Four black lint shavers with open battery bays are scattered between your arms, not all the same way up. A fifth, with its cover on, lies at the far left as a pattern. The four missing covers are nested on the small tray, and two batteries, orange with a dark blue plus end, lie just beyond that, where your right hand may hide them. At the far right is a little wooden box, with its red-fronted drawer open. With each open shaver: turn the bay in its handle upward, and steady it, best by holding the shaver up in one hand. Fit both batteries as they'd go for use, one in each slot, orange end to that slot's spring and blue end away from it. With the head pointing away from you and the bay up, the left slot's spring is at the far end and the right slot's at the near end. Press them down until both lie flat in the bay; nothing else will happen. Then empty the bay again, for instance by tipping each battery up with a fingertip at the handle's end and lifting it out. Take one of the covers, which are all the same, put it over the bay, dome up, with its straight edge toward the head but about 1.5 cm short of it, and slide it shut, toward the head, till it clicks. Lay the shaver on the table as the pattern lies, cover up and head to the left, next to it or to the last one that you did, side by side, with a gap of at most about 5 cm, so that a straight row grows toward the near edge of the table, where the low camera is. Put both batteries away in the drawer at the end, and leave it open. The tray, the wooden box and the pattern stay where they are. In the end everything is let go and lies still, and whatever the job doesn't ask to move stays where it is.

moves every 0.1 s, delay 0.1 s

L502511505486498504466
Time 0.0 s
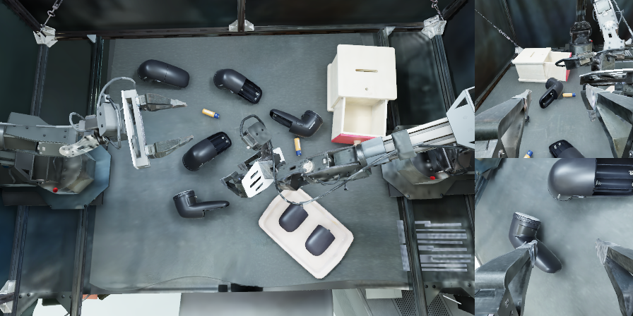C577 R494687280427567513560552561062 L477645300597509521520508402062

L503522511471495508466
L505531519458489512480
L507532523452485514500
L507534523448480515500
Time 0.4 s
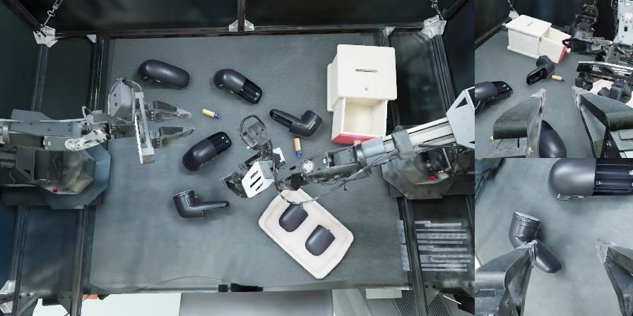C577 R494687280427567513560552561062 L477658305592533522533465412029

L507532522449477516500
L507530521453474516500
L505517515473482512500
L505518517475482513500
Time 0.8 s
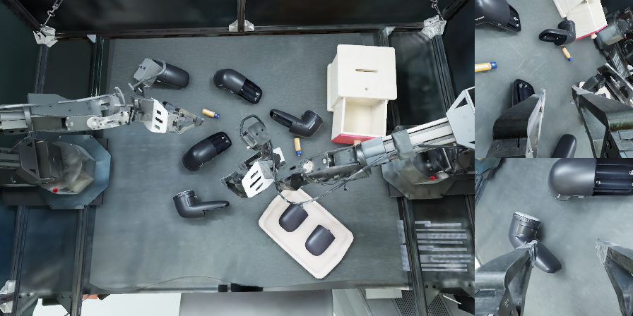C577 R494687280427567513560552561062 L478671311577561519563433461029

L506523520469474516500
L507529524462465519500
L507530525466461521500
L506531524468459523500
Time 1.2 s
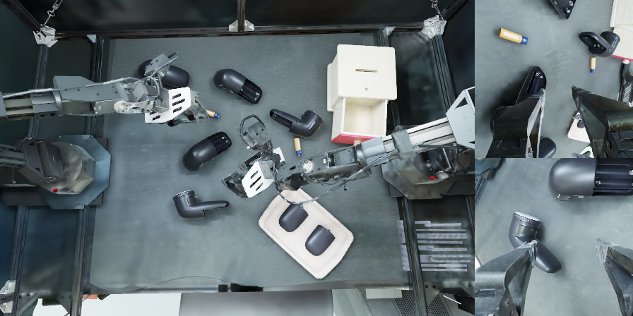C577 R494687280427567513560552561062 L479682316557581514580441512029

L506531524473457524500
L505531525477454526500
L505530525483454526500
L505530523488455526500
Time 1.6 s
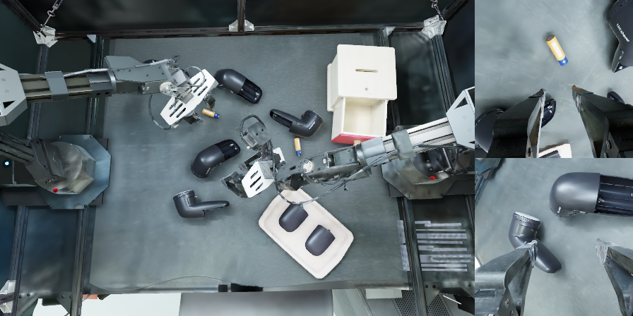C577 R494687280427567513560552561062 L480696322523597505567481572029

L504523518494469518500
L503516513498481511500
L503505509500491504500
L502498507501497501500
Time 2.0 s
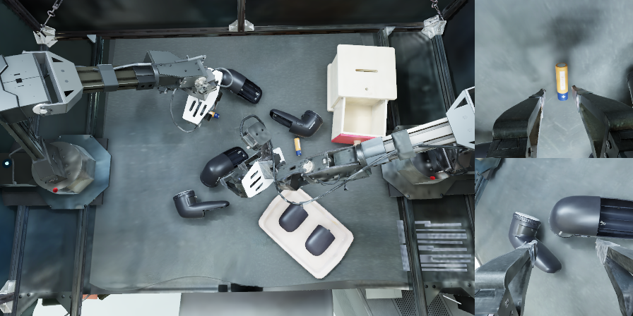C577 R494687280427567513560552561062 L480707327499600500537501593029

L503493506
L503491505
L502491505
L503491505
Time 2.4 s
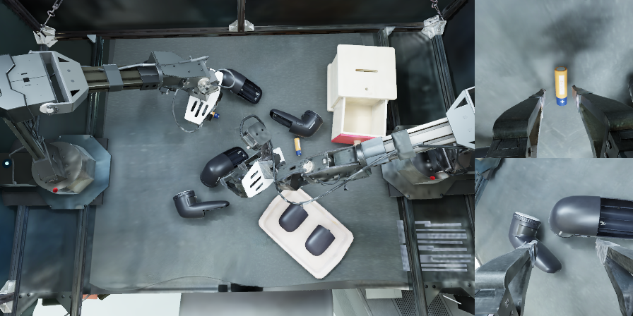C577 R494687280427567513560552561062 L480708327498600500537501593029

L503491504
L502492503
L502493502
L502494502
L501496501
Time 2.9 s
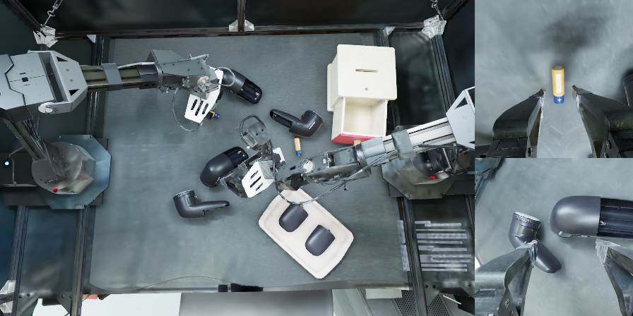C577 R494687280427567513560552561062 L480706328499600501536500593029

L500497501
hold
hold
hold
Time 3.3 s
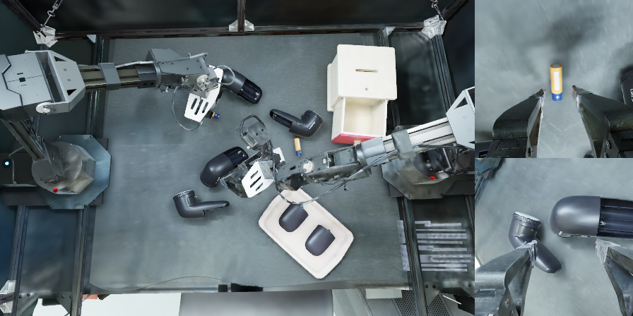C577 R494687280427567513560552561062 L480706328500600501536499593029

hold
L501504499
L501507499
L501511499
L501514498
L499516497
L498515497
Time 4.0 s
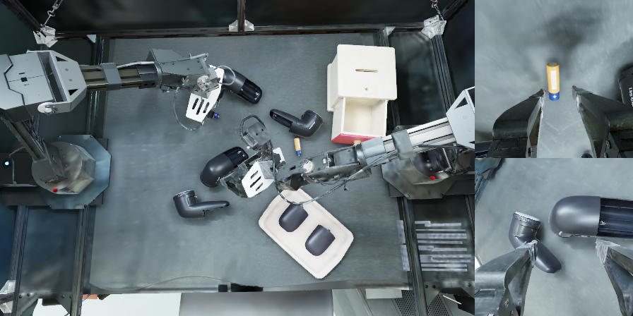C577 R494687280427567513560552561062 L482707329502600502536498593029

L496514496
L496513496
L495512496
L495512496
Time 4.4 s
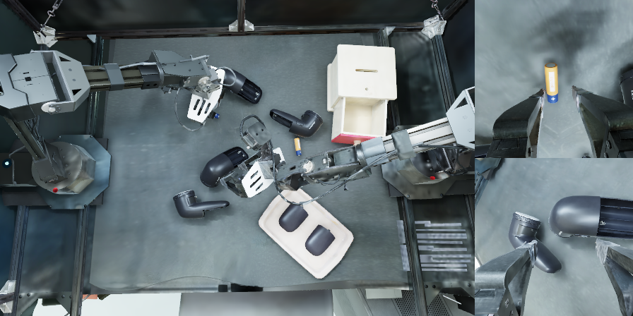C577 R494687280427567513560552561062 L482708329502600502536498593029

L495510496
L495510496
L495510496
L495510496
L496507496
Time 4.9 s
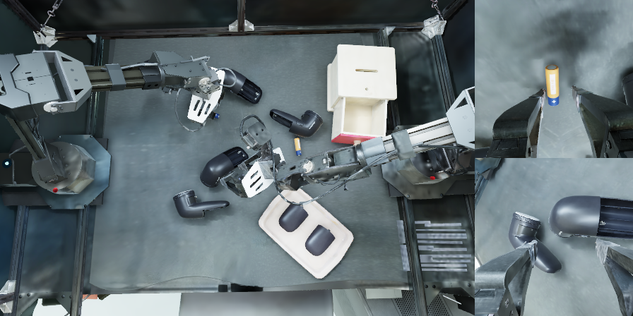C577 R494688280427567513560552561062 L482710329501600501536499593029

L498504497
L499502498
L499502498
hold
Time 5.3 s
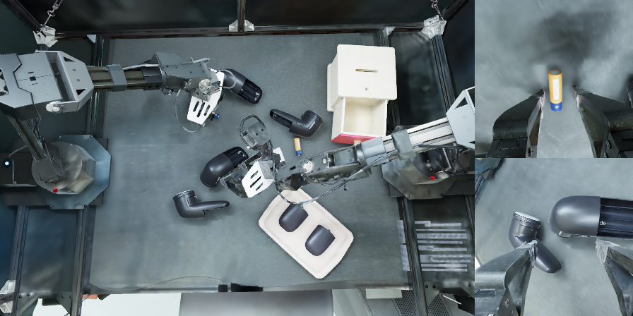C577 R494688280427567513560552561062 L481711329500600501536499593029

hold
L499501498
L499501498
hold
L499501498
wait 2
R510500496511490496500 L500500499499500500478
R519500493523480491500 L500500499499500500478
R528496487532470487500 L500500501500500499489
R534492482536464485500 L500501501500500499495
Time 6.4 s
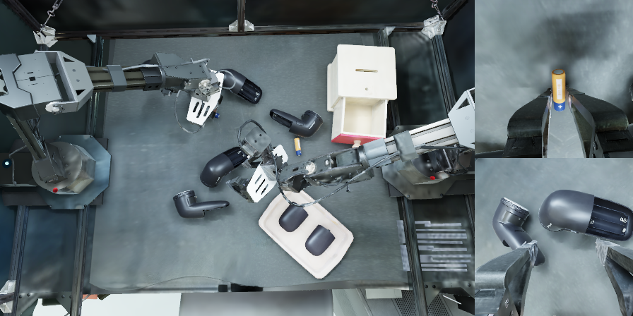C577 R499690280431571515551533579062 L481711328500600500536500593013

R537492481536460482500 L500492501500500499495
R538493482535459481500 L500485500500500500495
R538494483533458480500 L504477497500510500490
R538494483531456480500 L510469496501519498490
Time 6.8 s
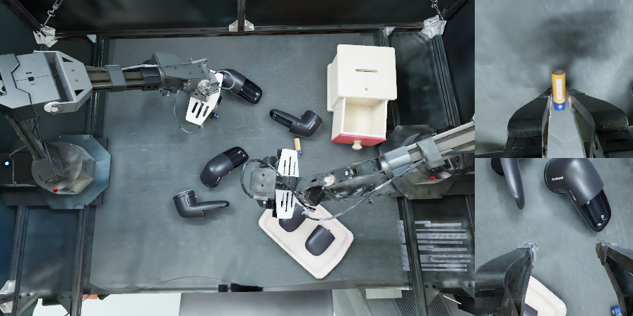C577 R512689275440578518502480598062 L480710327498600500537501593013

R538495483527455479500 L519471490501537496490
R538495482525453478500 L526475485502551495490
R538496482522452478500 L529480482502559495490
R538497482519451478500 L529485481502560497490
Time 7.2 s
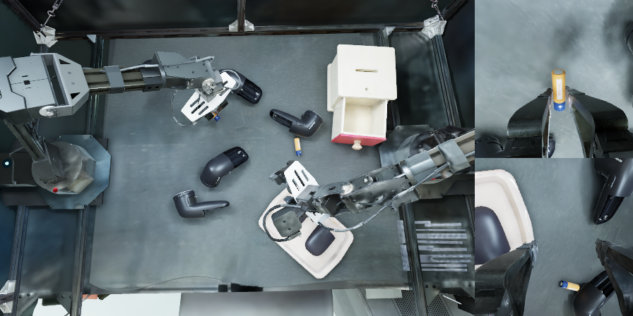C577 R526688271452586516439454565062 L484704324499600500577500564013

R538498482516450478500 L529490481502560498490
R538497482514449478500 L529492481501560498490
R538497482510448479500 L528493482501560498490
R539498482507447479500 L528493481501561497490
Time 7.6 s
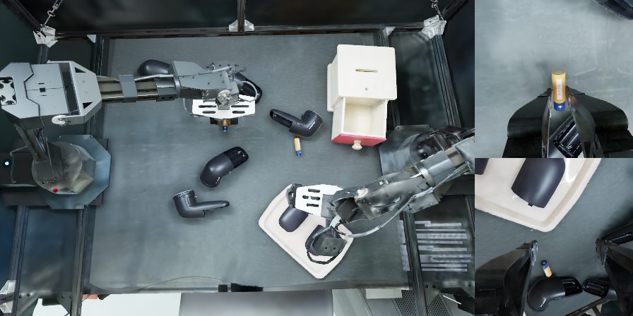C577 R539688266469594512405469498062 L492702317500600500600500491013

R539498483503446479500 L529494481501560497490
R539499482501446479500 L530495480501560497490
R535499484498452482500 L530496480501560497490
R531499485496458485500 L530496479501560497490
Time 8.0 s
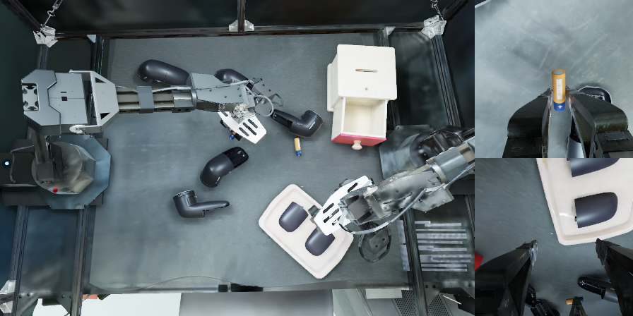C577 R553688261492600503431497428062 L500704310499600499557500418013

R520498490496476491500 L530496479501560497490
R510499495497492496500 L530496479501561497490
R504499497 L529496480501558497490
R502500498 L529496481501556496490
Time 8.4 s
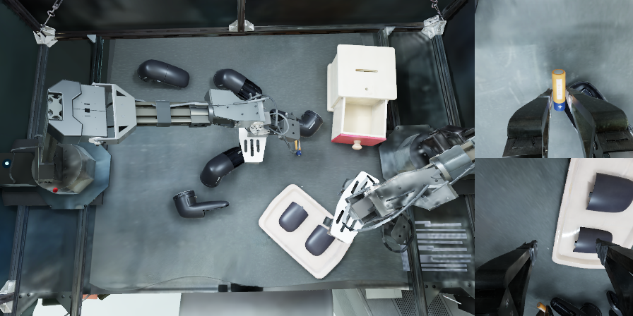C577 R558688259499600499447499415062 L508706303498600500483499401013

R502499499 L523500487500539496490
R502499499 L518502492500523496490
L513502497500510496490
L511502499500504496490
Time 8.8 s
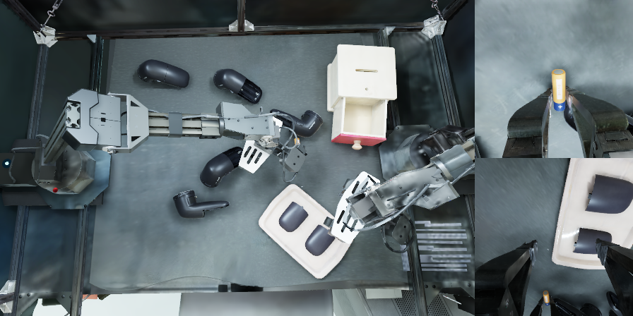C577 R558687259499600499447499415062 L512709300497600500450498413013

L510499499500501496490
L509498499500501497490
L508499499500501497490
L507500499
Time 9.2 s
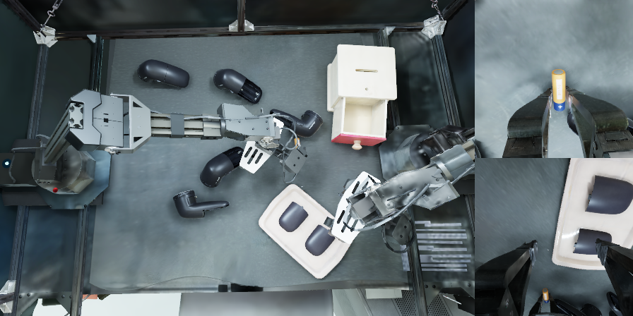C577 R558687258499600499447498415062 L513711300499600500449499414013

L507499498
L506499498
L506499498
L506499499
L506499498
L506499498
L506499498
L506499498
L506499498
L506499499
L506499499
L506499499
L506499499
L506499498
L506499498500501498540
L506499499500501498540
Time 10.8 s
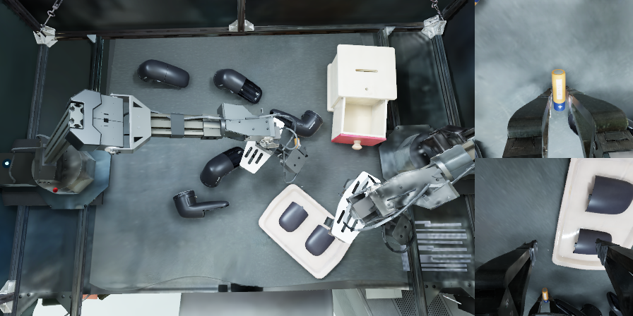C577 R558687259499600499447499415062 L513711299499600500449500414021

L505499499500501498540
L500500500500500500520
L500500500500500500507
hold
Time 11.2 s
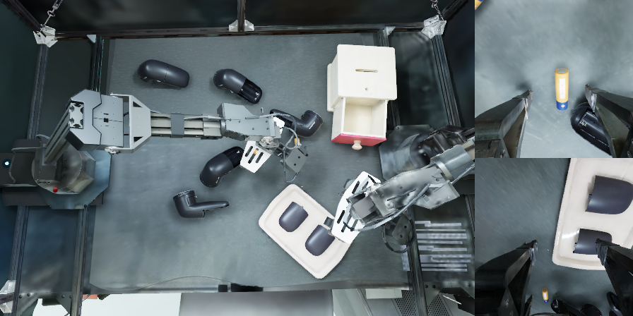C577 R558687259499600499447499415062 L514711300500600501449501414060

hold
L502496499
L503492499
L504480499500501500500
L506470499500502498500
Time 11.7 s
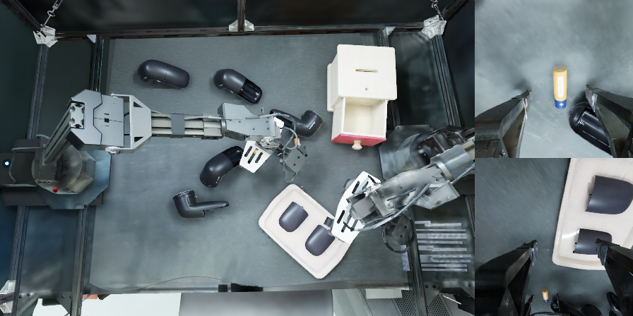C577 R558687259499600499447499415062 L512710300496600501449499414061

L500457496498518496500
L494446493496533494500
L484445489493547493500
L476453487492554494500
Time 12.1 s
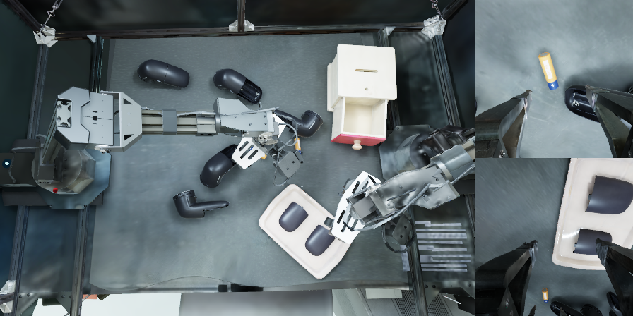C577 R558687259499600499447499415062 L509701299496600499427496432061

L472465486491558494500
L471473487491559494500
L470480487490558494500
L470483488489558493500
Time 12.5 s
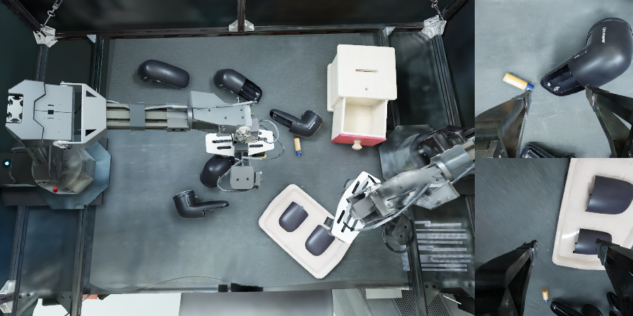C577 R558687259499600499447499415062 L499693293495599490400495502061

L470485490488556492500
L471486490488554491500
L479492493491537492500
L487498494494522494500
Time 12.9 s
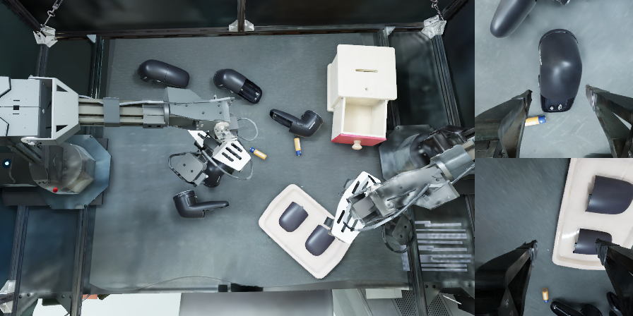C577 R558687259499600499447499415062 L488691288491598481426506567061

L495500497496509496500
L499498499498503497500
L501495501
L502494502
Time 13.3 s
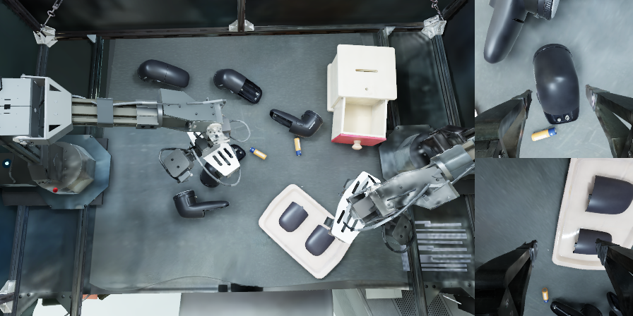C577 R558687259499600499447499415062 L485693286491597479436511576061

L503493502
L503492502
L503494501
L502496501
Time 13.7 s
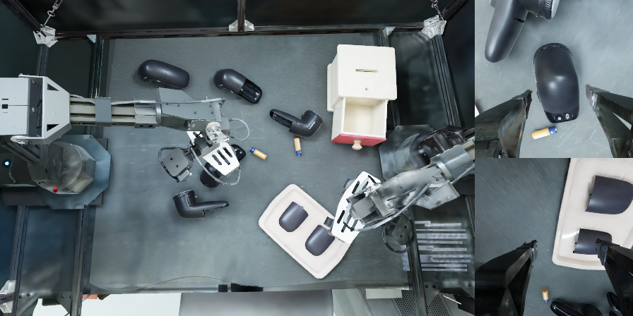C577 R558687259499600499447499415062 L485692286492597478437512576061

L502497500
L502498501
L501499500
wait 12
L500502500500496501500
L499505499501491501500
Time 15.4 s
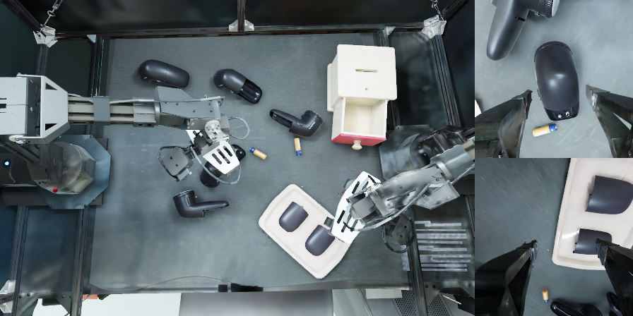C577 R558687259499600499447499415062 L485691286493597478436512576061

L498509498501490502500
L495512497501492502500
L493515495500495502500
L493517495500498502500
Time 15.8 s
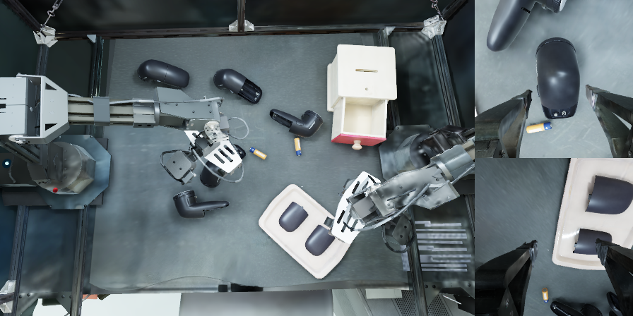C577 R558687259499600499447499415062 L486693287495598478429512569061

L494517494
L494518494
L494519493499500503500
L494518493499500504500
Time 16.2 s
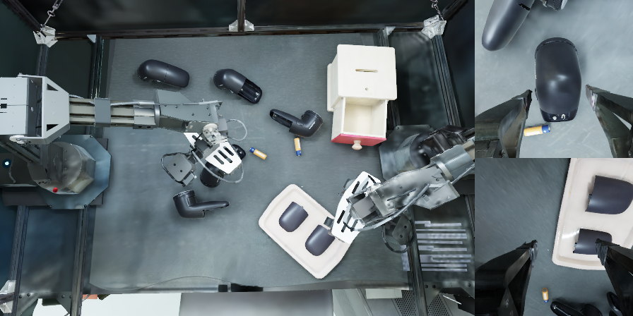C577 R558687259499600499447499415062 L487696287497598478428513568061

L494515493500500504500
L493513493500501504500
L493511494500501503500
L493510495500501503500
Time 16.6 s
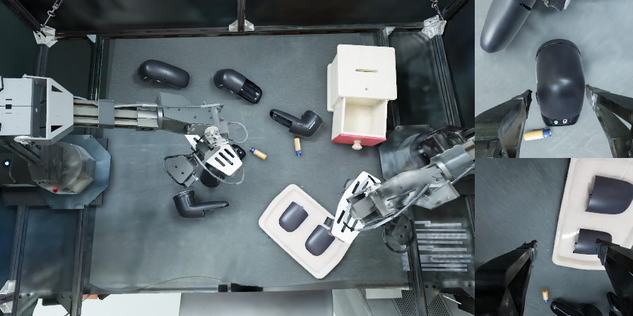C577 R558687259499600499447499415062 L487697286497598478428513568061

L492510496500500504500
L493509496500501503500
L494507496
L496504498
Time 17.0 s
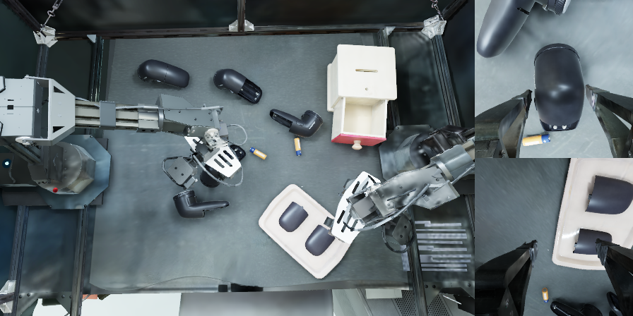C577 R558687259499600499447499415062 L485699285495597478428511568061

L498502499
hold
hold
hold
R500500500500500500466 L500500500500500500479
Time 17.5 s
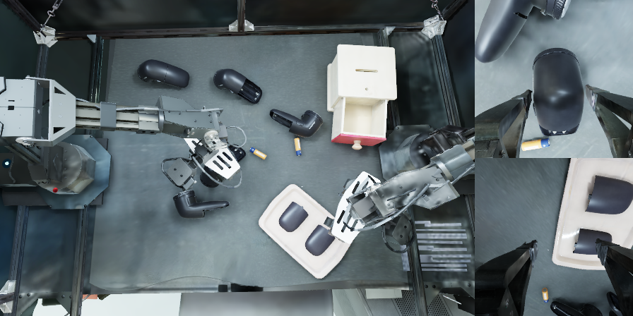C577 R558687259499600499447499415062 L485700285494597478428511569061

R500501500501500500466 L500500500500500500479
R500500500500500500480 L500500500500500500484
L501500500500500500484
L500500500500500500484
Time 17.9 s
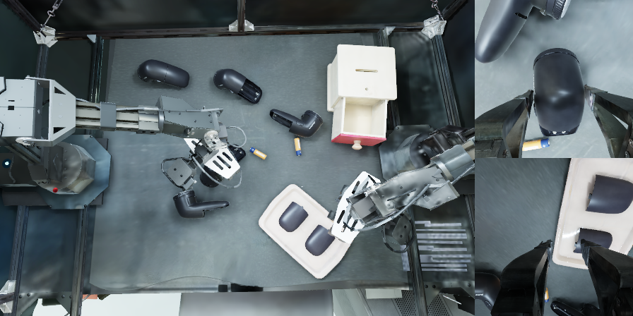C577 R558687259499600499447499415029 L485700285494597478428511569057

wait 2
R486506513501501501500
R471511527502502503500
R455516544503503504500 L500493500500496500490
R445518553504503506500 L500486501500493500490
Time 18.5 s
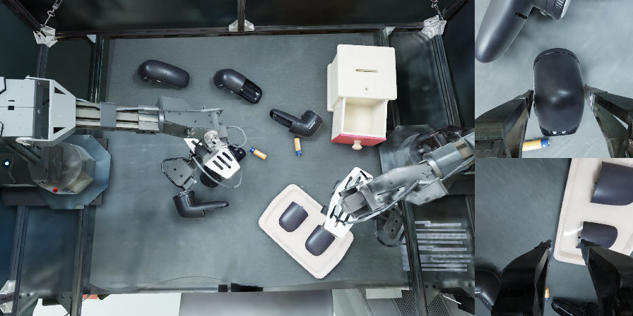C577 R553690263498600500447499415029 L485700285494597478428511568057

R442519556504502506500 L500481503500480500490
R441519556505500507500 L502477505500468500490
R442520556505498507500 L502482507499461501490
R443519555506497508500 L501488508498458503490
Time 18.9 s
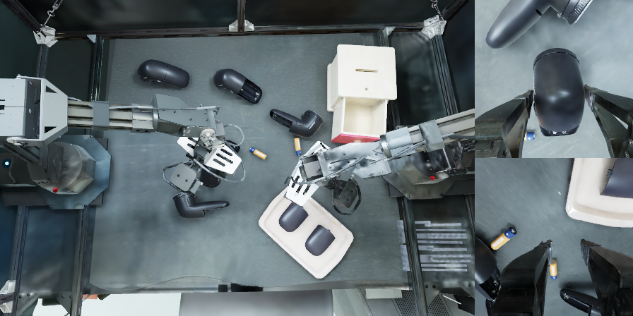C577 R533697282491599504446499416029 L484696285497597477412508546057

R456518543504497506500 L501491510498456503490
R469516530503498505500 L501491511498455504490
R482510516502499503500 L502490510497456503490
R491505507 L502491510496456504490
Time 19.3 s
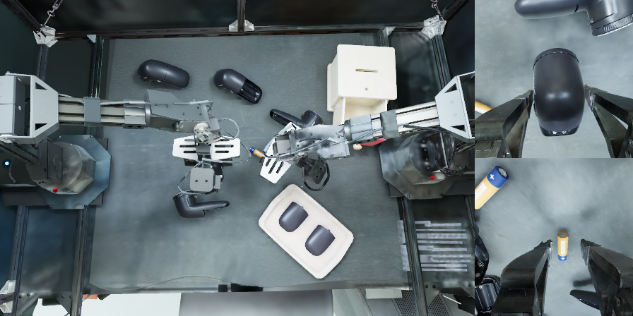C577 R519704295485599508448499414029 L484695287502597476400501493057

R495500503 L502491510496456504490
R495499502 L502491511496456504490
R496498502 L501492510495456504490
R496498502 L502491510494456504490
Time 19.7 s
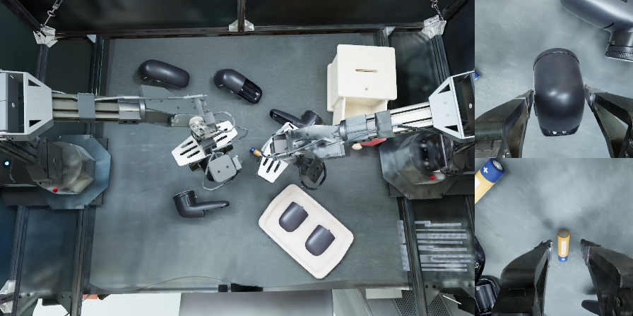C577 R518706295485598509449499414029 L483695289508596474419491442057

R497497503 L502491510494456504490
R497497502 L502492511494456504490
R497497502 L502492511494457504490
R498498502 L502491511493457504490
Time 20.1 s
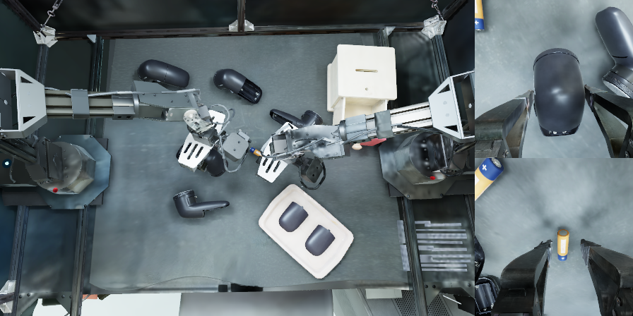C577 R518705295484598509449499414029 L482694291514595474463480409057

L502491511492457504490
L502491510492457504490
L502492511492457504490
L502492511492457504490
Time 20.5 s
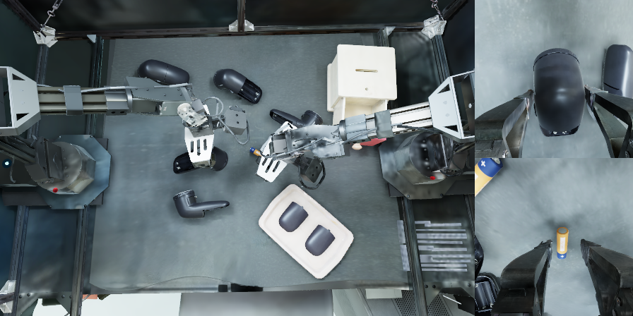C577 R517705296484598509449499414029 L482694293520594474524469408057

L503492512491457504490
L502492511490458504490
L502493512490458505490
L501493512490458505490
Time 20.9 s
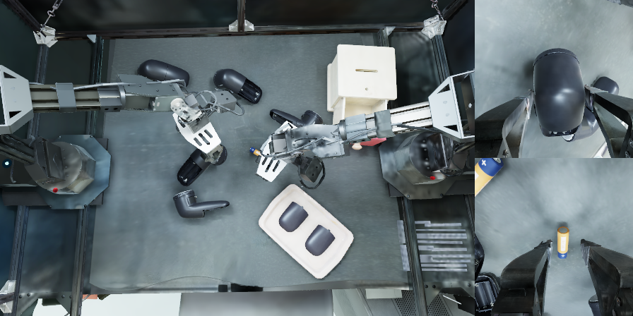C577 R517705296484598509449499414029 L481693295525593474565464433057

L502493511490458505490
L502494511489458505490
L501496512488458505490
L500498512488458505490
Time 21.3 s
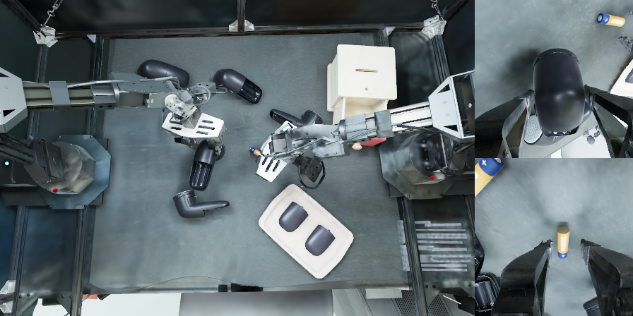C577 R517705296484598509449499414029 L481693297530592476594467488057

L500500513488458506490
L500500512488459507490
L501501511487459507490
L501501511487459506490
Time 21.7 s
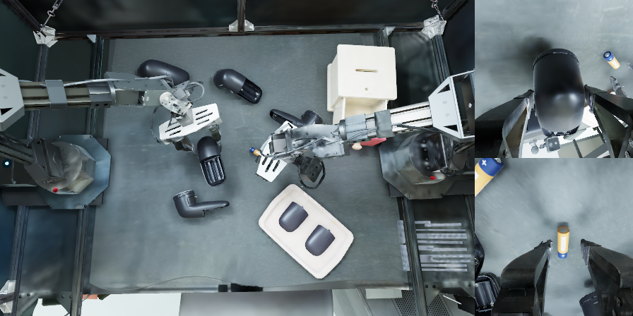C577 R517705296484598509449499414029 L481694299532592477591477536057

L500504512487459507490
L500504512487460507490
L500506511490469506490
L500509509493477504490
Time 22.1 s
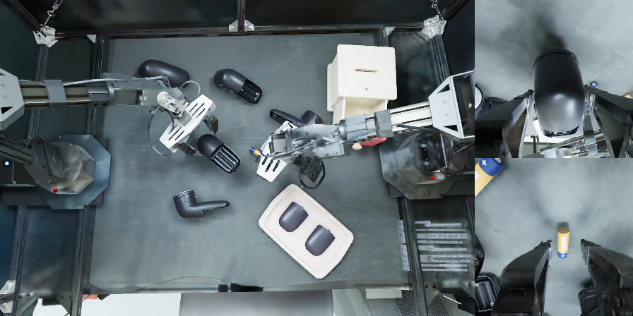C577 R517705296484598509449499414029 L480696301534591478563495577057

L500510507496487502490
L499510506498493501490
L499510506499497501490
L500509505
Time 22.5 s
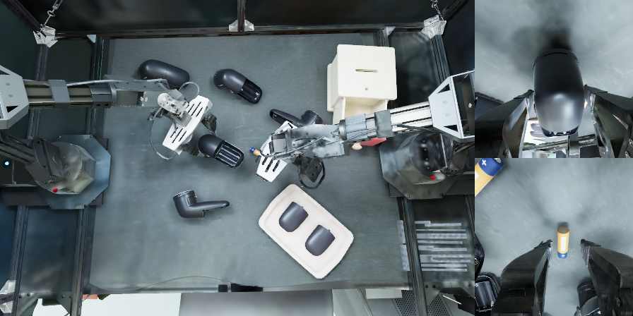C577 R517705296484598509449499414029 L481699301535591479552500586057

L500509505
L500509505
L499509504
L497511504
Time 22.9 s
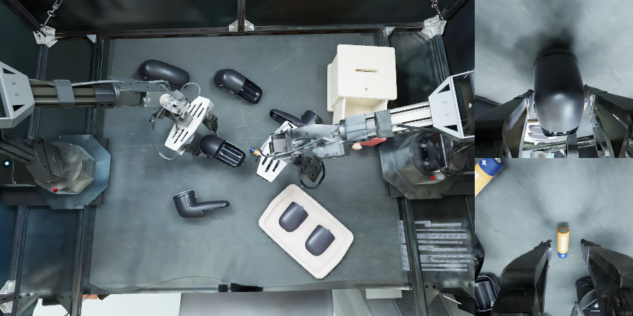C577 R517705296484598509449499414029 L481701302536591478551500586057

L496510504
L495510504
L495510503
L495510503
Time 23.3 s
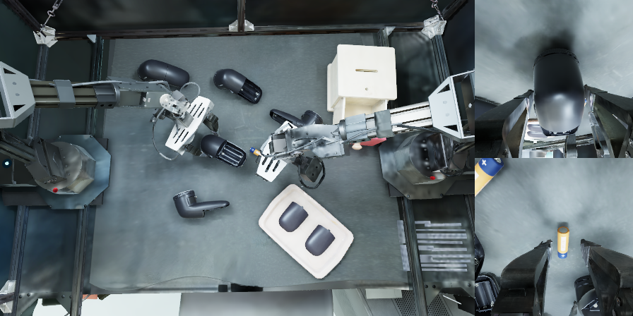C577 R517705296484598509449499414029 L482701302537590479551500586057

L494510504
L494510504
L494510504
L494510503
L495510504
L495510504
L495510504
L494510504
L494510503
L495510503
L495510504
R499503501 L495510504
R498507502 L495510504
R497510503 L494510504
R498513504 L494510504
R498512503 L494510503
R499511503 L495510504
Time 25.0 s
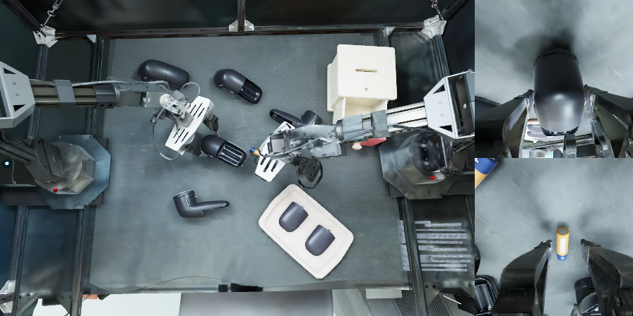C577 R516707296483598509449499414029 L482701302537590479550500586057

R499509502 L495510504
R500507502 L495510504
R500506502 L495510503
R501505502 L494510504
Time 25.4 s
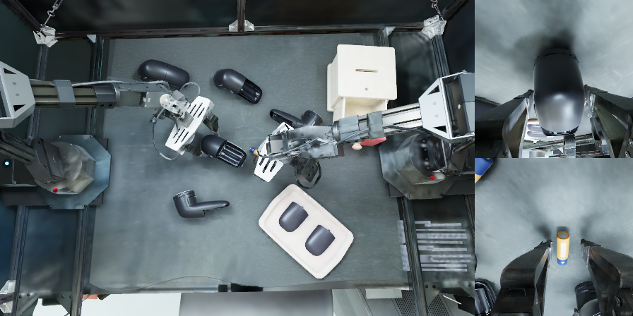C577 R516709296483598509449499414029 L482701302537590479551500586057

R501504502 L495510504
R501504502 L495510504
R501504502 L495510504
R501503502 L495510504
L494510504
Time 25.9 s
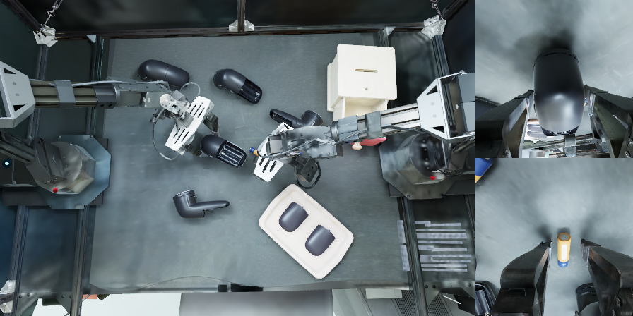C577 R516710297483598509449499414029 L482701302537590479551500586057

L494510504
L494510503
L495510503
L495510504
L495510504
L495510504
L495510503
L494510503
L494510504
L495510503
R500500500500500501478 L494510503
R500501500500500501478 L494510503
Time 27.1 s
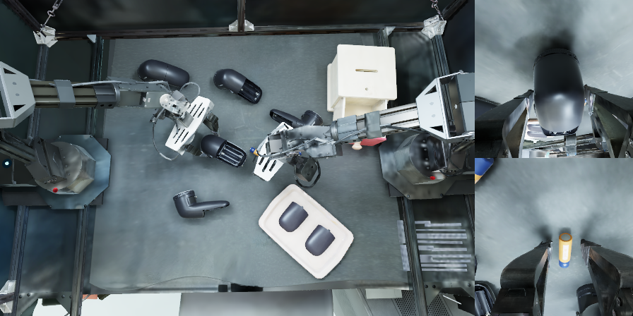C577 R516710297483598509449499414024 L482701302537590479550500586057

R500500500500500501490 L494510504
R502501500500500500495 L494510503
R502501500500500499495 L494510503
R502501500500500499495 L494510503
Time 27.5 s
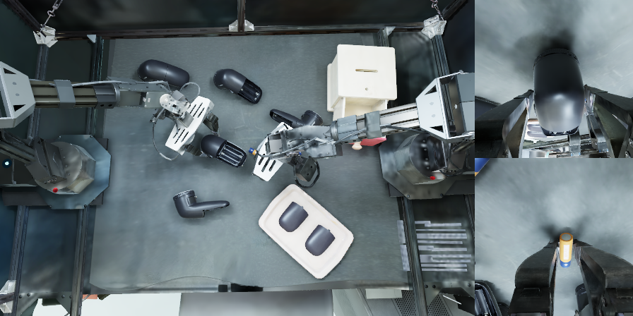C577 R515710297482598509449499414013 L482701302537590479550500586057

R502501500 L494510504
L495509504
R501490499 L494510503
R500479500500500501490 L494510503
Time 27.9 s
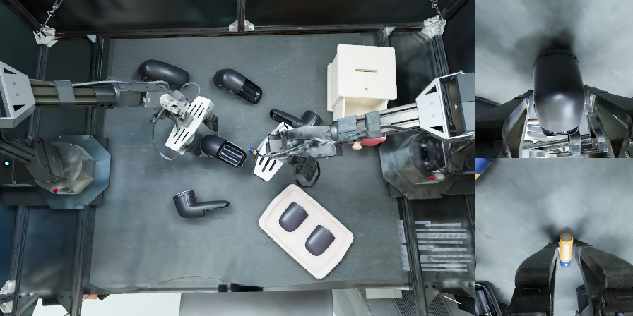C577 R516710297484598509449500414013 L482701302537590479550500586057

R494456499500500504490 L494510503
R487436499499500507490 L494510504
R472438497495500497490 L495509504
R460448496491501486490 L494510503
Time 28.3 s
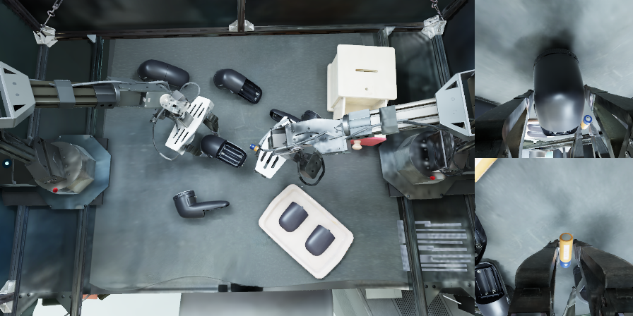C577 R514697297483598508450498414013 L482701302537590479550500586057

R458474496487499477490 L494510503
R462493495485497474490 L494510503
R475505496489497483490 L494510503
R487508498494498493490 L495509504
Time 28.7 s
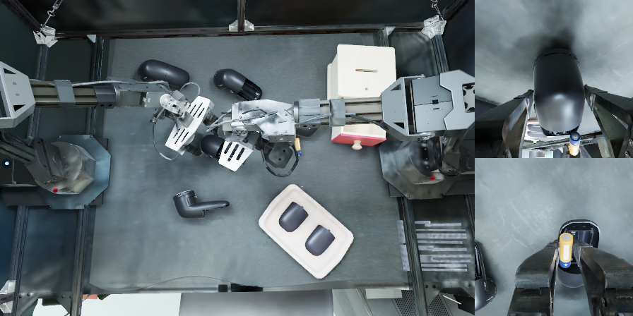C577 R501691295512599494451501413013 L482701302537590479550500586057

R493505497 L495509504
R496502499 L494510503
R497501500 L494510504
R498498501 L494510504
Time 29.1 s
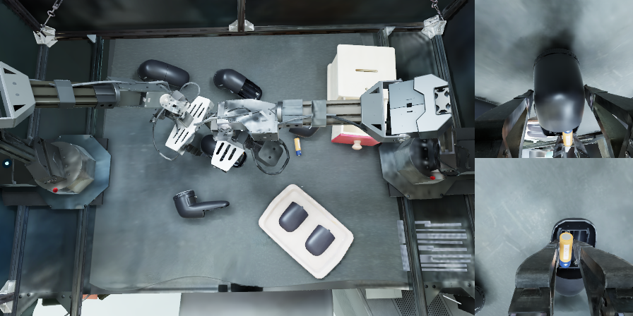C577 R500693294513599492452499412013 L482701302537590479550500586057

R498497501 L494510503
R498497501 L494510503
R498497501 L494510504
R498497501 L495509503
R498497501 L494510503
R499498500 L494510503
L494510504
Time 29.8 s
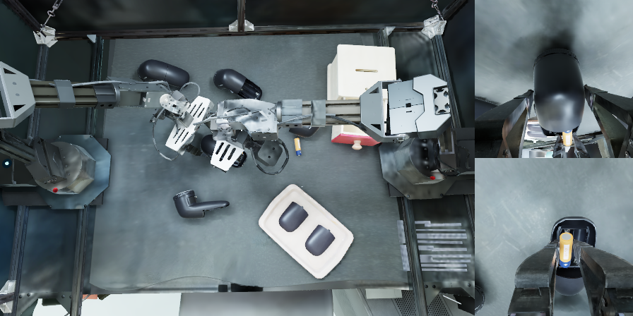C577 R499693295513599492452499412013 L482701302537590479550500586057

L494510504
L494510503
L494510503
L494510504
L494510503
L494510504
L494510503
L494510503
L494510503
L494510503
L494510504
L494510503
L494510504
R500500501 L494510504
R500501500500501499490 L494510504
R500502499 L494510504
R499502499 L494510503
R500504499 L494510504
R501505500499501498490 L494510504
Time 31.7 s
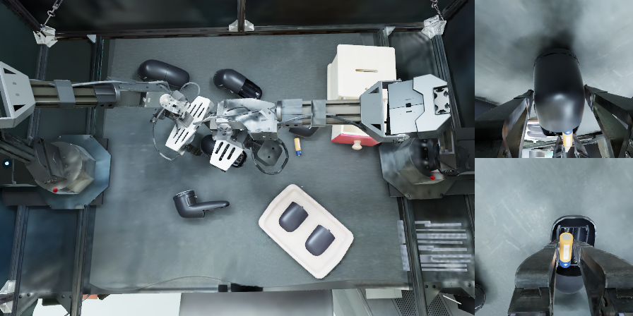C577 R499692295513599492452499412013 L482701302537590479550500586057

R501506500 L494510503
R501507500 L494510503
R500507500 L494510503
R500506500 L494510503
R501506500 L494510503
R500506500 L494510503
R501506500 L494510504
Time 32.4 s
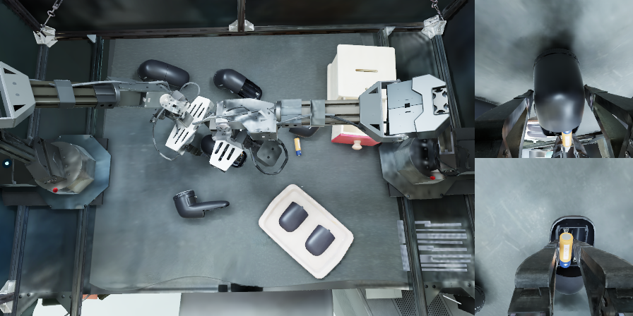C577 R499692294513599491451499413013 L482701302537590479550500586057

R501504500 L494510503
R500502500 L494510504
L494510504
L494510503
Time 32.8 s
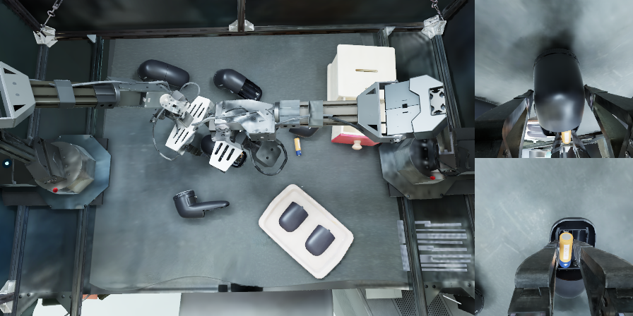C577 R499693294514599491451499413013 L482701302537590479550500586057

L494510503
L494510503
L494510503
L494510504
L494510504
L494510504
L494510503
L494510504
L494510503
L494510504
R500500500500500500514 L494510504
R500500501500500500506 L494510503
L494510503
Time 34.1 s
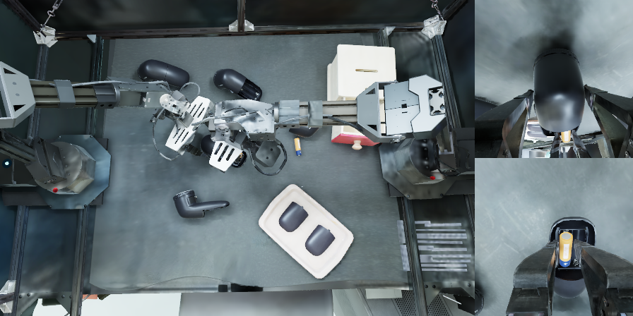C577 R499693294514599491451499413018 L482701302537590479550500586057

L494510503
L494510504
L494510504
L494510503
R500498499 L494510503
R499495499501500501500 L494510503
R498492499502501502500 L494510504
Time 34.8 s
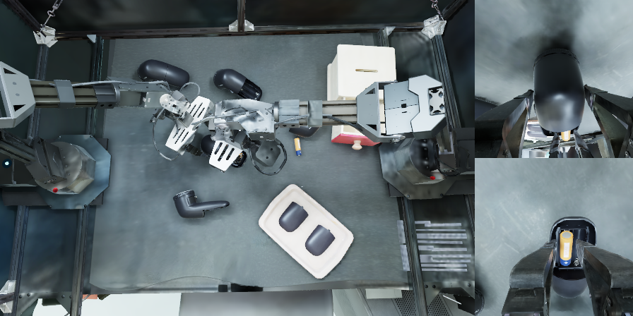C577 R499693294514599491451499413019 L482701302537590479550500586057

R498490500 L494510504
R498490500 L494510504
R497490498 L494510503
R498492498 L494510503
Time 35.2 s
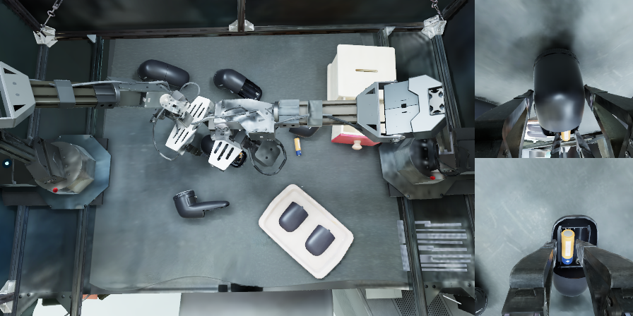C577 R499693295514599492450500414019 L482701302537590479550500586057

R498492498 L494510503
R498492498 L494510504
R498492498 L494510504
R499493498 L494510504
R499494498 L494510504
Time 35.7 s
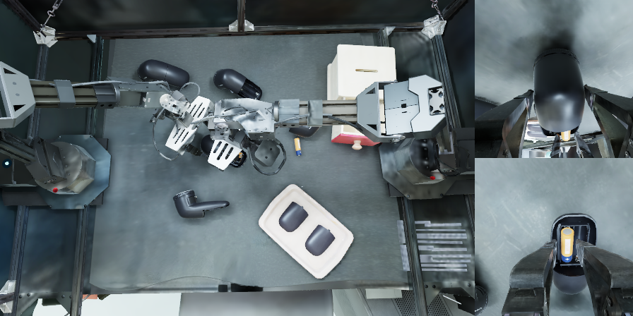C577 R499692295514599492449500414019 L482701302537590479550500586057

R500495498 L494510503
R500497499 L494510503
L494510503
L494510504
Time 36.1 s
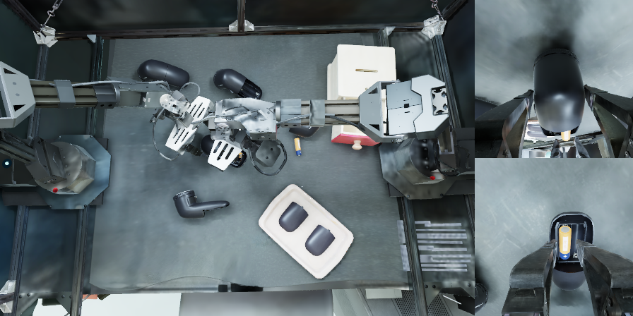C577 R498691295513599492450499414019 L482701302537590479550500586057

L494510503
R500500500500500500489 L494510503
R500501500500500500489 L494510504
R500500500500500500495 L494510504
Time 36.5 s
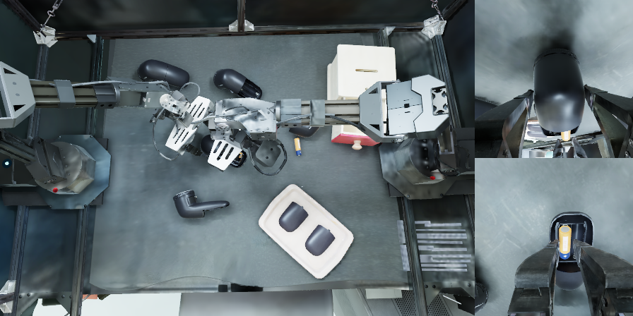C577 R498691295513599492450499414010 L482701302537590479550500586057

L494509504
L494510503
L494509503
R501502500 L494510504
R501503499 L494510504
R501505499500500499500 L494510503
R503508499 L494510504
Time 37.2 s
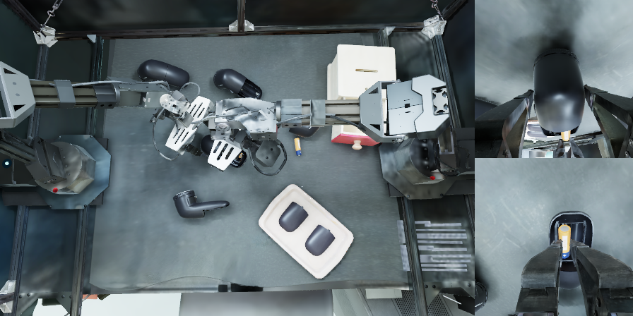C577 R498691294512599492450499414006 L482701302537590479550500586057

R503509500499500497500 L494510504
R503510500 L494510503
R502511500 L494510504
R501513500 L494510504
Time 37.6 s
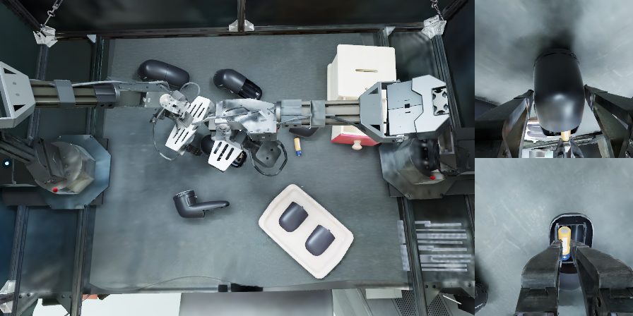C577 R499691294513599492450499414006 L482701302537590479550500586057

R502513500 L494510503
R502514500500500497500 L494510503
R503515500499500496500 L494510504
R503515500499500496500 L494510503
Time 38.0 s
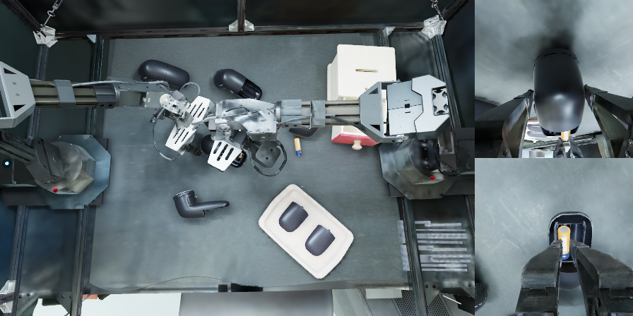C577 R498691294512599492450499414006 L482701302537590479550500586057

R503514500500500496500 L494510504
R502514500500500497500 L494510504
R502513501499500497500 L494510504
R502513499499500497500 L494510503
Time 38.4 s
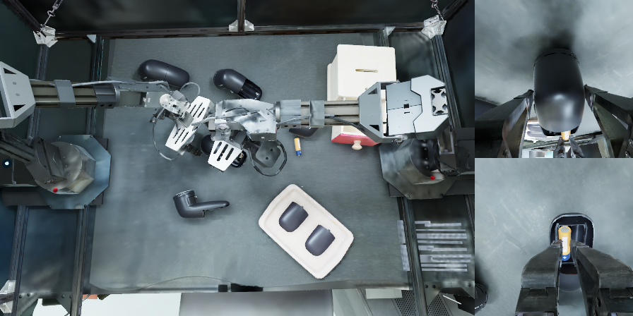C577 R499692294513599492450500414006 L482701302537590479550500586057

R502511500 L494510503
R502509500 L494510504
R501505501 L494510504
R502505501 L494510504
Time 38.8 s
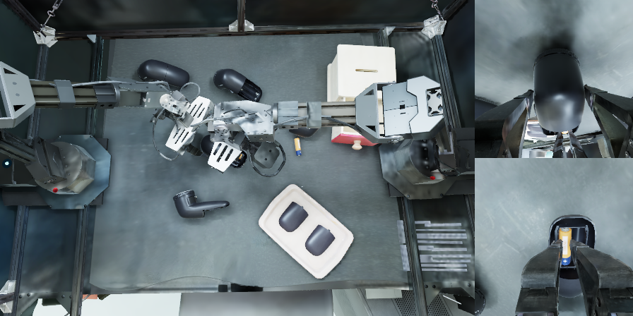C577 R499694294514599492450500414006 L482701302538590479550500586057

R501504501 L494510504
R501504501 L494510504
R501504501 L494510504
R501504501 L494510504
R501504501 L494510504
R501504501 L494510504
R501504501 L494510504
R501504501 L494510504
R502494502501502500522 L494510504
R504484502501504500522 L494510504
R526481505504518502513 L494510504
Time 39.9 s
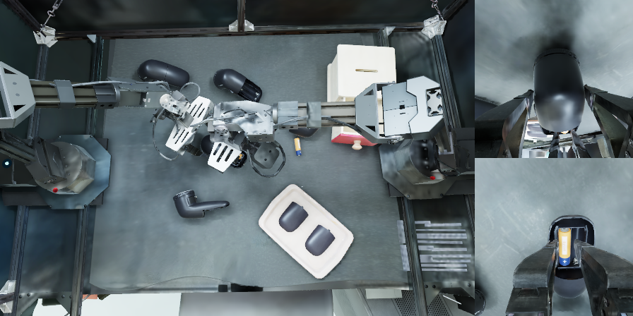C577 R499694294515598491449500414021 L482701302538590479550500586057

R547480508507531505500 L494509504
R564491511508540507500 L494510504
R572506511508543507500 L494510504
R574520513507543507500 L494510504
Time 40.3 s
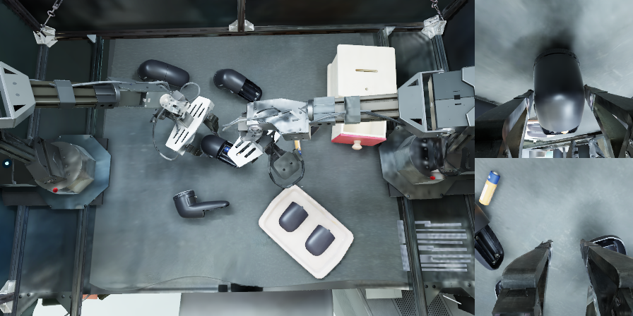C577 R519693296508600495416504447028 L482701302538590479550500586057

R572527513506542507500 L494510504
R554525510504531506500 L494509504
R538522508503521504500 L494510504
R520514505501511503500 L494509504
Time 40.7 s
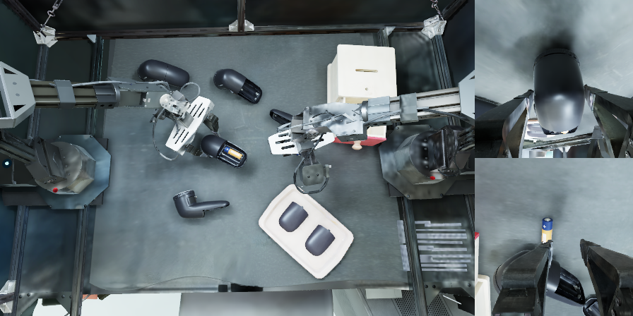C577 R538701300501600499401501483028 L482701302538590479550500586057

R509508504501505502500 L494509504
R503502504 L494510504
R501500503 L494510504
R501499503 L494510504
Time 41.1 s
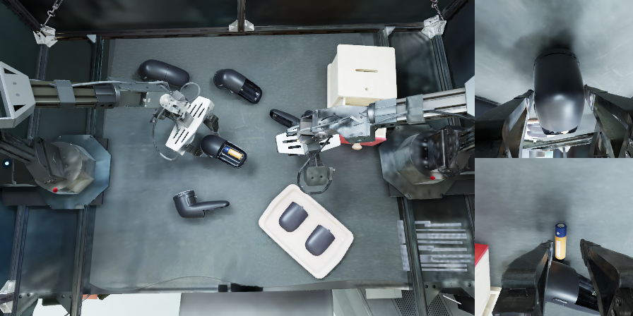C577 R541704300499600499401499489028 L482701302538590479550500586057

R502499503 L494509504
R501499502 L494510504
R502499502 L494510504
R501498502 L494509504
R501499502 L494510504
L494510504
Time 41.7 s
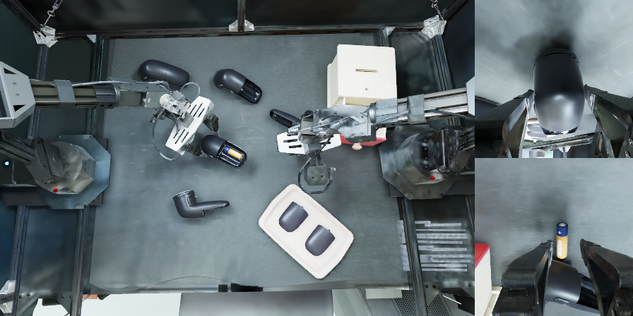C577 R541704301499600500401499490028 L482701302538590479550500586057

L494509504
L494510504
L494510504
L494510504
R500503500 L494510504
R501507499 L494510504
R502511499 L494509504
R502513499499500498500 L494510504
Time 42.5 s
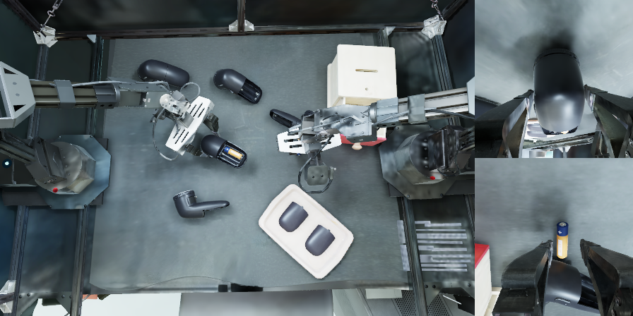C577 R541705301497600500401497490028 L482701302538590479550500586057

R502513499 L494510504
R502512499 L494509504
R502510499 L494509504
R502509499 L494510504
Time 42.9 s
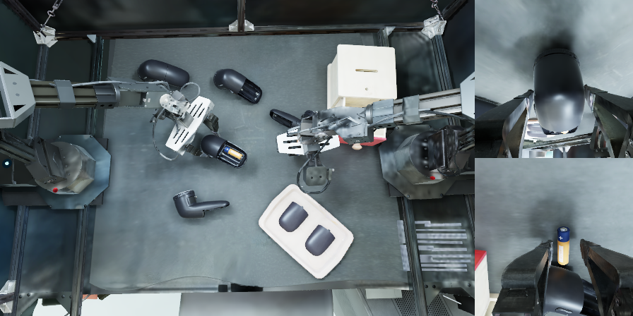C577 R541708301498600499400498490028 L482701302538590479550500586057

R502507499 L494510504
R502506499 L494509504
R502505500 L494510504
R502505500 L494510504
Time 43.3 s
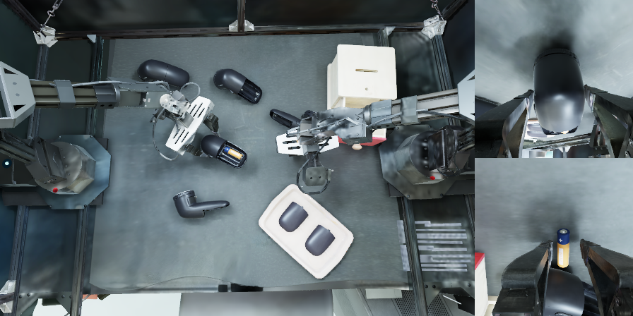C577 R542709301499600499400499490028 L482701302538590479550500586057

R502504500 L494510504
R501502499 L494509504
L494509504
L494510504
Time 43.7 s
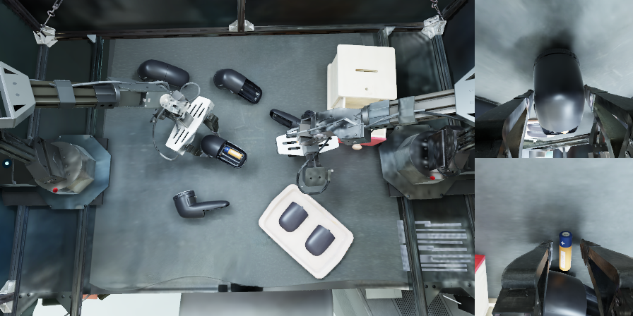C577 R542710301500600499400499490028 L482701302538590479550500586057

L494509504
L494510504
L494510504
L494509504
L494509504
L494510504
L494510504
R500500500500500500479 L494509504
R501500500500500500479 L494510504
R500500500500500500490 L494510504
R500500500500500500495 L494509504
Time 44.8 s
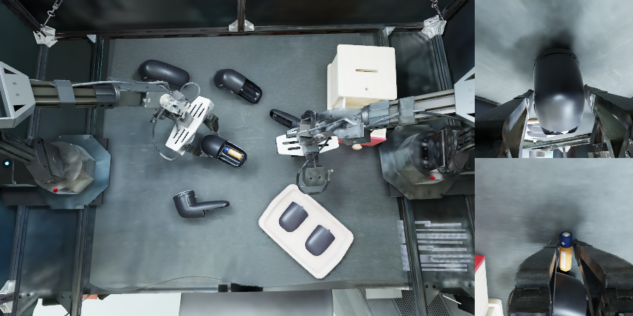C577 R542710301500600499400499490013 L482701302538590479550500586057

R500500500500500500495 L494509504
R500500501501500500495 L494510504
L494510504
L494510504
R500491500 L494509504
R500483500 L494510504
R490478490500491500490 L494510504
R477476482500483501490 L494510504
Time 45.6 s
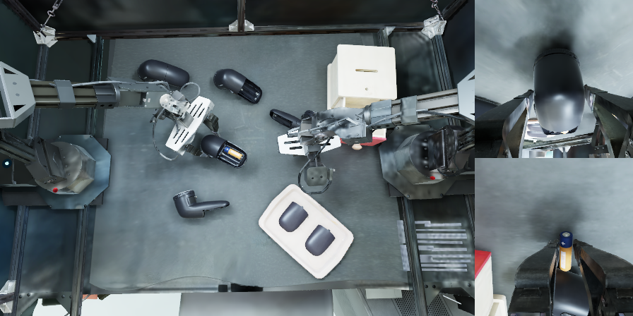C577 R543708301502600499401502489013 L482701302538590479550500586057

R460483464499469502490 L494509504
R449492451499459501490 L494509504
R445498444499456501490 L494510504
R445500443499457502490 L494510504
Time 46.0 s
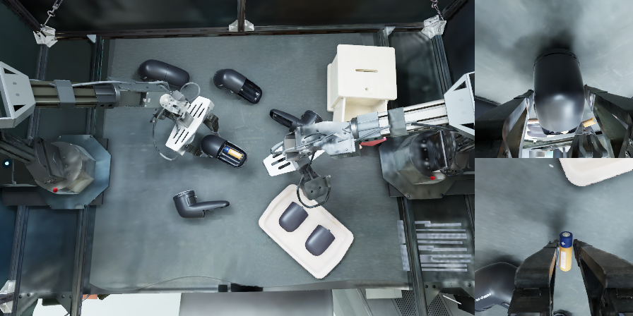C577 R528704286502600499416501445013 L482701302538590479550500586057

R459504457499470502490 L494509504
R471507471499481502490 L494510504
R484509486500491501490 L494510504
R490508494500496502490 L494509504
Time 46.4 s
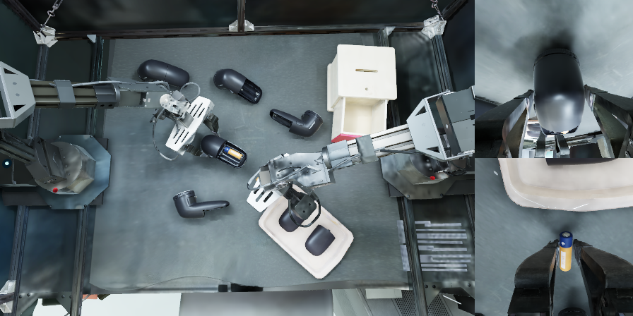C577 R519707274502600499435501424013 L482701302538590479550500586057

R493506497 L494509504
R495503497 L494510504
R497501497 L494510504
R498501497 L494509504
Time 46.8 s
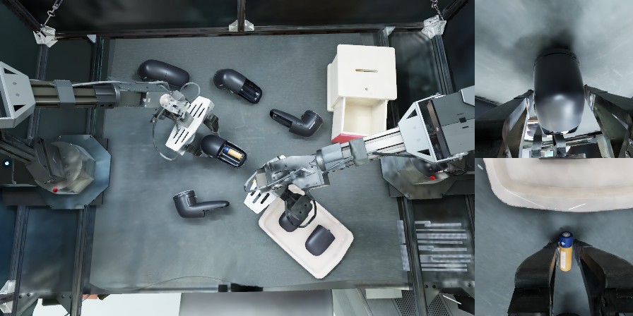C577 R517710274501600499436500423013 L482701302538590479550500586057

R499500497 L494510504
R499500497 L494510504
R499500497 L494510504
R499500497 L494509504
R499499497 L494509504
R499499498 L494510504
R499499498 L494510504
L494509504
L494509504
L494510504
L494510504
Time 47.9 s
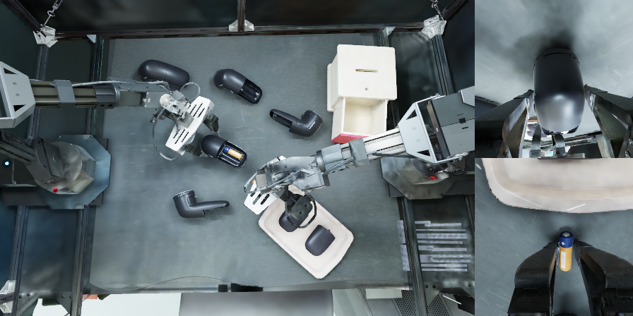C577 R517710273500600499437500423013 L482701302538590479550500586057

L494510504
L494509504
L494510504
L494510504
R500500500500501500516 L494509504
R500500500500500500516 L494510504
R500500501500500500512 L494510504
L494509504
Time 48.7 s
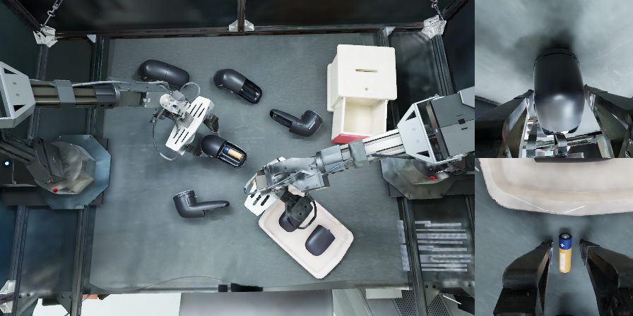C577 R517710273500600499437499423027 L482701302538590479550500586057

L494509504
L494510504
L494510504
R499491502 L494510504
R498483502500501499500 L494510504
R489477509495501494500 L494510504
R480474516491501490500 L494509504
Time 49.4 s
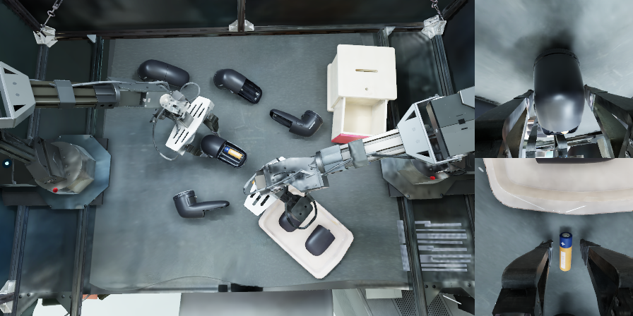C577 R517708273503600498437501422028 L482701302538590479550500586057

R481486520490502490500 L494510504
R487499517492502491500 L494509504
R493503507495501495500 L494509504
R497503501497500498500 L494510504
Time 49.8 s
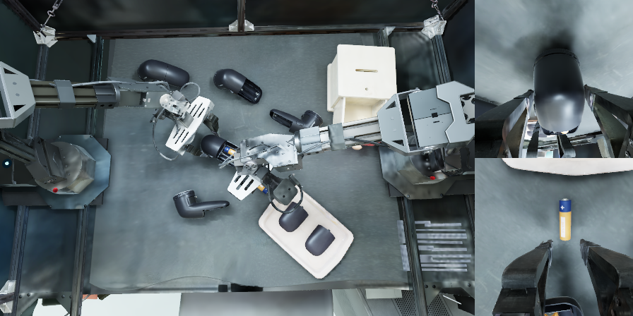C577 R511704278514598489436500423028 L482701302538590479550500586057

L494510504
L494510504
L494510504
L494510504
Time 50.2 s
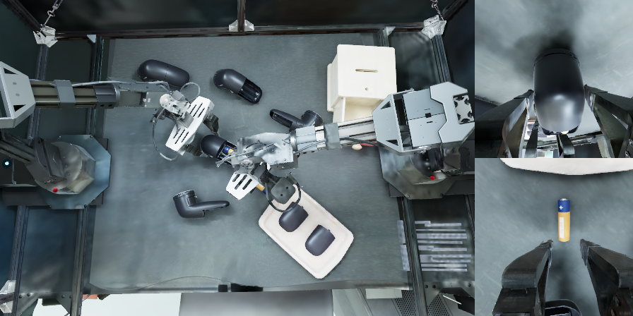C577 R511705278515598487436499423028 L482701302538590479550500586057

L494509504
L494510504
L494509504
L494509504
L494510504
L494510504
L494510504
L494510504
L494510504
L494510504
L494509504
R501503499 L494510504
R502506498501499500500 L494510504
R503510498 L494509504
R506513497501498499500 L494510504
R506513497 L494509504
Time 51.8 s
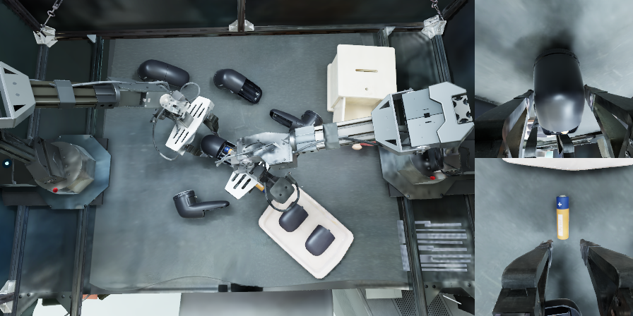C577 R510706279513598487436499423028 L482701302538590479550500586057

R506512496 L494509504
R506510495 L494510504
R506508495 L494510504
R506506495 L494509504
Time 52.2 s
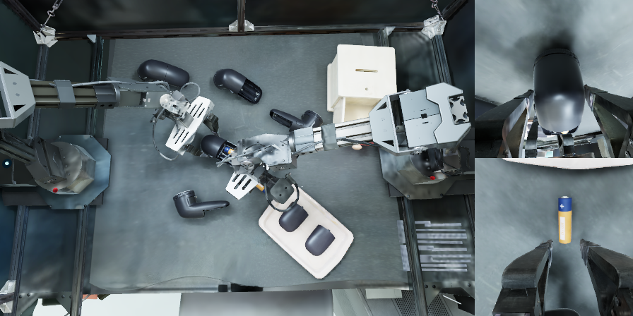C577 R510709279513598488437499423028 L482701302538590479550500586057

R506506496 L494510504
R506505496 L494510504
R506505496 L494510504
R506504496 L494509504
R505504496 L494510504
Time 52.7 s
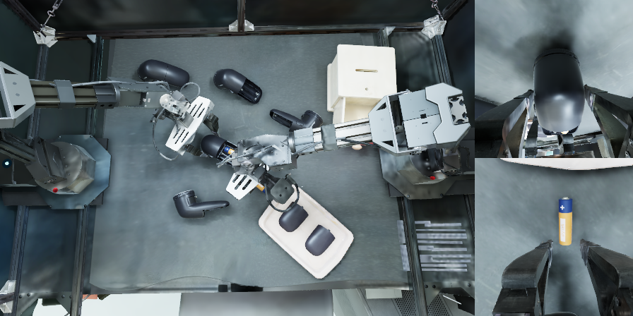C577 R511709278514598488437499423028 L482701302538590479550500586057

R504503496 L494509504
R503502497 L494509504
L494510504
L494510504
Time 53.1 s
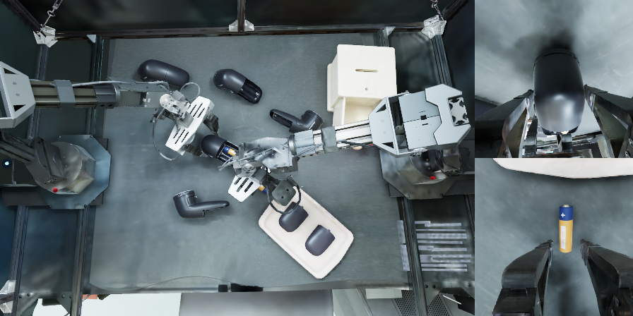C577 R512710277515598488437500422028 L482701302538590479550500586057

L494509504
L494509504
L494510504
L494510504
L494510504
L494510504
L494509504
R500499501500500500480 L494509504
R499500501500500500480 L494509504
R499500500500500500490 L494510504
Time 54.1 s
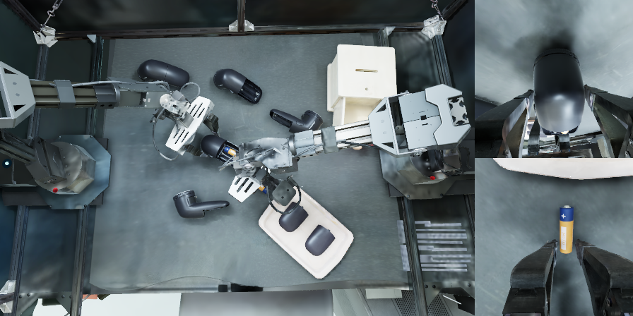C577 R512710277515598488437500422016 L482701302538590479550500586057

R499500500500500500495 L494510504
R499489500500500501495 L494509504
R499479501500500501495 L494510504
R492455504500499506490 L494510504
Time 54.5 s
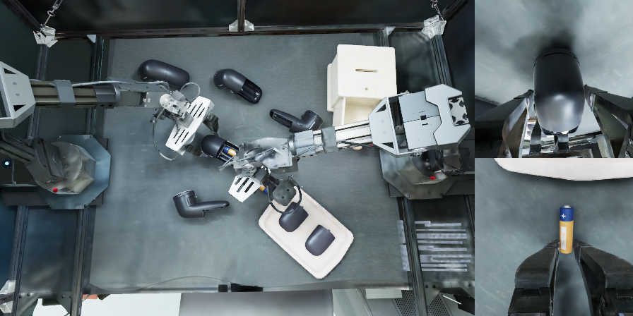C577 R513710278516598488438501422013 L482701302538590479550500586057

R484433508500498512490 L494509504
R467437522501494510490 L494509504
R454450535502491506490 L494509504
R450475545503490501490 L494510504
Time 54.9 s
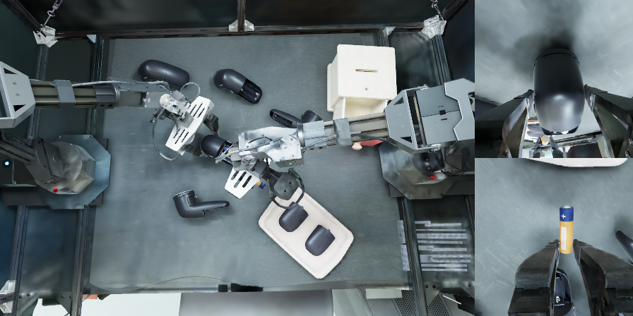C577 R506693280510599489443497418013 L482701302538590479550500586057

R452493547503490499490 L494510504
R468503532502494499490 L494509504
R484507517 L494509504
R493504507 L494509504
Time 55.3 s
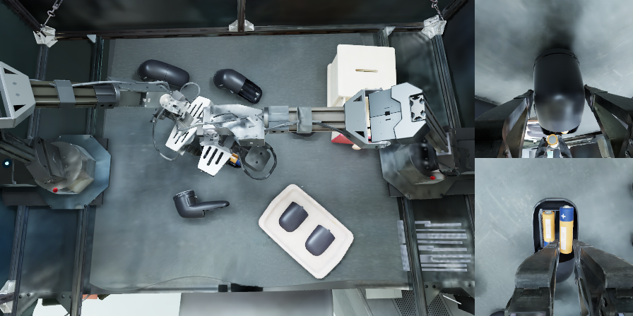C577 R492692293513599493452500412013 L482701302538590479550500586057

R495501503 L494509504
R495500502 L494510504
R496500502 L494510504
R496499502 L494509504
R496500502 L494510504
R497500502 L494510504
R497499502 L494509504
R497499503 L494509504
R497499502 L494509504
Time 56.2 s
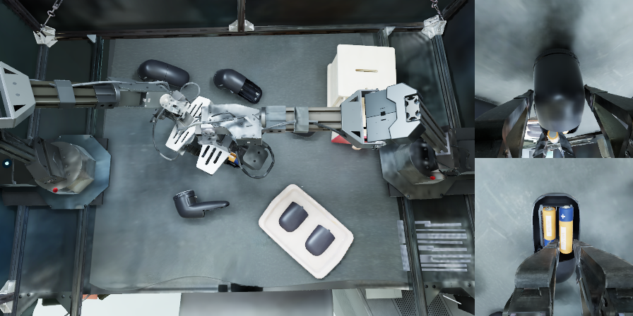C577 R491693293512599493452500412013 L482701302538590479550500586057

L494509504
R500498500 L494510504
R500497500 L494510504
R500497500 L494509504
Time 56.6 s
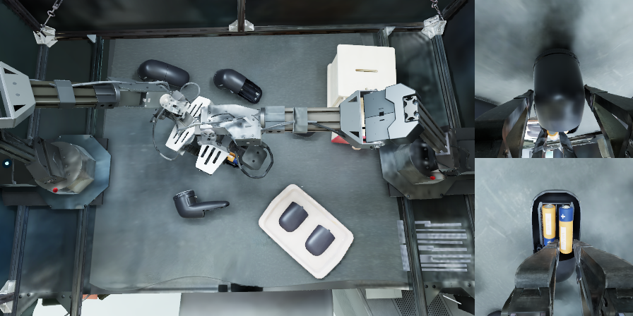C577 R491693293512599494452500412013 L482701302538590479550500586057

R500497500 L494509504
R500497500 L494510504
R500498500 L494509504
L494509504
L494509504
L494509504
L494510504
R500500501 L494510504
R501501501501500501490 L494509504
R501502501 L494509504
R501502501501501502490 L494509504
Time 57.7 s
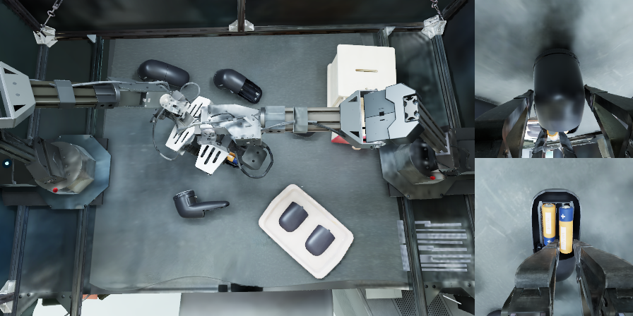C577 R491694294511599494452500412013 L482701302538590479551500586057

L494510504
R502499499501501502490 L494510504
R502499499 L494509504
R502499499 L494509504
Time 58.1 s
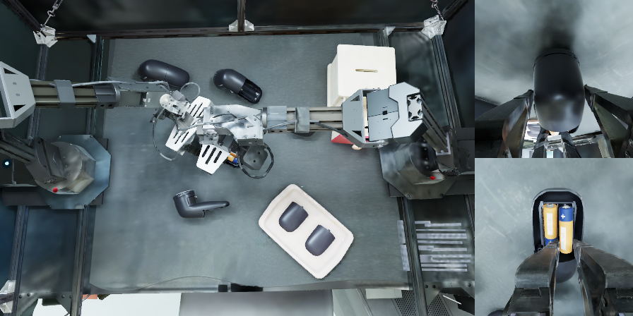C577 R491695294509599494452499412013 L482701302538590479551500586057

R502499500501500501490 L494509504
L494509504
L494510504
L494509504
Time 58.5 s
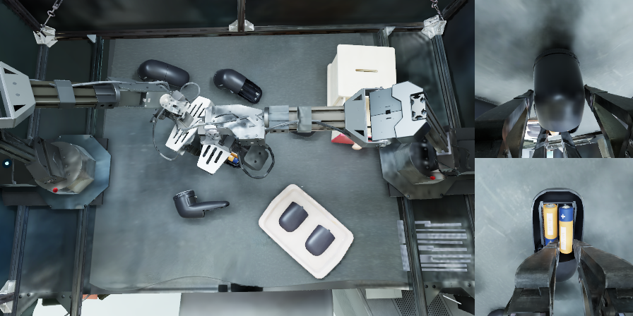C577 R491695294508600495452499413013 L482701302538590479551500586057

L494510504
L494509504
L494509504
L494510504
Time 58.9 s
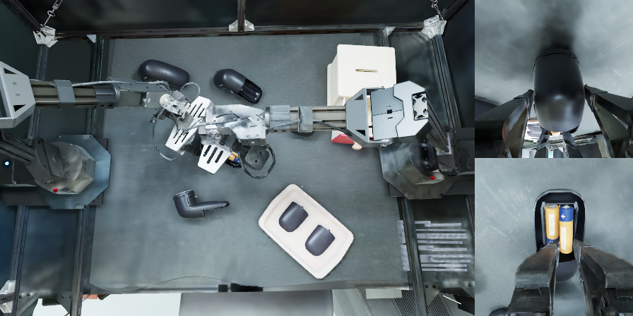C577 R491694294508600495451499413013 L482701302538590479551500586057

L494510504
L494509504
L494509504
L494510504
L494509504
L494509504
L494509504
L494509504
L494509504
R500500499500500500514 L494509504
R500500500500500500506 L494510504
R500497501500501499500 L494510504
R500495501499501498500 L494510504
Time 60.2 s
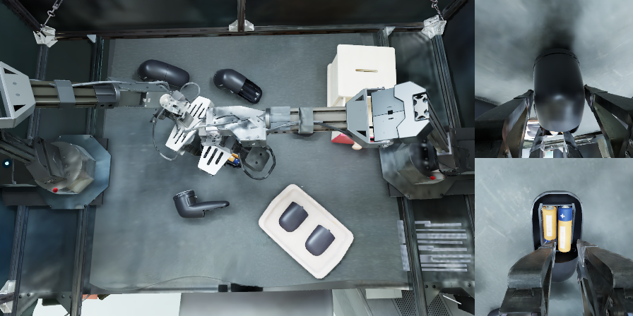C577 R491694294508600495452499412020 L482701302538590479551500586057

R499493502499501497500 L494509504
R499494501498501497500 L494509504
R499501502498502497500 L494510504
R499505503 L494510504
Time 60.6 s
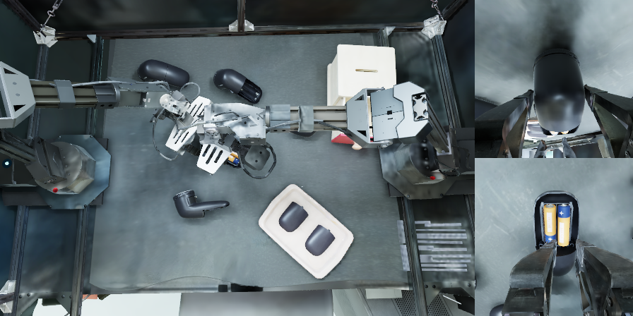C577 R492690293510599494451500413019 L482701302538590479551500586057

R499507503 L494509504
R499507503 L494509504
R498507504 L494509504
R498507504 L494509504
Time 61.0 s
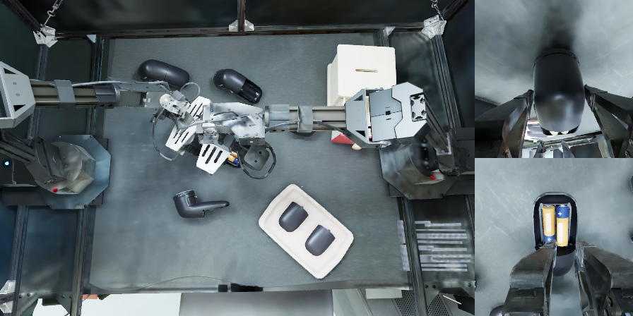C577 R491690293511599494451500413019 L482701302538590479551500586057

R499506503 L494510504
R499504503 L494510504
R500502501 L494509504
L494509504
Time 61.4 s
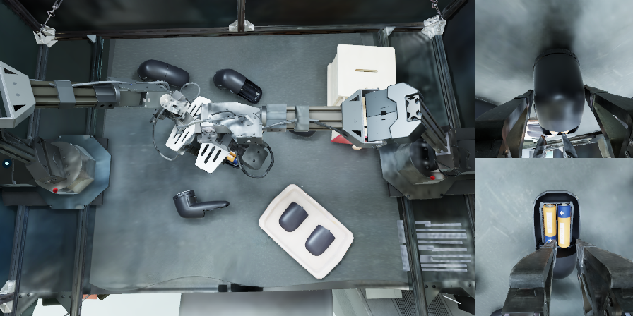C577 R491692294512599493450500413019 L482701302538590479551500586057

L494509504
L494509504
L494510504
R500500500500500500489 L494509504
R500500500500500500489 L494509504
R500501500500500500495 L494509504
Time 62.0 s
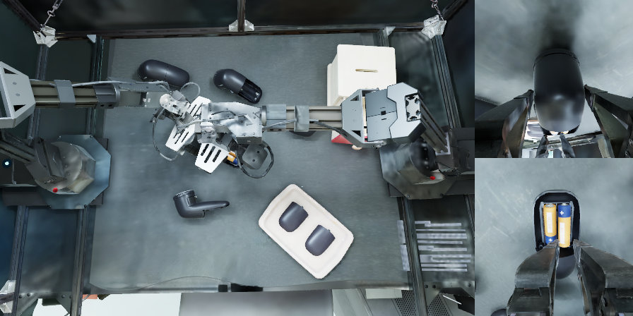C577 R491692294512599493450500413010 L482701302538590479551500586057

R500503500 L494509504
R502505500500500499500 L494509504
R503507499500499498500 L494509504
R505509499500500496500 L494509504
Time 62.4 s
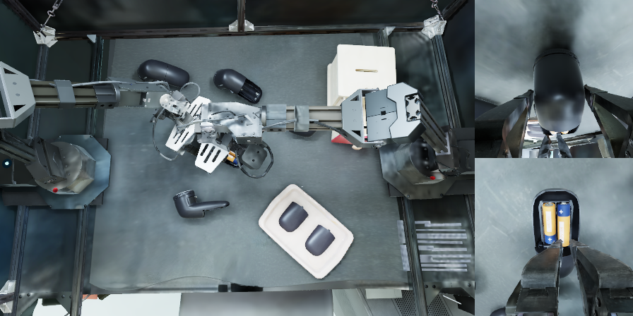C577 R491692294511599493450500413006 L482701302538590479551500586057

R505510499499500496500 L494509504
R505509497499500496500 L494509504
R505509497499500496500 L494509504
R506510497499499496500 L494509504
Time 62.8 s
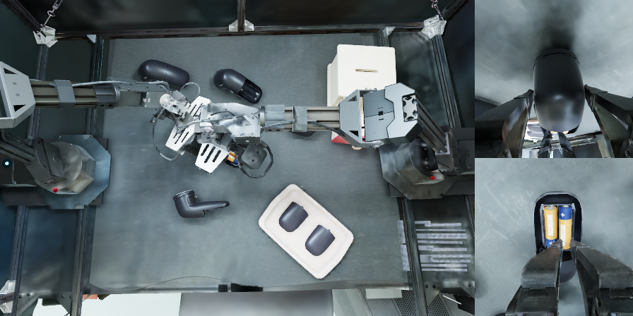C577 R491693294513599493450500413006 L482701302538590479551500586057

R506510497499499496500 L494510504
R506510497499499496500 L494509504
R507510497499500496500 L494509504
R507510497500499496500 L494509504
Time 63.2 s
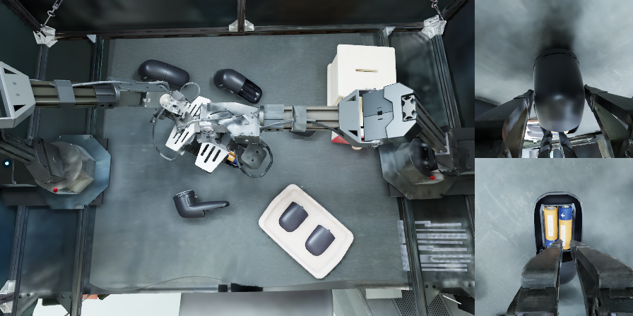C577 R492694294513599492449500414006 L482701302538590479551500586057

R506510497500499496500 L494509504
R506509497500499496500 L494509504
R506508497500499496500 L494509504
R505506497500499497500 L494510504
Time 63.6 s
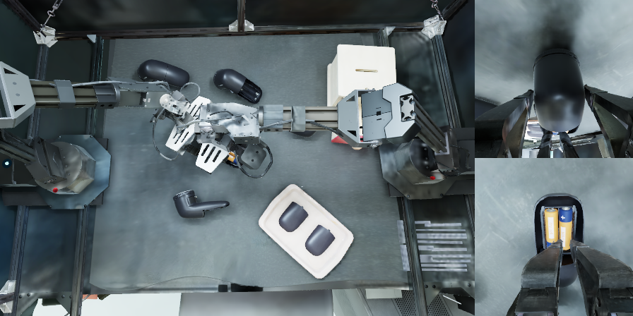C577 R492695294515599492450500414006 L482701302538590478550500586057

R505506497500499497500 L494509504
R505506497500499497500 L494509504
R505506497500499497500 L494509504
R504506497 L494509504
R504506497 L494509504
R505507497500499497500 L494509504
R505507497500499497500 L494510504
R504506497 L494509504
R504506497 L494509504
R505507497500499497500 L494509504
R504506497 L494509504
R504507497 L494509504
R503496499500500498528 L494509504
R501486500501502499528 L494509504
R516479499504517498517 L494509504
R528473500508532498500 L494509504
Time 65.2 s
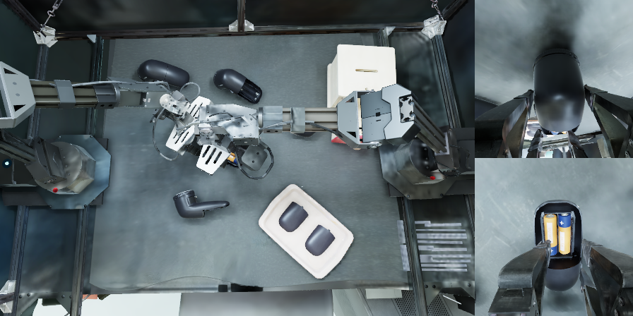C577 R494694293518598492446503416033 L482701302538590478550500586057

R537474497512547500500 L494509504
R539480495514554501500 L494509504
R522487492513557505500 L494509504
R505490492513558509500 L494509504
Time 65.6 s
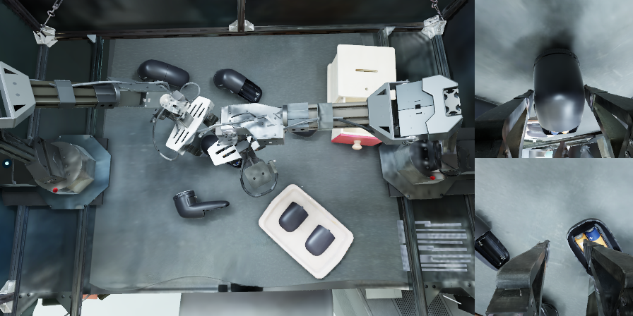C577 R507689294518598496408515464034 L482701302538590478550500586057

R482492494510557514500 L494509504
R466493494508555517500 L494509504
R466496496505539515500 L494509504
R471501496502524512500 L494509504
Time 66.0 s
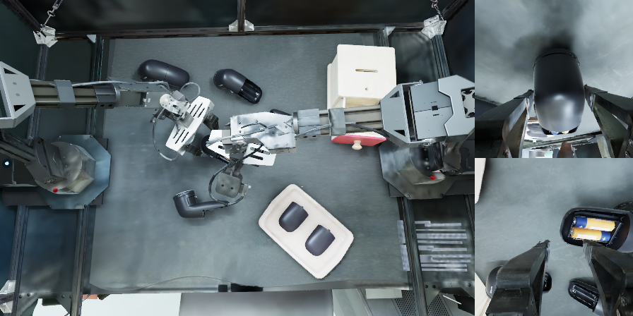C577 R502689292502600501409501541034 L482701302538590478550500586057

R481504497501511508500 L494509504
R488503497500503505500 L494509504
R492500498500500504500 L494509504
R494499498 L494509504
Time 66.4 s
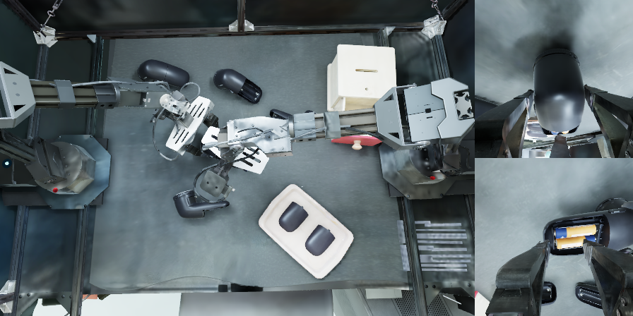C577 R498692292498600502413497550034 L482701302538590478550500586057

R495498498 L494509504
R496498498 L494509504
R497498497 L494509504
R497498498 L494509504
R496497497 L494509504
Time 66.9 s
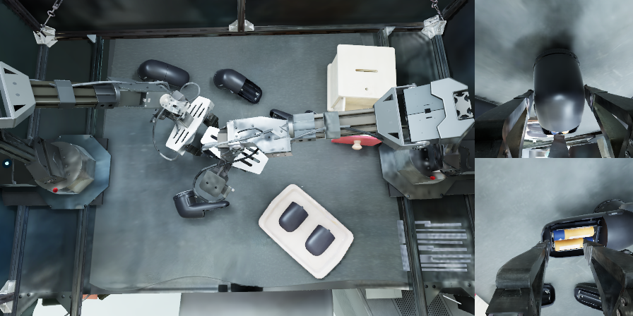C577 R498692292497600502413496550034 L482701302538590478550500586057

R498497498 L494509504
R498498498 L494509504
R499498499 L494509504
R499498500 L494509504
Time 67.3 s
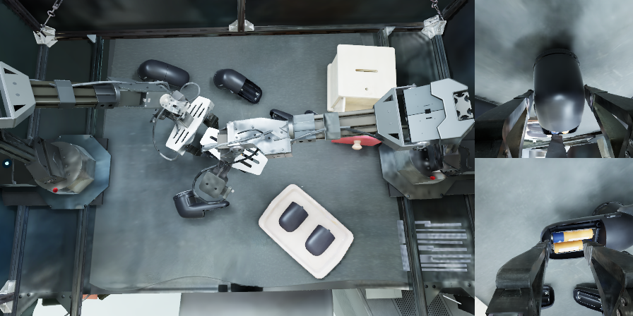C577 R497692291496600502413495549034 L482701302538590478550500586057

R499498501 L494509504
R499498501 L494509504
R499498500 L494509504
L494509504
L494509504
L494509504
L494509504
L494509504
L494509504
R500500500 L494509504
R500502500500500499500 L494509504
R500503501 L494509504
R500505501 L494509504
R500506501 L494509504
R500506500 L494509504
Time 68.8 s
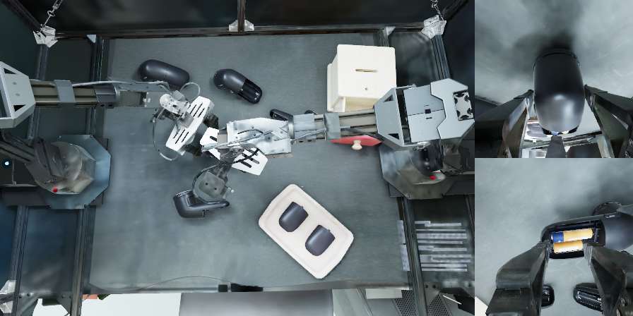C577 R497692291495600502413495550034 L482701302538590478550500586057

R501507501 L494509504
R501507501 L494509504
R501507501 L494509504
R502507501 L494509504
R502507501 L494509504
R502506501 L494509504
R502505500 L494509504
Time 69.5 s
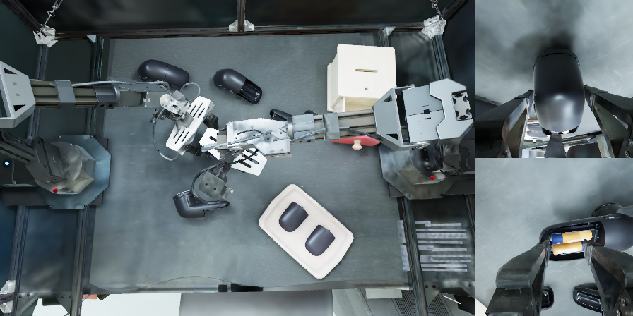C577 R497692291496600502413495550034 L482701302538590479550500586057

R502503500 L494509504
R501502501 L494509504
L494509504
L494509504
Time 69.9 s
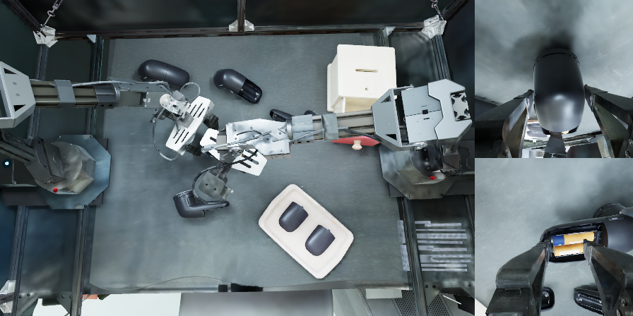C577 R497693291496600502413496550034 L482701302538590478550500586057

L494509504
L494509504
L494509504
L494509504
R498500502 L494509504
R497501503501500501500 L494509504
R494500504502500502500 L494509504
R493501505502500503500 L494509504
R493501505502500503500 L494509504
R494502505502501502500 L494509504
R494500504502501503500 L494509504
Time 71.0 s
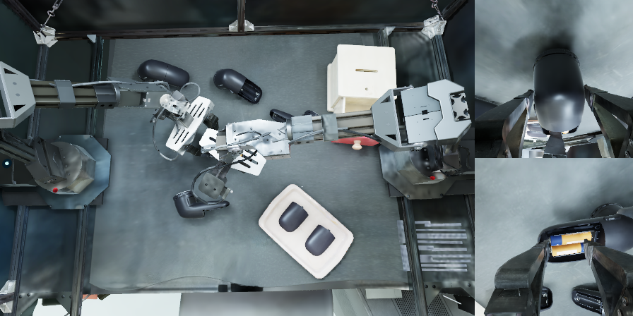C577 R497693291495600503413494549036 L482701302538590479550500586057

R494499505501501503500 L494509504
R494497505501500503500 L494509504
R495496505501500503500 L494509504
R494494505501501504500 L494509504
R493492505501501504500 L494509504
R494490506501500504500 L494509504
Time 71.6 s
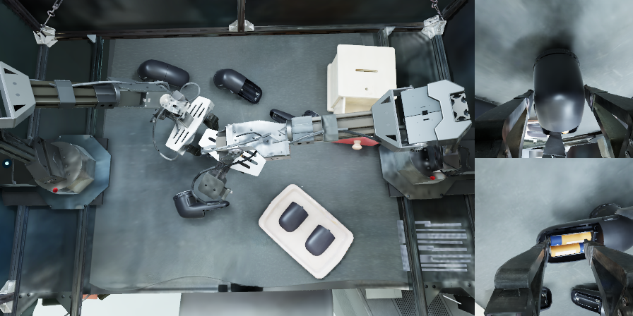C577 R496693291495600504413493549036 L482701302538590479550500586057

R495489506502500504500 L494509504
R494487506501501505500 L494509504
R494485507502501505500 L494509504
R494483507501501506500 L494509504
R494483506501501505500 L494509504
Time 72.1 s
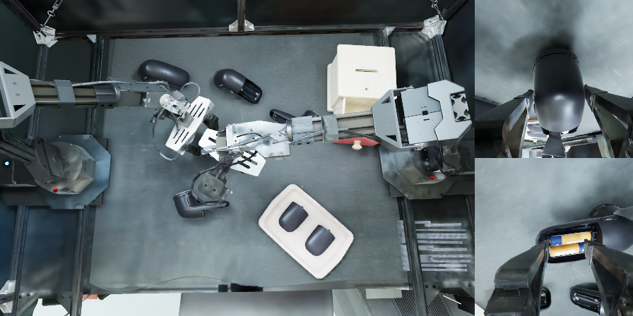C577 R496693291494600504413493549036 L482701302538590479550500586057

R495485506501501505500 L494509504
R495486506501501505500 L494509504
R495486506501501505500 L494509504
R496487506501501504500 L494509504
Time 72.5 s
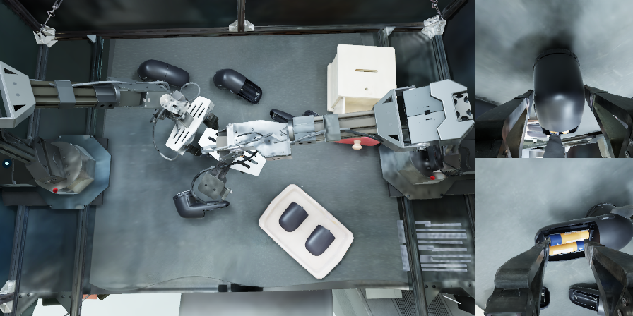C577 R496692291493600504413492549036 L482701302538590479550500586057

R496488506501501504500 L494509504
R496490505501501503500 L494509504
R498495505 L494509504
R499497504 L494509504
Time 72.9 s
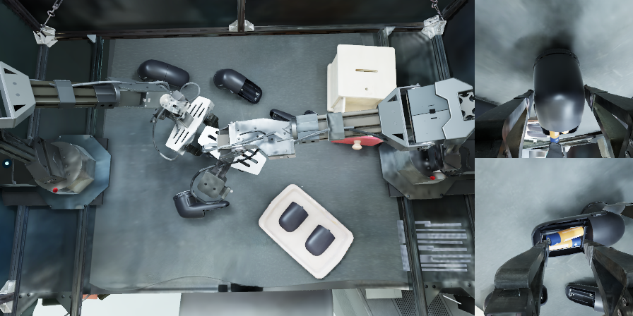C577 R495689292490599505413489549036 L482701302538590479550500586057

R499498504 L494509504
R499499503 L494509504
R499500502 L494509504
R499500502 L494509504
R499499502 L494509504
R499499502 L494509504
R499500502 L494509504
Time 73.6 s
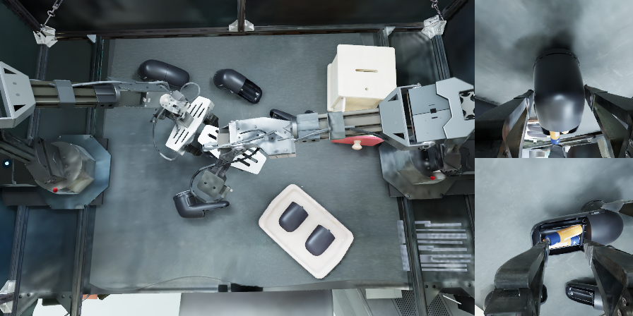C577 R495689292489599505414488549036 L482701302538590479550500586057

L494509504
L494509504
R501502500499500498500 L494509504
R503503498497500495500 L494509504
R505506496496500493500 L494509504
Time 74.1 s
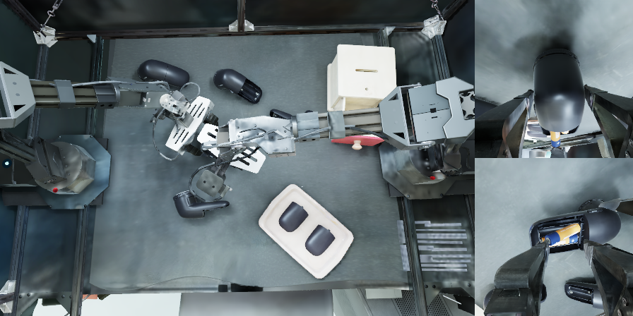C577 R494687293490599505414489550036 L482701302538590479550500586057

R508510492495499491500 L494509504
R510511487496498492500 L494509504
R511510485496498494500 L494509504
R509506483497497496500 L494509504
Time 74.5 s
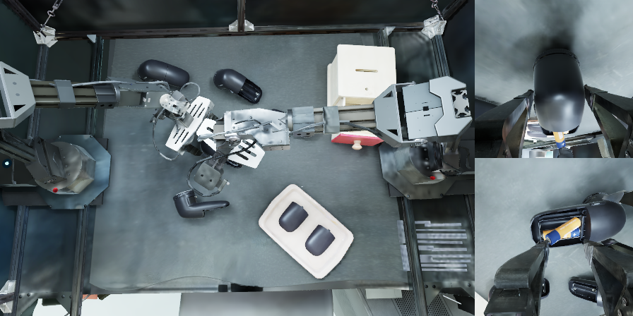C577 R496688294495600502415495552036 L482701302538590479550500586057

R510502483498497496500 L494509504
R510499484497486496500 L494509504
R509496484496474496500 L494509504
R507496484495459496500 L494509504
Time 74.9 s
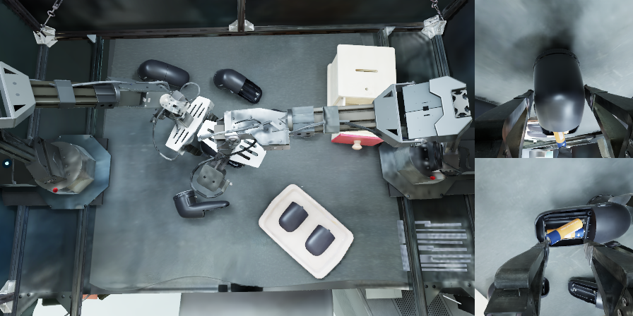C577 R497688294498600500408498540036 L482701302538590479550500586057

R505497484494448496500 L494509504
R504499484493443497500 L494509504
R504503484492441496500 L494509504
R505506484492441495500 L494509504
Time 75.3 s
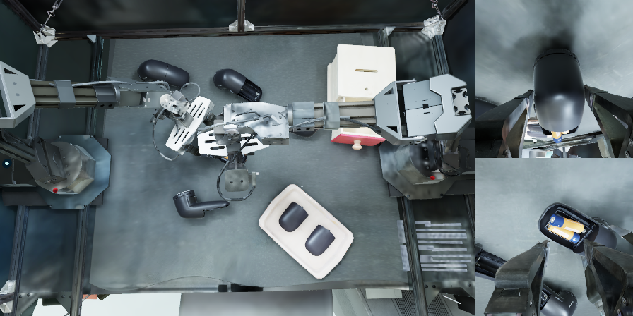C577 R497685294502600495404500473036 L482701302538590479550500586057

R505508484493441495500 L494509504
R505508484493448495500 L494509504
R505508484494454494500 L494509504
R505507484496472495500 L494509504
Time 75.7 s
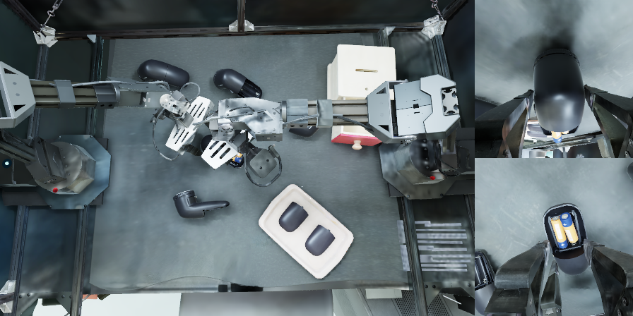C577 R497686293508599493435500424036 L482701302538590479550500586057

R505507485497487496500 L494509504
R505506484498495496500 L494509504
R505507485498496496500 L494509504
R505507485498496497500 L494509504
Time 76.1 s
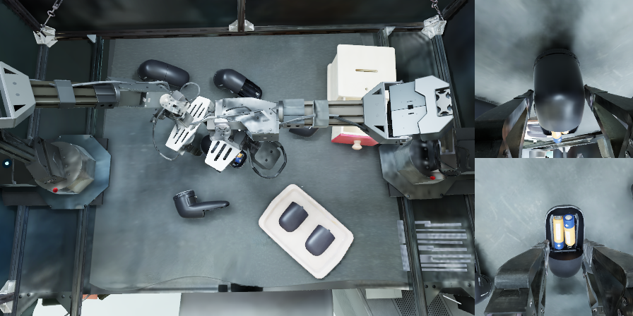C577 R497686293510599493447500415036 L482701302538590479550500586057

R505507485498497497500 L494509504
R504506487498498497500 L494509504
R504506489499498497500 L494509504
R504504492 L494509504
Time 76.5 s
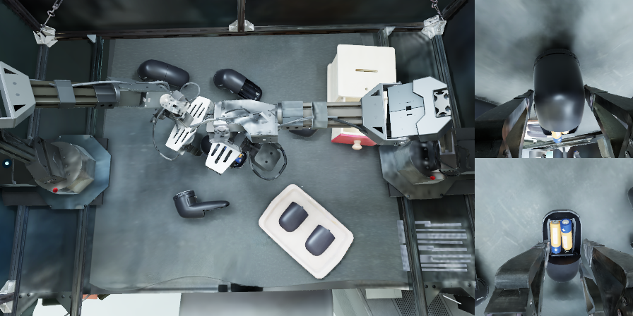C577 R498687291512599492449500414036 L482701302538590479550500586057

R502501496 L494509504
L494509504
L494509504
L494509504
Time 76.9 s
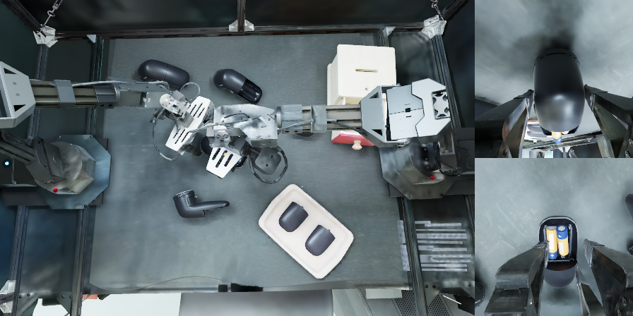C577 R498687290513599492449500414036 L482701302538590479550500586057

R500503501499497500486 L494509504
R501505501499495499486 L494509504
R501508501499494499492 L494509504
R501509503498494499500 L494509504
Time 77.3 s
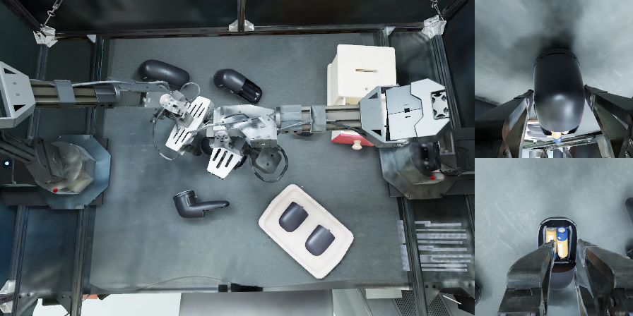C577 R499688290514599492453499412022 L482701302538590479550500586057

R501510503499496499500 L494509504
R501509502 L494509504
R501508502 L494509504
R500507502 L494509504
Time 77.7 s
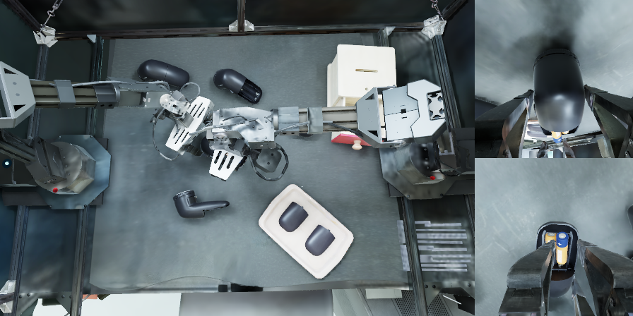C577 R499691289516598491457499410022 L482701302538590479550500586057

R500506503 L494509504
R500504503 L494509504
R500503503 L494509504
R500502503 L494509504
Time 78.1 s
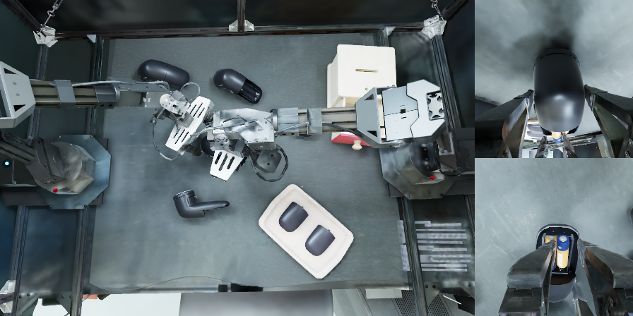C577 R499693289516598491457499410022 L482701302538590479550500586057

R500502503 L494509504
R500502503 L494509504
R500501503 L494509504
R501502502 L494509504
R501501502 L494509504
L494509504
L494509504
L494509504
L494509504
L494509504
L494509504
L494509504
L494509504
R500500502500500500486 L494509504
R500500502500500500486 L494509504
R500502499499500500493 L494509504
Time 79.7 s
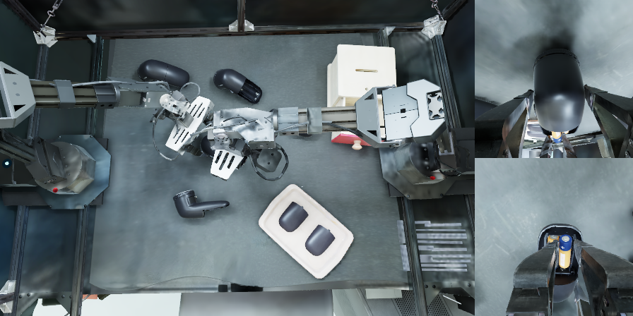C577 R499693290516598492457499410014 L482701302538590479550500586057

R500502500500500500495 L494509504
R499497500500500500495 L494509504
R499493500500500500495 L494509504
R497484501 L494509504
R496476501 L494509504
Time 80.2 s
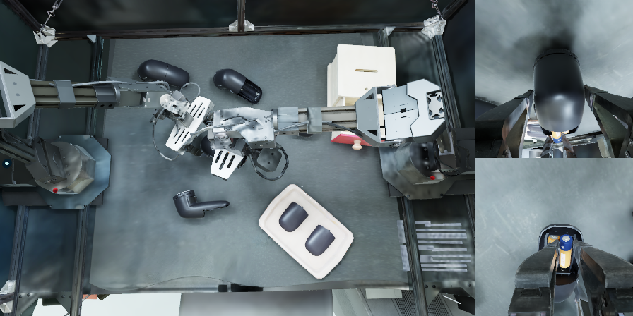C577 R500693290516598491457499410013 L482701302538590479550500586057

R504475492506506506490 L494509504
R513479482513512512490 L494509504
R528487464516515523490 L494509504
R539496451517515531490 L494509504
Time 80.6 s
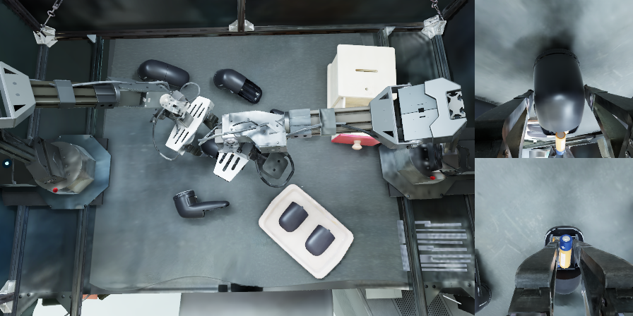C577 R505689287506600502444505417013 L482701302538590479550500586057

R535521456512509525490 L494509504
R528542467507503514490 L494509504
R516546486504501505490 L494509504
R508539494 L494509504
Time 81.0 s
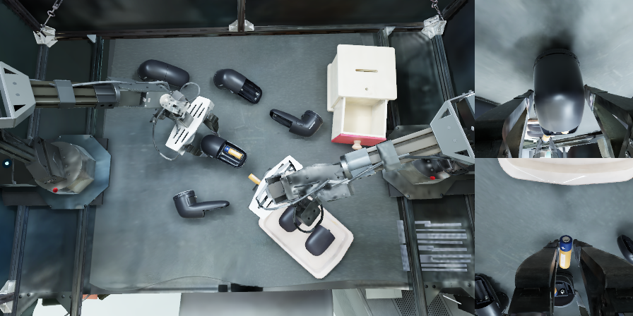C577 R516698274485598513437501422013 L482701302538590479550500586057

R504529497 L494509504
R501521497 L494509504
R499513497 L494509504
R499510497 L494509504
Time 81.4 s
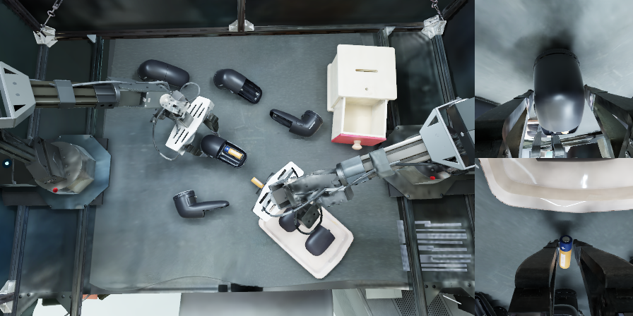C577 R517708274484598514437501423013 L482701302538590479550500586057

R500506497 L494509504
R500504497 L494509504
R500503497 L494509504
R500502498 L494509504
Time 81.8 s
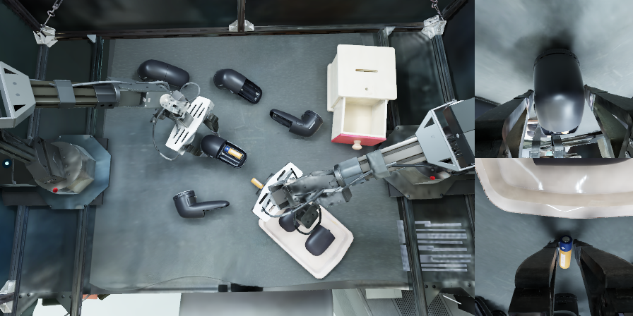C577 R517709274484598514437501423013 L482701302538590479550500586057

R500501498 L494509504
R499501498 L494509504
R499501498 L494509504
R499501498 L494509504
R499501498 L494509504
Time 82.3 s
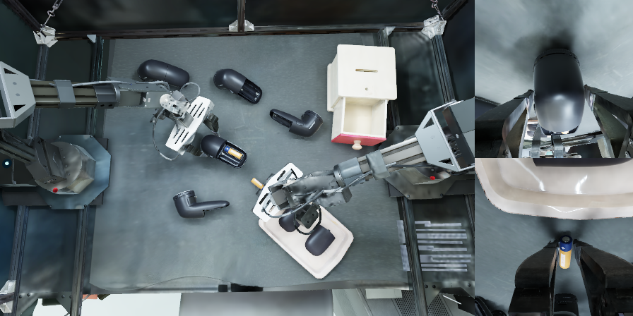C577 R517709274484598514437501423013 L482701302538590479550500586057

L494509504
L494509504
R499500498 L494509504
L494509504
L494509504
L494509504
R500500499500500499522 L494509504
R500501499500500499522 L494509504
R501491498500501500516 L494509504
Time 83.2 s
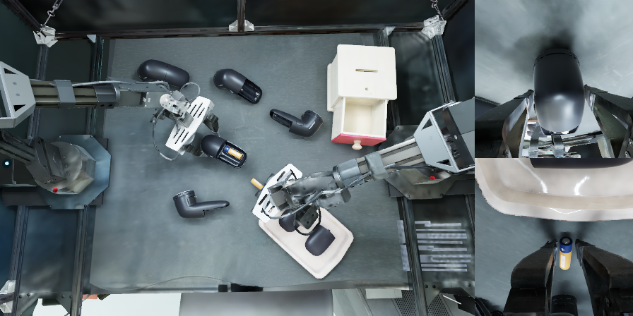C577 R517710273485598514437502423025 L482701302538590479550500586057

R501482499 L494509504
R495467505497514502500 L494509504
R486452513494526506500 L494509504
R477445525491542507500 L494509504
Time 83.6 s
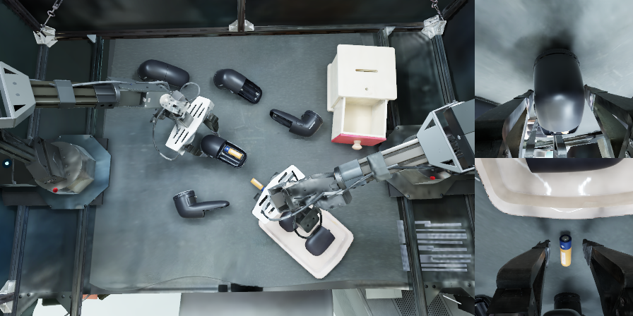C577 R518706272487598514430501429033 L482701302538590479550500586057

R471443536489553508500 L494509504
R468456542488559504500 L494509504
R468470542488559501500 L494509504
R470484541488557497500 L494509504
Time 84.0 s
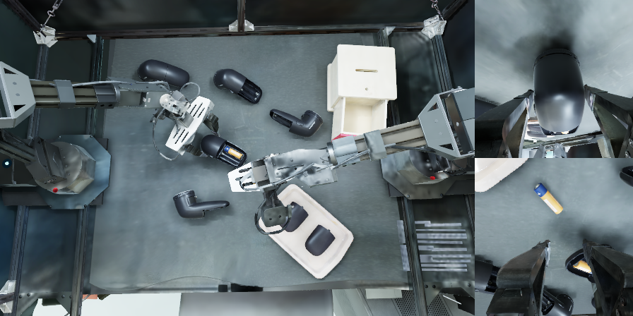C577 R508691282490599509401491486033 L482701302538590479550500586057

R471490539489555496500 L494509504
R479495529492538497500 L494509504
R486500520495523499500 L494509504
R492501510497510501500 L494509504
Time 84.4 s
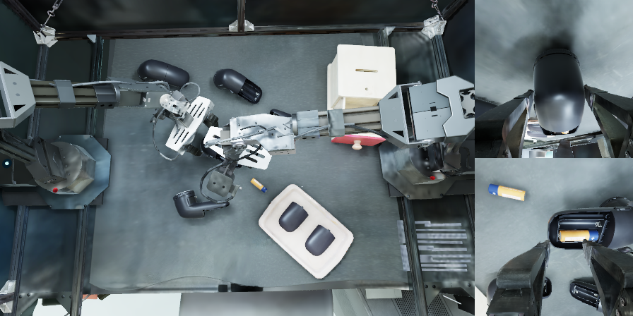C577 R500691293500600502410499544033 L482701302538590479550500586057

R496500505499504502500 L494509504
R497497505500502502500 L494509504
R498496504 L494509504
R499496505 L494509504
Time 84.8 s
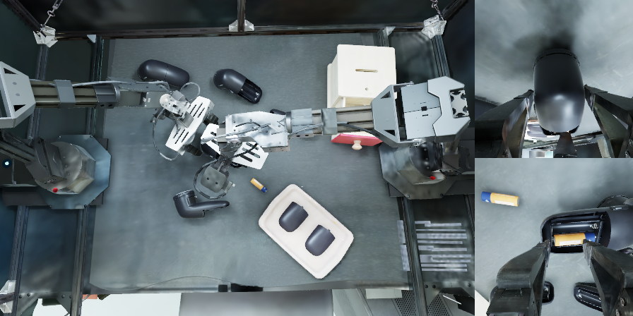C577 R499693294500600500412500548033 L482701302538590479550500586057

R498494506 L494509504
R499494505 L494509504
R499493506 L494509504
R499493504 L494509504
R499494504 L494509504
R499494503 L494509504
R499494502 L494509504
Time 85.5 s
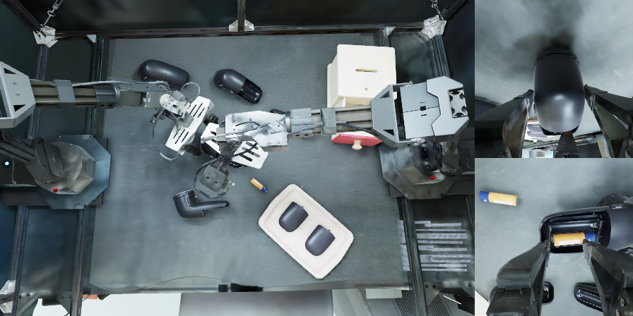C577 R499693294500600501413500549033 L482701302538590479550500586057

R499494501 L494509504
R499496500 L494509504
R499498499 L494509504
L494509504
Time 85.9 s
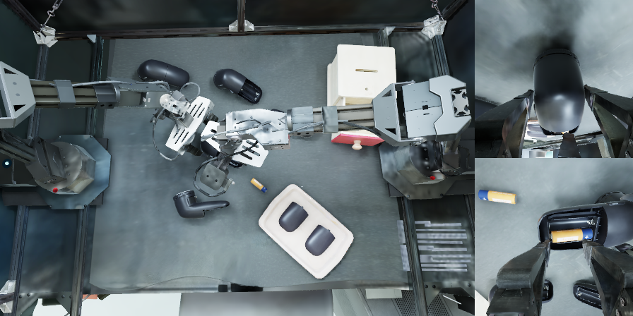C577 R499692295499600501413499549033 L482701302538590479550500586057

L494509504
L494509504
L494509504
R500502499 L494509504
R500504500 L494509504
R500505501 L494509504
R502508500500500498500 L494509504
R503509500 L494509504
R503509500 L494509504
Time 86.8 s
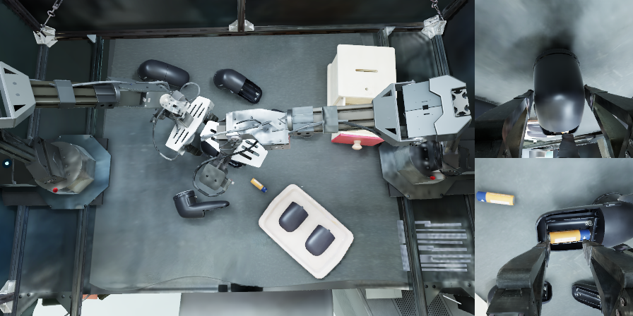C577 R498692295498600501413498549033 L482701302538590479550500586057

R503509500 L494509504
R503509500 L494509504
R503509500 L494509504
R503509500 L494509504
R503509500 L494509504
R503509500 L494509504
R503508500 L494509504
R502505500 L494509504
R501503500 L494509504
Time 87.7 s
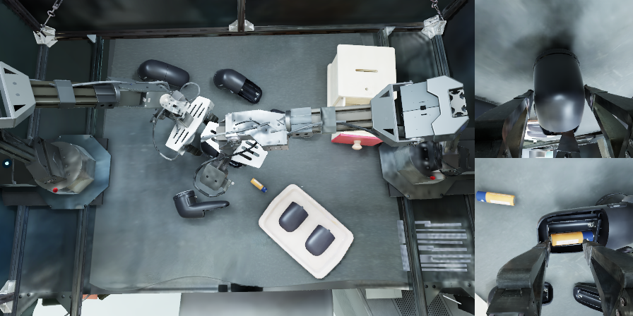C577 R499693295499600501413499549033 L482701302538590479550500586057

R501503500 L494509504
R501503500 L494509504
R501503500 L494509504
R501502500 L494509504
R501502500 L494509504
R501502500 L494509504
R501502500 L494509504
L494509504
L494509504
L494509504
L494509504
L494509504
L494509504
R499502501 L494509504
R497502503501500501500 L494509504
R496502504502500502500 L494509504
R494503506502500503500 L494509504
R494502506502500503500 L494509504
R494502505 L494509504
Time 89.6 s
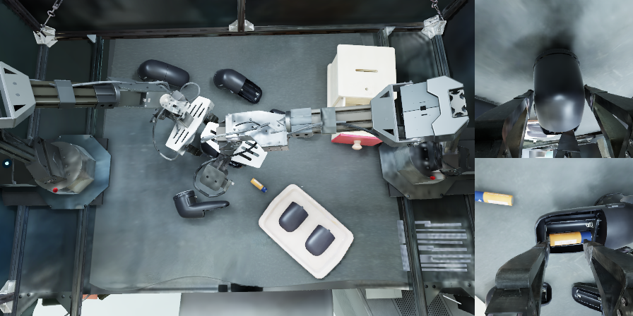C577 R498693295499600502413498549035 L482701302538590479550500586057

R494501506 L494509504
R494499507501501503500 L494509504
R494497506501501503500 L494509504
R494495507501501504500 L494509504
R493493507501501504500 L494509504
R493492506501501504500 L494509504
R493490507502501505500 L494509504
R492488507502501505500 L494509504
R492486508502501505500 L494509504
R492484508501501506500 L494509504
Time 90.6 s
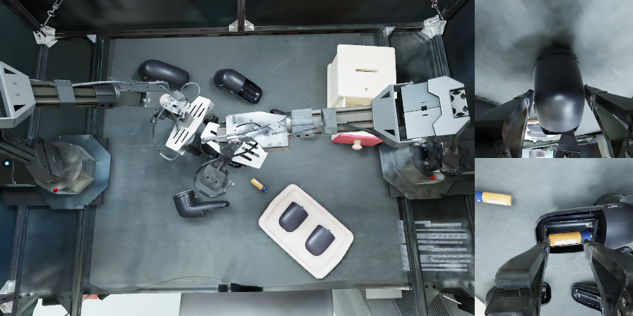C577 R498693295498600502413497549035 L482701302538590479550500586057

R492483508501501506500 L494509504
R492482508501501506500 L494509504
R492482508501501506500 L494509504
R492482508501501506500 L494509504
R492482508501501506500 L494509504
R492482508501501506500 L494509504
R492482508501501506500 L494509504
R493484507501501506500 L494509504
R494488506501501504500 L495509504
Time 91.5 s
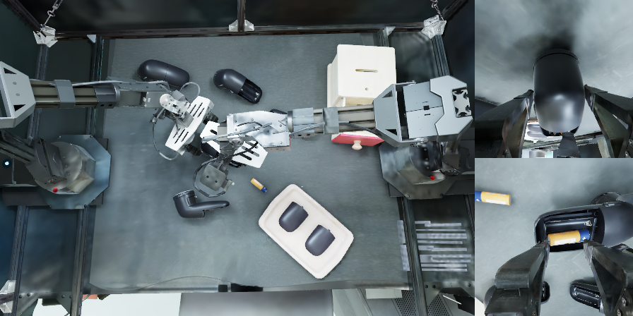C577 R497691295495600503413494549035 L482701302537590479550500586057

R496494505 L495509503
R498499504 L495509503
R498500504 L495509503
R499500504 L495509503
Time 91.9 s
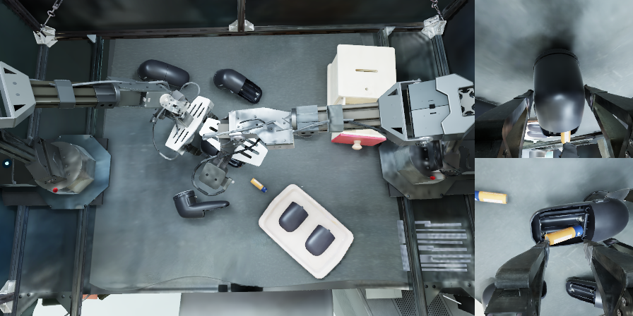C577 R496689296493600503413492549035 L482701302537590479550500586057

R499500504 L495509503
R499500504 L495509503
R499501504 L495509503
R499502504 L495509503
R499501504 L495509503
R499501504 L495509503
R499501504 L495509503
R501502502500501499500 L495509503
R503503501499501498500 L495509503
R505505499498501496500 L495509504
R507506498497501495500 L495509503
R509507494497500495500 L495509503
R510509489497499495500 L495509503
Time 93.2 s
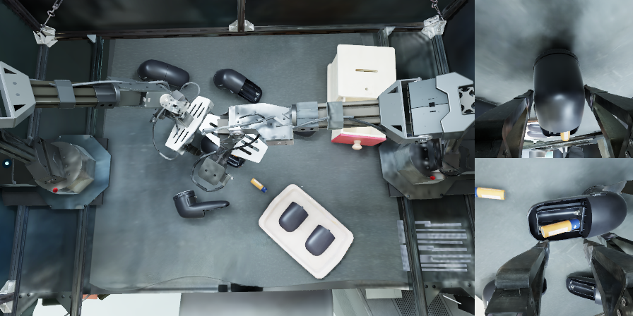C577 R497688298494600503414493551035 L482701302537590479550500586057

R510506484497498495500 L495509503
R512503483498498495500 L495509503
R511499484497489495500 L495509503
R509496485497479496500 L495509503
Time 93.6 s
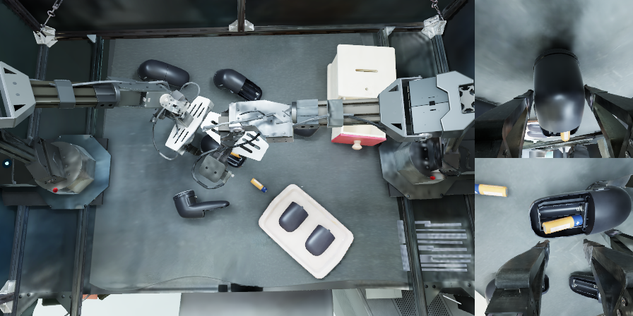C577 R498688298496600502414495550035 L482701302537590479550500586057

R507498486495462496500 L495509503
R505501486494449496500 L495509503
R502502488494443496500 L495509503
R503505489493442495500 L495509503
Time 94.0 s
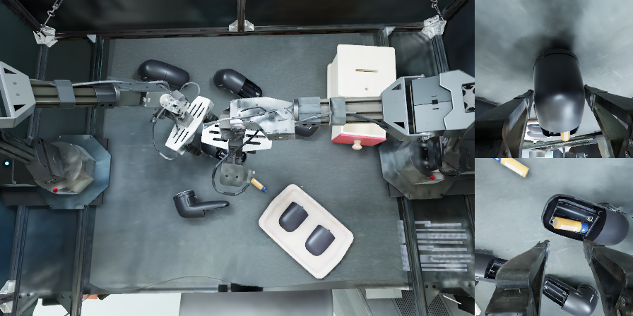C577 R499686297498600497400498502035 L482701302537590479550500586057

R503509489493441494500 L495509503
R504512490494441493500 L495509503
R504512490494447493500 L495509503
R504513489495454493500 L495509503
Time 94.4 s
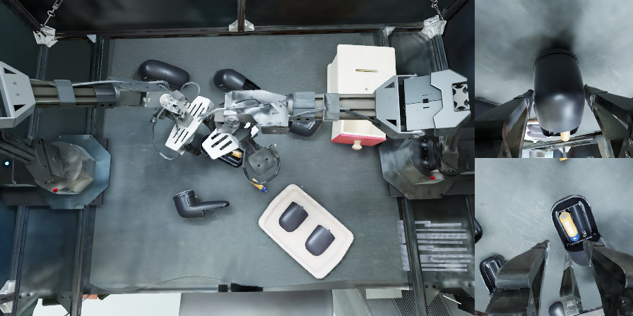C577 R498685297506600494431499428035 L482701302537590479550500586057

R504512489496473494500 L495509503
R505511489497488495500 L495509503
R505511489498496495500 L495509503
R505511489498497495500 L495509504
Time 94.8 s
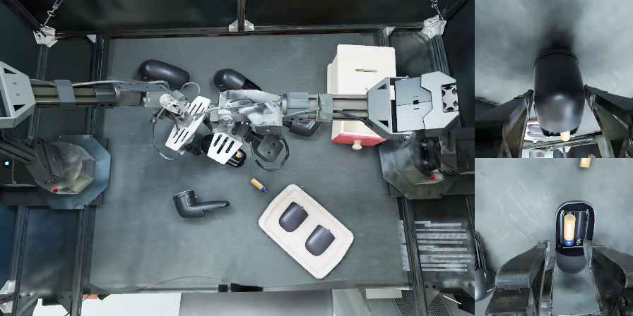C577 R498685297508599494448499414035 L482701302537590479550500586057

R505510489498498495500 L495509503
R505510489498498495500 L495509503
R504508491499498497500 L495509503
R502505493 L495509503
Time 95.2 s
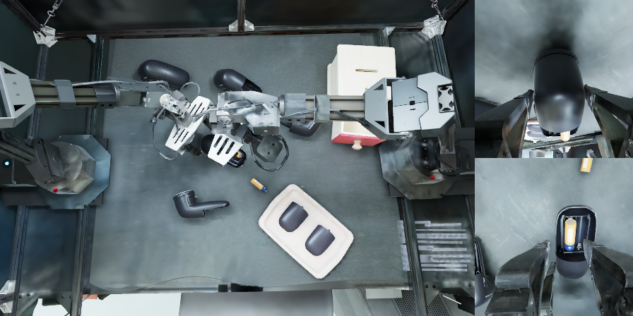C577 R499687297511599493449500414035 L482701302537590479550500586057

R501503494 L495509503
R502503495 L495509503
R502502497 L495509503
R502502500 L495509503
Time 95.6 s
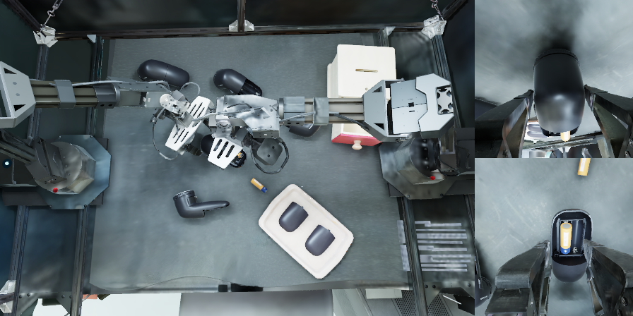C577 R499688295512599493450500414035 L482701302537590479550500586057

R502501500 L495509503
L495509503
L495509503
L495509504
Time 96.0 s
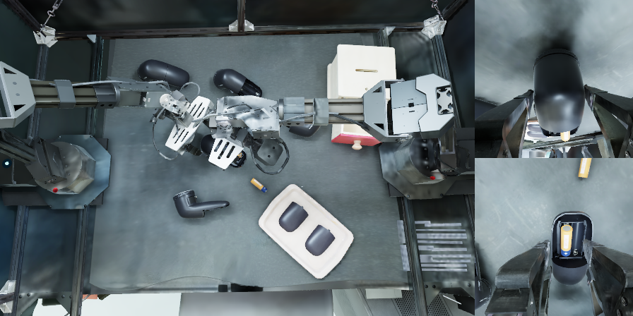C577 R499688295512599493450500413035 L482701302537590479550500586057

L495509503
R499502499499500500486 L495509503
R499504499499500499486 L495509503
R499508499499499499493 L495509503
R498509499 L495509503
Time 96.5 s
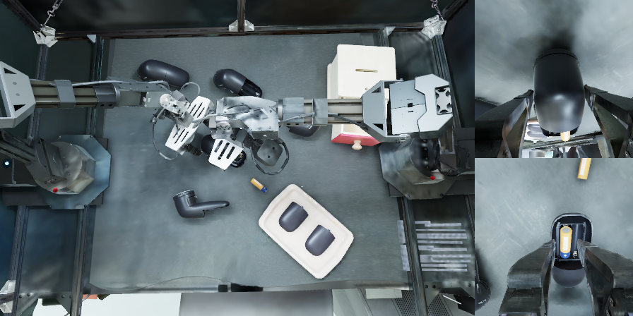C577 R499689294513599492450500413022 L482701302537590479550500586057

R498509499 L495509503
R499509499 L495509503
R500509499 L495509503
R501508499 L495509503
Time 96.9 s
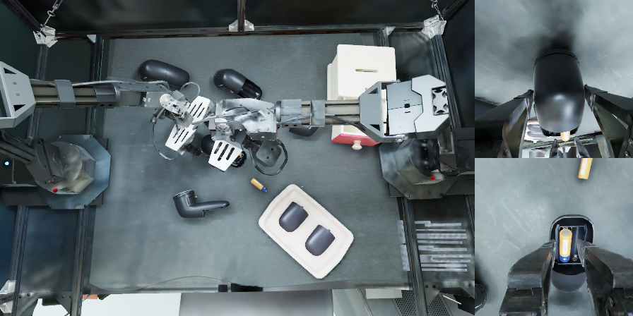C577 R499692294513599492451499413022 L482701302537590479550500586057

R501507499 L495509503
R500505499 L495509503
R500504499 L495509503
R500502499 L495509503
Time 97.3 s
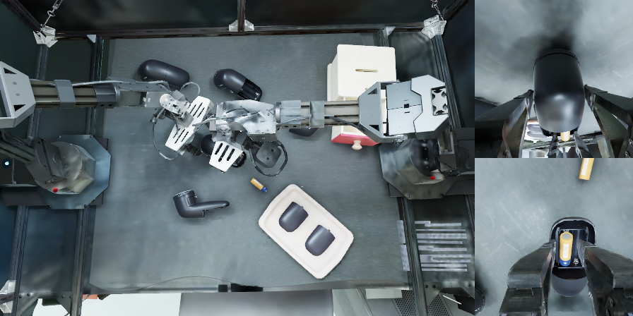C577 R499693294513599492451499413022 L482701302537590479550500586057

R500502499 L495509503
L495509504
L495509503
L495509503
L495509503
L495509503
L495509503
L495509503
L495509503
L495509503
L495509503
L495509503
L495509503
R500501500500500499486 L495509504
R500501500500500499486 L495509504
R500501500500500500493 L494509504
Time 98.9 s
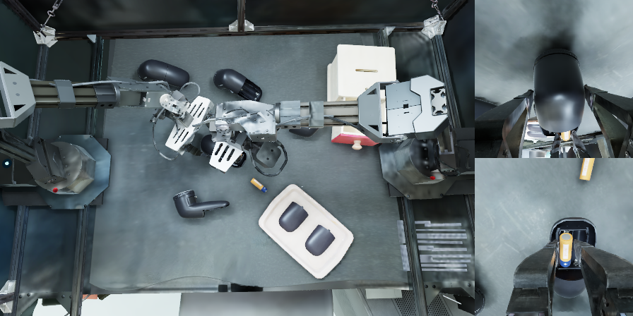C577 R499693294514599492451500413014 L482701302537590479550500586057

R500501500500500500495 L494509504
R499496500500500500495 L494509504
R499492500500500500495 L494509504
R498484501 L494509504
R497475502 L494509504
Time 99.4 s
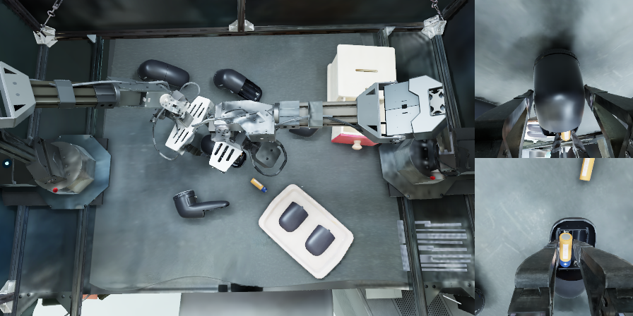C577 R499693294515599492451500413013 L482701302537590479550500586057

R504473504504501507490 L494509504
R513475507508503513490 L495509503
R529484508512503525490 L494509503
R541494509515502532490 L494509504
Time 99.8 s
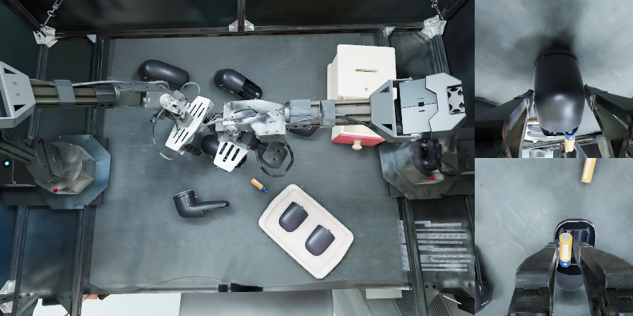C577 R504689295504600498449500414013 L482701302537590479550500586057

R538518507512500525490 L494509504
R531540505508498514490 L494509504
R519544505505498505490 L494509503
R510536504503499501490 L494509504
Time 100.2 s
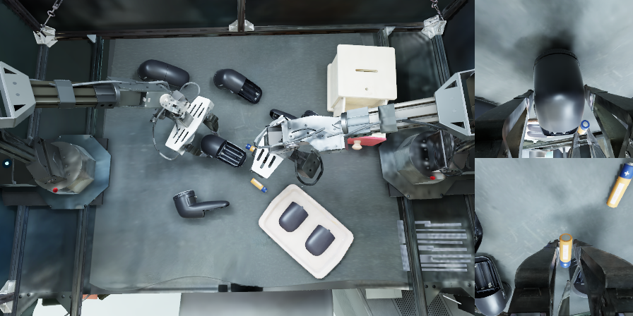C577 R514698296483598507450498413013 L482701302537590479550500586057

R504526503 L494509504
R502519503 L494509503
R501511503 L494509504
R501508503 L494509504
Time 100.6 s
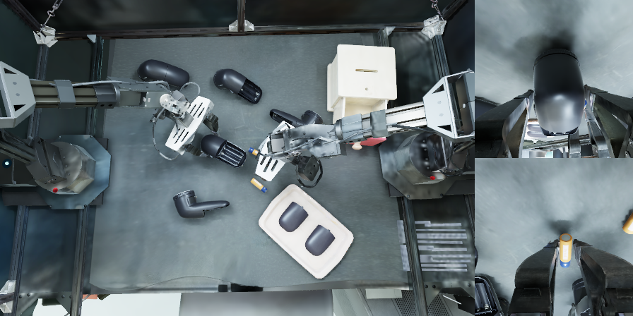C577 R516707296482598509451499413013 L482701302537590479550500586057

R501505503 L494509504
R501502503 L494509504
R501501503 L494509504
R501500503 L494509504
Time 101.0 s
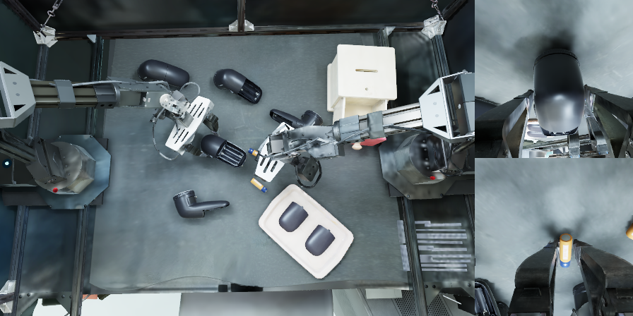C577 R516709296482598509451499413013 L482701302537590479550500586057

R501500503 L494509504
R502500503 L494509504
R501500503 L494509503
R501500503 L494509504
L494509504
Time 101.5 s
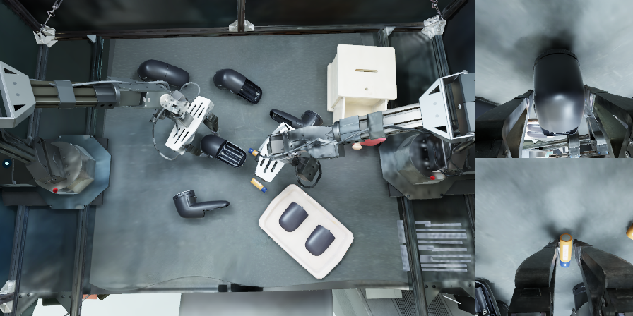C577 R516709296482598509451499413013 L482701302537590479550500586057

R501500502 L494509503
L494509504
L494509504
L494509504
L494509504
L494509503
R500500501500500500540 L494509504
R500500501500500500540 L494509504
R500492499500501501540 L494509504
R501484496500501501520 L495509504
R506477485496512501506 L494509504
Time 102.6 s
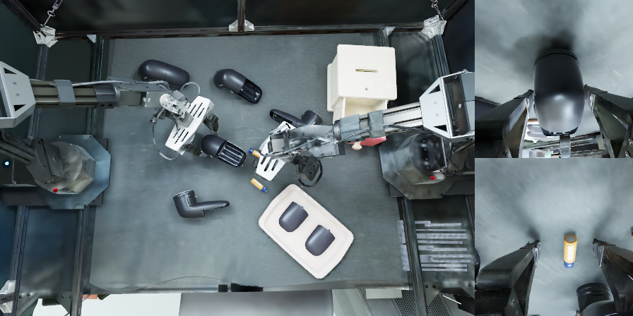C577 R517709297483598510450500413058 L482701302537590479550500586057

R511476476493524502500 L494509504
R516479461490539502500 L494509504
R519483451488548502500 L494509504
R521484446487553501500 L494509504
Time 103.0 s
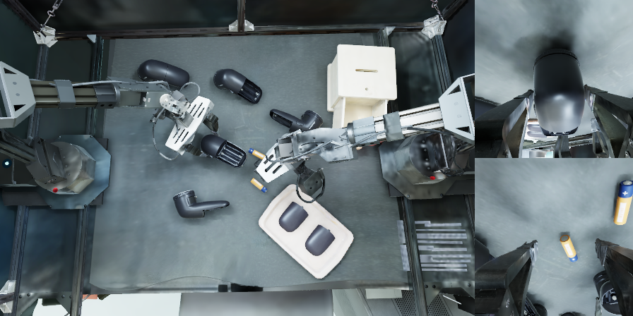C577 R523702289486599507416491447061 L482701302537590479550500586057

R523485445487555500500 L494509504
R523488446488555499500 L494509504
R523489446490555498500 L494509503
R523495449492552496500 L494509504
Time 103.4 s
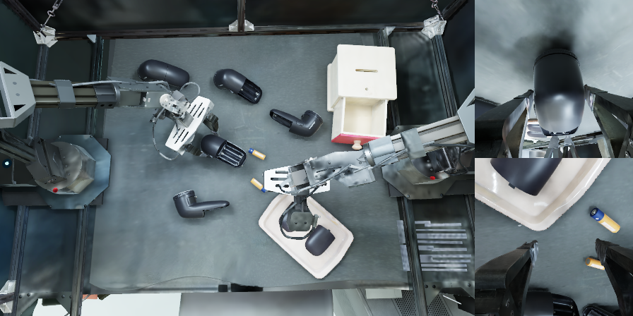C577 R531699274490599502401490511061 L482701302537590479550500586057

R522501450493550494500 L494509504
R514507462496535495500 L494509504
R506512474498520496500 L494509503
R500510485499507499500 L494509504
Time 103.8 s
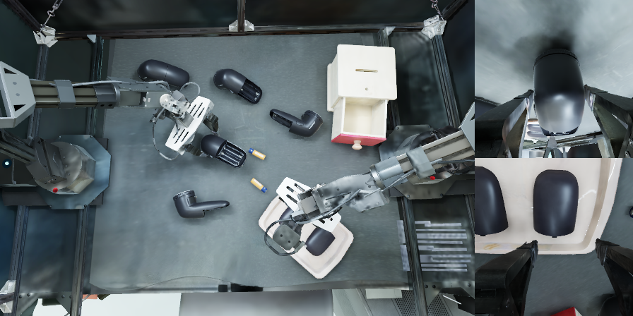C577 R540701261498600501423498563061 L482701302537590479550500586057

R497505489 L494509504
R496502491 L494509504
R497501492 L494509504
R497500493 L494509504
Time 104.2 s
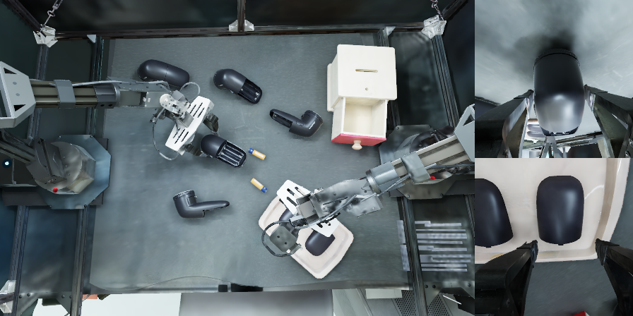C577 R540703260499600501426499567061 L482701302537590479550500586057

R498500493 L494509504
R497499493 L494509504
R497499495 L494509504
R498499497 L494509504
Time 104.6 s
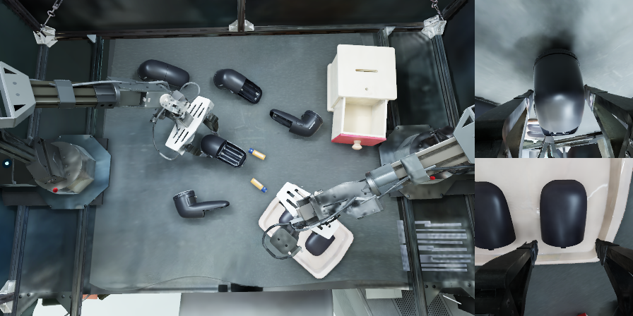C577 R540703259499600500425499566061 L482701302537590479550500586057

L494509503
L494509504
L494509504
L494509504
L494509504
L494509503
R500502499 L494509504
R501505498500501499500 L494509504
R501508498 L494509504
R501509499 L494509503
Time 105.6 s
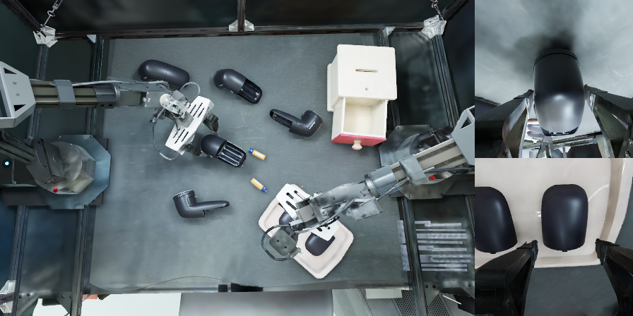C577 R540704258499600500425499567061 L482701302537590479550500586057

R500509500 L494509504
R501509500 L494509503
R502509501 L494509504
R503509501 L494509504
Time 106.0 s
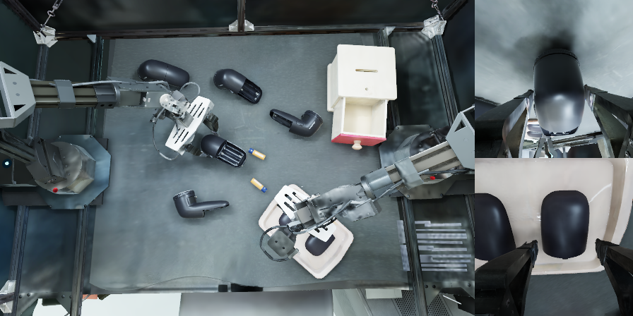C577 R539706257498600499425499567061 L482701302537590479550500586057

R504509502 L494509504
R504509502 L494509503
R505508503 L494509504
R505507503 L495509504
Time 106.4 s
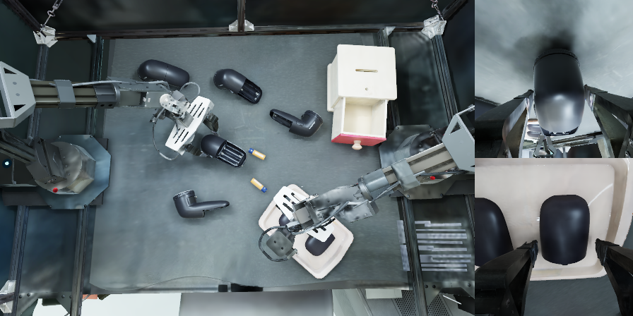C577 R538708257498600499425499567061 L482701302537590479550500586057

R505505503 L494509504
R505504503 L494509504
R505504503 L494509504
R505504503 L494509504
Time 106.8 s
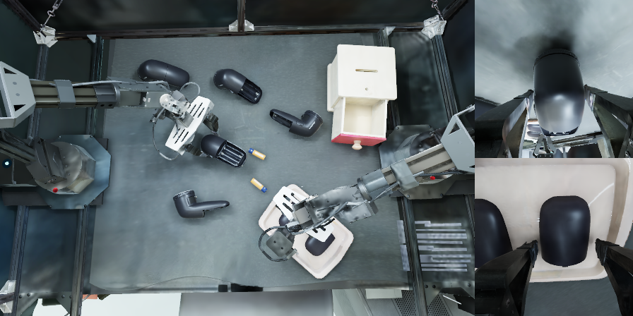C577 R539709257498600499425499567061 L482701302537590479550500586057

R504503503 L494509504
R502502502 L494509503
L494509504
L494509504
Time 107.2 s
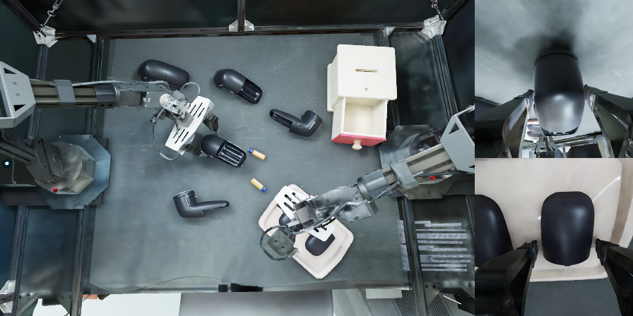C577 R539709257499600500425499567061 L482701302537590479550500586057

L494509504
L494509504
L494509504
L494509504
L494509504
L494509503
L494509503
R499499500499500501487 L494509504
R500500500500500500487 L494509504
R500500500500500500492 L494509504
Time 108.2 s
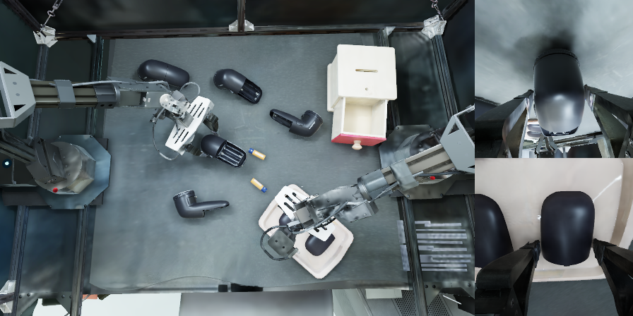C577 R540710257499600500425499567055 L482701302537590479550500586057

R500499500500500500495 L494509503
R500499500500500500495 L494509504
R500500500500500500495 L494509503
R499499500500500501505 L494509503
L494509503
R500496500 L494509504
R500493500 L494509504
R498483500 L494509504
R496474501499498502500 L494509504
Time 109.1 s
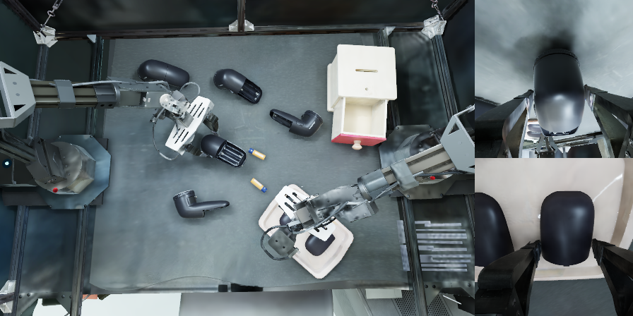C577 R540709258500600500425500566054 L482701302537590479550500586057

R480463512498483503500 L494509504
R466457523498470503500 L495509503
R452460537498457501500 L494509504
R446465544498449499500 L494509504
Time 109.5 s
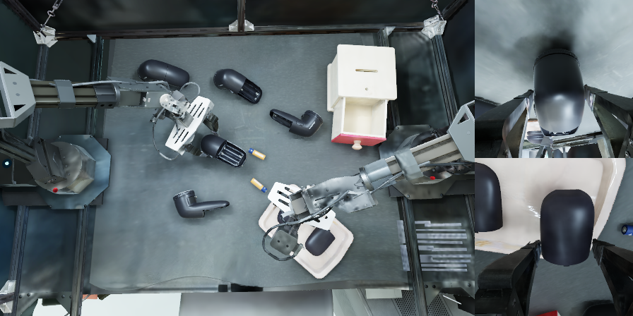C577 R534699263500600499409500542054 L482701302537590479550500586057

R443473547497444497500 L494509504
R444477548496443496500 L494509503
R444483547494441497500 L494509503
R444487547492440498500 L494509504
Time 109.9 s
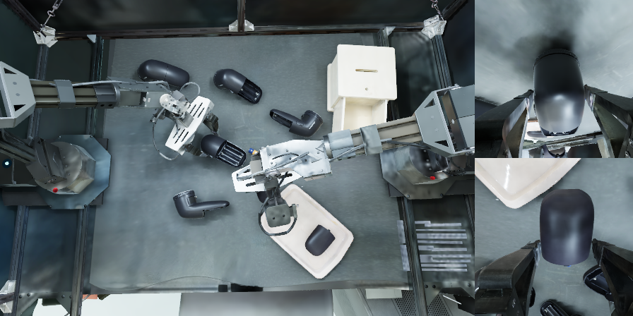C577 R514690279506600497405505469054 L482701302537590479550500586057

R451495542492446499500 L494509504
R458500538493453500500 L494509504
R473505522495472501500 L495509504
R486507510497488501500 L494509504
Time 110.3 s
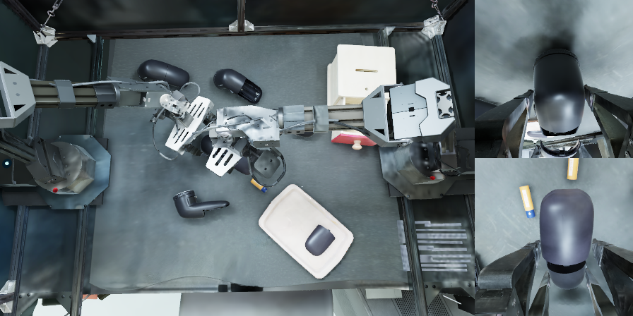C577 R498690293512599494444502417054 L482701302537590479550500586057

R494504502499497501500 L494509504
R497501499 L494509503
R497497500 L494509504
R498497499 L494509504
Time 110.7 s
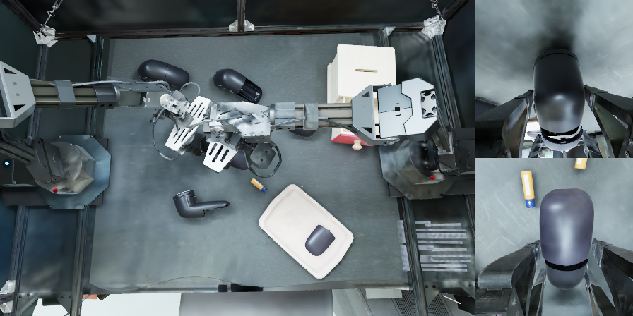C577 R496693294512599493450500414054 L482701302537590479550500586057

R498497499 L494509503
R498497499 L494509503
R498496499 L494509503
R498496499 L494509504
R498497499 L494509503
R499497499 L494509503
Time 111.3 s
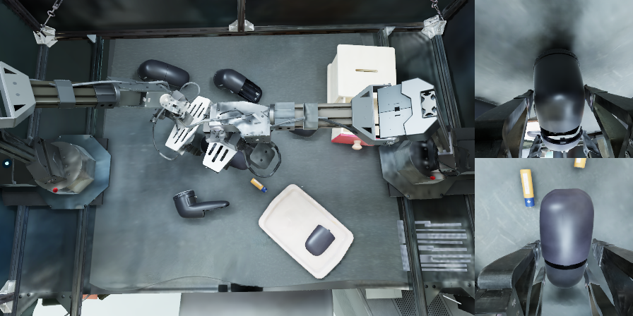C577 R495692294512599493450500414054 L482701302537590479550500586057

L494509503
L494509504
L494509504
L494509504
L494509503
R500501499 L494509503
R500504499 L494509504
R501505500 L494509503
R502507499 L494509504
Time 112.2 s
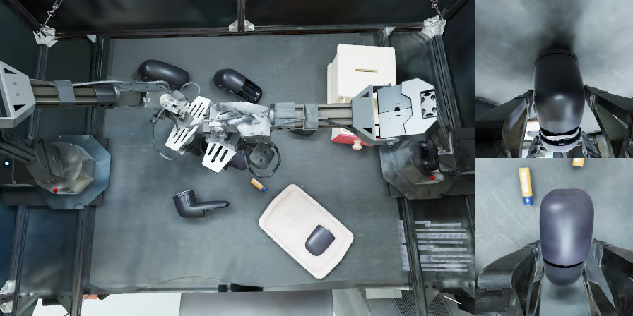C577 R495692294511599493450500414054 L482701302537590479550500586057

R503508500 L494509504
R503508500500499499500 L494509504
R503506500 L494509504
R503506500 L495509504
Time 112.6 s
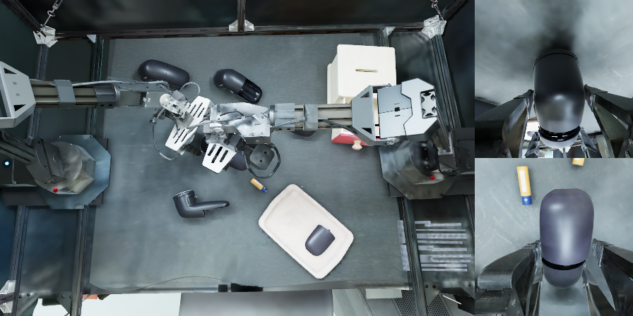C577 R495694294510599493450499413054 L482701302537590479550500586057

R504506500 L494509504
R503505500 L494509504
R502506501 L494509504
R500505502 L494509504
R499506504 L495509504
R496506505 L494509503
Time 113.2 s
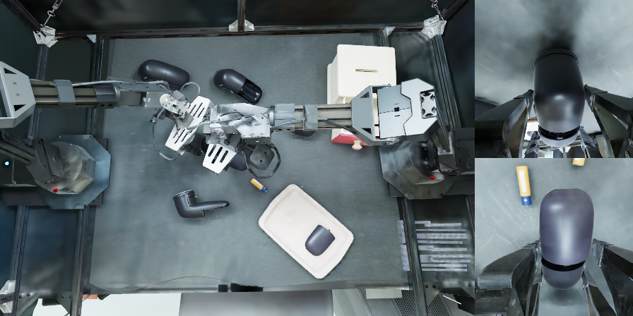C577 R494694294510599493451499413054 L482701302537590479550500586057

R495507506 L494509503
R495507507 L495509504
R494507507 L494509504
R493507508 L494509503
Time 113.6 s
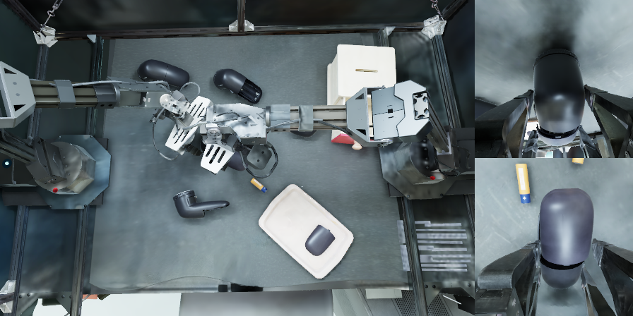C577 R494694294512599493451500413054 L482701302537590479550500586057

R492507508 L494509504
R490507509 L495509503
R490507510 L495509503
R491507509 L495509503
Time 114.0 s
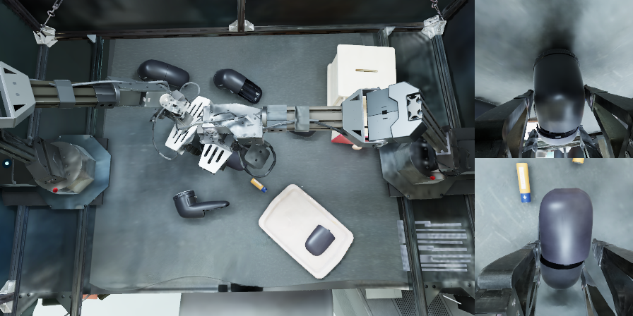C577 R493694294514599493452501412054 L482701302537590478551500586057

R491507510500501503500 L495509503
R491507509500501503500 L495509503
R492507509500501503500 L495509503
R492507509501501503500 L496509503
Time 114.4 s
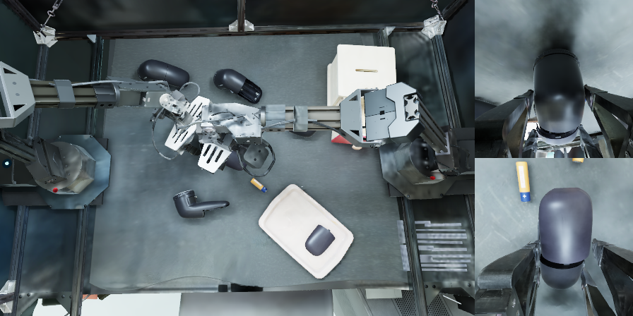C577 R493694294514599493452501412054 L482701302537590478551500586057

R492506510501501503500 L496509503
R492506509500501503500 L496509503
R492507509500501503500 L496509503
R492507509501502503500 L496509503
R492507510501502503500 L496509503
R492507509500502503500 L496509503
R492507509501502503500 L496509503
R492507509501502503500 L496509503
R492507509501502503500 L496509504
R492507509501502503500 L496509503
R492507509501502503500 L496509503
R492507509500502503500 L496509503
R491507509500502503500 L496509503
R491507510501502503500 L496509503
R491507511501501503500 L496509503
R490507510501502503500 L496509503
R490507510501502503500 L496509503
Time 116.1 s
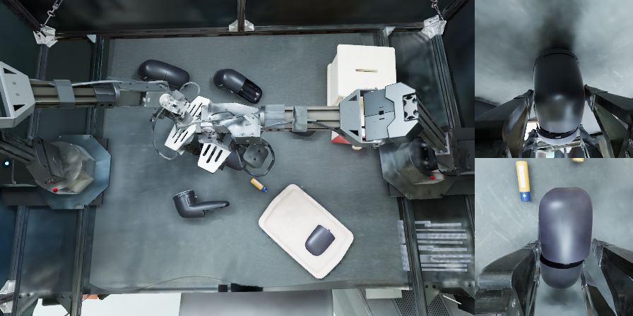C577 R493694294515599493452501412054 L482701302537590478551500586057

R490507510501501504500 L496509504
R491507510501501504500 L496509503
R491507510501501504500 L496509503
R491507509500502504500 L496509504
R491508509500502503500 L496509504
R491508510501501503500 L496509504
R491507510501501504500 L496509503
R491507510501502504500 L496509503
R491507510501501504500 L496509503
R491507510501501504500 L496509503
R491507510501502504500 L496509503
R491507510501502504500 L496509503
R492507510501501503500 L496509503
R492507510501501503500 L496509503
R491507510501502504500 L496509503
R491507510501502504500 L496509503
R491508510501501503500 L496509503
R490508510501501503500 L496509503
R490508511501502503500 L496509503
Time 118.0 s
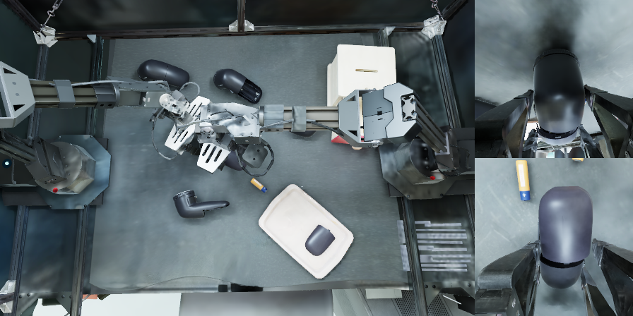C577 R492694294515599493452501412054 L482701302537590478551500586057

R489508510500501504500 L496509503
R489507511501501504500 L496509503
R490507511501502504500 L496509503
R490507511501502504500 L497509503
R490507511501502504500 L497509503
R490508511501502504500 L496509503
R490508511500502504500 L496509503
R490508511500502504500 L497509503
R490508510501501504500 L497509503
R490508511501501504500 L497509503
R490507511501502504500 L496509503
R490508510501501504500 L496509503
R490508510501501504500 L497509503
R490508510501501504500 L496509503
R490507511501502504500 L497509503
R490508510501501504500 L497509503
R490508510501501504500 L497509503
R492506509500501503500 L497509503
R494505508 L496509503
R496504505500501502500 L496509503
R498501503500500501500 L497509503
R500500502 L497509503
R502499500 L497509503
R504498499 L496509503
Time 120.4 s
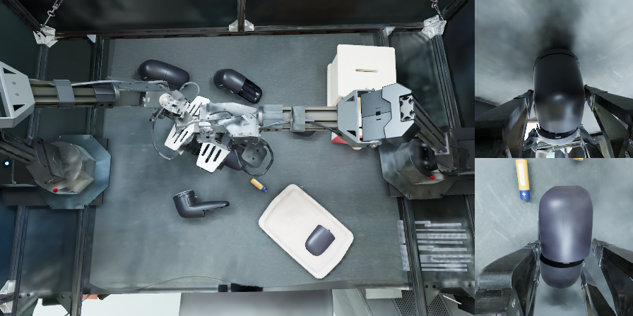C577 R492694294515599493452501412054 L481701302537590478551500586057

R506497499 L497509503
R505496499 L497509503
R505493499 L496509503
R503492499 L496509503
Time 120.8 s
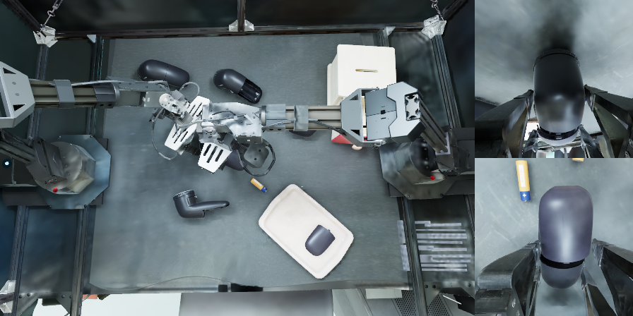C577 R493694294514599493452500412054 L481701302537590478551500586057

R503491499 L497509503
R502492499 L496509503
R501492500 L496509503
R500492500 L496509503
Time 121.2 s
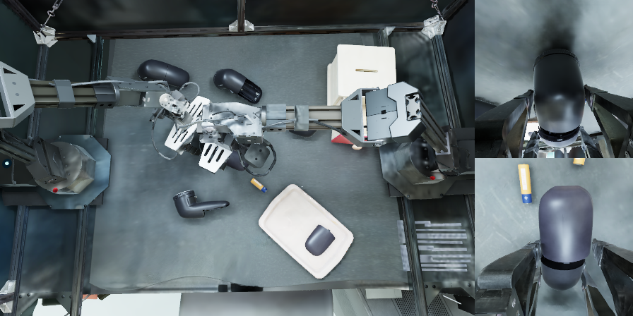C577 R494694294515599493452501412054 L482701302537590478551500586057

R500493500 L497508503
R500493500 L497509503
R500494501 L496509503
R500496500 L496509503
L497508503
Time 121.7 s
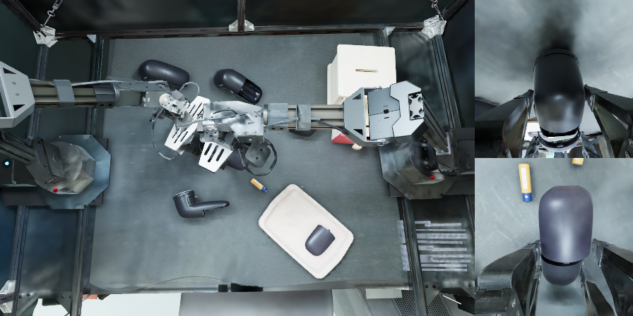C577 R493692294514599493452500412054 L482701302537590478551500586057

L496509503
L496509503
L496509503
L496509503
L496509503
L496509503
L496509503
L496509503
L496509503
L496509503
L496509503
L496509503
L496509503
L496509503
L496509503
L496509503
L496509503
L496509503
R503495498 L496509503
R506488494501501500500 L496509503
R520488481502505500500 L496509503
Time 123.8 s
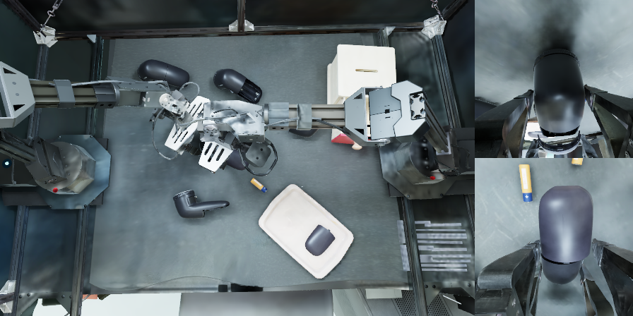C577 R494690294513599493452500413054 L482701302537590478551500586057

R533494467502507500500 L496509503
R541501457502507501500 L496509503
R545508456502507501500 L496509503
R546518458502507501500 L496509503
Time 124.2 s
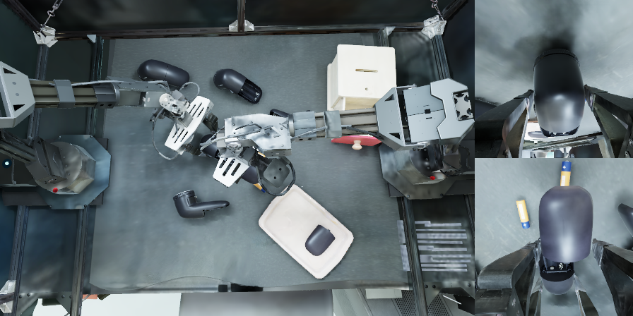C577 R504687283510599494443501418054 L482701302537590478551500586057

R545525460502507500500 L496509503
R544529461502506500500 L496509503
R545531461502505500500 L496509503
R545532461502503500500 L496509503
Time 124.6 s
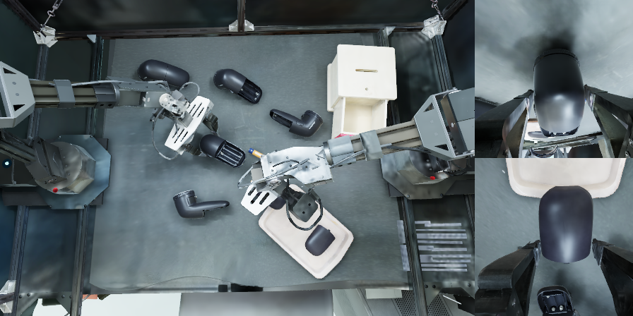C577 R519693269507600495436500423054 L482701302537590478551500586057

R545533463501503500500 L496509503
R535531474 L496509503
R524528485 L496509503
R514526495 L496509503
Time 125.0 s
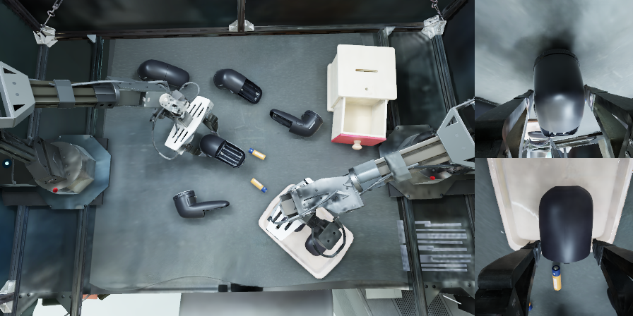C577 R532701257503600495434499425054 L482701302537590478551500586057

R509524500 L496509503
R508523500501501497500 L496509503
R509524501502501496500 L496509503
R509522501502500496500 L496509503
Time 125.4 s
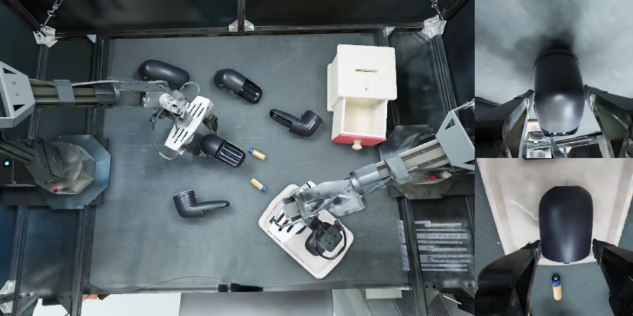C577 R531704256502600495433497426054 L482701302537590478551500586057

R509520501502500496500 L496509503
R509519502501500496500 L496509503
R509517502501500496500 L496509503
R509517503502500495500 L496509503
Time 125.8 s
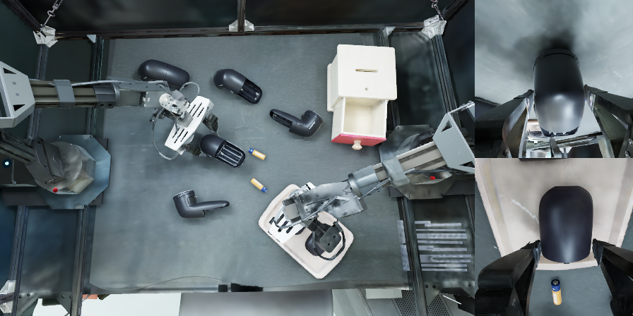C577 R531706256501600495433497426054 L482701302537590478551500586057

R509515502502500495500 L496509503
R509515502501500495500 L496509503
R508514502501500496500 L496509503
R508514502501500496500 L496509503
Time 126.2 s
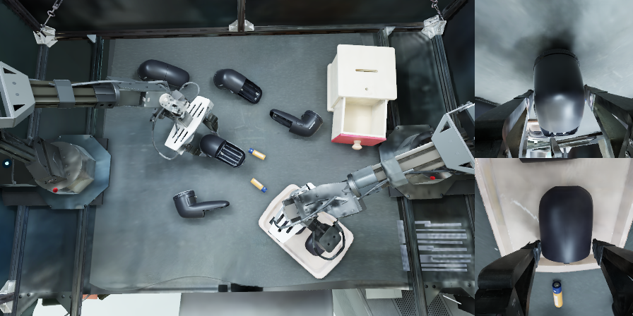C577 R532707256503600495433498426054 L482701302537590478551500586057

R507510502501500497500 L496509503
R505507501 L496509503
R502503501 L496509503
R502502500 L496509503
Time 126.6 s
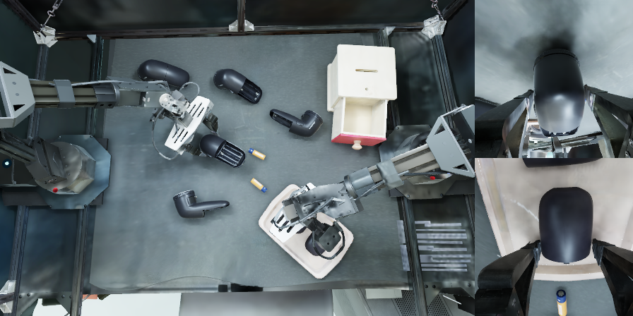C577 R533710257505600496433500426054 L482701302537590478551500586057

R501502501 L496509503
L496509503
L496509503
R502501500 L496509503
L496509503
L496509503
L496509503
L496509503
L496509503
L496509503
R500501500500500500514 L496509503
R500500500500500500508 L496509503
R500500500500500500506 L496509503
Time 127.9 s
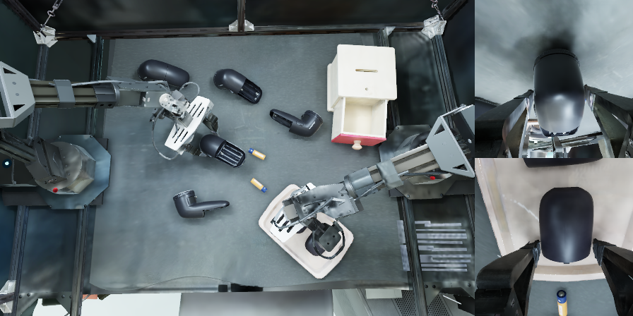C577 R534710257505600496433501426058 L482701302537590478551500586057

L496509503
L496509503
L496509503
L496509503
L496509503
R500500498501499502500 L496509503
R500500498501499503500 L496509503
R501499498502498504500 L496509503
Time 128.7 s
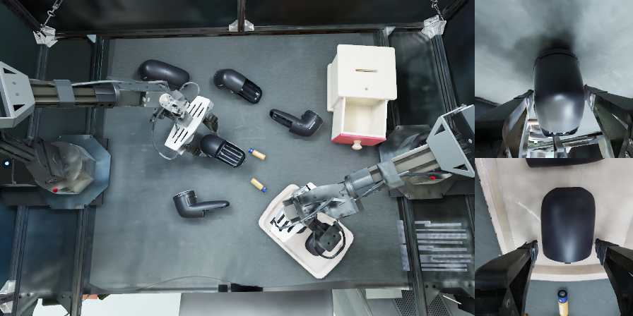C577 R534710257504600497433501426061 L482701302537590478551500586057

R501499497502498504500 L496509503
R501498497501499503500 L496509503
R501498497 L496509503
R501498497 L496509503
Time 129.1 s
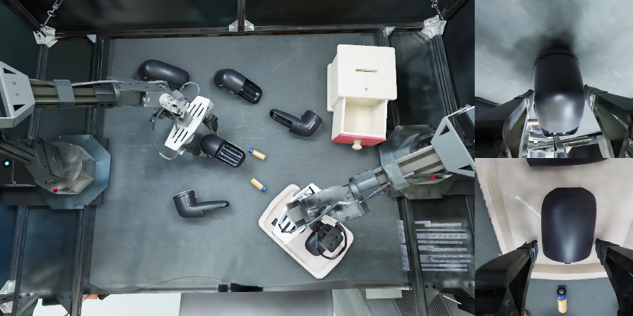C577 R534710257501600499434500425061 L482701302537590478551500586057

R501498497 L496509503
R501498497 L496509503
R501498497 L496509503
R501499497 L496509503
R500498498 L496509503
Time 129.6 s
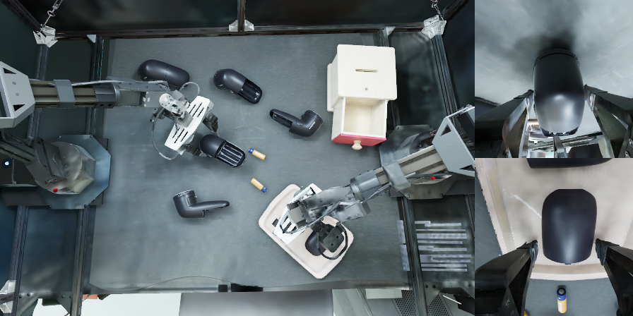C577 R534710257500600499434500425061 L482701302537590478551500586057

R499498498 L496509503
R499498498 L496509503
L496509503
L496509503
L496509503
L496509503
L496509503
L496509503
R499498500 L496509503
R498497499 L496509503
R498497500 L496509503
R497497501 L496509503
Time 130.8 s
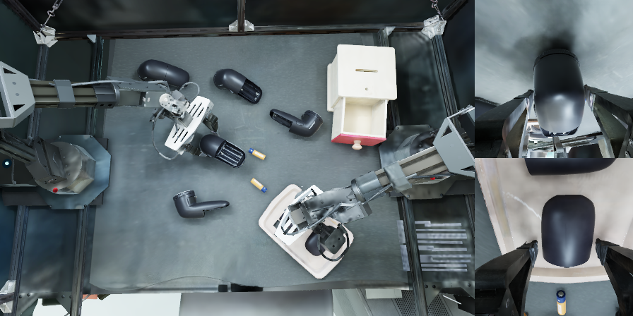C577 R535710256501600499434500425062 L482701302537590478551500586057

R496496501 L496509503
R496496501 L496509503
R496496501 L496509503
R495497501 L496509503
R496497501 L496509503
R496498501 L496509503
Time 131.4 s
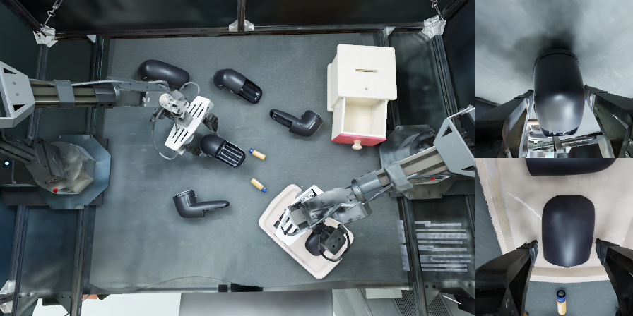C577 R535709256501600499434500425062 L482701302537590478551500586057

R498499501 L496509503
L496509503
L496509503
L496509503
L496509503
L496509503
L496509503
L496509503
L496509503
L496509503
L496509503
L496509503
L496509503
L496509503
R500500500500500500486 L496509503
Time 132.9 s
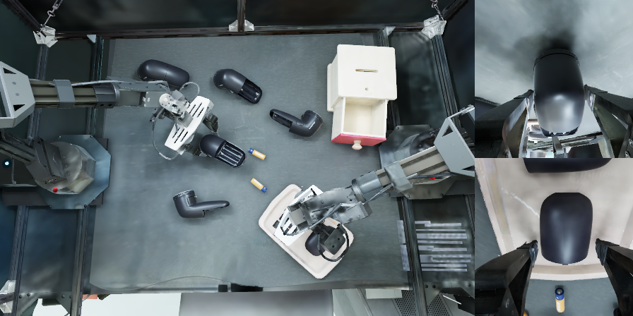C577 R534709256500600499434499424062 L482701302537590478551500586057

R500500500501499500486 L496509503
R500500500500500500492 L496509503
R500500500500500500494 L496509503
R500500499500500500494 L496509503
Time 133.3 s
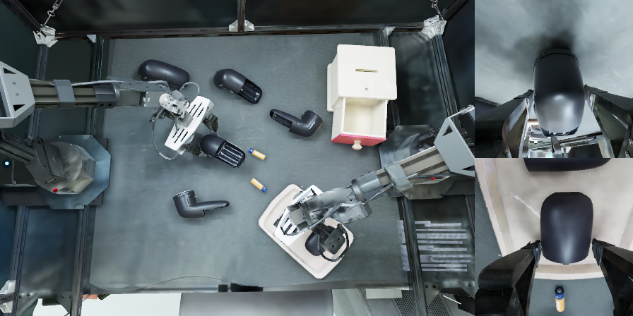C577 R534709256500600499435500424054 L482701302537590478551500586057

R500500499500500500494 L496509503
R500500499500500500504 L496509503
L496509503
R500497500 L496509503
R500493500 L496509503
R500489500 L496509503
R500485500 L496509503
R500489499 L496509503
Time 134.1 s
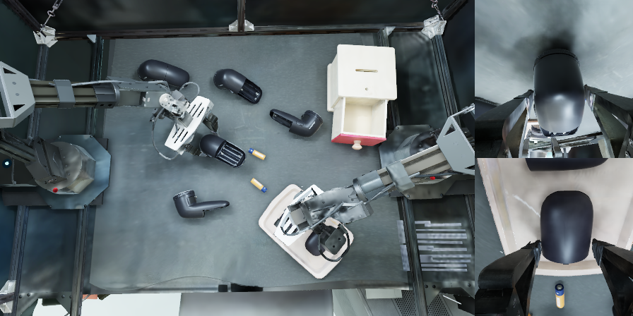C577 R534707256501600499434500424054 L482701302537590478551500586057

R500494499 L496509503
R500498500 L496509503
R500498500 L496509503
R500498500 L496509503
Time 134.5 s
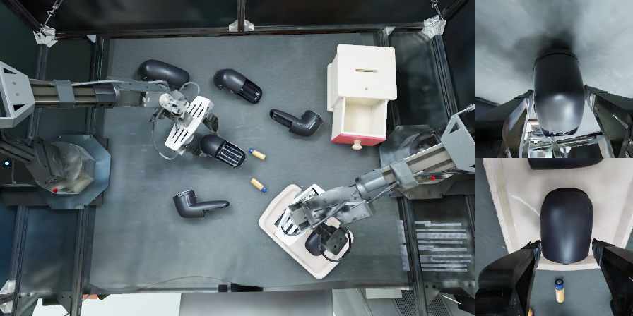C577 R534705256500600499434500424054 L482701302537590478551500586057

L496509503
L496509503
L496509503
L496509503
L496509503
L496509503
L496509503
L496509503
R495490505 L496509503
R490479509500499501500 L496509503
R474472526499498500500 L496509503
R460470541499498498500 L496509503
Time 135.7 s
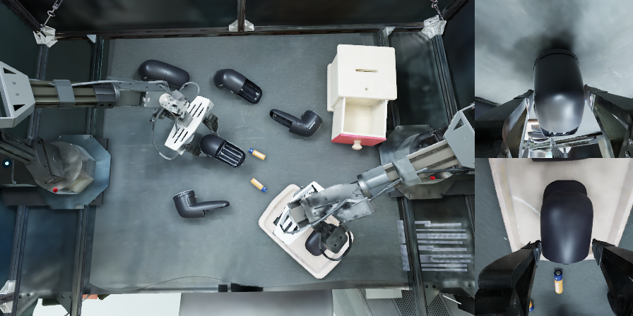C577 R531698258500600499437499423054 L482701302537590478551500586057

R450473554499498495500 L496509503
R448479558499496493500 L496509503
R447485558497494493500 L496509503
R447490558496492493500 L496509503
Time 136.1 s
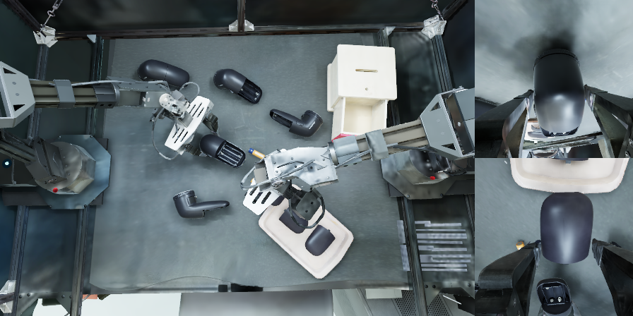C577 R511689277505600497441501419054 L482701302537590478551500586057

R452499553496492494500 L496509503
R457505547496492495500 L496509503
R474511529497495497500 L496509503
R488514514498497498500 L496509503
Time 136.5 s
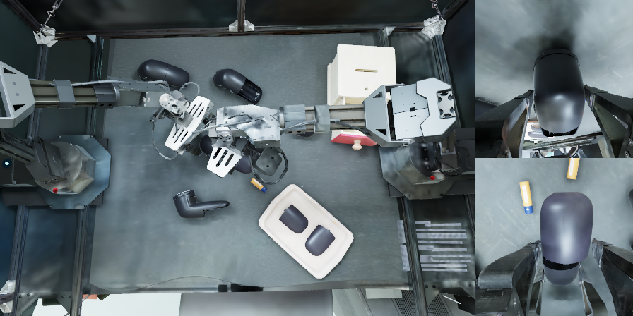C577 R496689294511599494449500414054 L482701302537590478551500586057

R496510503 L496509503
R499508500 L496509503
R499506499 L496509503
R500505500 L496509503
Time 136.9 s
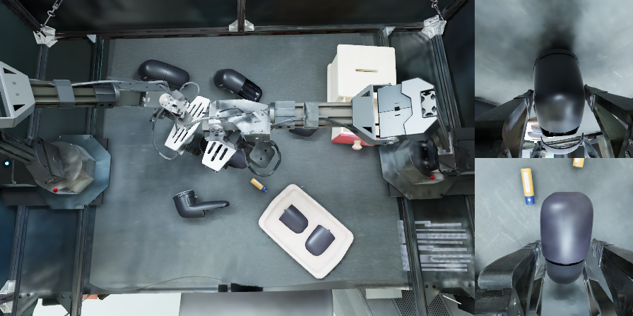C577 R495691294511599493450500414054 L482701302537590478551500586057

R500505500 L496509503
R500504500 L496509503
R500504500 L496509503
R500503500 L496509503
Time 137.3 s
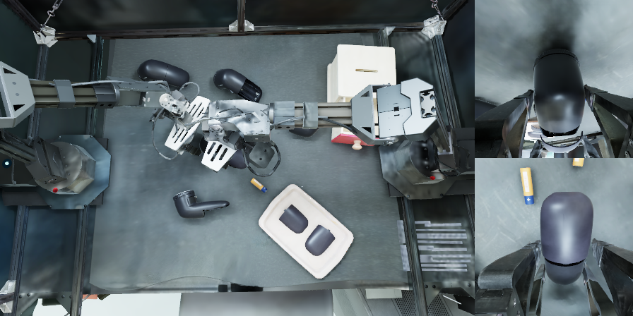C577 R495691294512599493450500414054 L482701302537590478551500586057

L496509503
L496509503
L496509503
L496509503
L496509503
L496509503
L496509503
L496509503
R500501499 L496509503
R500503499 L496509503
R500505499 L496509503
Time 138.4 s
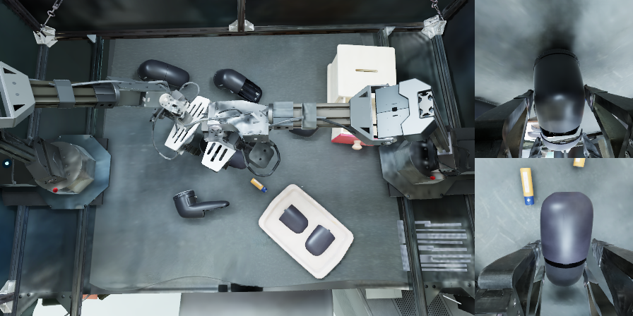C577 R495692294512599493450500413054 L482701302537590478551500586057

R501507500499500499500 L496509503
R502508499 L496509503
R502507499 L496509503
R502505499 L496509503
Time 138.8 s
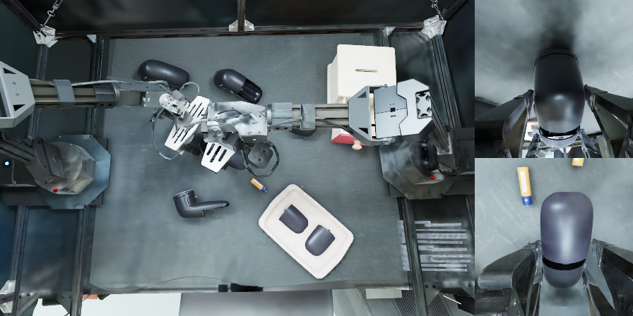C577 R494693294512599492450499413054 L482701302537590478551500586057

R502505500 L496509503
R502505500 L496509503
R503504500 L496509503
R501504501 L496509503
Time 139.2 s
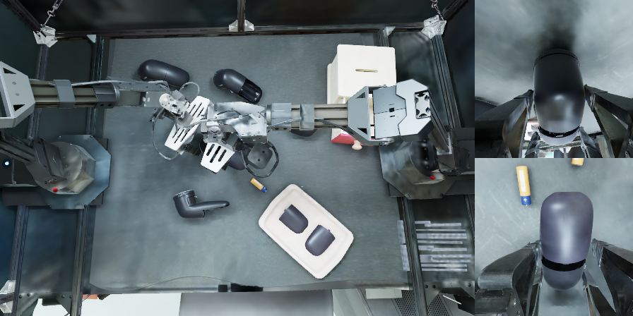C577 R494694294512599492450499413054 L482701302537590478551500586057

R500504502 L496509503
R497504502 L496509503
R495504504 L496509503
R494504505 L496509503
R494504506 L496509503
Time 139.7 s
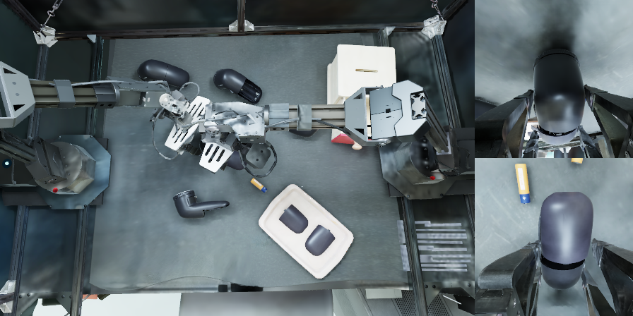C577 R493694294513599492451500413054 L482701302537590478551500586057

R493504506 L496509503
R492504506 L496509503
R491505506 L496509503
R489504507 L496509503
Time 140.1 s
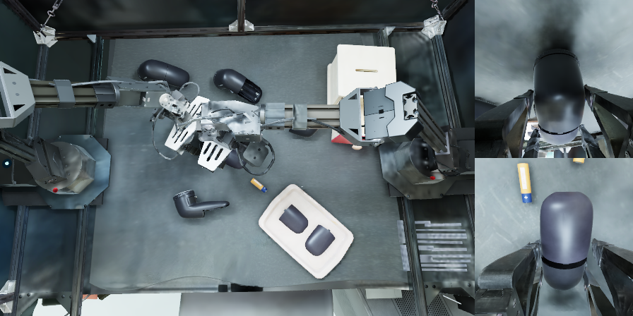C577 R493694295516598491451500413054 L482701302537590478551500586057

R489505507 L496509503
R491504505 L496509503
R491503506 L496509503
R493504505 L496509503
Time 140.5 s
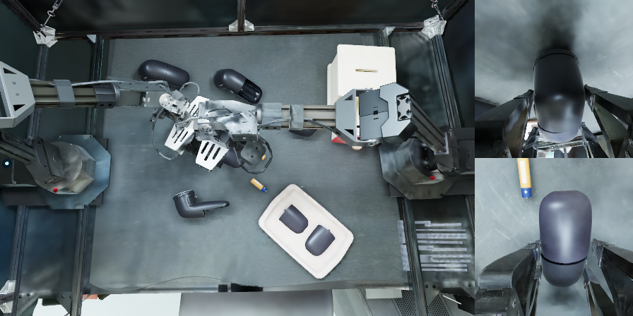C577 R491695296515599492452500412054 L482701302537590478551500586057

R494503504 L496509503
R494503504 L496509503
R494502504 L496509503
R494502504 L496509503
R494502504 L496509503
R494502504 L496509503
R494502504 L496509503
R494502504 L496509503
R494502504 L496509503
R494502504 L496509503
R494502504 L496509503
R494502504 L496509503
R494503504 L496509503
R494502504 L496509503
R494502504500502502514 L496509503
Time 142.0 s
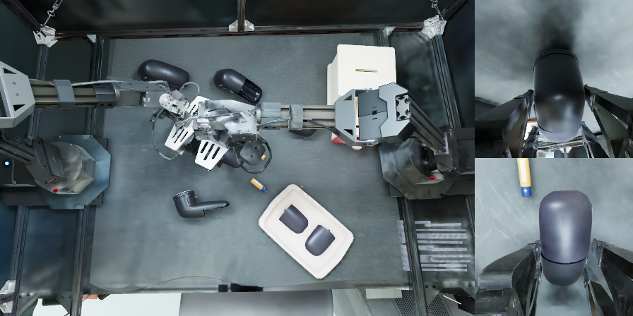C577 R491695296515598492452500412054 L482701302537590478551500586057

R494502504500502502509 L496509503
R495503504500501501506 L496509503
L496509503
R500498501 L496509503
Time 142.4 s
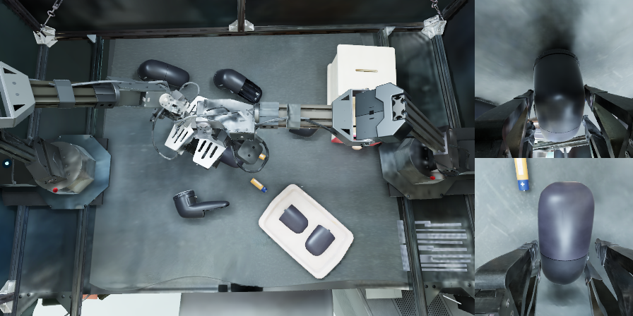C577 R490696297513599492451500413061 L482701302537590478551500586057

R501498500 L496509503
R502498500 L496509503
R503497499 L496509503
R503496498 L496509503
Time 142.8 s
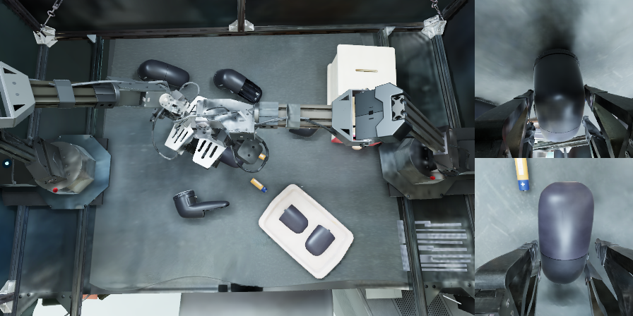C577 R490696297514599492451500413061 L482701302537590478551500586057

R504494497500499499500 L496509503
R503487497 L496509503
R502481498 L496509503
R498474499 L496509503
R497470500 L496509503
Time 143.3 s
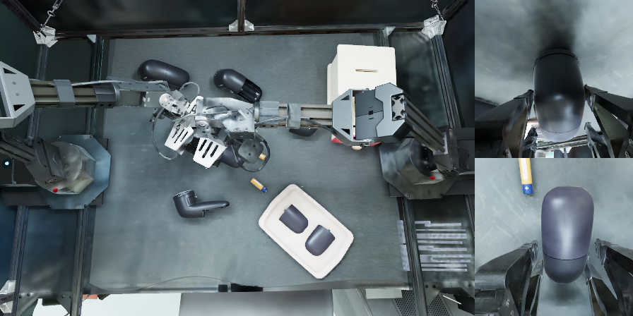C577 R491693296516598492451501413061 L482701302537590478551500586057

R498479499 L496509503
R499489498 L496509503
R499496498 L496509503
R500498499 L496509503
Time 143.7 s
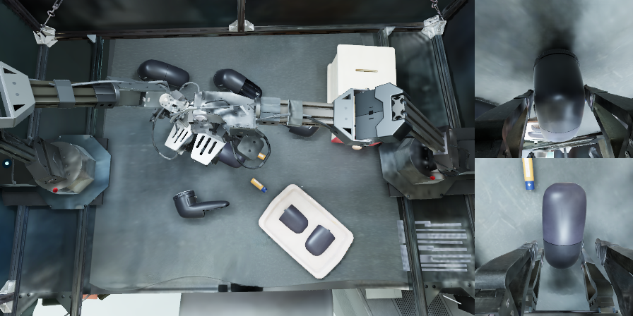C577 R490687297515599492451500413061 L482701302537590478551500586057

R500499498 L496509503
R500499498 L496509503
R499499498 L496509503
R500499499 L496509503
L496509503
L496509503
L496509503
L496509503
L496509503
R516497493502500502500 L496509503
R533494487503500504500 L496509503
R551488478504499508500 L496509503
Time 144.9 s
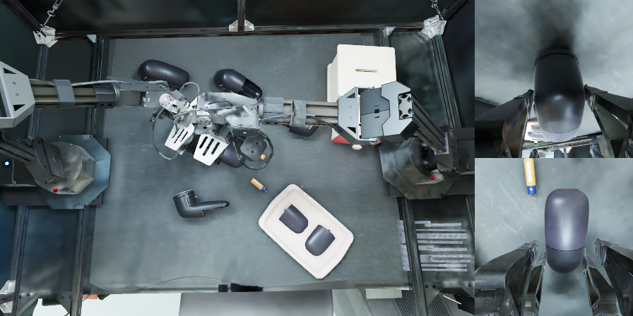C577 R495687296513599493450501413061 L482701302537590478551500586057

R564488472505499510500 L496509503
R564491472505499509500 L496501504
R560496476505499507500 L495494504
R537500486503499504500 L481487515502496505490
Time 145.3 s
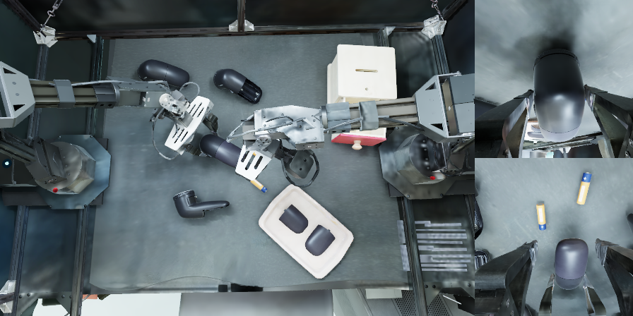C577 R513682288503600497450499413061 L481701302536591478551500586057

R517503494 L471480526504494507490
R506505499 L455480543506490513490
R504504500 L444486551507488518490
R503504500 L436491555509485522490
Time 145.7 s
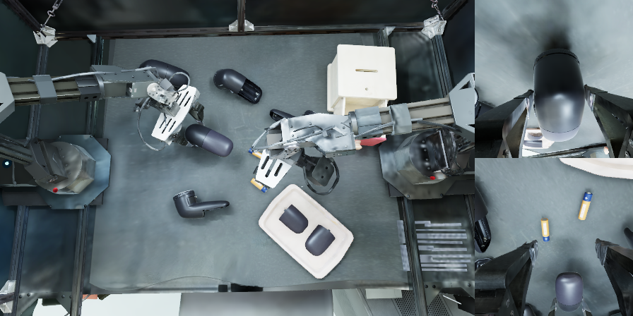C577 R520682286499600499451499413061 L466696312522596485542505591057

R502503500 L436491556510484524490
R502503500 L437490555511484526490
R501503500 L440489555512484526490
R501502499 L455495544510488520490
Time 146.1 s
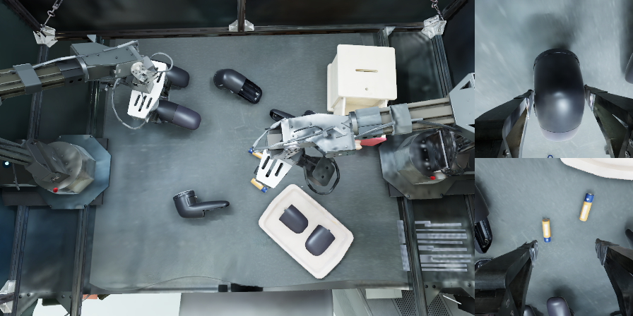C577 R520682286500600499451499413061 L443694328492600496521505598057

L469502532507491514490
L485508518504495507490
L495510511503498503490
L499510507
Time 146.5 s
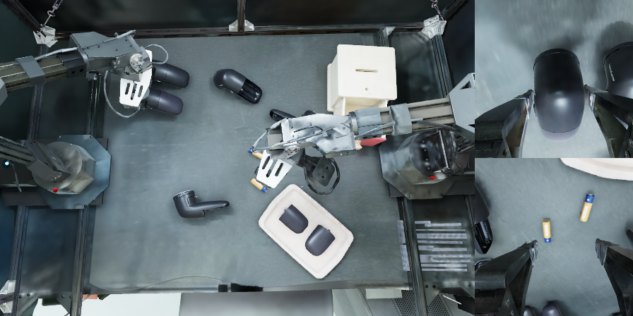C577 R520682286500600499451499413061 L436697335481598500514502599057

L498510505
L497509504
L497507503
L497505503
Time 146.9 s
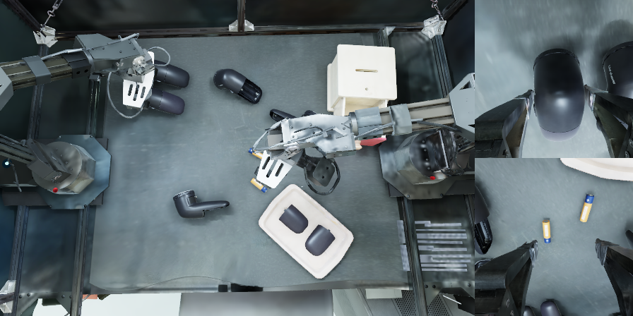C577 R520682286500600499451499413061 L436699336481598501514502599057

L497503502
L497502503
L497502502
L497502502
L496502502
L496501502
L496502502
L497502502
L497501502
L497501501
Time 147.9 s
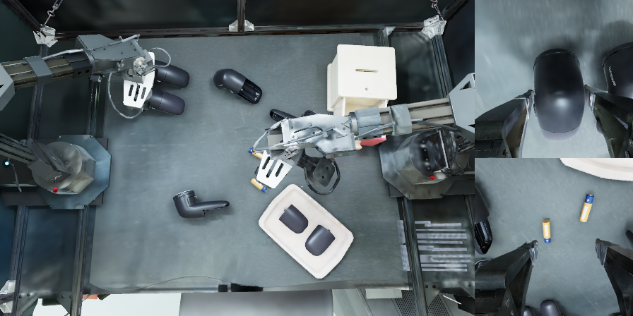C577 R520682286500600499451499413061 L436700336480598501514501599057

L498501501
L498501501
L498501501
L498501501
L498501501
L498501501
L498501501
L498501501
L498501501
L498501501
L498501501499499500514
L498501501499499500506
L498501501
L502498500
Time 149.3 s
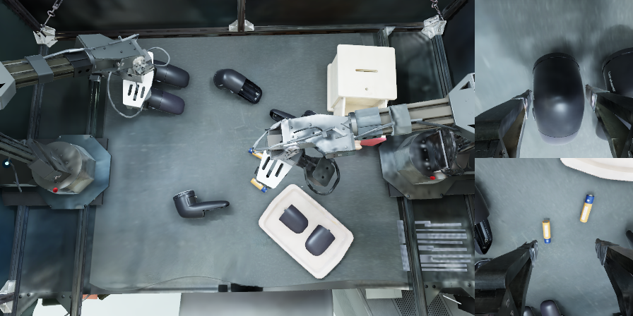C577 R520683286500600499451499413061 L435701336480598501512502599060

L504491498
L505485498
L508476500
L511471501
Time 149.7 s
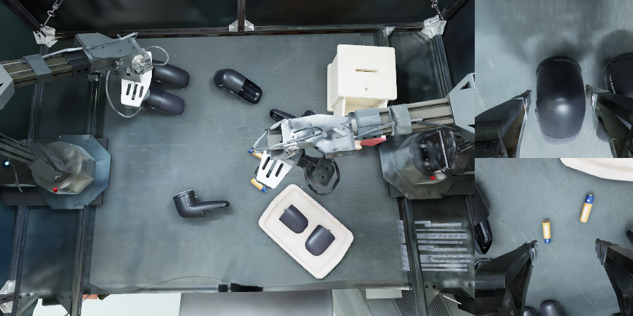C577 R520683286500600499451499413061 L434699336478598499511503599061

L518470502502503498500
L524471502502505498500
L545477505502510499500
L562485508502515500500
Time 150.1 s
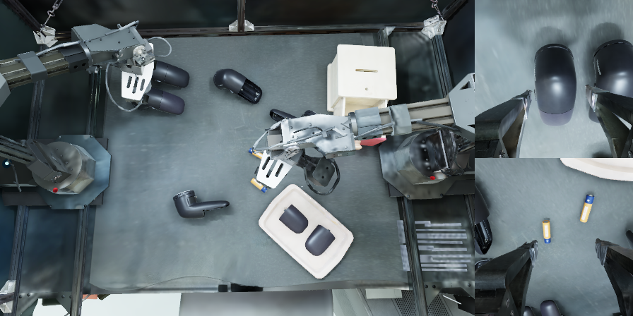C577 R520683286500600499451499413061 L440690338478598501514502599061

L575491510503517499500
L580493510504516498500
L582493511505515497500
L582493511506514496500
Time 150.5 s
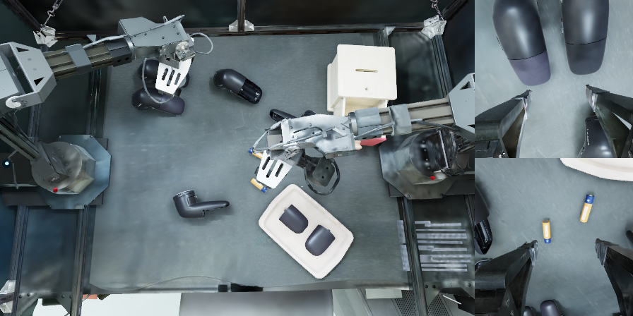C577 R520683286500600499451499413061 L462689342478597507530500595061

L580492510506512495500
L578491510506511493500
L558495506505508494500
L539498504504505495500
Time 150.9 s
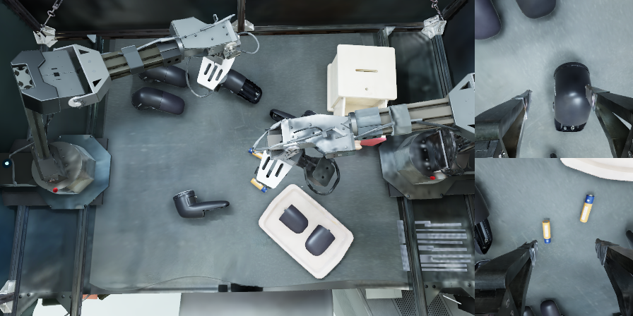C577 R520683286500600499451499413061 L489691347483597516542493590061

L521496502503503496500
L512494500502502497500
L509491499502502497500
L508490499501502497500
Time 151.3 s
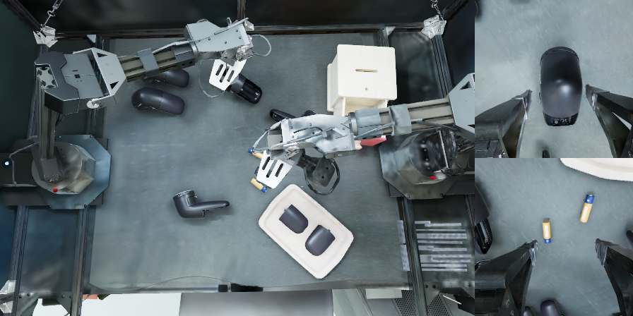C577 R520683286500600499451499413061 L492693349483597517544492590061

L508489498501502496500
L508489498501502496500
L508489498501502497500
L506488498501502497500
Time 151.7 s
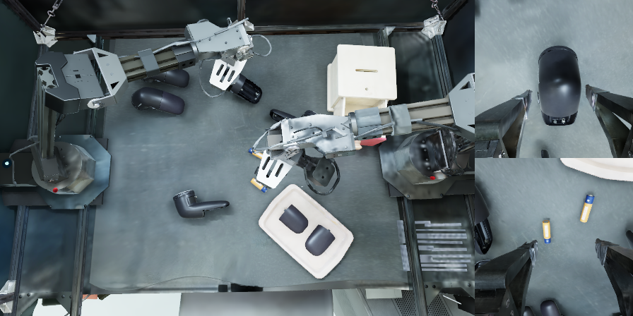C577 R520683286500600499451499413061 L493693349484597518544491589061

L506489498501501497500
L505491498
L504491499
L502493500
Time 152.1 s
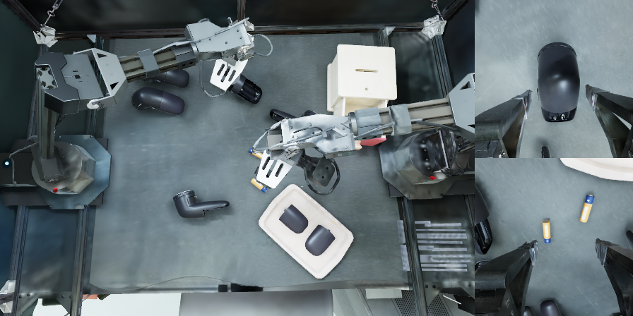C577 R520683286500600499451499413061 L494691348486597518545490589061

L501496500
hold
hold
hold
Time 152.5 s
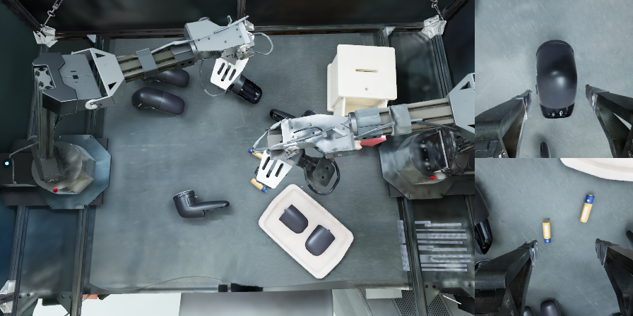C577 R520683286500600499451499413061 L494690348487597518545489589061

hold
L499503500
L498506500501501500500
L497511501
L495515500
L494517501
L494517503
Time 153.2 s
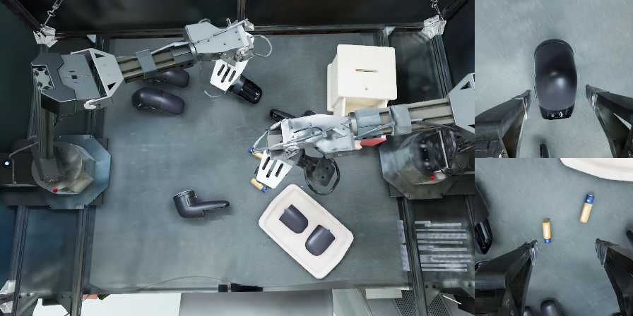C577 R520683286500600499451499413061 L495693349489597520546487588061

L494518503
L493520503
L493520503
L493520504
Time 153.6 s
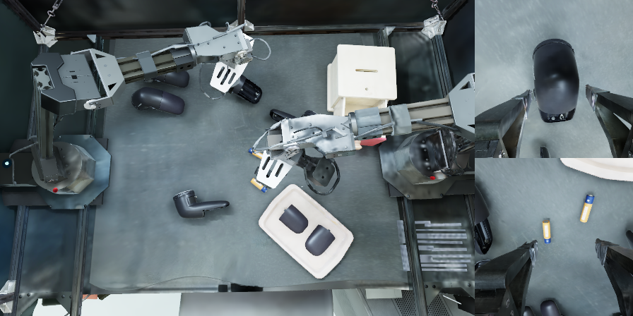C577 R520683286500600499451499413061 L495695349490597521547486587061

L492519504499499503500
L492518504499499503500
L492516504499498503500
L492515503499498504500
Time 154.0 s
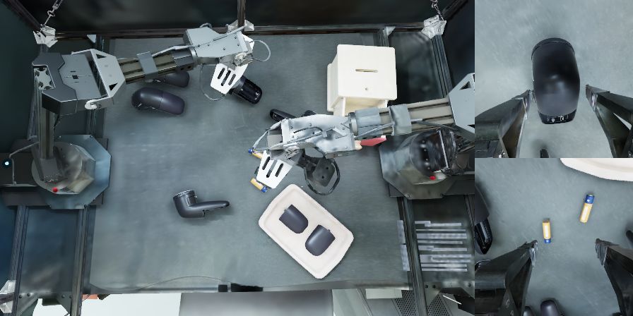C577 R520683286500600499451499413061 L495696349491597521547486587061

L491514503499498504500
L492513503499498503500
L493510503
L495507503
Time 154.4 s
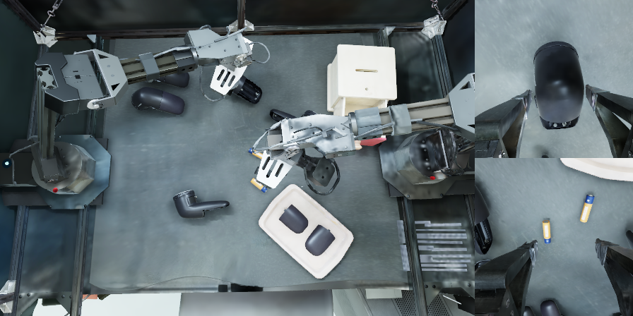C577 R520683286500600499451499413061 L494699349488597520546488588061

L497504501
hold
hold
hold
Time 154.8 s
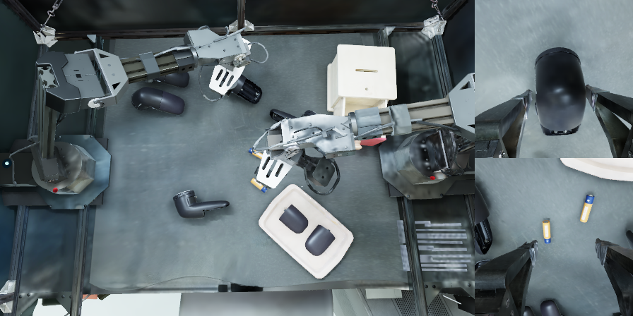C577 R520683286500600499451499413061 L493700350488597520546488588061

hold
R498515509503501504467 L500499500500501500479
R496530517505501508467 L500500500500500500479
R495545525507501511480 L501500500500500500484
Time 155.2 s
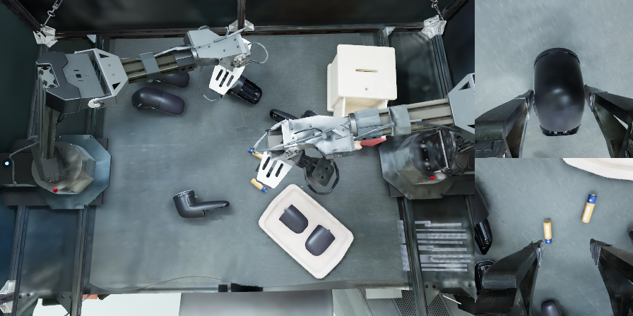C577 R520687288496600502451500413032 L493700350488597520546488588057

R495551530508500512500 L501500500500500500484
R495542524505500509500 L499492495498501498484
R498531516503500505500 L498486490496502497490
R499517509 L491485466488505489490
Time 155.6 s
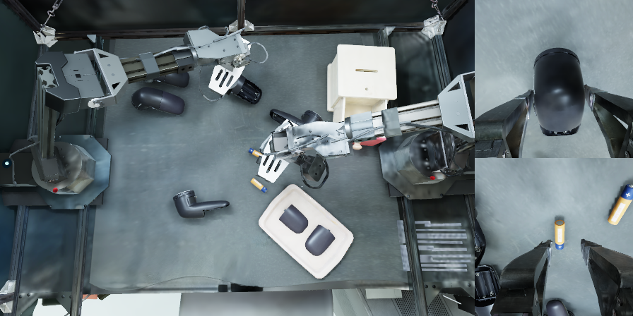C577 R517700294485598508452499412030 L493700349488598519546489588057

R500510504 L486483447482507482490
R501506503 L483484433480505477490
R501504503 L480490427479502475490
R502503503 L479495425481500476490
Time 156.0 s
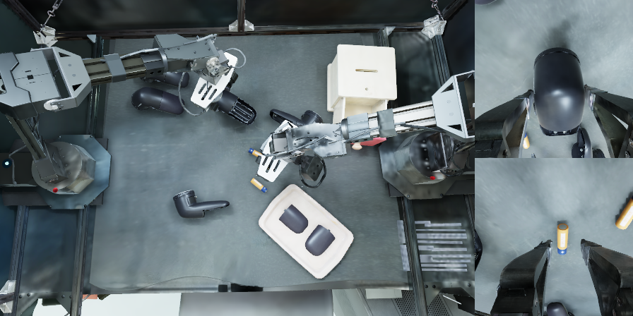C577 R517703295483598509452499412030 L486697326511599495551499586057

R502503503 L480498425483498477490
R501502503 L485502441488498483490
R501502503 L490506456493499489490
R501502503 L496507476496499494490
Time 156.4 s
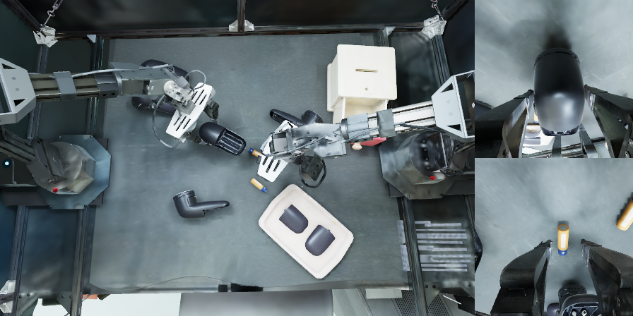C577 R517704296483598509452499412030 L481697308531593482550500587057

R501501501 L499508488498499497490
L501507494
L502508495
L502509496
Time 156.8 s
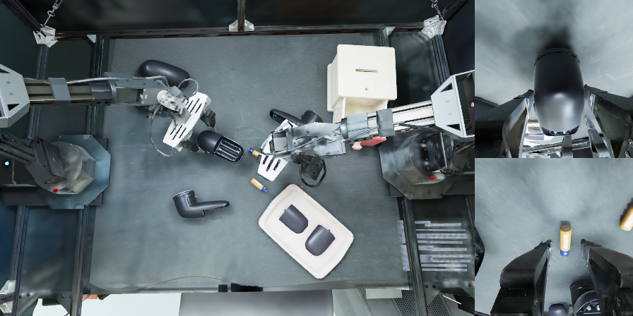C577 R517704296483598509451500413030 L480700304535592481549500587057

L501512495
L500511495
L500511495
L499511495
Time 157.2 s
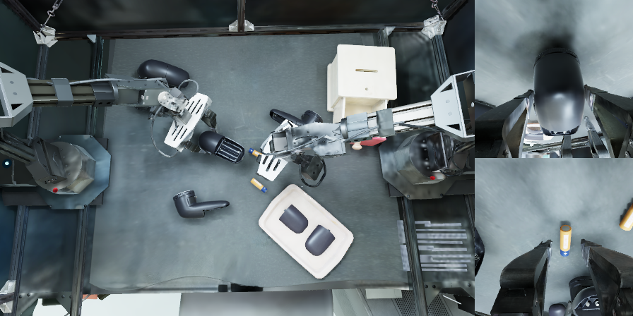C577 R517704296483598509451500413030 L481701304537591481549499587057

L498510495
L497510495
L498510495
L498510495
L498510495
L498510495
L498510495
L498510495
L498510495
L498510495
L498510495
L498510495
L498510495
R498503501 L498510495
R497506501 L498510495
R497510500500499499500 L498510495
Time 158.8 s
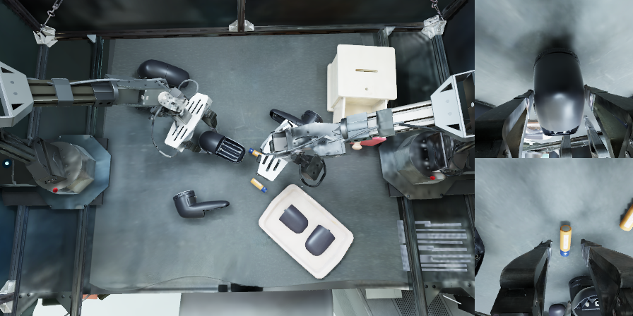C577 R517704296483598509451500413030 L481701304537591481548499588057

R497512500 L498510495
R497510501 L498510495
R496507501 L498510495
R497506501 L498510495
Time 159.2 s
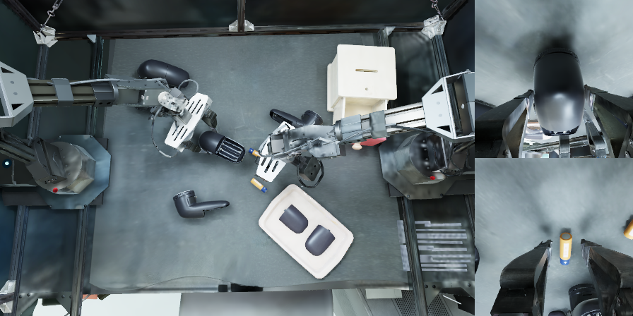C577 R517708296484598509452500412030 L481701304537591481548499588057

R497504502 L498510495
R498503502 L498510495
R498502502 L498510495
R498502502 L498510495
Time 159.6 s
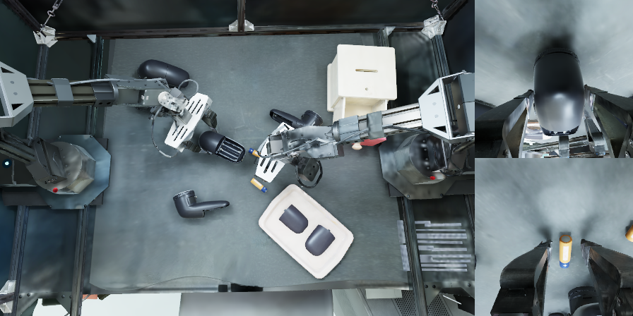C577 R516709296484598509452500412030 L481701304537591481548499588057

R498501501 L498510495
R498500502 L498510495
R498500501 L498510495
R498499500 L498510495
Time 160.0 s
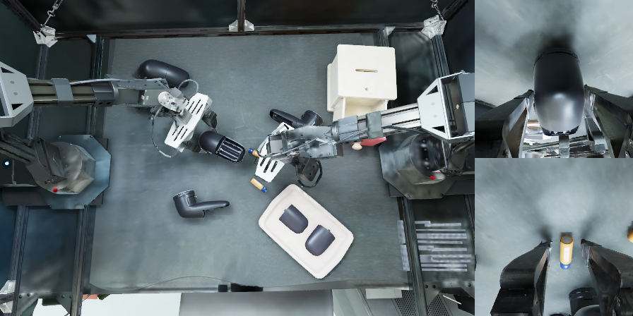C577 R516710296484598509452500412030 L481701304537591481548499588057

L498510495
R498499500 L498510495
L498510495
L498510495
L498510495
L498510495
L498510495
L498510495
R500500500500500500478 L498510495
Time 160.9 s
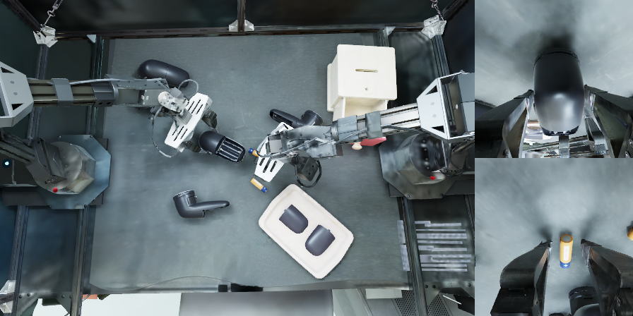C577 R516710296484598509452500412030 L481701304537591481548499588057

R500500500500500500478 L498510495
R500500499500500500489 L498510495
R500500500500500500495 L498510495
R500500500500500500495 L498510495
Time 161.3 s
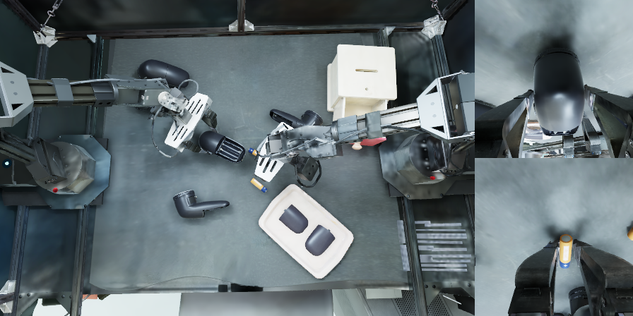C577 R516710296484598509452500412013 L481701304537591481548499588057

R500500500500500500495 L498510495
L498510495
R501500500 L498510495
R500491500 L498510495
R499482500 L498510495
R490462500499500499490 L498510495
R482446501497501498490 L498510495
R470443502493501490490 L498510495
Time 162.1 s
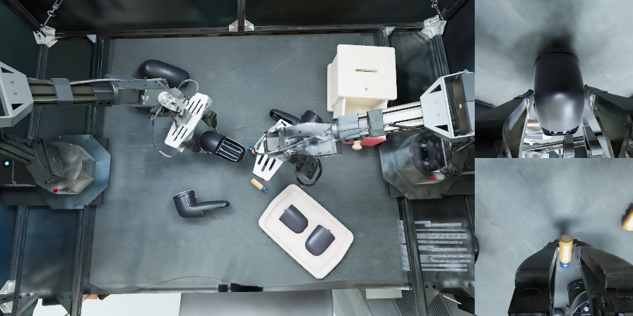C577 R514703296487599508452501412013 L481701304537591481548499588057

R461444503489501483490 L498510495
R464468501488499481490 L498510495
R468486495487496483490 L497510496
R484503495491497489490 L497510496
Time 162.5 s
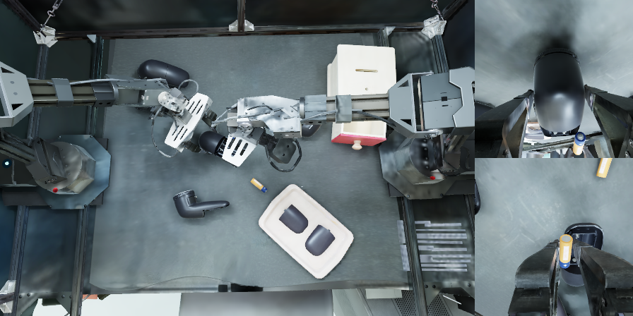C577 R501689297509600496454501411013 L481701304537591481549498587057

R494508499496499495490 L497510496
R498505500 L497510496
R499502499 L497510496
L497510495
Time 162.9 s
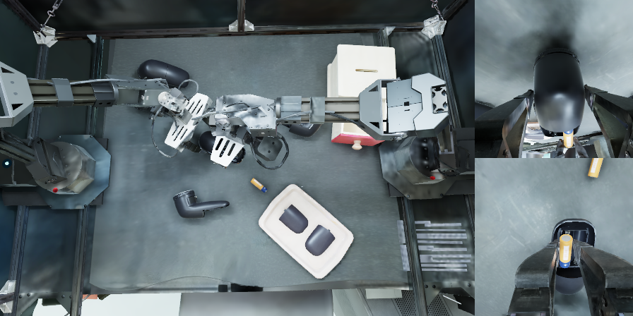C577 R499691297514599493454500411013 L481701304537591481549498587057

L497510496
R500498499 L497510496
R500498499 L497510496
R500498499 L497510496
R500498499 L497510496
R500498500 L497509496
R500498500 L497510496
R501499500 L497510496
R500498500 L497509495
L497509496
L497510496
L497510496
L497510496
L497510496
R500500500 L497509496
R500501500499500500490 L497510496
R499502500 L497510496
R499503500 L497510496
R499504501499501499490 L497510496
R498505501 L497510496
R498506501 L497509496
R498507502 L497510496
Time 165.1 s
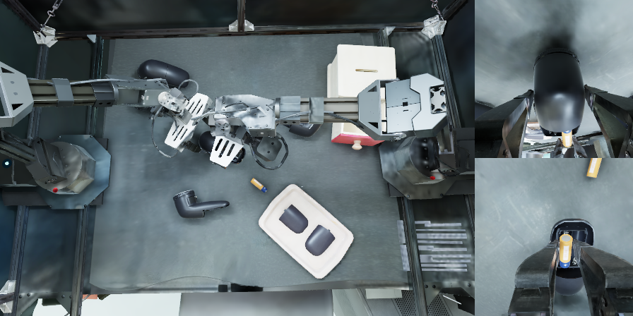C577 R499692297514599492454500411013 L481701304537591481549498587057

R499507502 L497510496
R499506502 L497510496
R498506501 L497510496
R498506501 L497509496
R498506501 L497509496
R499503501 L497510496
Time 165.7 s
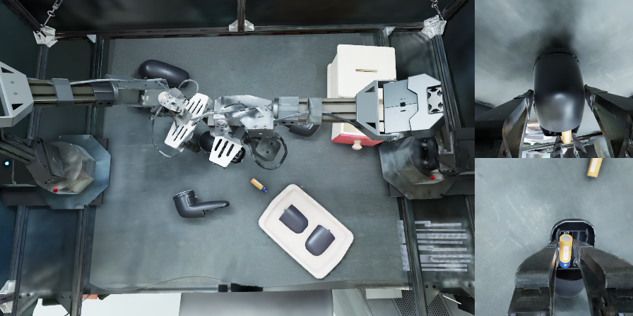C577 R499693297515599492454500411013 L481701304537591481549498587057

R499502501 L497510496
L497510496
L497510496
L497509496
L497510496
L497510496
L497510496
L497509496
L497510496
L497509496
L497509496
L497510496
R500501499499500499514 L497510496
R500500501500500499506 L497510496
R501501500 L497509496
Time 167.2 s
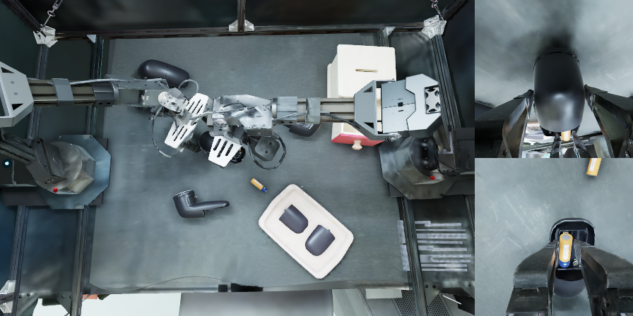C577 R498693297515598491454499411018 L481701304537591481549499587057

L497509496
L497509496
L497510496
L497510496
R500498500 L497509496
R499494500500501501500 L497509496
R498492500 L497509496
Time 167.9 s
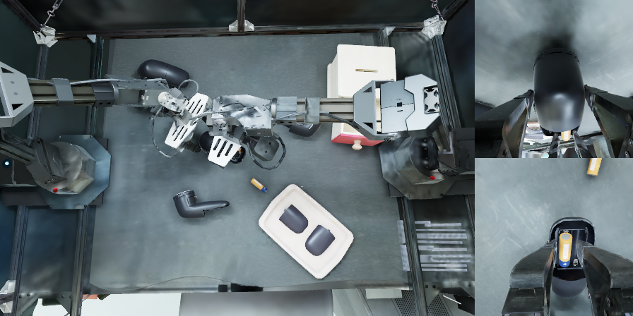C577 R498693297515598491454499411019 L481701304537591481549499587057

R497490501501501502500 L497509496
R497490500 L497509495
R497490499 L497510495
R496490498 L497510496
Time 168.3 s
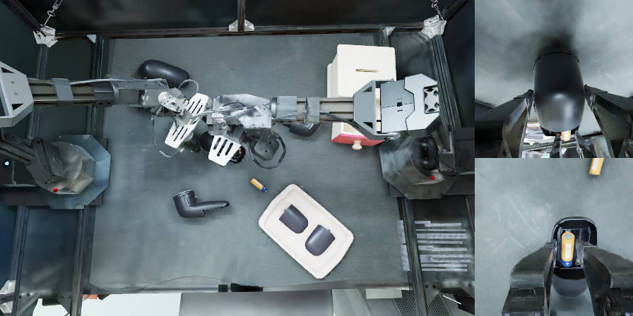C577 R499693297516598492453500412019 L481701304537591481549499587057

R496490498 L497510496
R496490498 L497509496
R497491498 L497509496
R498492499 L497509496
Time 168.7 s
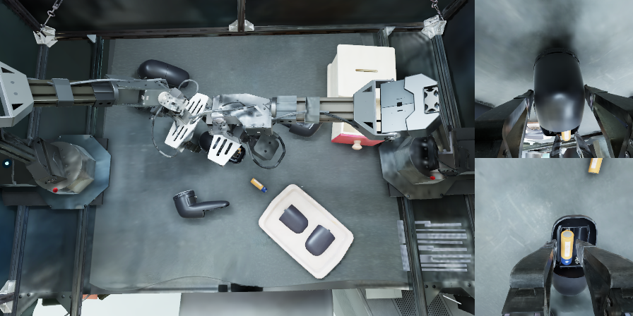C577 R498692298515599492453500412019 L481701304537591481549499587057

R499494500 L497509496
R499497500 L497509496
L497509496
L497510495
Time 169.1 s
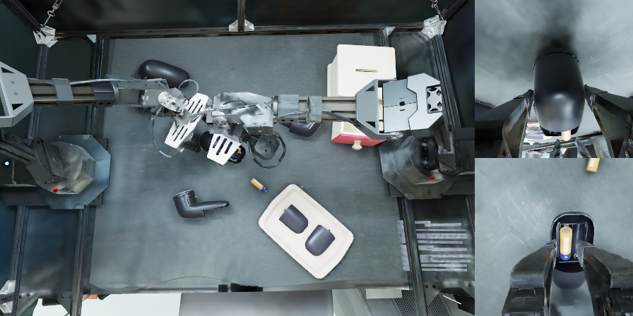C577 R498691298513599492453499412019 L481701304537591481549499587057

L497510495
L497509496
L497510496
L497509496
R500500499500500500490 L497510496
R501500500500500500490 L497509496
R500500500500500500495 L497510496
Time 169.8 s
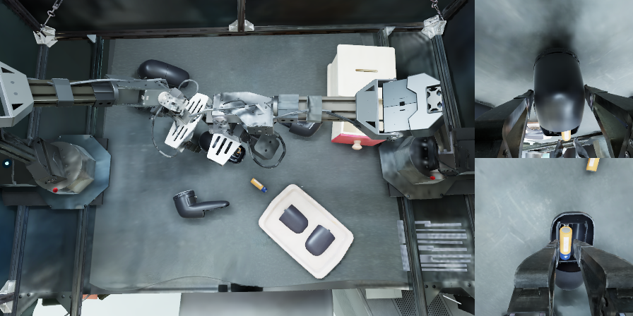C577 R498691298513599492453499412008 L481701304537591481549499587057

L497509496
L497510496
L497509496
R501502499 L497509496
R501503499499500499500 L497509496
R501505498 L497509496
R501507498499500498500 L497509496
R502509499 L497509496
R502511499 L497509496
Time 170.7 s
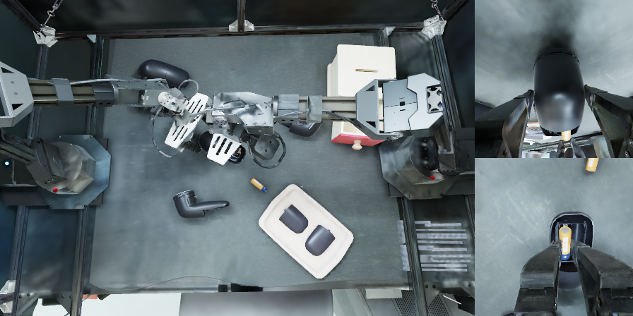C577 R498691297513599492453499412008 L481701304537591481549499587057

R502512499 L497510496
R502513500499500497500 L497509496
R503514500499500496500 L497510496
R503514499499500496500 L497509496
R502513499500500497500 L497509496
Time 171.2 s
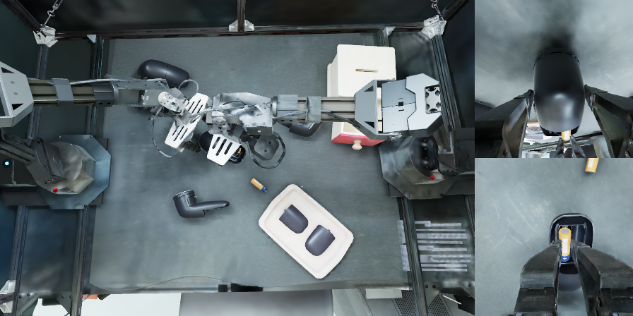C577 R498691297514599491452499412008 L481701304537591481549499587057

R501512499 L497509496
R501512500 L497509496
R502513500 L497509496
R502513500 L497509495
R502511500 L497509496
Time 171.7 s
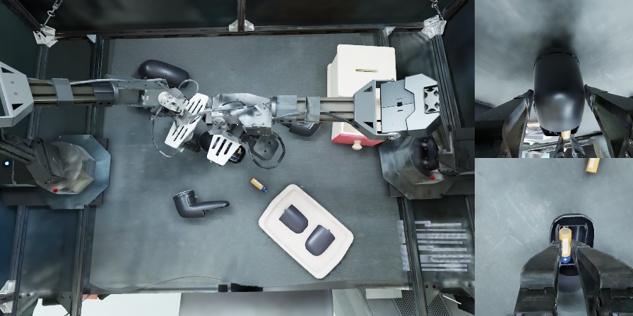C577 R498692297515599491452499412008 L481701304537591481549499587057

R502509500 L497510496
R502509499 L497510495
R502509499 L497510496
R502508499 L497510496
R502508500 L497510496
R501507500 L497510496
R501507499 L497510496
R502506499 L497510496
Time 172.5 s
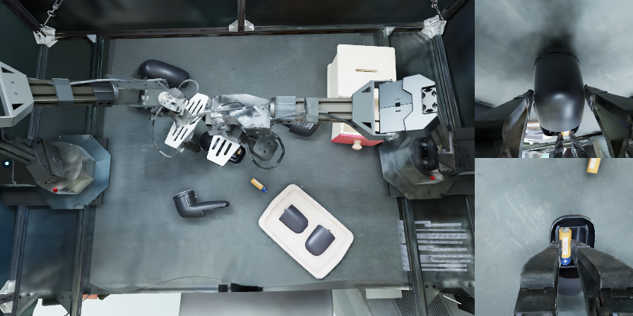C577 R498693297515598491452500412008 L481701304538591481548499588057

R501503499 L496510496
R501503500 L497510496
R501503500 L496510496
R501503499 L496510496
R501503500 L497509496
R501503500 L497509496
R501503500 L496510496
R501503500 L496510496
R501503500 L496510496
R501503500 L496510496
R501503500 L497509496
R501503499 L496510496
R501493498500501500521 L496510496
R501483496500502501521 L496510496
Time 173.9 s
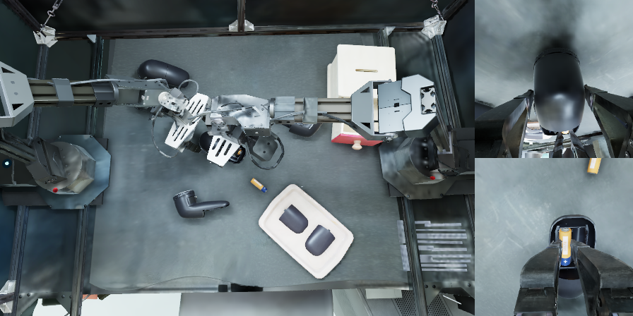C577 R498694297516598491452500412012 L482701304538591481548499588057

R512481479499507503512 L496510496
R521480461499511506500 L496510496
R525500451499511504500 L496510496
R526520450498509501500 L496510496
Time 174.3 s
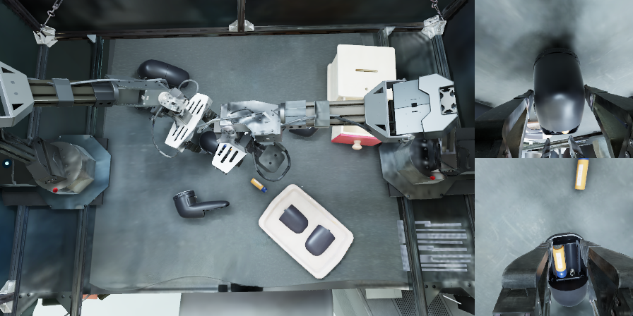C577 R504693287513599489441499419028 L482701304538591481548499588057

R520530466498506498500 L496510496
R513526481499504498500 L496510496
R506514492 L496510496
R503508496 L496510496
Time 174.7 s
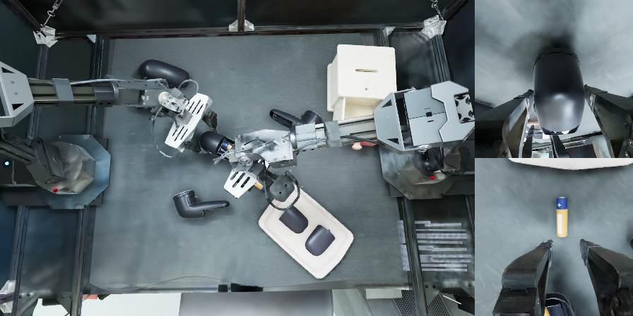C577 R510703279515598487436500423028 L482701304538591481548499588057

R502502498 L496510496
R502500498 L496510496
R501499498 L496510496
R501498498 L496510496
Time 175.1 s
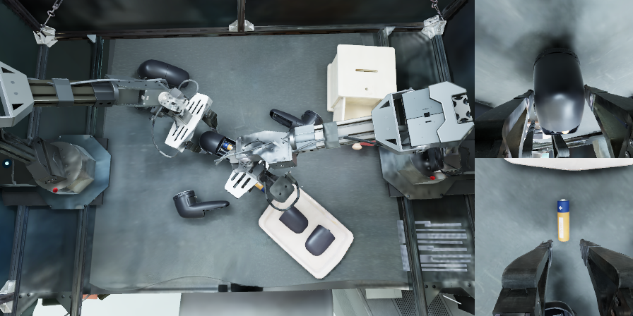C577 R510704279515598487436500423028 L482701304538591481548499588057

R501498498 L496510496
R501497498 L497509496
R501498498 L496510496
R501498499 L496510496
R501498499 L497509496
R500498500 L496510496
R499498500 L496510496
R499498500 L496510496
R499498500 L496510496
R500502500 L496510496
R500507500500498501500 L497509496
R500510499 L496510496
R501512499 L496510496
R501512499 L496510496
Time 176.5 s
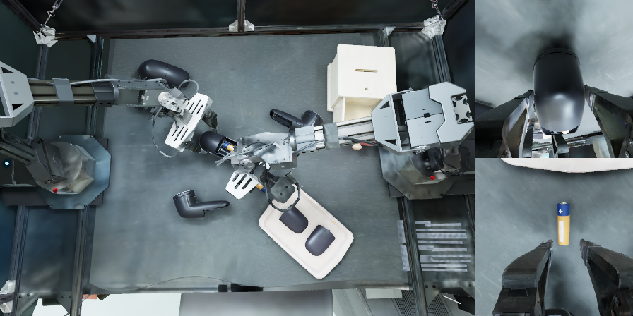C577 R510706278514598487437499422028 L482701304538591481548499588057

R502511500 L496510496
R502510500 L496510496
R502510500 L496510496
R502509499 L496510496
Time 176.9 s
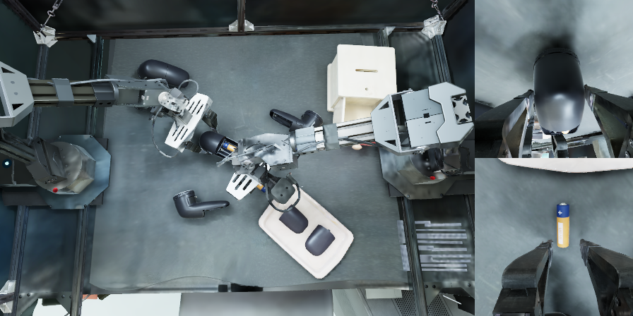C577 R510707278513598487437498422028 L482701304538591481548499588057

R502508500 L496510496
R502507500 L496510496
R502507500 L496510496
R501505500 L496510496
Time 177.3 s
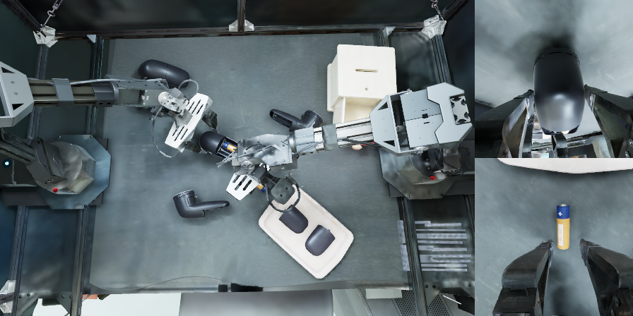C577 R511708278514598487437499422028 L482701304538591481548499588057

R501503500 L496510496
L496510496
L496510496
L496510496
L496510496
L496510496
L496510496
L496510496
L496510496
L497509496
L497509496
L496510496
L496510496
L496510496
L496510496
L497509496
L496510496
L496510496
L496510496
L496510496
L496510496
L496510496
L496510496
L496510496
L496510496
L496510496
L496510496
R500500500500500501480 L496510496
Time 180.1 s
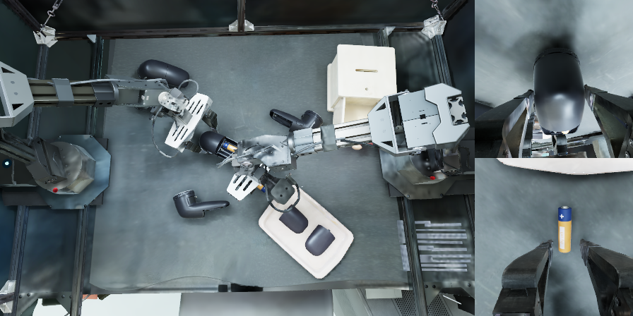C577 R511709278515598487437499422028 L482701304538591481548499588057

R500500500500500501480 L496510496
R500500500500500500490 L496510496
R500499500500500500495 L496510496
R499499500500500500495 L496510496
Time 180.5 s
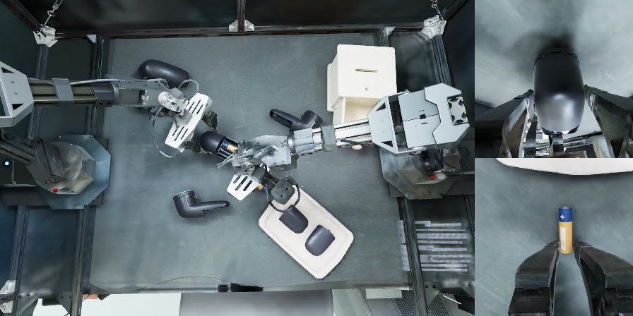C577 R511709278514598487437499422013 L482701304538591481548499588057

R500499500500500500495 L496510496
L496510496
L496510496
R499489501 L496510496
R498478501500500501490 L496510496
R490456507501498506490 L496510496
R481436513501496511490 L496510496
R467440528502493510490 L496510496
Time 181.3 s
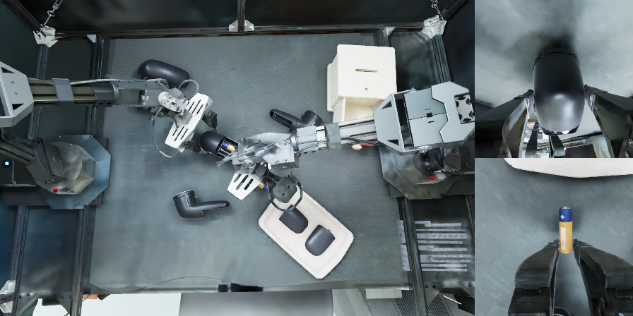C577 R511702278514598488439499421013 L482701304538591481548499588057

R456452542503490506490 L496510496
R453475550504490502490 L496510496
R454494552504490499490 L496510496
R470506536503494499490 L496510496
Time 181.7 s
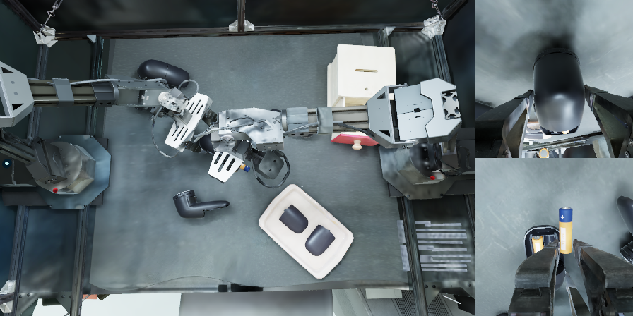C577 R496688289509599492452497413013 L482701304538591481548499588057

R485511520 L496510496
R493509510 L496510496
R495506505 L496510496
R496501505 L496510496
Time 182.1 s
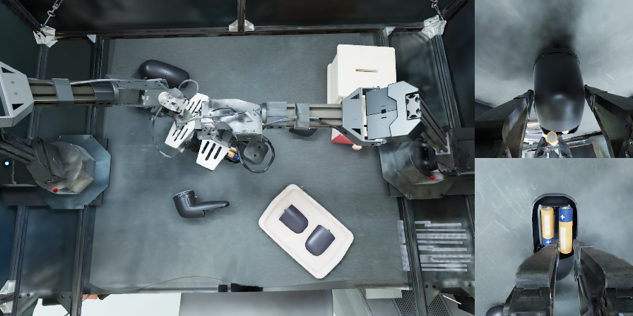C577 R491691295511599494455499411013 L482701304538591481548499588057

R497499505 L496510496
R498499505 L496510496
R498499505 L496510496
R498499504 L496510496
R498499503 L496510496
R499499502 L496510496
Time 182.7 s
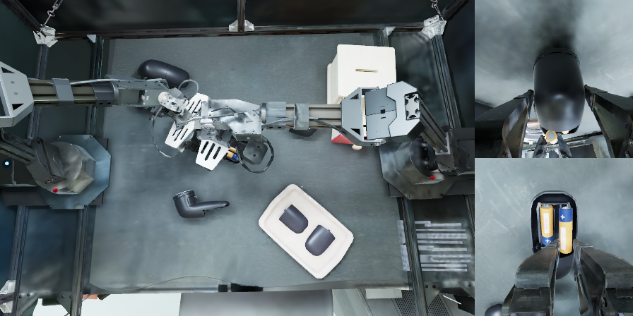C577 R490692295510599494455499411013 L482701304538591481548499588057

R500500502 L496510496
L496510496
L496510496
L497509496
L497509496
L496510496
R500501501 L496510496
R500502501 L496510496
R501504500 L496510496
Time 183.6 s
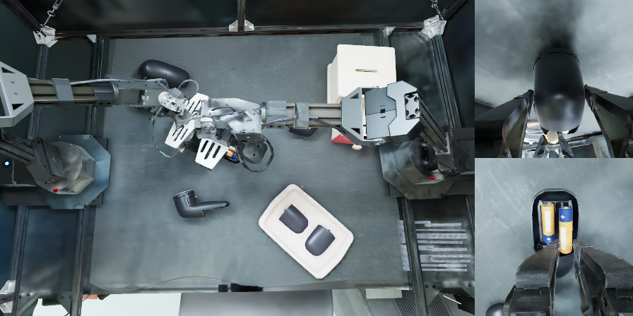C577 R490692296510599494454499411013 L482701304538591481548499588057

R502505500 L496510496
R503506500 L496510496
R503505500500501500490 L496510496
R503505500 L496510496
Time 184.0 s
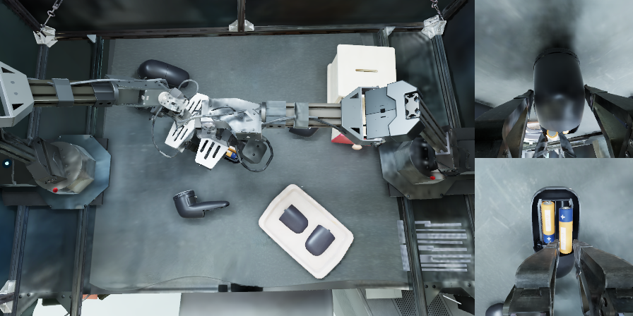C577 R490693297509599494454499411013 L482701304538591481548499588057

R504503499 L496510496
R503501498 L496510496
R503500498 L497509496
R503501498 L496510496
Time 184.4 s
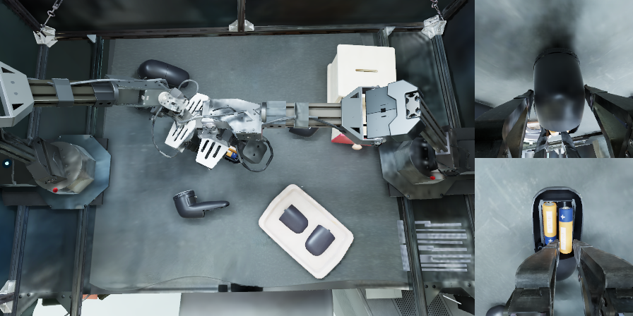C577 R490694297508599494454499411013 L482701304538591481548499588057

R503500498 L496510496
R503500498 L496510496
R503500498 L496510496
R502501499 L496510496
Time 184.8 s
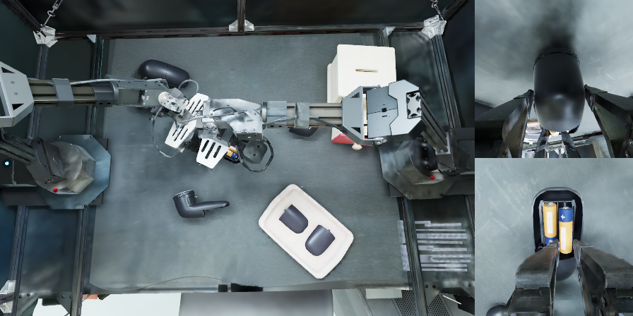C577 R490694297508599494454499411013 L482701304538591481548499588057

L496510496
L496510496
L497509496
L496510496
L496510496
L496510496
L496510496
L496510496
L497509496
L496510496
R500498500501500500514 L496510496
R500499500501500500506 L496510496
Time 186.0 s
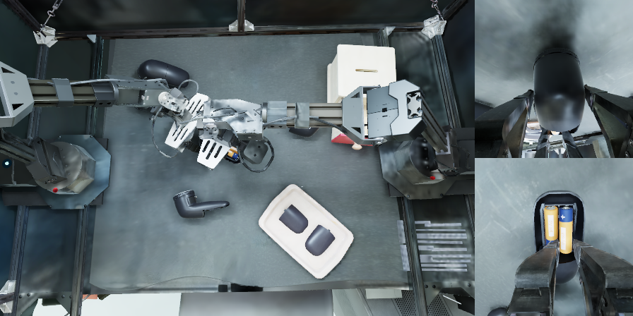C577 R491694297509599494454499411015 L482701304538591481548499588057

L496510496
L496510496
L496510496
L497509496
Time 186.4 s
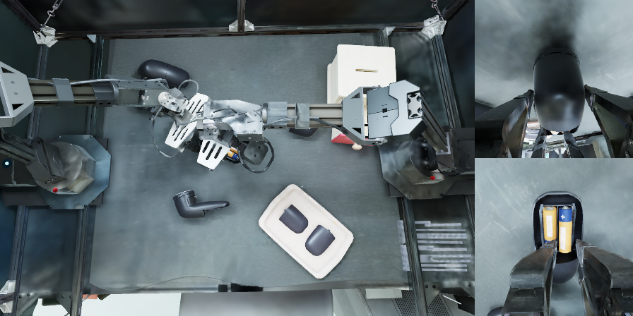C577 R491694297509599495454500411019 L482701304538591481548499588057

L497509496
R500498499 L496510496
R500495500499500499500 L497509496
R499493500 L497509496
R498493501499501498500 L496510496
R499498500 L496510496
R500503501 L496510496
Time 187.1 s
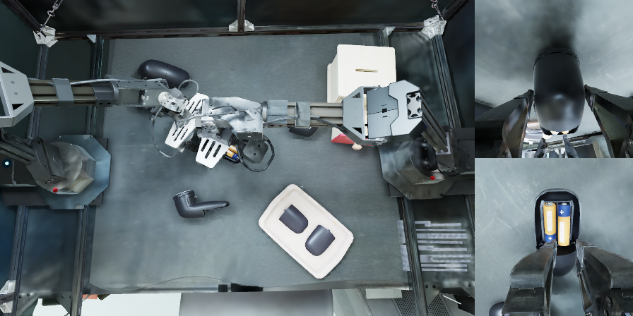C577 R490690296510599494453500412019 L482701304538591481548499588057

R500506501 L496510496
R500507501 L496510496
R500507501 L496510496
R500508501 L497509496
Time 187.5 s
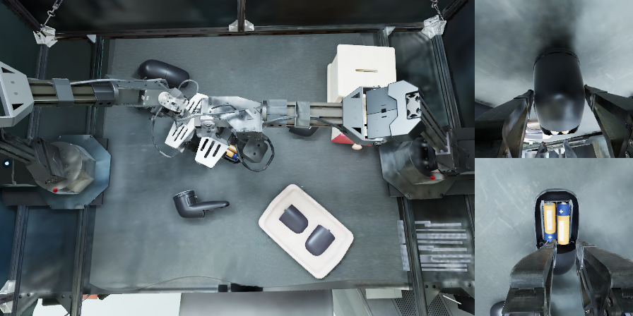C577 R490690296511599494453500412019 L482701304538591481548499588057

R500506502 L497509496
R500503501 L496510496
L496510496
L496510496
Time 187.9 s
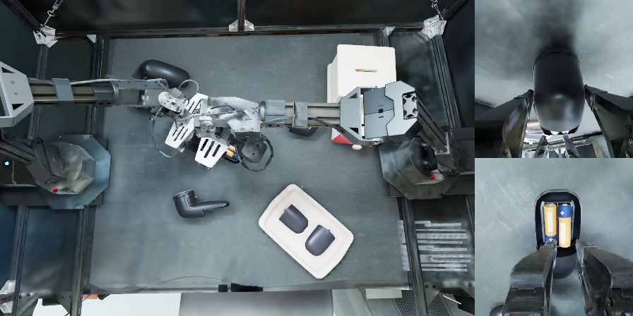C577 R490691297511599494453500412019 L482701304538591481548499588057

L496510496
L496510496
L497509496
L496510496
R500501500500500500490 L496510496
R500500500500500501490 L496510496
R500500500500500500495 L496510496
L497509496
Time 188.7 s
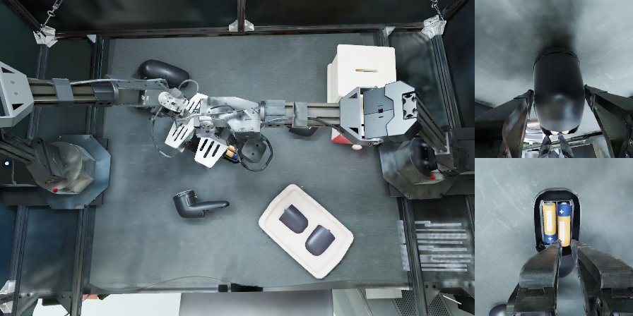C577 R490692297511599494453499412008 L482701304538591481548499588057

L496510496
L496510496
R501502500 L496510496
R501503500 L496510496
R502505500500500499500 L496510496
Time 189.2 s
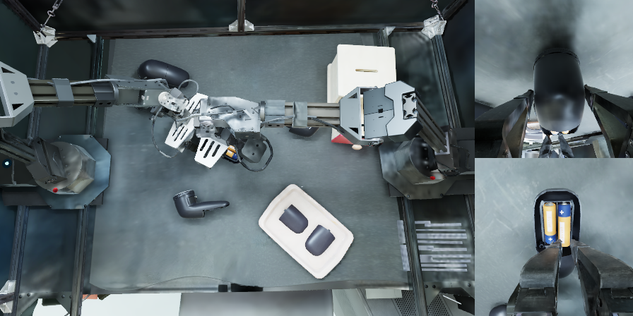C577 R490692297511599494453500412008 L482701304538591481548499588057

R503507499499500498500 L497509496
R504508498499500497500 L496510496
R505510498499500496500 L496510496
R506510498499500496500 L497509496
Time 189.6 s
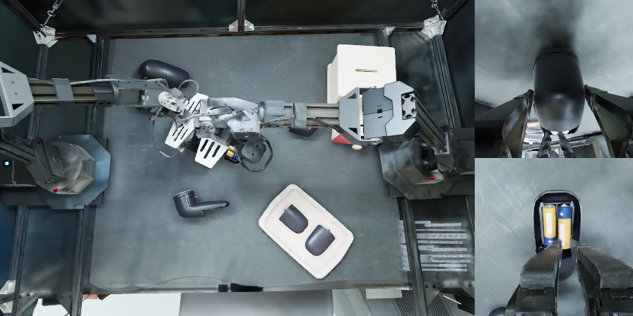C577 R491693296512599493453500412008 L482701304538591481548499588057

R505511498499500496500 L497509496
R505511498499500496500 L496510496
R506511497498499496500 L496510496
R506510497499499496500 L496510496
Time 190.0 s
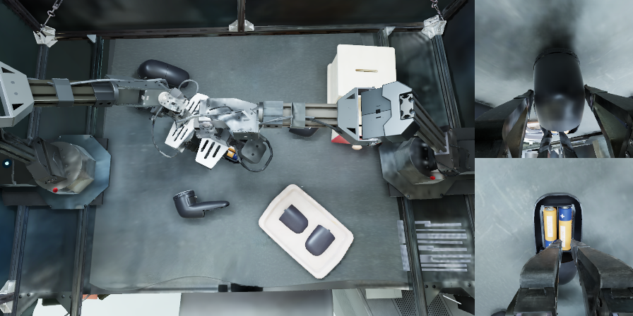C577 R491694296513599493453500412008 L482701304538591481548499588057

R506511497499500496500 L497509496
R506511497499500495500 L496510496
R506511497499499495500 L496510496
R506511496499499496500 L497509496
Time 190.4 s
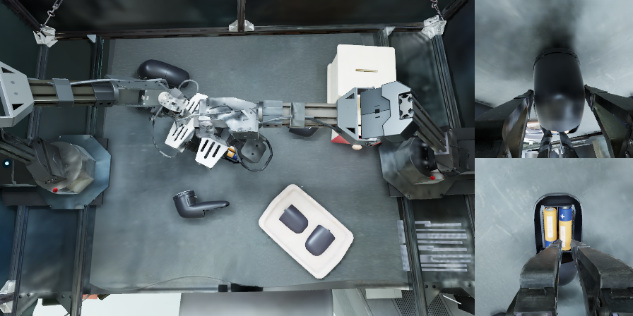C577 R491694296514599492452500412008 L482701304538591481548499588057

R506511497499499496500 L496510495499501503490
R506511498499500496500 L496510496
R506511497499499496500 L496509496
R504506498 L496510496
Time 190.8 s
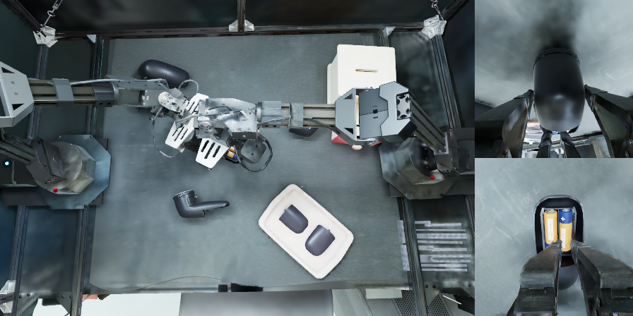C577 R492695296515598491452500412008 L482701304538591481548499588057

R503506499 L496510496
R503506499 L496510496
R503507499 L496510496
R503507499 L496510496499502503490
R503507499 L496510497
R503506499 L496509496
R503506499 L496509496
R503506499 L496510496500501503490
R503507499 L496509496
R503506499 L496510497499501503490
R503506500 L495510497499502503490
R503506500 L496510497
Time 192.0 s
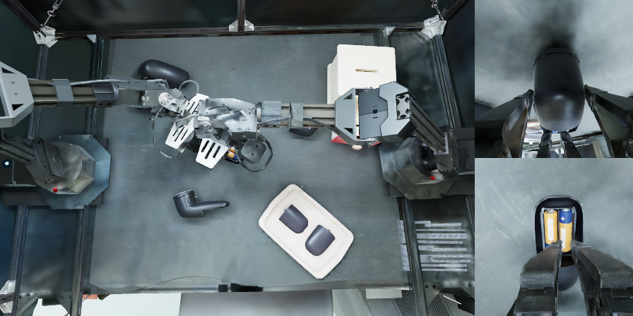C577 R492695296516598491452500412008 L482701304538591481548498588057

R502495500501501499527 L496510496499502502490
R501485501501503499527 L496510496
R518480500505519497516 L496510496499501503490
R532475502509535497500 L495510496499501503490
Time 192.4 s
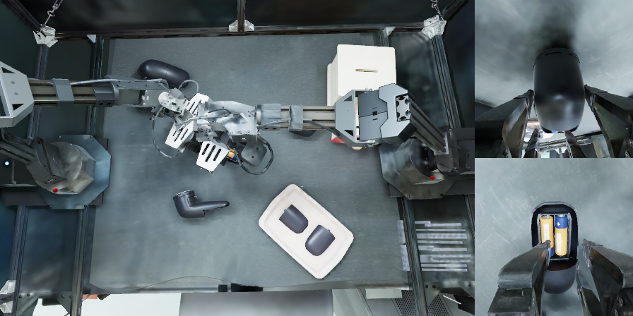C577 R495694295520598491446504416034 L482701304538590481549498587057

R538476498512548500500 L496510496500501503490
R538480495515555502500 L495510497500501503490
R520486493514557507500 L495510496499501503490
R503490492514557511500 L495510496499501503490
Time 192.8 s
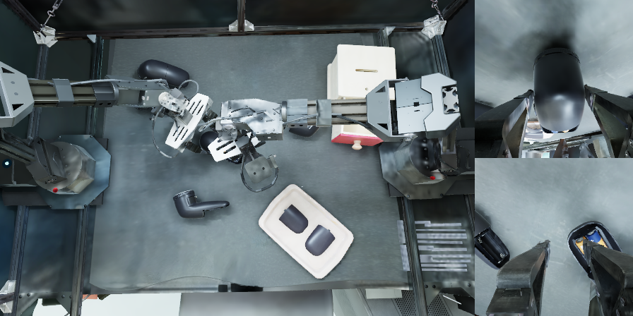C577 R507690296518598495408515463034 L482701304538590481549498587057

R480492493511556515500 L495510497499501503490
R465492495508554519500 L495510497499501503490
R467495496504538517500 L496510496499501503490
R472498498502523513500 L496510496499501503490
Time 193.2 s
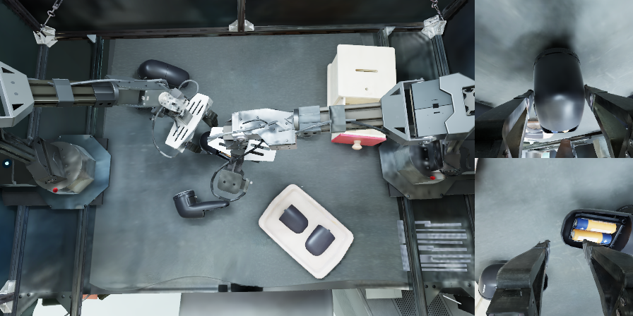C577 R503691294502600501406502533034 L482701304538590481549498587057

R481501498501510508500 L496509496
R487503498501504505500 L495510497499501503490
R491499497500501504500 L496509497
R493498496500500503500 L496510496499501503490
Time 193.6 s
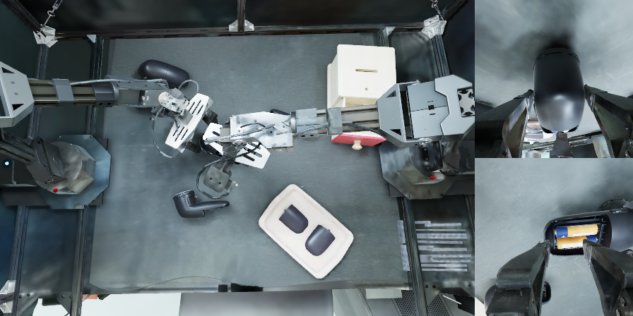C577 R499693295496600502412495547034 L482701304538590481549498587057

R494496496 L496510496499501503490
R494496497 L496509496
R494496496500500503500 L496509497
R494495496500500503500 L496509497
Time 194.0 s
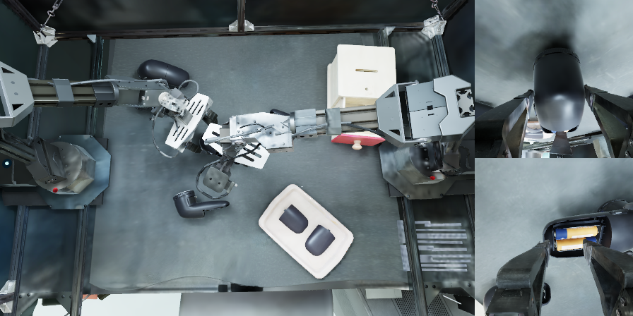C577 R498693294496600503412495547034 L482701304538590481549498587057

R495495497 L496509497
R496496498 L496509496
R497496500 L496509496
R498497500 L496509496
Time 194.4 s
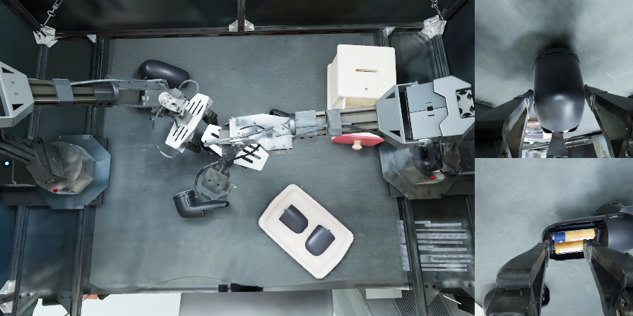C577 R497693294494600502412494547034 L482701304538590481549498587057

R499498500 L495510497499501503490
R499498500 L496509497
L496509497
L496509496
L496510496499501503490
L496509496
R501501500 L496509497
R501502500 L496509497
R501504500500499499500 L496509497
R502505500 L496509496
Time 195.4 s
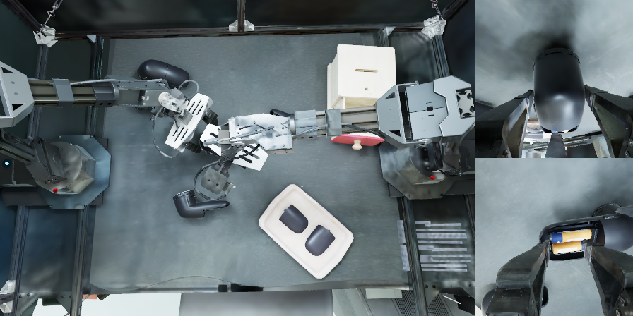C577 R497692294493600502412493547034 L482701304538590481549498587057

R502506500 L496509496
R503507500 L496509497
R503507499 L496509497
R503507499 L496509497
R503507499 L496509496
R504507500 L496509496
R504507500 L496509496
R504507500 L496509497
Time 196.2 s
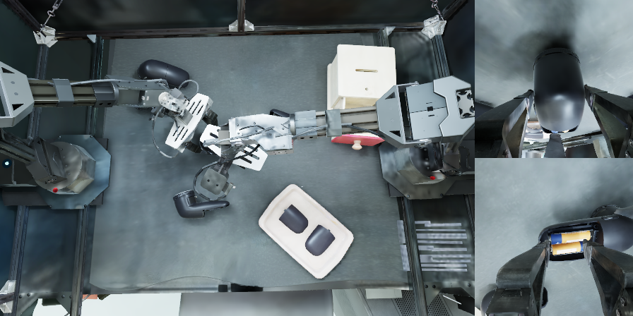C577 R496692293493600502412492547034 L482701304538590481549498587057

R503506500 L495510497499501503490
R502505501 L496509497
R501504501 L496509496
R501504500 L496509496
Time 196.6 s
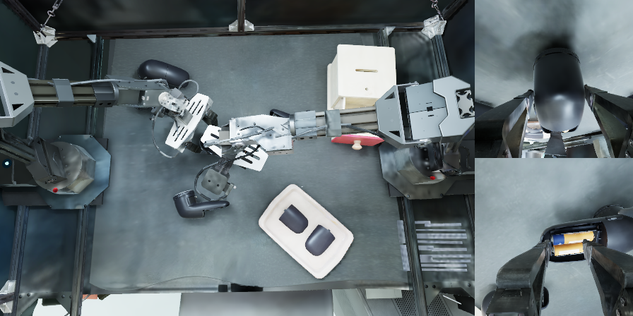C577 R497693293494600502412493547034 L482701304538590481549498587057

L496509496
L496509497
L496509497
L496509497
L496509496
R499500502 L496509496
R497500503501501501500 L496509496
R495500505502501502500 L495510497499501503490
R493500506502501503500 L496509497
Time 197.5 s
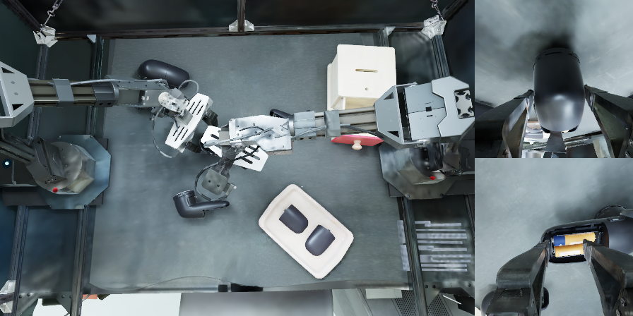C577 R497694293494600503412494546034 L482701304538590481549498587057

R493501506502501503500 L496509497
R493501506501501503500 L496509496
R493500506501501503500 L496509497
R493499506501501503500 L496509497
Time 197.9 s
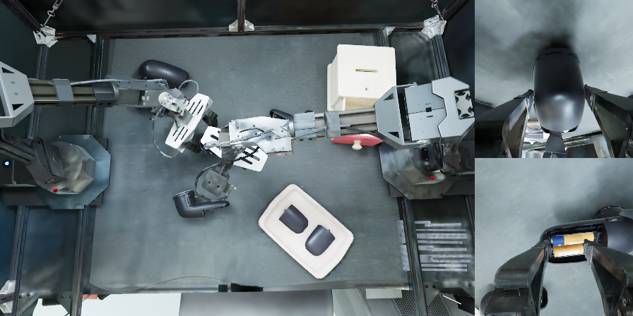C577 R497694293493600504411493546036 L482701304538590481549498587057

R493497506501501504500 L496509497
R492495506501501504500 L496509497
R492493507501501504500 L496509497
R492491507502501505500 L496509497
R492489507502501505500 L496509497
R491487507502501505500 L496509497
R491486507501502506500 L496509497
R492485507501502506500 L496509497
R491483507501502506500 L496509497
R491483508501502506500 L496509497
R491483508501501506500 L496509497
R491483508501501506500 L496509497
R491483508501502506500 L496509497
R491483507501502506500 L496509497
R491483508501502506500 L496509497
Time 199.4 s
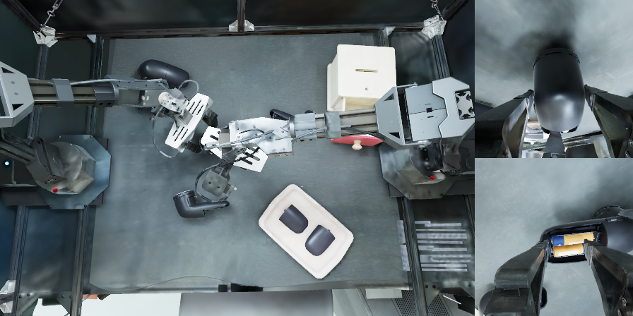C577 R496693293493600504411491545036 L482701304538590481549498587057

R493485507501502505500 L496509497
R497492505500501503500 L496509497
R500497504 L496509497
R500500503 L496509497
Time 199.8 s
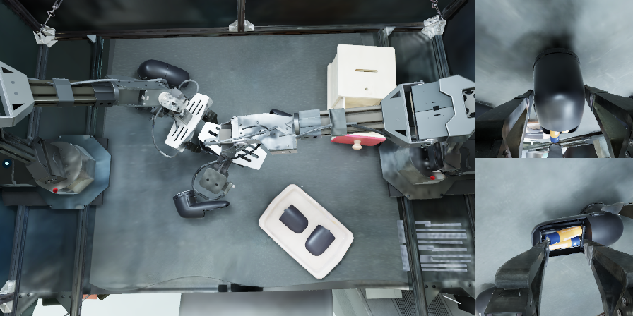C577 R494689294487599505412486546035 L482701304538591481549498587057

R501502502 L496509496
R502503501 L496509496
R501502500 L496509497
R501502501 L496509497
R501502501 L496509497
R501502501 L496509496
R501502500 L496509497
R501502500 L496509497
R501502500 L496509496
R502503499499501497500 L496509496
R504504498498501495500 L496509497
R504505496497501494500 L496509496
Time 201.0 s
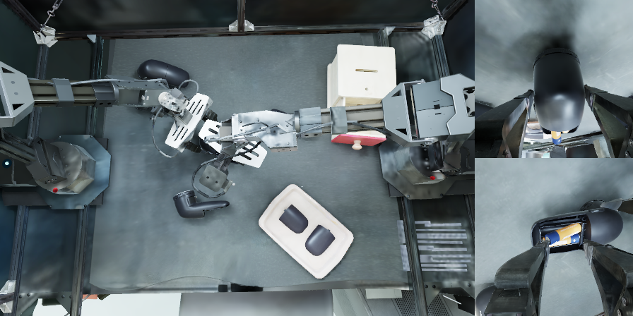C577 R495689296489599504413488547035 L482701304538591481549498587057

R505506492496500493500 L496509497
R505505489497500495500 L496509496
R506504488498499497500 L496509497
R505499488 L496509496
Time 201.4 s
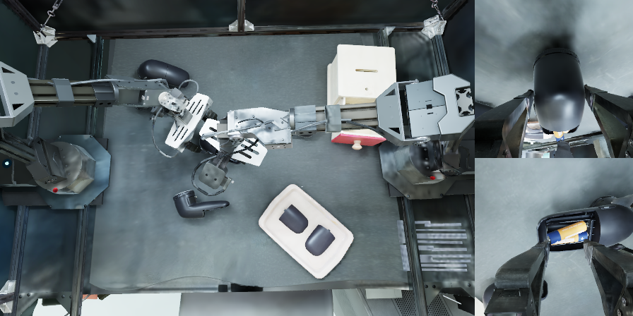C577 R497690296495600502413494549035 L482701304538591481549498587057

R505495488 L496509497
R505492488498486498500 L496509497
R504489488498474498500 L496509497
R502490489496459498500 L496509497
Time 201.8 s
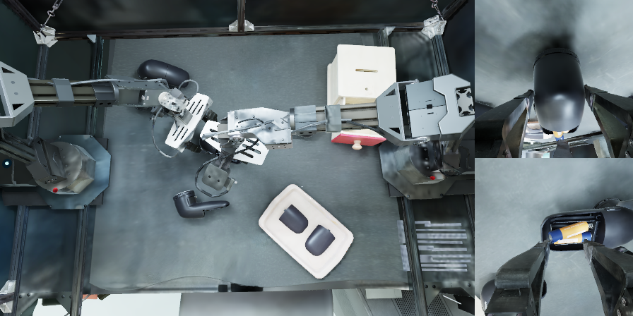C577 R498690295497600501408497540035 L482701304538591481549498587057

R500491490495449499500 L496509497
R499493491494445499500 L496509496
R500495491495444498500 L496509497
R500499490495444497500 L496509497
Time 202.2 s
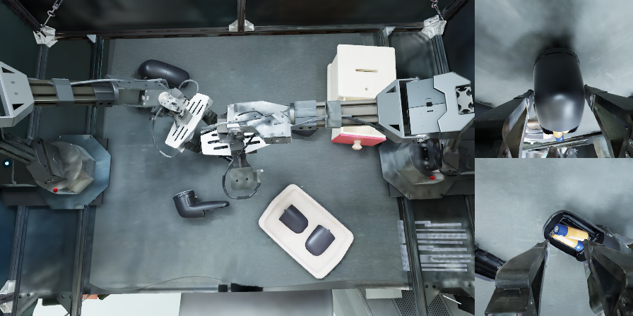C577 R498688295501600496403500477035 L482701304538591481549498587057

R500503490495444496500 L496509497
R501504490495450496500 L496509497
R501503491496457497500 L496509496
R501502491497475497500 L496509497
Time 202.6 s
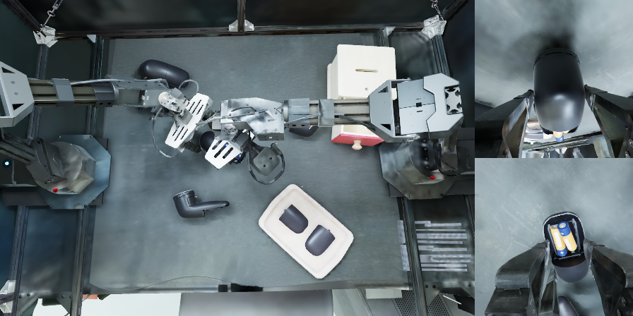C577 R498688294508600494439500421035 L482701304538591481549498587057

R501502491499489498500 L496509497
R501502491499496499500 L496509496
R501502491 L496509496
R501502491 L496509497
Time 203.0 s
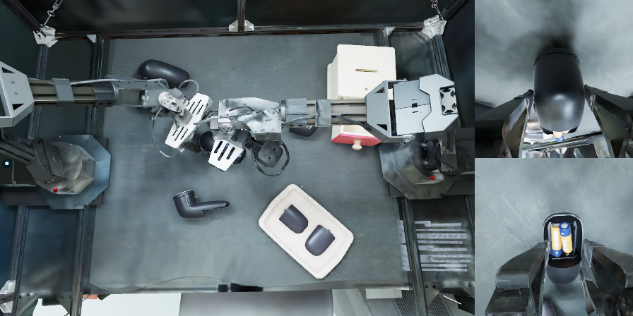C577 R498688294509599494451499413035 L482701304538591481549498587057

R502502491 L496509497
R501502492 L496509497
R501502493 L496509497
R501501494 L496509497
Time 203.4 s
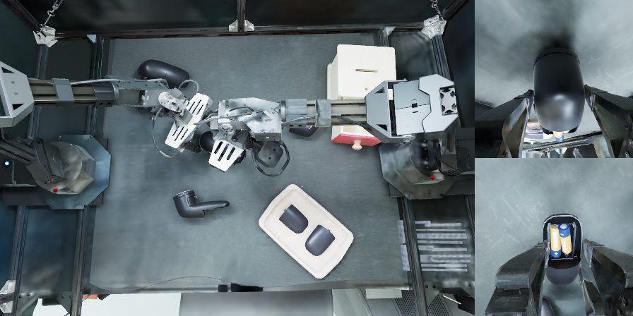C577 R498688293510599493451499413035 L482701304538591481549498587057

R500501496 L496509497
L496509497
L496509497
L496509497
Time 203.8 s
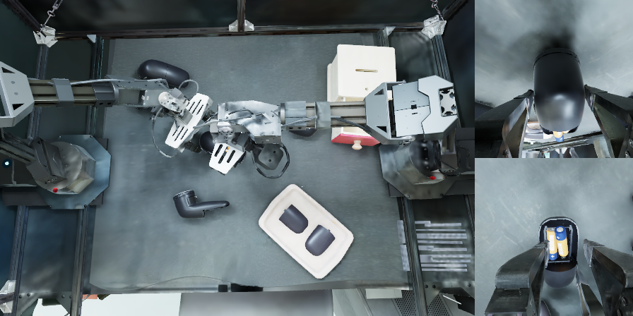C577 R498688293510599493452499412035 L482701304538591481549498587057

L496509496
R500502501499497499486 L496509496
R501505502499494498486 L496509497
R500506504498491498492 L496509497
R499507505498491498500 L496509497
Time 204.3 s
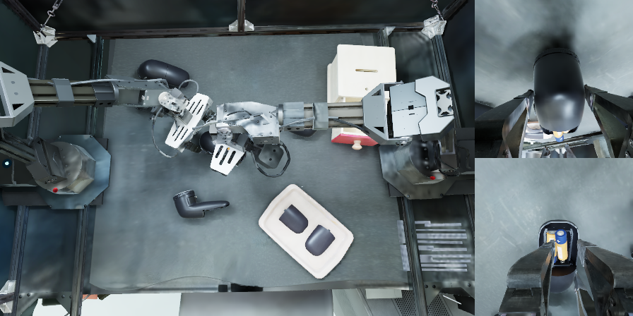C577 R499690292513599493459499409022 L482701304538591481549498587057

R500506504499494499500 L496509497
R500506504 L496509497
R500506504 L496509496
R502507503 L496509496
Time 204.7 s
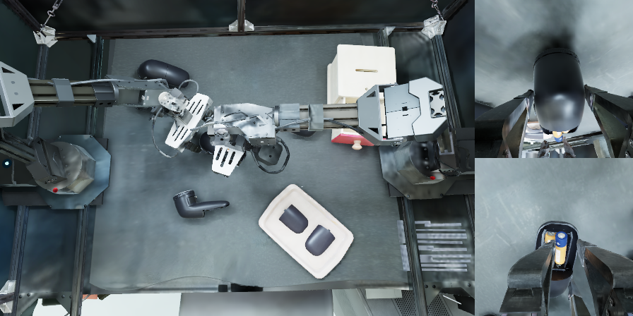C577 R498692292514599493464498407021 L482701304538591481549498587057

R502506503 L496509496
R502505503 L496509497
R502504503 L496509497
R502503503 L496509497
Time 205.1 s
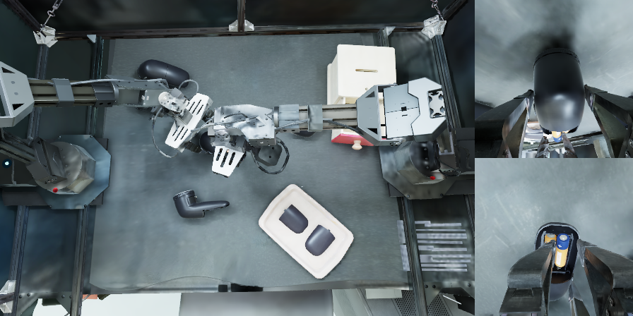C577 R499693292514599493464498407021 L482701304538591481549498587057

R502502503 L496509496
R502502503 L496509497
R502502503 L496509497
R502502503 L496509497
R502502503 L496509497
R502501503 L496509497
R501501503 L496509497
R501501503 L496509497
R501501503 L496509497
R501501503 L496509497
R501501502 L496509497
R501501503 L496509496
R501501502 L496509496
R501501502 L496509497
R501501502 L496509496
R501500502 L496509496
R501501502 L496509497
R501501502 L496509497
R501501502 L496509496
L496509496
R501500502500501500487 L496509497
R501500502500501500487 L496509497
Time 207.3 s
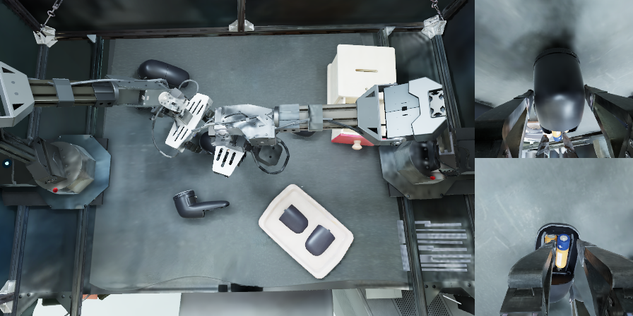C577 R499694292514599492464498407017 L482701304538590480549498587057

R500500500500500500494 L496509497
R500500499500499500495 L496509497
R499500499500500500495 L496509497
L496509497
L496509497
L496509497
R499496500 L496509497
R499492500 L496509497
R498484500 L496509496
R495476501 L496509497
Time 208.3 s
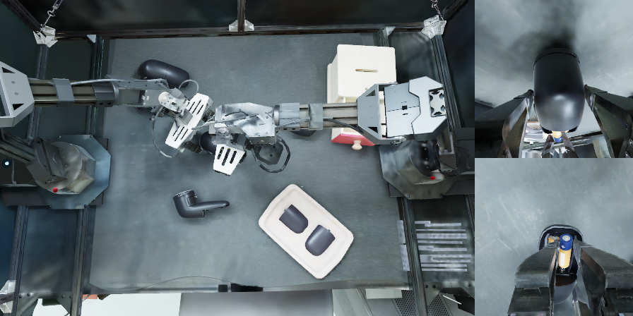C577 R500693293516598492463498407013 L482701304538590480549498587057

R500475490507506507490 L496509497
R509479478513513512490 L496509497
R522487458515517522490 L496509497
R532497442516517530490 L496509497
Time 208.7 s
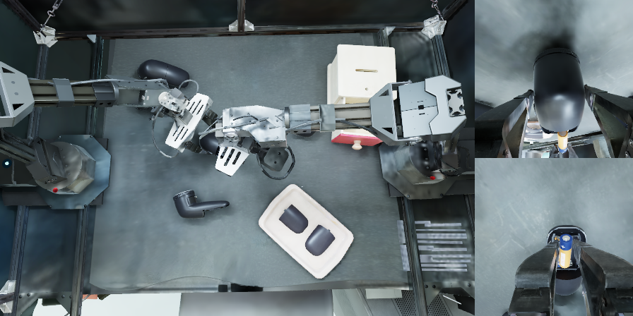C577 R503690292509600500451505413013 L482701304538590480549498587057

R529520448511512524490 L496509497
R523539459506505515490 L496509497
R513542480503502506490 L496509497
R506535488502500502490 L496509497
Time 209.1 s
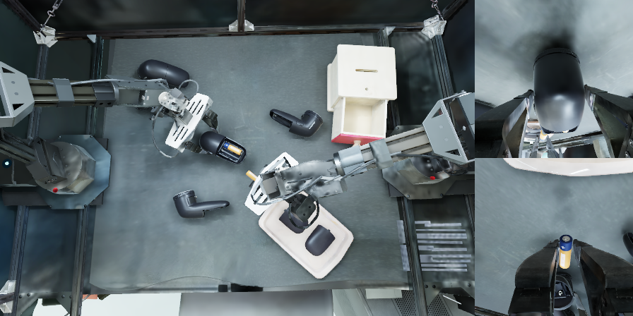C577 R514700276486598514436502423013 L482701304538590480549498587057

R501526492 L496509497
R499519493 L496509497
R498511493 L496509497
R498508493 L496509496
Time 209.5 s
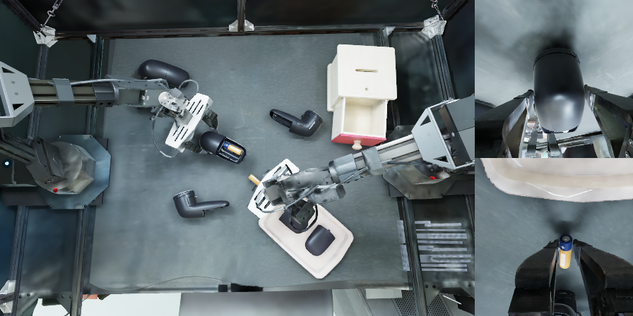C577 R515708276487598515436503423013 L482701304538590480549498587057

R498505493 L496509497
R498503493 L496509497
R498501494 L496509496
R499500493 L496509496
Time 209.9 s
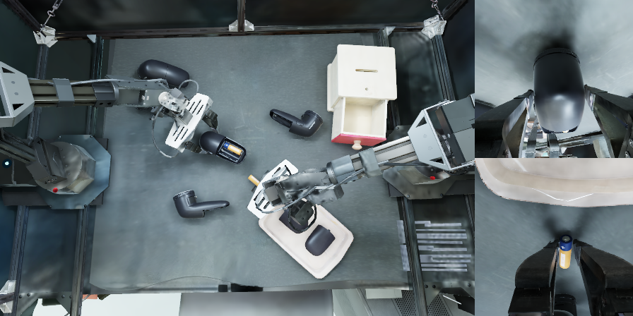C577 R515709276487598515436503423013 L482701304538590480549498587057

R498500493 L496509497
R498500494 L496509497
R499500494 L496509497
R499500495 L496509496
R499500496 L496509496
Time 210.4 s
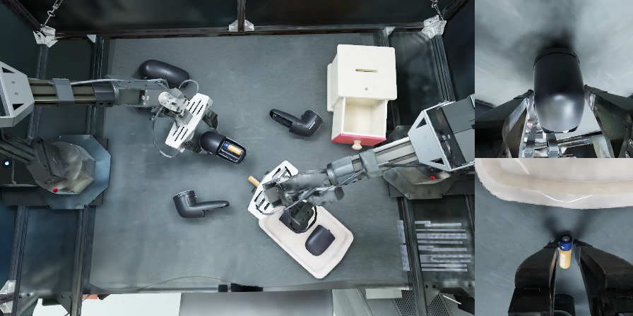C577 R515709275486598515437503423013 L482701304538590480549498587057

R500500497 L496509497
R499500498 L496509497
R500500498 L496509497
L496509496
L496509496
L496509496
L496509497
L496509497
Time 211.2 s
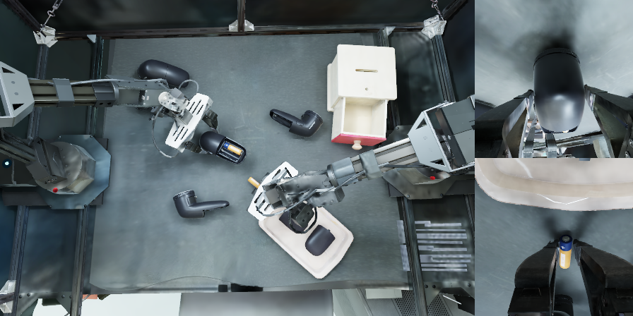C577 R515709274486598515437503422013 L482701304538590480549498587057

L496509497
R500500500500501500522 L496509497
R499500501500500500522 L496509497
R499499500500500500517 L496509497
R498498503 L496509497
R498498504 L496509497
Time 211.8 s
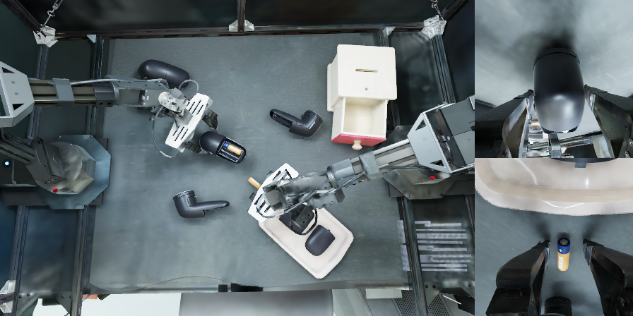C577 R515710273487598514437503423034 L482701304538590480549498587057

R498499503 L496509497
R498499503 L496509497
R500491501 L496509496
R501484500500501501500 L496509496
R496470506497513503500 L496509496
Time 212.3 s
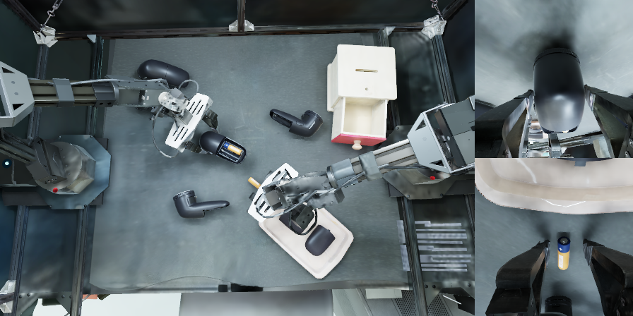C577 R516709274488598515437504423034 L482701304538590480549498587057

R489458513495525505500 L496509497
R481452524492542506500 L496509496
R476451534489552507500 L496509496
R473460538488557505500 L496509497
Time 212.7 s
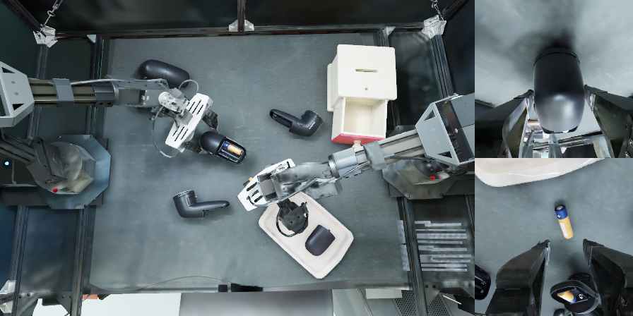C577 R511698279489599513413496450034 L482701304538590480549498587057

R473471540488559502500 L496509497
R474486538488556499500 L496509497
R475494535489553498500 L496509496
R482501525492537498500 L496509496
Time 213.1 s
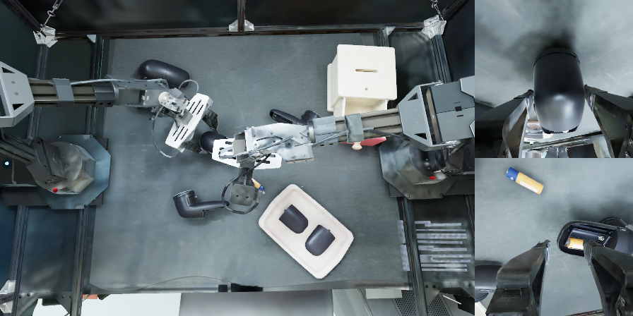C577 R501689294494600505405493530034 L482701304538590480549498587057

R489505515495522499500 L496509497
R494506505497509500500 L496509496
R497505499498503501500 L496509497
R498503499 L496509497
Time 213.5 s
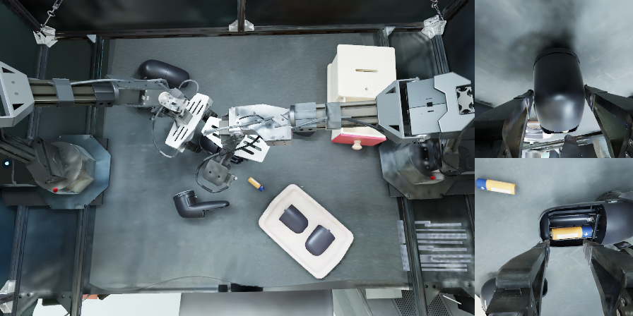C577 R498691297497600502411497546034 L482701304538590480549498587057

R498501499 L496509497
L496509497
L496509496
L496509497
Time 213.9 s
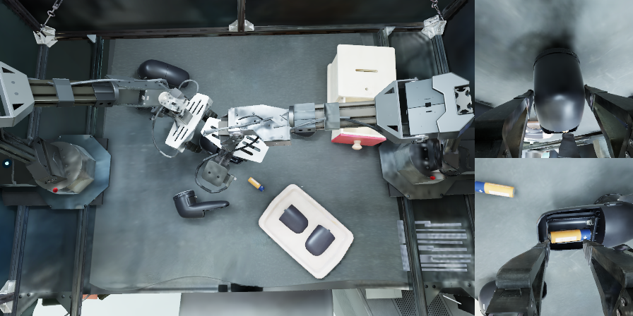C577 R498692297496600501412496547034 L482701304538590480549498587057

L496509496
L496509496
L496509497
L496509497
L496509496
L496509496
L496509497
L496509497
L496509497
L496509496
R501501501500500499500 L496509497
R502503502 L496509497
R502505502501500498500 L496509496
R502507502 L496509497
R502507501 L496509497
R502508501501500497500 L496509496
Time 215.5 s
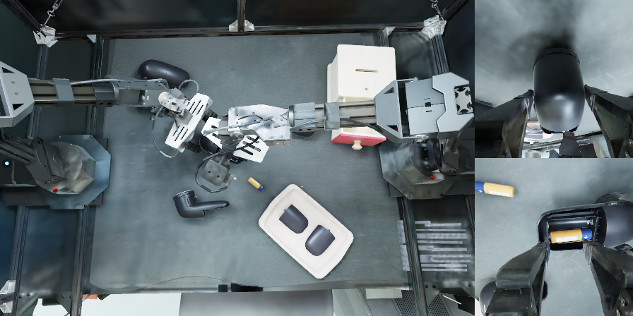C577 R498693298497600501412497547034 L482701304538590480549498587057

R501507500 L496509497
R500505500 L496509497
R498502500 L496509497
R498502500 L496509497
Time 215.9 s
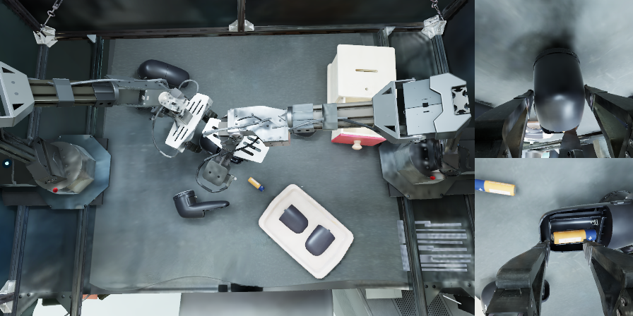C577 R499694298499600502412498548034 L482701304538590480549498587057

R499503500 L496509496
R499503500 L496509497
R499503500 L496509497
R499502500 L496509496
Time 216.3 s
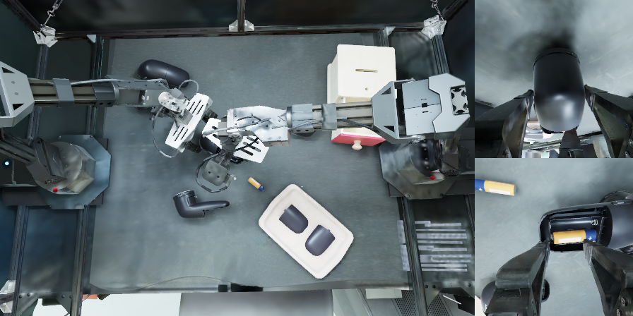C577 R499694298499600502412499548035 L482701304538590480549498587057

R499502500 L496509497
R500502500 L496509497
R500502500 L496509497
R500502500 L496509497
R500502500 L496509497
R500502500 L496509497
R500502500 L496509496
R500502500 L496509497
R498502502501500501500 L496509497
R496502503501500502500 L496509497
R495502504502500503500 L496509496
R494503505502500503500 L496509497
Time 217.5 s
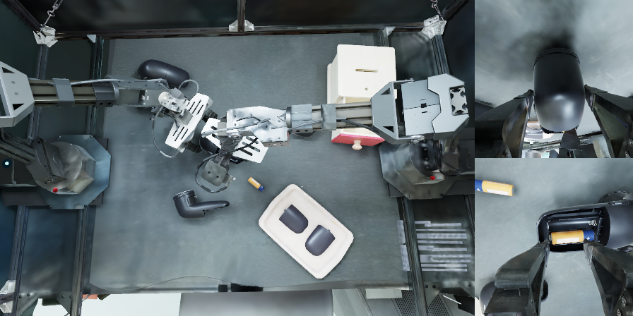C577 R498694298498600503412497547035 L482701304538590480549499587057

R496503504 L496509497
R495503505 L496509497
R495501504501500503500 L496509497
R495500505501500503500 L496509497
R495498505501500503500 L496509497
R495496505501500504500 L496509497
R495494505501500504500 L496509497
R494492505501500505500 L496509497
R494491505501500505500 L496509497
R494488505502500505500 L496509497
R494487505502500506500 L496509496
R494485506502500506500 L496509496
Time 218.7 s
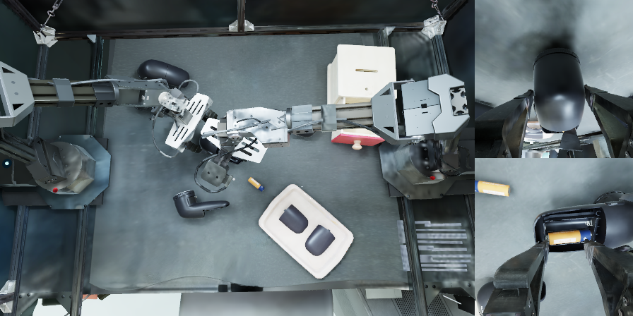C577 R498694298497600504412496547037 L482701304538590480549499587057

R494484506501500506500 L496509496
R494483506501500506500 L496509496
R494484506501501506500 L496509496
R495485506501501505500 L496509496
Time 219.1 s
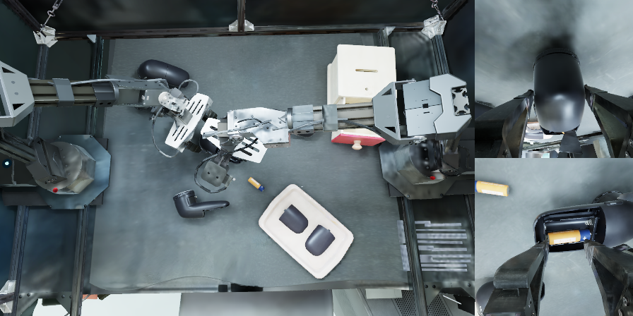C577 R497693298496600504412494547037 L482701304538591481549499587057

R495485505501500505500 L497509496
R495485505501500505500 L497509496
R495485505501500505500 L497509496
R496487505500501504500 L497508495
R497492504 L497508495
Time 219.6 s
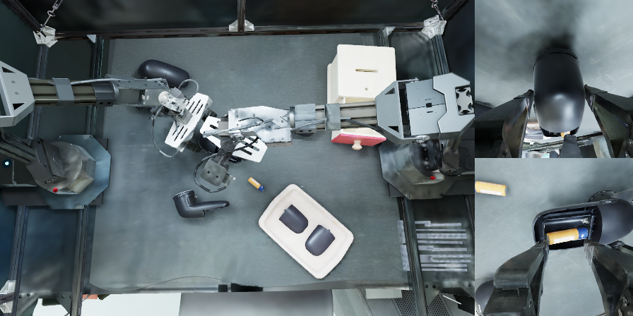C577 R496691299493600505412492547037 L481701304537591480549499587057

R499496504 L497508495
R500498504 L497509495
R499498503 L497509495
R500499502 L497508495
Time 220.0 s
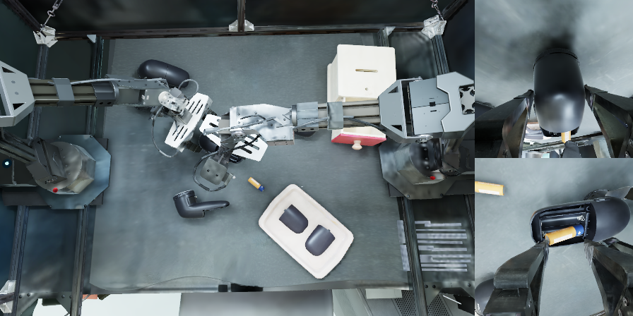C577 R496689299492600505412490547036 L481701304537591480549499587057

R500500502 L497508495
R500500502 L497508495
L497508495
R500500502 L497508495
R500499502 L497508495
L497508495
L497508495
L497509495
L497508495
L497508495
R502502499 L497508495
R503503498499500498500 L497508495
R505503496498500497500 L497509495
R507504494497500496500 L497508495
R508505491497500496500 L497508495
R509507484497498496500 L497508495
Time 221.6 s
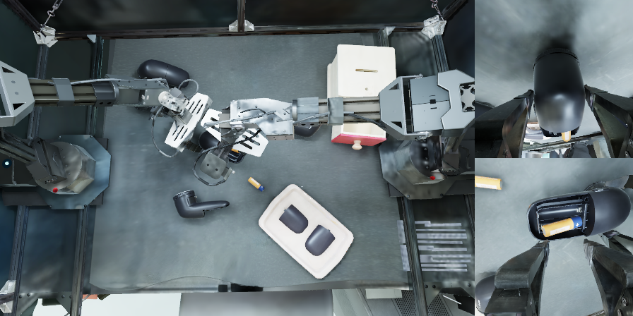C577 R497689302493600504414492550036 L481701304537591480549499587057

R509504480497497497500 L497509495
R511502480498497497500 L497509495
R510497481498489497500 L497508495
R508493481497480496500 L497508495
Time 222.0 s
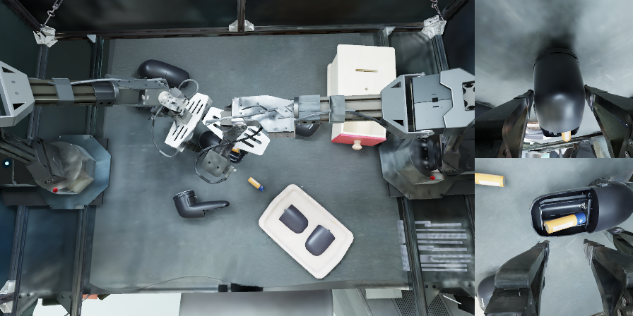C577 R498688302494600503412493548036 L481701304537591480549499587057

R506497481496462495500 L497508495
R503499482495448496500 L497509495
R501502485495441496500 L497508495
R501505487495440495500 L497508495
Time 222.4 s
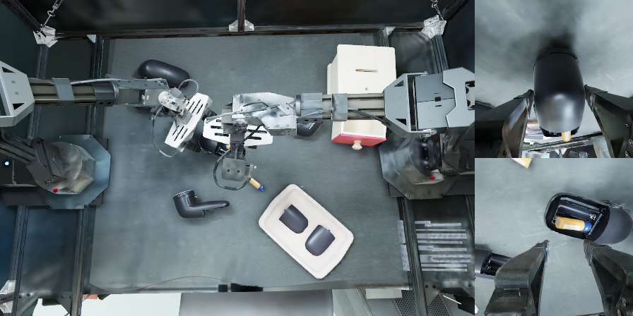C577 R499686300497600498400497492036 L481701304537591480549499587057

R502509487495440494500 L497508495
R502512486494440493500 L497508495
R503512486495446493500 L497508495
R503512486495452493500 L497508495
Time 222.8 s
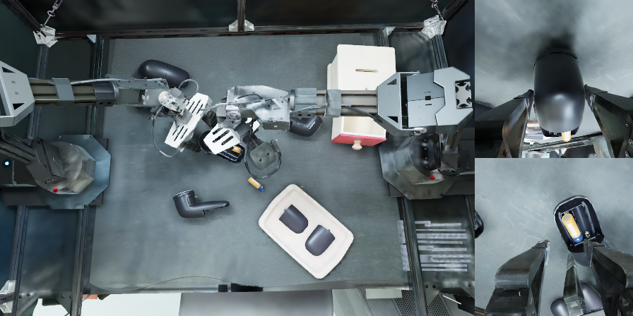C577 R498686301504600495432499427036 L481701304537591480549499587057

R504511486497471494500 L497508495
R504510485498487495500 L497508495
R504509485498495496500 L497509495
R504510485498497496500 L497508495
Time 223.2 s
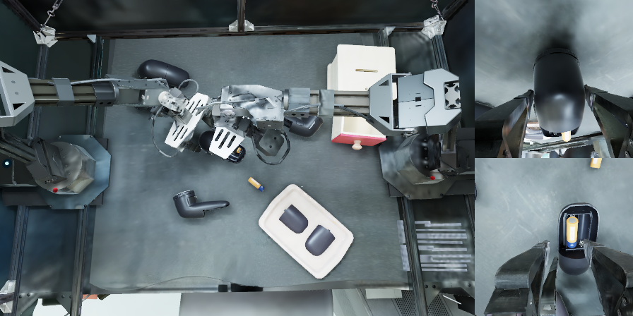C577 R498686301507600495449499414036 L481701304537591480549499587057

R504510486499497496500 L497508495
R504510486499497496500 L497508495
R503507487499498497500 L497508495
R502505489 L497509495
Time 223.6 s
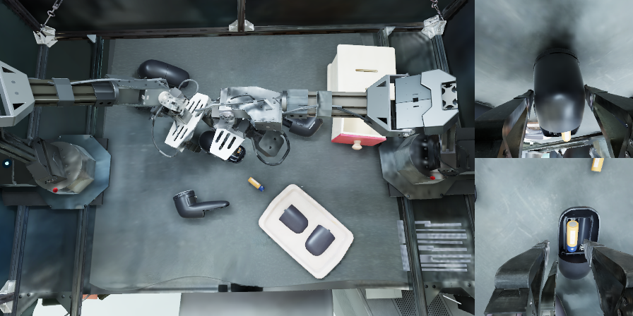C577 R499688299510599494451500413036 L481701304537591480549499587057

R501503493 L497508495
R502502497 L497508495
R502502500 L497508495
R501502500 L497508495
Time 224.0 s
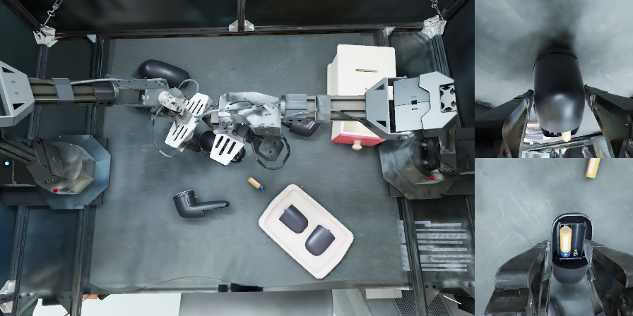C577 R499688297511599494452500413036 L481701304537591480549499587057

R501501500 L497508495
L497508495
L497508495
L497508495
L497509495
L497508495
R499502500499499499486 L497508495
R498504500498498498486 L497508495
R497506500498497498492 L497508495
R495506501498497499500 L497508495
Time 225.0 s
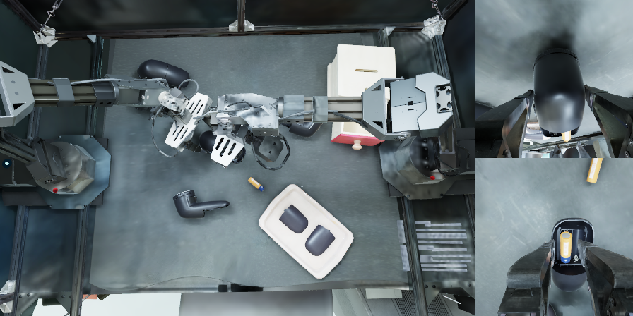C577 R500690297513599493453500412022 L481701304537591480549499587057

R496505502 L497508495
R497505503 L497508495
R497504503 L497508495
R498505502 L497508495
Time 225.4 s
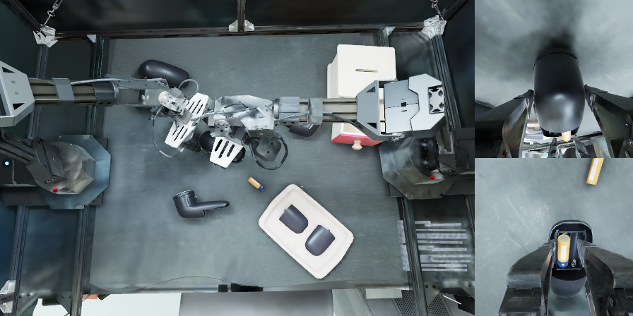C577 R499692296514599492455499411022 L481701304537591480549499587057

R500505503 L497508495
R500504503 L497508495
R500503503 L497508495
R500502503 L497508495
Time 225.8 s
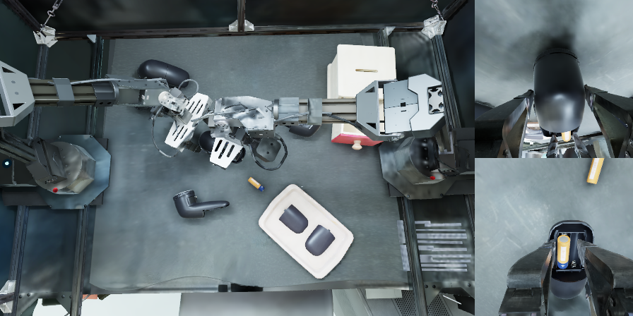C577 R499693296514599492455499411022 L481701304537591480549499587057

R500503503 L497509495
R500503502 L497508495
R500502501 L497508495
R500502502 L497508495
R500502502 L497508495
R500502502 L497508495
R500502502 L497508495
R500502502 L497508495
R500502502 L497508495
R500502502 L497508495
R501502501 L497508495
R501502501 L497508495
L497508495
L497508495
R500501501500500499486 L497508495
R500501501500500499486 L497508495
R500501499500500500493 L497508495
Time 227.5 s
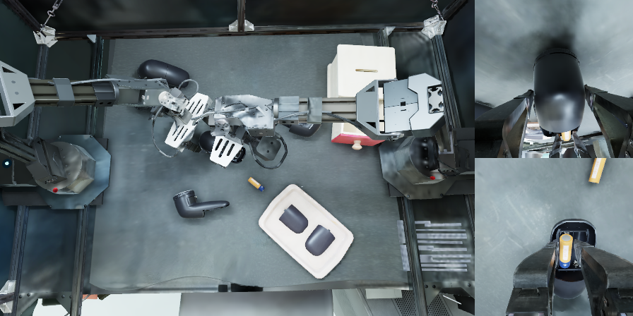C577 R499693297514599492455499411014 L481701304538591480548499587057

R499501498500500500495 L497508495
R500501499500500500495 L497508495
R500501499500500500495 L497508495
L497508495
L497508495
R499497499 L497508495
R498493499 L497508495
R498486500 L497508495
R496478501 L497508495
R501474501503501504490 L497508495
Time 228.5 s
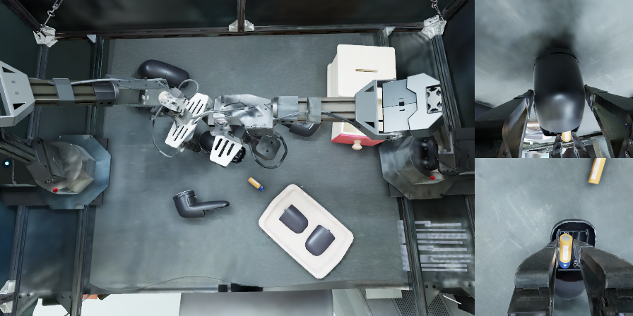C577 R499692297516598491455499411013 L481701304538591480548499588057

R506473500506503508490 L497508495
R523477497510504518490 L497508495
R538483495514505526490 L497508495
R541497490513502529490 L497508495
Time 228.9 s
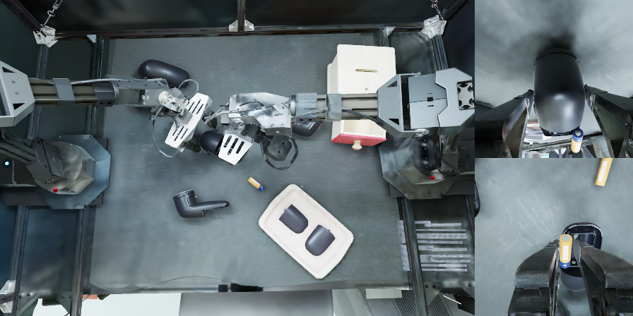C577 R505689299505600498450501413013 L481701304538591480548499588057

R541511487510499527490 L497508495
R529531491506498513490 L497508495
R517544494503498501490 L497508495
R507540496501498497490 L497508495
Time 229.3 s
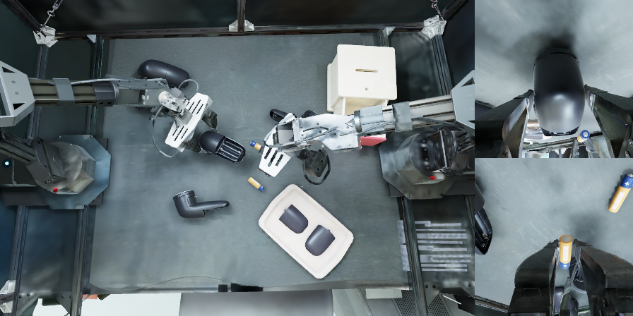C577 R517696297481598508450497414013 L481701304538591480548499588057

R503532496500499497490 L497508495
R500520496 L497508495
R500514496 L497508495
R499509497 L497508495
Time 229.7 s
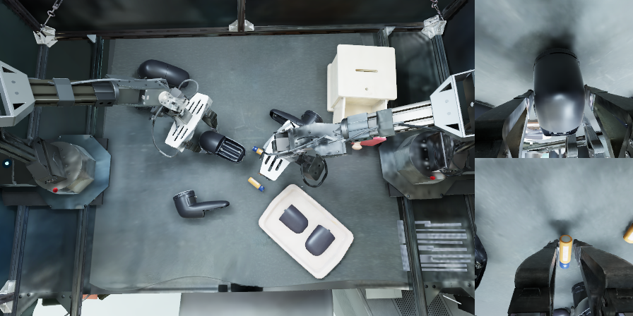C577 R519707296484598508450499413013 L481701304538591480548499588057

R499507496 L497508495
R499504496 L497508495
R499502496 L497508495
R499500497 L497508495
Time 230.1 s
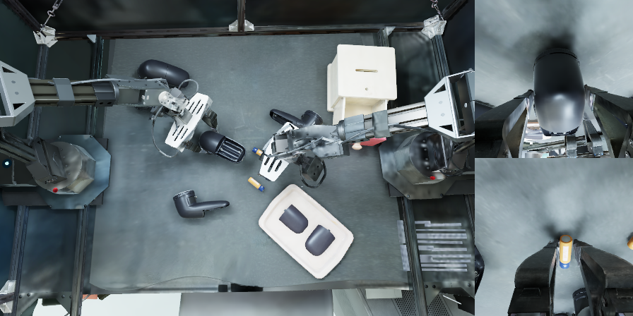C577 R519709296484598508450499413013 L481701304538591480548499588057

R499500497 L497508495
R499500497 L497508495
R500500497 L497508495
R500500497 L497508495
R500500497 L497508495
R500500497 L497508495
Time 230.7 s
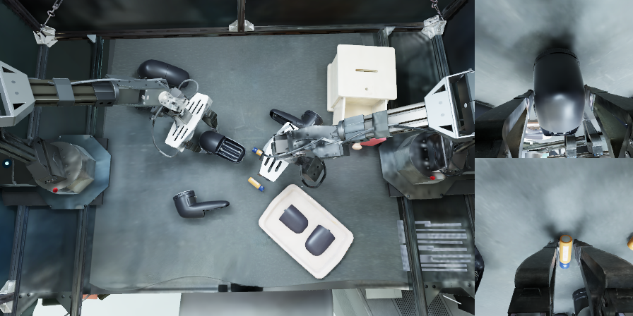C577 R519709296484598509451500413013 L481701304538591480548499588057

R500500498 L497508495
L497508495
R499500498 L497508495
L497508495
L497508495
L497508495
L497508495
L497508495
L497508495
L497508495
R499500500500500500540 L497508495
R500500500500500500540 L497508495
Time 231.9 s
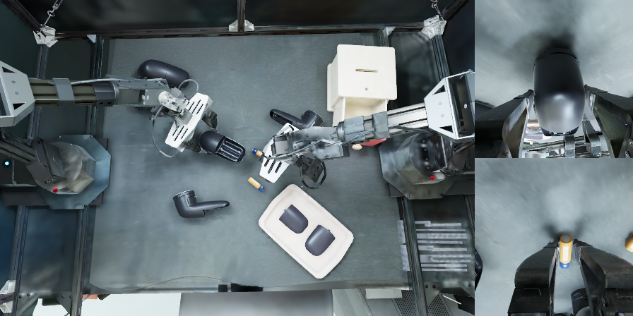C577 R519709296484598509451500413018 L481701304538591480548499588057

R499499501500500501540 L497508495
R499497503501500501520 L497508495
R500498504501500501506 L497508495
R500498503 L497508495
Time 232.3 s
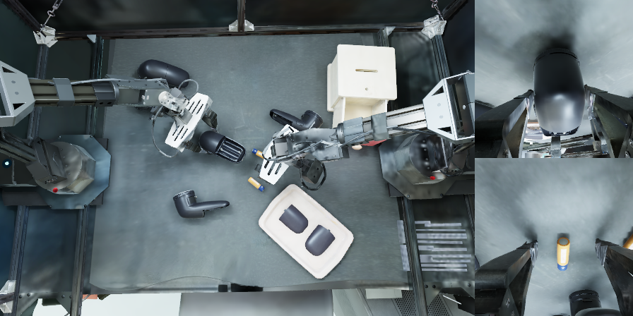C577 R519710295484598509451500413061 L481701304538591480548499588057

R500498502 L497508495
R500498502 L497508495
R502490500 L497508495
R503481497499501500500 L497508495
R510477478497504499500 L497508495
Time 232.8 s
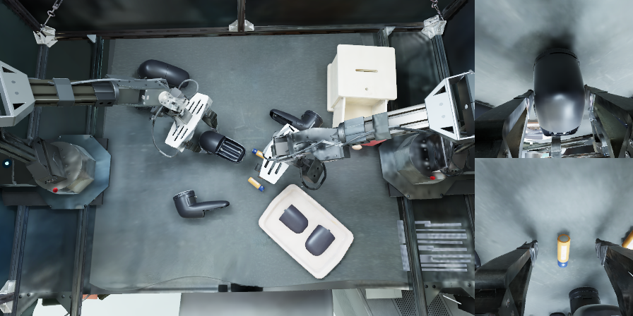C577 R519708295483598509451500413061 L481701304538591480548499588057

R515475461495506498500 L497508495
R519478438493508496500 L497508495
R524481426492509494500 L497508495
R526489423493509492500 L497508495
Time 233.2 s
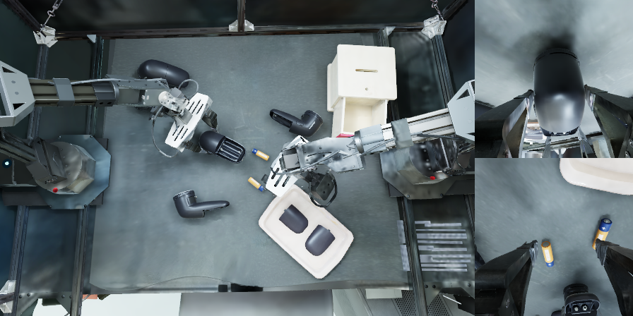C577 R525701282488599505442497419061 L481701304538591480548499588057

R524493423494509491500 L497508495
R518504443496506492500 L497508495
R512515462498503493500 L497508495
R505516483499502496500 L497508495
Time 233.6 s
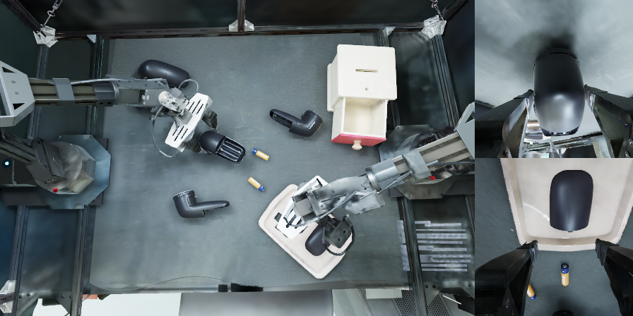C577 R534700258498600499434498425061 L481701304538591480548499588057

R501511492 L497508495
R500506495 L497508495
R500505496 L497508495
R501504496 L497508495
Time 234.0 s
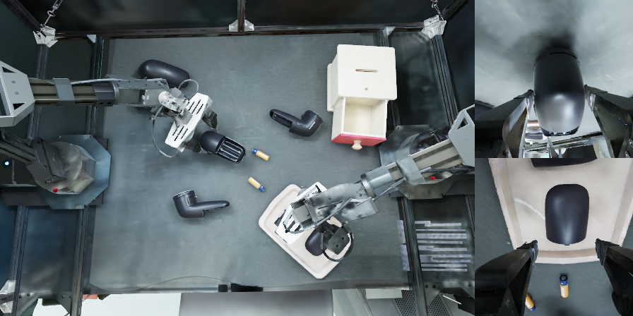C577 R534702257499600499432499426061 L481701304538591480548499588057

R501504496 L497508495
R501504496 L497508495
R501503496 L497508495
R500503497 L497508495
R499501498 L497508495
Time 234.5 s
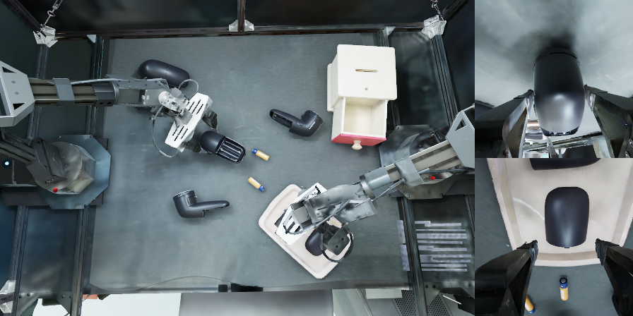C577 R535703256500600499433499426061 L481701304538591480548499588057

L497508495
L497508495
L497508495
L497508495
L497508495
R501503501 L497508495
R501506502 L497508495
R501509503 L497508495
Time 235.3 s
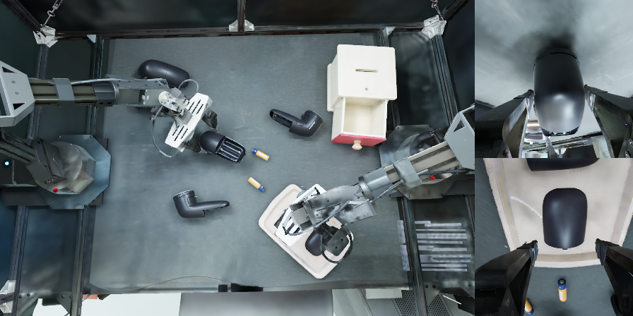C577 R534703256500600499433499426061 L481701304538591480548499588057

R503511504 L497508495
R504512505 L497508495
R504511504 L497508495
R504511504 L497508495
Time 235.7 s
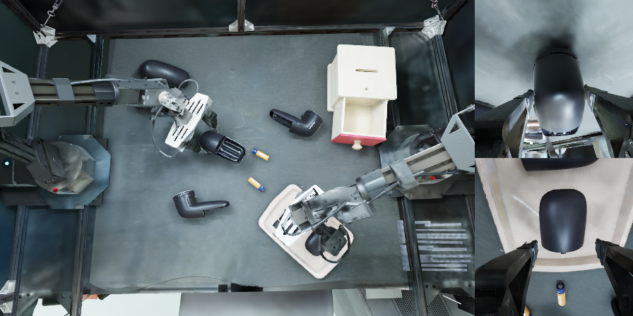C577 R534706255499600498433498426061 L481701304538591480548499588057

R504510504 L497508495
R504509503 L497508495
R504509503 L497508495
R503508504 L497508495
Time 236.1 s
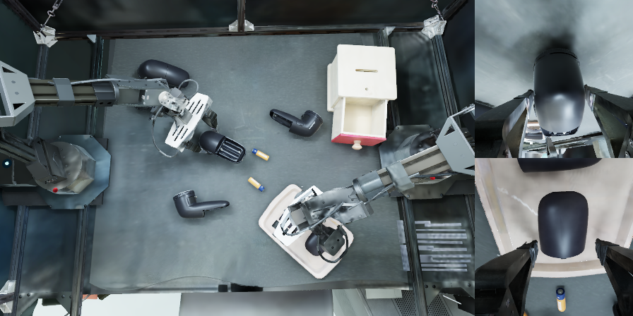C577 R534708255499600498433498426061 L481701304538591480548499588057

R503507504 L497508495
R504505504 L497508495
R504504504 L497508495
R504503504 L497508495
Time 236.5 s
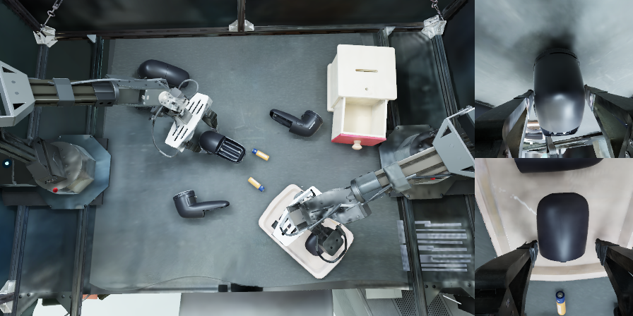C577 R533709255499600498433498426061 L481701304538591480548499588057

R504503504 L497508495
R503502504 L497508495
R504503503 L497508495
R503502502 L497508495
R502502502 L497508495
R503502502 L497508495
R503502502 L497508495
R502501502 L497508495
R502501502 L497508495
R502501502 L497508495
R502501502 L497508495
R502501502 L497508495
R502501502 L497508495
R502501502 L497508495
R502502502 L497508495
R503502502 L497508495
R503502502 L497508495
R503503503 L497508495
R503503503 L497508495
R503503502 L497508495
R503503502 L497508495
R503503503 L497508495
R503503503 L497508495
R503503503 L497508495
R503503503 L497508495
R503503503 L497508495
R503503503 L497508495
R503503503 L497508495
R503503502 L497508495
R503503503 L497508495
R503503503 L497508495
R503503503 L497508495
R503503503 L497508495
R503502502501500499486 L497508495
R503502503501500499486 L497508495
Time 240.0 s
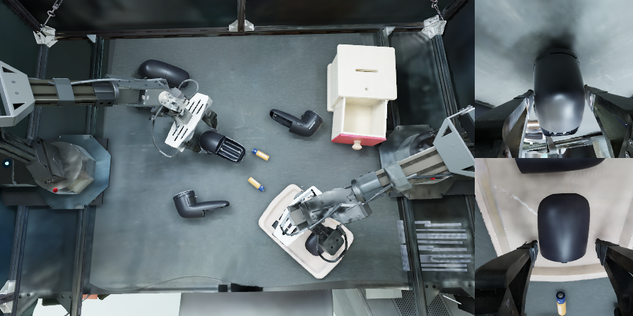C577 R534710256499600499433499426056 L481701304538591480548499588057

R502501501501500499492 L497508495
R500501501500500499494 L497508495
R500500500500500499494 L497508495
R501500501500500499494 L497508495
R501495500500500500504 L497508495
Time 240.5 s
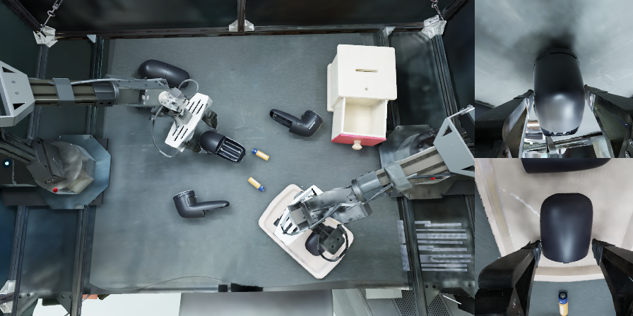C577 R534710256500600499433499426054 L481701304538591480548499588057

R500490500 L497508495
R500486500 L497508495
R498481499 L497508495
R495482498 L497508495
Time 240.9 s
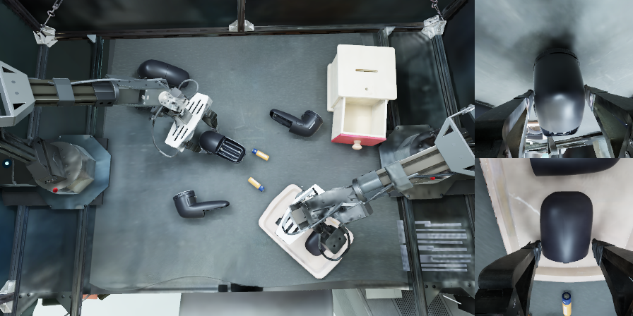C577 R536709257502600500433502426054 L481701304538591480548499588057

R493486497 L497508495
R492489497499501503500 L497508495
R492490497499501503500 L497508495
R492490497499500503500 L497508495
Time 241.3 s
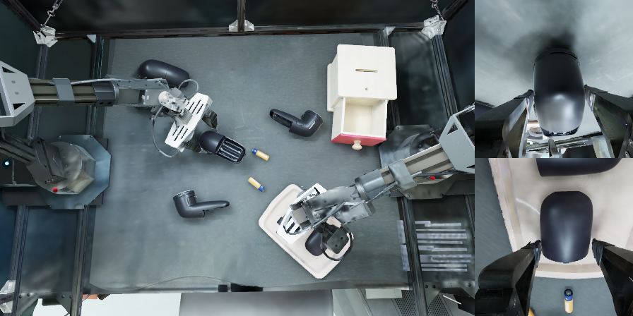C577 R537707257503600500433502426054 L481701304538591480548499588057

R492490496499500503500 L497508495
R494493497 L497508495
R496495499 L497508495
R498497500 L497508495
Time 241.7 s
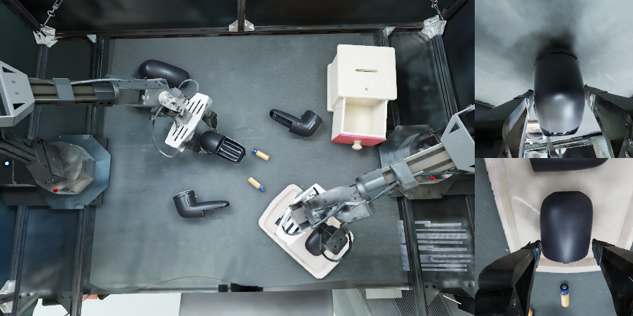C577 R535705256501600500433501426054 L481701304538591480548499588057

L497508495
L497508495
L497508495
L497508495
R492492508 L497508495
R485483516499499499500 L497508495
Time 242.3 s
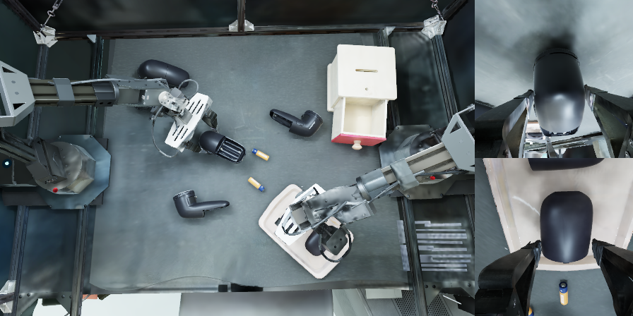C577 R534704256501600500433500426054 L481701304538591480548499588057

R469475534498498496500 L497508495
R457471548498497495500 L497508495
R452473556497496494500 L497508495
R451476558496495493500 L497508495
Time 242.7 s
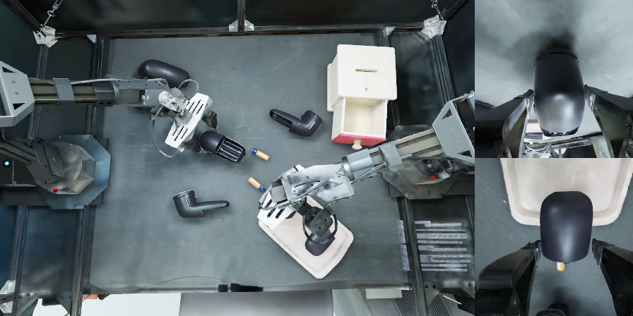C577 R520693270504600497437501422054 L481701304538591480548499588057

R451483557495492493500 L497508495
R449488557494490494500 L497508495
R453498553493489495500 L497508495
R459506549493489496500 L497508495
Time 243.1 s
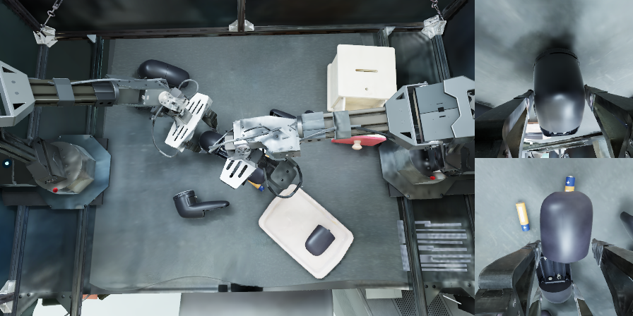C577 R503687287511599493446500416054 L481701304538591480548499588057

R476511530495493498500 L497508495
R489514514498497499500 L497508495
R496511502 L497508495
R499509498 L497508495
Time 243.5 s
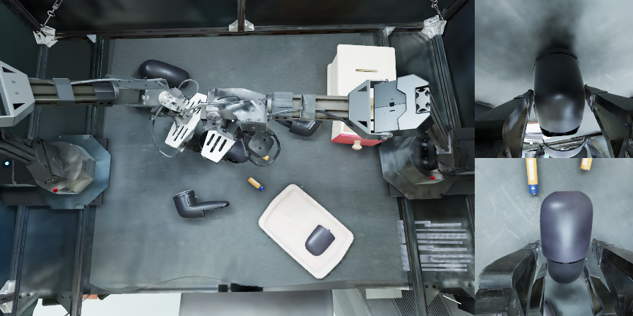C577 R495690298513599489451497413054 L481701304538591480548499588057

R500506498 L497508495
R500505497 L497508495
R501505497 L497508495
R501505498 L497508495
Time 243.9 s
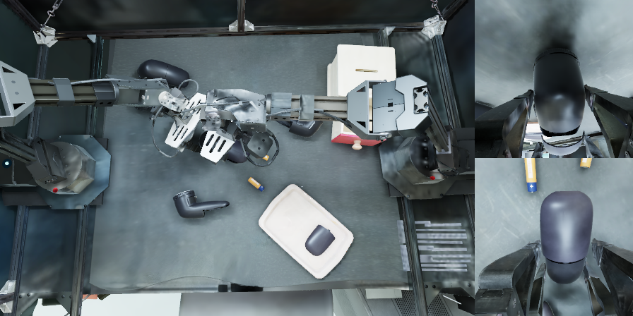C577 R494691298513599489451497413054 L481701304538591480548499588057

R501505498 L497508495
R501504498 L497508495
R501503498 L497508495
R501501498 L497508495
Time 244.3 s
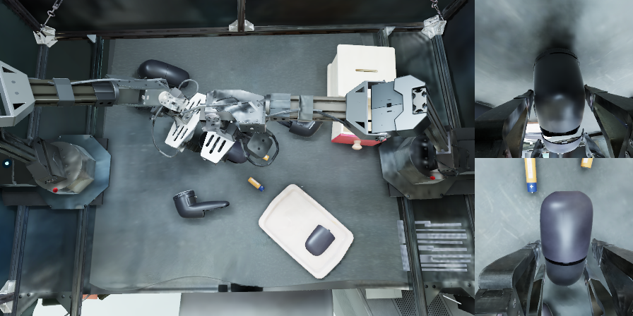C577 R494691297513599489452497412054 L481701304538591480548499588057

R501501499 L497508495
L497508495
L497508495
L497508495
L497508495
R501502500 L497508495
R501504500 L497508495
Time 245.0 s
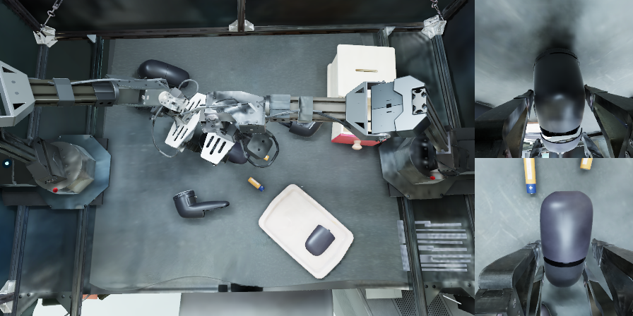C577 R495692297514598489452497412054 L481701304538591480548499588057

R500504499 L497508495
R500504499 L497508495
R500504500 L497508495
R499503500 L497508495
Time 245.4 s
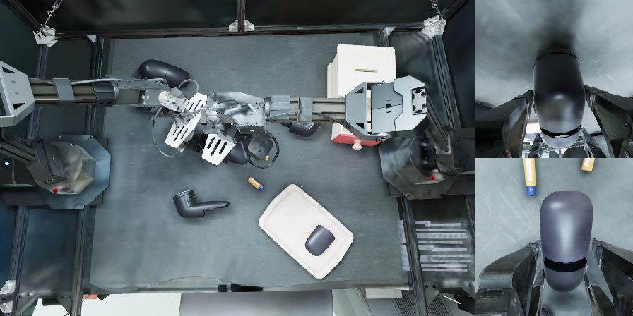C577 R495694297514598489452497412054 L481701304538591480548499588057

R499502500 L497508495
R500502500 L497508495
R500502500 L497508495
R500502500 L497508495
R498503501 L497508495
R497503502 L497508495
R495503503 L497508495
R492504504 L497508495
R491504506 L497508495
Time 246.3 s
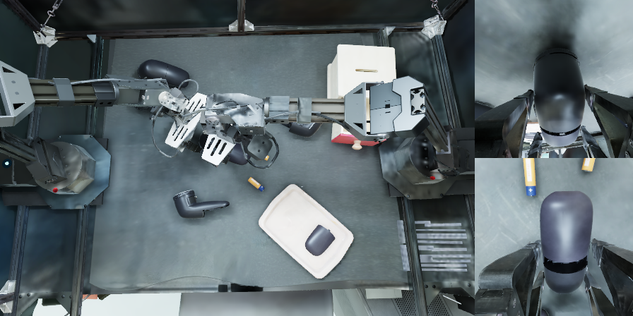C577 R495694297515598489452498412054 L481701304538591480548499588057

R491504506 L497508495
R490503505 L497508495
R490503505 L497508495
R490503506 L497508495
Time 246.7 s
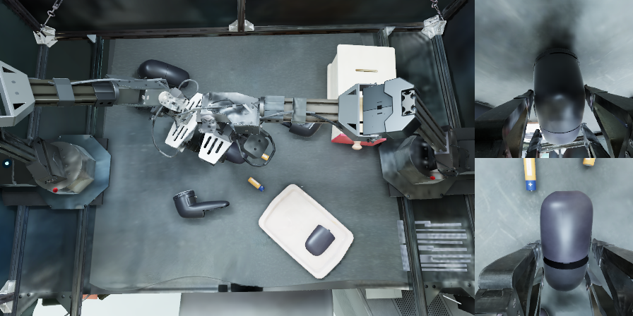C577 R493694298516598489453498412054 L481701304538591480548499588057

R489503507 L497508495
R488503506500501503500 L497508495
R488503506500501504500 L497508495
R488504506500501504500 L497508495
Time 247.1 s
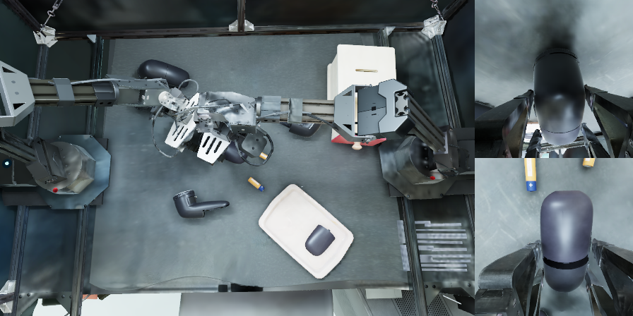C577 R493694298518598488453498412054 L481701304537591480548499588057

R488504506501501505500 L497508495
R488503506501501505500 L497508495
R488504506501501505500 L497508495
R488504506501501505500 L498508495
R488504506501501505500 L497508495
R488504506501501505500 L498508495
R488504506501501505500 L497508495
R488504506501501505500 L498508495
R488504506501501505500 L498508495
R488504506501501505500 L498508495
R488504506501501505500 L498508495
R488504506501501505500 L498508495
R488504506501501505500 L498508495
R488504506501501505500 L498508495
R490503505501500505500 L498508495
R493502503500500505500 L498508495
R495501501500500505500 L498508495
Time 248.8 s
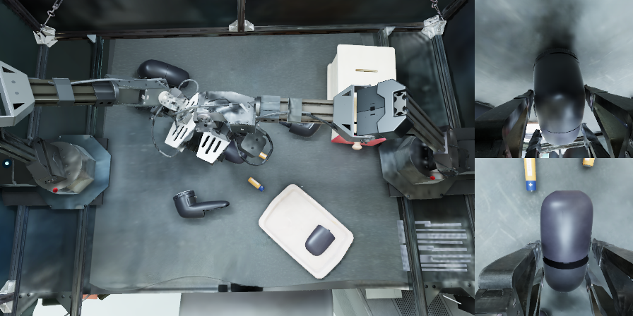C577 R493694298518598488453498412054 L481701304537591480548499587057

R498500501500500505500 L498508495
R500498500499500504500 L498508495
R501497500 L498508495
R501497499 L498508495
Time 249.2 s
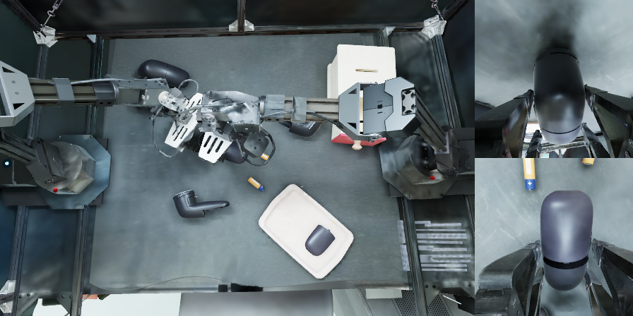C577 R493694298515598488453496412054 L481701304537591480548499587057

R502498499 L498508495
R501499499 L498508495
R501500499 L498508495
L498508495
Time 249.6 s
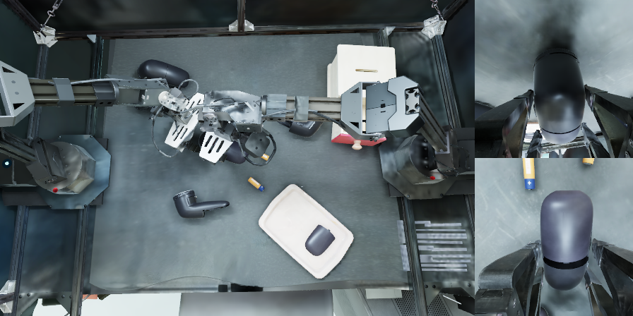C577 R493694298513598488453496412054 L481701304537591480548499587057

L498508495
R500500499 L498508495
R499500500 L498508495
R497501501 L498508495
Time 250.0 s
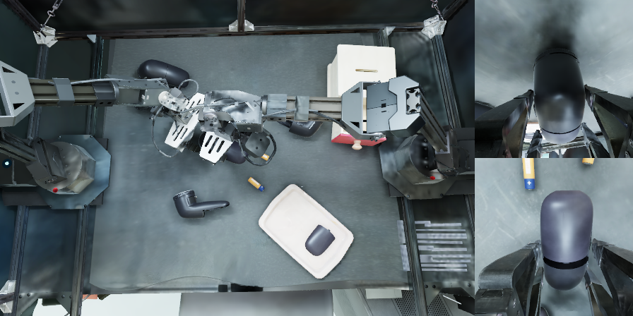C577 R493694298513598488453495412054 L481701304537591480548499587057

R495502503 L498508495
R494502504 L498508495
R492502505 L498508495
R491503505 L498508495
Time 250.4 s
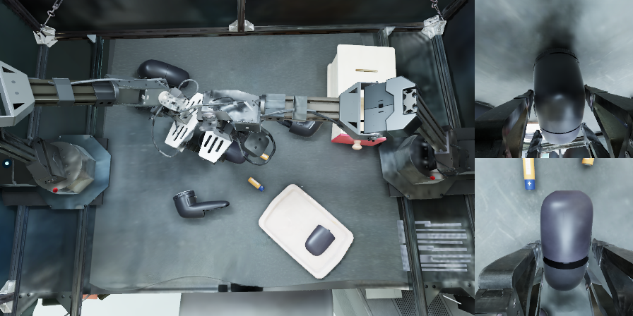C577 R493694298515598487453496412054 L481701304537591480548499588057

R489503506 L498508495
R487503507 L498508495
R487503507501501503500 L498508495
R487503507501501504500 L498508495
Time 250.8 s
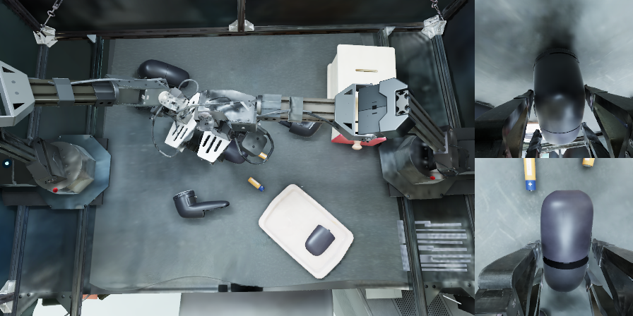C577 R493694298518598487453497412054 L481701304537591480548499588057

R486503507501501504500 L498508495
R486503507501501505500 L498508495
R486503507501501505500 L498508495
R486503507501501505500 L498508495
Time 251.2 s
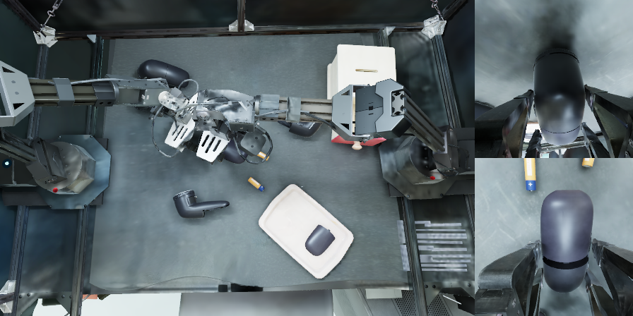C577 R493694298519597487453497412054 L481701304537591480548499588057

R486503507501501506500 L498508495
R487503507501501506500 L498508495
R487503507502501506500 L498508495
R486503507502501506500 L498508495
R486503507501501506500 L498508495
R487503507501501506500 L498508495
R487503507502501506500 L498508495
R487503507502501506500 L498508495
R486503507501501506500 L498508495
R486503506501500506500 L498508495
R487503507502501506500 L498508495
R487503507502501506500 L498508495
R489502506501500505500 L498508495
R491502504501500505500 L498508495
R494501502501500505500 L498508495
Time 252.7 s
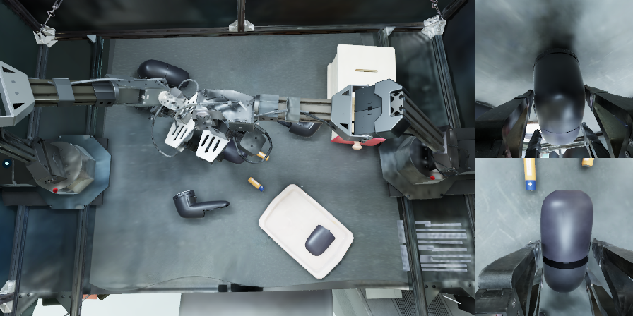C577 R493694298519597486453497412054 L481701304537591480548499588057

R497500501501500504500 L498508495
R499498500500500503500 L498508495
R501498500 L498508495
R502496500 L498508495
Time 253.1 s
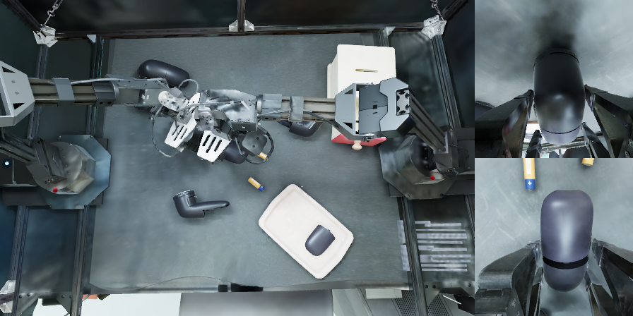C577 R493694298516598487453496412054 L481701304537591480548499588057

R501496499 L498508495
R501496499 L498508495
R500496500 L498508495
R501496500 L498508495
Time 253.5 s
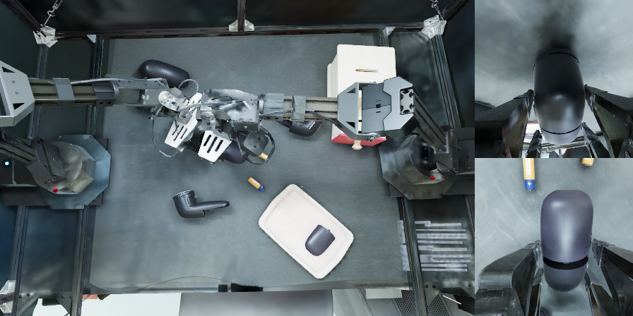C577 R493694298515598486453495412054 L481701304537591480548499587057

R500496500 L498508495
R500496500 L498508495
R500496500 L498508495
R499496499 L498508495
R499496500 L498508495
R499497500 L498508495
R499497500 L498508495
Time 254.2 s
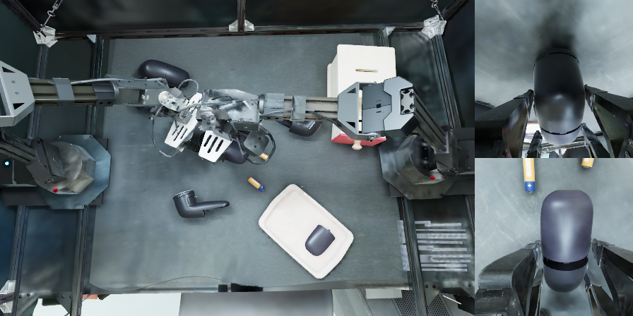C577 R493694298516598486453495412054 L481701304537591480548499587057

R499497500 L498508495
R499497500 L498508495
L498508495
L498508495
L498508495
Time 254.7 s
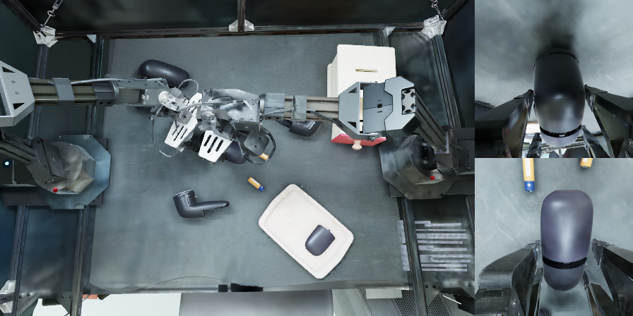C577 R493694298515598486453495412054 L481701304537591480548499587057

L498508495
L498508495
R500501500 L498508495
R500501500501499501500 L498508495
R500502499 L498508495
R500502499 L498508495
R501502499 L498508495
L498508495
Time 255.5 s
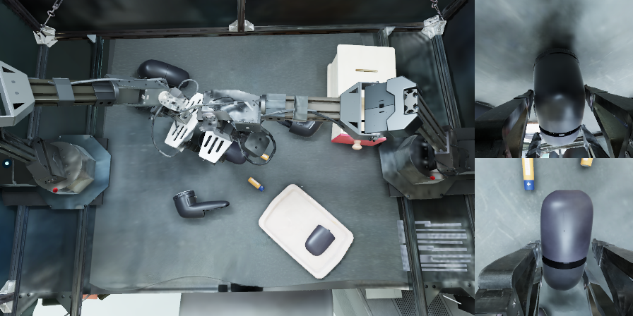C577 R493694298514598487454495412054 L481701304537591480548499587057

R500502500 L498508495
R499502500 L498508495
R498502501 L498508495
R497503501 L498508495
R496503501 L498508495
R496504502 L498508495
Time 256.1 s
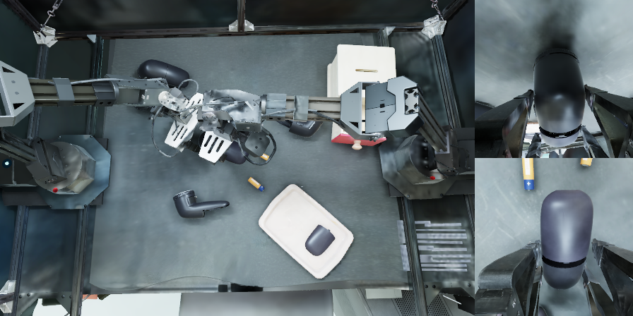C577 R493693297514598487454495411054 L481701304537591480548499587057

R496506503 L498508495
R496506505 L498508495
R496505504 L498508495
R497506504 L498508495
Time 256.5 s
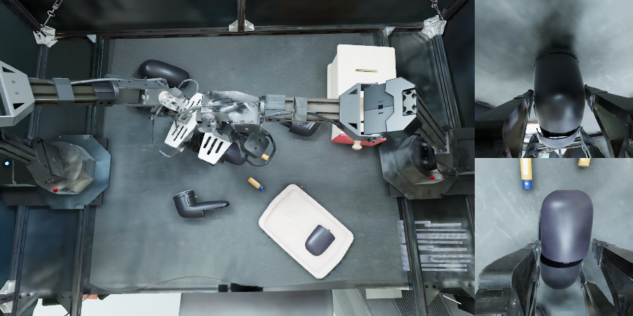C577 R493693297514598487454495411054 L481701304537591480548499587057

R497506504 L498508495
R497506504 L498508495
R498505504 L498508495
R498503501 L498508495
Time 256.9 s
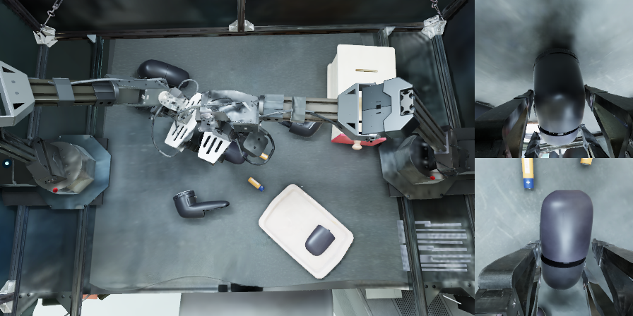C577 R492694298515598487454496411054 L481701304537591480548499587057

R498502501 L498508495
R498502501 L498508495
R498502501 L498508495
R498502501 L498508495
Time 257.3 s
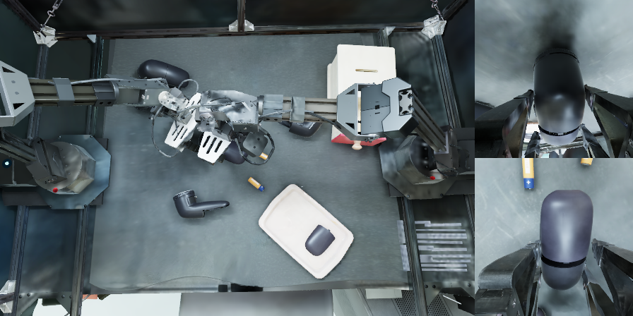C577 R492694298515598487454496411054 L481701304537591480548499587057

R498502501 L498508495
R498502501 L498508495
R498502501 L498508495
R498502501 L498508495
R498502501 L498508495
R498502501 L498508495
R498502501501500500500 L498508495
R497502501502500499500 L498508495
R497502501502500499500 L498508495
R496503502502500499500 L498508495
R495503503 L498508495
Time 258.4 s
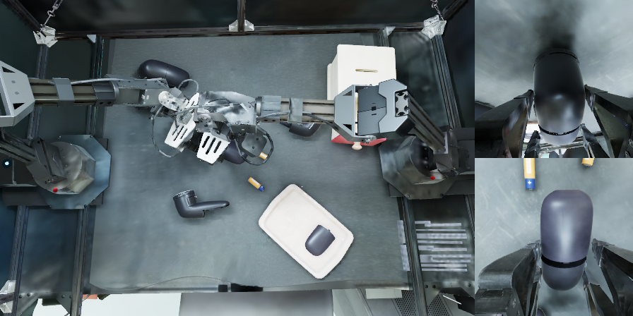C577 R492694298517598488455497411054 L481701304537591480548499587057

R494502503502500500500 L498508495
R496502502 L498508495
R495502502 L498508495
R496502502 L498508495
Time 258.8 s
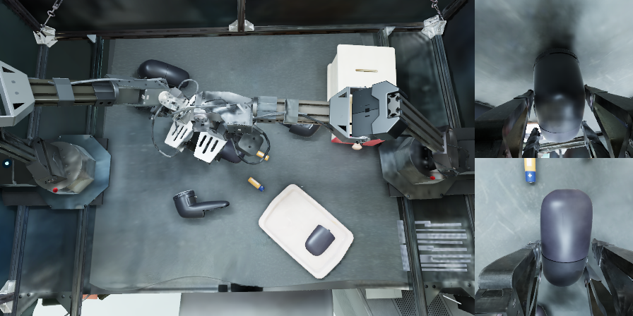C577 R491694299517598490455499411054 L481701304537591480549499587057

R495502502 L498508495
R494502503 L498508495
R494502503 L498508495
R493503503 L498508495
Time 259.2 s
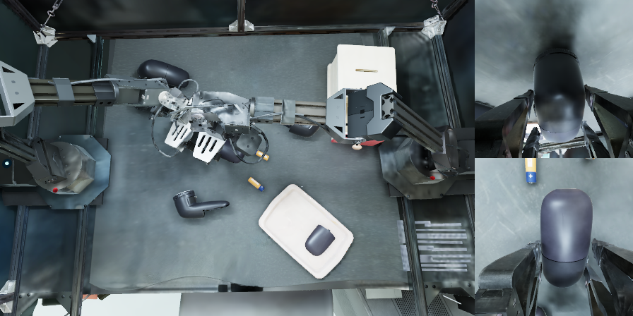C577 R491694299520597489455499411054 L481701304537591480549499587057

R493503503 L498508495
R493503502 L498508495
R494503502 L498508495
R493502502 L498508495
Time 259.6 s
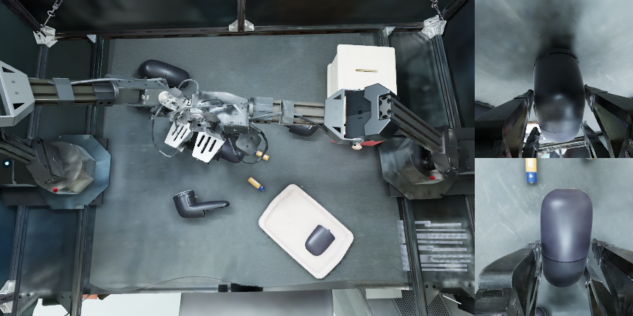C577 R491694299520597489455500411054 L481701304537591480549499587057

R493502502 L498508495
R494503502 L498508495
R494502502 L498508495
R494503502 L498508495
R494503502 L498508495
R494503502 L498508495
R494503502 L498508495
R494503502 L498508495
R494503502 L498508495
R494503502 L498508495
R494503502 L498508495
R494503502501500503514 L498508495
R493503502501500503509 L498508495
R495502501501500502506 L498508495
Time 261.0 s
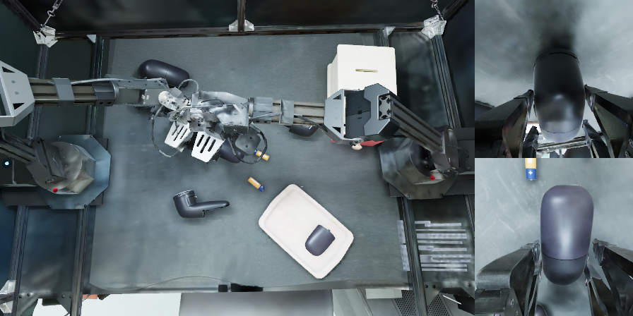C577 R489695299518598490455499411059 L481701304537591480549499587057

L498508495
L498508495
L498508495
R502499500 L498508495
R503498500499500498500 L498508495
R505497499 L498508495
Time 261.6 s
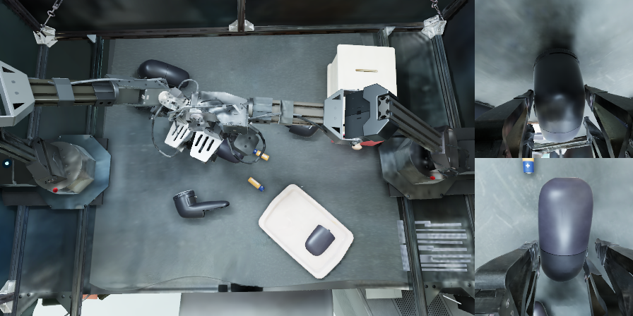C577 R489695300517598491455499411061 L481701304537591480549499587057

R504496499 L498508495
R502491500499500499500 L498508495
R501486500 L498508495
R500479502500500499500 L498508495
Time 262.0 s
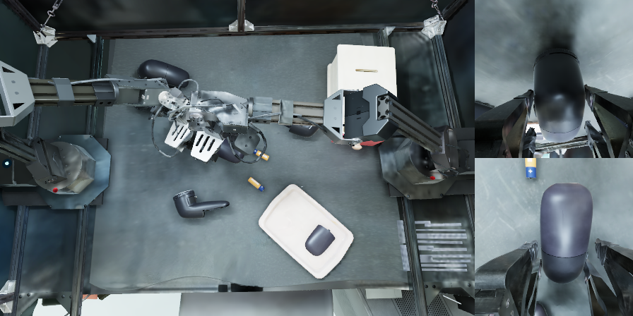C577 R489693299519598490455500411061 L481701304537591480549499587057

R500477503501501498500 L498508495
R519475506510505496500 L497501495
R537475509518509494500 L497494496
R557476509527508496500 L482487500500498506490
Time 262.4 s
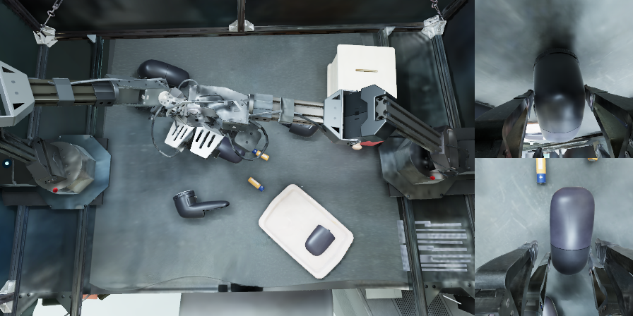C577 R493687302523597496451508413061 L481701304537591480549499587057

R569481508532505497500 L470480504501495509490
R572499508532498498500 L452480512503491515490
R571514510531493497500 L438485520504488521490
R566527512528489495500 L429491524507485525490
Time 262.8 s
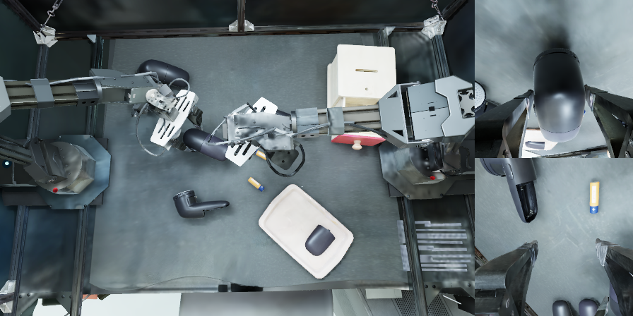C577 R519685307527590534448543426061 L465696306520597484540507591057

R562533512525486494500 L426492524510484527490
R545530511517488495500 L429494522512485528490
R530523510510491496500 L433495521513486527490
R521507503501498501500 L453502515510491519490
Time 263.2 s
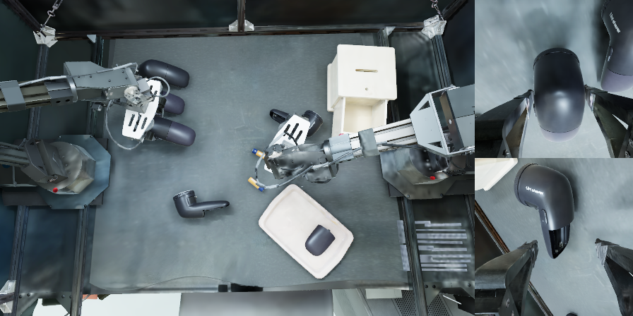C577 R534694310525579555459561432061 L443694313492600496521506598057

R519494494496504505500 L473508509506495511490
R526475478486514512500 L489512504503497505490
R535464466479521517500 L496514501
R540456459473524521500 L498513500
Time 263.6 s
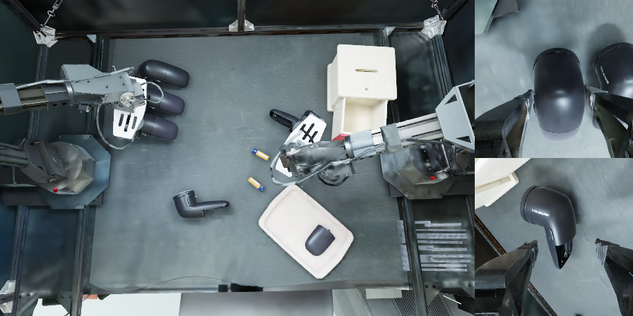C577 R542688304520589542443545431061 L433697316479598502514501599057

R542455458471525522500 L499511499
R538461461472523519500 L499509499
R533467465475520516500 L500507499
R522483478484512508500 L500505499
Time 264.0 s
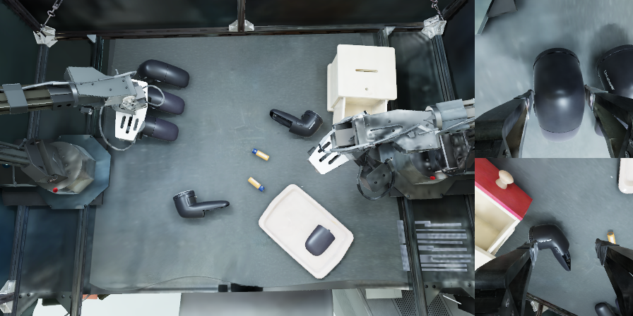C577 R555671291501600506419504442061 L433699316479598502514501599057

R511496490493505502500 L499504499
R505506497497502498500 L499503499
R503507499 L500502499
R503506500 L499502499
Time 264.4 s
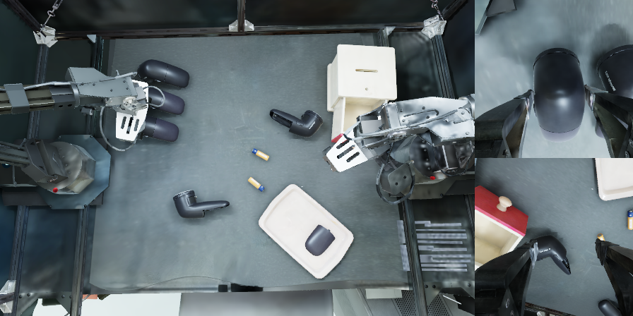C577 R557669289498600499417498445061 L433700316479598502514501599057

R503506500 L499502499
R502505500 L499502499
R501505500
R500503500
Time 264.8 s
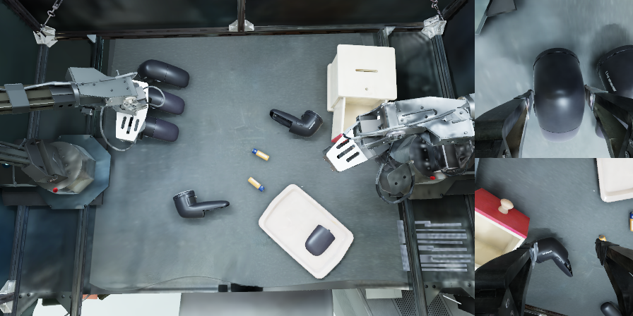C577 R558670289499600499416499445061 L433700316479598502514501599057

hold
hold
hold
R490512511508493495500 L500501500500500500514
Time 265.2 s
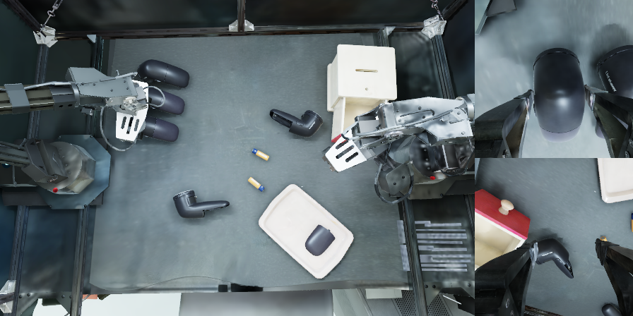C577 R558670289500600499416499445061 L433700316479598502514501599057

R480523523516487490500 L500501500500500500506
R467533534523479485500
R459538539526474482500
R457540541526472481500 L503491500
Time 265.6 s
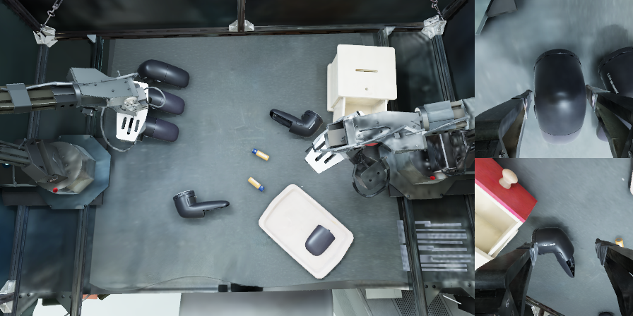C577 R551680298513597519427523435061 L433701315478597502514501599061

R457539541525471481500 L504484500
R468530532518478487500 L508475501
R478520522512485493500 L511470501
R487508512506492498500 L511470500
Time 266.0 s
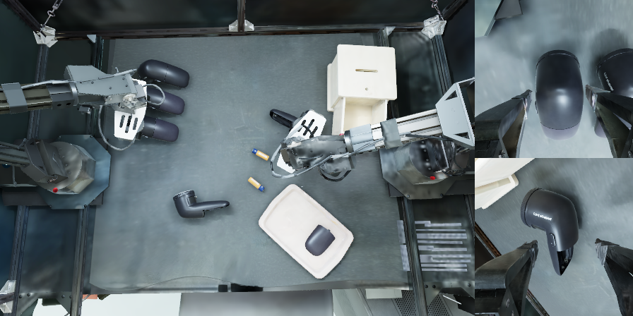C577 R539696311523583550456555429061 L433695315476597501512502599061

R492502506503495500500 L510473500
R494497503501497501500 L509481501
R496496501 L507489501
R496495500 L507493501
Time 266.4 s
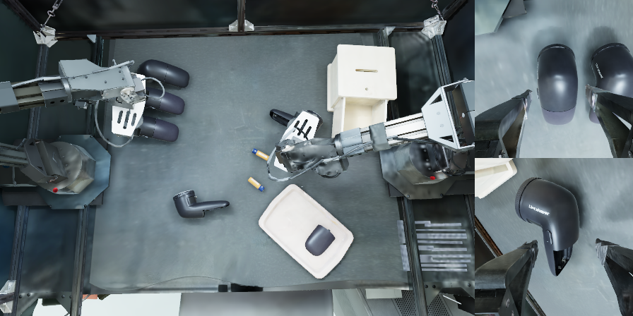C577 R538698312523582552459557429061 L434690315476597501512502599061

R496494500 L506494501
R496494500 L506494501
R496494500 L506495501
R496495501 L505496501
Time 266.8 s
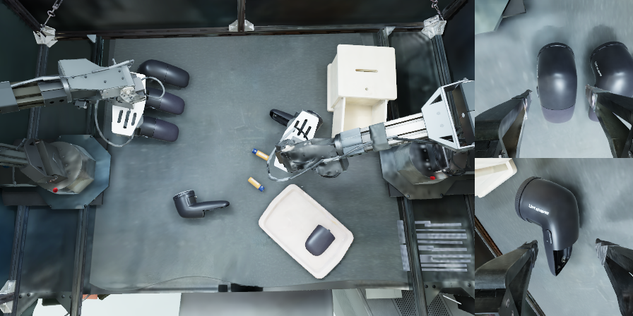C577 R538698313523582552459557428061 L434689315477597501512502599061

R497496500 L503497501
R499496500
R499497500
R499498500
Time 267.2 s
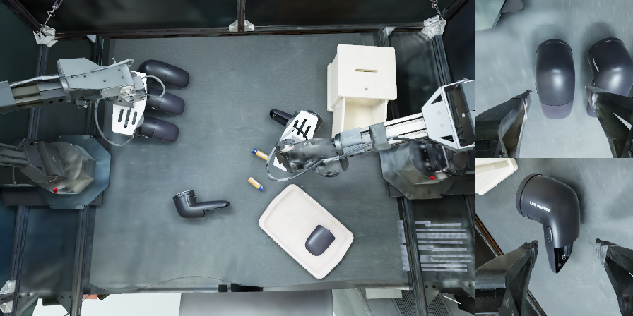C577 R538697313522582553460557428061 L435688315478598502513501599061

R499498500
hold
hold
hold
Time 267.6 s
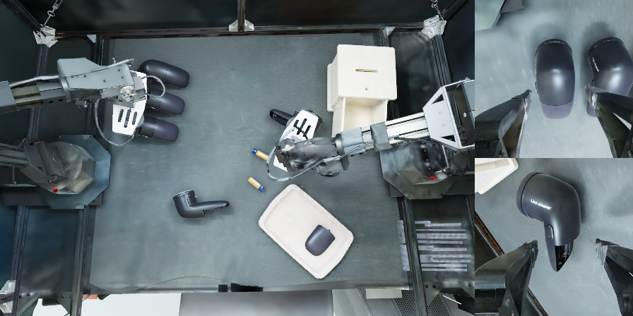C577 R537696313521582553459556428061 L435688315478598502513501599061

hold
R500503502
R501505504
R502508506501500499500
R504511508
R506515510
R509518510500501497500
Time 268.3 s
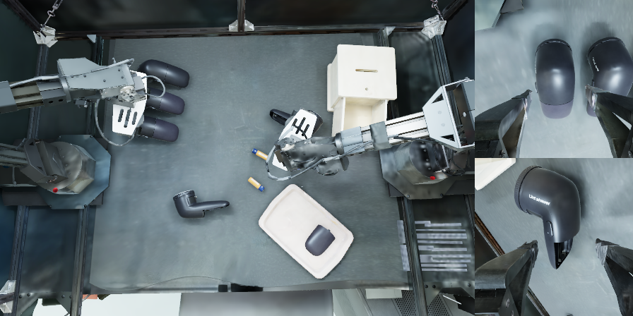C577 R536698314519582553460556428061 L435688315478598502513501599061

R509518509500501497500
R509518509500501497500
R509516508500501497500
R509515507501502497500
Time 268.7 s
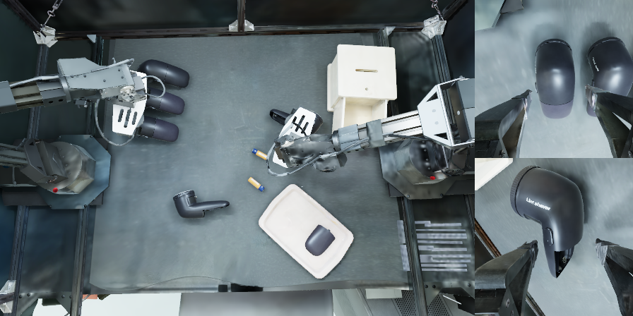C577 R537701317520583553460556427061 L435688315478598502513501599061

R508512505
R508511504
R508509503
R508508503
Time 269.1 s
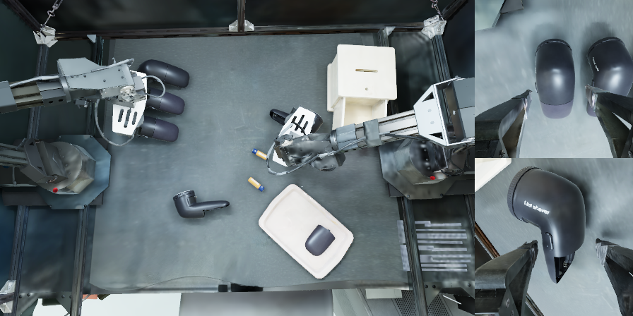C577 R537702317520582553460557428061 L435688315478598502513501599061

R507507503
R507507503
R505505502
R503504500
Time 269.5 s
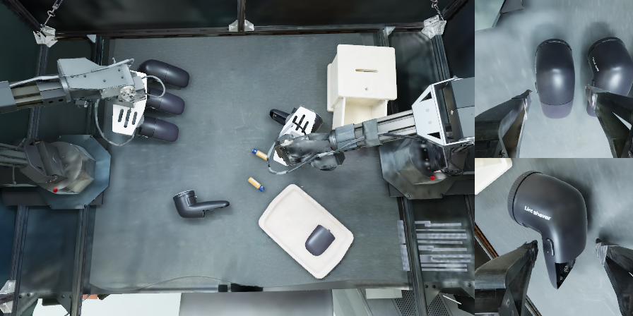C577 R538704318522582553460557429061 L435688315478598502513501599061

R502502500
hold
hold
hold
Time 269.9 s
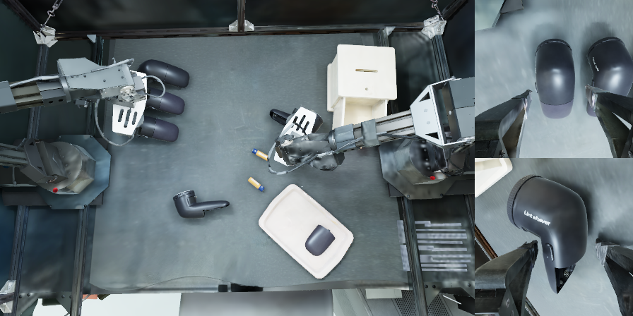C577 R539704318523581553460558429061 L435688315478598502513501599061

hold
R500500500499500501469
R500500500499499501469
R500500500499500500480
R500500499499500500480
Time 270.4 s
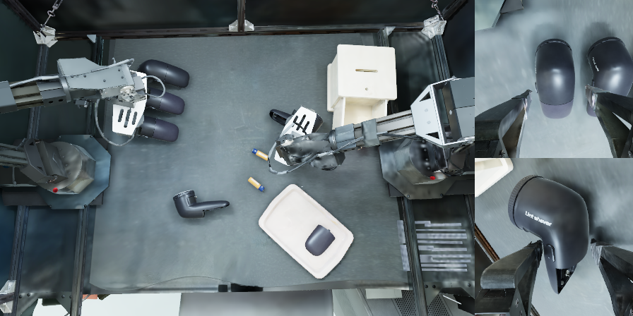C577 R539704318522581554460558429051 L435688315478598502513501599061

R499500499500500500480
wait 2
R498492499500501502490
R498484500501502503490
R488475499507514514490
R478468500513525525490
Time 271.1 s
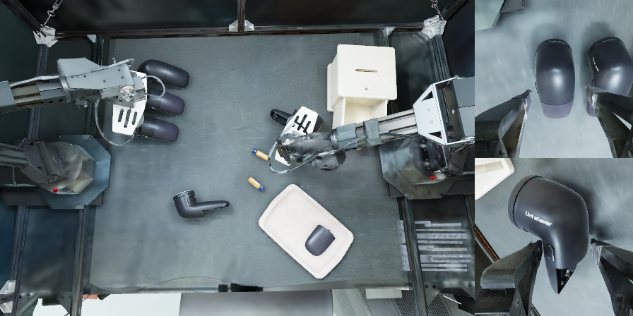C577 R539702318522582553452557433051 L435688315478598502513501599061

R467469499516533535490
R461471497518537540490
R459474496517538542490
R461478496516538542490
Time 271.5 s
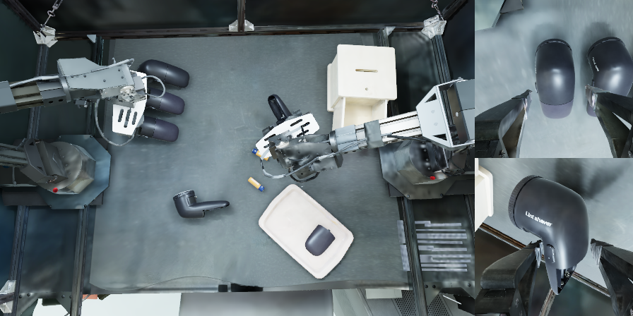C577 R530694318513580559412536470051 L435688315478598502513501599061

R461482497515538543490
R461485498514539544490
R460488497513538545490
R460490497512537546490
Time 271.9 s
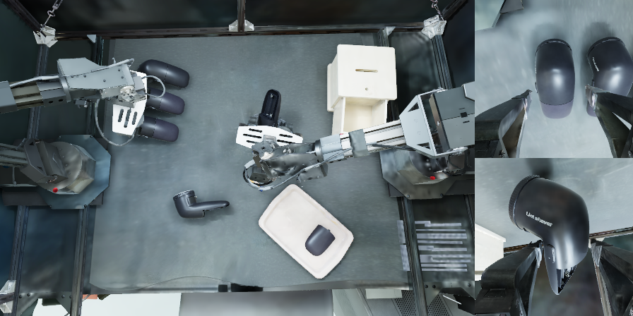C577 R518690318504574567404484524051 L435688315478598502513501599061

R460495496511537547490
R459498495511537548490
R459501496510536549490
R459503495510535550490
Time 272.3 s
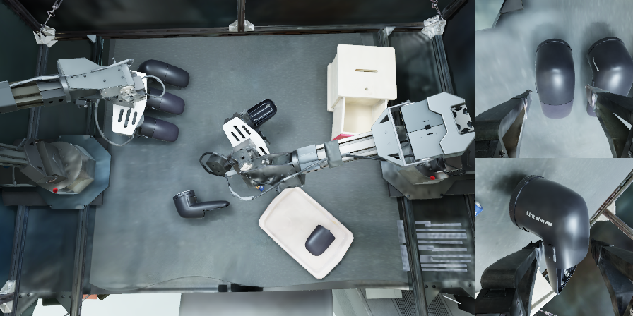C577 R505692317499566575459431560051 L435688315478598502513501599061

R460504495509533551490
R461505495509532551490
R466504496508524542490
R473504496506517532490
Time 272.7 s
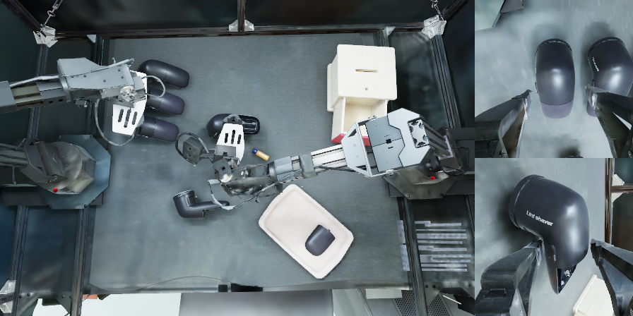C577 R494697316496558581529423557051 L435688315478598502513501599061

R482501495504508519490
R488496496503503511490
R491491496502500507490
R491489496502499505490
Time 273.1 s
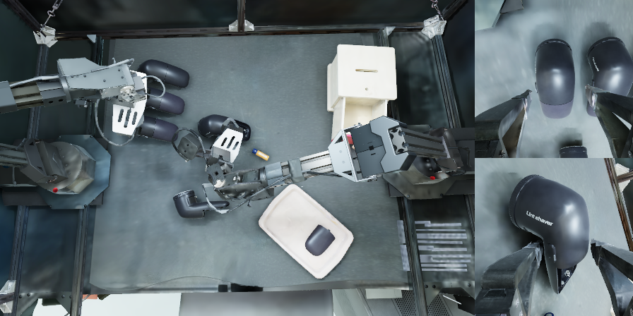C577 R491701316495556583543426552051 L435688315478598502513501599061

R492490496502499505490
R493489496502499504490
R493489496502499504490
R494491496501499504490
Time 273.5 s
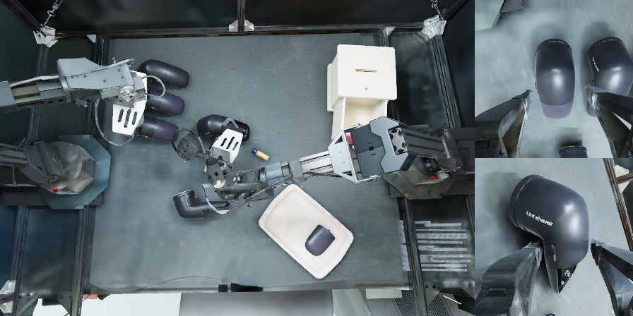C577 R490700315494555583543426552051 L435688315478598502513501599061

R496493498501500503490
R498495500
R499496501
R499497501
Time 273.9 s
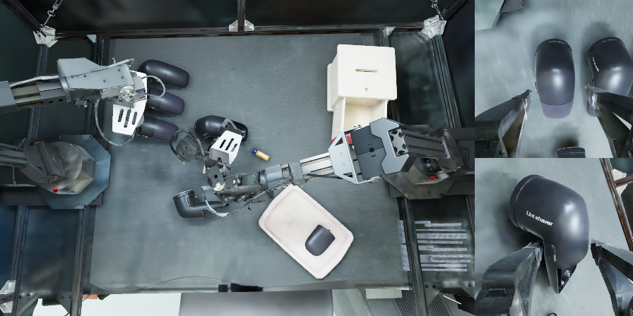C577 R490699315492554584545427552051 L435688315478598502513501599061

R500497501
R500498500
R500498500
R499498500
R499498500
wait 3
R501502500
R501505500
R501507499499500499490
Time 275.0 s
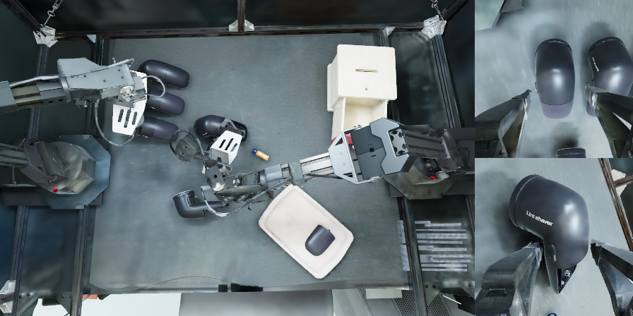C577 R489699315492554584546427551051 L435688315478598502513501599061

R501510499
R502511499
R502511499
R502511499
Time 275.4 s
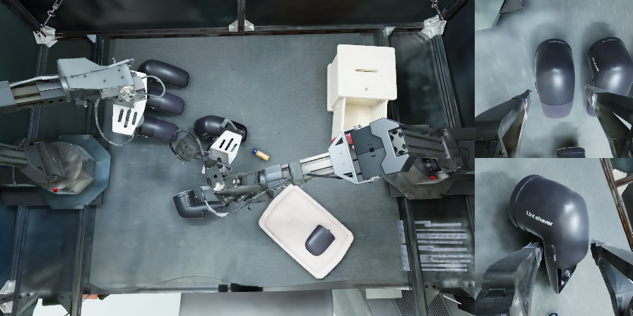C577 R489699314492555583546428552051 L435688315478598502513501599061

R502512499
R502511499
R502512499
R502512499
R502512499
R502509499
R501505499
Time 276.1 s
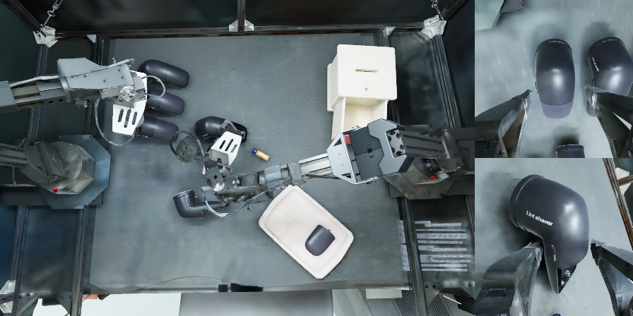C577 R489701314492555583545427552051 L435688315478598502513501599061

R501503500
R501503499
R501502499
R501502499
R501502499
R501502499
hold
R501502500
hold
R501502500
R501502500500501499514
R501502500500501499512
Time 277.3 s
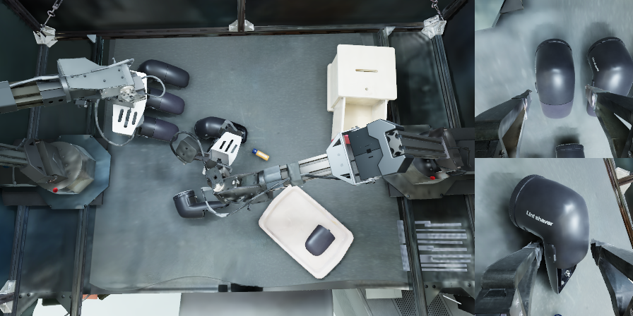C577 R489701314493554584545427552051 L435688315478598502513501599061

R500501500499501500509
R498496500
R498496501
R498495501
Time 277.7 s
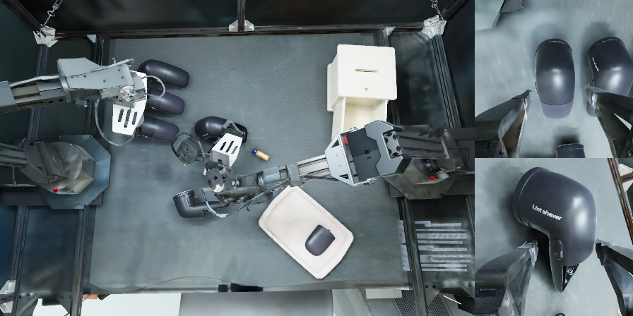C577 R490703314494555583544427552061 L435688315478598502513501599061

R498496501
R498496501
R499492494
R501488488
R501483479
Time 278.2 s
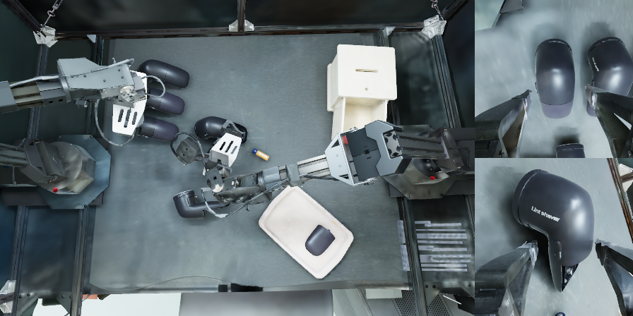C577 R490702313495555583545427551061 L435688315478598502513501599061

R500478472500499500500
R504477472497492491500
R508478475493486481500
R514483481488476469500
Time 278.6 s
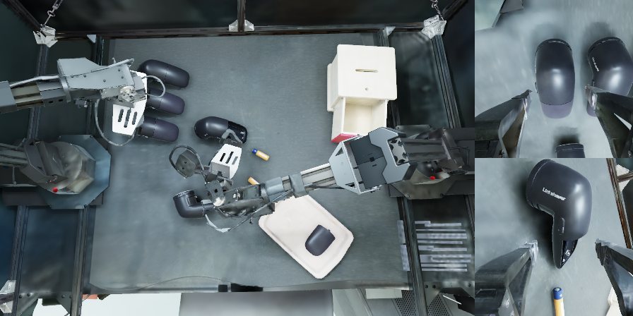C577 R491698305494557582534424555061 L435688315478598502513501599061

R522488486485470461500
R524490487483464459500
R525492487483461460500
R525493487482459463500
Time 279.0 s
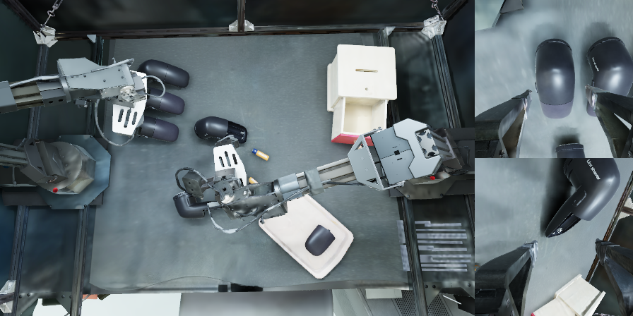C577 R499694298496574567461437567061 L435688315478598502513501599061

R526494489481458465500
R527494490481456468500 L517500499499501501500
R528495490480454470500 L535499498499502502500
R528495488480452473500 L556498495499503502500
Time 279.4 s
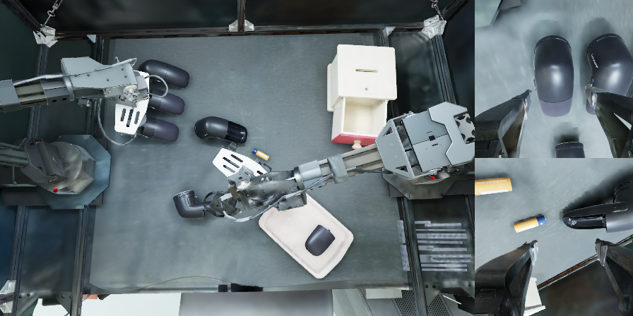C577 R506692294498586550413474542061 L438688316477597502514502599061

R528496488480450476500 L567498493
R529497487479449480500 L572498492
R529497487479448483500 L574498493501499498500
R529497486479447487500 L570498493501498497500
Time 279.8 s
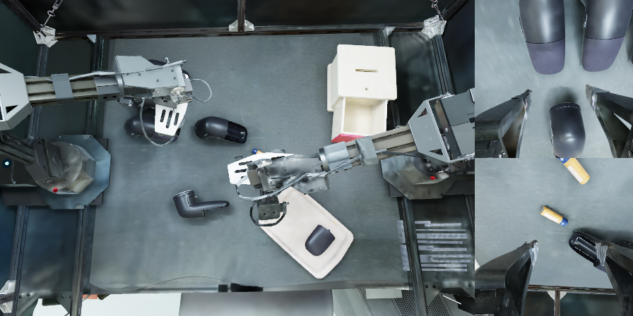C577 R515689288500597525405508469061 L464688315476597502516502599061

R530497486479446490500 L568498493501498496500
R528499487482453495500 L546502495501498496500
R525500488484459498500 L528505497500499497500
R517502492490476498500 L512504499
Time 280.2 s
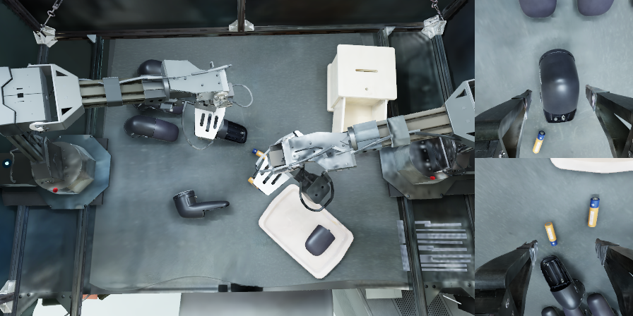C577 R523687284499600504445502417061 L482690313479598503514500599061

R511505497495491498500 L506501500
R507506499498499498500 L503498499
R506506500 L503497500
R506506501 L502497500
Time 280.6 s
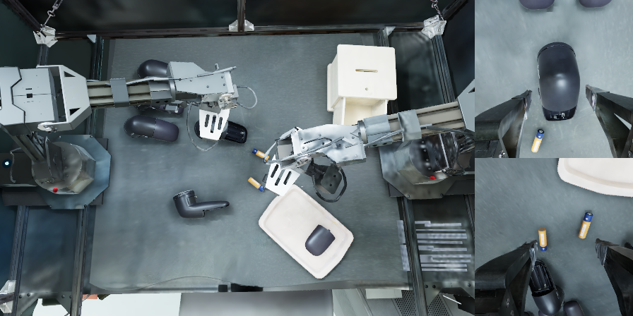C577 R524686283498600500452499412061 L483691314479598502514501599061

R506506501 L502497500
R503504501 L502497500
R502503500 L502497500
R501502500 L502497500
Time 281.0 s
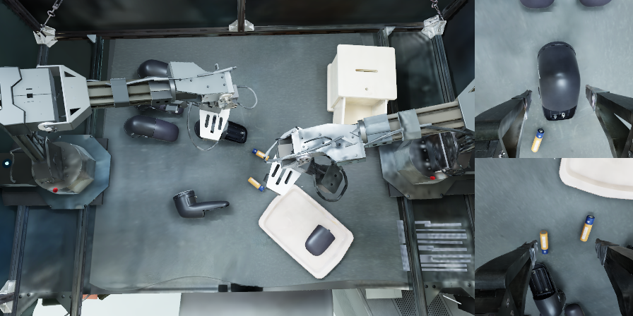C577 R525687283499600499451499413061 L483691313479598502514501599061

L501497500
L501497500
L500498500
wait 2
L499501501
L498504502499500500500
L497509503
L495513502498500501500
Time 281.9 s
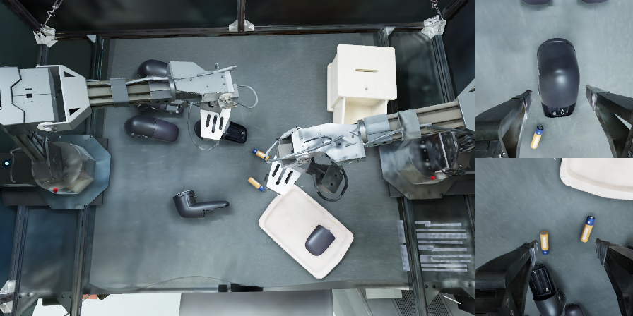C577 R526687283500600499451499413061 L484691313481598502514500599061

L493516503
L491518503
L491519503
L491520502499501503500
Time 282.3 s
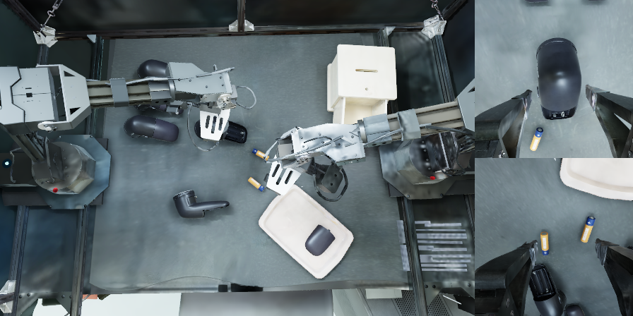C577 R526687283500600499451499413061 L484693313482598501513501599061

L492519503499501503500
L493518503499500503500
L493515503499500503500
L493512503499500503500
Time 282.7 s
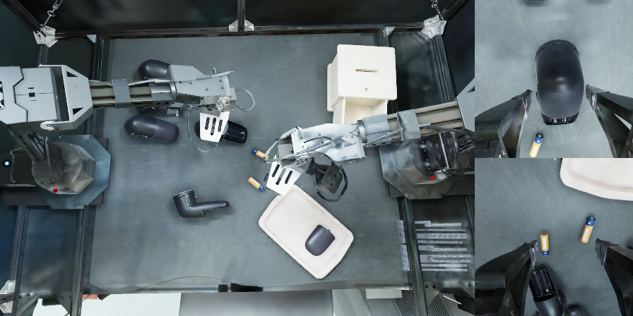C577 R526688283500600499451499413061 L483697314483598501514501599061

L493510502499500503500
L492510502499500504500
L493510502500500503500
L493509502499500503500
L495507502
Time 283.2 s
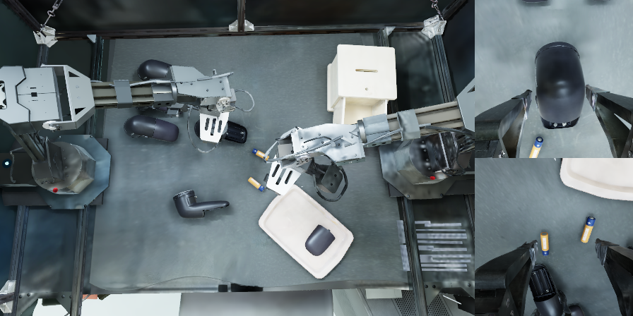C577 R526688283500600499451499413061 L483698314481598501514502599061

L496504502
L498502500
hold
hold
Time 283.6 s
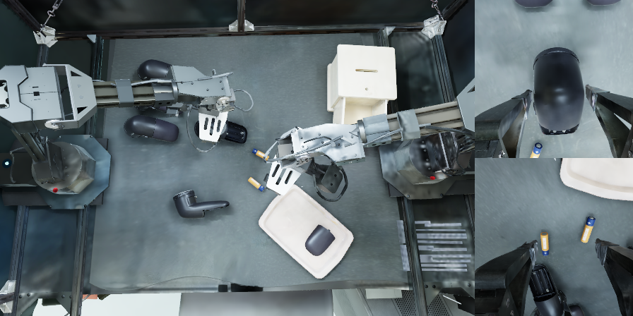C577 R526688283500600499451499413061 L482699314480598500514502599061

hold
R495512511503501504467 L500500499500500500479
R490523521505501508467 L500500499500500500479
R487535530507501510480 L500500500500500500484
R486539535508501511500 L500500500500500500484
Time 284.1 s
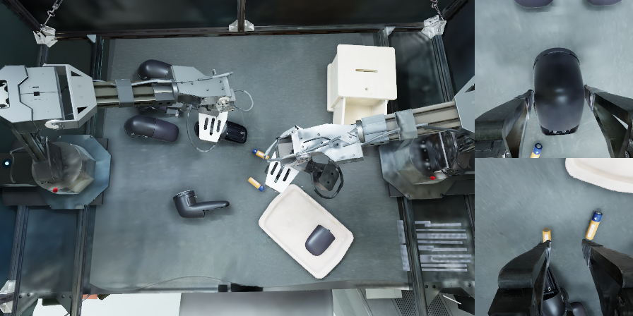C577 R523692287494600503452499413030 L482700314480598500514502599057

R490533526506500508500 L500493498499502498484
R494524515503500505500 L500486497497503495490
R497514506 L499483490490509484490
R499508503 L500482486484514473490
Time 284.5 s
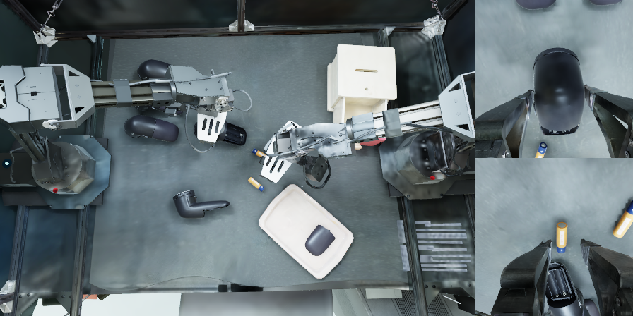C577 R519702295484598508452500412029 L481699312482598497518506598057

R501504502 L501488483485516465490
R501503501 L501493481488516461490
R501502501 L501499482494512466490
R501502501 L500504486499507473490
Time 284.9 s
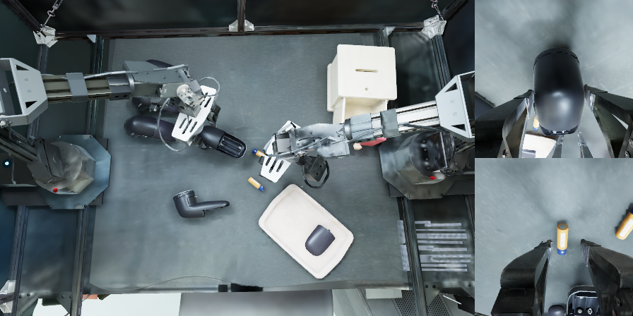C577 R519704295484598508452499412029 L480697305523595480547507588057

L501506493500502484490
L502506499500499492490
L502505502500498497490
L503506503
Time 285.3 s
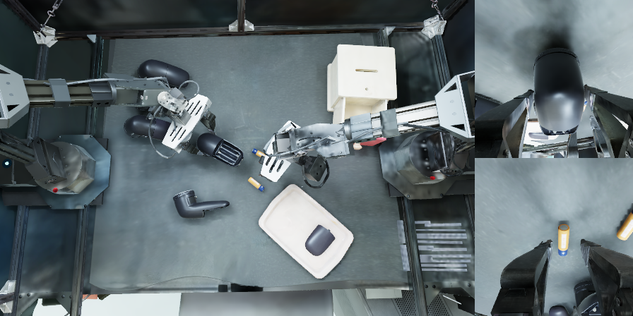C577 R519704295484598508451500413029 L480699302534592479550501586057

L502508502
L501509501
L501508501
L500510501
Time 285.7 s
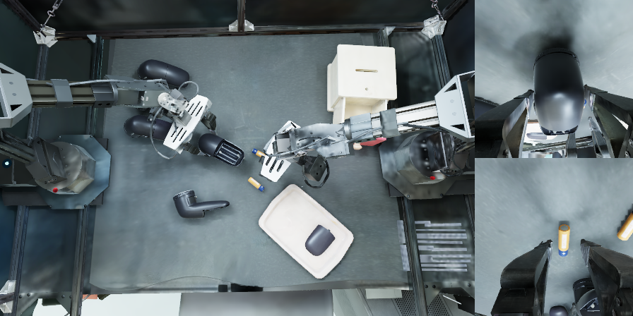C577 R519704295484598508451500413029 L481701303536591479550500587057

L499510501
L498509501
L498509501
L498508501
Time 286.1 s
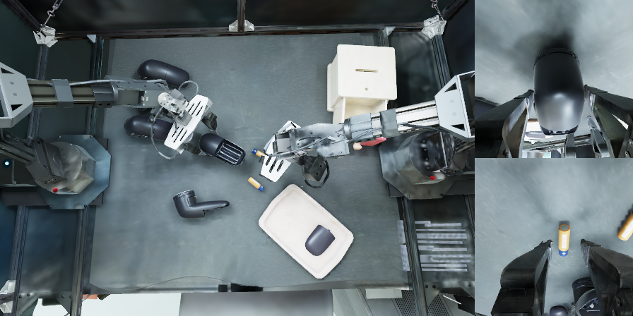C577 R519704295484598508451500413029 L481701303537590479549500587057

L498508501
L498508502
L498508501
L498508501
L498508501
L498508501
L498508501
L498508501
L498508501
R499503500 L498508502
R499507500 L498508501
R499510500 L498508501
R498511501 L498508501
R499511501 L498508501
R500510501 L498508501
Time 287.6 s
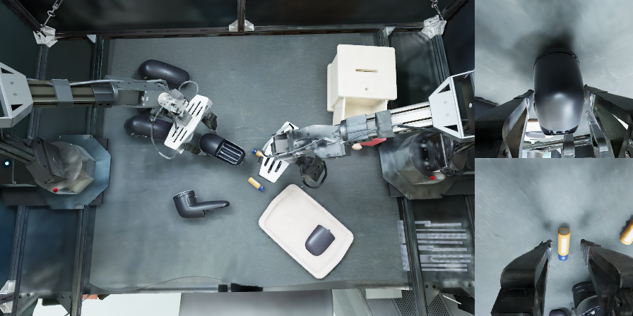C577 R518707296484598508451499413029 L481701303537590479549500587057

R500507501 L498508501
R501506501 L498508501
R501504500 L498508501
R501503500 L498508501
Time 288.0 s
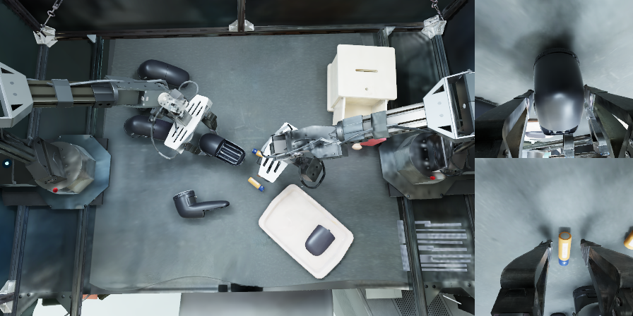C577 R518709296484598508451499413029 L481701303537590479549500587057

R501502500 L498508502
R501502500 L498508501
L498508501
L498508501
L498508501
L498508502
L498508501
L498508501
L498508501
L498508501
L498508501
L498508501
L498508501
R500500500500500500479 L498508501
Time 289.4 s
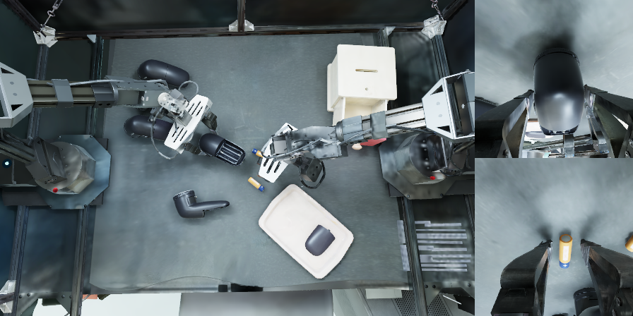C577 R518710296484598508451500413029 L481701303537590479549500587057

R500500500500500500479 L498508501
R500500500500500500489 L498508501
R500500500500500500495 L498508501
R500500500500500500495 L498508501
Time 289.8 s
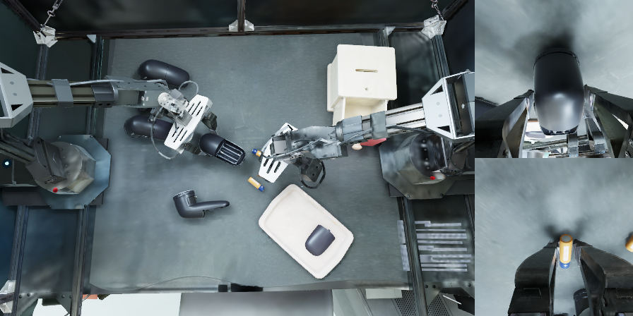C577 R518710296484598508451500413013 L481701303537590479549500587057

R500500500500500500495 L498508501
L498508501
L498508501
R499489500 L498508501
R499478500 L498508501
R492453500500500504490 L498508501
R483431500499500509490 L498508501
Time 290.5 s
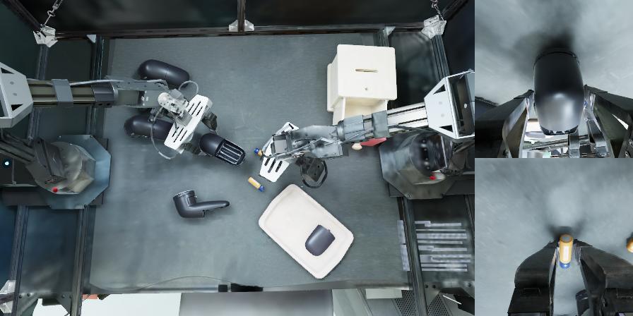C577 R520707296486599509451501413013 L481701303537590479549500587057

R468436499495500499490 L498508502
R455448500491501486490 L498508501
R452474499488499477490 L498508501
R455491499486497475490 L498508502
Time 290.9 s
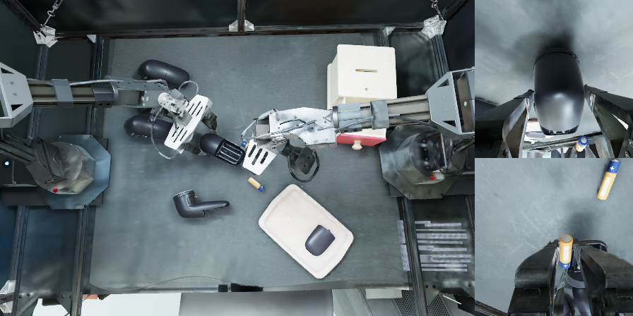C577 R509689296495600503450500413013 L481701303537590479549500587057

R470502498489496484490 L498508501
R485507499494498493490 L498508501
R492503499 L498508501
R496501498 L498508501
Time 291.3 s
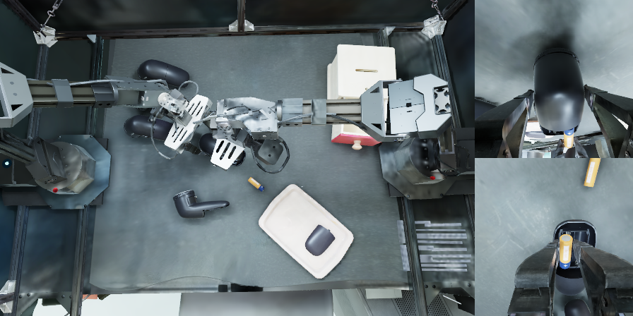C577 R500692295515599492452500412013 L481701303537590479549500587057

R497498500 L498508501
R497496500 L498508501
R497495500 L498508501
R497494500 L498508501
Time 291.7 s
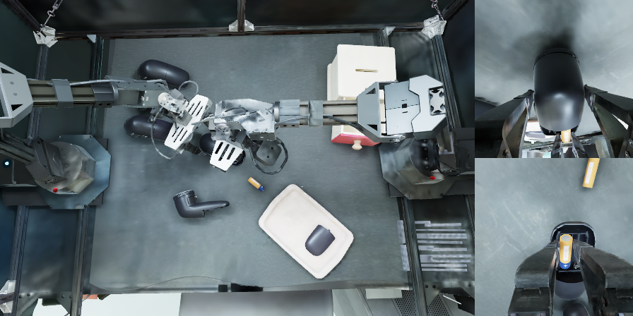C577 R500693295515599492452500412013 L481701303537590479549500587057

R497494500 L498508501
R497494500 L498508501
R498495500 L498508501
R498495500 L498508501
R498495500 L498508501
R499497500 L498508501
R499497500 L498508501
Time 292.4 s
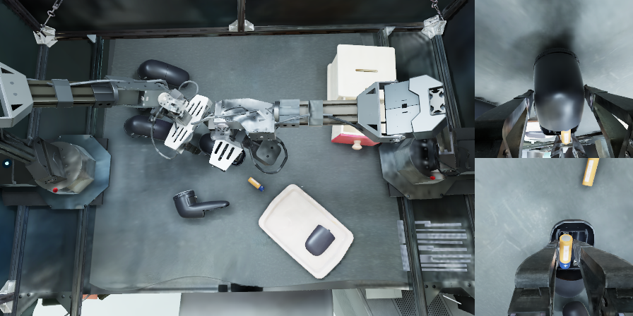C577 R499692295515599492453500412013 L481701303537590479549500587057

R500497500 L498508501
R500497500 L498508501
R500497500 L498508501
R500497500 L498508501
R500497500 L498508501
L498508501
L498508501
L498508501
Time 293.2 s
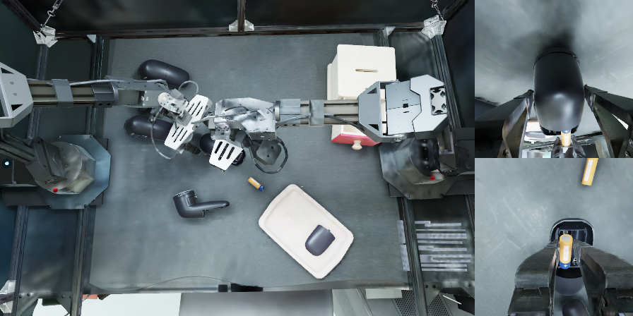C577 R499692295514599492453500412013 L481701303537590479549500587057

L498508501
L498508501
R500502500 L498508501
R500503500499500499490 L497509501
R500504500 L498508501
R499505501 L498508501
R499506501 L498508501
R499507501499500498490 L498508501
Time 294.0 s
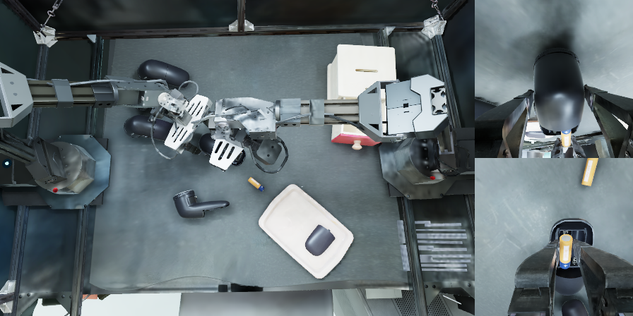C577 R499691295514599492453499412013 L481701303537590479549500587057

R499508501 L498508501
R500509502 L498508501
R500510501 L498508501
R500510500 L498508501
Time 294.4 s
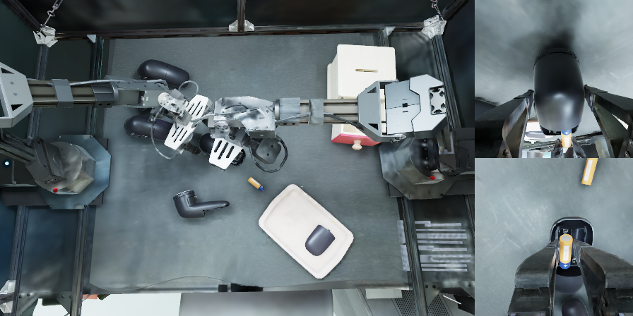C577 R499691295514599491453499412013 L481701303537590479549500587057

R500510500 L498508501
R500510500 L498508501
R500507501 L498508501
R500504501 L498508501
L498508501
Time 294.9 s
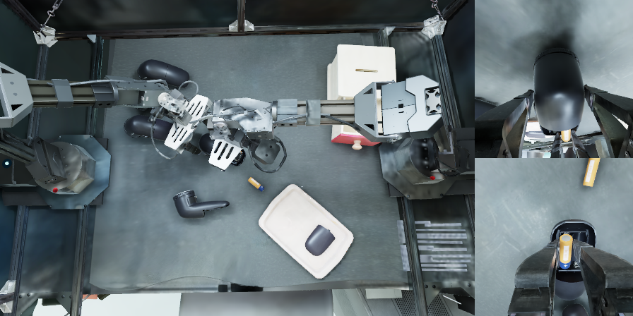C577 R499693295516598491453499412013 L481701303537590479549500587057

L498508501
L498508501
L498508501
L498508501
L498508501
L498508501
L498508501
L498508501
L498508501
L498508501
L498508501
R500501500500500500514 L498508501
R500501500500500500506 L498508501
L498508501
L498509501
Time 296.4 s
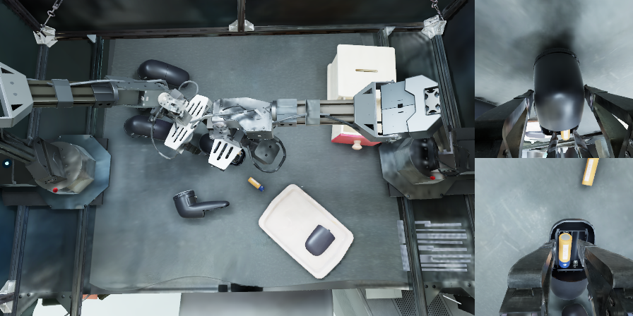C577 R499693295515598491453499412019 L481701303537590479549500587057

L497509501
L497509501
L497509501
R499498500 L497509501
R498495500501501501500 L497509501
R498492500501501502500 L497509501
R497490501502501503500 L497509501
R497489500501501503500 L497509501
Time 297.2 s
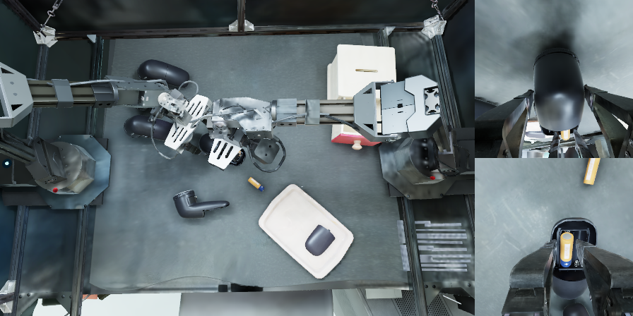C577 R498694296515599492452500412019 L481701303537590479549500587057

R498490499 L497509501
R498489498 L497509501
R498490499 L497509501
R498489499 L497509501
R498490499 L497509501
R498492499 L497509501
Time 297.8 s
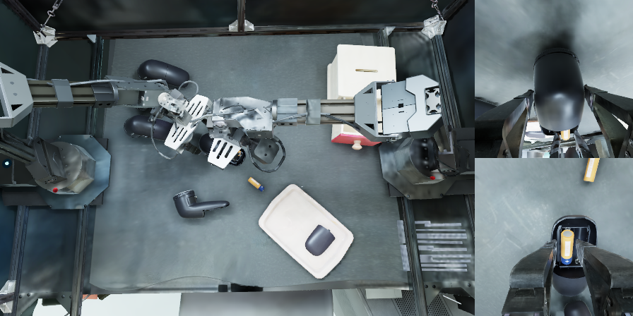C577 R498692296514599492452499412019 L481701303537590479549500587057

R499496499 L497509501
R499497500 L497509501
R499498500 L497509501
L497509501
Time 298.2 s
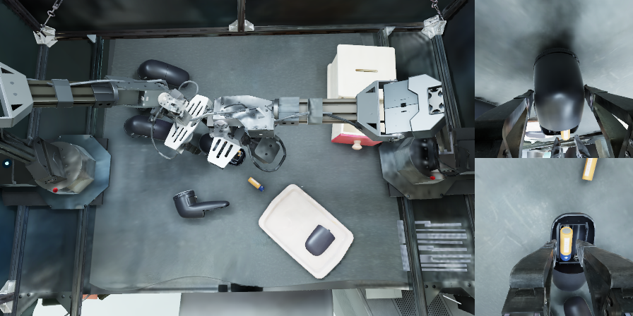C577 R498691296513599492452499412019 L481701303537590479549500587057

L497509501
L497509501
L497509501
R500500500500500500490 L497509501
R500500500500500500490 L497509501
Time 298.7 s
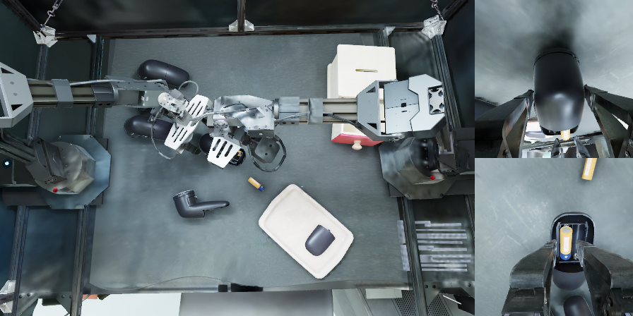C577 R498691296513599492452499412017 L481701303537590479549500587057

R500500500500500500495 L497509501
L497509501
L497509501
L497509501
R500502499 L497509501
R501503499 L497509501
R501505499 L497509501
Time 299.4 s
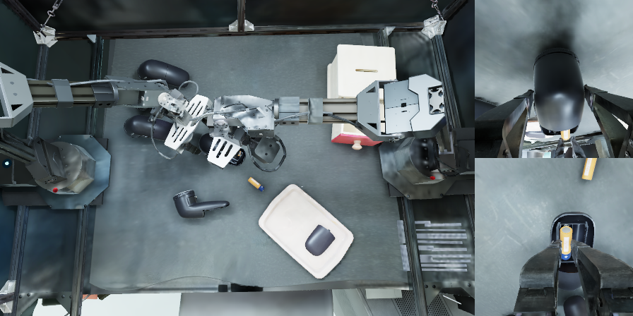C577 R498691296513599492452499412008 L481701303537590479549500587057

R502506498500500498500 L497509501
R503508499 L497509501
R503510498 L497509501
R502511498 L497509501
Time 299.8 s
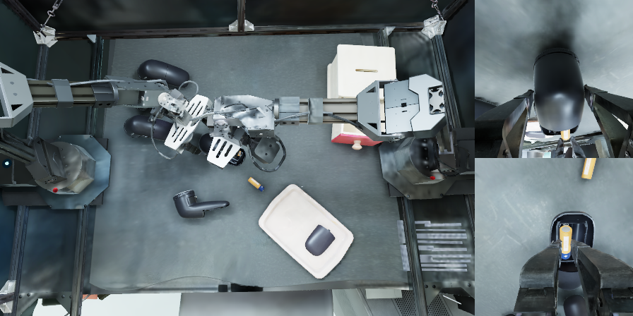C577 R498691296512599492451499413008 L481701303537590479549500587057

R502513498499500497500 L497509501
R503513498499500497500 L497509501
R503514499499500496500 L497509501
R503514499499500496500 L497509501
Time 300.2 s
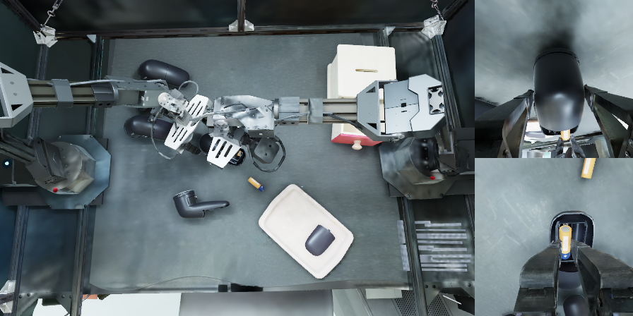C577 R497691296512599492451499413008 L481701303537590479549500587057

R503513498500500497500 L497509501
R502513499 L497509501
R503513499 L497509501
R503513499499500497500 L497509501
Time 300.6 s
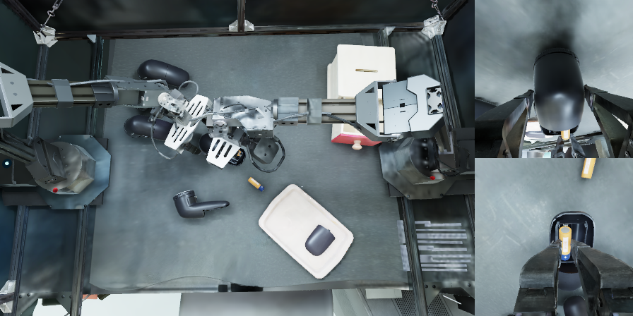C577 R497692296512599492451499413008 L481701303537590479549500587057

R504513498499500497500 L497509501
R504511498500499497500 L497509501
R503509499 L497509501
R503508499 L497509501
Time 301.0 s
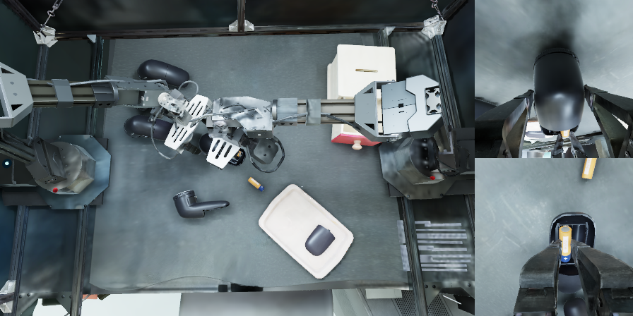C577 R497693296513599492451499413008 L481701303537590479549500587057

R502506499 L497509501
R502504499 L497509501
R502503499 L497509501
R502503499 L497509501
R501503499 L497509501
R501503499 L497509501
R501503499 L497509501
R501503499 L497509501
R501503499 L497509501
R502503499 L497509501
R502503499 L497509501
R501503499 L497509501
R501493497500501500521 L497509501
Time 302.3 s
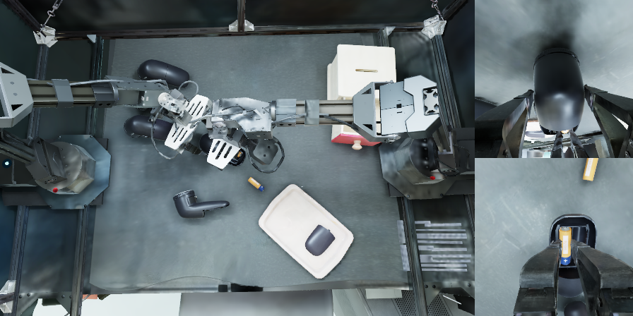C577 R498694296514599492451500413008 L481701303537590479549500587057

R501484496500501501521 L497509501
R512483479499507503512 L497508501
R520481463498512506500 L497509501
R521500456498511504500 L497508501
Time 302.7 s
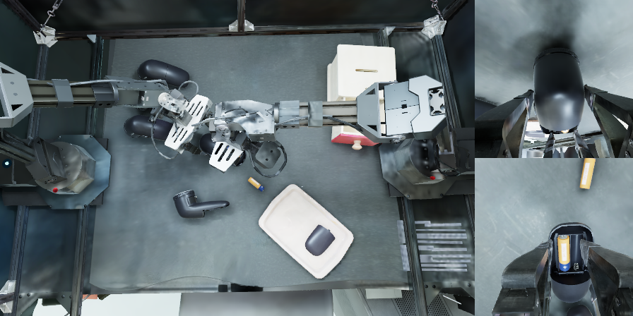C577 R501693292515598490446500416028 L481701303538590479549500587057

R518520460498509501500 L497509501
R512528477499506498500 L497509501
R506525490499503498500 L497508501
R502516497 L497509501
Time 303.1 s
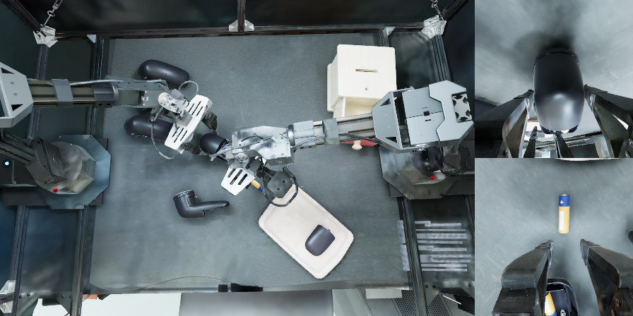C577 R508701280515598488439499421028 L481701303538590479549500587057

R500508499 L497509501
L497509501
R498498500 L497508501
R498497500 L497508501
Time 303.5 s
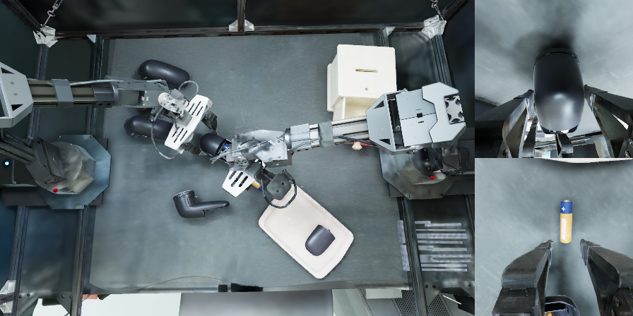C577 R509705280516598488438500421028 L481701303538590479549500587057

R498496500 L497509501
R498497500 L497508501
R498497500 L497509501
R498497501 L497509501
R498497501 L497508501
R498497501 L497509501
R499497500 L497509501
R499497500 L497508501
R499497500 L497509501
R499498500 L497508501
R499498500 L497508501
R499502500 L497508501
R500506499501501501500 L497509501
R501510498 L497509501
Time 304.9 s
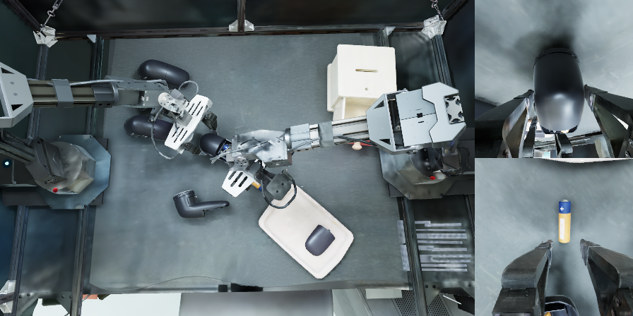C577 R508705280515598487438499422028 L481701303538590479549500587057

R504513498 L497509501
R505513498 L497508501
R506512498 L497508501
R506511497 L497509501
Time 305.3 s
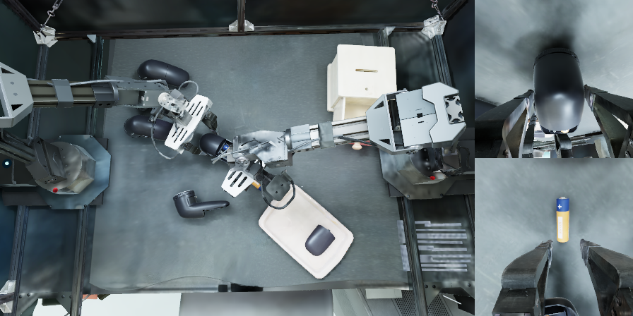C577 R507707280513598487437498422028 L481701303538590479549500587057

R506510497 L497509502
R506509497 L497509501
R506509498 L497508501
R506509498 L497508501
R506509498 L497509501
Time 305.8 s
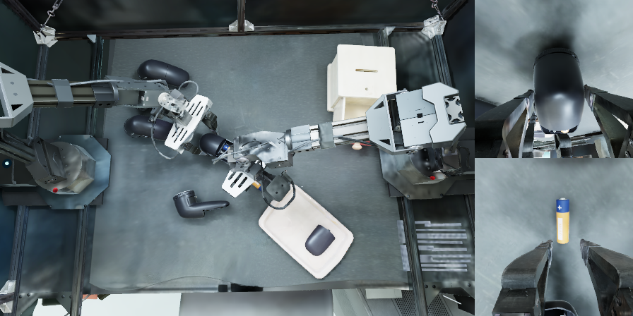C577 R507707280512598487437498422028 L481701303538590479549500587057

R504508499 L497509501
R503506499 L497508501
R502504499 L497509501
R502502500 L497508501
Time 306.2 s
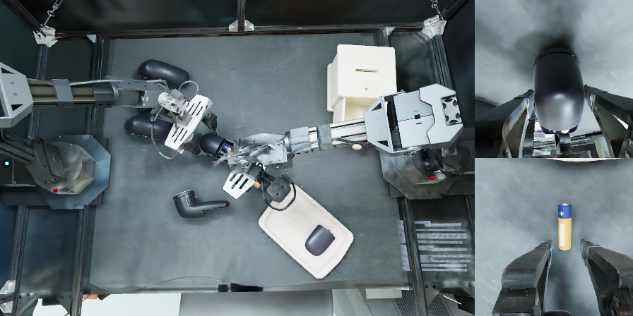C577 R509709279514598488437499422028 L481701303538590479549500587057

L497508501
L497508501
L497508501
L497509502
L497508501
L497508501
L497509501
R499500500500500500479 L497508501
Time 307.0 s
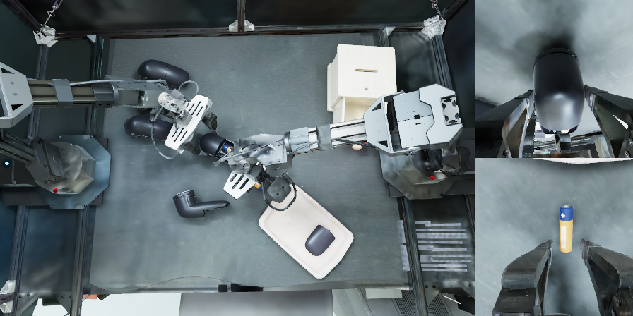C577 R509709279515598488437500422028 L481701303538590479549500587057

R500500500500500500479 L497509501
R499499500500500500490 L497509501
R499499500500500500495 L497508501
R499499500500500500495 L497509501
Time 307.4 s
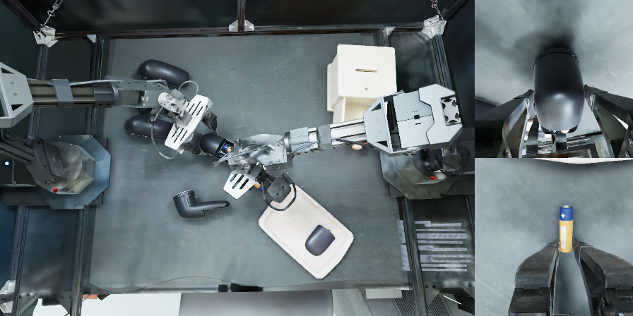C577 R509709279515598488437500422013 L481701303538590479549500587057

R499499500500500501495 L497509501
L497509501
L497508501
R499489500 L497508501
R499479500 L497509501
R494455504500499506490 L497509501
R487434506500498512490 L497508501
R472437521501493511490 L497509501
R459451535502489506490 L497508501
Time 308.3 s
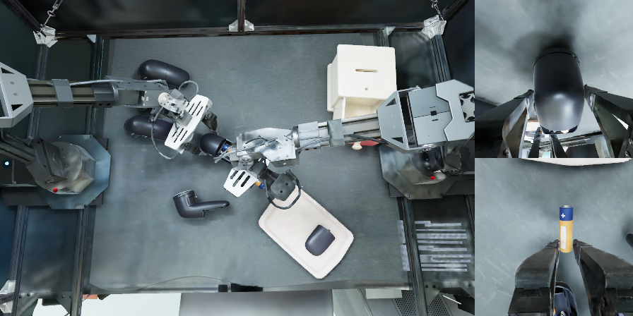C577 R507697280510599488440497420013 L481701303538590479549500587057

R455475545503488501490 L497509501
R457495548504489498490 L497509501
R472506533503493499490 L497508501
R486510518501497500490 L497508501
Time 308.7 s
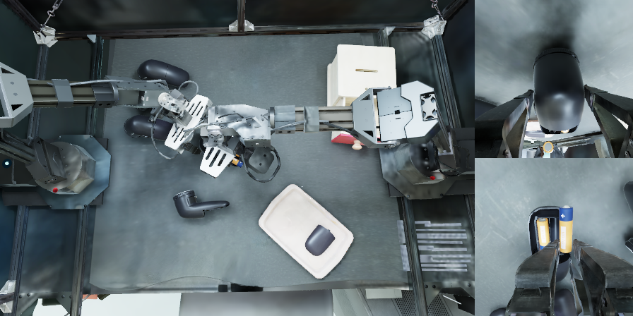C577 R492690293511599493452499412013 L481701303538590479549500587057

R494507507 L497508501
R496504503 L497509501
R497500503 L497508501
R498500503 L497509501
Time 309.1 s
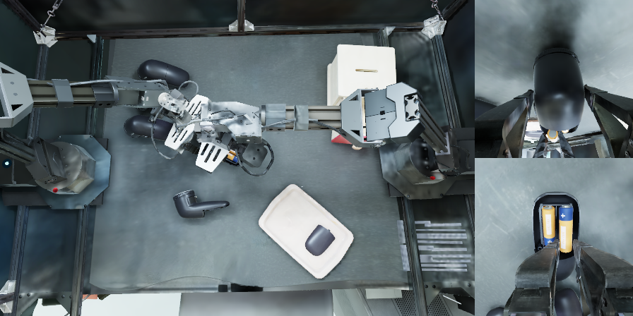C577 R491692294511599494453500412013 L481701303538590479549500587057

R498500503 L497509501
R499500503 L497508501
R499500502 L497509501
R499500502 L497508501
L497509501
R500499502 L497509501
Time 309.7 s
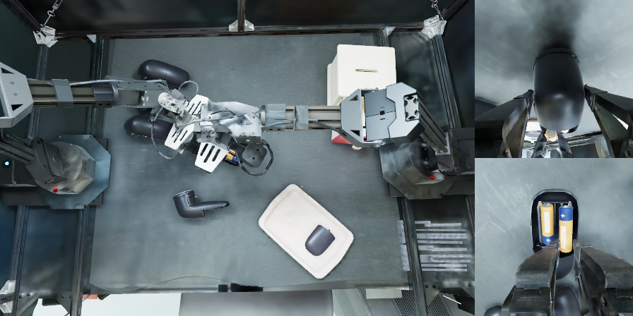C577 R490692294510599494454499411013 L481701303538590479549500587057

R501499502 L497508501
L497509501
L497508501
L497509501
L497508501
R500500499 L497508501
R500500500 L497509501
R500502500501501500490 L497508501
R500503500 L497508501
R501504501 L497508501
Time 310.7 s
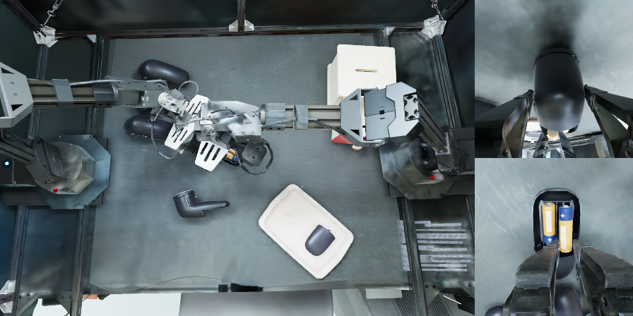C577 R490693295510599494453499412013 L481701303538590479549500587057

R501504500501501501490 L497508501
R501503500 L497509501
L497509501
R501497500 L497508501
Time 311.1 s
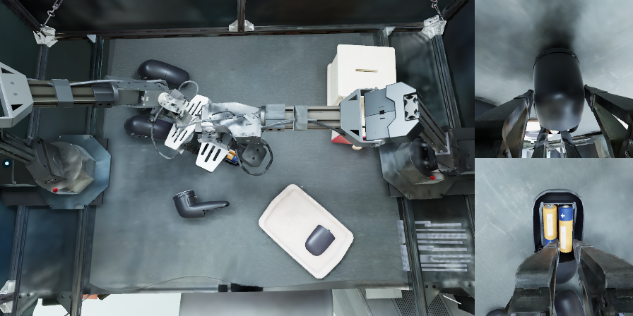C577 R490695295510599494453499412013 L481701303538590479549500587057

R501497500 L497508501
R500497500 L497509501
R500497500 L497508501
R500497500 L497508501
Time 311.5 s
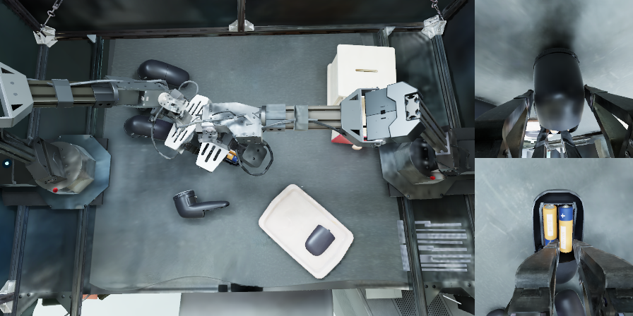C577 R490695295509599494453499412013 L481701303538590479549500587057

R500497500 L497508501
L497508501
L497508501
L497509501
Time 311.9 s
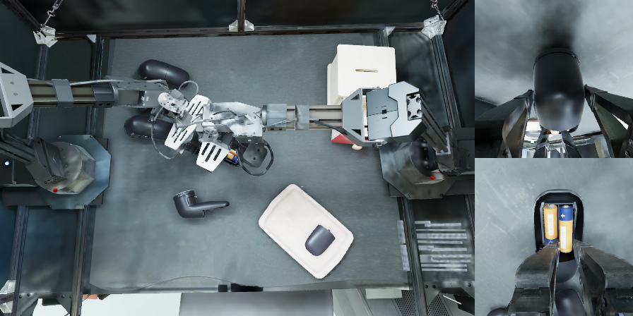C577 R490694295509599494452499412013 L481701303538590479549500587057

L497509501
L497508501
L497508501
L497508501
L497508501
L497508501
L497508501
L497508501
L497509501
L497509501
R500500500500500500514 L497508501
R500500500500501500506 L497508501
L497508501
L497508501
L497509501
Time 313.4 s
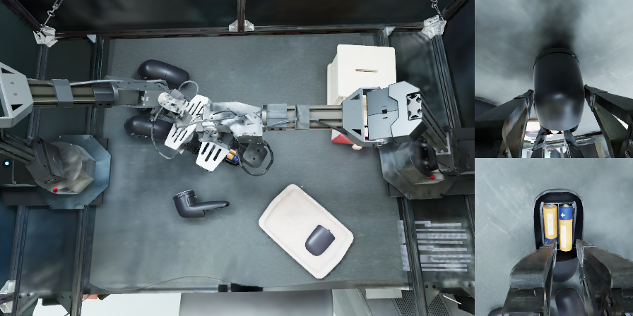C577 R490694295509599494452499412019 L481701303538590479549500587057

L497509501
L497508501
R500498500 L497508501
R500495500500500499500 L497509501
R501493500499500498500 L497509501
R500492500 L497508501
R498495500 L497508501
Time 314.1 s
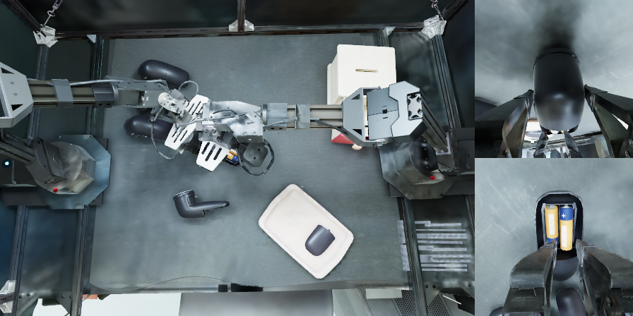C577 R491692295511599494452500412019 L481701303538590479549500587057

R498498500 L497509501
R498500500 L497508501
R498500500 L497508501
R498500500 L497508501
R498500500 L497508501
R498501500 L497508501
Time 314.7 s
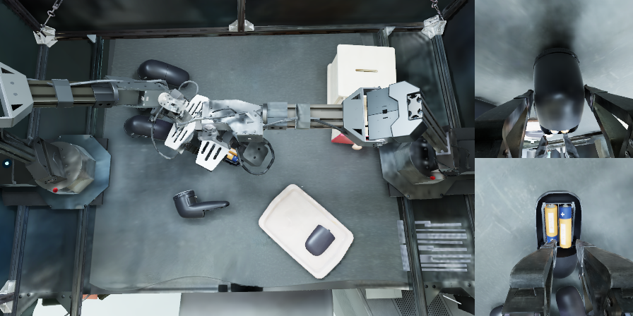C577 R491691295510599494452500412019 L481701303538590479549500587057

R499503500 L497508501
R500504501 L497508501
R500504501 L497508501
R500504501 L497509501
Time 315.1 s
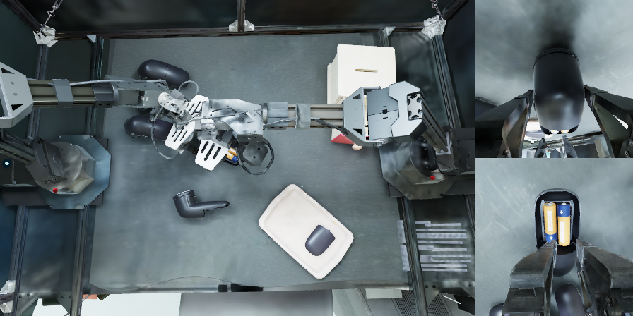C577 R490691295510599494452499412019 L481701303538590479549500587057

R500503500 L497509501
L497508501
L497508501
L497509501
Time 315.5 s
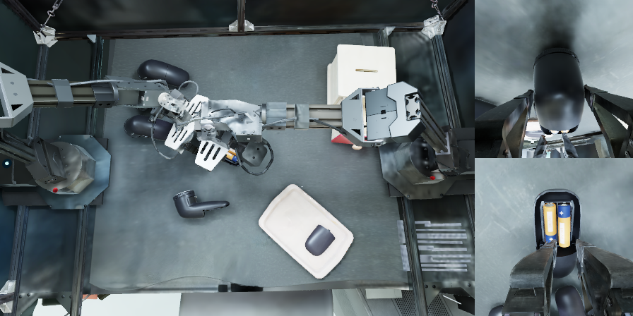C577 R490691295510599494452500412019 L481701303538590479549500587057

R500501501500501499490 L497509501
R500500500500500500490 L497508501
R501500501500500500495 L497508501
L497508501
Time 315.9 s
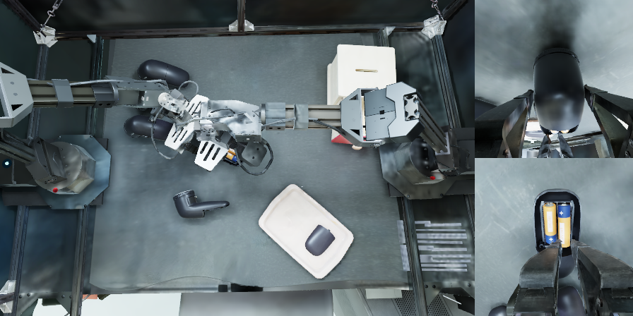C577 R490691295510599494452500412008 L481701303538590479549500587057

L497509501
L497508501
R501501500 L497508501
R501502500500500499500 L497508501
R502503500 L497509501
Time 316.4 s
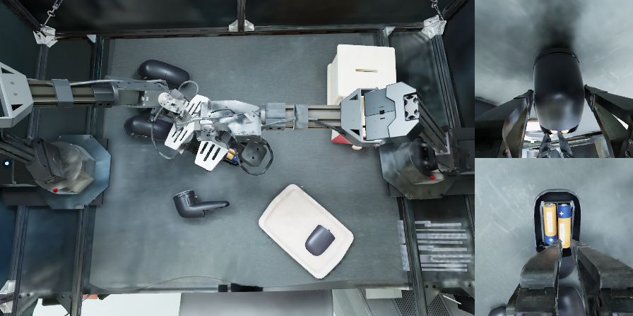C577 R490692295511599494452500412007 L481701303538590479549500587057

R502505499500500498500 L497508501
R503508499499500497500 L497508501
R504509498499500496500 L497508501
R504510498499500496500 L497509501
R504511498499500496500 L497508501
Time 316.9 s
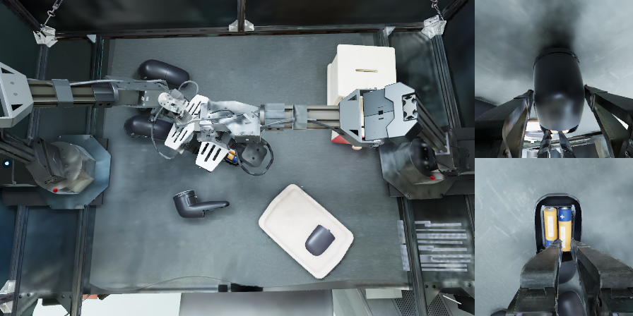C577 R491693295513599493452500412007 L481701303538590479549500587057

R504510498499500497500 L497508501
R504511497499500496500 L497508501
R504512497499500496500 L497508501
R505512497499500496500 L497508501
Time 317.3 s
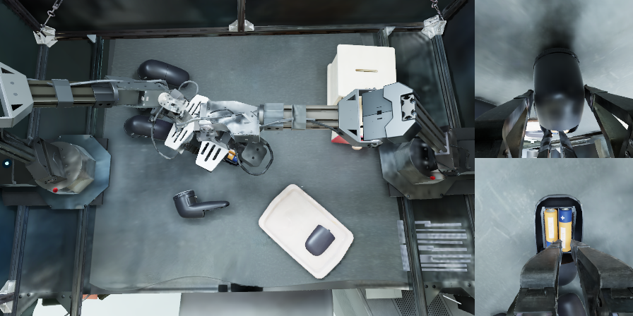C577 R491693295514599492451500413007 L481701303538590479549500587057

R504511497499500496500 L497508501
R505511497499500496500 L497508501
R504511497499500496500 L497509501
R504511497500500496500 L497508501
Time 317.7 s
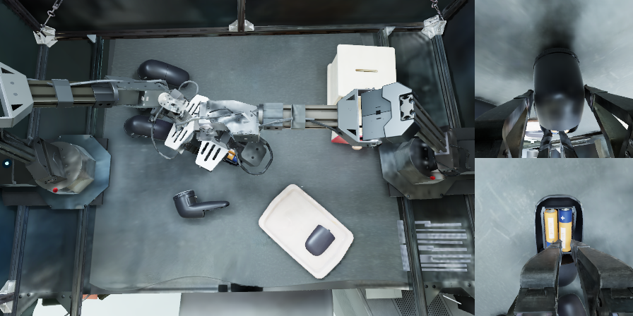C577 R492694295514599492451500413007 L481701303538590479549500587057

R504510498500500497500 L497508501
R504511497500500497500 L497509501
R505511498500500497500 L497509501
R504510498500500497500 L497509501
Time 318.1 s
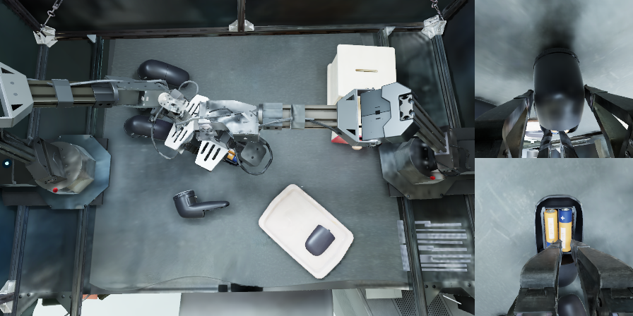C577 R492694295515598492451500413007 L481701303538590479549500587057

R503507498 L497508501
R502507498 L497508501
R503507498 L497508501
R503507498 L497508502
R503507498 L497508502
R503507498 L497508502
R503507498 L497508502
R503507498 L497508501
R503507498 L497508502
R503507498 L497508502
R502497499500501498527 L497508502
R501487500500502499527 L497508501
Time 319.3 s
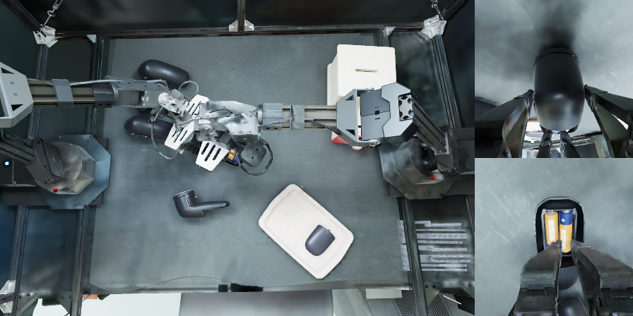C577 R492694294516598491450500413018 L481701303538590479549500587057

R516480500504518498516 L497508501
R529474500508533497500 L497509502
R538474497512547498500 L497508502
R539480494514554500500 L497508501
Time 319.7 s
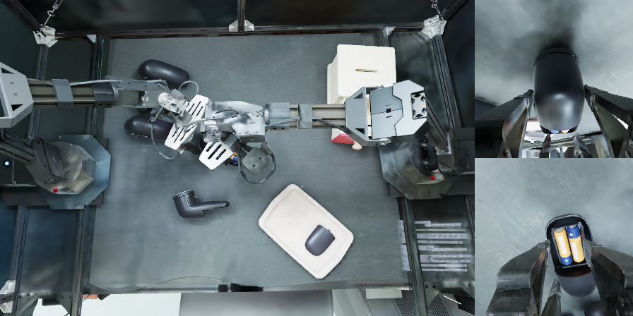C577 R500691295520598493428510432034 L481701303538590479549500587057

R521487492514557505500 L497508502
R504491491513557509500 L497508501
R481492493511556514500 L497508502
R466493494508555517500 L497508502
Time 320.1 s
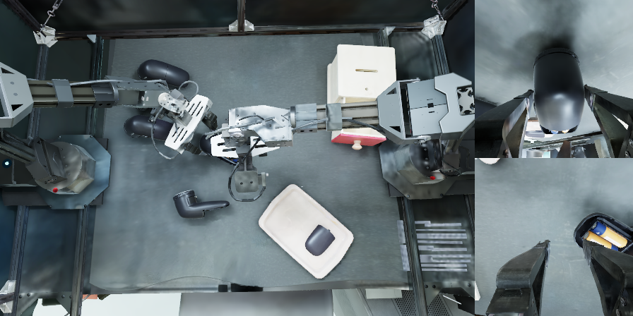C577 R507690294512599498401513502034 L481701303538590479549500587057

R467496495505539515500 L497508502
R471500496502523512500 L497508501
R481504496501510508500 L497508501
R488503497501503505500 L497508502
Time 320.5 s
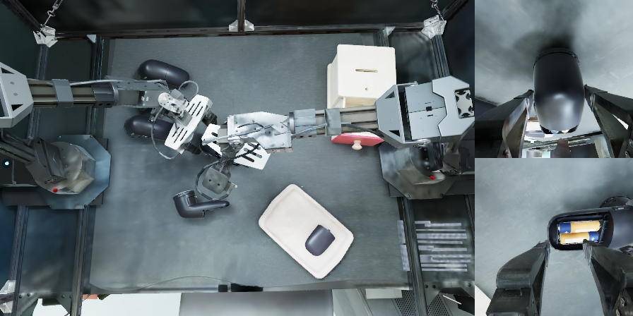C577 R499691293499600502412498548034 L481701303538590479549500587057

R492501496500500503500 L497509502
R495500497 L497508502
R495499496 L497508501
R495497496 L497509501
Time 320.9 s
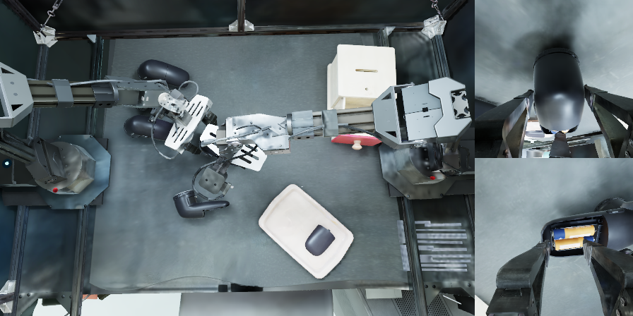C577 R498692293497600502413497549034 L481701303538590479549500587057

R496497496 L497508502
R495496496 L497508502
R496496496 L497508501
R496496497 L497508502
R497497498 L497508502
R497497498 L497508502
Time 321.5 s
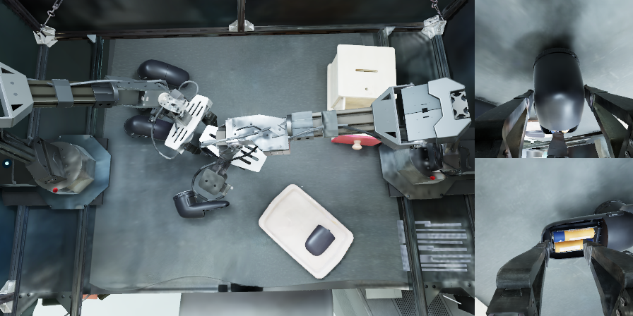C577 R497692293497600502413496549034 L481701303538590479549500587057

R498497500 L497508501
R498497500 L497508502
R499498500 L497508501
L497508501
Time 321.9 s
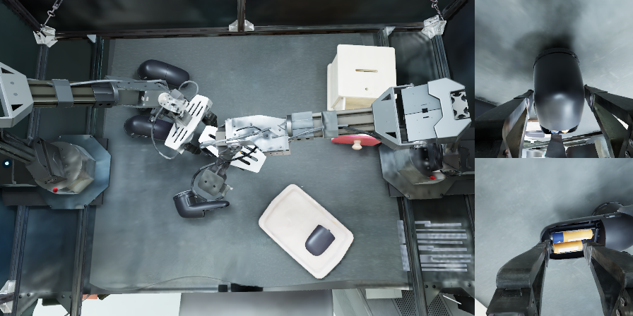C577 R496692292496600502413495549034 L481701303538590479549500587057

L497508502
L497508501
R501501500 L497508501
R501503500 L497508501
R502504500 L497508501
R503506500500500498500 L496509501
R503506500 L497508501
R503506500 L497508502
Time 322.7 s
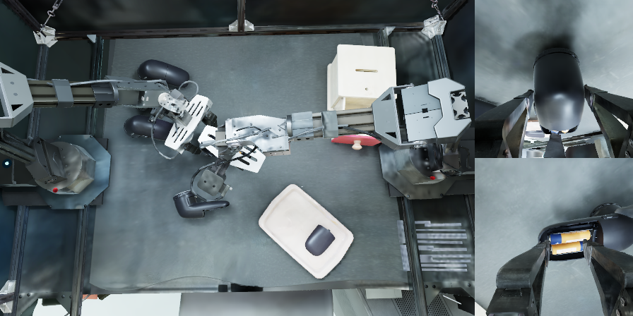C577 R496692292495600502413495549034 L481701303538590479549500587057

R502506500 L497508502
R502507500 L497508501
R502507500 L497508501
R503507500 L497508502
R503507500 L497508501
R503507500 L497508501
R503506500 L497508502
R502504500 L497509502
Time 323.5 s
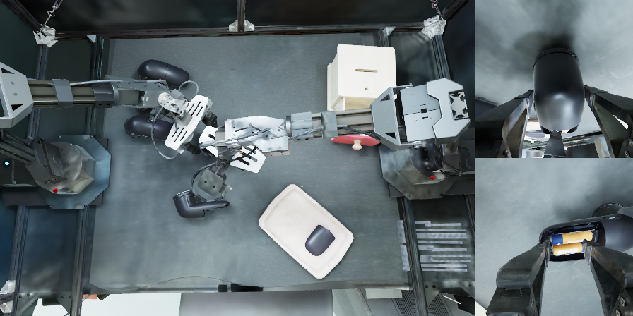C577 R496693292496600502413495549034 L481701303538590479549500587057

R502502500 L497508501
L497508501
L497508502
L497508501
L497509501
L497508501
L497508501
R498501502501500500500 L497508501
R497501503502500501500 L497508501
R495501505502500502500 L497508501
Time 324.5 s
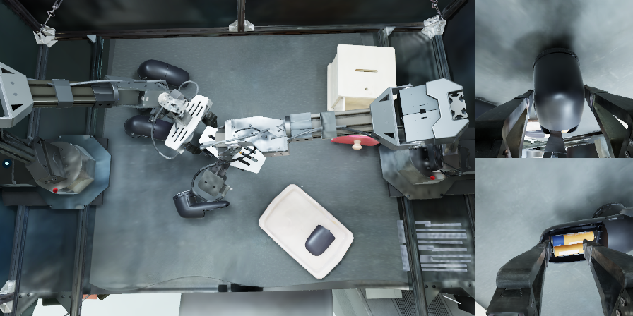C577 R497693292496600502413496549034 L481701303538590479549500587057

R494501506502500503500 L497508501
R493502506502500503500 L497508501
R494501506 L497508501
R494501506 L497508501
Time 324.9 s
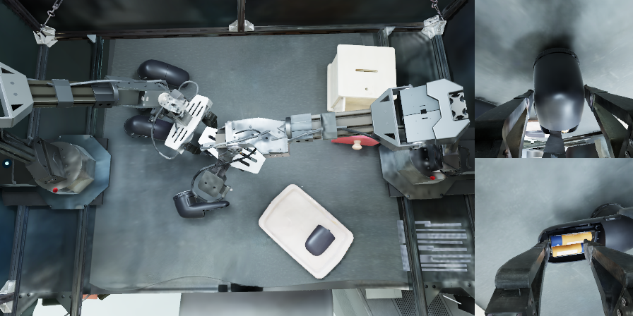C577 R496693292495600503413494548035 L481701303538590479549500587057

R494500505 L496509501
R494498506501501503500 L497508501
R493496506501501503500 L497508501
R493494506501501504500 L497508501
R493492506501500504500 L497508501
R493491506501500504500 L497508501
R493489506501500505500 L497508501
R493487507502500505500 L497508501
R492485507502500505500 L497508501
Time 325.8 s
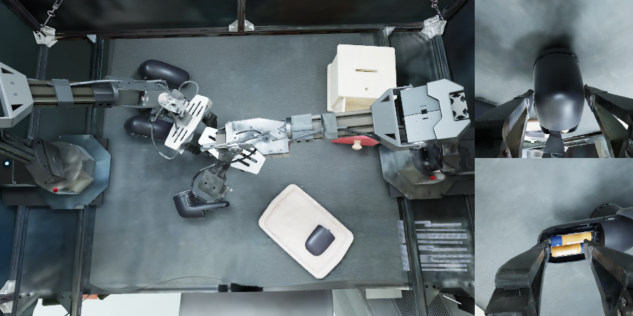C577 R496693292494600504413493548035 L481701303538590479549500587057

R492484507501501505500 L497508501
R493484507501501505500 L497508501
R493484507501501505500 L497508501
R493484507501501505500 L497508501
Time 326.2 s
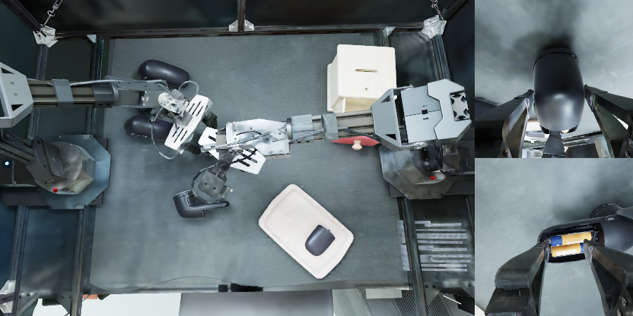C577 R496693292494600504413493548035 L481701303538590479549500587057

R492485507501501505500 L497508501
R492485507501501505500 L497508501
R493488507501501504500 L497508501
R495491506501501503500 L496509501
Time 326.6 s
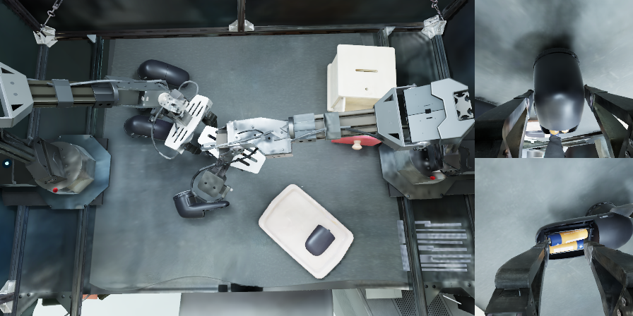C577 R495691293492600505413490548035 L481701303538590479549500587057

R497496506 L497508501
R499499505 L496509501
R500500503 L497508501
R500500503 L497508501
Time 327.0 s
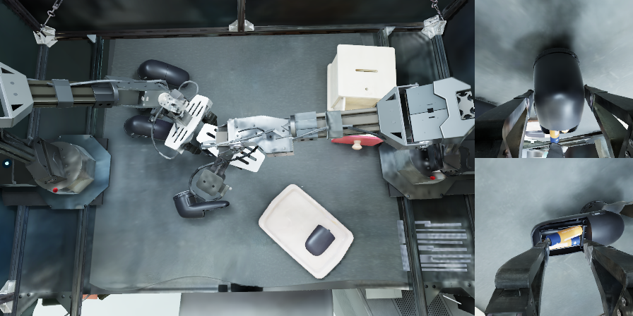C577 R494689293490599505413488549035 L481701303538590479549500587057

R500500503 L497508501
R499500503 L497508501
R500500503 L497508501
R500501503 L497508501
R500501503 L497508501
R500501503 L497508501
R500501502 L497509501
R500501502 L497509501
R502502501498500498500 L497508501
R503503499497500496500 L497508501
R505504496496500493500 L497508501
R507509492495499491500 L497508501
R509511487495498492500 L497508501
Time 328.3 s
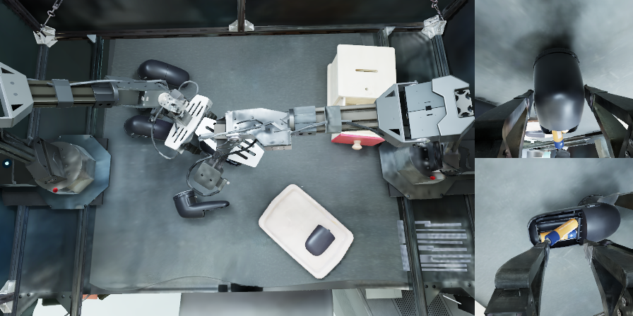C577 R494687295492600503414491551035 L481701303538590479549500587057

R510511483496498494500 L497508501
R510507482497497495500 L497509501
R510503482498497496500 L497508501
R509500482497485496500 L497508501
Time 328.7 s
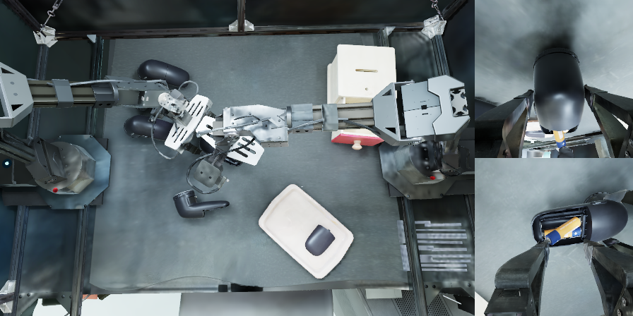C577 R496688296496600501414496551035 L481701303538590479549500587057

R508497482496473496500 L497508502
R507497483495457496500 L497508501
R505498484494448496500 L497508501
R504500484493443497500 L497508501
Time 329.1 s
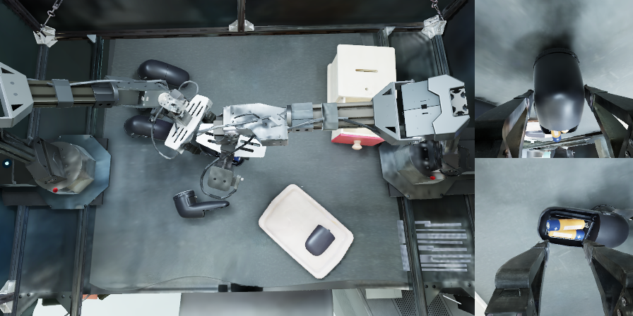C577 R497687295499600498401499516035 L481701303538590479549500587057

R504502484492442496500 L497508501
R505506483492442495500 L497508501
R505509484493442494500 L497508501
R505510483494448494500 L497508501
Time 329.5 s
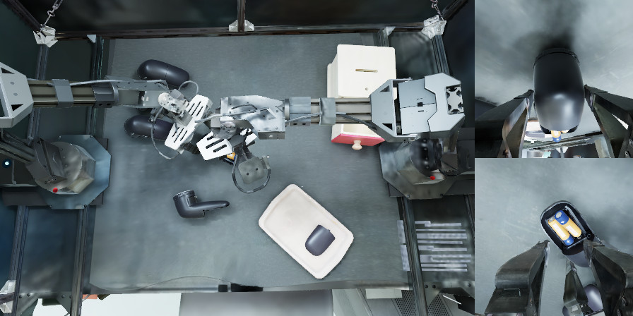C577 R496685295504600494415500447035 L481701303538590479549500587057

R505510483494455494500 L497508501
R505509484495472495500 L497508501
R505508484497487496500 L497508501
R505508484498495496500 L497508501
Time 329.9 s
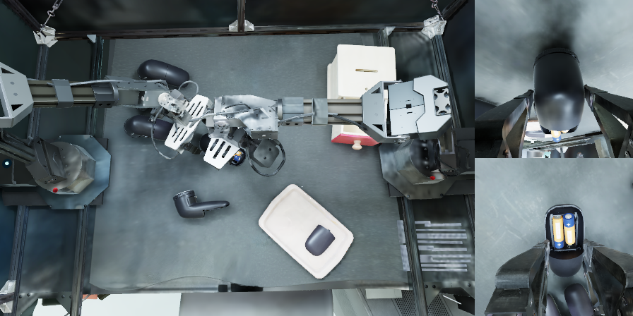C577 R496686295509599494447499415035 L481701303538590479549500587057

R505508484498496496500 L497508501
R505508484498496496500 L497508501
R505508484498496496500 L497508501
R504506486498497497500 L497508501
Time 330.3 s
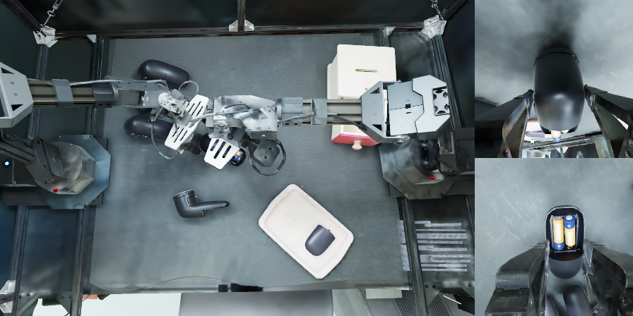C577 R497687294511599493448500414035 L481701303538590479549500587057

R503504489499498498500 L497508501
R502503493 L497509501
R502503497 L497509501
R502502499 L497508501
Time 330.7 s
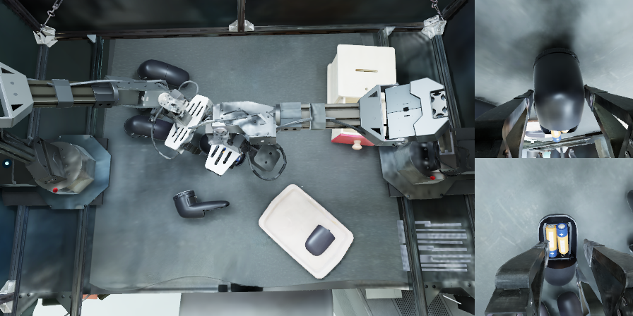C577 R497687291512599492450499413035 L481701303538590479549500587057

R501502500 L497508501
L497509501
L497508501
L497508501
L497508501
L497508501
R500502500499498500486 L497509501
R501505501499496499486 L497508501
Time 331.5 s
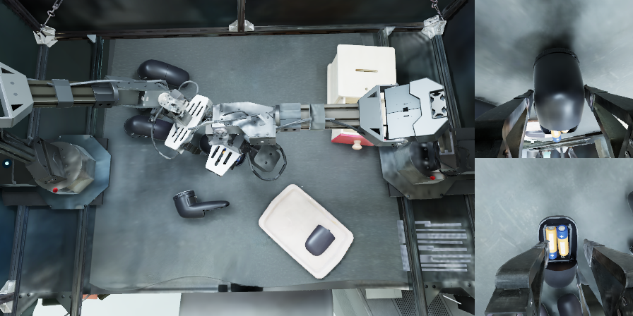C577 R498688291513599492450500413032 L481701303538590479549500587057

R501508502499494499492 L497508501
R501510503499494499500 L497508501
R502510503499496500500 L497509501
R501510503 L497508501
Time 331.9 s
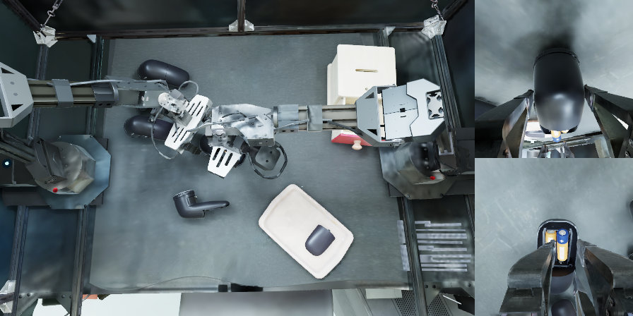C577 R498690291515599492456499410021 L481701303538590479549500587057

R501508502 L497508501
R500506502 L497509501
R500504502 L497509501
R500503503 L497508501
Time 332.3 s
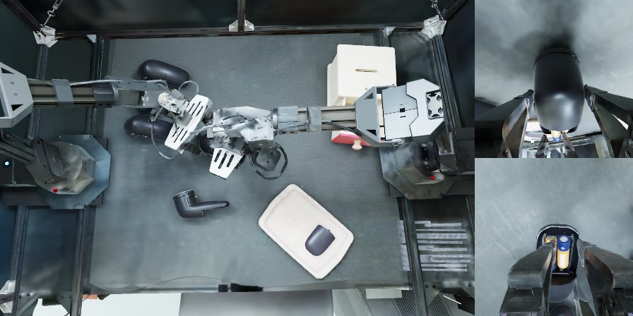C577 R499693291515599492457499410021 L481701303538590479549500587057

R500502503 L497509501
R501502503 L497508501
R501502503 L497508501
R500502503 L497508501
R500502503 L497508501
R500502503 L497508501
R501502503 L497508501
R500502503 L497508501
R501502503 L497508501
R501502503 L497508501
R501502503 L497508501
R500502503 L497508501
R500502503 L497508501
R501503503 L497508501
R501503503 L497508501
R501502503500500499486 L497508501
R501502503500500499486 L497508501
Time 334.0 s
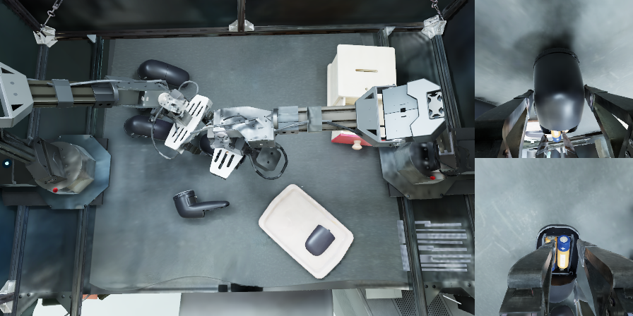C577 R499693291515599492457499410014 L481701303538590479549500587057

R500502501499500500494 L497508501
R499503500500500500495 L497508501
R500503500500500500495 L497508501
R500502501500500500495 L497508501
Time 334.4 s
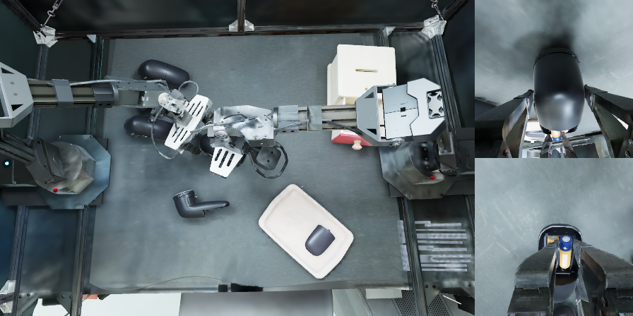C577 R499693291515599491457499410014 L481701303538590479549500587057

L497508501
L497508501
R499497501 L497508501
R499493501 L497508501
R498485502 L497508501
R496477502 L497508501
R503474493506503506490 L497509501
R513478484511506511490 L497508501
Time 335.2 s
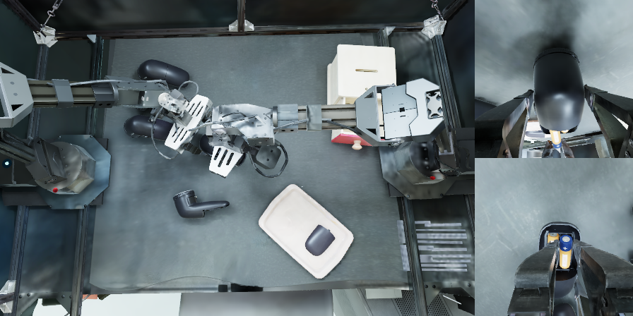C577 R499691291516598492457500410014 L481701303538590479549500587057

R529486466514506522490 L497508501
R541495454515504530490 L497508501
R538518458511501525490 L497508501
R531539467507497516490 L497508501
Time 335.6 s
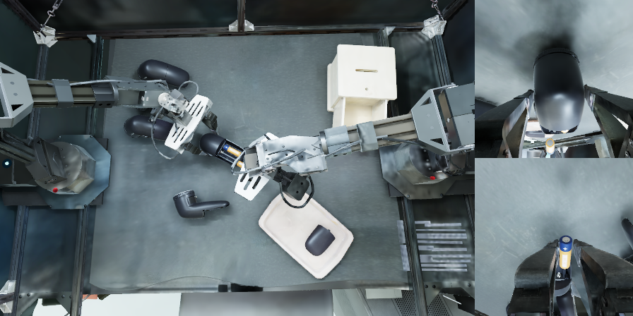C577 R512692277489599508449501414013 L481701303538590479549500587057

R519543485504498507490 L497508501
R511536493502498503490 L497508501
R504525498 L497508501
R501519499 L497508501
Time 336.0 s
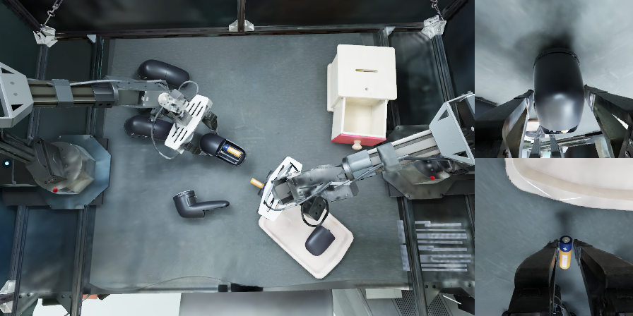C577 R517704273483598510451501413013 L481701303538590479549500587057

R500512500 L497508501
R500509500 L497509501
R500505500 L497508501
R500503500 L497508501
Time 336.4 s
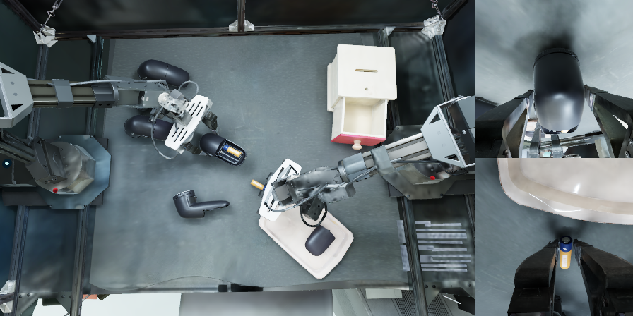C577 R518709273483598510451501413013 L481701303538590479549500587057

L497508501
L497508501
L497508501
L497508501
L497509501
L497509501
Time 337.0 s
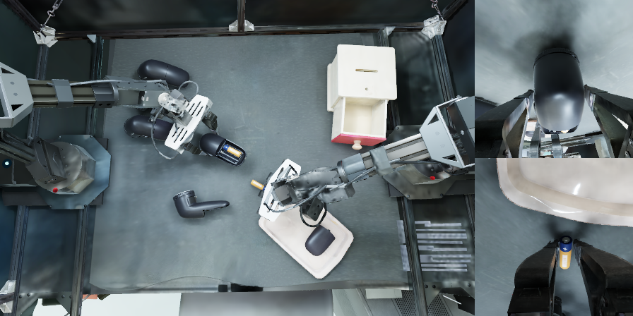C577 R518709273483598511451501413013 L481701303538590479549500587057

L497508501
L497508501
L497508501
L497508501
L497508501
L497508501
L497509501
R500500500500500500522 L497508501
R500500499500500500522 L497508501
R500500500500500500516 L497508501
L497508501
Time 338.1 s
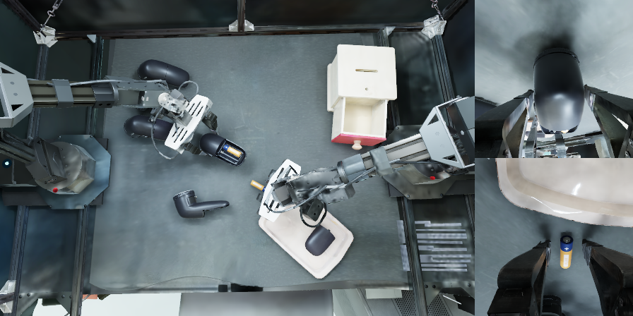C577 R518709273483598511451501413033 L481701303538590479549500587057

L497509501
L497508501
L497508501
R501491499500501500500 L497508501
R502483499 L497508501
R494468505497516502500 L497508501
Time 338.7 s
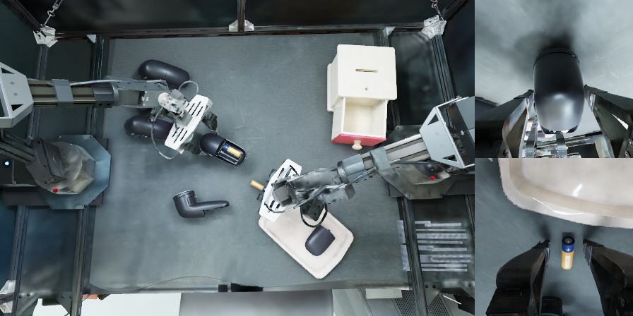C577 R519709274484598512451502413034 L481701303538590479549500587057

R484456512494530505500 L497508501
R475450523491547506500 L497508501
R470449533488557506500 L497509501
R467460538488562503500 L497508501
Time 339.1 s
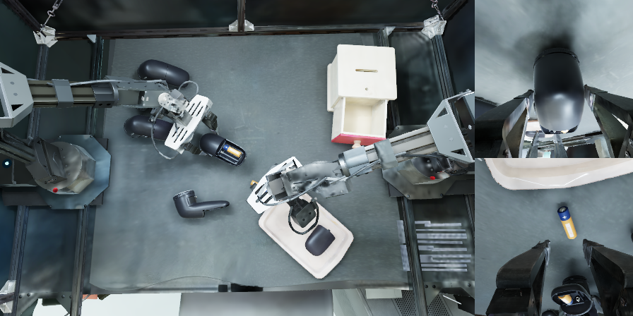C577 R514697277486598511420495440034 L481701303538590479549500587057

R467473538488562500500 L497508501
R468486537489561497500 L497508501
R468490536489560496500 L497508501
R475496528492544497500 L497508501
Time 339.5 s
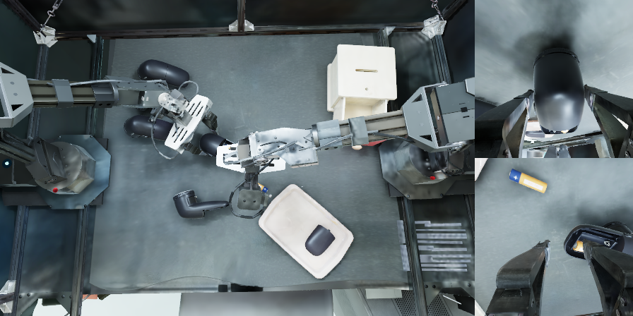C577 R502690291496600505403495525034 L481701303538590479549500587057

R482501520494528499500 L497508501
R489503510497513501500 L497508501
R493502503498505502500 L497509501
R495499502499502502500 L497508501
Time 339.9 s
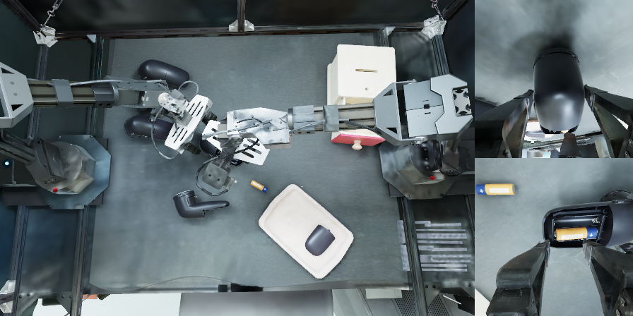C577 R499692296500600501412499547034 L481701303538590479549500587057

R495498502 L497508501
R496497501 L497509501
R496496502 L497508501
R496495502 L497508501
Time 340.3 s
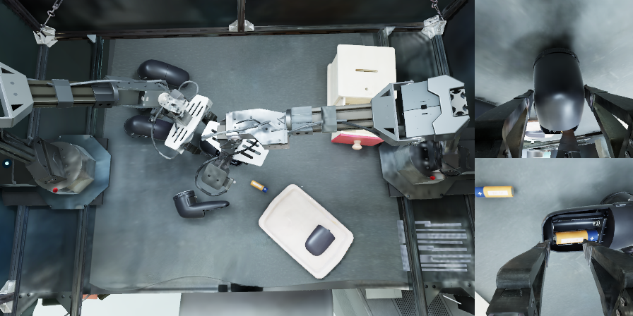C577 R499693295500600501412499548034 L481701303538590479549500587057

R496495502 L497508501
R496495502 L497508501
R496495501 L497508501
R497496502 L497508501
R498496502 L497508501
R499497502 L497508501
R500497501 L497508501
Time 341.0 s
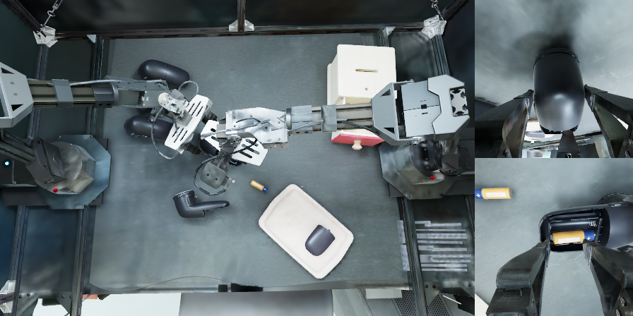C577 R498693296499600500412499548034 L481701303538590479549500587057

R500497500 L497508501
R500498499 L497508501
R500498500 L497508501
R500498500 L497508501
R500498499 L497508501
L497508501
L497508501
R499498500 L497508501
L497509501
L497508501
L497508501
L497508501
L497508501
L497508501
L497508501
L497508501
L497508501
L497508501
L497508501
L497508501
R501502500 L497508501
R501504500 L497508501
R501506500 L497508501
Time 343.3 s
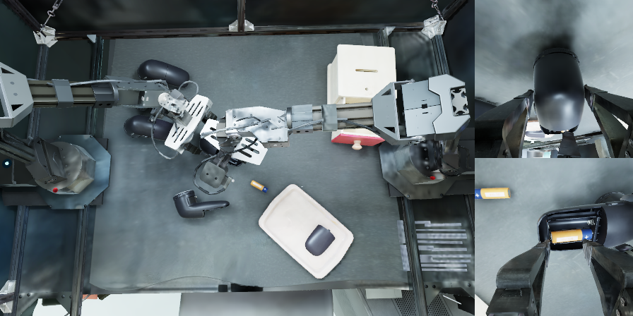C577 R498692296498600500412498548034 L481701303538590479549500587057

R503508501500500498500 L497508501
R504508501 L497508501
R504509501500500497500 L497508501
R504509500 L497509501
R504510500 L497508501
R504510500 L497508501
R503509500 L497508501
R503509500 L497508501
R503508501 L497508501
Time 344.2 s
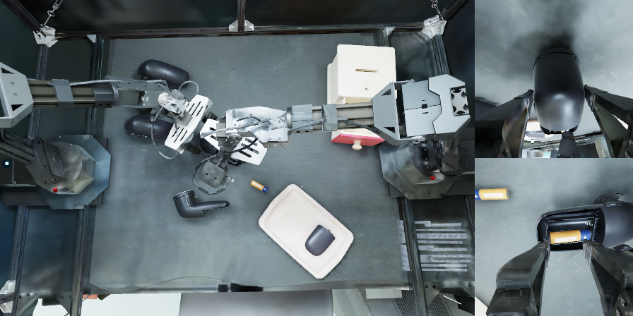C577 R498692296498600501412498548034 L481701303538590479549500587057

R503508500 L497509501
R503505500 L497508501
R502503500 L497508501
R501503501 L497508501
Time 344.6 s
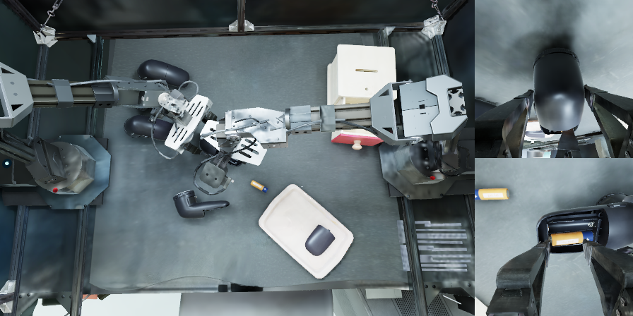C577 R498694296499600501412498548035 L481701303538590479549500587057

R501503500 L497508501
R502503500 L497509501
R501502500 L497508501
R501502500 L497508501
R501502500 L497508501
R501502500 L497508501
R501502500 L497508501
R501502500 L497508501
R501502501 L497508501
R501502500 L497508501
L497508501
R499502501501500500500 L497508501
R497502503501500501500 L497508501
R496503504502500502500 L497508501
R494503505502500503500 L497508501
R494502506502501503500 L497508501
R495502506 L497508501
R495501506502501502500 L497508501
R494499506502500503500 L497508501
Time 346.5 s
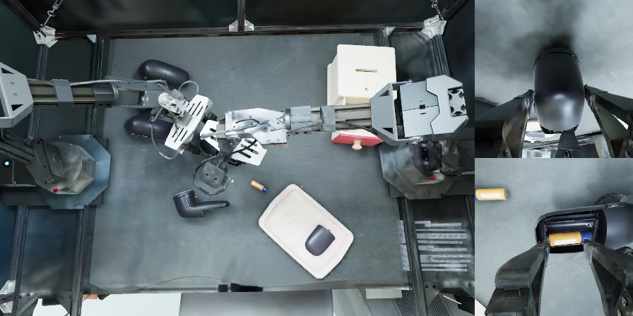C577 R498694296498600501412497548035 L482701303538590479549500587057

R494497506502500503500 L497508501
R494495506502500503500 L497508501
R494494507502501504500 L497508501
R494492507501501504500 L497508501
R493490506501501505500 L497508501
R493488507502501505500 L497508501
R493487507502501505500 L497508501
R492484507502501506500 L497508501
R493483507502501506500 L497508501
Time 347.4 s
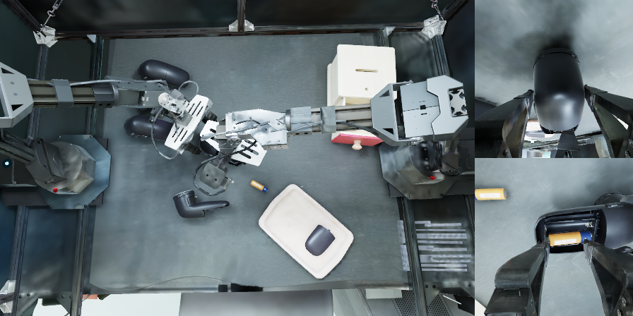C577 R497693296497600502412496548035 L481701303538590479549500587057

R492482507502501506500 L497508501
R493482507501501506500 L497508501
R492482508501500506500 L497508501
R492482507501501506500 L497508501
R492482507501501506500 L497508501
R492483507501501506500 L497508501
R492482507501501506500 L497508501
R493484507501501506500 L497508501
R494487506501501504500 L497508501
R496493505 L497508501
R498499503 L497508501
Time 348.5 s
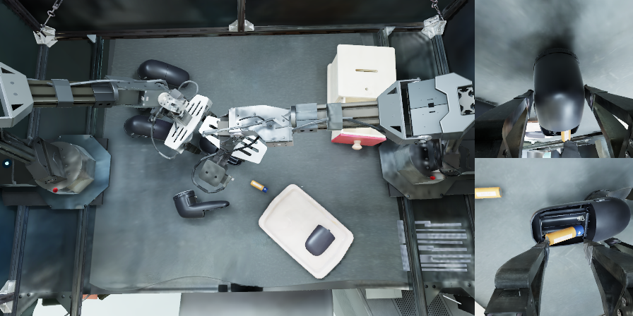C577 R496689297492600503413492548035 L481701303537590479549500587057

R499501503 L497508501
R499501503 L497508500
R499501502 L497508501
R499502502 L497508500
R500502502 L497508501
R500502502 L497508501
R500502502 L497508500
R500502502 L497508501
R500502502 L497508501
R501503501500500499500 L497508501
R503504500499500498500 L497508501
R505505498498500496500 L497508500
R508507496497501494500 L497508500
R509508493497500494500 L497508501
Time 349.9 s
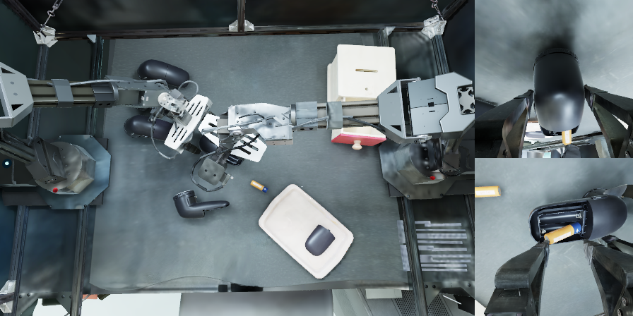C577 R496688299493600503413492549035 L481701303537590479549500587057

R511510486497499494500 L497508501
R511507482497498495500 L497508501
R513506480497497496500 L497508500
R512501481497489496500 L497508500
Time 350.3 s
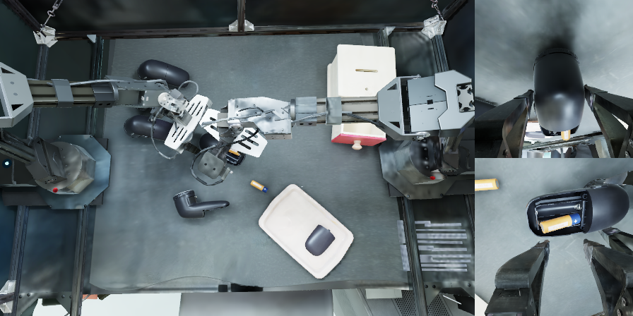C577 R497688300495600502414495551035 L481701303537590479549500587057

R509494481497481496500 L497508500
R506495482495463496500 L497508501
R504498484494449496500 L497508501
R503501485493442496500 L497508500
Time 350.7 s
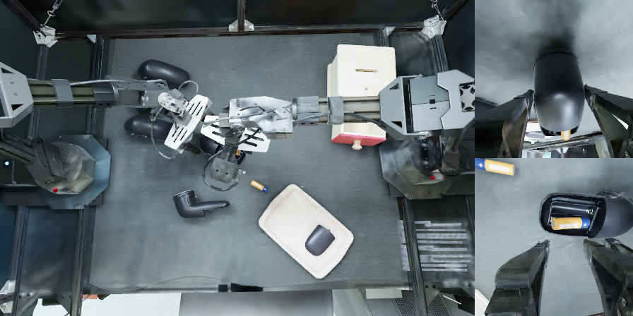C577 R498687298498600498401498513035 L481701303537590479549500587057

R503503488493440495500 L497508501
R504508488493440494500 L497508500
R504510487493440494500 L497508501
R504510486494446494500 L497508501
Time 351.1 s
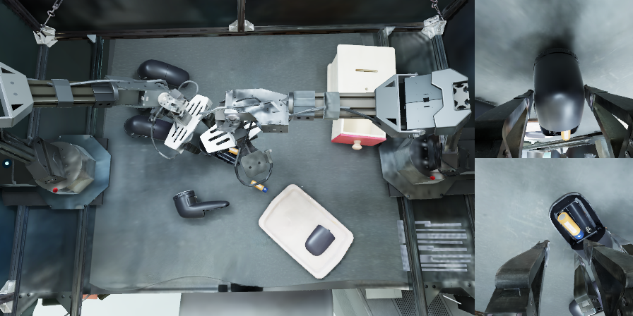C577 R498686299504600494420500440035 L481701303537590479549500587057

R505510486494452494500 L497508501
R505510487496472494500 L497508500
R505509487497488495500 L497508501
R505508487498496495500 L497508500
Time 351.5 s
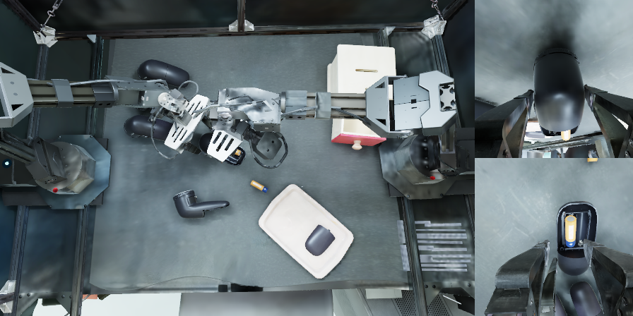C577 R497686299509599494448499414035 L481701303537590479549500587057

R506508487498497496500 L497508501
R506509487498497496500 L497508500
R506509487498497496500 L497508500
R506508489498498496500 L497508500
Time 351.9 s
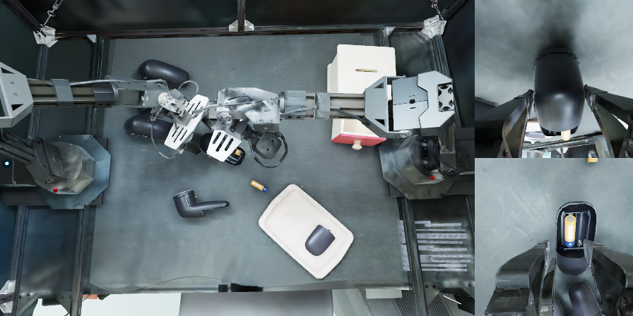C577 R497687298509599493449499414035 L481701303537590479549500587057

R505506491499498497500 L497508500
R503503492 L497508500
R502502495 L497508501
L497508501
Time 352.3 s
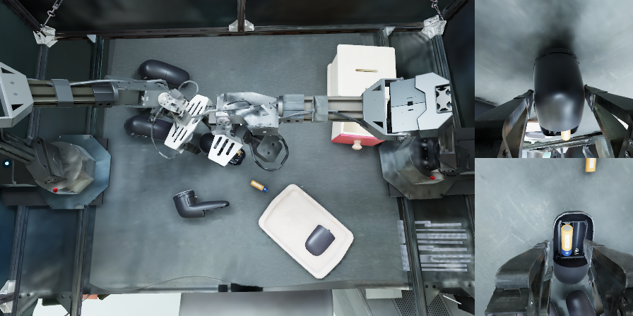C577 R499688296512599492450499413035 L481701303537590479549500587057

L497508501
L497508501
L497508500
L497508500
L497508500
L497508501
L497508500
L497508500
R499502501500499499486 L497508501
R498503500499498499486 L497508501
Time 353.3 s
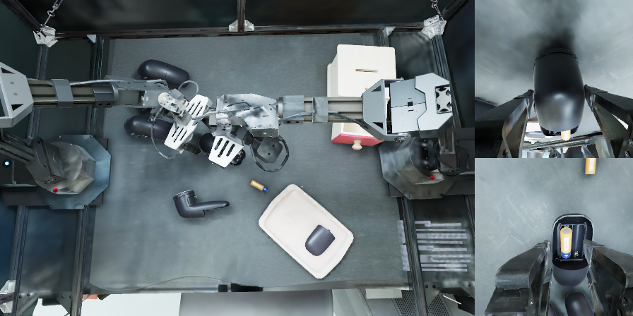C577 R499689296513599492451500413032 L481701303537590479549500587057

R497506499499498499492 L497508500
R496506499499498500500 L497508501
R496506499 L497508501
R497506500 L497508500
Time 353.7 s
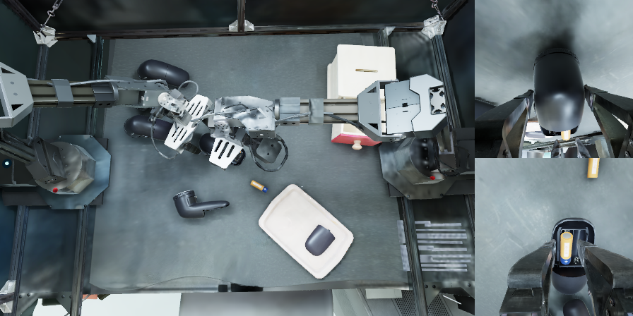C577 R499692295515599492453500412021 L481701303537590479549500587057

R497505500 L497508501
R499505500 L497508501
R500505499 L497508500
R501505500 L497508500
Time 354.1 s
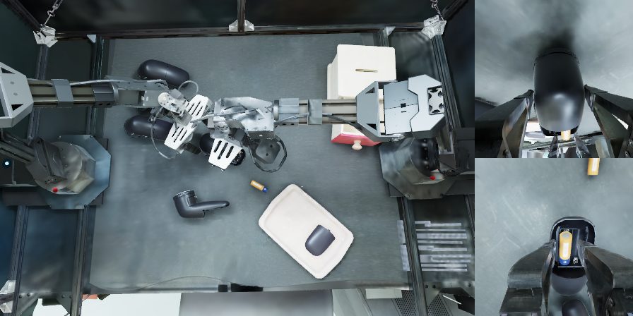C577 R498693295514599492453499411021 L481701303537590479549500587057

R500503500 L497508501
R500502499 L497508501
R500502499 L497508501
L497508501
L497508501
L497508500
L497508500
L497508500
L497508501
L497508501
L497508501
L497508500
L497508500
L497508501
L497508501
L497508501
L497508501
R500501500500500500486 L497508501
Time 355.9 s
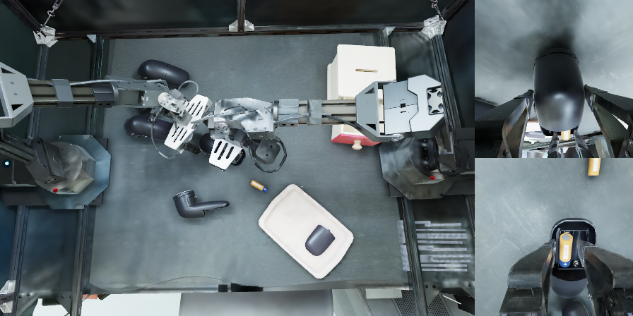C577 R499693295514599492453499411021 L481701303537590479549500587057

R500501500500500500486 L497508501
R500500499500500500494 L497508501
R500500500500500500495 L497508501
R500500500500500500495 L497508501
R500500500500500500495 L497508501
L497508501
L497508501
R500496500 L497508501
R499491501 L497508501
R498483502 L497508501
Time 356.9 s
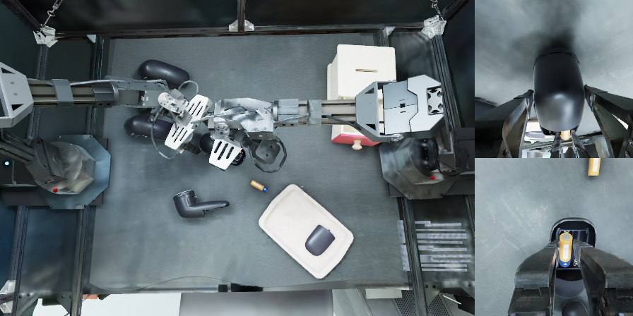C577 R499693295514599492453499411013 L481701303537590479549500587057

R496474502 L497508501
R505473503504502507490 L497508501
R516477503508504513490 L497508501
R533483502513504525490 L497508501
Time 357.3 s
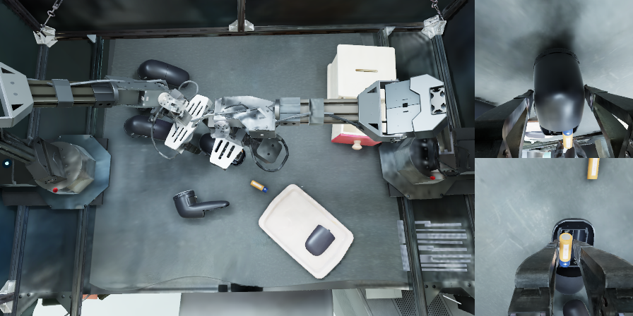C577 R500690295513599493452500412013 L481701303537590479549500587057

R546490500515503532490 L497508501
R542516500512501525490 L497508501
R534538500508498514490 L497508501
R521545502504498504490 L497508501
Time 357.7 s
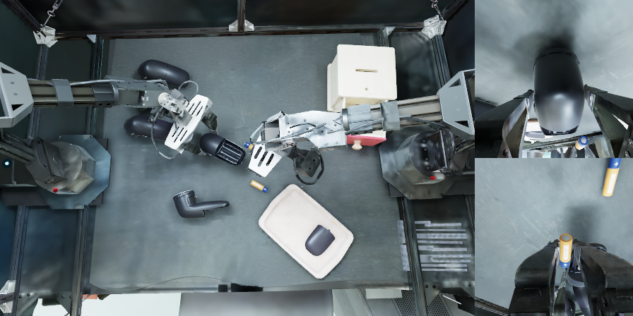C577 R516696295484598507450498413013 L481701303537590479549500587057

R511539503503499500490 L497508501
R504529503 L497508501
R502521502 L497508501
R500513501 L497508501
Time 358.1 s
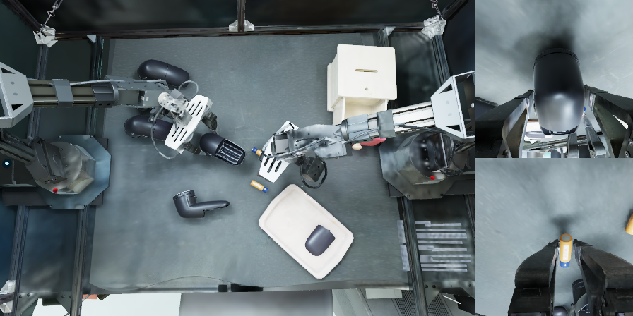C577 R518706296484598509451500413013 L481701303537590479549500587057

R500509501 L497508501
R500505502 L497508501
R500503502 L497508501
L497508501
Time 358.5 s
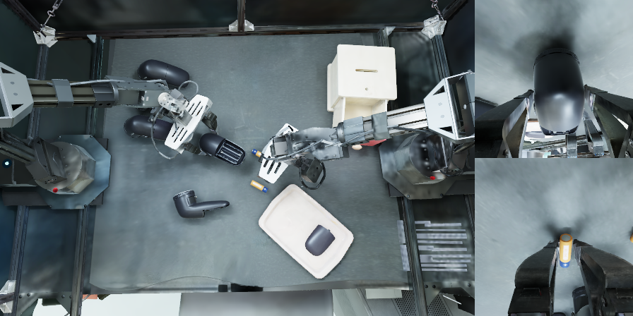C577 R518709295484598509451500413013 L481701303537590479549500587057

L497508501
L497508501
L497508501
L497508501
L497508501
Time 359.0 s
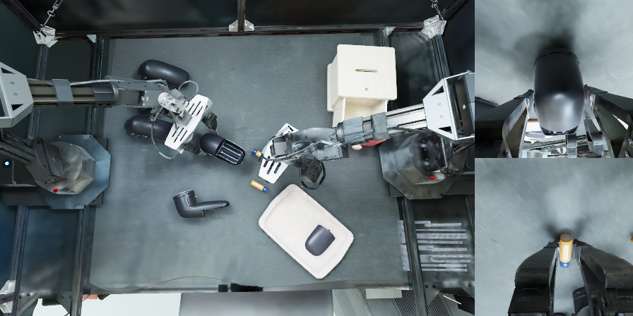C577 R518709296484598510451500413013 L481701303537590479549500587057

L497508501
L497508501
L497508501
L497508501
L497508501
L497508501
L497508501
R500500500500500500540 L497508501
R500500499500500500540 L497508501
R500500500500500500540 L497508501
R500499500500500500520 L497508501
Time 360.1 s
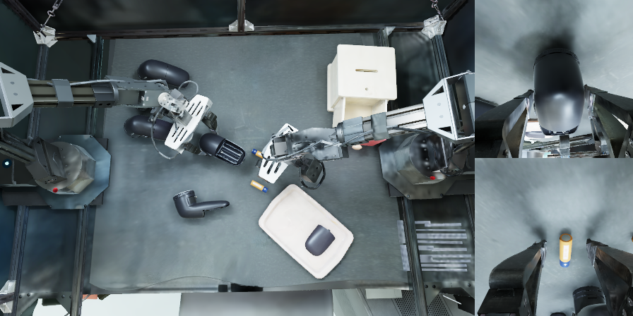C577 R518709296484598510451500413049 L481701303537590479549500587057

R500499500500500500506 L497508501
L497508501
L497508501
L497508501
R502492499499501500500 L497508501
R504484497 L497508501
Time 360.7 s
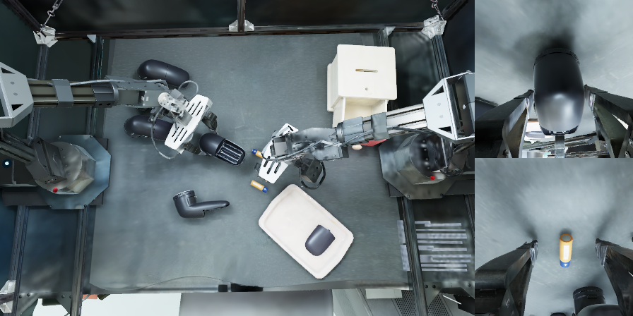C577 R519709296485598510451501413061 L481701303537590479549500587057

R511478482496515501500 L497508501
R518475468493528502500 L497508501
R528479449490542502500 L497508501
R536483438488550501500 L497508501
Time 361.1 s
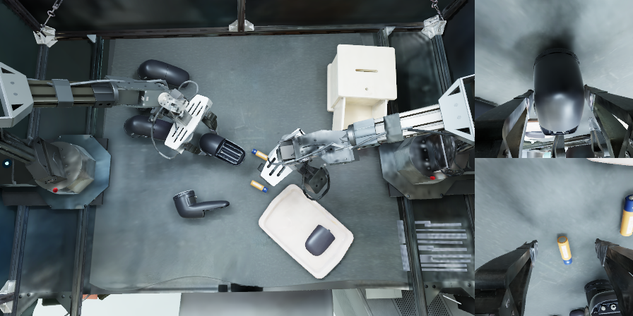C577 R524704290486599508430496429061 L481701303537590479549500587057

R540486433488554500500 L497508501
R541486433488554500500 L497508501
R541488434489554499500 L497508501
R541488434490554498500 L497508501
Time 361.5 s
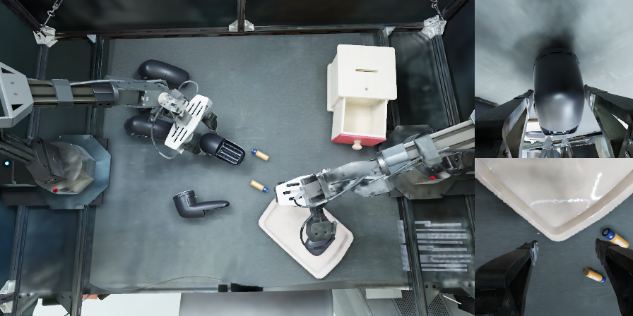C577 R538699268490599502401490494061 L481701303537590479549500587057

R540494436493552495500 L497508501
R539499439495549494500 L497508501
R527507456497534495500 L497508501
R514513471499519496500 L497508501
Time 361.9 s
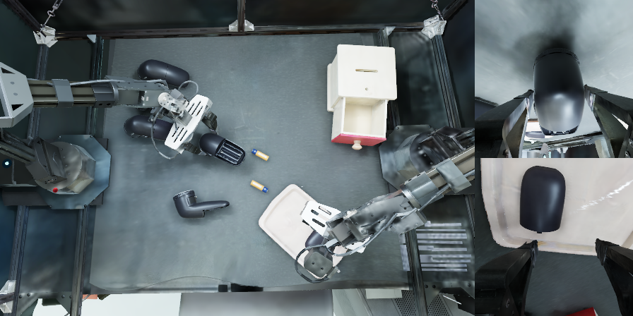C577 R555699246498600500420498560061 L481701303537590479549500587057

R503510485499508498500 L497508501
R498506491499503500500 L497508501
R497501493 L497508501
R497499493 L497508501
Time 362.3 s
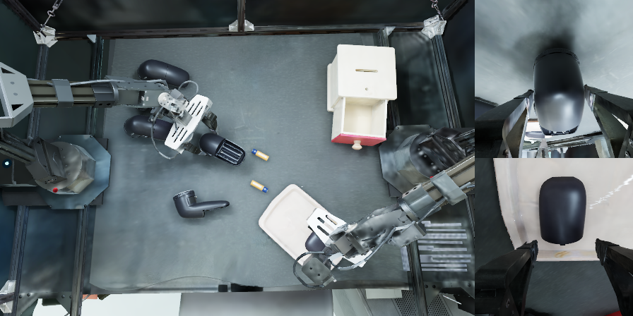C577 R557703244500600501425500566061 L481701303537590479549500587057

R497498494 L497508501
R497498494 L497508501
R497498494 L497508501
R498499495 L497508501
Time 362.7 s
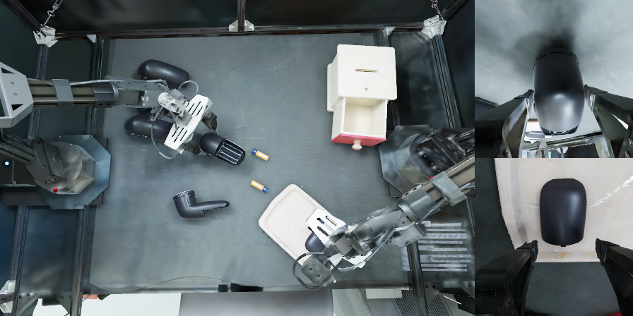C577 R557702244500600500425500566061 L481701303537590479549500587057

R498499497 L497508501
R499499498 L497508501
L497508500
L497508501
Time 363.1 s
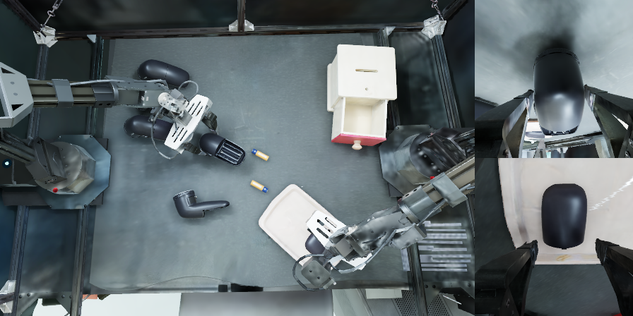C577 R556702243499600500425500566061 L481701303537590479549500587057

L497508501
L497508501
L497508501
R500503500 L497508501
R500506499 L497508501
R501508499500501500500 L497508501
R501509500 L497508501
R502509501 L497508501
R503509502 L497508501
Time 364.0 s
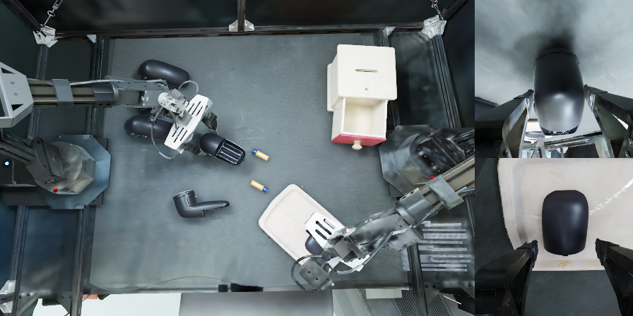C577 R555704242499600499425500567061 L481701303537590479549500587057

R504509503 L497508501
R504509503 L497508501
R504509504 L497508501
R504508504 L497508501
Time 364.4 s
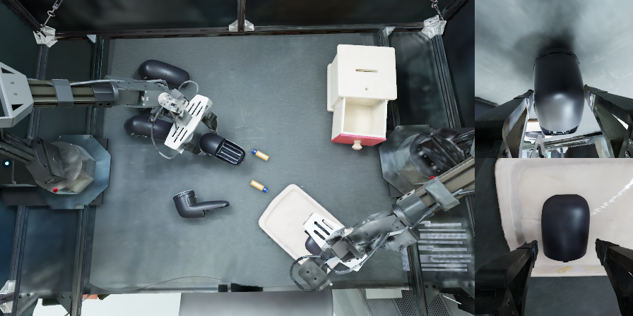C577 R555706241498600499425500567061 L481701303537590479549500587057

R504506504 L497508501
R504505504 L497508501
R505505505 L497508501
R504504504 L497508501
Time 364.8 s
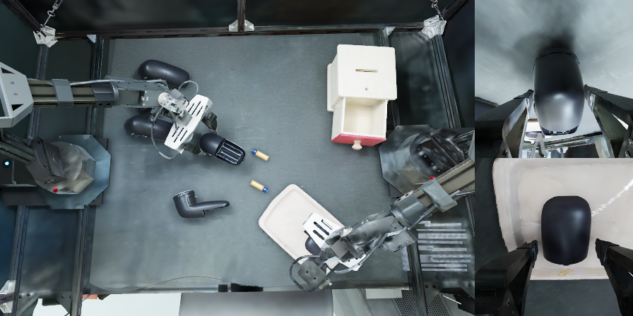C577 R555708241498600499425500567061 L481701303537590479549500587057

R504503504 L497508501
R504503504 L497508501
R504502504 L497508501
R503502503 L497508501
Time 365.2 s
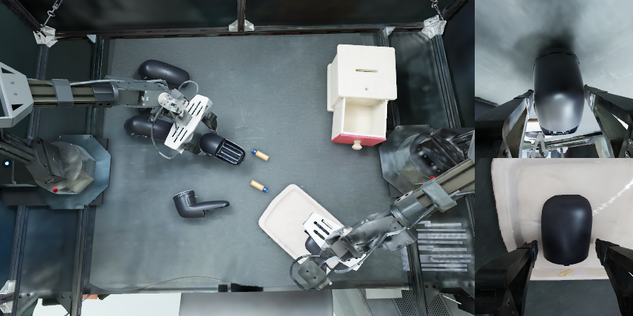C577 R556708242499600499425500567061 L481701303537590479549500587057

R501501502 L497508501
R501501502 L497508501
L497508501
L497508501
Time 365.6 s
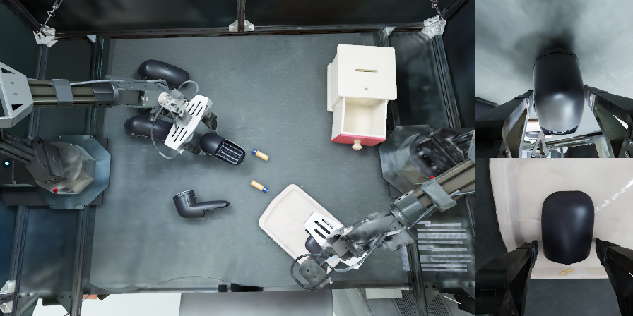C577 R556709242500600499425500567061 L481701303537590479549500587057

L497508501
L497508501
L497508501
L497508501
L497508501
R499499500500500500486 L497508501
R499499500500500500486 L497508501
R500499499500500500492 L497508501
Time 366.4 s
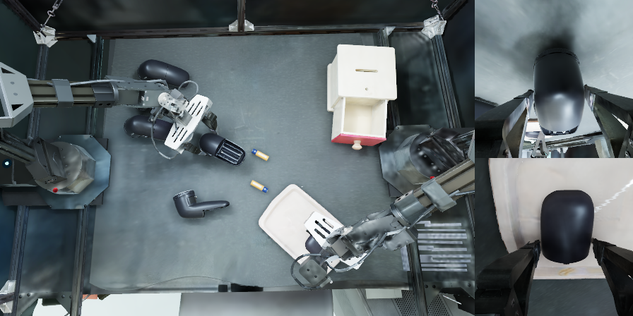C577 R556709242499600499425500567055 L481701303537590479549500587057

R500499500500500500494 L497508501
R499499500500500500494 L497508501
R499499500500500500494 L497508501
R499499500500500500504 L497508501
R499500500 L497508501
R499497500 L497508501
R499494499 L497508501
R498486499 L497508501
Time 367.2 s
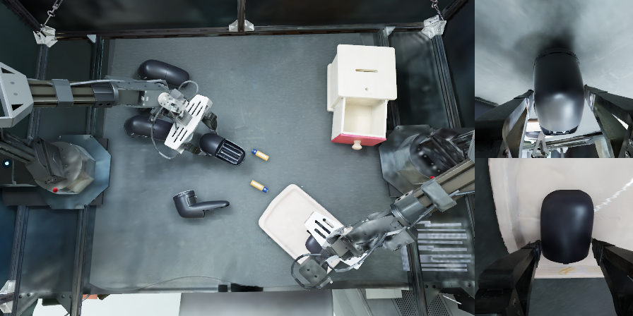C577 R557709243500600500425500567054 L481701303537590479549500587057

R496479499498499502500 L497508500
R484469508497491503500 L497508501
R474463518497484503500 L497508501
R459468533498475500500 L497508501
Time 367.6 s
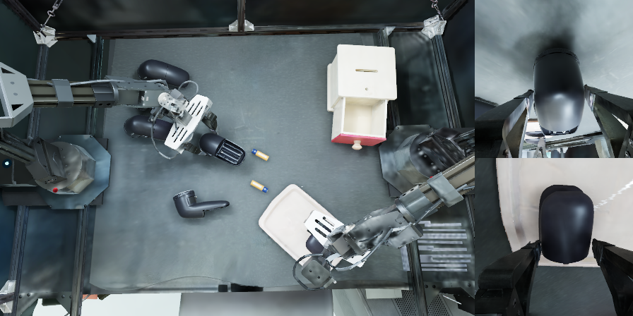C577 R553700246500600499418500557054 L481701303537590479549500587057

R450475542499468498500 L497508501
R446481547499464496500 L497508501
R445486548498462495500 L497508501
R445487548497460495500 L497508501
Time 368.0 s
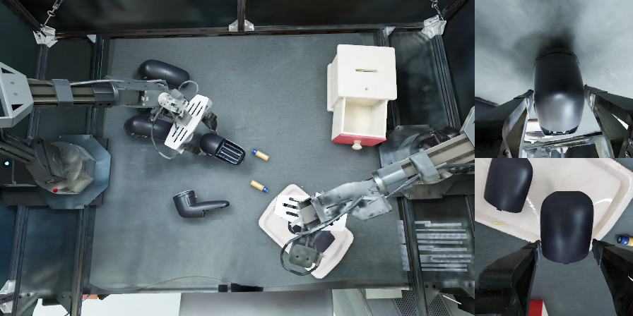C577 R537693259503600499402504520054 L481701303537590479549500587057

R445487548495458496500 L497508501
R445487548494457497500 L497508501
R445487549493456498500 L497508501
R446491549492454500500 L497508501
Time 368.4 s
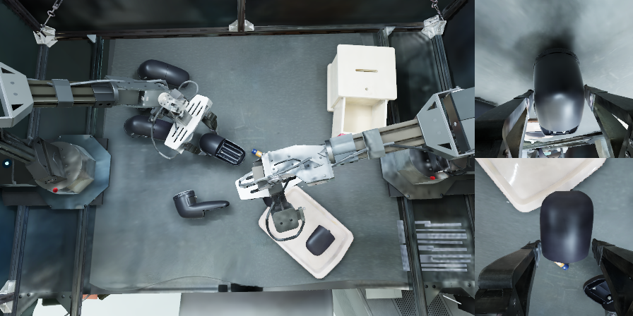C577 R517689276510599498407508463054 L481701303537590479549500587057

R446494549491453501500 L497508501
R454500542492460502500 L497508501
R463504535493468502500 L497508501
R478507519496482502500 L497508501
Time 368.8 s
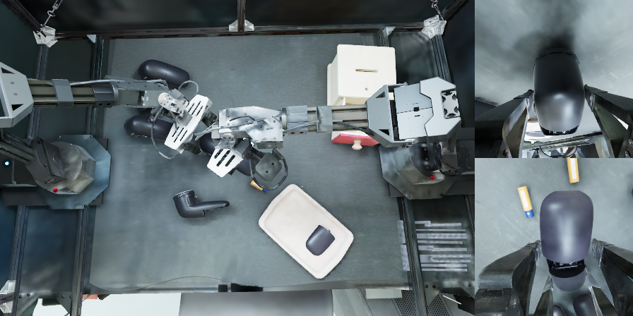C577 R497689294512599494445501416054 L481701303537590479549500587057

R490508507498492501500 L497508501
R496505499 L497508501
R498502497 L497508501
R499499497 L497508501
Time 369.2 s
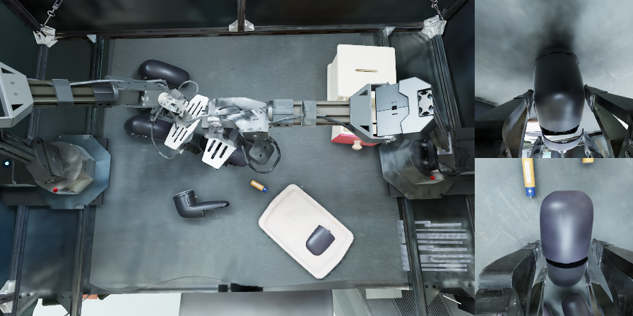C577 R495692296512599493451500413054 L481701303537590479549500587057

R499498498 L497508501
R499498497 L497508501
R499498497 L497508501
R500498497 L497508501
R500499499 L497508501
R499498499 L497508501
R499498499 L497508501
L497508501
L497508501
L497508501
L497508501
L497508501
R500501500 L497508501
R500503500 L497508501
R500505499 L497508501
R500506499 L497508501
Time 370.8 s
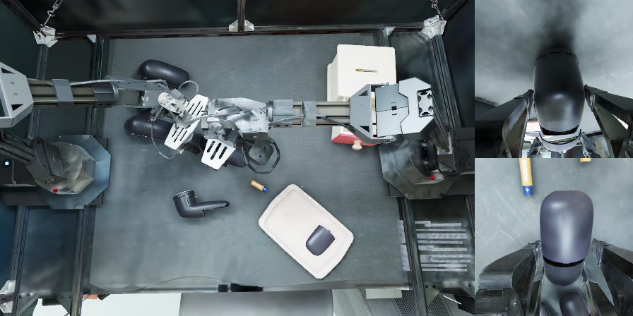C577 R494692295511599492451499413054 L481701303537590479549500587057

R501507500 L497508500
R502508500499500498500 L497508501
R502508500 L497508501
R502508500 L497508501
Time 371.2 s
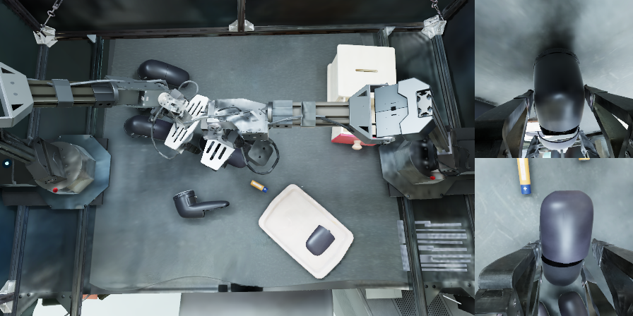C577 R494693295511599492452499412054 L481701303537590479549500587057

R501505501 L497508501
R501504501 L497508501
R501503501 L497508501
R501504501 L497508501
R501503501 L497508501
R501503501 L497508501
R501503501 L497508501
R501502501 L497508501
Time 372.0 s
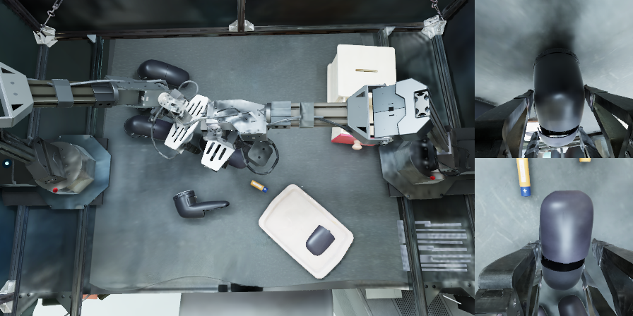C577 R494694295512599492452499412054 L481701303537590479549500587057

R501502501 L497508501
R501502501 L497508501
L497508501
R501501502 L497508501
L497508501
L497508501
L497508501
L497508501
L497508501
L497508501
R500501501 L497508501
R500500501 L497508501
R499501502 L497508501
R498501503 L497508501
R497501504 L497508501
R495501505 L497508501
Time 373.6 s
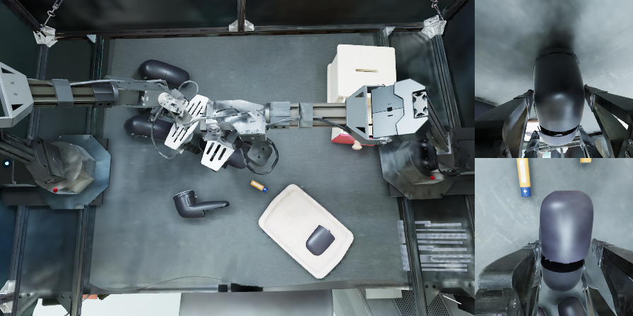C577 R494694295513599492452499412054 L481701303537590479549500587057

R493502507 L497508501
R492502507 L497508501
R492502508 L497508501
R492502507 L497508501
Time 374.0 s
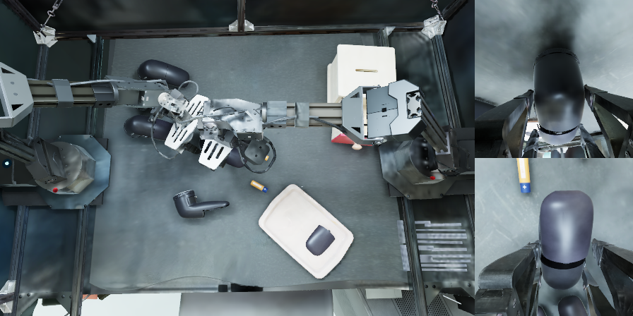C577 R493694296514599491452499412054 L481701303537590479549500587057

R491502507 L497508501
R490503507 L497508501
R488502508500500503500 L497508501
R488502509500500504500 L497508500
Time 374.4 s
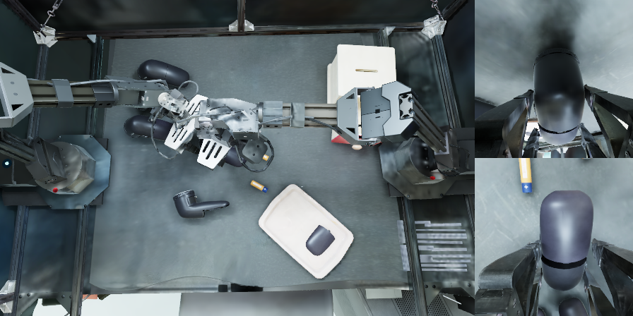C577 R493694296517598491452500412054 L481701303537590479549500587057

R488502509500500504500 L497508500
R488503509501501504500 L497508500
R488503508501501504500 L498508500
R488502508501501505500 L498508500
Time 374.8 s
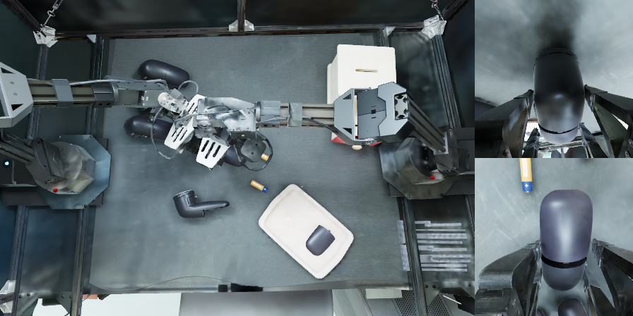C577 R492694296517598491453500412054 L481701303537590479550499587057

R491502507501501504500 L498508500
R492502506501501504500 L498508500
R492502506501502504500 L498508500
R494502505501502503500 L498508500
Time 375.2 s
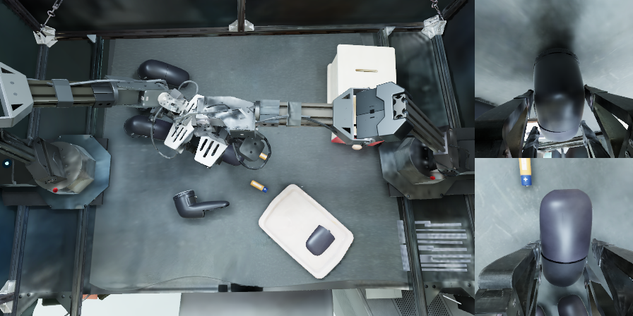C577 R491695297515598491453499412054 L481701303537590479550499587057

R495502504 L498508500
R495502504 L498507500
R495502504 L498508500
R495502504 L498508500
R495502504 L498507500
R495502504 L498507500
R495502504 L498508500
R495502504 L498508500
R495502504 L498508500
R495502504 L498508500
R495502504 L498507500
R495502504 L498508500
R495502504500501502514 L498508500
R495502504500501502509 L498507500
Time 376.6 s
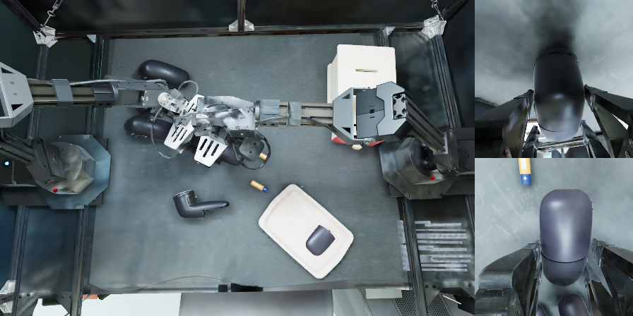C577 R491695297515598491453499412055 L481701303537590479550499587057

R496501504501501502506 L498508500
R498499503 L498507500
R499498503501500500500 L498507500
R501497502 L498508500
R500491502 L498508500
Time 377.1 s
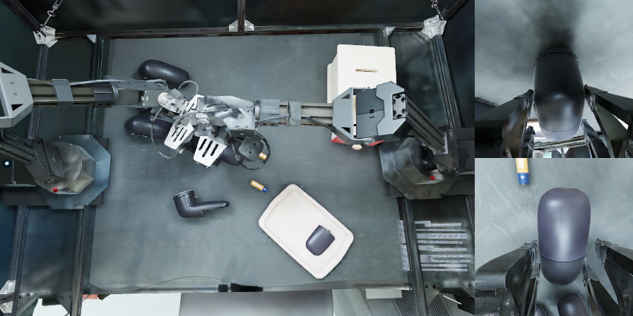C577 R490695297514598490452498412061 L481701303537590479550499587057

R499485502 L498508500
R502478500 L498508501
R504473499501501503500 L498508500
R521473492504501507500 L498500500
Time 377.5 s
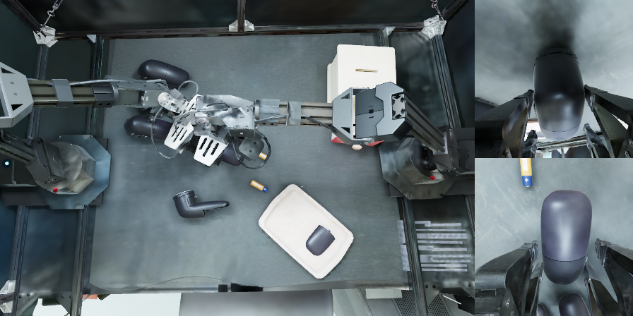C577 R491693297516598491453500412061 L481701303537590479550499587057

R539473484506502511500 L497493500
R552476476507501513500 L481483497499496505490
R559482471507500512500 L468473495499493508490
R564490471504499509500 L449469493500488512490
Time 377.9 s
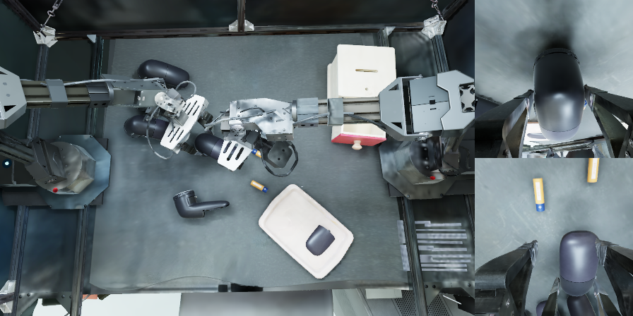C577 R505688293507600496450500413061 L477698302533592479547503588057

R566496475502499506500 L436472492501485517490
R565500477501499503500 L428481490505485521490
R565502477 L425488489507485524490
R558503479 L426502489511489528490
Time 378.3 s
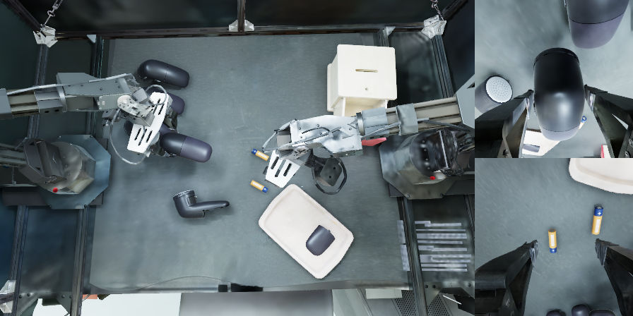C577 R529687286501600499450499413061 L454689299516598486526510596057

R552503482 L427512491514491532490
R531502489 L447518494512495525490
R514500495 L467518497509499517490
R504500498 L484517499504500509490
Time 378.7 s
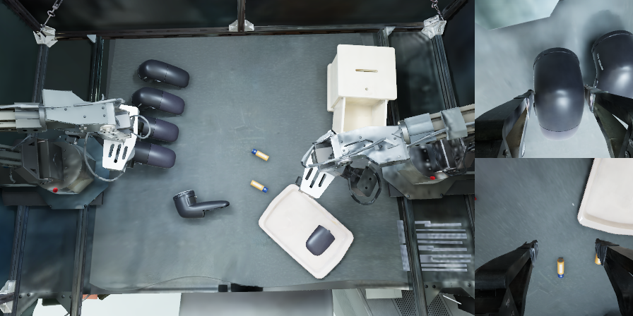C577 R544688281500600499451499413061 L432692295485599498513504599057

R502500498 L493517500502500505490
R502500498 L499514500
R501499498 L500513499
R501499498 L499510499
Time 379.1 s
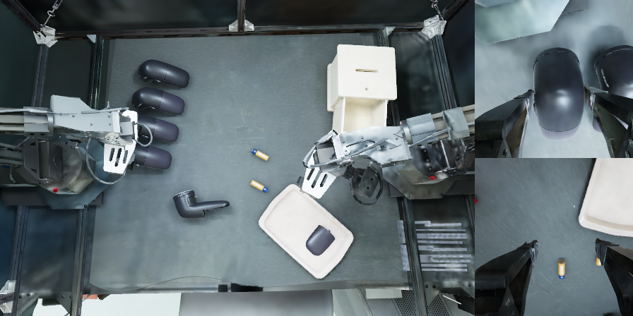C577 R544688281500600499451499413061 L430697295480598501512502599057

L499508499
L499506499
L500505499
L499504499
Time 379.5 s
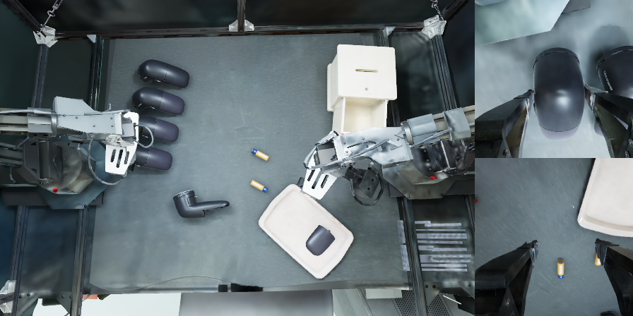C577 R544688281500600499451499413061 L430699295480598501513502599057

L499503499
L499502499
L500502499
hold
hold
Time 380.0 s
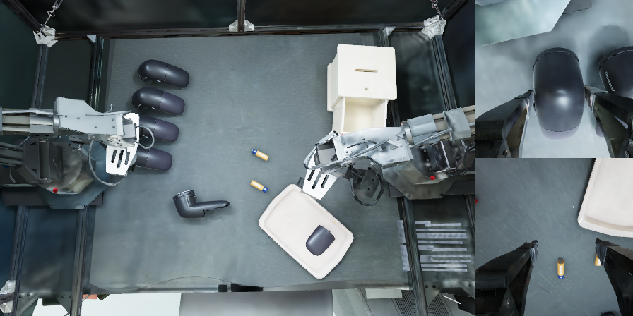C577 R544688281500600499451499413061 L429699295479598501513502599057

hold
hold
L500500500500500500514
L500501500500500500506
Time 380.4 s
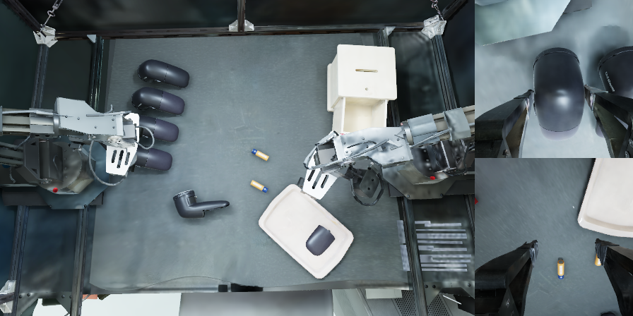C577 R544688281500600499451499413061 L429699295479598501513502599057

L500500500500500500505
hold
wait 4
L502493500
L503486500
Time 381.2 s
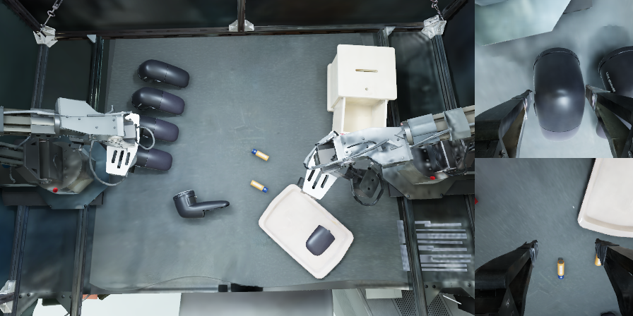C577 R544688281500600499451499413061 L429700295479598501513502599061

L506478500
L509473500
L511474497500506499500
L512475495500511499500
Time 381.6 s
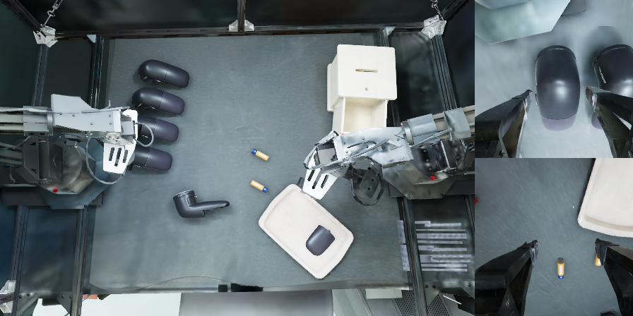C577 R544688281500600499451499413061 L430693295478597501513502599061

L517483487501531501500
L522489481502547503500
L526496474503558505500
L528497471503561506500
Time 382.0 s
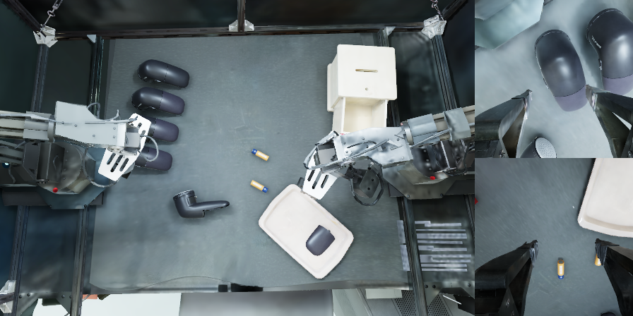C577 R544688281500600499451499413061 L435688290477597511551502586061

L530497470504561507500
L531498469505561507500
L533498468506562508500
L534498467507561509500
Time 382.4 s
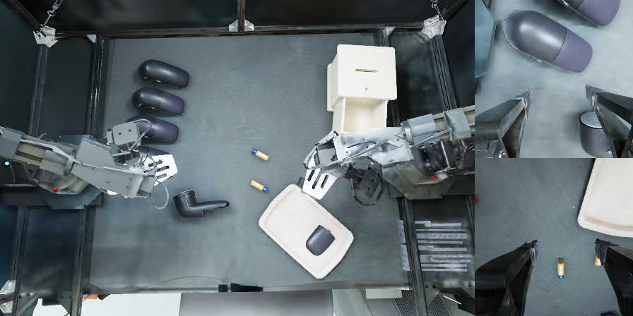C577 R544688281500600499451499413061 L445688280483594531596509525061

L536497464508561510500
L536497463510561511500
L538497462512560512500
L539497461513559512500
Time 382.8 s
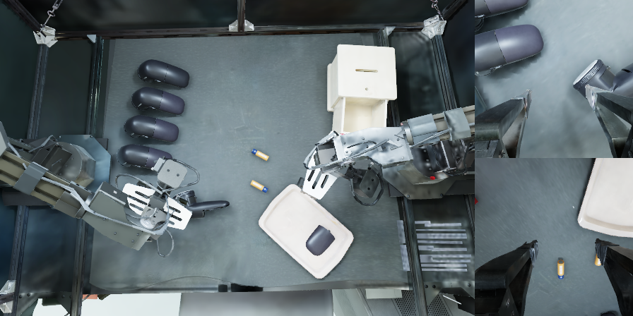C577 R544688281500600499451499413061 L458689267501588548579529445061

L538506461516555515500
L537515462518551517500
L529518474515536513500
L522517486510522507500
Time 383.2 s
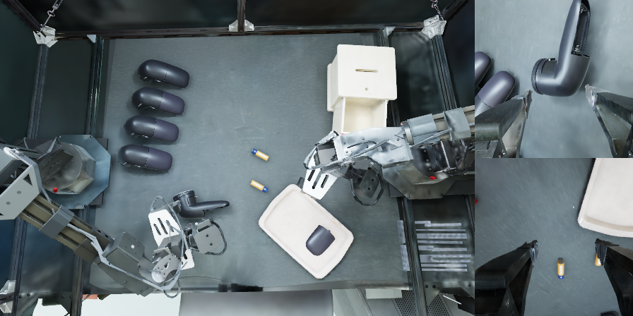C577 R544688281500600499451499413061 L468693256514580558530552420061

L515508495504511502500
L511502499501505499500
L508497500
L506495499
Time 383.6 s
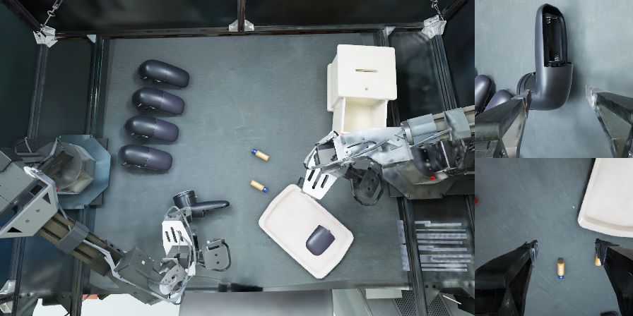C577 R544688281500600499451499413061 L471698255518577561515559421061

L505495500
L505495500
L505495500
L505495500
L504495500
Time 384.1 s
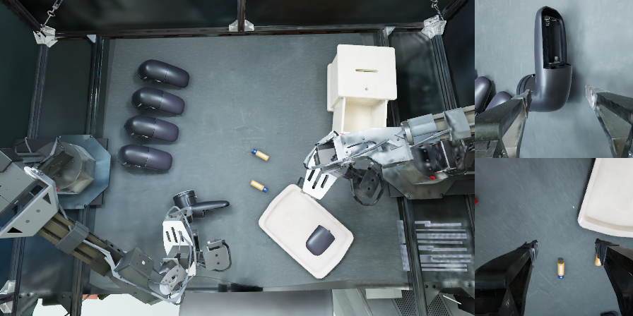C577 R544688281500600499451499413061 L472698254519577561515559421061

L503496499
L503496499
L503496499
L502497500
L501498501
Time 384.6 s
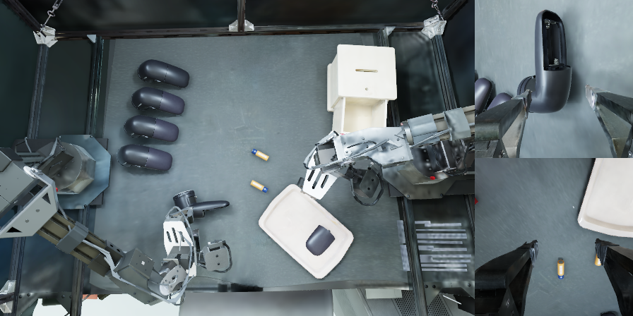C577 R544688281500600499451499413061 L473697254520577561515559420061

hold
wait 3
L501502502
L503504504
L505507507
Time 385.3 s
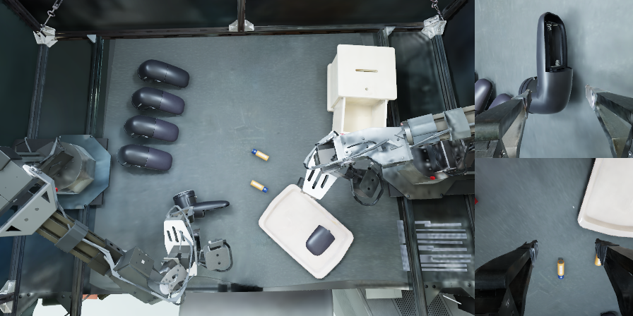C577 R544688281500600499451499413061 L473697255520577560516558420061

L504509509
L502512510
L500515511
L499518512
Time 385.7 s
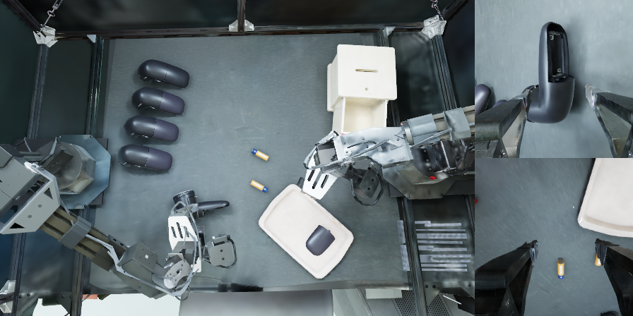C577 R544688281500600499451499413061 L476698256522578559517557419061

L498518511
L498517510
L497515509
L496513507
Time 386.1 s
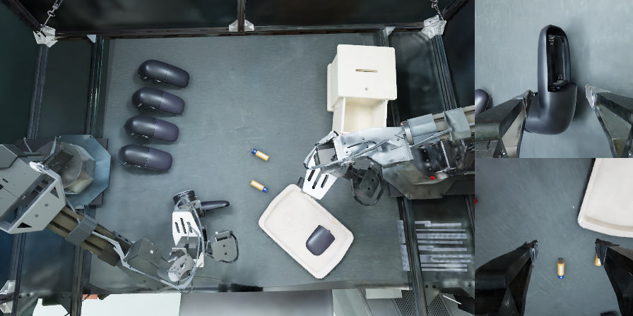C577 R544688281500600499451499413061 L477701259522578559516557419061

L495511507
L495509505
L495508505
L494509504
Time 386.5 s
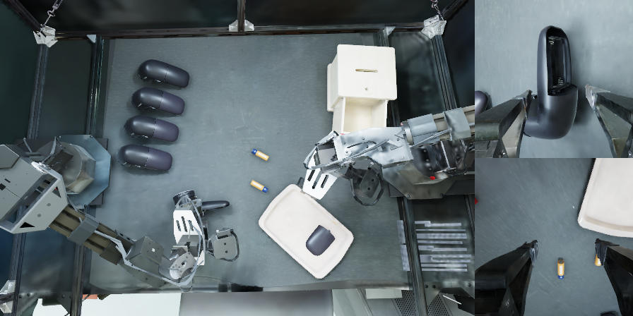C577 R545688281500600499451499413061 L477702260522578559516557419061

L494509504
L496506503
L498503501
L498502501
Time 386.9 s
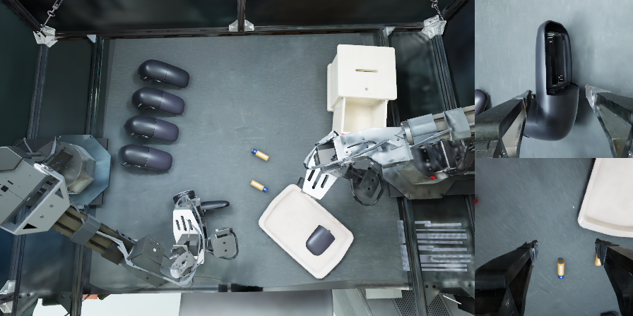C577 R545688281500600499451499413061 L476704260521577560515558420061

hold
hold
hold
hold
L500500500499500500469
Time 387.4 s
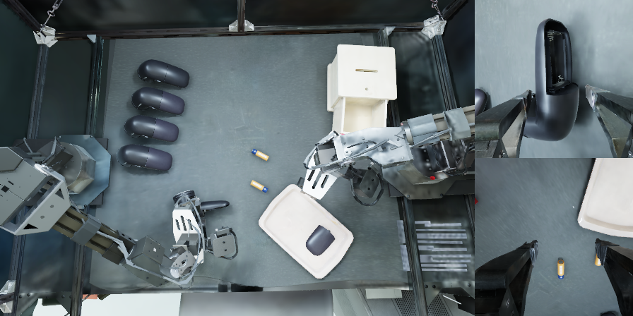C577 R544688281500600499451499413061 L476704261520577560515558420061

L500500500499500500469
L500500500499500500481
L500500499499500500481
L500500500500500500481
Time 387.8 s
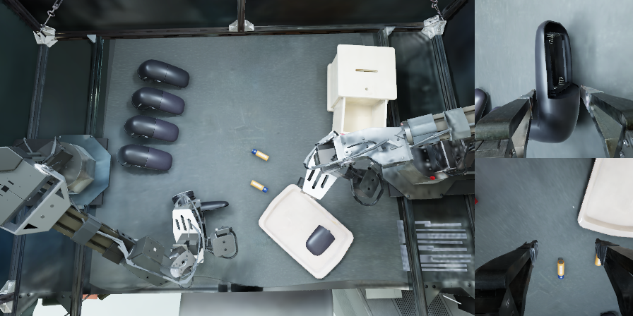C577 R544688281500600499451499413061 L476704261520577560515558420049

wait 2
L500492501498500501490
L500485503496500502490
L504481516484501508490
L507479528474503513490
L512480539465502515490
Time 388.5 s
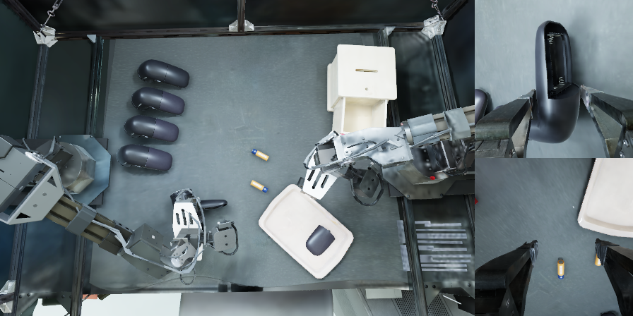C577 R544688281500600499451499413061 L476701264513588545507545411049

L512482543461501516490
L513484541458501516490
L516483538457501516490
L518486536456501516490
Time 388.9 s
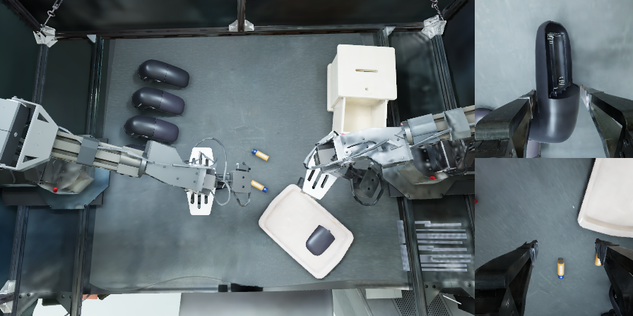C577 R544688281500600499451499413061 L477697279494600504499504400049

L517492536456502518490
L517495536456503518490
L516495537456504517490
L513498530465504513490
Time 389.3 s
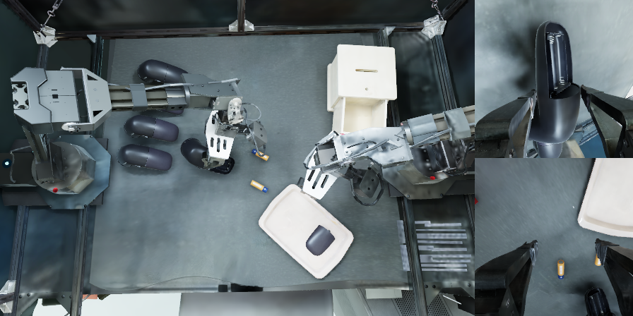C577 R544688281500600499451499413061 L481697293472584454503453412049

L510501524473504509490
L508501511484503503490
L506501502492503500490
L506498498497502498490
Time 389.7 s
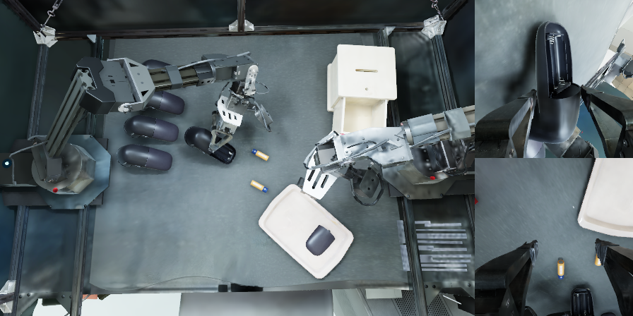C577 R544688281500600499451499413061 L482699301462563432509430429049

L505496497498502497490
L505494497498502497490
L505494497498502497490
L504495497498502497490
L505495497499502497490
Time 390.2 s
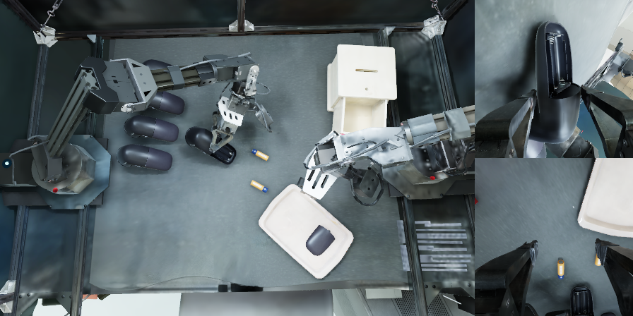C577 R544688281500600499451499413061 L482699301462563432509429430049

L503496498
L502497499
L502497498
L501498498
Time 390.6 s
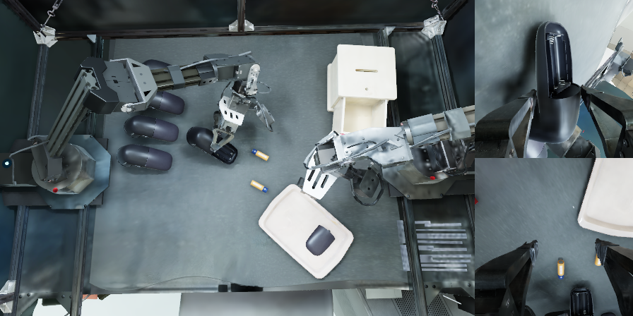C577 R544688281500600499451499413061 L483698301462563432507429430049

hold
hold
hold
hold
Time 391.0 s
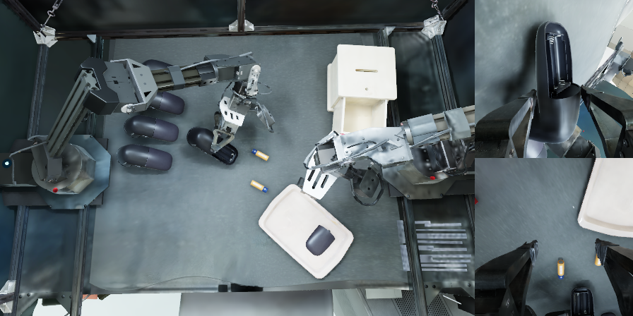C577 R544688281500600499451499413061 L483698300462563432507429430049

hold
L501502500499500499490
L502506500498500499490
L502508500497500500490
L502511500497500501490
L501511501
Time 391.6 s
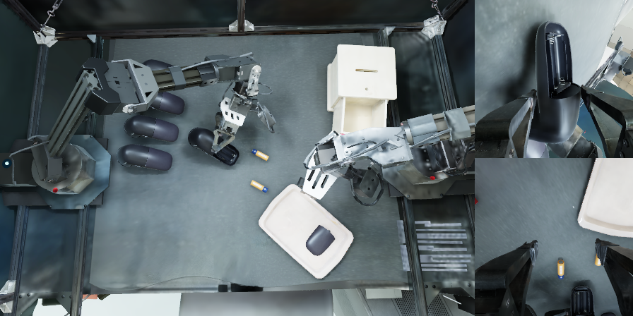C577 R544688281500600499451499413061 L484699300463562431505427432049

L500510501
L500507501498499501490
L500506501
L500505502
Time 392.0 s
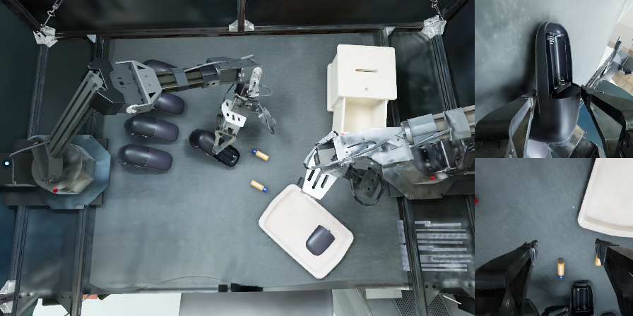C577 R544688281500600499451499413061 L484701300462561430505426433049

L499505502
L499504502
L499503502
L499502502
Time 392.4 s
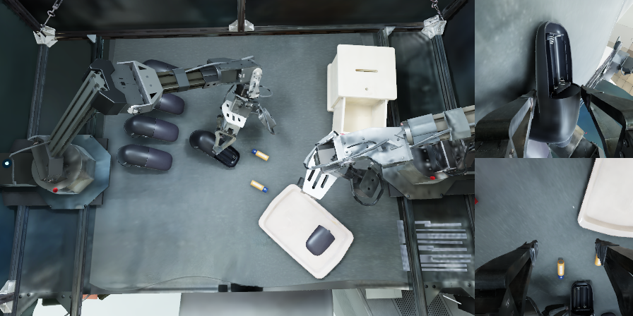C577 R544688281500600499451499413061 L484701300462560430505426433049

L499502502
L500502501
L499502502
L499502501
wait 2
L499501501500500500514
L499501501500500500513
L499501501500500500511
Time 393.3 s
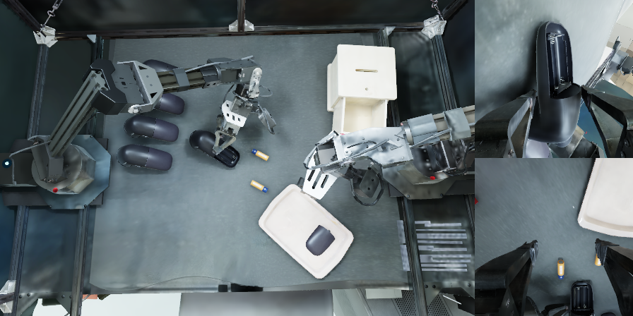C577 R544688281500600499451499413061 L484702300462560429506425434055

hold
L500499498
L500499498
L500499498
L500499498
L500498498
L503494503
L507489510
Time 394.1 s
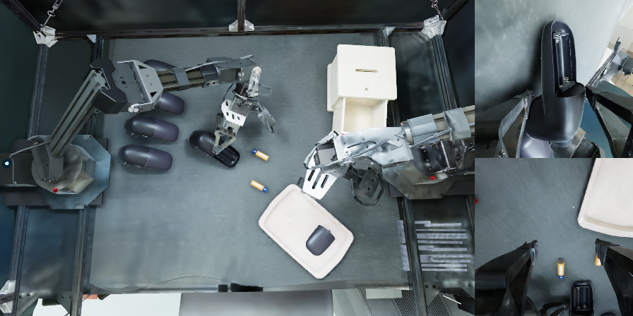C577 R544688281500600499451499413061 L484702301462560429506425434061

L512484517
L514481522501498500500
L510478521509491506500
L507477517517485512500
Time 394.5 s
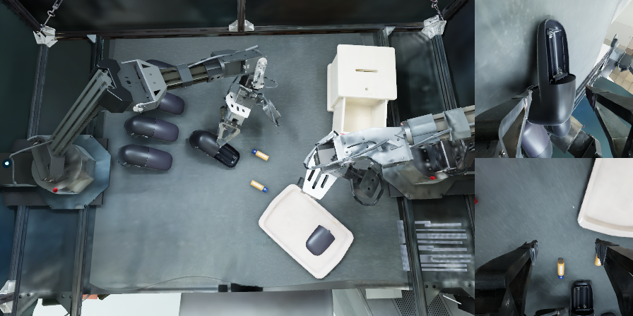C577 R544688281500600499451499413061 L487697305462560429508426433061

L502478509528475519500
L500475503535468523500
L498480499539463524500
L496487495538461525500
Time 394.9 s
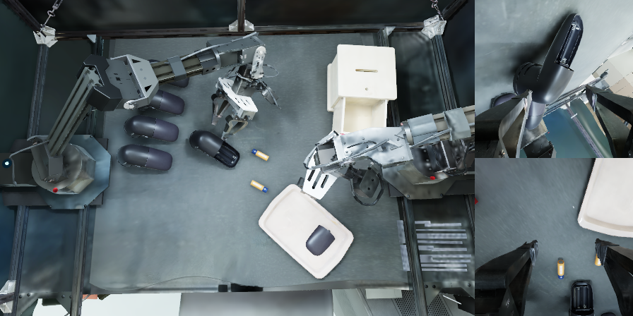C577 R544688281500600499451499413061 L487691309465571439550459424061

L495492494538460522500
L494494496538459520500
L494494497538457517500
L494494497538455514500
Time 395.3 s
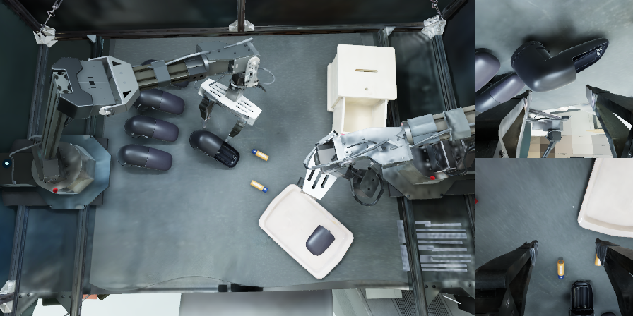C577 R544688281500600499451499413061 L485689307467584457589511455061

L494495496538454510500
L494495497538453507500
L494495497537452503500
L494495497536451500500
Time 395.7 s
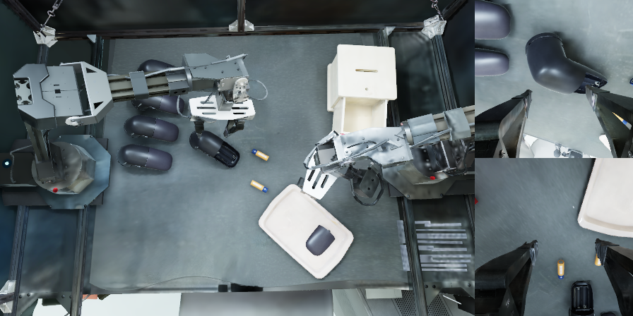C577 R544688281500600499451499413061 L482688305472595483589532532061

L494496498533452495500
L493498498531453492500
L495502499522468492500
L496506501514481494500
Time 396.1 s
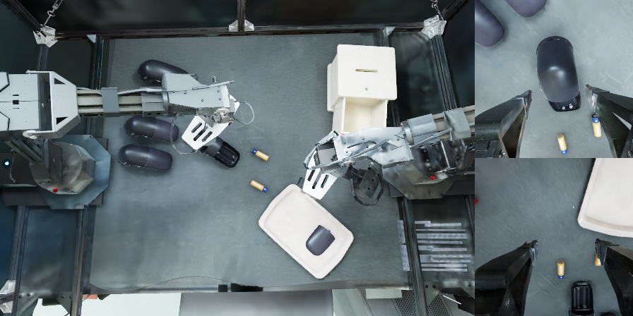C577 R544688281500600499451499413061 L480688303480598503559510580061

L498507503507492497500
L499505503504497498500
L500502502
hold
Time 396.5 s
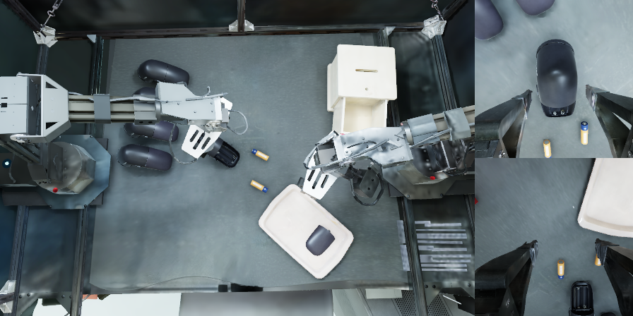C577 R544688281500600499451499413061 L479690303483598509550501586061

hold
hold
L499503501
L497506500503499500500
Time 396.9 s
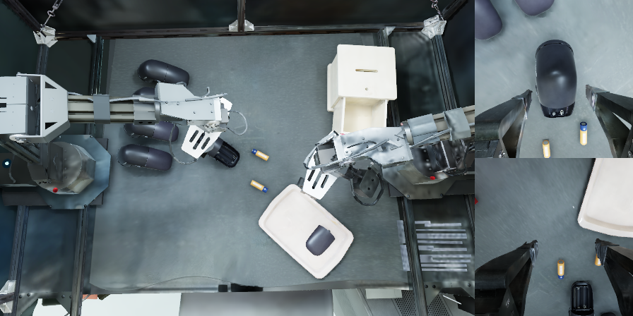C577 R544688281500600499451499413061 L479690304483598509550500587061

L497509500
L497511501
L498512502
L497513502
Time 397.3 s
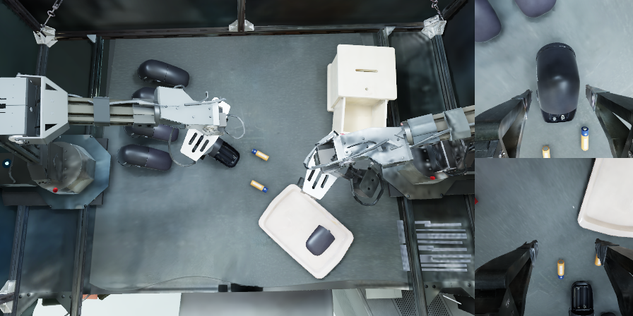C577 R544688281500600499451499413061 L478693303483598511550499587061

L498514503
L497516504
L498516504
L498514503
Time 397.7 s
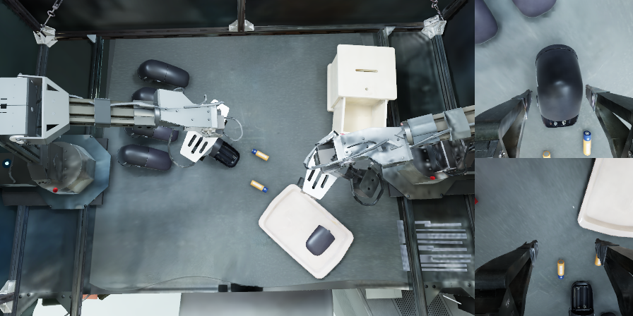C577 R544688281500600499451499413061 L478696304484598511550498586061

L498511503
L498509503
L498507503
L498506503
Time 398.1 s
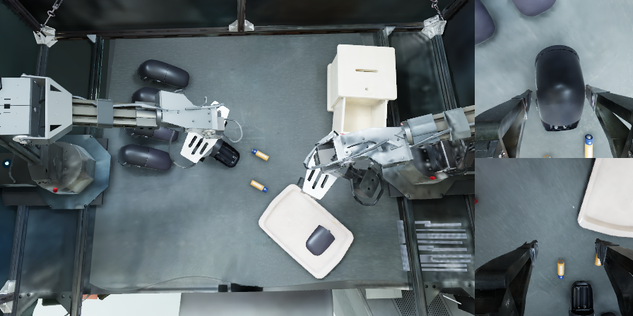C577 R544688281500600499451499413061 L478698304484598511550498586061

L498506503
L498506503
L499504503
L499502503
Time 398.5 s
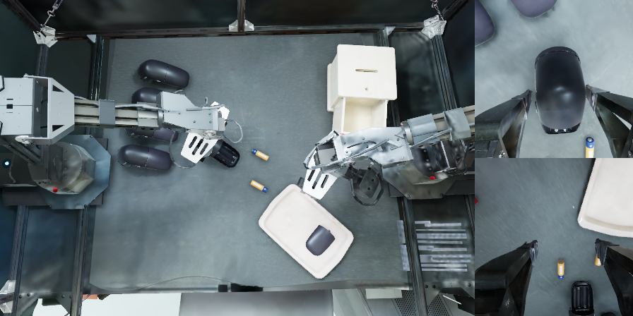C577 R544688281500600499451499413061 L478699304483598512550498586061

L500501502
hold
hold
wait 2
R482510510502501503467 L500500501501500500479
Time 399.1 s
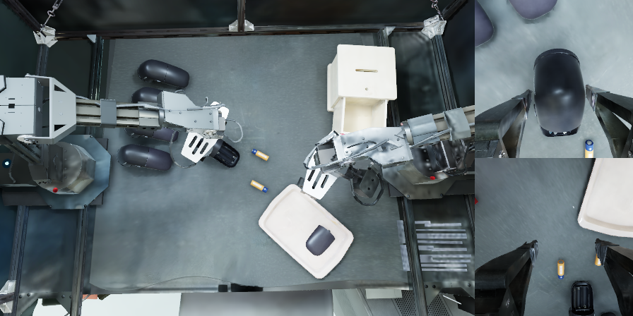C577 R544688281500600499451499413061 L477700304483598512550498587061

R465519521504501506467 L500500500501500500479
R447528533506501510480 L500500500501500500484
R438532541507500512500 L500500500500500500484
R448530536506499510500 L501494499498500498484
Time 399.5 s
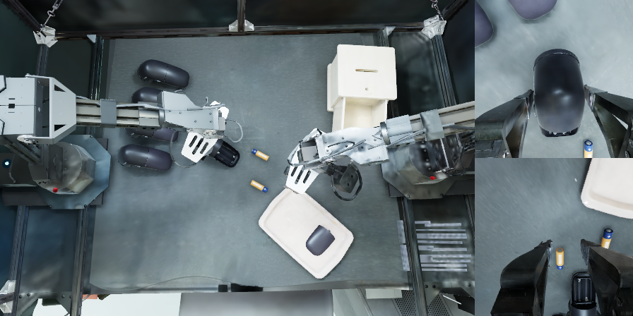C577 R532695287492600504451499413029 L477700304483598512549498587057

R461527527505499507500 L501488498496501496490
R478518516503499504500 L503486497486501486490
R489510508 L504485496478502476490
R495503505 L506490500477499468490
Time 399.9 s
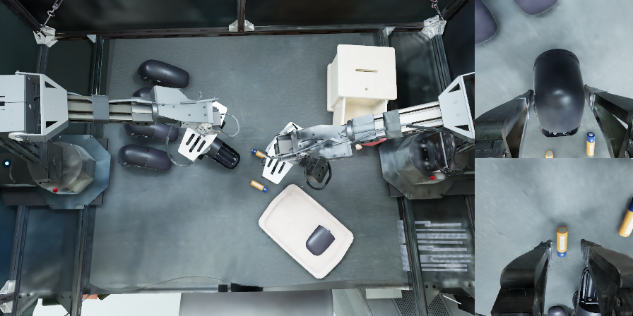C577 R520704294484598508452499412029 L478698303491600502551503586057

R497501504 L509494499479497464490
R498500504 L509501499486496470490
R498500504 L506505500492495479490
R498500504 L504506500497495489490
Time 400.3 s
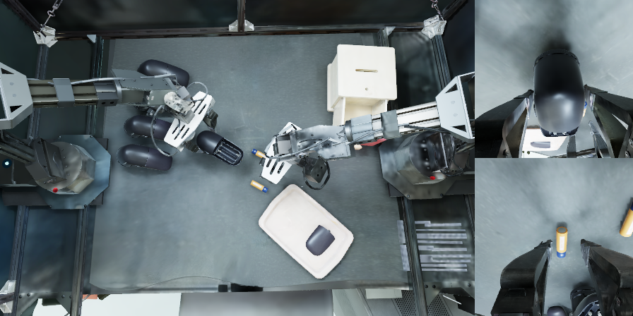C577 R519704294484598508452499412029 L480698303528594482552501585057

R498500503 L503505500499497494490
R499500502 L502505499499499497490
L501506499
L500508500
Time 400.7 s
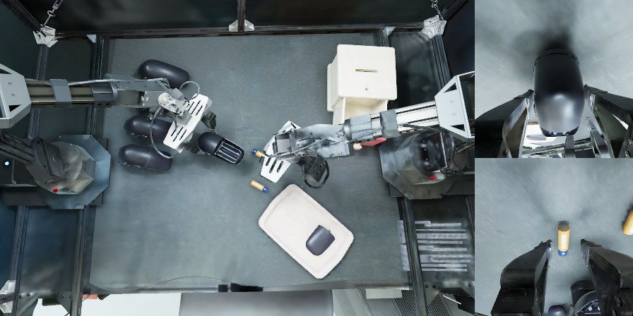C577 R519704295483598509452499412029 L480700303535592481550499587057

L500509500
L500509500
L500510499
L498510499
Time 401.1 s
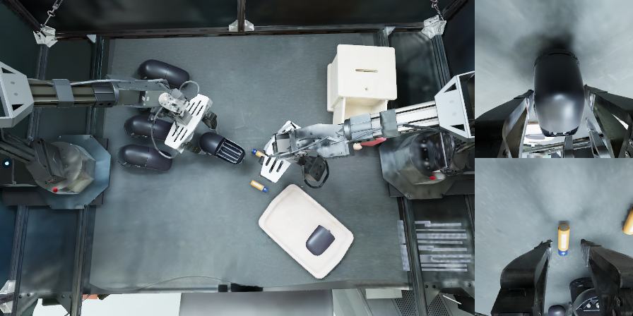C577 R519704295483598509452499412029 L481701304536591480549499587057

L498509499
L497510499
L497510499
L497509499
L497509499
L497509498
L497509499
L497509499
L497509499
L497509498
L497509499
L497509499
R499503501 L497509499
R499507501 L497509498
R499510501 L497509499
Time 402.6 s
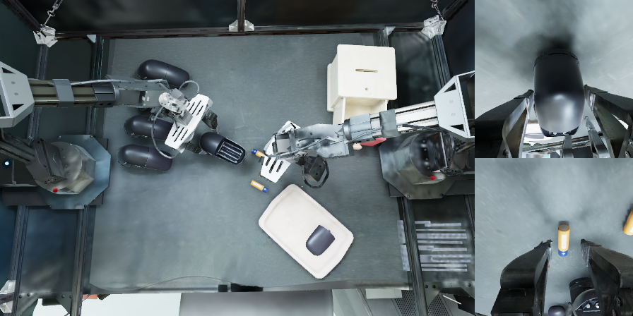C577 R519705295483598508452499412029 L481701304537591481549499587057

R499512502 L497509499
R500510502 L497509499
R501509501 L497509499
R501507501 L497509498
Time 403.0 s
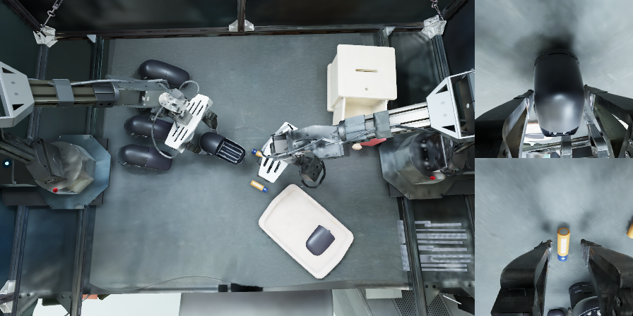C577 R517708296483598508452499412029 L481701304537591481549499587057

R502506501 L497509499
R502504501 L497509499
R502504501 L497509498
R503503501 L497509499
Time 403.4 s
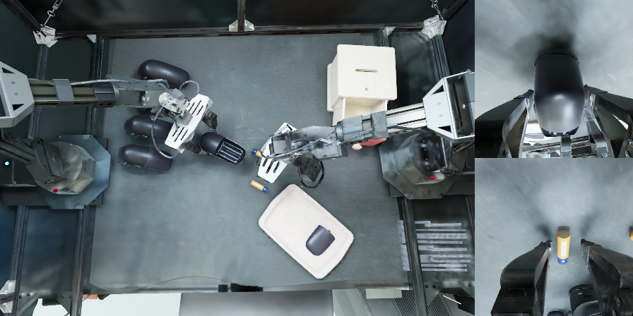C577 R517709296483598508452499412029 L481701304537591481549499587057

R503502500 L497509499
R503502500 L497509499
R503502501 L497509499
R503502500 L497509499
R503502500 L497509498
R503502500 L497509499
L497509498
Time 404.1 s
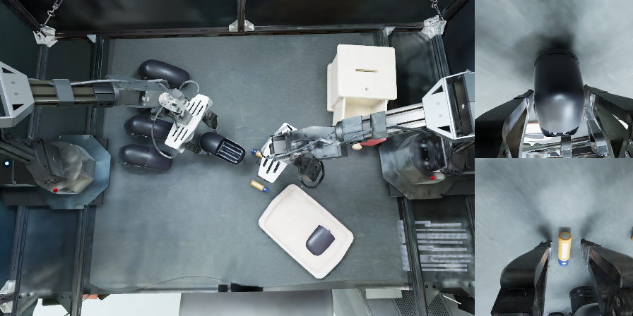C577 R518709296483598509452499412029 L481701304537591481549499587057

L497509499
L497509499
L497509498
L497509499
L497509499
R499500500500500499478 L497509498
R499499500500500499478 L497509499
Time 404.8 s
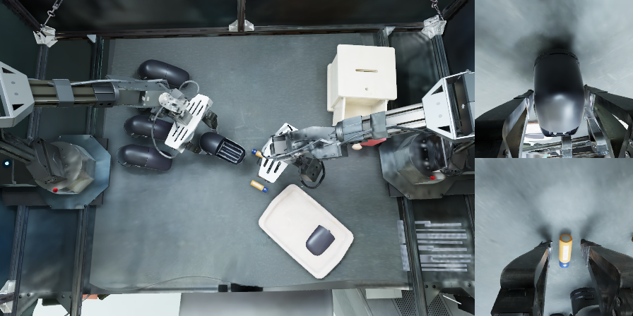C577 R518710296484598509452500412024 L481701304537591481549499587057

R499499500500500500490 L497509499
R497498500500500501495 L497509499
R498499500500500501495 L497509499
R499500500500500500495 L497509499
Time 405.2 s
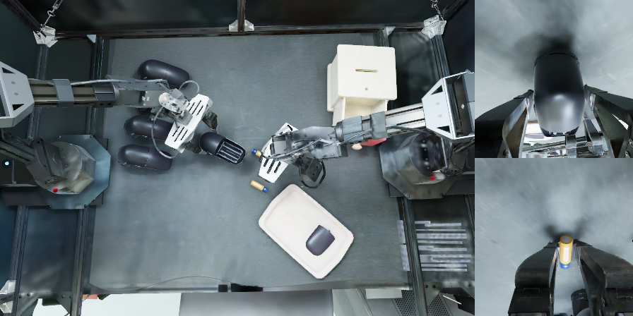C577 R518710296484598509452500412013 L481701304537591481549499587057

L497509499
L497509499
R498489500 L497509499
R498477500500500502490 L497509499
R494454500500500506490 L497509499
R490434500499500510490 L497509498
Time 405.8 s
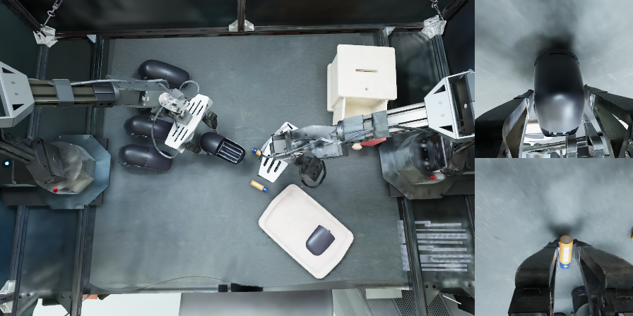C577 R518704296483598509451500413013 L481701304537591481549499587057

R475438501496501498490 L497509499
R462452502492501484490 L497509498
R458477502488499475490 L497509499
R459495501485497473490 L497509499
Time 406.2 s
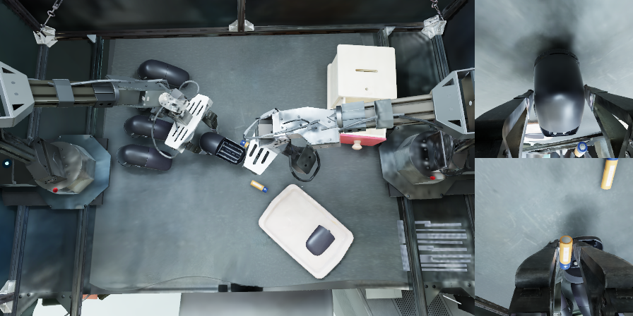C577 R506687296496600502451499413013 L481701304537591481549499587057

R474506501489497482490 L497509499
R488511500494498491490 L497509498
R495507499498499498490 L497509499
R498503498 L497509499
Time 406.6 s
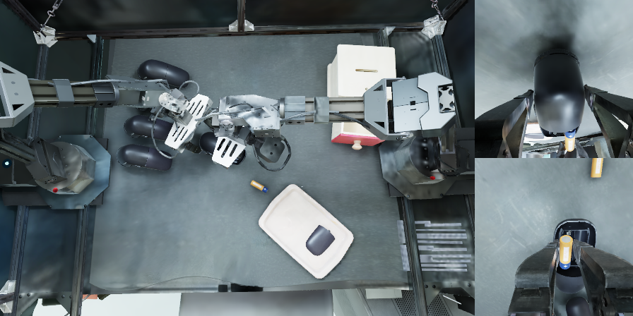C577 R500691296513599493452500412013 L481701304537591481549499587057

L497509499
L497509498
R500498499 L497509499
L497509499
L497510499
L497509499
R500498499 L497509499
R500498499 L497509498
L497509499
L497509499
L497509499
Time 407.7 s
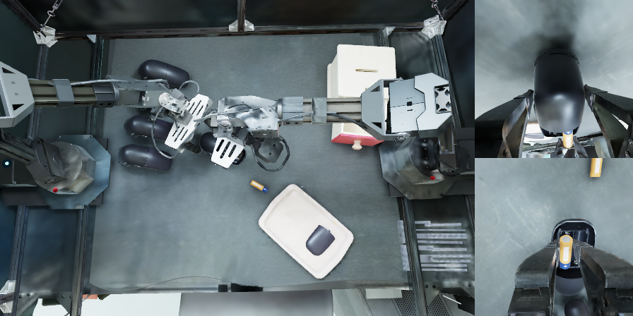C577 R500692296513599492453499412013 L481701304537591481549499587057

L497509499
L497509498
R499500499 L497509499
R499501499499501499490 L497509499
R500502500 L497509498
R499504501 L497509498
R499506500 L497509499
R499507500500501499490 L497509499
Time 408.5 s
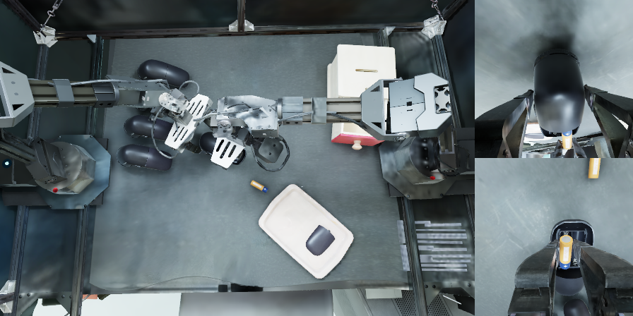C577 R500692296514599492453499412013 L481701304537591481549499587057

R498506500 L497509498
R498506500 L497509499
R498505500500502499490 L497509499
R499505501 L497509499
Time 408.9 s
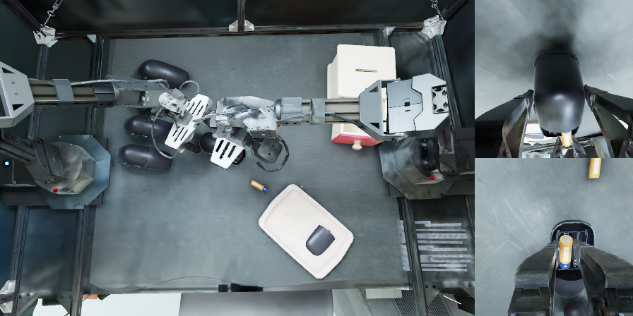C577 R500692296514599492453499412013 L481701304537591481549499587057

R499504500 L497510499
R499504501 L497509498
R500504501 L497509498
R499502501 L497509499
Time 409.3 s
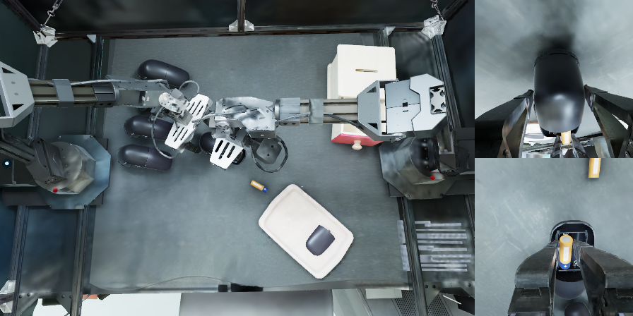C577 R500693296515599491452499412013 L481701304537591481549499587057

R500501501 L497509499
L497509499
L497509498
L497509498
L497510499
L497509498
L497509498
L497509499
L497509498
L497509499
L497509499
R500501500500500500514 L497509499
R500501500500500500506 L497510498
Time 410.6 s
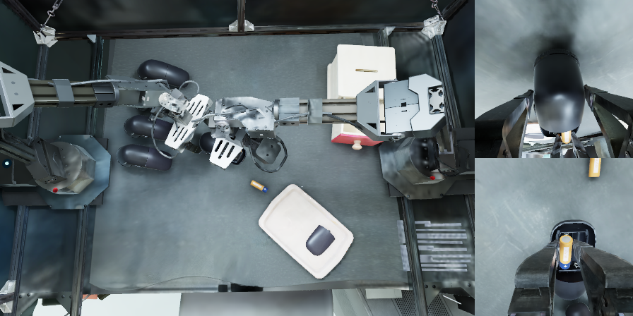C577 R499693296515599491451500413014 L481701304537591481549499587057

L497510499
L497510498
L497509499
L497509499
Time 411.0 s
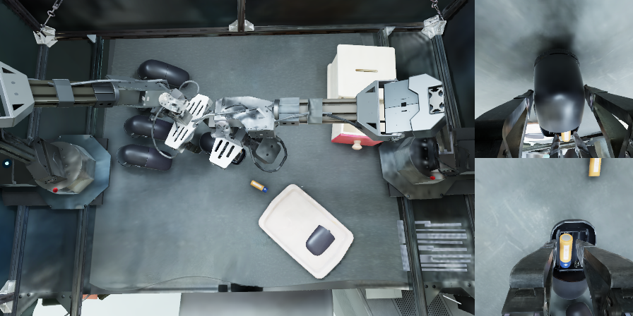C577 R499693296515599491451500413019 L481701304537591481549499587057

L497510498
R499497499 L497509499
R498494501 L497510499
R497492500501500501500 L497510499
R495490502501501502500 L497509499
R496492501 L497510498
R497493500 L497509498
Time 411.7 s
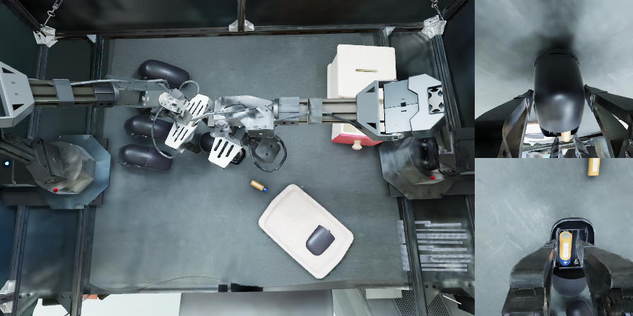C577 R499692296515599491451500413019 L481701304537591481549499587057

R497495501 L497509499
R497495501 L497510498
R498495500 L497510498
R499496500 L497509498
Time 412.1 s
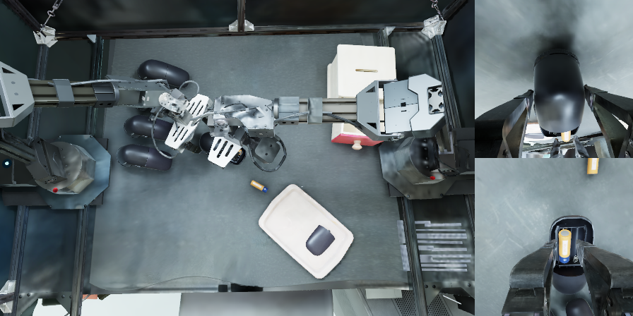C577 R499692296514599491451500413019 L481701304537591481549499587057

R499496500 L497509499
R499497500 L497509499
R499498500 L497510499
R499498499 L497510498
L497510499
L497509499
L497509499
R500499500500500500490 L497509498
R500499500500500500489 L497510498
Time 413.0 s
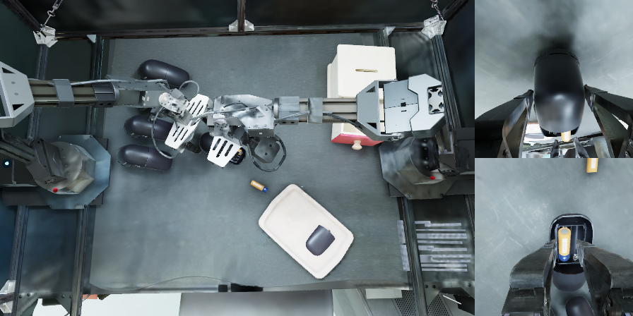C577 R498691296514599492451500413017 L481701304537591481549499587057

R500499500500500500495 L497509499
L497510499
L497510499
L497509499
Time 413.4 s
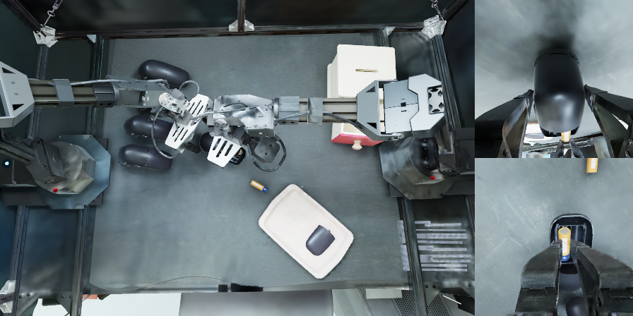C577 R498691296514599492451499413007 L481701304537591481549499587057

L497509498
R500501500 L497509499
R500502500 L497510499
R501504500 L497509499
R501506500500500499500 L497509498
R502508500 L497510499
R503509500 L497509499
R503511500500500497500 L497509498
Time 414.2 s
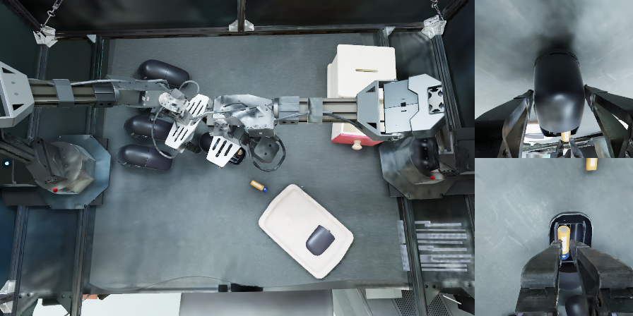C577 R498691296513599492451499413007 L481701304537591481549499587057

R504511500500500497500 L497509498
R504512500500500497500 L497510499
R503512500500500497500 L497510498
R503513499499500497500 L497509498
R504513499499500496500 L497509498
R504514499500500496500 L497509499
R503512500500500497500 L497510499
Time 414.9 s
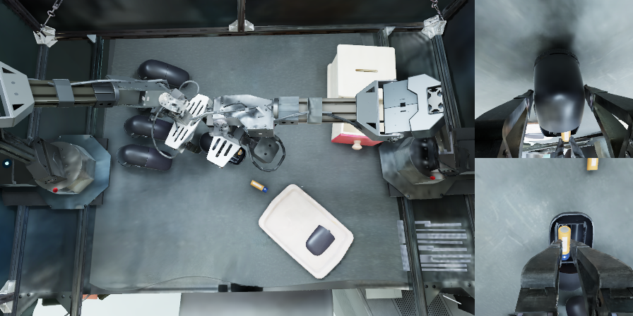C577 R498691296513599492450500413007 L481701304537591481549499587057

R503512500 L497510499
R503512500 L497509499
R503512499499500497500 L497509498
R503511499 L497509498
R503509499 L497509498
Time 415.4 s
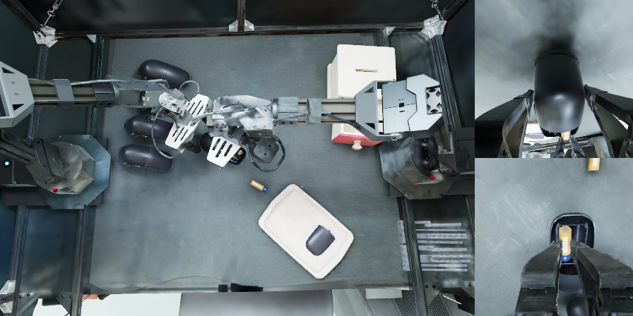C577 R498692297514599492450500413007 L481701304537591481549499587057

R502507500 L497509499
R502507500 L497509499
R502506499 L497509498
R502505499 L497509499
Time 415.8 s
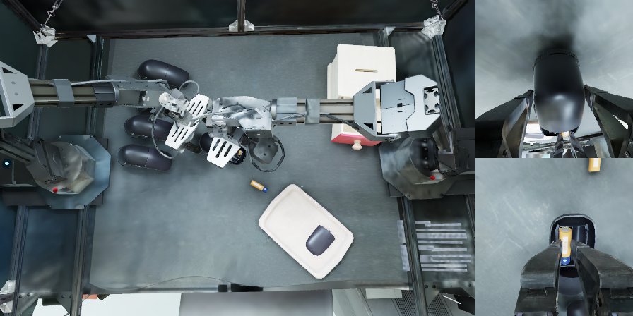C577 R498693296515599492450500413007 L482701304537591480549499587057

R501502499 L497509499
R501502499 L497509499
R501502500 L497509499
R501502500 L497509499
R501502499 L497509499
R501502500 L497509499
R501502499 L496509499
R501502499 L496509499
R501502499 L497509499
R501502500 L497509499
R501492498500500500522 L497509499
R501482495500500501522 L497509499
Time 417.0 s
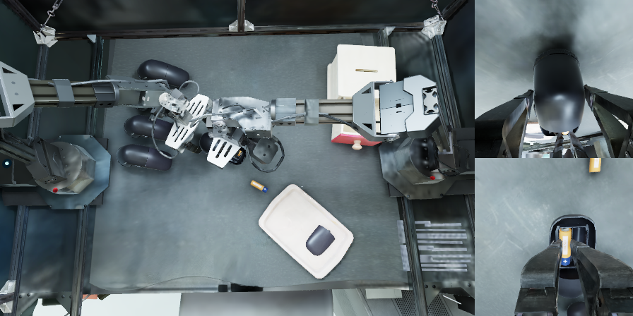C577 R498694296515598491450500413016 L482701304537591480549499587057

R511481477500499503512 L496509499
R519479458499499507500 L496509499
R522497448499498506500 L496509499
R521518450498498502500 L496509499
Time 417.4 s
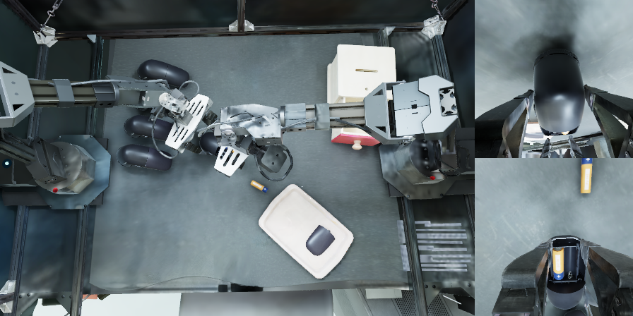C577 R505693286514599491451499413028 L482701304537591480549499587057

R515528469499499499500 L496509499
R508526484500500499500 L496509499
R503516494 L496509499
R501509498 L496509498
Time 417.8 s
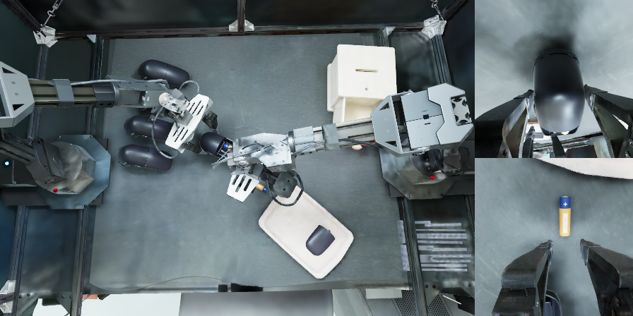C577 R510703278517598490451499413028 L482701304537591480549499587057

L496509499
R499498498 L496509499
R498496498 L496509499
R498497498 L496509499
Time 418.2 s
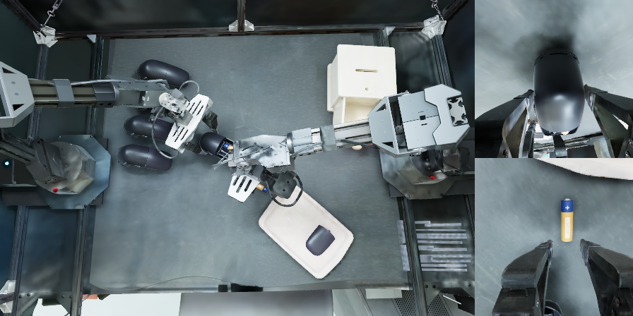C577 R510705278517598490451500413028 L482701304537591480549499587057

R498496498 L496509499
R499496498 L496509499
R499496498 L496509499
R499496499 L496509499
R499496499 L496509499
R499496499 L496509499
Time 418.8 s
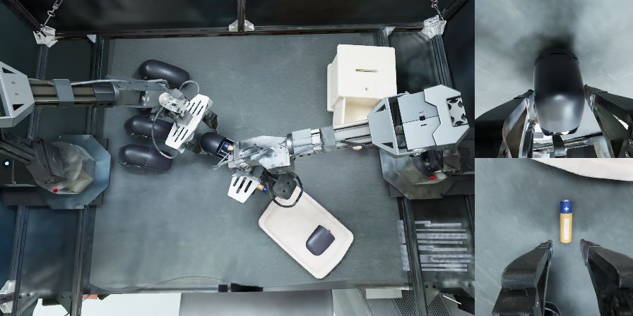C577 R510705278517598490451500413028 L482701304537591480549499587057

R499496499 L496509499
R499496500 L496509499
R499497501 L496509499
R499498501 L496509499
L496509499
L496509499
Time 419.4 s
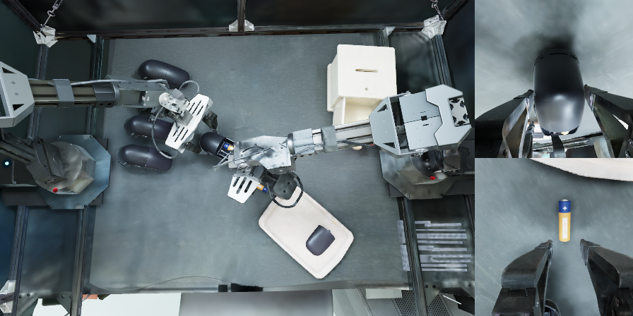C577 R510704278517598490451499413028 L482701304537591480549499587057

R500503500 L496509499
R500506499499499500500 L496509499
R502511499 L496509499
R503513498 L496509499
R504514499 L496509499
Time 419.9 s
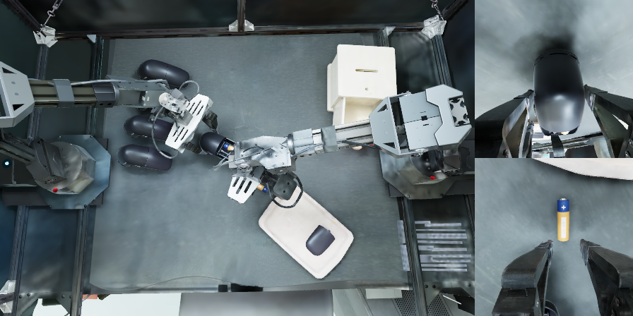C577 R509705277515598490451498413028 L482701304537591480549499587057

R504514499 L496509499
R504513499 L496509499
R504513499 L496509499
R504512499 L496509499
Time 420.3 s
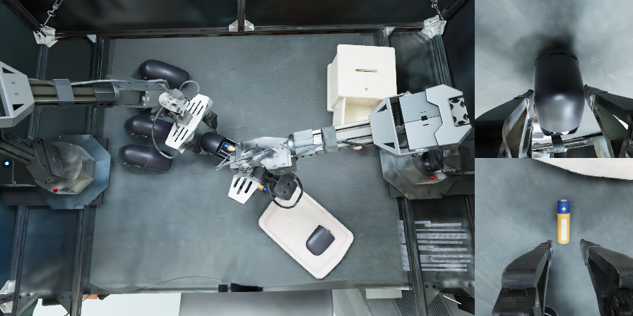C577 R509706277514598490451498413028 L482701304537591480549499587057

R504511499 L496509498
R505511499500499497500 L496509499
R504511499500499497500 L496509499
R504511499500499497500 L496509499
R504510499500499497500 L496509499
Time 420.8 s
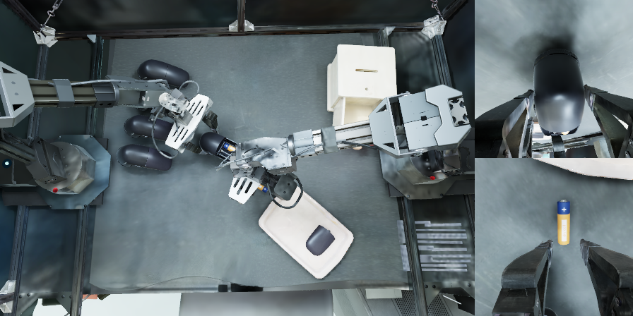C577 R510707277515598490451498413028 L482701304537591480549499587057

R503507499 L496509499
R502504500 L496509499
R501502500 L496509499
L496509499
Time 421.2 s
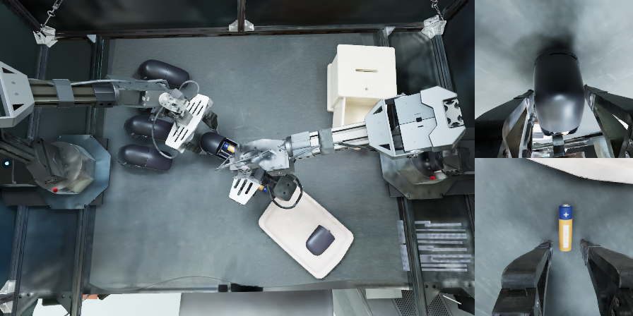C577 R511709277517598490452499412028 L482701304537591480549499587057

L496509499
L496509498
L496509499
L496509499
L496509499
R500499500500500500479 L496509499
R500500500500500500479 L496509499
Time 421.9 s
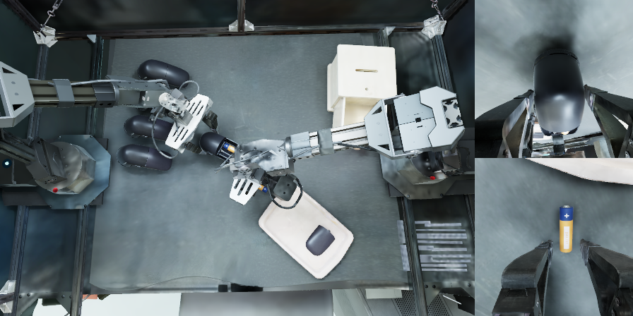C577 R511709277517598490452499412018 L482701304537591480549499587057

R500500500500500500490 L496509499
R500500500500500500495 L496509499
R500500500500500500495 L496509499
R500500500500500500495 L496509499
L496509499
L496509499
R499489501 L496509499
R498478501500500501490 L496509498
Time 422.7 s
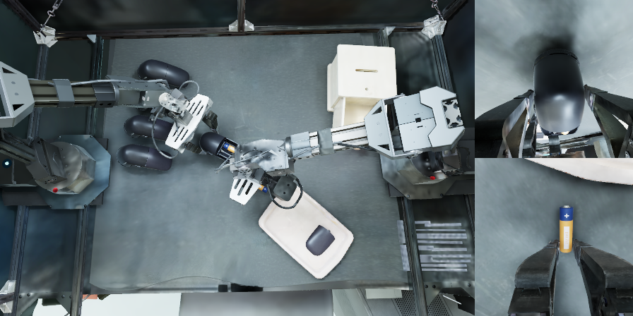C577 R511709277518598490452500412013 L482701304537591480549499587057

R490456506500500506490 L496509499
R482435512500500512490 L496509499
R467438529501500510490 L496509499
R455451544502500506490 L496509498
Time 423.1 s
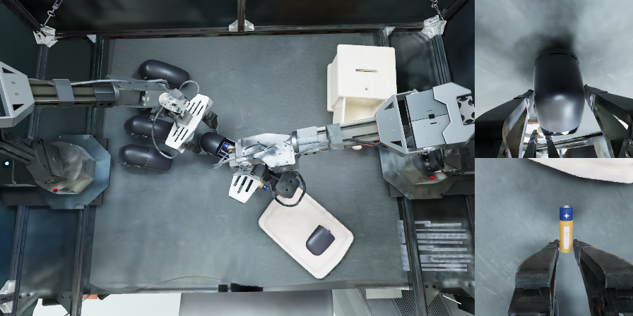C577 R507694279512599490454496411013 L482701304537591480549499587057

R453475552503501502490 L496509499
R455493552503501499490 L496509499
R470504535 L496509499
R485509519 L496509499
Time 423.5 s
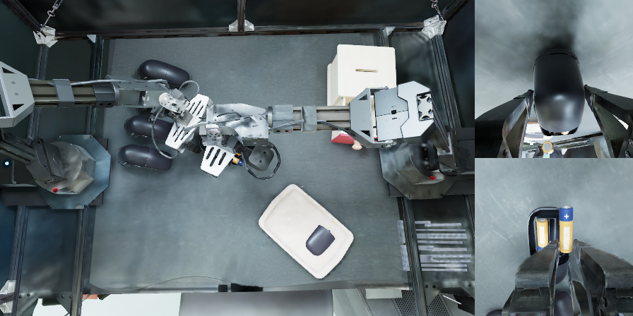C577 R492691294513599492454499411013 L482701304537591480549499587057

R493506508 L496509499
R496502504 L496509499
R496500503 L496509499
R496499504 L496509499
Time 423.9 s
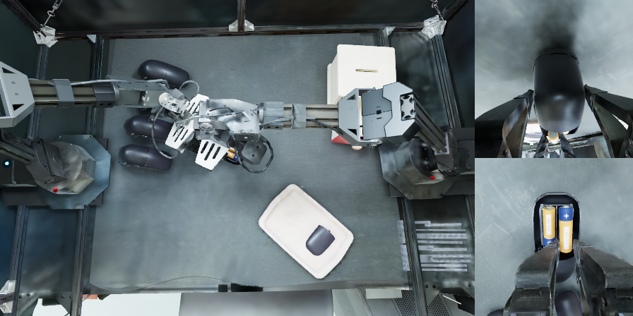C577 R491692295513599492454499411013 L482701304537591480549499587057

R497500504 L496509499
R497500504 L496509499
R497500503 L496509499
R497500503 L496509499
R499498501 L496509499
R499497501 L496509499
R500497501 L496509499
R499497501 L496509499
R500497501 L496509499
R500498500 L496509499
R500498500 L496509499
R500498501 L496509499
L496509499
L496509499
L496509499
L496509499
L496509499
L496509499
L496509499
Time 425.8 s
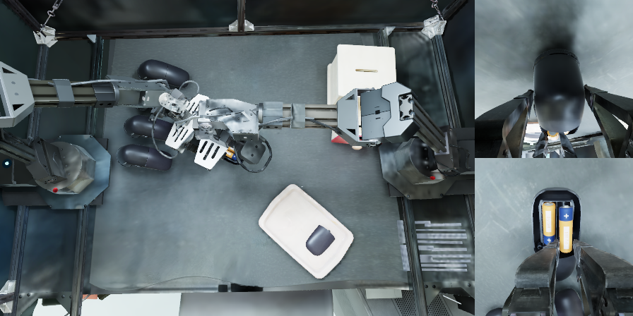C577 R490693296512599493454499411013 L482701304537591480549499587057

R500500500 L496509499
R501501500501500501490 L496509499
R500501500 L496509499
R502503500501501501490 L496509499
R503504500 L496509499
R503504500 L496509499
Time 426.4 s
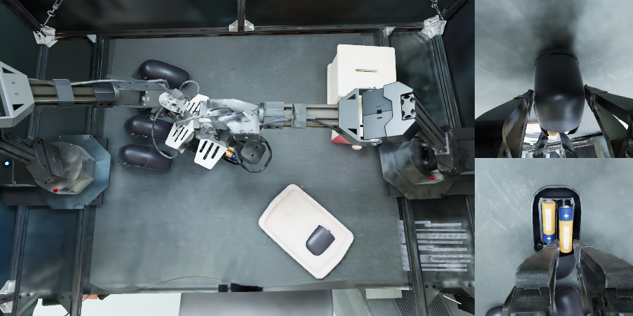C577 R490693296510599494453499412013 L482701304537591480549499587057

R503504498 L496509499
R503503499500501500490 L496509499
R503502499 L496509499
R503502499 L496509499
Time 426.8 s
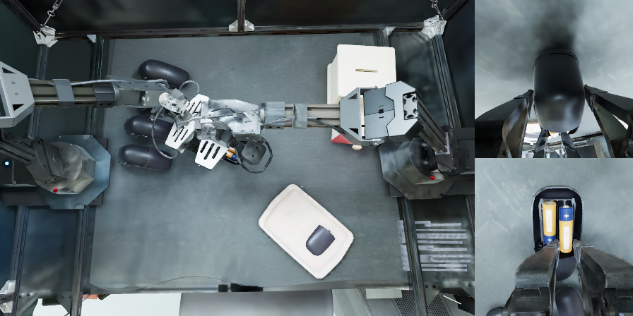C577 R490694296509599494453499412013 L482701304537591480549499587057

R503502499 L496509499
R502502499 L496509499
R503502499 L496509499
R503502499 L496509499
R502502499 L496509499
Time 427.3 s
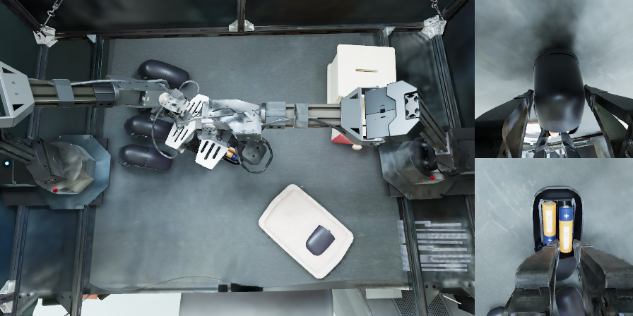C577 R490694296509599494453499412013 L482701304537591480549499587057

R501502499 L496509499
L496509499
L496509499
L496509499
L496509499
L496509499
L496509499
L496509499
L496509499
L496509499
R500500500501500500514 L496509499
R500500500501500500506 L496509499
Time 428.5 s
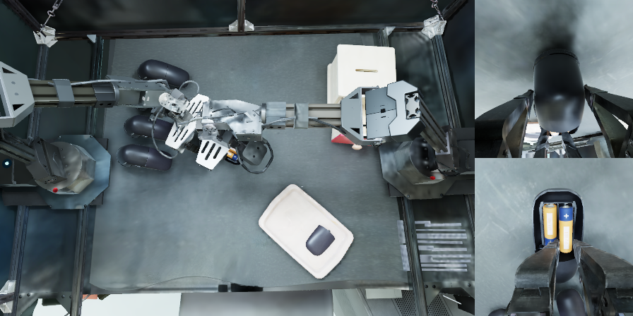C577 R490694296510599494452499412014 L482701304537591480549499587057

L496509499
L496509499
L496509499
L496509499
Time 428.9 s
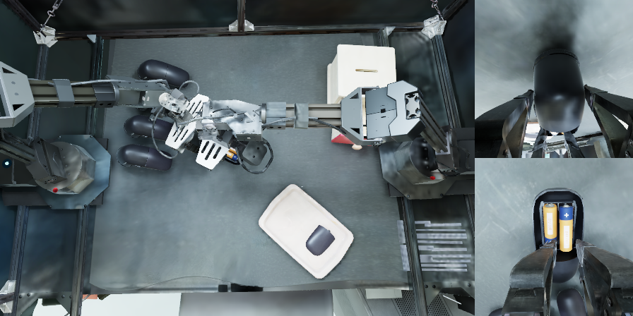C577 R490694296509599494452499412019 L482701304537591480549499587057

L496509499
R501497500 L496509499
R501495500499500499500 L496509499
R501492500 L496509499
R500490499 L496509499
R498492500 L496509499
R498494500 L496509499
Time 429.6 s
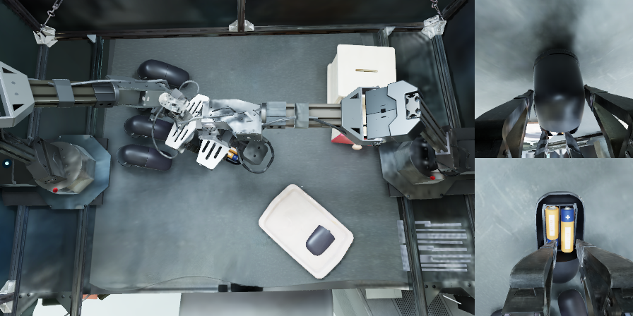C577 R491693296511599494452500412019 L482701304537591480549499587057

R497494500 L496509499
R497494500 L496509499
R497495500 L496509499
R497495500 L496509499
R498496500 L496509499
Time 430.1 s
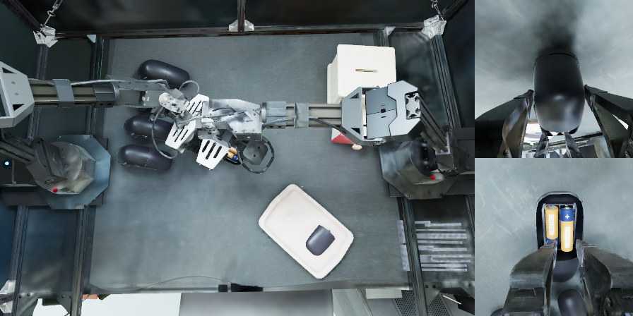C577 R491693296511599494452500412019 L482701304537591480549499587057

R499496500 L496509499
R499498501 L496509499
L496509499
L496509499
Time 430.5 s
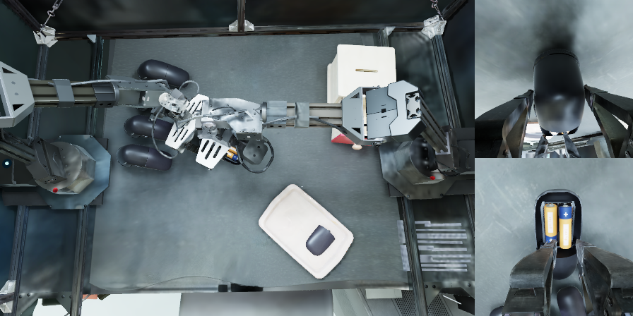C577 R491692296510599494452499412019 L482701304537591480549499587057

L496509499
L496509499
R500500500500501499490 L496509499
R500500500500501499490 L496509499
R500501500500501500495 L496509499
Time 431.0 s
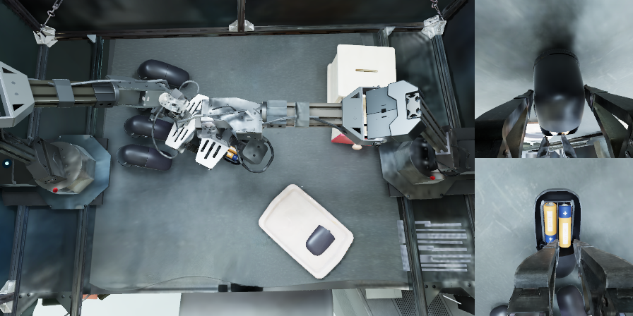C577 R491691296510599493452499412011 L482701304537591480549499587057

R501503500 L496509499
R501503500 L496509499
R502503500 L496509499
R502503500 L496509499
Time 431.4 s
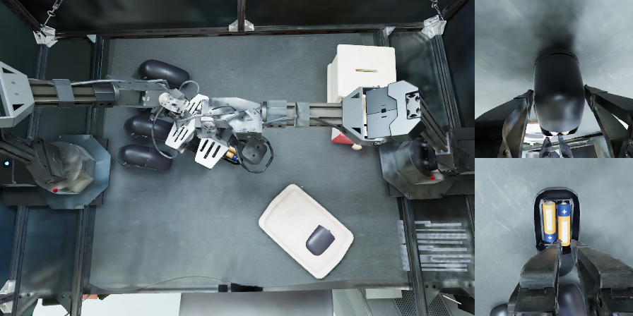C577 R490691296510599493451499413008 L482701304537591480549499587057

R502504500500500498500 L496509499
R502505499 L496509499
R502508499499500498500 L496509499
R502510498499500497500 L496509498
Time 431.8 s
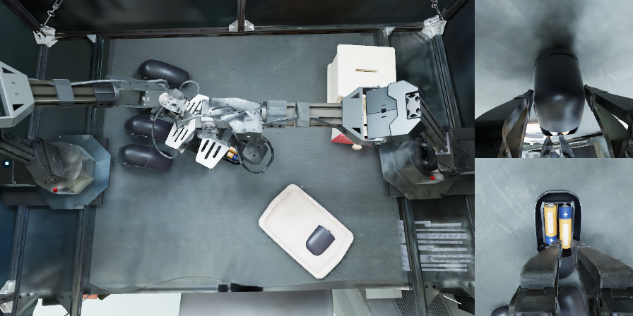C577 R491692296511599493451499413008 L482701304537591480549499587057

R504512498498500496500 L496509499
R504513498499500496500 L496509499
R503512498499500496500 L496509499
R503512499499500497500 L496509499
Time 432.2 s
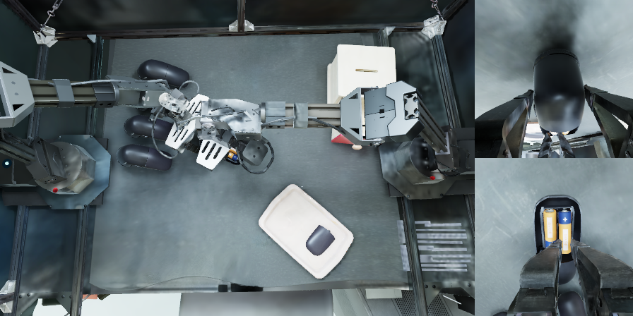C577 R492693295513599492451500413008 L482701304537591480549499587057

R503513499499500496500 L496509499
R503513498499500497500 L496509499
R503513499499500496500 L496509499
R503513499499500497500 L496509499
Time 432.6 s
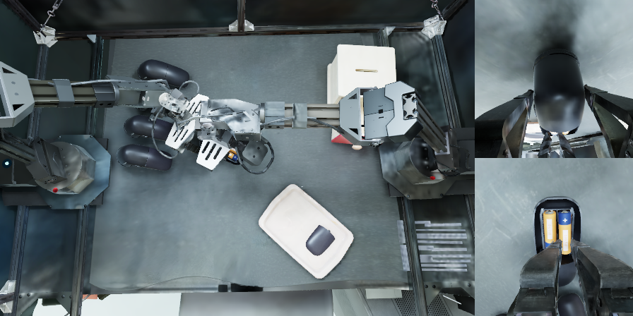C577 R492693295514599492451500413008 L482701304537591480549499587057

R503512499499500497500 L496509499
R503513498499500497500 L496509499
R503512498499500497500 L496509499
R503512499500500497500 L496509499
R503511499 L496509499
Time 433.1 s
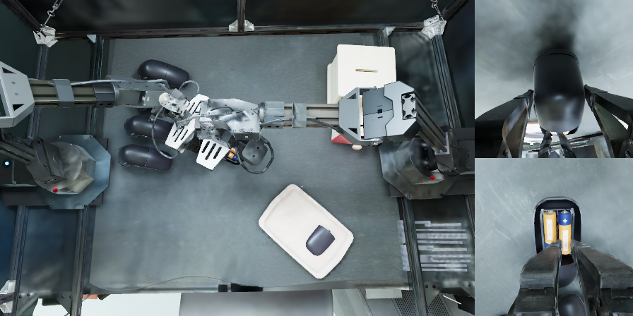C577 R492693295514599491451499413008 L482701304537591480549499587057

R503511499 L496509499
R503510499 L496509499
R502508499 L496509499
R502507500 L496509499
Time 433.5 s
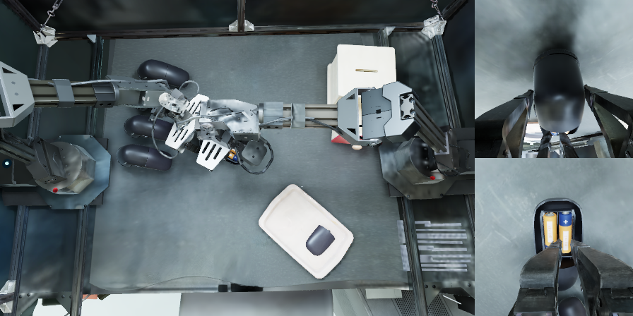C577 R492694295515598491451500413008 L482701304537591480549499587057

R501506499 L496509499
R501506499 L497509499
R501506499 L496509499
R501505499 L496509499
R502505499 L496509499
R501505499 L496509499
R501505499 L496509499
R501505499 L496509499
R501505499 L496509499
R501505500 L496509499
R501505499 L496509499
R501495500500501499527 L496509499
R501485501500503499527 L496509499
R517479499504519497516 L496509499
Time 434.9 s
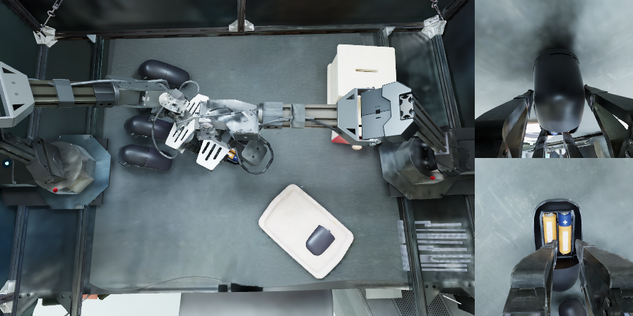C577 R493694294516598490450500413025 L482701303537591481549499587057

R532472502508535496500 L496509499
R539473499512548498500 L496509499
R538477497515554501500 L496509499
R519484494514557506500 L496509499
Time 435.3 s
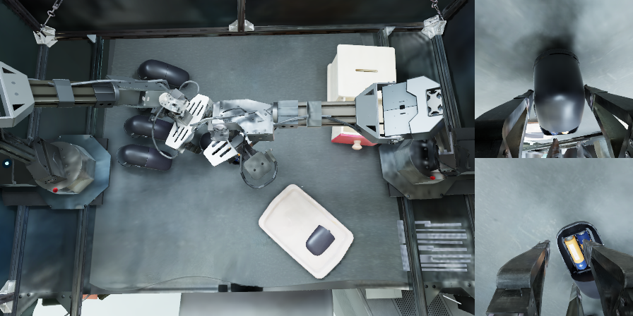C577 R506690295520598494411515456034 L482701303537591481549499587057

R502487493513556509500 L496509499
R480489495510555514500 L496509499
R464489497509554517500 L496509499
R466493498505538515500 L496509499
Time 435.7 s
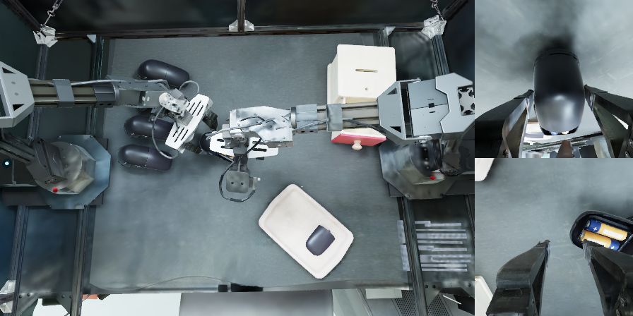C577 R505690294509600498403509521034 L482701303537591481549499587057

R471497497503523512500 L496509499
R482501498501510507500 L496509499
R488500498501503505500 L496509499
R491496497500500504500 L496509499
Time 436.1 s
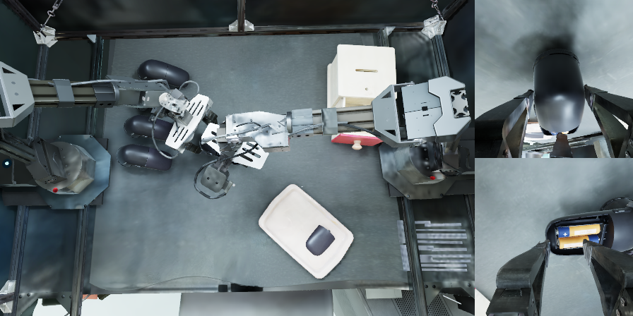C577 R499693294500600501413499549034 L482701303537591481549499587057

R493495498500500504500 L496509499
R494494497500499504500 L496509499
R494493497500499503500 L496509499
R496493497 L496509499
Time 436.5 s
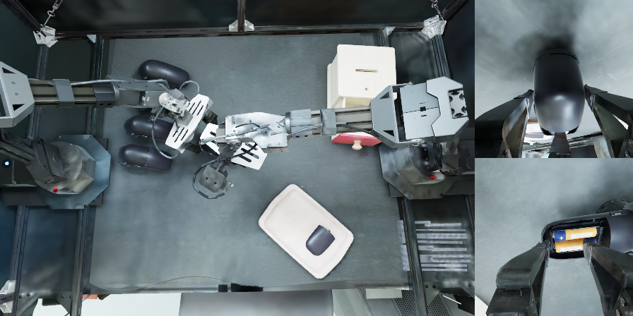C577 R498693294498600501413498549034 L482701303537591481549499587057

R496493497 L496509499
R495493497 L496509499
R495493498 L496509499
R496493498 L496509499
R497493500 L496509499
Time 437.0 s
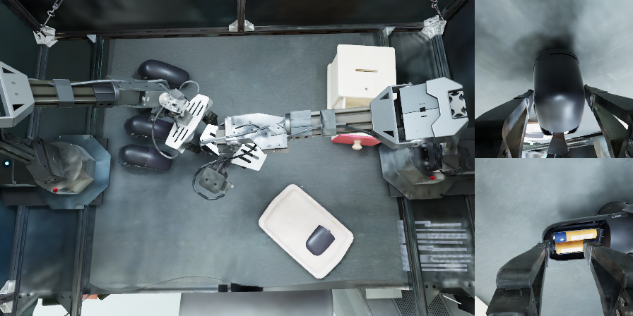C577 R498693293498600501413498549034 L482701303537591481549499587057

R498494500 L496509499
R498496500 L496509499
R499496500 L496509499
R499496500 L496509499
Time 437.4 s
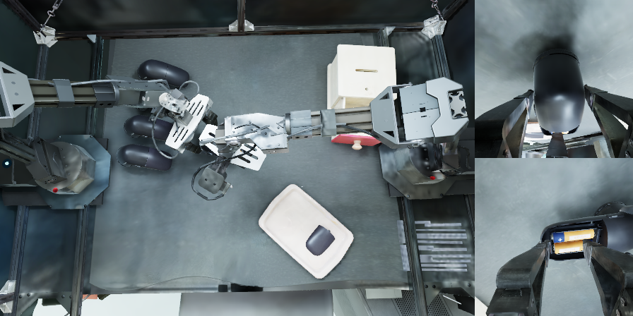C577 R497693293497600501413497549034 L482701303537591481549499587057

R500497500 L496509499
R500498500 L496509499
L496509499
L496509499
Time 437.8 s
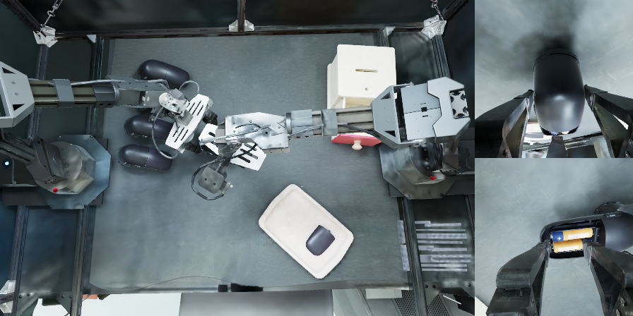C577 R497692293497600501413497549034 L482701303537591481549499587057

L496509499
L496509499
R501503500 L496509499
R501504500 L496509499
R501506499 L496509499
R502508499499500498500 L496509499
R503508499 L496509499
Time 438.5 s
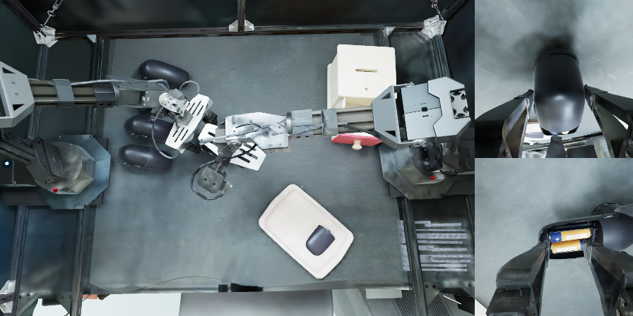C577 R496692293496600501413496549034 L482701303537591481549499587057

R503509500 L496509499
R503510501 L496509499
R503510501 L496509499
R504510501500501497500 L496509499
R504510501500501497500 L496509499
R504510501500500497500 L496509499
R503510501 L496509499
R503509501 L496509499
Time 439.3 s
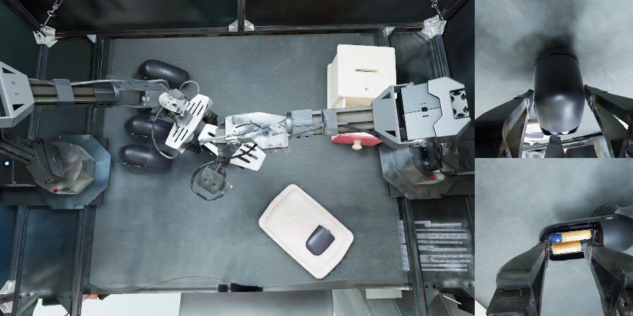C577 R496692293496600500413496548034 L482701303537591481549499587057

R502506501 L496509499
R502504501 L496509499
R501502501 L496509499
L496509499
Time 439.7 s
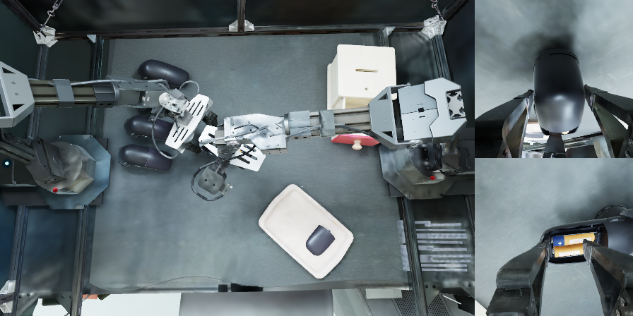C577 R497694293497600500413498548034 L482701303537591481549499587057

L496509499
L496509499
L496509499
L496509499
R499501501501501501500 L496509499
R497501503 L496509499
R496502504502500502500 L496509499
R494501505502500503500 L496509499
R494501505502501503500 L496509499
R495501505502501503500 L496509499
R495500505502501503500 L496509499
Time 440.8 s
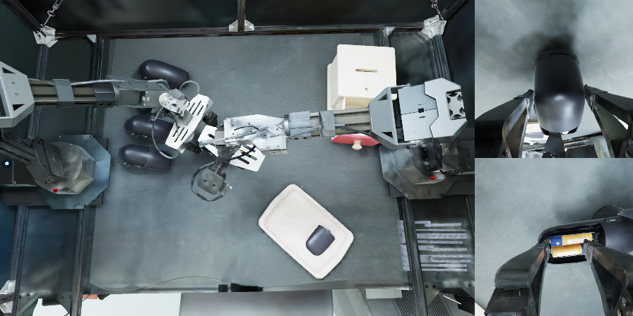C577 R496694293496600502412496548035 L482701303537591481549499587057

R495500505501501503500 L496509499
R495498505501501503500 L496509499
R495496506501501503500 L496509499
R494494506501501504500 L496509499
R494492506501501504500 L496509499
R494490506501501504500 L496509499
R494489506502501505500 L496509499
R494487507502501505500 L496509499
R494486506502500505500 L496509499
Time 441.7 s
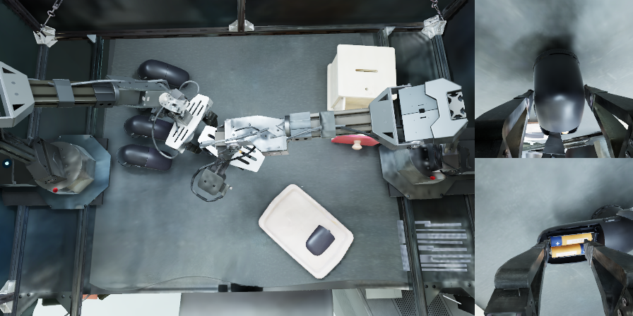C577 R496694293495600502412495548036 L482701303537591481549499587057

R493484508501501506500 L496509499
R493483507501501506500 L496509499
R494484507501501505500 L496509499
R494484507501501505500 L496509499
R493483507501501505500 L496509499
R493483507501501505500 L496509499
R493483507501501505500 L496509499
R494486506501501505500 L496509499
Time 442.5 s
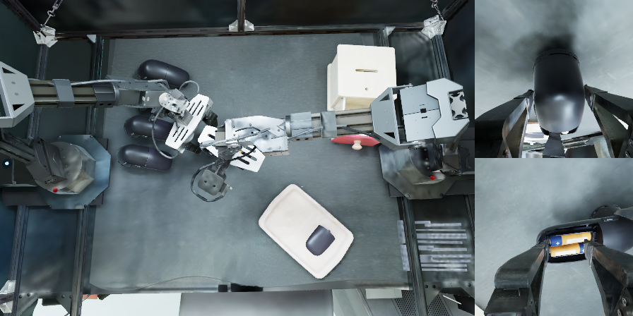C577 R496692293494600503412494548036 L482701303537591481549499587057

R495490505501501504500 L496509499
R498496504 L496509499
R500500504 L496509499
R500501503 L496509499
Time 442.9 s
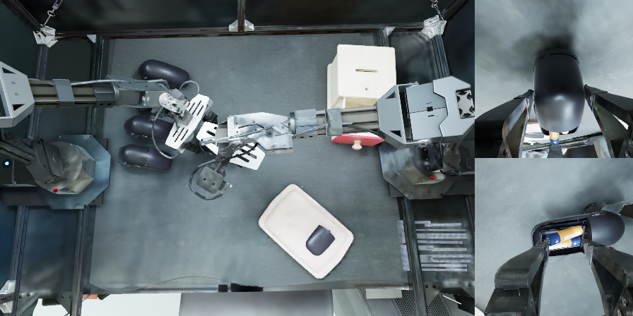C577 R494689294490599504413490548036 L482701303537591481549499587057

R500501503 L496509499
R500501503 L496509499
R500501503 L496509499
R500501503 L496509499
R500501503 L496509499
R500501503 L496509499
R500501502 L496509499
R500501503 L496509499
R502502501499500498500 L496509499
R503503500498500496500 L496509499
R505504498497500494500 L496509499
R507508493496500492500 L496509499
R509510488497499493500 L496509499
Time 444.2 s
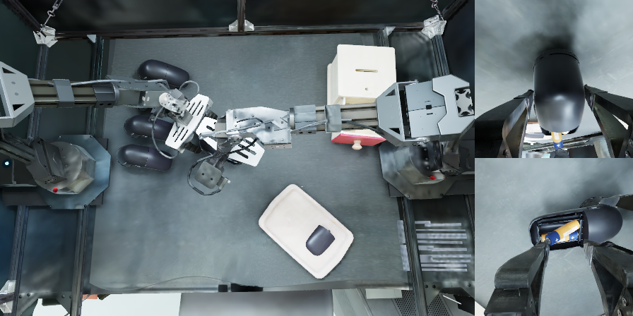C577 R494688296492600503414492550036 L482701304537591481549499587057

R510509485497498495500 L496509499
R510506484498497496500 L496509499
R511502484498496496500 L496509499
R509497484497485496500 L496509499
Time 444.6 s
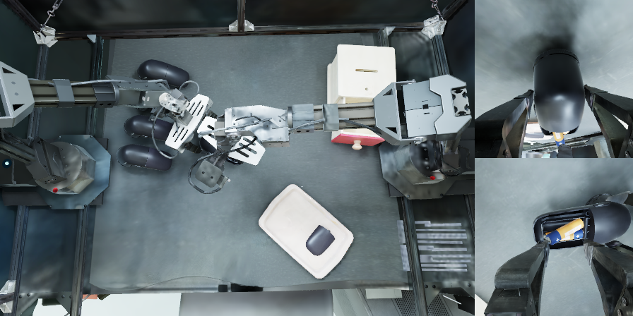C577 R496689296495600501414495551036 L482701304537591481549499587057

R507493484497473496500 L496509499
R506496485495458496500 L496509499
R504497486494448497500 L496509499
R503500486493443497500 L496509499
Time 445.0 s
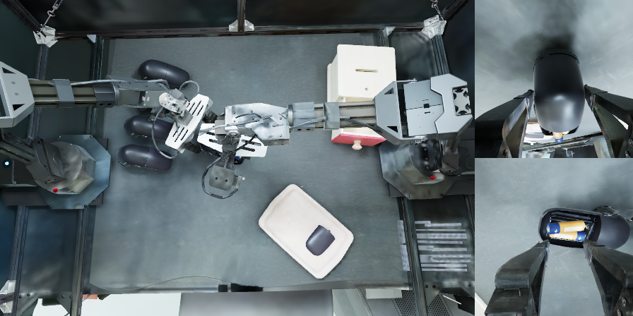C577 R497687295499600498400499507035 L482701304537591481549499587057

R503501485493442496500 L496509499
R504504484493442495500 L496509499
R505508484493442494500 L496509499
R506509484494448494500 L496509499
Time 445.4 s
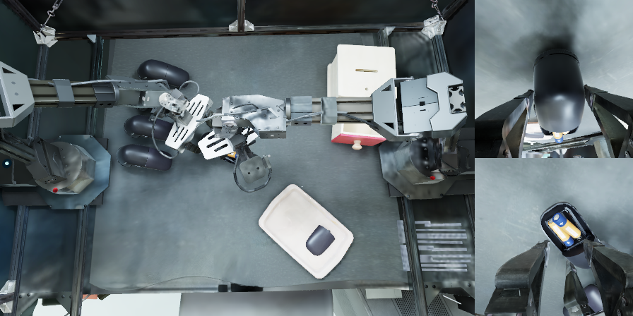C577 R497686295504600494416500446035 L482701304537591481549499587057

R506509485495454494500 L496509499
R505508484496472495500 L496509499
R504507485497487496500 L496509499
R504507485498495496500 L496509499
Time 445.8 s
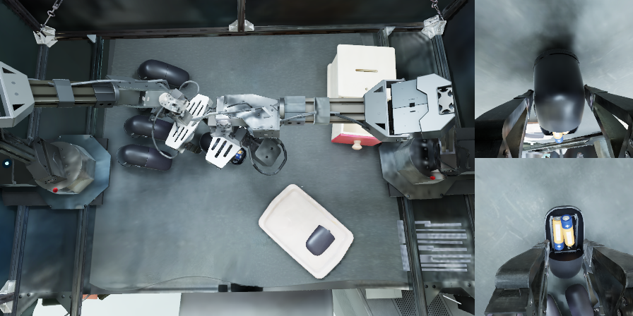C577 R497686295509599494448499415035 L482701304537591481549499587057

R504508485498496496500 L496509499
R505508485498496496500 L496509499
R505508485498496496500 L496509499
R504505487498497497500 L496509499
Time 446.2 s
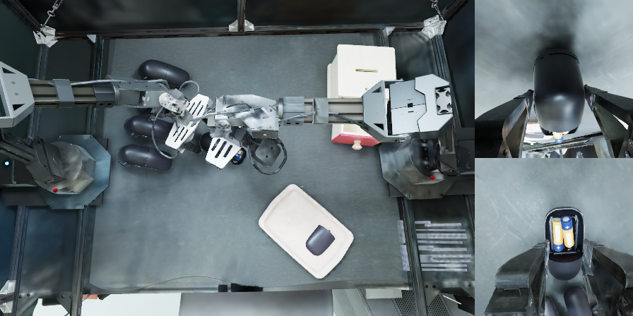C577 R497687295510599493449499414035 L482701304537591481549499587057

R503504489499498498500 L496509499
R501502493 L496509499
R501502497 L496509499
L496509499
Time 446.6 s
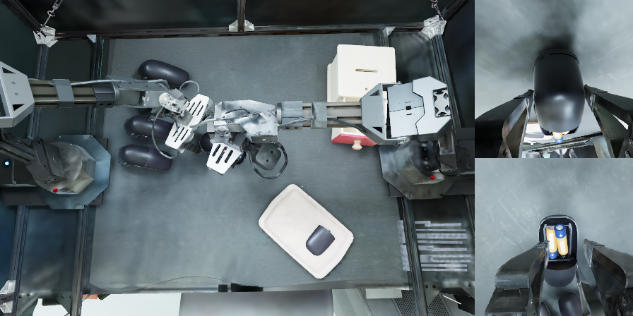C577 R498688292512599492451499413035 L482701304537591481549499587057

L496509499
L496509499
R502502501500497500486 L496509499
R503506502500494501486 L496509499
R503508503500491501492 L496509499
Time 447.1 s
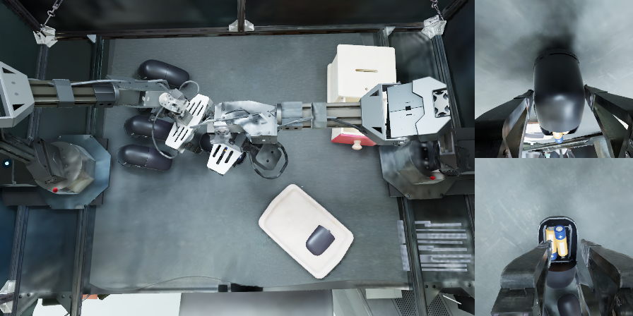C577 R498689292513599492453499412026 L482701304537591481549499587057

R502506503500490502500 L496509499
R502505503500494502500 L496509499
R502505503500497502500 L496509499
R501502503 L496509499
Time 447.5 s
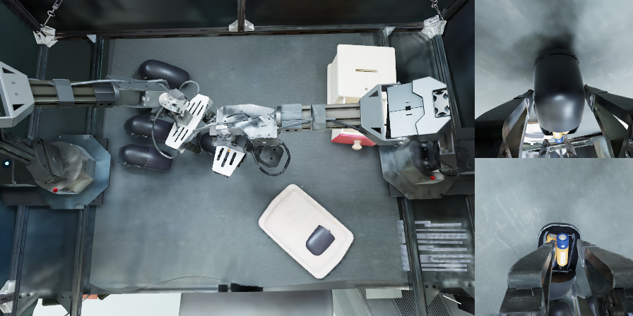C577 R499693292513599493462498408021 L482701304537591481549499587057

R500501503 L496509499
R501501503 L496509499
R501502503 L496509499
R501502503 L496509499
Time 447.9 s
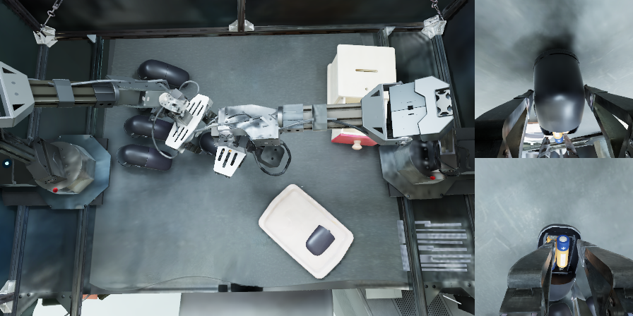C577 R499693292512599493462498407021 L482701304537591481549499587057

R501502503 L496509499
R501502503 L496509499
R501502503 L496509499
R501502503 L496509499
R501502503 L496509499
R501502503 L496509499
R501502502 L496509499
R501502502 L496509499
R501502502 L496509499
R501502502 L496509499
R501502502 L496509499
R501502502 L496509499
R501502502 L496509499
R501502502 L496509499
R501502502500500499486 L496509499
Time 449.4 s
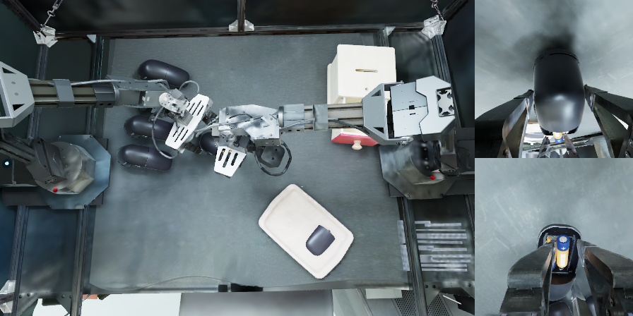C577 R499693292511599493462497407021 L482701304537591481549499587057

R501502502500500499486 L496509499
R500502500500500500493 L496509499
R500501500500500500495 L496509499
R500502500500500500495 L496509499
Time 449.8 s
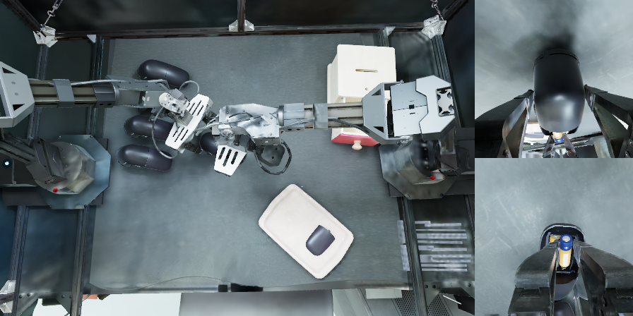C577 R499693293511599493462498408013 L482701304537591481549499587057

R501501500500500500495 L496509499
R501502500 L496509499
L496509499
R500498500 L496509499
R499494501 L496509499
R499486501 L496509499
R498478502 L496509499
R506472505500504500490 L496509499
R516470508501508500490 L496509499
R539470514502515499490 L496509499
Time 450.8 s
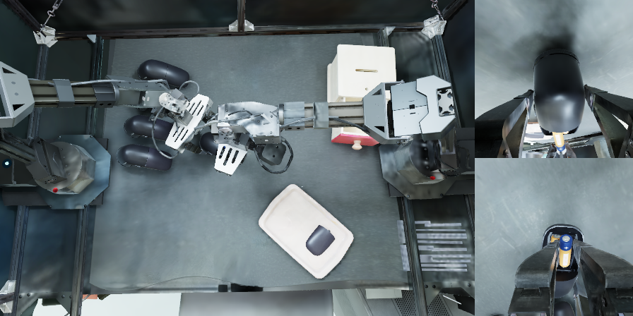C577 R502689293515599493460499408013 L482701304537591481549499587057

R557474520502522497490 L496509499
R568479524503526497490 L496509499
R572482523503527498490 L496509499
R573485522503529500490 L496509499
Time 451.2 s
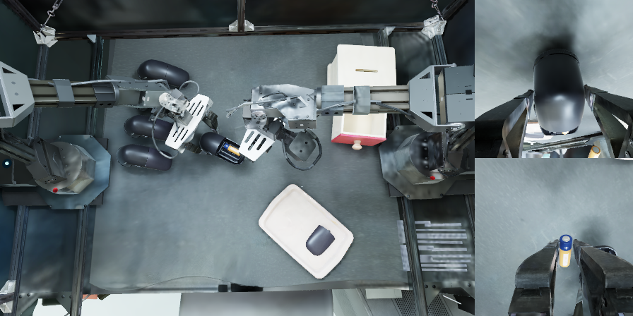C577 R524683300517598491436504424013 L482701304537591481549499587057

R573487521503530502490 L496509499
R573488520504532504490 L496509499
R573490520504533505490 L496509499
R572491520505535508490 L496509499
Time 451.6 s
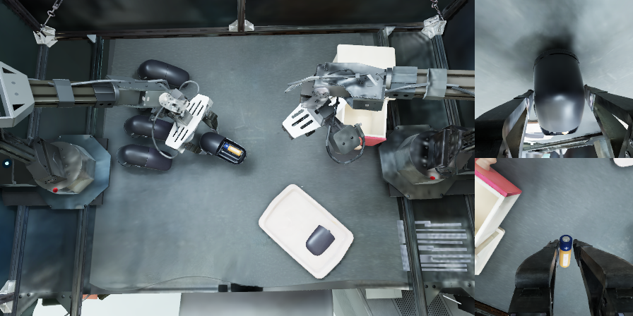C577 R550678308510599490412504453013 L482701304537591481549499587057

R573492520506538510490 L496509499
R566496518507538512490 L496509499
R561501517507538513490 L496509499
R539511511505526509490 L496509499
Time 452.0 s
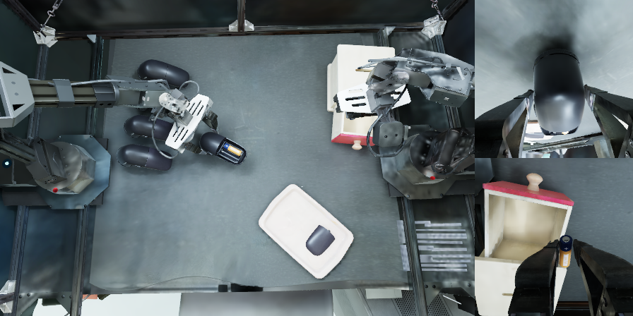C577 R574676315491600498400491498013 L482701304537591481549499587057

R521519506502514505490 L496509499
R506517502500505501490 L496509499
R502512501 L496509499
R501507501 L496509499
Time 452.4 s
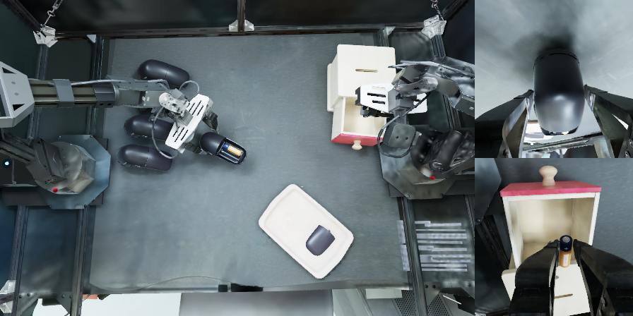C577 R579680317486599501401486508013 L482701304537591481549499587057

R501505500 L496509499
R501504500 L496509499
R500503501 L496509499
R500503501 L496509499
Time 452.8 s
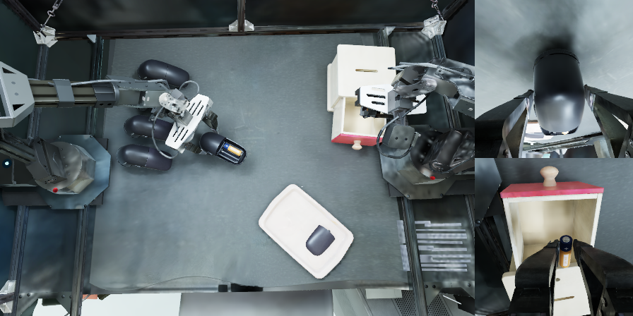C577 R579681316487599501401487508013 L482701304537591481549499587057

R500502501 L496509499
L496509499
L496509499
L496509499
L496509499
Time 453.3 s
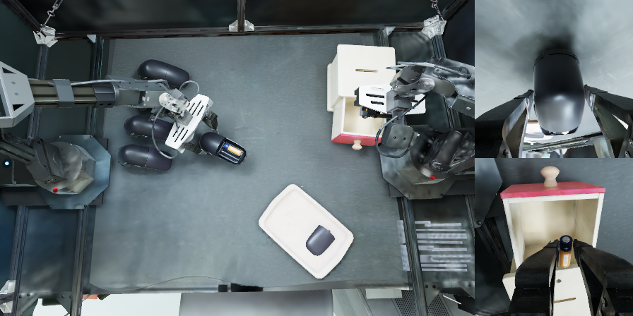C577 R579681317488599501401488510013 L482701304537591481549499587057

L496509499
L496509499
L496509499
R499509500 L496509499
R500519500 L496509499
R501531499 L496509499
R502538498 L496509499
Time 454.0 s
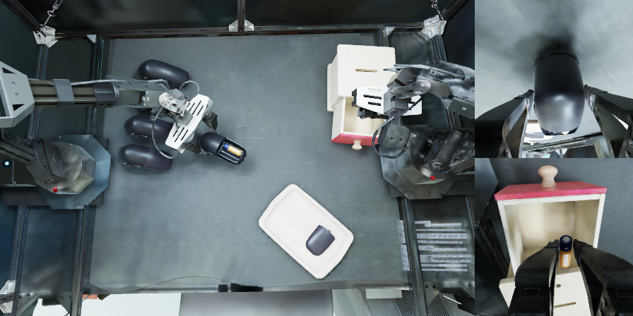C577 R578685317487599501401487510013 L482701304537591481549499587057

R502537497 L496509499
R503533498 L496509499
R503525498 L496509499
R502520497 L496509499
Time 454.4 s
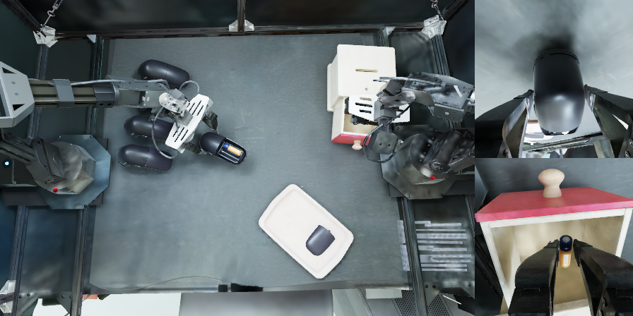C577 R578696317487599501402487511013 L482701304537591481549499587057

R503513497 L496509499
R503508497 L496509499
R503505497 L496509499
R503503497 L496509499
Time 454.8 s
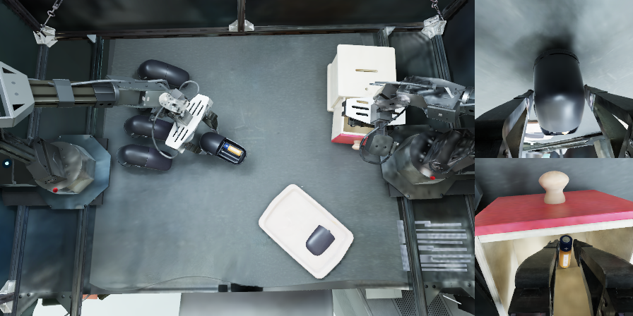C577 R578700317487599501402487511013 L482701304537591481549499587057

R503503497 L496509499
R503503497 L496509499
R503502497 L496509499
R502502497 L496509499
R501501498 L496509499
L496509499
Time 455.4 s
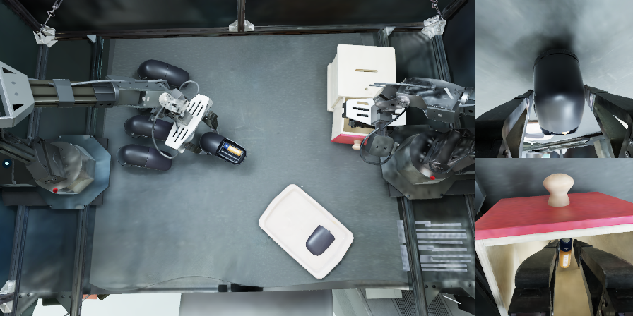C577 R579701317487599501401487511013 L482701304537591481549499587057

L496509499
L496509499
L496509499
L496509499
L496509499
R500500500501501501514 L496509499
R500500501501501501505 L496509499
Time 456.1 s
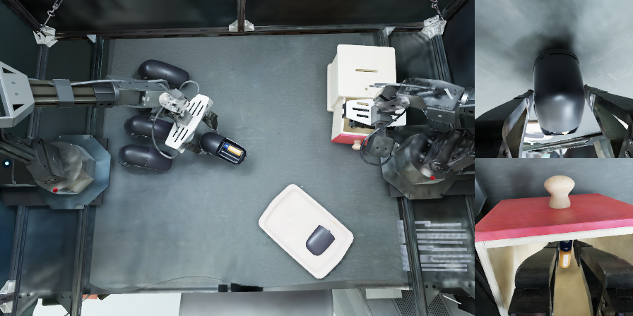C577 R579701316487599501401487510015 L482701304537591481549499587057

L496509499
L496509499
L496509499
L496509499
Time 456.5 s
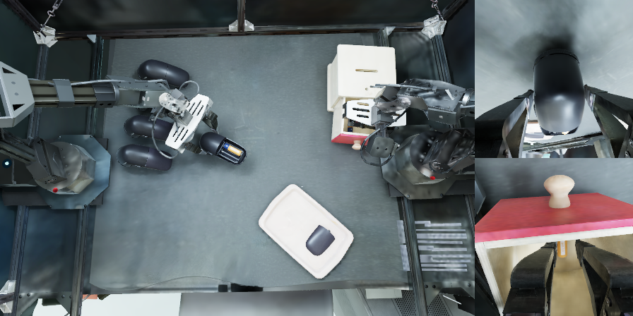C577 R579701317487599501401487510018 L482701304537591481549499587057

L496509499
L496509499
L496509499
R500486500 L496509499
R500473500 L496509499
R498457501 L496509499
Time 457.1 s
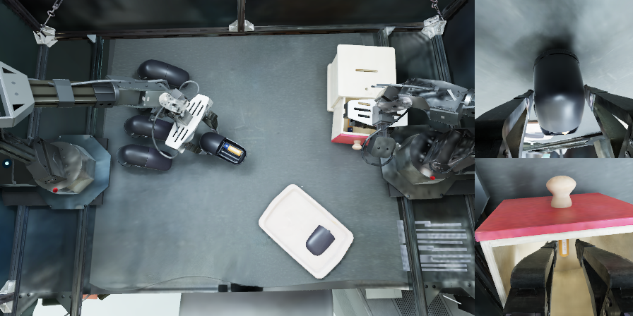C577 R580699316487599501401487511018 L482701304537591481549499587057

R497447502 L496509499
R498448502 L496509499
R497453502 L496509499
R498470502 L496509499
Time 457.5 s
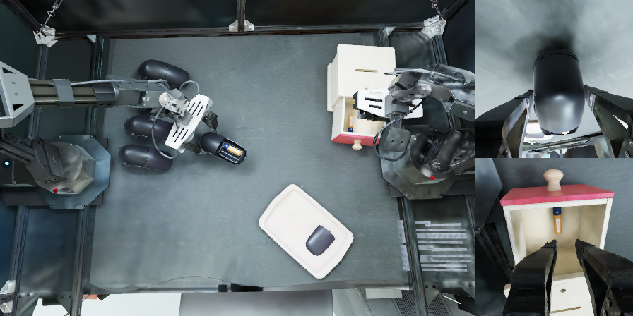C577 R580683316487599501401487510018 L482701304537591481549499587057

R497484502 L496509499
R497493503 L496509499
R497495503 L496509499
R497495502 L496509499
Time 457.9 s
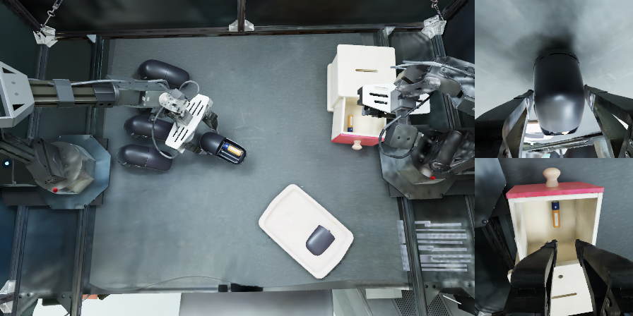C577 R580679316488599501401488510018 L482701304537591481549499587057

R497495502 L496509499
R497497502 L496509499
R498498501 L496509499
L496509499
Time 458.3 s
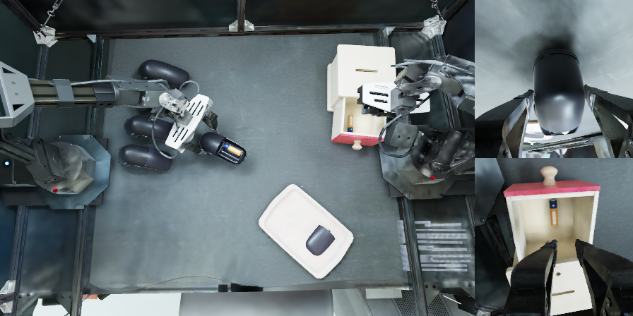C577 R579678316487599501401487510018 L482701304537591481549499587057

L496509499
L496509499
L496509499
L496509499
R487497498497499496517 L496509499
R473494495495498493517 L496509499
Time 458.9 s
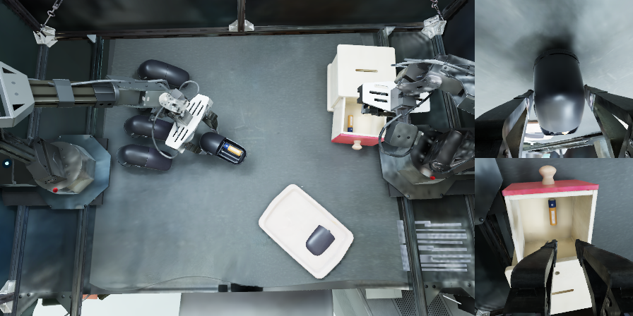C577 R578677317488599501401488512025 L482701304537591481549499587057

R450500488494497490509 L496509499
R434506483495497488500 L496509499
R424511480497500489500 L496509499
R422512480500504491500 L496509499
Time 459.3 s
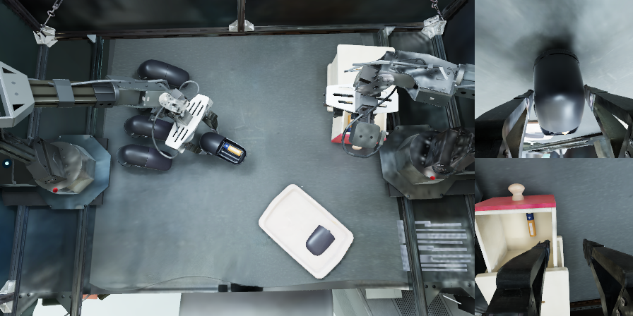C577 R561678313500600495401500512034 L482701304537591481549499587057

R421511481502508495500 L496509499
R421511481503509498500 L496509499
R421510481504511501500 L496509499
R422509481504513503500 L496509499
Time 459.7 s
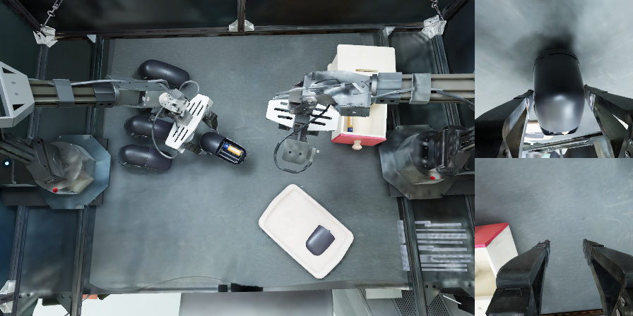C577 R533683306506600496403507525034 L482701304537591481549499587057

R422508481504515505500 L496509499
R422507481503515507500 L496509499
R440507485502511507500 L496509499
R458506487502507507500 L496509499
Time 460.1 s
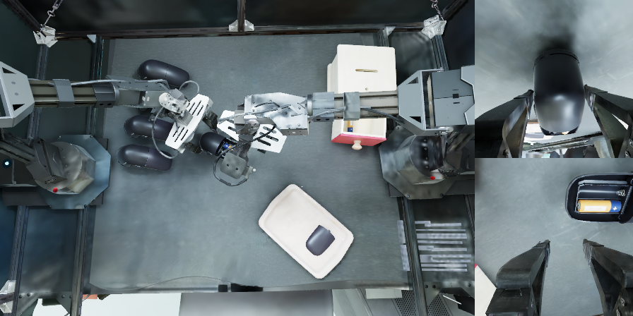C577 R506689300502600499410502544034 L482701304537591481549499587057

R478504492501503505500 L496509499
R489501495501501504500 L496509499
R495497496 L496509499
R497495497 L496509499
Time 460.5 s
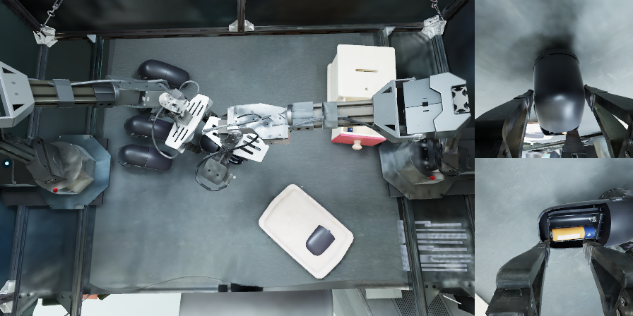C577 R499693298499600500413499549034 L482701304537591481549499587057

R498493496 L496509499
R499492496 L496509499
R499492496 L496509499
R499493496 L496509499
R499493496 L496509499
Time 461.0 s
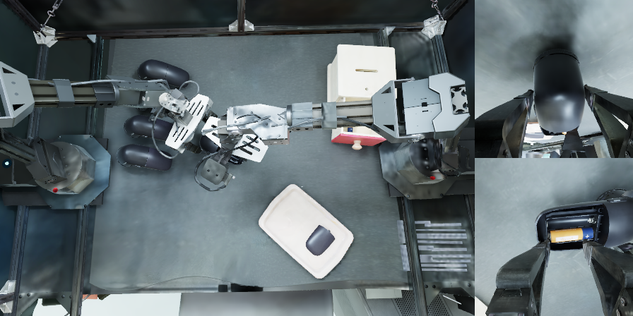C577 R499694298498600501413498549034 L482701304537591481549499587057

R499493497 L496509499
R500493498 L496509499
R500494500 L496509499
R501496501 L496509499
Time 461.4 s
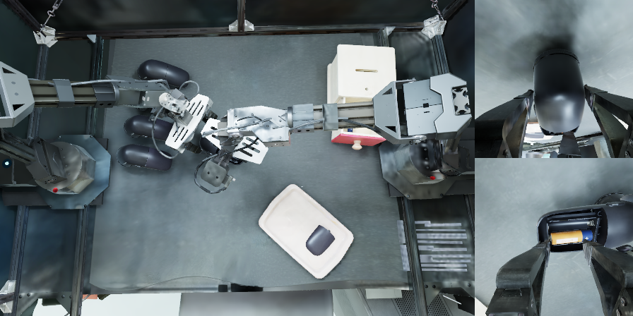C577 R498692297497600501412497548034 L482701304537591481549499587057

L496509499
L496509499
L496509499
L496509499
R501503501 L496509499
R501505501500500499500 L496509499
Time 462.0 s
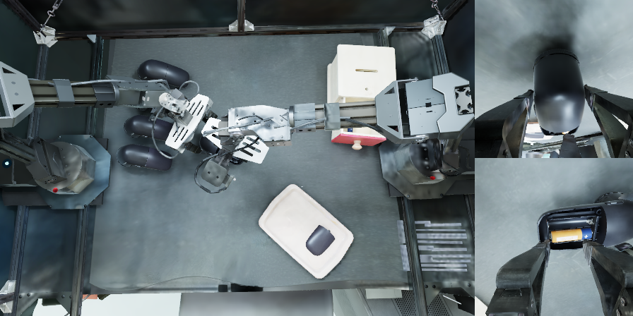C577 R498692297497600501412497548034 L482701304537591481549499587057

R501506501 L496509499
R501507501500500498500 L496509499
R501508501 L496509499
R501509501 L496509499
R500509501 L496509499
R501508501 L496509499
R501508501 L496509499
R501509501 L496509499
R501509501 L496509499
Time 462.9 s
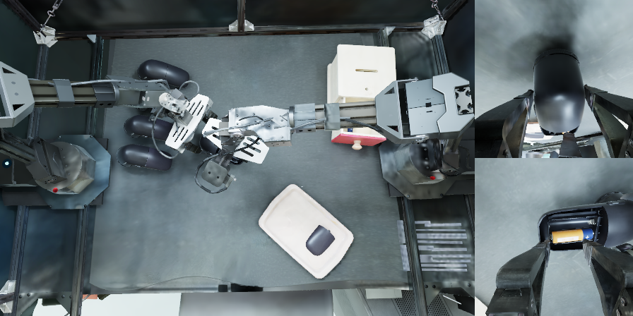C577 R499692297497600501412497548034 L482701304537591481549499587057

R501507500 L496509499
R500505500 L496509499
R500504500 L497509499
R500503501 L496509499
R500503500 L496509499
R500503500 L496509499
R500503500 L496509499
R500503500 L496509499
R500503500 L496509499
R500503500 L496509499
R500503500 L497509499
R500503500 L496509499
R498503502 L496509499
R496503503501500500500 L496509499
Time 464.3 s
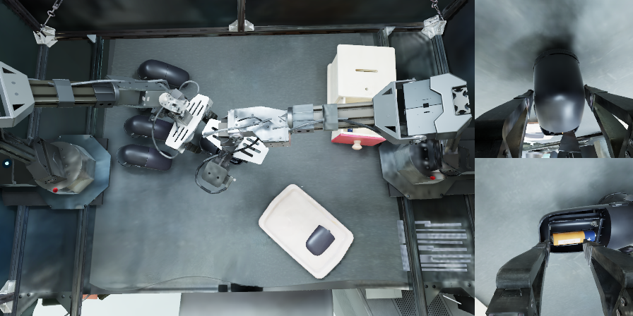C577 R499694297498600501412498548034 L482701304537591481549499587057

R495504505502500501500 L496509499
R493503506502500503500 L496509499
R494504506502500503500 L496509498
R495503506 L496509498
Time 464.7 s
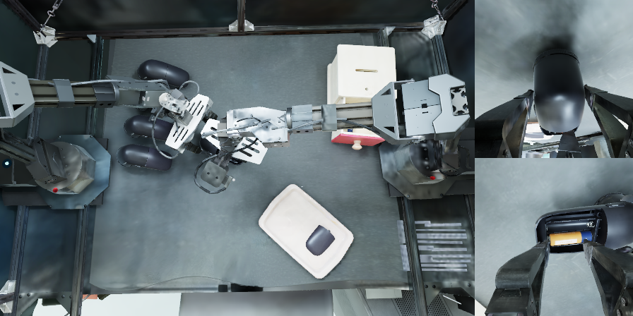C577 R498694297497600502412497548035 L482701303537591481549499587057

R495502506 L496509498
R495500505 L496509498
R495498506502501503500 L496509498
R495496506502501503500 L496509499
R495495506502500504500 L496509498
R494493506502500504500 L496509498
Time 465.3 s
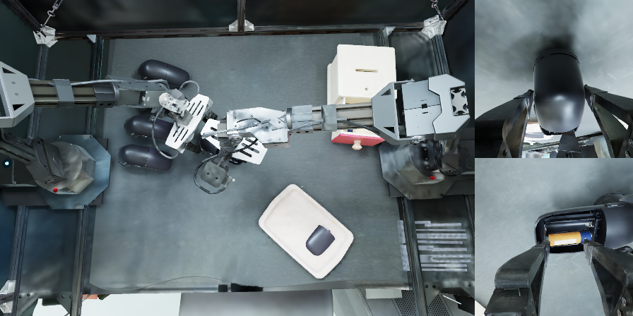C577 R498694297497600502412496548035 L482701303537591481549499587057

R494491506502500504500 L496509498
R494490507501501505500 L496509498
R494488507501501505500 L496509499
R493485507502501505500 L496509499
R493484507502501506500 L496509498
R493483507502501506500 L496509498
R493484507501500506500 L496509498
R494484507501500505500 L496509498
R493484507501501505500 L496509498
R494484507501501505500 L496509498
R494484507501501505500 L496509498
R494484507501501505500 L496509498
R494486507501501505500 L497509498
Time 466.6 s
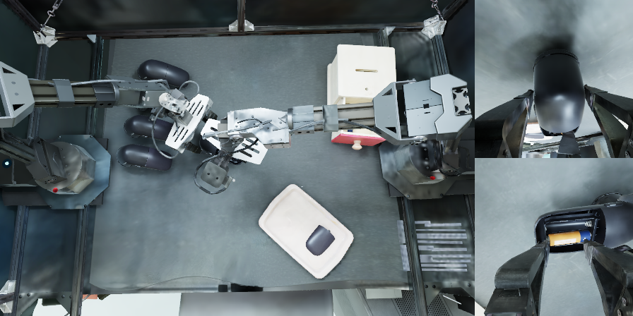C577 R497693297496600503412495548035 L482701304537591481549499587057

R495489506501501504500 L497509499
R497494505 L497509498
R499500504 L497509498
R500502502 L497509498
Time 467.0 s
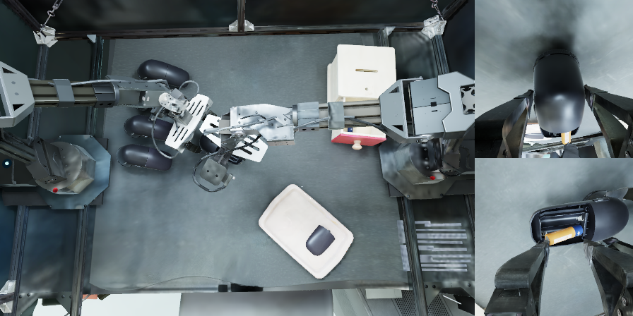C577 R496689298491600503413491548035 L481701304537591481549499587057

R500502502 L497509498
R499501502 L497509498
R500502502 L497509498
R500502502 L497509498
R500502502 L497509498
R500502502 L497508498
R500502502 L497509498
R500502502 L497509498
R501502501500500498500 L497509498
R503503500499500497500 L497509498
R506506498498500496500 L497509498
R508509494497500494500 L497508498
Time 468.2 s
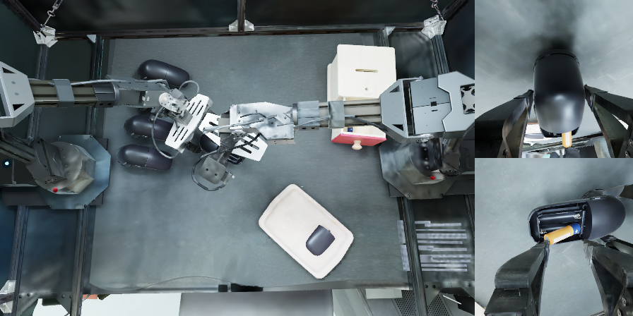C577 R496688299491600503413491548035 L481701304537591481549499587057

R510509491497500494500 L497509498
R512510488497499494500 L497509498
R512508483497498495500 L497509498
R514506482498498495500 L497509498
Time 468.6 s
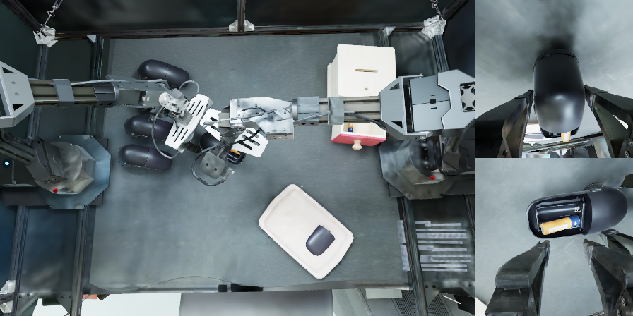C577 R497688300493600503414493550035 L481701304537591481549499587057

R512500482497489495500 L497509498
R509495483497480496500 L497509498
R507496484496462495500 L497509498
R504498485495449495500 L497509498
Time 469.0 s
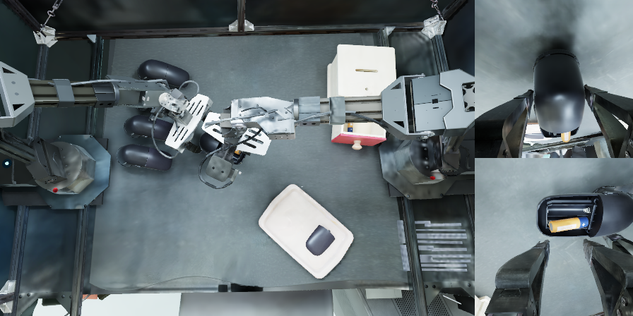C577 R499688299496600500404496528035 L481701304537591481549499587057

R504501487494442495500 L497509498
R504505488493441495500 L497508498
R504510488493440493500 L497509498
R504512488494440493500 L497509498
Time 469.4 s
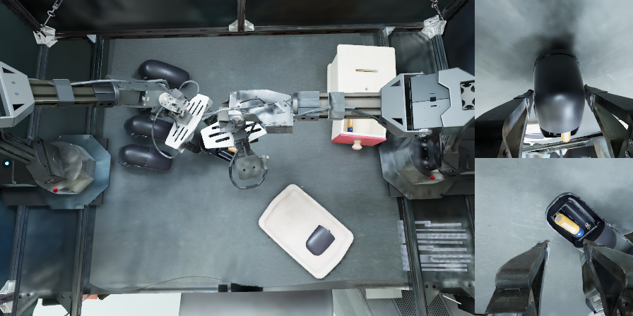C577 R498685299500600495407498464035 L481701304537591481549499587057

R505512487495447493500 L497508498
R505510487495453493500 L497509498
R506510487496472494500 L497509498
R507510488497488494500 L497509498
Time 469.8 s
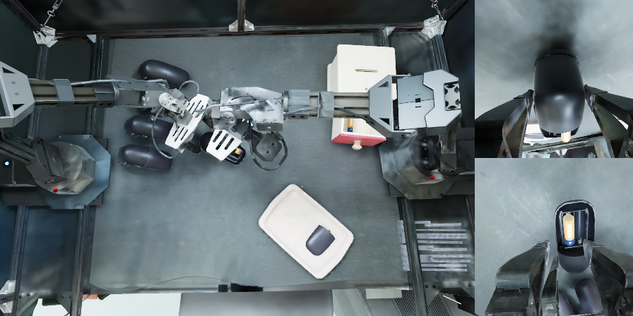C577 R497686299507600494445499416035 L481701304537591481549499587057

R506509488498496495500 L497509498
R506509488498497495500 L497509498
R506510487498497495500 L497508498
R506510487498497495500 L497509498
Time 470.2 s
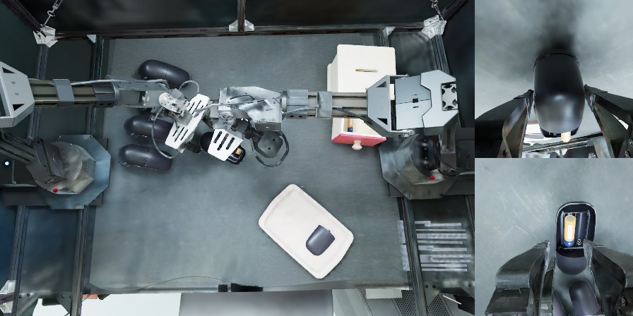C577 R498686299508599494450499414035 L481701304537591481549499587057

R504507489499498497500 L497509498
R503504491 L497509498
R503503493 L497509498
R502503496 L497509498
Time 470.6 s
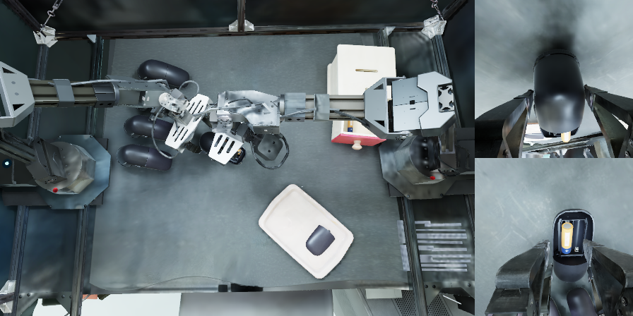C577 R499688297511599493451499413035 L481701304537591481549499587057

R502502498 L497509498
R502502500 L497509498
L497509498
L497509498
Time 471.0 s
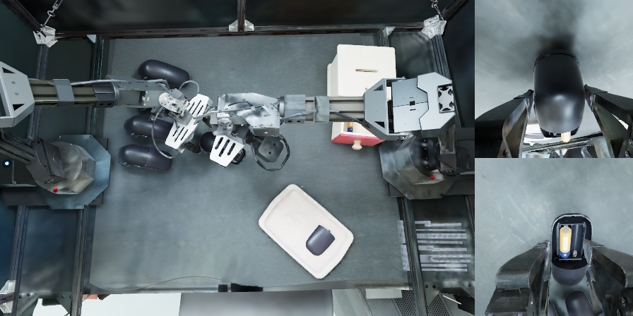C577 R499688296512599493451500413035 L481701304537591481549499587057

L497509498
L497509498
R499501500499500499486 L497508498
R498504500499499499486 L497509498
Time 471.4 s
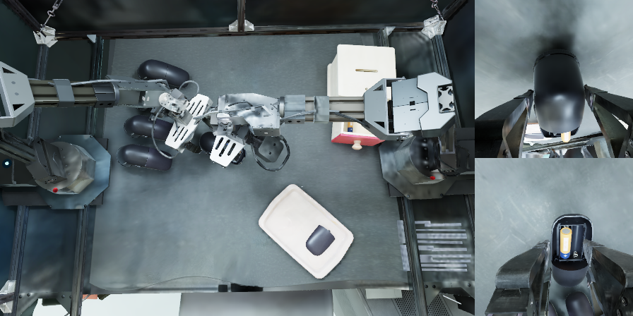C577 R499689296512599493451500413032 L481701304537591481549499587057

R497506501499499499493 L497509498
R495506501498499499500 L497509498
R496506501 L497509498
R497505502 L497509498
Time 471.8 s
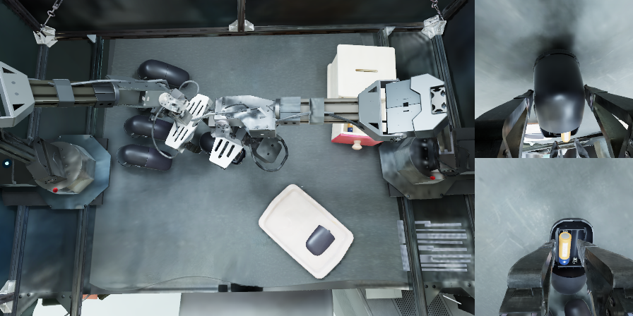C577 R499692296515598491452500412022 L481701304537591481549499587057

R498503502 L497509498
R499503502 L497509498
R500504503 L497508498
R500504502 L497509498
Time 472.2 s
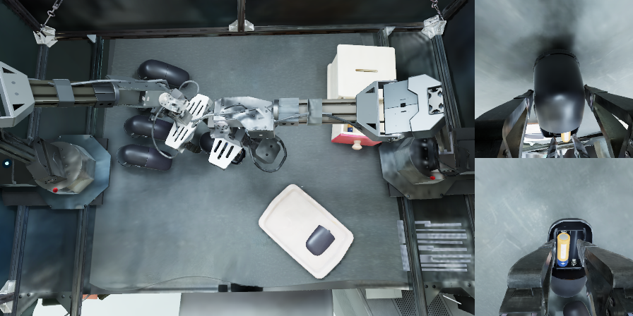C577 R499693296514599491452499412022 L481701304537591481549499587057

R500502502 L497509498
R500502502 L497509498
R501501503 L497509498
R501501502 L497508498
R500502503 L497508498
R500501502 L497509498
L497509498
L497508498
L497509498
L497509498
L497508498
L497508498
L497509498
L497509498
L497509498
L497509498
R500501501501500500486 L497508498
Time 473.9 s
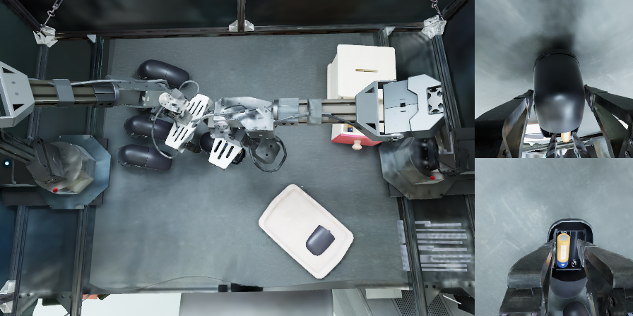C577 R499693296514599491453499412022 L481701304537591481549499587057

R501501501501500500486 L497508498
R500501499500500500493 L497509498
R500500498500500500495 L497509498
R500500498500500500495 L497508498
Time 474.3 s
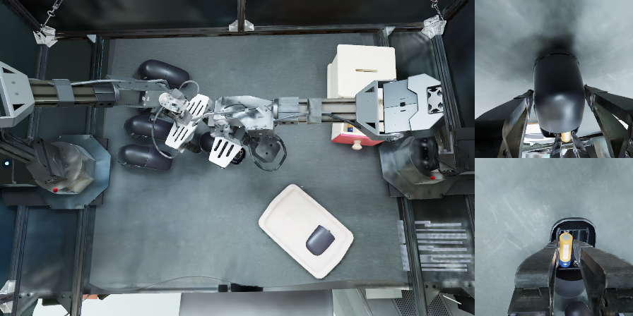C577 R499693296514599491452499412013 L481701304537591481549499587057

R501501498500500500495 L497509498
R501501498 L497509498
L497508498
R499496498 L497508498
R499492499 L497509498
R498484499 L497508498
R497476500 L497508498
R508472504501504499490 L497508498
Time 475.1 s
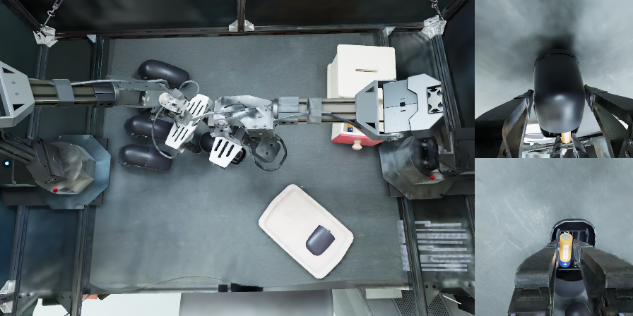C577 R499692296515598491452499412013 L481701304537591481549499587057

R519472507502508498490 L497508498
R543472511504515495490 L497508498
R561474515505520493490 L497508498
R571477516506522494490 L497508498
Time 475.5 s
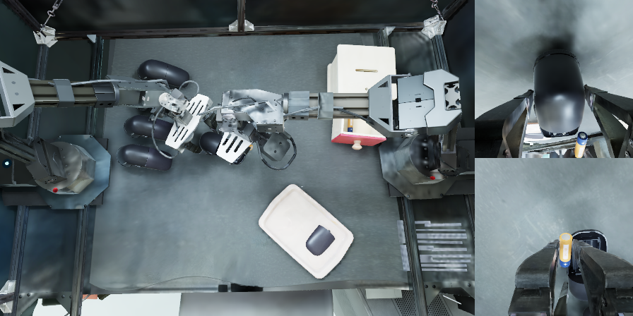C577 R512687299523597492440508421013 L482701304537591481549499587057

R574480516506523495490 L497508498
R574481515507524497490 L497508498
R574483515508525498490 L497508498
R575485514508526500490 L497508498
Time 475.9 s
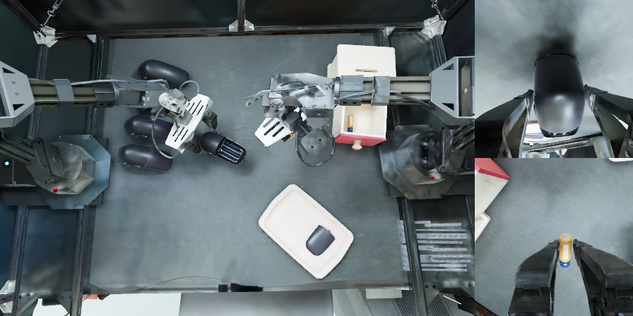C577 R535683305527596493422517440013 L482701304537591481549499587057

R575487515508527501490 L497508498
R574488515509530503490 L497508498
R574489514509532505490 L497508498
R569494513509532508490 L497508498
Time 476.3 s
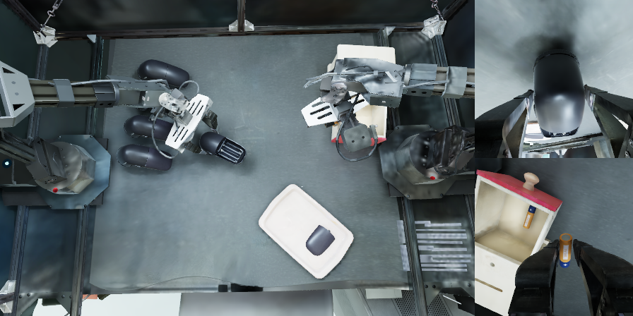C577 R562678312523597494406521473013 L482701304537591481549499587057

R564498512510532509490 L497508498
R542508508507522506490 L497508498
R522516503504512504490 L497508498
R507515500501504501490 L497508498
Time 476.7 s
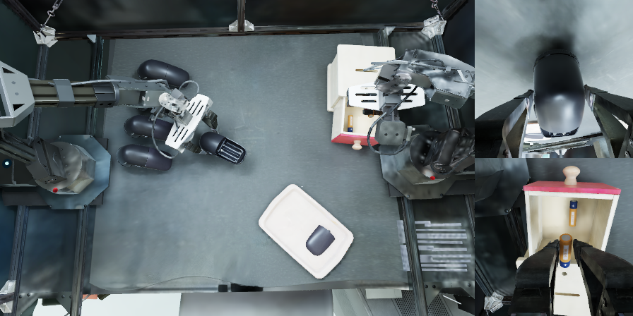C577 R582680316512599498401512509013 L482701304537591481549499587057

R501510500 L497508498
R499504501 L497508498
R499502500 L497508498
L497508498
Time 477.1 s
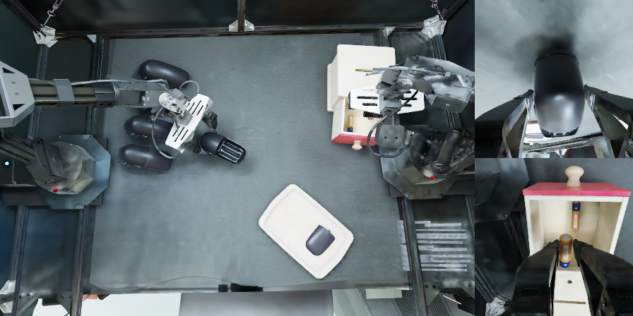C577 R583682316511599498401511509013 L482701304537591481549499587057

L497508498
L497508498
L497509498
L497508498
L497508498
L497508498
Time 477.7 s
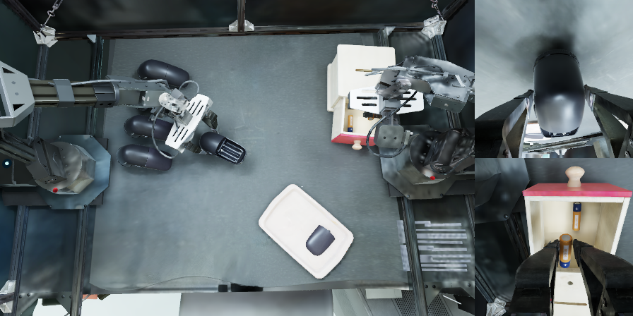C577 R583682316512599498401512510013 L482701304537591481549499587057

L497508498
L497508498
L497508498
L497508498
R499509501 L497509498
R499519501 L497508498
R501530500 L497509498
R502536499 L497508498
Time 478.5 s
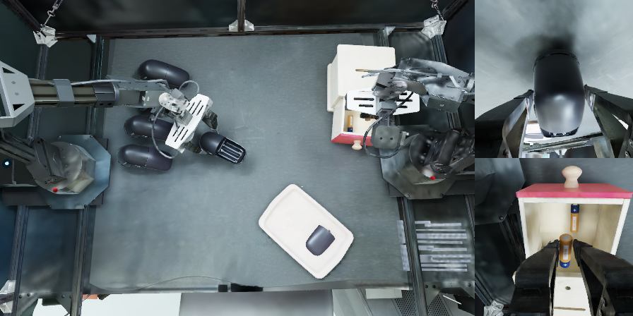C577 R582687316511599498401511510013 L482701304537591481549499587057

R503535498 L497508498
R503531499 L497508498
R504524499 L497508498
R504519499 L497508498
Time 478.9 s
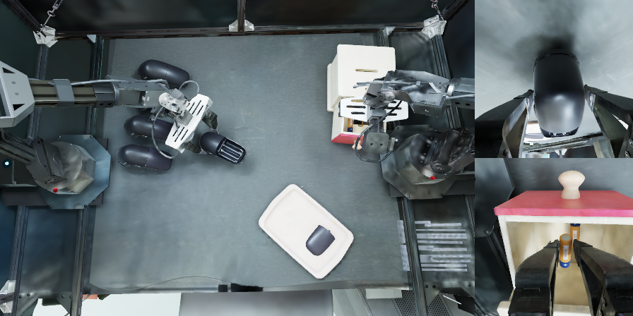C577 R582698316511599498401511510013 L481701304537591481549499587057

R503512498 L497508498
R503508499 L497508498
R504505499 L497508498
R504503499 L497508498
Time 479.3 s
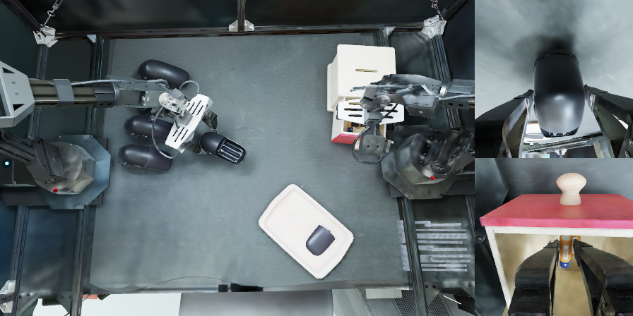C577 R582700316511599498401511510013 L481701304537591481549499587057

R504502498 L497508498
R504502498 L497508498
R503502499 L497508498
L497509498
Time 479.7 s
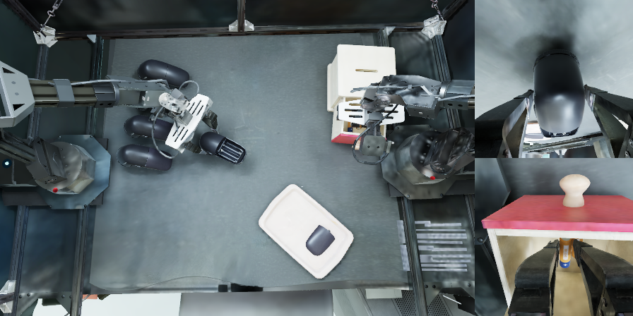C577 R583701316512599498401512510013 L481701304537591481549499587057

L497508498
L497508498
L497508498
L497508498
L497508498
L497508498
L497508498
R500499500500501501514 L497508498
R500500500500501500505 L497508498
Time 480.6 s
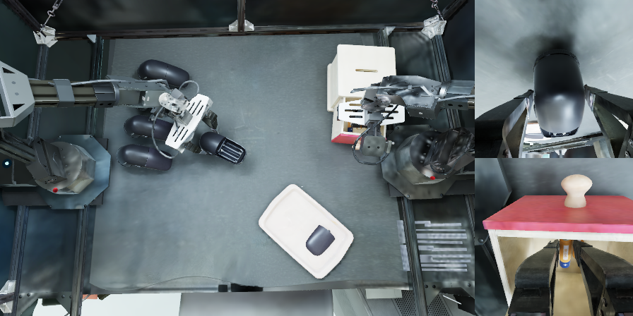C577 R583701316512599498401512510014 L481701304537591481549499587057

L497508498
L497508498
L497508498
L497509498
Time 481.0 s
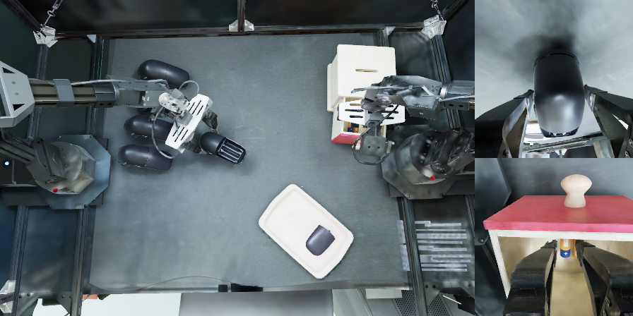C577 R583701316512599498401512510018 L481701304537591481549499587057

L497508498
L497508498
L497509498
R500487500 L497508498
R500473500 L497508498
R497457501 L497508498
R496448502 L497508498
R496450501 L497508498
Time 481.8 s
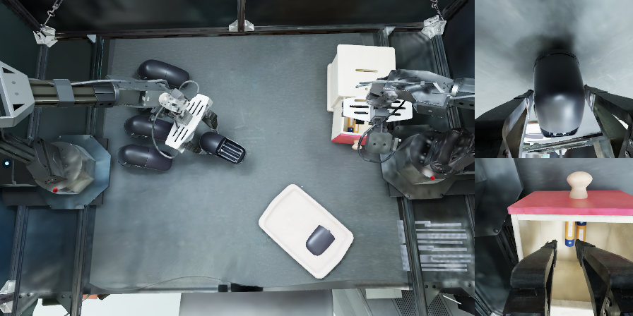C577 R584690316513599497402513511018 L481701304537591481549499587057

R497455501 L497508498
R497471501 L497508498
R497485501 L497508498
R496493502 L497508498
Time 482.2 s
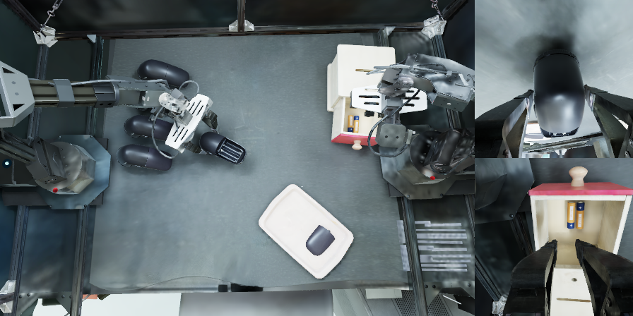C577 R584680316513599497402514511018 L481701304537591481549499587057

R496495502 L497509498
R496495502 L497508498
R496495502 L497508498
R497496501 L497508498
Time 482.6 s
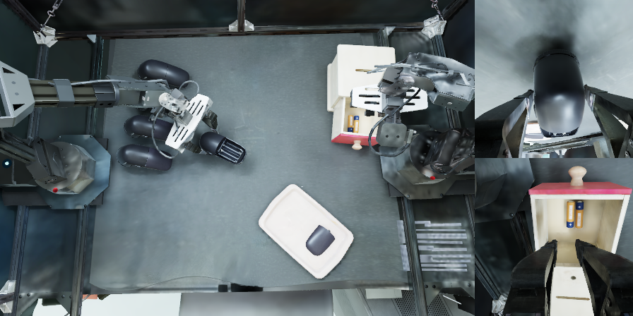C577 R584679316513599498401513511018 L481701304537591481549499587057

R498498501 L497508498
L497508498
L497508498
L497509498
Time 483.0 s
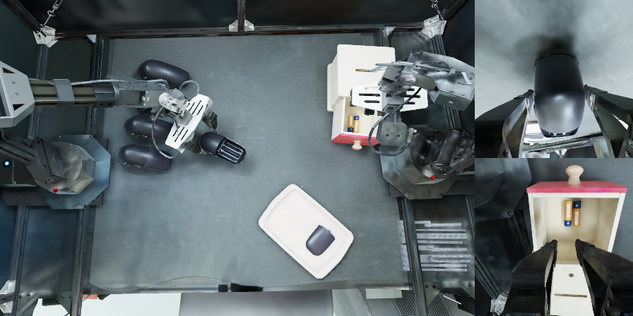C577 R583679316512599498401512511018 L481701304537591481549499587057

L497508498
L497508498
R495498488501500502540 L497508498
R490497475503500503540 L497508498
R480504453504500505531 L497508498
R476514436503499505511 L497508498
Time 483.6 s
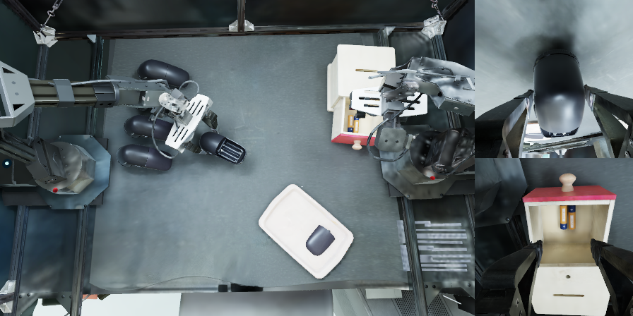C577 R580677311508600500401508514055 L481701304537591481549499587057

R475521427502501503500 L497508498
R476525426501505500500 L497508498
R477527426501510499500 L497508498
R475526427501514500500 L497508498
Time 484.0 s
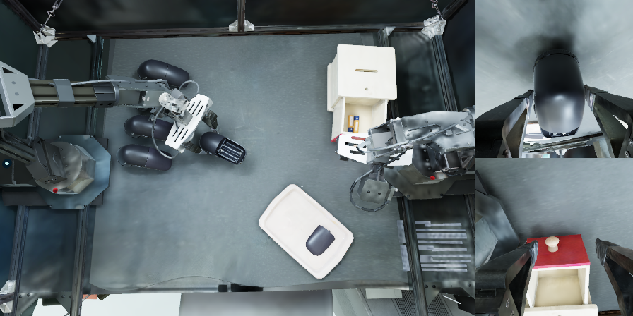C577 R571685283505600503403504523061 L481701304537591481549499587057

R472524426500519502500 L497508498
R472524426500523503500 L497508498
R472523427499526505500 L497508498
R473524428497528505500 L497508498
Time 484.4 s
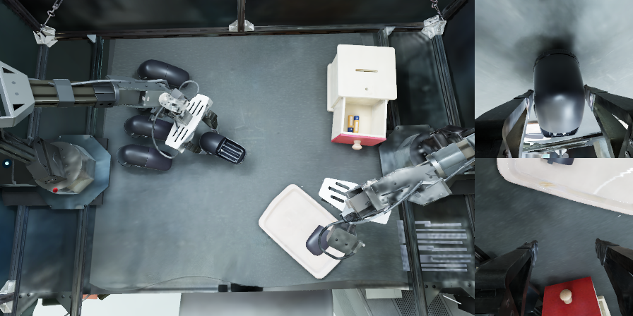C577 R562694258503600502414501551061 L481701304537591481549499587057

R480523447497520504500 L497508498
R487522465498513503500 L497508498
R494515482499506502500 L497508498
R498508491 L497508498
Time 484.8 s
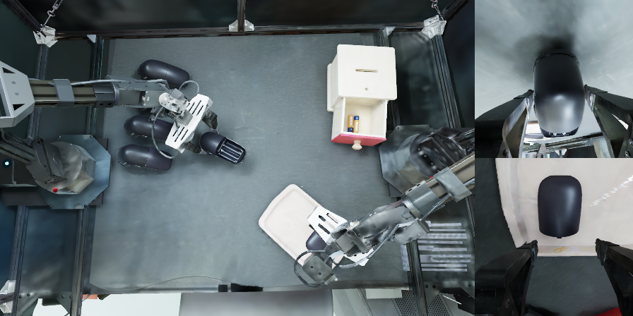C577 R557701245500600500426500567061 L481701304537591481549499587057

R499502495 L497508498
R499500497 L497508498
R500499497 L497508498
R500498497 L497508498
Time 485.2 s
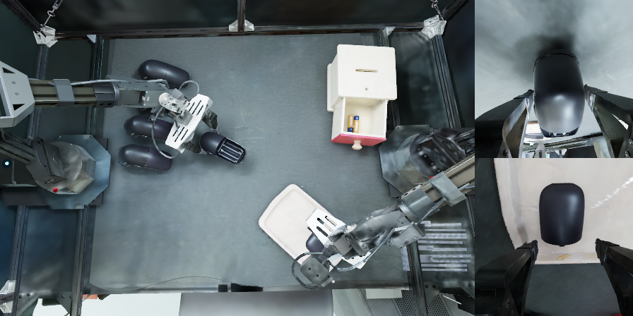C577 R556703243500600500426500567061 L481701304537591481549499587057

R500498497 L497508498
R500498497 L497508498
R500498497 L497508498
R500499498 L497508498
L497508498
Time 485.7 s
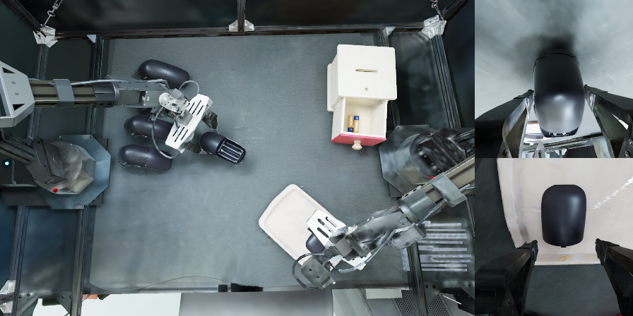C577 R557703243500600500426500567061 L481701304537591481549499587057

L497508498
L497508498
L497508498
L497508498
R500502499 L497508498
R500505499 L497508498
R501508499 L497508498
R502511501 L497508498
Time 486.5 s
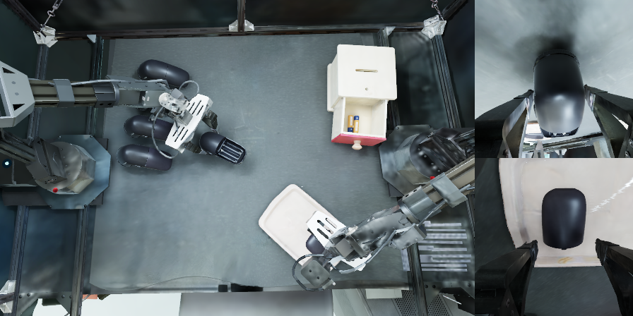C577 R556703242498600498426500567061 L481701304537591481549499587057

R503513502 L497508498
R505514503 L497508498
R505514503 L497509498
R505514504 L497508498
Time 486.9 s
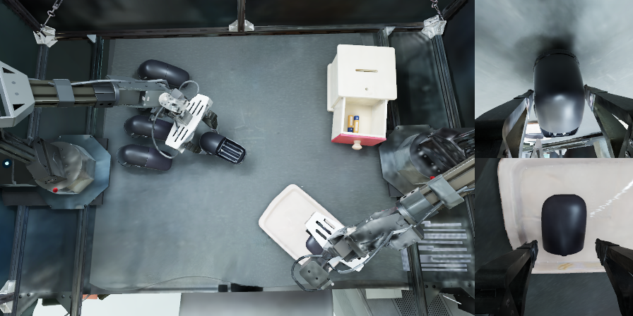C577 R555705241497600498426500567061 L481701304537591481549499587057

R505513504 L497508498
R505512504 L497508498
R505511504 L497508498
R505510504 L497508498
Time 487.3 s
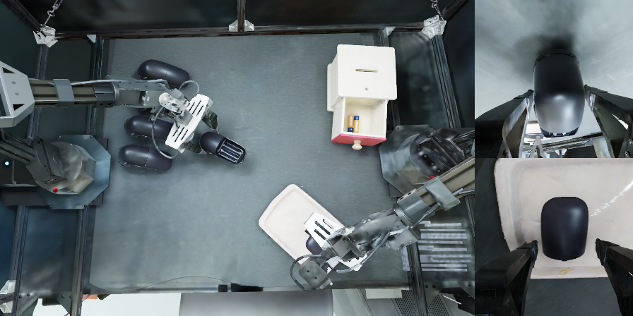C577 R555707241497600498426500567061 L481701304537591481549499587057

R505508504 L497509498
R505508505502501498500 L497508498
R505508504 L497508498
R505507504 L497508498
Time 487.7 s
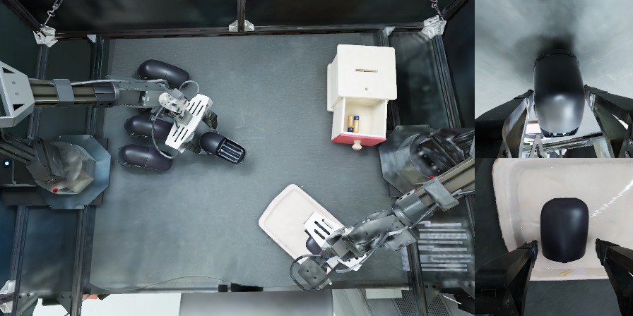C577 R555708241497600498426499568061 L481701304537591481549499587057

R504505503 L497508498
R503503502 L497508498
R502501501 L497509498
L497508498
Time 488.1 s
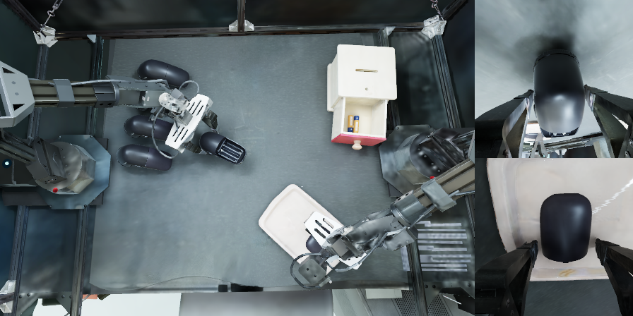C577 R556709242499600499427500568061 L481701304537591481549499587057

L497508498
L497508498
L497508498
L497508498
L497508498
L497508498
L497508498
R499500500500500500487 L497508498
R499500500500500500487 L497508498
R499500500500500500492 L497508498
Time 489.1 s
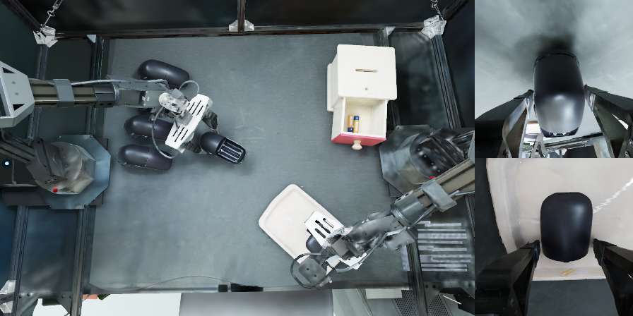C577 R557709242499600500427500568054 L481701304537591481549499587057

R499500500499500500495 L497508498
R499500500500500500495 L497508498
R499500500500500500495 L497508498
R500500501500500500505 L497508498
R500500500 L497509498
R499497500 L497508498
R500495501 L497508498
R498486501 L497508498
R496479501499498501500 L497508498
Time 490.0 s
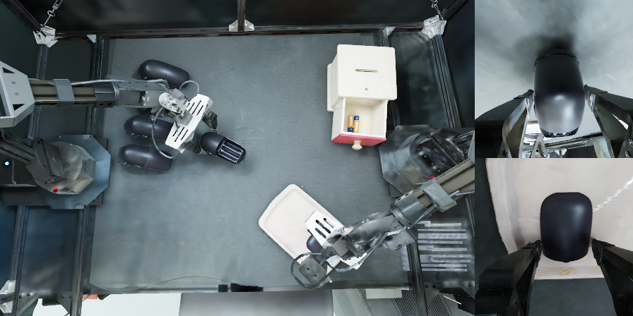C577 R557709243500600500427500568054 L481701304537591481549499587057

R481471512499488501500 L497508498
R466467524498479501500 L497508498
R452469538498472499500 L497508498
R445472545498467497500 L497508498
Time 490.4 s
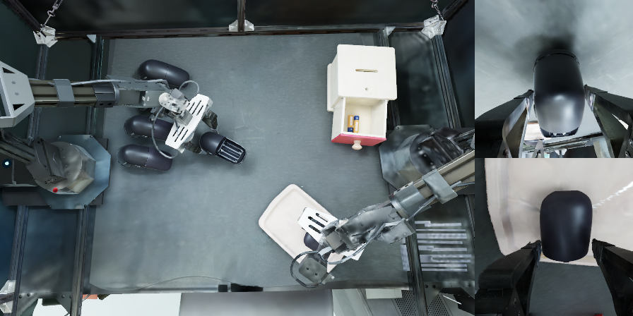C577 R551701248502600501414501551054 L481701304537591481549499587057

R443475549497463496500 L497508498
R444478550496461496500 L497508498
R444479550495459497500 L497508498
R444479550494458498500 L497508498
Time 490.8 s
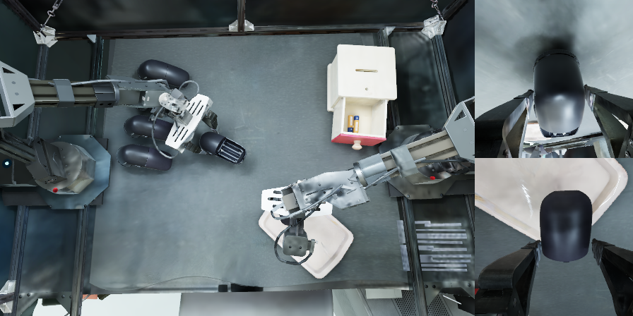C577 R528693267508600499400508495054 L481701304537591481549499587057

R444480550493456499500 L497508498
R444481550492455501500 L497508498
R444487551492454502500 L497508498
R444491551491453502500 L497508498
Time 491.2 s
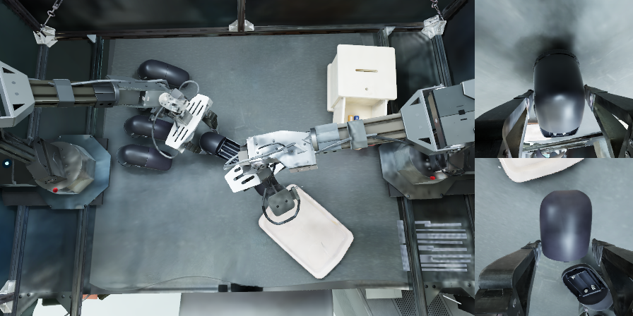C577 R510689282511599496417507444054 L481701304537591481549499587057

R457498540493463502500 L497508498
R470503530495474503500 L497508498
R483504515497487503500 L497508498
R492504504499495502500 L497508498
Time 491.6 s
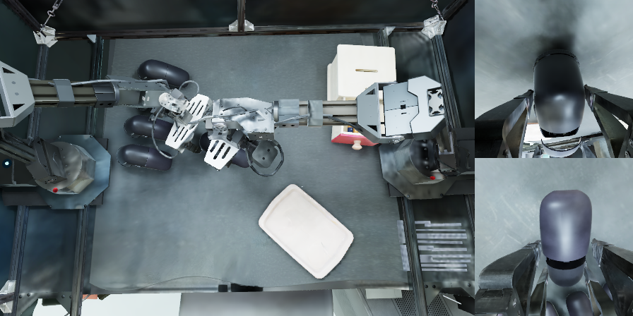C577 R496691296512599493450500413054 L481701304537591481549499587057

R496500500 L497508498
R497498500 L497508498
R499497500 L497508498
R499496499 L497508498
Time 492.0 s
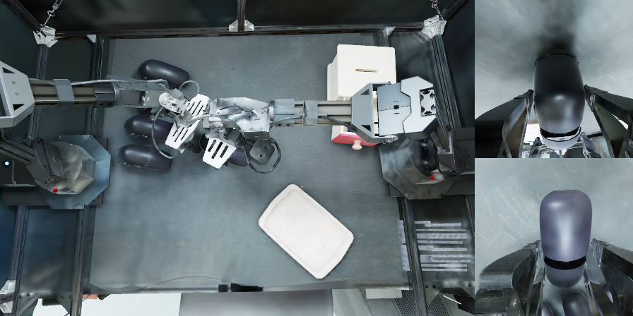C577 R495692296511599493451500413054 L481701304537591481549499587057

R499496499 L497508498
R500496500 L497508498
R500496499 L497508498
R500496499 L497508498
R500496500 L497508498
R500496500 L497508498
R500496500 L497508498
R499496500 L497508498
R499496500 L497508498
R499496499 L497508498
R499496500 L497508498
R499496500 L497509498
R500497500 L497508498
R500498500 L497508498
R499498500 L497508498
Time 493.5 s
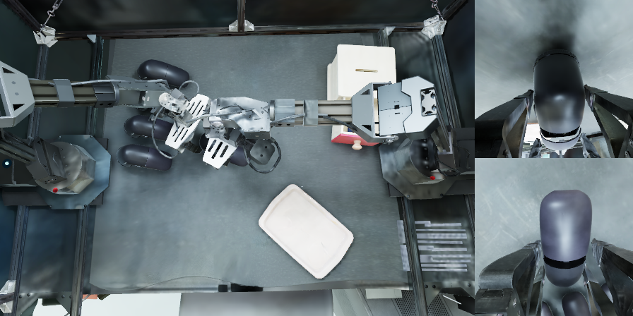C577 R495692296511599493451499413054 L481701304537591481549499587057

L497508498
L497508498
R500501500 L497508498
R499502500 L497508498
R499503500499500499500 L497508498
R499504500 L497508498
R500505500 L497508498
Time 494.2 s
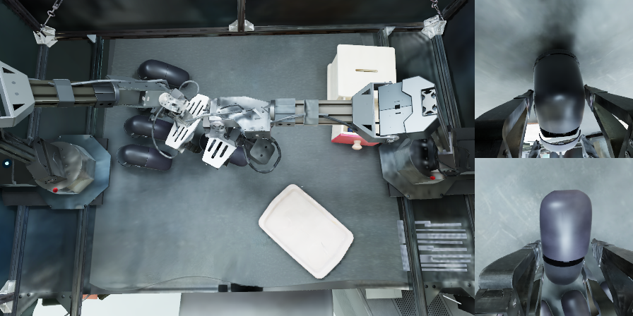C577 R494691296510599493451499413054 L481701304537591481549499587057

R500508501 L497508498
R500509501 L497508498
R500510501 L497508498
R501510501 L497508498
R501510501 L497508498
R501510501 L497509498
R501510500 L497508498
R501508500 L497508498
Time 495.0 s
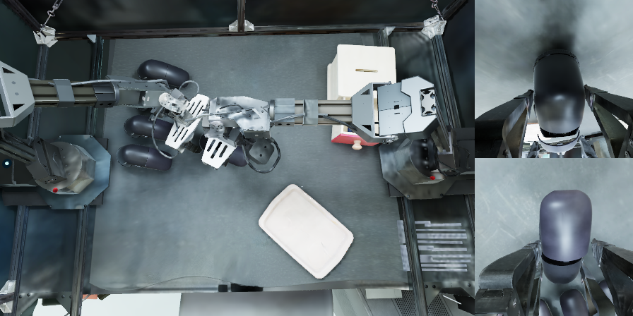C577 R494692296510599492451498413054 L481701304537591481549499587057

R500505500 L497508498
R500502501 L497508498
L497508498
L497508498
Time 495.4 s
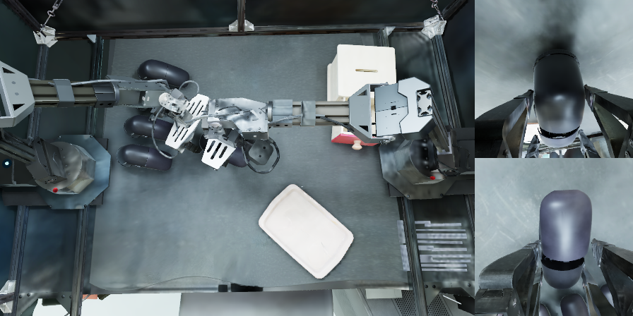C577 R494693296511599492451499413054 L481701304537591481549499587057

L497508498
L497508498
L497508498
L497508498
L497508498
L497508498
L497508498
R500500501 L497508498
R498500502 L497508498
R498501503 L497508498
R497502503 L497508498
R496501503 L497508498
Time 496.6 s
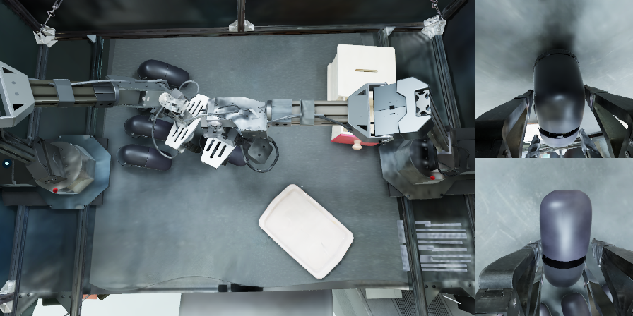C577 R494693296511599492451499413053 L481701304537591481549499587057

R494501503 L497508498
R494502503 L497508498
R494502504 L497508498
R493501504500500500500 L497508498
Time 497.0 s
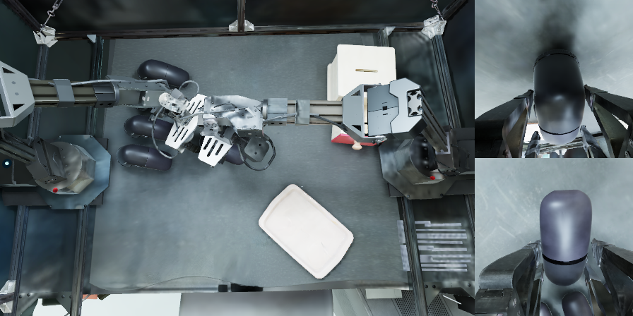C577 R492694297512599492451499413053 L481701304537591481549499587057

R493501504 L497508498
R492501504 L497508498
R494500503 L497508498
R494501503500500500500 L497508498
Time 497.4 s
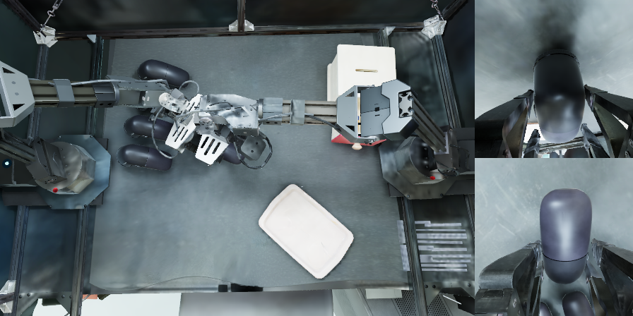C577 R491694298514599492451499413053 L481701304537591481549499587057

R494501502 L497508498
R494501502 L497508498
R495501503 L497508498
R495502502 L497508498
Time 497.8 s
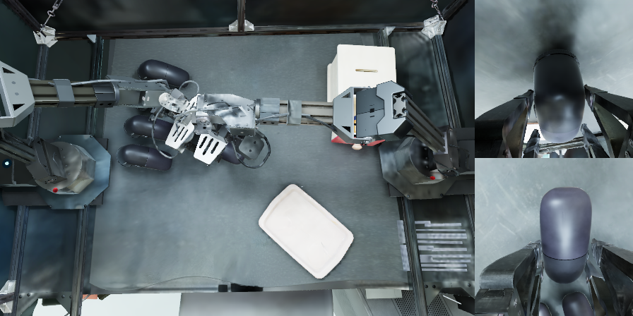C577 R491694298515598492451500413053 L481701304537591481549499587057

R495502502 L497508498
R495502502 L497508498
R495502502 L497508498
R495502502 L497508498
R495502503 L497508498
R495501502 L497508498
R495501502 L497508498
R495502502 L497509498
R495501502 L497508498
R495501503 L497508498
R495501502 L497508498
R495502502500500503514 L497508498
R495502503500500503510 L497508498
R497501502500500502506 L497508498
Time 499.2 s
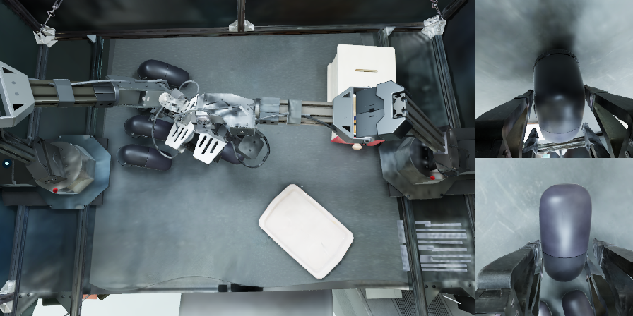C577 R490694299513599492451499413058 L481701304537591481549499587057

L497508498
R502501498 L497508498
R502501498 L497508498
R503500498 L497508498
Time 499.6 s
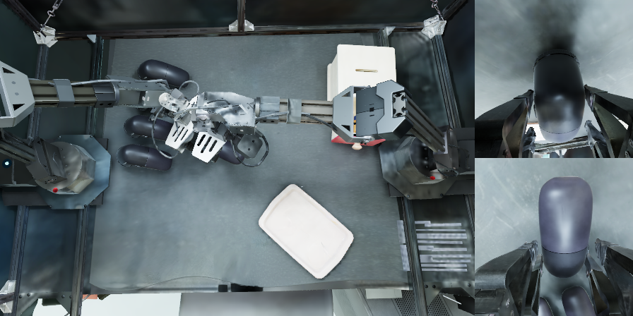C577 R489694299512599492451499413061 L481701304537591481549499587057

R503498498500500499500 L497508498
R502494499500500499500 L497508498
R502492498500500498500 L497508498
R500487499 L497508498
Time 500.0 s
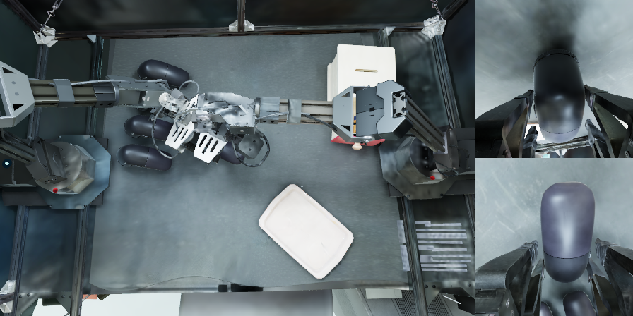C577 R490694299515599491451500413061 L481701304537591481549499587057

R498483499 L497508498
R503480497501500501500 L497508498
R509479494502500502500 L497508498
R527477486503500505500 L496501498
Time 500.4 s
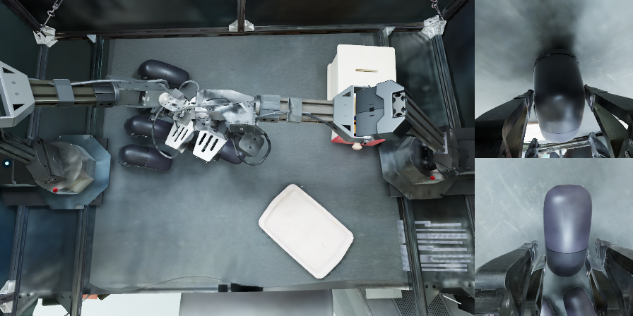C577 R492690299516598492451500413061 L481701304537591481549499587057

R541477476504500508500 L495493497
R551479470504500510500 L482481490499497504490
R556483469505500510500 L470469482497493506490
R552487474504500508500 L455462473497490508490
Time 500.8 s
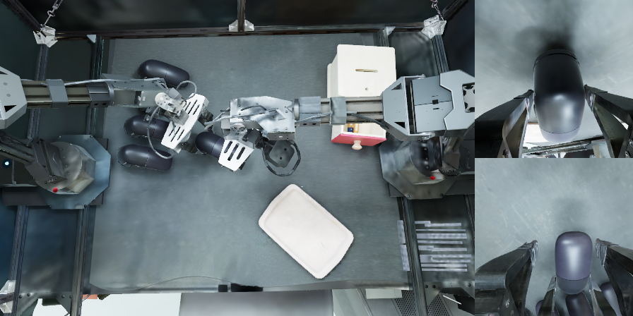C577 R506685293508600495450500413061 L477698303534592481545502589057

R545490478504499507500 L444463466496488510490
R528495487503499504500 L437468463498488510490
R513497493 L433473462500489511490
R503500497 L431484462503492513490
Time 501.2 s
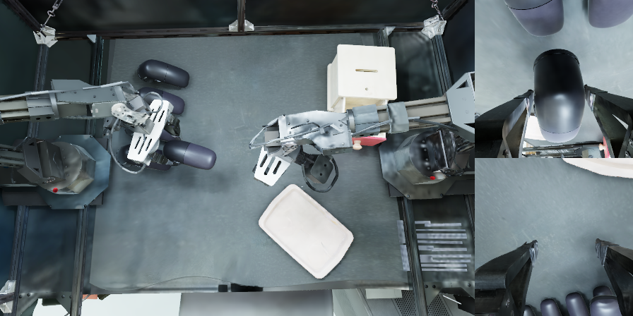C577 R520681287501600499451499413061 L458685292526595483527510596057

L429493461505494515490
L436515466508500524490
L442532472510504533490
L460538483510505530490
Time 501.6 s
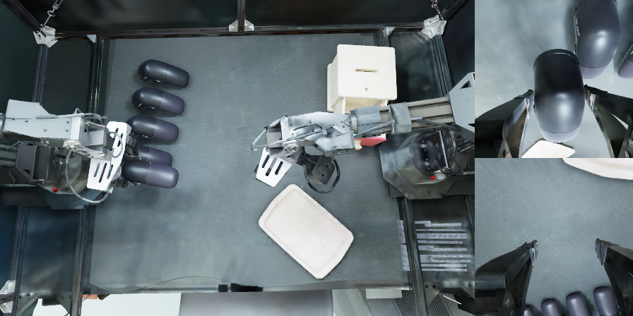C577 R520681287500600499451500413061 L436684279506599491517508598057

L474537490508505524490
L488529496505503514490
L493522498502501507490
L496516498500501503490
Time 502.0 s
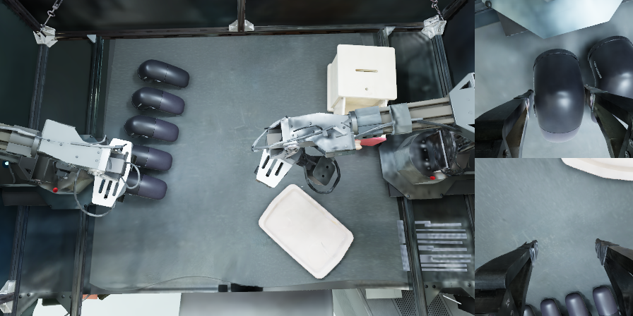C577 R520681286500600499451500413061 L428696276481598499519504598057

L497514497
L497511497
L497509497
L496506498
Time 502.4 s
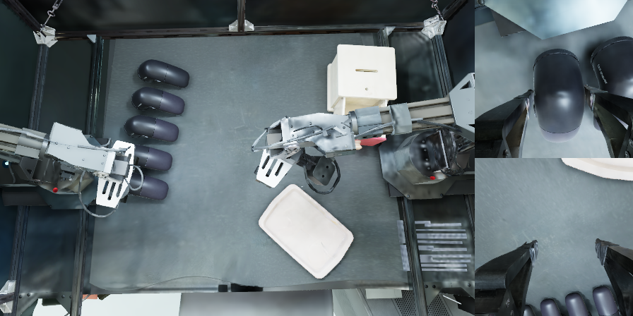C577 R520681286500600499451500413061 L428699276481598499519504598057

L496505498
L496504497
L496503498
L497503498
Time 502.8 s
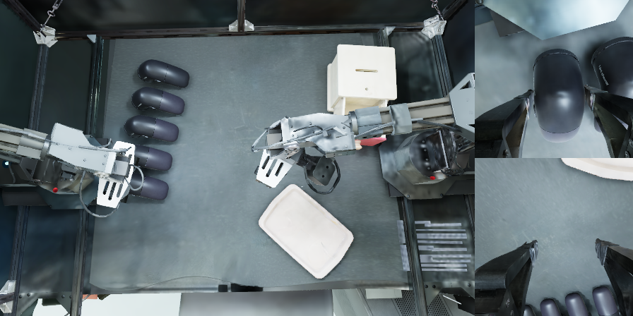C577 R520681286500600499451500413061 L428699276481598499519504598057

L497503498
L497502498
L497502498
L498501498
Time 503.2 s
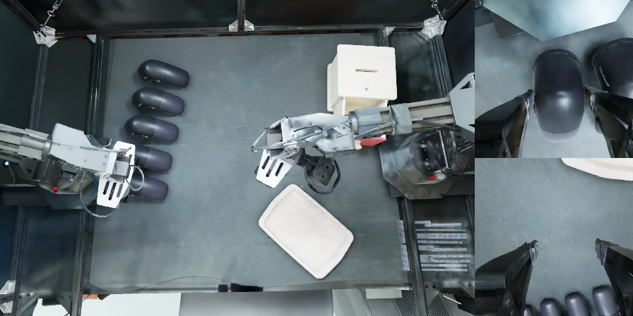C577 R520681286500600499451500413061 L427700276480598499520505598057

L498501498
L498501498
L498501498
L498501498
L498501499
L498501499
L498501499
L498501499
L498501499
L498501499
L498501499500500501514
L498501499500500501506
L498501499
L501499501
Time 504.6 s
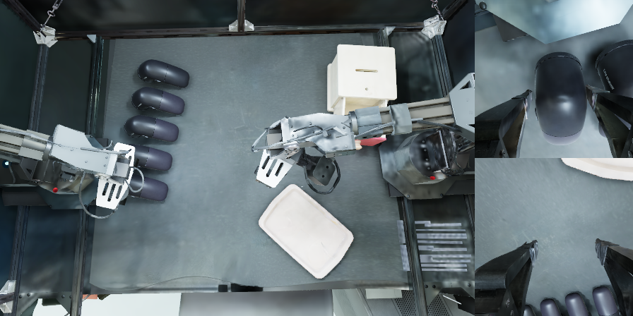C577 R520681286500600499451500413061 L426700275478598499520506598060

L502499502
L502499501
L502499501
L502499501
L503493501
L505487501
L507480500
L509475500
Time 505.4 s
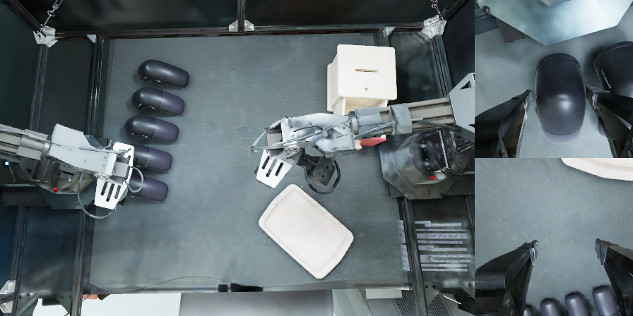C577 R520681286500600499451500413061 L426697275477597499520505598061

L509471500
L510469501500500499500
L508462501499504499500
L506456501498508499500
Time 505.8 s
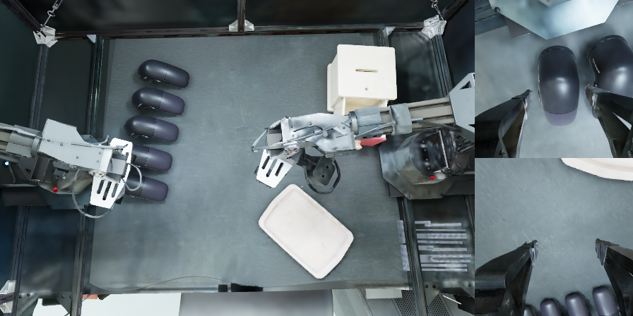C577 R520681286500600499451500413061 L428687275477597500522506597061

L505456501497509498500
L504459501497509498500
L503473500498505498500
L504486500
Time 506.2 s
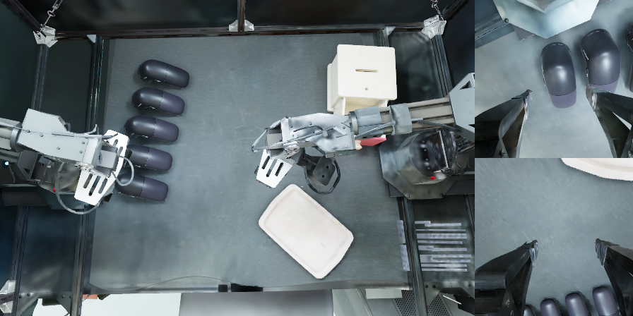C577 R520681286500600499451500413061 L428674275477597499533508594061

L504494500
L504496500
L504497500
L504497500
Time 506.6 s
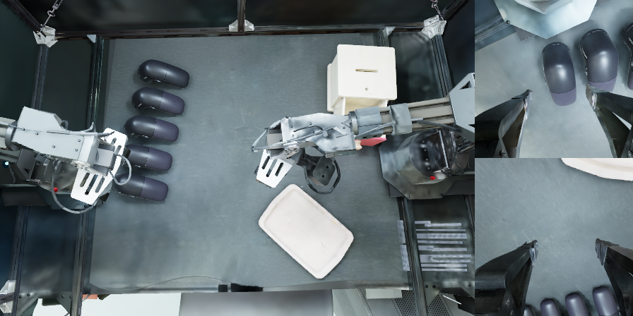C577 R520681286500600499451500413061 L428674275477597499533508594061

L503498500
L502498500
hold
hold
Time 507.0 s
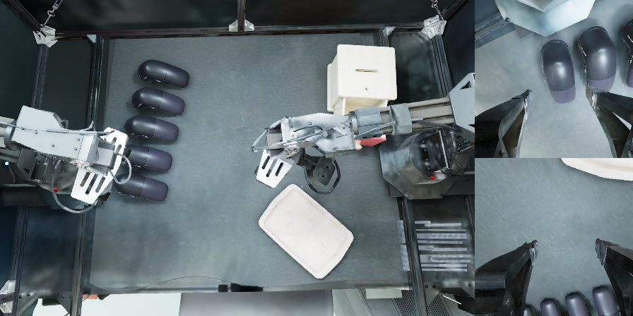C577 R520681286500600499451500413061 L429673275478598499533508594061

hold
hold
hold
hold
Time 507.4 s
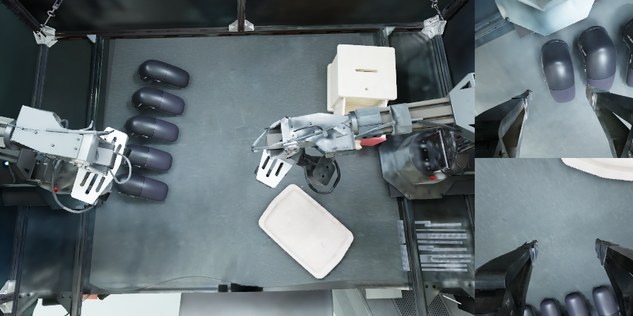C577 R520681286500600499451500413061 L429673275479598499533508594061

hold
hold
hold
hold
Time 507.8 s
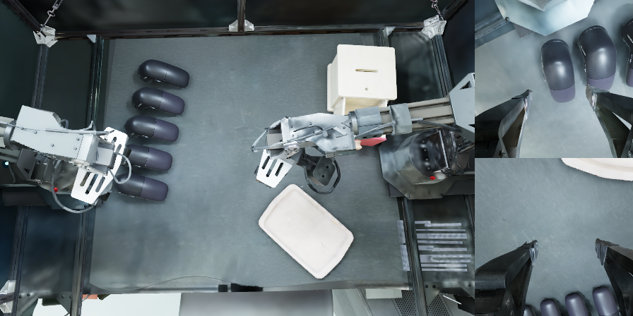C577 R520681286500600499451500413061 L429673275479598499533508594061

hold
hold
hold
hold
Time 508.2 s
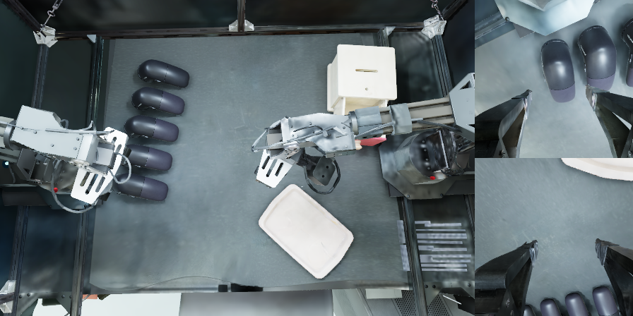C577 R520681286500600499451500413061 L429673275479598499533508594061

done
